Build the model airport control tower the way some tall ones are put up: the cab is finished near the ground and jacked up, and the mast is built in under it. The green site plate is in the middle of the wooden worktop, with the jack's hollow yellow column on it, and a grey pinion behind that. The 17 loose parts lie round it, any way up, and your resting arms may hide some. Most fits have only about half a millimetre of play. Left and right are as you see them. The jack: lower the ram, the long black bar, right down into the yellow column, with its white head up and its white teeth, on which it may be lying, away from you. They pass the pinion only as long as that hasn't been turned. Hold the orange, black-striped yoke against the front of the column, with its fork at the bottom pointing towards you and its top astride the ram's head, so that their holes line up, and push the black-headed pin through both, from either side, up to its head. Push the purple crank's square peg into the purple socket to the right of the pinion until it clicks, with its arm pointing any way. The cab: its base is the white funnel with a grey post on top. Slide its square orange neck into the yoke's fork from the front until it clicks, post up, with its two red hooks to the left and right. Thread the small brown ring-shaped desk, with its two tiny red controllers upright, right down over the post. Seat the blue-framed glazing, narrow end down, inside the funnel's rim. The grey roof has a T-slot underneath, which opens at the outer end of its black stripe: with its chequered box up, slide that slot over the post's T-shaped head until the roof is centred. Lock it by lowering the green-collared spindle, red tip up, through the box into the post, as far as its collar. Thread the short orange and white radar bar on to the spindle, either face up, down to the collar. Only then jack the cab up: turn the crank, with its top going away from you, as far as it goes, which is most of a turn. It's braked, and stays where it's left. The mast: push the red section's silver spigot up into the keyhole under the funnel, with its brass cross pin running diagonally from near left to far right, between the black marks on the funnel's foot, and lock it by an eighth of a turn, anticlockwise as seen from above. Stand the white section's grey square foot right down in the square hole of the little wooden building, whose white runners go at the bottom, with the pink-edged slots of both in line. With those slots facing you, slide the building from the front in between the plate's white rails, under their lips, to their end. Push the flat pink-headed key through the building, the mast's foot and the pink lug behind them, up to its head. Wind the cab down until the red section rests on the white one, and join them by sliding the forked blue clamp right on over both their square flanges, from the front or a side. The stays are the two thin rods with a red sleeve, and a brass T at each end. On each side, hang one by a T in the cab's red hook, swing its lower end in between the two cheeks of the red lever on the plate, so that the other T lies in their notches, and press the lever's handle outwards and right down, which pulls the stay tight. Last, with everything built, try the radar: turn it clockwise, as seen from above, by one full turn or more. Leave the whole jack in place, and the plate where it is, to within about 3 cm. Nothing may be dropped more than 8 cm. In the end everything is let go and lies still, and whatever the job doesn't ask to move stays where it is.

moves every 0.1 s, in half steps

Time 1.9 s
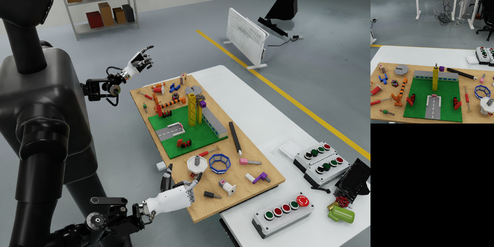C542 R497658369529454584592491463094e414640298 L454633519569431479515485598094e351656477

R492496526491496499460 L478502511501500502460
R483490552480494498460 L456502520499500503460
R483482564480492496464 L443504527501498502472
R483482564479492494480e490514514 L442506523503498501488e462496474
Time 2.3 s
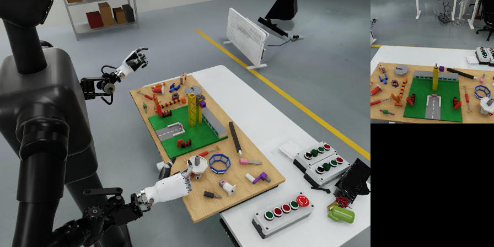C542 R494658378525464590594486468042e416639297 L446634522570432479515485598047e346655477

R482486561480492496493e479518519 L447508523e468500466
R482492561483494499500 L445508524499496503500
R483494564482494497500 L444508522
R485488566482494495500e498526528 L444506522501498504500
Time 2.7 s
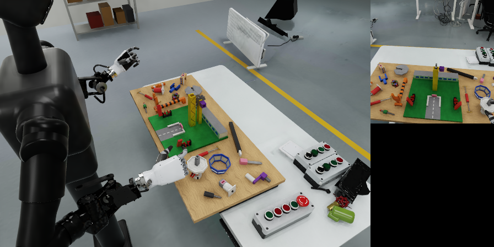C542 R489657393518481596595477478034e415644302 L434635527571433480514485598042e339653472

R490490568482494495500e495532537 L448506521e478498471
R495494569482494495500 L450504520e487504466
R495494569482494495500 L452508522
R507496569479494494500e506538557 L457508518501496502500
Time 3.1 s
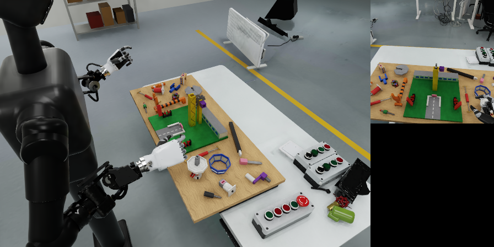C542 R488657407513497599595470487034e416650309 L424636531572434480513485598042e335652468

R518500570477494493500e514538563 L459506515
R516500558484498495500 L466504513e499506477
R529504550483498493500 L483504507e512516473
R543514549479496494500 L495502504
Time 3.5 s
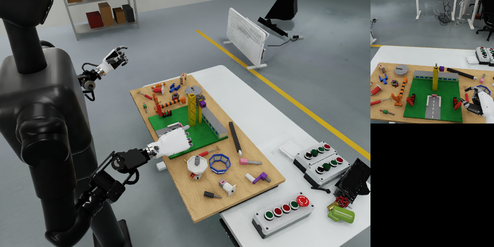C542 R492660418510513599594465494034e422655319 L419637533573434480513484598042e334653464

R544512545479496494500e569508532
R550508538479496494500e572500529
R559514534477496493500 Le514512485
R562512528479498494500 Le515514482
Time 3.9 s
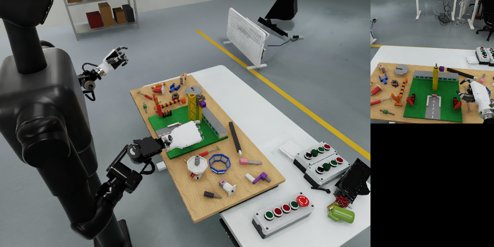C542 R501664424509527596593463502033e434656325 L419637533573435480513484598042e335654463

R564514522477498495500
R568516516473498496500
R560512510478500497500
R560510504476500497500
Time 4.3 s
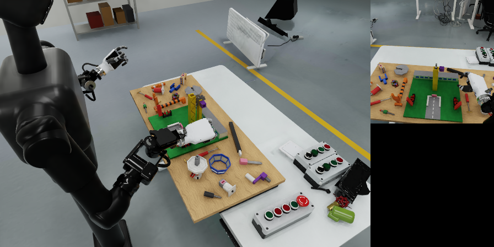C542 R515669427508545589592462511033e446653332 L419637533573434480512484598042e336654462

R566520498470502499500
R553508495480502496500 Le511508488
R551508494478502497500 Le511508490
R559522487468504500500
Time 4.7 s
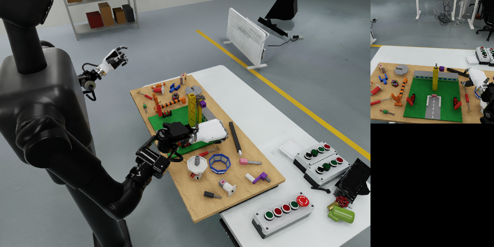C542 R524673426509559581592464516033e453650335 L419637533573434480512484598042e337655461

R544508492480502498500
R541504491480502498500
R550518484468506500500
R560512483464508499500
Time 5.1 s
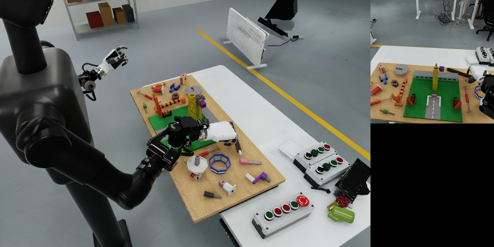C542 R535678422511576564593469521033e461645341 L419637533573434480512484598042e337655461

R555506489466508498500
R549502488468508498500
R539502492472506498500
R528500495480504498500
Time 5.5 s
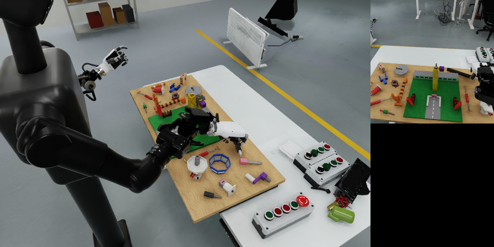C542 R544680418515588545594473522033e467638349 L419637533573434480512484598042e338655461

R522500495484506497500
R519502494485506499500
R518502496485504500500e517474522
R516500497489502499500e516474516
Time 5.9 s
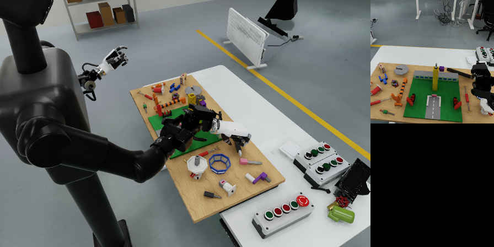C542 R547681417516592535594475522033e469635354 L419637533573434480512484598042e338656461

R513492496495502497500
R509496495495502497500
R508502493491504499500
R511502494489504499500
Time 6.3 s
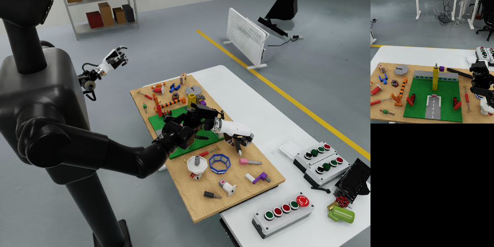C542 R549681415518594531594475521033e470633356 L419637533573434480512484598042e338656461

R510500497492502501500
R506498500494502500500
hold
hold
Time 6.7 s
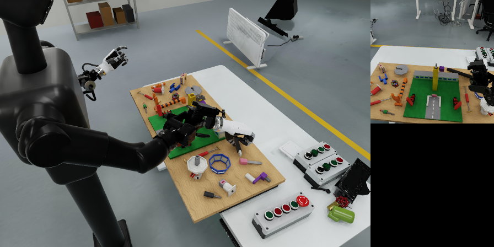C542 R551681415518595526595476521033e471631359 L419637533573434480512484598042e338656461

hold
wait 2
R502516499
R502530499
R501530502
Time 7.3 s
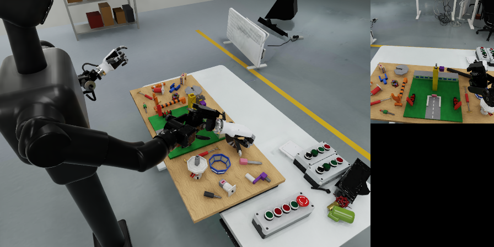C542 R551684414519595526595476521033e470631360 L419637533573434480512484598042e338656461

R499526503
R499522503
R499518503
R499514503e503492503
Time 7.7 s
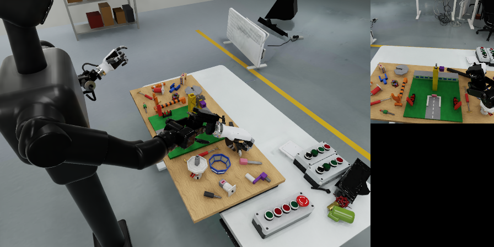C542 R551689415518595526595476521033e469632362 L419637533573434480512484598042e338656461

R499508503e506492500
R508500498
R506506498
R501512502
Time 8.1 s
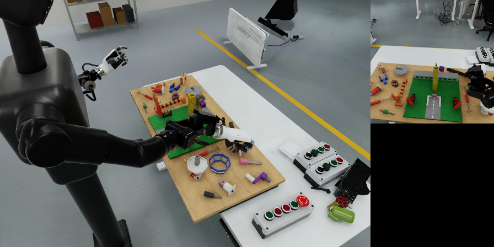C542 R552690414518595525595476521033e470631363 L419637533573434480512484598042e338656461

R499510504
R499506503
hold
hold
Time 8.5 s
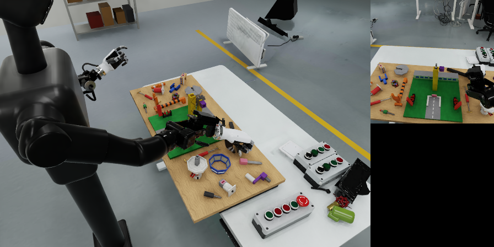C542 R552692414518595525595476521033e469631364 L419637533573434480512484598042e338656461

hold
R499500503500498500468
R499500503500498500468
R500500500500500500488
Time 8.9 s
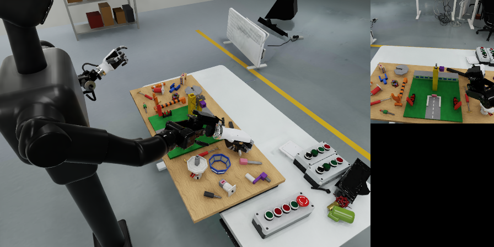C542 R551691415518595526595476522016e469631363 L419637533573434480512484598042e338656461

R501502497500500500488
R501500497500500500488
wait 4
R499484498
R497468499
R501450496
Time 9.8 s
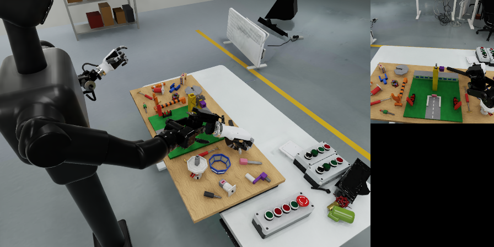C542 R551687415518595525595476522016e470631361 L419637533573434480512484598042e338656461

R500442494
R503462495
R503486497
hold
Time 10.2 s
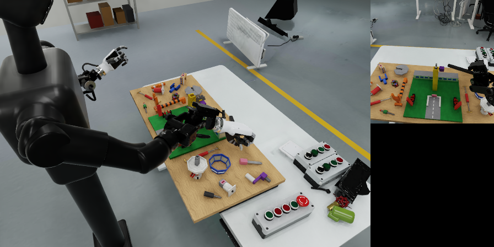C542 R551681414518595526595476522016e472630357 L419637533573434480512484598042e338656461

hold
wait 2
R501488502508502506490
R501476502514502512490
R503468503520502517490
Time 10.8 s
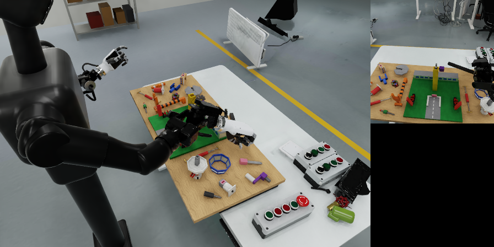C542 R550679415512594533596481519016e473629356 L419637533573434480512484598041e338656461

R504466505526502521490
R504468505528502521490
R501470504528502521490
R496474506528504522490
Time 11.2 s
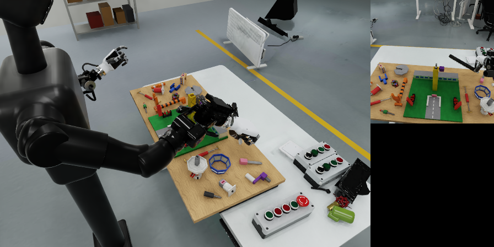C542 R550673416497586552599495514016e475626352 L419637533573434480512484598041e338656461

R494474508528506522490
R490476509528504522490
R489478510528504522490
R488480508526508523490
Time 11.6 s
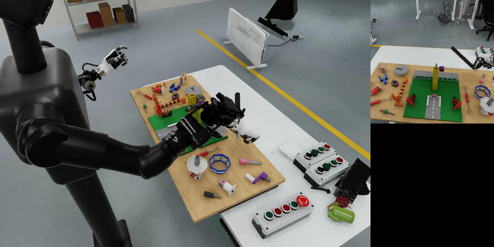C542 R547668419487573567599507511016e476626350 L419637533573434480512484598041e338656461

R486484509526508523490
R484486509526508523490
R483486507524510524490
R482484510524510524490
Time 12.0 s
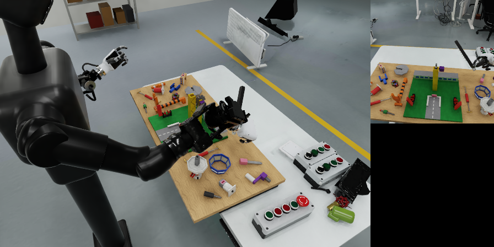C542 R544663421481553583597525507016e475627349 L419637533573434480512484598041e338656461

R480482515526510523490
R478482516525510526490
R476484516525510526490
R475482519524510524490
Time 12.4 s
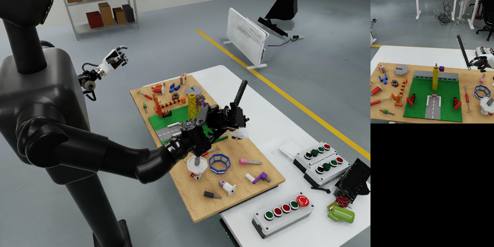C542 R537659427477531592590542508016e475627347 L419637533573434480512484598041e338656461

R487476504521514525490e526450437
R499464496523518524490e520452452
R499460503521516520490
R490466507522514522490
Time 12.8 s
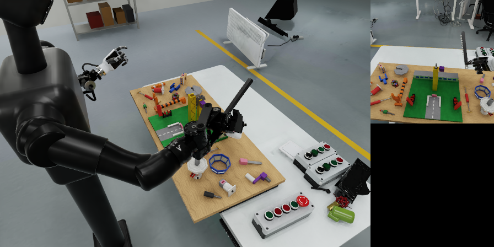C542 R534654429483513598583556507016e478620339 L419637533573434480512484598041e338656461

R483472512521514525490
R483474512519514525490
R485470513519514525490
R485468513519514527490
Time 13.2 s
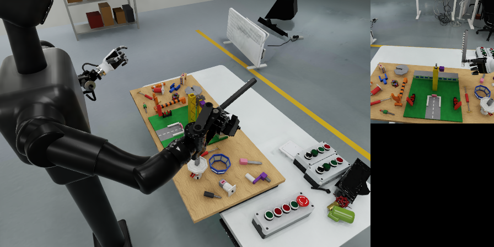C542 R530648432492495600570571509016e479618335 L419637533573434480512484598041e338656461

R485468513519514527490
R483468514517514526490
R482470514517514528490
R482468516517512528490
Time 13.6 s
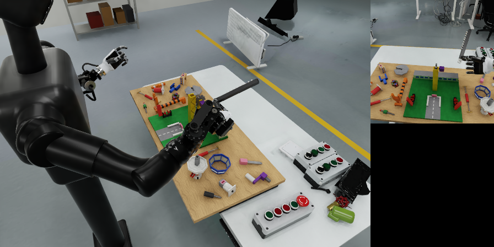C542 R526641435505481598554583514016e479616333 L419637533573434480512484598041e338656461

R482470516516512529490
R490482509509508516490
R498496501
hold
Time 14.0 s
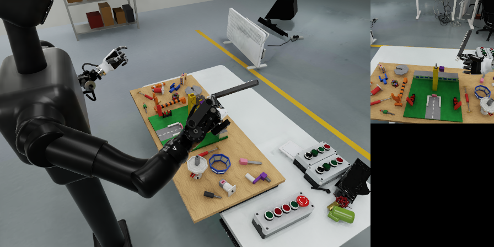C542 R524637437513475596544588517015e479616332 L419637533573434480512484598041e338656461

hold
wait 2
R494486506507504515490
R484472516515510527490
R479466519516510531490
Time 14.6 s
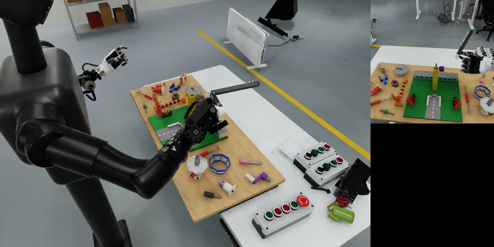C542 R522632439522470593534592522015e479617332 L419637533573434480512484598041e338656461

R475470519517508532490e501492497
R475470519515510533490e503488497
R484462516514512529490
R481462519516510529490
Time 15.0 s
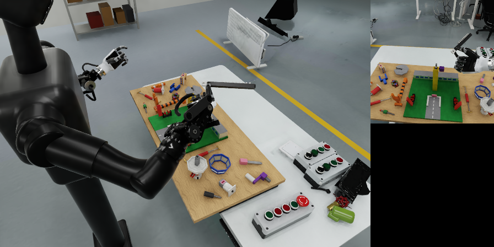C542 R519624443537466587513594531015e479617332 L419637533573434480512484598041e338656461

R479470519516508531490
R477472520515508533490e501496504
R479472519515508533490e503492503
R486462515514510529490
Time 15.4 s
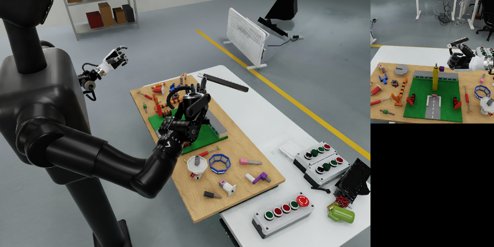C542 R515617446551468579493591542015e478618333 L419637533573434480512484598041e338656461

R484464516514510531490
R477472520515506533490
R477474520515506533490e500504513
R477472520513506534490e506486506
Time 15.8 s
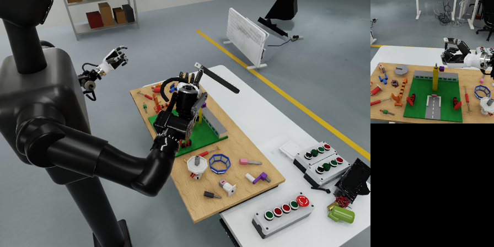C542 R512611449564474573473581552015e478621336 L419637533573434480512484598041e338656461

R484460516514508529490
R486460515514508529490
R481466519514506531490
R483464518514506531490
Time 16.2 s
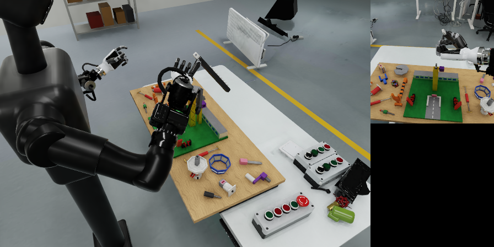C542 R510603452574484566460567562015e478620338 L419637533573434480512484598041e338656461

R480468517515506533490e503494516
R480472517513506534490e506488513
R487468513512506532490
R487472513512506532490
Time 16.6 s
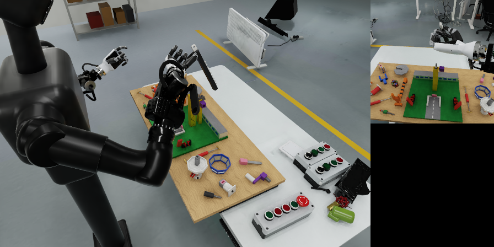C542 R508598454579498561448549570015e479620341 L419637533573434480512484598041e338656461

R483480514513506534490
R483486514513506534490e504488507
R487492511511506534490e506488504
R497492503510506530490
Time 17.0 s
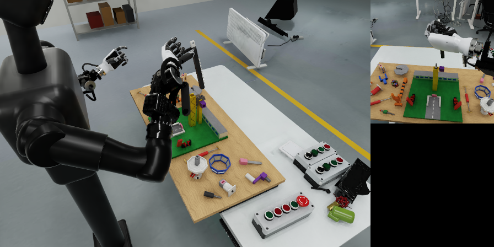C542 R506596456581513557442528576015e479620344 L419637533573434480512484598041e338656461

R494502506510506530490
R494514506507504527490
R493518504505502523490
R498522501502502514490
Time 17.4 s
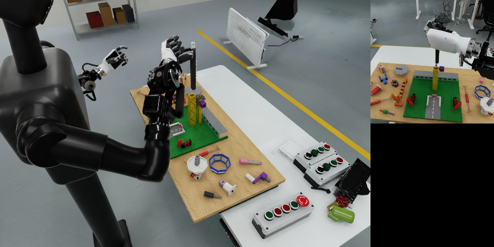C542 R505598456579524556440514579015e478622346 L419637533573434480512484598041e338656461

R498520501
R499518503
R499516503
R498514501
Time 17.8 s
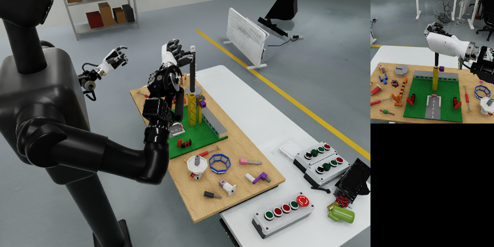C542 R505602456579526556440513579015e477625345 L419637533573434480512484598041e338656461

R498514501
R499514503e491516505
R499512503e492516507
R497510503
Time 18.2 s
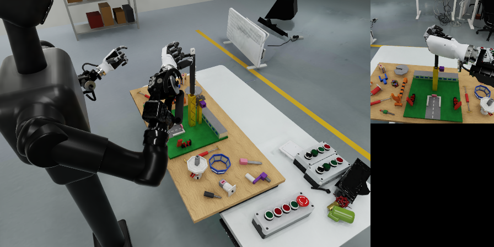C542 R505604456579526556440513579015e475627345 L419637533573434480512484598041e338656461

hold
hold
hold
R499502498500496500490
R498504494502492499490
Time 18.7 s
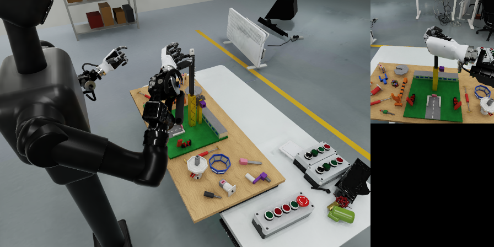C542 R504604456578526557438513578015e475627345 L419637533573434480512484598041e338656461

R503506495
R501508497
R500508500
R498508501
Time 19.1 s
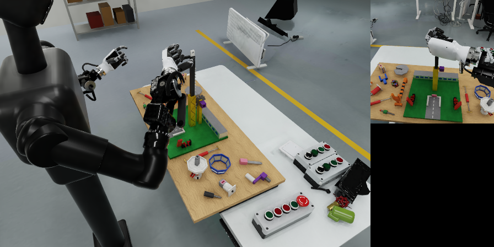C542 R505606456577525558438512577015e475628344 L419637533573434480512484598041e338656461

R498510501
R498510501
R496510501
R496512501
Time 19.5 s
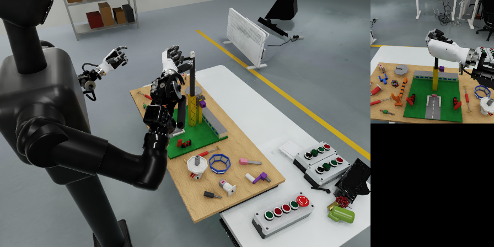C542 R505607456577525558438512577015e474629344 L419637533573434480512484598041e338656461

R498512501
R500514500
R500514500
R499510498
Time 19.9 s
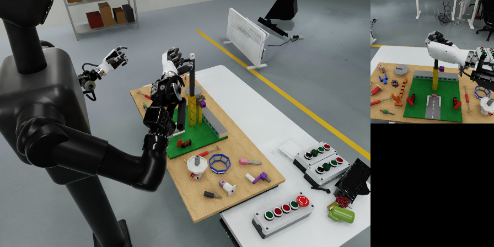C542 R505609456577525559438512577015e474629343 L419637533573434480512484598041e338656461

R500506500
R500504500
hold
R497510499
R497516499499498498490
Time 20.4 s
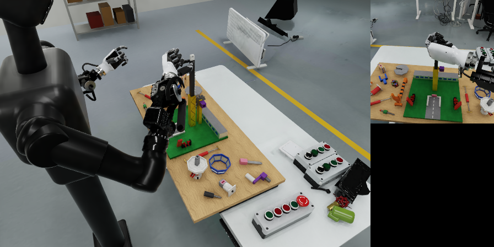C542 R505610456577525559437512577015e474630343 L419637533573434480512484598041e338656461

R497520499
R500522500
R500514500
R500514500
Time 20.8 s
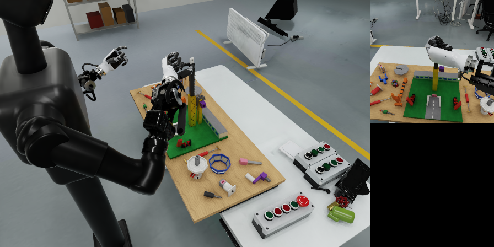C542 R504613456577524559437512577015e473631342 L419637533573434480512484598041e338656461

R500518500
R500526500
R500530500
R500524500
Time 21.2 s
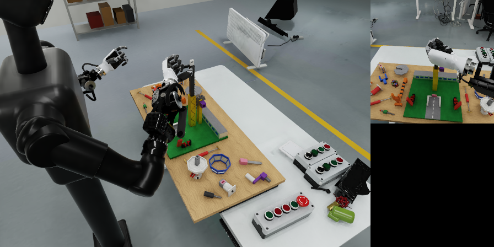C542 R504615456577523559437512577015e472633342 L419637533573434480512484598041e338656461

R499524498
R499528498
R500524500
R500532500495500504490
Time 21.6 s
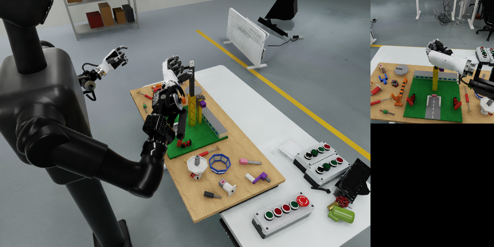C542 R504617456577523559437511577015e471633341 L419637533573434480512484598041e338656461

R500538500494500502490
R499536498e501498491
R499536498e501498489
R499522498
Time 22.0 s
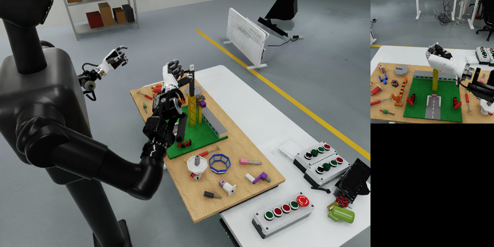C542 R504620456577523559437512577015e471634340 L419637533573434480512484598041e338656461

R500528500
R499534498
R499534498
R499534498
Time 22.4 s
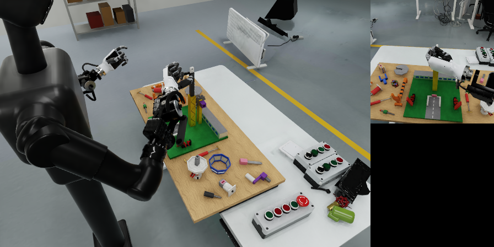C542 R504623456577522559437512577015e471634340 L419637533573434480512484598041e338656461

R499534498495498504490
R499532498
R499538498
R499534498494500502490
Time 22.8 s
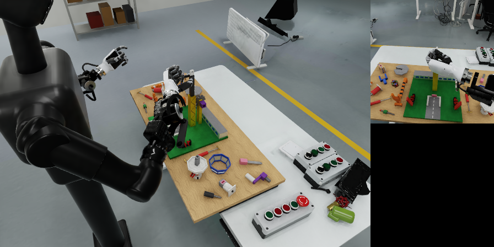C542 R504626456577523560437511577015e470635340 L419637533573434480512484598041e338656461

R499534498
R499536498
R499536498
R499536498
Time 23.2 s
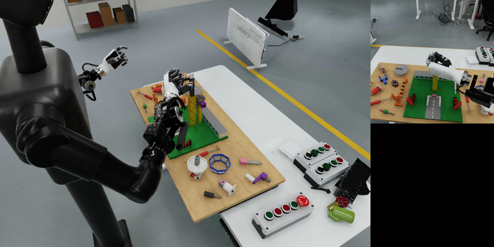C542 R504630456577523560437512577015e469636340 L419637533573434480512484598041e338656461

R499530498
R499528498
R499532498
R499528498
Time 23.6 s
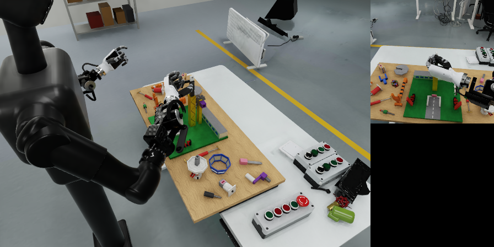C542 R504632456577523560437512577015e468637340 L419637533573434480512484598041e338656461

R499530498
R499532498e501498496
R499536498e501500496
R499532498
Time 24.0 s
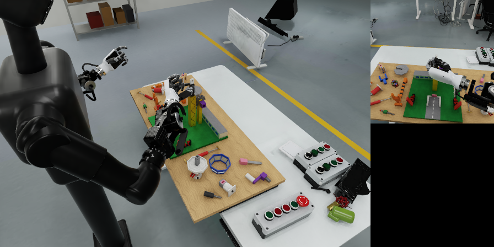C542 R504636456577523560437512577015e468637339 L419637533573434480512484598041e338656461

R499526498
R499528498
R499530498
R499534498
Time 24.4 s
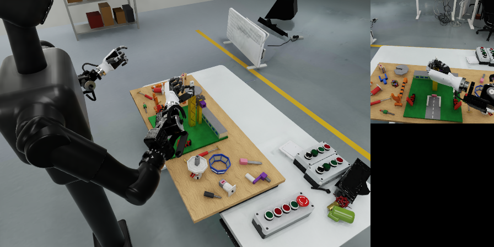C542 R504639456577523560437512576015e468638339 L419637533573434480512484598041e338656461

R499534498
R499528498
R499528498
R499526498
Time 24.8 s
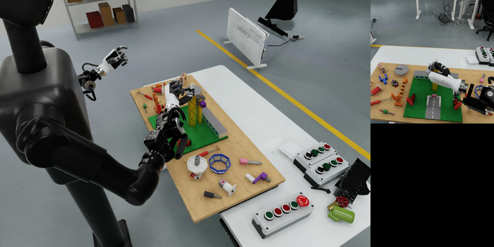C542 R504641456577524560437512576015e467639339 L419637533573434480512484598041e338656461

R499526498
R499522498
R499518498
R499518498
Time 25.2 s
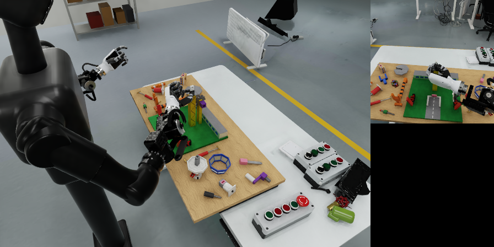C542 R504644456577524560437512576015e467639340 L419637533573434480512484598041e338656461

R499518498
R499518498
R499516498
R499514498
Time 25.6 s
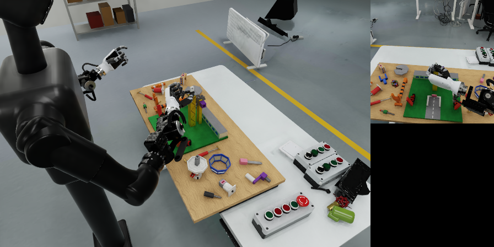C542 R504645456577524560437512576015e466639340 L419637533573434480512484598041e338656461

R499512498
R499510498
R499508498
R499508498
R499508498
R499508498
R499508498
R499508498
R500506500
R500506500
R500506500
R500504500
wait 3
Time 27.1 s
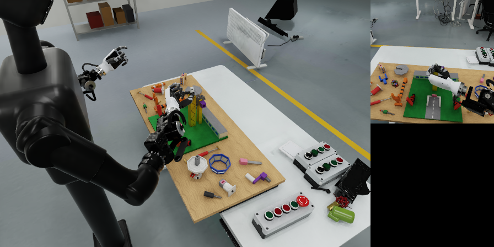C542 R504646456577525559437512576015e466639340 L419637533573434480512484598041e338656461

R500502500500500500518
R500502500500500500518
R500502500500500500511
R500496500500500500505
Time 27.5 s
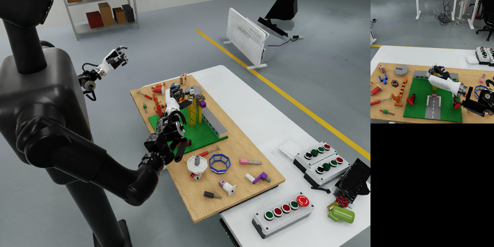C542 R504647456577525559437513576024e466639340 L419637533573434480512484598041e338656461

R500494500
R501494502
R501494502
R501494502
R500494500
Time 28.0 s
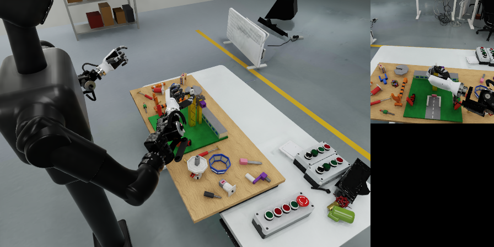C542 R504647456577526559437513576024e466639340 L419637533573434480512484598041e338655461

R500496500
hold
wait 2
R478490484 L515500493509502508487
R455484466 L529502486516504516487
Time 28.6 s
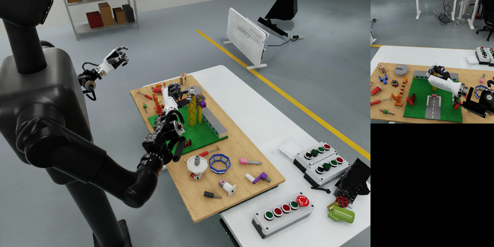C542 R501644454576525560437513576024e466640337 L421637532575438477514481597032e338655462

R449490458498500494513 L540502481519506521500
R456494455496502489513 L550502478523508524500
R464498459491504480508 L551504475526510523500
R472504459487504473500 L551504475526510523500
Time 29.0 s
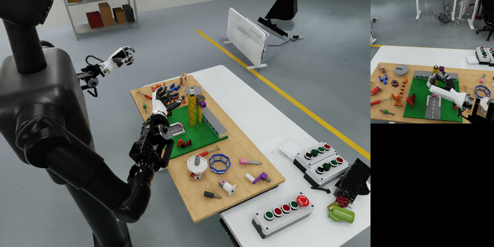C542 R493642446580517557440523577034e463640328 L431638528583457463524468592029e338654467

R480506456486504469500 L549508476528508522500
R485510454485506467500e485498459 L548508474530510522500
R490512455485508467500e483498459 L546512475530510520500
R492514454484508471500 L545514477530510520500e517498528
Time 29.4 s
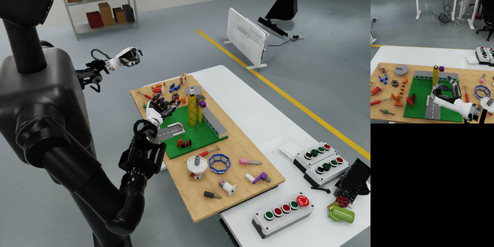C542 R489642438585502553452544576034e461639320 L441641522585480451536454581029e339652474

R495516453484506469500 L543516478529512518500e518496530
R499516452483506468500 L541516478531512517500
R503520451482508470500 L541518478531512517500
R501518451482510470500 L539518479530512515500
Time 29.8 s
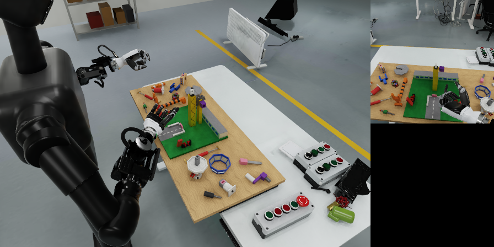C542 R489644428586487549468563571034e459635313 L449644518581503442549443566029e343651481

R501518451481510468500 L538518480532514515500
R501516451484508469500 L536520480532514515500
R504516453482508470500 L534520481531514513500
R504516453482508470500 L531520479531516513500
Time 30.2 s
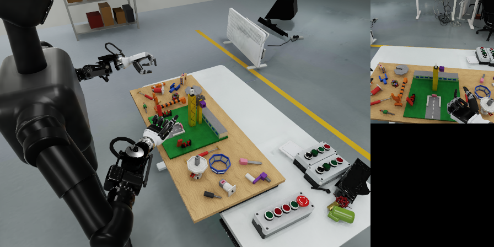C542 R489646419584473546489576564034e457632307 L457649513573526437562436545029e347648488

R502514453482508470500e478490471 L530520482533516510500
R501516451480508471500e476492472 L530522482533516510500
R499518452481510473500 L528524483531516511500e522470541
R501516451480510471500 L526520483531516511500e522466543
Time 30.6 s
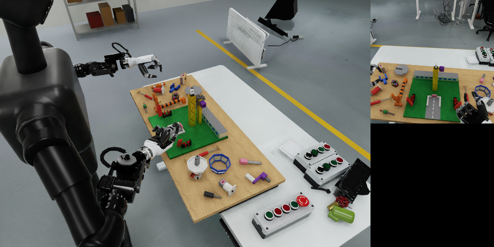C542 R490648411580461546509583555034e454630302 L462653509564544437570433525029e351645494

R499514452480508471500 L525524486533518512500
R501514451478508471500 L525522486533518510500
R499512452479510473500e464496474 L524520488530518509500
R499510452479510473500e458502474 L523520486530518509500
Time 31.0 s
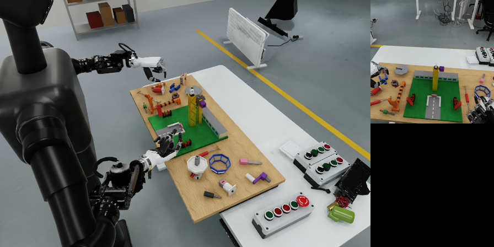C542 R490648401571448548535585540034e449627297 L467659505550565443578438497029e358640501

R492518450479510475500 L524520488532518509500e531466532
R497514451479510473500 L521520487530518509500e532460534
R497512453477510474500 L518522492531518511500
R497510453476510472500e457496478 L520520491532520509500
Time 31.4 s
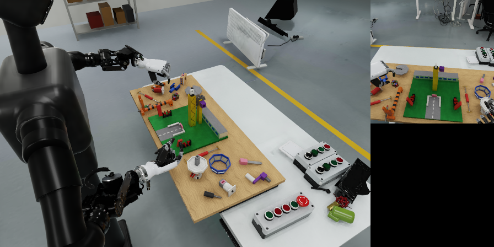C542 R490649392562440551556579525034e444625293 L471664503537581454580447472029e365634506

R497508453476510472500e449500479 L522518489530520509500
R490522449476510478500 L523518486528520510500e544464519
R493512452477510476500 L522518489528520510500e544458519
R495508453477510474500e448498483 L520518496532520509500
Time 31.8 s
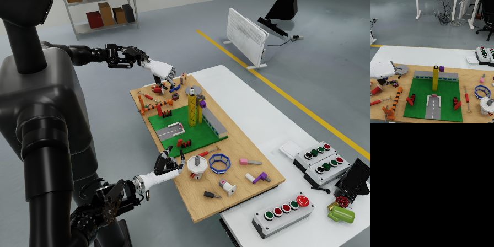C542 R489649383552437557573568509034e436624289 L476669500525592468578462451029e374628508

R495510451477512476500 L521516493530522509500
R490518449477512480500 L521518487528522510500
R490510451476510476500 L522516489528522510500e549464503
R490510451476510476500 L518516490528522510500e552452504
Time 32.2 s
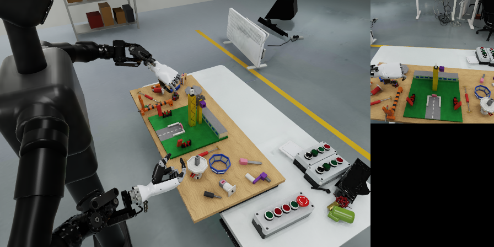C542 R488649375544437564584554495034e426623287 L479673498515597483572478434029e383624509

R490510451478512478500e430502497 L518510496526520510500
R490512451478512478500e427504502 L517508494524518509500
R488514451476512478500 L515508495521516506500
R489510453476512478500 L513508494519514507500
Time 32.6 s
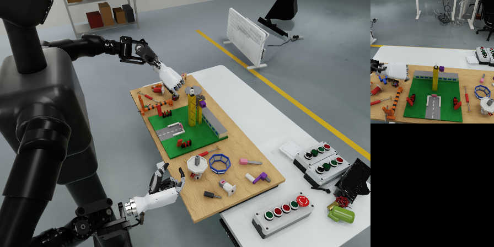C542 R487650365535441572593531480034e412624287 L482676497506600501562496422029e392616508

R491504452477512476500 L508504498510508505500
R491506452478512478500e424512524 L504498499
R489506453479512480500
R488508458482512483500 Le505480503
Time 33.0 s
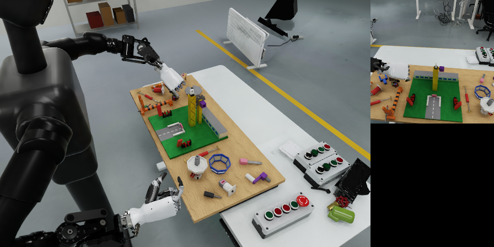C542 R486649356530447579595508470034e400626291 L483677496505600503560499420029e395613508

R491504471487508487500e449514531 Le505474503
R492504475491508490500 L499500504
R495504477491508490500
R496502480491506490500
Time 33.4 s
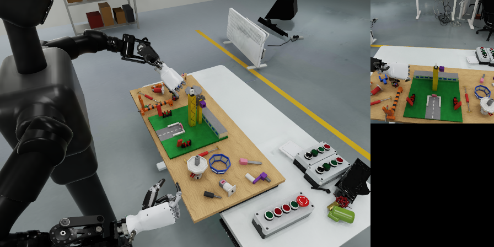C542 R486649351529451582594497465034e392628296 L483676496505600503560500420029e396611508

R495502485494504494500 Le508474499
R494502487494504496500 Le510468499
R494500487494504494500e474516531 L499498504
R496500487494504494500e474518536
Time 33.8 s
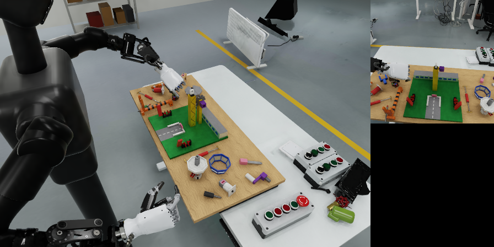C542 R485649349528454584593490464034e388631301 L483676496505600504560500420029e397608508

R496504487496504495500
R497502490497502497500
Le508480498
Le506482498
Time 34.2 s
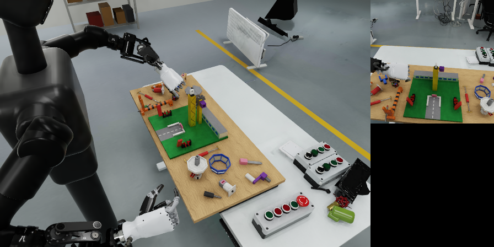C542 R485649347528455585592487462034e385633305 L483677496505600503561499420029e397606508

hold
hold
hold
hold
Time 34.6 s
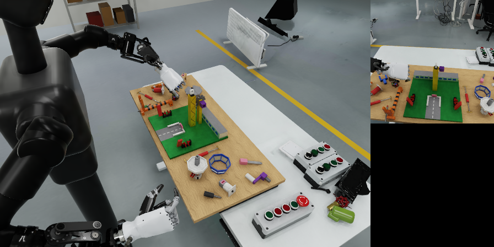C542 R485649347528455585592487463034e385633305 L483677496505600503561500420029e397606507

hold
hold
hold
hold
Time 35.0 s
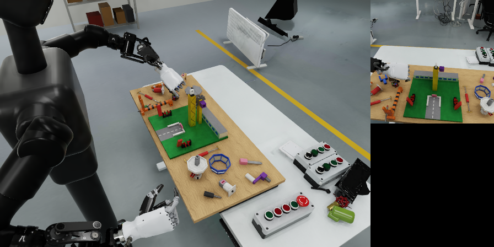C542 R485649347528455585592487463034e385633305 L483677496505600503561500420029e397605508

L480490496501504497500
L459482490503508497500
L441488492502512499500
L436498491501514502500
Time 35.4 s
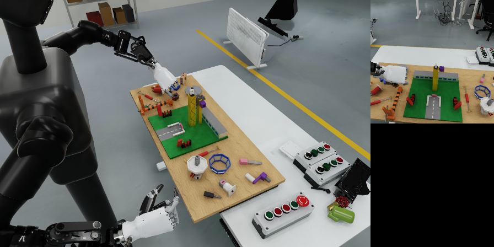C542 R485649347528455585592487463034e385633305 L474674493507600504554499416028e391601511

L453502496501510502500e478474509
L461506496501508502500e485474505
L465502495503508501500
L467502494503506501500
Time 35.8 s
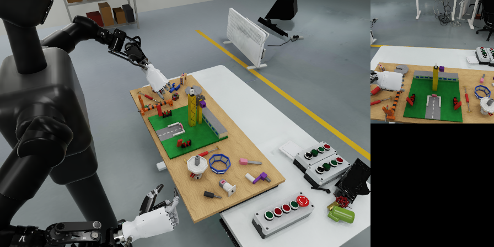C542 R485649347528455585592487463034e385633305 L466675492506600504549501413028e387598512

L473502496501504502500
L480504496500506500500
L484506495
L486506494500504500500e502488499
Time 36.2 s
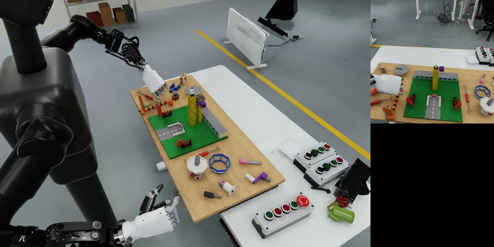C542 R485649347528455585592487463034e385633305 L462676490506600504545501411028e384597513

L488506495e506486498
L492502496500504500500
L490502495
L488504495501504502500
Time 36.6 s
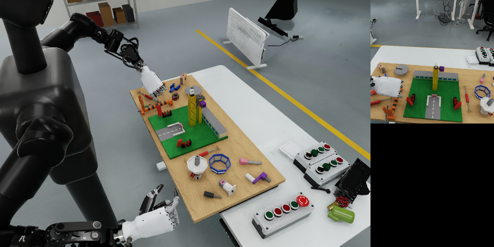C542 R485649347528455585592487463034e385633305 L460677489506600503543500410028e385595513

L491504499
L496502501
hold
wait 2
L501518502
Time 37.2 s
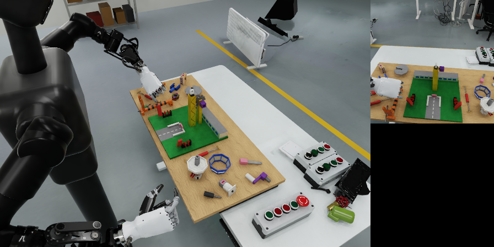C542 R485649347528455585592487463034e385633305 L459677488505600503542501409028e384595513

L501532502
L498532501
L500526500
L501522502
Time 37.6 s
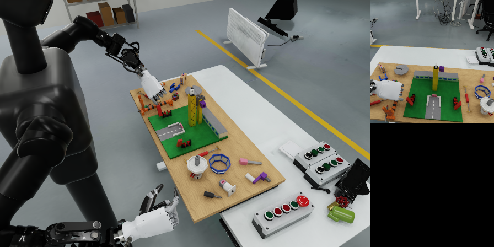C542 R485649347528455585592487463034e385633305 L460683489506600503542501409028e387598512

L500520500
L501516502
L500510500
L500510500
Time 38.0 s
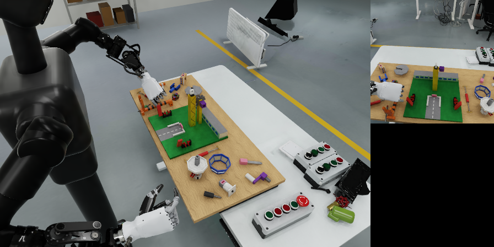C542 R485649347528455585592487463034e385633305 L460685489505600503542501409028e388600512

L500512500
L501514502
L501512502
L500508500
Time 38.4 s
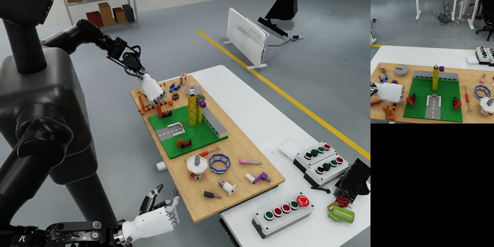C542 R485649347528455585592487463034e385633305 L460687489505600503542501409028e388601512

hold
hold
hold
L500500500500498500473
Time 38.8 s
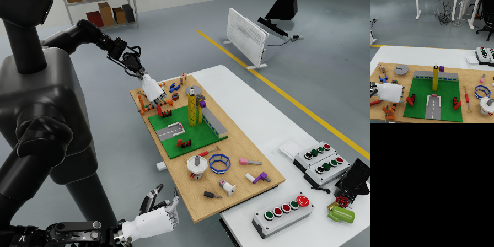C542 R485649347528455585592487463034e385633305 L460687489506600503542501409021e389601512

L500500500500498500473
L498500501500500500491
L499500503500500500491
L499500503500500500491
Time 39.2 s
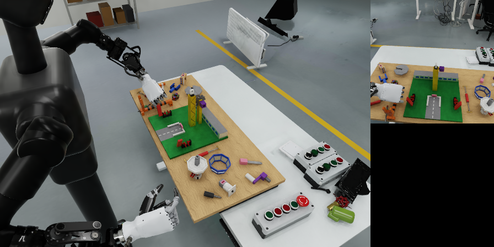C542 R485649347528455585592487463034e385633305 L460687489506600503542501409013e389601512

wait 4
L500484500
L499468498
L504448499
L504436499
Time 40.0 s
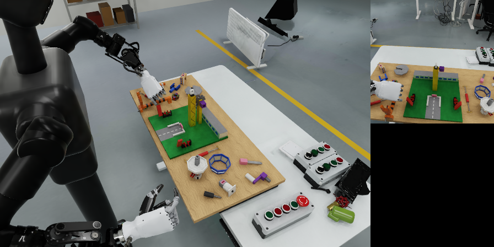C542 R485649347528455585592487463035e385633305 L459681489504600503542501409013e386598512

L506456498
L506482498
L504496499
L504498499
L504496499
L503496497
L503498497
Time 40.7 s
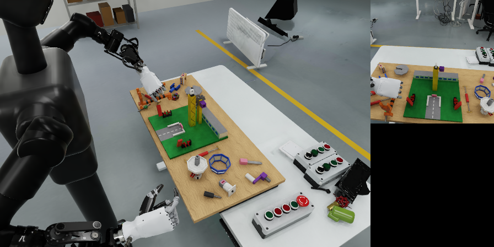C542 R485649347528455585592487463035e385633305 L459677489505600503542501409013e384595513

L502498499
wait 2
L499492498494492502491
L499484498491484505491
L495482497487478511491
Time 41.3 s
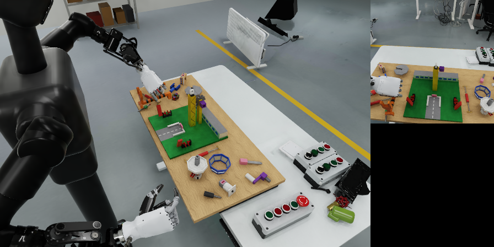C542 R485649347528455585592487463035e385633305 L460675489502600499550498413013e383595513

L494480494483474512491
L493482492483472514491
L494484489482472514491
L494484487480474515491
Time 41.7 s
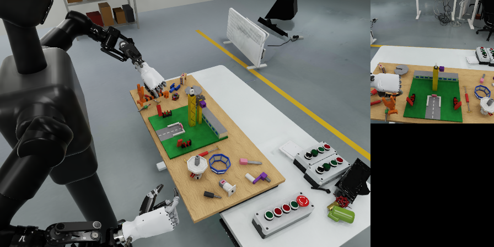C542 R485649347528455585592487463035e385633305 L458672486493598484567493426013e381593513

L491486486480474515491
L491486484480476517491
L491486484478476517491
L493486483478476517491
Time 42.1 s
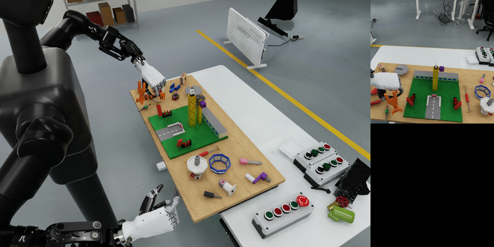C542 R485649347528455585592487463035e385633305 L457669483485593466581492442013e379593514

L493488483478478517491
L494486483478480517491
L493486483477478520491
L494486481477478520491
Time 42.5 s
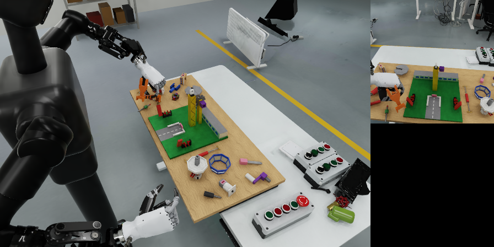C542 R485649347528455585592487463035e385633305 L456666480480584450589495455013e378592514

L494486481476480518491
L494486483475482519491
L493488485475482519491
L495488485475482521491
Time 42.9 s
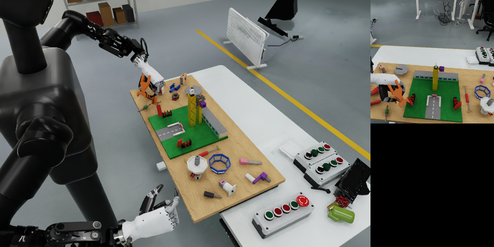C542 R485649347528455585592487463035e385633305 L455663476478568430596502471013e378593514

L493488485475482521491
L496486487475482521491
L496488487475482521491
L496486487475482519491
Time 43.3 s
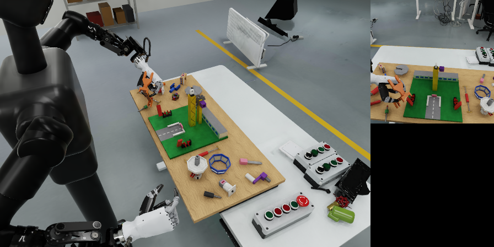C542 R485649347528455585592487463035e385633305 L454660472479550416598512483013e378593514

L496486487475484521491
L496486489475484521491
L500486487473484519491
L498488486473484519491
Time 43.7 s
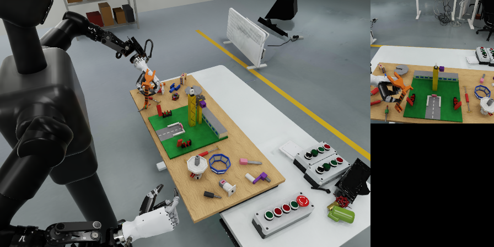C542 R485649347528455585592487463035e385633305 L454657470483531407597522490013e378594514

L498488486473484519491
L498486486473486519491
L500488487473486521491
L501490489473486521491e496516501
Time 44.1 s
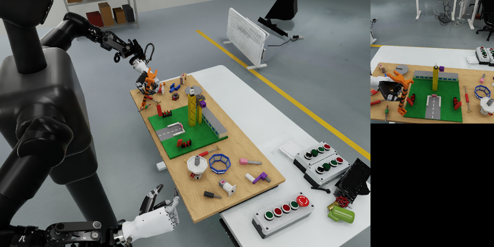C542 R485649347528455585592487463035e385633305 L454653466493507401593536495013e378596514

L500490487473486521491e496518501
L503490489471486520491
L503490489471486520491
L503492489473486521491
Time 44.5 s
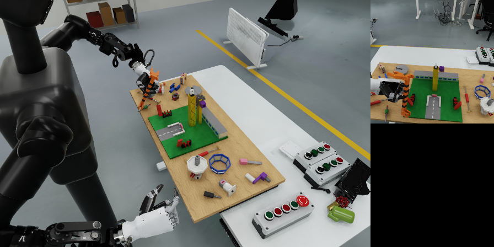C542 R485649347528455585592487463035e385633305 L455650464504485401588548497013e377598514

L500494487473488521491
L501494485471490520491
L503494484471488520491
L501500491483494514491
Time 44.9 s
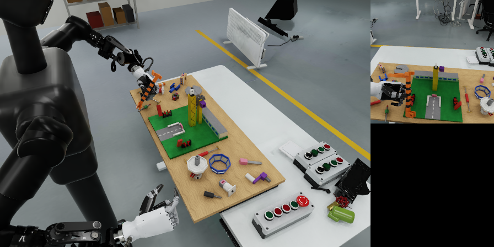C542 R485649347528455585592487463035e385633305 L456648461516467407581558493013e378599514

L497506497
L498504501
hold
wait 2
L503498495488494508491
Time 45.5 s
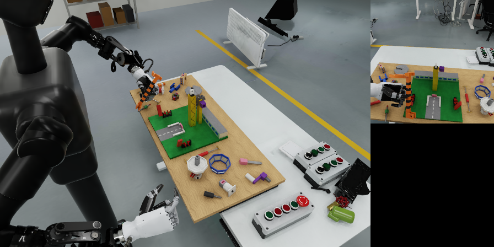C542 R485649347528455585592487463035e385633305 L456648461517465408579560492013e379600514

L508494491476488516491
L506496486471488520491
L508494485471490520491
L508494485471490520491
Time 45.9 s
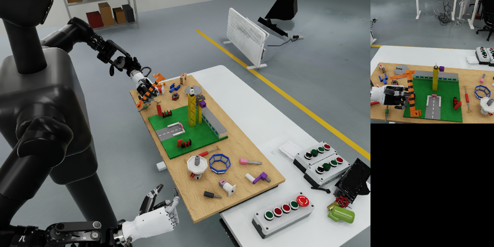C542 R485649347528455585592487463035e385633305 L458646459530452418573567487013e380601514

L508494485471490520491
L510496486471490520491
L512496486471490520491
L512496486471492520491
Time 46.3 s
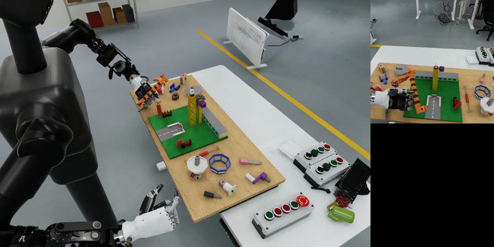C542 R485649347528455585592487463035e385633305 L461645457546439435563574475013e382603514

L512498486471492520491e501524497
L512498486470492518491e499526498
L515496487468490519491
L515498487468490519491
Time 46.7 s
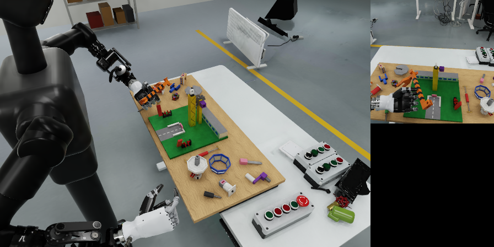C542 R485649347528455585592487463035e385633305 L464644455557434452556575464013e382607513

L515498487470492518491
L515502487470494518491
L517500488468494519491
L517502488468492519491
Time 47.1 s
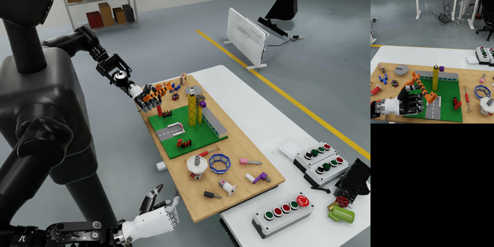C542 R485649347528455585592487463035e385633305 L468644453571434474547571448013e385611512

L517502488470492518491
L517506488468494519491
L517506488468494517491e501532491
L518508490468494517491e499534492
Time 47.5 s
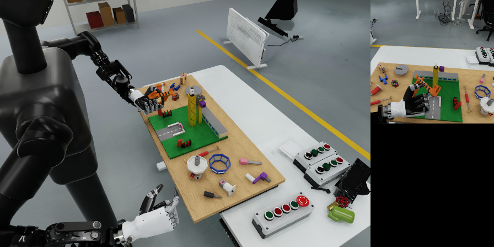C542 R485649347528455585592487463035e385633305 L472645451579439491542565437013e386615510

L519510494468494519491
L521512493468494517491
L521510493467494515491
L521514493468494517491
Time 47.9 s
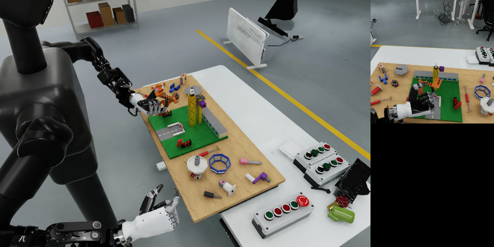C542 R485649347528455585592487463035e385633305 L476647450587452511538551423013e388622508

L521514493468494517491
L522516495467494515491
L522516495467494515491
L520518496467494515491
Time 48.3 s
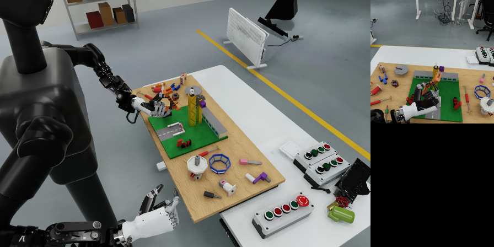C542 R485649347528455585592487463035e385633305 L481650450591465524537538415013e389628505

L520518496466494513491e493544477
L520520498466492513491e490546476
L521520500465492515491
L518520498464494514491
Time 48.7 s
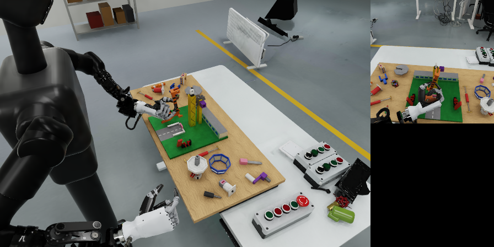C542 R485649347528455585592487463035e385633305 L485655449592485537539517410013e388636500

L519518500466492511491
L515518500468494512491
L513512500470494510491e486536475
L511510503483496506491e484532478
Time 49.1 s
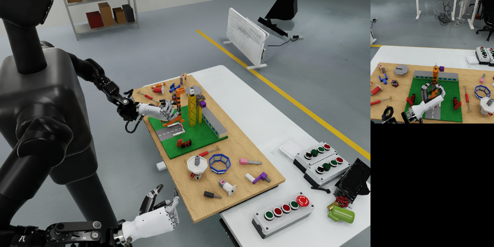C542 R485649347528455585592487463035e385633305 L489658450590500543543501410013e388642495

L509514503492498502491
L508512504
L507508502
L509506503496500501491
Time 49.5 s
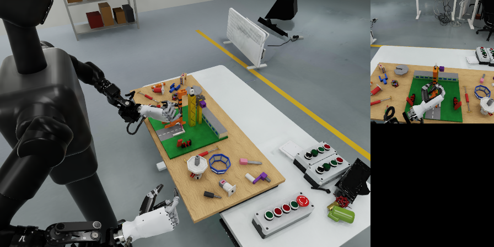C542 R485649347528455585592487463035e385633305 L490660450590502543543499410013e387645493

L509506503e493516485
L507504502e491518486
L503506503
hold
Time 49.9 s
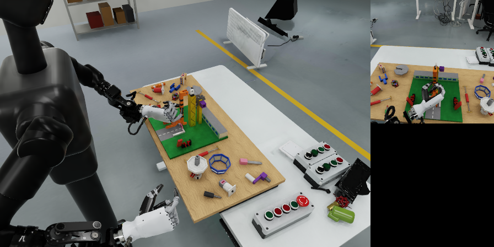C542 R485649347528455585592487463035e385633305 L491661451590503543544498410013e386647491

hold
hold
L500498500502500499491
L500500500506500498491
hold
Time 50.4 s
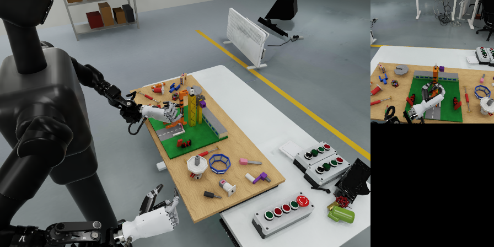C542 R485649347528455585592487463035e385633305 L491661451590502544544499410013e386647491

hold
L504500501
L504500501e493510492
L506500500e493512490
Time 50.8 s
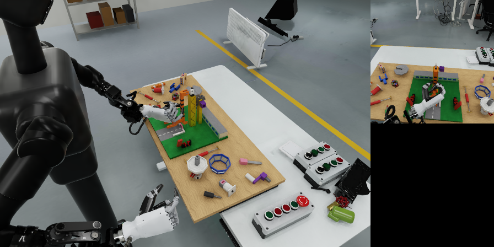C542 R485649347528455585592487463035e385633305 L492661451590501543543500410013e386647490

L506502504
L506500504
L508500504
L508498504
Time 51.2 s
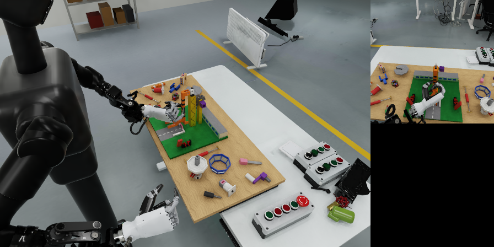C542 R485649347528455585592487463035e385633305 L493662452590502544544500410013e386648489

L508498504
L510498505e497508490
L513498506e498510488
L511502507
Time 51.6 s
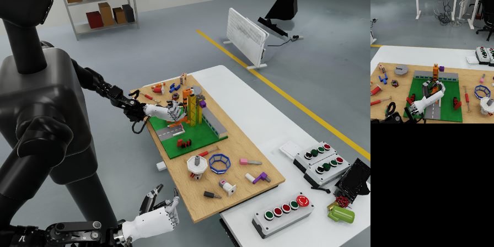C542 R485649347528455585592487463035e385633305 L495661453590501543543500410013e386649488

L506502504
L508500506
L511498507
L510498505
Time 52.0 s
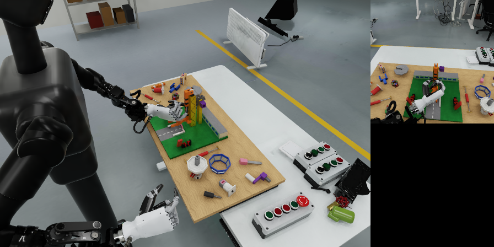C542 R485649347528455585592487463035e385633305 L497662453590502543543500410013e387649487

L508498506
L506498506e497508490
L506498506e495510491
L504500507
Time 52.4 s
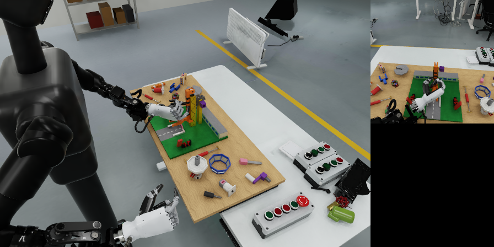C542 R485649347528455585592487463035e385633305 L498661454590501543543500410013e387650486

L504502505
L500500500
L500500500
hold
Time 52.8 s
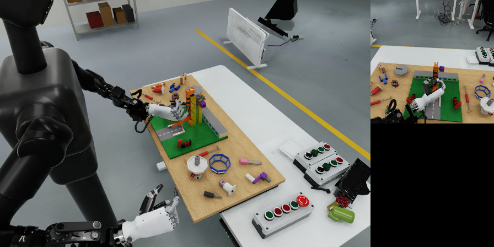C542 R485649347528455585592487463035e385633305 L498661454590502543543500410013e388650486

hold
L500502500
L500504500
L500506500
L500506500
L500500500
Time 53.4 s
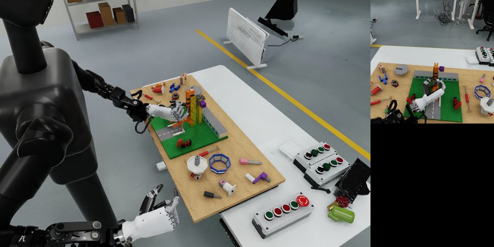C542 R485649347528455585592487463035e385633305 L498662454590501543543500410013e388650485

L500500500
hold
hold
L500500500500500500518
L500500500500500500518
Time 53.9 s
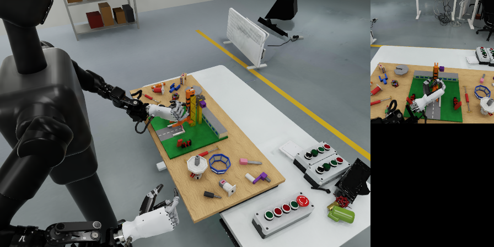C542 R485649347528455585592487463035e385633305 L498662454590501544544500410017e388650486

L500500500500500500510
hold
hold
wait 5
R503504501508502506495 L473502488
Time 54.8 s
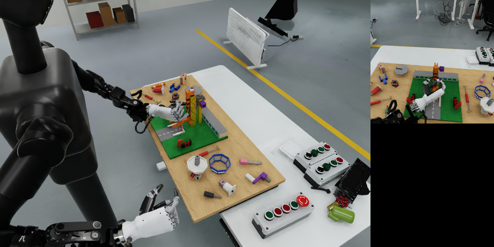C542 R485649347528455585592487463035e385633305 L498662454590501544544500410021e388650486

R508508504518502511495 L446502475
R508510506526500517500 L436506470504500501516
R513510506529500518500 L440504475511498501516
R513510506530502520500e496514520 L450500487521492500509e455508504
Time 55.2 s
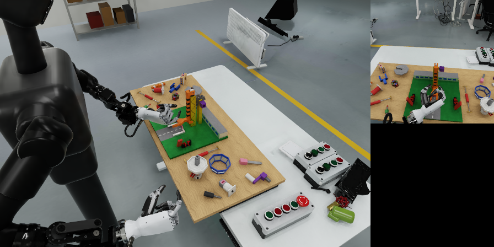C542 R487651347536444575592507461035e385635307 L486662448589497545545506411033e379651488

R511508507531502519500e494514521 L458496499528490497500e461504504
R511508507533502519500 L464490514529488499500
R511510509531500519500 L467486521531486498500
R513508508531500519500 L471480528533486498500
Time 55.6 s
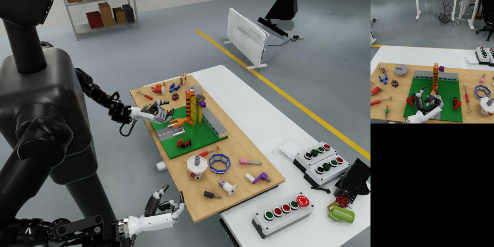C542 R489653348547435560588530464035e384637310 L479659451584484552554525420033e372650491

R513510506531502519500 L475480533534486500500
R511510509531502519500 L478476536534486500500
R511510509531500519500e512498486 L481474538533486498500
R511508509531500519500e516496478 L481472540533486498500
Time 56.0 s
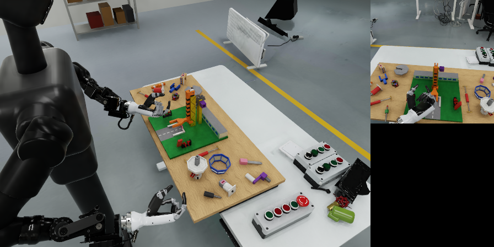C542 R491656349558430542581551472035e385637310 L474655459578470555562543434033e369645496

R513508506529500518500 L482474542534486500500
R511510509530500520500 L480474542534486500500
R511510509531500519500e515500487 L479476540534486500500e475484514
R511510509531500519500e517498482 L479480538534486500500e474486510
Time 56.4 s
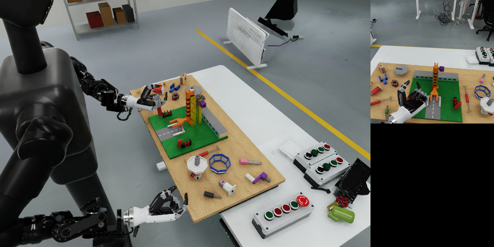C542 R494658350569432525572568486035e386637308 L470649467572456554569556454033e365641501

R513508508529500518500 L478482543532484500500
R510508511531500517500 L476482543532484500500
R509510510531500519500 L476484541532484500500
R511510509531500519500e517500486 L476488541532482502500
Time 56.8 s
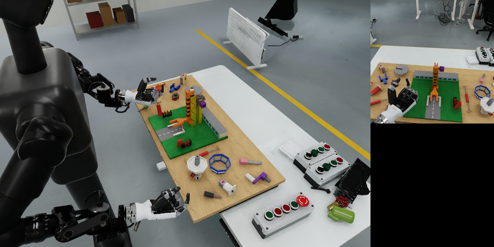C542 R496661351579439510561579503035e388638308 L466646476566444550573565477033e361637503

R511510509531502517500e520500483 L476490541533482504500
R511508509529500518500 L474492542533484504500e460500492
R511508509530500520500 L473492540532484502500e453506486
R511508507531500517500 L470500543530480503500
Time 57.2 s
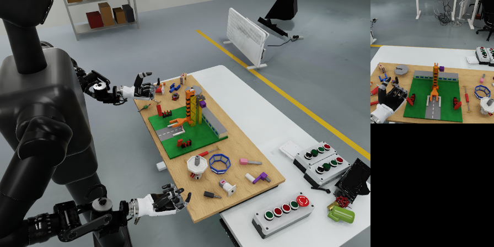C542 R498663352586450497550585518035e390638306 L461644484562434543573568500034e355636502

R511510507531500517500 L469500541531482505500
R511510509531500519500e516502491 L470498539533482504500
R511508509531500519500e518502490 L470496539533482504500e460504481
R512508511529498518500 L470500539532482507500e455508477
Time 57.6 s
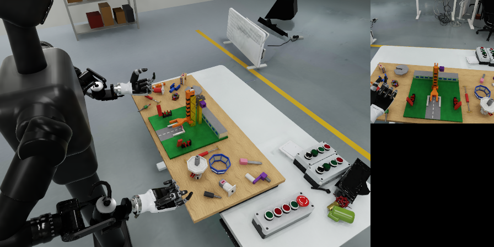C542 R500666353593467485536584541035e393639305 L454643493558425533569566529034e348635501

R511510509531500517500 L467504542532482507500
R509508510531500517500 L469502540531482505500
R509510510531500519500 L469502541531482505500e461510470
R509510510531500519500 L467502540531482505500
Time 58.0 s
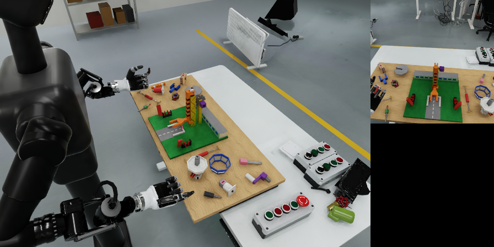C542 R502669354597485479524576560035e394641306 L448642501557420521563558552034e341636497

R511510509531500517500 L465502541532480507500
R511510507531502519500e517504494 L467500540532482507500
R509512508531502519500e517504494 L467502542532482507500
R509510510529500518500 L467500542532480507500e473510467
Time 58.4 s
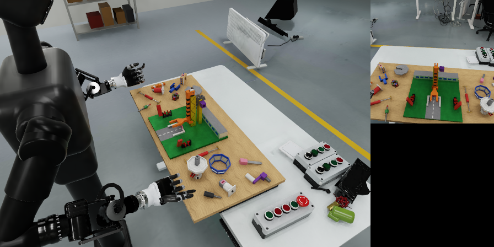C542 R504672355597505477515563576035e396642306 L442641508558419509553545572034e335637492

R511510509529500518500 L465500541532480507500e474512464
R509510510531500519500 L465500541530480507500
R509512510531500519500 L465500541530480507500
R509512510531500519500 L465496541532482507500e481512468
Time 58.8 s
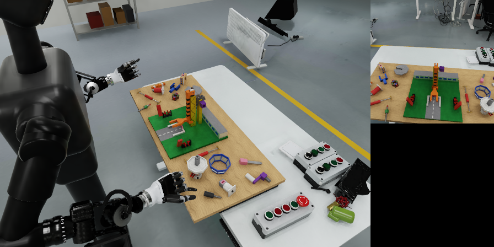C542 R506675356595523479508548587035e398643306 L436640515560420499542531585034e331638488

R511512509531500519500 L463498541532482507500
R511510509531500517500 L463498541530480507500
R509510510531502517500 L466496538532480507500e491518467
R509512510531502519500e525500488 L464494539532480507500e494522462
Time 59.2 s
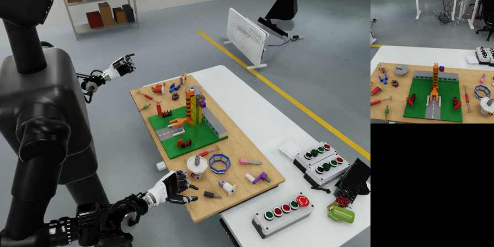C542 R507678358589543487503523597035e401645307 L428639524566426487528508596034e328641481

R509512510529500518500e531494479 L464496539527482506500
R509504503514498510500 L477498526516488503500
R506504506514500510500 L481498521514490504500e503516476
R507508508519500513500 L481496519516490503500e503520472
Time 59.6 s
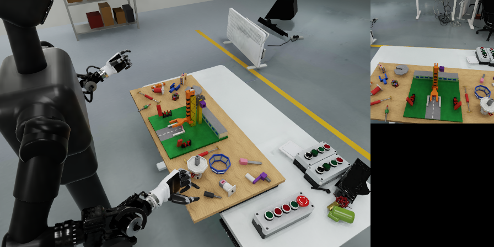C542 R509680359584553494502509600035e405645305 L423638529569430482520495598034e328643477

R508508506518500511500e524494484 L478496522513488502500
R506502504510500505500e522488478 L487498513509494501500
R506502500508500504500 L491498511507494502500
R506504504511500507500 L491498511509494503500e510522472
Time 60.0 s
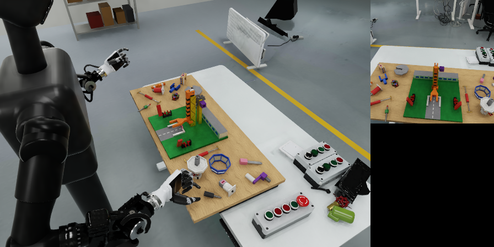C542 R509682360581559499502499600035e409644303 L421638531571433480516488598034e329645475

R504504505511500507500 L489496512509494503500e512526467
R504502505510500505500e520490485 L486498515506492500500
R503502503508500504500e521488481 L492498509504496501500
R509502501508500506500 L497498505e512518479
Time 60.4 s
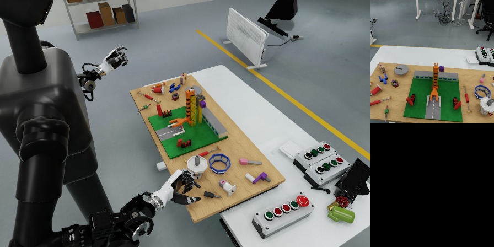C542 R510683361578563503503492600035e411643301 L419637533573435479514484598034e330648471

R506506506516500510500 Le516524472
R504504507511500507500 L495498504
R503500503e513492489
Re511490488 Le506506492
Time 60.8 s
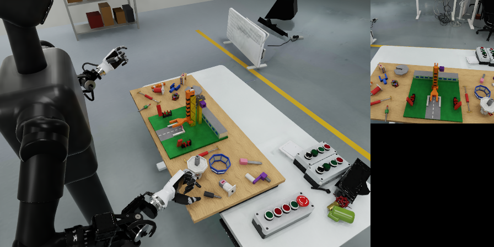C542 R510684361575566506503486599035e413643301 L419637533573434480513484598034e332650468

R504496499 Le507508489
R503496501
R503496501
hold
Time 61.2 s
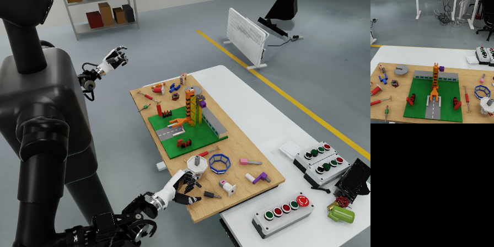C542 R510684361575565506503486599035e414642300 L419637533573434480513484598034e332651467

hold
hold
hold
hold
R509512503
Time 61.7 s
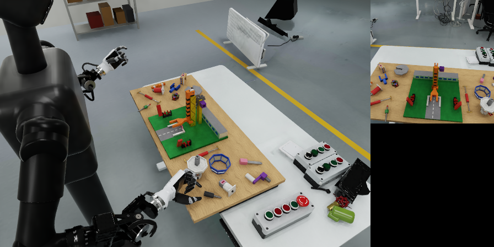C542 R511684361575565506503487599035e414643300 L419637533573435480513484598034e332651467

R519522507
R518520509
R516514510
R513514508e527498498
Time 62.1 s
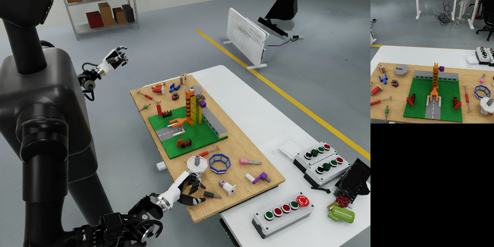C542 R514688363575566507503486599035e418645302 L419637533573435480513484598034e332651467

R511512507e527496493
R514508498
R506506500
R505506503
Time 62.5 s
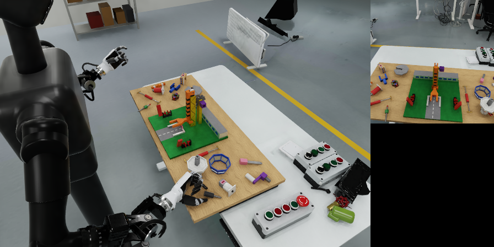C542 R516689363576565506504487599035e421644302 L419637533573435480513484598034e332651467

R506508504
R506510504
R504510505e518496496
R501506504e515494495
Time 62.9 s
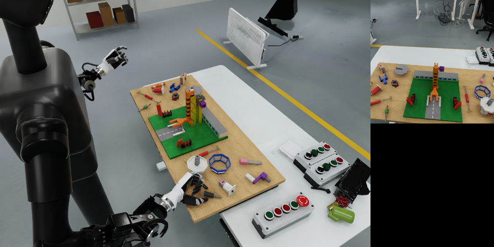C542 R517691364575566507503486599035e423645302 L419637533573435480513484598034e332651467

R505498496
hold
hold
R501500497500500500467
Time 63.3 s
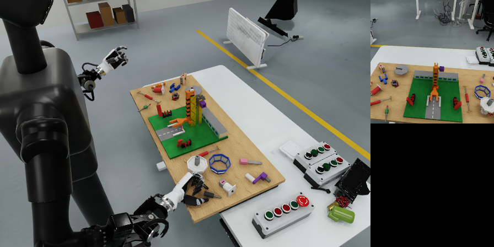C542 R517691364575565507503486599025e424644302 L419637533573435480513484598034e332651467

R501500497500500500467
R502500499500500500488
R501500502500500500488
R500500500500500500488
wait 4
R495484497
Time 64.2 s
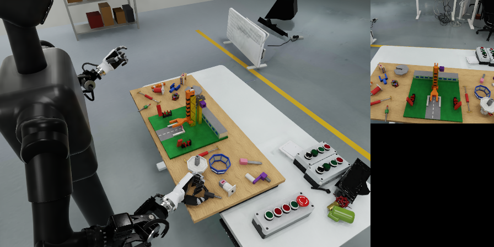C542 R517690364575565507503486599015e424644301 L419637533573435480513484598034e332651467

R491468492
R489456487
R486450482
R488470489
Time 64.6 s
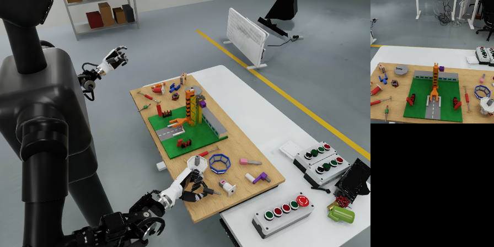C542 R516681362576565507503486599015e421640297 L419637533573435480513484598034e332651467

R492496496
R497504499
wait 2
R501484497496496493490
R503466497489492487490
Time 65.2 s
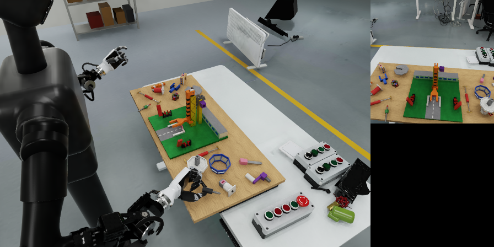C542 R515679361577563507501489599015e421638296 L419637533573435480513484598034e332651467

R508450498485490480490
R508448499479488475490
R510446505479486473490
R512448511479486473490
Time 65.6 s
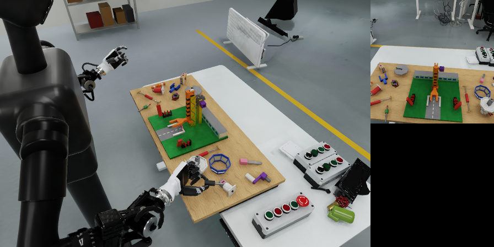C542 R517668362587549506491504600015e423634292 L419637533573435480513484598034e332651467

R514448517479486473490
R515448520480486471490
R516450524480486471490
R516452529480486471490
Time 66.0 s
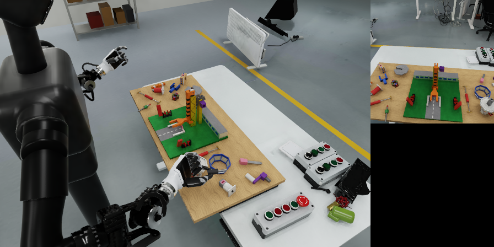C542 R519658367594532509484522596015e428631291 L419637533573435480513484598034e332651467

R514454531478488471490
R512456532479488473490
R511458534480486471490
R511460534480486471490
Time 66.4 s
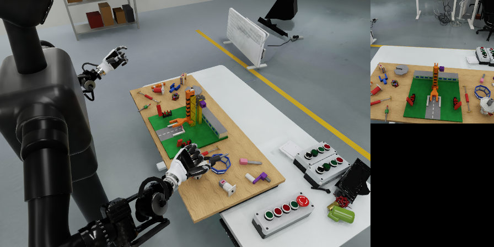C542 R521652372598517513481539590015e433629291 L419637533573435480513484598034e332651467

R510460537480488471490
R508462537480488471490
R508464537482488470490
R508466537480488471490
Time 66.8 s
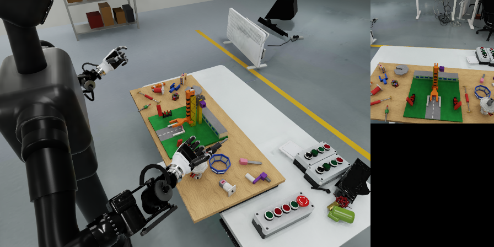C542 R522644381598497522484557580015e439628292 L419637533573435480513484598034e332651467

R506468538480488471490
R504472539480488471490e526506515
R502476539482488470490e524508515
R501478542483488472490
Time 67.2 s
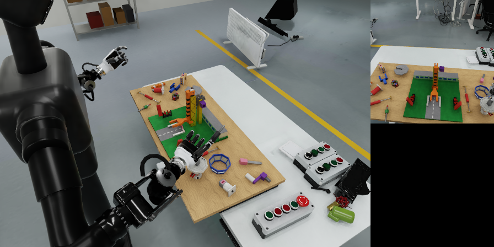C542 R522640389593481532491572569015e445628295 L419637533573435480513484598034e332651467

R502480539482488470490
R502482539480488471490
R500486540482488470490
R502486539482488470490
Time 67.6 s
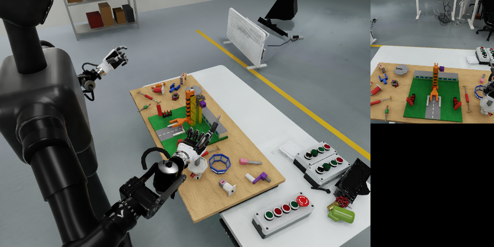C542 R521639397584468544502582557015e450628298 L419637533573435480513484598034e332651467

R500488540483490472490
R498488540482488470490
R498492540482488470490
R500492540482490470490
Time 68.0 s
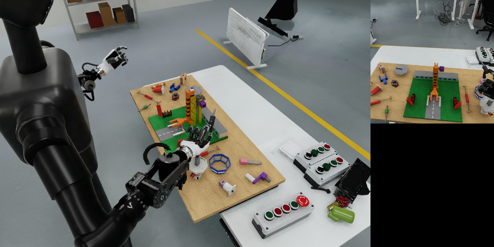C542 R520638405572458556516588545015e456627302 L419637533573435480513484598034e332651467

R498492540484490469490
R498494539484488469490
R498496539484488469490
R498496539482488470490
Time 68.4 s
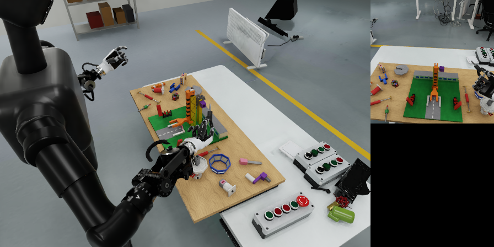C542 R519639412558453566530588536015e460627305 L419637533573435480513484598034e332651467

R498498539482488470490
R498498539484488469490
R497500537484488471490
R497500537484488471490
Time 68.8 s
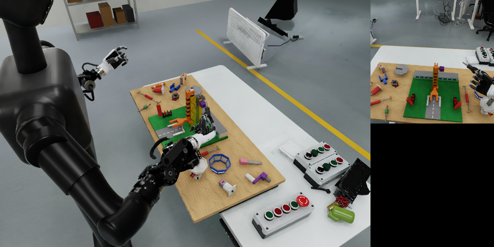C542 R517642420540452579548583526015e465626310 L419637533573435480513484598034e332651467

R495500537484488469490
R495500537484488469490
R495500535484488469490
R493500536484488469490
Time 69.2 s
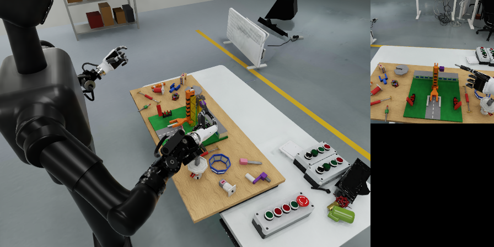C542 R515644427522457587564574521015e469624315 L419637533573435480513484598034e332651467

R491500538484488471490
R492500540484488471490
R490498541485488473490
R489494537488488476490
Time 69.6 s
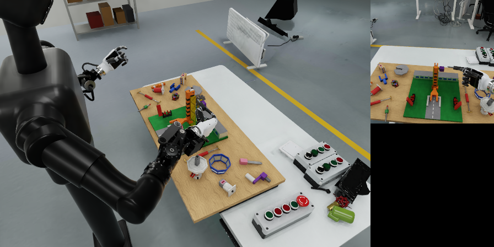C542 R513646434506465593576562519015e473622320 L419637533573435480513484598034e332651467

R493494525493492485490
R494494521498498494490
R492498520
R490498520
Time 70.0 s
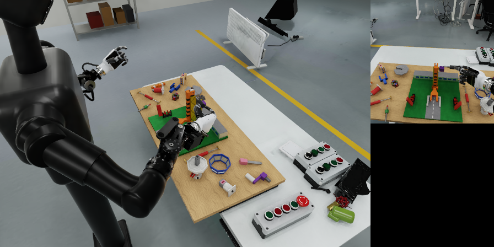C542 R512645437503466594578559519015e474622323 L419637533573435480513484598034e332651467

R492498515
R494498514
R494498513499498498490
R494498513
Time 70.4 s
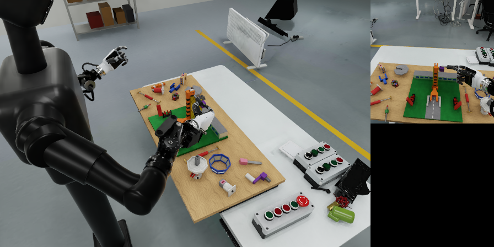C542 R510645440502466594579559520015e474623325 L419637533573435480513484598034e332651467

R495498512
R497500509
R499500504
hold
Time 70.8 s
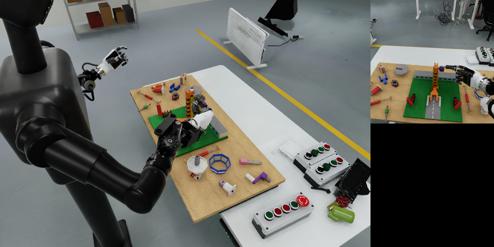C542 R509645441501466594578559520015e475623326 L419637533573435480513484598034e332651467

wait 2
R504496505497500499490
R505494509
R502494508
hold
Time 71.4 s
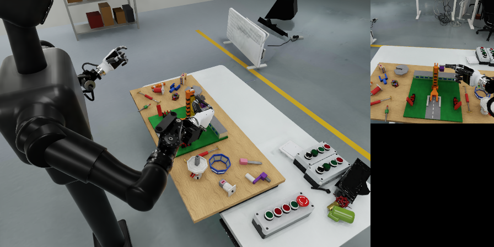C542 R510644442501467594579559519015e475622327 L419637533573435480513484598034e332651467

R499500503
R499500504
R498500507
R496500508
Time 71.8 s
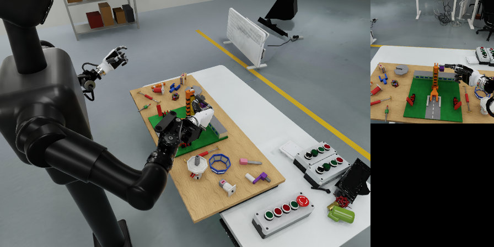C542 R510644443501467594579558519015e475622328 L419637533573435480513484598034e332651467

R496500508
R496500508
R496500508
R498500507
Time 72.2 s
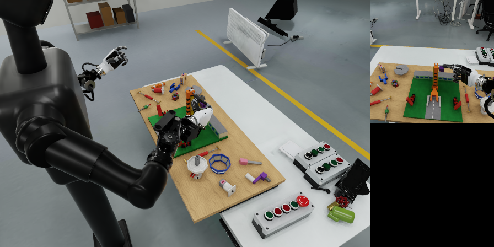C542 R509644444501467594579559519015e475623329 L419637533573435480513484598034e333651467

R499500504
R500500500
hold
R499500498
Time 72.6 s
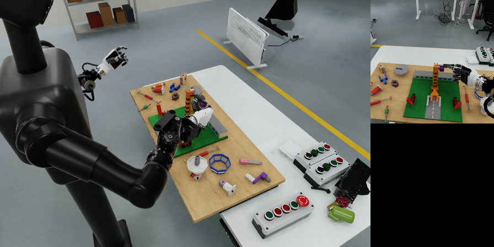C542 R509644445501467594579559519015e476623329 L419637533573435480513484598035e333651467

hold
R499498498
R499496498
R499494496
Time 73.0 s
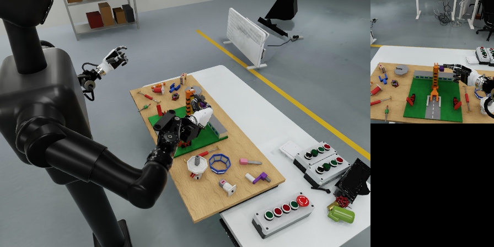C542 R509644444501468595579559519015e476623329 L419637533573435480513484598035e333651467

R499492496
R501492497
R502494499
R502496499
R502496499
R502496499
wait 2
R501498502
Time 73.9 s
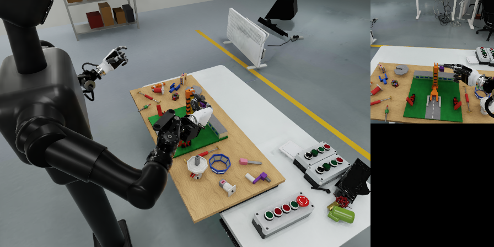C542 R509643444501467595579558519015e476622329 L419637533573435480513484598035e333651467

hold
R499498504
R498500507
R496500508
R496502508
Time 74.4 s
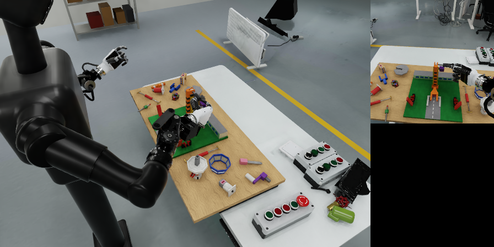C542 R509643445501467594579559519016e476622329 L419637533573435480513484598035e333651467

R496500508
R494502508
R493500511
R500500500
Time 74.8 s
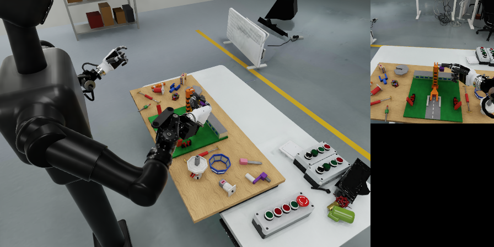C542 R508643446502467594579559519016e476623330 L419637533573435480513484598035e333651467

R500500500
hold
hold
R497500505
R494500508
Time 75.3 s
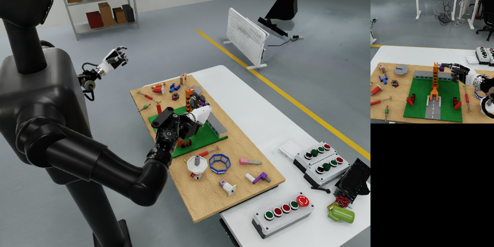C542 R507643447502467594579559519016e476623331 L419637533573435480513484598035e333651467

R491500511
R492500509
R492500509
R493500511
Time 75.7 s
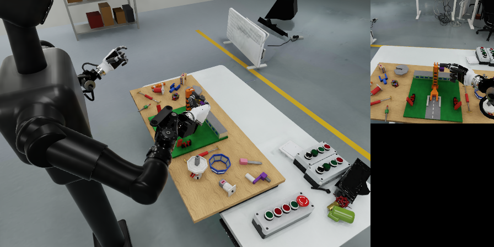C542 R507643448502467594579559519016e476623332 L419637533573435480513484598035e333651467

R492500509
R494500508
R494502508
R494502508
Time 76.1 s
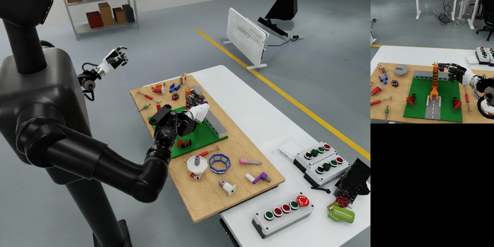C542 R506643450502467594579559519016e476623333 L419637533573435480513484598035e333651467

R496502506
R496500506
R494500508
R494500506e496510506
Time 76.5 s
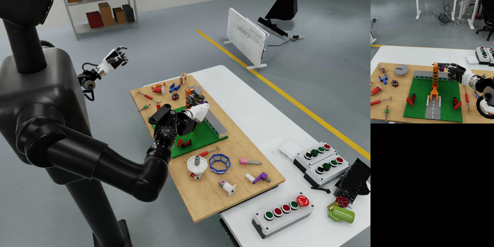C542 R506643450502467595579559518016e476623334 L419637533573435480513484598035e333651467

R500500500500500500490
R500500500
hold
hold
R498500501499500498518
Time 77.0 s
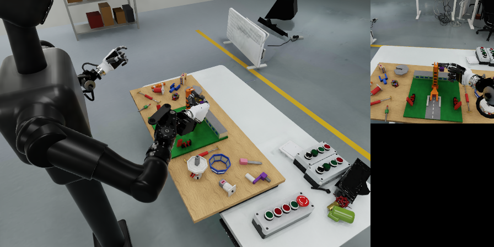C542 R506643450502468595579558518016e476624334 L419637533573435480513484598035e333651467

R498500501499500498518
R500500500500500500510
hold
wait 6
R500510473
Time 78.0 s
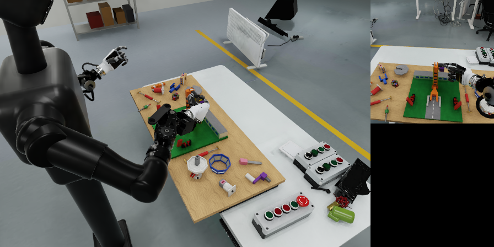C542 R506643449502467594579558518023e475624333 L419637533573435480513484598035e333651467

R499520446
R504528434495498497507
R504528436490496495507
R509526444482492489505
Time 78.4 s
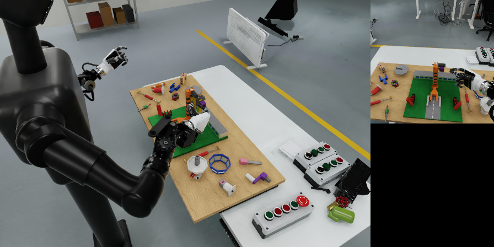C542 R506648438498472596580557518027e474622323 L419637533573435480513484598035e333651467

R514524453476488485500
R523516459474486479500
R528516462474486477500
R531516465474486479500
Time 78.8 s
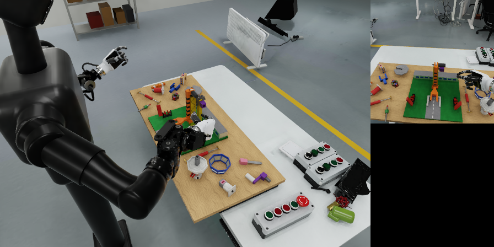C542 R509653430484492598585549518027e475615319 L419637533573435480513484598035e333651467

R529514467474486479500
R533514471472486479500
R533514473472486479500
R533512473474486479500
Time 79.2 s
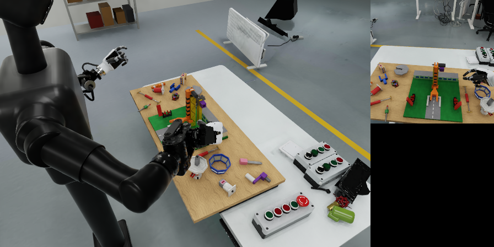C542 R514658423474514595590540519027e477609320 L419637533573435480513484598035e333651467

R531512473475486481500
R531512473473486481500
R530512476472486479500
R531512478472486479500
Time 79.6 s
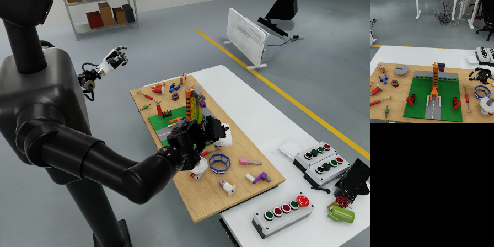C542 R520662417468537587593531521027e479604322 L419637533573435480513484598035e333651467

R527514479473484481500
R527512479473484481500
R527512479473486481500
R527510479473486481500
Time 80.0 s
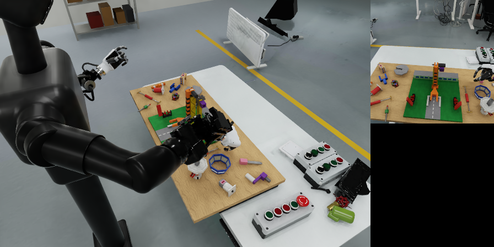C542 R525666412465556575594525525027e480601325 L419637533573435480513484598035e333651467

R525512479471486482500
R527510481471486482500
R526510483473486481500
R525510481473486481500
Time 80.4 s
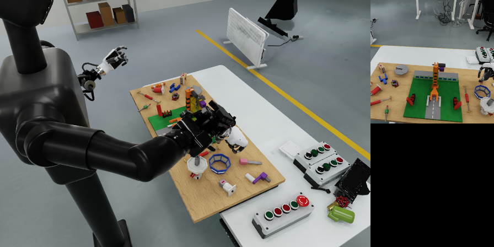C542 R532670405468577555594518531027e481598331 L419637533573435480513484598035e333651467

R524512482472486484500
R524512482472486484500
R524512484471486482500
R524512484471486482500
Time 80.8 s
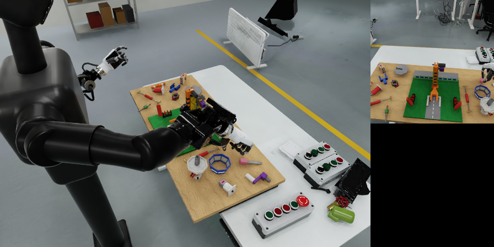C542 R537673400474591533592513536027e482597336 L419637533573435480513484598035e333651467

R524512484472486484500
R524512482472486484500
R524514482472486484500
R524514484472484484500
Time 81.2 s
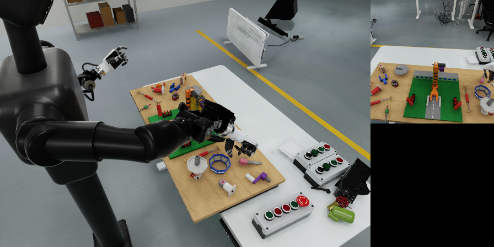C542 R543676394483598510590511543027e483597342 L419637533573435480513484598035e333651467

R524516484472484484500
R526516483472486484500
R526518483470486485500
R524518484472484486500
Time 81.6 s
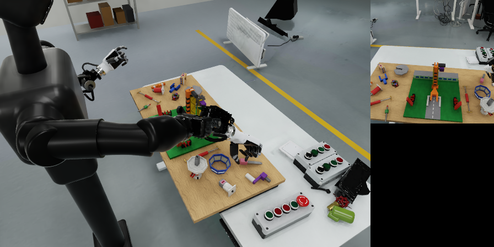C542 R549679389495599487586510550027e483598348 L419637533573435480513484598035e333651467

R521518487475486487500
R514514491483492493500
R509514495487492494500
R511512490487492492500
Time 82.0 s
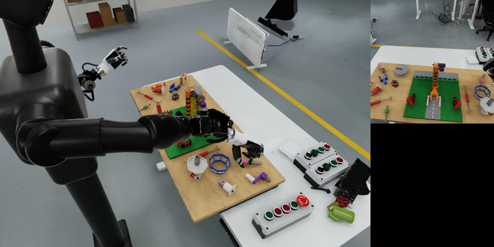C542 R553681387503597476584511554027e482600352 L419637533573435480513484598035e333651467

R510512491487494494500
R508508493490496495500
R505508496491496497500
R504510494491496497500
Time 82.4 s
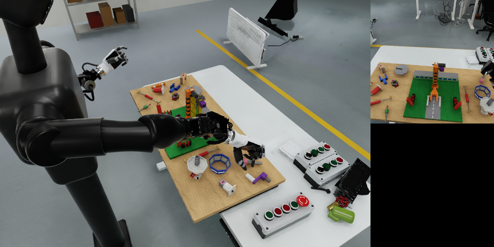C542 R555682385508594468582512556027e482602355 L419637533573435480513484598035e333651467

R506510494492494496500
R506510494492494496500
R503506495495498497500
R500506500
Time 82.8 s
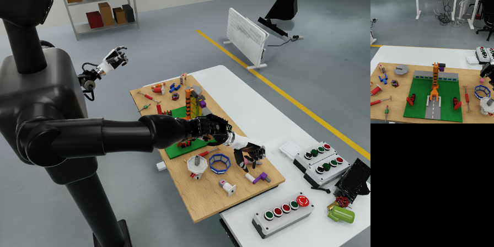C542 R556683384511593464581512557027e481604356 L419637533573435480513484598035e333651467

hold
hold
hold
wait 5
R499514496
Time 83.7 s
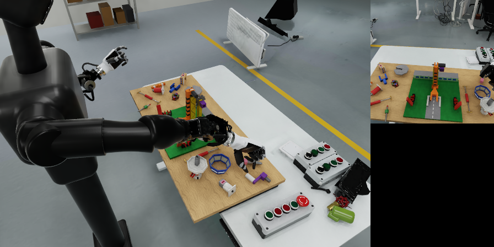C542 R556684384511593464581512557027e481604356 L419637533573435480513484598035e333651467

R500524494
R499528492
R500522494
R499516496
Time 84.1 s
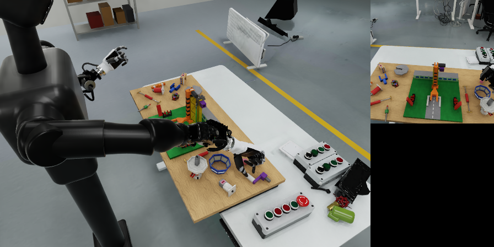C542 R557689382511593464581512557027e481608356 L419637533573435480513484598035e333651467

R499512496
R501512497
R501512496
R499512498498498501500
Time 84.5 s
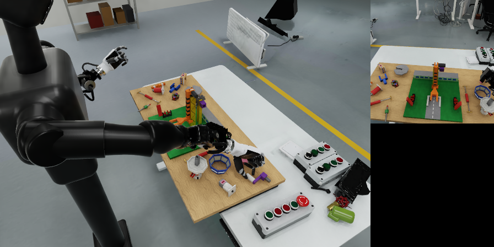C542 R557691382511593464581513557027e480609357 L419637533573435480513484598035e333651467

R501512497
R499508498
R499504498
hold
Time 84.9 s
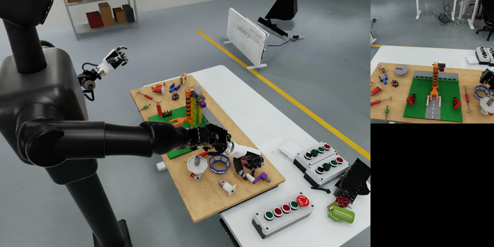C542 R556692381511592463581513558027e480610357 L419637533573435480513484598035e333651467

hold
hold
R500500500500500500470
R500500500500500500470
R500500500500500500487
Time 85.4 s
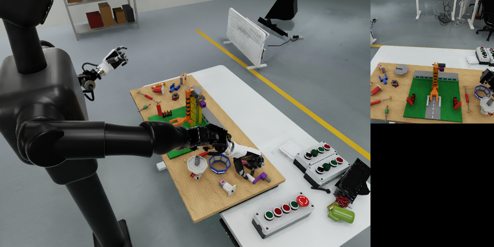C542 R557692381511592463581513558017e480611357 L419637533573435480513484598035e333651467

R500500500500500500487
R500500500500500500487
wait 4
R492500494500496500490
R484500488500490500490
R482498485501490502490
R486498483501492502490
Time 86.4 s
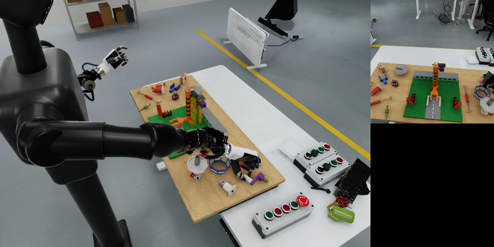C542 R554693380513592464577513563017e481607352 L419637533573435480513484598035e333651467

R489498487500494500490
R490498489500494500490
R491498490500494500490
R491498490500494500490
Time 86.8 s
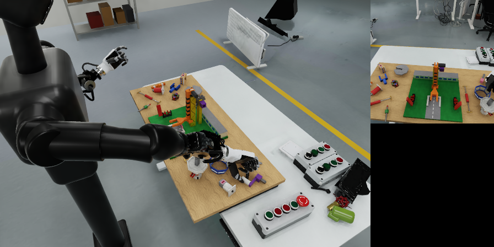C542 R552693378515592465573513567017e482605348 L419637533573435480513484598035e333651467

R491498490
R494498494500496500490
R497498497
hold
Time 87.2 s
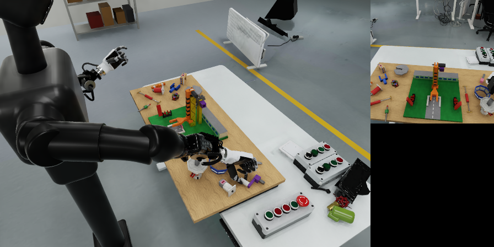C542 R551693377516592465572513568017e482604346 L419637533573435480513484598035e333651467

hold
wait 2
R500498500500500500516
R500498500500500500516
R502498499500500500509
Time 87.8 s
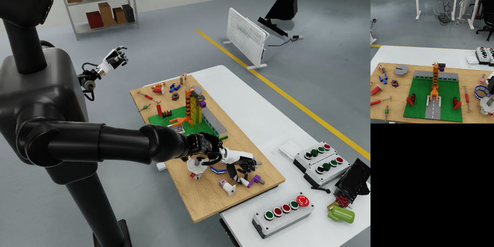C542 R550692377516592465572513568022e483604346 L419637533573435480513484598035e333651467

R502500499500500500505
hold
hold
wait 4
R495478510
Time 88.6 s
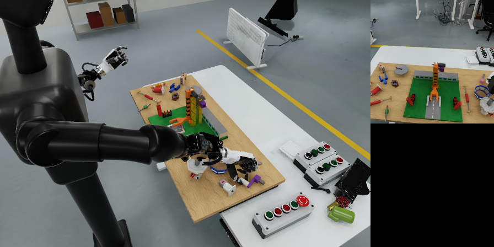C542 R550692377516592465572514568023e483603346 L419637533573435480513484598035e333651467

R491458518
R502452518501496497510
R511460513501490496510
R518470509496484495506
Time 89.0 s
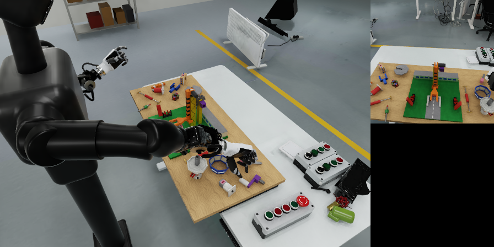C542 R551685380519592465568513572029e483598345 L419637533573435480513484598035e333651467

R521476508496478493500
R528480508495474491500
R527484504496476493500
R520488502498484494500
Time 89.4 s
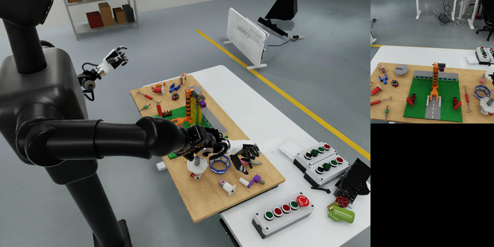C542 R556681382530589466555513583030e483596344 L419637533573435480513484598035e333651467

R519492500498488494500
R518498498496486495500
R516500497497488497500
R508502498497492499500
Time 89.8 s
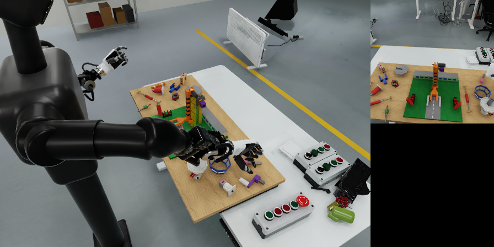C542 R559680382536588468547513587030e483596344 L419637533573435480513484598035e333651467

R508504498499492498500
R510506497499490496500
R510506493497492497500
R508506493497492499500
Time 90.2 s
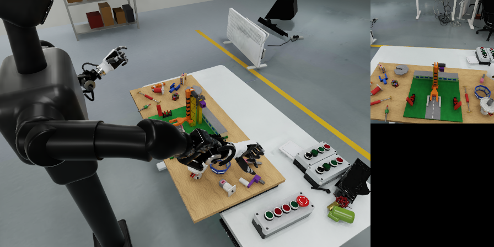C542 R561681382540586469541513590030e483597343 L419637533573435480513484598035e333651467

R505504496
R501504497
hold
hold
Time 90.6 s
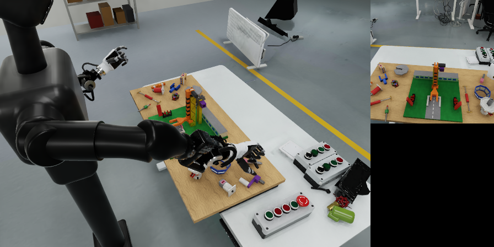C542 R562681381540586469540514591030e483598343 L419637533573435480513484598035e333651467

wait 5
R503516497
R506528494
R504530492
R503526495
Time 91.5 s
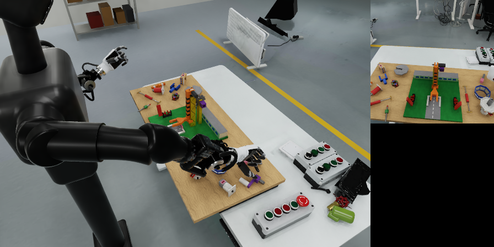C542 R563685380540586469540513591030e483601344 L419637533573435480513484598035e333651467

R503522497
R503520497
R501516497
R500510500
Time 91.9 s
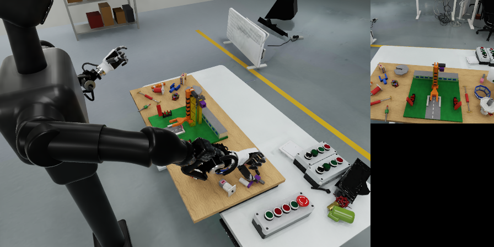C542 R564689379540586469540514591030e482605345 L419637533573435480513484598036e333651467

R502508499
R502508499
R501512497
R501512497
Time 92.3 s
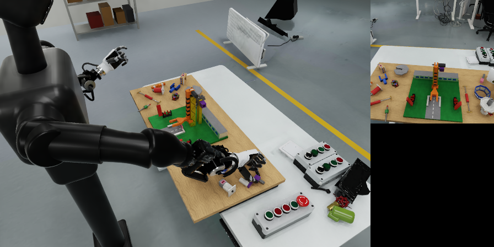C542 R564691379540586469540514591030e482607346 L419637533573435480513484598036e333651467

R500508500
hold
hold
hold
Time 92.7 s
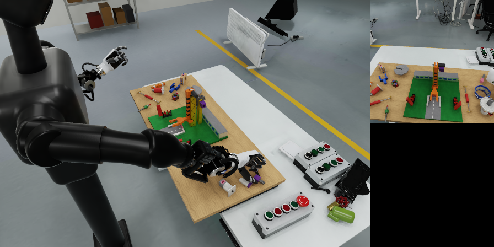C542 R564691379540586469540514591030e482608346 L419637533573435480513484598036e333651467

R500500500500502500468
R500500500500502500468
R500500500500500500483
R500498500500500500483
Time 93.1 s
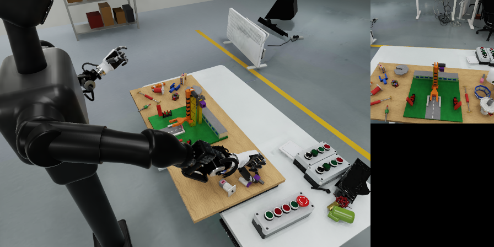C542 R564692379540586469540514590021e482607346 L419637533573435480513484598036e333651467

R500500500500500500483
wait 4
R498482501
R497466503
R501444504
R501434504
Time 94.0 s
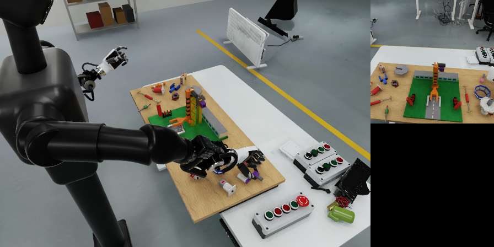C542 R562685380539587469540514591021e483602344 L419637533573435480513484598036e333651467

R503454503
R506478500
R501496497
hold
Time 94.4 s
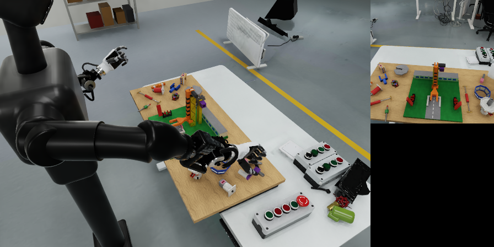C542 R563681380540586469540514591021e483598343 L419637533573435480513484598036e333651467

R501498497
R503496497
hold
hold
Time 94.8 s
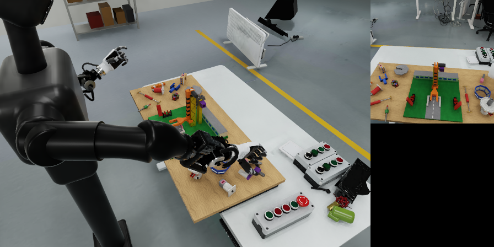C542 R563681380540586469540514590021e483598343 L419637533573435480513484598036e333651467

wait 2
R498488501505506503490
R497476503511512507490
R496470508518518511490
R492472509523522514490
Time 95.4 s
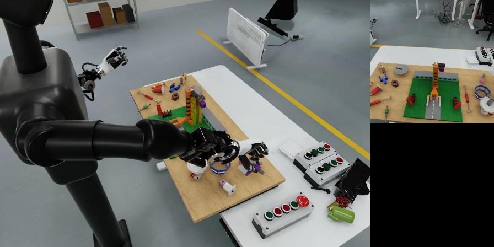C542 R562677381531591474549508587021e483595341 L419637533573435480513484598036e333651467

R487480511524522515490
R485486513524522515490
R482492514524522515490
R480496515524524515490
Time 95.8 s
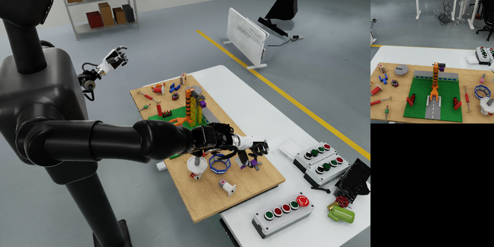C542 R558675384517598487563499578021e483593339 L419637533573435480513484598036e333651467

R478498517524524515490
R476502518522522516490
R476506516522522516490
R476504516522524516490
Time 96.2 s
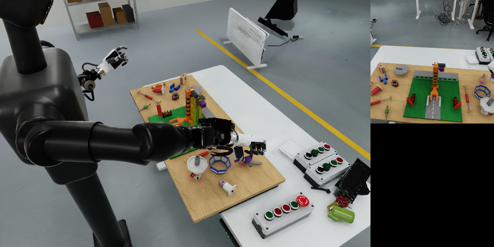C542 R554674388507600500574495567021e482593337 L419637533573435480513484598036e333651467

R474504517523524518490
R475504519523524518490
R478502517522524516490
R478502517522522516490
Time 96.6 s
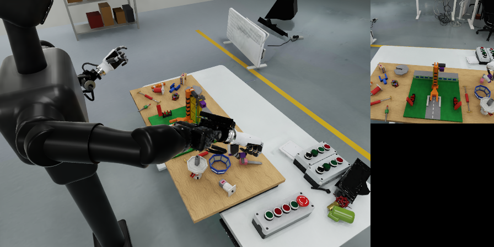C542 R549674392496598517585494552021e482594336 L419637533573435480513484598036e333651467

R478500517524522515490
R478498517524524517490
R481498519523524518490
R483496520522524516490
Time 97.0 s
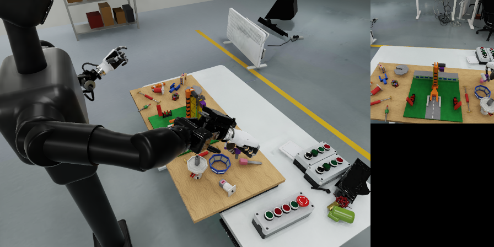C542 R544673397489593536593498535021e482596334 L419637533573435480513484598036e333651467

R483496520522524516490
R483494520524524515490
R485494519524524515490
R485496518522524516490
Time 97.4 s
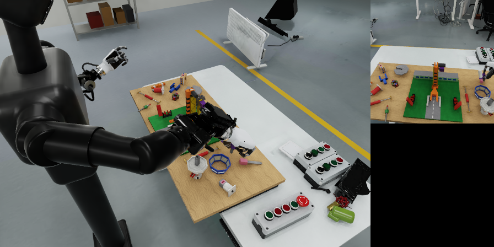C542 R541671402486584553598504518021e482597333 L419637533573435480513484598036e333651467

R485496519522524516490
R486494521522524516490
R487494519522524516490
R486494521523524518490
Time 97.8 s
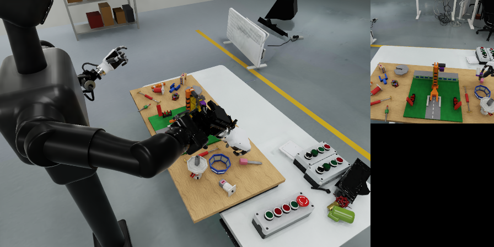C542 R538669407488572568599514502021e482599333 L419637533573435480513484598036e333651467

R486496521523524518490e502490506
R486496521522524516490e502484508
R490482528523524514490
R488486527524524515490
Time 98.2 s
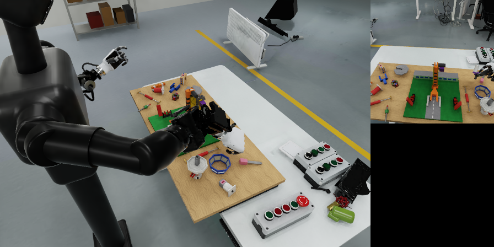C542 R535667412495556582595529486021e482598333 L419637533573435480513484598036e333651467

R485496524522524516490
R484500522523524518490e502492508
R485498524523522518490e501488510
R492480528523522514490
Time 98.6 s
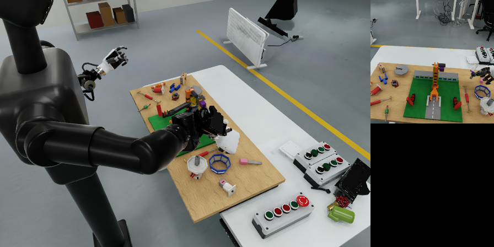C542 R532666417504542591586544476021e482598334 L419637533573435480513484598036e333651467

R490486526521522514490
R488500516515518514490
R488502514513514513490e501492508
R492502509508508506490e501480510
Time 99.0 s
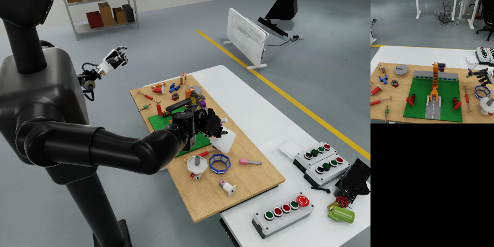C542 R530665420512533594578555470021e482598335 L419637533573435480513484598036e333651467

R500488513507506502490
R499488515510510505490
R494496514511510507490
R491500511509510508490e501492508
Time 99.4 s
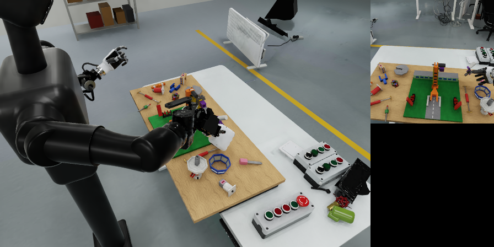C542 R529664422517528594574559469021e482597336 L419637533573435480513484598036e333651467

R494500508509510508490e501486510
R499490511504504501490
R502494506
hold
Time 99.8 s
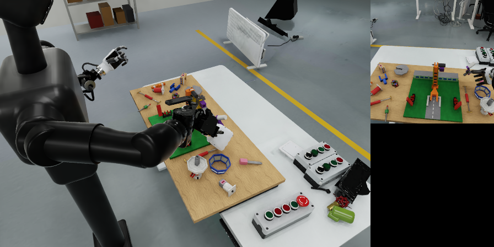C542 R529663423520526595572561468021e482595337 L419637533573435480513484598036e333651467

hold
Re500474513
Re498448528
R504482511e495438537
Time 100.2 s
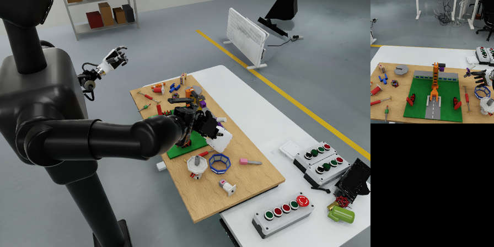C542 R528666422520527594571562467021e482590340 L419637533573435480513484598036e333651467

R503484510e491436545
R508478512504498494490e487436552
R511470515506498492490
R516470512506500492490
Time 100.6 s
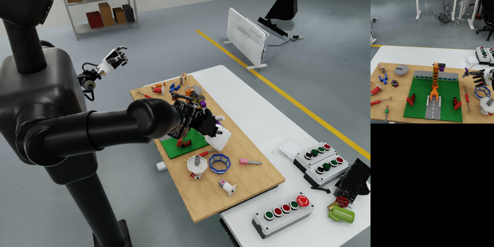C542 R527664424518526595572562469021e481583346 L419637533573435480513484598036e333651467

R515488495
R510494493
R506498494
R503504491
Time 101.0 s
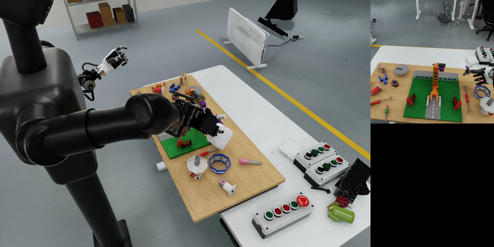C542 R529663424519525595573561469021e481581347 L419637533573435480513484598036e333651467

R502504493
R501504496
R501504496
hold
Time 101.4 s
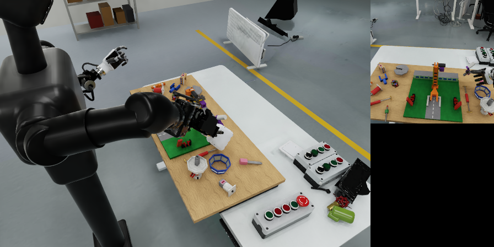C542 R529663423519525595573561469021e481581347 L419637533573435480513484598036e333651467

hold
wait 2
R498498507506506504490
R494496514511512509490
R491500518514518512490
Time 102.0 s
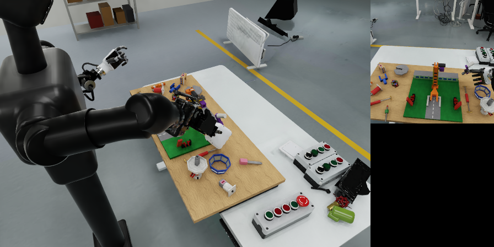C542 R528662426524520595568566468021e481582347 L419637533573435480513484598036e333651467

R489502518518520515490
R487502519518520517490
R487502519518522517490
R487502519518522517490
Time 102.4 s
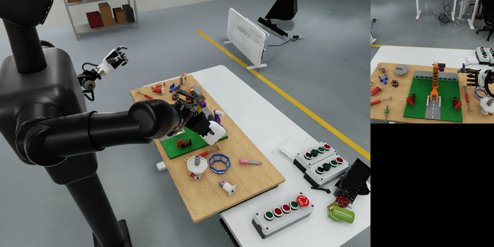C542 R526660431537510592554578470021e482585347 L419637533573435480513484598036e333651467

R485504519518520517490e501506510
R485504519516520518490e499502515
R485492530518518515490
R486492528515520514490
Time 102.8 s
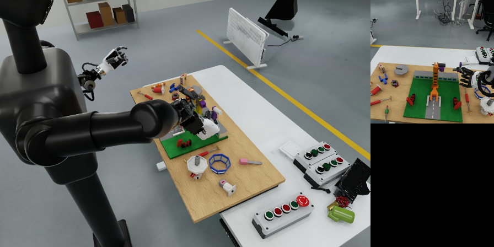C542 R524659436550503586539588474021e482587349 L419637533573435480513484598036e333651467

R485504519511518515490
R489506512505510509490e497492522
R493506511e495480529
R493490523
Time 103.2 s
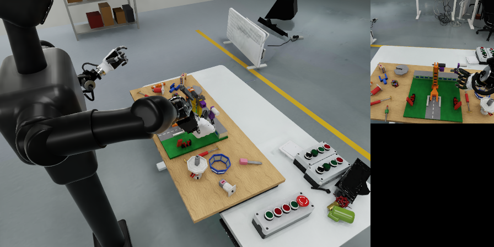C542 R522660439556503583533591474021e481586352 L419637533573435480513484598036e333651467

R490492522
R494500514
R496498514e493484523
R495500512e492480526
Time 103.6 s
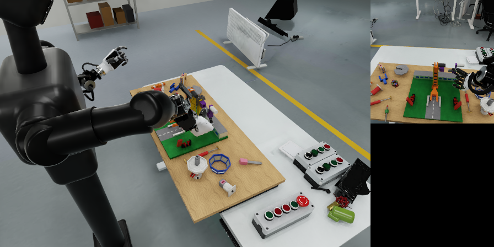C542 R521660441556504583532591474021e481585356 L419637533573435480513484598036e333651467

R493490519
R494494514
R498500507
Re496494508
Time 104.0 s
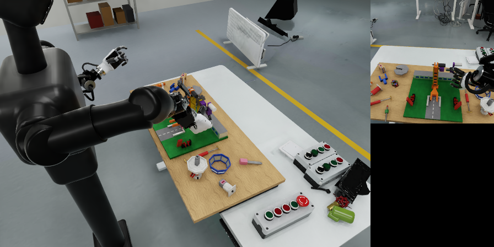C542 R520659443556503583533591475021e480584358 L419637533573435480513484598036e333651467

Re498492507
R501496502
hold
hold
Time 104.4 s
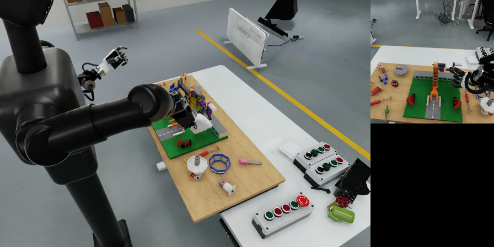C542 R520659444556503583533591475021e480583359 L419637533573435480513484598036e333651467

hold
R501498502501502504490
R499498504501504508490
R499498503500502506490
hold
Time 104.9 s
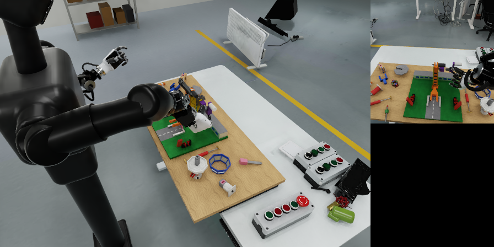C542 R520659444557505582529592474021e479583359 L419637533573435480513484598036e333651467

R497498503e491484518
R497498505e490482522
R492492515
R495498512
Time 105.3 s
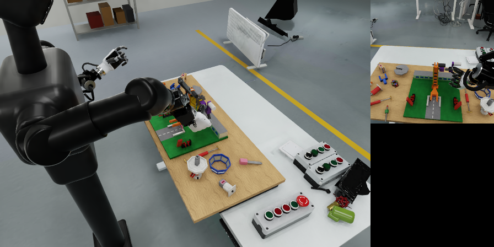C542 R519659445557505582529592475021e478581362 L419637533573435480513484598036e333651467

R496502508
R496502506
R496500508
R496500508e491490518
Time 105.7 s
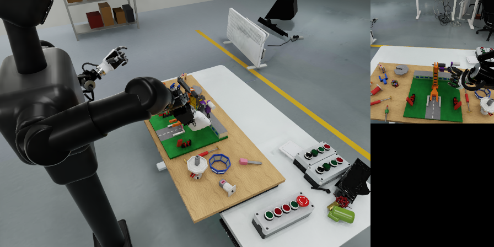C542 R519659446557505582529592475021e478581363 L419637533573435480513484598036e333651467

R494500508e490490520
R490498514
R500500500
R500500500500500500490
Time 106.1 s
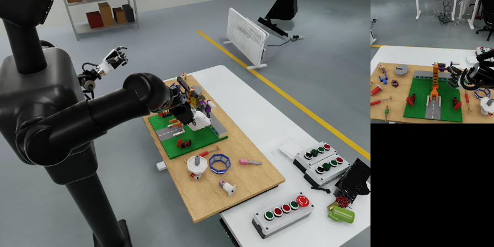C542 R519659447557505582529592474021e477580365 L419637533573435480513484598036e333651467

hold
hold
R495500504
R493500504
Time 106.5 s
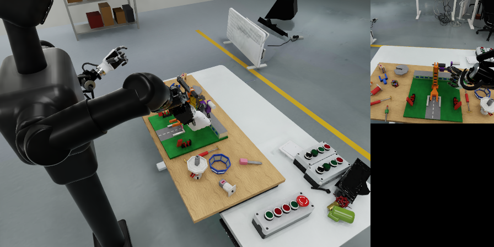C542 R519659447558505582529592474021e477580365 L419637533573435480513484598036e333651467

R491498511
R488498516
R488500516
R487500517
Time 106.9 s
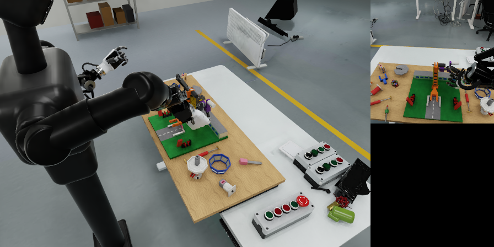C542 R518658448558505581530592473021e476580366 L419637533573435480513484598036e333651467

R488500514
R486500515
R487500517
R485500518503496501490
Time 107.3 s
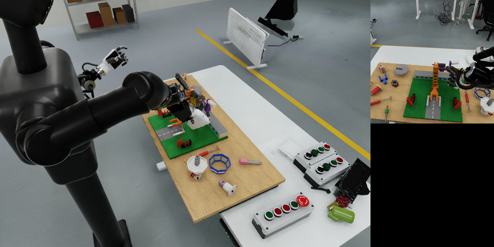C542 R518659448559505581530591472021e476580367 L419637533573435480513484598036e333651467

R500500500500500500490
R500500500
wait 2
R498500501500500500518
R498500501500500500518
R499500503500500500510
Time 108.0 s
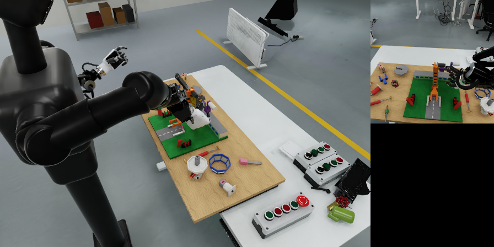C542 R518659448559505581530591472028e476580367 L419637533573435480513484598036e333651467

hold
hold
hold
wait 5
R479504488
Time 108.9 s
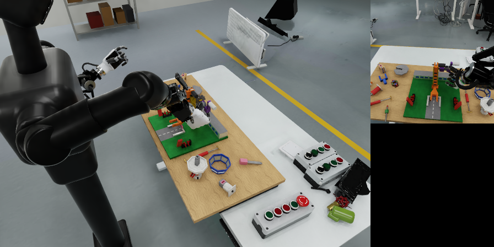C542 R517659448559505581530591472029e476580367 L419637533573435480513484598036e333651467

R457508476
R453510473
R463506476
R480504483500496500500
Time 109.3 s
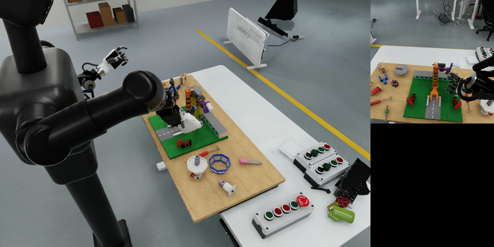C542 R510660444559505581530591472029e476578364 L419637533573435480513484598036e333651467

R492504488500494500500e495486497
R510502486500490500500e496486495
R515498493500482500500
R524494482501480497500
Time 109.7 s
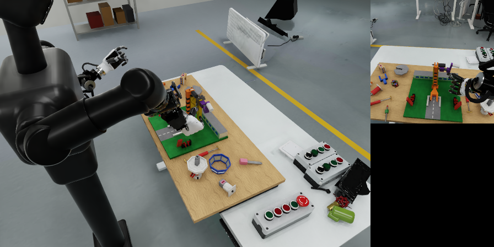C542 R510660442551505586533591475029e476576363 L419637533573435480513484598036e333651467

R523492474501478497500
R516490472503472497539
R512488471504468494539
R512488473504468494518
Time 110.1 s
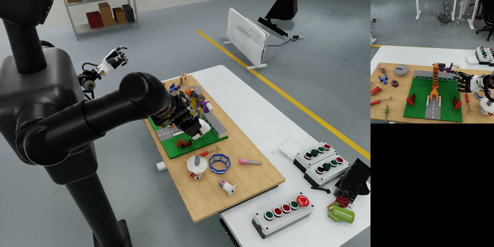C542 R512658438531502595541590485062e478575356 L419637533573435480513484598036e333651467

R515486474505468496505
R519486475505466496500
R523488474504466494500
R523488474504470494500
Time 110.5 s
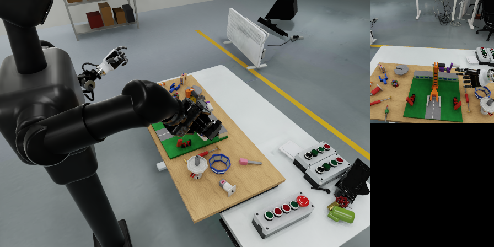C542 R514654434505497600546589501064e479577352 L419637533573435480513484598036e333651467

R519490473504470494500
R514492479503474495500
R511496482501476496500
R503498497501480496500
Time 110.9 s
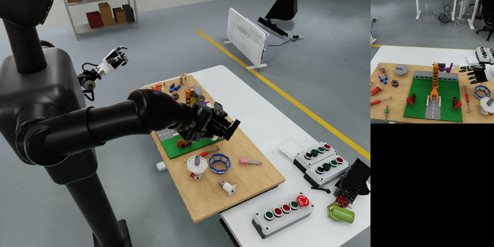C542 R517651430482494598549586514064e481582351 L419637533573435480513484598036e333651467

R497502511501484497500
R492504520500490500500
R493508517
R492506515
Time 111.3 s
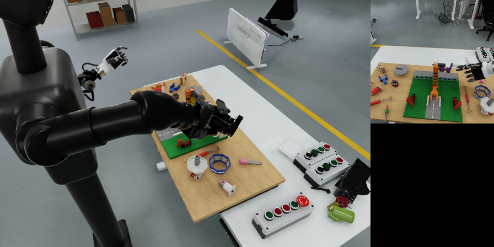C542 R516650434476493597549585518064e481584353 L419637533573435480513484598036e333651467

R495504512
R495504512
R497504509
R495504510
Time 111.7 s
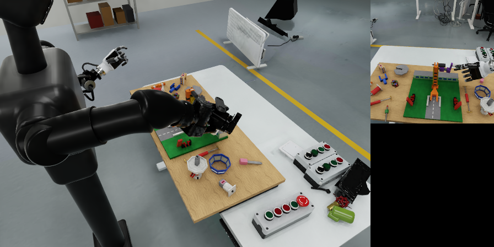C542 R516650436476493597549586518064e481585355 L419637533573435480513484598036e333651467

R497502509
R496502506
hold
hold
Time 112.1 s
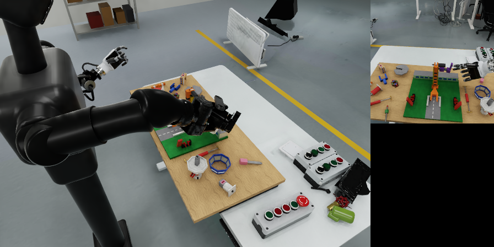C542 R515650437476493597549586518064e480585356 L419637533573435480513484598036e333651467

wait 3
R499502503
R496502508
R496502508
R496500508
R498500507
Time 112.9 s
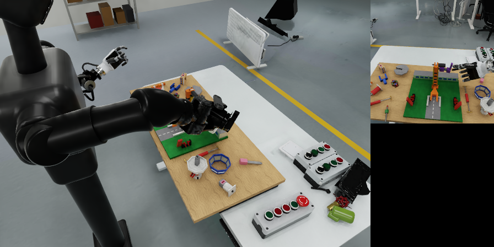C542 R514651439476494597548586517064e480585357 L419637533573435480513484598036e333651467

R498498507
R497498505
R497498505
R496496506
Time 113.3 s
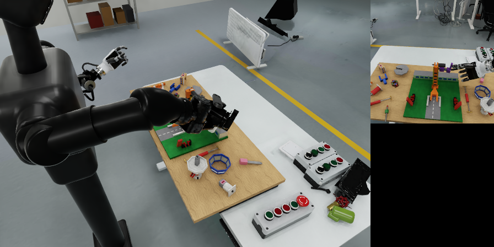C542 R514651440476494597548586517064e480585357 L419637533573435480513484598036e333651467

R496496506
R496496508
R496498508
R495498510
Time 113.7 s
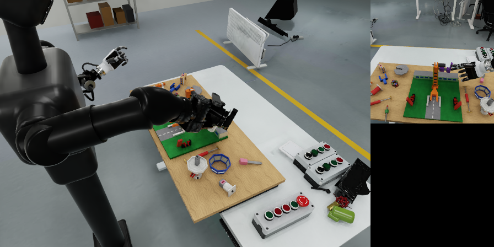C542 R514651440477494597549586516064e480584357 L419637533573435480513484598036e333651467

R493498511
R491498511
R489498512
R487498513
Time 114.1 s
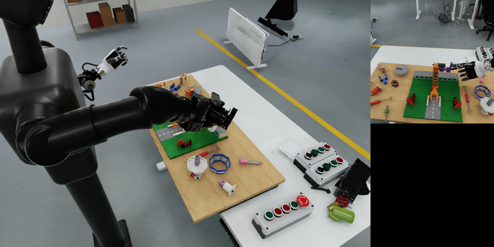C542 R514651441478495597549586516064e480584358 L419637533573435480513484598036e333651467

R486498515
R484498516
R500500500500500500500
hold
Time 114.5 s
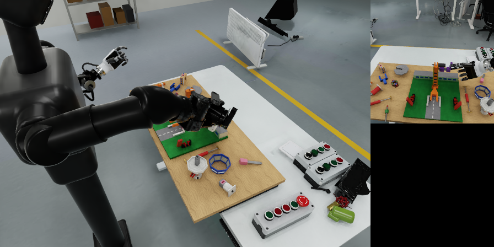C542 R515651441478495598550585515064e480584358 L419637533573435480513484598036e333651467

hold
hold
R497498503
R495496504
R495498504
R497498503
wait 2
R497498503
R495498504
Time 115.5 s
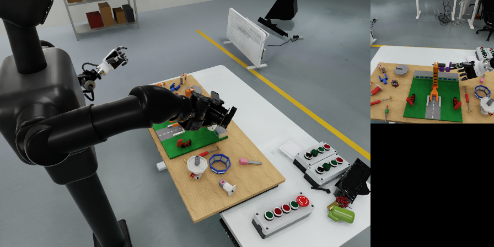C542 R514650441478495597550585515064e480584358 L419637533573435480513484598036e333651467

R497498503
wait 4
R499498503
R497498503
hold
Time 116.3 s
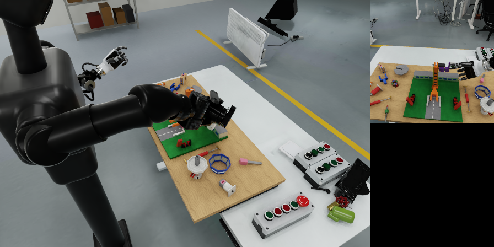C542 R514650442478495597550585516064e480583358 L419637533573435480513484598036e333651467

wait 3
R499498503
R497496503
R499498503
hold
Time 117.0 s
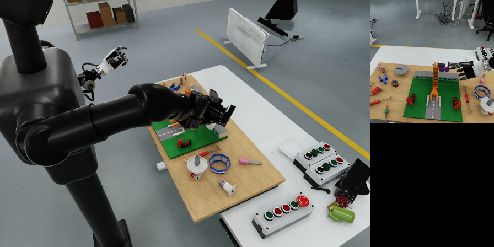C542 R513649443478495597550585516064e479583359 L419637533573435480513484598036e333651467

hold
hold
R498498501
R497498503
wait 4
R501498502
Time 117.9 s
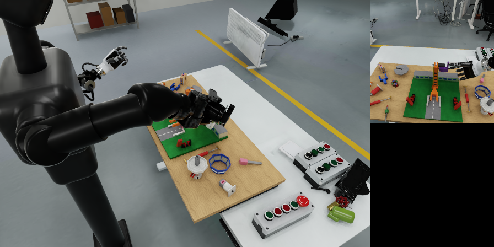C542 R513649443478495597549585516064e479583359 L419637533573435480513484598037e333651467

R499498503
hold
hold
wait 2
R497498503
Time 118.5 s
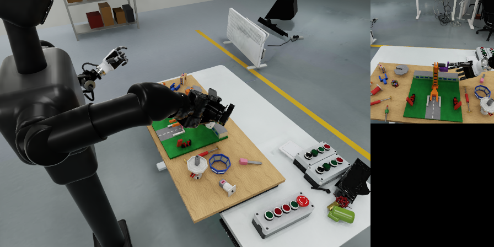C542 R513649443478495597550585515064e479582359 L419637533573435480513484598037e333651467

R495496504
R497496503
R497498503
R497498503
R497498503
R497498503
R497498503
R497498503
R497498503
R508496480
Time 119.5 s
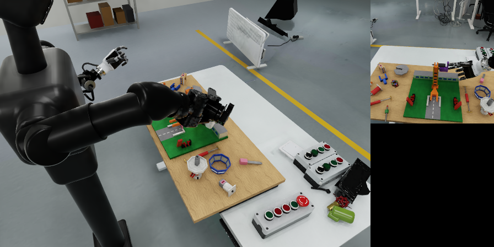C542 R512649443478495597550585516065e479582358 L419637533573435480513484598037e333651467

R518496458
R527500445501504504460
R527502445504510507460
R517502455509514514484
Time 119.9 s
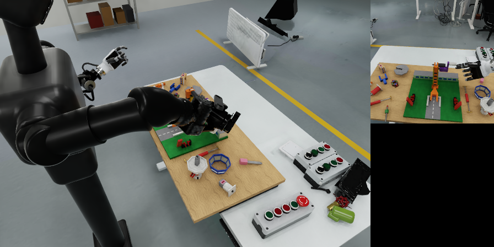C542 R516647435481491598547587517027e480582352 L419637533573435480513484598037e333651467

R509502463512518519500
R503500470515520520500
R502500468516522524500
R501498470516522524500
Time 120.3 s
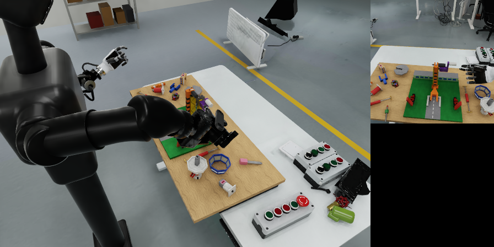C542 R516646430495479598537590521027e481582346 L419637533573435480513484598037e333651467

R499498471516522524500
R494496475519522525500
R494496475519522525500
R492498475517522526500
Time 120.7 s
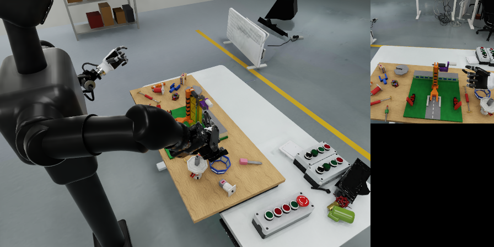C542 R515643426518465592523592531027e481583338 L419637533573435480513484598037e333651467

R493498477516520524500
R491498478516520524500
R489498478519520525500
R489498478519520525500
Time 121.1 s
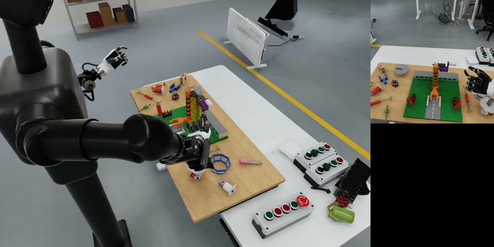C542 R513641423537458583512591541027e481585332 L419637533573435480513484598037e333651467

R491502478519520525500
R491502480519520525500
R491506478519518525500
R493506477519518525500
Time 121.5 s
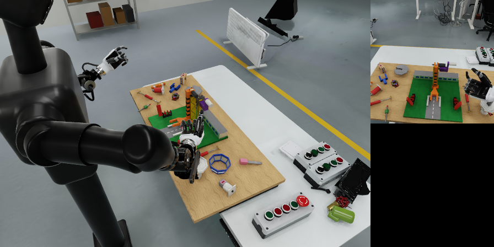C542 R512640420553455572503586551027e480588328 L419637533573435480513484598037e333651467

R495508477519520527500
R493508477519518527500
R493512477519518525500
R495514477519520525500
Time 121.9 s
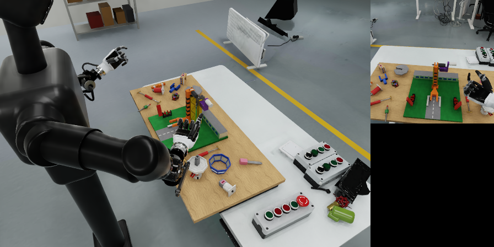C542 R512640416571457556496577564027e480592325 L419637533573435480513484598037e333651467

R493514477519518525500
R492516475519518525500e491538473
R496516474519518525500e489542472
R496526468517520528500
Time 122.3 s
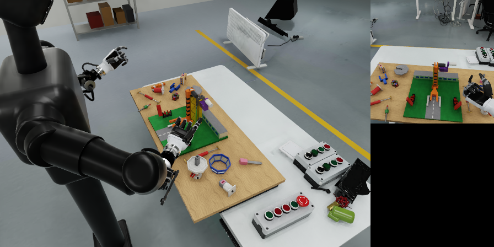C542 R511642411586465537492563577027e479600321 L419637533573435480513484598037e333651467

R495520472519520527500
R493520477519518525500
R493520479519518525500e484546478
R493520477519518525500e479550473
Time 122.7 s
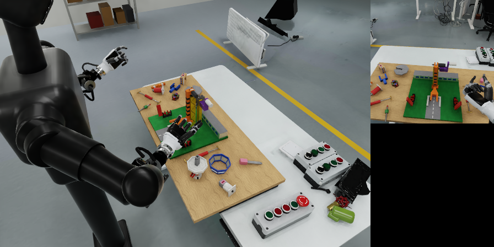C542 R511643407595476520494549587027e477607319 L419637533573435480513484598037e333651467

R492534469517518528500
R495526470519520525500
R491520478519518525500
R491518480519518525500e472546478
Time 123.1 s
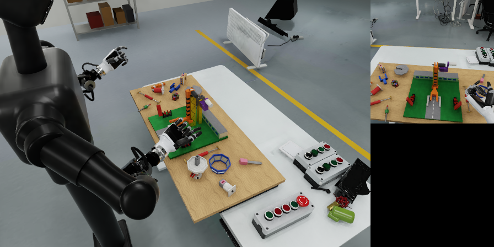C542 R511647402599491506498537593027e474614317 L419637533573435480513484598037e333651467

R491516480521516525500e466552473
R488536470518518530500
R490528474519518527500
R491518480521518525500
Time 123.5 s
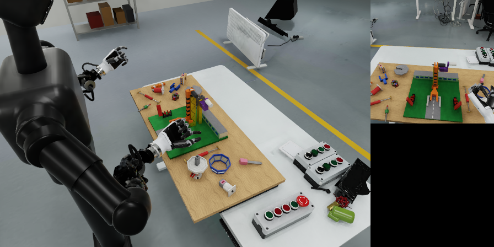C542 R511649396599511490507520598027e468623313 L419637533573435480513484598037e333651467

R491518480520518523500e463546484
R491518480520516523500e456548481
R485534473518516530500
R488526476519518527500
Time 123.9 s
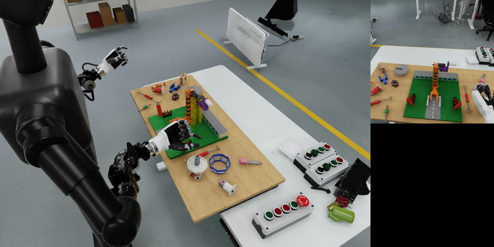C542 R510652392593530481518507598027e462631311 L419637533573435480513484598037e333651467

R491518480521518525500
R492520482523518524500e450546495
R492522482522518522500e442552496
R484540484519516527500
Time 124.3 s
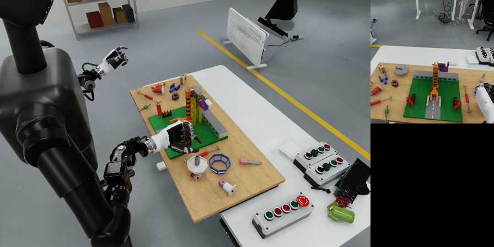C542 R510654388586545475529496596027e455638310 L419637533573435480513484598037e333651467

R490530489519516525500
R494516494511510515500
R494514496510508511500e458532507
R496514495510510511500e451536510
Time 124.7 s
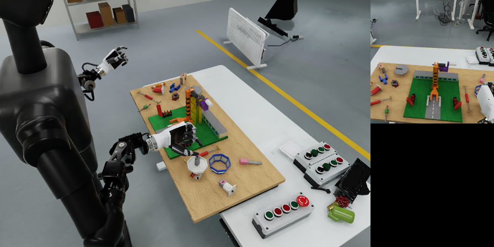C542 R510658386576559474540490591027e448644312 L419637533573435480513484598037e333651467

R487528498509508516500
R494514500507504508500
R497510499507506508500
R499512496509508510500e457528516
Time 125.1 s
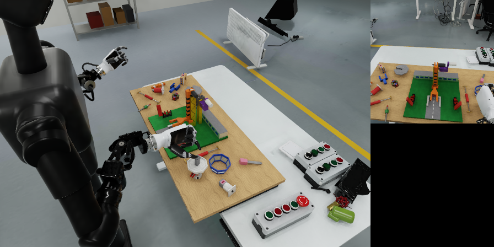C542 R509660386571566474545487589027e443648314 L419637533573435480513484598037e333651467

R497512499509506508500e449530517
R487522500503502510500
R495510497
hold
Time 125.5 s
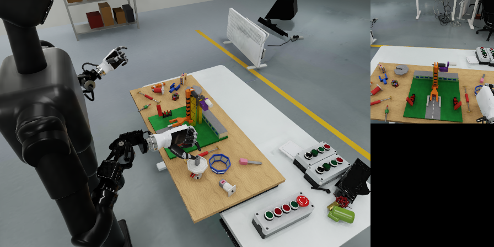C542 R508662386568569475547486587027e438651316 L419637533573435480513484598037e333651467

hold
hold
R499518498
R499532498
R499534498e459516509
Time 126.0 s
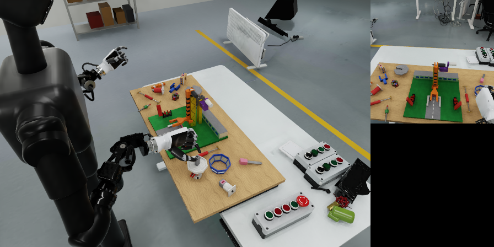C542 R509665385568568475546486587027e436652316 L419637533573435480513484598037e333651467

R499528498e458516512
R494530500
R497522499
R500516500
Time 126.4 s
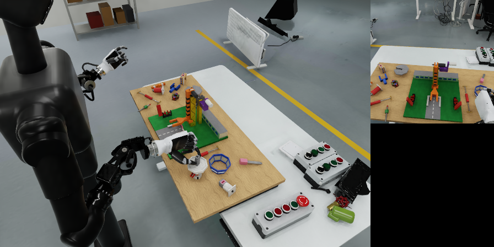C542 R508669385568569474547487587027e430654318 L419637533573435480513484598037e333651467

R500512500
R500510500e482506508
R498512501e480506509
R494518500
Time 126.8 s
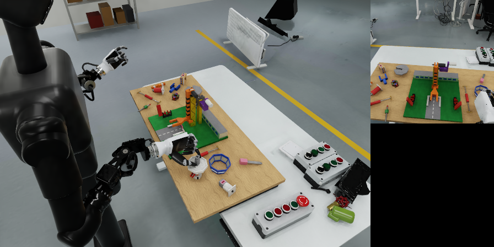C542 R508671385568569474547487587027e428654318 L419637533573435480513484598037e333651467

R498514501
R500510500
R500504500
hold
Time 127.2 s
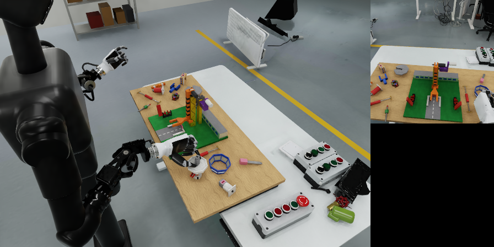C542 R508673385568569474547487587027e427655319 L419637533573435480513484598037e333651467

hold
R500502500500502500473
R500502500500502500473
R500500500500500500489
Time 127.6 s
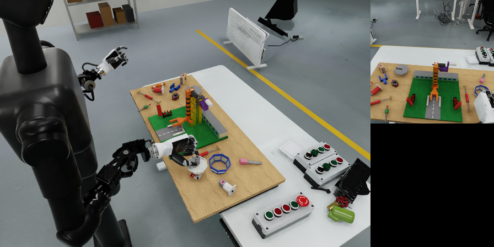C542 R508673385567569474547487587015e427655319 L419637533573435480513484598037e333651467

R500500500500500500489
R500500500500500500489
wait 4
R496484501
R494468500
R492446502
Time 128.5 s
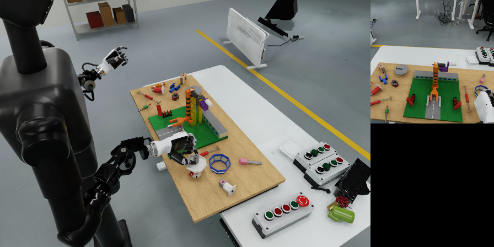C542 R507671385567570474548487587015e428654319 L419637533573435480513484598037e333651467

R492438502
R497456505
R501482504e494504506
Re487504504
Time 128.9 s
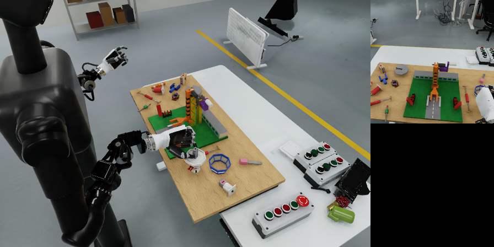C542 R507663386567569474547487587015e430654319 L419637533573435480513484598037e333651467

hold
hold
hold
R497490503501490497490
R494482506502482493490
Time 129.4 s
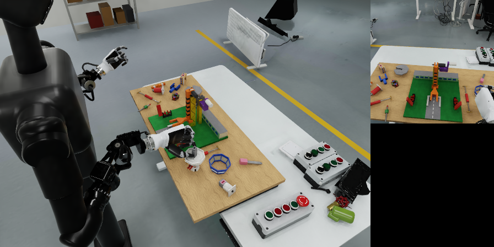C542 R506661387569569478543485589015e429653317 L419637533573435480513484598037e333651467

R485490507503474491490
R474504510504468492490
R463514508502466493490
R454518508503464495490
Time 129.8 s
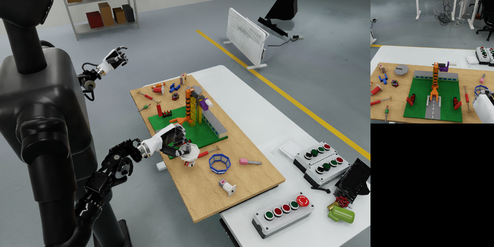C542 R500661391576565499519479596015e426647306 L419637533573435480513484598037e333651467

R447518506501464497490
R445516505499464496490
R442508515501464497490
R442506523501464502490
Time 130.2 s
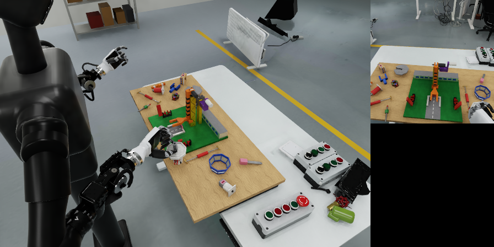C542 R488663395574564521492477597015e426639297 L419637533573435480513484598037e333651467

R452498539499464503490
R457490550500466500490
R474486538501478497490
R482490543500480500490
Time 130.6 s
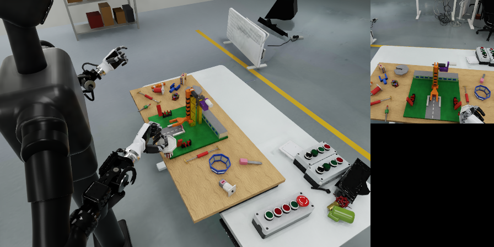C542 R481663402568564535474477594015e430637296 L419637533573435480513484598037e333651467

R480492561496476501490
R482486569497476499490
R485486572499478498490
R485490572497482499490
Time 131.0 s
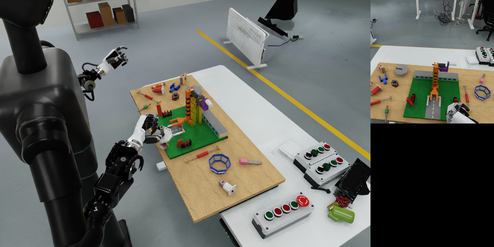C542 R476663417560567543458480589015e438642304 L419637533573435480513484598037e333651467

R484490574497482499490
R491488549499488498490
R490492547499490498490
R483500558496490499490e511528555
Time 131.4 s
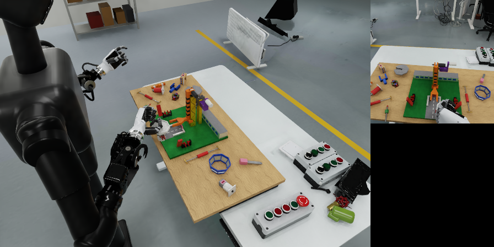C542 R473663428556569546450483585015e444646313 L419637533573435480513484598037e333651467

R487496552497492499490e506526551
R490496547499492498490
R497504543497492497490
R498502540497492497490
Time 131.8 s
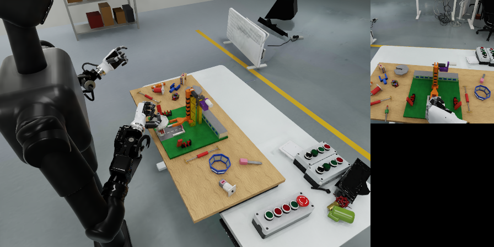C542 R471664436554570547446486583015e446650321 L419637533573435480513484598037e333651467

R500498525
R507496517
R513498513e495508518
R516498512e493510517
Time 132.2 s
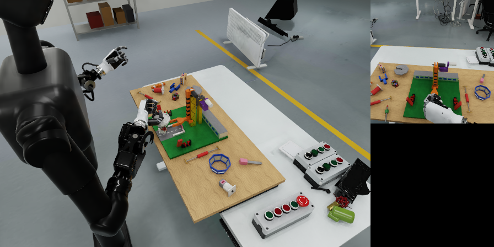C542 R473664440554569548444487582015e447651325 L419637533573435480513484598037e333651467

R509500510
R511500507
R511496507
R511496507
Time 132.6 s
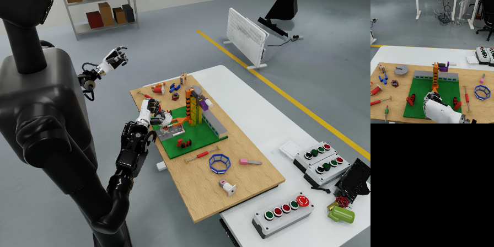C542 R475664441554570548444487582015e447651327 L419637533573435480513484598037e333651467

R511498509498498501490
R508498506
R505494503e492506507
R503496501e489508504
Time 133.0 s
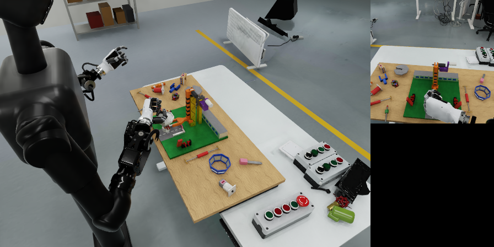C542 R477664442553570548443488582015e448651328 L419637533573435480513484598037e333651467

hold
hold
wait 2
R502502499
R504502501502502499490
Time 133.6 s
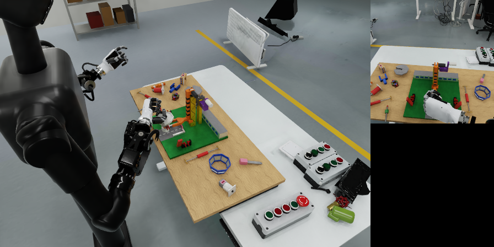C542 R476664442553570548443487581015e447652328 L419637533573435480513484598037e333651467

R507500502
R505500503
R506498504
R508496506
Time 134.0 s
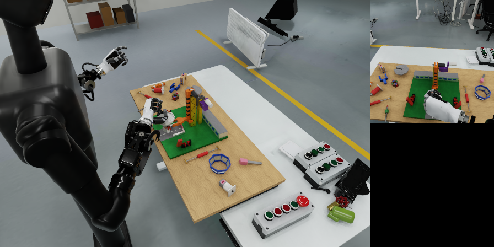C542 R477665443554570547444487582015e447652329 L419637533573435480513484598037e333651467

R508496506
R508496504
R508496504
R508496504
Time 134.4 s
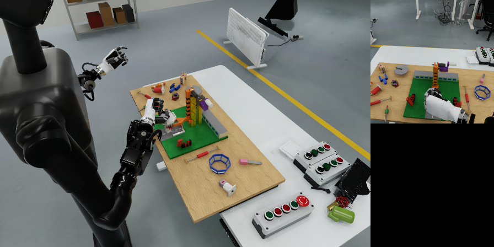C542 R479665443554570547444487582015e448652330 L419637533573435480513484598037e333651467

R508496506
R511496507
R513496506
R510496505
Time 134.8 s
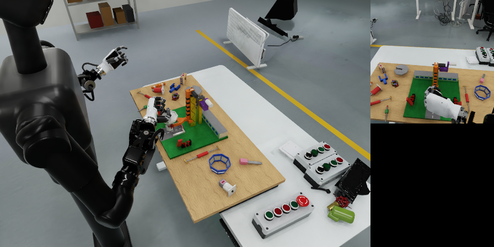C542 R481664444553570548444487582015e449652331 L419637533573435480513484598037e333651467

R509498503
R512500505
R514500506
R510500505
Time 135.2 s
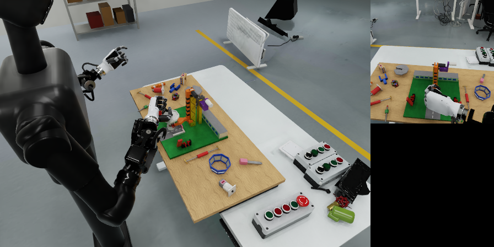C542 R482664445553570548444487582015e450651332 L419637533573435480513484598037e333651467

R500500500
R500500500
hold
hold
R505500503
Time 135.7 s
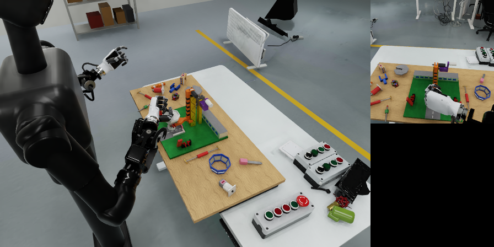C542 R483664445554570548444487582015e450651332 L419637533573435480513484598037e333651467

R509500503
R513498502
R511498503
R512498505
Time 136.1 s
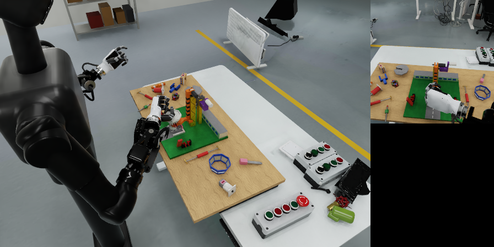C542 R485664446553570548444487582015e451651333 L419637533573435480513484598037e333651467

R512498505
R512498505
R509498503
R509498503
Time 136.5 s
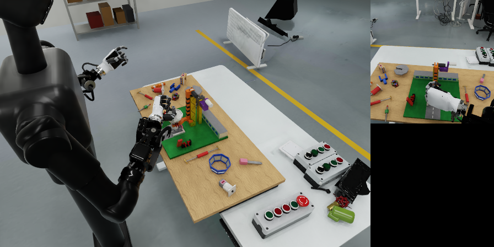C542 R486664447553570548444487582015e452651334 L419637533573435480513484598037e333651467

R508498504
R508498504e495504510
R508498504e495504510
R505502503
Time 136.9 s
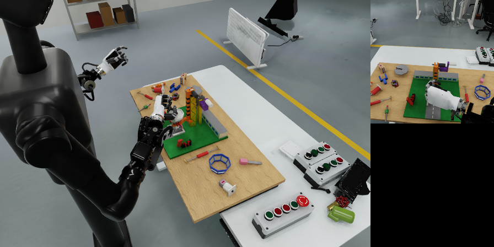C542 R487664447553570548444487582015e452651335 L419637533573435480513484598037e333651467

R507500502
R507498502
R500500500
hold
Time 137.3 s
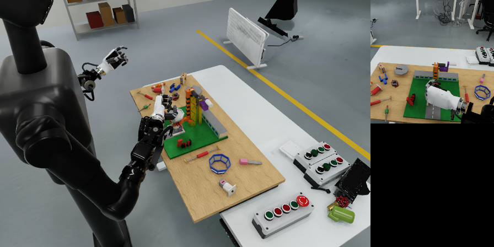C542 R487664448553570548444487582015e452651335 L419637533573435480513484598037e333651467

hold
hold
hold
R500500500500500500518
R500500500500500500518
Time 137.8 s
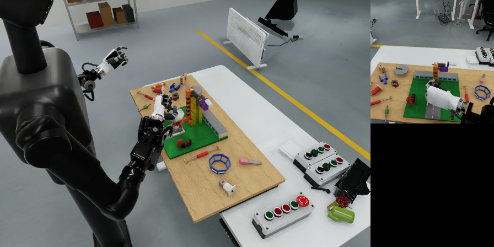C542 R487664448554570548444487582019e452651335 L419637533573435480513484598037e333651467

R500500500500500500510
hold
hold
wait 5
R483482487 L511504496507502508513
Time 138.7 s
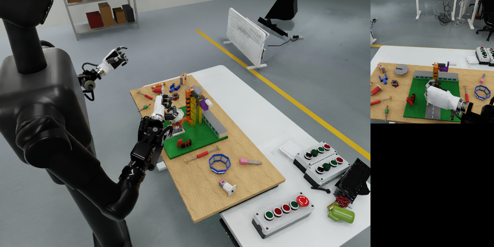C542 R487663447554570548444487582023e451651335 L419637533574436479513484598039e333651467

R464462474 L522510495511504515513
R462460468498498494514 L530514495516506522508
R468468466498500488514 L535516493519506527500e510502511
R479480469495502478509 L537516492522506529500e513504513
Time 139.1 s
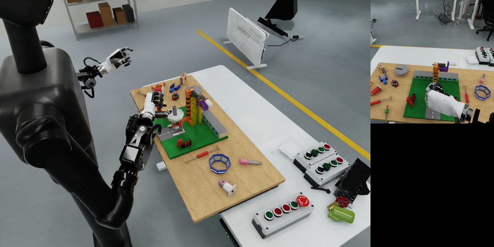C542 R480655442558566548443492582033e450651329 L426640531582453469521475594046e333650471

R486490471491500473500 L536514495521506525500
R498494469490502468500e512482467 L538516494521508527500
R504496465489504466500e513478462 L537518492522508529500
R513496462488504464500 L537518492524508528500
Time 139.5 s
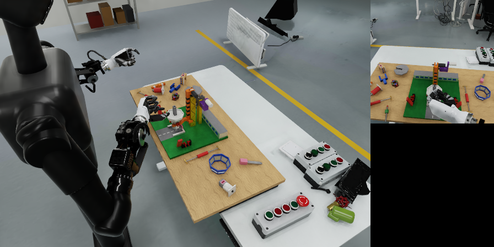C542 R479654435573553542444511582034e450648323 L433644530588476459532465588046e333648477

R512500460488504464500 L539516490524508528500
R516508459487504466500 L539516492524508528500
R518510458485504467500 L537516490523508526500
R520510458485504467500 L537516492523508526500
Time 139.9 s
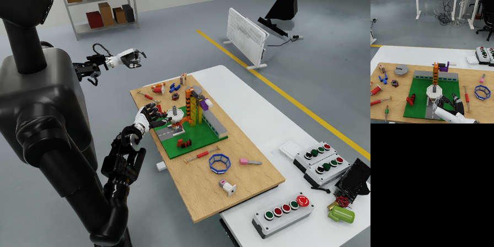C542 R482654427586535536452533582034e450645316 L441648529588502452545459580046e335644484

R519510456485504467500e507472464 L537516492524508528500
R521510453485506467500e508472466 L537516490523508526500
R525508454485506467500 L536516488523510526500
R523508455483504468500 L536518488523510526500
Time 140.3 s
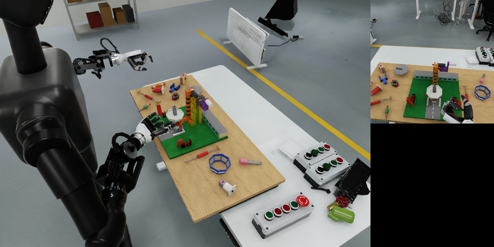C542 R486655419594516531465552578034e451640309 L448652527582528450558457570046e338640491

R521508453481504468500 L537516490523508526500
R518506452481506468500 L538518488523508526500
R516506453481506468500 L537516486525510526500
R514506453481504468500 L536516486525510526500
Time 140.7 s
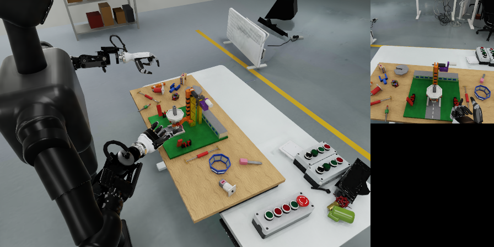C542 R489655410596496527483568571034e450636304 L456657525571552452570459558046e343636498

R514506453481504468500 L534514489525508526500
R513506454479506469500 L534516489525508526500
R511506455478506471500 L532516488525508526500
R507506456478504471500 L532516488525508526500
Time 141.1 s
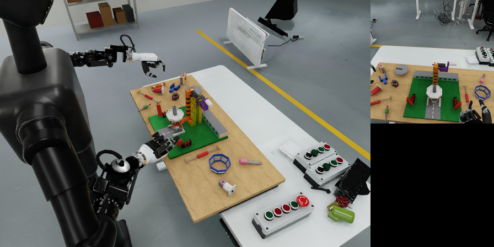C542 R491656403594480526499578562034e449632300 L461661523558571459579464549046e350634503

R505504456478504471500e474492477 L532514488526508523500
R505506458478506471500e466498479 L532514488526508523500
R501512458477506474500 L531516486524506524500
R501508458475506474500 L529516484524506524500
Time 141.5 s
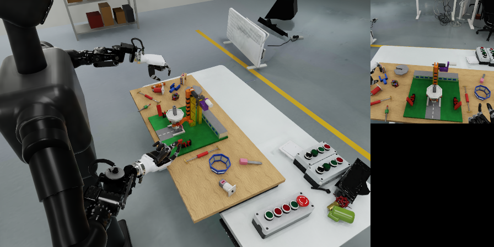C542 R491655394588462528522585548034e444630296 L468666520539589474589472537046e361633506

R501504458474506473500 L529516484524508524500
R502502460476506472500e461500483 L529516484526508523500
R502502461474508473500e455504483 L529514484526508523500
R493512460474508477500 L528516483524508524500
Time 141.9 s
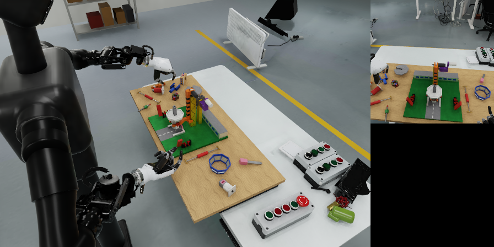C542 R491655387579449533542585531034e438629293 L473670517520598491594483528046e373632506

R496504461477508474500 L527514485526508523500
R498502461475506474500e451500486 L526516483526508523500
R495506459474508477500 L525516481526506523500
R493508460474508479500 L524516482526506523500
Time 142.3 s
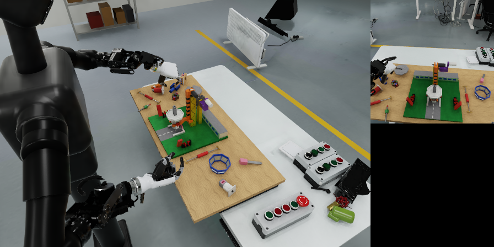C542 R490654380569440540560578514034e430629290 L477674515502599510598496522046e385632504

R496502461476508476500 L524516482524508524500e564474490
R494502462475508474500e447498492 L522516483524508524500e566468489
R494504462474508477500 L523510486529508524500
R494508462474508479500 L520510485526508521500
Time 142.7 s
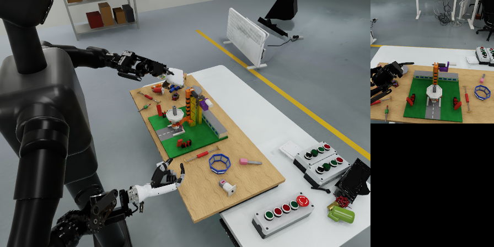C542 R489653374560436548574568499034e422628289 L481677512487596526598508518046e397628501

R494500462473506475500 L518510484523508518500
R494502462474506477500 L513512487520506517500
R494502462474508477500e446498503 L512510486518504515500e543476478
R494500462474508477500e446500507 L508504491509502508500e529474491
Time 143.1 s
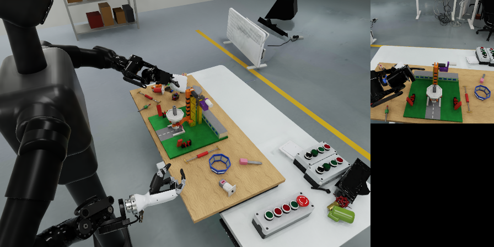C542 R489652366547435560587547483034e413627289 L483681508476588541597519515046e406625496

R492504461476508478500 L509492501
R492500463476508476500 L501496504
R494496462474508477500
R494496462474508477500
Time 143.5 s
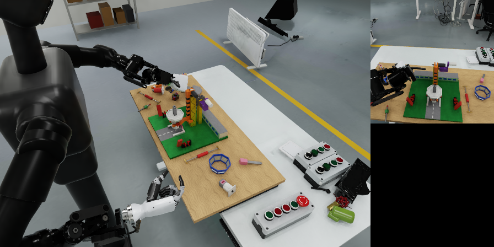C542 R488651360539439569592529474034e405626290 L484680509477588542597519515046e407624496

R492498463474508477500e443508525
R492498463476508478500e440512530
R493500466479508481500
R495500477486506488500
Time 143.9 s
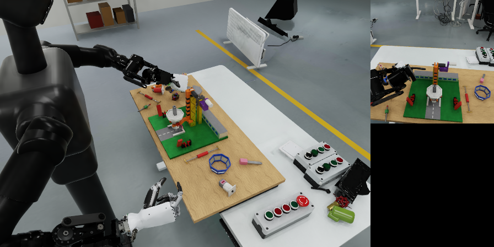C542 R486650353532447578594507466034e395628294 L484680509477588542597519515046e407624496

R496498482488504489500e470510524
R496496482488504489500e469514529 Le505488503
R496500482491506492500 Le505488503
R498500486494504494500 L503496503
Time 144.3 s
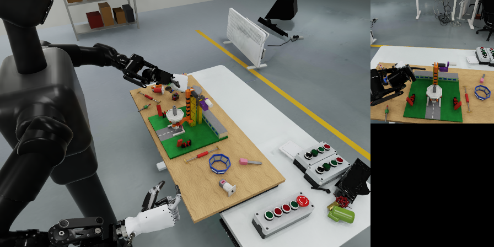C542 R486650349530452582593496464035e390630299 L484680509477588542597519515046e407622496

R498496488491502492500e479514526
R498496488491502492500e476518531
R498500486493504492500
R498500488496504493500
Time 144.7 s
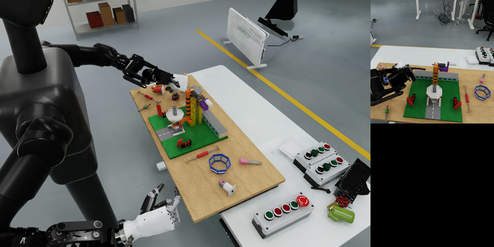C542 R485649347528456585592488463035e386632303 L484680509477588542597519515046e407622496

R501496496
hold
hold
hold
L497514505
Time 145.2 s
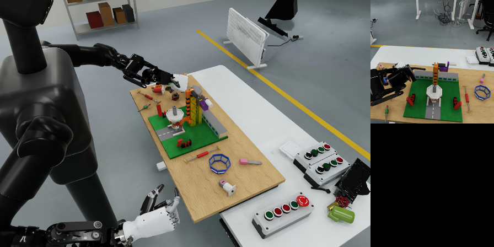C542 R485649347528455585592487462035e385633305 L484680509477588542597519515046e407622496

L495528510
L492528509
L494524506
L495520504
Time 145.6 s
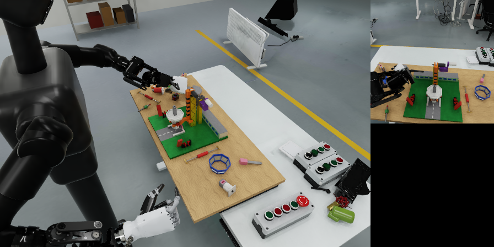C542 R485649347528455585592487462035e386633305 L483685511477588542597518515046e407624496

L494520502
L496516501
L498512501
L498510501
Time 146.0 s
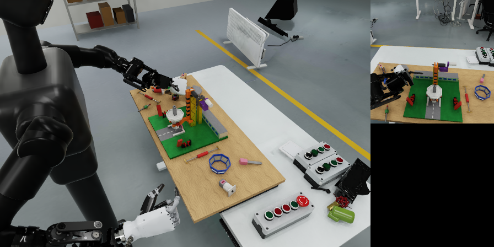C542 R485649347528455585592487462035e386633305 L483687512477588542597518515046e406625496

L498512501
L496514501
L497512499
L499508498
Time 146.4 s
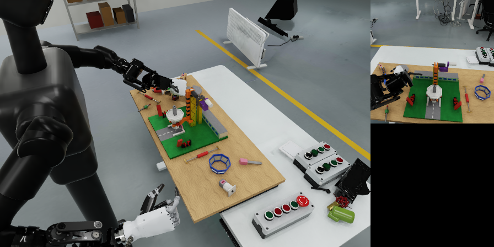C542 R485649347528455585592487462035e386633305 L482689513477588542597518516046e406625496

L499504496
L499502496
hold
L499502498501500502460
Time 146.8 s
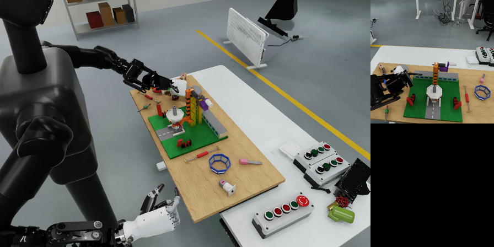C542 R485649347528455585592487462035e386633305 L482689512477588542597518515041e406625496

L499502498501500502460
L499502498500500500468
L499502498500500500469
L499504498500500500469
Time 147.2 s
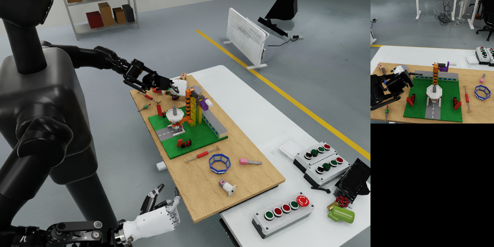C542 R485649347528455585592487462035e386633305 L482689512477587542597518516035e406625495

hold
hold
hold
hold
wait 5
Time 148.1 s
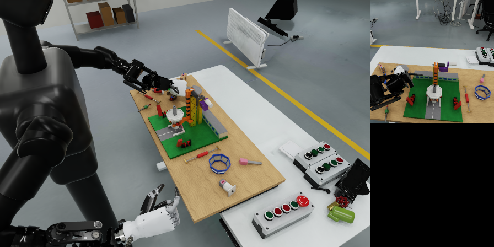C542 R485649347528455585592487462035e386633305 L482690512477587542597518516005e406626495

L500500500500500500493
hold
hold
L500498500500500500540
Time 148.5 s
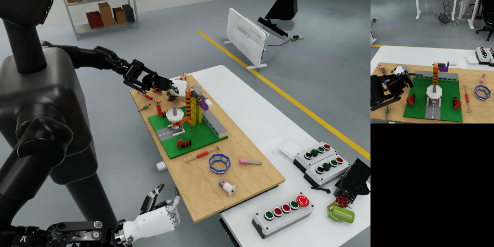C542 R485649347528455585592487462035e386633305 L482689512477587542597518516007e406626495

L500500500500500500540
L497502499499500503536
L496504499499500503518
L496504499499500503509
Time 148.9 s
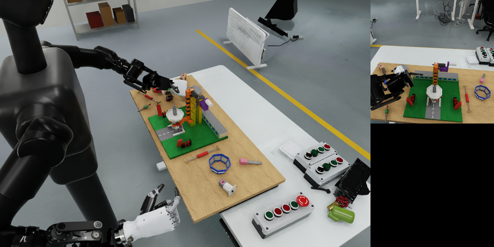C542 R485649347528455585592487462035e386633305 L483689512477588542597518515045e406625495

L496504501
L496502501
hold
L501486496
L503470491
L514448485
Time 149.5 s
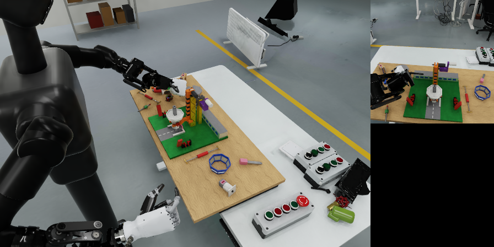C542 R485649347528455585592487462035e386633305 L482686511475587542597521515046e407624496

L517436482
L513456489
L510480499
L503494503
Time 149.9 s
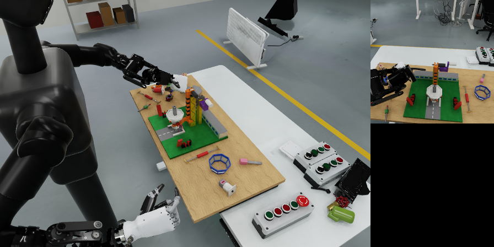C542 R485649347528455585592487462035e386633305 L483680509475587542597520515046e407622496

L504494501
L504494501
L504494501
L504494501
L504496501
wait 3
L497494511495506497500
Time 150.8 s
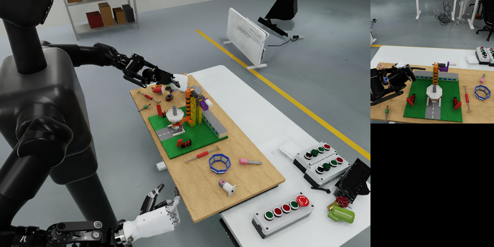C542 R485649347528455585592487462035e386633305 L484680509477588541597519514046e407622497

L492488521491512497500
L483492531496506499500
L478500524
L479506513
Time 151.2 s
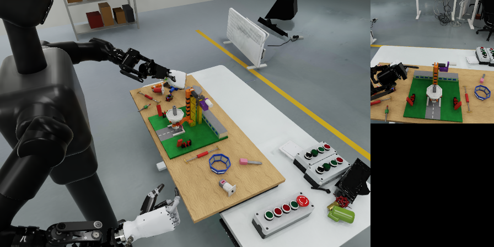C542 R485649347528455585592487462035e386633305 L481678513480590539598518510046e402618502

L483506512
L487506511e491486511
L487506504503498501500e497492505
L488504502507496502500
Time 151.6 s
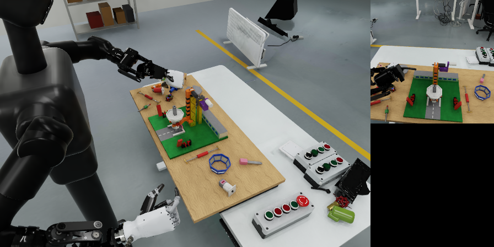C542 R485649347528455585592487462035e386633305 L479679515479589541598518511046e401618503

L488508495505496503500
L489510491505496503500
L492506494
L496506495
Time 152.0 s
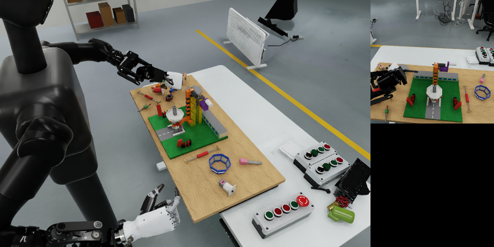C542 R485649347528455585592487462035e386633305 L477680514477587543597518514046e401620502

L497504499
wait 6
L494516494
L490526489
L491526486
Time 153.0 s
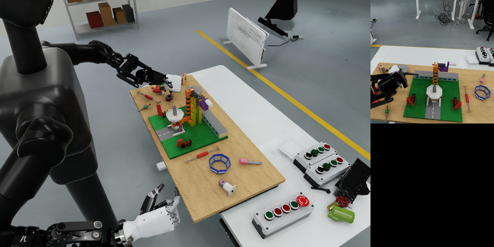C542 R485649347528455585592487462035e386633305 L476683513477587543597519514046e401622501

L494522489498504501500
L495518491
L494516494
L496514495
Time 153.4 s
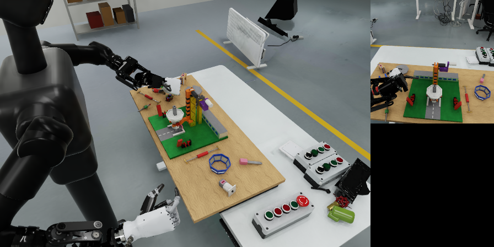C542 R485649347528455585592487462035e386633305 L475686511477588542597519513046e400623501

L499510496
L497508497
L497510497
L496512495
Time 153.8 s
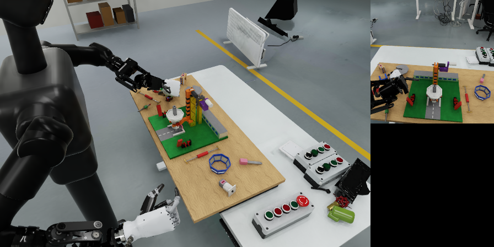C542 R485649347528455585592487462035e386633305 L474689510477588542597519513046e400624501

L497510497
L499506498
hold
hold
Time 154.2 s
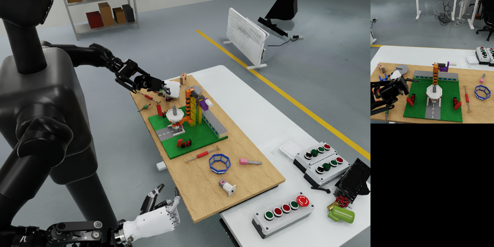C542 R485649347528455585592487462035e386633305 L474690510477588542597519513046e400625500

hold
L500500500500502500460
L500500500500502500460
L500498500500500500466
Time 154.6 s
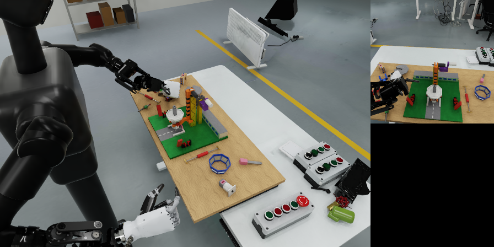C542 R485649347528455585592487462035e386633305 L474690510477588543597519512038e400625501

L500498500500500500466
L500498500500500500466
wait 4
L507484502
L513470502
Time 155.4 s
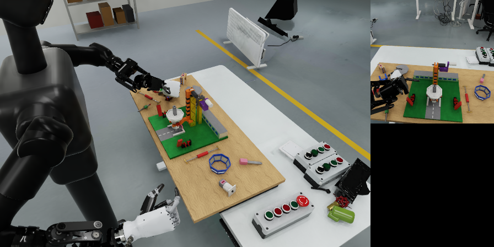C542 R485649347528455585592487462035e386633305 L474688510477587543597520512038e400624501

L521452501
L523446501
L518464503
L507488502
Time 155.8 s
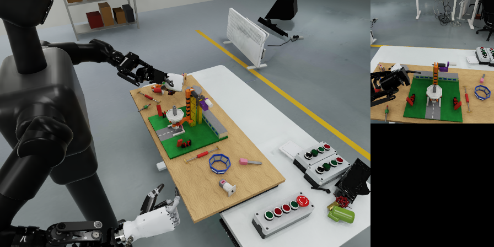C542 R485649347528455585592487462035e386633305 L478680510478588543597519512038e402620501

hold
hold
L499480492500510500490
L502460480497518499490
L506446460496526499490
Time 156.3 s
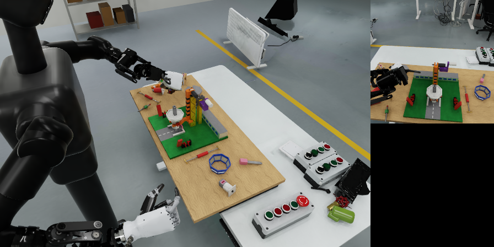C542 R485649347528455585592487462035e386633305 L478676508480588543598519505038e401617503

L507444443496532499490
L508440426495536497490
L505442417497536499490e502442508
L501442411499534498490e511444501
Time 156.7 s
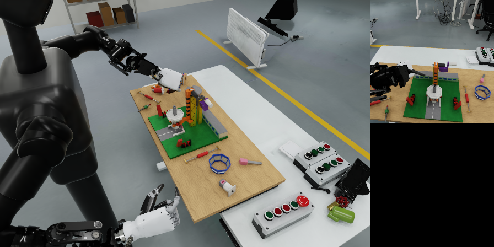C542 R485649347528455585592487462035e386633305 L479665493491590543596519481038e400607506

L500438410501532496490
L500450420501526497490
L501460430502520499490
L500464435501518497490e520454485
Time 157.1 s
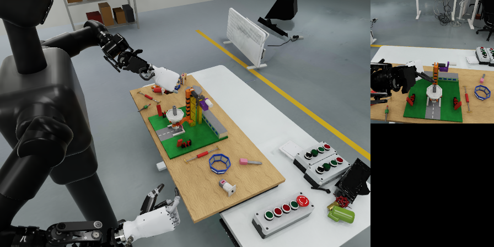C542 R485649347528455585592487462035e386633305 L478654475500590544591518462038e403600504

L501478458499512498490e513452489
L505476463504512499490
L506472446502516499490
L508470432502518499490
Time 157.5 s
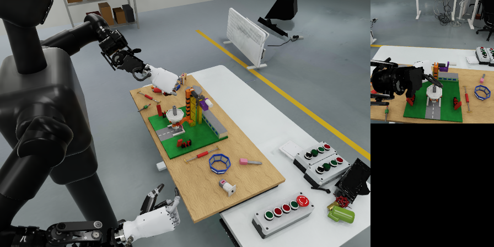C542 R485649347528455585592487462035e386633305 L479650467505590544587518454038e406594502

L510472432503518497490e529456466
L513474429504518499490e530450461
L511478455504512499490
L512488460504510499490
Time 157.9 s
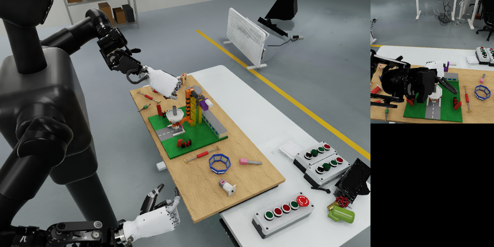C542 R485649347528455585592487462035e386633305 L481644454510588545581519445038e412586495

L514492460504510499490e520466464
L511494469502508499490e513460469
L515500481506506498490
L515512481506506498490
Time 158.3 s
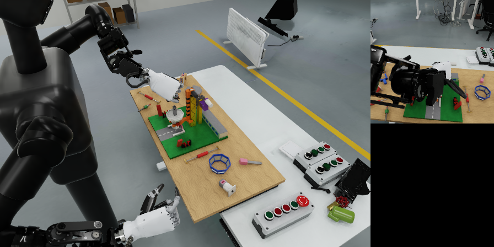C542 R485649347528455585592487462035e386633305 L483644448513587547579519441038e415581489

L513514481504506501490
L506516492e508482479
L501518497e503480484
L503512501
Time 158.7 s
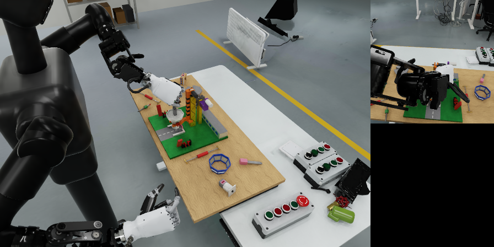C542 R485649347528455585592487462035e386633305 L484647446514587548578521440038e417580486

L500514500
L500514500
L500516500
L499514498e503496491
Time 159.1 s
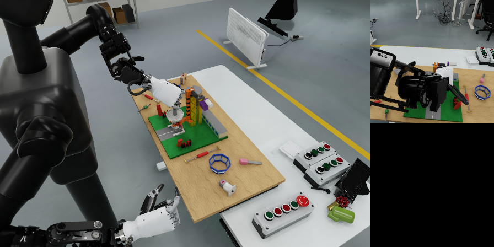C542 R485649347528455585592487462035e386633305 L484650446514587548577521440038e417581486

L500510500e501492491
hold
hold
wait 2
L500502500504502492490
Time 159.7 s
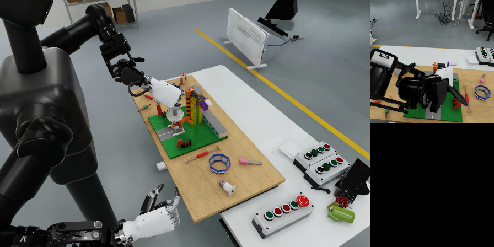C542 R485649347528455585592487462036e386633305 L485650446515586549578520440038e418580485

L501504502506502487490
L496512499504502494490
L497512499
L499510498
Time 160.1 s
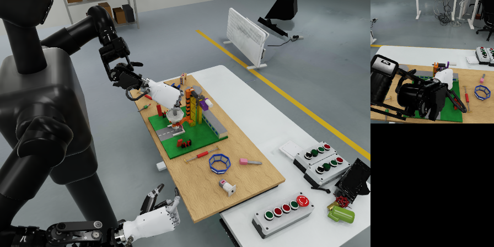C542 R485649347528455585592487462036e386633305 L485651446519584551578518440038e418582484

L497510499
L498510501
L500510500
L499510498
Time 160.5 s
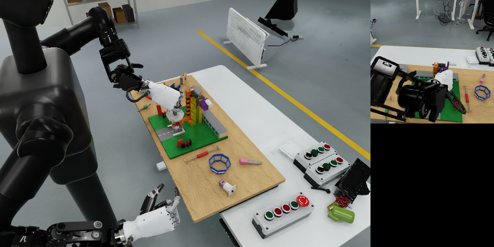C542 R485649347528455585592487462036e386633305 L485653446519584551578518440038e419583484

L498510501
L498512501
L498514501
L497516499
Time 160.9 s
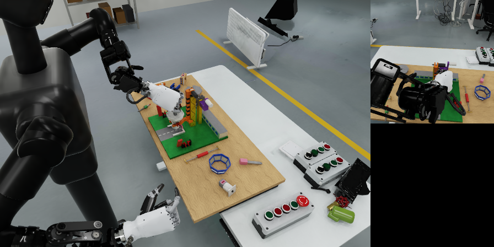C542 R485649347528455585592487462036e386633305 L485654446520584551578517440038e419584484

L496514499
L500500500500500500490
hold
L498500501
hold
L498506501
L496510501
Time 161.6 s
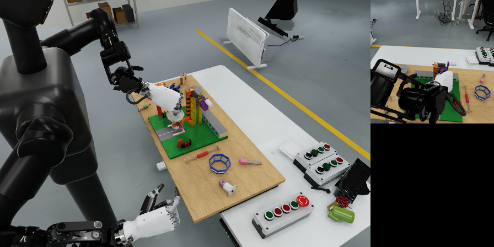C542 R485649347528455585592487462036e386633305 L485654446521584551578517440038e419584484

L494514500499500504490
L494516500
L500500500500500500490
hold
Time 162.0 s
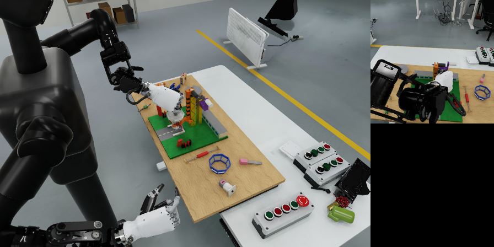C542 R485649347528455585592487462036e386633305 L485654446521584551578517440038e420584484

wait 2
L498504501
L496506501
L496506501
L496506501
L496506501
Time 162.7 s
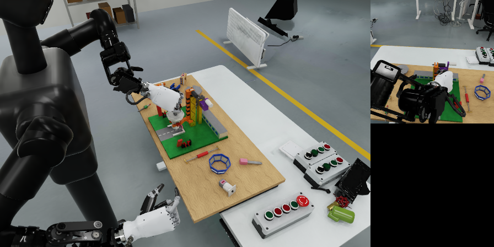C542 R485649347528455585592487462036e386633305 L485654446521583551578516440038e420584484

L496506501
L496506501
L498506501
L498506501
L496506501
L494508500
L494508500
L494508502
L494508502
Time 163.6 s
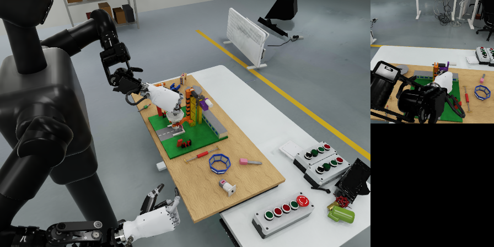C542 R485649347528455585592487462036e386633305 L484655446521583551578517440038e420585484

L497504499
hold
L496504501
L496508499
L497506499
hold
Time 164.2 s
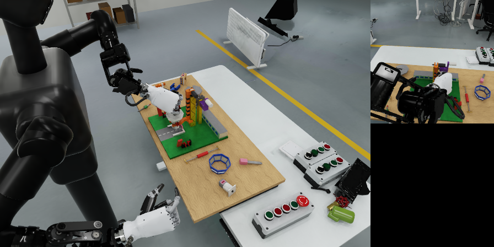C542 R485649347528455585592487462036e386633305 L484656446521584551578517440038e420585484

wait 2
L498506501499500503490
L498512501
L498514501499500504490
L498510501
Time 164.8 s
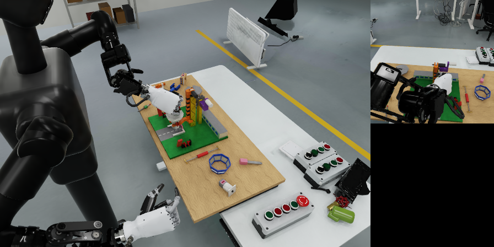C542 R485649347528455585592487462036e386633305 L484658446520584550578518440038e420586484

L498510501
L498514501
L498516501
L498510501
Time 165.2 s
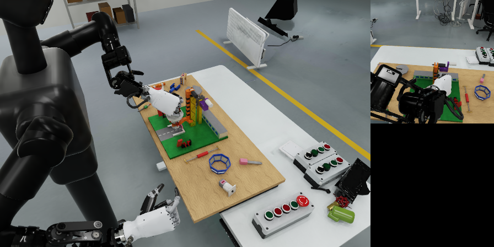C542 R485649347528455585592487462036e386633305 L484660446519584550578518440038e420587484

L497508499e500518506
L497510499e501520508
L498510501
L498508501
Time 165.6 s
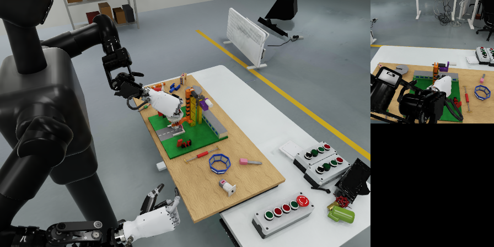C542 R485649347528455585592487462036e386633305 L484661446519584550578518440038e420590485

L500504500
L499504498
hold
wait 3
L498502501501500502518
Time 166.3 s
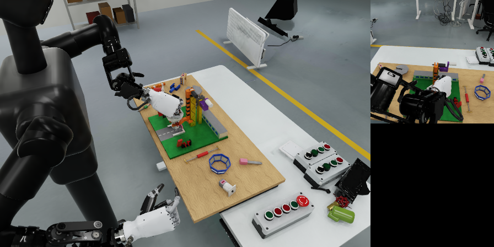C542 R485649347528455585592487462036e386633305 L484661446519584550578518440038e421590485

L498502501501500502518
L498500501500500500514
L501498502499500498505
hold
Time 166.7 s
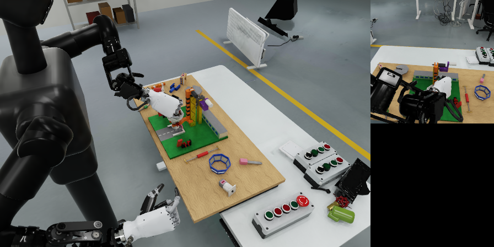C542 R485649347528455585592487462036e386633305 L483662446519585550578518440045e421590485

hold
hold
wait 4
R507506510489496499540 L504476486
R517510520479494499540 L505452471
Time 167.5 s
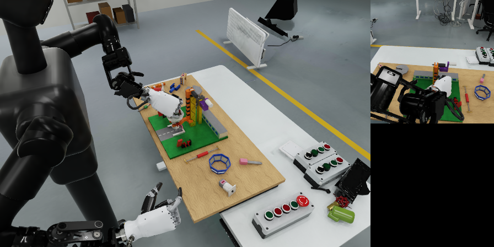C542 R486650348527460587592485465063e387633304 L484659445518585550578519440045e420589485

R528508527471492495533 L509442463497502499492
R531508532467490494519 L507448468495500497492
R532508534464488493509e535510485 L504458480488498495500
R532510534464488493500e537508484 L504466486479500494500
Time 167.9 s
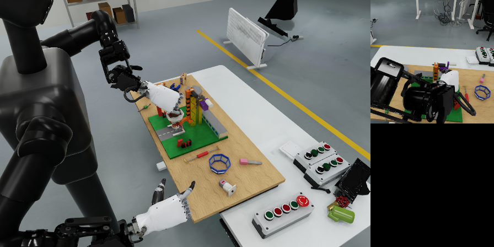C542 R492654354520483596594474476087e393634300 L485650440520587544578513439043e420585484

R533510536467490494500 L500470500471496495500
R531510536466488492500 L497468505468494491500
R531510536465488490500 L496472514466494492500
R533510536463488491500 L494476521464494493500
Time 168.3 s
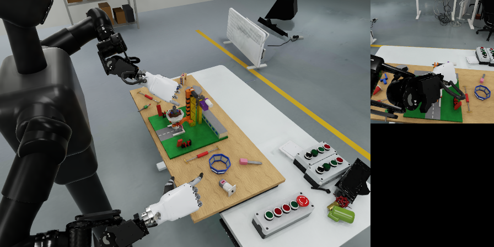C542 R499658361512508599594466491087e402635296 L484644441524594523580494441043e412586494

R533508536464488493500 L491480530464490493500
R531510536464488493500 L488482535464490493500
R529510537463488491500 L485484538464490493500
R529508537465488490500 L484486543466490492500
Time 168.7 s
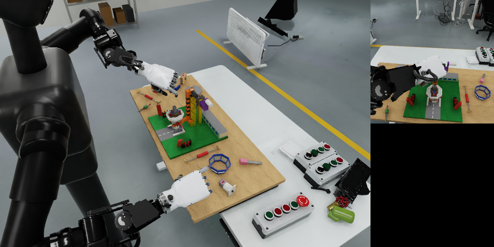C542 R504661367505533594592461508087e414634293 L482640448529596500583475450043e401590505

R531508536465488490500e569488486 L482490543466490492500
R530508534465490490500e570486490 L482490543466490492500
R529506533463488489500 L482490543464490493500e427532534
R528504535465488488500 L483490545466490492500e427530528
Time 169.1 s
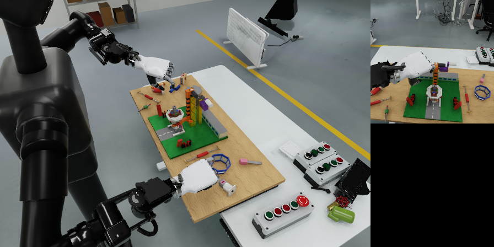C542 R510665374501557582588461526087e427633292 L478637457535591477584458464043e386594512

R529504533465490488500 L480494550466488492500
R529504533465490488500 L479494551466488492500
R529502533466490486500 L477494552466488492500
R529502531466490486500 L476494550466488492500
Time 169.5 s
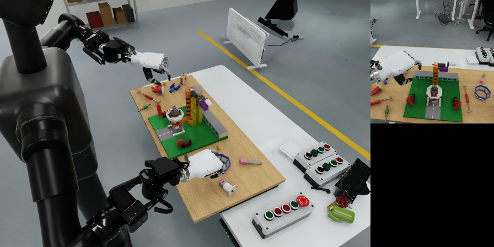C542 R514668379500575567584464540087e438633295 L474636465543581460583447481043e374597515

R528504529467492488500 L474494550467490490500
R529500531467492488500 L475494552467490490500
R527500531467490488500e569484530 L473496555467488490500
R527500531468490485500e569476532 L473496553467488490500
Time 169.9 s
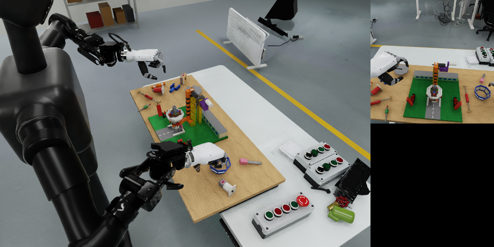C542 R517672384501589545578471555087e450632301 L469634475552565445578438501043e363597515

R533496525467492483500 L468500552467488490500
R530496528466492486500 L466502551469488489500
R524500530468492485500 L466504551469488489500
R523500532468490485500e560472548 L464502551469488489500e462518493
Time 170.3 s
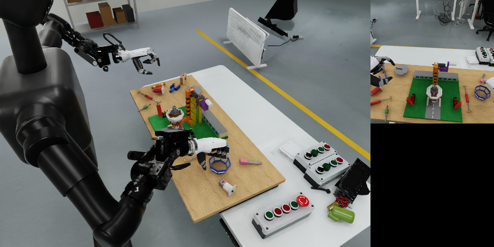C542 R522675389509598517571482568087e462630311 L462632486563542435570433525043e355598514

R521502531467490488500e562462549 L462504552469488489500e450540489
R534486527469492483500 L458510553467486490500
R526490529472492486500 L456516552467486490500
R516500529472490490500e540470552 L457514550467488488500
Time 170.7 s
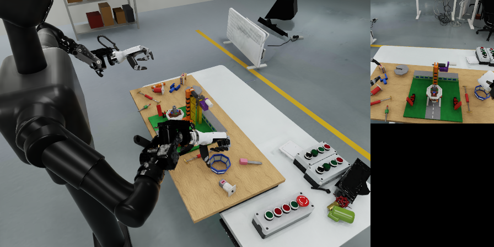C542 R526677393516598493565494575087e471625320 L454632496572519433560435546043e345606511

R514500525476492491500e538462547 L459512549467488488500
R523486520482494489500 L460508546469488487500
R513490515492496494500 L460506544470488485500
R502494508 L460504544470488485500e452562461
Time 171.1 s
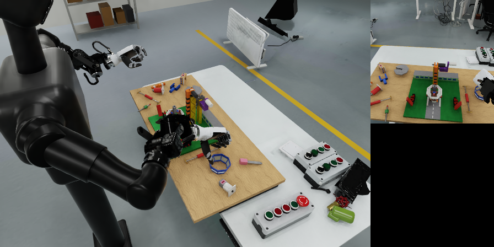C542 R528676396521596484562499578087e476620327 L446632505578495437549441565043e339613507

Re510478505 L458506545468488485500e441584439
Re510476505 L453510551467486483500
R509488501 L454510553467486483500
R504496501 L455504550469486483500
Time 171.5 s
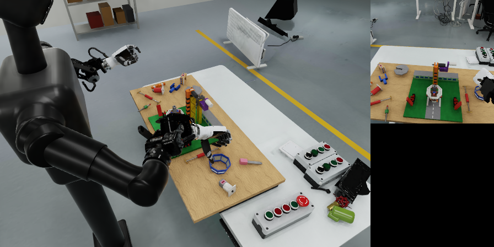C542 R529675396522596484562499578087e477618328 L437633515580473447537453580043e330628494

R497506497 L455504550469486481500
L453506551469486481500e488562430
L453508549470486480500
Re506486504 L457506543473488481500
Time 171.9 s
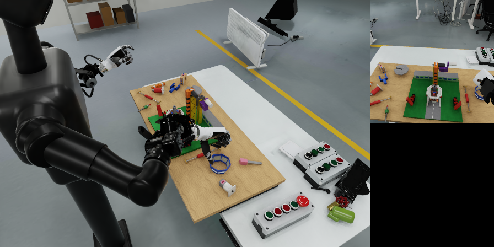C542 R528676396521596484562499578087e477617328 L429635523580454461525466591043e328638483

Re506486504 L474504529481492487500
R505492503 L478504524486494490500e507530462
L478502522488494489500e509534457
L478502524488492489500
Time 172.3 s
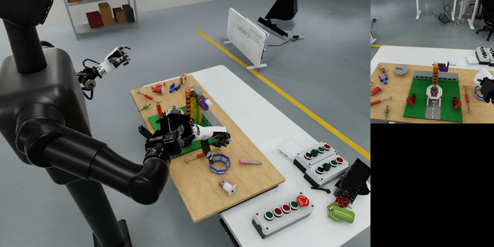C542 R529676396522596484562499578087e478616328 L423636529577442471518476595043e328644475

L483502518491496492500
L486500515492496494500
L487500513494496494500e514528464
L490502509494498496500e520534458
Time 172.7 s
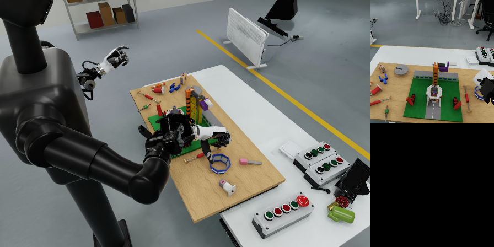C542 R528676396522596484562499578087e478616328 L421636531575439475516480597043e330647472

L488500514494496494500
L489498512494496494500
L490500509494496496500
L494500506e519522473
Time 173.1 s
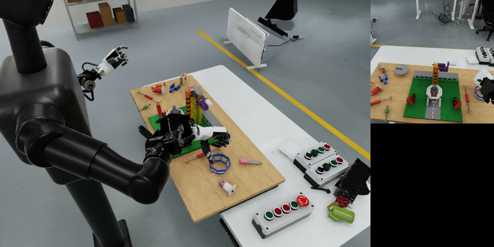C542 R528676396522596484562499578087e478616328 L419637533574436479513484598043e331650468

L495498504e519520475
L495496504
hold
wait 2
R501518497
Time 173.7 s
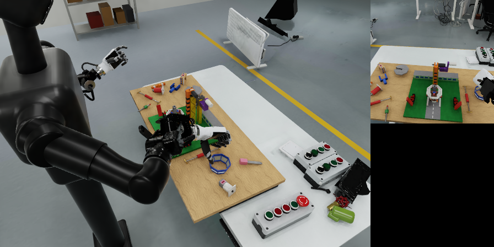C542 R528676396521596484562499578087e478616328 L419637533574435480512484598043e333652465

R503530495
R501530496
R499526498
R499524498
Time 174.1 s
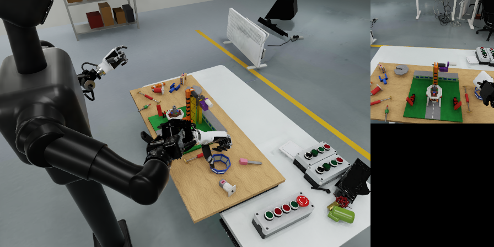C542 R530681395522596484563499578087e477618328 L419637533573435480512484598043e333652465

R497522499
R497516499
R496512501
R498512501
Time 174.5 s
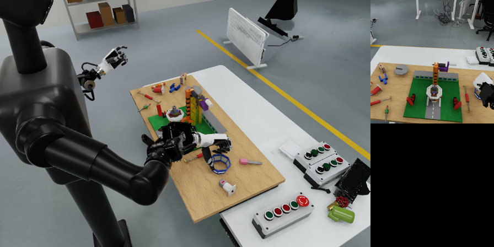C542 R530684395522596484563499578087e477619329 L419637533573435480512484598043e333652465

R498514501
R497516499
R496514499
R496510499
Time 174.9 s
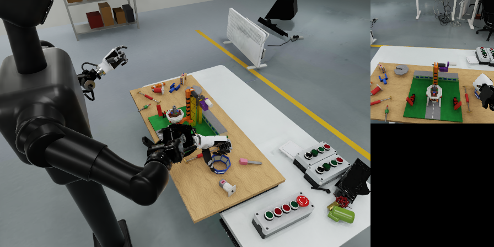C542 R530686394522596484563499578087e477620329 L419636533573435480512484598043e333652465

R496506501
R498504501
hold
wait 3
R498500501500500500460
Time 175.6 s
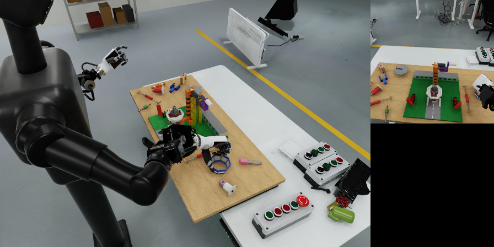C542 R530686394522596484562499578083e477620329 L419636533573435480512484598043e333652465

R498500501500500500460
R498500501500500500460
R500500500500500500460
R500500500500500500460
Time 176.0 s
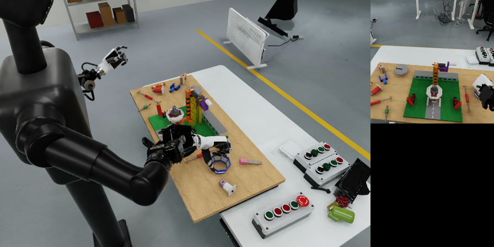C542 R530686394522596484562499578079e477620329 L419636533573435480512484598043e333652465

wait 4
R499484503
R499466503
R501446504
R503436503
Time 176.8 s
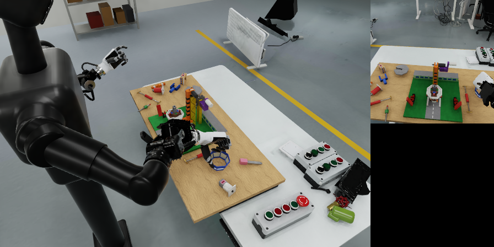C542 R529680395521596483562500578079e477617328 L419636533573435480512484598043e333652465

R503458503
R504482501
R503496497
R504496499
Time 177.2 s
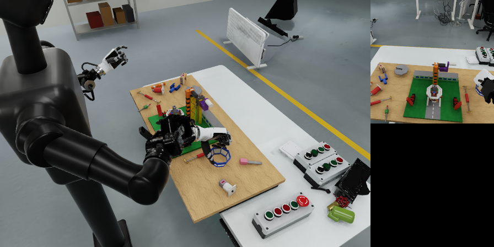C542 R529676395521596484562499578079e478615327 L419636533573435480512484598043e333652465

R502496499
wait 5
R494480506500492500490
R488458514498484501490
R478444528497474499490
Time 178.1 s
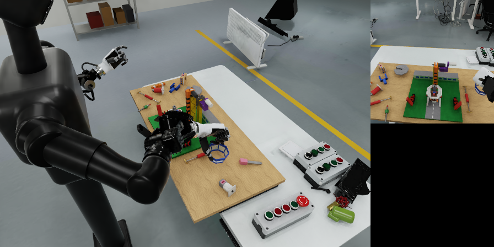C542 R526671397522596485556501583079e479611326 L419636533573435480512484598042e333652465

R467442540499468498490
R455444550502466499490
R451444556502466499490e509436510
R447446557499464498490e509432514
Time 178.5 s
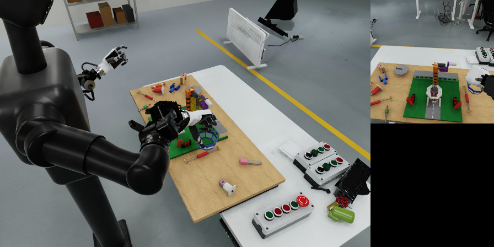C542 R516662407523597490534502594079e480601326 L419636533573435480512484598042e333652465

R453432563503464495490
R448440561503464497490
R442448556502464499490
R442448556499464498490e500448521
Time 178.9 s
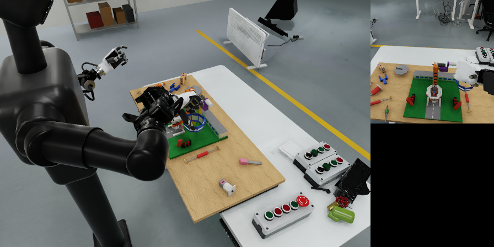C542 R505651419525597496508501600079e481593329 L419636533573435480512484598042e333652465

R441448557501464497490e500446525
R447446557503466497490
R453456549501470497490
R464468537501476497490
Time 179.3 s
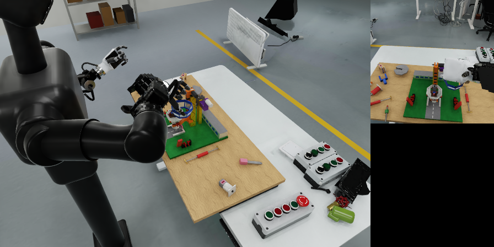C542 R495642429526596503486501599079e481585334 L419636533573435480512484598042e333652465

R465470543501476497490
R464470551499474498490e497468537
R478478536501484497490e496470527
R488484535503486497490
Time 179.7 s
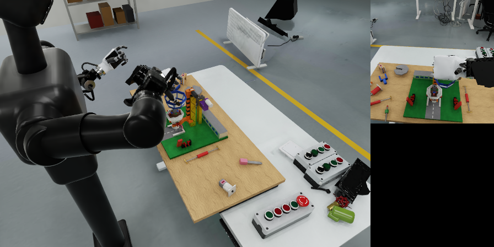C542 R489638437526596507472501596079e480580339 L419636533573435480512484598042e333652465

R487492544501482497490
R489498531499486498490
R495508525499488498490
R502516527499486498490e498492526
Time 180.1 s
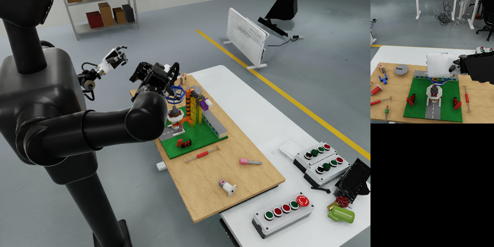C542 R488638443527596510462501593079e481580343 L419636533573435480512484598042e333652465

R500518525500488500490e496488527
R497510518502494499490
R498514507
R499518503
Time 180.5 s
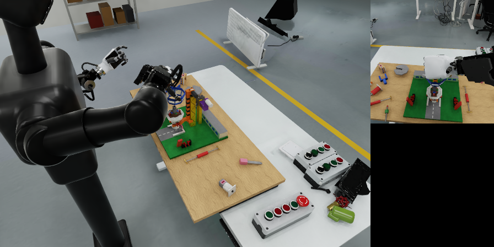C542 R488641446527596511459501591079e480579346 L419636533573435480512484598042e333652465

R498518501
R498516501e497490509
R500516500e495486510
R497504505
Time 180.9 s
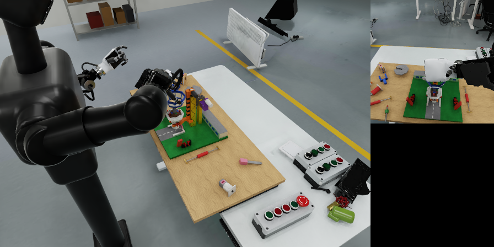C542 R488644446526596511459501591079e480578347 L419636533573435480512484598042e333652465

R499508504
R499508503
R498504501
hold
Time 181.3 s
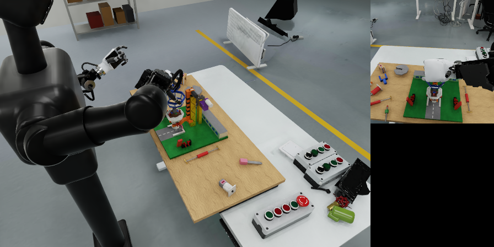C542 R488645446527596511459501591079e480579348 L419636533573435480512484598042e333652465

hold
R498506501500498500490
R496512501
R494514502
R494512502498498501490
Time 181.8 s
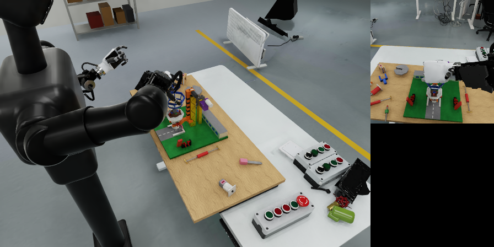C542 R488646446527596512458501591079e480579348 L419636533573435480512484598042e333652465

R496508501e497490509
R498504501e496490508
R499494504
R499496504
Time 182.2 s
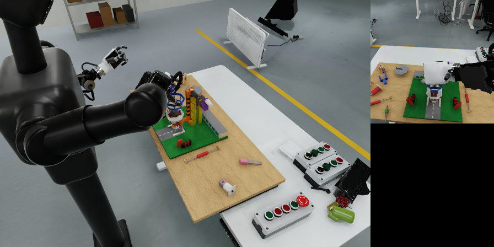C542 R487647446526596511458501591079e480578349 L419636533573435480512484598042e333652465

hold
hold
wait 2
R499504498
R499506498
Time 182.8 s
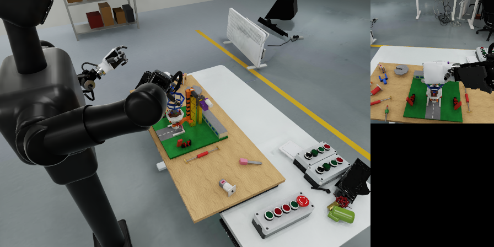C542 R487647447526596511457501590079e480578350 L419636533573435480512484598042e333652465

R500506500
R500508500
R500510500
R500510500e497492509
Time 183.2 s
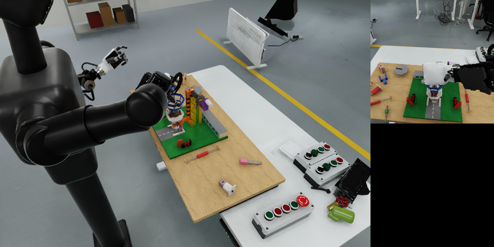C542 R487648447526596511457501590079e480579350 L419636533573435480512484598042e333652465

R499510498e495488510
R499500504
R501504502
R500508500
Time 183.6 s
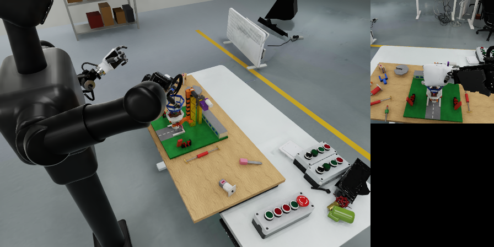C542 R487650447526596511457501590079e479577351 L419636533573435480512484598042e333652465

R500508500
R500510500
R502510499
R500510500
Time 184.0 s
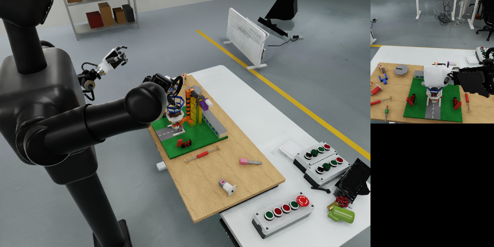C542 R487651447526596511457501590079e479578352 L419636533573435480512484598042e333652465

R500508500e497492509
R499510498e497492509
R499502504
R501504502
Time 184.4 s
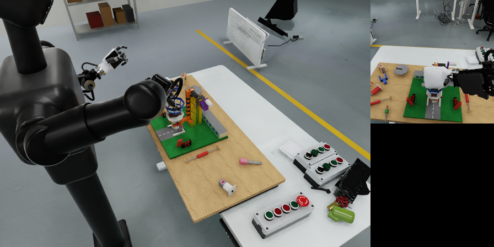C542 R487653446526596511457501590079e479577353 L419636533573435480512484598042e333652465

R500508500
R500510500
R500510500
R502508499
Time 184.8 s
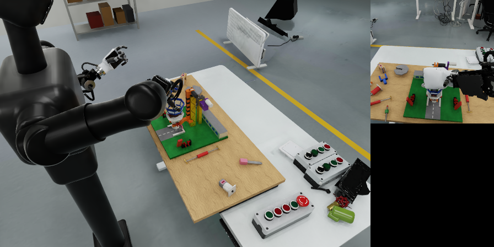C542 R487654447526596511457501590079e479578353 L419636533573435480512484598042e333652465

R502510499
R500510500e497494509
R499510498e495494510
R499502503
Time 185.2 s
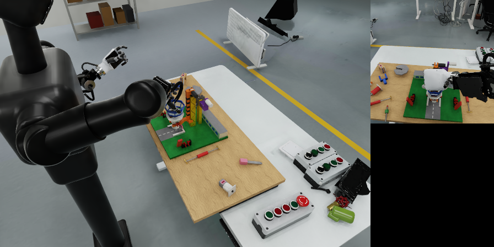C542 R487656446526596511457501590079e479578355 L419636533573435480512484598042e333652465

R499504503
R499508503
R500510500
R499510498
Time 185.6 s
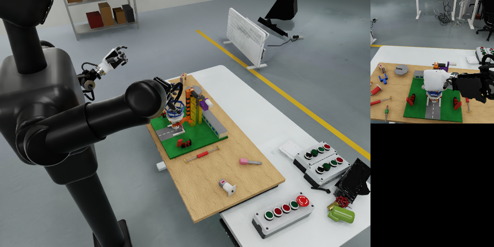C542 R487657447526596511457501590079e479578355 L419636533573435480512484598042e333652465

R500508500
R500510500
R502510499
R499510498e497496509
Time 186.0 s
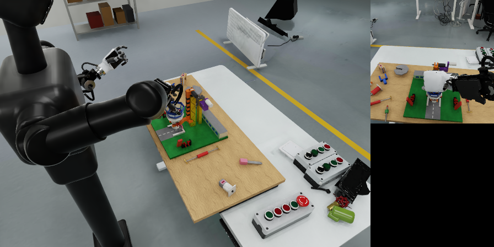C542 R487659447526596511457501590079e479579355 L419636533573435480512484598042e333652465

R500510500e495494512
R499504503
R500506500
R499508498
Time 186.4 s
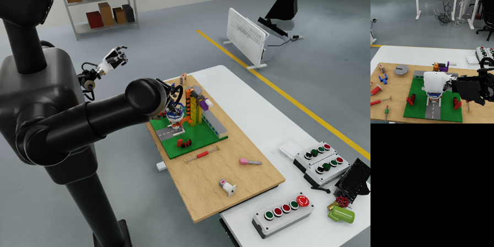C542 R487660447526596512457501590079e479578357 L419636533573435480512484598042e333652465

R500500500
hold
hold
hold
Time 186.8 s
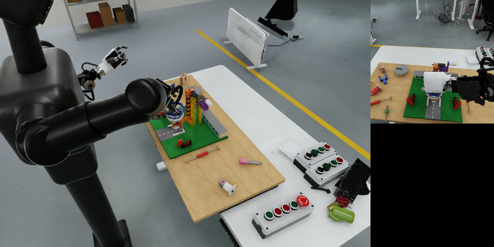C542 R487660447526596511457501590079e479578357 L419636533573435480512484598042e333652465

R500498500
R502496499
R502494499
R502492499
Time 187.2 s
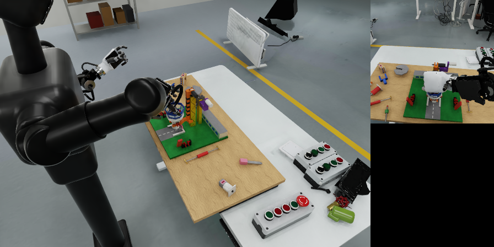C542 R487660446526596511457502590079e479578357 L419636533573435480512484598042e333652465

R500494500
hold
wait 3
R501496502501502504490
R502494506501502508490
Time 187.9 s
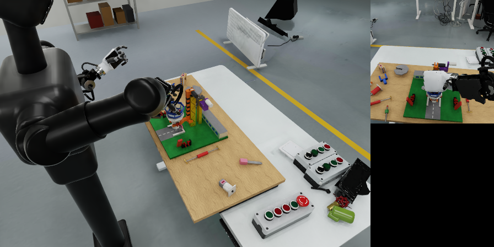C542 R487659447525596511458500591079e478578357 L419636533573435480512484598042e333652465

R501498504
hold
R497506499
R498508501
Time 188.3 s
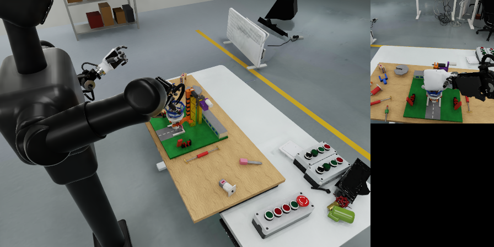C542 R487659447523597511458500591079e479578357 L419636533573435480512484598042e333652465

R500508500
R500508500
R500508500
R497510499
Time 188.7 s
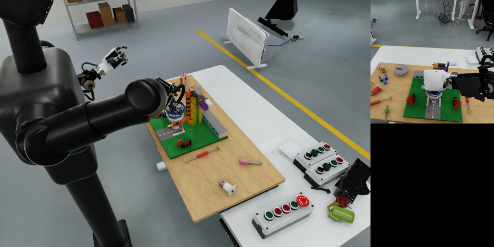C542 R488659447523597511458499591079e479578357 L419636533573435480512484598042e333652465

R497510499
R500500500
R500500500500500500490
hold
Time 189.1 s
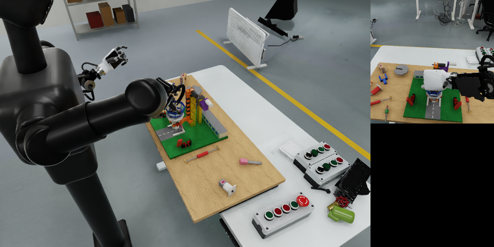C542 R488659448524596512458499591079e479578357 L419636533573435480512484598042e333652465

hold
R499500496498500501490
R498496492496500501490
R498494494
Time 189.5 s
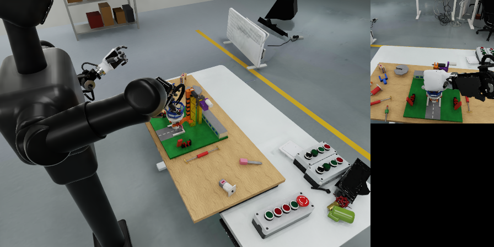C542 R487659447523597510458500591079e479578357 L419636533573435480512484598042e333652465

R500496500
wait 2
R499500498
R498500494501498502490
R498500494
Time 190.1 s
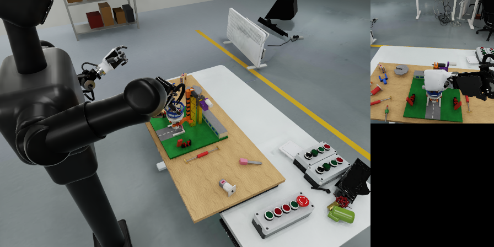C542 R487658446523597511458500591079e479578356 L419636533573435480512484598042e333652465

hold
R499506498
R499508498
R499510498
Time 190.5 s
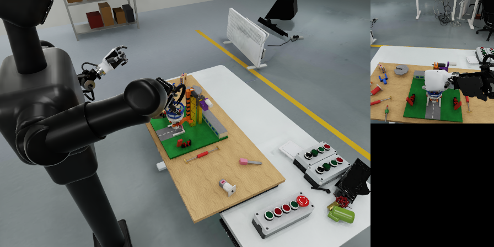C542 R487659446523597511457500590079e479578356 L419636533573435480512484598042e333652465

R500510500
R500510500
R499510498
R499510498
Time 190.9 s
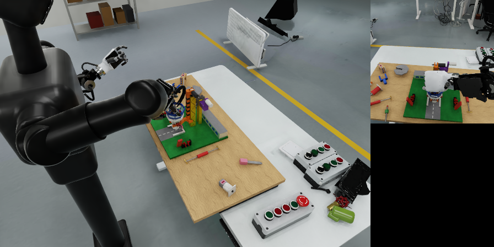C542 R487660446523597511457500590079e479579356 L419636533573435480512484598042e333652465

R497508499
R497506499
R497506499
R497506499
R497506497
R500500500
hold
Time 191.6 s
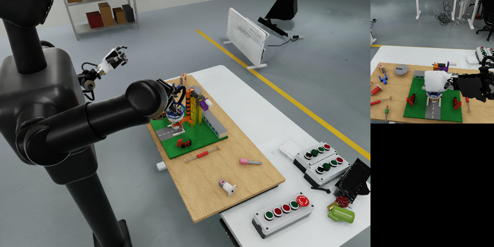C542 R487660446523597511457499590079e479579356 L419636533573435480512484598042e333652465

R500498500
R500496500
hold
hold
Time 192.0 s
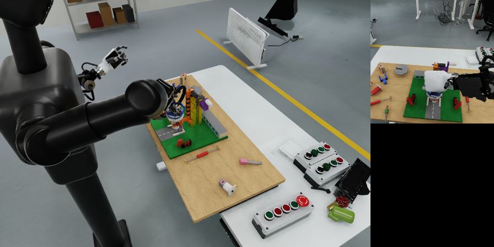C542 R487660446522597511457500590079e479579356 L419636533573435480512484598042e333652465

hold
R500498500502500499514
R500498500502500499514
R500498500500500500511
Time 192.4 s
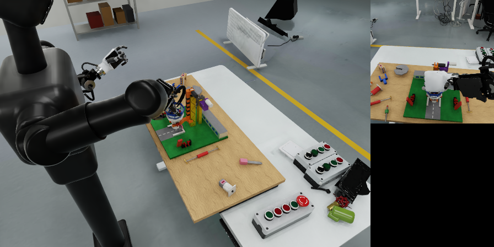C542 R487660446522597511457500590084e479579356 L419636533573435480512484598042e333652465

R501498502500500500505
hold
hold
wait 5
R495472497 L515504500506502506540
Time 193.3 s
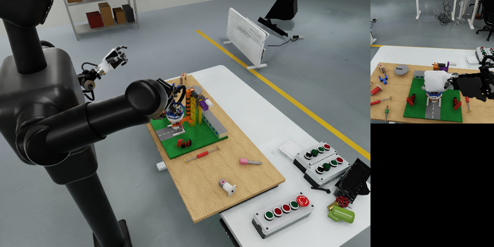C542 R487660446522597511457500590085e479579356 L419636533573435480512484598042e333652465

R487442494 L528506497513502515540
R489432491506502504460 L542506495519502521533
R493438490509506508460 L548508493524502524518e522508516
R497454484514508517476 L551510494526502523509e526510517
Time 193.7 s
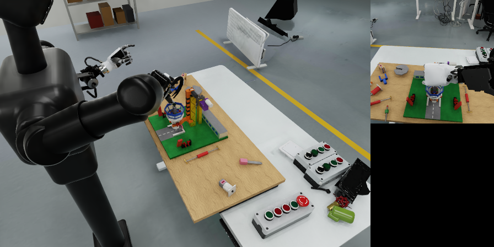C542 R484647445518597515459493591046e478573350 L428638531583452469518471594088e336652469

R500466481517508522495 L547508497526500521500
R505480471519512525500 L549512495526502523500
R509484468520514529500 L548514493528504521500
R511490463521514531500 L546516494528504521500
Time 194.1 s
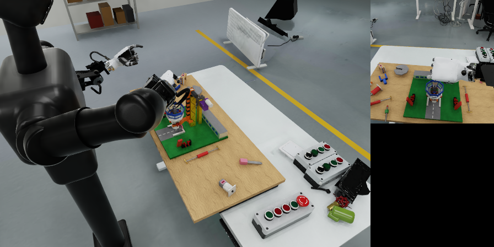C542 R484642441501596529469473591043e478575339 L438641530588473461525456586088e340652475

R512496460520514529500 L546516494530504520500
R513502456520516529500 L546518494530504520500
R513504454521516531500 L546518494530504520500
R512506452521516531500 L545518496530504520500
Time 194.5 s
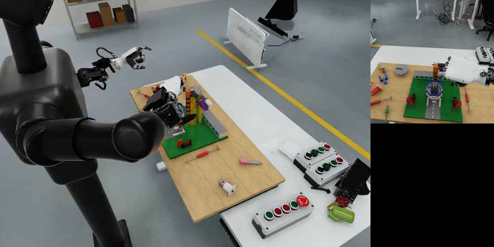C542 R486641433485588544486454588043e478580328 L447645529589496455535443574088e344651482

R514510451520516529500 L545518496530504520500
R513512450520516529500 L544518494531504519500
R513512450520516529500 L544518494531506519500
R511512448520516529500 L542518495531506517500
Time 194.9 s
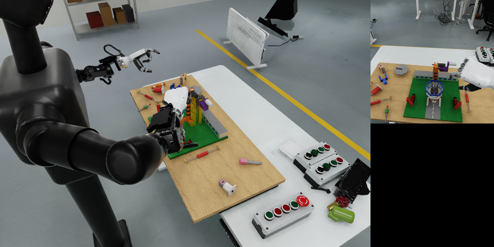C542 R488641425474576560505439579043e476586318 L457649527586520454547434558088e348648488

R508512447518516530500e480544445 L542518495531504517500
R508514447518516530500e476546445 L542520495531504517500
R508524441518518530500 L542518495531506517500
R505520444518518530500 L541518495531506517500
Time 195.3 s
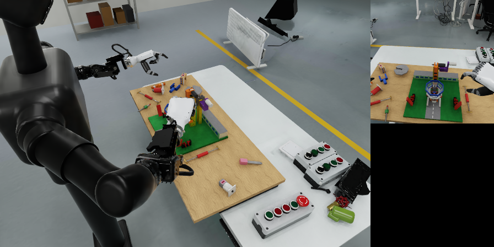C542 R490639416468559574525429566043e471596307 L465654526580541457558429541088e354646493

R503528438517518532500 L541518495531506517500
R500534435517518532500 L541520495531506517500
R497540432515520535500 L539518496531506517500
R493542433514518536500 L539518496531504517500
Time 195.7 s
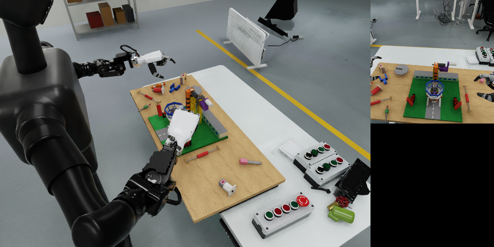C542 R492640405469540586546427550043e460608297 L474658525572561466569431522088e361643498

R490538436515518535500 L538520494531504517500
R491532440519518532500e424550466 L537520492531506517500
R487532441519518534500 L538520494531506517500e534470527
R487532439519518534500 L538518494532506515500e534464529
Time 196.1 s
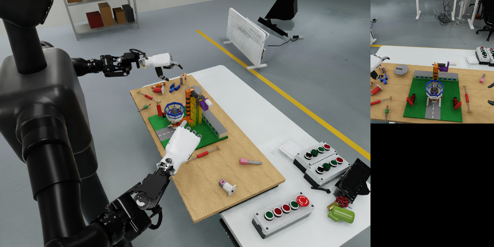C542 R491642394474520595565432532043e446617290 L481663523562576479578437504089e368640501

R489522440520518529500 L535518497535506516500
R489520440520518529500 L534518495533506517500
R488518443520518529500 L535518493530506515500
R488516443521518527500 L537518490530506515500e542470514
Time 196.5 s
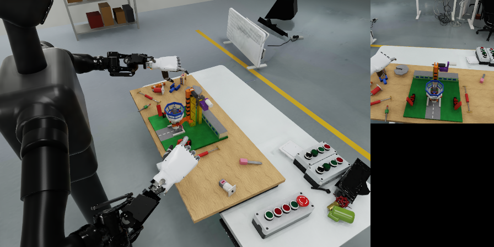C542 R491643382485500599580442512043e433620287 L489668521552586496585448486089e375635504

R487514441523518526500e426516492 L535518491530506515500e546458519
R489514439523520526500e421516496 L532516496535506516500
R486520437522520529500 L532516496535506516500
R487516439523518526500 L533516491532506515500
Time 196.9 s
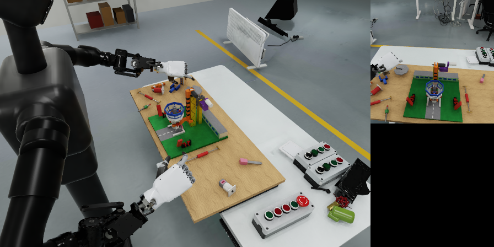C542 R490644370500482598590456492043e419623287 L495672520541590515589464472089e385628506

R486514437524518524500e397526520 L533516491532506515500
R485518433524520524500e369542544 L530512490530504514500
R481526435524520524500 L527510491527504512500
R487520458516514516500 L517506493517504507500
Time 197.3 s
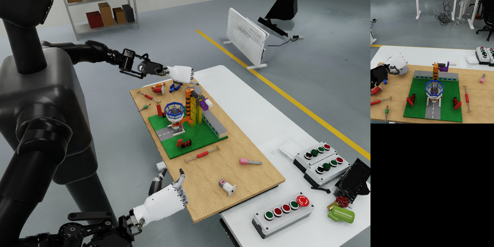C542 R488646358515468593593472476043e399629293 L500676518534589532591479464089e394622505

R490512468514512510500 L511502496512502505500
R491506467513510508500e445522545 L508504499510500505500
R488512468514510510500 L510506497510502505500e523478495
R490510476511508509500 L506504498509502503500e522476495
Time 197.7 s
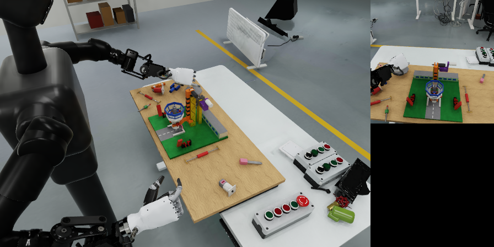C542 R486648352523461589593480468043e390632300 L502677517531587538591484462089e398619504

R493506479508506506500 L504498501507502502500
R494506483508504504500e476512529
R494506487505504503500e479512528
R494504489505504503500 Le510482499
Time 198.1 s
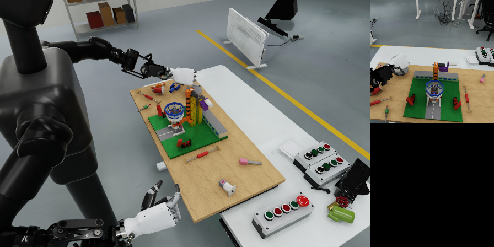C542 R485648349526457587592484464043e386633304 L502677517530587539591485461089e400618504

R496504489505504503500 Le514476498
R496504487505504503500 L503496501
R494504489505502503500
R496504495
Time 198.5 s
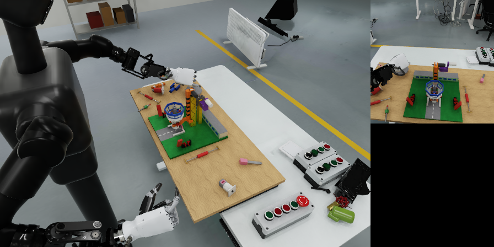C542 R485649347528455585592487462043e384634307 L503677517531587539591486461089e401615504

Le508486499
Le508486499
hold
hold
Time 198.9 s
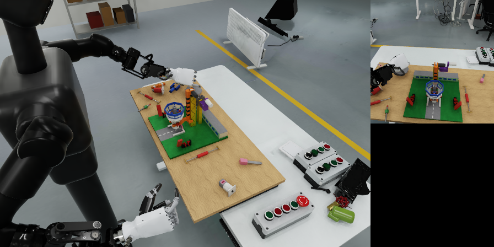C542 R485649347529455584592487462043e384634307 L503677517530587539591486461089e402614503

hold
hold
hold
hold
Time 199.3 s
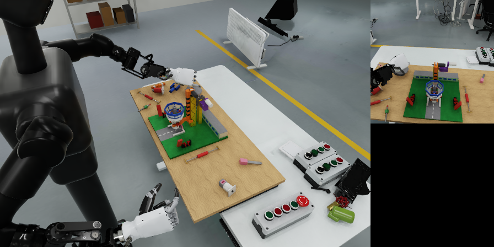C542 R485649347528455584592487462043e384634307 L502677517530587539591486461089e402614503

hold
L502512506
L504522511
L502528512
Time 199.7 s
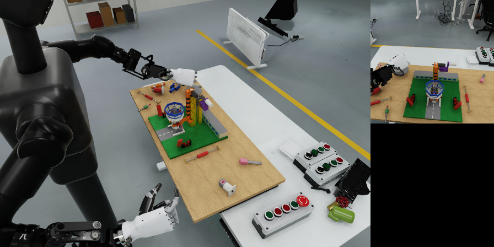C542 R485649347528455585592487462043e384634307 L503679519531587539591485461089e403615502

L501522508
L499514504e514496491
L499512504e516492491
L504508505
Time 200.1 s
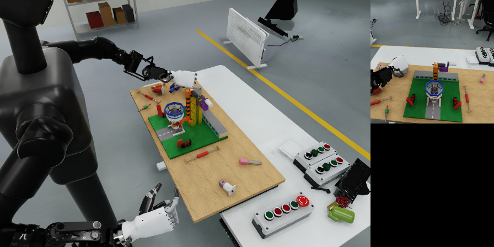C542 R485649347528455585592487462043e384634307 L504682520530587539591485461089e405616500

L504510505
L502514506
L500514506
L499510503
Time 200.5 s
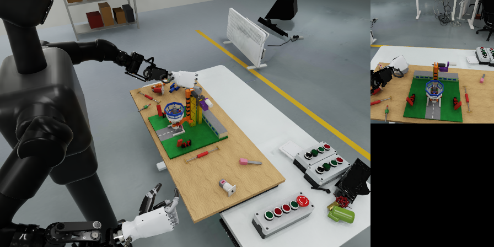C542 R485649347528455585592487462043e384634307 L504683521531587539591485461089e407618499

L498506501
L499504498
hold
hold
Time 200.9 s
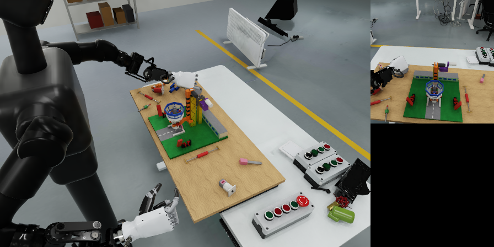C542 R485649347528455585592487462043e384634307 L504684521531587539591486461089e407618498

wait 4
L503504501
L504506501498498501500
L507504496499498503500
L507502496
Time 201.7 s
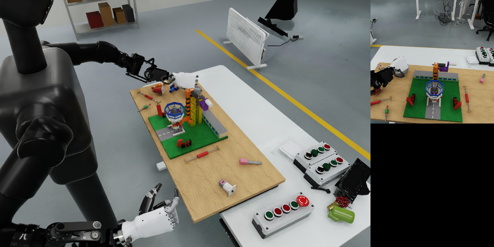C542 R485649347528455585592487462042e384634307 L505685521529587539592487462089e408619497

L508500498503500503500
L506500498504500505500
L503500497504502505500
L502500499504502505500
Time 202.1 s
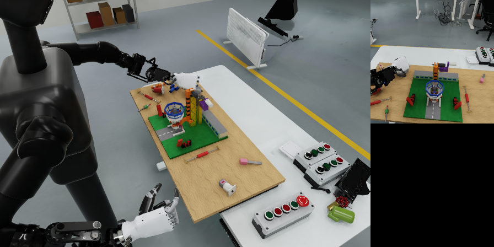C542 R485649347528455585592487462042e384634307 L505686520526588540592490462089e409619496

L503500501504500507500
L502500499504500507500
L502502499504500507500
L500502500505500509500
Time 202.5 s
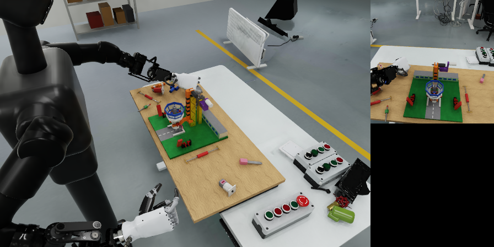C542 R485649347528455585592487462042e384634307 L505687520521588543592497462089e410618495

L500500500504500507500
L501500502504500507500
Le510492493
hold
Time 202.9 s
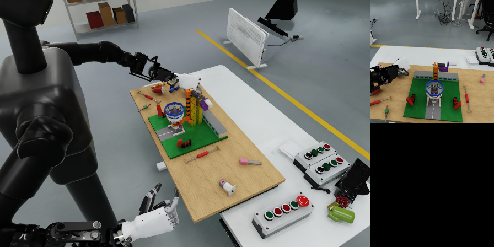C542 R485649347528455585592487462042e384634307 L505687521517588544592501462089e412617494

L504496499
L504496499
hold
hold
hold
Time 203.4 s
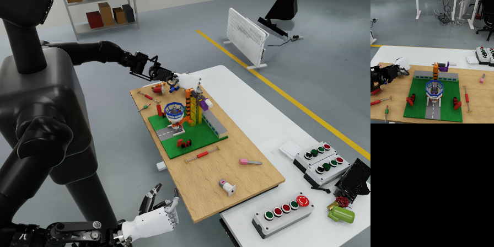C542 R485649347528455585592487462042e384634307 L505687521517588545592501462089e412617494

hold
hold
L500500500500500500460
L500500500500500500460
L498500501500500500460
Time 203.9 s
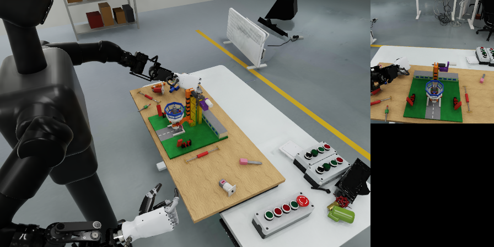C542 R485649347528455585592487462042e384634307 L506687520517588545592501462086e412617494

L500500500500500500460
L499500503500500500460
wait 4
L495486497
L490472495
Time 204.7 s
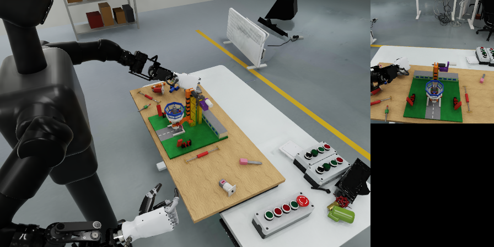C542 R485649347528455585592487462042e384634307 L505685520517588544592501462086e411615495

L488452495
L484442495
L491460499
L498486501
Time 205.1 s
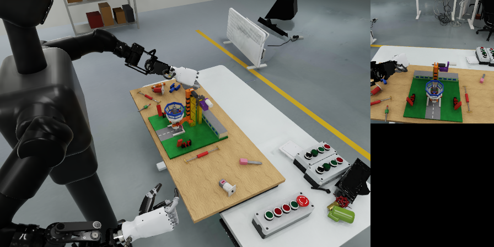C542 R485649347528455585592487462042e384634307 L502677519517588544592501462086e408607500

hold
hold
hold
R497506524498492507500 L487494485493496504490
R496514547496486514500 L473488469483490507490
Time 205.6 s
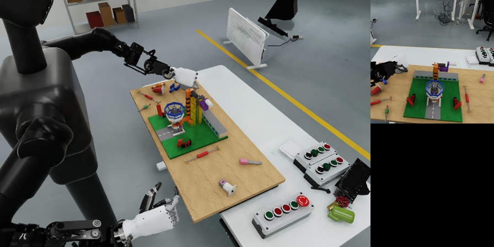C542 R484651350527457586593490465042e384634307 L500678517514590542593502464086e407606501

R495516563495480516500 L467476456477488507490
R492518566495478516500 L463474451478488509490
R494512554495482512500 L473476460482490508490
R494510554495484512500 L473476460482490508490
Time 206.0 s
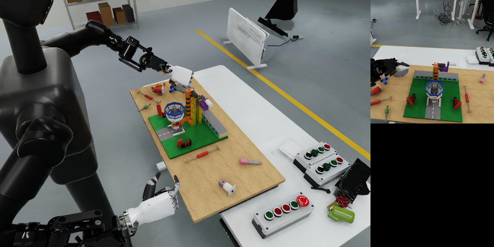C542 R482655362521463590598500478042e387633304 L492674508504596528596505472086e402600505

R492514566495480516500 L463476455478488509490
R494510559496482514500 L468476458481490506490
R493508557495482512500 L468476458482488508490
R491512564494480514500 L461476452478486511490
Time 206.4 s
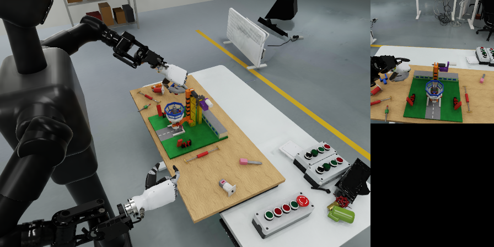C542 R481658372514467594599510489042e390634302 L485671501495599515598508479086e399597507

R491508557495482512500 L468474458482490508490
R491504556494482514500e537506484 L466476459483490506490
R488508561493480517500e545508483 L460476454480488509490
R490504554494484513500 L465476457482490508490
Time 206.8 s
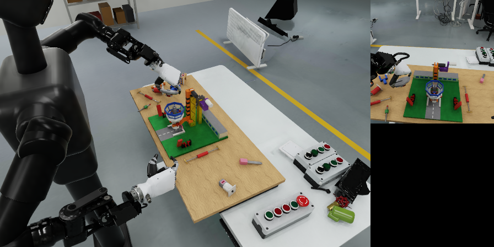C542 R477661385504474596597524502042e398637300 L476666490486599498598513487086e395594509

R490504554494484513500 L468474458482490508490
R485504559494482514500 L459476452478488511490e482502508
R488500554495482512500 L465478457482488508490e483504507
R487498552494484514500 L463482455482490508490
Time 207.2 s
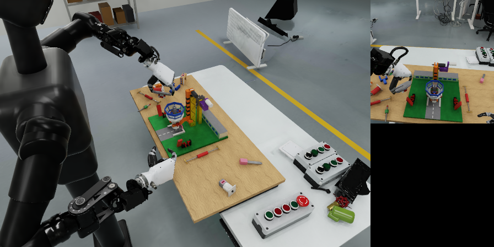C542 R474663396496479598593536512042e406641301 L468662481480596483598519494086e391594510

R484500555492482515500 L457482453480488511490
R485496551494484513500e556518505 L463482457482490508490
R489496550494484513500e563516507 L466486454482490508490
R487498550490482514500 L466490446478488511490
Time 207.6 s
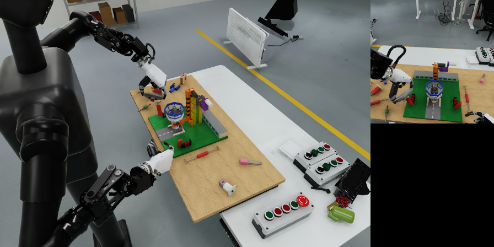C542 R470665406487484598585548519042e416645303 L459660471474591466596527499086e389592511

R489496545493484511500 L471492450482490508490e501474496
R485492551494482513500 L479496448482490508490e508472493
R479498559489478518500e600506524 L479502442480490511490
R489492545493484511500e592492510 L488502456487494506490
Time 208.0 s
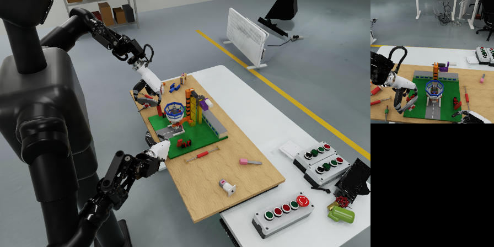C542 R465665416475487596575560527042e432647308 L454660461471583452594534502086e391589510

R500492538489486506500 L492506456487494506490
R483498552487478517500 L495510445483492507490e528482483
R494490559485476513500e660426541 L498506463489496506490e522470484
R506486553485480507500 L501498491
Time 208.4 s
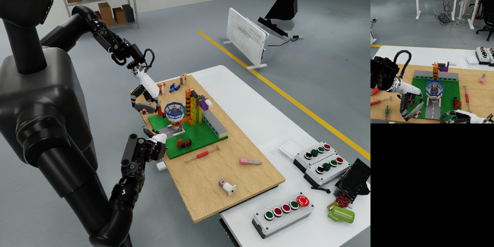C542 R458667425464491593561573531042e454639312 L453661453470577444592539503086e394587508

R516480537492488501500 L504496501
R504486532495490504500
R495492531494488506500 Le506470487
R497490530493490504500e547460542 Le508462485
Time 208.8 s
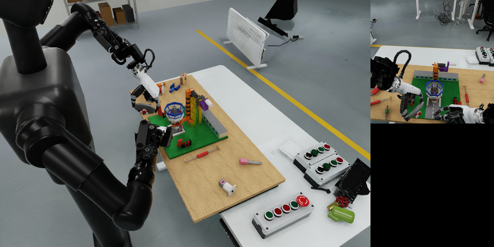C542 R458665432455496589553579531042e468631321 L453661453470577444592538503086e395584507

R500490525495492504500e538464534 L504496501
R505488522498494501500
R502492518498494501500
R494496514497494503500 Le507464483
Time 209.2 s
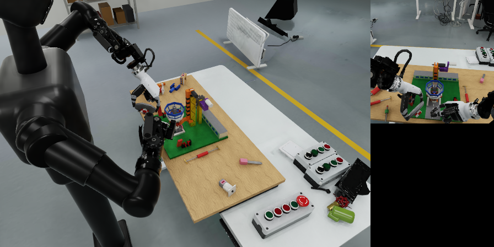C542 R458664436451497587550581531042e473627327 L453661453470577444592538503086e395582506

R494496513497496503500e524468522 Le507460481
R498496513497496503500e526462521 L503498503
R509490516498496501500
R504492511
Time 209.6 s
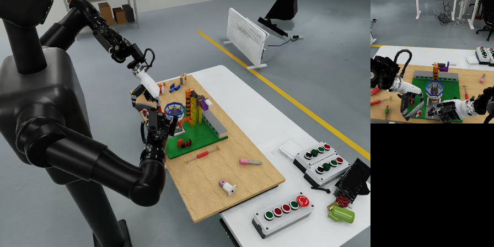C542 R457664438449497586547583531042e476622330 L453661453470578445592538503086e396578504

R497496505 Le504476486
Re508482504 Le503478489
Re508484504
R507496502
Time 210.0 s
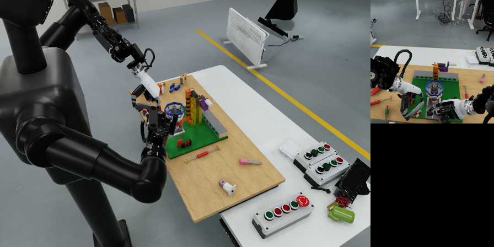C542 R457663439448497585547583531042e477620331 L453661453470578445592538503086e397576503

hold
R499504498
hold
hold
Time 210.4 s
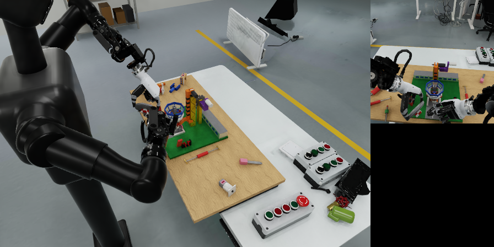C542 R457664439448497586547583531042e477620331 L453661453470578445592538503086e397576502

hold
hold
hold
R490500514
R483500524
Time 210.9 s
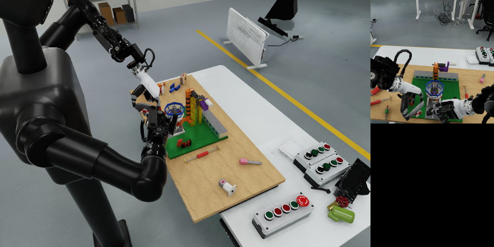C542 R456664440449497586547583531042e478620333 L453661453470578445592538503086e397576502

R480498523502500499500
R485500519e514476523
R485500518e516466524
R496488520503500497500
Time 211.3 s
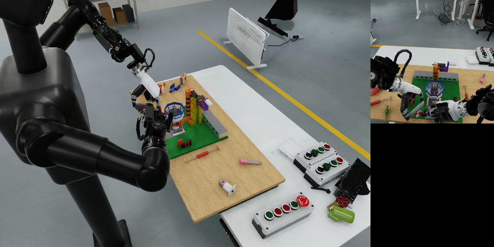C542 R453664444449497586547583531042e479617337 L453661453470578445592538503086e397576502

R495494516
R494500508
R494500508e509474514
R492500509503500501500e510470518
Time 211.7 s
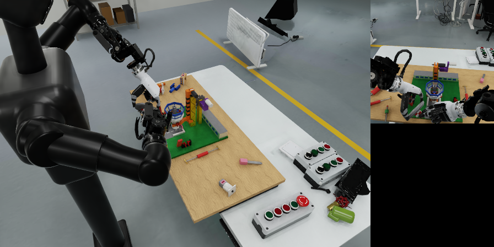C542 R452664445449496586546583531042e480615340 L453661453470578445592538503086e397576502

R499488515
R495496512
R494500506
R497500503
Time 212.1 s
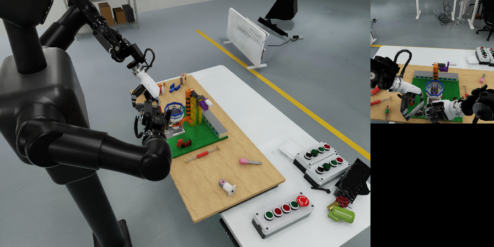C542 R452664447449495586547582532042e481614341 L453661453470578445592538503086e397576502

hold
hold
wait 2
R498500501500500500460
R498500501500502500460
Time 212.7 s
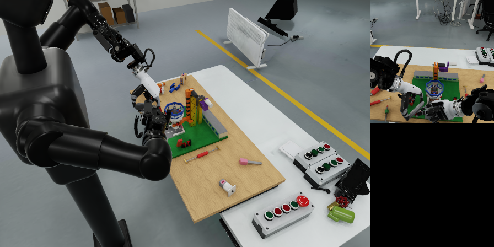C542 R452663447449495586547582532023e481614342 L453661453470578445592538503086e397576502

R497500499500502500481
R499500498500500500481
R500500500500500500481
hold
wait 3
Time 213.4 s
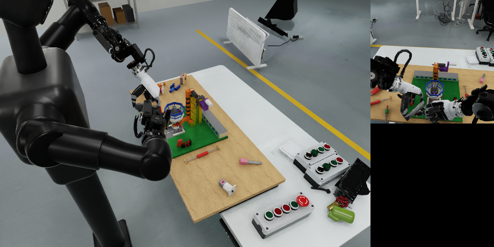C542 R452663447450496586547582532023e481614342 L453661453470578444592538503086e397576502

L501500502502500499514
L500500500502500499511
L500500500500500500509
hold
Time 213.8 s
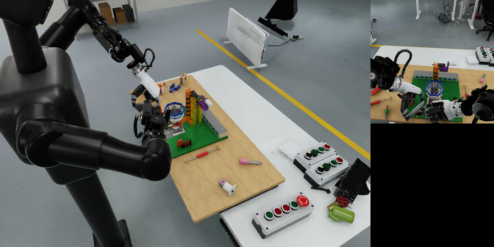C542 R452663447450496586547582532023e481614342 L454661453470578445593538503088e397576502

hold
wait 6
L506488511
L509474522
L520456538
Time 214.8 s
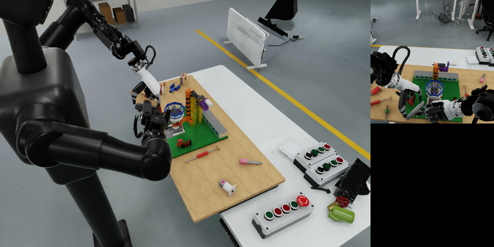C542 R452663447450496586547582532023e481614342 L454658456469578445592539503089e395575503

L527444544
L521462527
L509484508
hold
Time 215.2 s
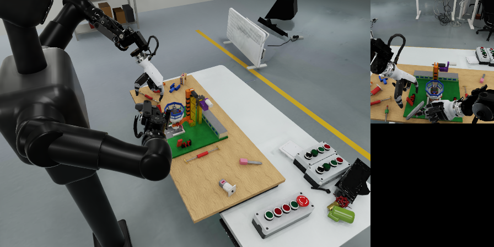C542 R452663447450496586547582532023e481614341 L457652461470578445592538504089e392573503

hold
hold
hold
R502498499501504508490 L503498510494496494460
R503494497502510518490 L504498524486492488460
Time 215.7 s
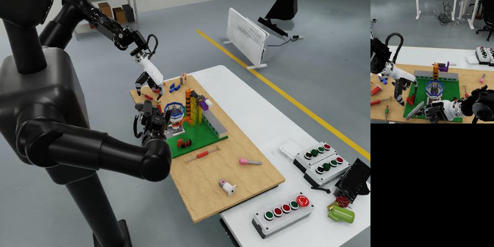C542 R451663447452493587544584531023e480615341 L458651462473577442594535503061e389574505

R507492496504514524490 L502500539480486483473
R509492495505518528490 L502502546479482480491
R509492495504520532490e496508480 L499502551479482480500
R509494495502518533490e496506482 L496502552477482480500
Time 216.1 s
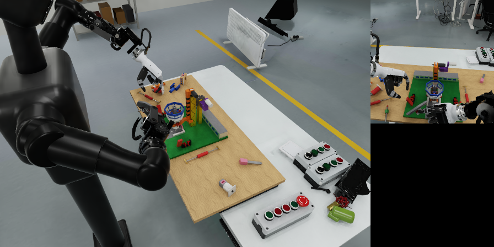C542 R453661447466482592528592528023e479618337 L459650471492569428597521509042e377579511

R511490496503518528490 L496500552477480480500
R511490496505520530490 L494500552477480480500
R509494495504520532490 L494500552479480480500
R509494495504518532490 L492502555479478480500
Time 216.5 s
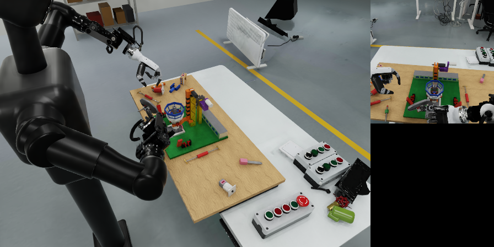C542 R455658447482474595513595528023e477621333 L458649480510558419598509518042e367584513

R509492495503518530490 L492502553479478480500
R509492495503520530490 L490502554479480480500
R509492495503520530490 L489500552479480480500
R509494495502518533490 L487502552481480481500
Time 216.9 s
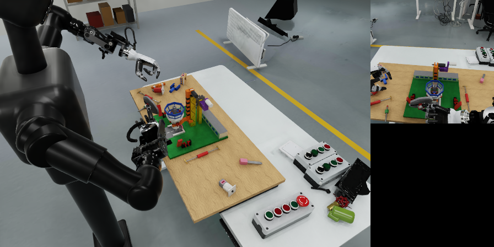C542 R457656446504470595493595531023e474627329 L457648491533538413594495533042e360587513

R509492495502518533490 L484502549481480479500
R509492495503520530490 L482502548481480479500
R507494496503520530490 L475504548483478480500
R507494496502518533490 L475502546483478480500
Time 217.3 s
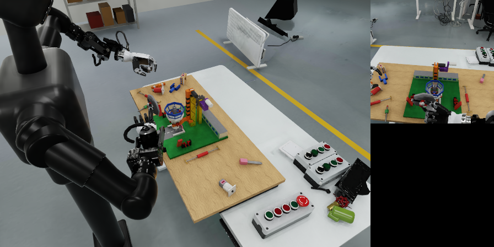C542 R460653446525471592476591535023e470631326 L453646501551518416586484548042e357591513

R507492496502518533490e486514490 L470502545483478480500
R508492498503518530490 L470500543483478480500e452552494
R508490498503518528490 L463502543481478481500
R508490498503518530490 L455502548480474477500e416586474
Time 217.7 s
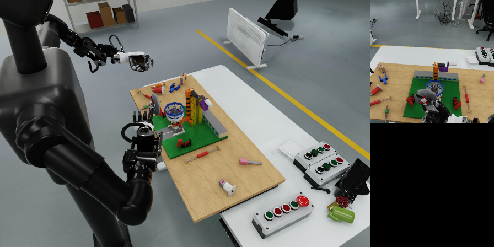C542 R462651445543477587461582541023e467635324 L450643506560503420578478558042e351598513

R505490496504518532490 L443500558477468474500e399604459
R508492498502518533490 L432498570474462471500e391614443
R506492498502518533490 L420494585473454469500e386618427
R506490498502518531490 L410494594473450469500e388616414
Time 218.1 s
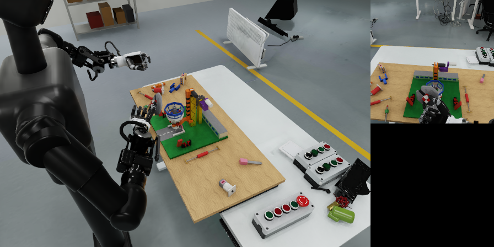C542 R465649445559488580449571549023e462639323 L446641510567483428567475569042e341613507

R506490498502518531490 L405494596473448469500e400608404
R506490498503518530490 L409498584476454472500e421594406
R506490498504518532490e489512504 L433504553478466478500
R506490498502518533490e491510505 L455494536482474476500
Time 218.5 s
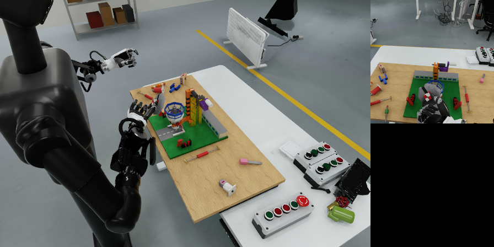C542 R467648444569501572441558556023e458643324 L433639523578461451543476587042e329629493

R510488499502518531490 L458492532484476478500
R508486499503518530490 L459492534484476478500
R506488498503518530490 L461494529486478477500e503556436
R508488498502518533490 L462496527487480479500e508552439
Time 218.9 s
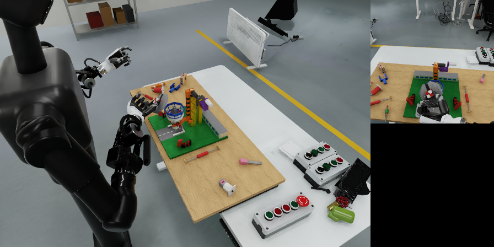C542 R470646443577519561438542566023e455647326 L423637530576442471522481596042e328640480

R508488498502516533490 L468496525488482483500
R508488499504516532490 L473496519491486484500
R508488499502518531490 L485498511497492490500e514528466
R508490498502518531490e506500519 L495502504e513526469
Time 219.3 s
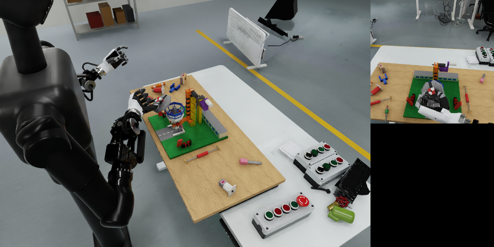C542 R472645443578535552438528573023e452650329 L419637533573435479514483598042e329646473

R504488499504518532490e518494515 L497502503
R510490497501518529490
R506492498501516529490 Le512518477
R504496499502518531490e513496521 Le515524470
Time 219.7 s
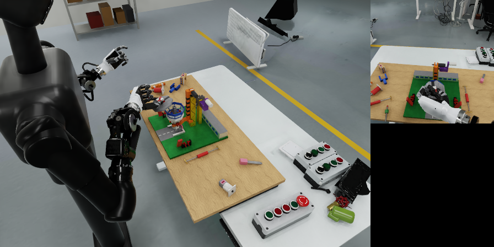C542 R473644441574553542444513582023e453650333 L419637533573435479514483598042e331649470

R500502500501518529490e520490517
R504502499501516523490
R499506498500512521490 Le517520474
R497508499500512521490e515490508 Le523524465
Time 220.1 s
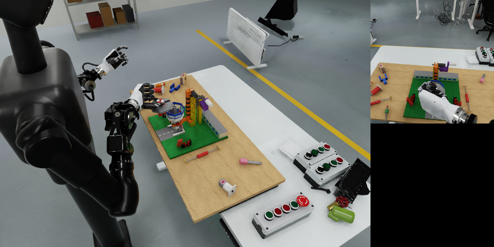C542 R473647441565568533453501588023e455649336 L419637533573434479513483598042e333651467

R500514500501506510490e522484497
R504512501
R506518498
R502514499e520482491 Le519518475
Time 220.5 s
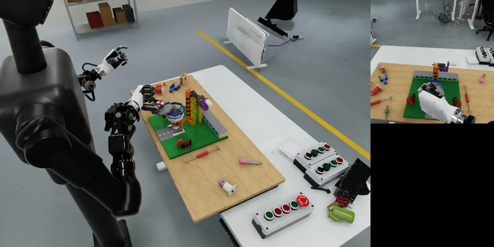C542 R473649441563570533454499589023e457647335 L419637533573434479513483598042e334653465

R501514497498502501490e527478491 Le519518475
R511508496
R506510498
R504510499
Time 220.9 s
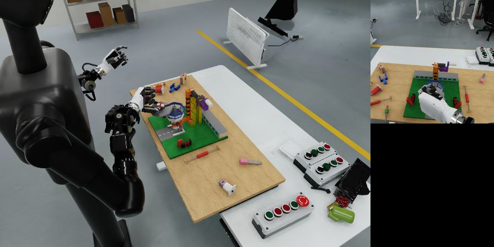C542 R473651441564570532455500589023e460645334 L419637533572434480512483598042e336654463

R502508499
Re510492497
Re510492497
R506496498
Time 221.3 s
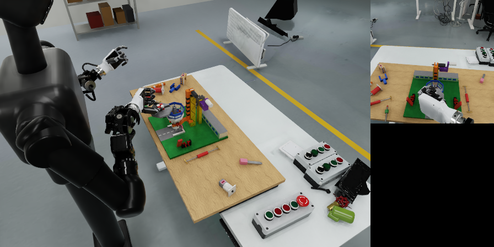C542 R473652441564570532455500589023e460644334 L419637533572434480513483598042e337655462

R504498499
R504498499
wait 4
R502504499501500502490
R504510499501500504490
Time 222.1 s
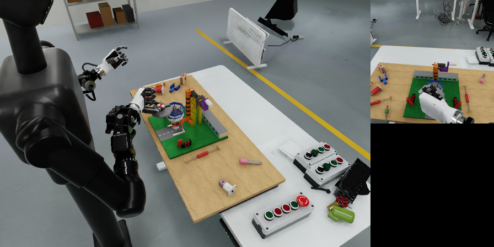C542 R474652441563570532455499589023e460644334 L419637533573434480513483598042e337655462

R503512497
R503508497
hold
R503502501
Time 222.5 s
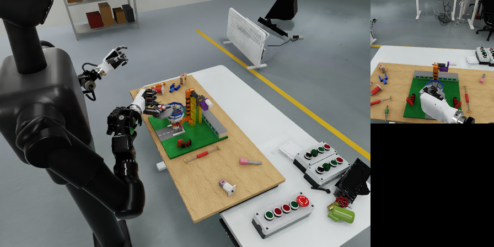C542 R474653440563571532455499589023e460644333 L419637533573434480513483598042e337655462

R503502503
R506502504
R506500504
R506500504
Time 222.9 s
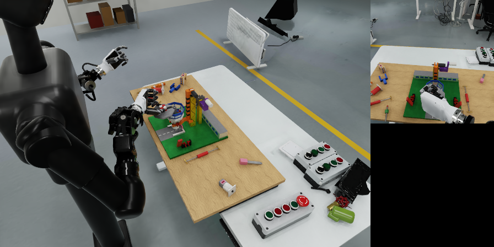C542 R475654441563571532455499590023e460644333 L419637533573434480513483598042e337655462

R506500504
R506498504
R506498504
R508500506
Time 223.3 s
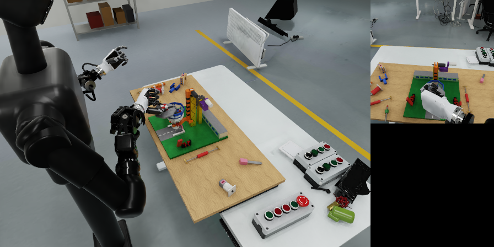C542 R477654441563571532455499589023e461644333 L419637533573434480513483598042e337655462

R511500507
R511500507
R508500504
R506500504
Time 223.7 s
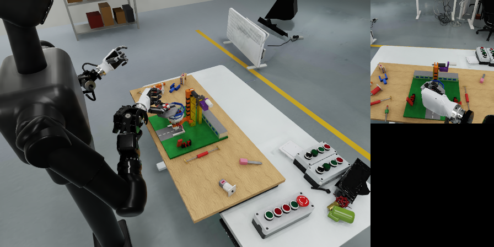C542 R479654442563571532455499589023e461644334 L419637533573434480513483598042e337655462

R508500506
R511500507
R508500506
R508500506
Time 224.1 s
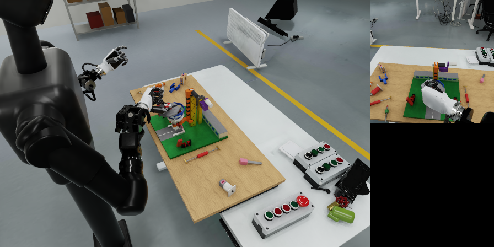C542 R480654443563571532455499589023e462643335 L419637533573434480513483598042e337655462

R508500506e494508506
R510500505e494508506
R508500504
R508500504
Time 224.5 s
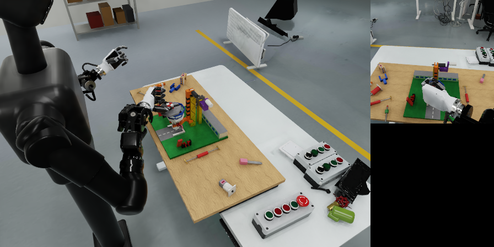C542 R482654444563571532455499590023e461644335 L419637533573434480513483598042e337655462

R508500506
R511500507
R508500506
R506500506
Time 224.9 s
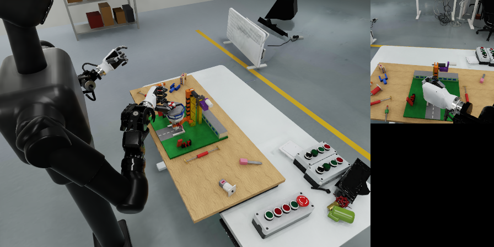C542 R484654445563571532455499589023e462644336 L419637533573434480513483598042e337655462

R508500506
R511500507
R508500506
R506500504
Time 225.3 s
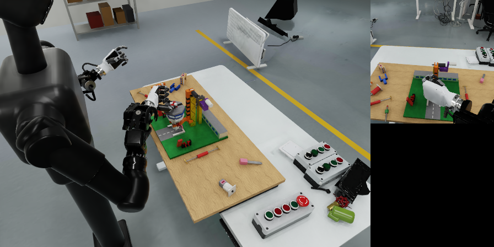C542 R486654446563571532455499589023e462643337 L419637533573434480513483598042e337655462

R506500504e493508504
R506500504e491508505
R501502504
R503500503
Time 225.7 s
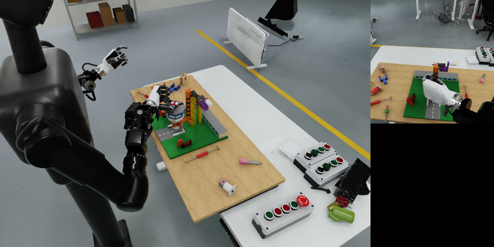C542 R487654446563571532455499589023e462644338 L419637533573434480513483598042e337655462

R503500503
hold
hold
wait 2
R500500500500500500518
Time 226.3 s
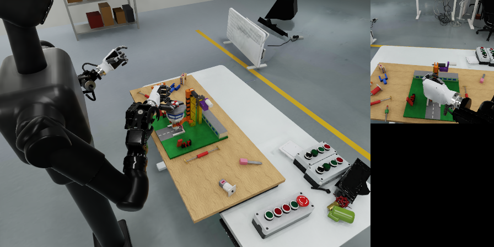C542 R487654447563571532455499589023e462644338 L419637533573434480513483598042e337655462

R500500500500500500518
R500500500500500500514
R500500500500500500505
hold
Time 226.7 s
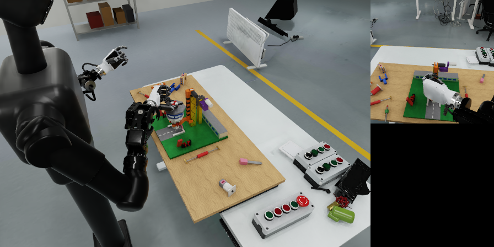C542 R487654447563571532455499589031e462644338 L419637533573434480513483598042e337655462

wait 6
R480478492 L512500492505502509492
R463458483 L524502484511506515492
R460452481502498493506 L532504477517508522500
R468458479502498487506 L538508475521510525500
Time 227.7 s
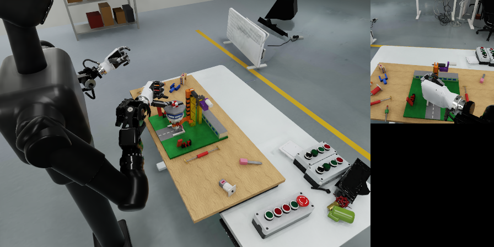C542 R482647444564570533455499589033e462644337 L423637530578444473518478596035e336654464

R483474478501498479505 L540510473523512526500
R496484480502498472500e522472470 L540510473523510526500e501496516
R508494474498498469500e526464462 L537510471524510524500e503498516
R526488469498500461500 L536510474526512521500
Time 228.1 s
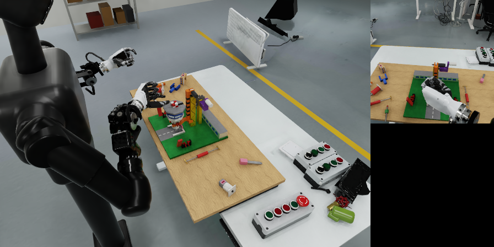C542 R480642440577553535454509588034e465639331 L432640524584468457532465588035e335652469

R528498462494502462500 L535516472526514523500
R528502457493504465500 L535516472526514521500
R531506454491506465500e512464460 L533518473528514521500
R531510454489506466500e513462462 L531518473527514519500
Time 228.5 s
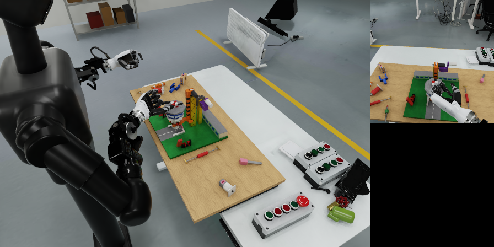C542 R486642432590532531461525589034e467634324 L439644518583492444547455576034e335649476

R535502453488508464500 L529520474527514519500
R531508452485508467500 L527520474529514518500
R527514453483508468500 L526522475528516516500
R527516453481508468500 L524522476528516516500
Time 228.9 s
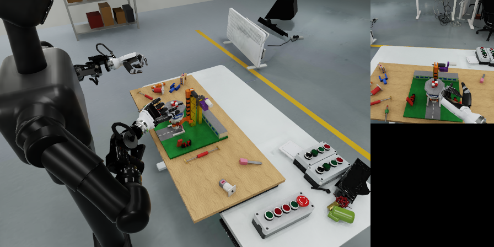C542 R491642423596510525473542587034e468629318 L445649513576515436561448560034e337646482

R525520454480508471500 L522524476530516515500
R523518455479508469500 L520524477530518514500
R519520456480510471500 L515524476528518514500
R519520456480510471500 L514524477528518514500
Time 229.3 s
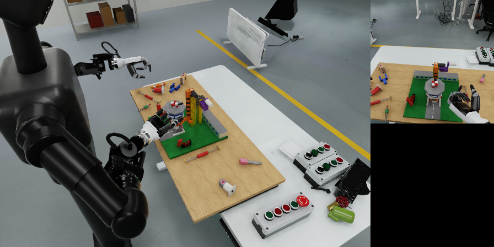C542 R494644416598493520488556582034e467627314 L448653509566534433571444543034e339644488

R518520458478510471500 L512524477530520514500
R518520457477510474500 L510524480529520512500
R514520458477508474500 L507522481528522510500e510466539
R514520458476510472500 L503522482529522512500e511462541
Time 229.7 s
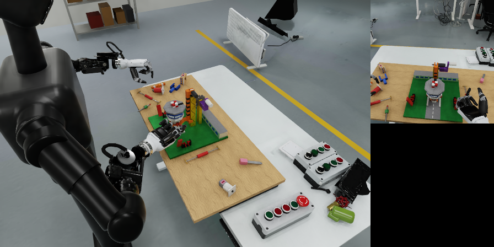C542 R497647408595474517506569572034e466625311 L450658504552553433581445520034e341639495

R512518458476510472500e437542461 L500524485529522512500
R504536455474510479500 L501524483528522510500
R500536454474510479500 L500524485528522510500
R503524457476510476500e443524472 L497522484526522510500e517460532
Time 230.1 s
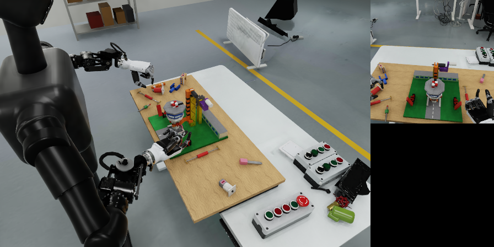C542 R500648400587453517530576557034e453633304 L450664500535572440587451492034e345633501

R499528456474508479500 L498520486526522510500e517456534
R497524459476508478500 L496522487528524510500
R500518456476510476500e446512477 L496522489528524508500
R497522457474508477500 L494522489526524510500
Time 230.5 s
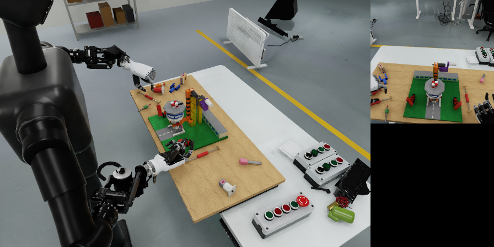C542 R501649393578441520547577543034e445635300 L450668497522584450587460471034e348628505

R491524459472508479500 L494520489526524510500e525462526
R495514458474510477500e446506482 L494520489526526508500e528458527
R490516457474510477500 L493520492526526510500
R487518458474508479500 L495518491526524508500
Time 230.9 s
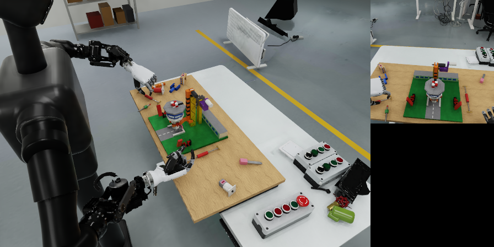C542 R499651384566431529565572524034e435636297 L448674495506594467581476446034e354622510

R488512458474508479500 L494518489524524509500
R487510458472510479500 L494520487524526509500e530470515
R485510459472510479500e440502490 L495516491524524509500e530466515
R483510459474510479500 L496512495521522508500
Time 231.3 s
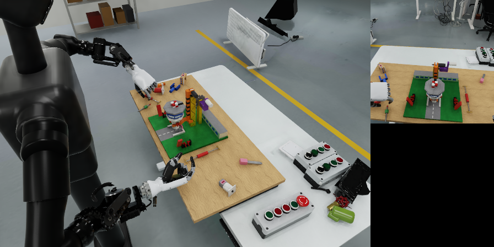C542 R497651377554426540579561506034e425636294 L447678492494598483571492430034e360617512

R481514460473510481500 L496510495519518507500
R485508459472510479500 L494508496516516505500
R483506459472510479500 L496504495508508504500
R481506460473510481500
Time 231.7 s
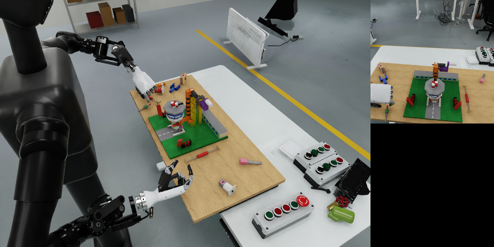C542 R494651369544426551588546490034e416635293 L446679491490599492565501424034e363614513

R481504460471508482500 Le506478504
R483504459471508482500 Le506472506
R483504459471510482500e440494509
R481504460471510482500e437496514
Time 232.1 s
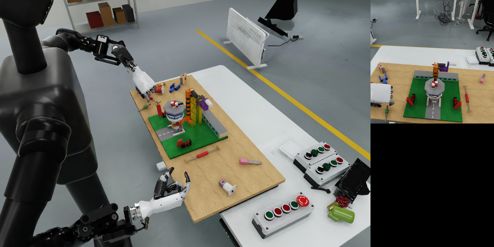C542 R491650361536433565593526476034e406633294 L446679492490599493565501424034e364612514

R479506461474510483500
R480502462474508483500 Le508474506
R481498462471508482500 Le510468505
R483500466474508485500e444500529 L501498504
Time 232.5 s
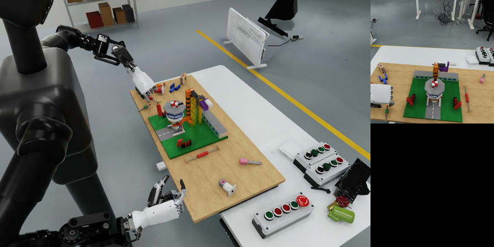C542 R489650355531441575594508468035e397631296 L446680491490599493565501424034e365609515

R486502477485506492500e456504527
R488504483490506495500
R488500483487504492500 Le509474503
R491498484487504492500e471504522 Le511470503
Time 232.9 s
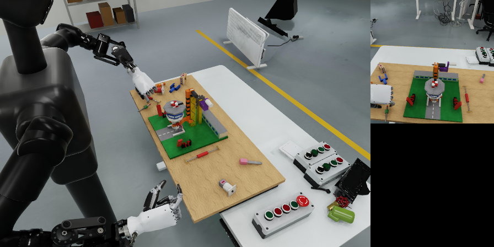C542 R486650350529449581593496464035e390632300 L446680491490599492565501424034e366607515

R492500488492504494500 L501496504
R493502490492504496500
R493500490492502496500
R493498490492502496500e480506523
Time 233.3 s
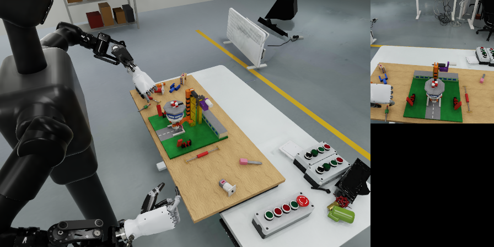C542 R485649348529453584592490462035e387632303 L446680491490599493565501424034e366605515

R493498490492502494500 Le511478501
R494500494 Le511476501
R497502497 L501498504
hold
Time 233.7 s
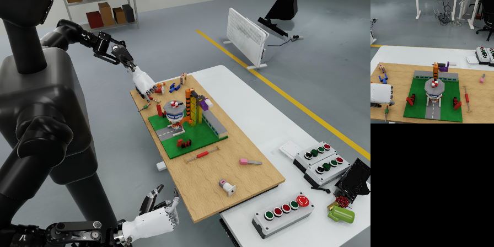C542 R485649346529455584591487462035e385634306 L446679491490599493565501424034e368603515

hold
hold
hold
hold
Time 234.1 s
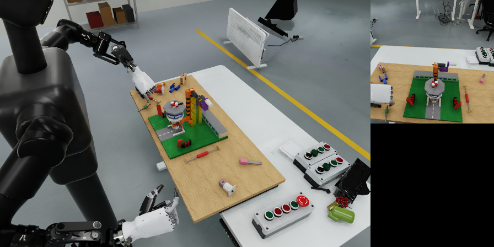C542 R485649347529455585592487462035e384634306 L446680491490599493565501424034e368603515

hold
hold
hold
L500518500
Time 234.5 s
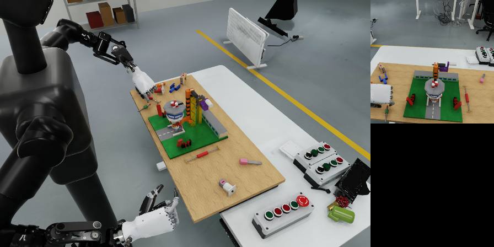C542 R485649347529455585592487462035e384634306 L446680492490599493566501424034e368603515

L497530499
L494532496
L497526497
L497522497
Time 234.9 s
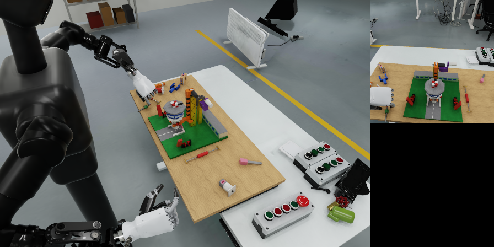C542 R485649347529455585592487462035e384634306 L446685492490599493566501425034e369605515

L497520497e515494500
L497518499e517490501
L502508499
L501506497
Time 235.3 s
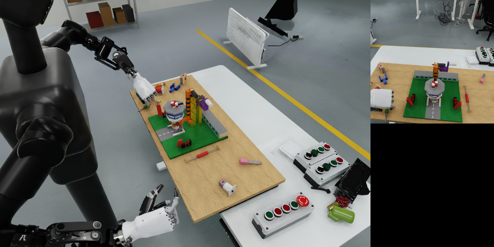C542 R485649347529455585592487462035e384634306 L446688492490599493566501425034e371604515

L501510497
L499514498500502500500
L497514497
L497508497e508492499
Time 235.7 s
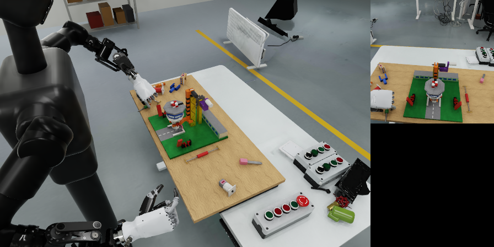C542 R485649347529455585592487462035e384634306 L445690491490599493565501424034e372605515

L497504499e508490499
hold
hold
hold
hold
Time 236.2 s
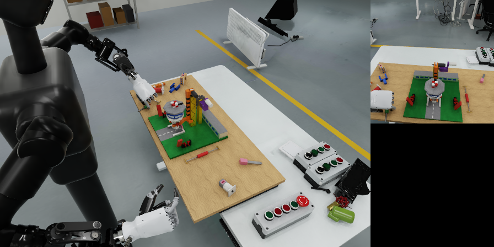C542 R485649347529455585592487462035e384634306 L445690492490599493565501424034e373604515

L501500497500500500468
L501500497500500500468
L499500498500500500490
L499500498500500500489
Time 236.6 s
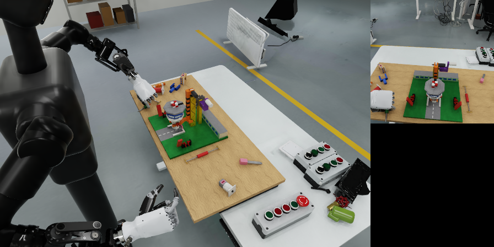C542 R485649347529455585592487462035e384634306 L446690491490599493565501424014e373604515

L500500500500500500489
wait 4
L500484500
L501468502
L503448503
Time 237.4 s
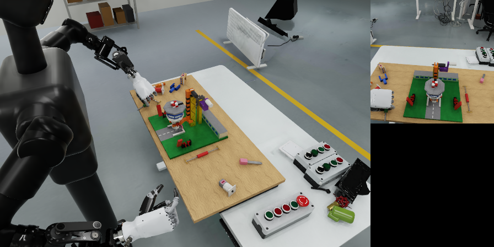C542 R485649347529455585592487462035e384634306 L445686491489599492565501424014e372602515

L505438503
L504458501
L504484501
hold
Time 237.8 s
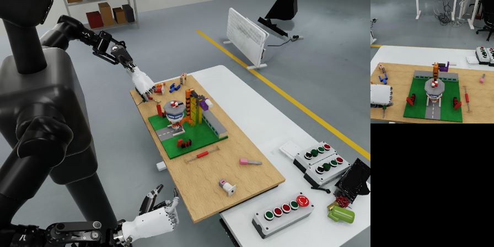C542 R485649347529455585592487462035e384634306 L445680491490599493565501424014e369599515

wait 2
L501490497496492501490
L501480496491486505490
L502476493484480509490
L505478490481476512490
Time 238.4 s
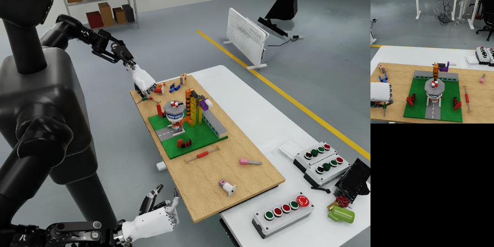C542 R485649347529455585592487462035e384634306 L446677490486597482574498433014e368598515

L504480486479476513490
L503478484479476513490
L503480482477476514490
L505480482477476514490
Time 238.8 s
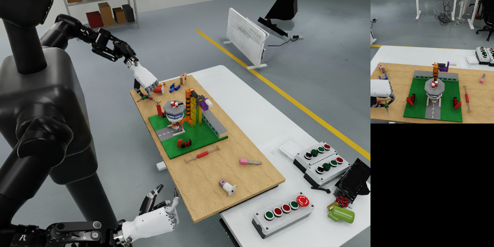C542 R485649347529455585592487462035e384634306 L446673487481592465584497446014e368597515

L505482482478476516490
L504480480476478516490
L505480477475480514490
L508482479475480514490
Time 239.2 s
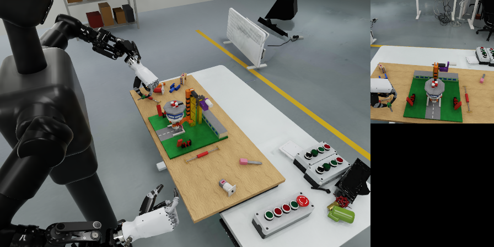C542 R485649347529455585592487462035e384634306 L447668483478580443593499464014e368597515

L508482479474480517490
L506482479474482517490
L506482479473482515490
L506482479473482515490
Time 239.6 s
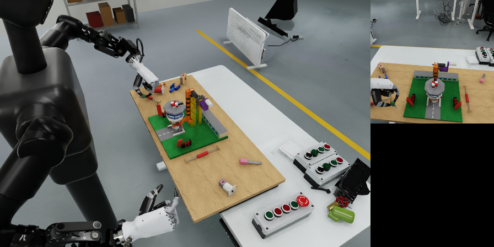C542 R485649347529455585592487462035e384634306 L449664478479563425597505477014e369598515

L506484479474482517490
L506484479474482517490
L507484481471484516490
L507484481471484516490
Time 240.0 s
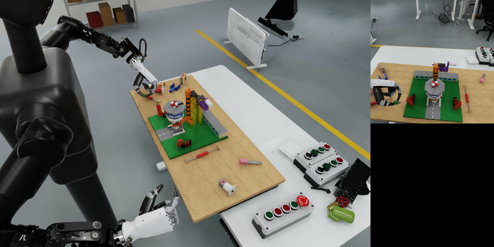C542 R485649347529455585592487462035e384634306 L450660474483544412598513488014e370599515

L507484481472484517490
L505484482472486517490
L505484484472486517490
L505484484472484517490
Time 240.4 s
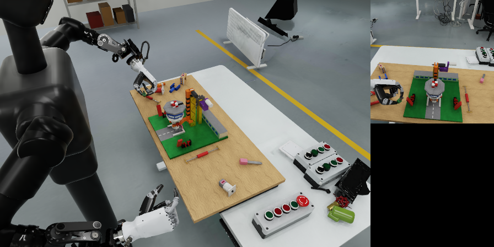C542 R485649347529455585592487462035e384634306 L451657471489524404597523494014e371600515

L507484483472486517490
L505486484470488518490
L506486486470486518490
L504488486472486517490
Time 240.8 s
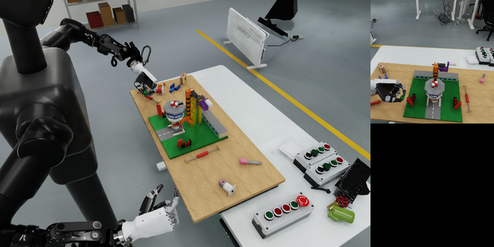C542 R485649347529455585592487462035e384634306 L453652467500499400594535499014e371602515

L503488484472488517490
L505488482470488518490
L505488484470488518490
L505490484470488518490
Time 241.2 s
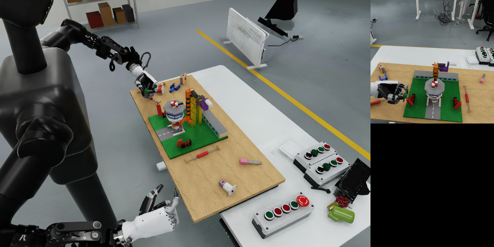C542 R485649347529455585592487462035e384634306 L455649464511477403589546499014e372603515

L505490484470490518490
L505490484470490518490
L508488485470490518490
L508490485468490519490
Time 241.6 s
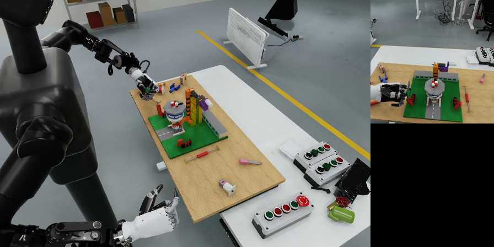C542 R485649347529455585592487462035e384634306 L457646462523457413582557494014e373605515

L508490485468490519490e497518499
L507490483470490518490e497518499
L505494490482494510490
L499502496
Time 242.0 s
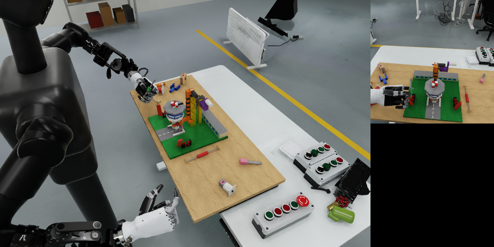C542 R485649347529455585592487462035e384634306 L458644459532446422577563489014e373607515

hold
hold
L504496494486496509490
L510492491473490515490
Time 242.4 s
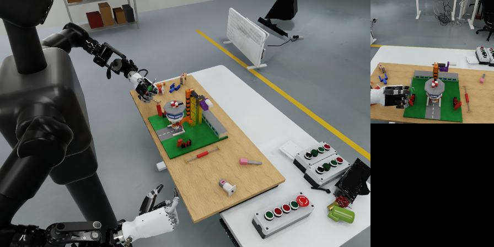C542 R485649347529455585592487462035e384634306 L459643459536442427575564486014e373607515

L510492486470490518490
L510492486468492519490
L510490486468492519490
L510492486470492518490
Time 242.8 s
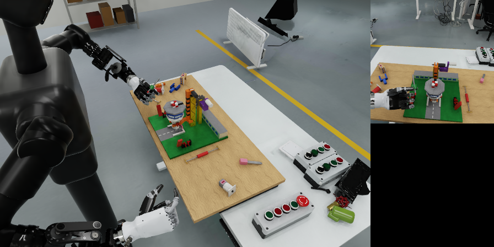C542 R485649347529455585592487462035e384634306 L462640457549432445568569476014e374609514

L510490486470492518490
L510490486468492519490
L513490487468494519490
L513492487468494519490
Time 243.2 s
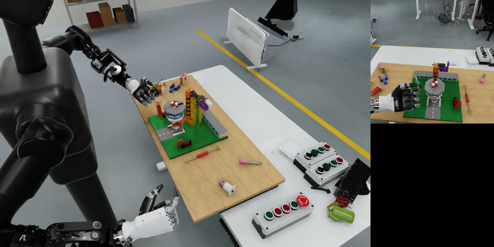C542 R485649347529455585592487462035e384634306 L465637455562429466560571463014e375611514

L513492487470492518490
L513490487470494518490
L515488489468494517490
L515488487468494517490e503520495
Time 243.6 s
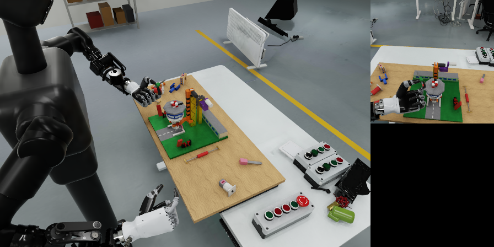C542 R485649347529455585592487462035e384634306 L467635453571432483555569452014e377613513

L515490487468494519490
L513490489468494517490
L515488487469494516490
L517490488468494519490
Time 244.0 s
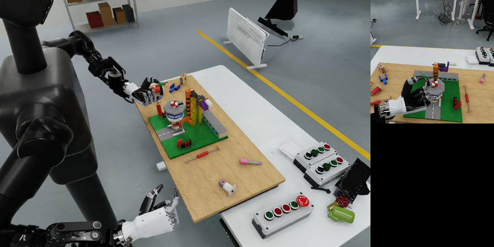C542 R485649347529455585592487462035e384634306 L471633452580440503549562439014e378616512

L515488489468496517490
L515490489468496517490
L515490489468494517490
L515490489468494517490
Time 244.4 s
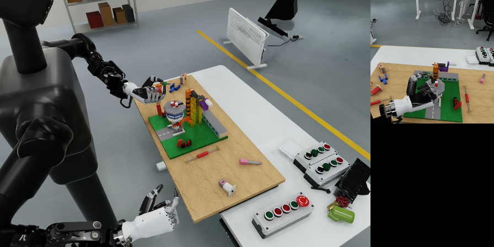C542 R485649347529455585592487462035e384634306 L475631450587456522544550426014e380619511

L516492491468496517490
L518492490469496516490
L516492491469496516490e507526489
L515492489468496517490e505526488
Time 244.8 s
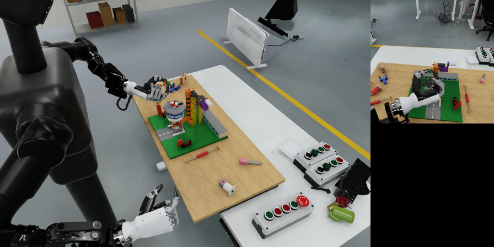C542 R485649347529455585592487462035e384634306 L479629449590474534542537417014e383623509

L514496491466496517490
L511496490468496517490
L512498492468496519490
L513498494468496517490
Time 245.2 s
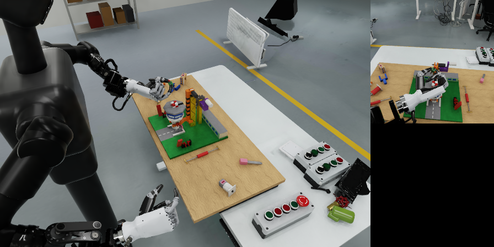C542 R485649347529455585592487462035e384634306 L482629448591496541541522411014e385626507

L511500494468496517490
L509504495468496517490
L506504494471496516490
L505508496473496515490e498536480
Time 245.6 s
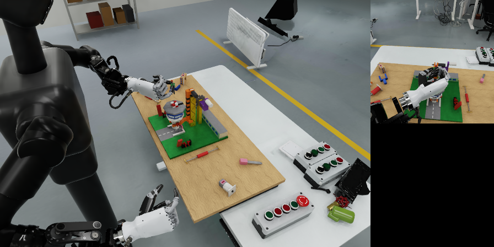C542 R485649347529455585592487462035e384634306 L484630447589517543542507410014e386630505

L503508497476498512490e491540480
L501512497479498513490
L499516498488498508490
L499514498e489528485
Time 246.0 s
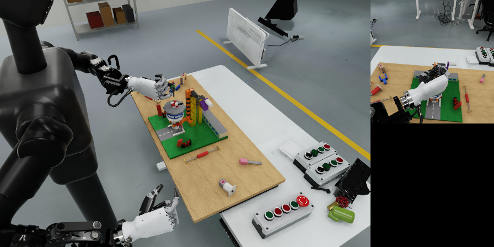C542 R485649347529455585592487462035e384634306 L484632447587528541543500410014e385635502

L499518498e486530483
L500516500
L500514500
L500512500
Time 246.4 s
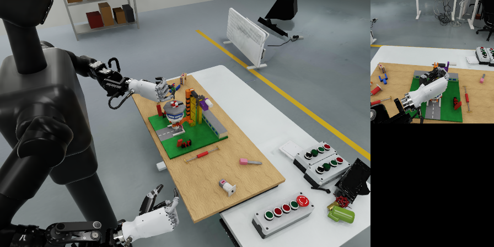C542 R485649347529455585592487462035e384634306 L484635447586528542544499410014e383639500

L499514498e489520487
L499512496e489520487
L500508500
hold
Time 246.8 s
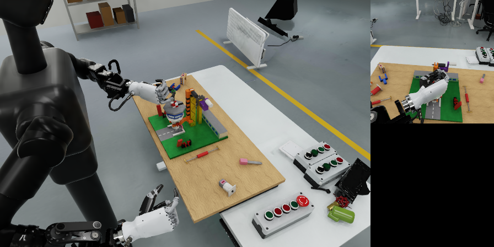C542 R485649347529455585592487462035e384634306 L484637447586528541543500410014e382641498

hold
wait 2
L500502500502500499490
L500504500506500498490
L497506499
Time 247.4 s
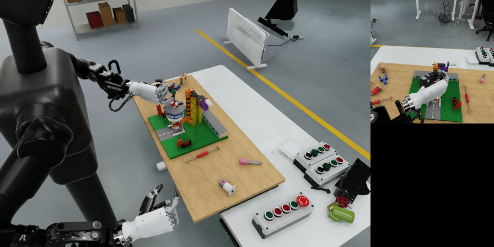C542 R485649347529455585592487462036e384634306 L484637447587527542543501410014e382641498

L497504499
L500506500
L500508500
L500510500
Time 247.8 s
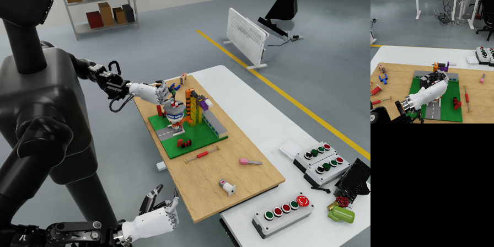C542 R485649347529455585592487462036e384634306 L484638447587526542544501410014e381642498

L499510498
L497510499e491510492
L497510499e491510492
L501512502
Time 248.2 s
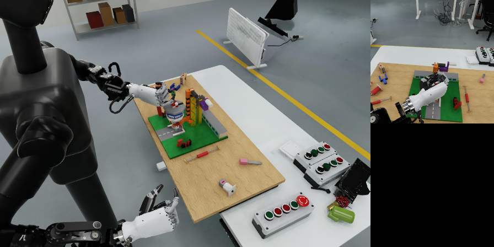C542 R485649347529455585592487462036e384634306 L484640447587527542543501410014e380643497

L500512500
L500514500
L499512498
L499512498
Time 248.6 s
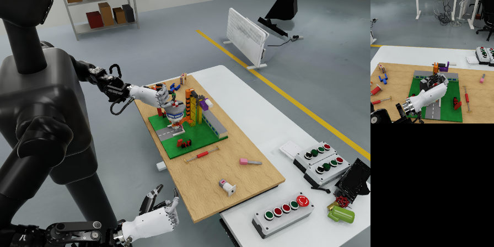C542 R485649347529455585592487462036e384634306 L484642447587526542544501410014e380644497

L499512498
L499516498
L500514500
L498516501
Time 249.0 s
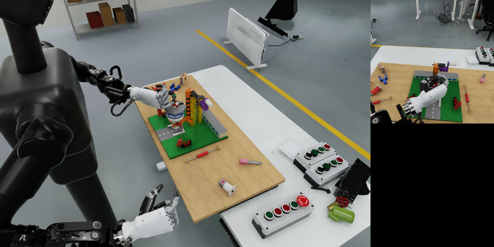C542 R485649347529455585592487462036e384634306 L484642447587525542543500410014e380644496

L500500500500500500490
hold
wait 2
L500508500
L498512501501500502490
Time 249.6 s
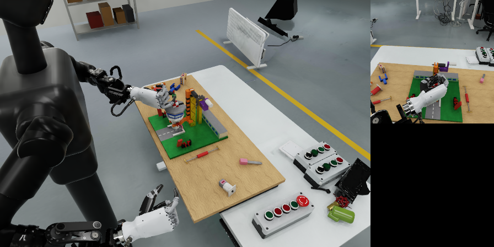C542 R485649347529455585592487462036e384634306 L484642447587525542543500410014e379644496

L498516501503500503490
L498516501
L499520503
L499526503
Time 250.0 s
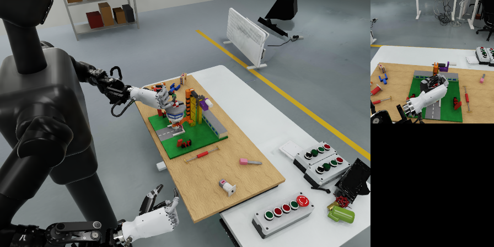C542 R485649347529455585592487462036e384634306 L484642446588524542543500410014e379644496

L500500500500500500490
hold
hold
hold
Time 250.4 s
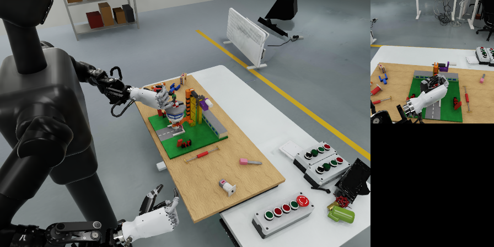C542 R485649347529455585592487462036e384634306 L484643446588524542543500410014e379644496

L501504502
L501506502
L500504500
L500504500
L500504500
L500504500
L500504500
L500504500
L498504501
L498504501
hold
L500504500
L500506500
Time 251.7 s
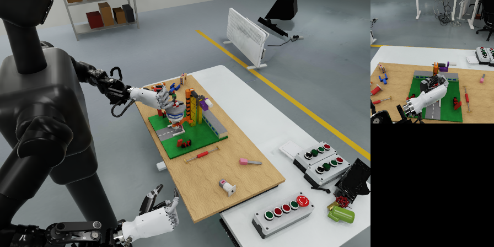C542 R485649347529455585592487462036e384634306 L484643447588524542543500410014e379644496

L500506500
L498504501
L498504501
L498506501
L500504500
L500504500
L500504500
L500504500
L499506498
L499506498
L497506499
L498504501
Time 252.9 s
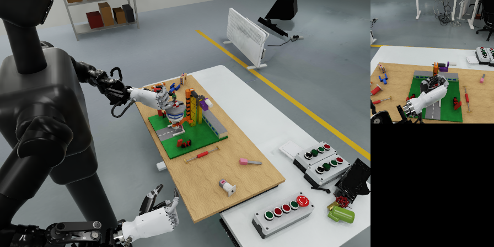C542 R485649347529455585592487462036e384634306 L484643446588524542543500410014e379644496

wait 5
L500504500
L500504500
L500504500
L500504500
hold
L500504500
hold
L499504498
hold
L500504500
L500502500
hold
hold
hold
hold
L500506500
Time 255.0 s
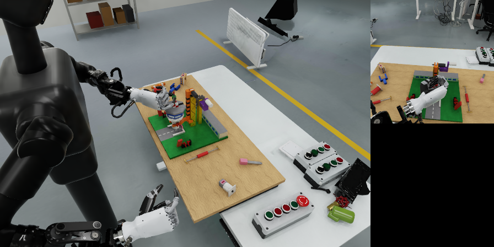C542 R485649347529455585592487462036e384634306 L484644446588524542543500410015e379645496

L499512503501500502490
L499516503
L499514503501500504490
L501516502
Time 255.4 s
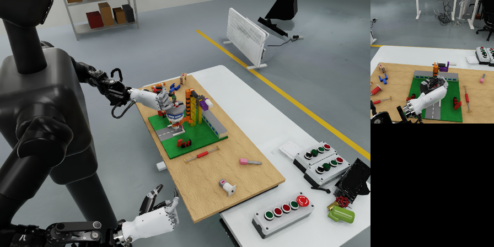C542 R485649347529455585592487462036e384634306 L484644447588524542543500410015e379645496

L501522502
L500500500500500500490
L500500500
hold
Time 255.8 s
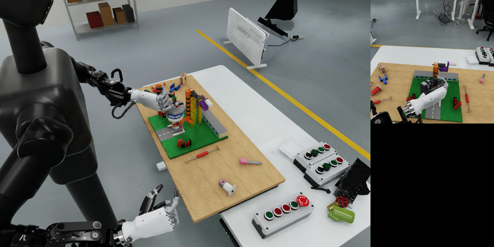C542 R485649347529455585592487462036e384634306 L484645446588524542543500410015e379645496

hold
hold
L500498500
L500500500
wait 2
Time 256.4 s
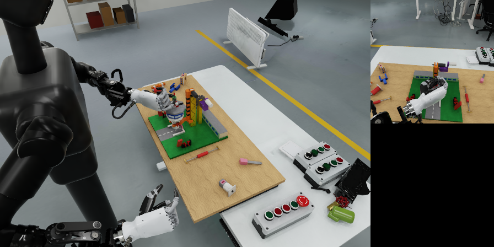C542 R485649347529455585592487462036e384634306 L484645447588524542543500410015e379645496

hold
hold
L500502500
L500504500
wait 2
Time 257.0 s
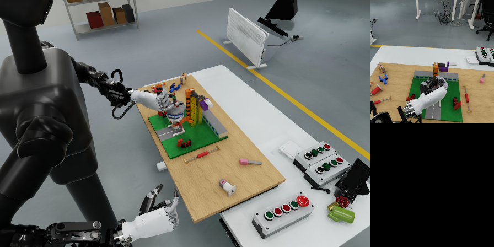C542 R485649347529455585592487462036e384634306 L484645447588524542543500410015e379645496

hold
hold
L499502498
L499504498
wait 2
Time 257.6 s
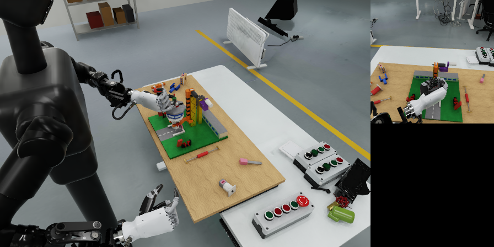C542 R485649347529455585592487462036e384634306 L484646447588524542543500410015e379645495

hold
hold
L500504500
L500508500501500504490
L498510501
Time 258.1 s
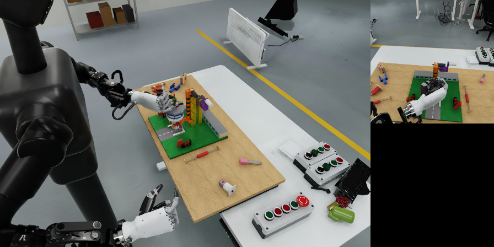C542 R485649347529455585592487462036e384634306 L484647446588524542543501410015e379645495

L498510501
L499512503
L499514503
L500516500
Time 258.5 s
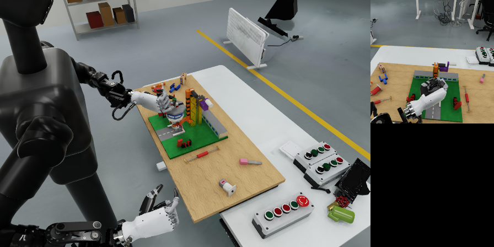C542 R485649347529455585592487462036e384634306 L484647447588524542543501410015e378645495

L500514500
L498512501
L498506501
L500506500
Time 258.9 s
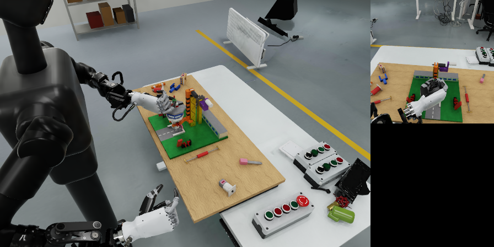C542 R485649347529455585592487462036e384634306 L484649447587525542543501410015e378646495

L500506500
L500506500
L498506501
L498506501
L500506500
L500506500
L498506501501500502518
L498506501501500502518
L500506500501500502510
L503496501
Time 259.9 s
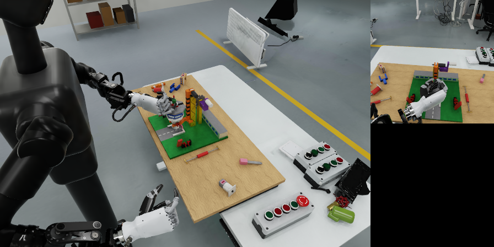C542 R485649347529455585592487462036e384634306 L484650447587526542543502410022e378646495

L500494500
L500494500
L501496502
hold
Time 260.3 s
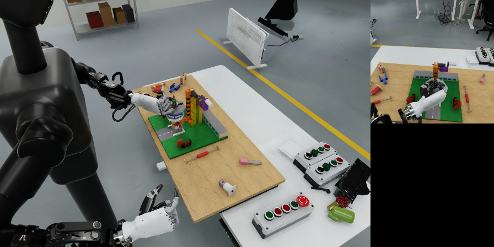C542 R485649347529455585592487462036e384634306 L484650446587526542543502410022e378646495

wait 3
L475490489
L452482475
L447488471502502499540
L455490477503502497540
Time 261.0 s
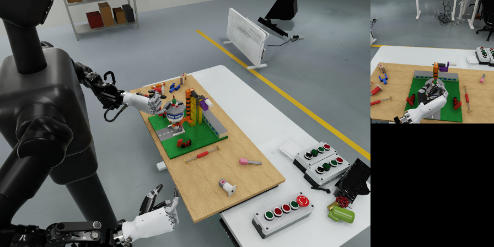C542 R485649347529455585592487462036e384634306 L476646443588523542543502410050e374645496

L469494487511506494540
L479498494518510492534
L482498502526512490519
L482496504530512488507e481478521
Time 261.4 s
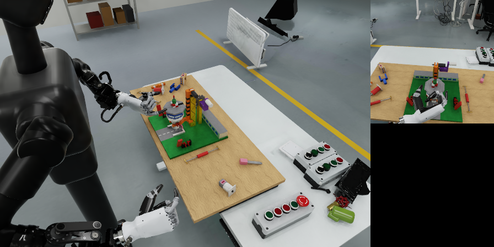C542 R485649347529455585592487462036e384634306 L471645442592511538537513408088e371642500

L482496510532512488500e480476521
L484496516531512486500
L484496522532512488500
L482498523532512488500
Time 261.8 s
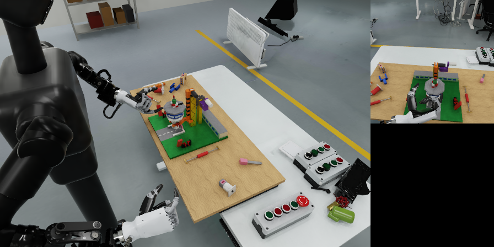C542 R485649347529455585592487462036e384634306 L468643445595493530531530410088e367635505

L481498525534510487500
L481502527534510489500
L481502527534510489500
L482502529536510488500
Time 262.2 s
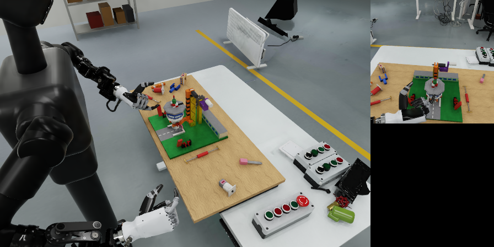C542 R485649347529455585592487462036e384634306 L464642450595477519528549417088e363627509

L485504530534510489500
L485506532534510489500
L486510530535508491500
L488510529535508491500
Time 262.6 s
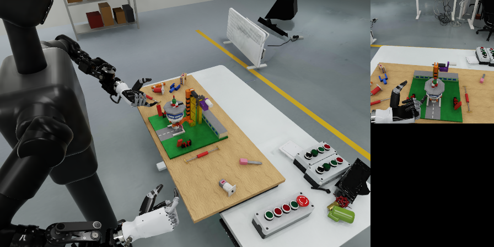C542 R485649347529455585592487462036e384634306 L461643456594466505528566430088e360619512

L488512529534510489500
L491514532534510489500
L493514532535508491500
L493514532535508491500
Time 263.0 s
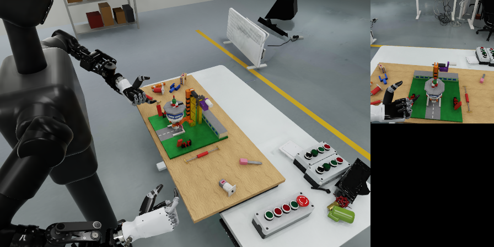C542 R485649347529455585592487462036e384634306 L460645462591460490529578445088e359615513

L493516532534510489500
L494518533534510489500
L493518532535510491500
L495518531535510491500
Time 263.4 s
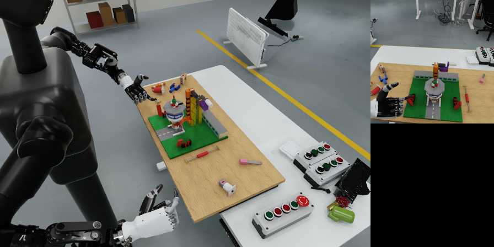C542 R485649347529455585592487462036e384634306 L458649469585458470532589467088e358611514

L495516531531508492500
L496514527525506494500
L496512520522506495500
L497508511512504498500
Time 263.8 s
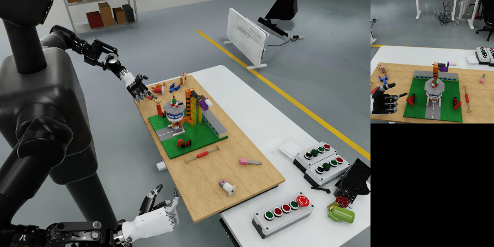C542 R485649347529455585592487462036e384634306 L457651474582460459535592480088e358609514

L499508509508502499500
L497508509510504497500
L497508511511504496500
L497508511512504498500
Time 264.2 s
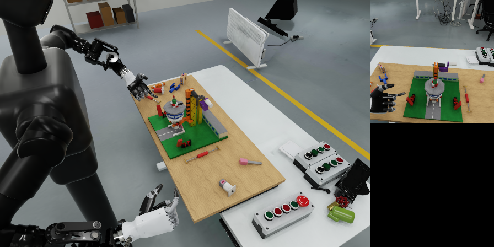C542 R485649347529455585592487462036e384634306 L457653476580462454536592486088e358609514

L497508511512504498500
L497508511512504498500
L497506505506502498500
hold
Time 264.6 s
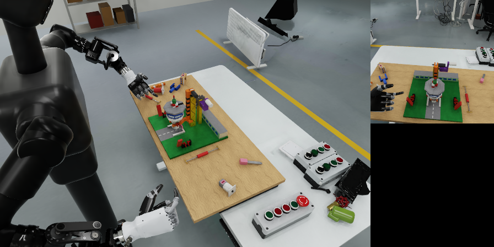C542 R485649347529455585592487462036e384634306 L457653478578464450538592492089e358608514

L498504501
L498504501
L497504499
L497504499
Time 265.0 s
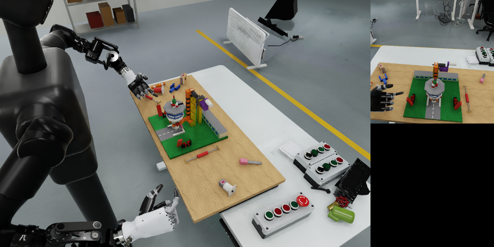C542 R485649347529455585592487462036e384634306 L457654478578464450538592492089e358608514

hold
hold
L498508513514506498500
L497516528530510495500
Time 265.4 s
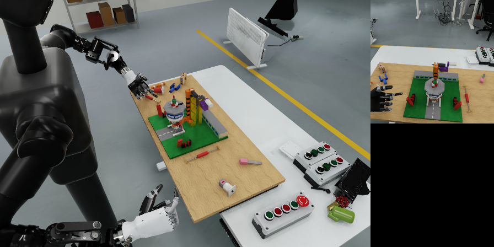C542 R485649347529455585592487462036e384634306 L456655479577465447538592495089e359608514

L497514537535510493500
L495514537534512493500
L496514539534512493500
L498514539534512493500
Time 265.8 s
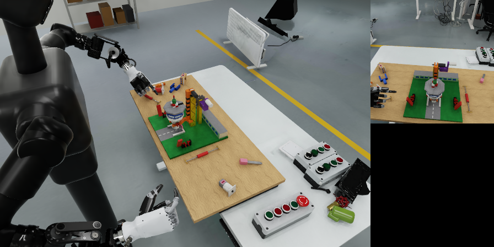C542 R485649347529455585592487462036e384634306 L455659487569479431543588517089e359607514

L498512539534512493500
L498512539534512493500
L498512540534514493500
L500512540534514495500e511484503
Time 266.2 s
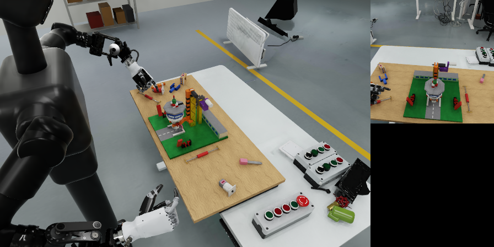C542 R485649347529455585592487462037e384634306 L454662495561496421550580534089e360605515

L502512539534514495500e513482502
L500508540534514495500
L501510542534512495500
L501510542535514497500
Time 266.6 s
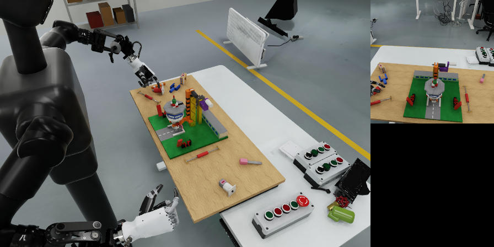C542 R485649347529455585592487462037e384634306 L454665503553513416555569546089e362603515

L501510542533514498500
L503510541533514498500
L500512540533514498500
L502510539533514498500
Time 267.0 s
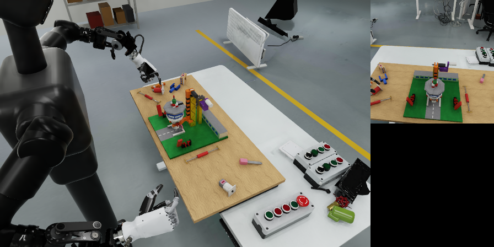C542 R485649347529455585592487462037e384634306 L453668513543537418562554557089e364603515

L502512539534514500500
L504512539532514500500
L504512539532516500500
L502514539534516500500
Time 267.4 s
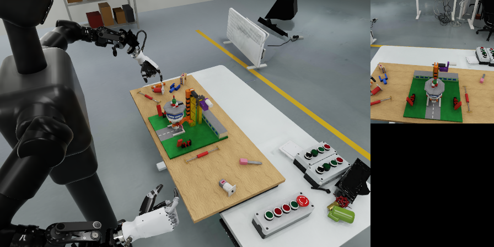C542 R485649347529455585592487462037e384634306 L454671521534557425569539561089e366603515

L502514539534514500500
L503514541532514500500
L505514541532514500500
L503516541534514502500
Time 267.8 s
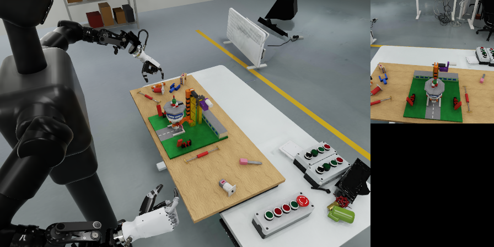C542 R485649347529455585592487462037e384634306 L454675530525575439575525561089e368603515

L502518539532516502500
L503516535528514502500
L503510522519508500500
L503506516515506500500
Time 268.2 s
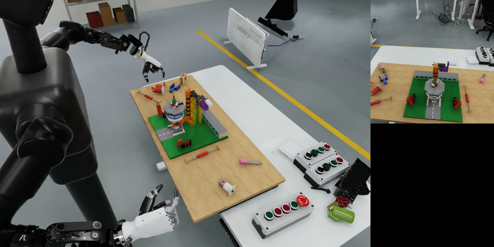C542 R485649347529455585592487462037e384634306 L454677537520585452580515558089e369604515

L504508518515506501500
L503508516515506500500
L502504514512506498500
L499506511509504501500
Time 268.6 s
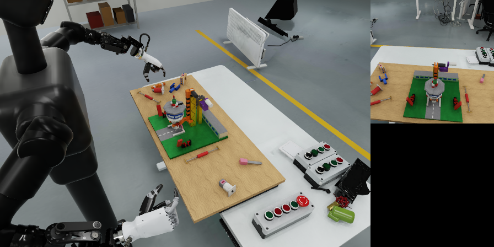C542 R485649347529455585592487462037e384634306 L454679540517590459583509555089e370604515

L501506510509504501500
L503506510509504501500
L501504510508504499500
L503502510506502500500
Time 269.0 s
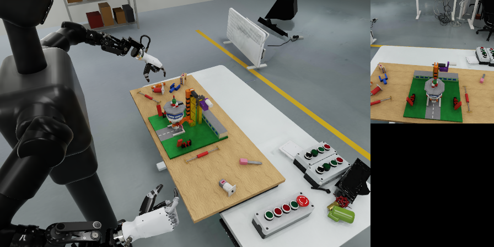C542 R485649347529455585592487462037e384634306 L454680542515592464584507554089e370605515

L499502504
hold
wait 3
L503516497
L504528494
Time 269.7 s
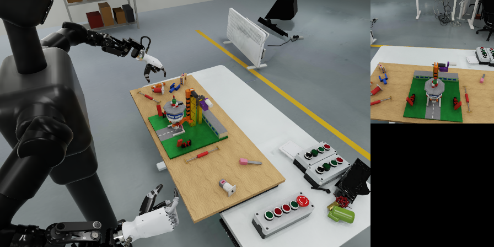C542 R485649347529455585592487462037e384634306 L455682542515592465584506554089e371605515

L502530493
L503524495
L503520495
L501518496
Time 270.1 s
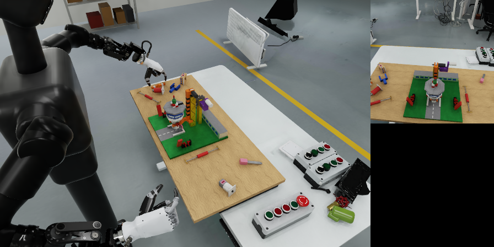C542 R485649347529455585592487462037e384634306 L455686540515592465584506554089e373608515

L501516497
L501510497
L501510497
L502512499
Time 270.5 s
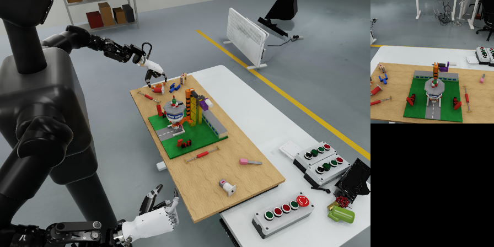C542 R485649347529455585592487462037e384634306 L455689540515593465584506554089e374609514

L501514497
L501510497
L499506498
hold
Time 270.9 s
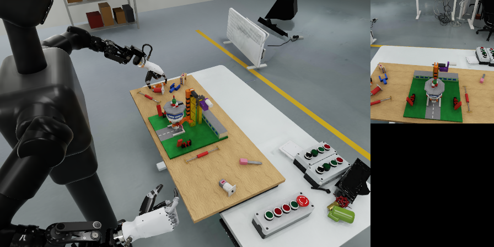C542 R485649347529455585592487462037e384634306 L455690540515593465584506554089e374610514

hold
hold
L502500499501500497460
L502500499499500498460
L497502499500500500460
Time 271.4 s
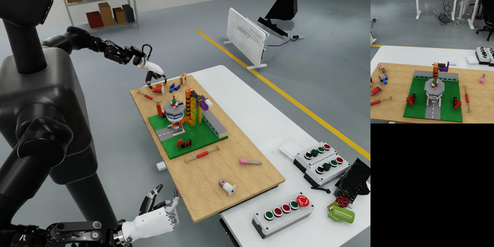C542 R485649347529455585592487462037e384634306 L456690540516592465584506554082e374610514

L498500501500500500460
L500500500500500500460
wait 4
L499484503
L497468503
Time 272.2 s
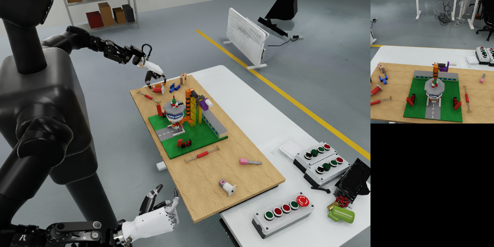C542 R485649347529455585592487462037e384634306 L455689540515593465584507554082e373609514

L502446506
L504436507
L506456506
L505482503
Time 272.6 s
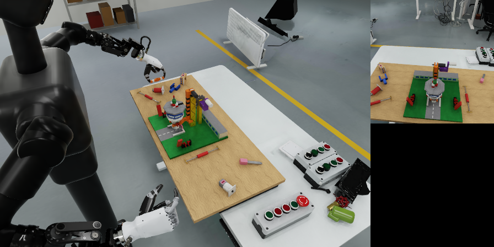C542 R485649347529455585592487462037e384634306 L454681541515593465584506554082e371605515

L503496497
L502496499
L502496499
L504496501
L504496499
L502496499
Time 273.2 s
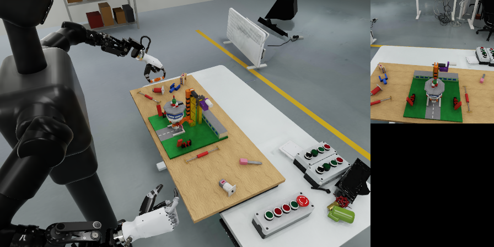C542 R485649347529455585592487462037e384634306 L455680541516592465584506554082e371604515

hold
hold
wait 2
L506474487500506500490
L511450475500512500490
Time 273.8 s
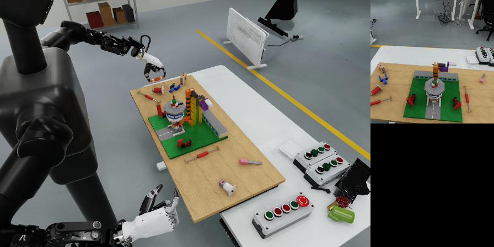C542 R485649347529455585592487462037e384634306 L455679540515592465585506552082e370604515

L523436453500518500490
L531438433500522500490
L532448431500520500490
L527460439500516500490
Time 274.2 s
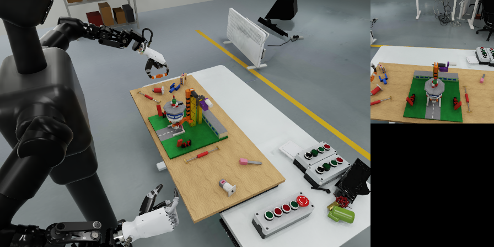C542 R485649347529455585592487462037e384634306 L461666527509592463592507539082e371599515

L525466440500516500490
L527466439500516500490
L527466439498514501490
L524468438498514501490
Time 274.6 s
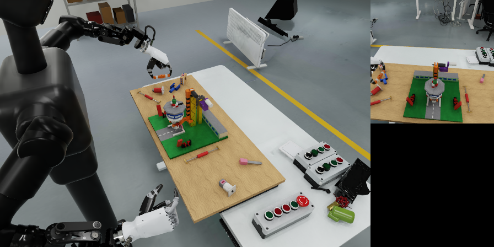C542 R485649347529455585592487462037e384634306 L465660516505592461595508531082e373598515

L524468438500516500490
L524468438499516498490
L524466438499516498490
L522468436500516500490
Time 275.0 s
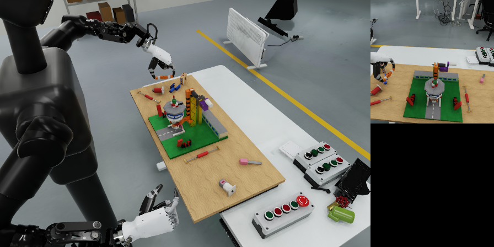C542 R485649347529455585592487462037e384634306 L470652502501592461598508519082e378596514

L523468436500514500490e530504495
L523468436502514499490e532502494
L521470434499516498490
L519468435500516500490
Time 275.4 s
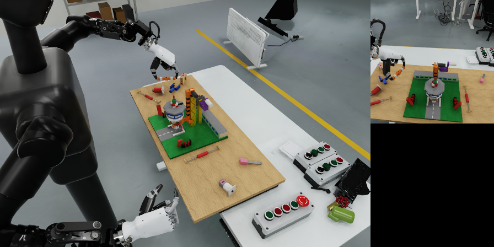C542 R485649347529455585592487462037e384634306 L474646489497592461599507509082e385596513

L520468437500514500490
L521466434501514497490
L519468435501514497490
L519468435502516499490
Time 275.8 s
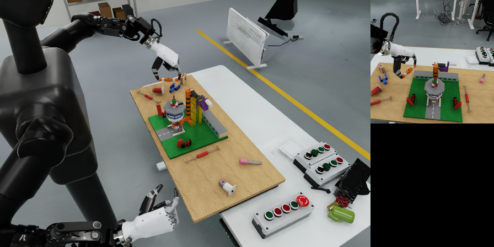C542 R485649347529455585592487462037e384634306 L478639476494592462600507499082e392593510

L517468436502516499490e535464478
L519466435501514497490e532458477
L518468444501512497490
L517472442502512499490
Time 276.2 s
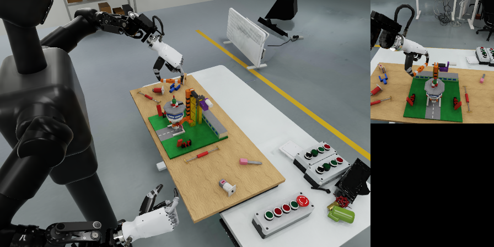C542 R485649347529455585592487462037e384634306 L482633463491592463599506490082e398587506

L514474439502514499490
L510482459501510497490e519468479
L508490466502508499490e512466479
L508490466504508501490
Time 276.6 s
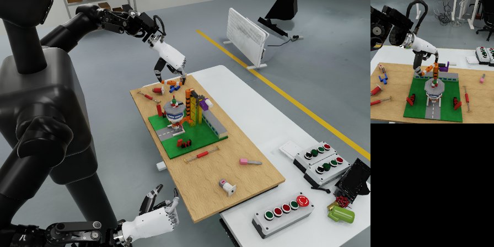C542 R485649347529455585592487462037e384634306 L484629454489593464598505483082e403583501

L505492471502508499490
L504510480502508499490
L505520482503508501490
L502520480501506502490e510488486
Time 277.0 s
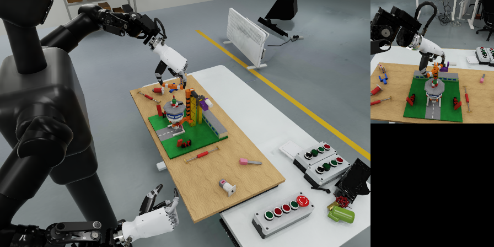C542 R485649347529455585592487462037e384634306 L485630449487593466597505477082e406582499

L502520493e504488492
L502516499
L500518500
L498520501
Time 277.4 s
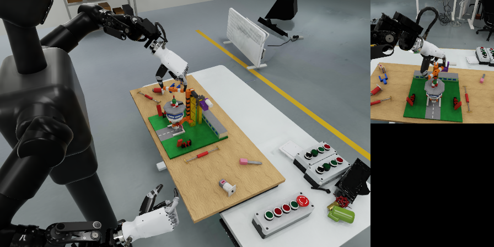C542 R485649347529455585592487462037e384634306 L485633449487593466597505477082e406581498

L498518501
L498518501
L498518501
L498514501
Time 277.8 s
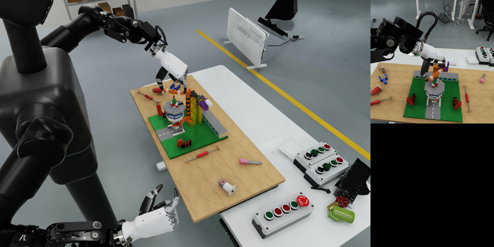C542 R485649347529455585592487462037e384634306 L485636449487593466597505477082e406583499

L500508500
L500504500
L501504502
L501504502
L499504503
hold
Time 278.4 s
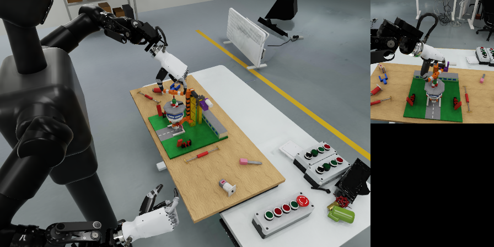C542 R485649347529455585592487462037e384634306 L485636449487593466597505477082e406583499

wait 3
L502502499
L502504499
L501506497
L501508497
L500508500
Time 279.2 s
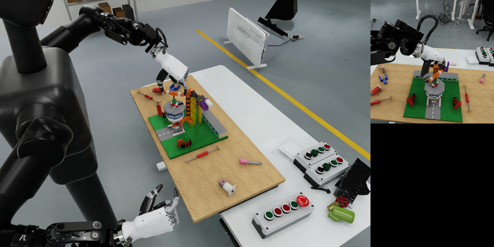C542 R485649347529455585592487462037e384634306 L485637448487593466597505477082e407583499

L500508500
L499508498
L499508498
L499508498
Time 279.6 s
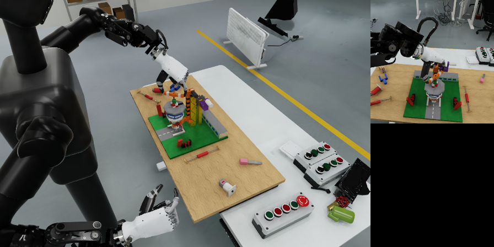C542 R485649347529455585592487462037e384634306 L485639449487593466597505477082e407584499

L499508498
L499510498
L500512500
L499514498
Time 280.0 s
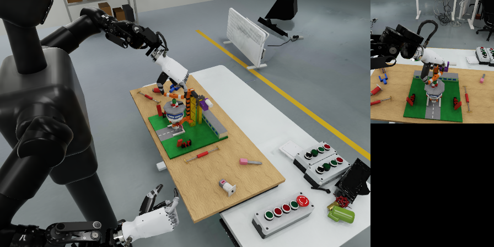C542 R485649347529455585592487462037e384634306 L485641449487593466597505477082e407585499

L499510498
L499508498e503494495
L499508498e503494495
L499506498
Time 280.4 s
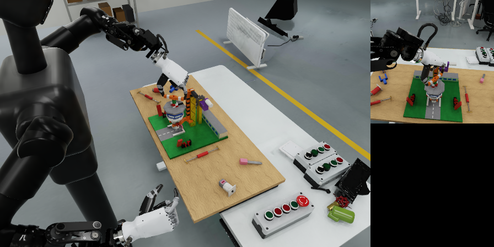C542 R485649347529455585592487462037e384634306 L485643449487593466597506477082e407585499

L499506498
L499504498
L499504498
hold
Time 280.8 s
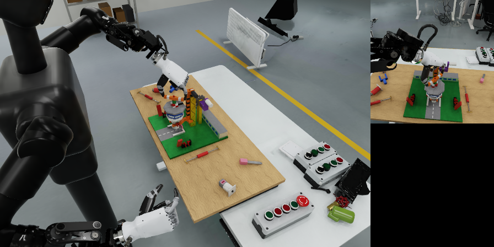C542 R485649347529455585592487462037e384634306 L485644449487593466597505477082e407585499

hold
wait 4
L499500498502500499516
L500500500502500499516
L500500500501500502512
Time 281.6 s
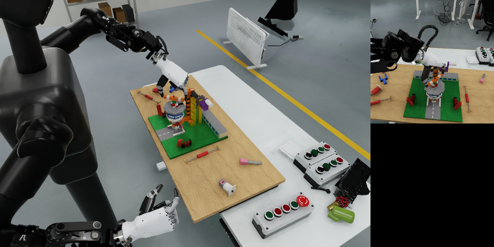C542 R485649347529455585592487462037e385634306 L485644448486593467597506477088e407585499

hold
hold
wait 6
R512500525496494499500 L503472510
R525500551489488497500 L506444519
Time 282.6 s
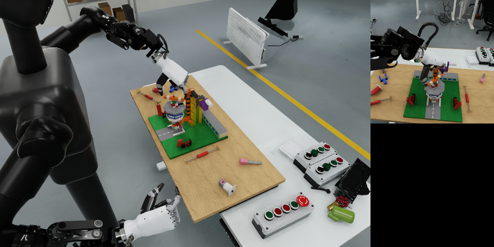C542 R485650348528457586592487463037e385634306 L485643449485593467597508476089e407584498

R533496565487484494500 L509436522496498495460
R535496564487484494500 L506446519491496492460
R532494559488486495500 L504458518491496492472
R532492559488486495500 L500468521487496492491
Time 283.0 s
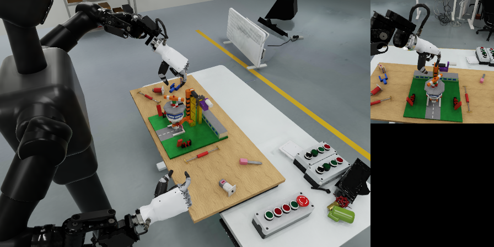C542 R492651362517466592595482476037e395639304 L486631454490592462598502478044e402581501

R533494563487484494500 L497476522482494491500
R533492563487484494500 L498482526482492489500
R533494563487486494500 L494486527481492487500
R532494565487484494500 L490488533479492488500
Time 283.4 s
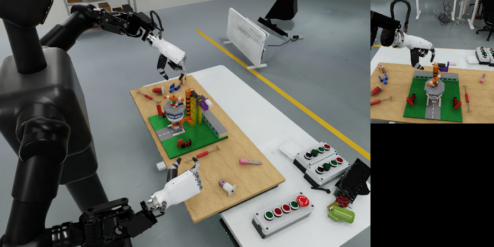C542 R498651373507473596597478487037e405643303 L485627458498587451598492483042e396583506

R533494563487486494500 L488492535480492490500
R531492564487486494500 L486496536479490488500
R532492565486484494500 L484498537479490488500
R531492564486486494500 L483500539480490490500
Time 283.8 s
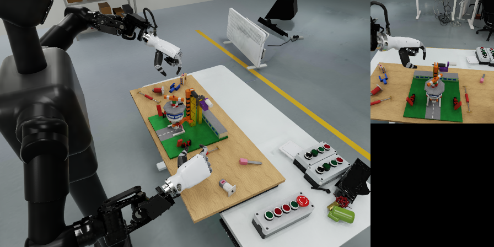C542 R504651388495485599597474501037e419647305 L482626466510577437598481492042e385587511

R532490565487486494500 L483502539479490488500
R532490567486486494500 L481504538479490488500
R533488563486486494500e578496515 L481506538482490489500
R531488564486486494500e578492519 L481504538480488490500
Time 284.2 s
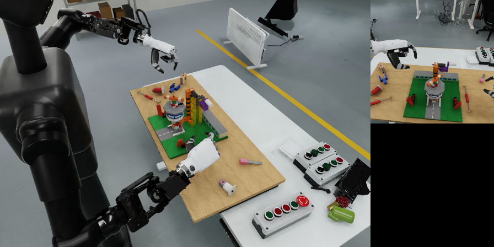C542 R510651401485495599595473514037e433648309 L479627473521566428596472502042e375591514

R533488565486488494500 L479504538479488488500
R530486566487488494500 L479504538482488489500
R530486566486488494500 L479506538480488490500
R530486568484488495500 L477506539479488488500
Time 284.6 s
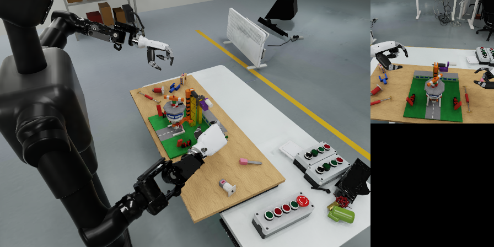C542 R514652412477506597593473524037e445647315 L475626480531554422593465513042e368593515

R527482565486488494500 L477510539482488489500
R527482565486488494500 L471510541479488488500
R528484569486488494500 L466510545477486486500
R521482552490492495500e551472536 L474512536485488492500
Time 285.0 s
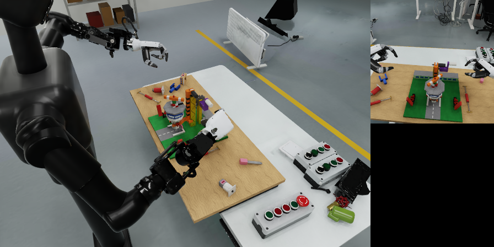C542 R520650426468519593590474536037e459643325 L469628489544536418587459529042e360594514

R520482548490494495500e546470533 L471512534482488491500
R526486548486492494500 L463506543476486483500
R517484534492494496500 L454516553474480485500
R507484515 L452516553474480485500
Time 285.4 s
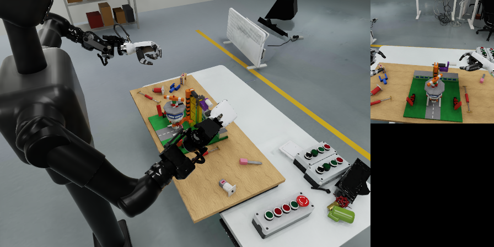C542 R523649433465526590588475541037e466638331 L462628498557515419577456546042e355596514

L451516549476482483500e473520496
L449516550476480485500e459542490
L446518549474478485500
L441524551472476484500
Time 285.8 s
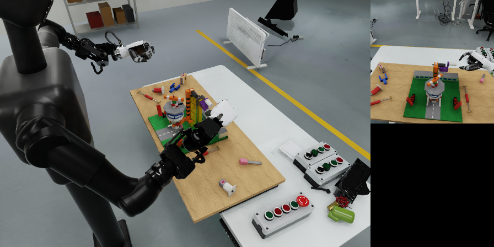C542 R523648433465526590588475541037e466638331 L455628505565497424567454559042e349602512

L432526556469474483500e414610448
L424524564466470479500e413612431
L420524570466468479500e420606421
L429526559469472483500
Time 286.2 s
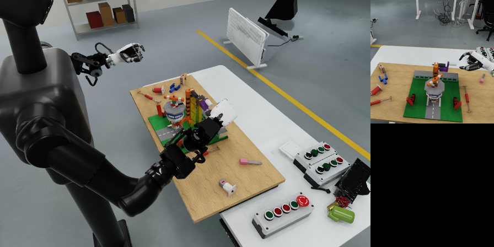C542 R523648434465526590588475541037e466638331 L441632516575470441547462579042e334624499

L441514546473478481500
L445512543475478481500
L445512543477478480500
L449510537479480481500
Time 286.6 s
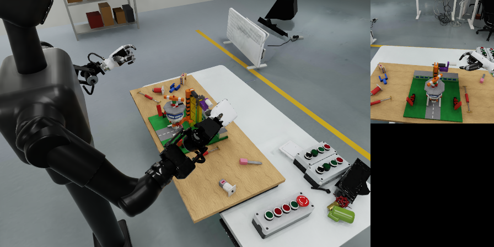C542 R523648434465526590588475541037e466638331 L430634525577450459530471591042e329637486

L465506528486486488500
L471506522489490491500
L471504520491490490500e502534455
L473504519491490490500e506536452
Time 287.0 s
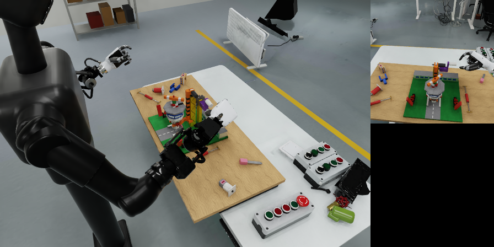C542 R523648434465526590588475541037e466638331 L424636529575442470521478595042e328643478

L478504517491490492500
L483502512494492494500
L487502511496494495500
L487502511497496497500e514526464
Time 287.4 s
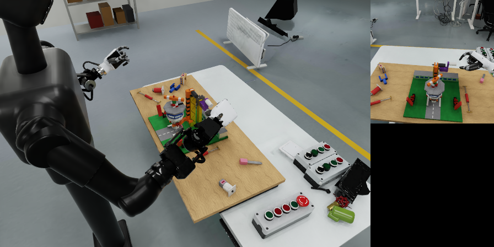C542 R523648434465526590588475541037e466638331 L421636531574438475516481597042e329645474

L488500508497496497500e516532459
L485500511496492493500
L488500508496496495500
L492500507497496497500
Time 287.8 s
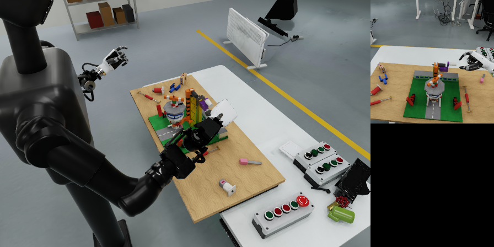C542 R523648434465526590588475541037e466638331 L419637533573435480513484598042e331650468

L495498504e514516479
Le515516481
L497496503
hold
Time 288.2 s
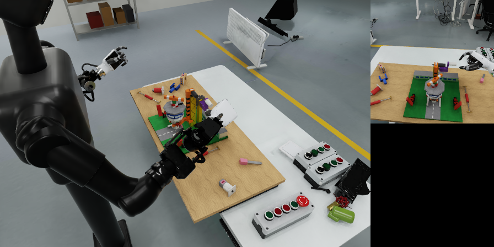C542 R523648434465526590588475541037e466638332 L419637533573434481512484598042e333652465

hold
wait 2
R494504513
R490506522
R489508525
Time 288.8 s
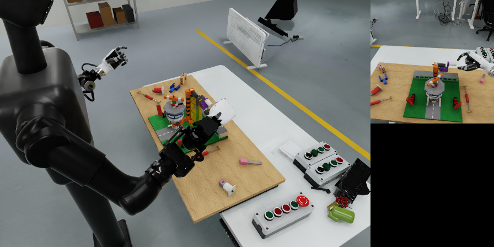C542 R522649436465526590588475541037e466639333 L419637533573434481512484598042e333652466

R492506520
R494504513
R495502510
R497504509
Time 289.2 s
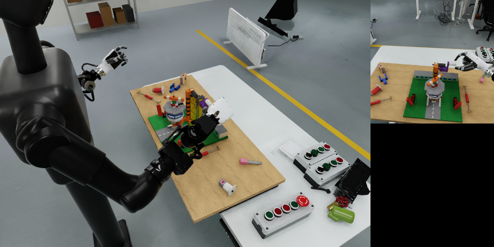C542 R521650439465525590588475541037e466639335 L418637533573434481512484598042e333652466

R495504512
R495504512
R495502512
R496502508
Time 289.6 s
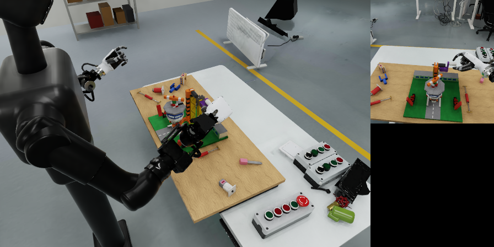C542 R520650441465525590588475541037e466640336 L418637533573434481512484598042e333652465

R499502503
hold
hold
hold
R500502500497500499461
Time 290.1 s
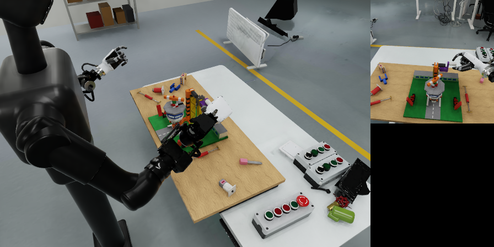C542 R520650441465525590588475541037e466640337 L419637533573434481512484598042e333652465

R500502500497500499461
R500498500500500500488
R500500500500500500488
R500500500500500500488
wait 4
R507498502
R514498504
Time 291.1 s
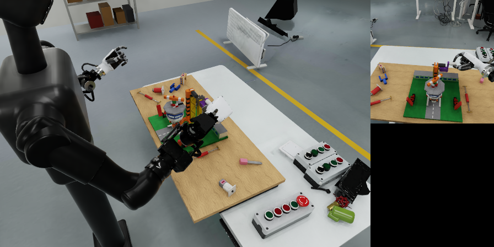C542 R520650441465526590587475542016e466639337 L419637533573434481512484598042e333652465

R519500507
R521502506
R519504507
R520506508
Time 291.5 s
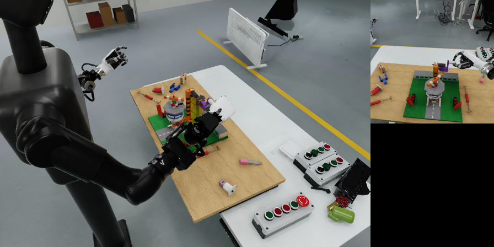C542 R523651443464526590587475542016e468638340 L419637533573434481512484598042e333652465

R521510508
R519510507
R516512505
R516516505
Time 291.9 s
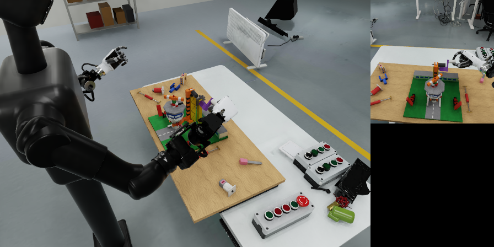C542 R526653444464526590587474542016e469637343 L419637533573434481512484598042e333652465

R511512503
R511514501
R511518503
R509514501
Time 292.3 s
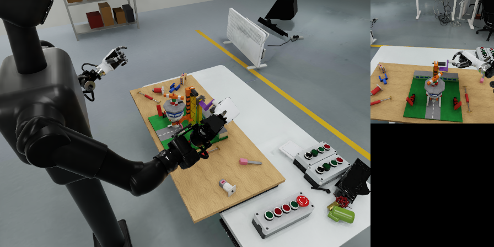C542 R528655445465526590587474542016e469636345 L419637533573434481512484598042e333652465

R509516501
R509520501e508492504
R506516500e506492500
R504514499
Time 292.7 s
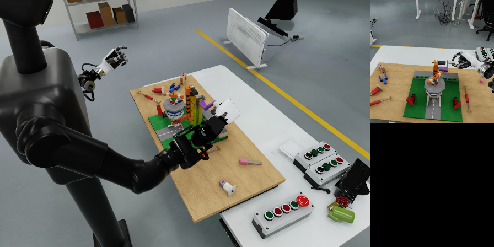C542 R529657446465526590587474541016e470635345 L419637533573434481512484598042e333652465

R504520501
R504520501
R502520499
R502524499
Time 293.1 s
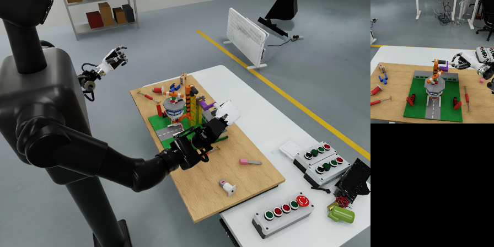C542 R529659446465525590587474541016e470636347 L419637533573434481512484598042e333652465

R501520497
R499522498
R497526499
R497524497
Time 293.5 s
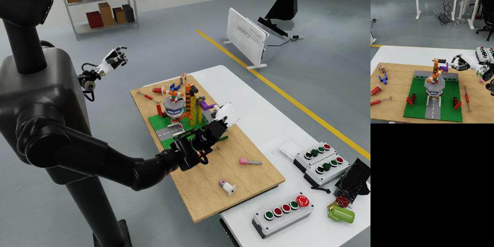C542 R529662446465525590587473541016e469636347 L419637533573434481512484598042e333652465

R495524497e503498495
R494528496e502498493
R492524494
R490524495
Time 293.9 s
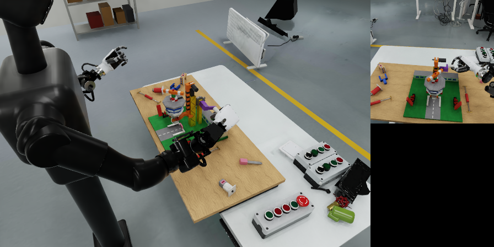C542 R529664446466525591587473540016e469636347 L419637533573434481512484598042e333652465

R485530492
R482532491
R480530492
R480524492
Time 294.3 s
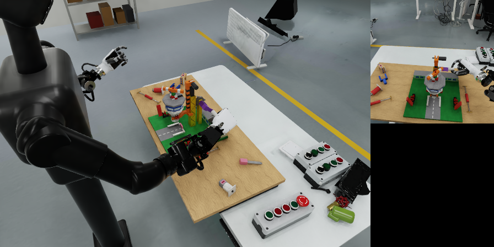C542 R527668444466526591588474540016e468638345 L419637533573434481512484598042e333652465

R479520492
R479518492
R479514492
R481512493
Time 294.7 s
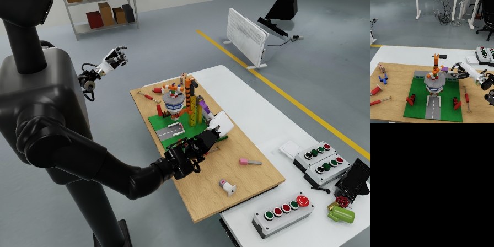C542 R524670443466526590588474540016e467639342 L419637533573434481512484598042e333652465

R484508495e501498483
R486506494e503496484
R486504494
R486504494
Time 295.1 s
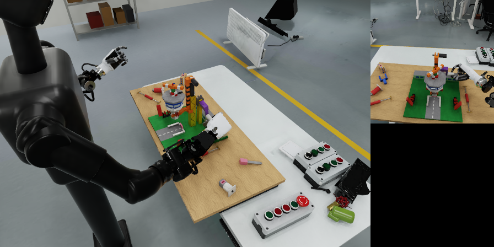C542 R521671442466526590588475541016e467639340 L419637533573434481512484598042e333652465

R489504497
R494504500
R496502499
R496502499
R496502499
R496502501
R496502501
R496502501
R496502501
R489502497
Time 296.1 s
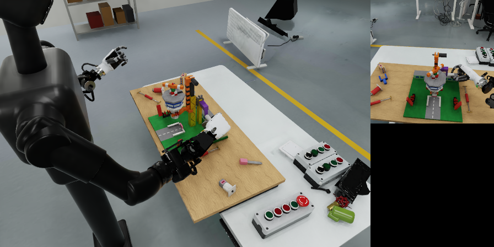C542 R520671441466526590588475541016e466640339 L419637533573434481512484598041e333652465

R481502493
R479500492
R479498492
R479494492
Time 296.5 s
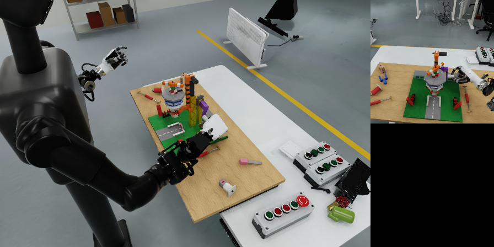C542 R517671440466526590588475541016e465640335 L419637533573434481512484598041e333652465

R481492493
R481490493
R481488493
R488492495
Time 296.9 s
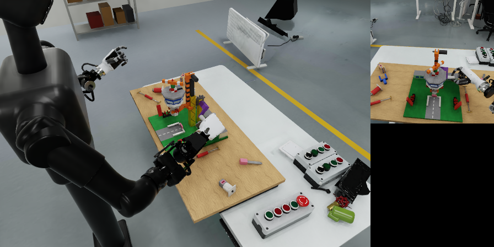C542 R514669438466526590588475541016e464641332 L419637533573434481512484598041e333652465

R491492497
R488488495
R491490497
R491488497
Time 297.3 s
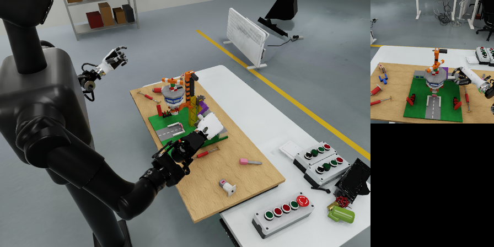C542 R513667438466527590588475541016e464640330 L419637533573434481512484598041e333652465

R489484497
R493488498
R493488498
R493482498
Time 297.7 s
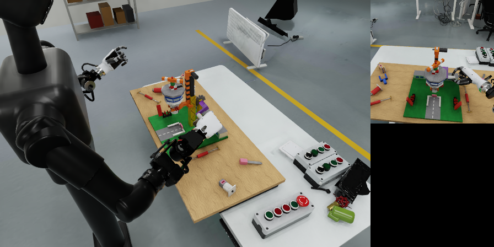C542 R511665437466527590588475541016e464640329 L418637533573434481512484598041e333652465

R495486497
R496486499
R495482497
R496486499
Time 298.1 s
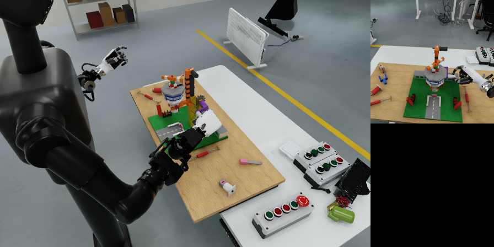C542 R511663437466527590588475541016e464639328 L418637533573434481512484598041e333652465

R497484499
R497480499e510486493
R499486498e508488493
R502484499
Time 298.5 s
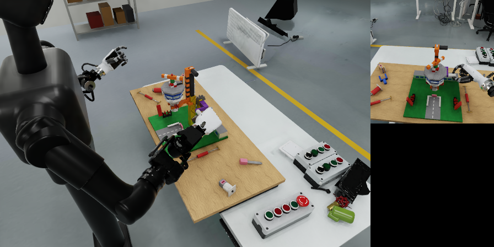C542 R511660437466526590588475541016e465638327 L418637533573434481512484598041e333652465

R502480499
R504476501
R507474502
R507476502
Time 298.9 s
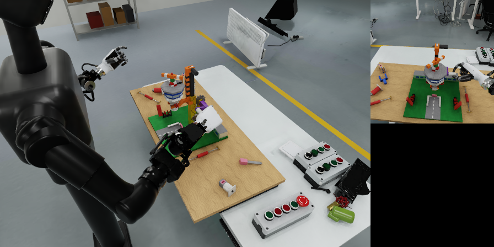C542 R511658437465527590588476542016e466637327 L418637533573434481512484598041e333652465

R507476502
R507478502
R509478503
R509478503
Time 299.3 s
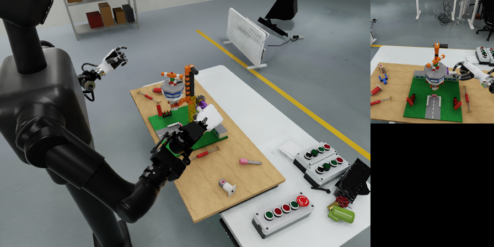C542 R511657437465527589588476542016e466636327 L418637533573434481512484598041e333652465

R509478503
R511478503
R512478505
R512478505
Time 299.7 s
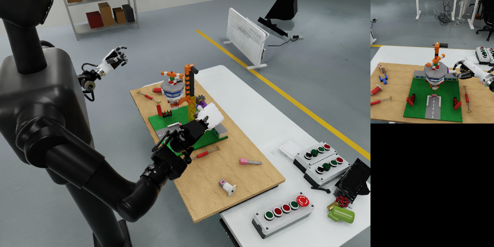C542 R512655437464527589588476542016e467635327 L418637533573434481512484598041e333652465

R514478504
R512478505
R500500500500500500490
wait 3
R503496501500500500517
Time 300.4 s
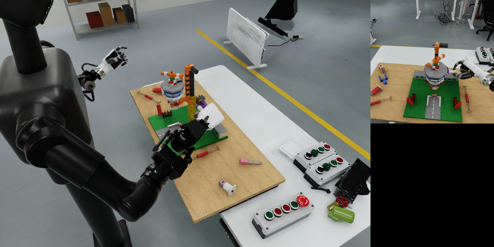C542 R512656437464528589587477543016e467635327 L418637533573434481512484598041e333652465

R503496501500500500517
R501496502502500499509
hold
hold
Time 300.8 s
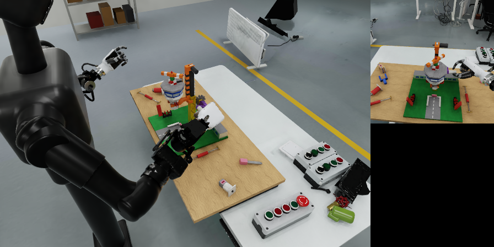C542 R512655437464527589587477543023e467635326 L418637533573434481512484598041e333651466

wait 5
R508494472 L513508502503504510500
R514486445 L524518503504506520500
R515490428503506501514 L530522503505506523500
R507494424509510501514 L530524503505504523500e509504508
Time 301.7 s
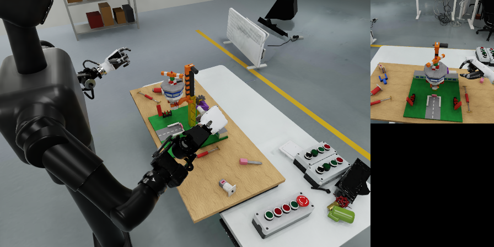C542 R514651427466524591588475540031e465633319 L423641533580446476518483597041e332650469

R503500430511510503508 L528520503505504522500e512506505
R494506428512510505500 L525518507504504520500
R485506427516512503500e457490438 L528520503507506521500
R479510427516514505500e454490441 L530522503507506521500
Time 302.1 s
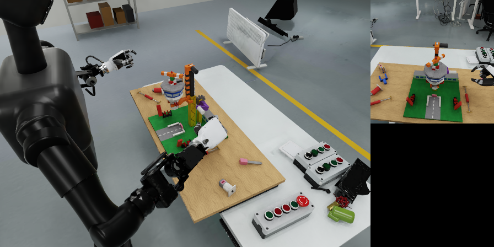C542 R513650414473511596592473529033e457633308 L429645534587460471523483596041e334650472

R477512428514514506500 L530522503505504522500
R475512428516514505500 L530522503505504523500
R473514429514514506500 L530520501507506523500
R471512429514514506500 L530520501507506523500
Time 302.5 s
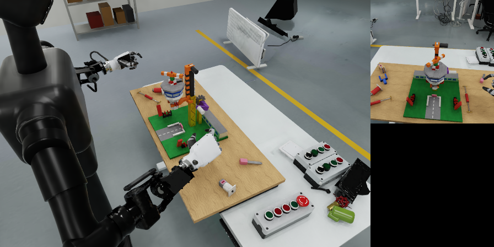C542 R509650402481500598594472518033e447632299 L434650535591474468529483594041e334648477

R469510430514514506500 L528522503505506523500
R470512432514514506500 L528520502505506522500
R468510433514516506500 L527520500507506521500
R467510431514516506500 L525522500507506523500
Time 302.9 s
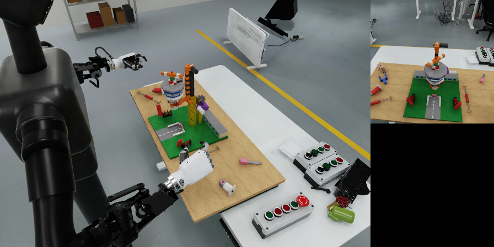C542 R504650388492487599596473504033e436631293 L440654536593491464535485593041e336646482

R468510433514514506500 L524520503505506523500
R468508433514516506500 L523520501505506523500
R467506435515516508500 L525520498507506523500
R467508435513516508500 L524518496507506521500
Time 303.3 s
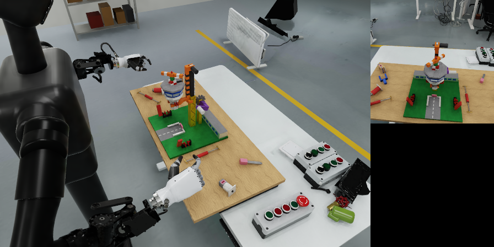C542 R498649374503475597596475490033e424628289 L445659536592509461540488591041e338643488

R467506435513516506500e413504505 L522516495507506521500
R465504436514516506500e406508514 L520518496507504523500
R461510439518516509500 L520516496507504523500
R465506438515518508500 L519516494506506525500
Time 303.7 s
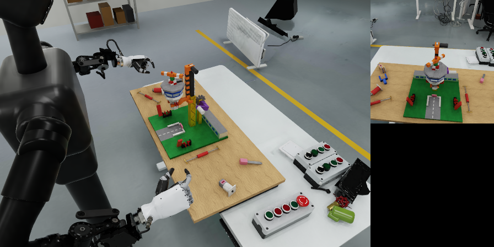C542 R491649360516464592595480476034e406628291 L449664536587528459545492589041e341640493

R467504435514518506500 L520518496507506527500
R474504452512512505500e406524553 L514512498507506521500
R473510454513514506500e413526568 L513512496507506523500
R473504450514516506500 L513520496508504531500
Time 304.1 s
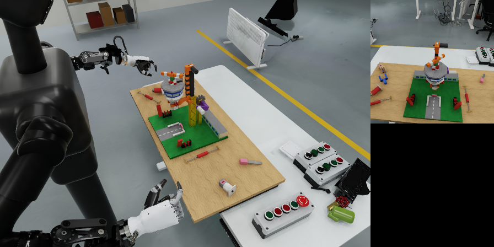C542 R487648351523459588593483468034e391631299 L451668535580543457549497587041e345638498

R481506468510512505500 L517518493510506532500
R493504492505506503500 L516516491510506532500
L514514491510506532500
L514514491510506532500
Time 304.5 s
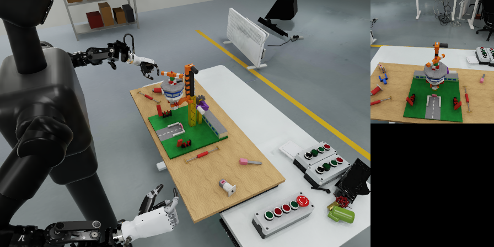C542 R485649346529455585591487462034e384633305 L454673533562567459552505585041e354633504

Re494508514 L514514491510506532500e546424552
Re492508515 L513512489510506532500e557352572
L502508506518504536500e577328562
L499504511518502536500e590340538
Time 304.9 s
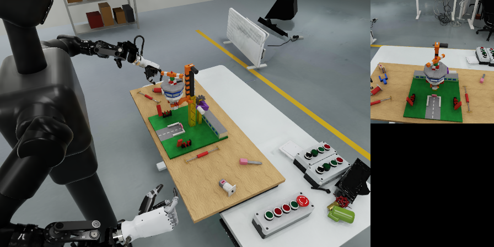C542 R485649347529455584591487462034e384633307 L457677527545578458556512582041e365616513

L496500520517498528500e578370519
L494494527519496525500e575386505
L495492525518498524500e574402495
L502490514515500520500e572422487
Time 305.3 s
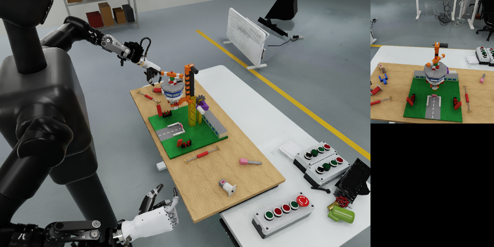C542 R485649347529455584591487462034e384634307 L455679529531588465552515584041e378598514

L511490503512502517500
L511496496509504516500
L508498498507504510500
L504498499
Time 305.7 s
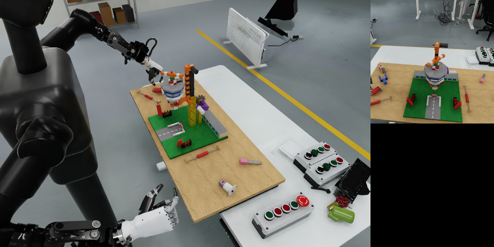C542 R485649347529455584591487462034e384634307 L457679528522593469553515584041e388591511

hold
hold
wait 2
L503518495
L506530492
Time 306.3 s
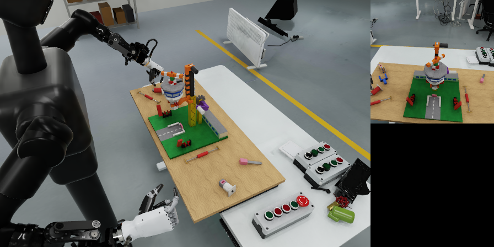C542 R485649347529455584591487462034e384634307 L458680528522593470553515584041e389591511

L503530491498500501500
L502524493e526496490
L503520495e529490486
L506512498
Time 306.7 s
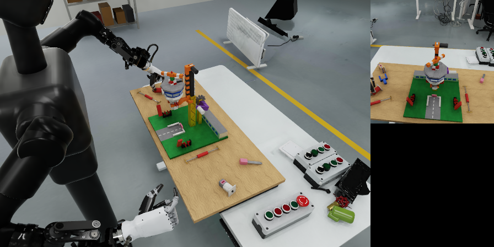C542 R485649347529455584591487462034e384634307 L458685526521593469552516584041e394592509

L506510498
L501510497
L501510497e523490486
L501512497e526488483
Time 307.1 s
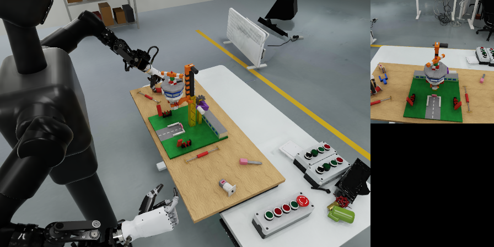C542 R485649347529455584591487462034e384634307 L458688526522592469552516584041e397592507

L506506500
L504508499
L502506499
Le508496493
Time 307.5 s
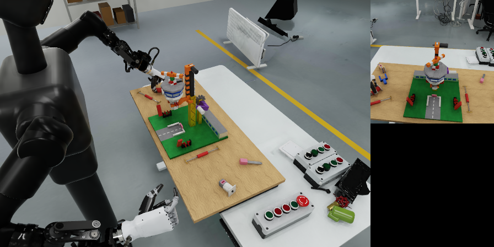C542 R485649347529455584591487462034e384634307 L459689525521593469552516584041e399591506

Le508494493
hold
L503498501500498500460
L501498502500498500460
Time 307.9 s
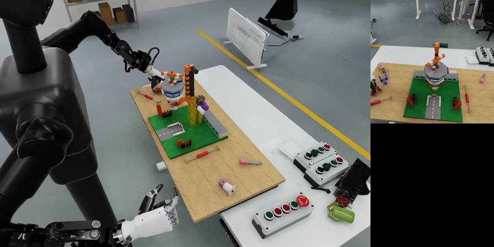C542 R485649347529455584591487462034e384634307 L459689526522593469552516584030e400591506

L501500497498500501474
L499500498498500501474
L500500500500500500474
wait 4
L499484504
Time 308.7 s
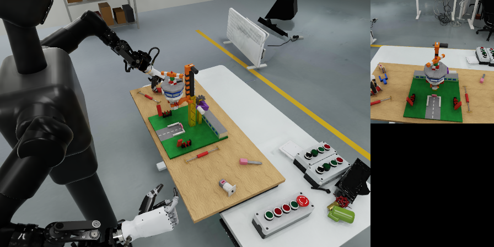C542 R485649347529455584591487462034e384634307 L459689525521593469552516584030e400591505

L499468511
L500452519
L501444523
L501464516e498468492
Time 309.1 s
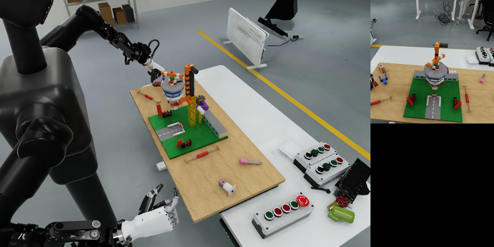C542 R485649347529455584591487462034e384634307 L459680528521592468552517584030e397585506

L500488506e506482492
hold
hold
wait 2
L499484498493494498490
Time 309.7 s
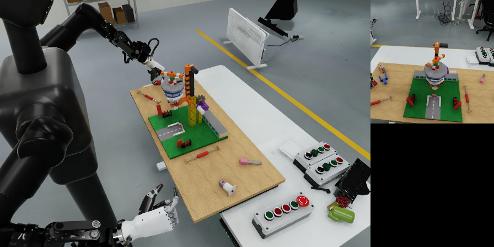C542 R485649347529455584591487462034e384634307 L459679528522592468551517584030e397583505

L498470494486488494490
L498466488480482492490
L493470479476478491490e479474500
L493478471472476490490e483476499
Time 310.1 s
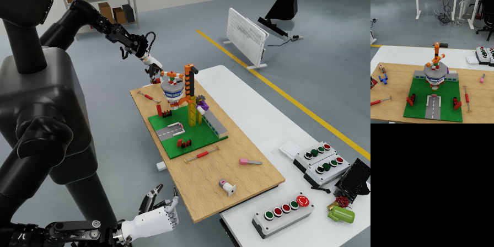C542 R485649347529455584591487462034e384634307 L458673525532585458540528587030e392579506

L490482470472476492490
L488488464473478494490
L491492459472478492490
L490496455472476492490e487488500
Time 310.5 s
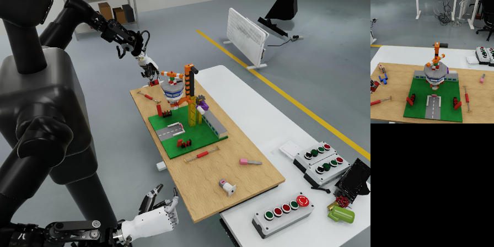C542 R485649347529455584591487462034e384634307 L456671516544573448527545585030e388577507

L487498454471476495490e491486497
L488498456474478498490
L490498455472476497490
L490498451472476497490
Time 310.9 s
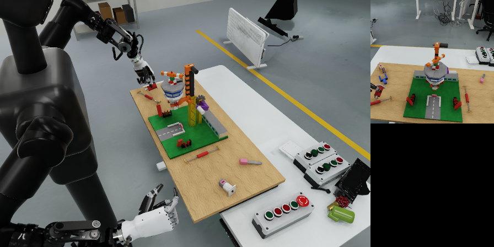C542 R485649347529455584591487462034e384634307 L453671506556560443514561578030e385576508

L487498452472474497490
L488498451470476499490e488494502
L488498451470476499490e492494501
L489494453473478500490
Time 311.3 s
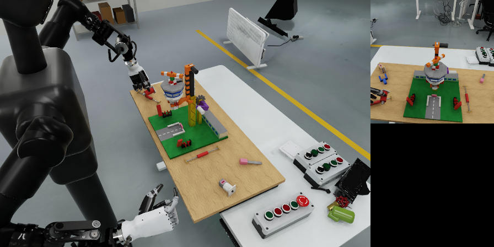C542 R485649347529455584591487462034e384634307 L451671496567547443501577564030e382576509

L487494454471478501490
L491492452471476501490
L489494453471476501490
L492492454469478502490
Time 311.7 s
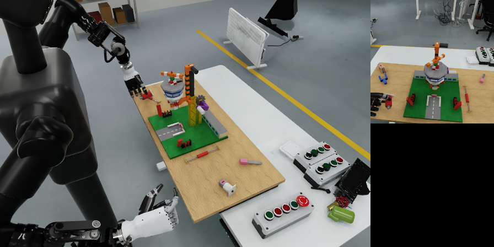C542 R485649347529455584591487462034e384634307 L449670487575537446492587548030e379578510

L490492457470478503490
L493490458470478505490e492502502
L495490458470478505490e496502501
L497492459470480505490
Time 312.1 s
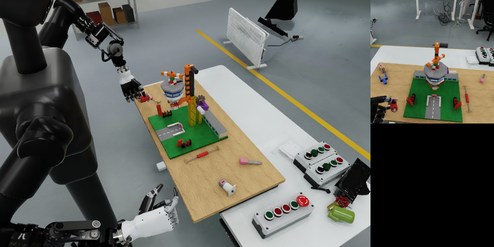C542 R485649347529455584591487462034e384634307 L447667477583527452481596522030e377579511

L500494460468480506490
L506496460468482506490
L511498461469482508490
L515502462469482508490
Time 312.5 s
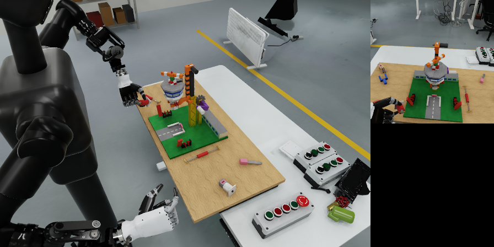C542 R485649347529455584591487462034e384634307 L449667468589522459475597496030e379582511

L519504462469484508490
L523508465467484509490
L526508464467484509490
L531512465469484508490
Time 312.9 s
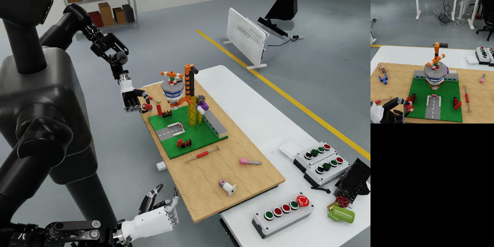C542 R485649347529455584591487462034e384634307 L453667461592519465471592473030e384586512

L533512464467484509490
L533514464467484509490
L533514466467484509490
L536512467467484509490e520556498
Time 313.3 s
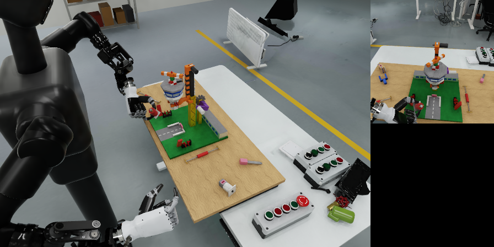C542 R485649347529455584591487462034e384634307 L461670453595516473471579446030e391596510

L538512469468484506490e515560495
L540512474466484507490
L541510478467484509490
L548504485467482509490
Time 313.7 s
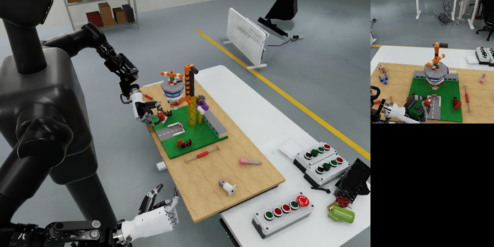C542 R485649347529455584591487462034e384634307 L470671448597516481475561425030e395606509

L547502489468484506490
L528504495482492504490e498546492
L523502501486494502490e491542497
L528498508482490504490
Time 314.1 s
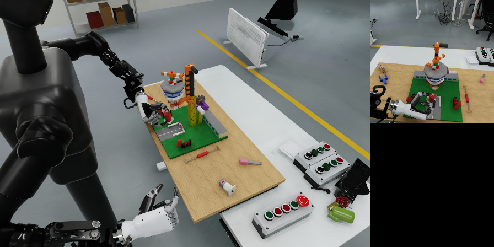C542 R485649347529455584591487462034e384634307 L476671447597516484478550416030e396614507

L527498504484490503490
L520498502490494501490
L515500501492496502490e492528496
L514500504492496502490e488530495
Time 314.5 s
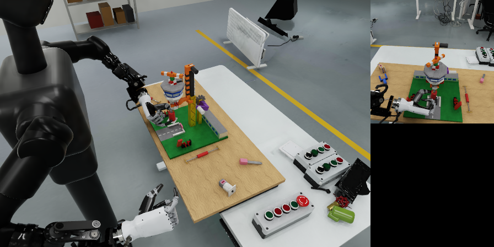C542 R485649347529455584591487462034e384634307 L481670447598517487481542411030e397619505

L513500506492494501490
L512500505494496500490
L514498504494496500490
L514498504494496502490
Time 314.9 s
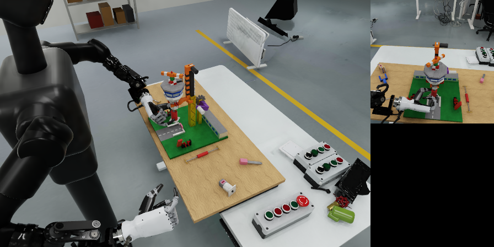C542 R485649347529455584591487462034e384634307 L483670448598517489483538409030e396622504

L507500502e491520497
Le489518499
L501502504
hold
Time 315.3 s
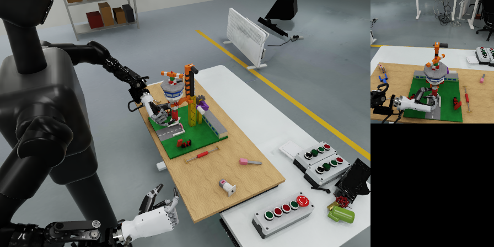C542 R485649347529455584591487462034e384634307 L484670448598517489484536408030e395623504

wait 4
L501498502
L500494500500502500490
L500492500
L500490500
L500490500e486512502
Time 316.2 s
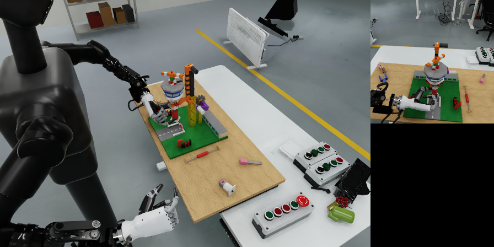C542 R485649347529455584591487462034e384634307 L484669448598517489483536408030e395623504

L500490500e485514500
L499494503
L498494501
L500492500
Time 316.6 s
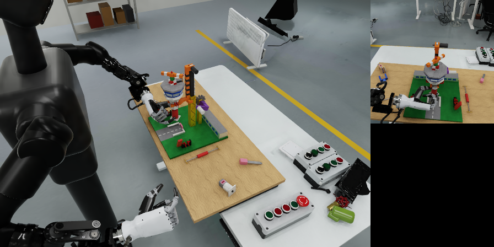C542 R485649347529455584591487462034e384634307 L484667448598517489483536408030e393625504

L499490498
L499490498
L500490500e490508501
L502490499e490510501
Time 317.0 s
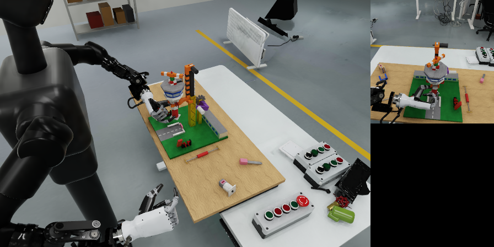C542 R485649347529455584591487462034e384634307 L484666448598517488483537409030e393625505

L500492500
L500492500
L500492500
L500494500
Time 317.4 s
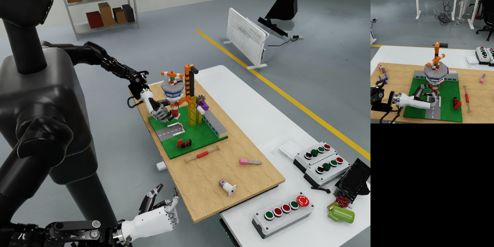C542 R485649347529455584591487462034e384634307 L484665448598517489483536408030e392625505

L500496500
hold
hold
hold
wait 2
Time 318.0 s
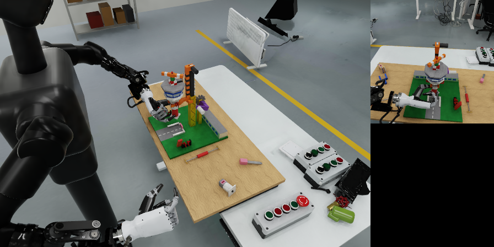C542 R485649347529455584591487462035e384634307 L484664448598517489483537408030e391625505

hold
L499498498500486500490
L499498498500472500490
L497498499498468501490
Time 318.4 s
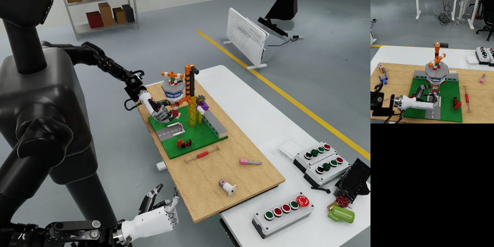C542 R485649347529455584591487462035e384634307 L484664448598517502495537407030e388627506

L496498499498468501490
L497500499500468500490e474532492
L497500499500468500490e479538486
L497500497497468499490
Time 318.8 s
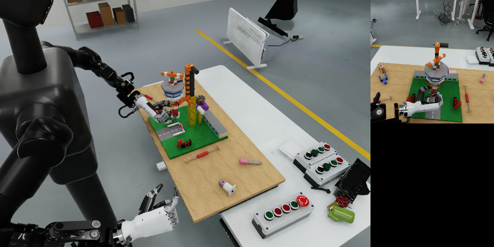C542 R485649347529455584591487462035e384634307 L484664448596517523515538409030e384631505

L498500494497468499490
L498498494498468501490
L498498494498468501490
L498498494497468499490
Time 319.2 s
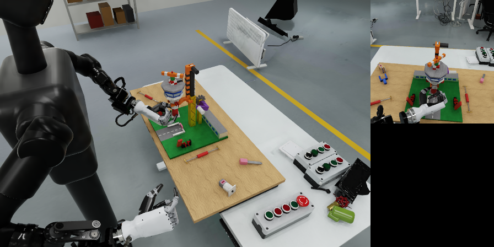C542 R485649347529455584591487462035e384634307 L484664448586517548539538416030e385639499

L498498494497468499490
L500500494497468499490
L500500494497468499490
L500500494500468500490
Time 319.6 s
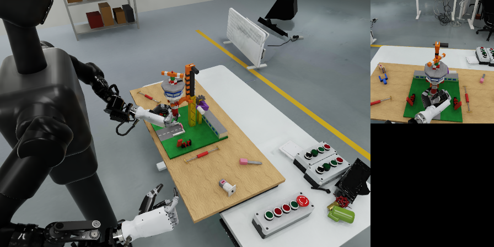C542 R485649347529455584591487462035e384634307 L484664448572517567559537428030e389645491

L500500494500468500490
L500498494497482499490e511522463
Le495514485
hold
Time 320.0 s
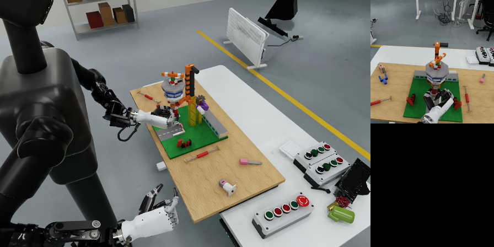C542 R485649347529455584591487462035e384634307 L484664447565518574566536434030e392649485

hold
hold
L501504502502502499490
L501508502500506500490
L501506502
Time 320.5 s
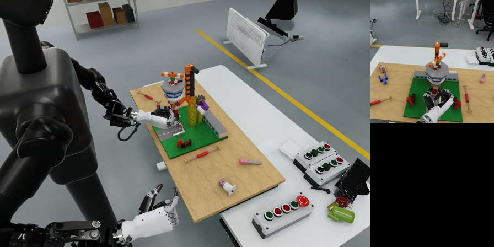C542 R485649347529455584591487462035e384634307 L484664447566517573565536433029e391649485

L499504503
L498504501
L498504501
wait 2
L499506498
L499508498501500502490
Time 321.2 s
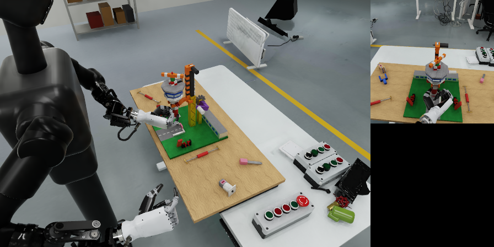C542 R485649347529455584591487462035e384634307 L484665447566517573565536433029e391649486

L499508498
L497506499
L497506499
L497506499
L497506499
L497506499
L497506499
L497506499
L499506498501500502518
L499506498501500502518
L498506501501500502514
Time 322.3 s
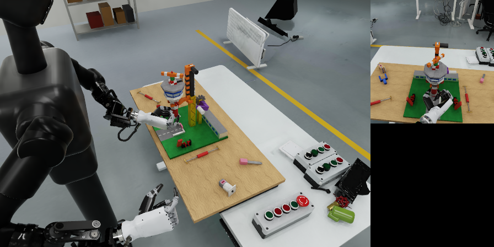C542 R485649347529455584591487462035e384634307 L484666447566518573564537433036e391649485

L499500498500500500505
hold
hold
hold
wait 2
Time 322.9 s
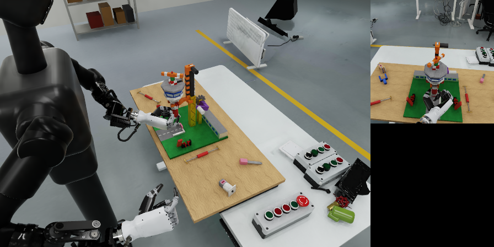C542 R485649347529455584591487462035e384634307 L484666447566518573564537433037e391648486

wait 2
L491498497500510500500
L481496493500522500500
L472498492502530499500
L468498491502534499500
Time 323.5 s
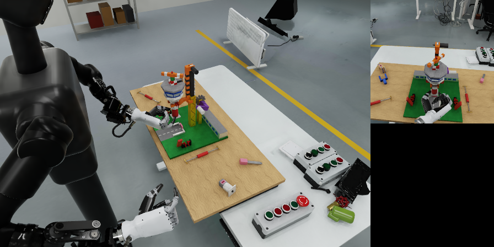C542 R485649347529455584591487462035e384634307 L480665444578517560552536423037e386645492

L464498493501536502500
L465496495501536502500
L466492498512530498528
L467490502522524495528
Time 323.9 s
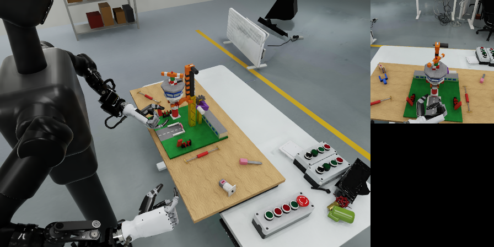C542 R485649347529455584591487462035e384634307 L473663443590514540532541414055e378637502

L470488505527522493514e476466529
L474484517532518494500e475464527
L482480529534514493500
L488476535533514491500
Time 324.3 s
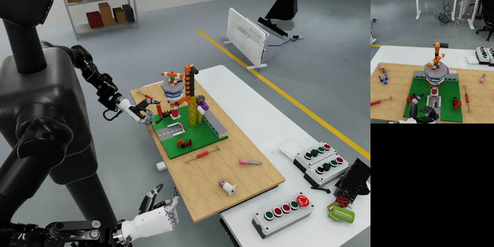C542 R485649347529455584591487462035e384634307 L468660446595502530523558422062e374629508

L493476542533514491500
L494474546535514493500
L498472551537512492500
L500472552535510493500
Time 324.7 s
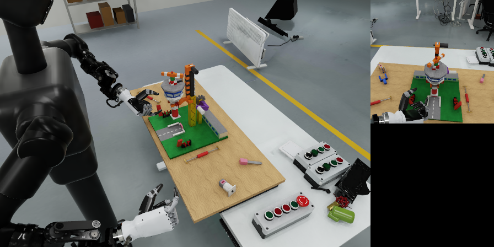C542 R485649347529455584591487462035e384634307 L466656454598491520520573435062e371619512

L501476554535510493500
L501476554535510493500
L504482558535508493500
L506486557537508492500
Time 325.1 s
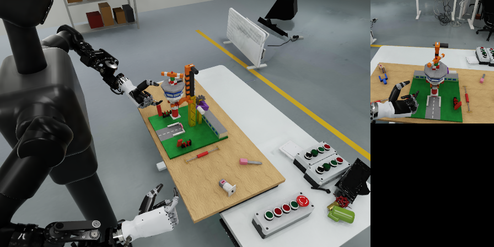C542 R485649347529455584591487462035e384634307 L467652466598481507520588457062e366609515

L505494555538508494500
L507498554536508495500
L507504554536508495500
L508508556537508497500
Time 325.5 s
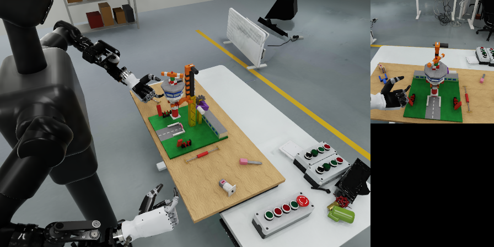C542 R485649347529455584591487462035e384634307 L468652475597477496522595477062e365605515

L508512556535508497500
L510512556537506497500
L510514556537506497500
L509514554535508497500
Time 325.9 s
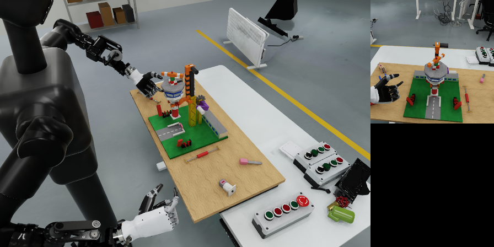C542 R485649347529455584591487462035e384634307 L469655486596477484524597502062e365603515

L510516556535506497500e500506500
L509516554535506497500e502508499
L508520552535506499500
L510518549535508499500
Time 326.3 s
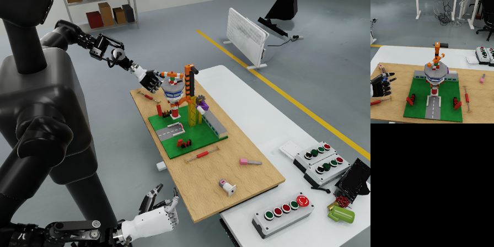C542 R485649347529455584591487462035e384634307 L471658497594482473526593527062e366604515

L512516549535508497500
L512516551535508497500
L512518549535508499500
L512516549535508499500
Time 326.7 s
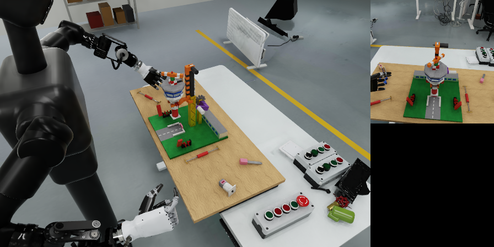C542 R485649347529455584591487462035e384634307 L473662508592489462530582549062e369604515

L512516549535508499500
L512516551535506499500
L512514551535506499500
L512514549536508501500
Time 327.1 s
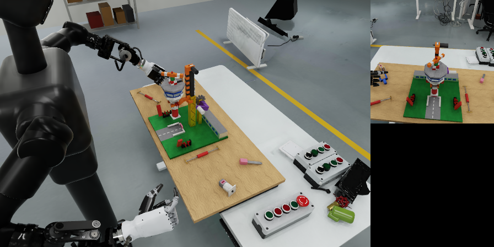C542 R485649347529455584591487462035e384634307 L476666520589502455534564569062e373605515

L512514549536508501500
L512512549536506501500
L511512547535506504500
L511510547535506505500
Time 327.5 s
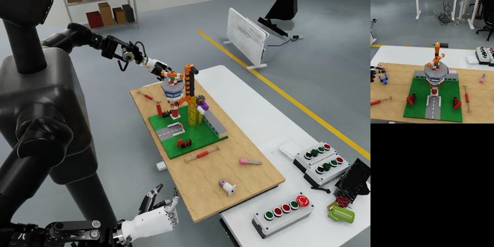C542 R485649347529455584591487462035e384634307 L477669529586517452537544582062e377606514

L512508544535506505500
L514508544535506505500e520512496
L514506544536506507500
L512506542534502508500
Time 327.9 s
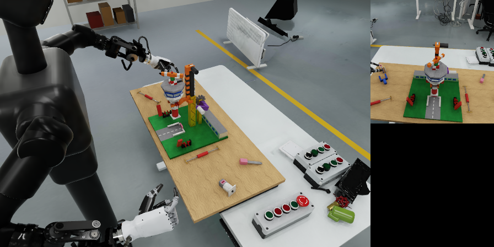C542 R485649347529455584591487462035e384634307 L480671538582534455540523589062e381607513

L512506542535502510500
L513506540533502512500
L509500522520500508500
L510500518519500507500
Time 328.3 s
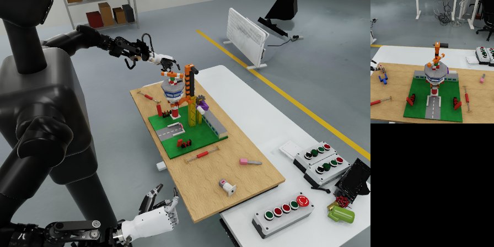C542 R485649347529455584591487462035e384634307 L482672544579547461540510591062e386607512

L508504525524500509500
L507504521520500508500
L507502517517500507500
L505502515517500507500
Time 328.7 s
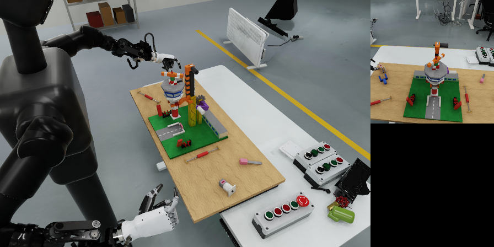C542 R485649347529455584591487462035e384634307 L483673548575558468540498592062e390608511

L506502513514500506500
L504502511510500505500
L503502510510500505500
L504502511513500506500
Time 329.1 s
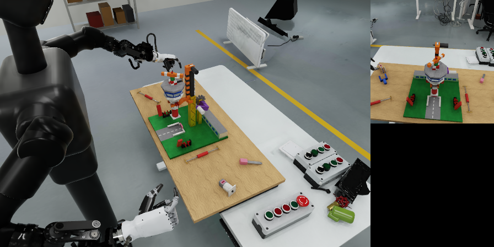C542 R485649347529455584591487462035e384634307 L483674551572564474541491591062e392608510

L506502511514500506500
L504500507509498503500
hold
hold
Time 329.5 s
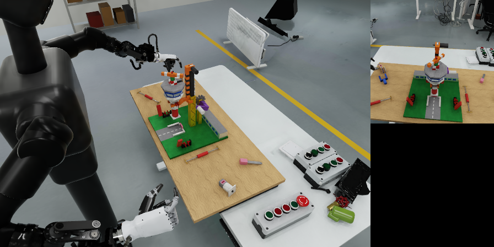C542 R485649347529455584591487462035e384634307 L484674552570567478541488591062e394608509

hold
hold
L508514499
L514526498
L513528494
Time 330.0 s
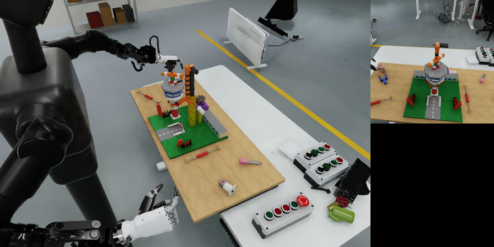C542 R485649347529455584591487462035e384634307 L486677552571567479540487591062e396610507

L511522494
L511518494
L509516495
L507514496
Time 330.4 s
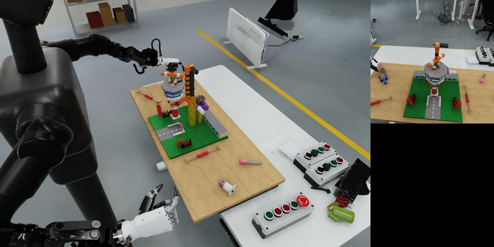C542 R485649347529455584591487462035e384634307 L488680551571567478540487590062e399614505

L505510496
L505508496
L506510498
L505512496
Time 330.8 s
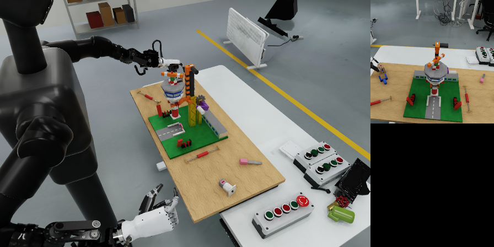C542 R485649347529455584591487462035e384634307 L489682551571567479540487590062e401616504

L505512496
L503506497
hold
hold
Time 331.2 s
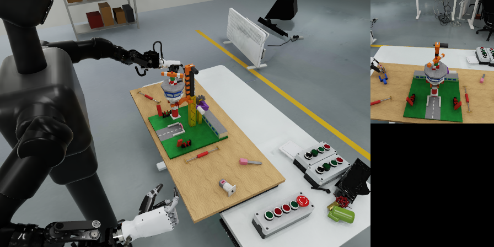C542 R485649347529455584591487462035e384634307 L489683551571568478541487590062e402617503

hold
L499500498497500499460
L500500500497500499460
L498502501498500501460
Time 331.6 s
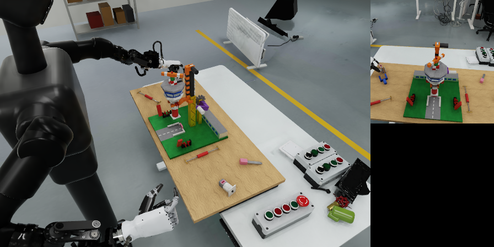C542 R485649347529455584591487462035e384634307 L489683550571567478540487591053e401617503

L498500501500500500460
L500500500500500500460
hold
hold
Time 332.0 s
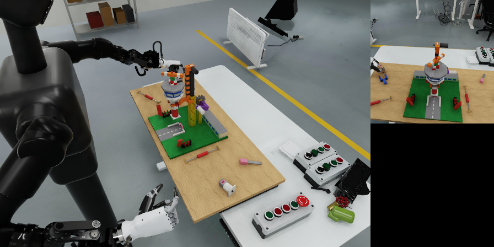C542 R485649347529455584591487462035e384634307 L489683551571567478540487591053e401617503

hold
hold
L496484501
L494468502
L490448507
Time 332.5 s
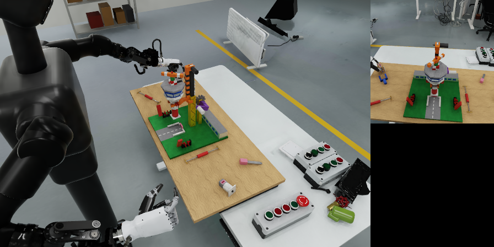C542 R485649347529455584591487462035e384634307 L488680550570567477541488591053e400614505

L488438508
L494458506
L499484504
hold
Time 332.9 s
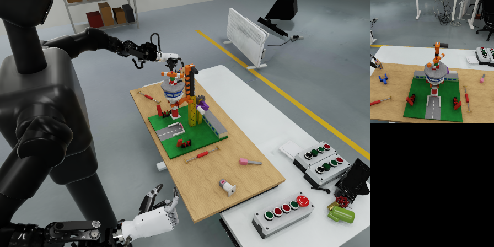C542 R485649347529455584591487462035e384634307 L487673551571567477540488591053e396608508

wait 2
L498486501493496498490
L497470497484492497490
L495462491477488493490
L496462487472484490490
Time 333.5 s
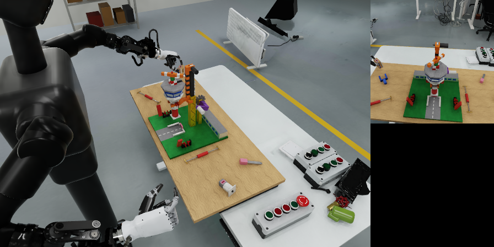C542 R485649347529455584591487462035e384634307 L486669550574562474533499594053e394605509

L489470480468484491490
L488474476468484491490
L485480473468484493490
L486484469468484493490
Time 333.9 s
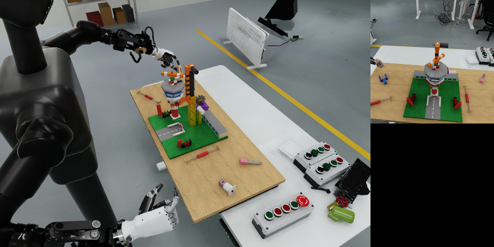C542 R485649347529455584591487462035e384634307 L483665545580552470524518595053e389602511

L483486468468484493490
L483490466468484493490
L480494464467484494490
L480496462467486494490
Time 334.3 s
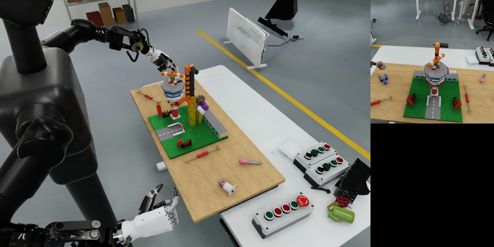C542 R485649347529455584591487462035e384634307 L479664536586540469513543589053e383601513

L478496465467484494490
L478498463467484496490e477484505
L477498461467484496490e478482505
L478494463469484495490
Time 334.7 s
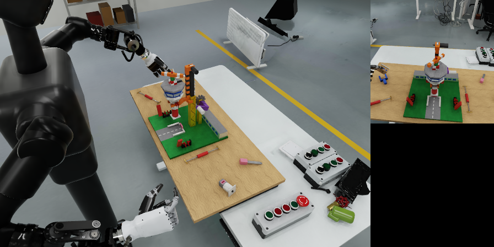C542 R485649347529455584591487462035e384634307 L474664528591529471504564577053e378599514

L480494462469484495490
L479496461469484495490
L479496461467486496490
L477498461467484496490
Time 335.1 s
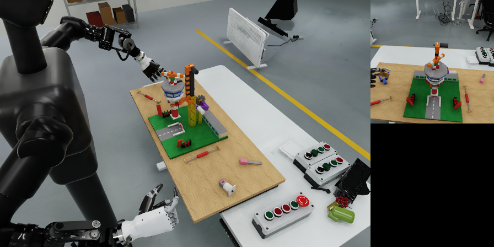C542 R485649347529455584591487462035e384634307 L471663520594521475499579561053e373599515

L477496461468484498490
L476498459468484498490e477488501
L477496461468484498490e479486500
L477494461470484499490
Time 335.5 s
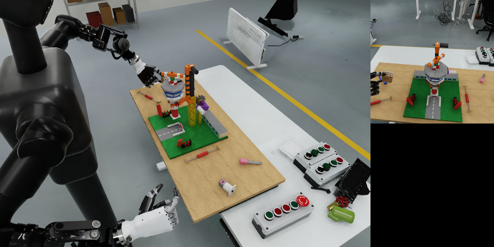C542 R485649347529455584591487462035e384634307 L465663510598513483494593537053e368598515

L479492461470484497490
L478494457468484498490
L476494457466484500490
L476494457468484500490
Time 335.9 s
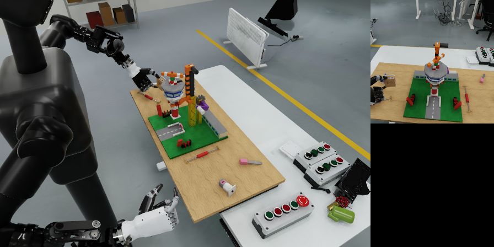C542 R485649347529455584591487462036e384634307 L462661501599509491492599515053e363597515

L478494459469482502490
L480494456467482502490
L481494456469484502490
L481496456470484503490
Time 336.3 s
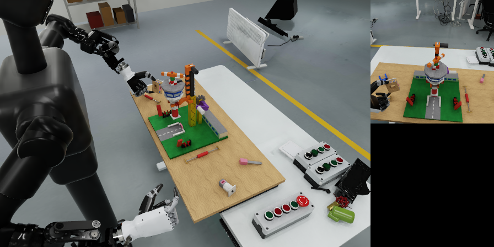C542 R485649347529455584591487462036e384634307 L457660491599511504490599487054e359597515

L483496455468484504490
L487496454468484504490
L490498455470484503490
L492500454470484505490
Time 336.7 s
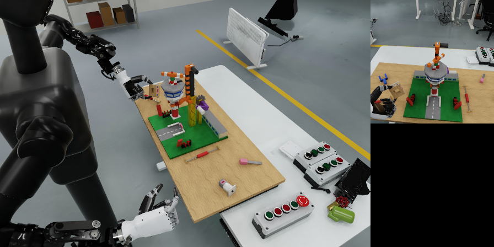C542 R485649347529455584591487462036e384634307 L454660481598516513490592462054e358598514

L491504452469484508490
L495504451468484506490
L497508451469484508490
L499510452468484510490
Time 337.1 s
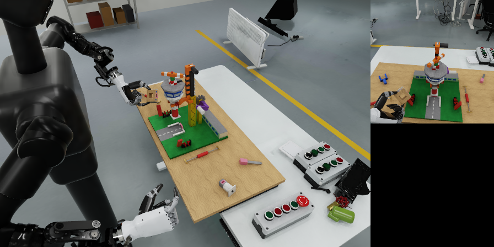C542 R485649347529455584591487462036e384634307 L453661472594527521490580441054e360601515

L503512451467484509490
L504516453469484508490
L505520450470484512490
L507524449470484512490
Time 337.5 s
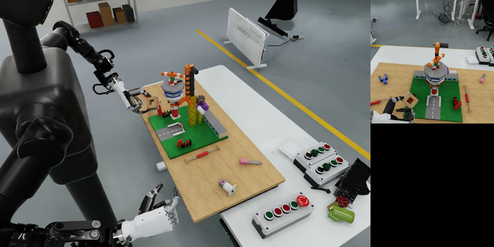C542 R485649347529455584591487462036e384634307 L454664462589539525494564423054e365607515

L510524446470484512490
L509528449471482514490
L514524451470482512490
L516524453470482512490
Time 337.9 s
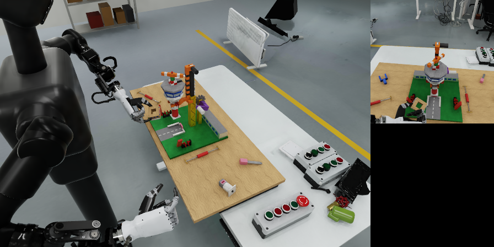C542 R485649347529455584591487462036e384634307 L457669452581552527501545411054e371616513

L521520455472480511490
L522518457472478511490
L525516460472478511490e513574469
L526514464472478511490e505580463
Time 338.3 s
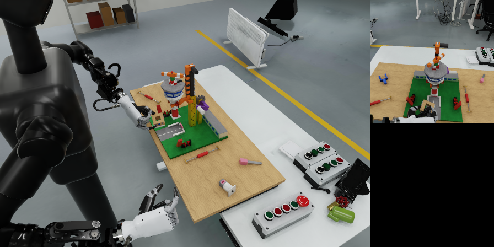C542 R485649347529455584591487462036e384634307 L462673444572564527512527405054e376628508

L521516468474476510490
L519516473478476509490
L512514479482478508490e493558460
L505516484485482507490e485556459
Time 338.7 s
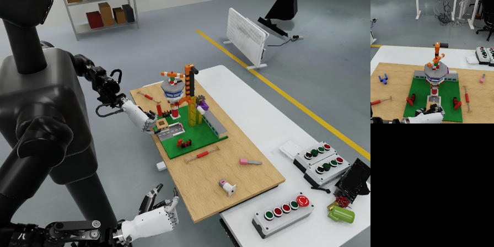C542 R485649347529455584591487462036e384634307 L465675440564571529525516405054e377639501

L501520491491490505490
L499520498496496501490
L501516502e481526479
L499516498e477530474
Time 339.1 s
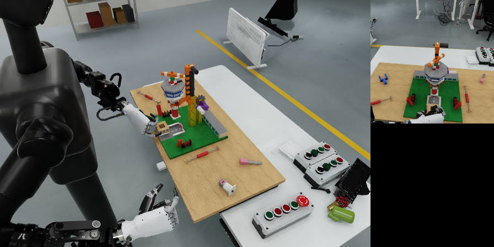C542 R485649347529455584591487462036e384634307 L466679439562573529529513405054e374645497

L499514498
L500512500
L500512500498498501490e484520478
L500510500e483524474
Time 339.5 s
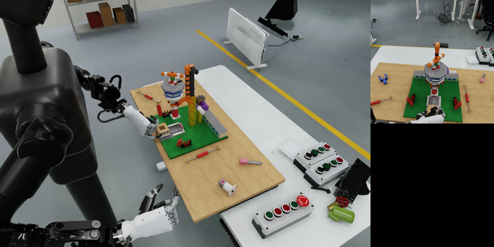C542 R485649347529455584591487462036e384634307 L465682439561574529530512405054e371648493

L499506498
hold
hold
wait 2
L501506502
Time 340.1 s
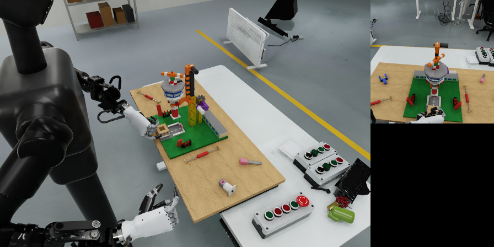C542 R485649347529455584591487462036e384634307 L465682438561574529530512405054e370650491

L501510502
L498512501499500498490
L498512501499500496490e481516479
L497512499e480518477
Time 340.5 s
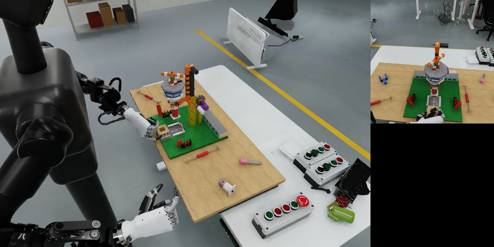C542 R485649347529455584591487462036e384634307 L466684439563573529530511405054e368651490

L497510499
L499506498
L500506500
L500506500
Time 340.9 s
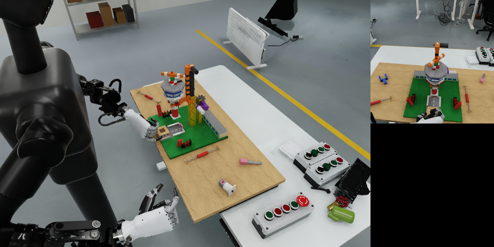C542 R485649347529455584591487462036e384634307 L466686439562573529531511405054e366653488

L499506498e491510486
L497508499e490512482
L500500500500500500490
hold
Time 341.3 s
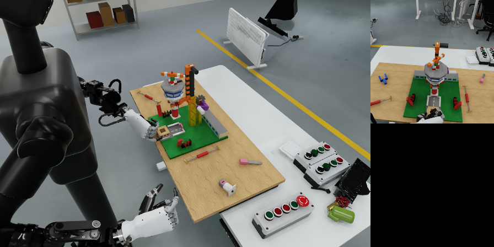C542 R485649347529455584591487462036e384634307 L466686439563572528531510405054e365654486

hold
hold
L500500500500500500518
L500500500500500500518
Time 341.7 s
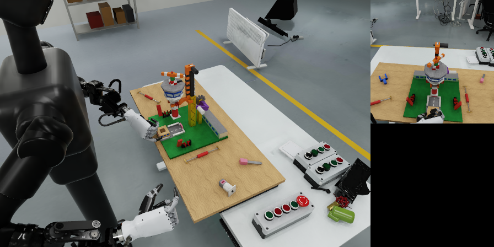C542 R485649347529455584591487462036e384634307 L466686439563572529531511405056e365654486

L500500500500500500514
L500500500500500500505
hold
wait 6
R510506505489496499500 L482480491
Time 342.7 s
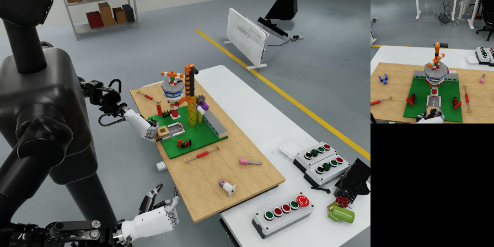C542 R485649347529456585592487462036e384634306 L465685439563572529531511405061e365654486

R520514510480492498500 L463460484
R532518515473490494500 L461458483499502498476
R540520519468490493500 L467464488502506499476
R544520519467488494500 L482472504508512498489
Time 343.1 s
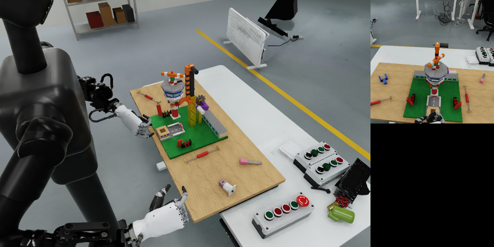C542 R491654350521474594593478472036e392635302 L458677436564572527527512405042e362652489

R542520520467488494500 L495474516513516494500
R543520518467488494500 L502476537522514491500
R544520519467488494500 L503478547527514487500
R542520520465486495500 L499484557531510484500
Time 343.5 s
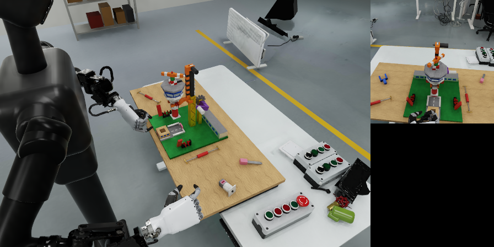C542 R499659354513497599594470487036e402636297 L458673443572562531519526405042e361646495

R542518520467486494500 L496488560532506483500
R542518520467488494500 L491496556532504483500e476460531
R543520522467488494500 L487498552532504483500e473464526
R543518522467488494500 L480502548533502485500
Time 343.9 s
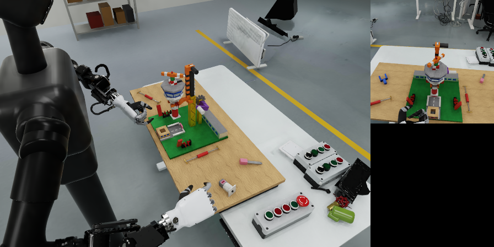C542 R506664357505519598594466501036e412635294 L457672454580545540520543412042e356639501

R544518519465488495500 L479502547533500485500
R542516520465488495500 L479504545534498487500
R542516520466488492500 L478504543534498489500
R542514518466488492500 L477500541532498490500
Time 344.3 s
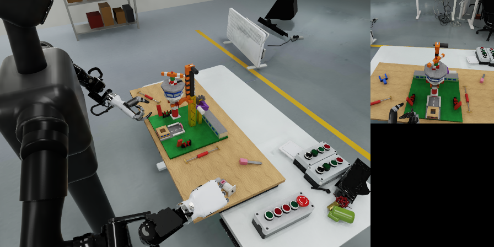C542 R515670361498546589592465520036e426633293 L453671465584521551528564428042e350634503

R543514518467488494500 L478498543534496489500
R543512518466488492500 L477498541535496491500
R543512518466490492500 L477500541534494493500
R543510518468490491500 L477496541534494493500
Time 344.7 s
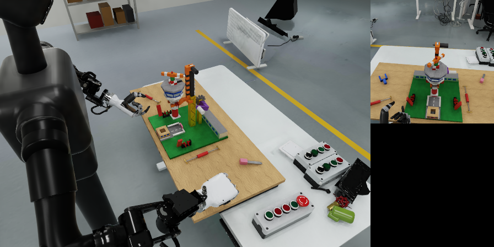C542 R523675364493567574588470536036e438631294 L449670474582500557536578448041e346630503

R543508518468490491500e563480513 L477496539535494493500
R543508518468490491500e562478516 L478496536536494495500
R545504515467490490500 L478498536535494497500
R541502516470492491500 L480494536535492497500e478500490
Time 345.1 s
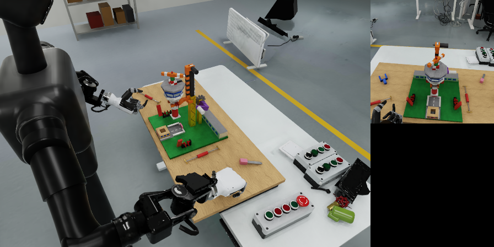C542 R530680367491583554584477550036e449629298 L445668482579480557541587473041e343628503

R535502516474492492500 L481496538535492497500e476506485
R530502515479494494500 L480494536533492498500
R525504513480494496500 L481494538535490499500
R516498510491496497500 L482490535535490499500
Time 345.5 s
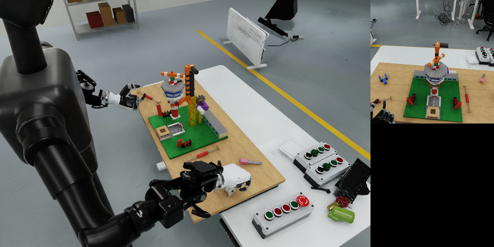C542 R535681368492591540580482557036e456628302 L442666490575463555545589499041e340629501

R509494508e513484500 L481490533534490502500e474512477
R503498501e509484495 L481488533536490501500e467516471
R507492496 L479488538534488500500
R504496499 L481488538534488500500
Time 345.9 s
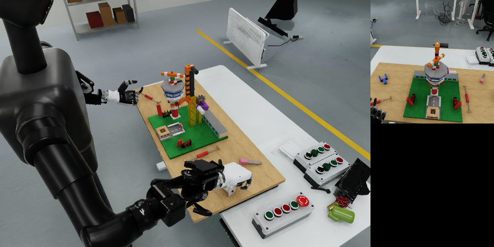C542 R535681369492591540580482557036e457626302 L438663497571449548544586526041e335631497

L482484535535490499500e469520462
L478486536534488502500
L478488536534488502500
L480484536536490501500
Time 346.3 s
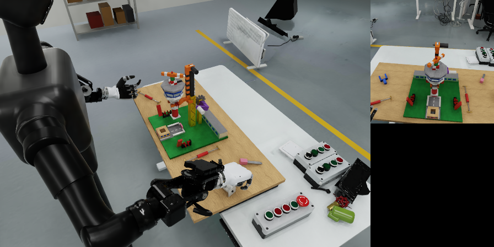C542 R535681369492591540580482557036e457626302 L435658504568437537542575551041e330634491

L480484536534488502500e478514463
L480484536535488504500e480514464
Re505488496 L478484536535488504500
Re505488496 L478482536535488504500
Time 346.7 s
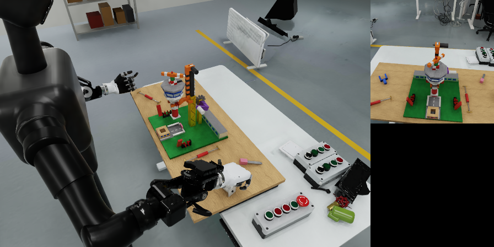C542 R535681369491591540580482557036e458625302 L431654511567429524536559572041e327636485

R505494496 L480480536535490504500
L480480536534490502500
R498502501 L480480536534488502500e492518469
R497502499 L477478535535488504500e494518468
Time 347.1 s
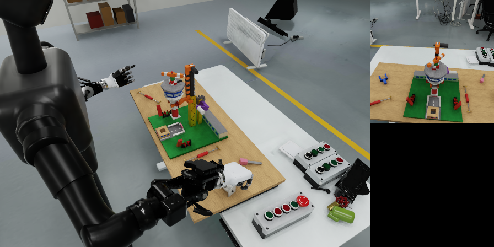C542 R535681369492591540580482557036e458625302 L427649518567426509530537588041e326638481

L478478536535488504500
L480478536535488504500
L481476533535488504500e503520476
L479476534534488502500e506524473
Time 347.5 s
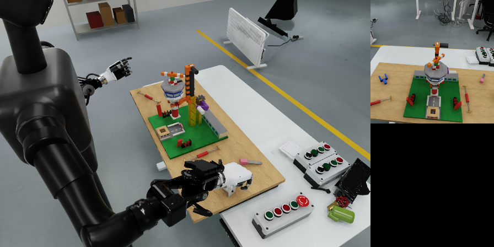C542 R535681369492591540580482557036e458624302 L424645524569428496523516596041e326640478

L481480531530490503500
L488484521520492502500
L490486516517494501500e507516481
L490486516517494501500e510520478
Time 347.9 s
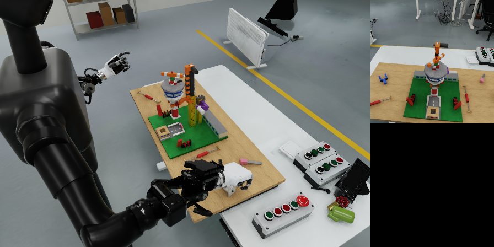C542 R535681369492591540580482557036e458624302 L421641529571431486517497598041e327644475

L489488518513494500500
L492490513511496501500
L495492510511496501500e508518480
L494492508511496501500e512522473
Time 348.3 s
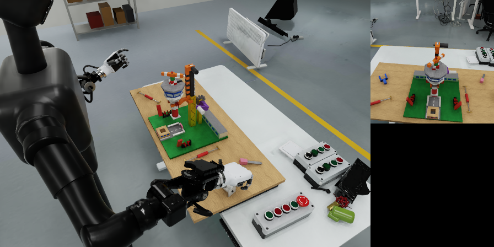C542 R535681369492591540580482557036e458624302 L420639531572433482515489598041e329646473

L491492511506496500500
L493492511507496502500
L496494508509498501500e513518481
L497496505e515518481
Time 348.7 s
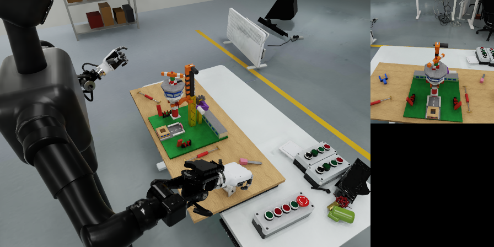C542 R535681369492591540580482557036e458624302 L419637533573435479514484598041e330648470

L496500506
hold
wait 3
R501518502
R501532502
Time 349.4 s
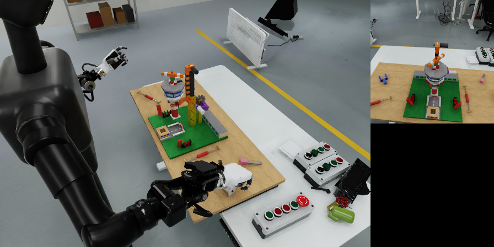C542 R536683369492591540580481557036e458625302 L419637533573434480513484598041e331649469

R498530501
R496524501
R496524501
R496524499
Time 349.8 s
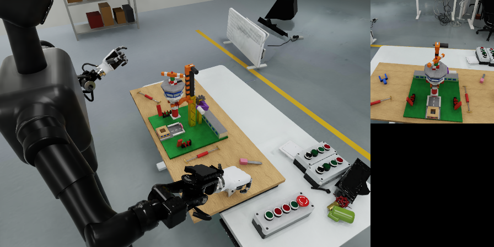C542 R536687369492591541580481557036e458627303 L418637533573434480513484598041e331649469

R497520499e505496503
R497514499e506492500
R508502498
R504506499
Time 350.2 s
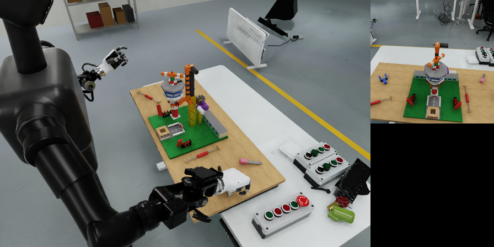C542 R535689369492591540580482557036e459627304 L418637533573434480513484598041e331649469

R500514500
R498514501
R498510501
R498504501
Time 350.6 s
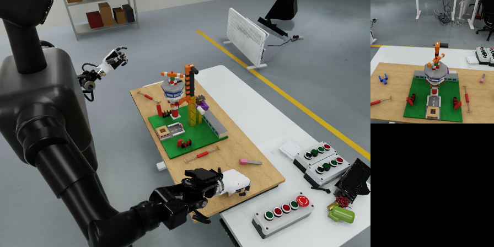C542 R535691369492591541580481557036e459627304 L418637533573434480513484598041e331649469

hold
hold
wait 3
R499502498498500501462
R499502498498502501462
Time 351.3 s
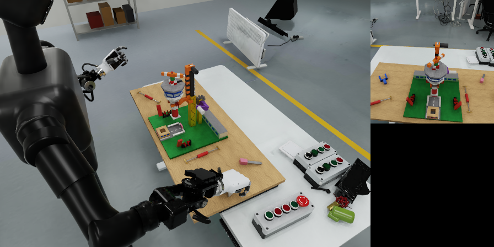C542 R535691369492591540580482557026e459627304 L418637533573434480513484598041e331649469

R500500500500502500478
R500500500500500500478
R500500500500500500478
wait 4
R501484497
R501468496
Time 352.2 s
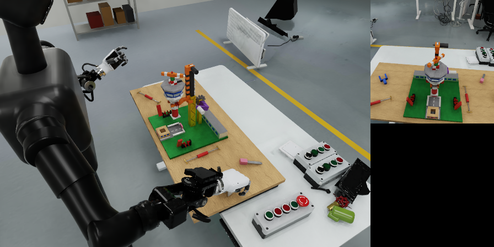C542 R535689369492591540580482557026e459627304 L418637533573434480513484598041e331649469

R504448492
R503440491
R504462492
R505486496
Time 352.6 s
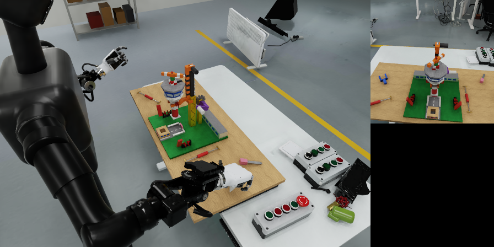C542 R535681368492591540580482557026e459623301 L418637533573434480513484598041e331649469

hold
hold
R500486500504504505490
R498476501508510512490
R496470506512514519490
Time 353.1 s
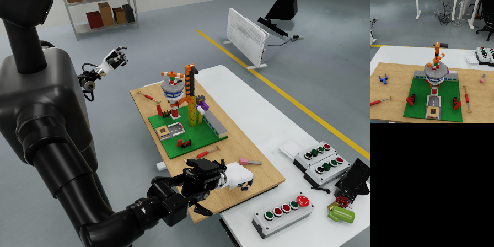C542 R534679368488589545584486552026e459622301 L418637533573434480513484598041e331649469

R490474507514516525490
R489476510517516526490
R485480513517516526490
R480486515515518527490
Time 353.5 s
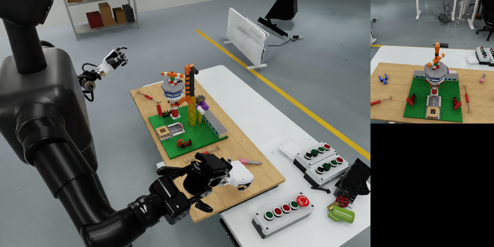C542 R531674370477579557592498539026e459622301 L418637533573434480513484598041e331649469

R476488518515516527490
R473490519516516529490
R472494517516516529490e501502502
R471496520516516529490e501502502
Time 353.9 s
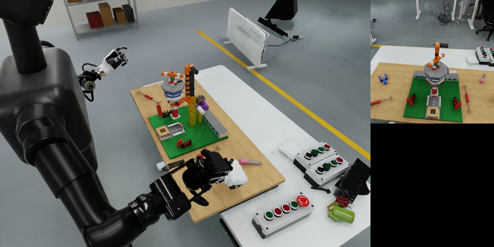C542 R525672375470566569595515528026e459624302 L418637533573434480513484598041e331649469

R474494517515516527490
R473494521515516527490
R469500521516516531490
R469498521516516531490
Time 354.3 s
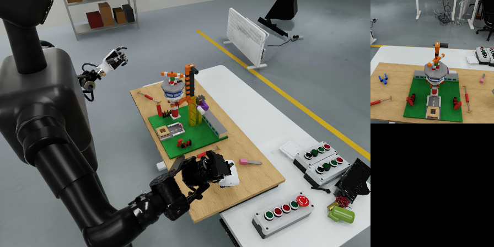C542 R519671379467550580593532519026e459625303 L418637533573434480513484598041e331649469

R469500521514516529490
R468498523514516529490e501484491
R469496522516516529490e504474486
R481488512512518525490
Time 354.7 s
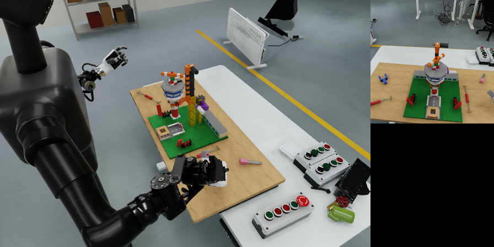C542 R512670384468533589585551512026e459624302 L418637533573434480513484598041e331649469

R476492516513516527490
R471496520514516529490
R471498522514516529490e505476490
R475496519511516528490e509468489
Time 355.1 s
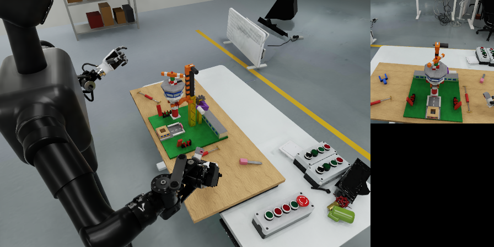C542 R505669389473516595572568509026e459622301 L418637533573434480513484598041e331649469

R483484518510518526490
R477486520511518528490
R473492521512516530490
R477492520511516528490
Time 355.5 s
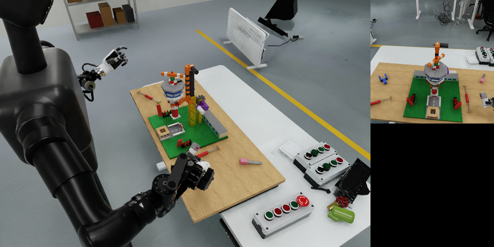C542 R500667393484503599556582507026e460619300 L418637533573434480513484598041e331649469

R477490520511516528490
R475490521512516530490
R475494521510516530490
R485498511506508517490e508480499
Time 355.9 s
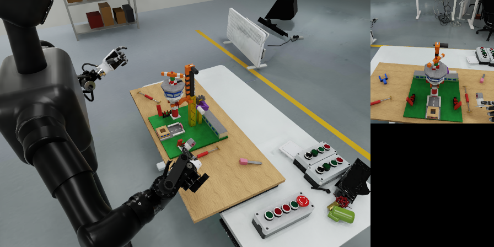C542 R496665398495493600540591509026e460618300 L418637533573434480513484598041e331649469

R487498511505506515490e510478499
R494484514507510515490
R488490516507510517490
R490496509506504511490
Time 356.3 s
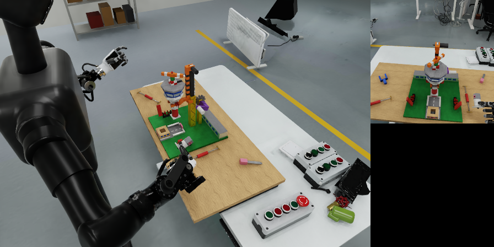C542 R492664400502488599528595511026e461616300 L418637533573434480513484598041e331649469

R492498507503504510490e511478501
R494496506503506510490e513472502
R505484509504506505490
R497492509504504507490
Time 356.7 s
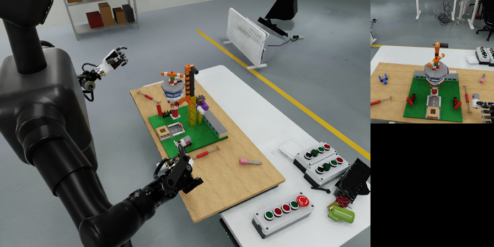C542 R491663402506486599522597512026e462613300 L418637533573434480513484598041e331649469

R490498509503504510490
R490498507504506511490e509482503
R495498504502502506490e511480503
R509488503
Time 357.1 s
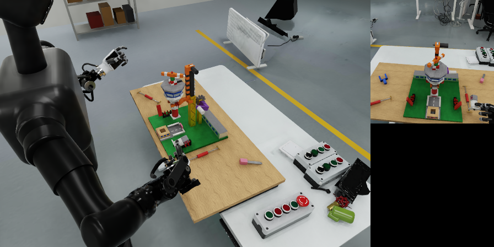C542 R489663403509485598516598513026e463612300 L418637533573434480513484598041e331649469

R507494502
hold
R491494511505506515490
R480490521509514529490
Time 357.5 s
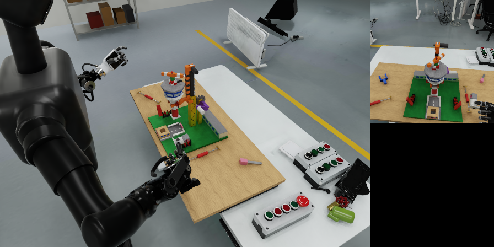C542 R489662404514483598510598515026e463612301 L418637533573434480513484598041e331649469

R473494526510514532490
R474496525510514532490e506504506
R477494526511514534490e509500508
R481486527510512530490
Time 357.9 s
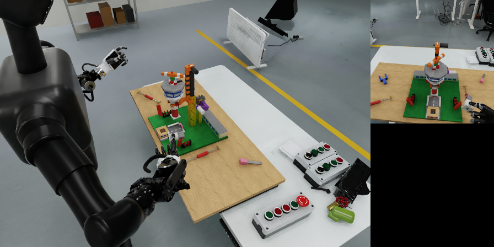C542 R484660409529481594488597523026e464614302 L418637533573434480513484598041e331649469

R479492528510512530490
R478496528509514533490
R479496528509514535490
R479496526511512534490
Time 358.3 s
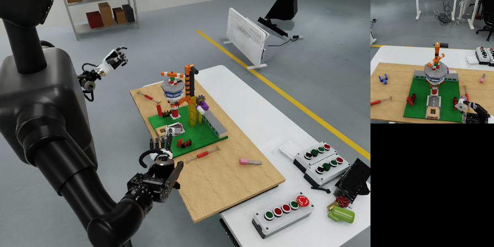C542 R481658415542484589468589532026e463618303 L418637533573434480513484598041e331649469

R479500526509512533490e502518512
R479500528509514535490e502518512
R482494529509512533490
R482498529509512533490
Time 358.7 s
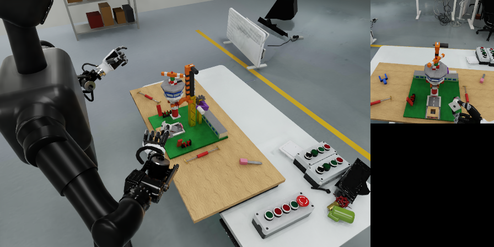C542 R478658420555490583450576541026e463622306 L418637533573434480513484598041e331649469

R482500529509512533490
R479500528509512535490
R482500529509512535490
R482502529509512535490
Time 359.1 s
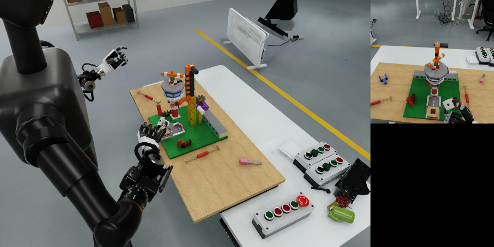C542 R476658426564500577438559551026e461629309 L418637533573434480513484598041e331649469

R484502528507512535490
R484504528507512535490
R484504528509512535490
R485504526509512535490
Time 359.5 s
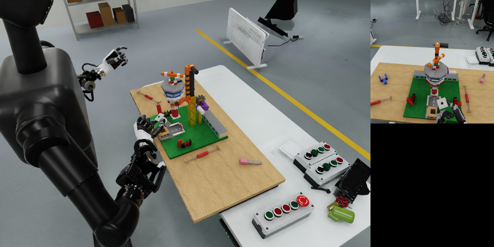C542 R474658431568511572431542559026e459635312 L418637533573434480513484598041e331649469

R489506525507514535490
R492506526507514535490
R492508526509512535490
R493510523507514534490
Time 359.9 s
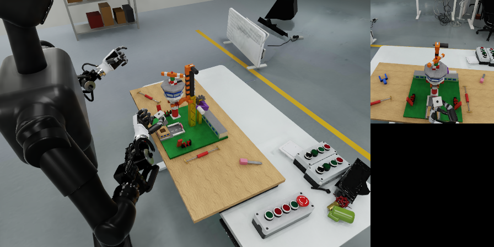C542 R473660436571527566429518569026e455642316 L418637533573434480513484598041e331649469

R494514521507514534490
R494512521509514535490
R497518518507514534490
R496520514506512532490e485518518
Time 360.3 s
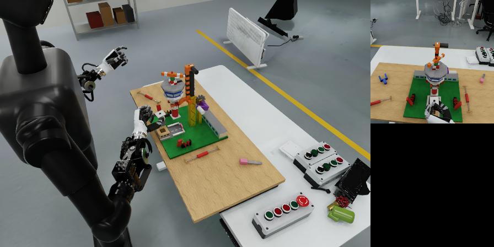C542 R473663439569539561434500575026e450647320 L418637533573434480513484598041e331649469

R499518509505510528490e487514513
R498516507503508522490
R499520503502506512490
R498522501
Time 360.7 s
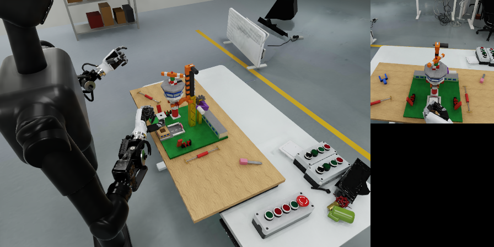C542 R473668440566548558440488579026e448649322 L418637533573434480513484598041e331649469

R498520501
R498514501
R498514501
R497514499
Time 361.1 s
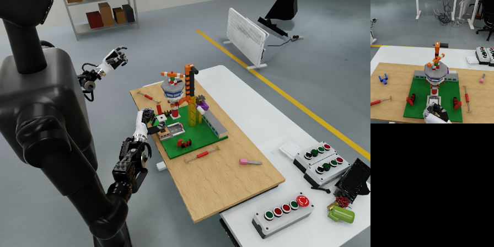C542 R473670440566548557440488579026e447650323 L418637533573434480513484598041e331649469

R497514499499500503490
R496512501
R496508501
R496504501
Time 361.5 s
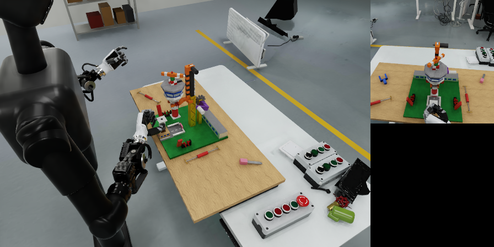C542 R473672440566549557441488580026e447650323 L418637533573434480513484598041e331649469

hold
hold
R496502499497502499490
R496504499494506496490
R496504499497504497490
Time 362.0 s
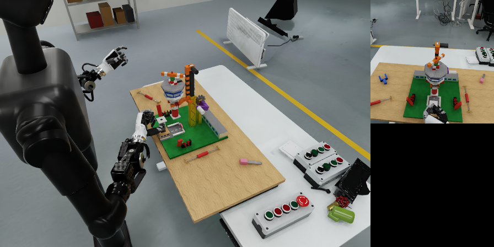C542 R472673440568549555442491581026e446651323 L418637533573434480513484598041e331649469

R498506501
R500508500
R500510500
R500508500
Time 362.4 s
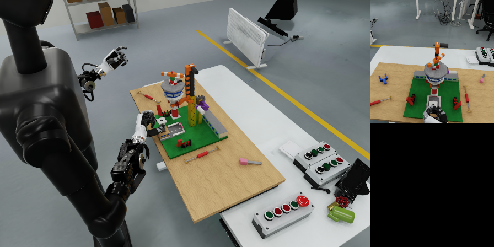C542 R473674440568549554442491581026e446651324 L418637533573434480513484598041e331649469

R498508501
R498508501
R497508499
R499510498
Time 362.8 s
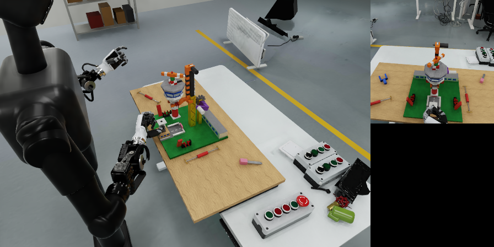C542 R472676440568549554442491581026e445651324 L418637533573434480513484598041e331649469

R500512500
R498514501
R498510501
R498510501
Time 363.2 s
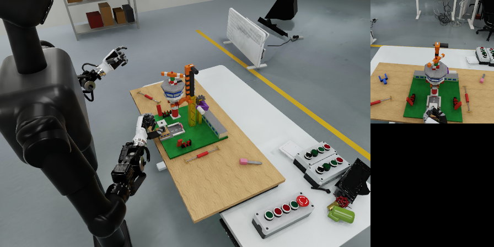C542 R472678440568549554442491581026e445652325 L418637533573434480513484598041e331649469

R500512500
R499512498
R497510499
R498508501
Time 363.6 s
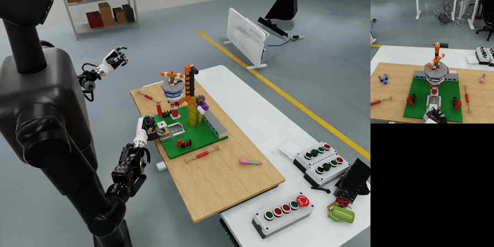C542 R472680440568549554442491581026e445652325 L418637533573434480513484598041e331649469

R498506501
R498504501
R498504501
hold
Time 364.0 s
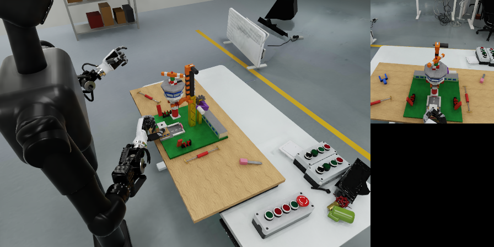C542 R472680440568549554442491581026e445652325 L418637533573434480513484598041e331649469

hold
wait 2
R502502499500492500490
R506502500500484500490
R514502498499482498490
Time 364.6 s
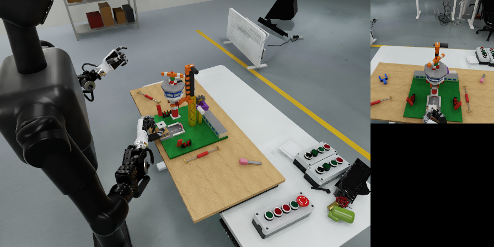C542 R472680441563548560436489576026e447651325 L418637533573434480513484598041e331649469

R516500497497484499490
R516502499497492499490
R519502500
R516502503
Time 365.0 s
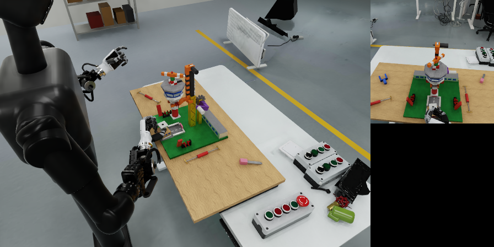C542 R474680441560548564431490572026e451649326 L418637533573434480513484598041e331649469

R516502503
R512502498
R511502494499506498490
R510502499499514498490
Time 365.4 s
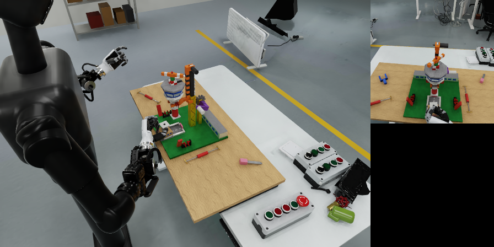C542 R475680441562548562434491574026e450649326 L418637533573434480513484598041e331649469

R507502502498518501490
R504500505499516503490
R504500507501514502490
R504502505500508500490
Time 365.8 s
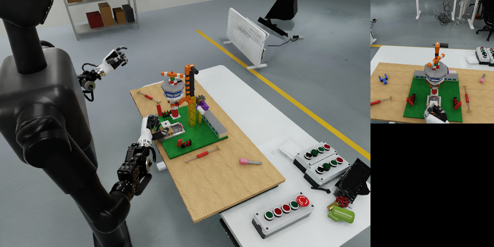C542 R476680442568548555442490581026e447652327 L418637533573434480513484598041e331649469

hold
hold
hold
R507500502
R510500505
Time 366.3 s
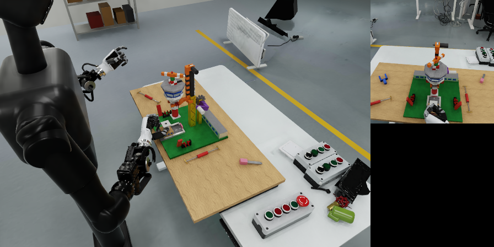C542 R477680442568548555442490581026e447652328 L418637533573434480513484598041e331649469

R514502506
R516500505
R500500500500500500490
R500500500
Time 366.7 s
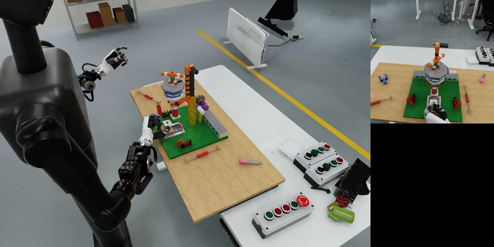C542 R478680443568548555442490581026e447652328 L418637533573434480513484598041e331649469

R500500500
R500500500
R501498497
hold
hold
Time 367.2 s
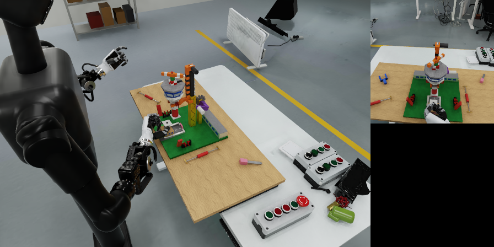C542 R478680442568548555442490581026e447652328 L418637533573434480513484598041e331649469

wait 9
R503502501
hold
hold
hold
hold
hold
R500502500500500500514
R500502500500500500514
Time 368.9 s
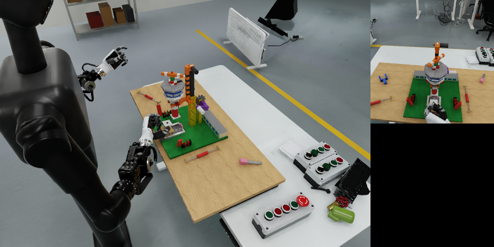C542 R478680442568548555442490581027e447652328 L418637533573434480513484598041e331649469

R500502500500500500510
hold
hold
hold
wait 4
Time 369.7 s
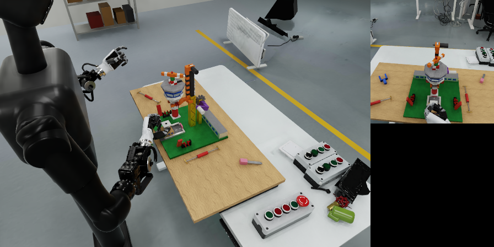C542 R478680442568548555442490581029e447652328 L418637533573434480513484598041e331649469

R498500501500500500468
R498500501500500500468
R500500500500500500478
R500500500500500500478
R500500500500500500478
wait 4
R503500503
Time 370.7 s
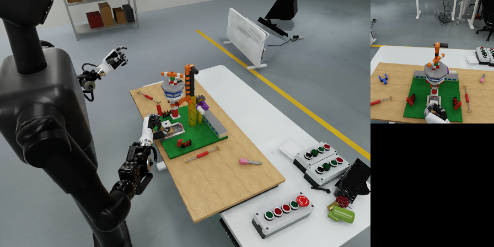C542 R478680442568548555442490581026e447652328 L418637533573434480513484598041e331649469

R508500506
R511500507498500501490
R513498506
R512498505496500501490
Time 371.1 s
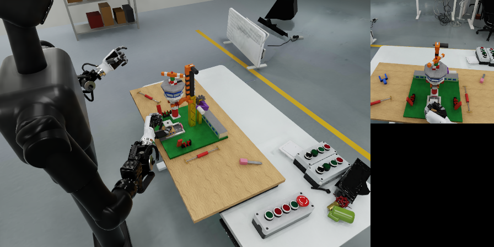C542 R479680443568549555442490581026e448652329 L418637533573434480513484598041e331649469

R512498505
R512498505
R512498505
R512498505
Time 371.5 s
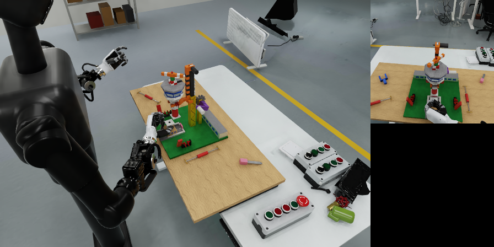C542 R481680444568550554442491581026e449651330 L418637533573434480513484598041e331649469

R514498506
R514498506e517492507
R514498504e517492507
R516496503
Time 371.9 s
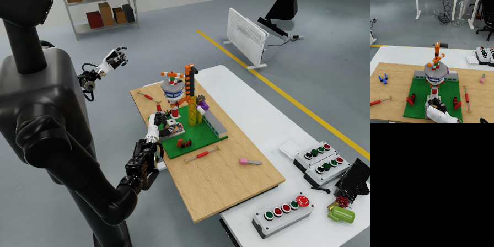C542 R484680445568550554442491581026e452650332 L418637533573434480513484598041e331649469

R514498504
R514498504
R500500500
R500500500500500500490
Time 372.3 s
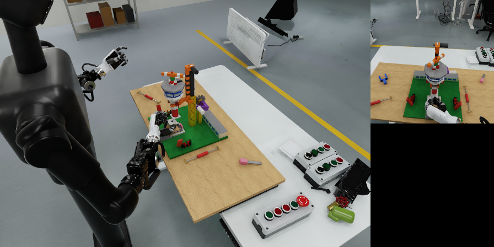C542 R484680446568550554442491581025e452650332 L418637533573434480513484598041e331649469

hold
hold
R502500499500500500514
R502500499500500500514
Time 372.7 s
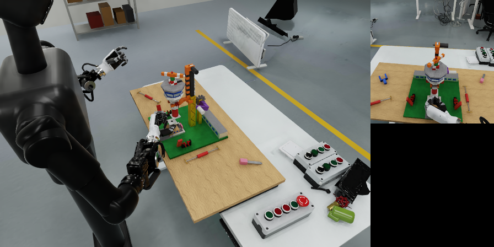C542 R484680446568550554442491581027e452650332 L418637533573434480513484598041e331649469

R502500499500500500510
hold
hold
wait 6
R500500500500500500468
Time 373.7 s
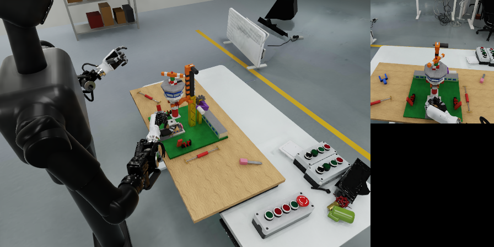C542 R484680446568550555441491581026e452650332 L418637533573434480513484598041e331649469

R500500500500500500468
R500500500500500500480
R500500500500500500480
R500500500500500500480
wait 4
R503500503500498500490
R507500508502496499490
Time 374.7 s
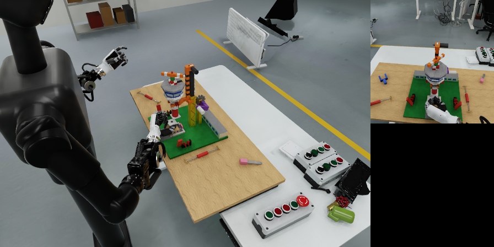C542 R485680446567549555441491580024e453650333 L418637533573434480513484598041e331649469

R507500510
R507498508
R508496506
R515492500
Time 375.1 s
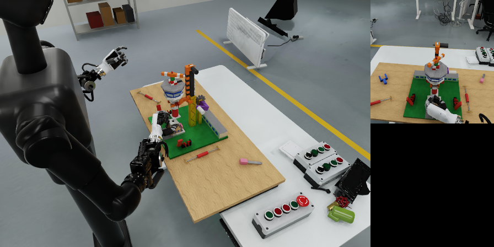C542 R486680447566549556440491579023e454649334 L418637533573434480513484598041e331649469

R515488495
R511494496
R513498502e513492506
R514500506e514492510
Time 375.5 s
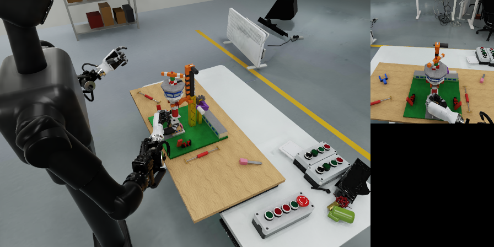C542 R488679447566549557440490579023e455648334 L418637533573434480513484598041e331649469

R512500505
R508500506500500500490
R506500504
hold
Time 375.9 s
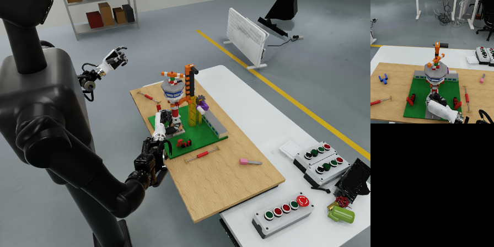C542 R489679448566549557439490579023e457648335 L418637533573434480513484598041e331649469

hold
hold
R500500500502500499518
R502500499502500499518
R500500500500500500513
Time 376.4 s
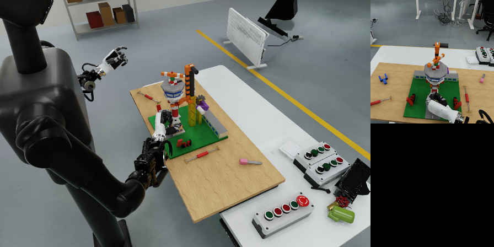C542 R489679448566549557440490579030e457648335 L418637533573434480513484598041e331649469

R498500501500500500505
hold
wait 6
R479500494
R461498489
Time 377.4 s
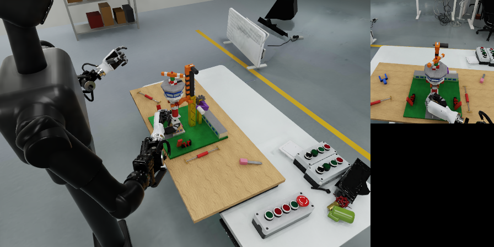C542 R488678448567548557440490579031e456648335 L418637533573434480513484598041e331649469

R456502489
R463502489
R466502492
R468502493
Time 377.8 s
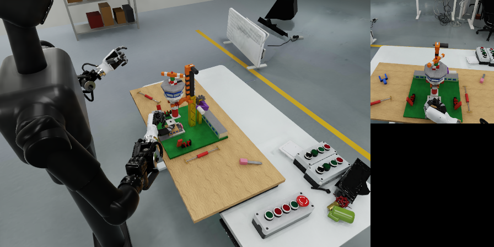C542 R482678445567548556441490580032e453649331 L418637533573434480513484598041e331649469

R473502496499498503500
R477500495
R480494490497498503500
R482488485497498505500
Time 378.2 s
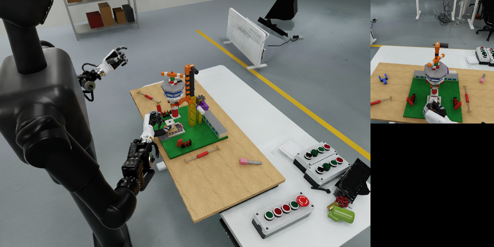C542 R478678444566550555440490580032e452649328 L418637533573434480513484598041e331649469

R492480475497500505500
R500476468
R515472455497504503500
R527464447495506504500
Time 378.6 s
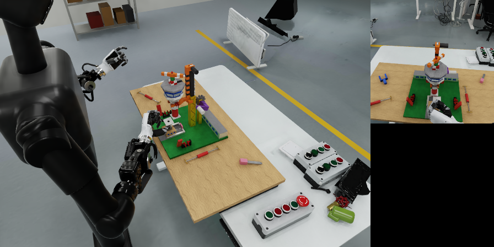C542 R479672437565553554442489581033e453646321 L418637533573434480513484598041e331649469

R538464448492508502500
R545470452492508502500
R538478462496506501500
R545484469494506502500
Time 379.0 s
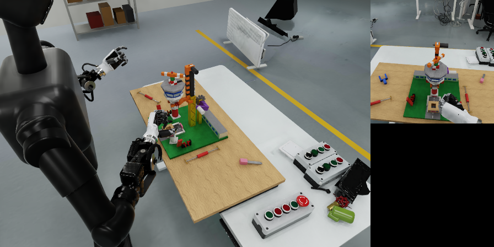C542 R487666428567557548447491584033e455640314 L418637533573434480513484598041e331649469

R557488469492506502500
R565486468492508501500
R540494481494504500500
R540498487496504501500
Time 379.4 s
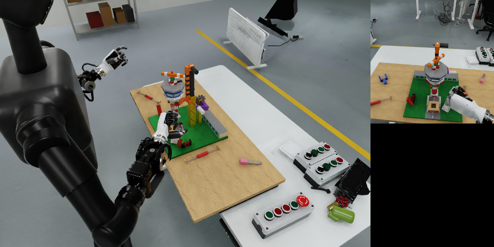C542 R497664424568559543450494587033e457636312 L418637533573434480513484598041e331649469

R560504483495508504500e502502506
R573504479493510504500e502506508
R534508489496504506500
R535512491495504504500
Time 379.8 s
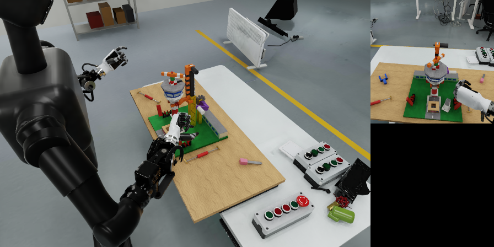C542 R508666420568564537456496590033e458637313 L418637533573434480513484598041e331649469

R553518487494508506500
R568520482494512506500e499518523
R539510492497506503500e490524520
R523532495496506506500
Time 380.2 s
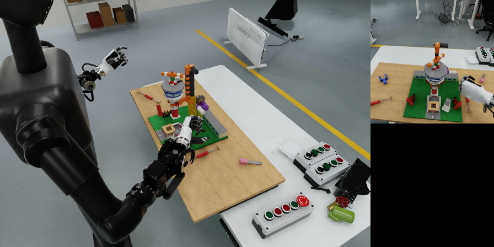C542 R519670417568567530462498592033e458639317 L418637533573434480513484598041e331649469

R536544488492508507500
R549544482489510506500
R547542483488510508500e498520534
R547544483489512510500e496524539
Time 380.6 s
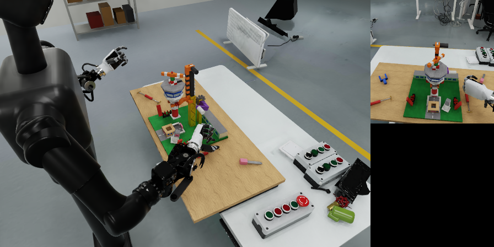C542 R528677412567571520468503595033e459641321 L418637533573434480513484598041e331649469

R523538495492508509500
R536518488492510509500
R558506479493514511500
R547500483494512506500e508504531
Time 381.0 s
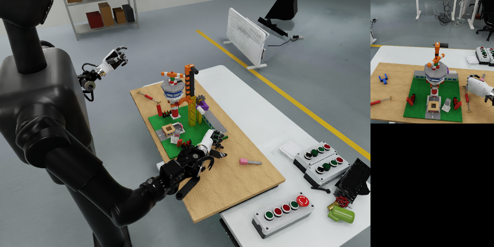C542 R538684407562578508478508597033e461641327 L418637533573434480513484598041e331649469

R538488488496508506500e505506528
R530494490497506509500
R537488484498508507500
R530486488497506505500
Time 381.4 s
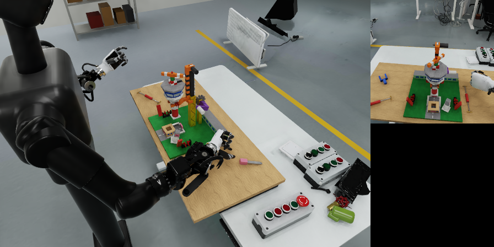C542 R544683405559581503482509598033e463641330 L418637533573434480513484598041e331649469

R526490490497504505500e509498520
R524492490499504504500e505500523
R512502498500500506500
R512500498
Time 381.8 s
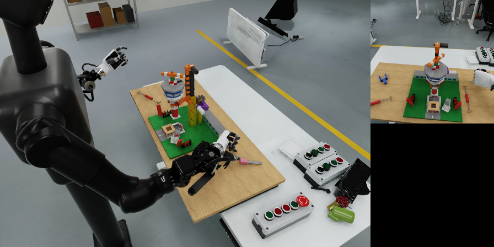C542 R548683402555583500485510598033e465640334 L418637533573434480513484598041e331649469

R513494496501502502500
R511494496
R511496494499502503500
R513496494499502504500
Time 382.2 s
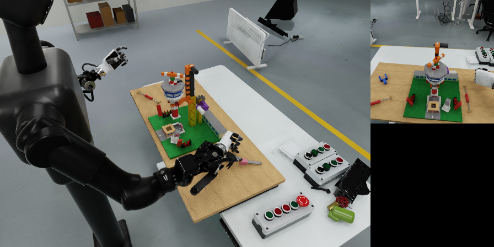C542 R551683401553585499486510598033e466639335 L418637533573434480513484598041e331649469

R511494496e502500514
R506494500e499504511
R496500508
R497500503
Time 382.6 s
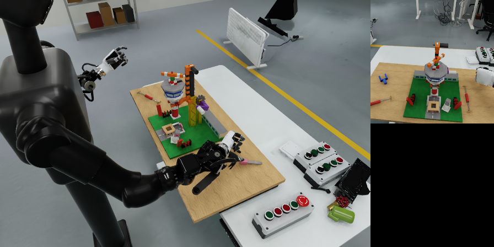C542 R552682400553585499487510599033e466639337 L418637533573434480513484598041e331649469

hold
hold
L504506494489502499528
L511514488478504497528
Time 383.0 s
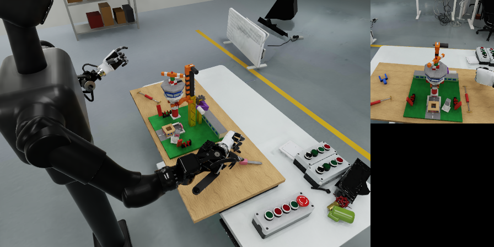C542 R552682400553585499486510599033e466639337 L419638533572433481513487598050e331649469

L515522481471504495514e509520455
L516524478467506496505e511520450
L514522479465506495500
L514522479465506495500
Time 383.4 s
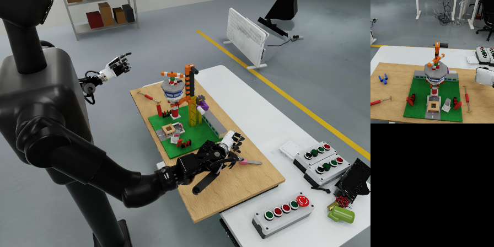C542 R552682400553585499486510599033e466639337 L423643529569428497518513598062e332652460

L517526476463506495500
L517524476463506495500
L517524476463506495500
L515524476465506495500e485490500
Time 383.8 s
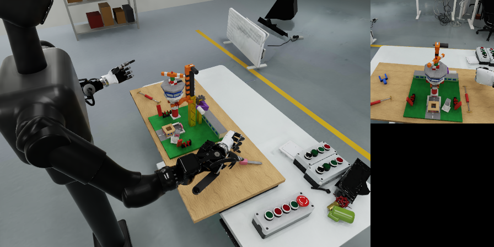C542 R552682400553585499486510599033e466639337 L426648524566426515523538590062e332653455

L515522476465508495500e483488507
L519522475466510498500
L517522476463508497500
L517522474463506495500
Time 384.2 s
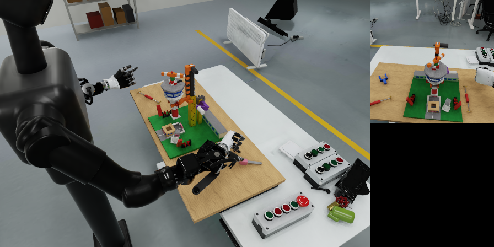C542 R552682400553585499486510599033e466639337 L430653520566430528528557577062e330651455

L517522474463506497500e491494505
L517522474463506497500e490492514
L516520472466508498500
L517520474465508496500
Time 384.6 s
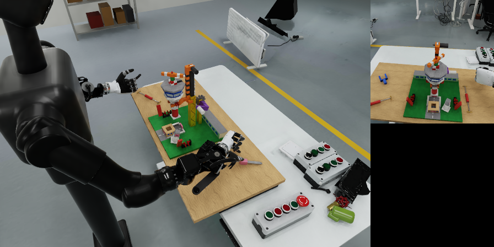C542 R552682400553585499486510599033e466639337 L433658514566439545533577554062e329651456

L517518474465506496500
L517520474463506497500
L519518473463506497500e500498515
L517518474463506497500e500498519
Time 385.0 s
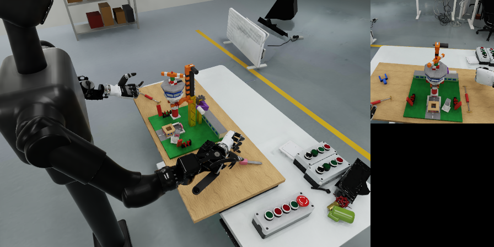C542 R552682400553585499486510599033e466639337 L437662508566453558537588530062e330651456

L518516471465508496500
L519516473465506496500
L517516476466504498500
L517514474464504499500e506502519
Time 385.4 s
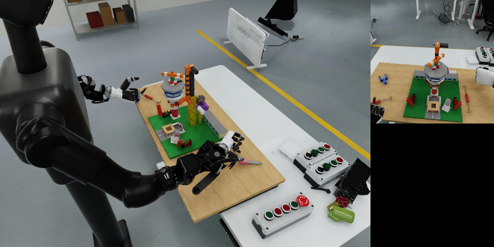C542 R552682400553585499486510599033e466639337 L440666502568469566539592503062e332653456

L517512474463506497500e502500527
L518514471466508498500
L516512472466504498500
L514510470464504499500e508504512
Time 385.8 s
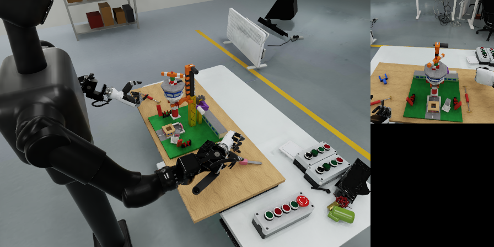C542 R552682400553585499486510599033e466639337 L443669496571487570540589477062e334654458

L513508469463504497500e506500519
L513510469466504500500
L514510464465504501500
L512504465464504499500e502496533
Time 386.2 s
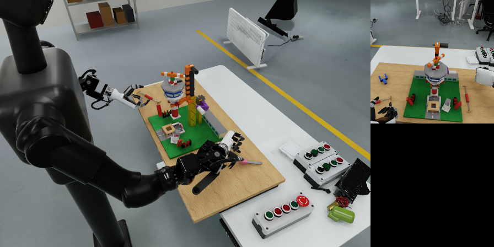C542 R552682400553585499486510599033e466639337 L446671490572503569540580455062e336654460

L511506461466506500500e498492539
L509506463467504502500
L511508461465504503500
L511506456465504503500e508500518
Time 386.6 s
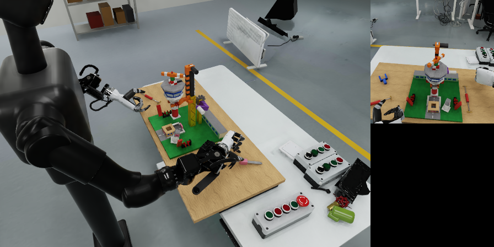C542 R552682400553585499486510599033e466639337 L448673480574525563537563431062e337654465

L511508456465504503500
L511508456465502503500
L513510454463502503500e514502517
L516508451463504503500e513498527
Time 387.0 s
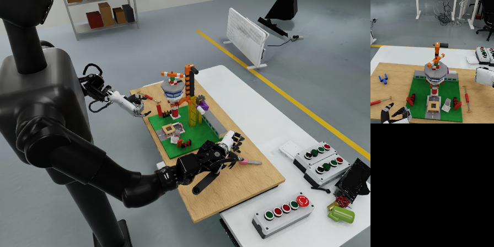C542 R552682400553585499486510599033e466639337 L451674470574542552535542416062e339655467

L516512453466504507500
L520510450464502505500
L525508448464500505500e524506517
L527510447464500505500e525504526
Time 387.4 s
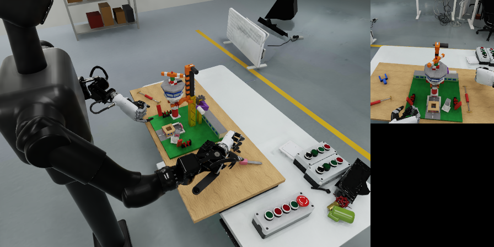C542 R552682400553585499486510599033e466639337 L455676459573558537532519407062e344656470

L530512444466500505500
L535512445468498504500
L524506463480500502500e524504515
L520506470484498501500e519498527
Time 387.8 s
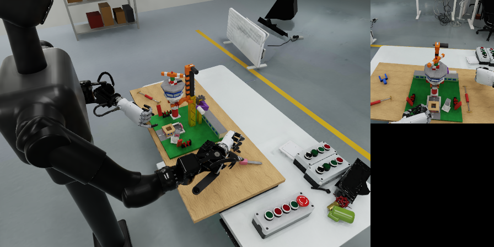C542 R552682400553585499486510599033e466639337 L461677450571565526533501406062e350658470

L521510472484498503500
L520508470484500503500
L516504478488500502500
L513504481490498501500e514500510
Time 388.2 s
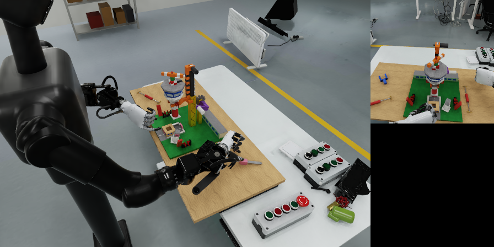C542 R552682400553585499486510599033e466639337 L464678445570569519534492406062e353659471

L509502482492498502500e511498515
L506504487496500501500
L507504489496500501500
L506504487494498502500
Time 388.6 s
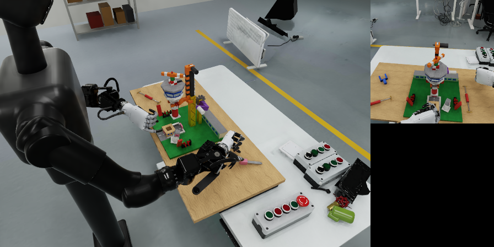C542 R552682400553585499486510599033e466639337 L466679443569570517535488407062e355659472

L506502487494498502500
L506502487494500500500
L506502492
L503502495
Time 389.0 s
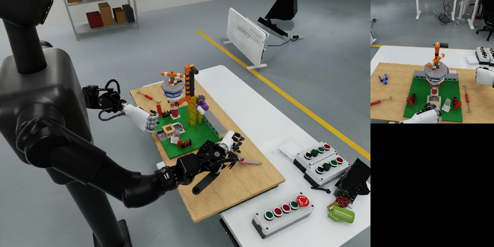C542 R552682400553585499486510599033e466639337 L467679441569571516536486408062e356660470

Le503498510
Le501498510
hold
hold
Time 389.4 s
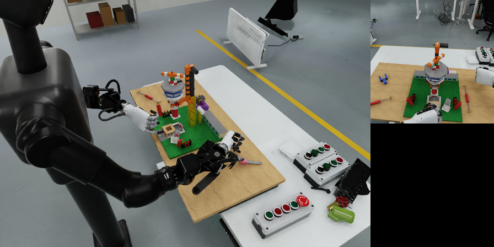C542 R552682400553585499486510599033e466639337 L467679441569571515536485408062e357660471

hold
L509510501
L516518503
L518516503
L515512501
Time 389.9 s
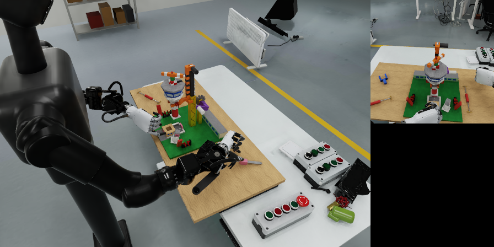C542 R552682400553585499486510599033e466639337 L470683442568571516536486408062e359660471

L511508501
L508506499
L508506499
L510506499
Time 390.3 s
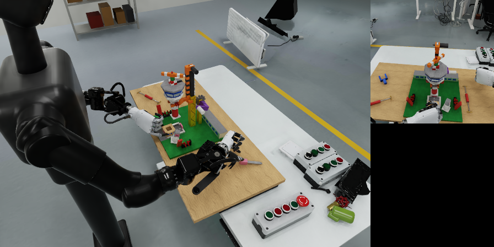C542 R552682400553585499486510599033e466639337 L471684442568571516536486408062e361660471

L510508499e513496513
L508508499e513496515
L506506504
hold
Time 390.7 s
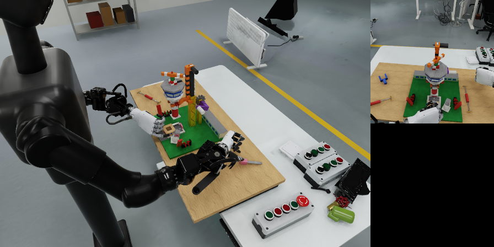C542 R552682400553585499486510599033e466639337 L473686442569571515536485408062e362660473

hold
hold
hold
L500500500501500502460
L500500500501500502460
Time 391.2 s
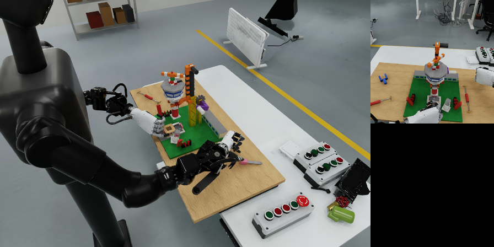C542 R552682400553585499486510599033e466639337 L473686442568571515536486408053e363660473

L500498500500500500460
L500500500500500500460
L499500498500500500460
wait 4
L497500499
L493500498500502500490
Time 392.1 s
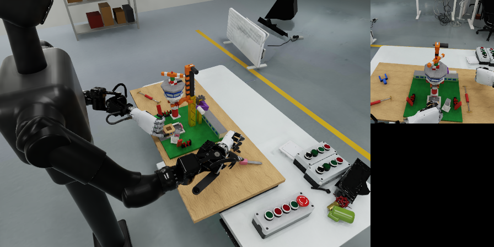C542 R552682400553585499486510599033e466639337 L473686442568571515536486408053e362660473

L491500497500504500490
L491500497
L491500497500504500490
L491500497
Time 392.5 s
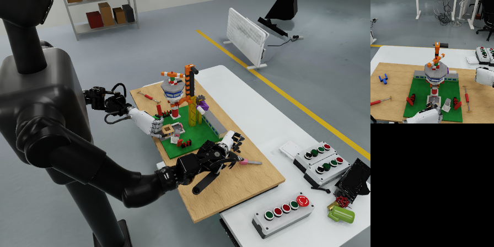C542 R552682400553585499486510599033e466639337 L471686442569571514533486407053e361659474

L494500500
hold
hold
hold
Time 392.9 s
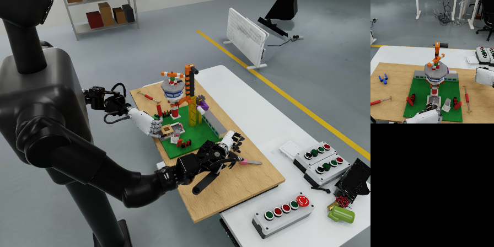C542 R552682400553585499486510599033e466639337 L470686441569571514533486407053e361659474

L500500500500502500521
L500500500500502500521
L501500502500500500517
L501500502500500500505
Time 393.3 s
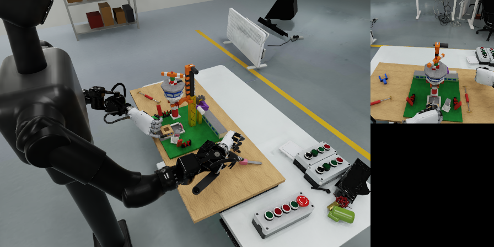C542 R552682400553585499486510599033e466639337 L470686441569571513532486406064e361659474

hold
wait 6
L484486497
L469470495
L473468494502502499500
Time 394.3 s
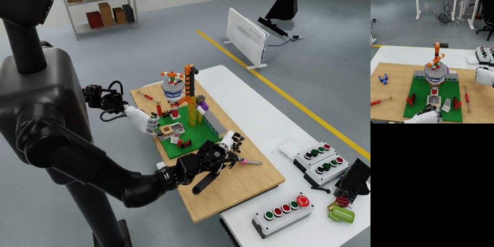C542 R552682400553585499486510599033e466639337 L467682441569571513532486406064e358659475

L482472495503504497500
L499470492504508494471
L511468490506512492471
L529468480508516487488
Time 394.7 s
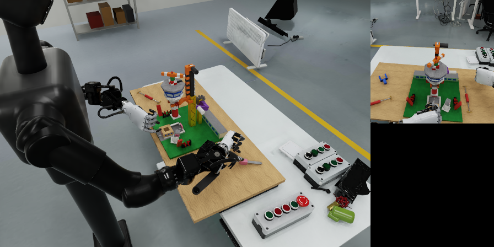C542 R552682400553585499486510599033e466639337 L467676439573567510525488404039e359658477

L538476475510518486500
L525486481508510491500
L522490483506508494500
L522494478506512494500
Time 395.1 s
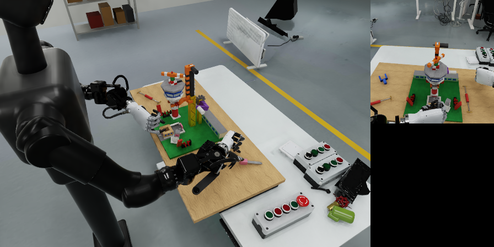C542 R552682400553585499486510599033e466639337 L473673435578562508516493401039e366658479

L524492477506512492500
L519492481504508492500
L511496488501504497500e519490519
L507496489501504497500e518486524
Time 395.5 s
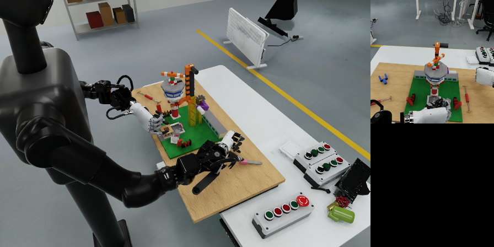C542 R552682400553585499486510599033e466639337 L476672433581559505511494401039e371657480

L508498493505506496500
L510498491503506497500
L509498489503506497500
L508496487503506497500
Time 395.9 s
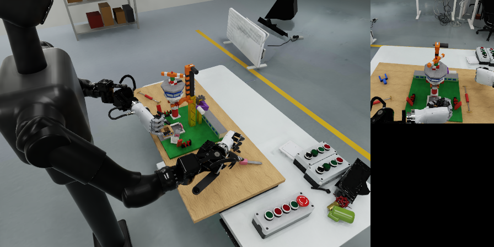C542 R552682400553585499486510599034e466639337 L478671431582557504507497400039e374656482

L509496489501506497500e517490513
L506498492e514488517
hold
hold
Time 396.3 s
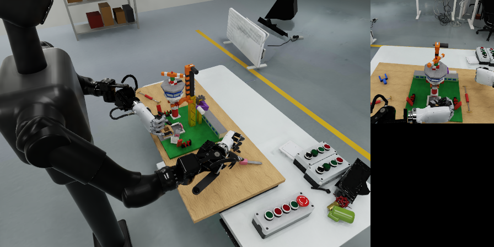C542 R552682400553585499486510599034e466639337 L479671430583556502504497400039e377654484

hold
hold
L512512498
L520522498
L518518496501500497500
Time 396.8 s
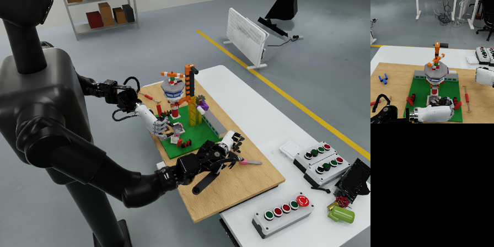C542 R552682400553585499486510599034e466639337 L482674431583556503505497400039e379654483

L516514497
L513512496e520488510
L511510496e522486516
L511510501
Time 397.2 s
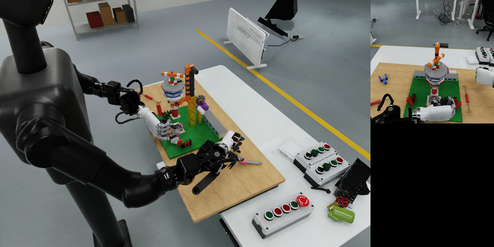C542 R552682400553585499486510599034e466639337 L484676430583555503505497400039e382653484

L507506502
L506506498
L507508496
L507508496e514492506
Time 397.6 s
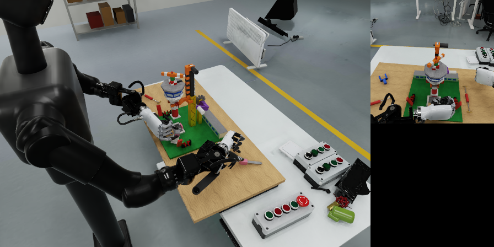C542 R552682400553585499486510599034e466639337 L486678430583555503505497400039e383653484

L505506496e514490510
L504502501
hold
hold
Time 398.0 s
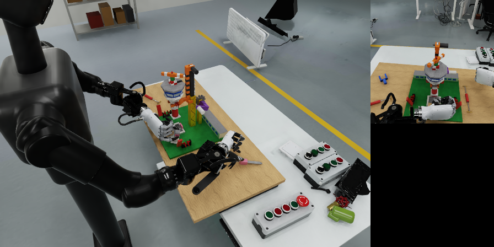C542 R552682400553585499486510599034e466639337 L487678430584555502505497400039e385652485

hold
L500502500500500500462
L500502500500500500462
L500500500500500500485
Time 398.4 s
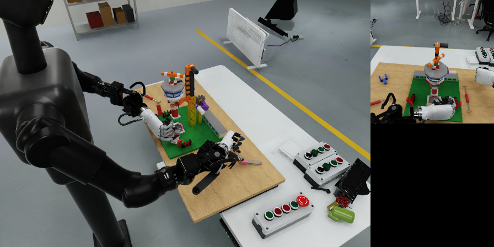C542 R552682400553585499486510599034e466639337 L487678430584555502505497400019e385652485

L500500500500502500485
L500500500500502500485
hold
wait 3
L494484500
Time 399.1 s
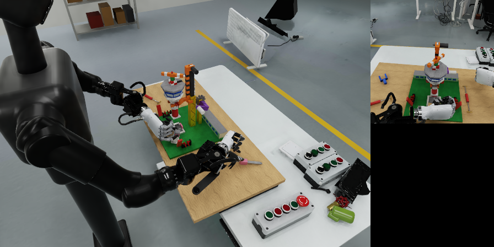C542 R552682400553585499486510599034e466639337 L486678430583555502504497400019e385651486

L489468499
L487450500
L486442502
L492462502
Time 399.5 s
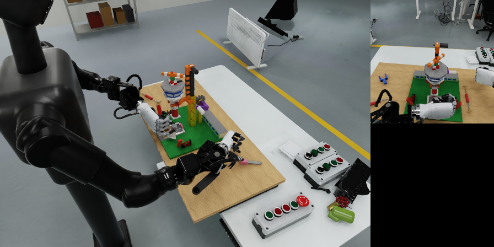C542 R552682400553585499486510599034e466639337 L484670430583556501504497400019e383650488

L499486503
hold
hold
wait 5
R475498495504498492507 L502492499506500494490
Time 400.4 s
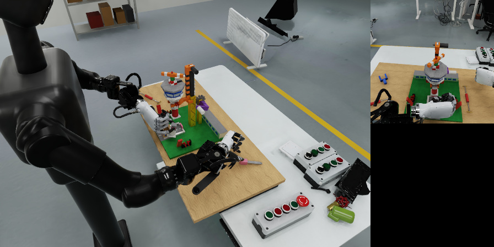C542 R551681401554584500486509599034e465640335 L484668430584554502504498400019e383650489

R448498489507496483507 L501482497513502489490
R430508478509494482500 L498480492518504486490
R424510474510494484500 L497484490520504483490
R433508473508496487500 L497488490516504484490
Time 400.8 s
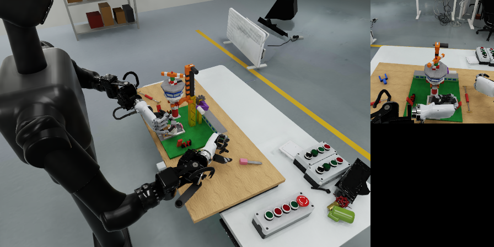C542 R540680399564577508483505598036e454647325 L484665429589546507503509400019e383649489

R433506473507496489500 L497490490517504486490
R431502474506494487500 L499490490518504486490
R431502474506494487500 L498490488518506484490
R431500474507494489500e449488441 L498490488518506484490
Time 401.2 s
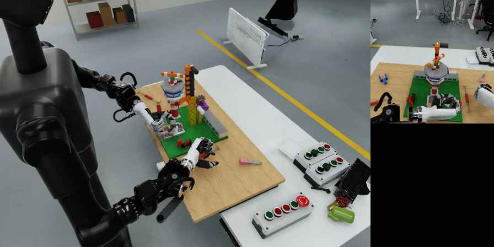C542 R524679395571568516478500598036e440649314 L483663428594533510502524403019e383648490

R430496472507494489500e454476437 L496492489520504485490
R437494468505496488500 L496492489518504486490
R435494468505494490500 L499494490518504486490
R434490471506494492500 L499494490520504485490
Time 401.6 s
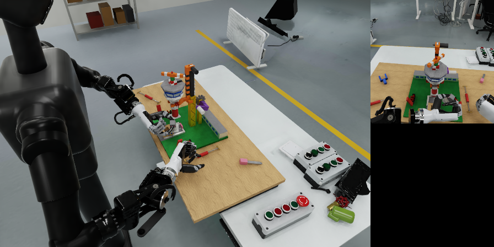C542 R511676390576560523473497596036e431645304 L483661426597521512503537407019e384648491

R436490470506494492500e465462450 L497492490518506486490
R435486475506494492500e470456451 L497494490518506486490
R436482472503494491500 L499494492520504483490e501504496
R434482479506494492500 L499494490518504484490e500504494
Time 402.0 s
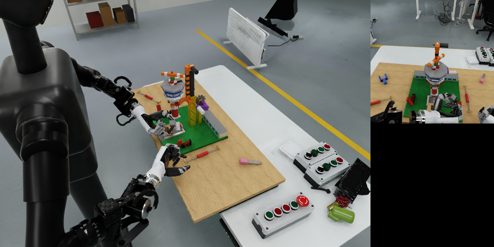C542 R500672386579554529469494595036e424639296 L483660425599509511505549413019e384647491

R436480485506496492500 L498496488517504486490
R436474491506496492500 L499496490518504486490
R437474495506496492500e468468479 L499494490518506486490
R440472503506496492500e470472485 L498494492520506485490
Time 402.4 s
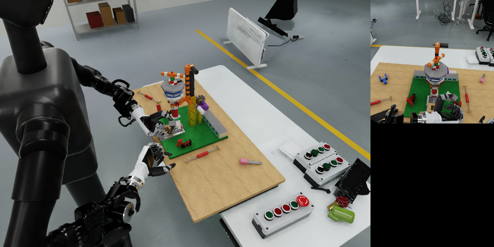C542 R485665384582546535465492593036e415633292 L483659424600495508509560421019e385647491

R440468509506496492500 L498494492520504483490
R445468511506496492500 L498496492518504486490
R450468520508496491500 L498496492520504485490
R451464530510496491500 L500494494525506479490
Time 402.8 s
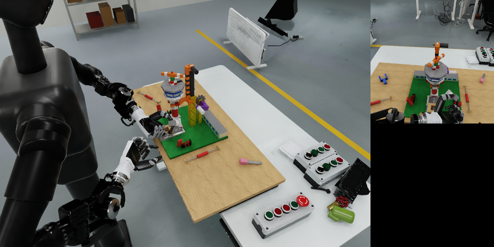C542 R474659388583538540460491591036e410630291 L483658423598482504516570431019e387646492

R469474522506498494500 L500496494517504486490
R479476532508500493500 L499498496519504488490
R476474550509498489500 L498496494525506481490
R487476538508498491500 L499496496517504486490
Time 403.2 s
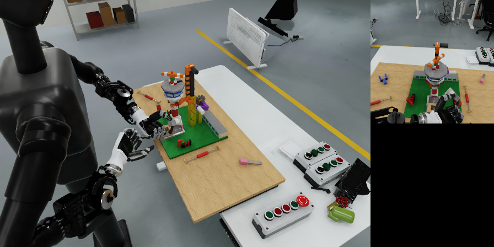C542 R468655395584532543458489590036e407633294 L482657422596471498522577440019e388644493

R498482539508500491500 L501498496517504486490e502500499
R496484552507498489500 L500496494525504481490
R500486534506500494500 L499496492529506480490
R504492511 L499494492529506478490
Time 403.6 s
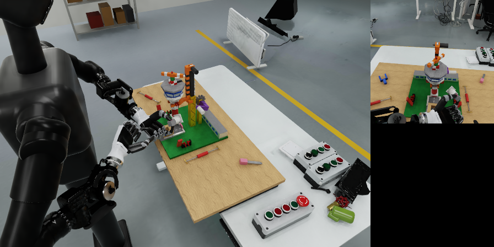C542 R467652403585526545457487589036e407639298 L483656421590458488532583455019e389643494

L501494496529506478490
L500496494529506478490
L500494494529506478490
L500496494529506478490
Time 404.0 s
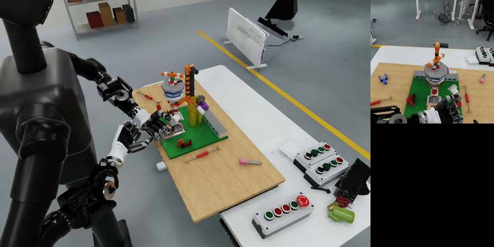C542 R467652403585526545457487589036e407640299 L483654420581448475545584471019e392640495

L501496496531504478490
L501498496531504478490
Re511498494 L500498494529504478490
Re511498494 L500500494529504478490e506496500
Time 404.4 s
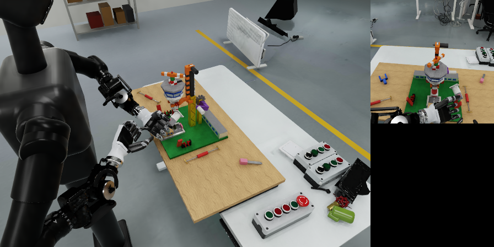C542 R467652403585526545457487589036e408640299 L483653419571441461559580487019e394638496

L498500492529504478490
L497502490529504478490
L497502490528504476490
L497502490528504476490
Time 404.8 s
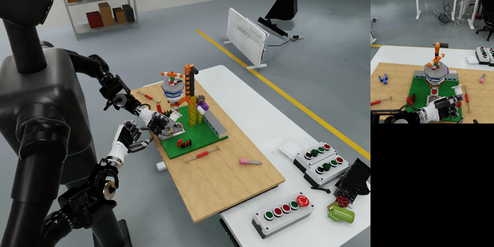C542 R467652403586526545457487589036e409640298 L482653418559440447572570501019e396637496

L496504489529504478490
L496504489528502476490
L494506489528502476490
L494508487528502476490
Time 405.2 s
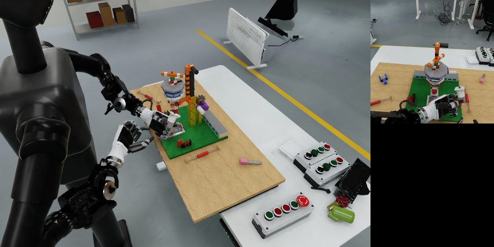C542 R467652403585526545457487589036e409639298 L482653416549442435582556511019e398635495

L494508489528502476490
L492508488528502476490
L492510488527500474490e499512490
L494510487527500474490e496518489
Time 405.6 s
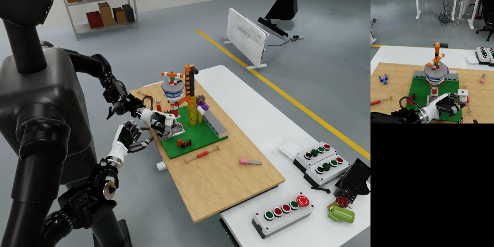C542 R467652403586526545457487589036e409639298 L480654414536450422592533521019e399636494

L494512489524498477490
L494510487524498476490
L491512484526500475490
L493512483527500474490
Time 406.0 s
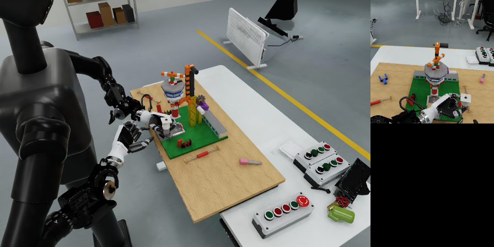C542 R467652403586526545457487589036e409639298 L479656412529459414596511526019e400638492

L497510484527500472490e493522483
L497510484522500476490e488528483
L500510494511498488490
Re509498495 L499506492511500488490
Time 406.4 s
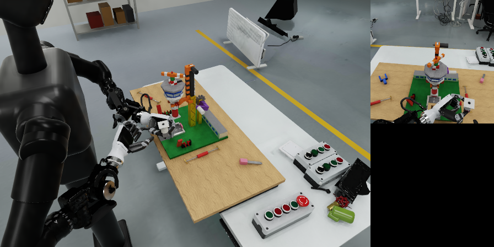C542 R467652403585526545457487589036e409639298 L478657409523467408596493527019e399641489

Re511498494 L501506489516500484490
L501506489515500487490e487520487
L499506490513500487490e483524487
L500510494513498487490
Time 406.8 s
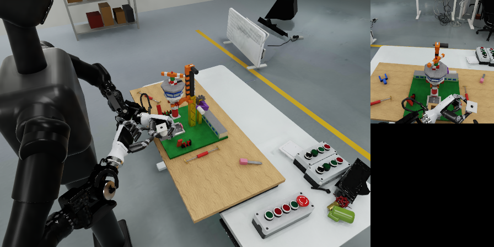C542 R467652403586526545457487589037e410639298 L478658407520475405595480525019e398643487

L500506494508500491490
L501500496e496506495
hold
hold
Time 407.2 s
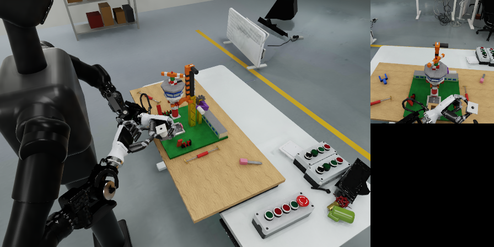C542 R467652403585526545457487589037e410639298 L478658407519476405594477525019e397644486

hold
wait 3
R517498501
R530496501502500499500
R526494502
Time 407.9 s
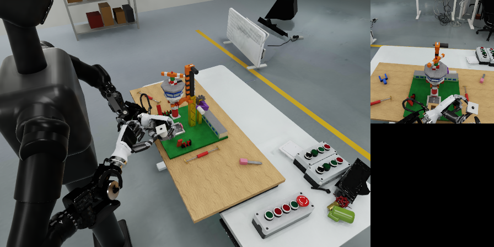C542 R471651403586526545457486589037e412640298 L478658407519476405594477524019e398644486

R522494503
R520496504501498497500
R518496503
R515496501
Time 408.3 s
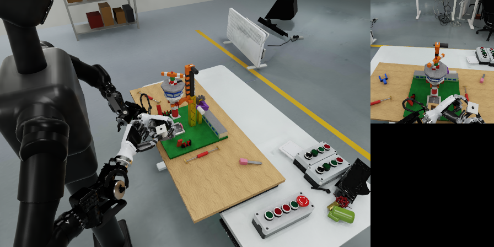C542 R475651403586525546457486589037e415641299 L478658407519476405594477524019e398644486

R509498501
R509498501
R511498501
R511498501
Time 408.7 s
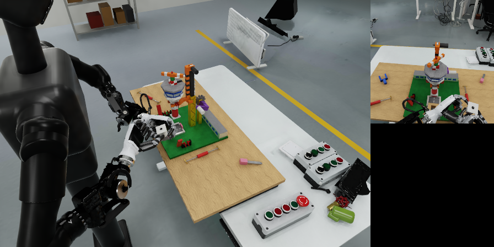C542 R477650404586524546456486589037e417642299 L478658407519476405594477524019e398644486

R511498501
R506498500
hold
hold
hold
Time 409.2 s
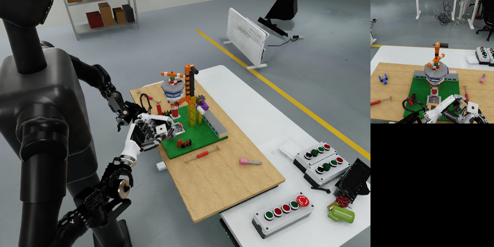C542 R478650404586524546456486589037e417642299 L478658407519476405594477524020e398644486

R500500500502500499461
R500500500502500499461
R500500500500500500479
R500500500500500500479
R500500500500500500479
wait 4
L500500500500500500518
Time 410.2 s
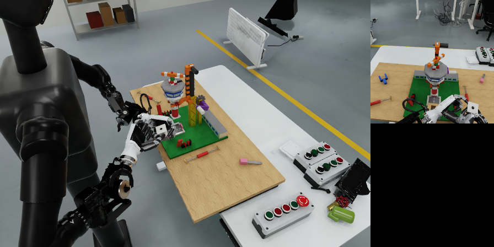C542 R478650404586524546456486589026e417642299 L478658407519476405594477524020e398644486

L500500500500500500518
L500500500500500500513
L500500500500500500505
hold
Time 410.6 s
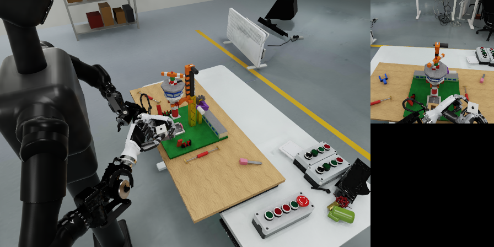C542 R478650404586524546456486589026e417642299 L478658407519476405594477524028e397644487

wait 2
L495496518
L490492533
L492494528
L492496521e471510509
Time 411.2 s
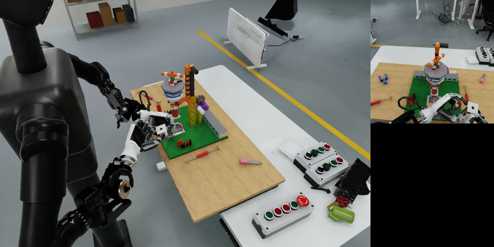C542 R478650404586524546456486589026e417642299 L477657411519476405594477524028e395643490

L492494521e467512509
L493498525
L493498519
L494496514
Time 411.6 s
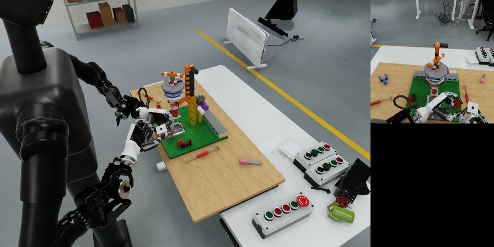C542 R478650404586524546456486589026e417642299 L475657415519476405594477524028e390644492

L495496512
L495496512e480508502
L495498512e477510501
L496500514
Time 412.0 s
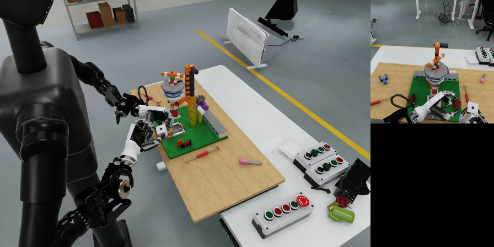C542 R478650404586524546456486589026e417642299 L474656418519476405594477524028e388645493

L498500507
hold
hold
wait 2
L476500516496492499509
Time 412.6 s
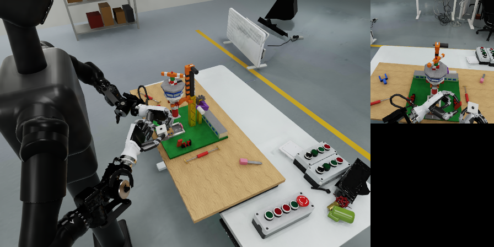C542 R478650404586524546456486589026e417642299 L474655419520475405594477526029e385645493

L452500532491484497509
L448502548489482499506
L457498556491480499500e419514503
L466494557493482498500e420514494
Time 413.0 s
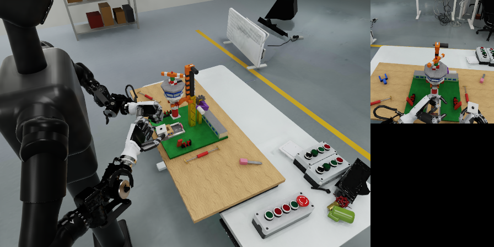C542 R478650404586524546456486589026e417642299 L464654428531469410589477539034e373646495

L471496560492482501500
L475492565493482498500
L477490564493482498500
L477490566493482498500e436500489
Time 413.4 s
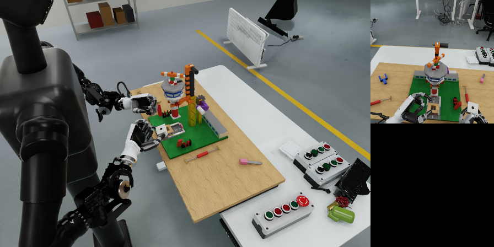C542 R478650404586524546456486589026e417642299 L460652440540464416584478550034e362646496

L477488566495482497500e431502482
L477492566494482500500
L477490564494484500500
L477488566496484499500
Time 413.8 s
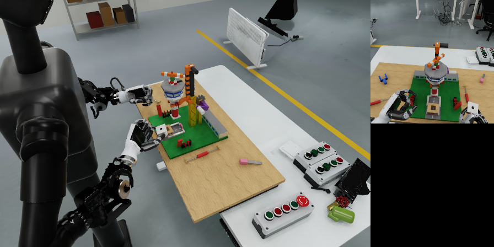C542 R478650404586524546456486589026e417642299 L455649455550459424576479562034e350644494

L477488564497484497500e447496479
L477488564495482497500e446502469
L475492567492480501500
L476490562496484499500
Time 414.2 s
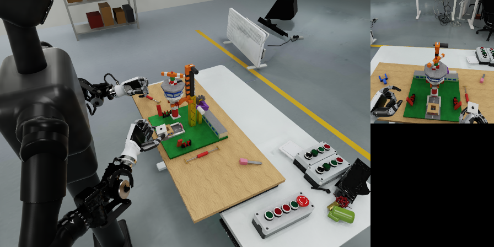C542 R478650404586524546456486589026e417642299 L450646469559455433567480572034e341643491

L477490564497484497500e463496476
L475490565495484497500e460502467
L475494565493482498500
L474492563495482497500
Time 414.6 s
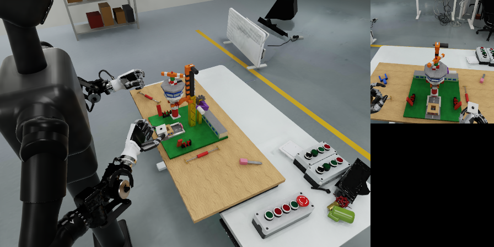C542 R478650404586524546456486589026e417642299 L445643482565451442557481580034e334642486

L472490564497484497500
L472492562497484497500e472504465
L472494562497484497500e475512455
L469494567494482496500
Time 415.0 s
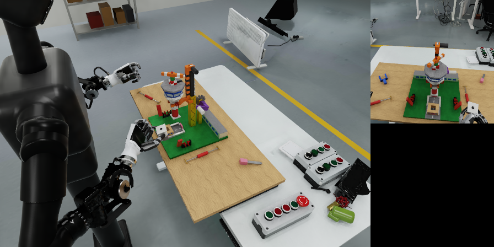C542 R478650404586524546456486589026e417642299 L439641495569448450547481586034e330642481

L470494564494482496500
L470494562496484495500e487510466
L467494561496484495500e491516459
L466496564494482496500
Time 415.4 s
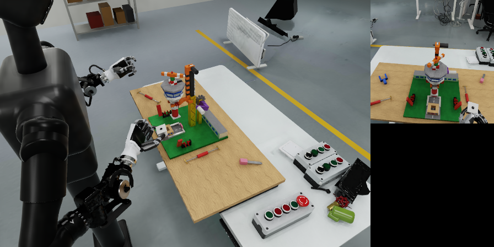C542 R478650404586524546456486589026e417642299 L433639506572444459538482591034e327643476

L468496563496482495500
L468494563498482494500e503518472
L468494558496484493500e507524464
L467498555496484493500
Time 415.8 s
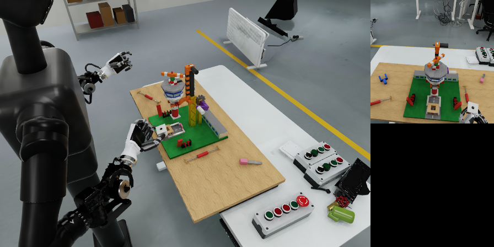C542 R478650404586524546456486589026e417642299 L426638520574439470524483596034e328646471

L471498547498488494500
L479498538499490496500
L485498530499492496500e518526471
L487498525499494496500e524532463
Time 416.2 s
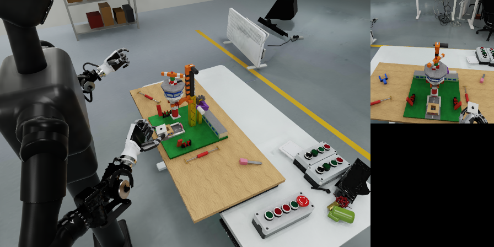C542 R478650404586524546456486589026e417642299 L422637527574437474519483597034e329648469

L486500523498492494500
L491500518499494498500
L492500513
L494500513499496498500e520520477
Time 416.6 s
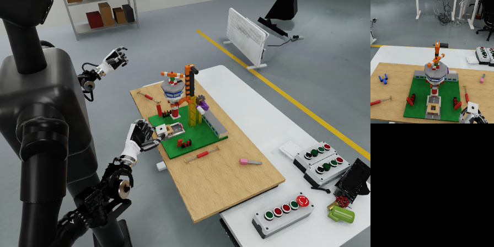C542 R478650404586524546456486589026e417642299 L420637530573435478515483598034e331650467

L493500511e524524471
L492500513499496496500
L494500513499496498500
L498500507
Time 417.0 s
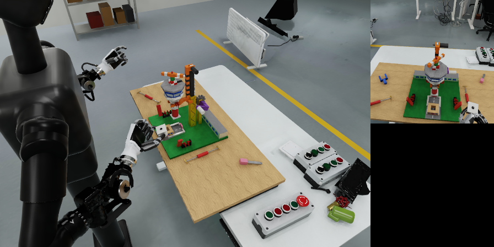C542 R478650404586524546456486589026e417642299 L418637533573435479513483598034e334653463

Le511510488
Le511508488
hold
hold
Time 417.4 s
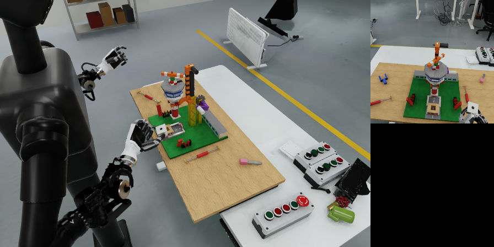C542 R478650404586524546456486589026e418642300 L418636533573435480512483598034e336654462

hold
R506514525497496503490
R510530551494490506490
R510516539497492505490
R505514541497494505490
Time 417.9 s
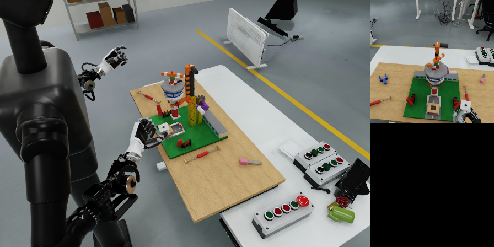C542 R479655411582529549452487587026e422646304 L418636533573434480512483598034e336654462

R499528557494492508490
R499528568495492510490
R501510542497496505490
R495508542497494505490
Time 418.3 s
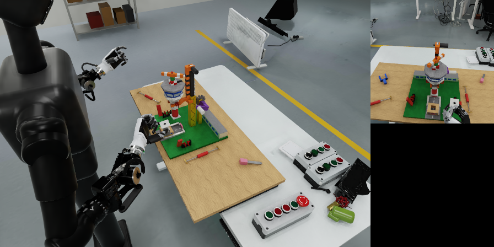C542 R479660420578535551450488586026e425651311 L418637533573434480512483598034e336654462

R489520556494492508490
R486518568495492510490
R489512569495492510490
R491510564496492508490e537512545
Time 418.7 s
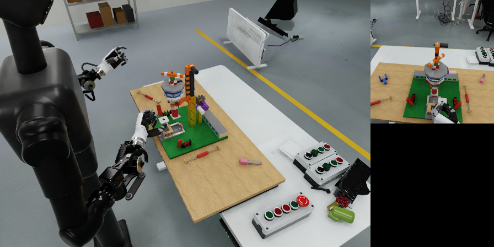C542 R476665433572544554445488583026e429655320 L418637533573435480512483598034e336654462

R494504548497494505490e538504532
R507504535496496501490
R507506534497496503490
R503506530
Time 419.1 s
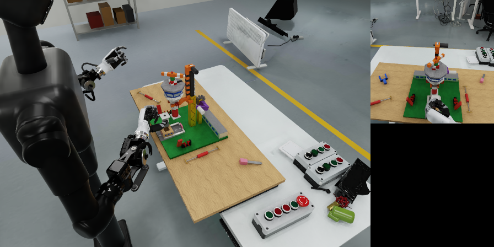C542 R477667441569548554443489582026e435656326 L418637533573435480512483598034e336654462

R501508516
R498514507e523494499
R499514503e525492494
R508512498
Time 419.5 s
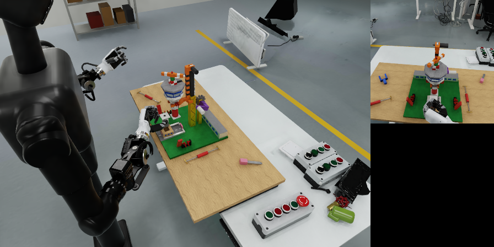C542 R476669442568548555443488581026e438655327 L418637533573435480512483598034e336654462

R502512499
R500512500
R500512500
R500508500e516494499
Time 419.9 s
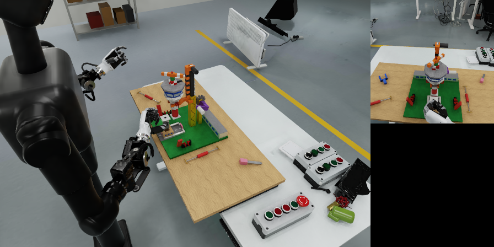C542 R476672442568548555443488581026e438655327 L418637533573435480512483598034e336654462

R499504503e516494497
R506498500
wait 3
R502502499
R501504497498500501490
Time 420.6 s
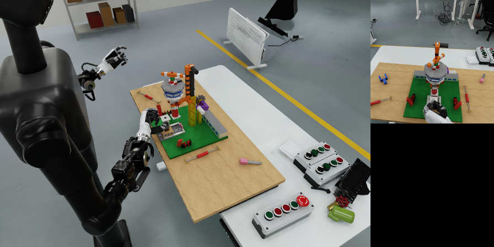C542 R477672442569548555443489581026e440654327 L418637533573435480512483598034e336654462

R499506498
R500506500
R500508500
R498508501e513496500
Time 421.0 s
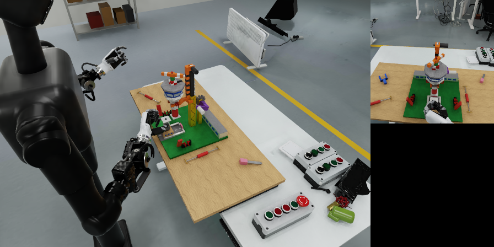C542 R476674442568549554443489581026e440654327 L418637533573435480512483598034e336654462

R497508503e515494500
R506506500
R504506499
R500508500
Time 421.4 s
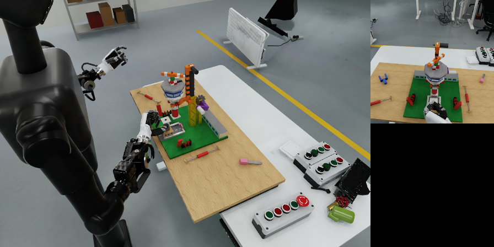C542 R477675442569548554443489581026e442654327 L418637533573435480512483598034e336654462

R498510501
R498512501
R498512501
R498510501
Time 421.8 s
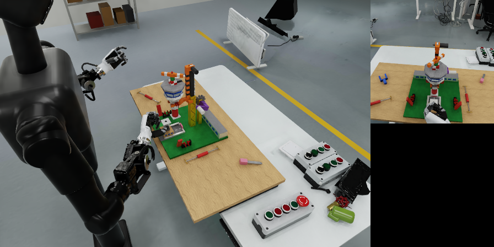C542 R477677442569548554443489581026e442654327 L418637533573435480512483598034e336654462

R498510501e513496500
R498512501e513494500
R500500500
R500500500
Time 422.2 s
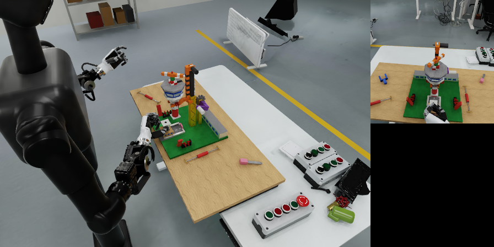C542 R476678442568548554443489581026e443653327 L418637533573435480512483598034e336654462

hold
hold
R498504501
R498508501
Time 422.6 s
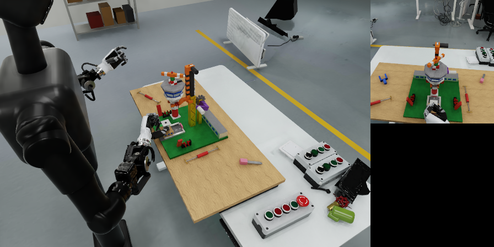C542 R477679442569548554443489581026e443653327 L418637533573435480512483598034e336654462

R498510501
R498508501
R498504501
R498502501
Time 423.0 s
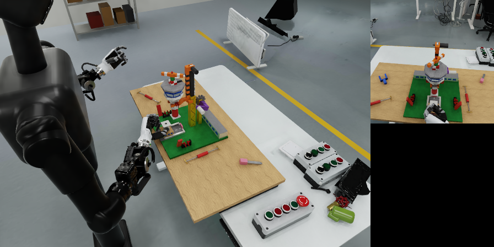C542 R477680442569548554443489582026e443653328 L418637533573435480512483598035e336654462

hold
Re508496499
Re508496499
hold
hold
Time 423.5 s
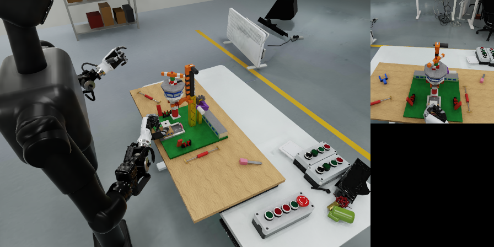C542 R476680442569548555443489581026e444653328 L418637533573435480512483598035e336654462

hold
R500502500500500500537
R500502500500500500537
R500500500500500500525
R502500499500500500506
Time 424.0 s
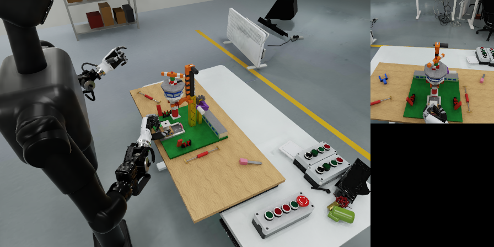C542 R476680442568548555443489581051e444653328 L418637533573435480512483598035e336654462

hold
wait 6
R486498490
R472498479
R472504478492496501500
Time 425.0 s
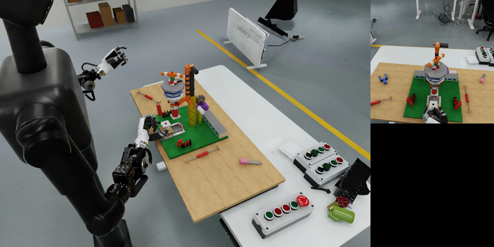C542 R474680440568548555443489581052e443653326 L418637533573435480512483598035e336654462

R479508480484492501500
R486508477480488498500
R491510473480488498500
R498506482489492497500
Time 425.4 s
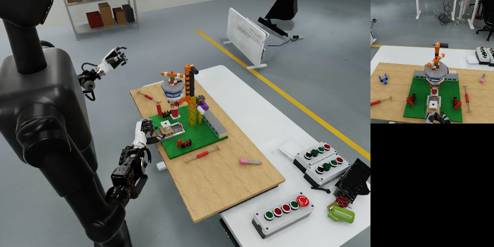C542 R470682435565555553437500577052e446650320 L418637533573435480512483598035e336654462

R502508487491492497500
R503512489489492497500
R503510491489494499500
R502508493496496499500
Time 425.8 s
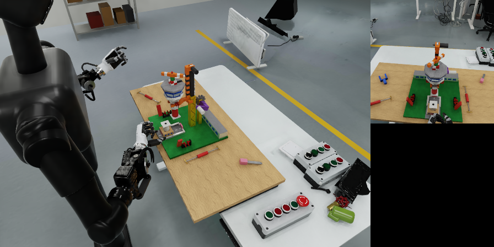C542 R471684433563558552433506574052e448648319 L418637533573435480512483598035e336654462

R504506494
R507510496497498499500
R505510496
R505508496497498499500
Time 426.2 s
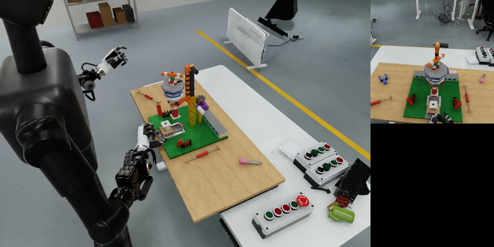C542 R472686432562558552433507574052e449647319 L418637533573435480512483598035e336654462

R501506497
hold
hold
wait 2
R504500501
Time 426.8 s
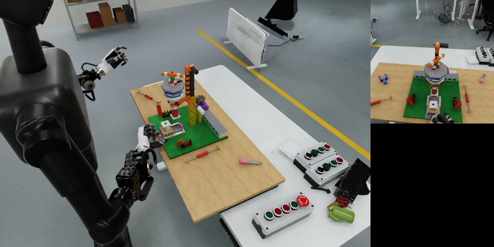C542 R472686432562559552432507573052e449647319 L418637533573435480512483598035e336654462

R509500501
R511500503
R512498505
R513498506
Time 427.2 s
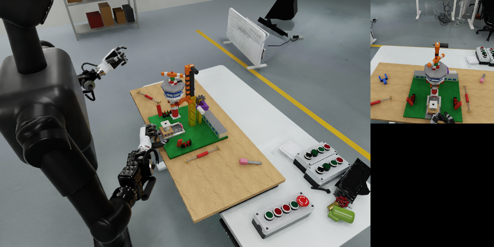C542 R474687433562559552432508573052e450647320 L418637533573435480512483598035e336654462

R508498504
R508498504
R508498506
R508496506
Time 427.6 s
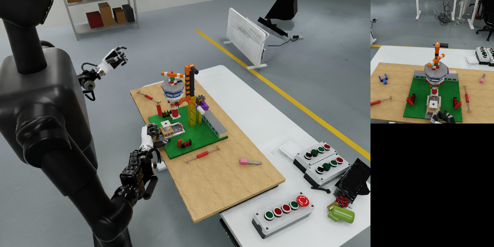C542 R476687433562559552432508573052e451647320 L418637533573435480512483598035e336654462

R508498506
R510498505
R513498506
R513500506
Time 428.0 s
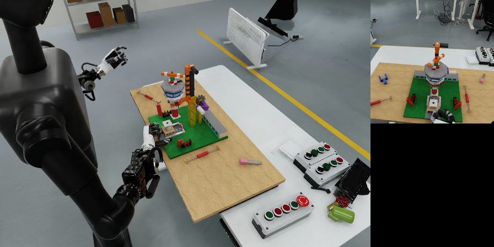C542 R477687434562558552432508573052e452647322 L418637533573435480512483598035e336654462

R513500506
R512500505
R509498503
R510498505
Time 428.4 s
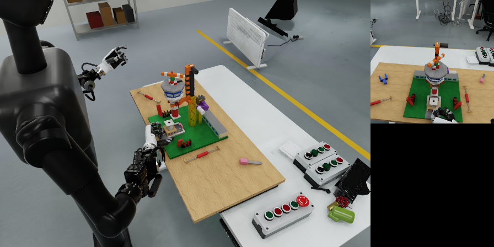C542 R479687435562558552432508573052e453647323 L418637533573435480512483598035e336654462

R511500507
R513500506
R509500503
R509500503
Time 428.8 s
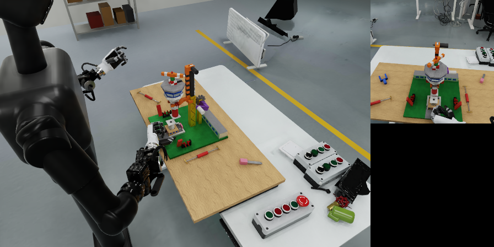C542 R481687436562558552432508573052e453647324 L418637533573435480512483598035e336654462

R510500505
R513498506
R513500506
R513500506
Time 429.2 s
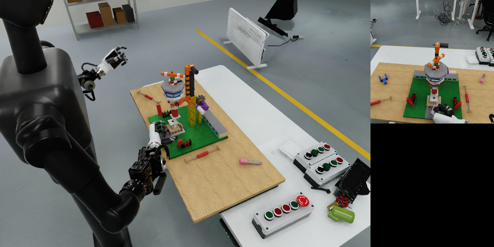C542 R483687437562558552432508573052e454647325 L418637533573435480512483598035e336654462

R508500504
R507498502
R508500504
R510500505
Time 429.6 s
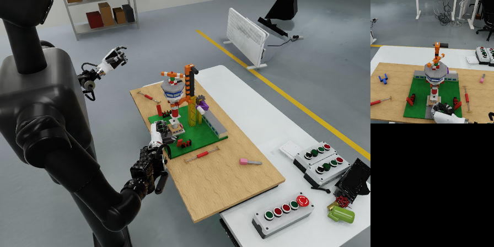C542 R484687438562558552432508573052e455646326 L418637533573435480512483598035e336654462

R509500503
R508500504
R508500504
R505500503
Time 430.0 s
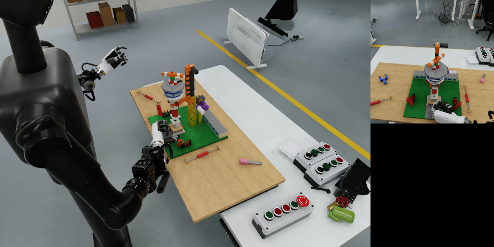C542 R486687438562558552432508573052e456646327 L418637533573435480512483598035e336654462

Re508494499
Re508494499
R506496498
hold
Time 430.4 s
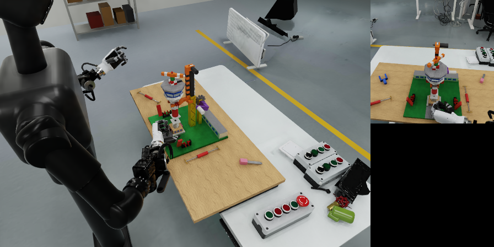C542 R486687438562558552432508573052e456646327 L418637533573435480512483598035e336654462

hold
hold
R482492489
R460482481
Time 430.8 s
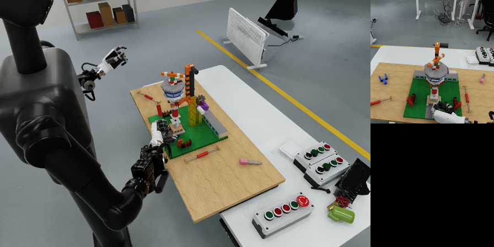C542 R484685437563558552433508573052e456645325 L418637533573435480512483598035e336654462

R457474476498500501479
R464468474496502499479
R486454475495506497491
R496446476495506497500
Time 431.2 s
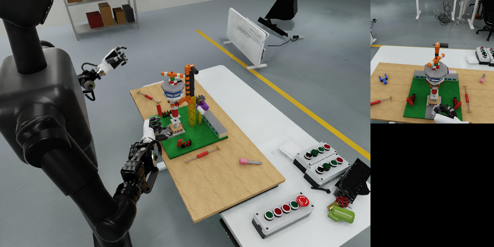C542 R480676433565558548435511575036e454643318 L418637533573435480512483598035e336654462

R519444475496508495500
R536448474498510494500
R551462475498512494500
R557474480497512497500
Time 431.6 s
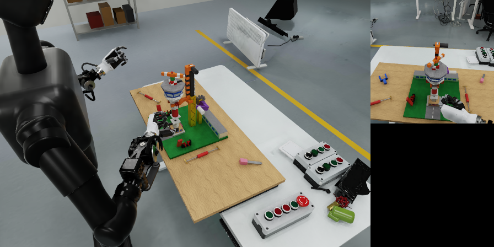C542 R487667428571557542441513580036e456640315 L418637533573435480512483598035e336654462

R540486487497506499500
R542492488498506501500
R556496484497510505500
R559496481497512505500
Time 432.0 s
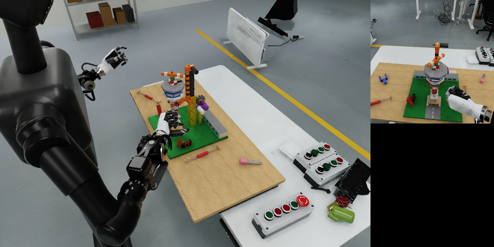C542 R499665424573559535448514584036e459637314 L418637533573435480512483598035e336654462

R559500481498512507500
R563506480497512509500
R563506480497512509500
R560510478497512509500e500510513
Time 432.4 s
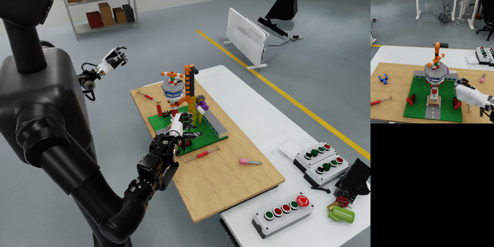C542 R513665419572564527456512589036e461636315 L418637533573435480512483598035e336654462

R562516478497514509500e495518518
R550528480498514513500
R550528480497514511500
R557526480497514509500
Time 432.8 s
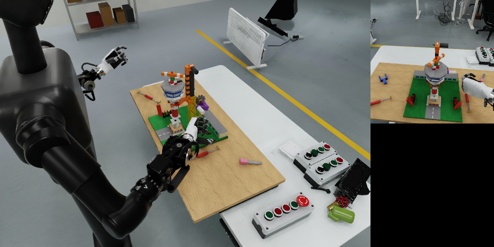C542 R526670414570570517466511593036e461638319 L418637533573435480512483598035e336654462

R555528480497514511500e496522533
R555526480497514511500e493526538
R544540486499512515500
R548532485498512513500
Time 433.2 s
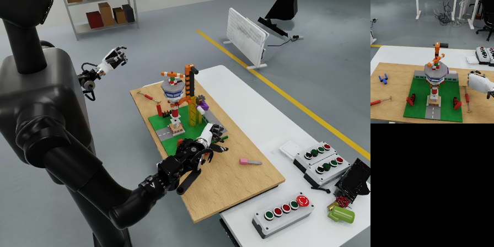C542 R538676408565576508476510596036e462640325 L418637533573435480512483598035e336654462

R547520483497512511500
R539514485497510511500e507504535
R534510487499508511500e505508534
R518516498499504509500
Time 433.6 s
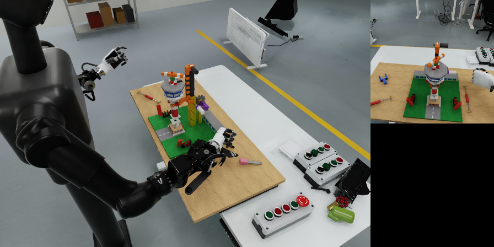C542 R546679404560580502482510598036e464640330 L418637533573435480512483598035e336654462

R516510497498504507500
R515504495500502506500
R511504496500502506500
R510504497e500504519
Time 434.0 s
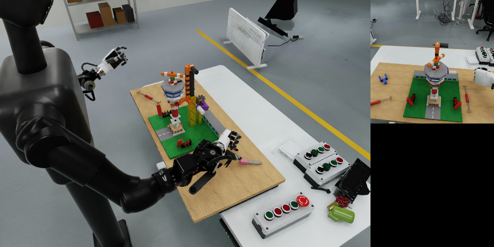C542 R550681401556583499485510598036e466639333 L418637533573435480512483598035e336654462

R508502499501500502500e498506520
R501508504499500504500
R504504499
R508502498499502504500
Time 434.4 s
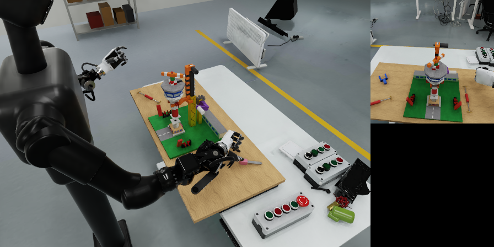C542 R552682400554584498487511599036e466639336 L418637533573435480512483598035e336654462

R504502501
R501498504
R497500505
R497500503
R497500503
R497500503
R497500503
R497502503
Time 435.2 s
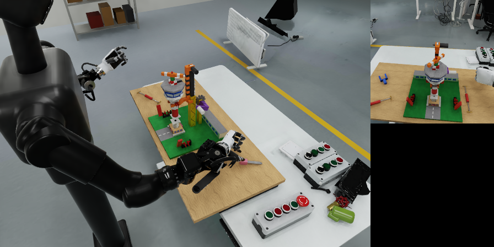C542 R552681400553585498487510599036e467638336 L418637533573435480512483598035e336654462

hold
hold
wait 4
R506516500
R510528499
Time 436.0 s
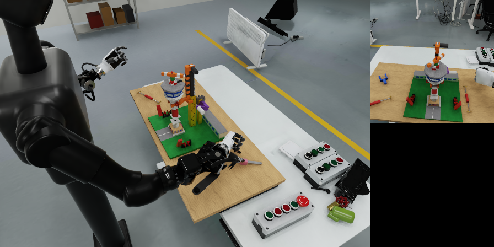C542 R552684400553585498486510599036e467638337 L418637533573435480512483598035e336654462

R511524501
R509516503
R509514503
R507512502
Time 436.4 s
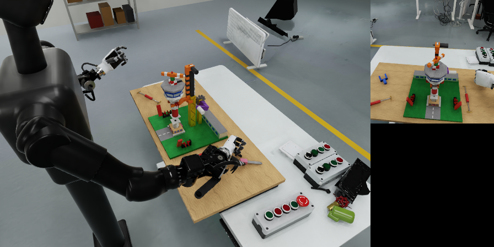C542 R554689400552585498487510599036e468637340 L418637533573435480512483598035e336654462

R507508502502498499500
R504504501
R506504500
R505506503
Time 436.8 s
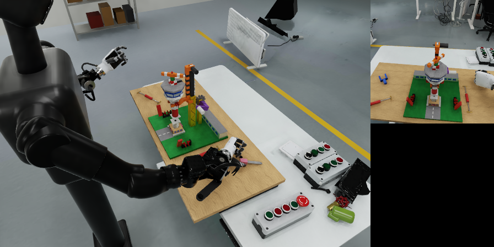C542 R555691400553585499486510598036e469636341 L418637533573435480512483598035e336654462

R505508503
R504506501
R504502501
R503498501
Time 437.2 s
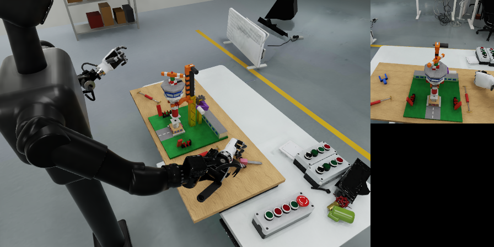C542 R555692400552585499486510599036e470636343 L418637533573435480512483598035e336654462

R503496501
R503496501
hold
hold
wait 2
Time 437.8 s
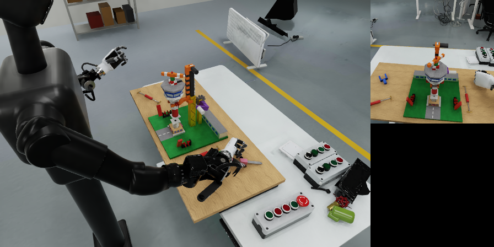C542 R555692400553585499486510598036e470636343 L418637533573435480512483598035e336654462

R500500500499500498466
R500500500499500498466
R500502500500500500486
R499502498500502500486
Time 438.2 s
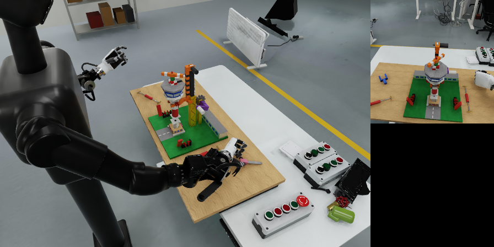C542 R555692400553585499486510598017e470636343 L418637533573435480512483598035e336654462

R500500500500500500486
hold
hold
hold
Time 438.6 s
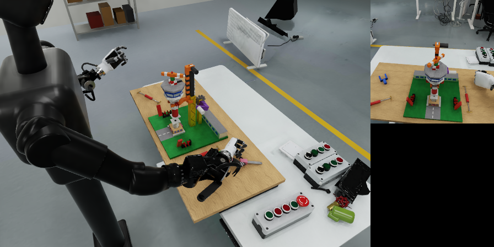C542 R555692400553585499486510598017e470636342 L418637533573435480512483598035e336654462

hold
R498484501
R496466499
R493450498
R492444496
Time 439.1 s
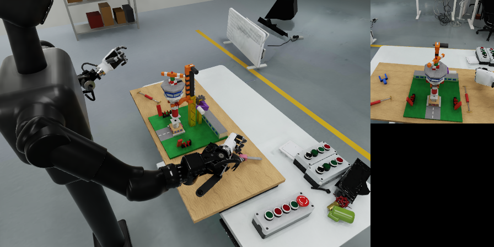C542 R554684401553585499485510598017e469637339 L418637533573435480512483598035e336654462

R497466497
R501490496
R499502496
hold
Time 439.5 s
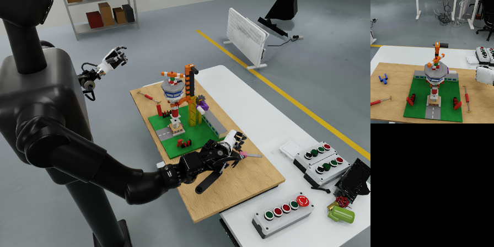C542 R554681401553585499485510598017e468637337 L418637533573435480512483598035e336654462

hold
hold
R487484498504500492490
R472468498508498485490
R448480496507494483490
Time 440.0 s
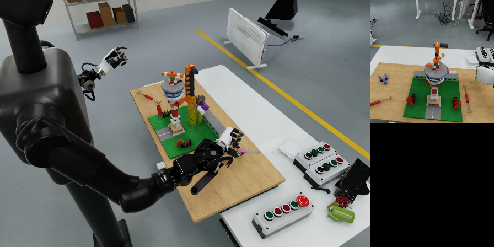C542 R551677402558582502485507599017e465640334 L418637533573435480512483598035e336654462

R432492492506494486490
R444502491503496491490
R444502489504494492490
R436496489504494494490
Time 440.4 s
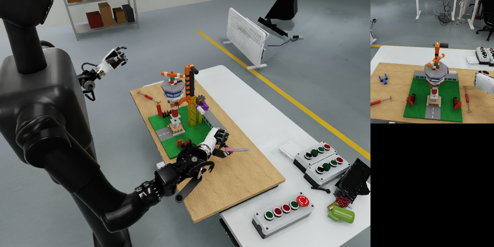C542 R538674401565575509481505598017e454646324 L418637533573435480512483598036e336654462

R427498488503494495490
R427498488503494495490
R427498488501492497490
R428496485501492497490
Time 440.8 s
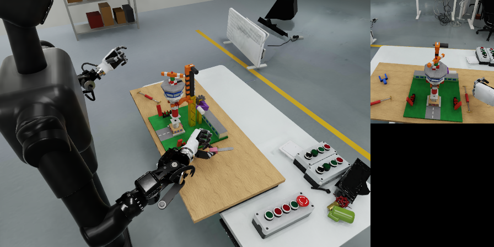C542 R523673399567573514476503597017e445648316 L418637533573435480512483598036e336654462

R456498489
R456500493501496502490
R442492496503496501490
R429492495503494501490
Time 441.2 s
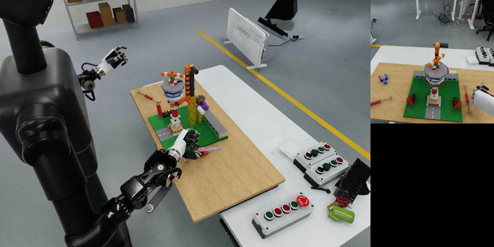C542 R514671398566573517473502596017e439648311 L418637533573435480512483598036e336654462

R456498495e479490473
R456502495499496503490e481486475
R440500496499492503490
R423502497499490504490
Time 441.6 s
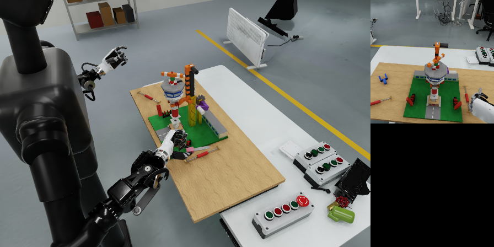C542 R501671398564574521468501595017e433646305 L418637533573435480512483598036e336654462

R455504498499494503490
R455512498499494504490
R441514498498490507490
R426518499496486508490
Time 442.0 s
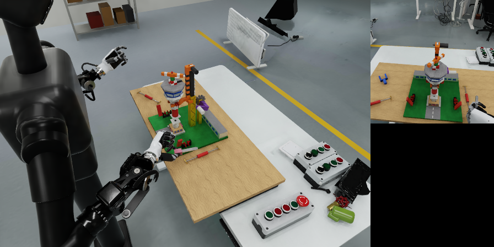C542 R489673398560576524462501593017e428644302 L418637533573435480512483598036e336654462

R455512498497492505490
R458514501496492506490
R442518504496488508490e498484482
R440518504497488509490e498482482
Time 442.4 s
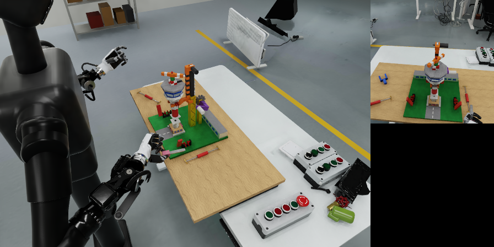C542 R479676398554580526455501589017e425642299 L418637533573435480512483598036e336654462

R446518509496488508490
R440520522497486509490
R460512519498490507490
R474506536501490504490e522512516
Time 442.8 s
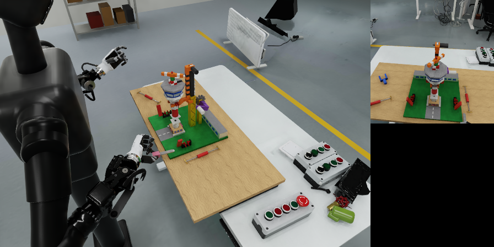C542 R468680402547584528448500585017e426642300 L418637533573435480512483598036e336654462

R470506558503488503490e534522529
R487498546503492501490
R495496550502494499490
R489500564501492497490
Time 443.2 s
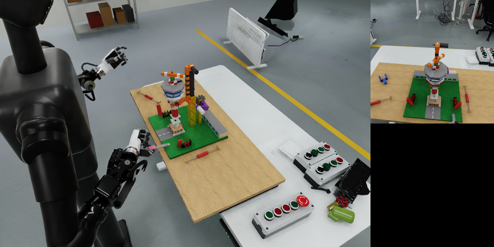C542 R464682412544584531443499582017e431646306 L418637533573435480512483598036e336654462

R491496564503494497490
R492496566502496493490e535522550
R489502569499498492490e538520553
R499496561499498490490
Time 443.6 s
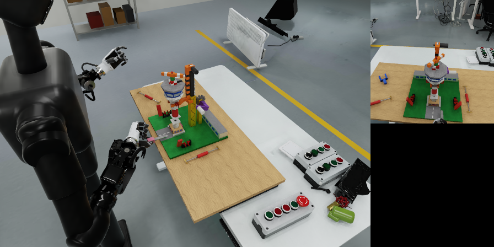C542 R462683424546583531441503580017e436651316 L418637533573435480512483598036e336654462

R494498552499500490490
R491504545499502490490
R491504538500502494490e523506532
R494502527501502496490e532498521
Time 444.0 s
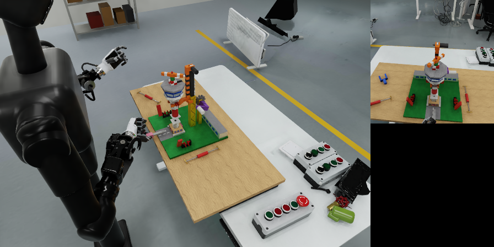C542 R459684432551581530442507581017e438654323 L418637533573435480512483598036e336654462

R510502518500502494490
R510508511
R507508510
R506506511499500498490e526492508
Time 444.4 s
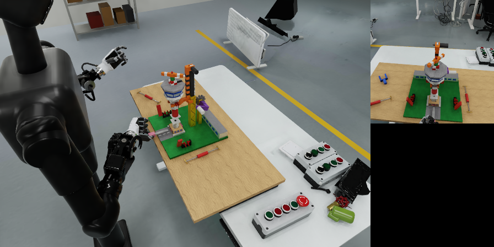C542 R461686434552580528443508582017e441654325 L418637533573435480512483598036e336654462

R505506509e530490507
R515502508500500494490
R509506508
R504504507
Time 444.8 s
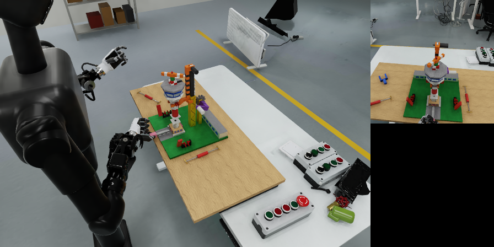C542 R462688435554580528443510582017e444653326 L418637533573435480512483598036e336654462

R501500504
Re511496503
Re511496503
R504498501
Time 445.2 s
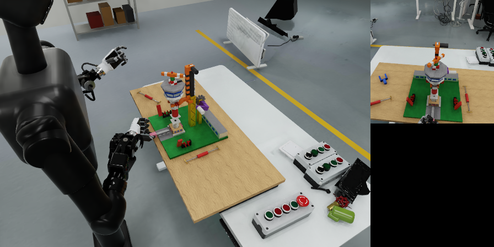C542 R462688435554579528443510582017e445652327 L418637533573435480512483598036e336654462

R501498502
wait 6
R503502501499502498490
R505502503500504494490
R505500503
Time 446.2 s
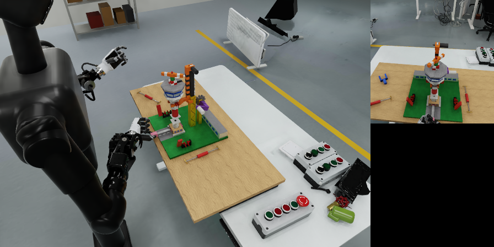C542 R463687436557578528444511582017e446652327 L418637533573435480512483598036e336654462

R503502503
R505502503
R506500504e518492503
R508498504e520490504
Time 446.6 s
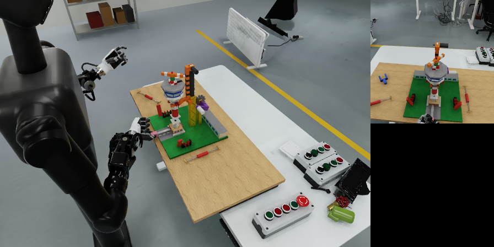C542 R463688437556578528444511582017e447652328 L418637533573435480512483598036e336654462

R513498502
R511500503
R509500503
R509498503
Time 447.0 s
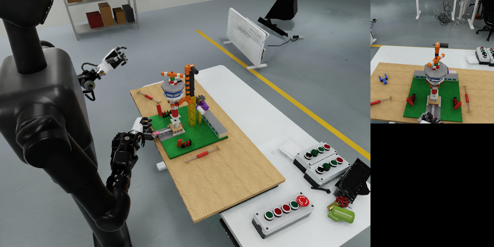C542 R466688437557578527445512583017e449651329 L418637533573435480512483598036e336654462

R510498505
R512498505
R508498504
R508498506
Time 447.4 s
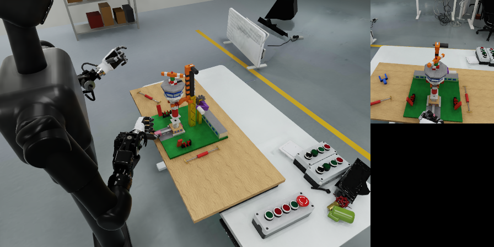C542 R467688438557578527445512583017e449651329 L418637533573435480512483598036e336654462

R511498507
R513498506
R508498504
R508498506
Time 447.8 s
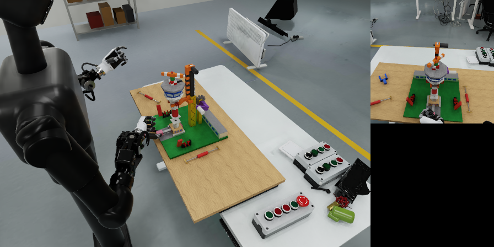C542 R469688439557578527445512583017e450651330 L418637533573435480512483598036e336654462

R511498507
R511498507
R508498504
R508496506
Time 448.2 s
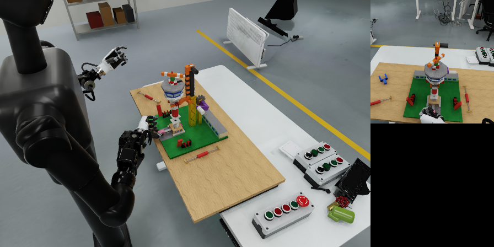C542 R471688439557578527445512583017e451650331 L418637533573435480512483598036e336654462

R510498505
R511498507
R508498506
R508498506
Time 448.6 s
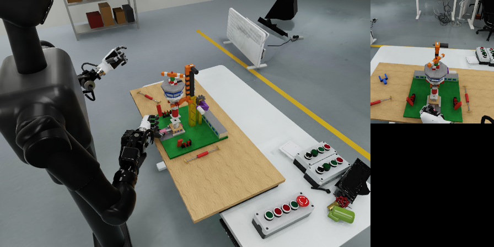C542 R473688440557578527445512583017e452650332 L418637533573435480512483598036e336654462

R510498505
R513498506
R508498506
R508496506
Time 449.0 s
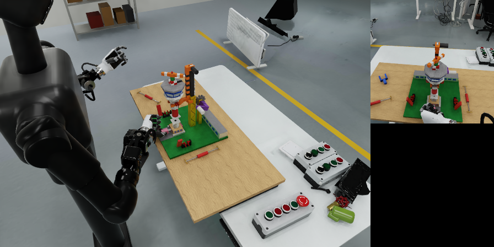C542 R475688441557578527445512583017e453650333 L418637533573435480512483598036e336654462

R508498506
R510498505
R508498506
R508498506
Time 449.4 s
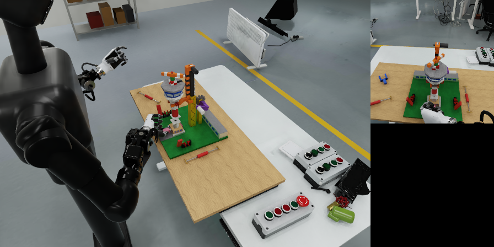C542 R476688442557578527445512583017e453650334 L418637533573435480512483598036e336654462

R510498505
R508498506
R508496504
R506496504
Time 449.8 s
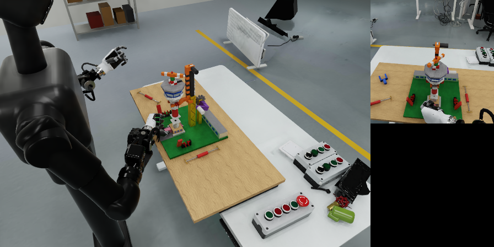C542 R478688443557578527445512583017e454649335 L418637533573435480512483598036e336654462

R508498504
R506498504
R505498503
R500500500
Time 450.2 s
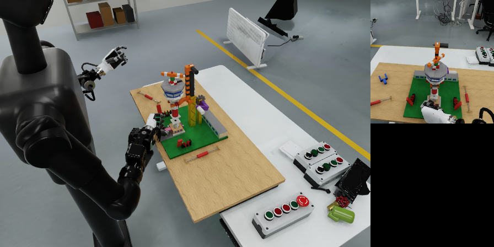C542 R478688443557578527444512582017e454649335 L418637533573435480512483598036e336654462

hold
R499500498
hold
R500500500500500500525
R500500500500500500525
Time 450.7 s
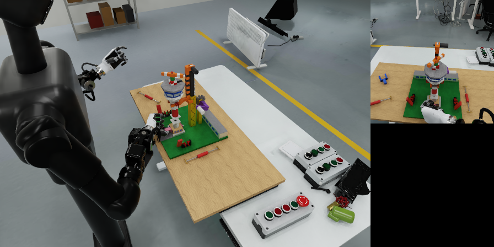C542 R478688443557578527445511582018e454649335 L418637533573435480512483598036e336654462

R499500498500500500516
R499500498500500500505
hold
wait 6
R480480492
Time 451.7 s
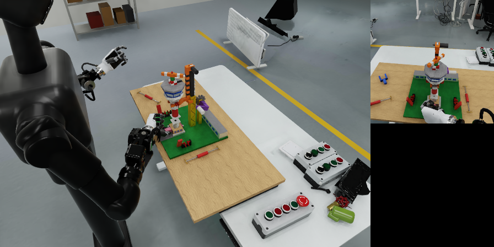C542 R478687443557578527445511583032e454649334 L418637533573435480512483598036e336654462

R461460483
R461460483498494492500
R471470482498490486500
R488474483497486478500
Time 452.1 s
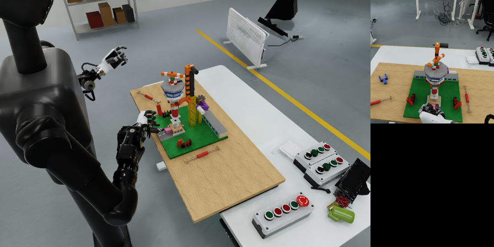C542 R471679439561573530442516580032e454648330 L418637533573435480512483598036e336654462

R497476484498484473500
R508474485497484470500
R512474484496482468500e540460481
R518474484495482466500e544456480
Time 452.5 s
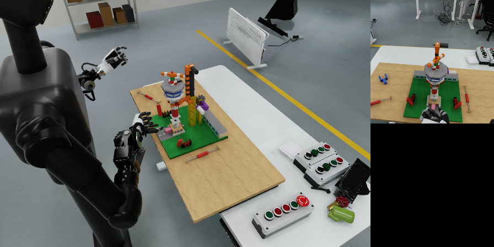C542 R471674436571560536437531571032e459643326 L418637533573435480512483598036e336654462

R531468484497484463500
R527472485497484465500
R526474483496484468500
R526474483496484468500
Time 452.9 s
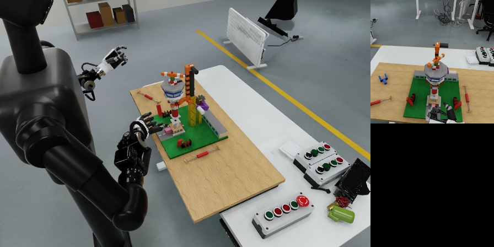C542 R476669434579544543439546564032e464637322 L418637533573435480512483598036e336654462

R529472484495484466500
R528474483493484466500e524454482
R528472483495484466500
R532468483495484466500
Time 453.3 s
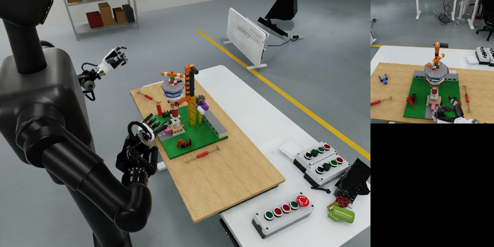C542 R481662430581523553446564554032e468628318 L418637533573435480512483598036e336654462

R531472484493484466500
R529472484493484465500
R529474484493484466500
R529474484493486466500
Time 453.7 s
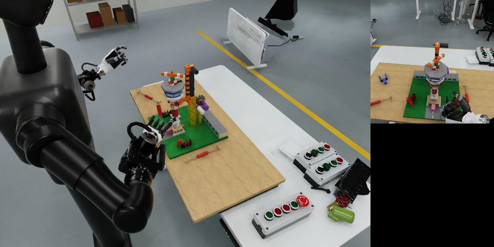C542 R486656428578506562458578546032e470620314 L418637533573435480512483598036e336654462

R532476483493486466500
R531476484493486466500
R532478483493486466500
R531480484493486466500
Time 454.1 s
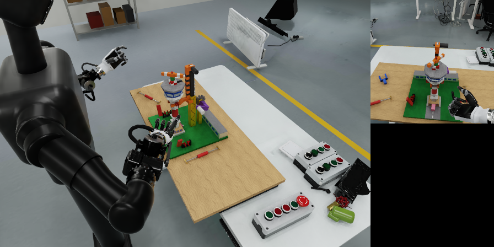C542 R491651425570490571474589538032e471614311 L418637533573435480512483598036e336654462

R532482483491486467500
R533486485491486467500
R536486486493488465500
R534488489493488466500
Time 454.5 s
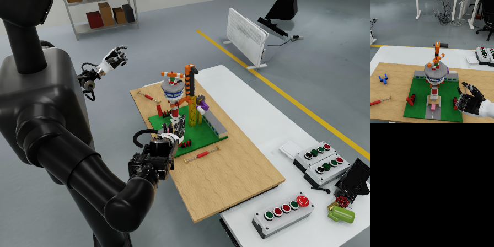C542 R496649422559479578491594532032e472609310 L418637533573435480512483598036e336654462

R533492491493488466500
R534496493493488466500
R532498494492486469500
R533500498493486466500
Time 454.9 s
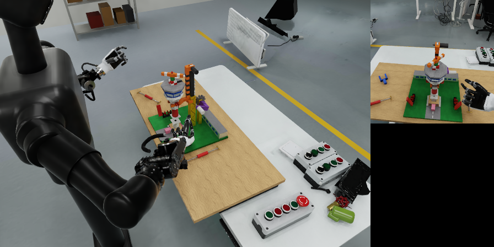C542 R501649421545471585511596527032e472606310 L418637533573435480512483598036e336654462

R532502500495488466500
R527506506494488468500
R526508508494486468500
R523510514495486466500
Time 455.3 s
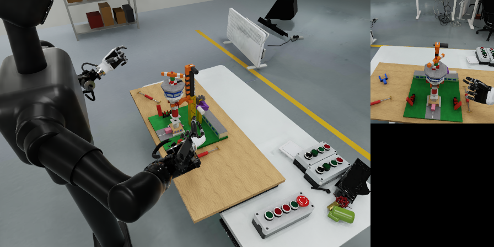C542 R507651421526466590535590525032e474606313 L418637533573435480512483598036e336654462

R522514516495486466500
R519514521496484468500
R518512524497486470500
R510506518498492482500
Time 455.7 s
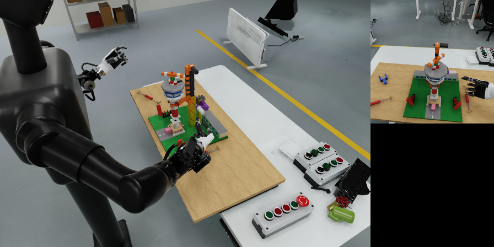C542 R510654424509465593551582526032e476608318 L418637533573435480512483598036e336654462

R506504517500494487500
R506506517500494485500
R505506515500494485500
R502504514498494488500
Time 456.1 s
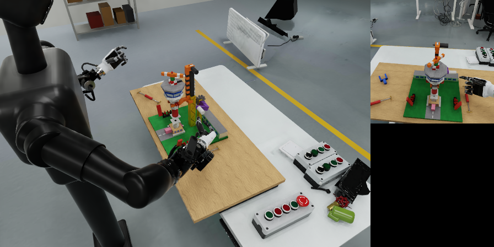C542 R511656427502465594558577527032e477610321 L418637533573435480512483598036e336654462

R504502511499496490500
R504500513501496489500
R502504514499494490500
R502504514499494492500
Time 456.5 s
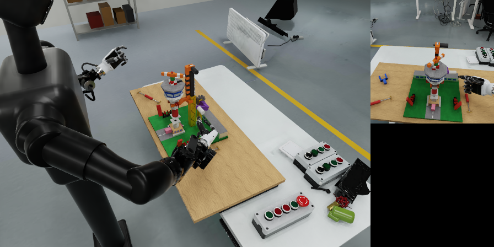C542 R512657429495467594562573529032e478610324 L418637533573435480512483598036e336654462

R502500508
R501498504
hold
hold
R499494515
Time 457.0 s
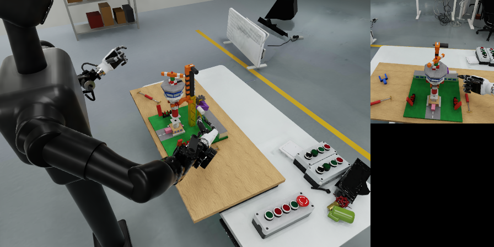C542 R512657430494466594563572529032e478611325 L418637533573435480512483598036e336654462

R498490526
R497488528
R499488523
R500492515
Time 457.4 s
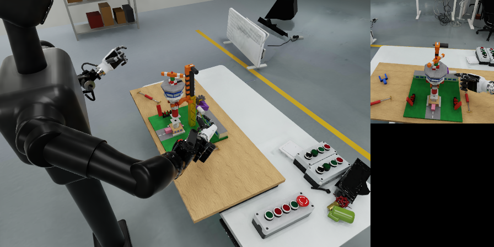C542 R511656434494466594563572530032e479611327 L418637533573435480512483598036e336654462

R502494512
R502494512
R500492515
R500494515
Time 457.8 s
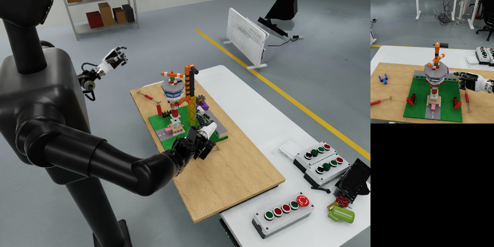C542 R511655436494466594563572530032e480611329 L418637533573435480512483598036e336654462

R500494513
R501494510
R502496506
R501496504
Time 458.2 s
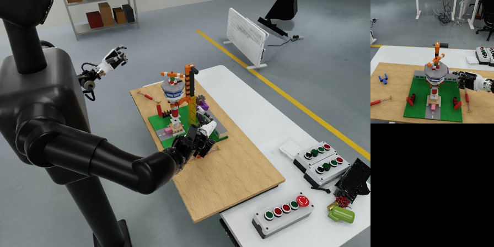C542 R511654438494466594563572530033e480611330 L418637533573435480512483598036e336654462

hold
hold
hold
R501498502499502498465
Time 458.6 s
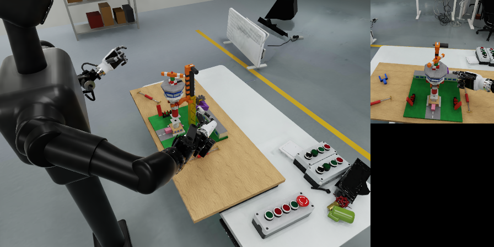C542 R511654438494467594563572529024e480611330 L418637533573435480512483598036e336654462

R500500500499502498465
R500498500500500500488
R500500500500500500488
R500500500500500500488
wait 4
R497506499
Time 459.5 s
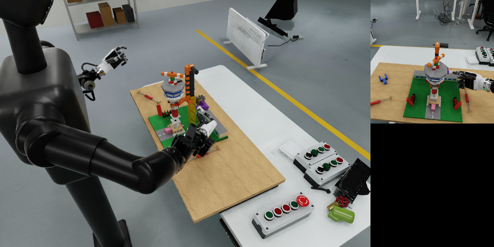C542 R511654438495467594564571529016e480611330 L418637533573435480512483598036e336654462

R493512498
R492518496
R492524496
R492530496
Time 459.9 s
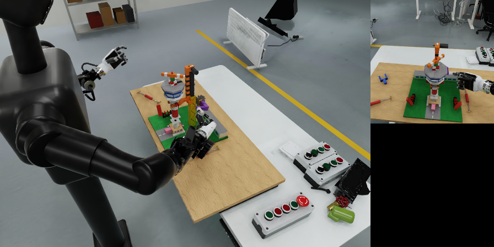C542 R511656438495466594564571530016e480612330 L418637533573435480512483598036e336654462

R495530497
R497528499
R500526500
R503526501
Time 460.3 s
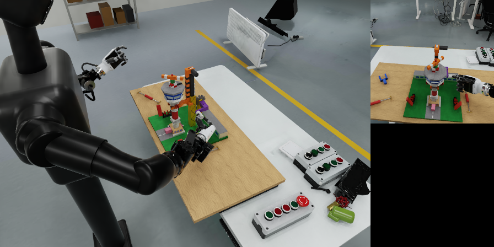C542 R510660437494466594564571529016e479614331 L418637533573435480512483598036e336654462

R504524501
R507522502
R507520502
R504516501
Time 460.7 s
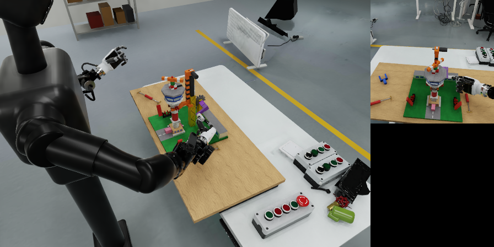C542 R511663438494466594564571529016e479616333 L418637533573435480512483598036e336654462

R506512500
R507514502
R509516501
R506510500
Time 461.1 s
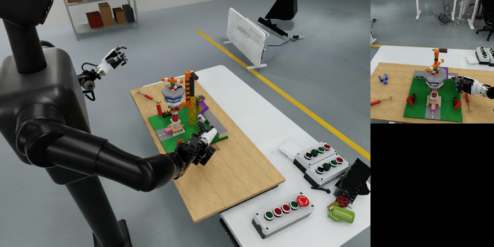C542 R512665438494466594564571530016e479617335 L418637533573435480512483598036e336654462

R504508501
R504508501
R504508501
R502506499
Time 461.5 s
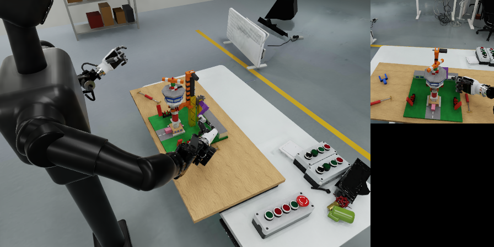C542 R513666439494466594564571529016e479618335 L418637533573435480512483598036e336654462

R502504499
R502504499
R502504499
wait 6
R499502498499502498520
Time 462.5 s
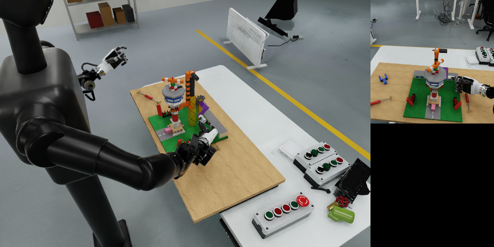C542 R513666439495467594564571529016e479618336 L418637533573435480512483598036e336654462

R499502498499502498520
R499500498500500500512
R500496500500500500505
hold
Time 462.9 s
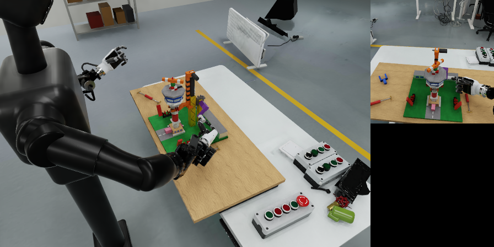C542 R513667438495467594564571528026e479618335 L418637533573435480512483598037e336654462

hold
hold
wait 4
R518496477 L504506501490500495494
R536492455 L510512499482502489494
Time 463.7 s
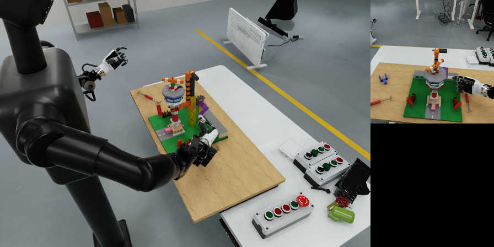C542 R514666438494466594564571529026e479617335 L418637533572433482512486598037e336654462

R542490436500506494511 L516514497477504486500
R533488433502510487511 L518516498475504487500
R521494441502508487507 L516512497480502490500
R505498437501510485500 L514512498479502488500
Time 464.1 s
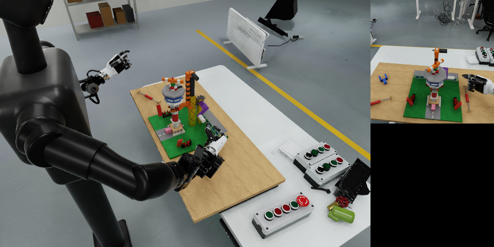C542 R521663426497465594570566527034e478615327 L422640533566425492513501599036e339657459

R490498430504514480500 L514514498477502486500
R487502435503514482500 L516514497479502488500
R483506434501514483500 L516512497479502488500
R476500432502514480500 L516514499477502488500e501500504
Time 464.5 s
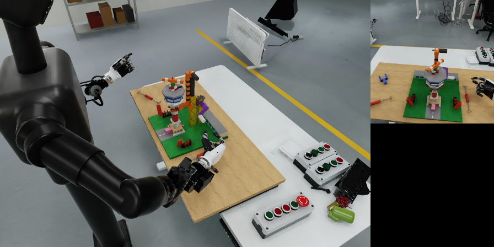C542 R518661412500462592583551521034e474613315 L425644533557418506515518597035e343659456

R477504434501512485500 L516512497480502490500e495498510
R475504435501514485500 L515512495480504490500
R470502432502516480500 L516512497477504488500
R469504436501514483500 L516512497479502488500
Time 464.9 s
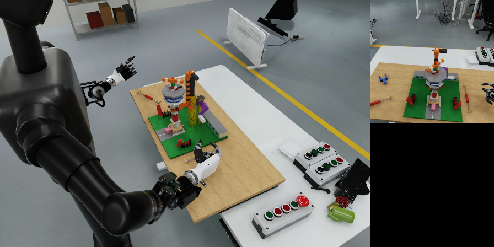C542 R513660399504459591592538513034e468613307 L428646532551416518519532593035e344659456

R471504436500514485500e458510455 L516512497479502488500e501500510
R468498435499516484500e448514449 L516514497477502488500e497498516
R465512429498516488500 L518510496480504490500
R461510433498516488500 L516510497480504490500
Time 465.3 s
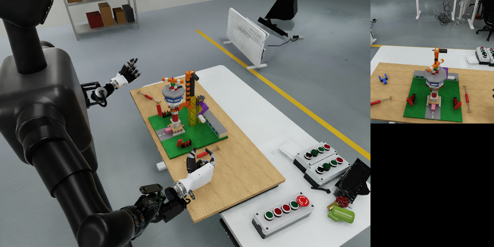C542 R509656388507456590597523504034e458616298 L431649532544416531524544587035e345659457

R458510429496518487500 L516512497477502488500
R453522427495518491500 L516514497479502488500e502500514
R454520429496518493500 L518512496479502488500e499498521
R451516432496518495500 L518512496480504490500
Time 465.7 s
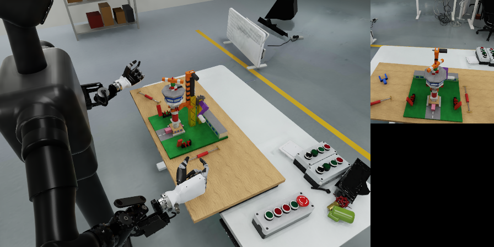C542 R502654375512456589599510491034e439621289 L434652532537418544529555578035e346660458

R451514434498518492500 L516510497479504488500
R453510433498520492500e377526491 L516512497477502488500
R451510434498520494500 L516512497477502488500e506500511
R453508438498520494500 L516512497479502488500e502498518
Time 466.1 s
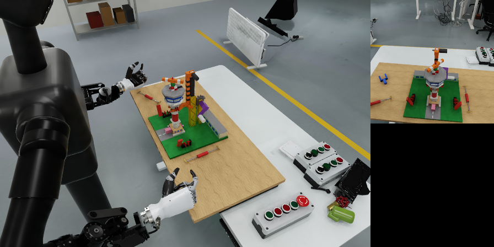C542 R495652362518456588598498479034e417625288 L437655531530424557535565567035e348660458

R455500439499520492500 L520512496478504490500
R455496439499520490500e362528553 L520512496475504487500
R466502452501518496500 L515508495480502490500
R468504453501518497500 L514512498477502488500e508500512
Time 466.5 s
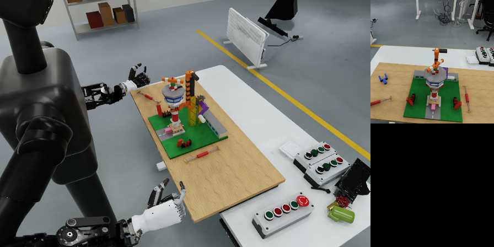C542 R488650352525456586594489468034e395630296 L440658531526433569542572555035e350661458

R466490452499516490500e400534593 L518516498470502485500e509500516
R477500468503514497500e432528575 L526514496470504485500
R492508488505508503500 L524514496469502483500
R499504498 L522516497467502481500
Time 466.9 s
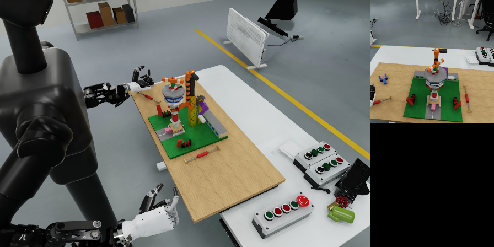C542 R485649347528455585592486462034e384634306 L445662530520448583552577536035e353662459

R499504498 L522516497467502481500e511500515
L522514497469502483500e510500524
L525512494472504484500
Re493504511 L523514495468502485500
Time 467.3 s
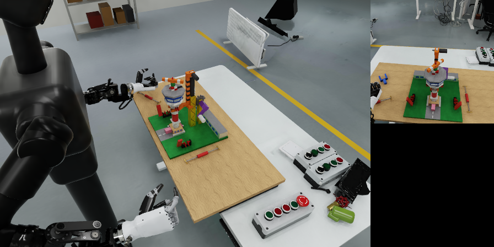C542 R485649347528455585592486462034e384634306 L449666529516468593562577516035e356662461

Re494506513 L522514495467502483500
L522512495467502483500e512500519
L522516495467502483500e509498527
L524510496470502485500
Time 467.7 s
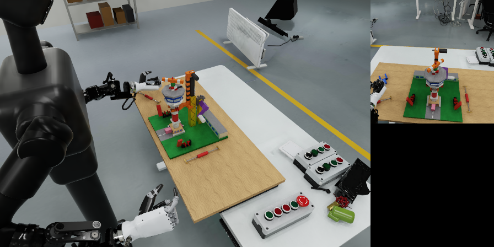C542 R485649347528455585592487462034e384634307 L454669527515490598571570496035e359662462

L523514495468502485500
L522514495468500485500
L522516495467500483500e511496522
L523516495467500483500e505494530
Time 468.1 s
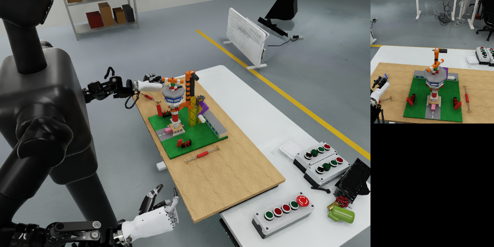C542 R485649347528455585592487462034e384634308 L459673526516514598579557479035e363663463

L522514495470502486500
L521514493468500485500
L522516495466500486500
L523516493466500486500e507494527
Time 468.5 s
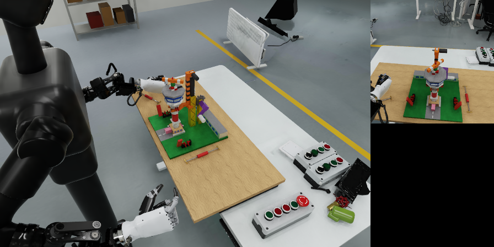C542 R485649347528455585592487462034e384634308 L463676524519536591585541466035e366662465

L521514493466500486500e501492535
L520514496469502489500
L520514496469500487500
L519514494469498487500
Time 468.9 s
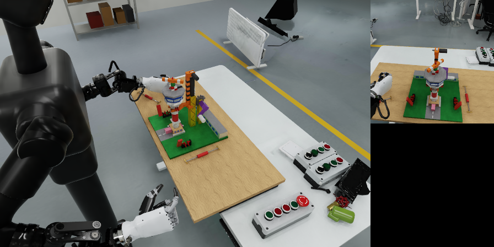C542 R485649347528455585592487462034e384634308 L468679522524555580588523458035e368661469

L518514492471500488500e500492527
L511508496480500492500e491488537
L505508503488500495500
L510508497486500494500
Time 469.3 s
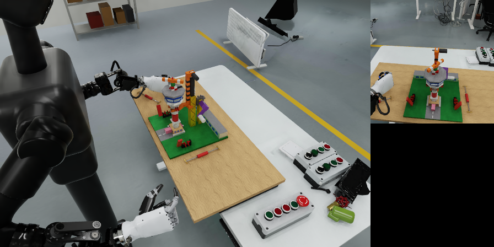C542 R485649347528455585592487462034e384634308 L470681521528564572589512455035e368660473

L510506499486500494500
L508504498488500495500e495492523
L506506498488498495500e492490526
L504508501488500495500
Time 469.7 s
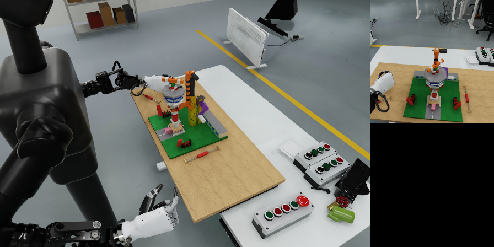C542 R485649347528455585592487462034e384634308 L472682520530571564589502455035e368659476

L506508498488500495500
L503502501495500497500
hold
hold
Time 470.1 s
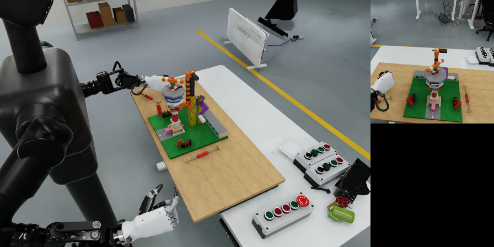C542 R485649347528455585592487462034e384634308 L472683520532572561589499455035e368659476

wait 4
L505514509
L509526516
L507524515
L507518510
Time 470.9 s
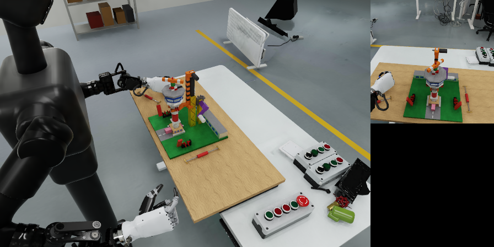C542 R485649347528455585592487462034e384634308 L474686523532573561589499455035e370659477

L507516508
L504516507
L504512505
L503508503
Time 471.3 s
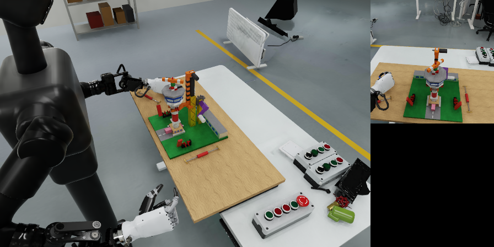C542 R485649347528455585592487462034e384634308 L475689525532573561589499455035e372658477

L503508503
L503510503
L504510505
L503508503
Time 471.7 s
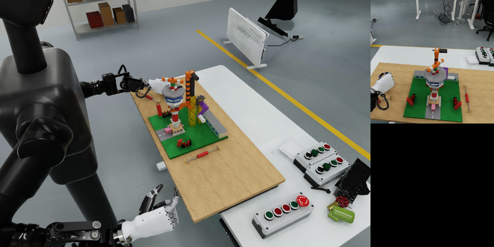C542 R485649347528455585592487462034e384634308 L475691526532573561589499455035e373658478

L501504502
hold
hold
hold
L501502497500500500467
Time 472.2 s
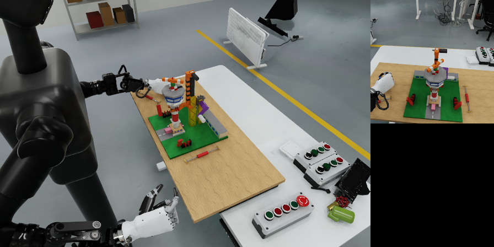C542 R485649347528455585592487462034e384634308 L475691526532573561589499455035e373658478

L501502497500500500467
L500500500500500500489
L500500500500500500489
L500500500500500500489
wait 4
L499484496
L498468494
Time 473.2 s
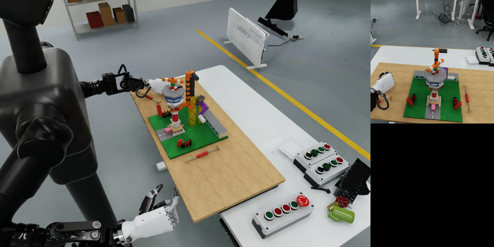C542 R485649347528455585592487462034e384634308 L475690525532573561589499455015e373658478

L496450495
L492442496
L496462499
L497488503
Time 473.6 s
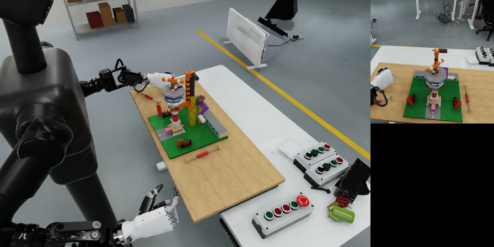C542 R485649347528455585592487462035e384634308 L475681524532572561589499454015e371658478

L497500503
L497500503
L497500503
L497500503
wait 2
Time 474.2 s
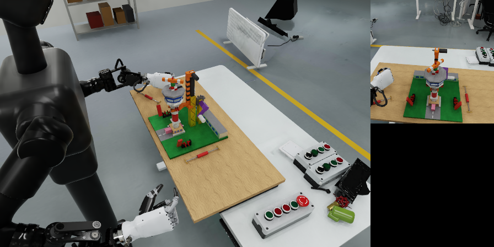C542 R485649347528455585592487462035e384634308 L475681524532572561589499455015e371658478

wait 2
L497478484501506497490
L493456466503514495490
L488458449504518494490
L485472440505518496490
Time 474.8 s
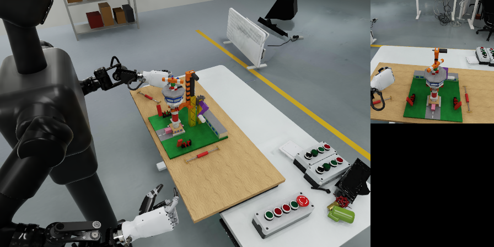C542 R485649347528455585592487462035e384634308 L473673516540570559585497447015e366658478

L486480437503516497490
L487482433503516495490
L486482429503518495490
L485484427501518497490e464496499
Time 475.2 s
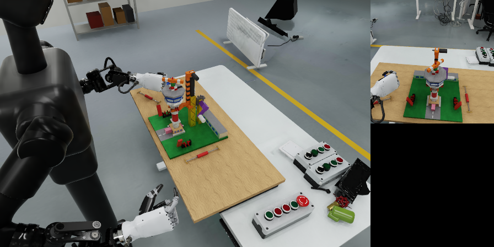C542 R485649347528455585592487462035e384634308 L470669503549567555578496437015e360659475

L486484429501516497490e465494503
L484486432503516497490
L484486430501518497490
L484486430501518497490
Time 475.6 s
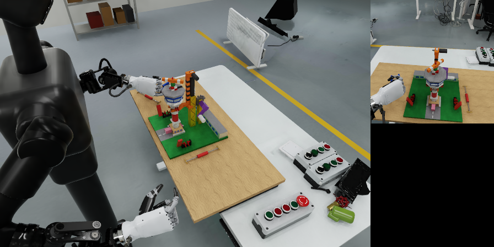C542 R485649347528455585592487462035e384634308 L467666491556566551571495429015e354658475

L483486428501518497490
L481488428499518498490
L481492428500518500490e475490508
L481496428500518500490e475486512
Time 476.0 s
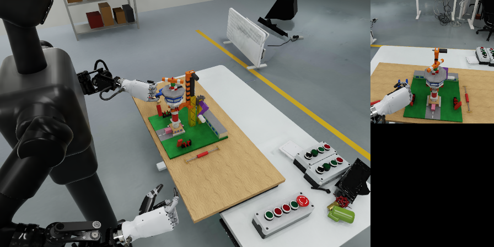C542 R485649347528455585592487462035e384634308 L463663475563565543560494420015e349657474

L479498429500518500490
L478506431501518502490
L477514430499520504490
L477518430497520505490
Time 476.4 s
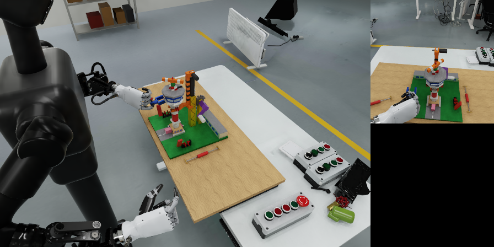C542 R485649347528455585592487462035e384634308 L458664461567566534549494413015e346655474

L486522431496520508490e501494516
L494528430494518513490e516496522
L499526439495518512490
L513520443499508509490
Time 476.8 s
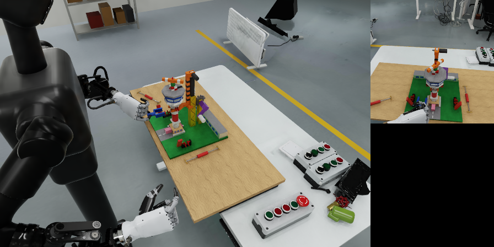C542 R485649347528455585592487462035e384634308 L457669449566572524539495408015e347655477

L524514450500500506490
L525506454497498503490e539512496
L516504472e527502512
L512504477504496501490
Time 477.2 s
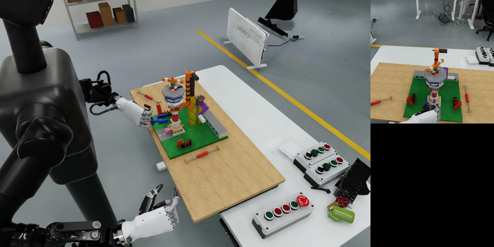C542 R485649347528455585592487462035e384634308 L461671441563574524541495409015e354658475

L512506479506492500490
L512504473502494499490
L507504483e520498517
L506506492500498500490e517492532
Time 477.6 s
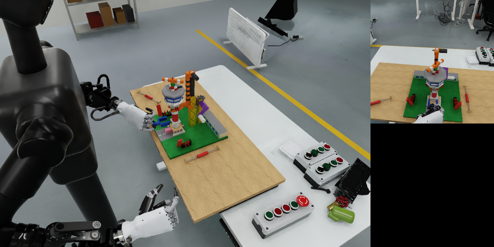C542 R485649347528455585592487462035e384634308 L463672438561573530546497411015e358659474

L506510500
L506512498
L506512498
L505510496502500499490
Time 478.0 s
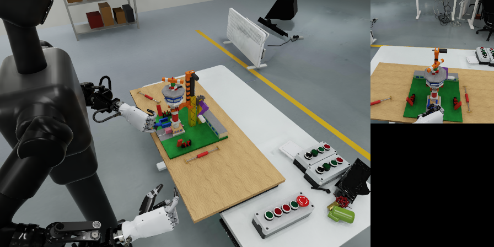C542 R485649347528455585592487462035e384634308 L464675438561573531547499412015e359658476

L505508496e511496513
L503504497e509494516
hold
hold
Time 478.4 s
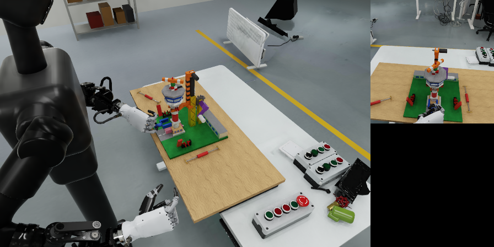C542 R485649347528455585592487462035e384634308 L465675438561573531547499412015e360658477

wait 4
L502502499
L504502499502498499490
L506500500
L509500501
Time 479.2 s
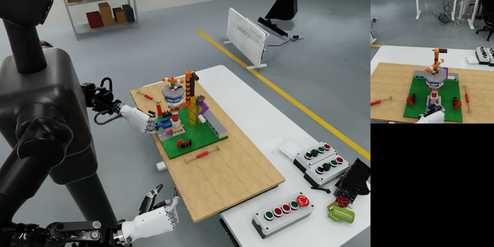C542 R485649347528455585592487462035e384634308 L465676438561573532547500412015e361658477

L508500504
L508498504e511496513
L508498504e511496513
L508500504
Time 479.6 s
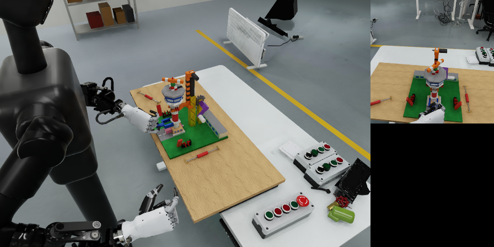C542 R485649347528455585592487462035e384634308 L467676439561573532547499412015e362658479

L508500504
L508498504
L510498505
L513498506
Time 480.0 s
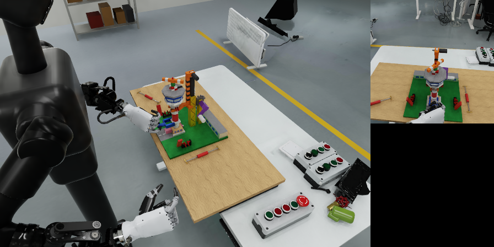C542 R485649347528455585592487462035e384634308 L468675439561572532547499412015e364657479

L513498508
L508500506
L508500506
L511500507
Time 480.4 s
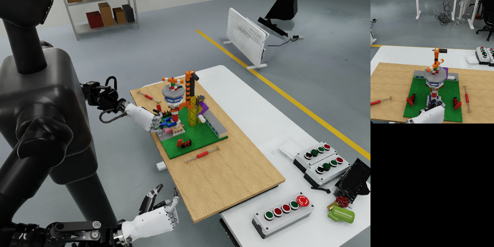C542 R485649347528455585592487462035e384634308 L470675440561572532547499412015e365657479

L513500508
L508500506
L508500506
L511500507
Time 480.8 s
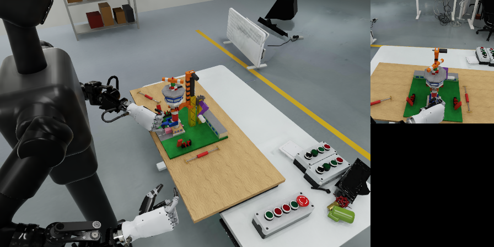C542 R485649347528455585592487462035e384634308 L472675441561572532547499412015e367657480

L513500508
L508500506
L508500506
L508500506
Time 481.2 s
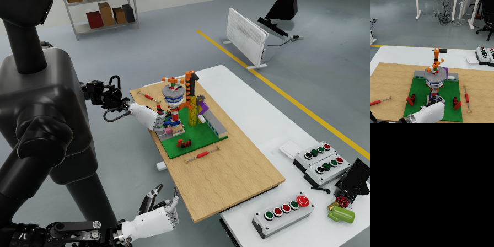C542 R485649347528455585592487462035e384634308 L473675442561572532547499412015e368657480

L508500506
L508500506
L508500506
L506500504
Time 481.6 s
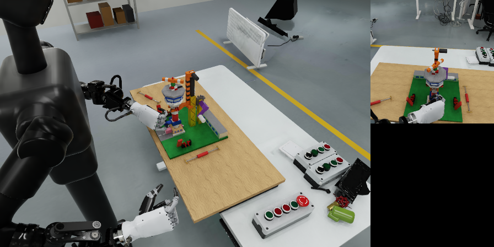C542 R485649347528455585592487462035e384634308 L475675443561572532547499412015e369657480

L504500505
L504500505
L503500503
L503500503
L500500500
hold
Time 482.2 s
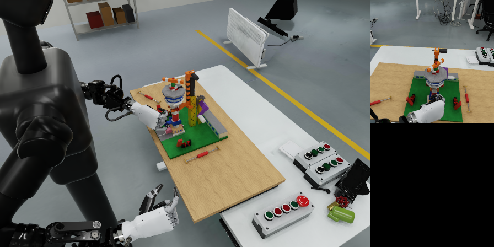C542 R485649347528455585592487462035e384634308 L475675442561572532547499412015e369657480

hold
hold
L500500500500500500526
L500500500500500500526
L500500500500500500517
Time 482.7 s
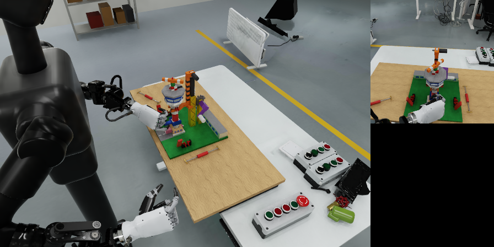C542 R485649347528455585592487462035e384634308 L475675443561572532547500412030e369657480

L500500500500500500505
hold
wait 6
L482484491
L465468482
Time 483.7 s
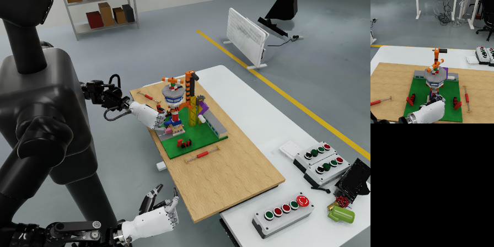C542 R485649347528455585592487462035e384634308 L473673442561572532548500412031e368657480

L472472484504508499493
L482482491508514498493
L491486499513518496500
L496486501517522493500
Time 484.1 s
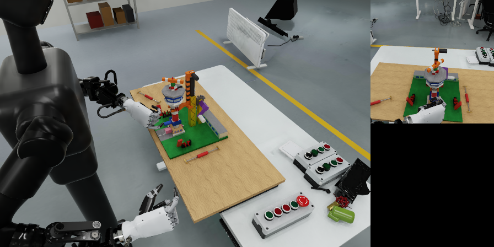C542 R485649347528455585592487462035e384634308 L469669440566569530538504408030e367655484

L499486504520526491500
L501484508523528493500
L500486513527528491500e514462550
L500486515528526489500
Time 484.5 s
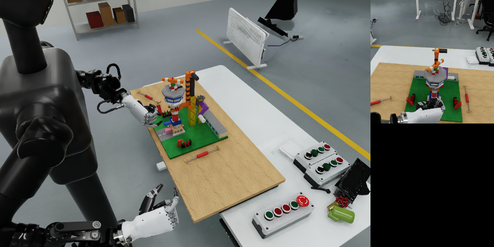C542 R485649347528455585592487462035e384634308 L469666441576559527519518404030e369649492

L495492512528526489500
L494494513528524489500
L490498514528524489500
L490498514528524489500
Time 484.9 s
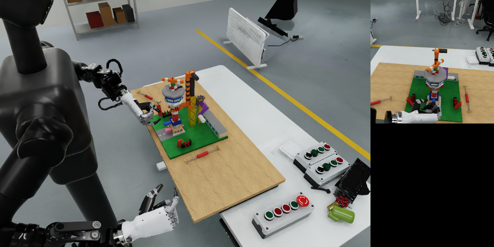C542 R485649347528455585592487462035e384634308 L467665443585547523504537407030e369643499

L488502514529522491500
L488502514528522489500e500460532
L486504515528524489500e500456534
L485506519530524490500
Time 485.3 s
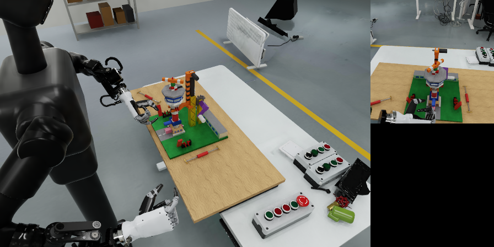C542 R485649347528455585592487462035e384634308 L464665446592536516493555417030e369635505

L488506521530522490500
L487506519529522491500
L488508521529522491500e504452524
L488508523529522491500e507446527
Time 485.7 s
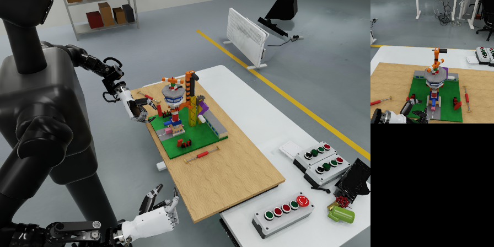C542 R485649347528455585592487462035e384634308 L462667450596526507485572432030e368628509

L490506526530522490500
L489508525530522490500
L486510523529522491500
L486510523529522493500e506450517
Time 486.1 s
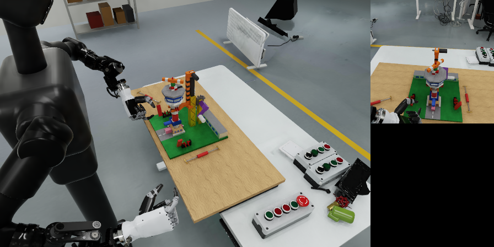C542 R485649347528455585592487462035e384634308 L459668454598518495482586452030e368621512

L487508525529522493500e509446516
L491504530530522490500
L492504526527520491500
L490506520522516495500
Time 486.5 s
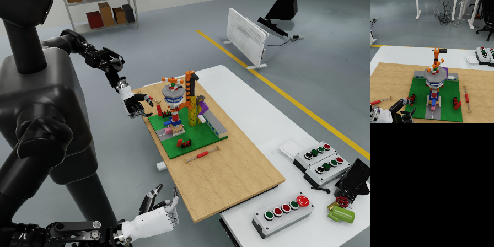C542 R485649347528455585592487462035e384634308 L457669459597514483482595473030e369614514

L493506517518512496500e508466506
L495504512510508499500e510468505
L497498511510508497500
L498500513513508496500
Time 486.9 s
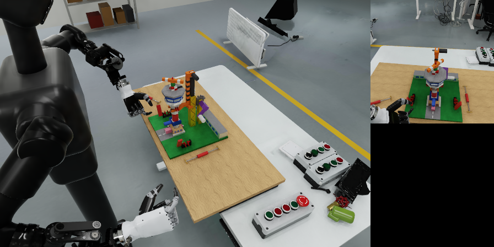C542 R485649347528455585592487462035e384634308 L456670461596513477482597483030e370609515

L494504513514510498500
L493504511512510498500
L495504510510506499500e507476502
L498502507e507480502
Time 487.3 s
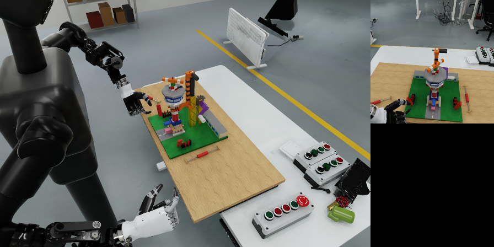C542 R485649347528455585592487462035e384634308 L455671463595514473483598492029e371606515

L501498504
hold
hold
L494502513511510496500
L488506523525520492500
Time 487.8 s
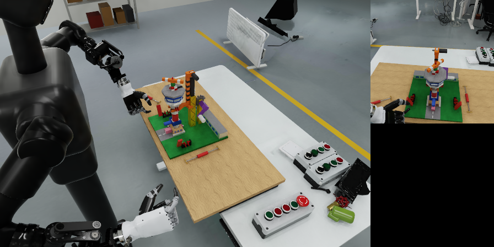C542 R485649347528455585592487462035e384634308 L454671465594514468485599499029e371605515

L490506528529522493500
L490506526529522493500
L492504528529522493500
L492506528528522495500
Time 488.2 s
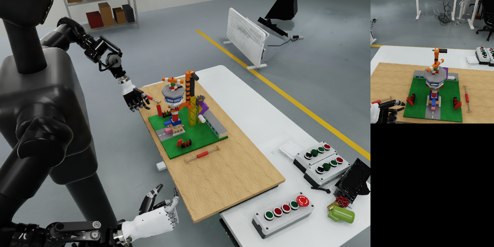C542 R485649347528455585592487462035e384634308 L452673470588517456492597523029e370601515

L495506529527522493500
L493506530529522493500
L493506530530522495500e504474499
L495506529527522493500e506474498
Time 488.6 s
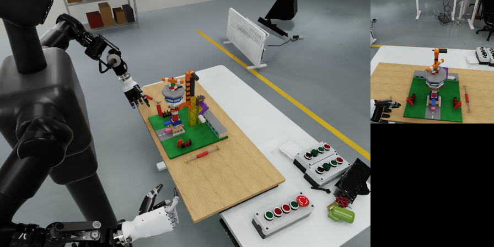C542 R485649347528455585592487462035e384634308 L451674476581524446503590543029e370598515

L498504532529524493500
L496506533530524495500
L496506533528522495500
L496506533528522495500
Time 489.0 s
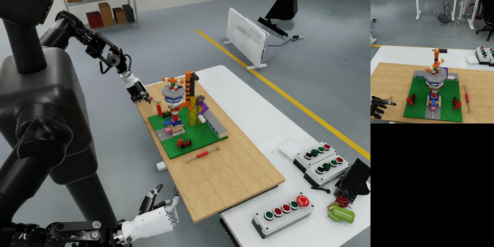C542 R485649347528455585592487462035e384634308 L450675483571533438516578560029e371595515

L496506533528522495500
L496506535528522495500
L495508535528522495500
L495506535528524495500
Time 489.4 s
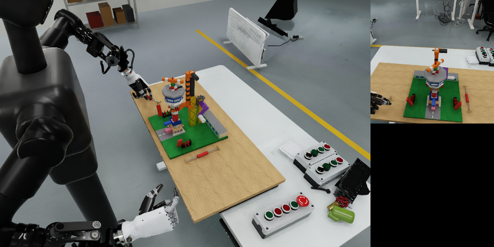C542 R485649347528455585592487462035e384634308 L450677490561544434531563571029e370593515

L496506535528524497500
L496504535528522497500e506484498
L494506533528522497500
L498504534528524495500
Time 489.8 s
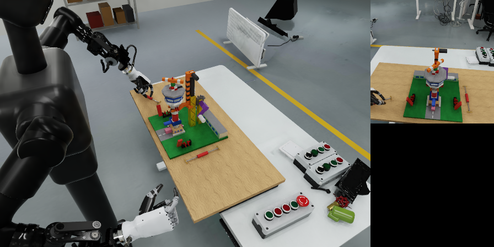C542 R485649347528455585592487462035e384634308 L449678496552555435544548576029e371591514

L498504534526524496500
L495506537527524498500
L493508538528524497500
L493508538528524497500
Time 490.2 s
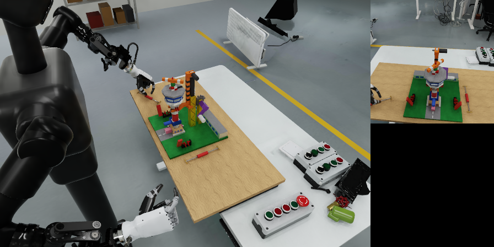C542 R485649347528455585592487462036e384634308 L448679504540568439561529573029e370590514

L493510536527524498500
L495508531525520498500
L495506523515512500500
L497506518512510498500
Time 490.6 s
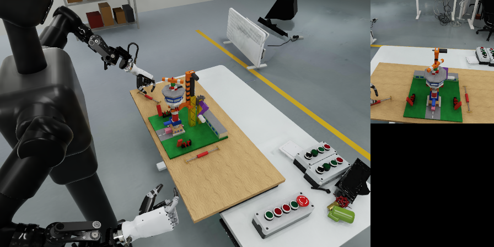C542 R485649347528455585592487462036e384634308 L448680510534577445571517568029e370590514

L495506518513512500500
L495506516511510501500
L498506513510508499500
L498506513510508499500
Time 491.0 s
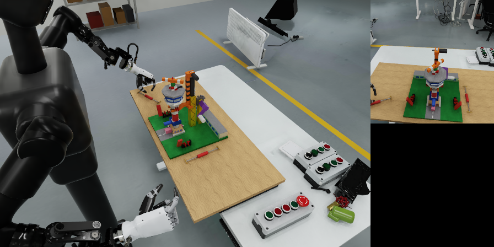C542 R485649347528455585592487462036e384634308 L447681512530580449576512564029e370590514

L497506511508508499500
L497506511508508499500
L497506511506506500500
L498504507
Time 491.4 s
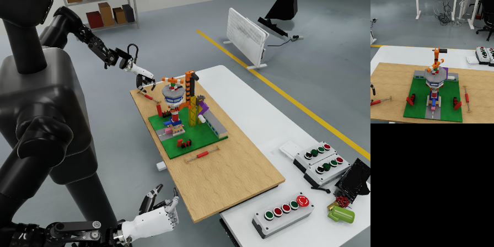C542 R485649347528455585592487462036e384634308 L447682514528583452579508560029e370590514

hold
hold
hold
L502516493
L505528488
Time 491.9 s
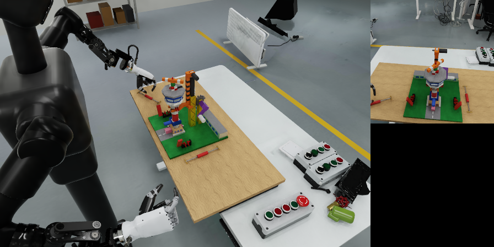C542 R485649347528455585592487462036e384634308 L447684514528583452580508560029e372591514

L503528489
L502524493
L503520495
L503516495
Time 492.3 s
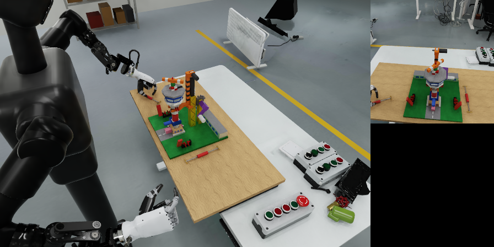C542 R485649347528455585592487462036e384634308 L448688512527583452580508560029e375593514

L503512495
L503508497
L503508497
L503508497502500499500
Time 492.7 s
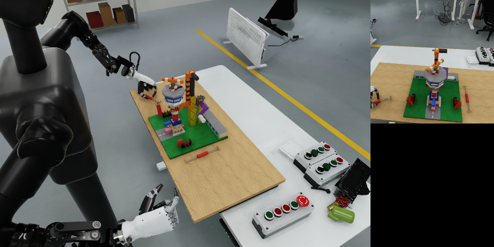C542 R485649347528455585592487462036e384634308 L448690512527583452580508560029e377595514

L504510494
L503508497
L502504499
hold
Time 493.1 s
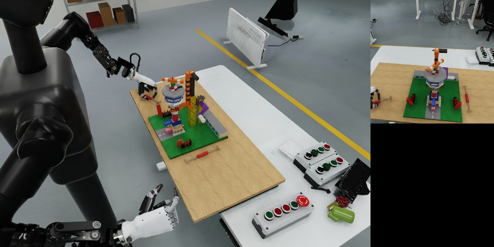C542 R485649347528455585592487462036e384634308 L448691511528584453580508560028e378595514

hold
hold
L499502498500500500473
L499502498500500500473
L500500500500500500490
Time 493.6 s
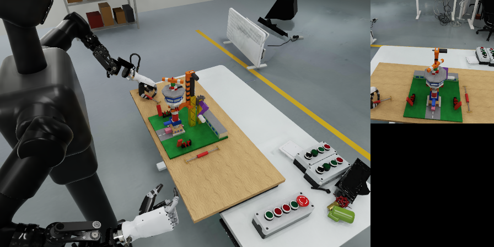C542 R485649347528455585592487462036e384634308 L448692511527584452580508560014e377595514

L500500500500500500490
L500500500500500500490
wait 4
L499484503
L497466505
L499448509
L497440511
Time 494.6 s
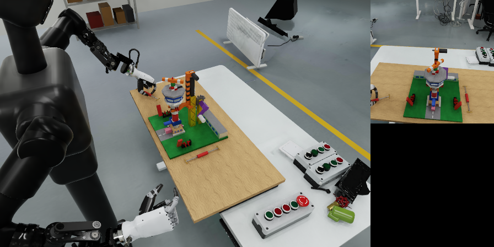C542 R485649347528455585592487462036e384634308 L447685512527584452580509560014e374592514

L501460508
L501484504
hold
hold
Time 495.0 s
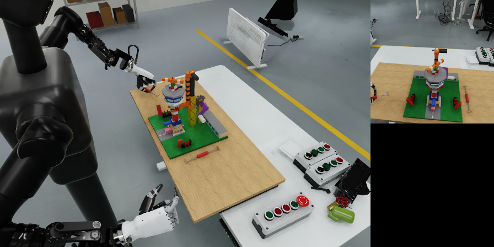C542 R485649347528455585592487462036e384634308 L448681512527584452580508560014e371589514

hold
L506482494494502496490
L513464487489506491490
L527456472483512487490
L537458459478514484490
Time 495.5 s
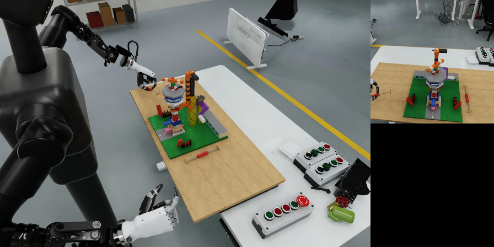C542 R485649347528455585592487462036e384634308 L451675507529576442584509554014e369589514

L542462453477514482490
L541466451478514484490
L527480466486510490490
L527480466486510488490
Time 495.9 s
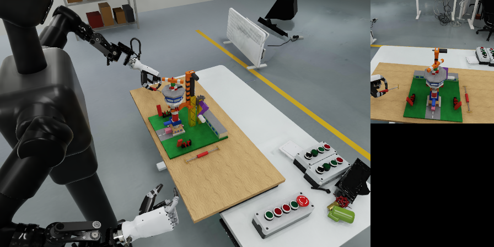C542 R485649347528455585592487462036e384634308 L458669499531564430589506545014e370589514

L533472454481512485490
L526480464486510490490
L526480464484510488490
L533472454479512486490
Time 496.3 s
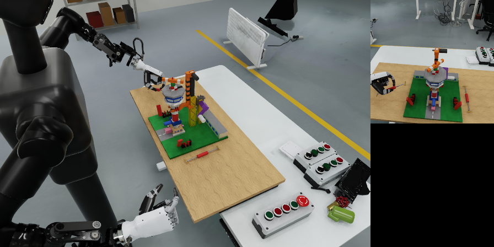C542 R485649347528455585592487462036e384634308 L463665492530554421592503538014e373591514

L524480465486508490490
L522480464486508488490e511522501
L529472453480512483490e517528501
L521484466484508490490
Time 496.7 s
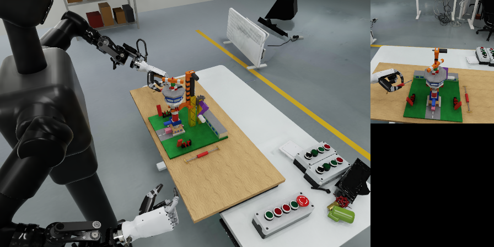C542 R485649347528455585592487462036e384634308 L469659483529540413595498530014e376594514

L517488469486508490490
L521480460482510485490
L515488470487506492490
L513498475489504493490
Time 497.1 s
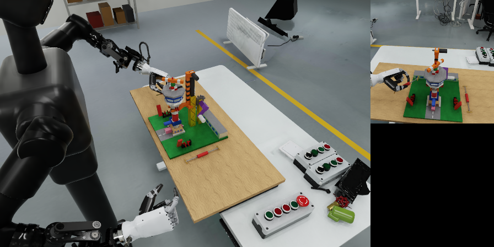C542 R485649347528455585592487462036e384634308 L472657476526528408597494525014e380598514

L516500472486504490490
L514504472487504492490
L511510482494502496490
L508512487
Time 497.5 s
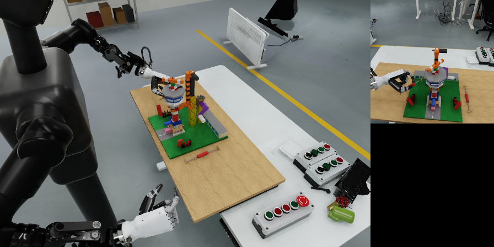C542 R485649347528455585592487462036e384634308 L474658471525521405597491524014e383602513

L507512489e499522498
L506510492e497524499
L504510492
L504510492
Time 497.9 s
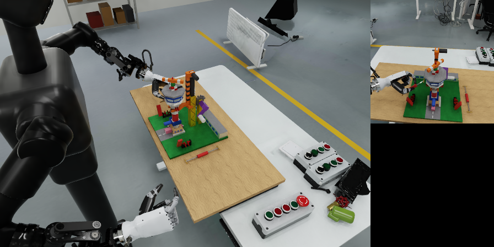C542 R485649347528455585592487462036e384634308 L475660469525521405597491524014e384606513

L506508492
L504508494
L503504497
hold
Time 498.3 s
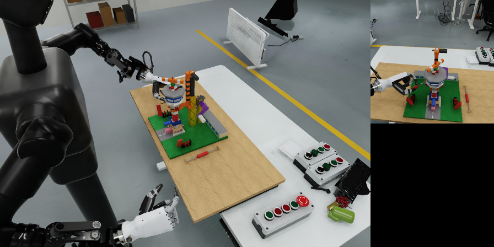C542 R485649347528455585592487462036e384634308 L476662468525521405597491524014e385607512

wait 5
L501502497497500499490
L503504495
L502508493
L502508493
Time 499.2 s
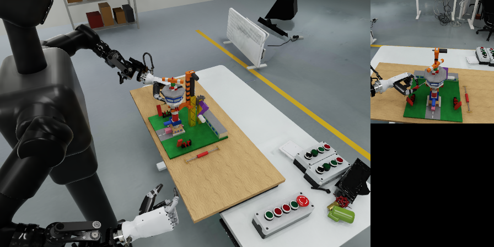C542 R485649347528455585592487462036e384634308 L476663467525520405597490524014e386608512

L503508495
L503508495497500499490
L503506495e496520499
L502508493e493518498
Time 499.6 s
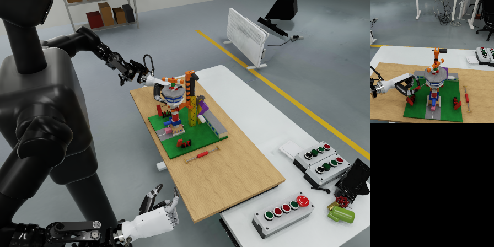C542 R485649347528455585592487462036e384634308 L477664466525519405597489524014e386611512

L501508496
L499508498
L501504502
L500504500
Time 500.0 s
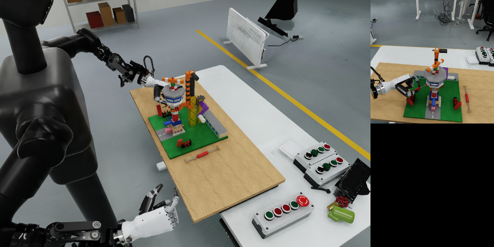C542 R485649347528455585592487462036e384634308 L477665466525518405597490524014e386612511

L499504498
L500504500499500498490
L500506500e493516498
L500506500e493516498
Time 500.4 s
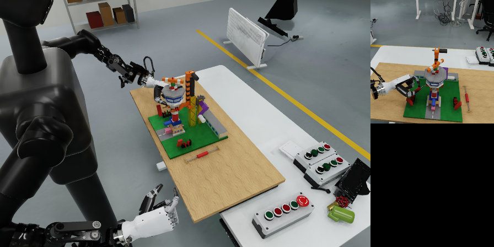C542 R485649347528455585592487462036e384634308 L477666466526518405596489524014e385614511

L500506500
L499506498
L499506498498500501490
L500506500
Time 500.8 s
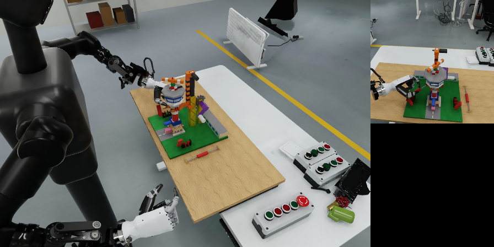C542 R485649347528455585592487462036e384634308 L477667466526517405596489524014e385615511

L500504500
L497506499
L498506501
L500504500e494510500
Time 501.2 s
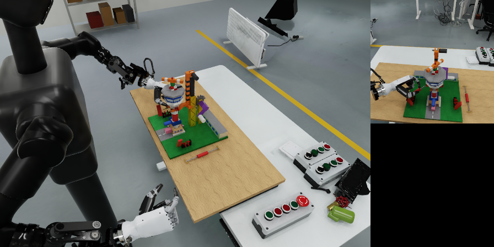C542 R485649347528455585592487462036e384634308 L477667466526517405596488524014e385616511

L500500500
L500500500
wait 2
L498502501
L499502503
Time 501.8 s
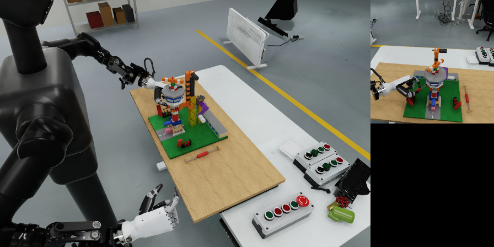C542 R485649347528455585592487462036e384634308 L478667465526517405596489524014e385617511

L497502503
L497502505
L497504505
L497504505
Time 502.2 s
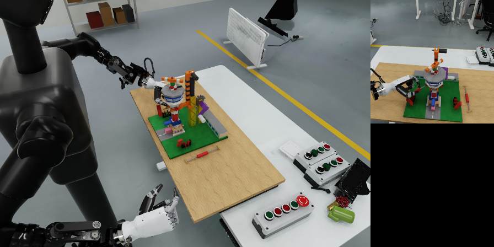C542 R485649347528455585592487462036e384634308 L477667466526517405596489524014e384617511

L497504505
L497504505
L497504505e489512499
L497506505e489514499
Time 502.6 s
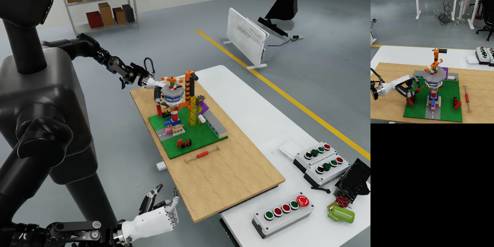C542 R485649347528455585592487462036e384634308 L477667466525517405596489524014e384617511

L497506505
L500500500
hold
hold
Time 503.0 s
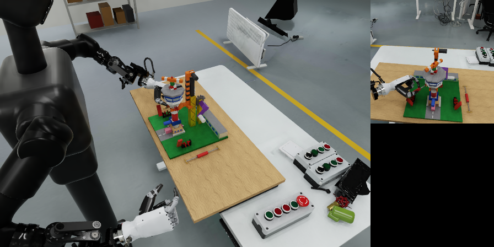C542 R485649347528455585592487462036e384634308 L477667466526517405596489524014e383618511

hold
L500502500495500497490
L501504497492500496490
L503506495491500497490
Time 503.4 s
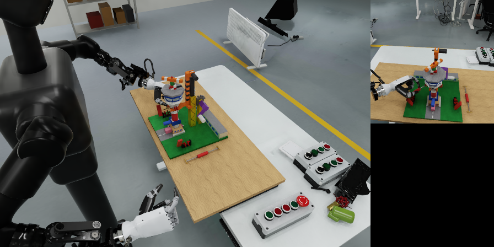C542 R485649347528455585592487462036e384634308 L477668466526514404596488524014e383619510

L503504495491500497490
L501504496492500496490
L501504497495500497490
L501504497495500497490e491524492
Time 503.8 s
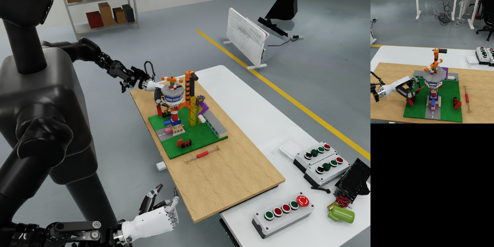C542 R485649347528455585592487462036e384634308 L478668466526508404596487525013e384622509

L501504496e489526493
L499504496
L499504496
L499504496
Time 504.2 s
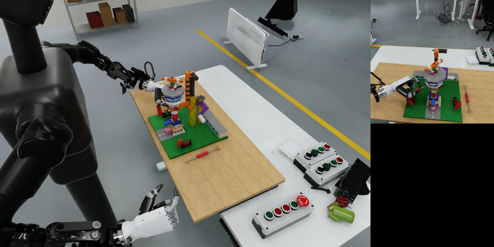C542 R485649347528455585592487462036e384634308 L478668466526507404596486525013e383625508

L499502496
L500500500
hold
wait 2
L498500501503498501490
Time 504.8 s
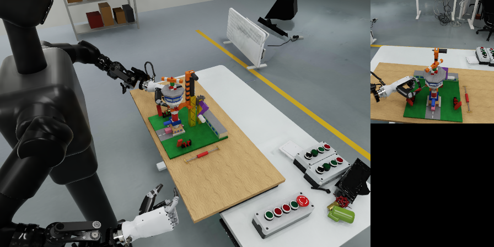C542 R485649347528455585592487462036e384634308 L478668466526507404596487525013e382625508

L499498503505498503490
L497498503506498504490
L494498502504496507490
L494498500500496506490
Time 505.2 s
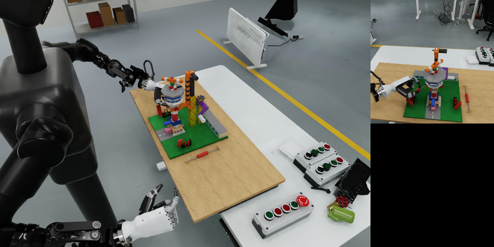C542 R485649347528455585592487462036e384634308 L477668466528510404596490527013e381623510

L496500499499496504490
hold
hold
hold
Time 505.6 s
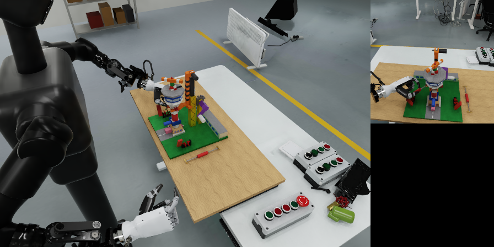C542 R485649347528455585592487462036e384634308 L477668465529511405596491528013e381622510

hold
hold
hold
hold
L500500500496498501490
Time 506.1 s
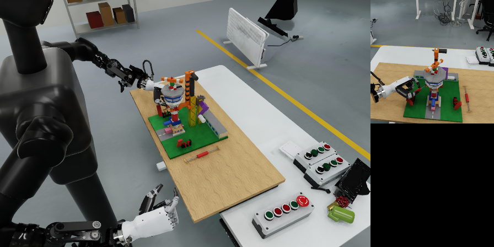C542 R485649347528455585592487462036e384634308 L477668466529511405596491528013e381622510

L499502498494498500490
L499502498495500497490
L501502497493500498490
L503502497493500498490
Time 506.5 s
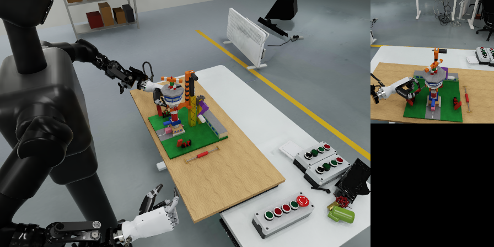C542 R485649347528455585592487462036e384634308 L477668465530507405595491529013e381624509

L503502497
L501502497496500499490
L501502497495500497490e494518494
Le494516494
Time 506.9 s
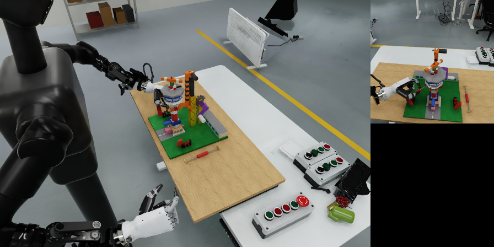C542 R485649347528455585592487462036e384634308 L477668465530503405595491529013e380626508

hold
hold
hold
L499500498500500500518
L500500500500500500518
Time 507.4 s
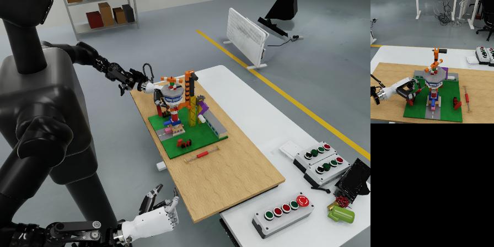C542 R485649347528455585592487462036e384634308 L477668465530503405595491529013e380627508

L500500500500500500510
hold
hold
hold
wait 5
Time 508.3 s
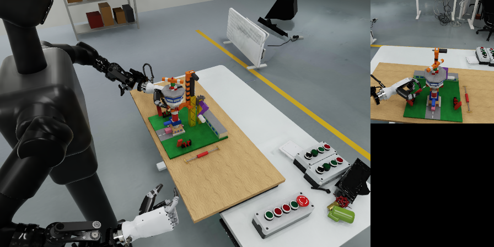C542 R485649347528455585592487462036e384635308 L477669465530503405595491529021e380626508

R507502515491496497489 L490498528
R514504529481492493489 L480496557
R511500522488494495495 L489500550
R512500524487494494500 L486496547497490499516
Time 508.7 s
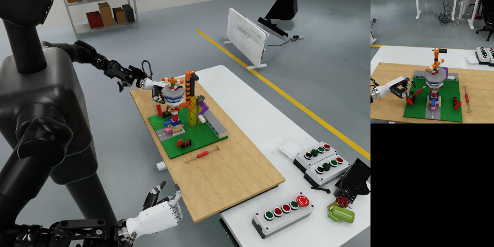C542 R486650351524463590592480467030e387636306 L474668473530502405595490530025e377625509

R517506534480490492500 L476490556494484496516
R517502534482490491500 L475494560495484497509e453506503
R517504534480490490500 L472486555492482494500e448510500
R519508538477488488500 L464480558489474491500
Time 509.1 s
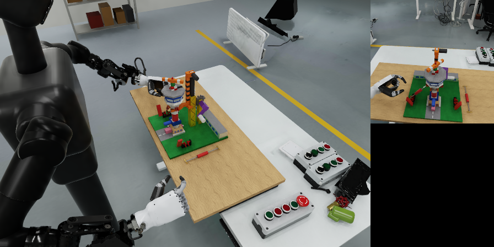C542 R490652358515475596593470478030e392638304 L469664484543495410589488543034e369626510

R516504531482488489500 L467488546491478492500
R514504529482488489500 L467484540491482492500
R515510533477488488500 L463476548490478489500
R514506529482490489500 L465480543493480492500e448510489
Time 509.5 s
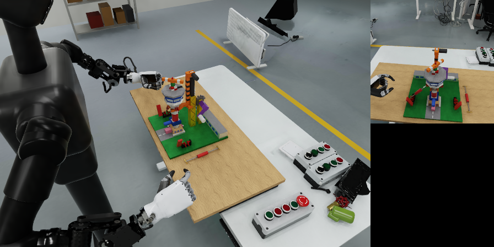C542 R492654364505489599591461491030e399640302 L463659493555486418581484557034e360625510

R513506527484490488500 L464482539491480492500e446514484
R514510531481488485500 L456478546487476487500
R513508527483488487500 L460484540491480490500
R513508527483488487500e544496481 L462482539491482492500
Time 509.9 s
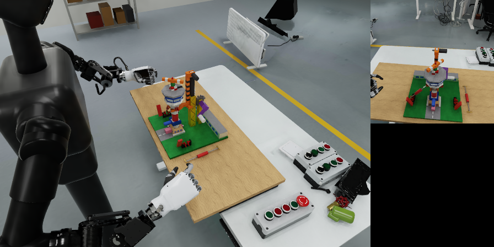C542 R494656369498500600588453502030e405641301 L456655500564476427571483568034e351626508

R512510530481488485500e550492480 L458476545490478489500
R514508523481490487500 L460484538491480490500
R512508524481488487500 L457484537490480489500
R513510527481486485500 L454478540489478487500
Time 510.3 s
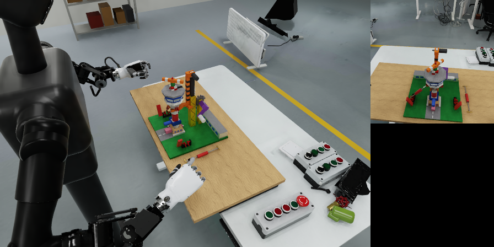C542 R496659375489516598582446518030e414640298 L447649510572465440557481580034e340631500

R512508524485488486500 L457484537490480489500
R512508524485488486500e547488489 L457482535490482489500
R510510526482486485500e552484485 L452478541489478487500
R514506518482488485500 L457482537492480488500
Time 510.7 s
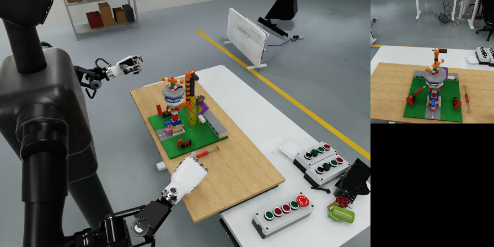C542 R498661380482528594574441532030e423639297 L438644518576454454542481589034e333635492

R512508519482488485500 L455484536492482488500
R511512522482486483500 L450478539491480486500
R512508519485488486500 L457482535492480488500e484528450
R514508523484486484500e553480495 L457484535493480485500e490532449
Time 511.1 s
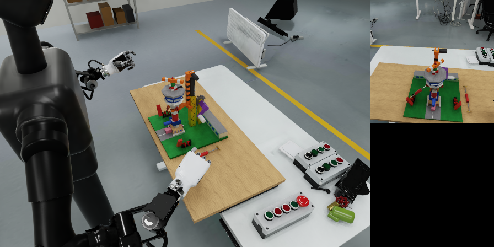C542 R499664385476541588564439546030e430638297 L428640526577445467528482594034e329640483

R510512526479482481500e561474495 L450482539492478482500
R517500513484488484500 L464490526494486489500
R516504516486488483500 L471492522497488490500
R511516522479482481500 L464486526496486487500e509532455
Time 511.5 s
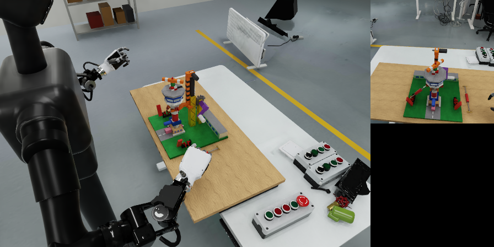C542 R501667388473555579551439561030e440635297 L421637531574437477515483597034e328644476

R515512527478478478500e560476510 L476494518497490490500e510530459
R517510526478478478500e564470511 L492500507
R526504521477480476500
R521506525479480475500 Le512518477
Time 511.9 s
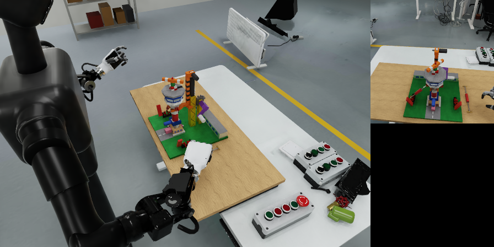C542 R503671393471570565534444575030e450631300 L418637533573434480512483598034e329647472

R517510526480478477500 Le515524470
R515510527481478479500e558464523
R517506526481478479500e560456523
R532494521479480473500
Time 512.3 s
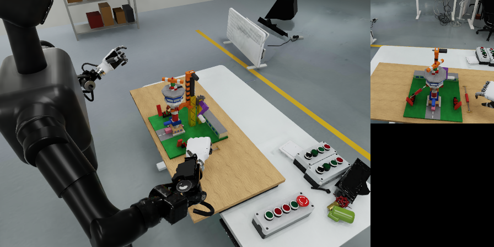C542 R505675397472583548513453587030e460626305 L418637533573434480512484598034e331649469

R523500524479478475500 Le521526466
R513506527481478479500 Le525528460
R513508527481478479500e545464536 L497500503
R512508530479478480500e548458539
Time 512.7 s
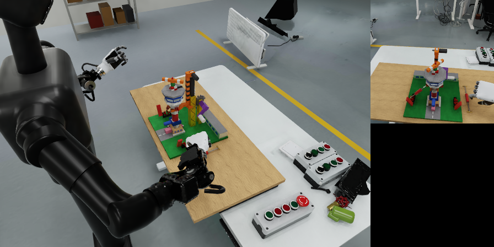C542 R507680402480594527489471595030e469622313 L418637533572434481511484598034e334652465

R528492529481480475500
R520498529480478477500 Le517516476
R508508525479476481500 Le519518475
R508504525484480484500e531464543
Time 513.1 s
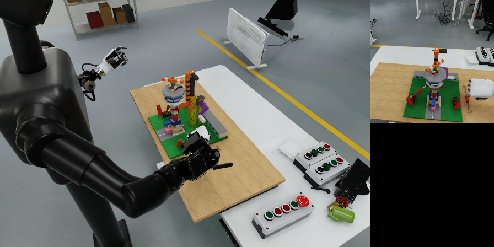C542 R510682405491599509471489595030e475617321 L419637533573434480512484598034e336654463

R506498519490486489500e525464532
R512488519494488487500
R507498517493488490500
R502506512489486491500
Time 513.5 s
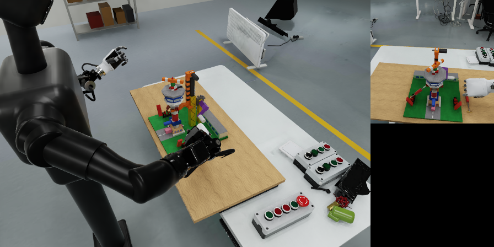C542 R511682408498600501462498592030e478612326 L419637533573434480512484598034e336654462

R501502510494490494500e514472523 Le511508488
R504496513494490494500 Le511508488
R507496515491488490500
R501500510494490494500
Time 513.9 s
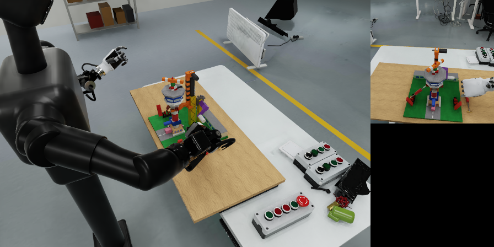C542 R512683409503600496455505589030e480609331 L419637533573434480512484598034e337655461

R499500504e506480511
Re504482505
R506490506
R503496503
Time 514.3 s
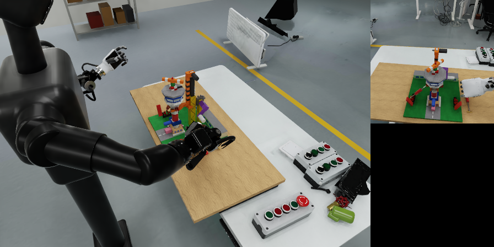C542 R512683410503600495454506588030e481607333 L419637533573434480512484598034e337655461

hold
hold
hold
hold
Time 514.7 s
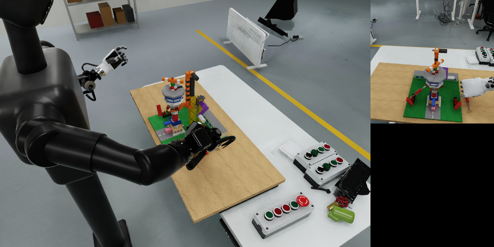C542 R512683410503600495454506588030e481607333 L419637533573434480512484598034e337655461

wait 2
R500516500
R501528497
R497530497
R497526499e505490515
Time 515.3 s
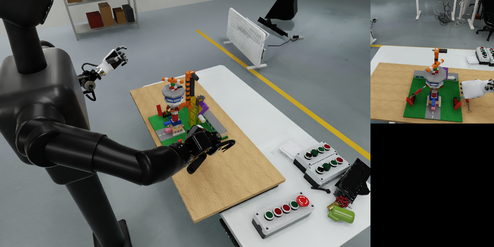C542 R512688409503600495454506589030e481609334 L419637533573434480512484598034e337655461

R497524499e506484519
R505506509
R502506508
R499508503
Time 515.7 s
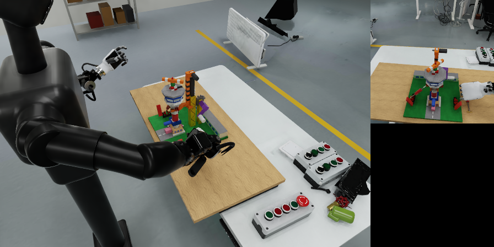C542 R512690410503600496454506589030e482608336 L419637533573434480512484598034e337655461

R497510499e505484515
R499512498e504480520
R506500511
R502504506
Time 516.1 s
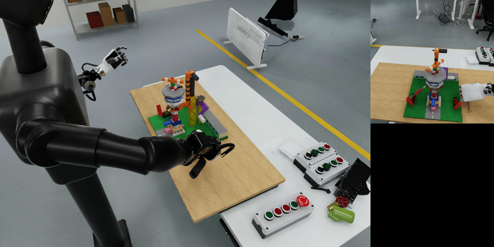C542 R512693409503600495454506589029e482606339 L419637533573434480512484598034e337655461

R498506501
R497506499
Re502492506
Re501492504
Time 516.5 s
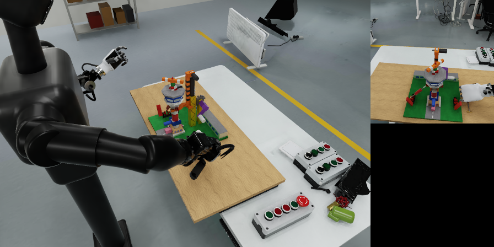C542 R512693409503600496454505589029e482606340 L419637533573434480512484598034e337655461

hold
hold
hold
hold
hold
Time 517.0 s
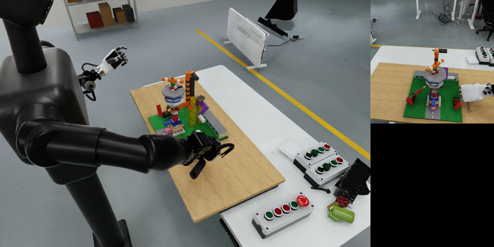C542 R512693409503600495454506589029e482605340 L419637533573434480512484598034e337655461

R500500500499500498473
R500500500499500498473
R501496502500500500491
R503498501500502500491
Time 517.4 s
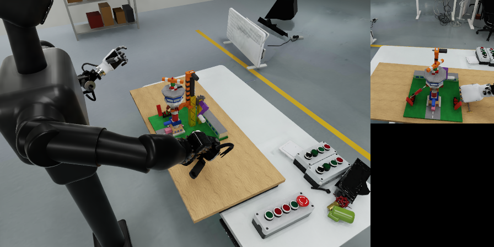C542 R512694409504600495454506588013e482605340 L419637533573434480512484598034e337655461

R502498499500502500491
hold
hold
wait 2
R501482502
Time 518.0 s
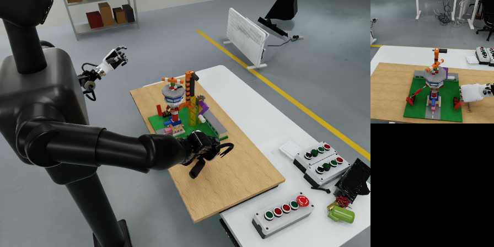C542 R512693409504600495454506589013e482605340 L419637533573434480512484598035e337655461

R501466502
R503448501
R502440499
R504460501e501462497
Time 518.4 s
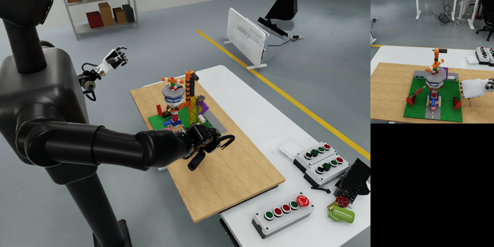C542 R512684409503600495455506589013e483599338 L419637533573434480512484598035e337655461

R504486499e502480506
R501496504
R497498505
R499500503
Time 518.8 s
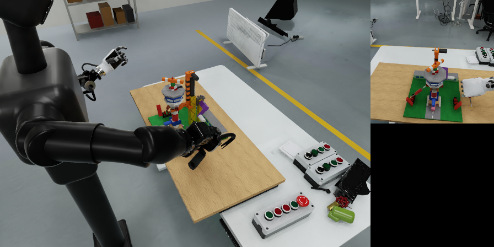C542 R512683409504600495455506589013e483596338 L419637533573434480512484598035e337655461

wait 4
R499486498503508503491
R499472496505516509491
R501464491506524513491
R501464489507528515491
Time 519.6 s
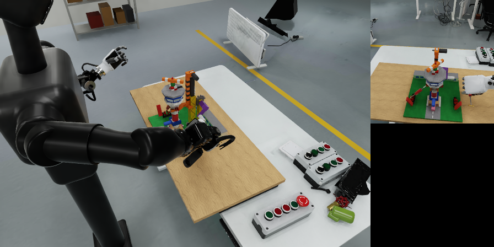C542 R511678409495600499466500594013e482594334 L419637533573434480512484598035e337655461

R499468492507530517491
R498470494507532517491
R496476499506532517491
R493478504506530517491
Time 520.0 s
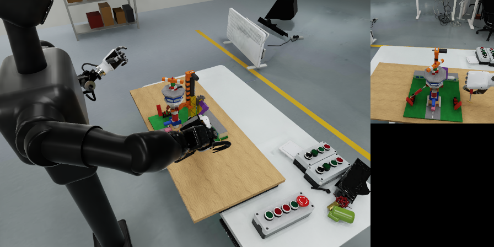C542 R510673409484599506487492599013e481592329 L419637533573434480512484598035e337655461

R492482509507530517491
R490484509507530517491
R486486509506530519491e496486493
R484488509504530520491e496486495
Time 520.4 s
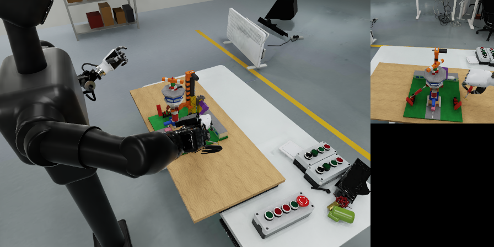C542 R507669411473595516511487599013e480590326 L419637533573434480512484598035e337655461

R488482514505530515491
R488482514505530515491
R487486511506530517491
R487484513506530517491
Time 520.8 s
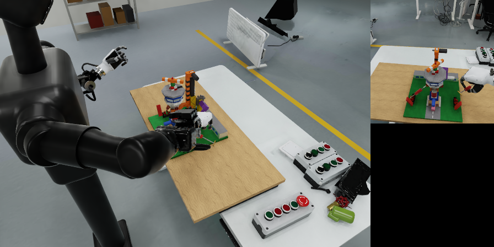C542 R505666415466590527535485593013e479589325 L419637533573434480512484598035e337655461

R485486511504530520491
R485488511504528520491
R485488511504528518491
R484488509504530518491
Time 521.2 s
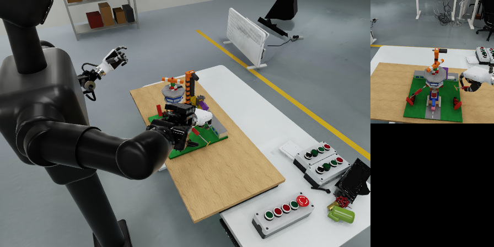C542 R501662418461583541559489580013e479589325 L419637533573434480512484598035e337655461

R482488510504530518491
R483488512504528518491
R482490514504528518491
R483490514504528518491
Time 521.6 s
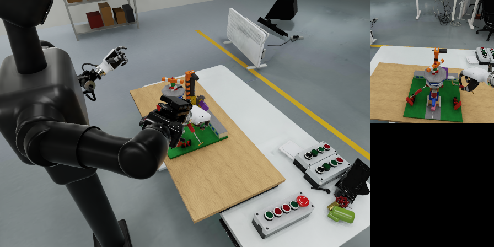C542 R498659421461576552577496564013e480589326 L419637533573434480512484598035e337655461

R485494511502522514491
R487498511503516510491e504486520
R489500510503514510491e503482522
R495494510501506504491
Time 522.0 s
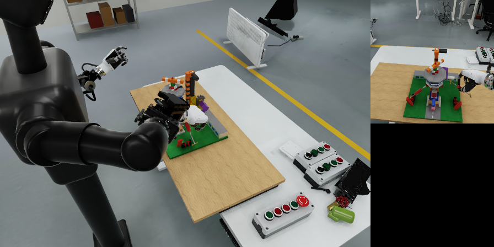C542 R496659423462572558584501554013e480587329 L419637533573434480512484598035e337655461

R497496505
hold
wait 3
R499506503501506502491
R497510505502512506491
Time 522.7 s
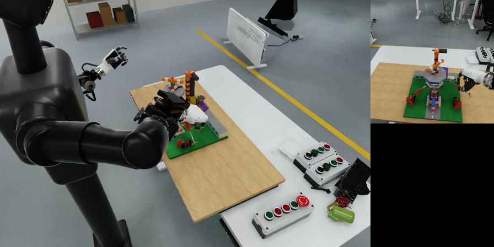C542 R496658424464571560586502551013e481587330 L419637533573434480512484598035e337655461

R490514509500512506491
R487514513499510503491e503484537
R486512515e502476539
R492500520
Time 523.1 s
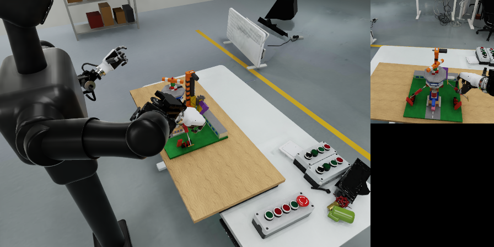C542 R494662425466571561589504545013e481585335 L419637533573434480512484598035e337655461

R495502516
R497508509
R496510508e498480528
R497512505e498474532
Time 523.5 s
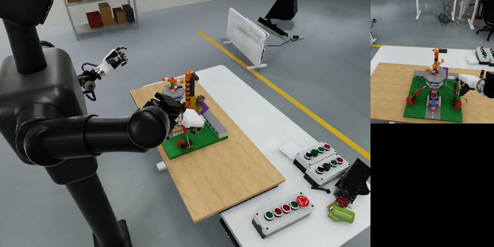C542 R493664426465571561589505545013e481584339 L419637533573434480512484598035e337655461

R497494518
R499496509
hold
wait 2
R499502504
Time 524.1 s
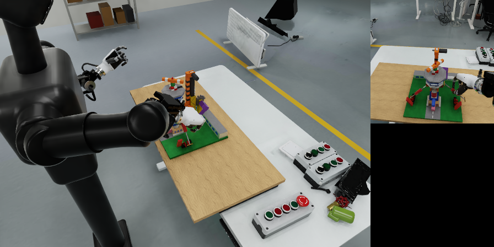C542 R493664428466571561589503546013e481582342 L419637533573434480512484598035e337655461

R500506506
R498508507
R496510506503502501491e499490521
R496510506e497488522
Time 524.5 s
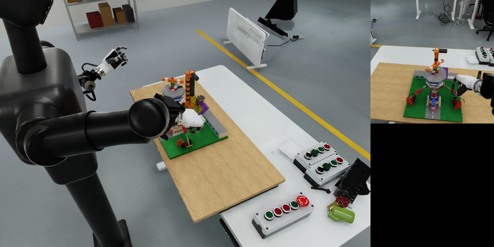C542 R493666428466570562589504544013e481582344 L419637533573434480512484598035e337655461

R495500512
R497504509
R496508508502500499491
R500500500
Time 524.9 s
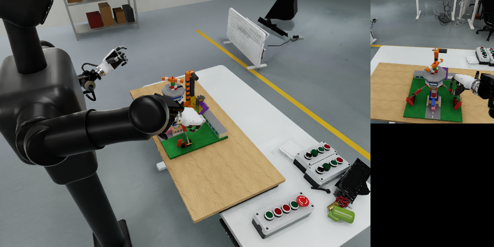C542 R493666430466570563589502545013e481582346 L419637533573434480512484598035e337655461

R500500500
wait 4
R498498501
R496498499
R496498499
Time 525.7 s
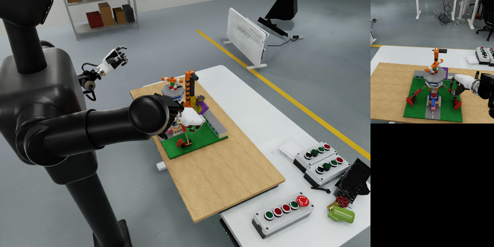C542 R493666430466570563589502545013e481582346 L419637533573434480512484598035e337655461

R497500499
R500502500e497488511
R500504500e496488514
R499498504
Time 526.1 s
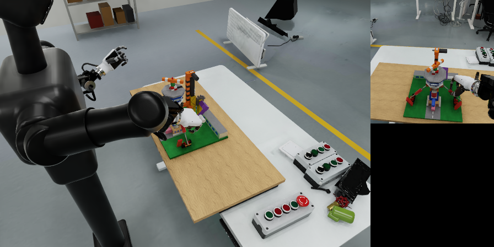C542 R492667430466570563589503545013e481581348 L419637533573434480512484598035e337655461

R501502502
R501504502
R500506500
R500506500503500501491
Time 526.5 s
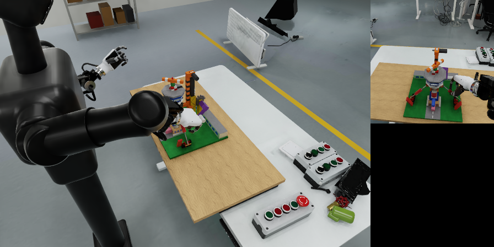C542 R492667431466569563589503545013e481581348 L419637533573434480512484598035e337655461

R500506500
R502506499e498498507
R502506499e498496507
R501502502
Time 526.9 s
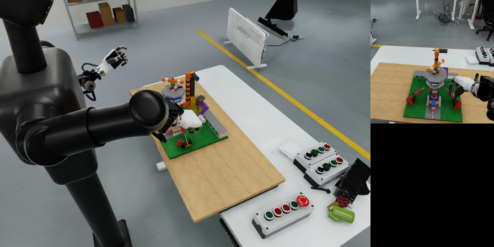C542 R492668430466569564589503545013e481581349 L419637533573434480512484598035e337655461

R501504502
R500506500
R500506500
R500506500
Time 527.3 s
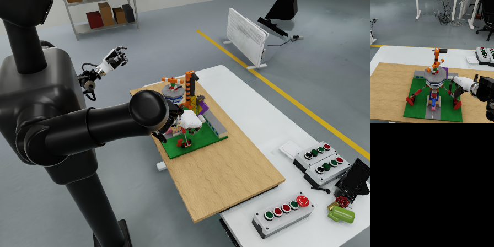C542 R492669431466569564589503545013e481582350 L419637533573434480512484598035e337655461

R500506500503498501491
R499506498
R501506496
R501504496
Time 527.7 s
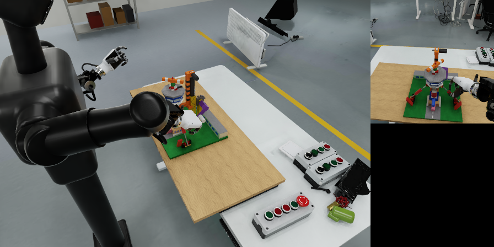C542 R492669431465568565589502546013e481582349 L419637533573434480512484598035e337655461

R501504496
R501504496
R501504496
R501504497
R500500500
hold
R500498500
R500496500
hold
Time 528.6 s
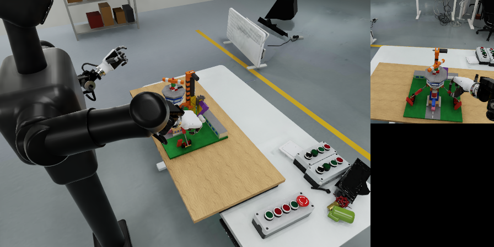C542 R492669431465568564589502546013e481582349 L419637533573434480512484598035e337655461

R500498500
R502498499
R501498497
R501500497
hold
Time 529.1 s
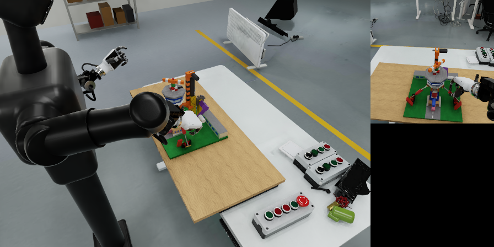C542 R492669430465568564589503546013e481582349 L419637533573434480512484598035e337655461

R501500497
R503502497
R503502497
R503502495
R504504494
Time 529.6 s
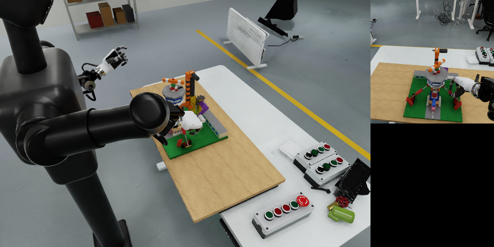C542 R492669430465568564589502546013e481582348 L419637533573434480512484598035e337655461

R500500500
hold
R501500502
hold
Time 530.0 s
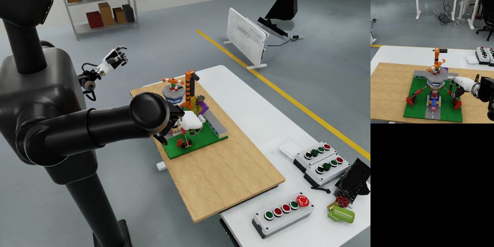C542 R492669430465568564589502546013e481582348 L419637533573434480512484598035e337655461

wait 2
R501500502504498501491
R499500504509498501491
R499502504509500503491
R499502504509498503491
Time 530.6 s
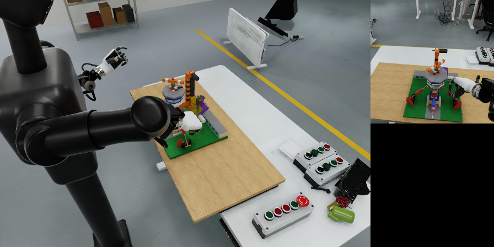C542 R492670431463564567588502547013e482584347 L419637533573434480512484598035e337655461

R499502504507498502491
R501502504507500502491
R499500503507500502491e504524480
R499500503e503524478
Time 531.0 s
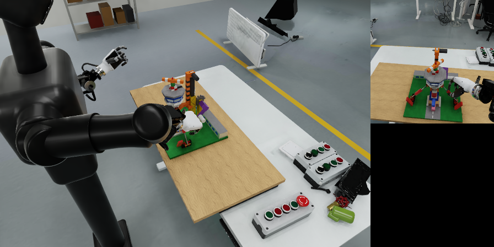C542 R492670432462561570588500547013e482587345 L419637533573434480512484598035e337655461

R499506496
R499504498
hold
hold
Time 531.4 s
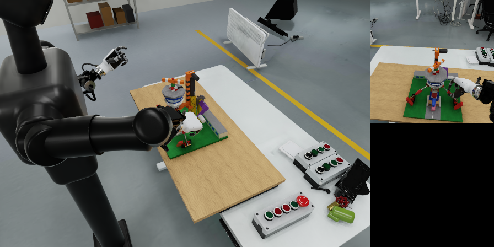C542 R492670432462561570588501547013e482589344 L419637533573434480512484598035e337655461

hold
R498500501501500502518
R498500501501500502518
R500500500500500500510
R501498502502500499505
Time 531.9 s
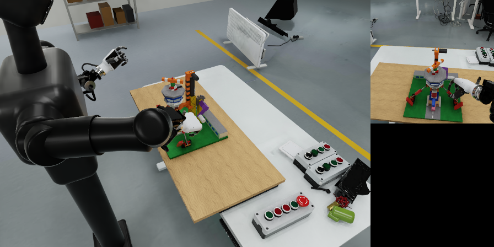C542 R491671432462560570588501547020e482589344 L419637533573434480512484598035e337655461

hold
hold
hold
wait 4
R512482479 L510500491505504509532
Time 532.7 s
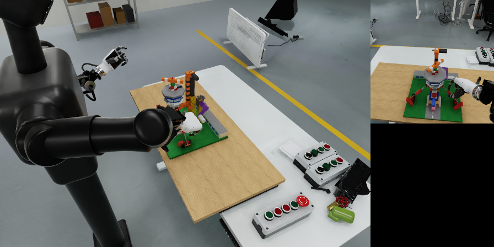C542 R492670431461560570588501547021e482588343 L419637533573435480512483598043e337655461

R523466461 L520500483511508515532
R530462457497500497540 L527500474517512520516
R525468460495498497540 L534502470520514523505
R514478472490492495526 L536504467523516524500
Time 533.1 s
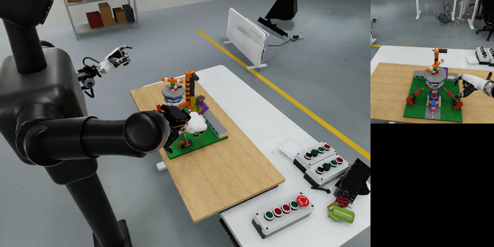C542 R496664424461562567587502549058e481583335 L425637528580450466524474593064e335653465

R507488481486488490511 L534504468524516524500
R498492486481482487506 L533506466524516524500e499492523
R493496485477480488500 L533508466524518522500e503494522
R494496487477478486500 L530504469525516519500
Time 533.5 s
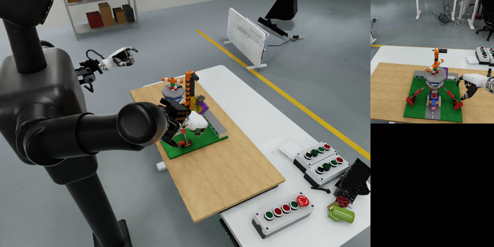C542 R495663419458574552580503560064e479577335 L432639521581472449540463584064e334651470

R491498486476476485500 L530506469527516519500
R491498486476476485500 L531510467527518519500
R489498487474476485500 L531510467527518519500
R487498487474476485500 L529512467527518519500
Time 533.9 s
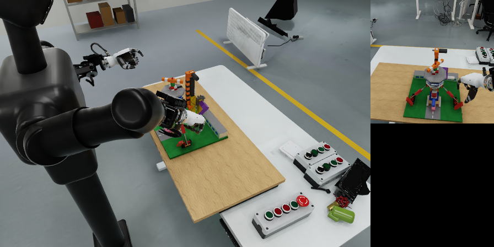C542 R493664416458585533570507571064e478572339 L438640515578491437553455572064e334648477

R487498487476476485500 L529512466524518517500
R489500485474476485500 L527512466526520517500
R489500485474476485500 L527512466527520519500
R487500487474476485500 L526512469526518517500
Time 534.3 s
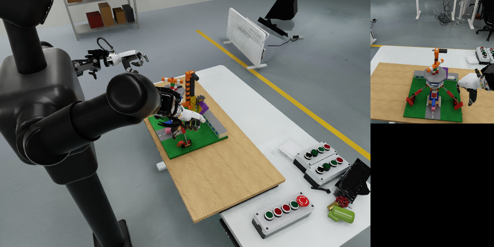C542 R492664412464593510559514580064e476567344 L443643509568514428568451555064e335644484

R487500485475476487500 L525514467528518516500
R487504487477478488500 L526514469528518516500
R489506491479480488500 L526512469526520517500
R489516493482484489500 L523514467526520517500
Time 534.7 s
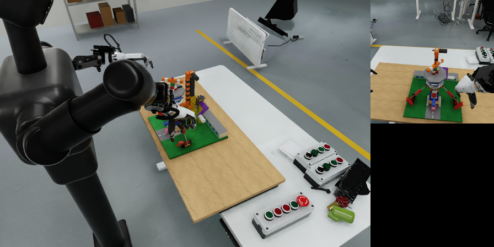C542 R489665410472595490547523585064e473564350 L449646502555536425580452535064e339640492

R489522493487488492500 L521514468528518516500
R486538490492492496500 L519512467528518516500
R483554487 L518512465528520516500
R488538489 L518514465530520514500
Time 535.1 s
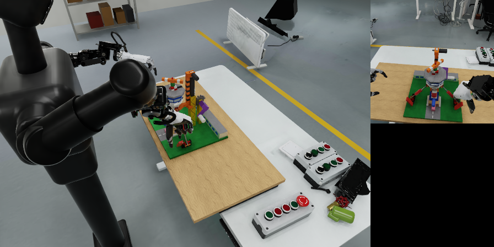C542 R487672408477596483543526587064e474567354 L453650494537560429590458512064e344635499

R494516494 L516512465530518514500
L514512466528518514500
L512512467530518514500
L510512467530516514500
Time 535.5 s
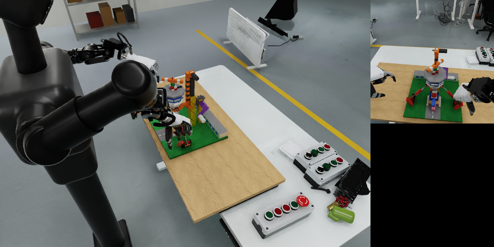C542 R487673408476596483543526586064e475568355 L456653488523575439594466494064e350632504

L510512465530518514500
L508514466530518514500
L509514468531518511500
L507516468531518511500
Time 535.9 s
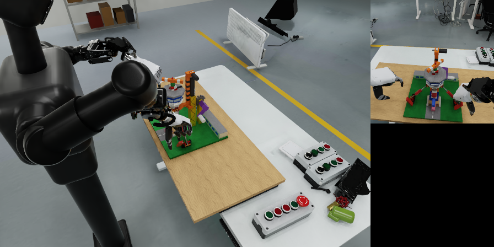C542 R487673408476596483543526586064e475568355 L457657482508589455595479477064e358630507

Re494494508 L504518467529518512500
Re494492508 L503522470529516512500e544478513
R497496503 L502528474529516512500e544474513
L498532482525514511500
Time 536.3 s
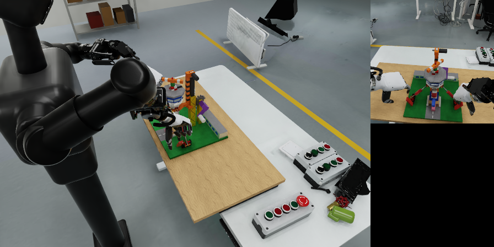C542 R487673408477596482543526586064e474567356 L458664475494597477592497462064e368626510

L500530487520510508500
L499522490512508505500
L499518492e507480508
L498520494e501478508
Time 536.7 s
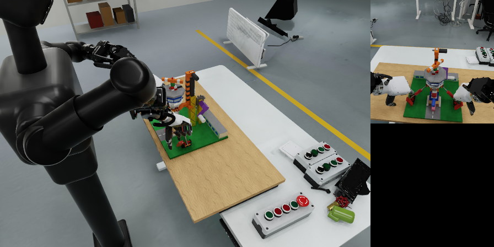C542 R487673407477596483543526586064e474567356 L458668473490598484590502457064e371624510

L497520503
L498516501
L497514499
L497514499
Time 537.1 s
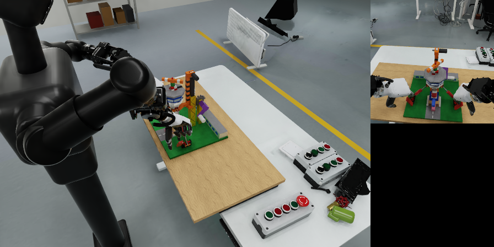C542 R487673407477596483543526586064e474567356 L457671473491598485591502458064e371624511

L497514499e501490504
L497516499e501488504
Re494494508 L499510503
Re494494508 L498504501
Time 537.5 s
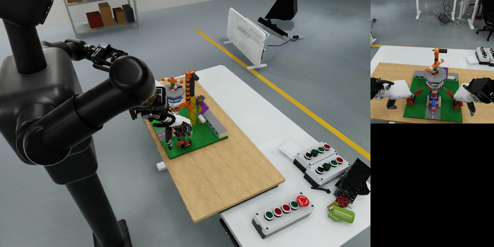C542 R487673407476596483543527586064e474566357 L457673473490598485590502457064e371623511

R501498504
hold
hold
hold
hold
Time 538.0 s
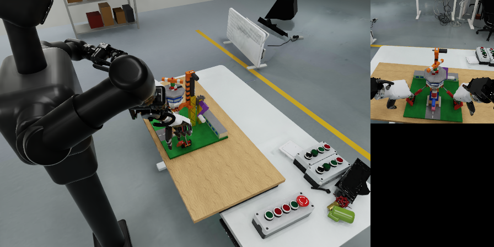C542 R487673407477596482543526586064e473566357 L457673473490598485591502458064e371623511

hold
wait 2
L499502504
L497502509
L496502514
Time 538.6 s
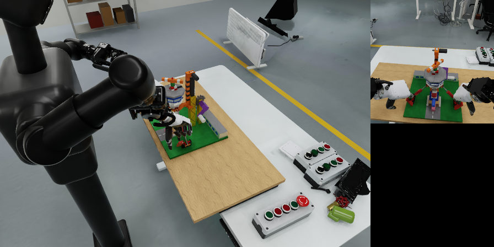C542 R487673407477596482543526586064e473566357 L457674474490598485590502457064e370622511

L496502514
L496502514
L496502514
L496504514
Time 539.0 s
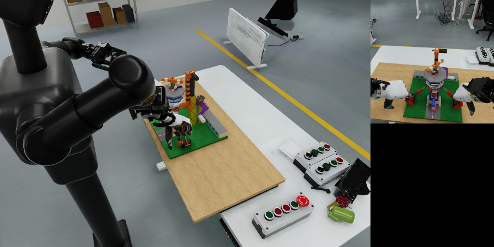C542 R487673407477596482543526586064e473566357 L456674476490598484590502457064e369621512

L496504514
L495504512
L495506512
L495506512
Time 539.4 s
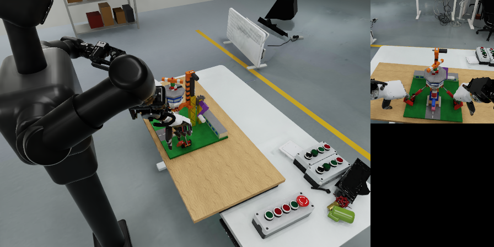C542 R487673407477596482543526586064e473566357 L455675478490598484590502457064e367620512

L495508512e495486504
L495508512e497486505
L498506513
L497506511
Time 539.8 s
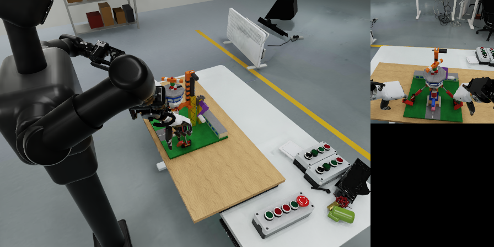C542 R487673407477596482543526586064e473566357 L454676480490598484590502457064e366618513

L497510509
L497512509
L497510509
L497510509
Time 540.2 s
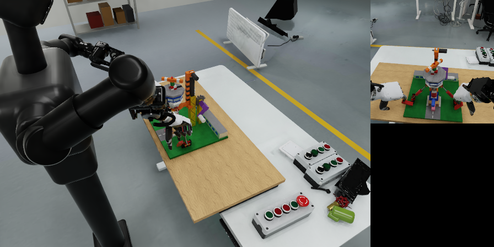C542 R487673407477596482543526586064e473566357 L453678481491598484590502457064e365618513

L496512508
L496512508
L496514508
L497514505
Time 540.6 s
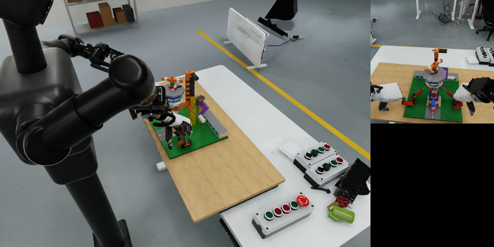C542 R487673407477596482543526586064e473566357 L453680482491598485591502458064e365618513

L497514505e503492503
L499510503e505490503
L502506506
L501504504
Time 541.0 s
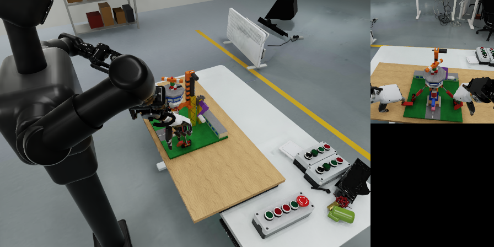C542 R487673407477596482543526586064e473566357 L452682483490598485591502458064e365618513

L501506502
L501506502
L500506500
L502506499
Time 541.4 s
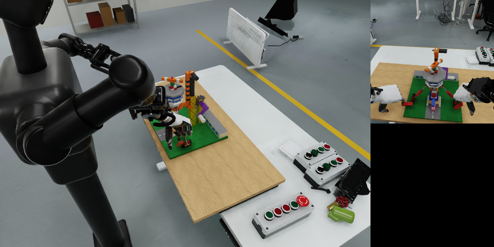C542 R487673407477596482543526586064e473566357 L452683483490598485591502458064e365618513

L502506499
L502508499
L500500500
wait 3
R501502496
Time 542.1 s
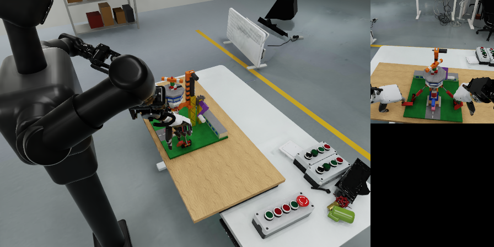C542 R487673407477596483543526586064e473566357 L452683483491598485591502458064e365618513

R504502492
R505504490498502501500
R501504491
R503506491
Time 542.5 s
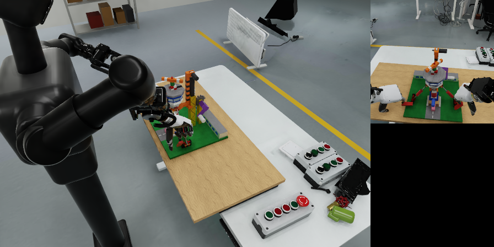C542 R488673406477596482544527586064e473566357 L452683483491598485591502458064e365618513

R504508486
R504508486
R503508489
R503508489
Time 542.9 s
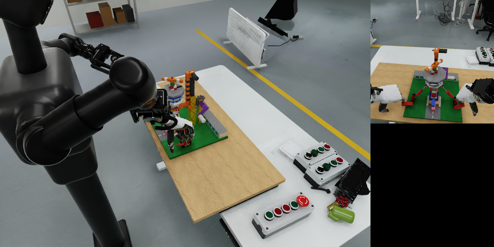C542 R489674405477596482544527586064e474567356 L452683483491598485591502458064e365618513

R502510487
R502512487
R503512489
R503512489
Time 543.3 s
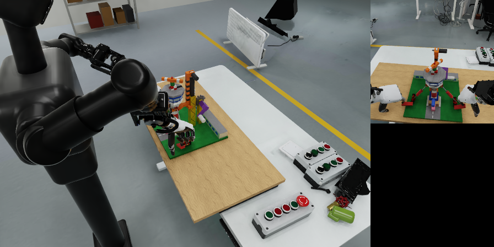C542 R489676403477596482544527586064e474567355 L452683483491598485591502458064e365618513

R501512489
R501512491
R503512491
R503512491
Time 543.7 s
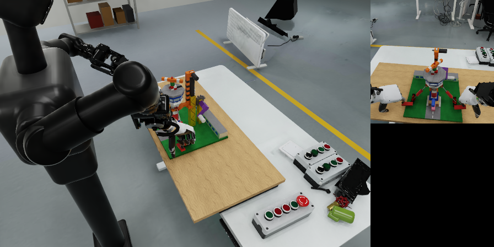C542 R490678401476596482544527586064e475569355 L452683483491598485591502458064e365618513

R502512493
R502514493
R501510496
R501510496
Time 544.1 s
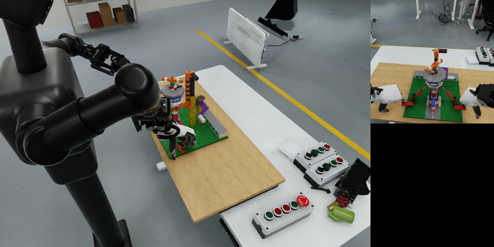C542 R490680401476595482544527586064e476570355 L452683483491598485591502458064e365618513

R501512496
R501510496e499502509
R499508498e497500511
R498506501
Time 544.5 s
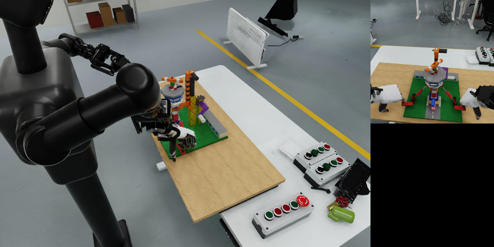C542 R490682400476595482544527586064e476571356 L452683483491598485591502458065e365618513

R500506500
R501506497
R499506498
R499508498
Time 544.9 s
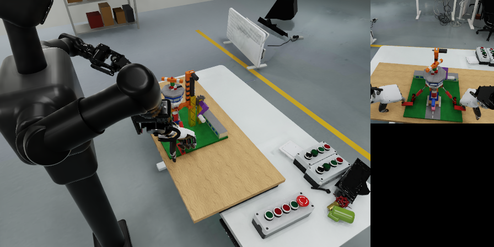C542 R490682400476595482544527586064e476571356 L452683483491598485591502458065e365618513

R499508498
R498510501
R500500500
R500500500
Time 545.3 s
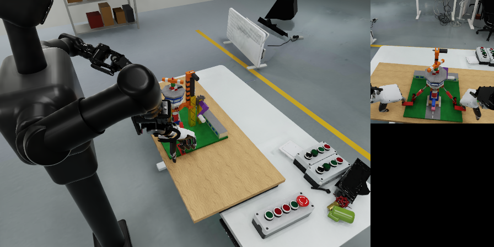C542 R491683400476595482544527586064e476571356 L453683483491598485590502457065e365618513

hold
hold
hold
R503472501 L501472502
R505442503 L501442504
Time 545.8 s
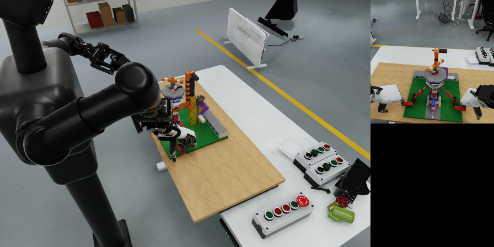C542 R490680400476595481544528586064e475569355 L451680483488598484591504458065e365617513

R508440506506502500473 L515420501500502494513
R508456504511506501473 L520420496498504494513
R504466501512506505489 L519422494496504495507
R504474501516506505500 L524422490496502495500
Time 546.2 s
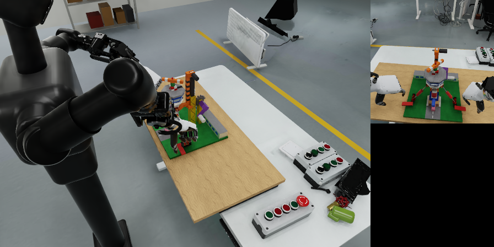C542 R491672400474596487545524586041e473564350 L453668482489598482590502456074e365612514

R506480498519510507500 L527426487496502495500
R504486492519510507500 L530424482496504493500
R504492492512506505500 L520450489498504494500
R501496491513508506500 L519450488498502494500
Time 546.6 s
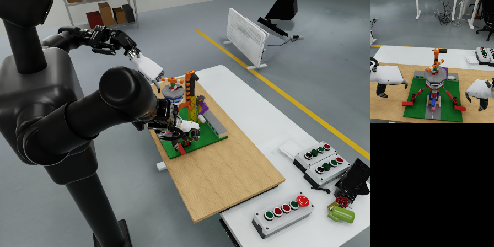C542 R492669400470595500549515586041e474564342 L457655479490597480589499454074e369609515

R503496491519510507500 L522438483496502495500
R504496486520510508500 L529422480498504492500
R501498491513508506500 L520448489498502494500
R503498491514508506500 L519448488498502494500
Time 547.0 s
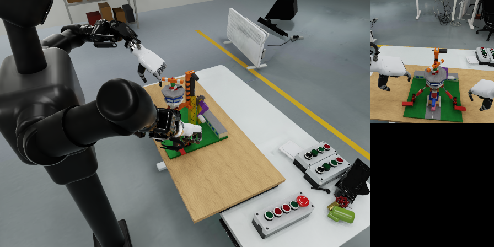C542 R493667399466593515554506584041e474566333 L461644476491597477588497453074e374607515

R502498487519510507500 L520438483496502495500
R505500482520512508500 L526422477496504493500e527466500
R500502487513508506500 L517450486498502494500e515466500
R501502485513508506500 L517450488500502494500
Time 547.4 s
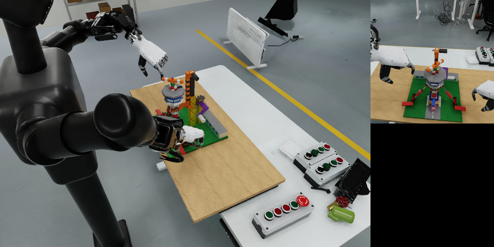C542 R494667397464589529559498581041e474569326 L464633472492596475587495451074e378602514

R503500484519510507500 L517440482496502495500
R504502480521514506500 L521430474496504493500
R503502478524514509500 L521432468498504494500e527460493
R502502474526516510500 L521434460496504495500e529452491
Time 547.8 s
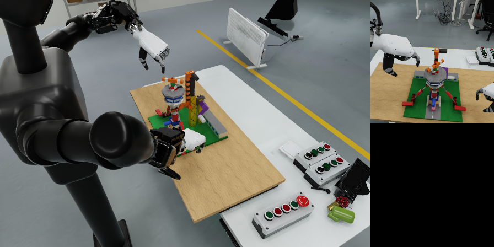C542 R494666395463580546566488574041e473574319 L467621466492596472586492450074e384597513

R505504475517514507500 L516450472500504494500
R502504474520514508500 L512464465501506496500
R503498476530516509500e482544445 L509470451498506501500
R504502465531520511500e476550438 L509478444498508501500e527470485
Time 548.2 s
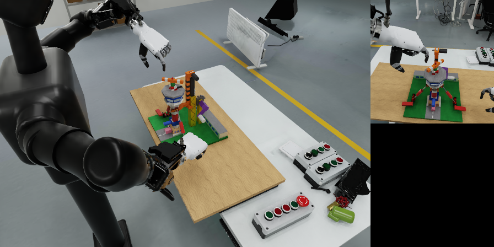C542 R495664392464567564573477565041e470580310 L468615458491595471584492446074e390593511

R499512452528522514500 L509488449499508498500e519466488
R499506456529522512500 L507510470
R498502461530520509500 L504526480500504500500
R492518444526522515500 L501544489
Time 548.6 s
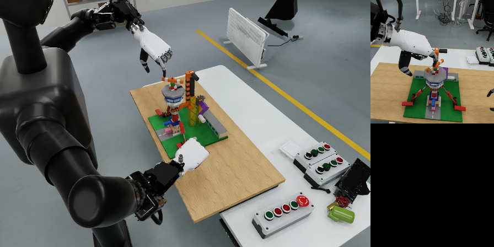C542 R497659390469549581580466550041e465589300 L469618452490595471583492444074e392590509

R487532433525526519500 L501552496e489500506
R482530432527526519500e422570439 L500532500e487488504
R479528427530528520500e408574443 L501504504
R475528422532530521500e399572448 L504492499
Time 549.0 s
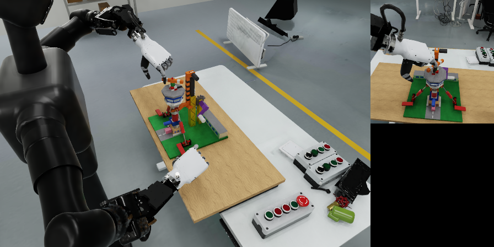C542 R497657383478529593587462532041e453601290 L469625452488595471582493444074e391590510

R472526419535532523500e395568454 L504496499
R471522415537532524500e396558464 L502496499
R467520418535530523500e405544474 L502496499e493482498
R466522433528524521500 L502496499e493478498
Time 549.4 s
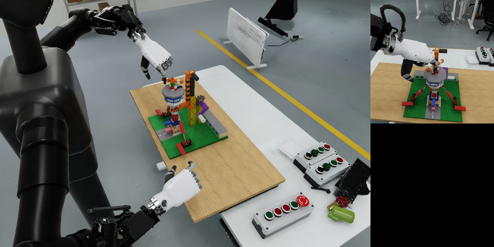C542 R494657371493505600593465508041e437611285 L469625452489595471582492444074e390589510

R476500445530522514500 L503496501
R478494446529522512500
R474498445530522514500
R470502445532522515500e340568539
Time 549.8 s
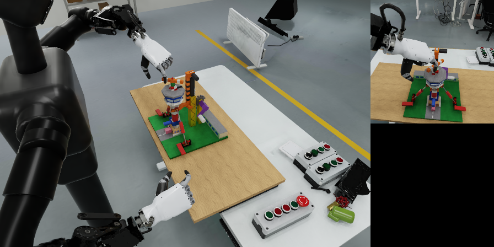C542 R490652360508480598595472486041e416620285 L469624452489595471582492444075e390588510

R473500448531522513500e356562555
R482506464520518510500
R487502473514514506500 Le493484498
R490494474516510503500e438528547 Le493482498
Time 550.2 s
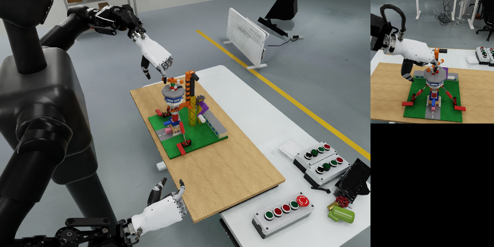C542 R487651353519467592594479473041e397628294 L470624452489595471582492444075e390586509

R488498475516510505500e440528549
R489500480512510505500
R491500484509508503500
R494496487507504502500
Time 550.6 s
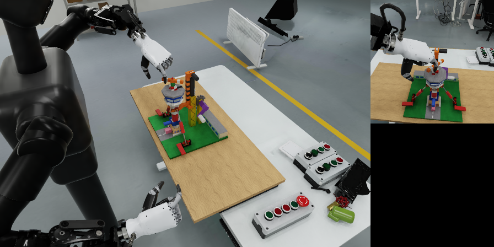C542 R486650349525460588593484466041e389632301 L470624452490595471582492444075e390586509

R494498489507504502500
R494498489506504500500e478512528
R493500490506504500500e478512530
R494500489507506502500
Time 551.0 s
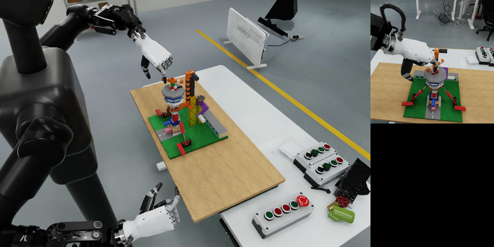C542 R485649347527456586592485463041e385634306 L470624452490595471582492444075e389585509

R496500493
R497500497
hold
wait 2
L496498508
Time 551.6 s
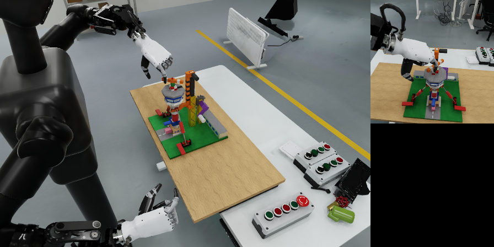C542 R484649347529455584591487462041e384634307 L469624452489595471582492443075e389585509

L494498514
L495500523
L498500526
L503502528
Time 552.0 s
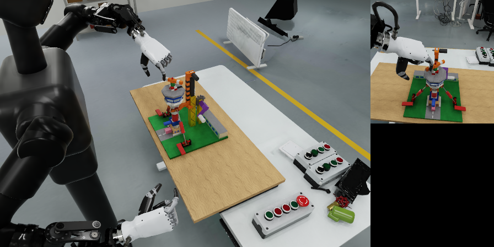C542 R484649347529455585591487462041e384634307 L469624456490595471582492443075e387585510

L507502529
L512502525
L518502524
L522502516
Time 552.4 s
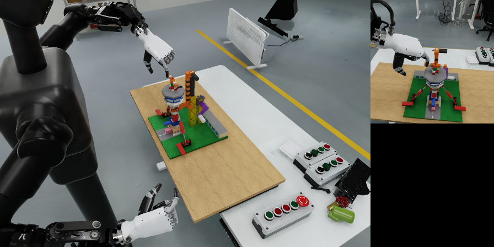C542 R484649347529455585591487462041e384634307 L472624461490595471582492444075e387585510

L523502512
L525502507
L528500503
L528500495
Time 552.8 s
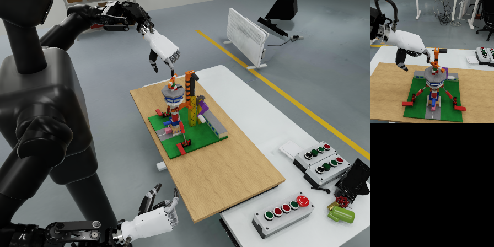C542 R484649347529455585591487462041e384634307 L477624463490595471582492444075e391585509

L527500491
L525502486
L522502483
L518502477
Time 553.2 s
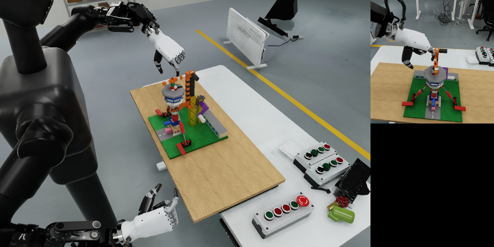C542 R484649347529455585591487462041e384634307 L481624461490595471582492444075e395585507

L515500474
L510500472
L505498471
L498498469
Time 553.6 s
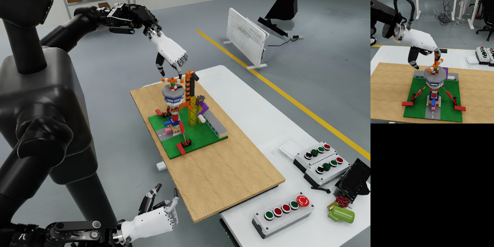C542 R484649347529455585591487462041e384634307 L483624455490595471583492444075e399585505

L494500468
L489500472
L483500474
L478500478
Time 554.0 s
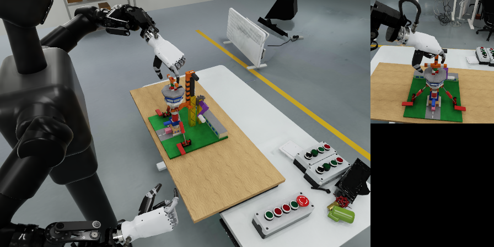C542 R484649347529455585591487462041e384634307 L481624450490595471582492444075e399585505

L476500483
L474500490
L473500494
L473500500
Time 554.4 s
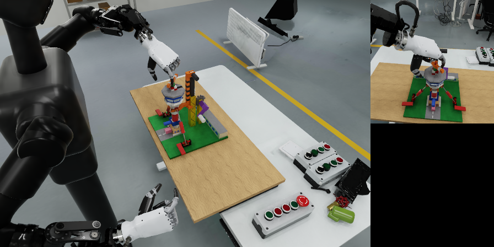C542 R484649347529455585591487462041e384634307 L476624448490595471582492444075e397585506

L472500505e472488511
L474500510e470488510
L478500516
L481500519
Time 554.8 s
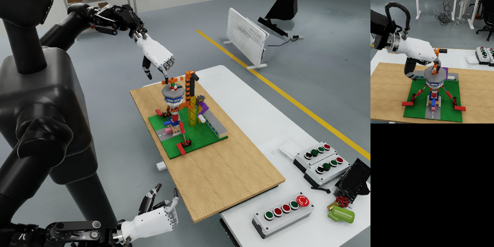C542 R484649347529455585591487462041e384634307 L471624450490595471582492444075e391584508

L482502523
L487502525
L492502526
L498502528
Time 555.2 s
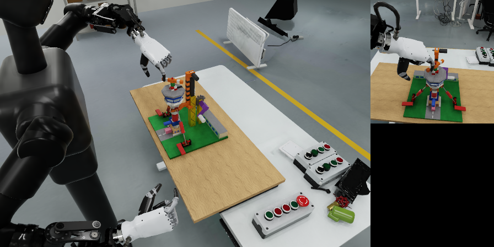C542 R484649347529455585591487462041e384634307 L468624454490595471582492443075e387584510

L505502530
L511502528
L512502525
L506488511
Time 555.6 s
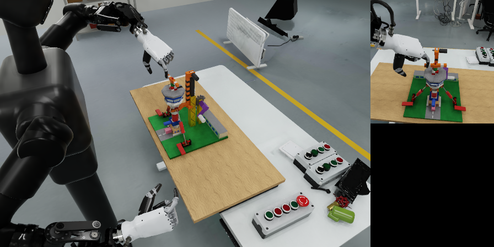C542 R484649347529455585591487462041e384634307 L470623460490595471582492444075e386584510

L499474498
L498454494
L498440494
L501458496
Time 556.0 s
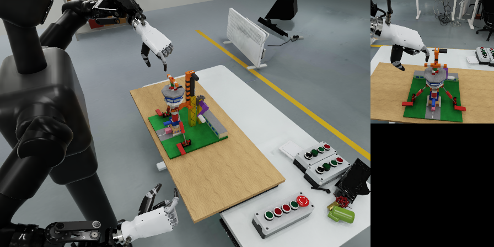C542 R484649347529455585591487462041e384634307 L470615460489595471582492444075e386581509

L501486497
hold
hold
L495484510495498497462
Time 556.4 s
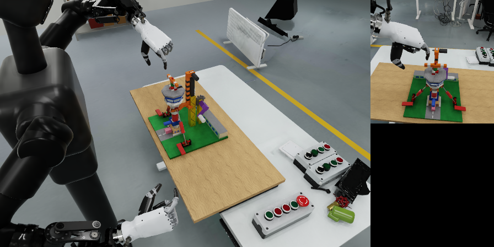C542 R484649347529455585591487462041e384634307 L470613460490595470582491444066e385581509

L490466522490496495462
L490464533480490492486
L491472538472488490500
L489488545468486491500
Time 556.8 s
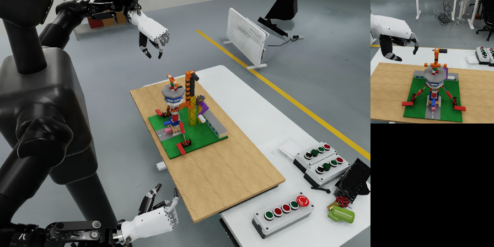C542 R484649347529455585591487462041e384634307 L468607466498589455585478452039e377583512

L488496548468484491500
L489506550468484491500
L489512550468486491500
L487516550468484491500
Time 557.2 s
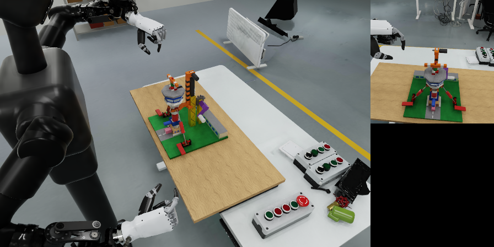C542 R484649347529455585591487462041e384634307 L465607476510575435586461468039e366588514

L487520550468484493500
L484522549470484493500
L484522549470482493500
L482524548468484493500
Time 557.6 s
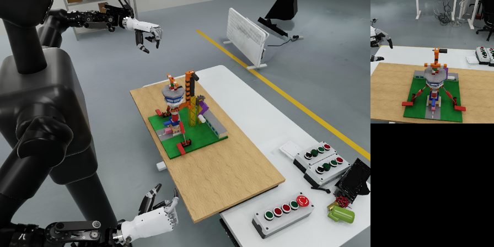C542 R484649347529455585591487462041e384634307 L463610486523557421586450488039e358590514

L481524546468484493500
L482526548470482493500
L479526545470482493500
L476526543470482493500
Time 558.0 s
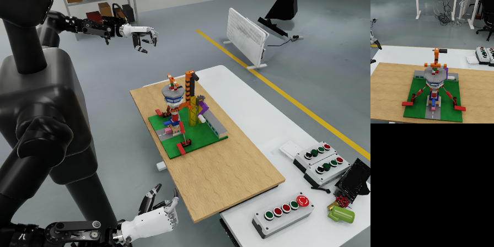C542 R484649347529455585591487462041e384634307 L459613495536536414581443511039e353592513

L474526542472482490500
L470526539472480492500
L468530538468480493500
L463534541466480492500e448584483
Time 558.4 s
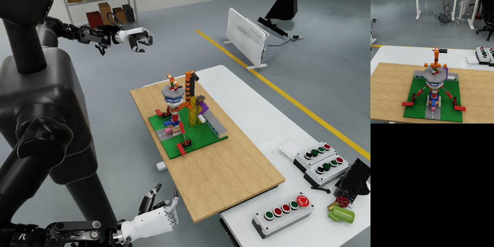C542 R484649347529455585591487462041e384634307 L455615501547520414575440528039e348597512

L456538548463476491500e443592474
L450542554461472489500e440592465
L449540552462474491500e445582459
L457534541468478491500
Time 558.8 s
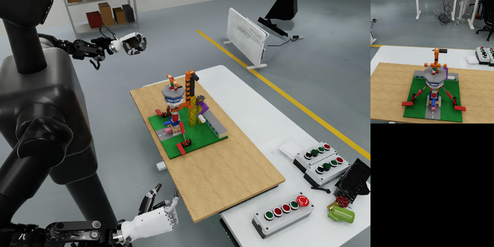C542 R484649347529455585591487462041e384634307 L446621511562492422563445555039e337615505

L461524536471480488500
L462522533470480486500e468568452
L460522534470480486500
L459524534470478486500
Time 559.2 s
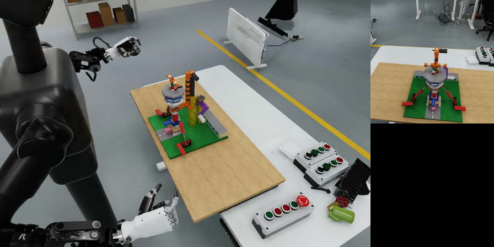C542 R484649347529455585591487462041e384634307 L438626518571471436548453574039e332627496

L459522534470480486500
L459522534472480486500
L457524535472478486500e491556438
L457524535472480484500e494554437
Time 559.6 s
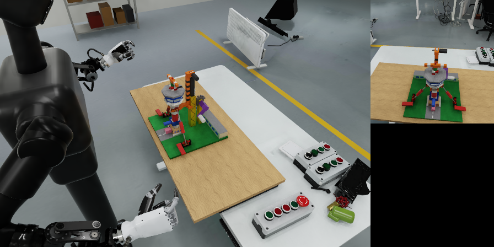C542 R484649347529455585591487462041e384634307 L430630524575454452534464587039e329637487

L462522531476482485500
L473516521484486490500
L478512517487490494500
L478510517487490494500e510536453
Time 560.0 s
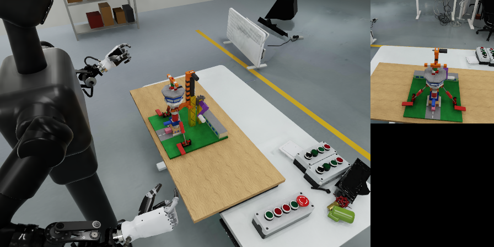C542 R484649347529455585591487462041e384634307 L424634529575442467522474594039e329643479

L480510515489492493500e514542447
L482508514491492492500
L489506510492494494500
L490504507492494496500e513522469
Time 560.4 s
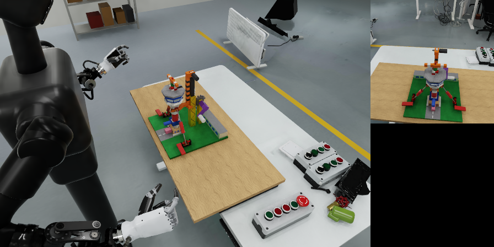C542 R484649347529455585591487462041e384634307 L421636531574438474517480597039e331648471

L490504507495494497500e517526463
L488502508494494496500
L490504507494496496500
L492504507496496495500e517518476
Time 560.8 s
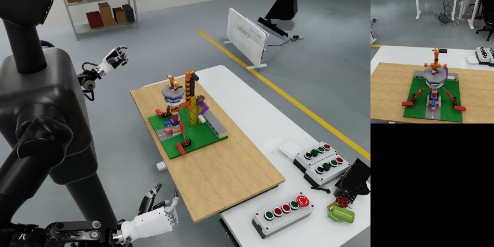C542 R484649347529455585591487462041e384634307 L419637533573435479513483598039e333651466

L495502504e517516480
hold
hold
hold
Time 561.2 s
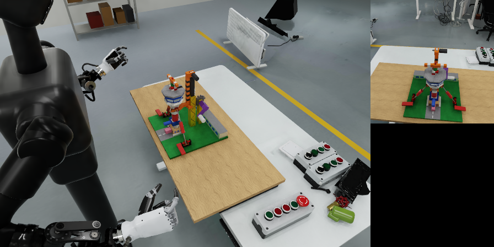C542 R484649347529455585591487462041e384634307 L419637533572434480512483598039e334653464

hold
hold
hold
hold
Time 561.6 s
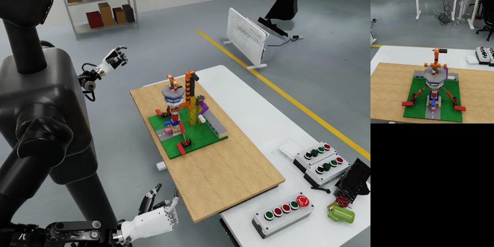C542 R484649347529455585591487462041e384634307 L419637533572434480512483598039e334653464

hold
hold
hold
hold
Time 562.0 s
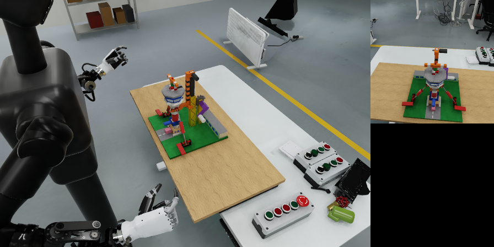C542 R484649347529455585591487462041e384634307 L419637533572434480512483598039e334653464

hold
hold
hold
hold
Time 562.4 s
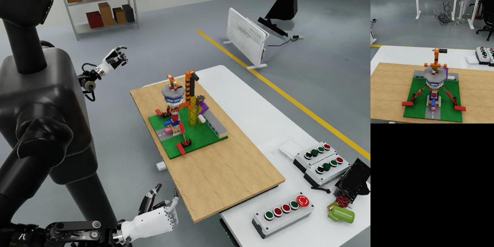C542 R484649347529455585591487462041e384634307 L419637533572434480512483598039e334653464

done
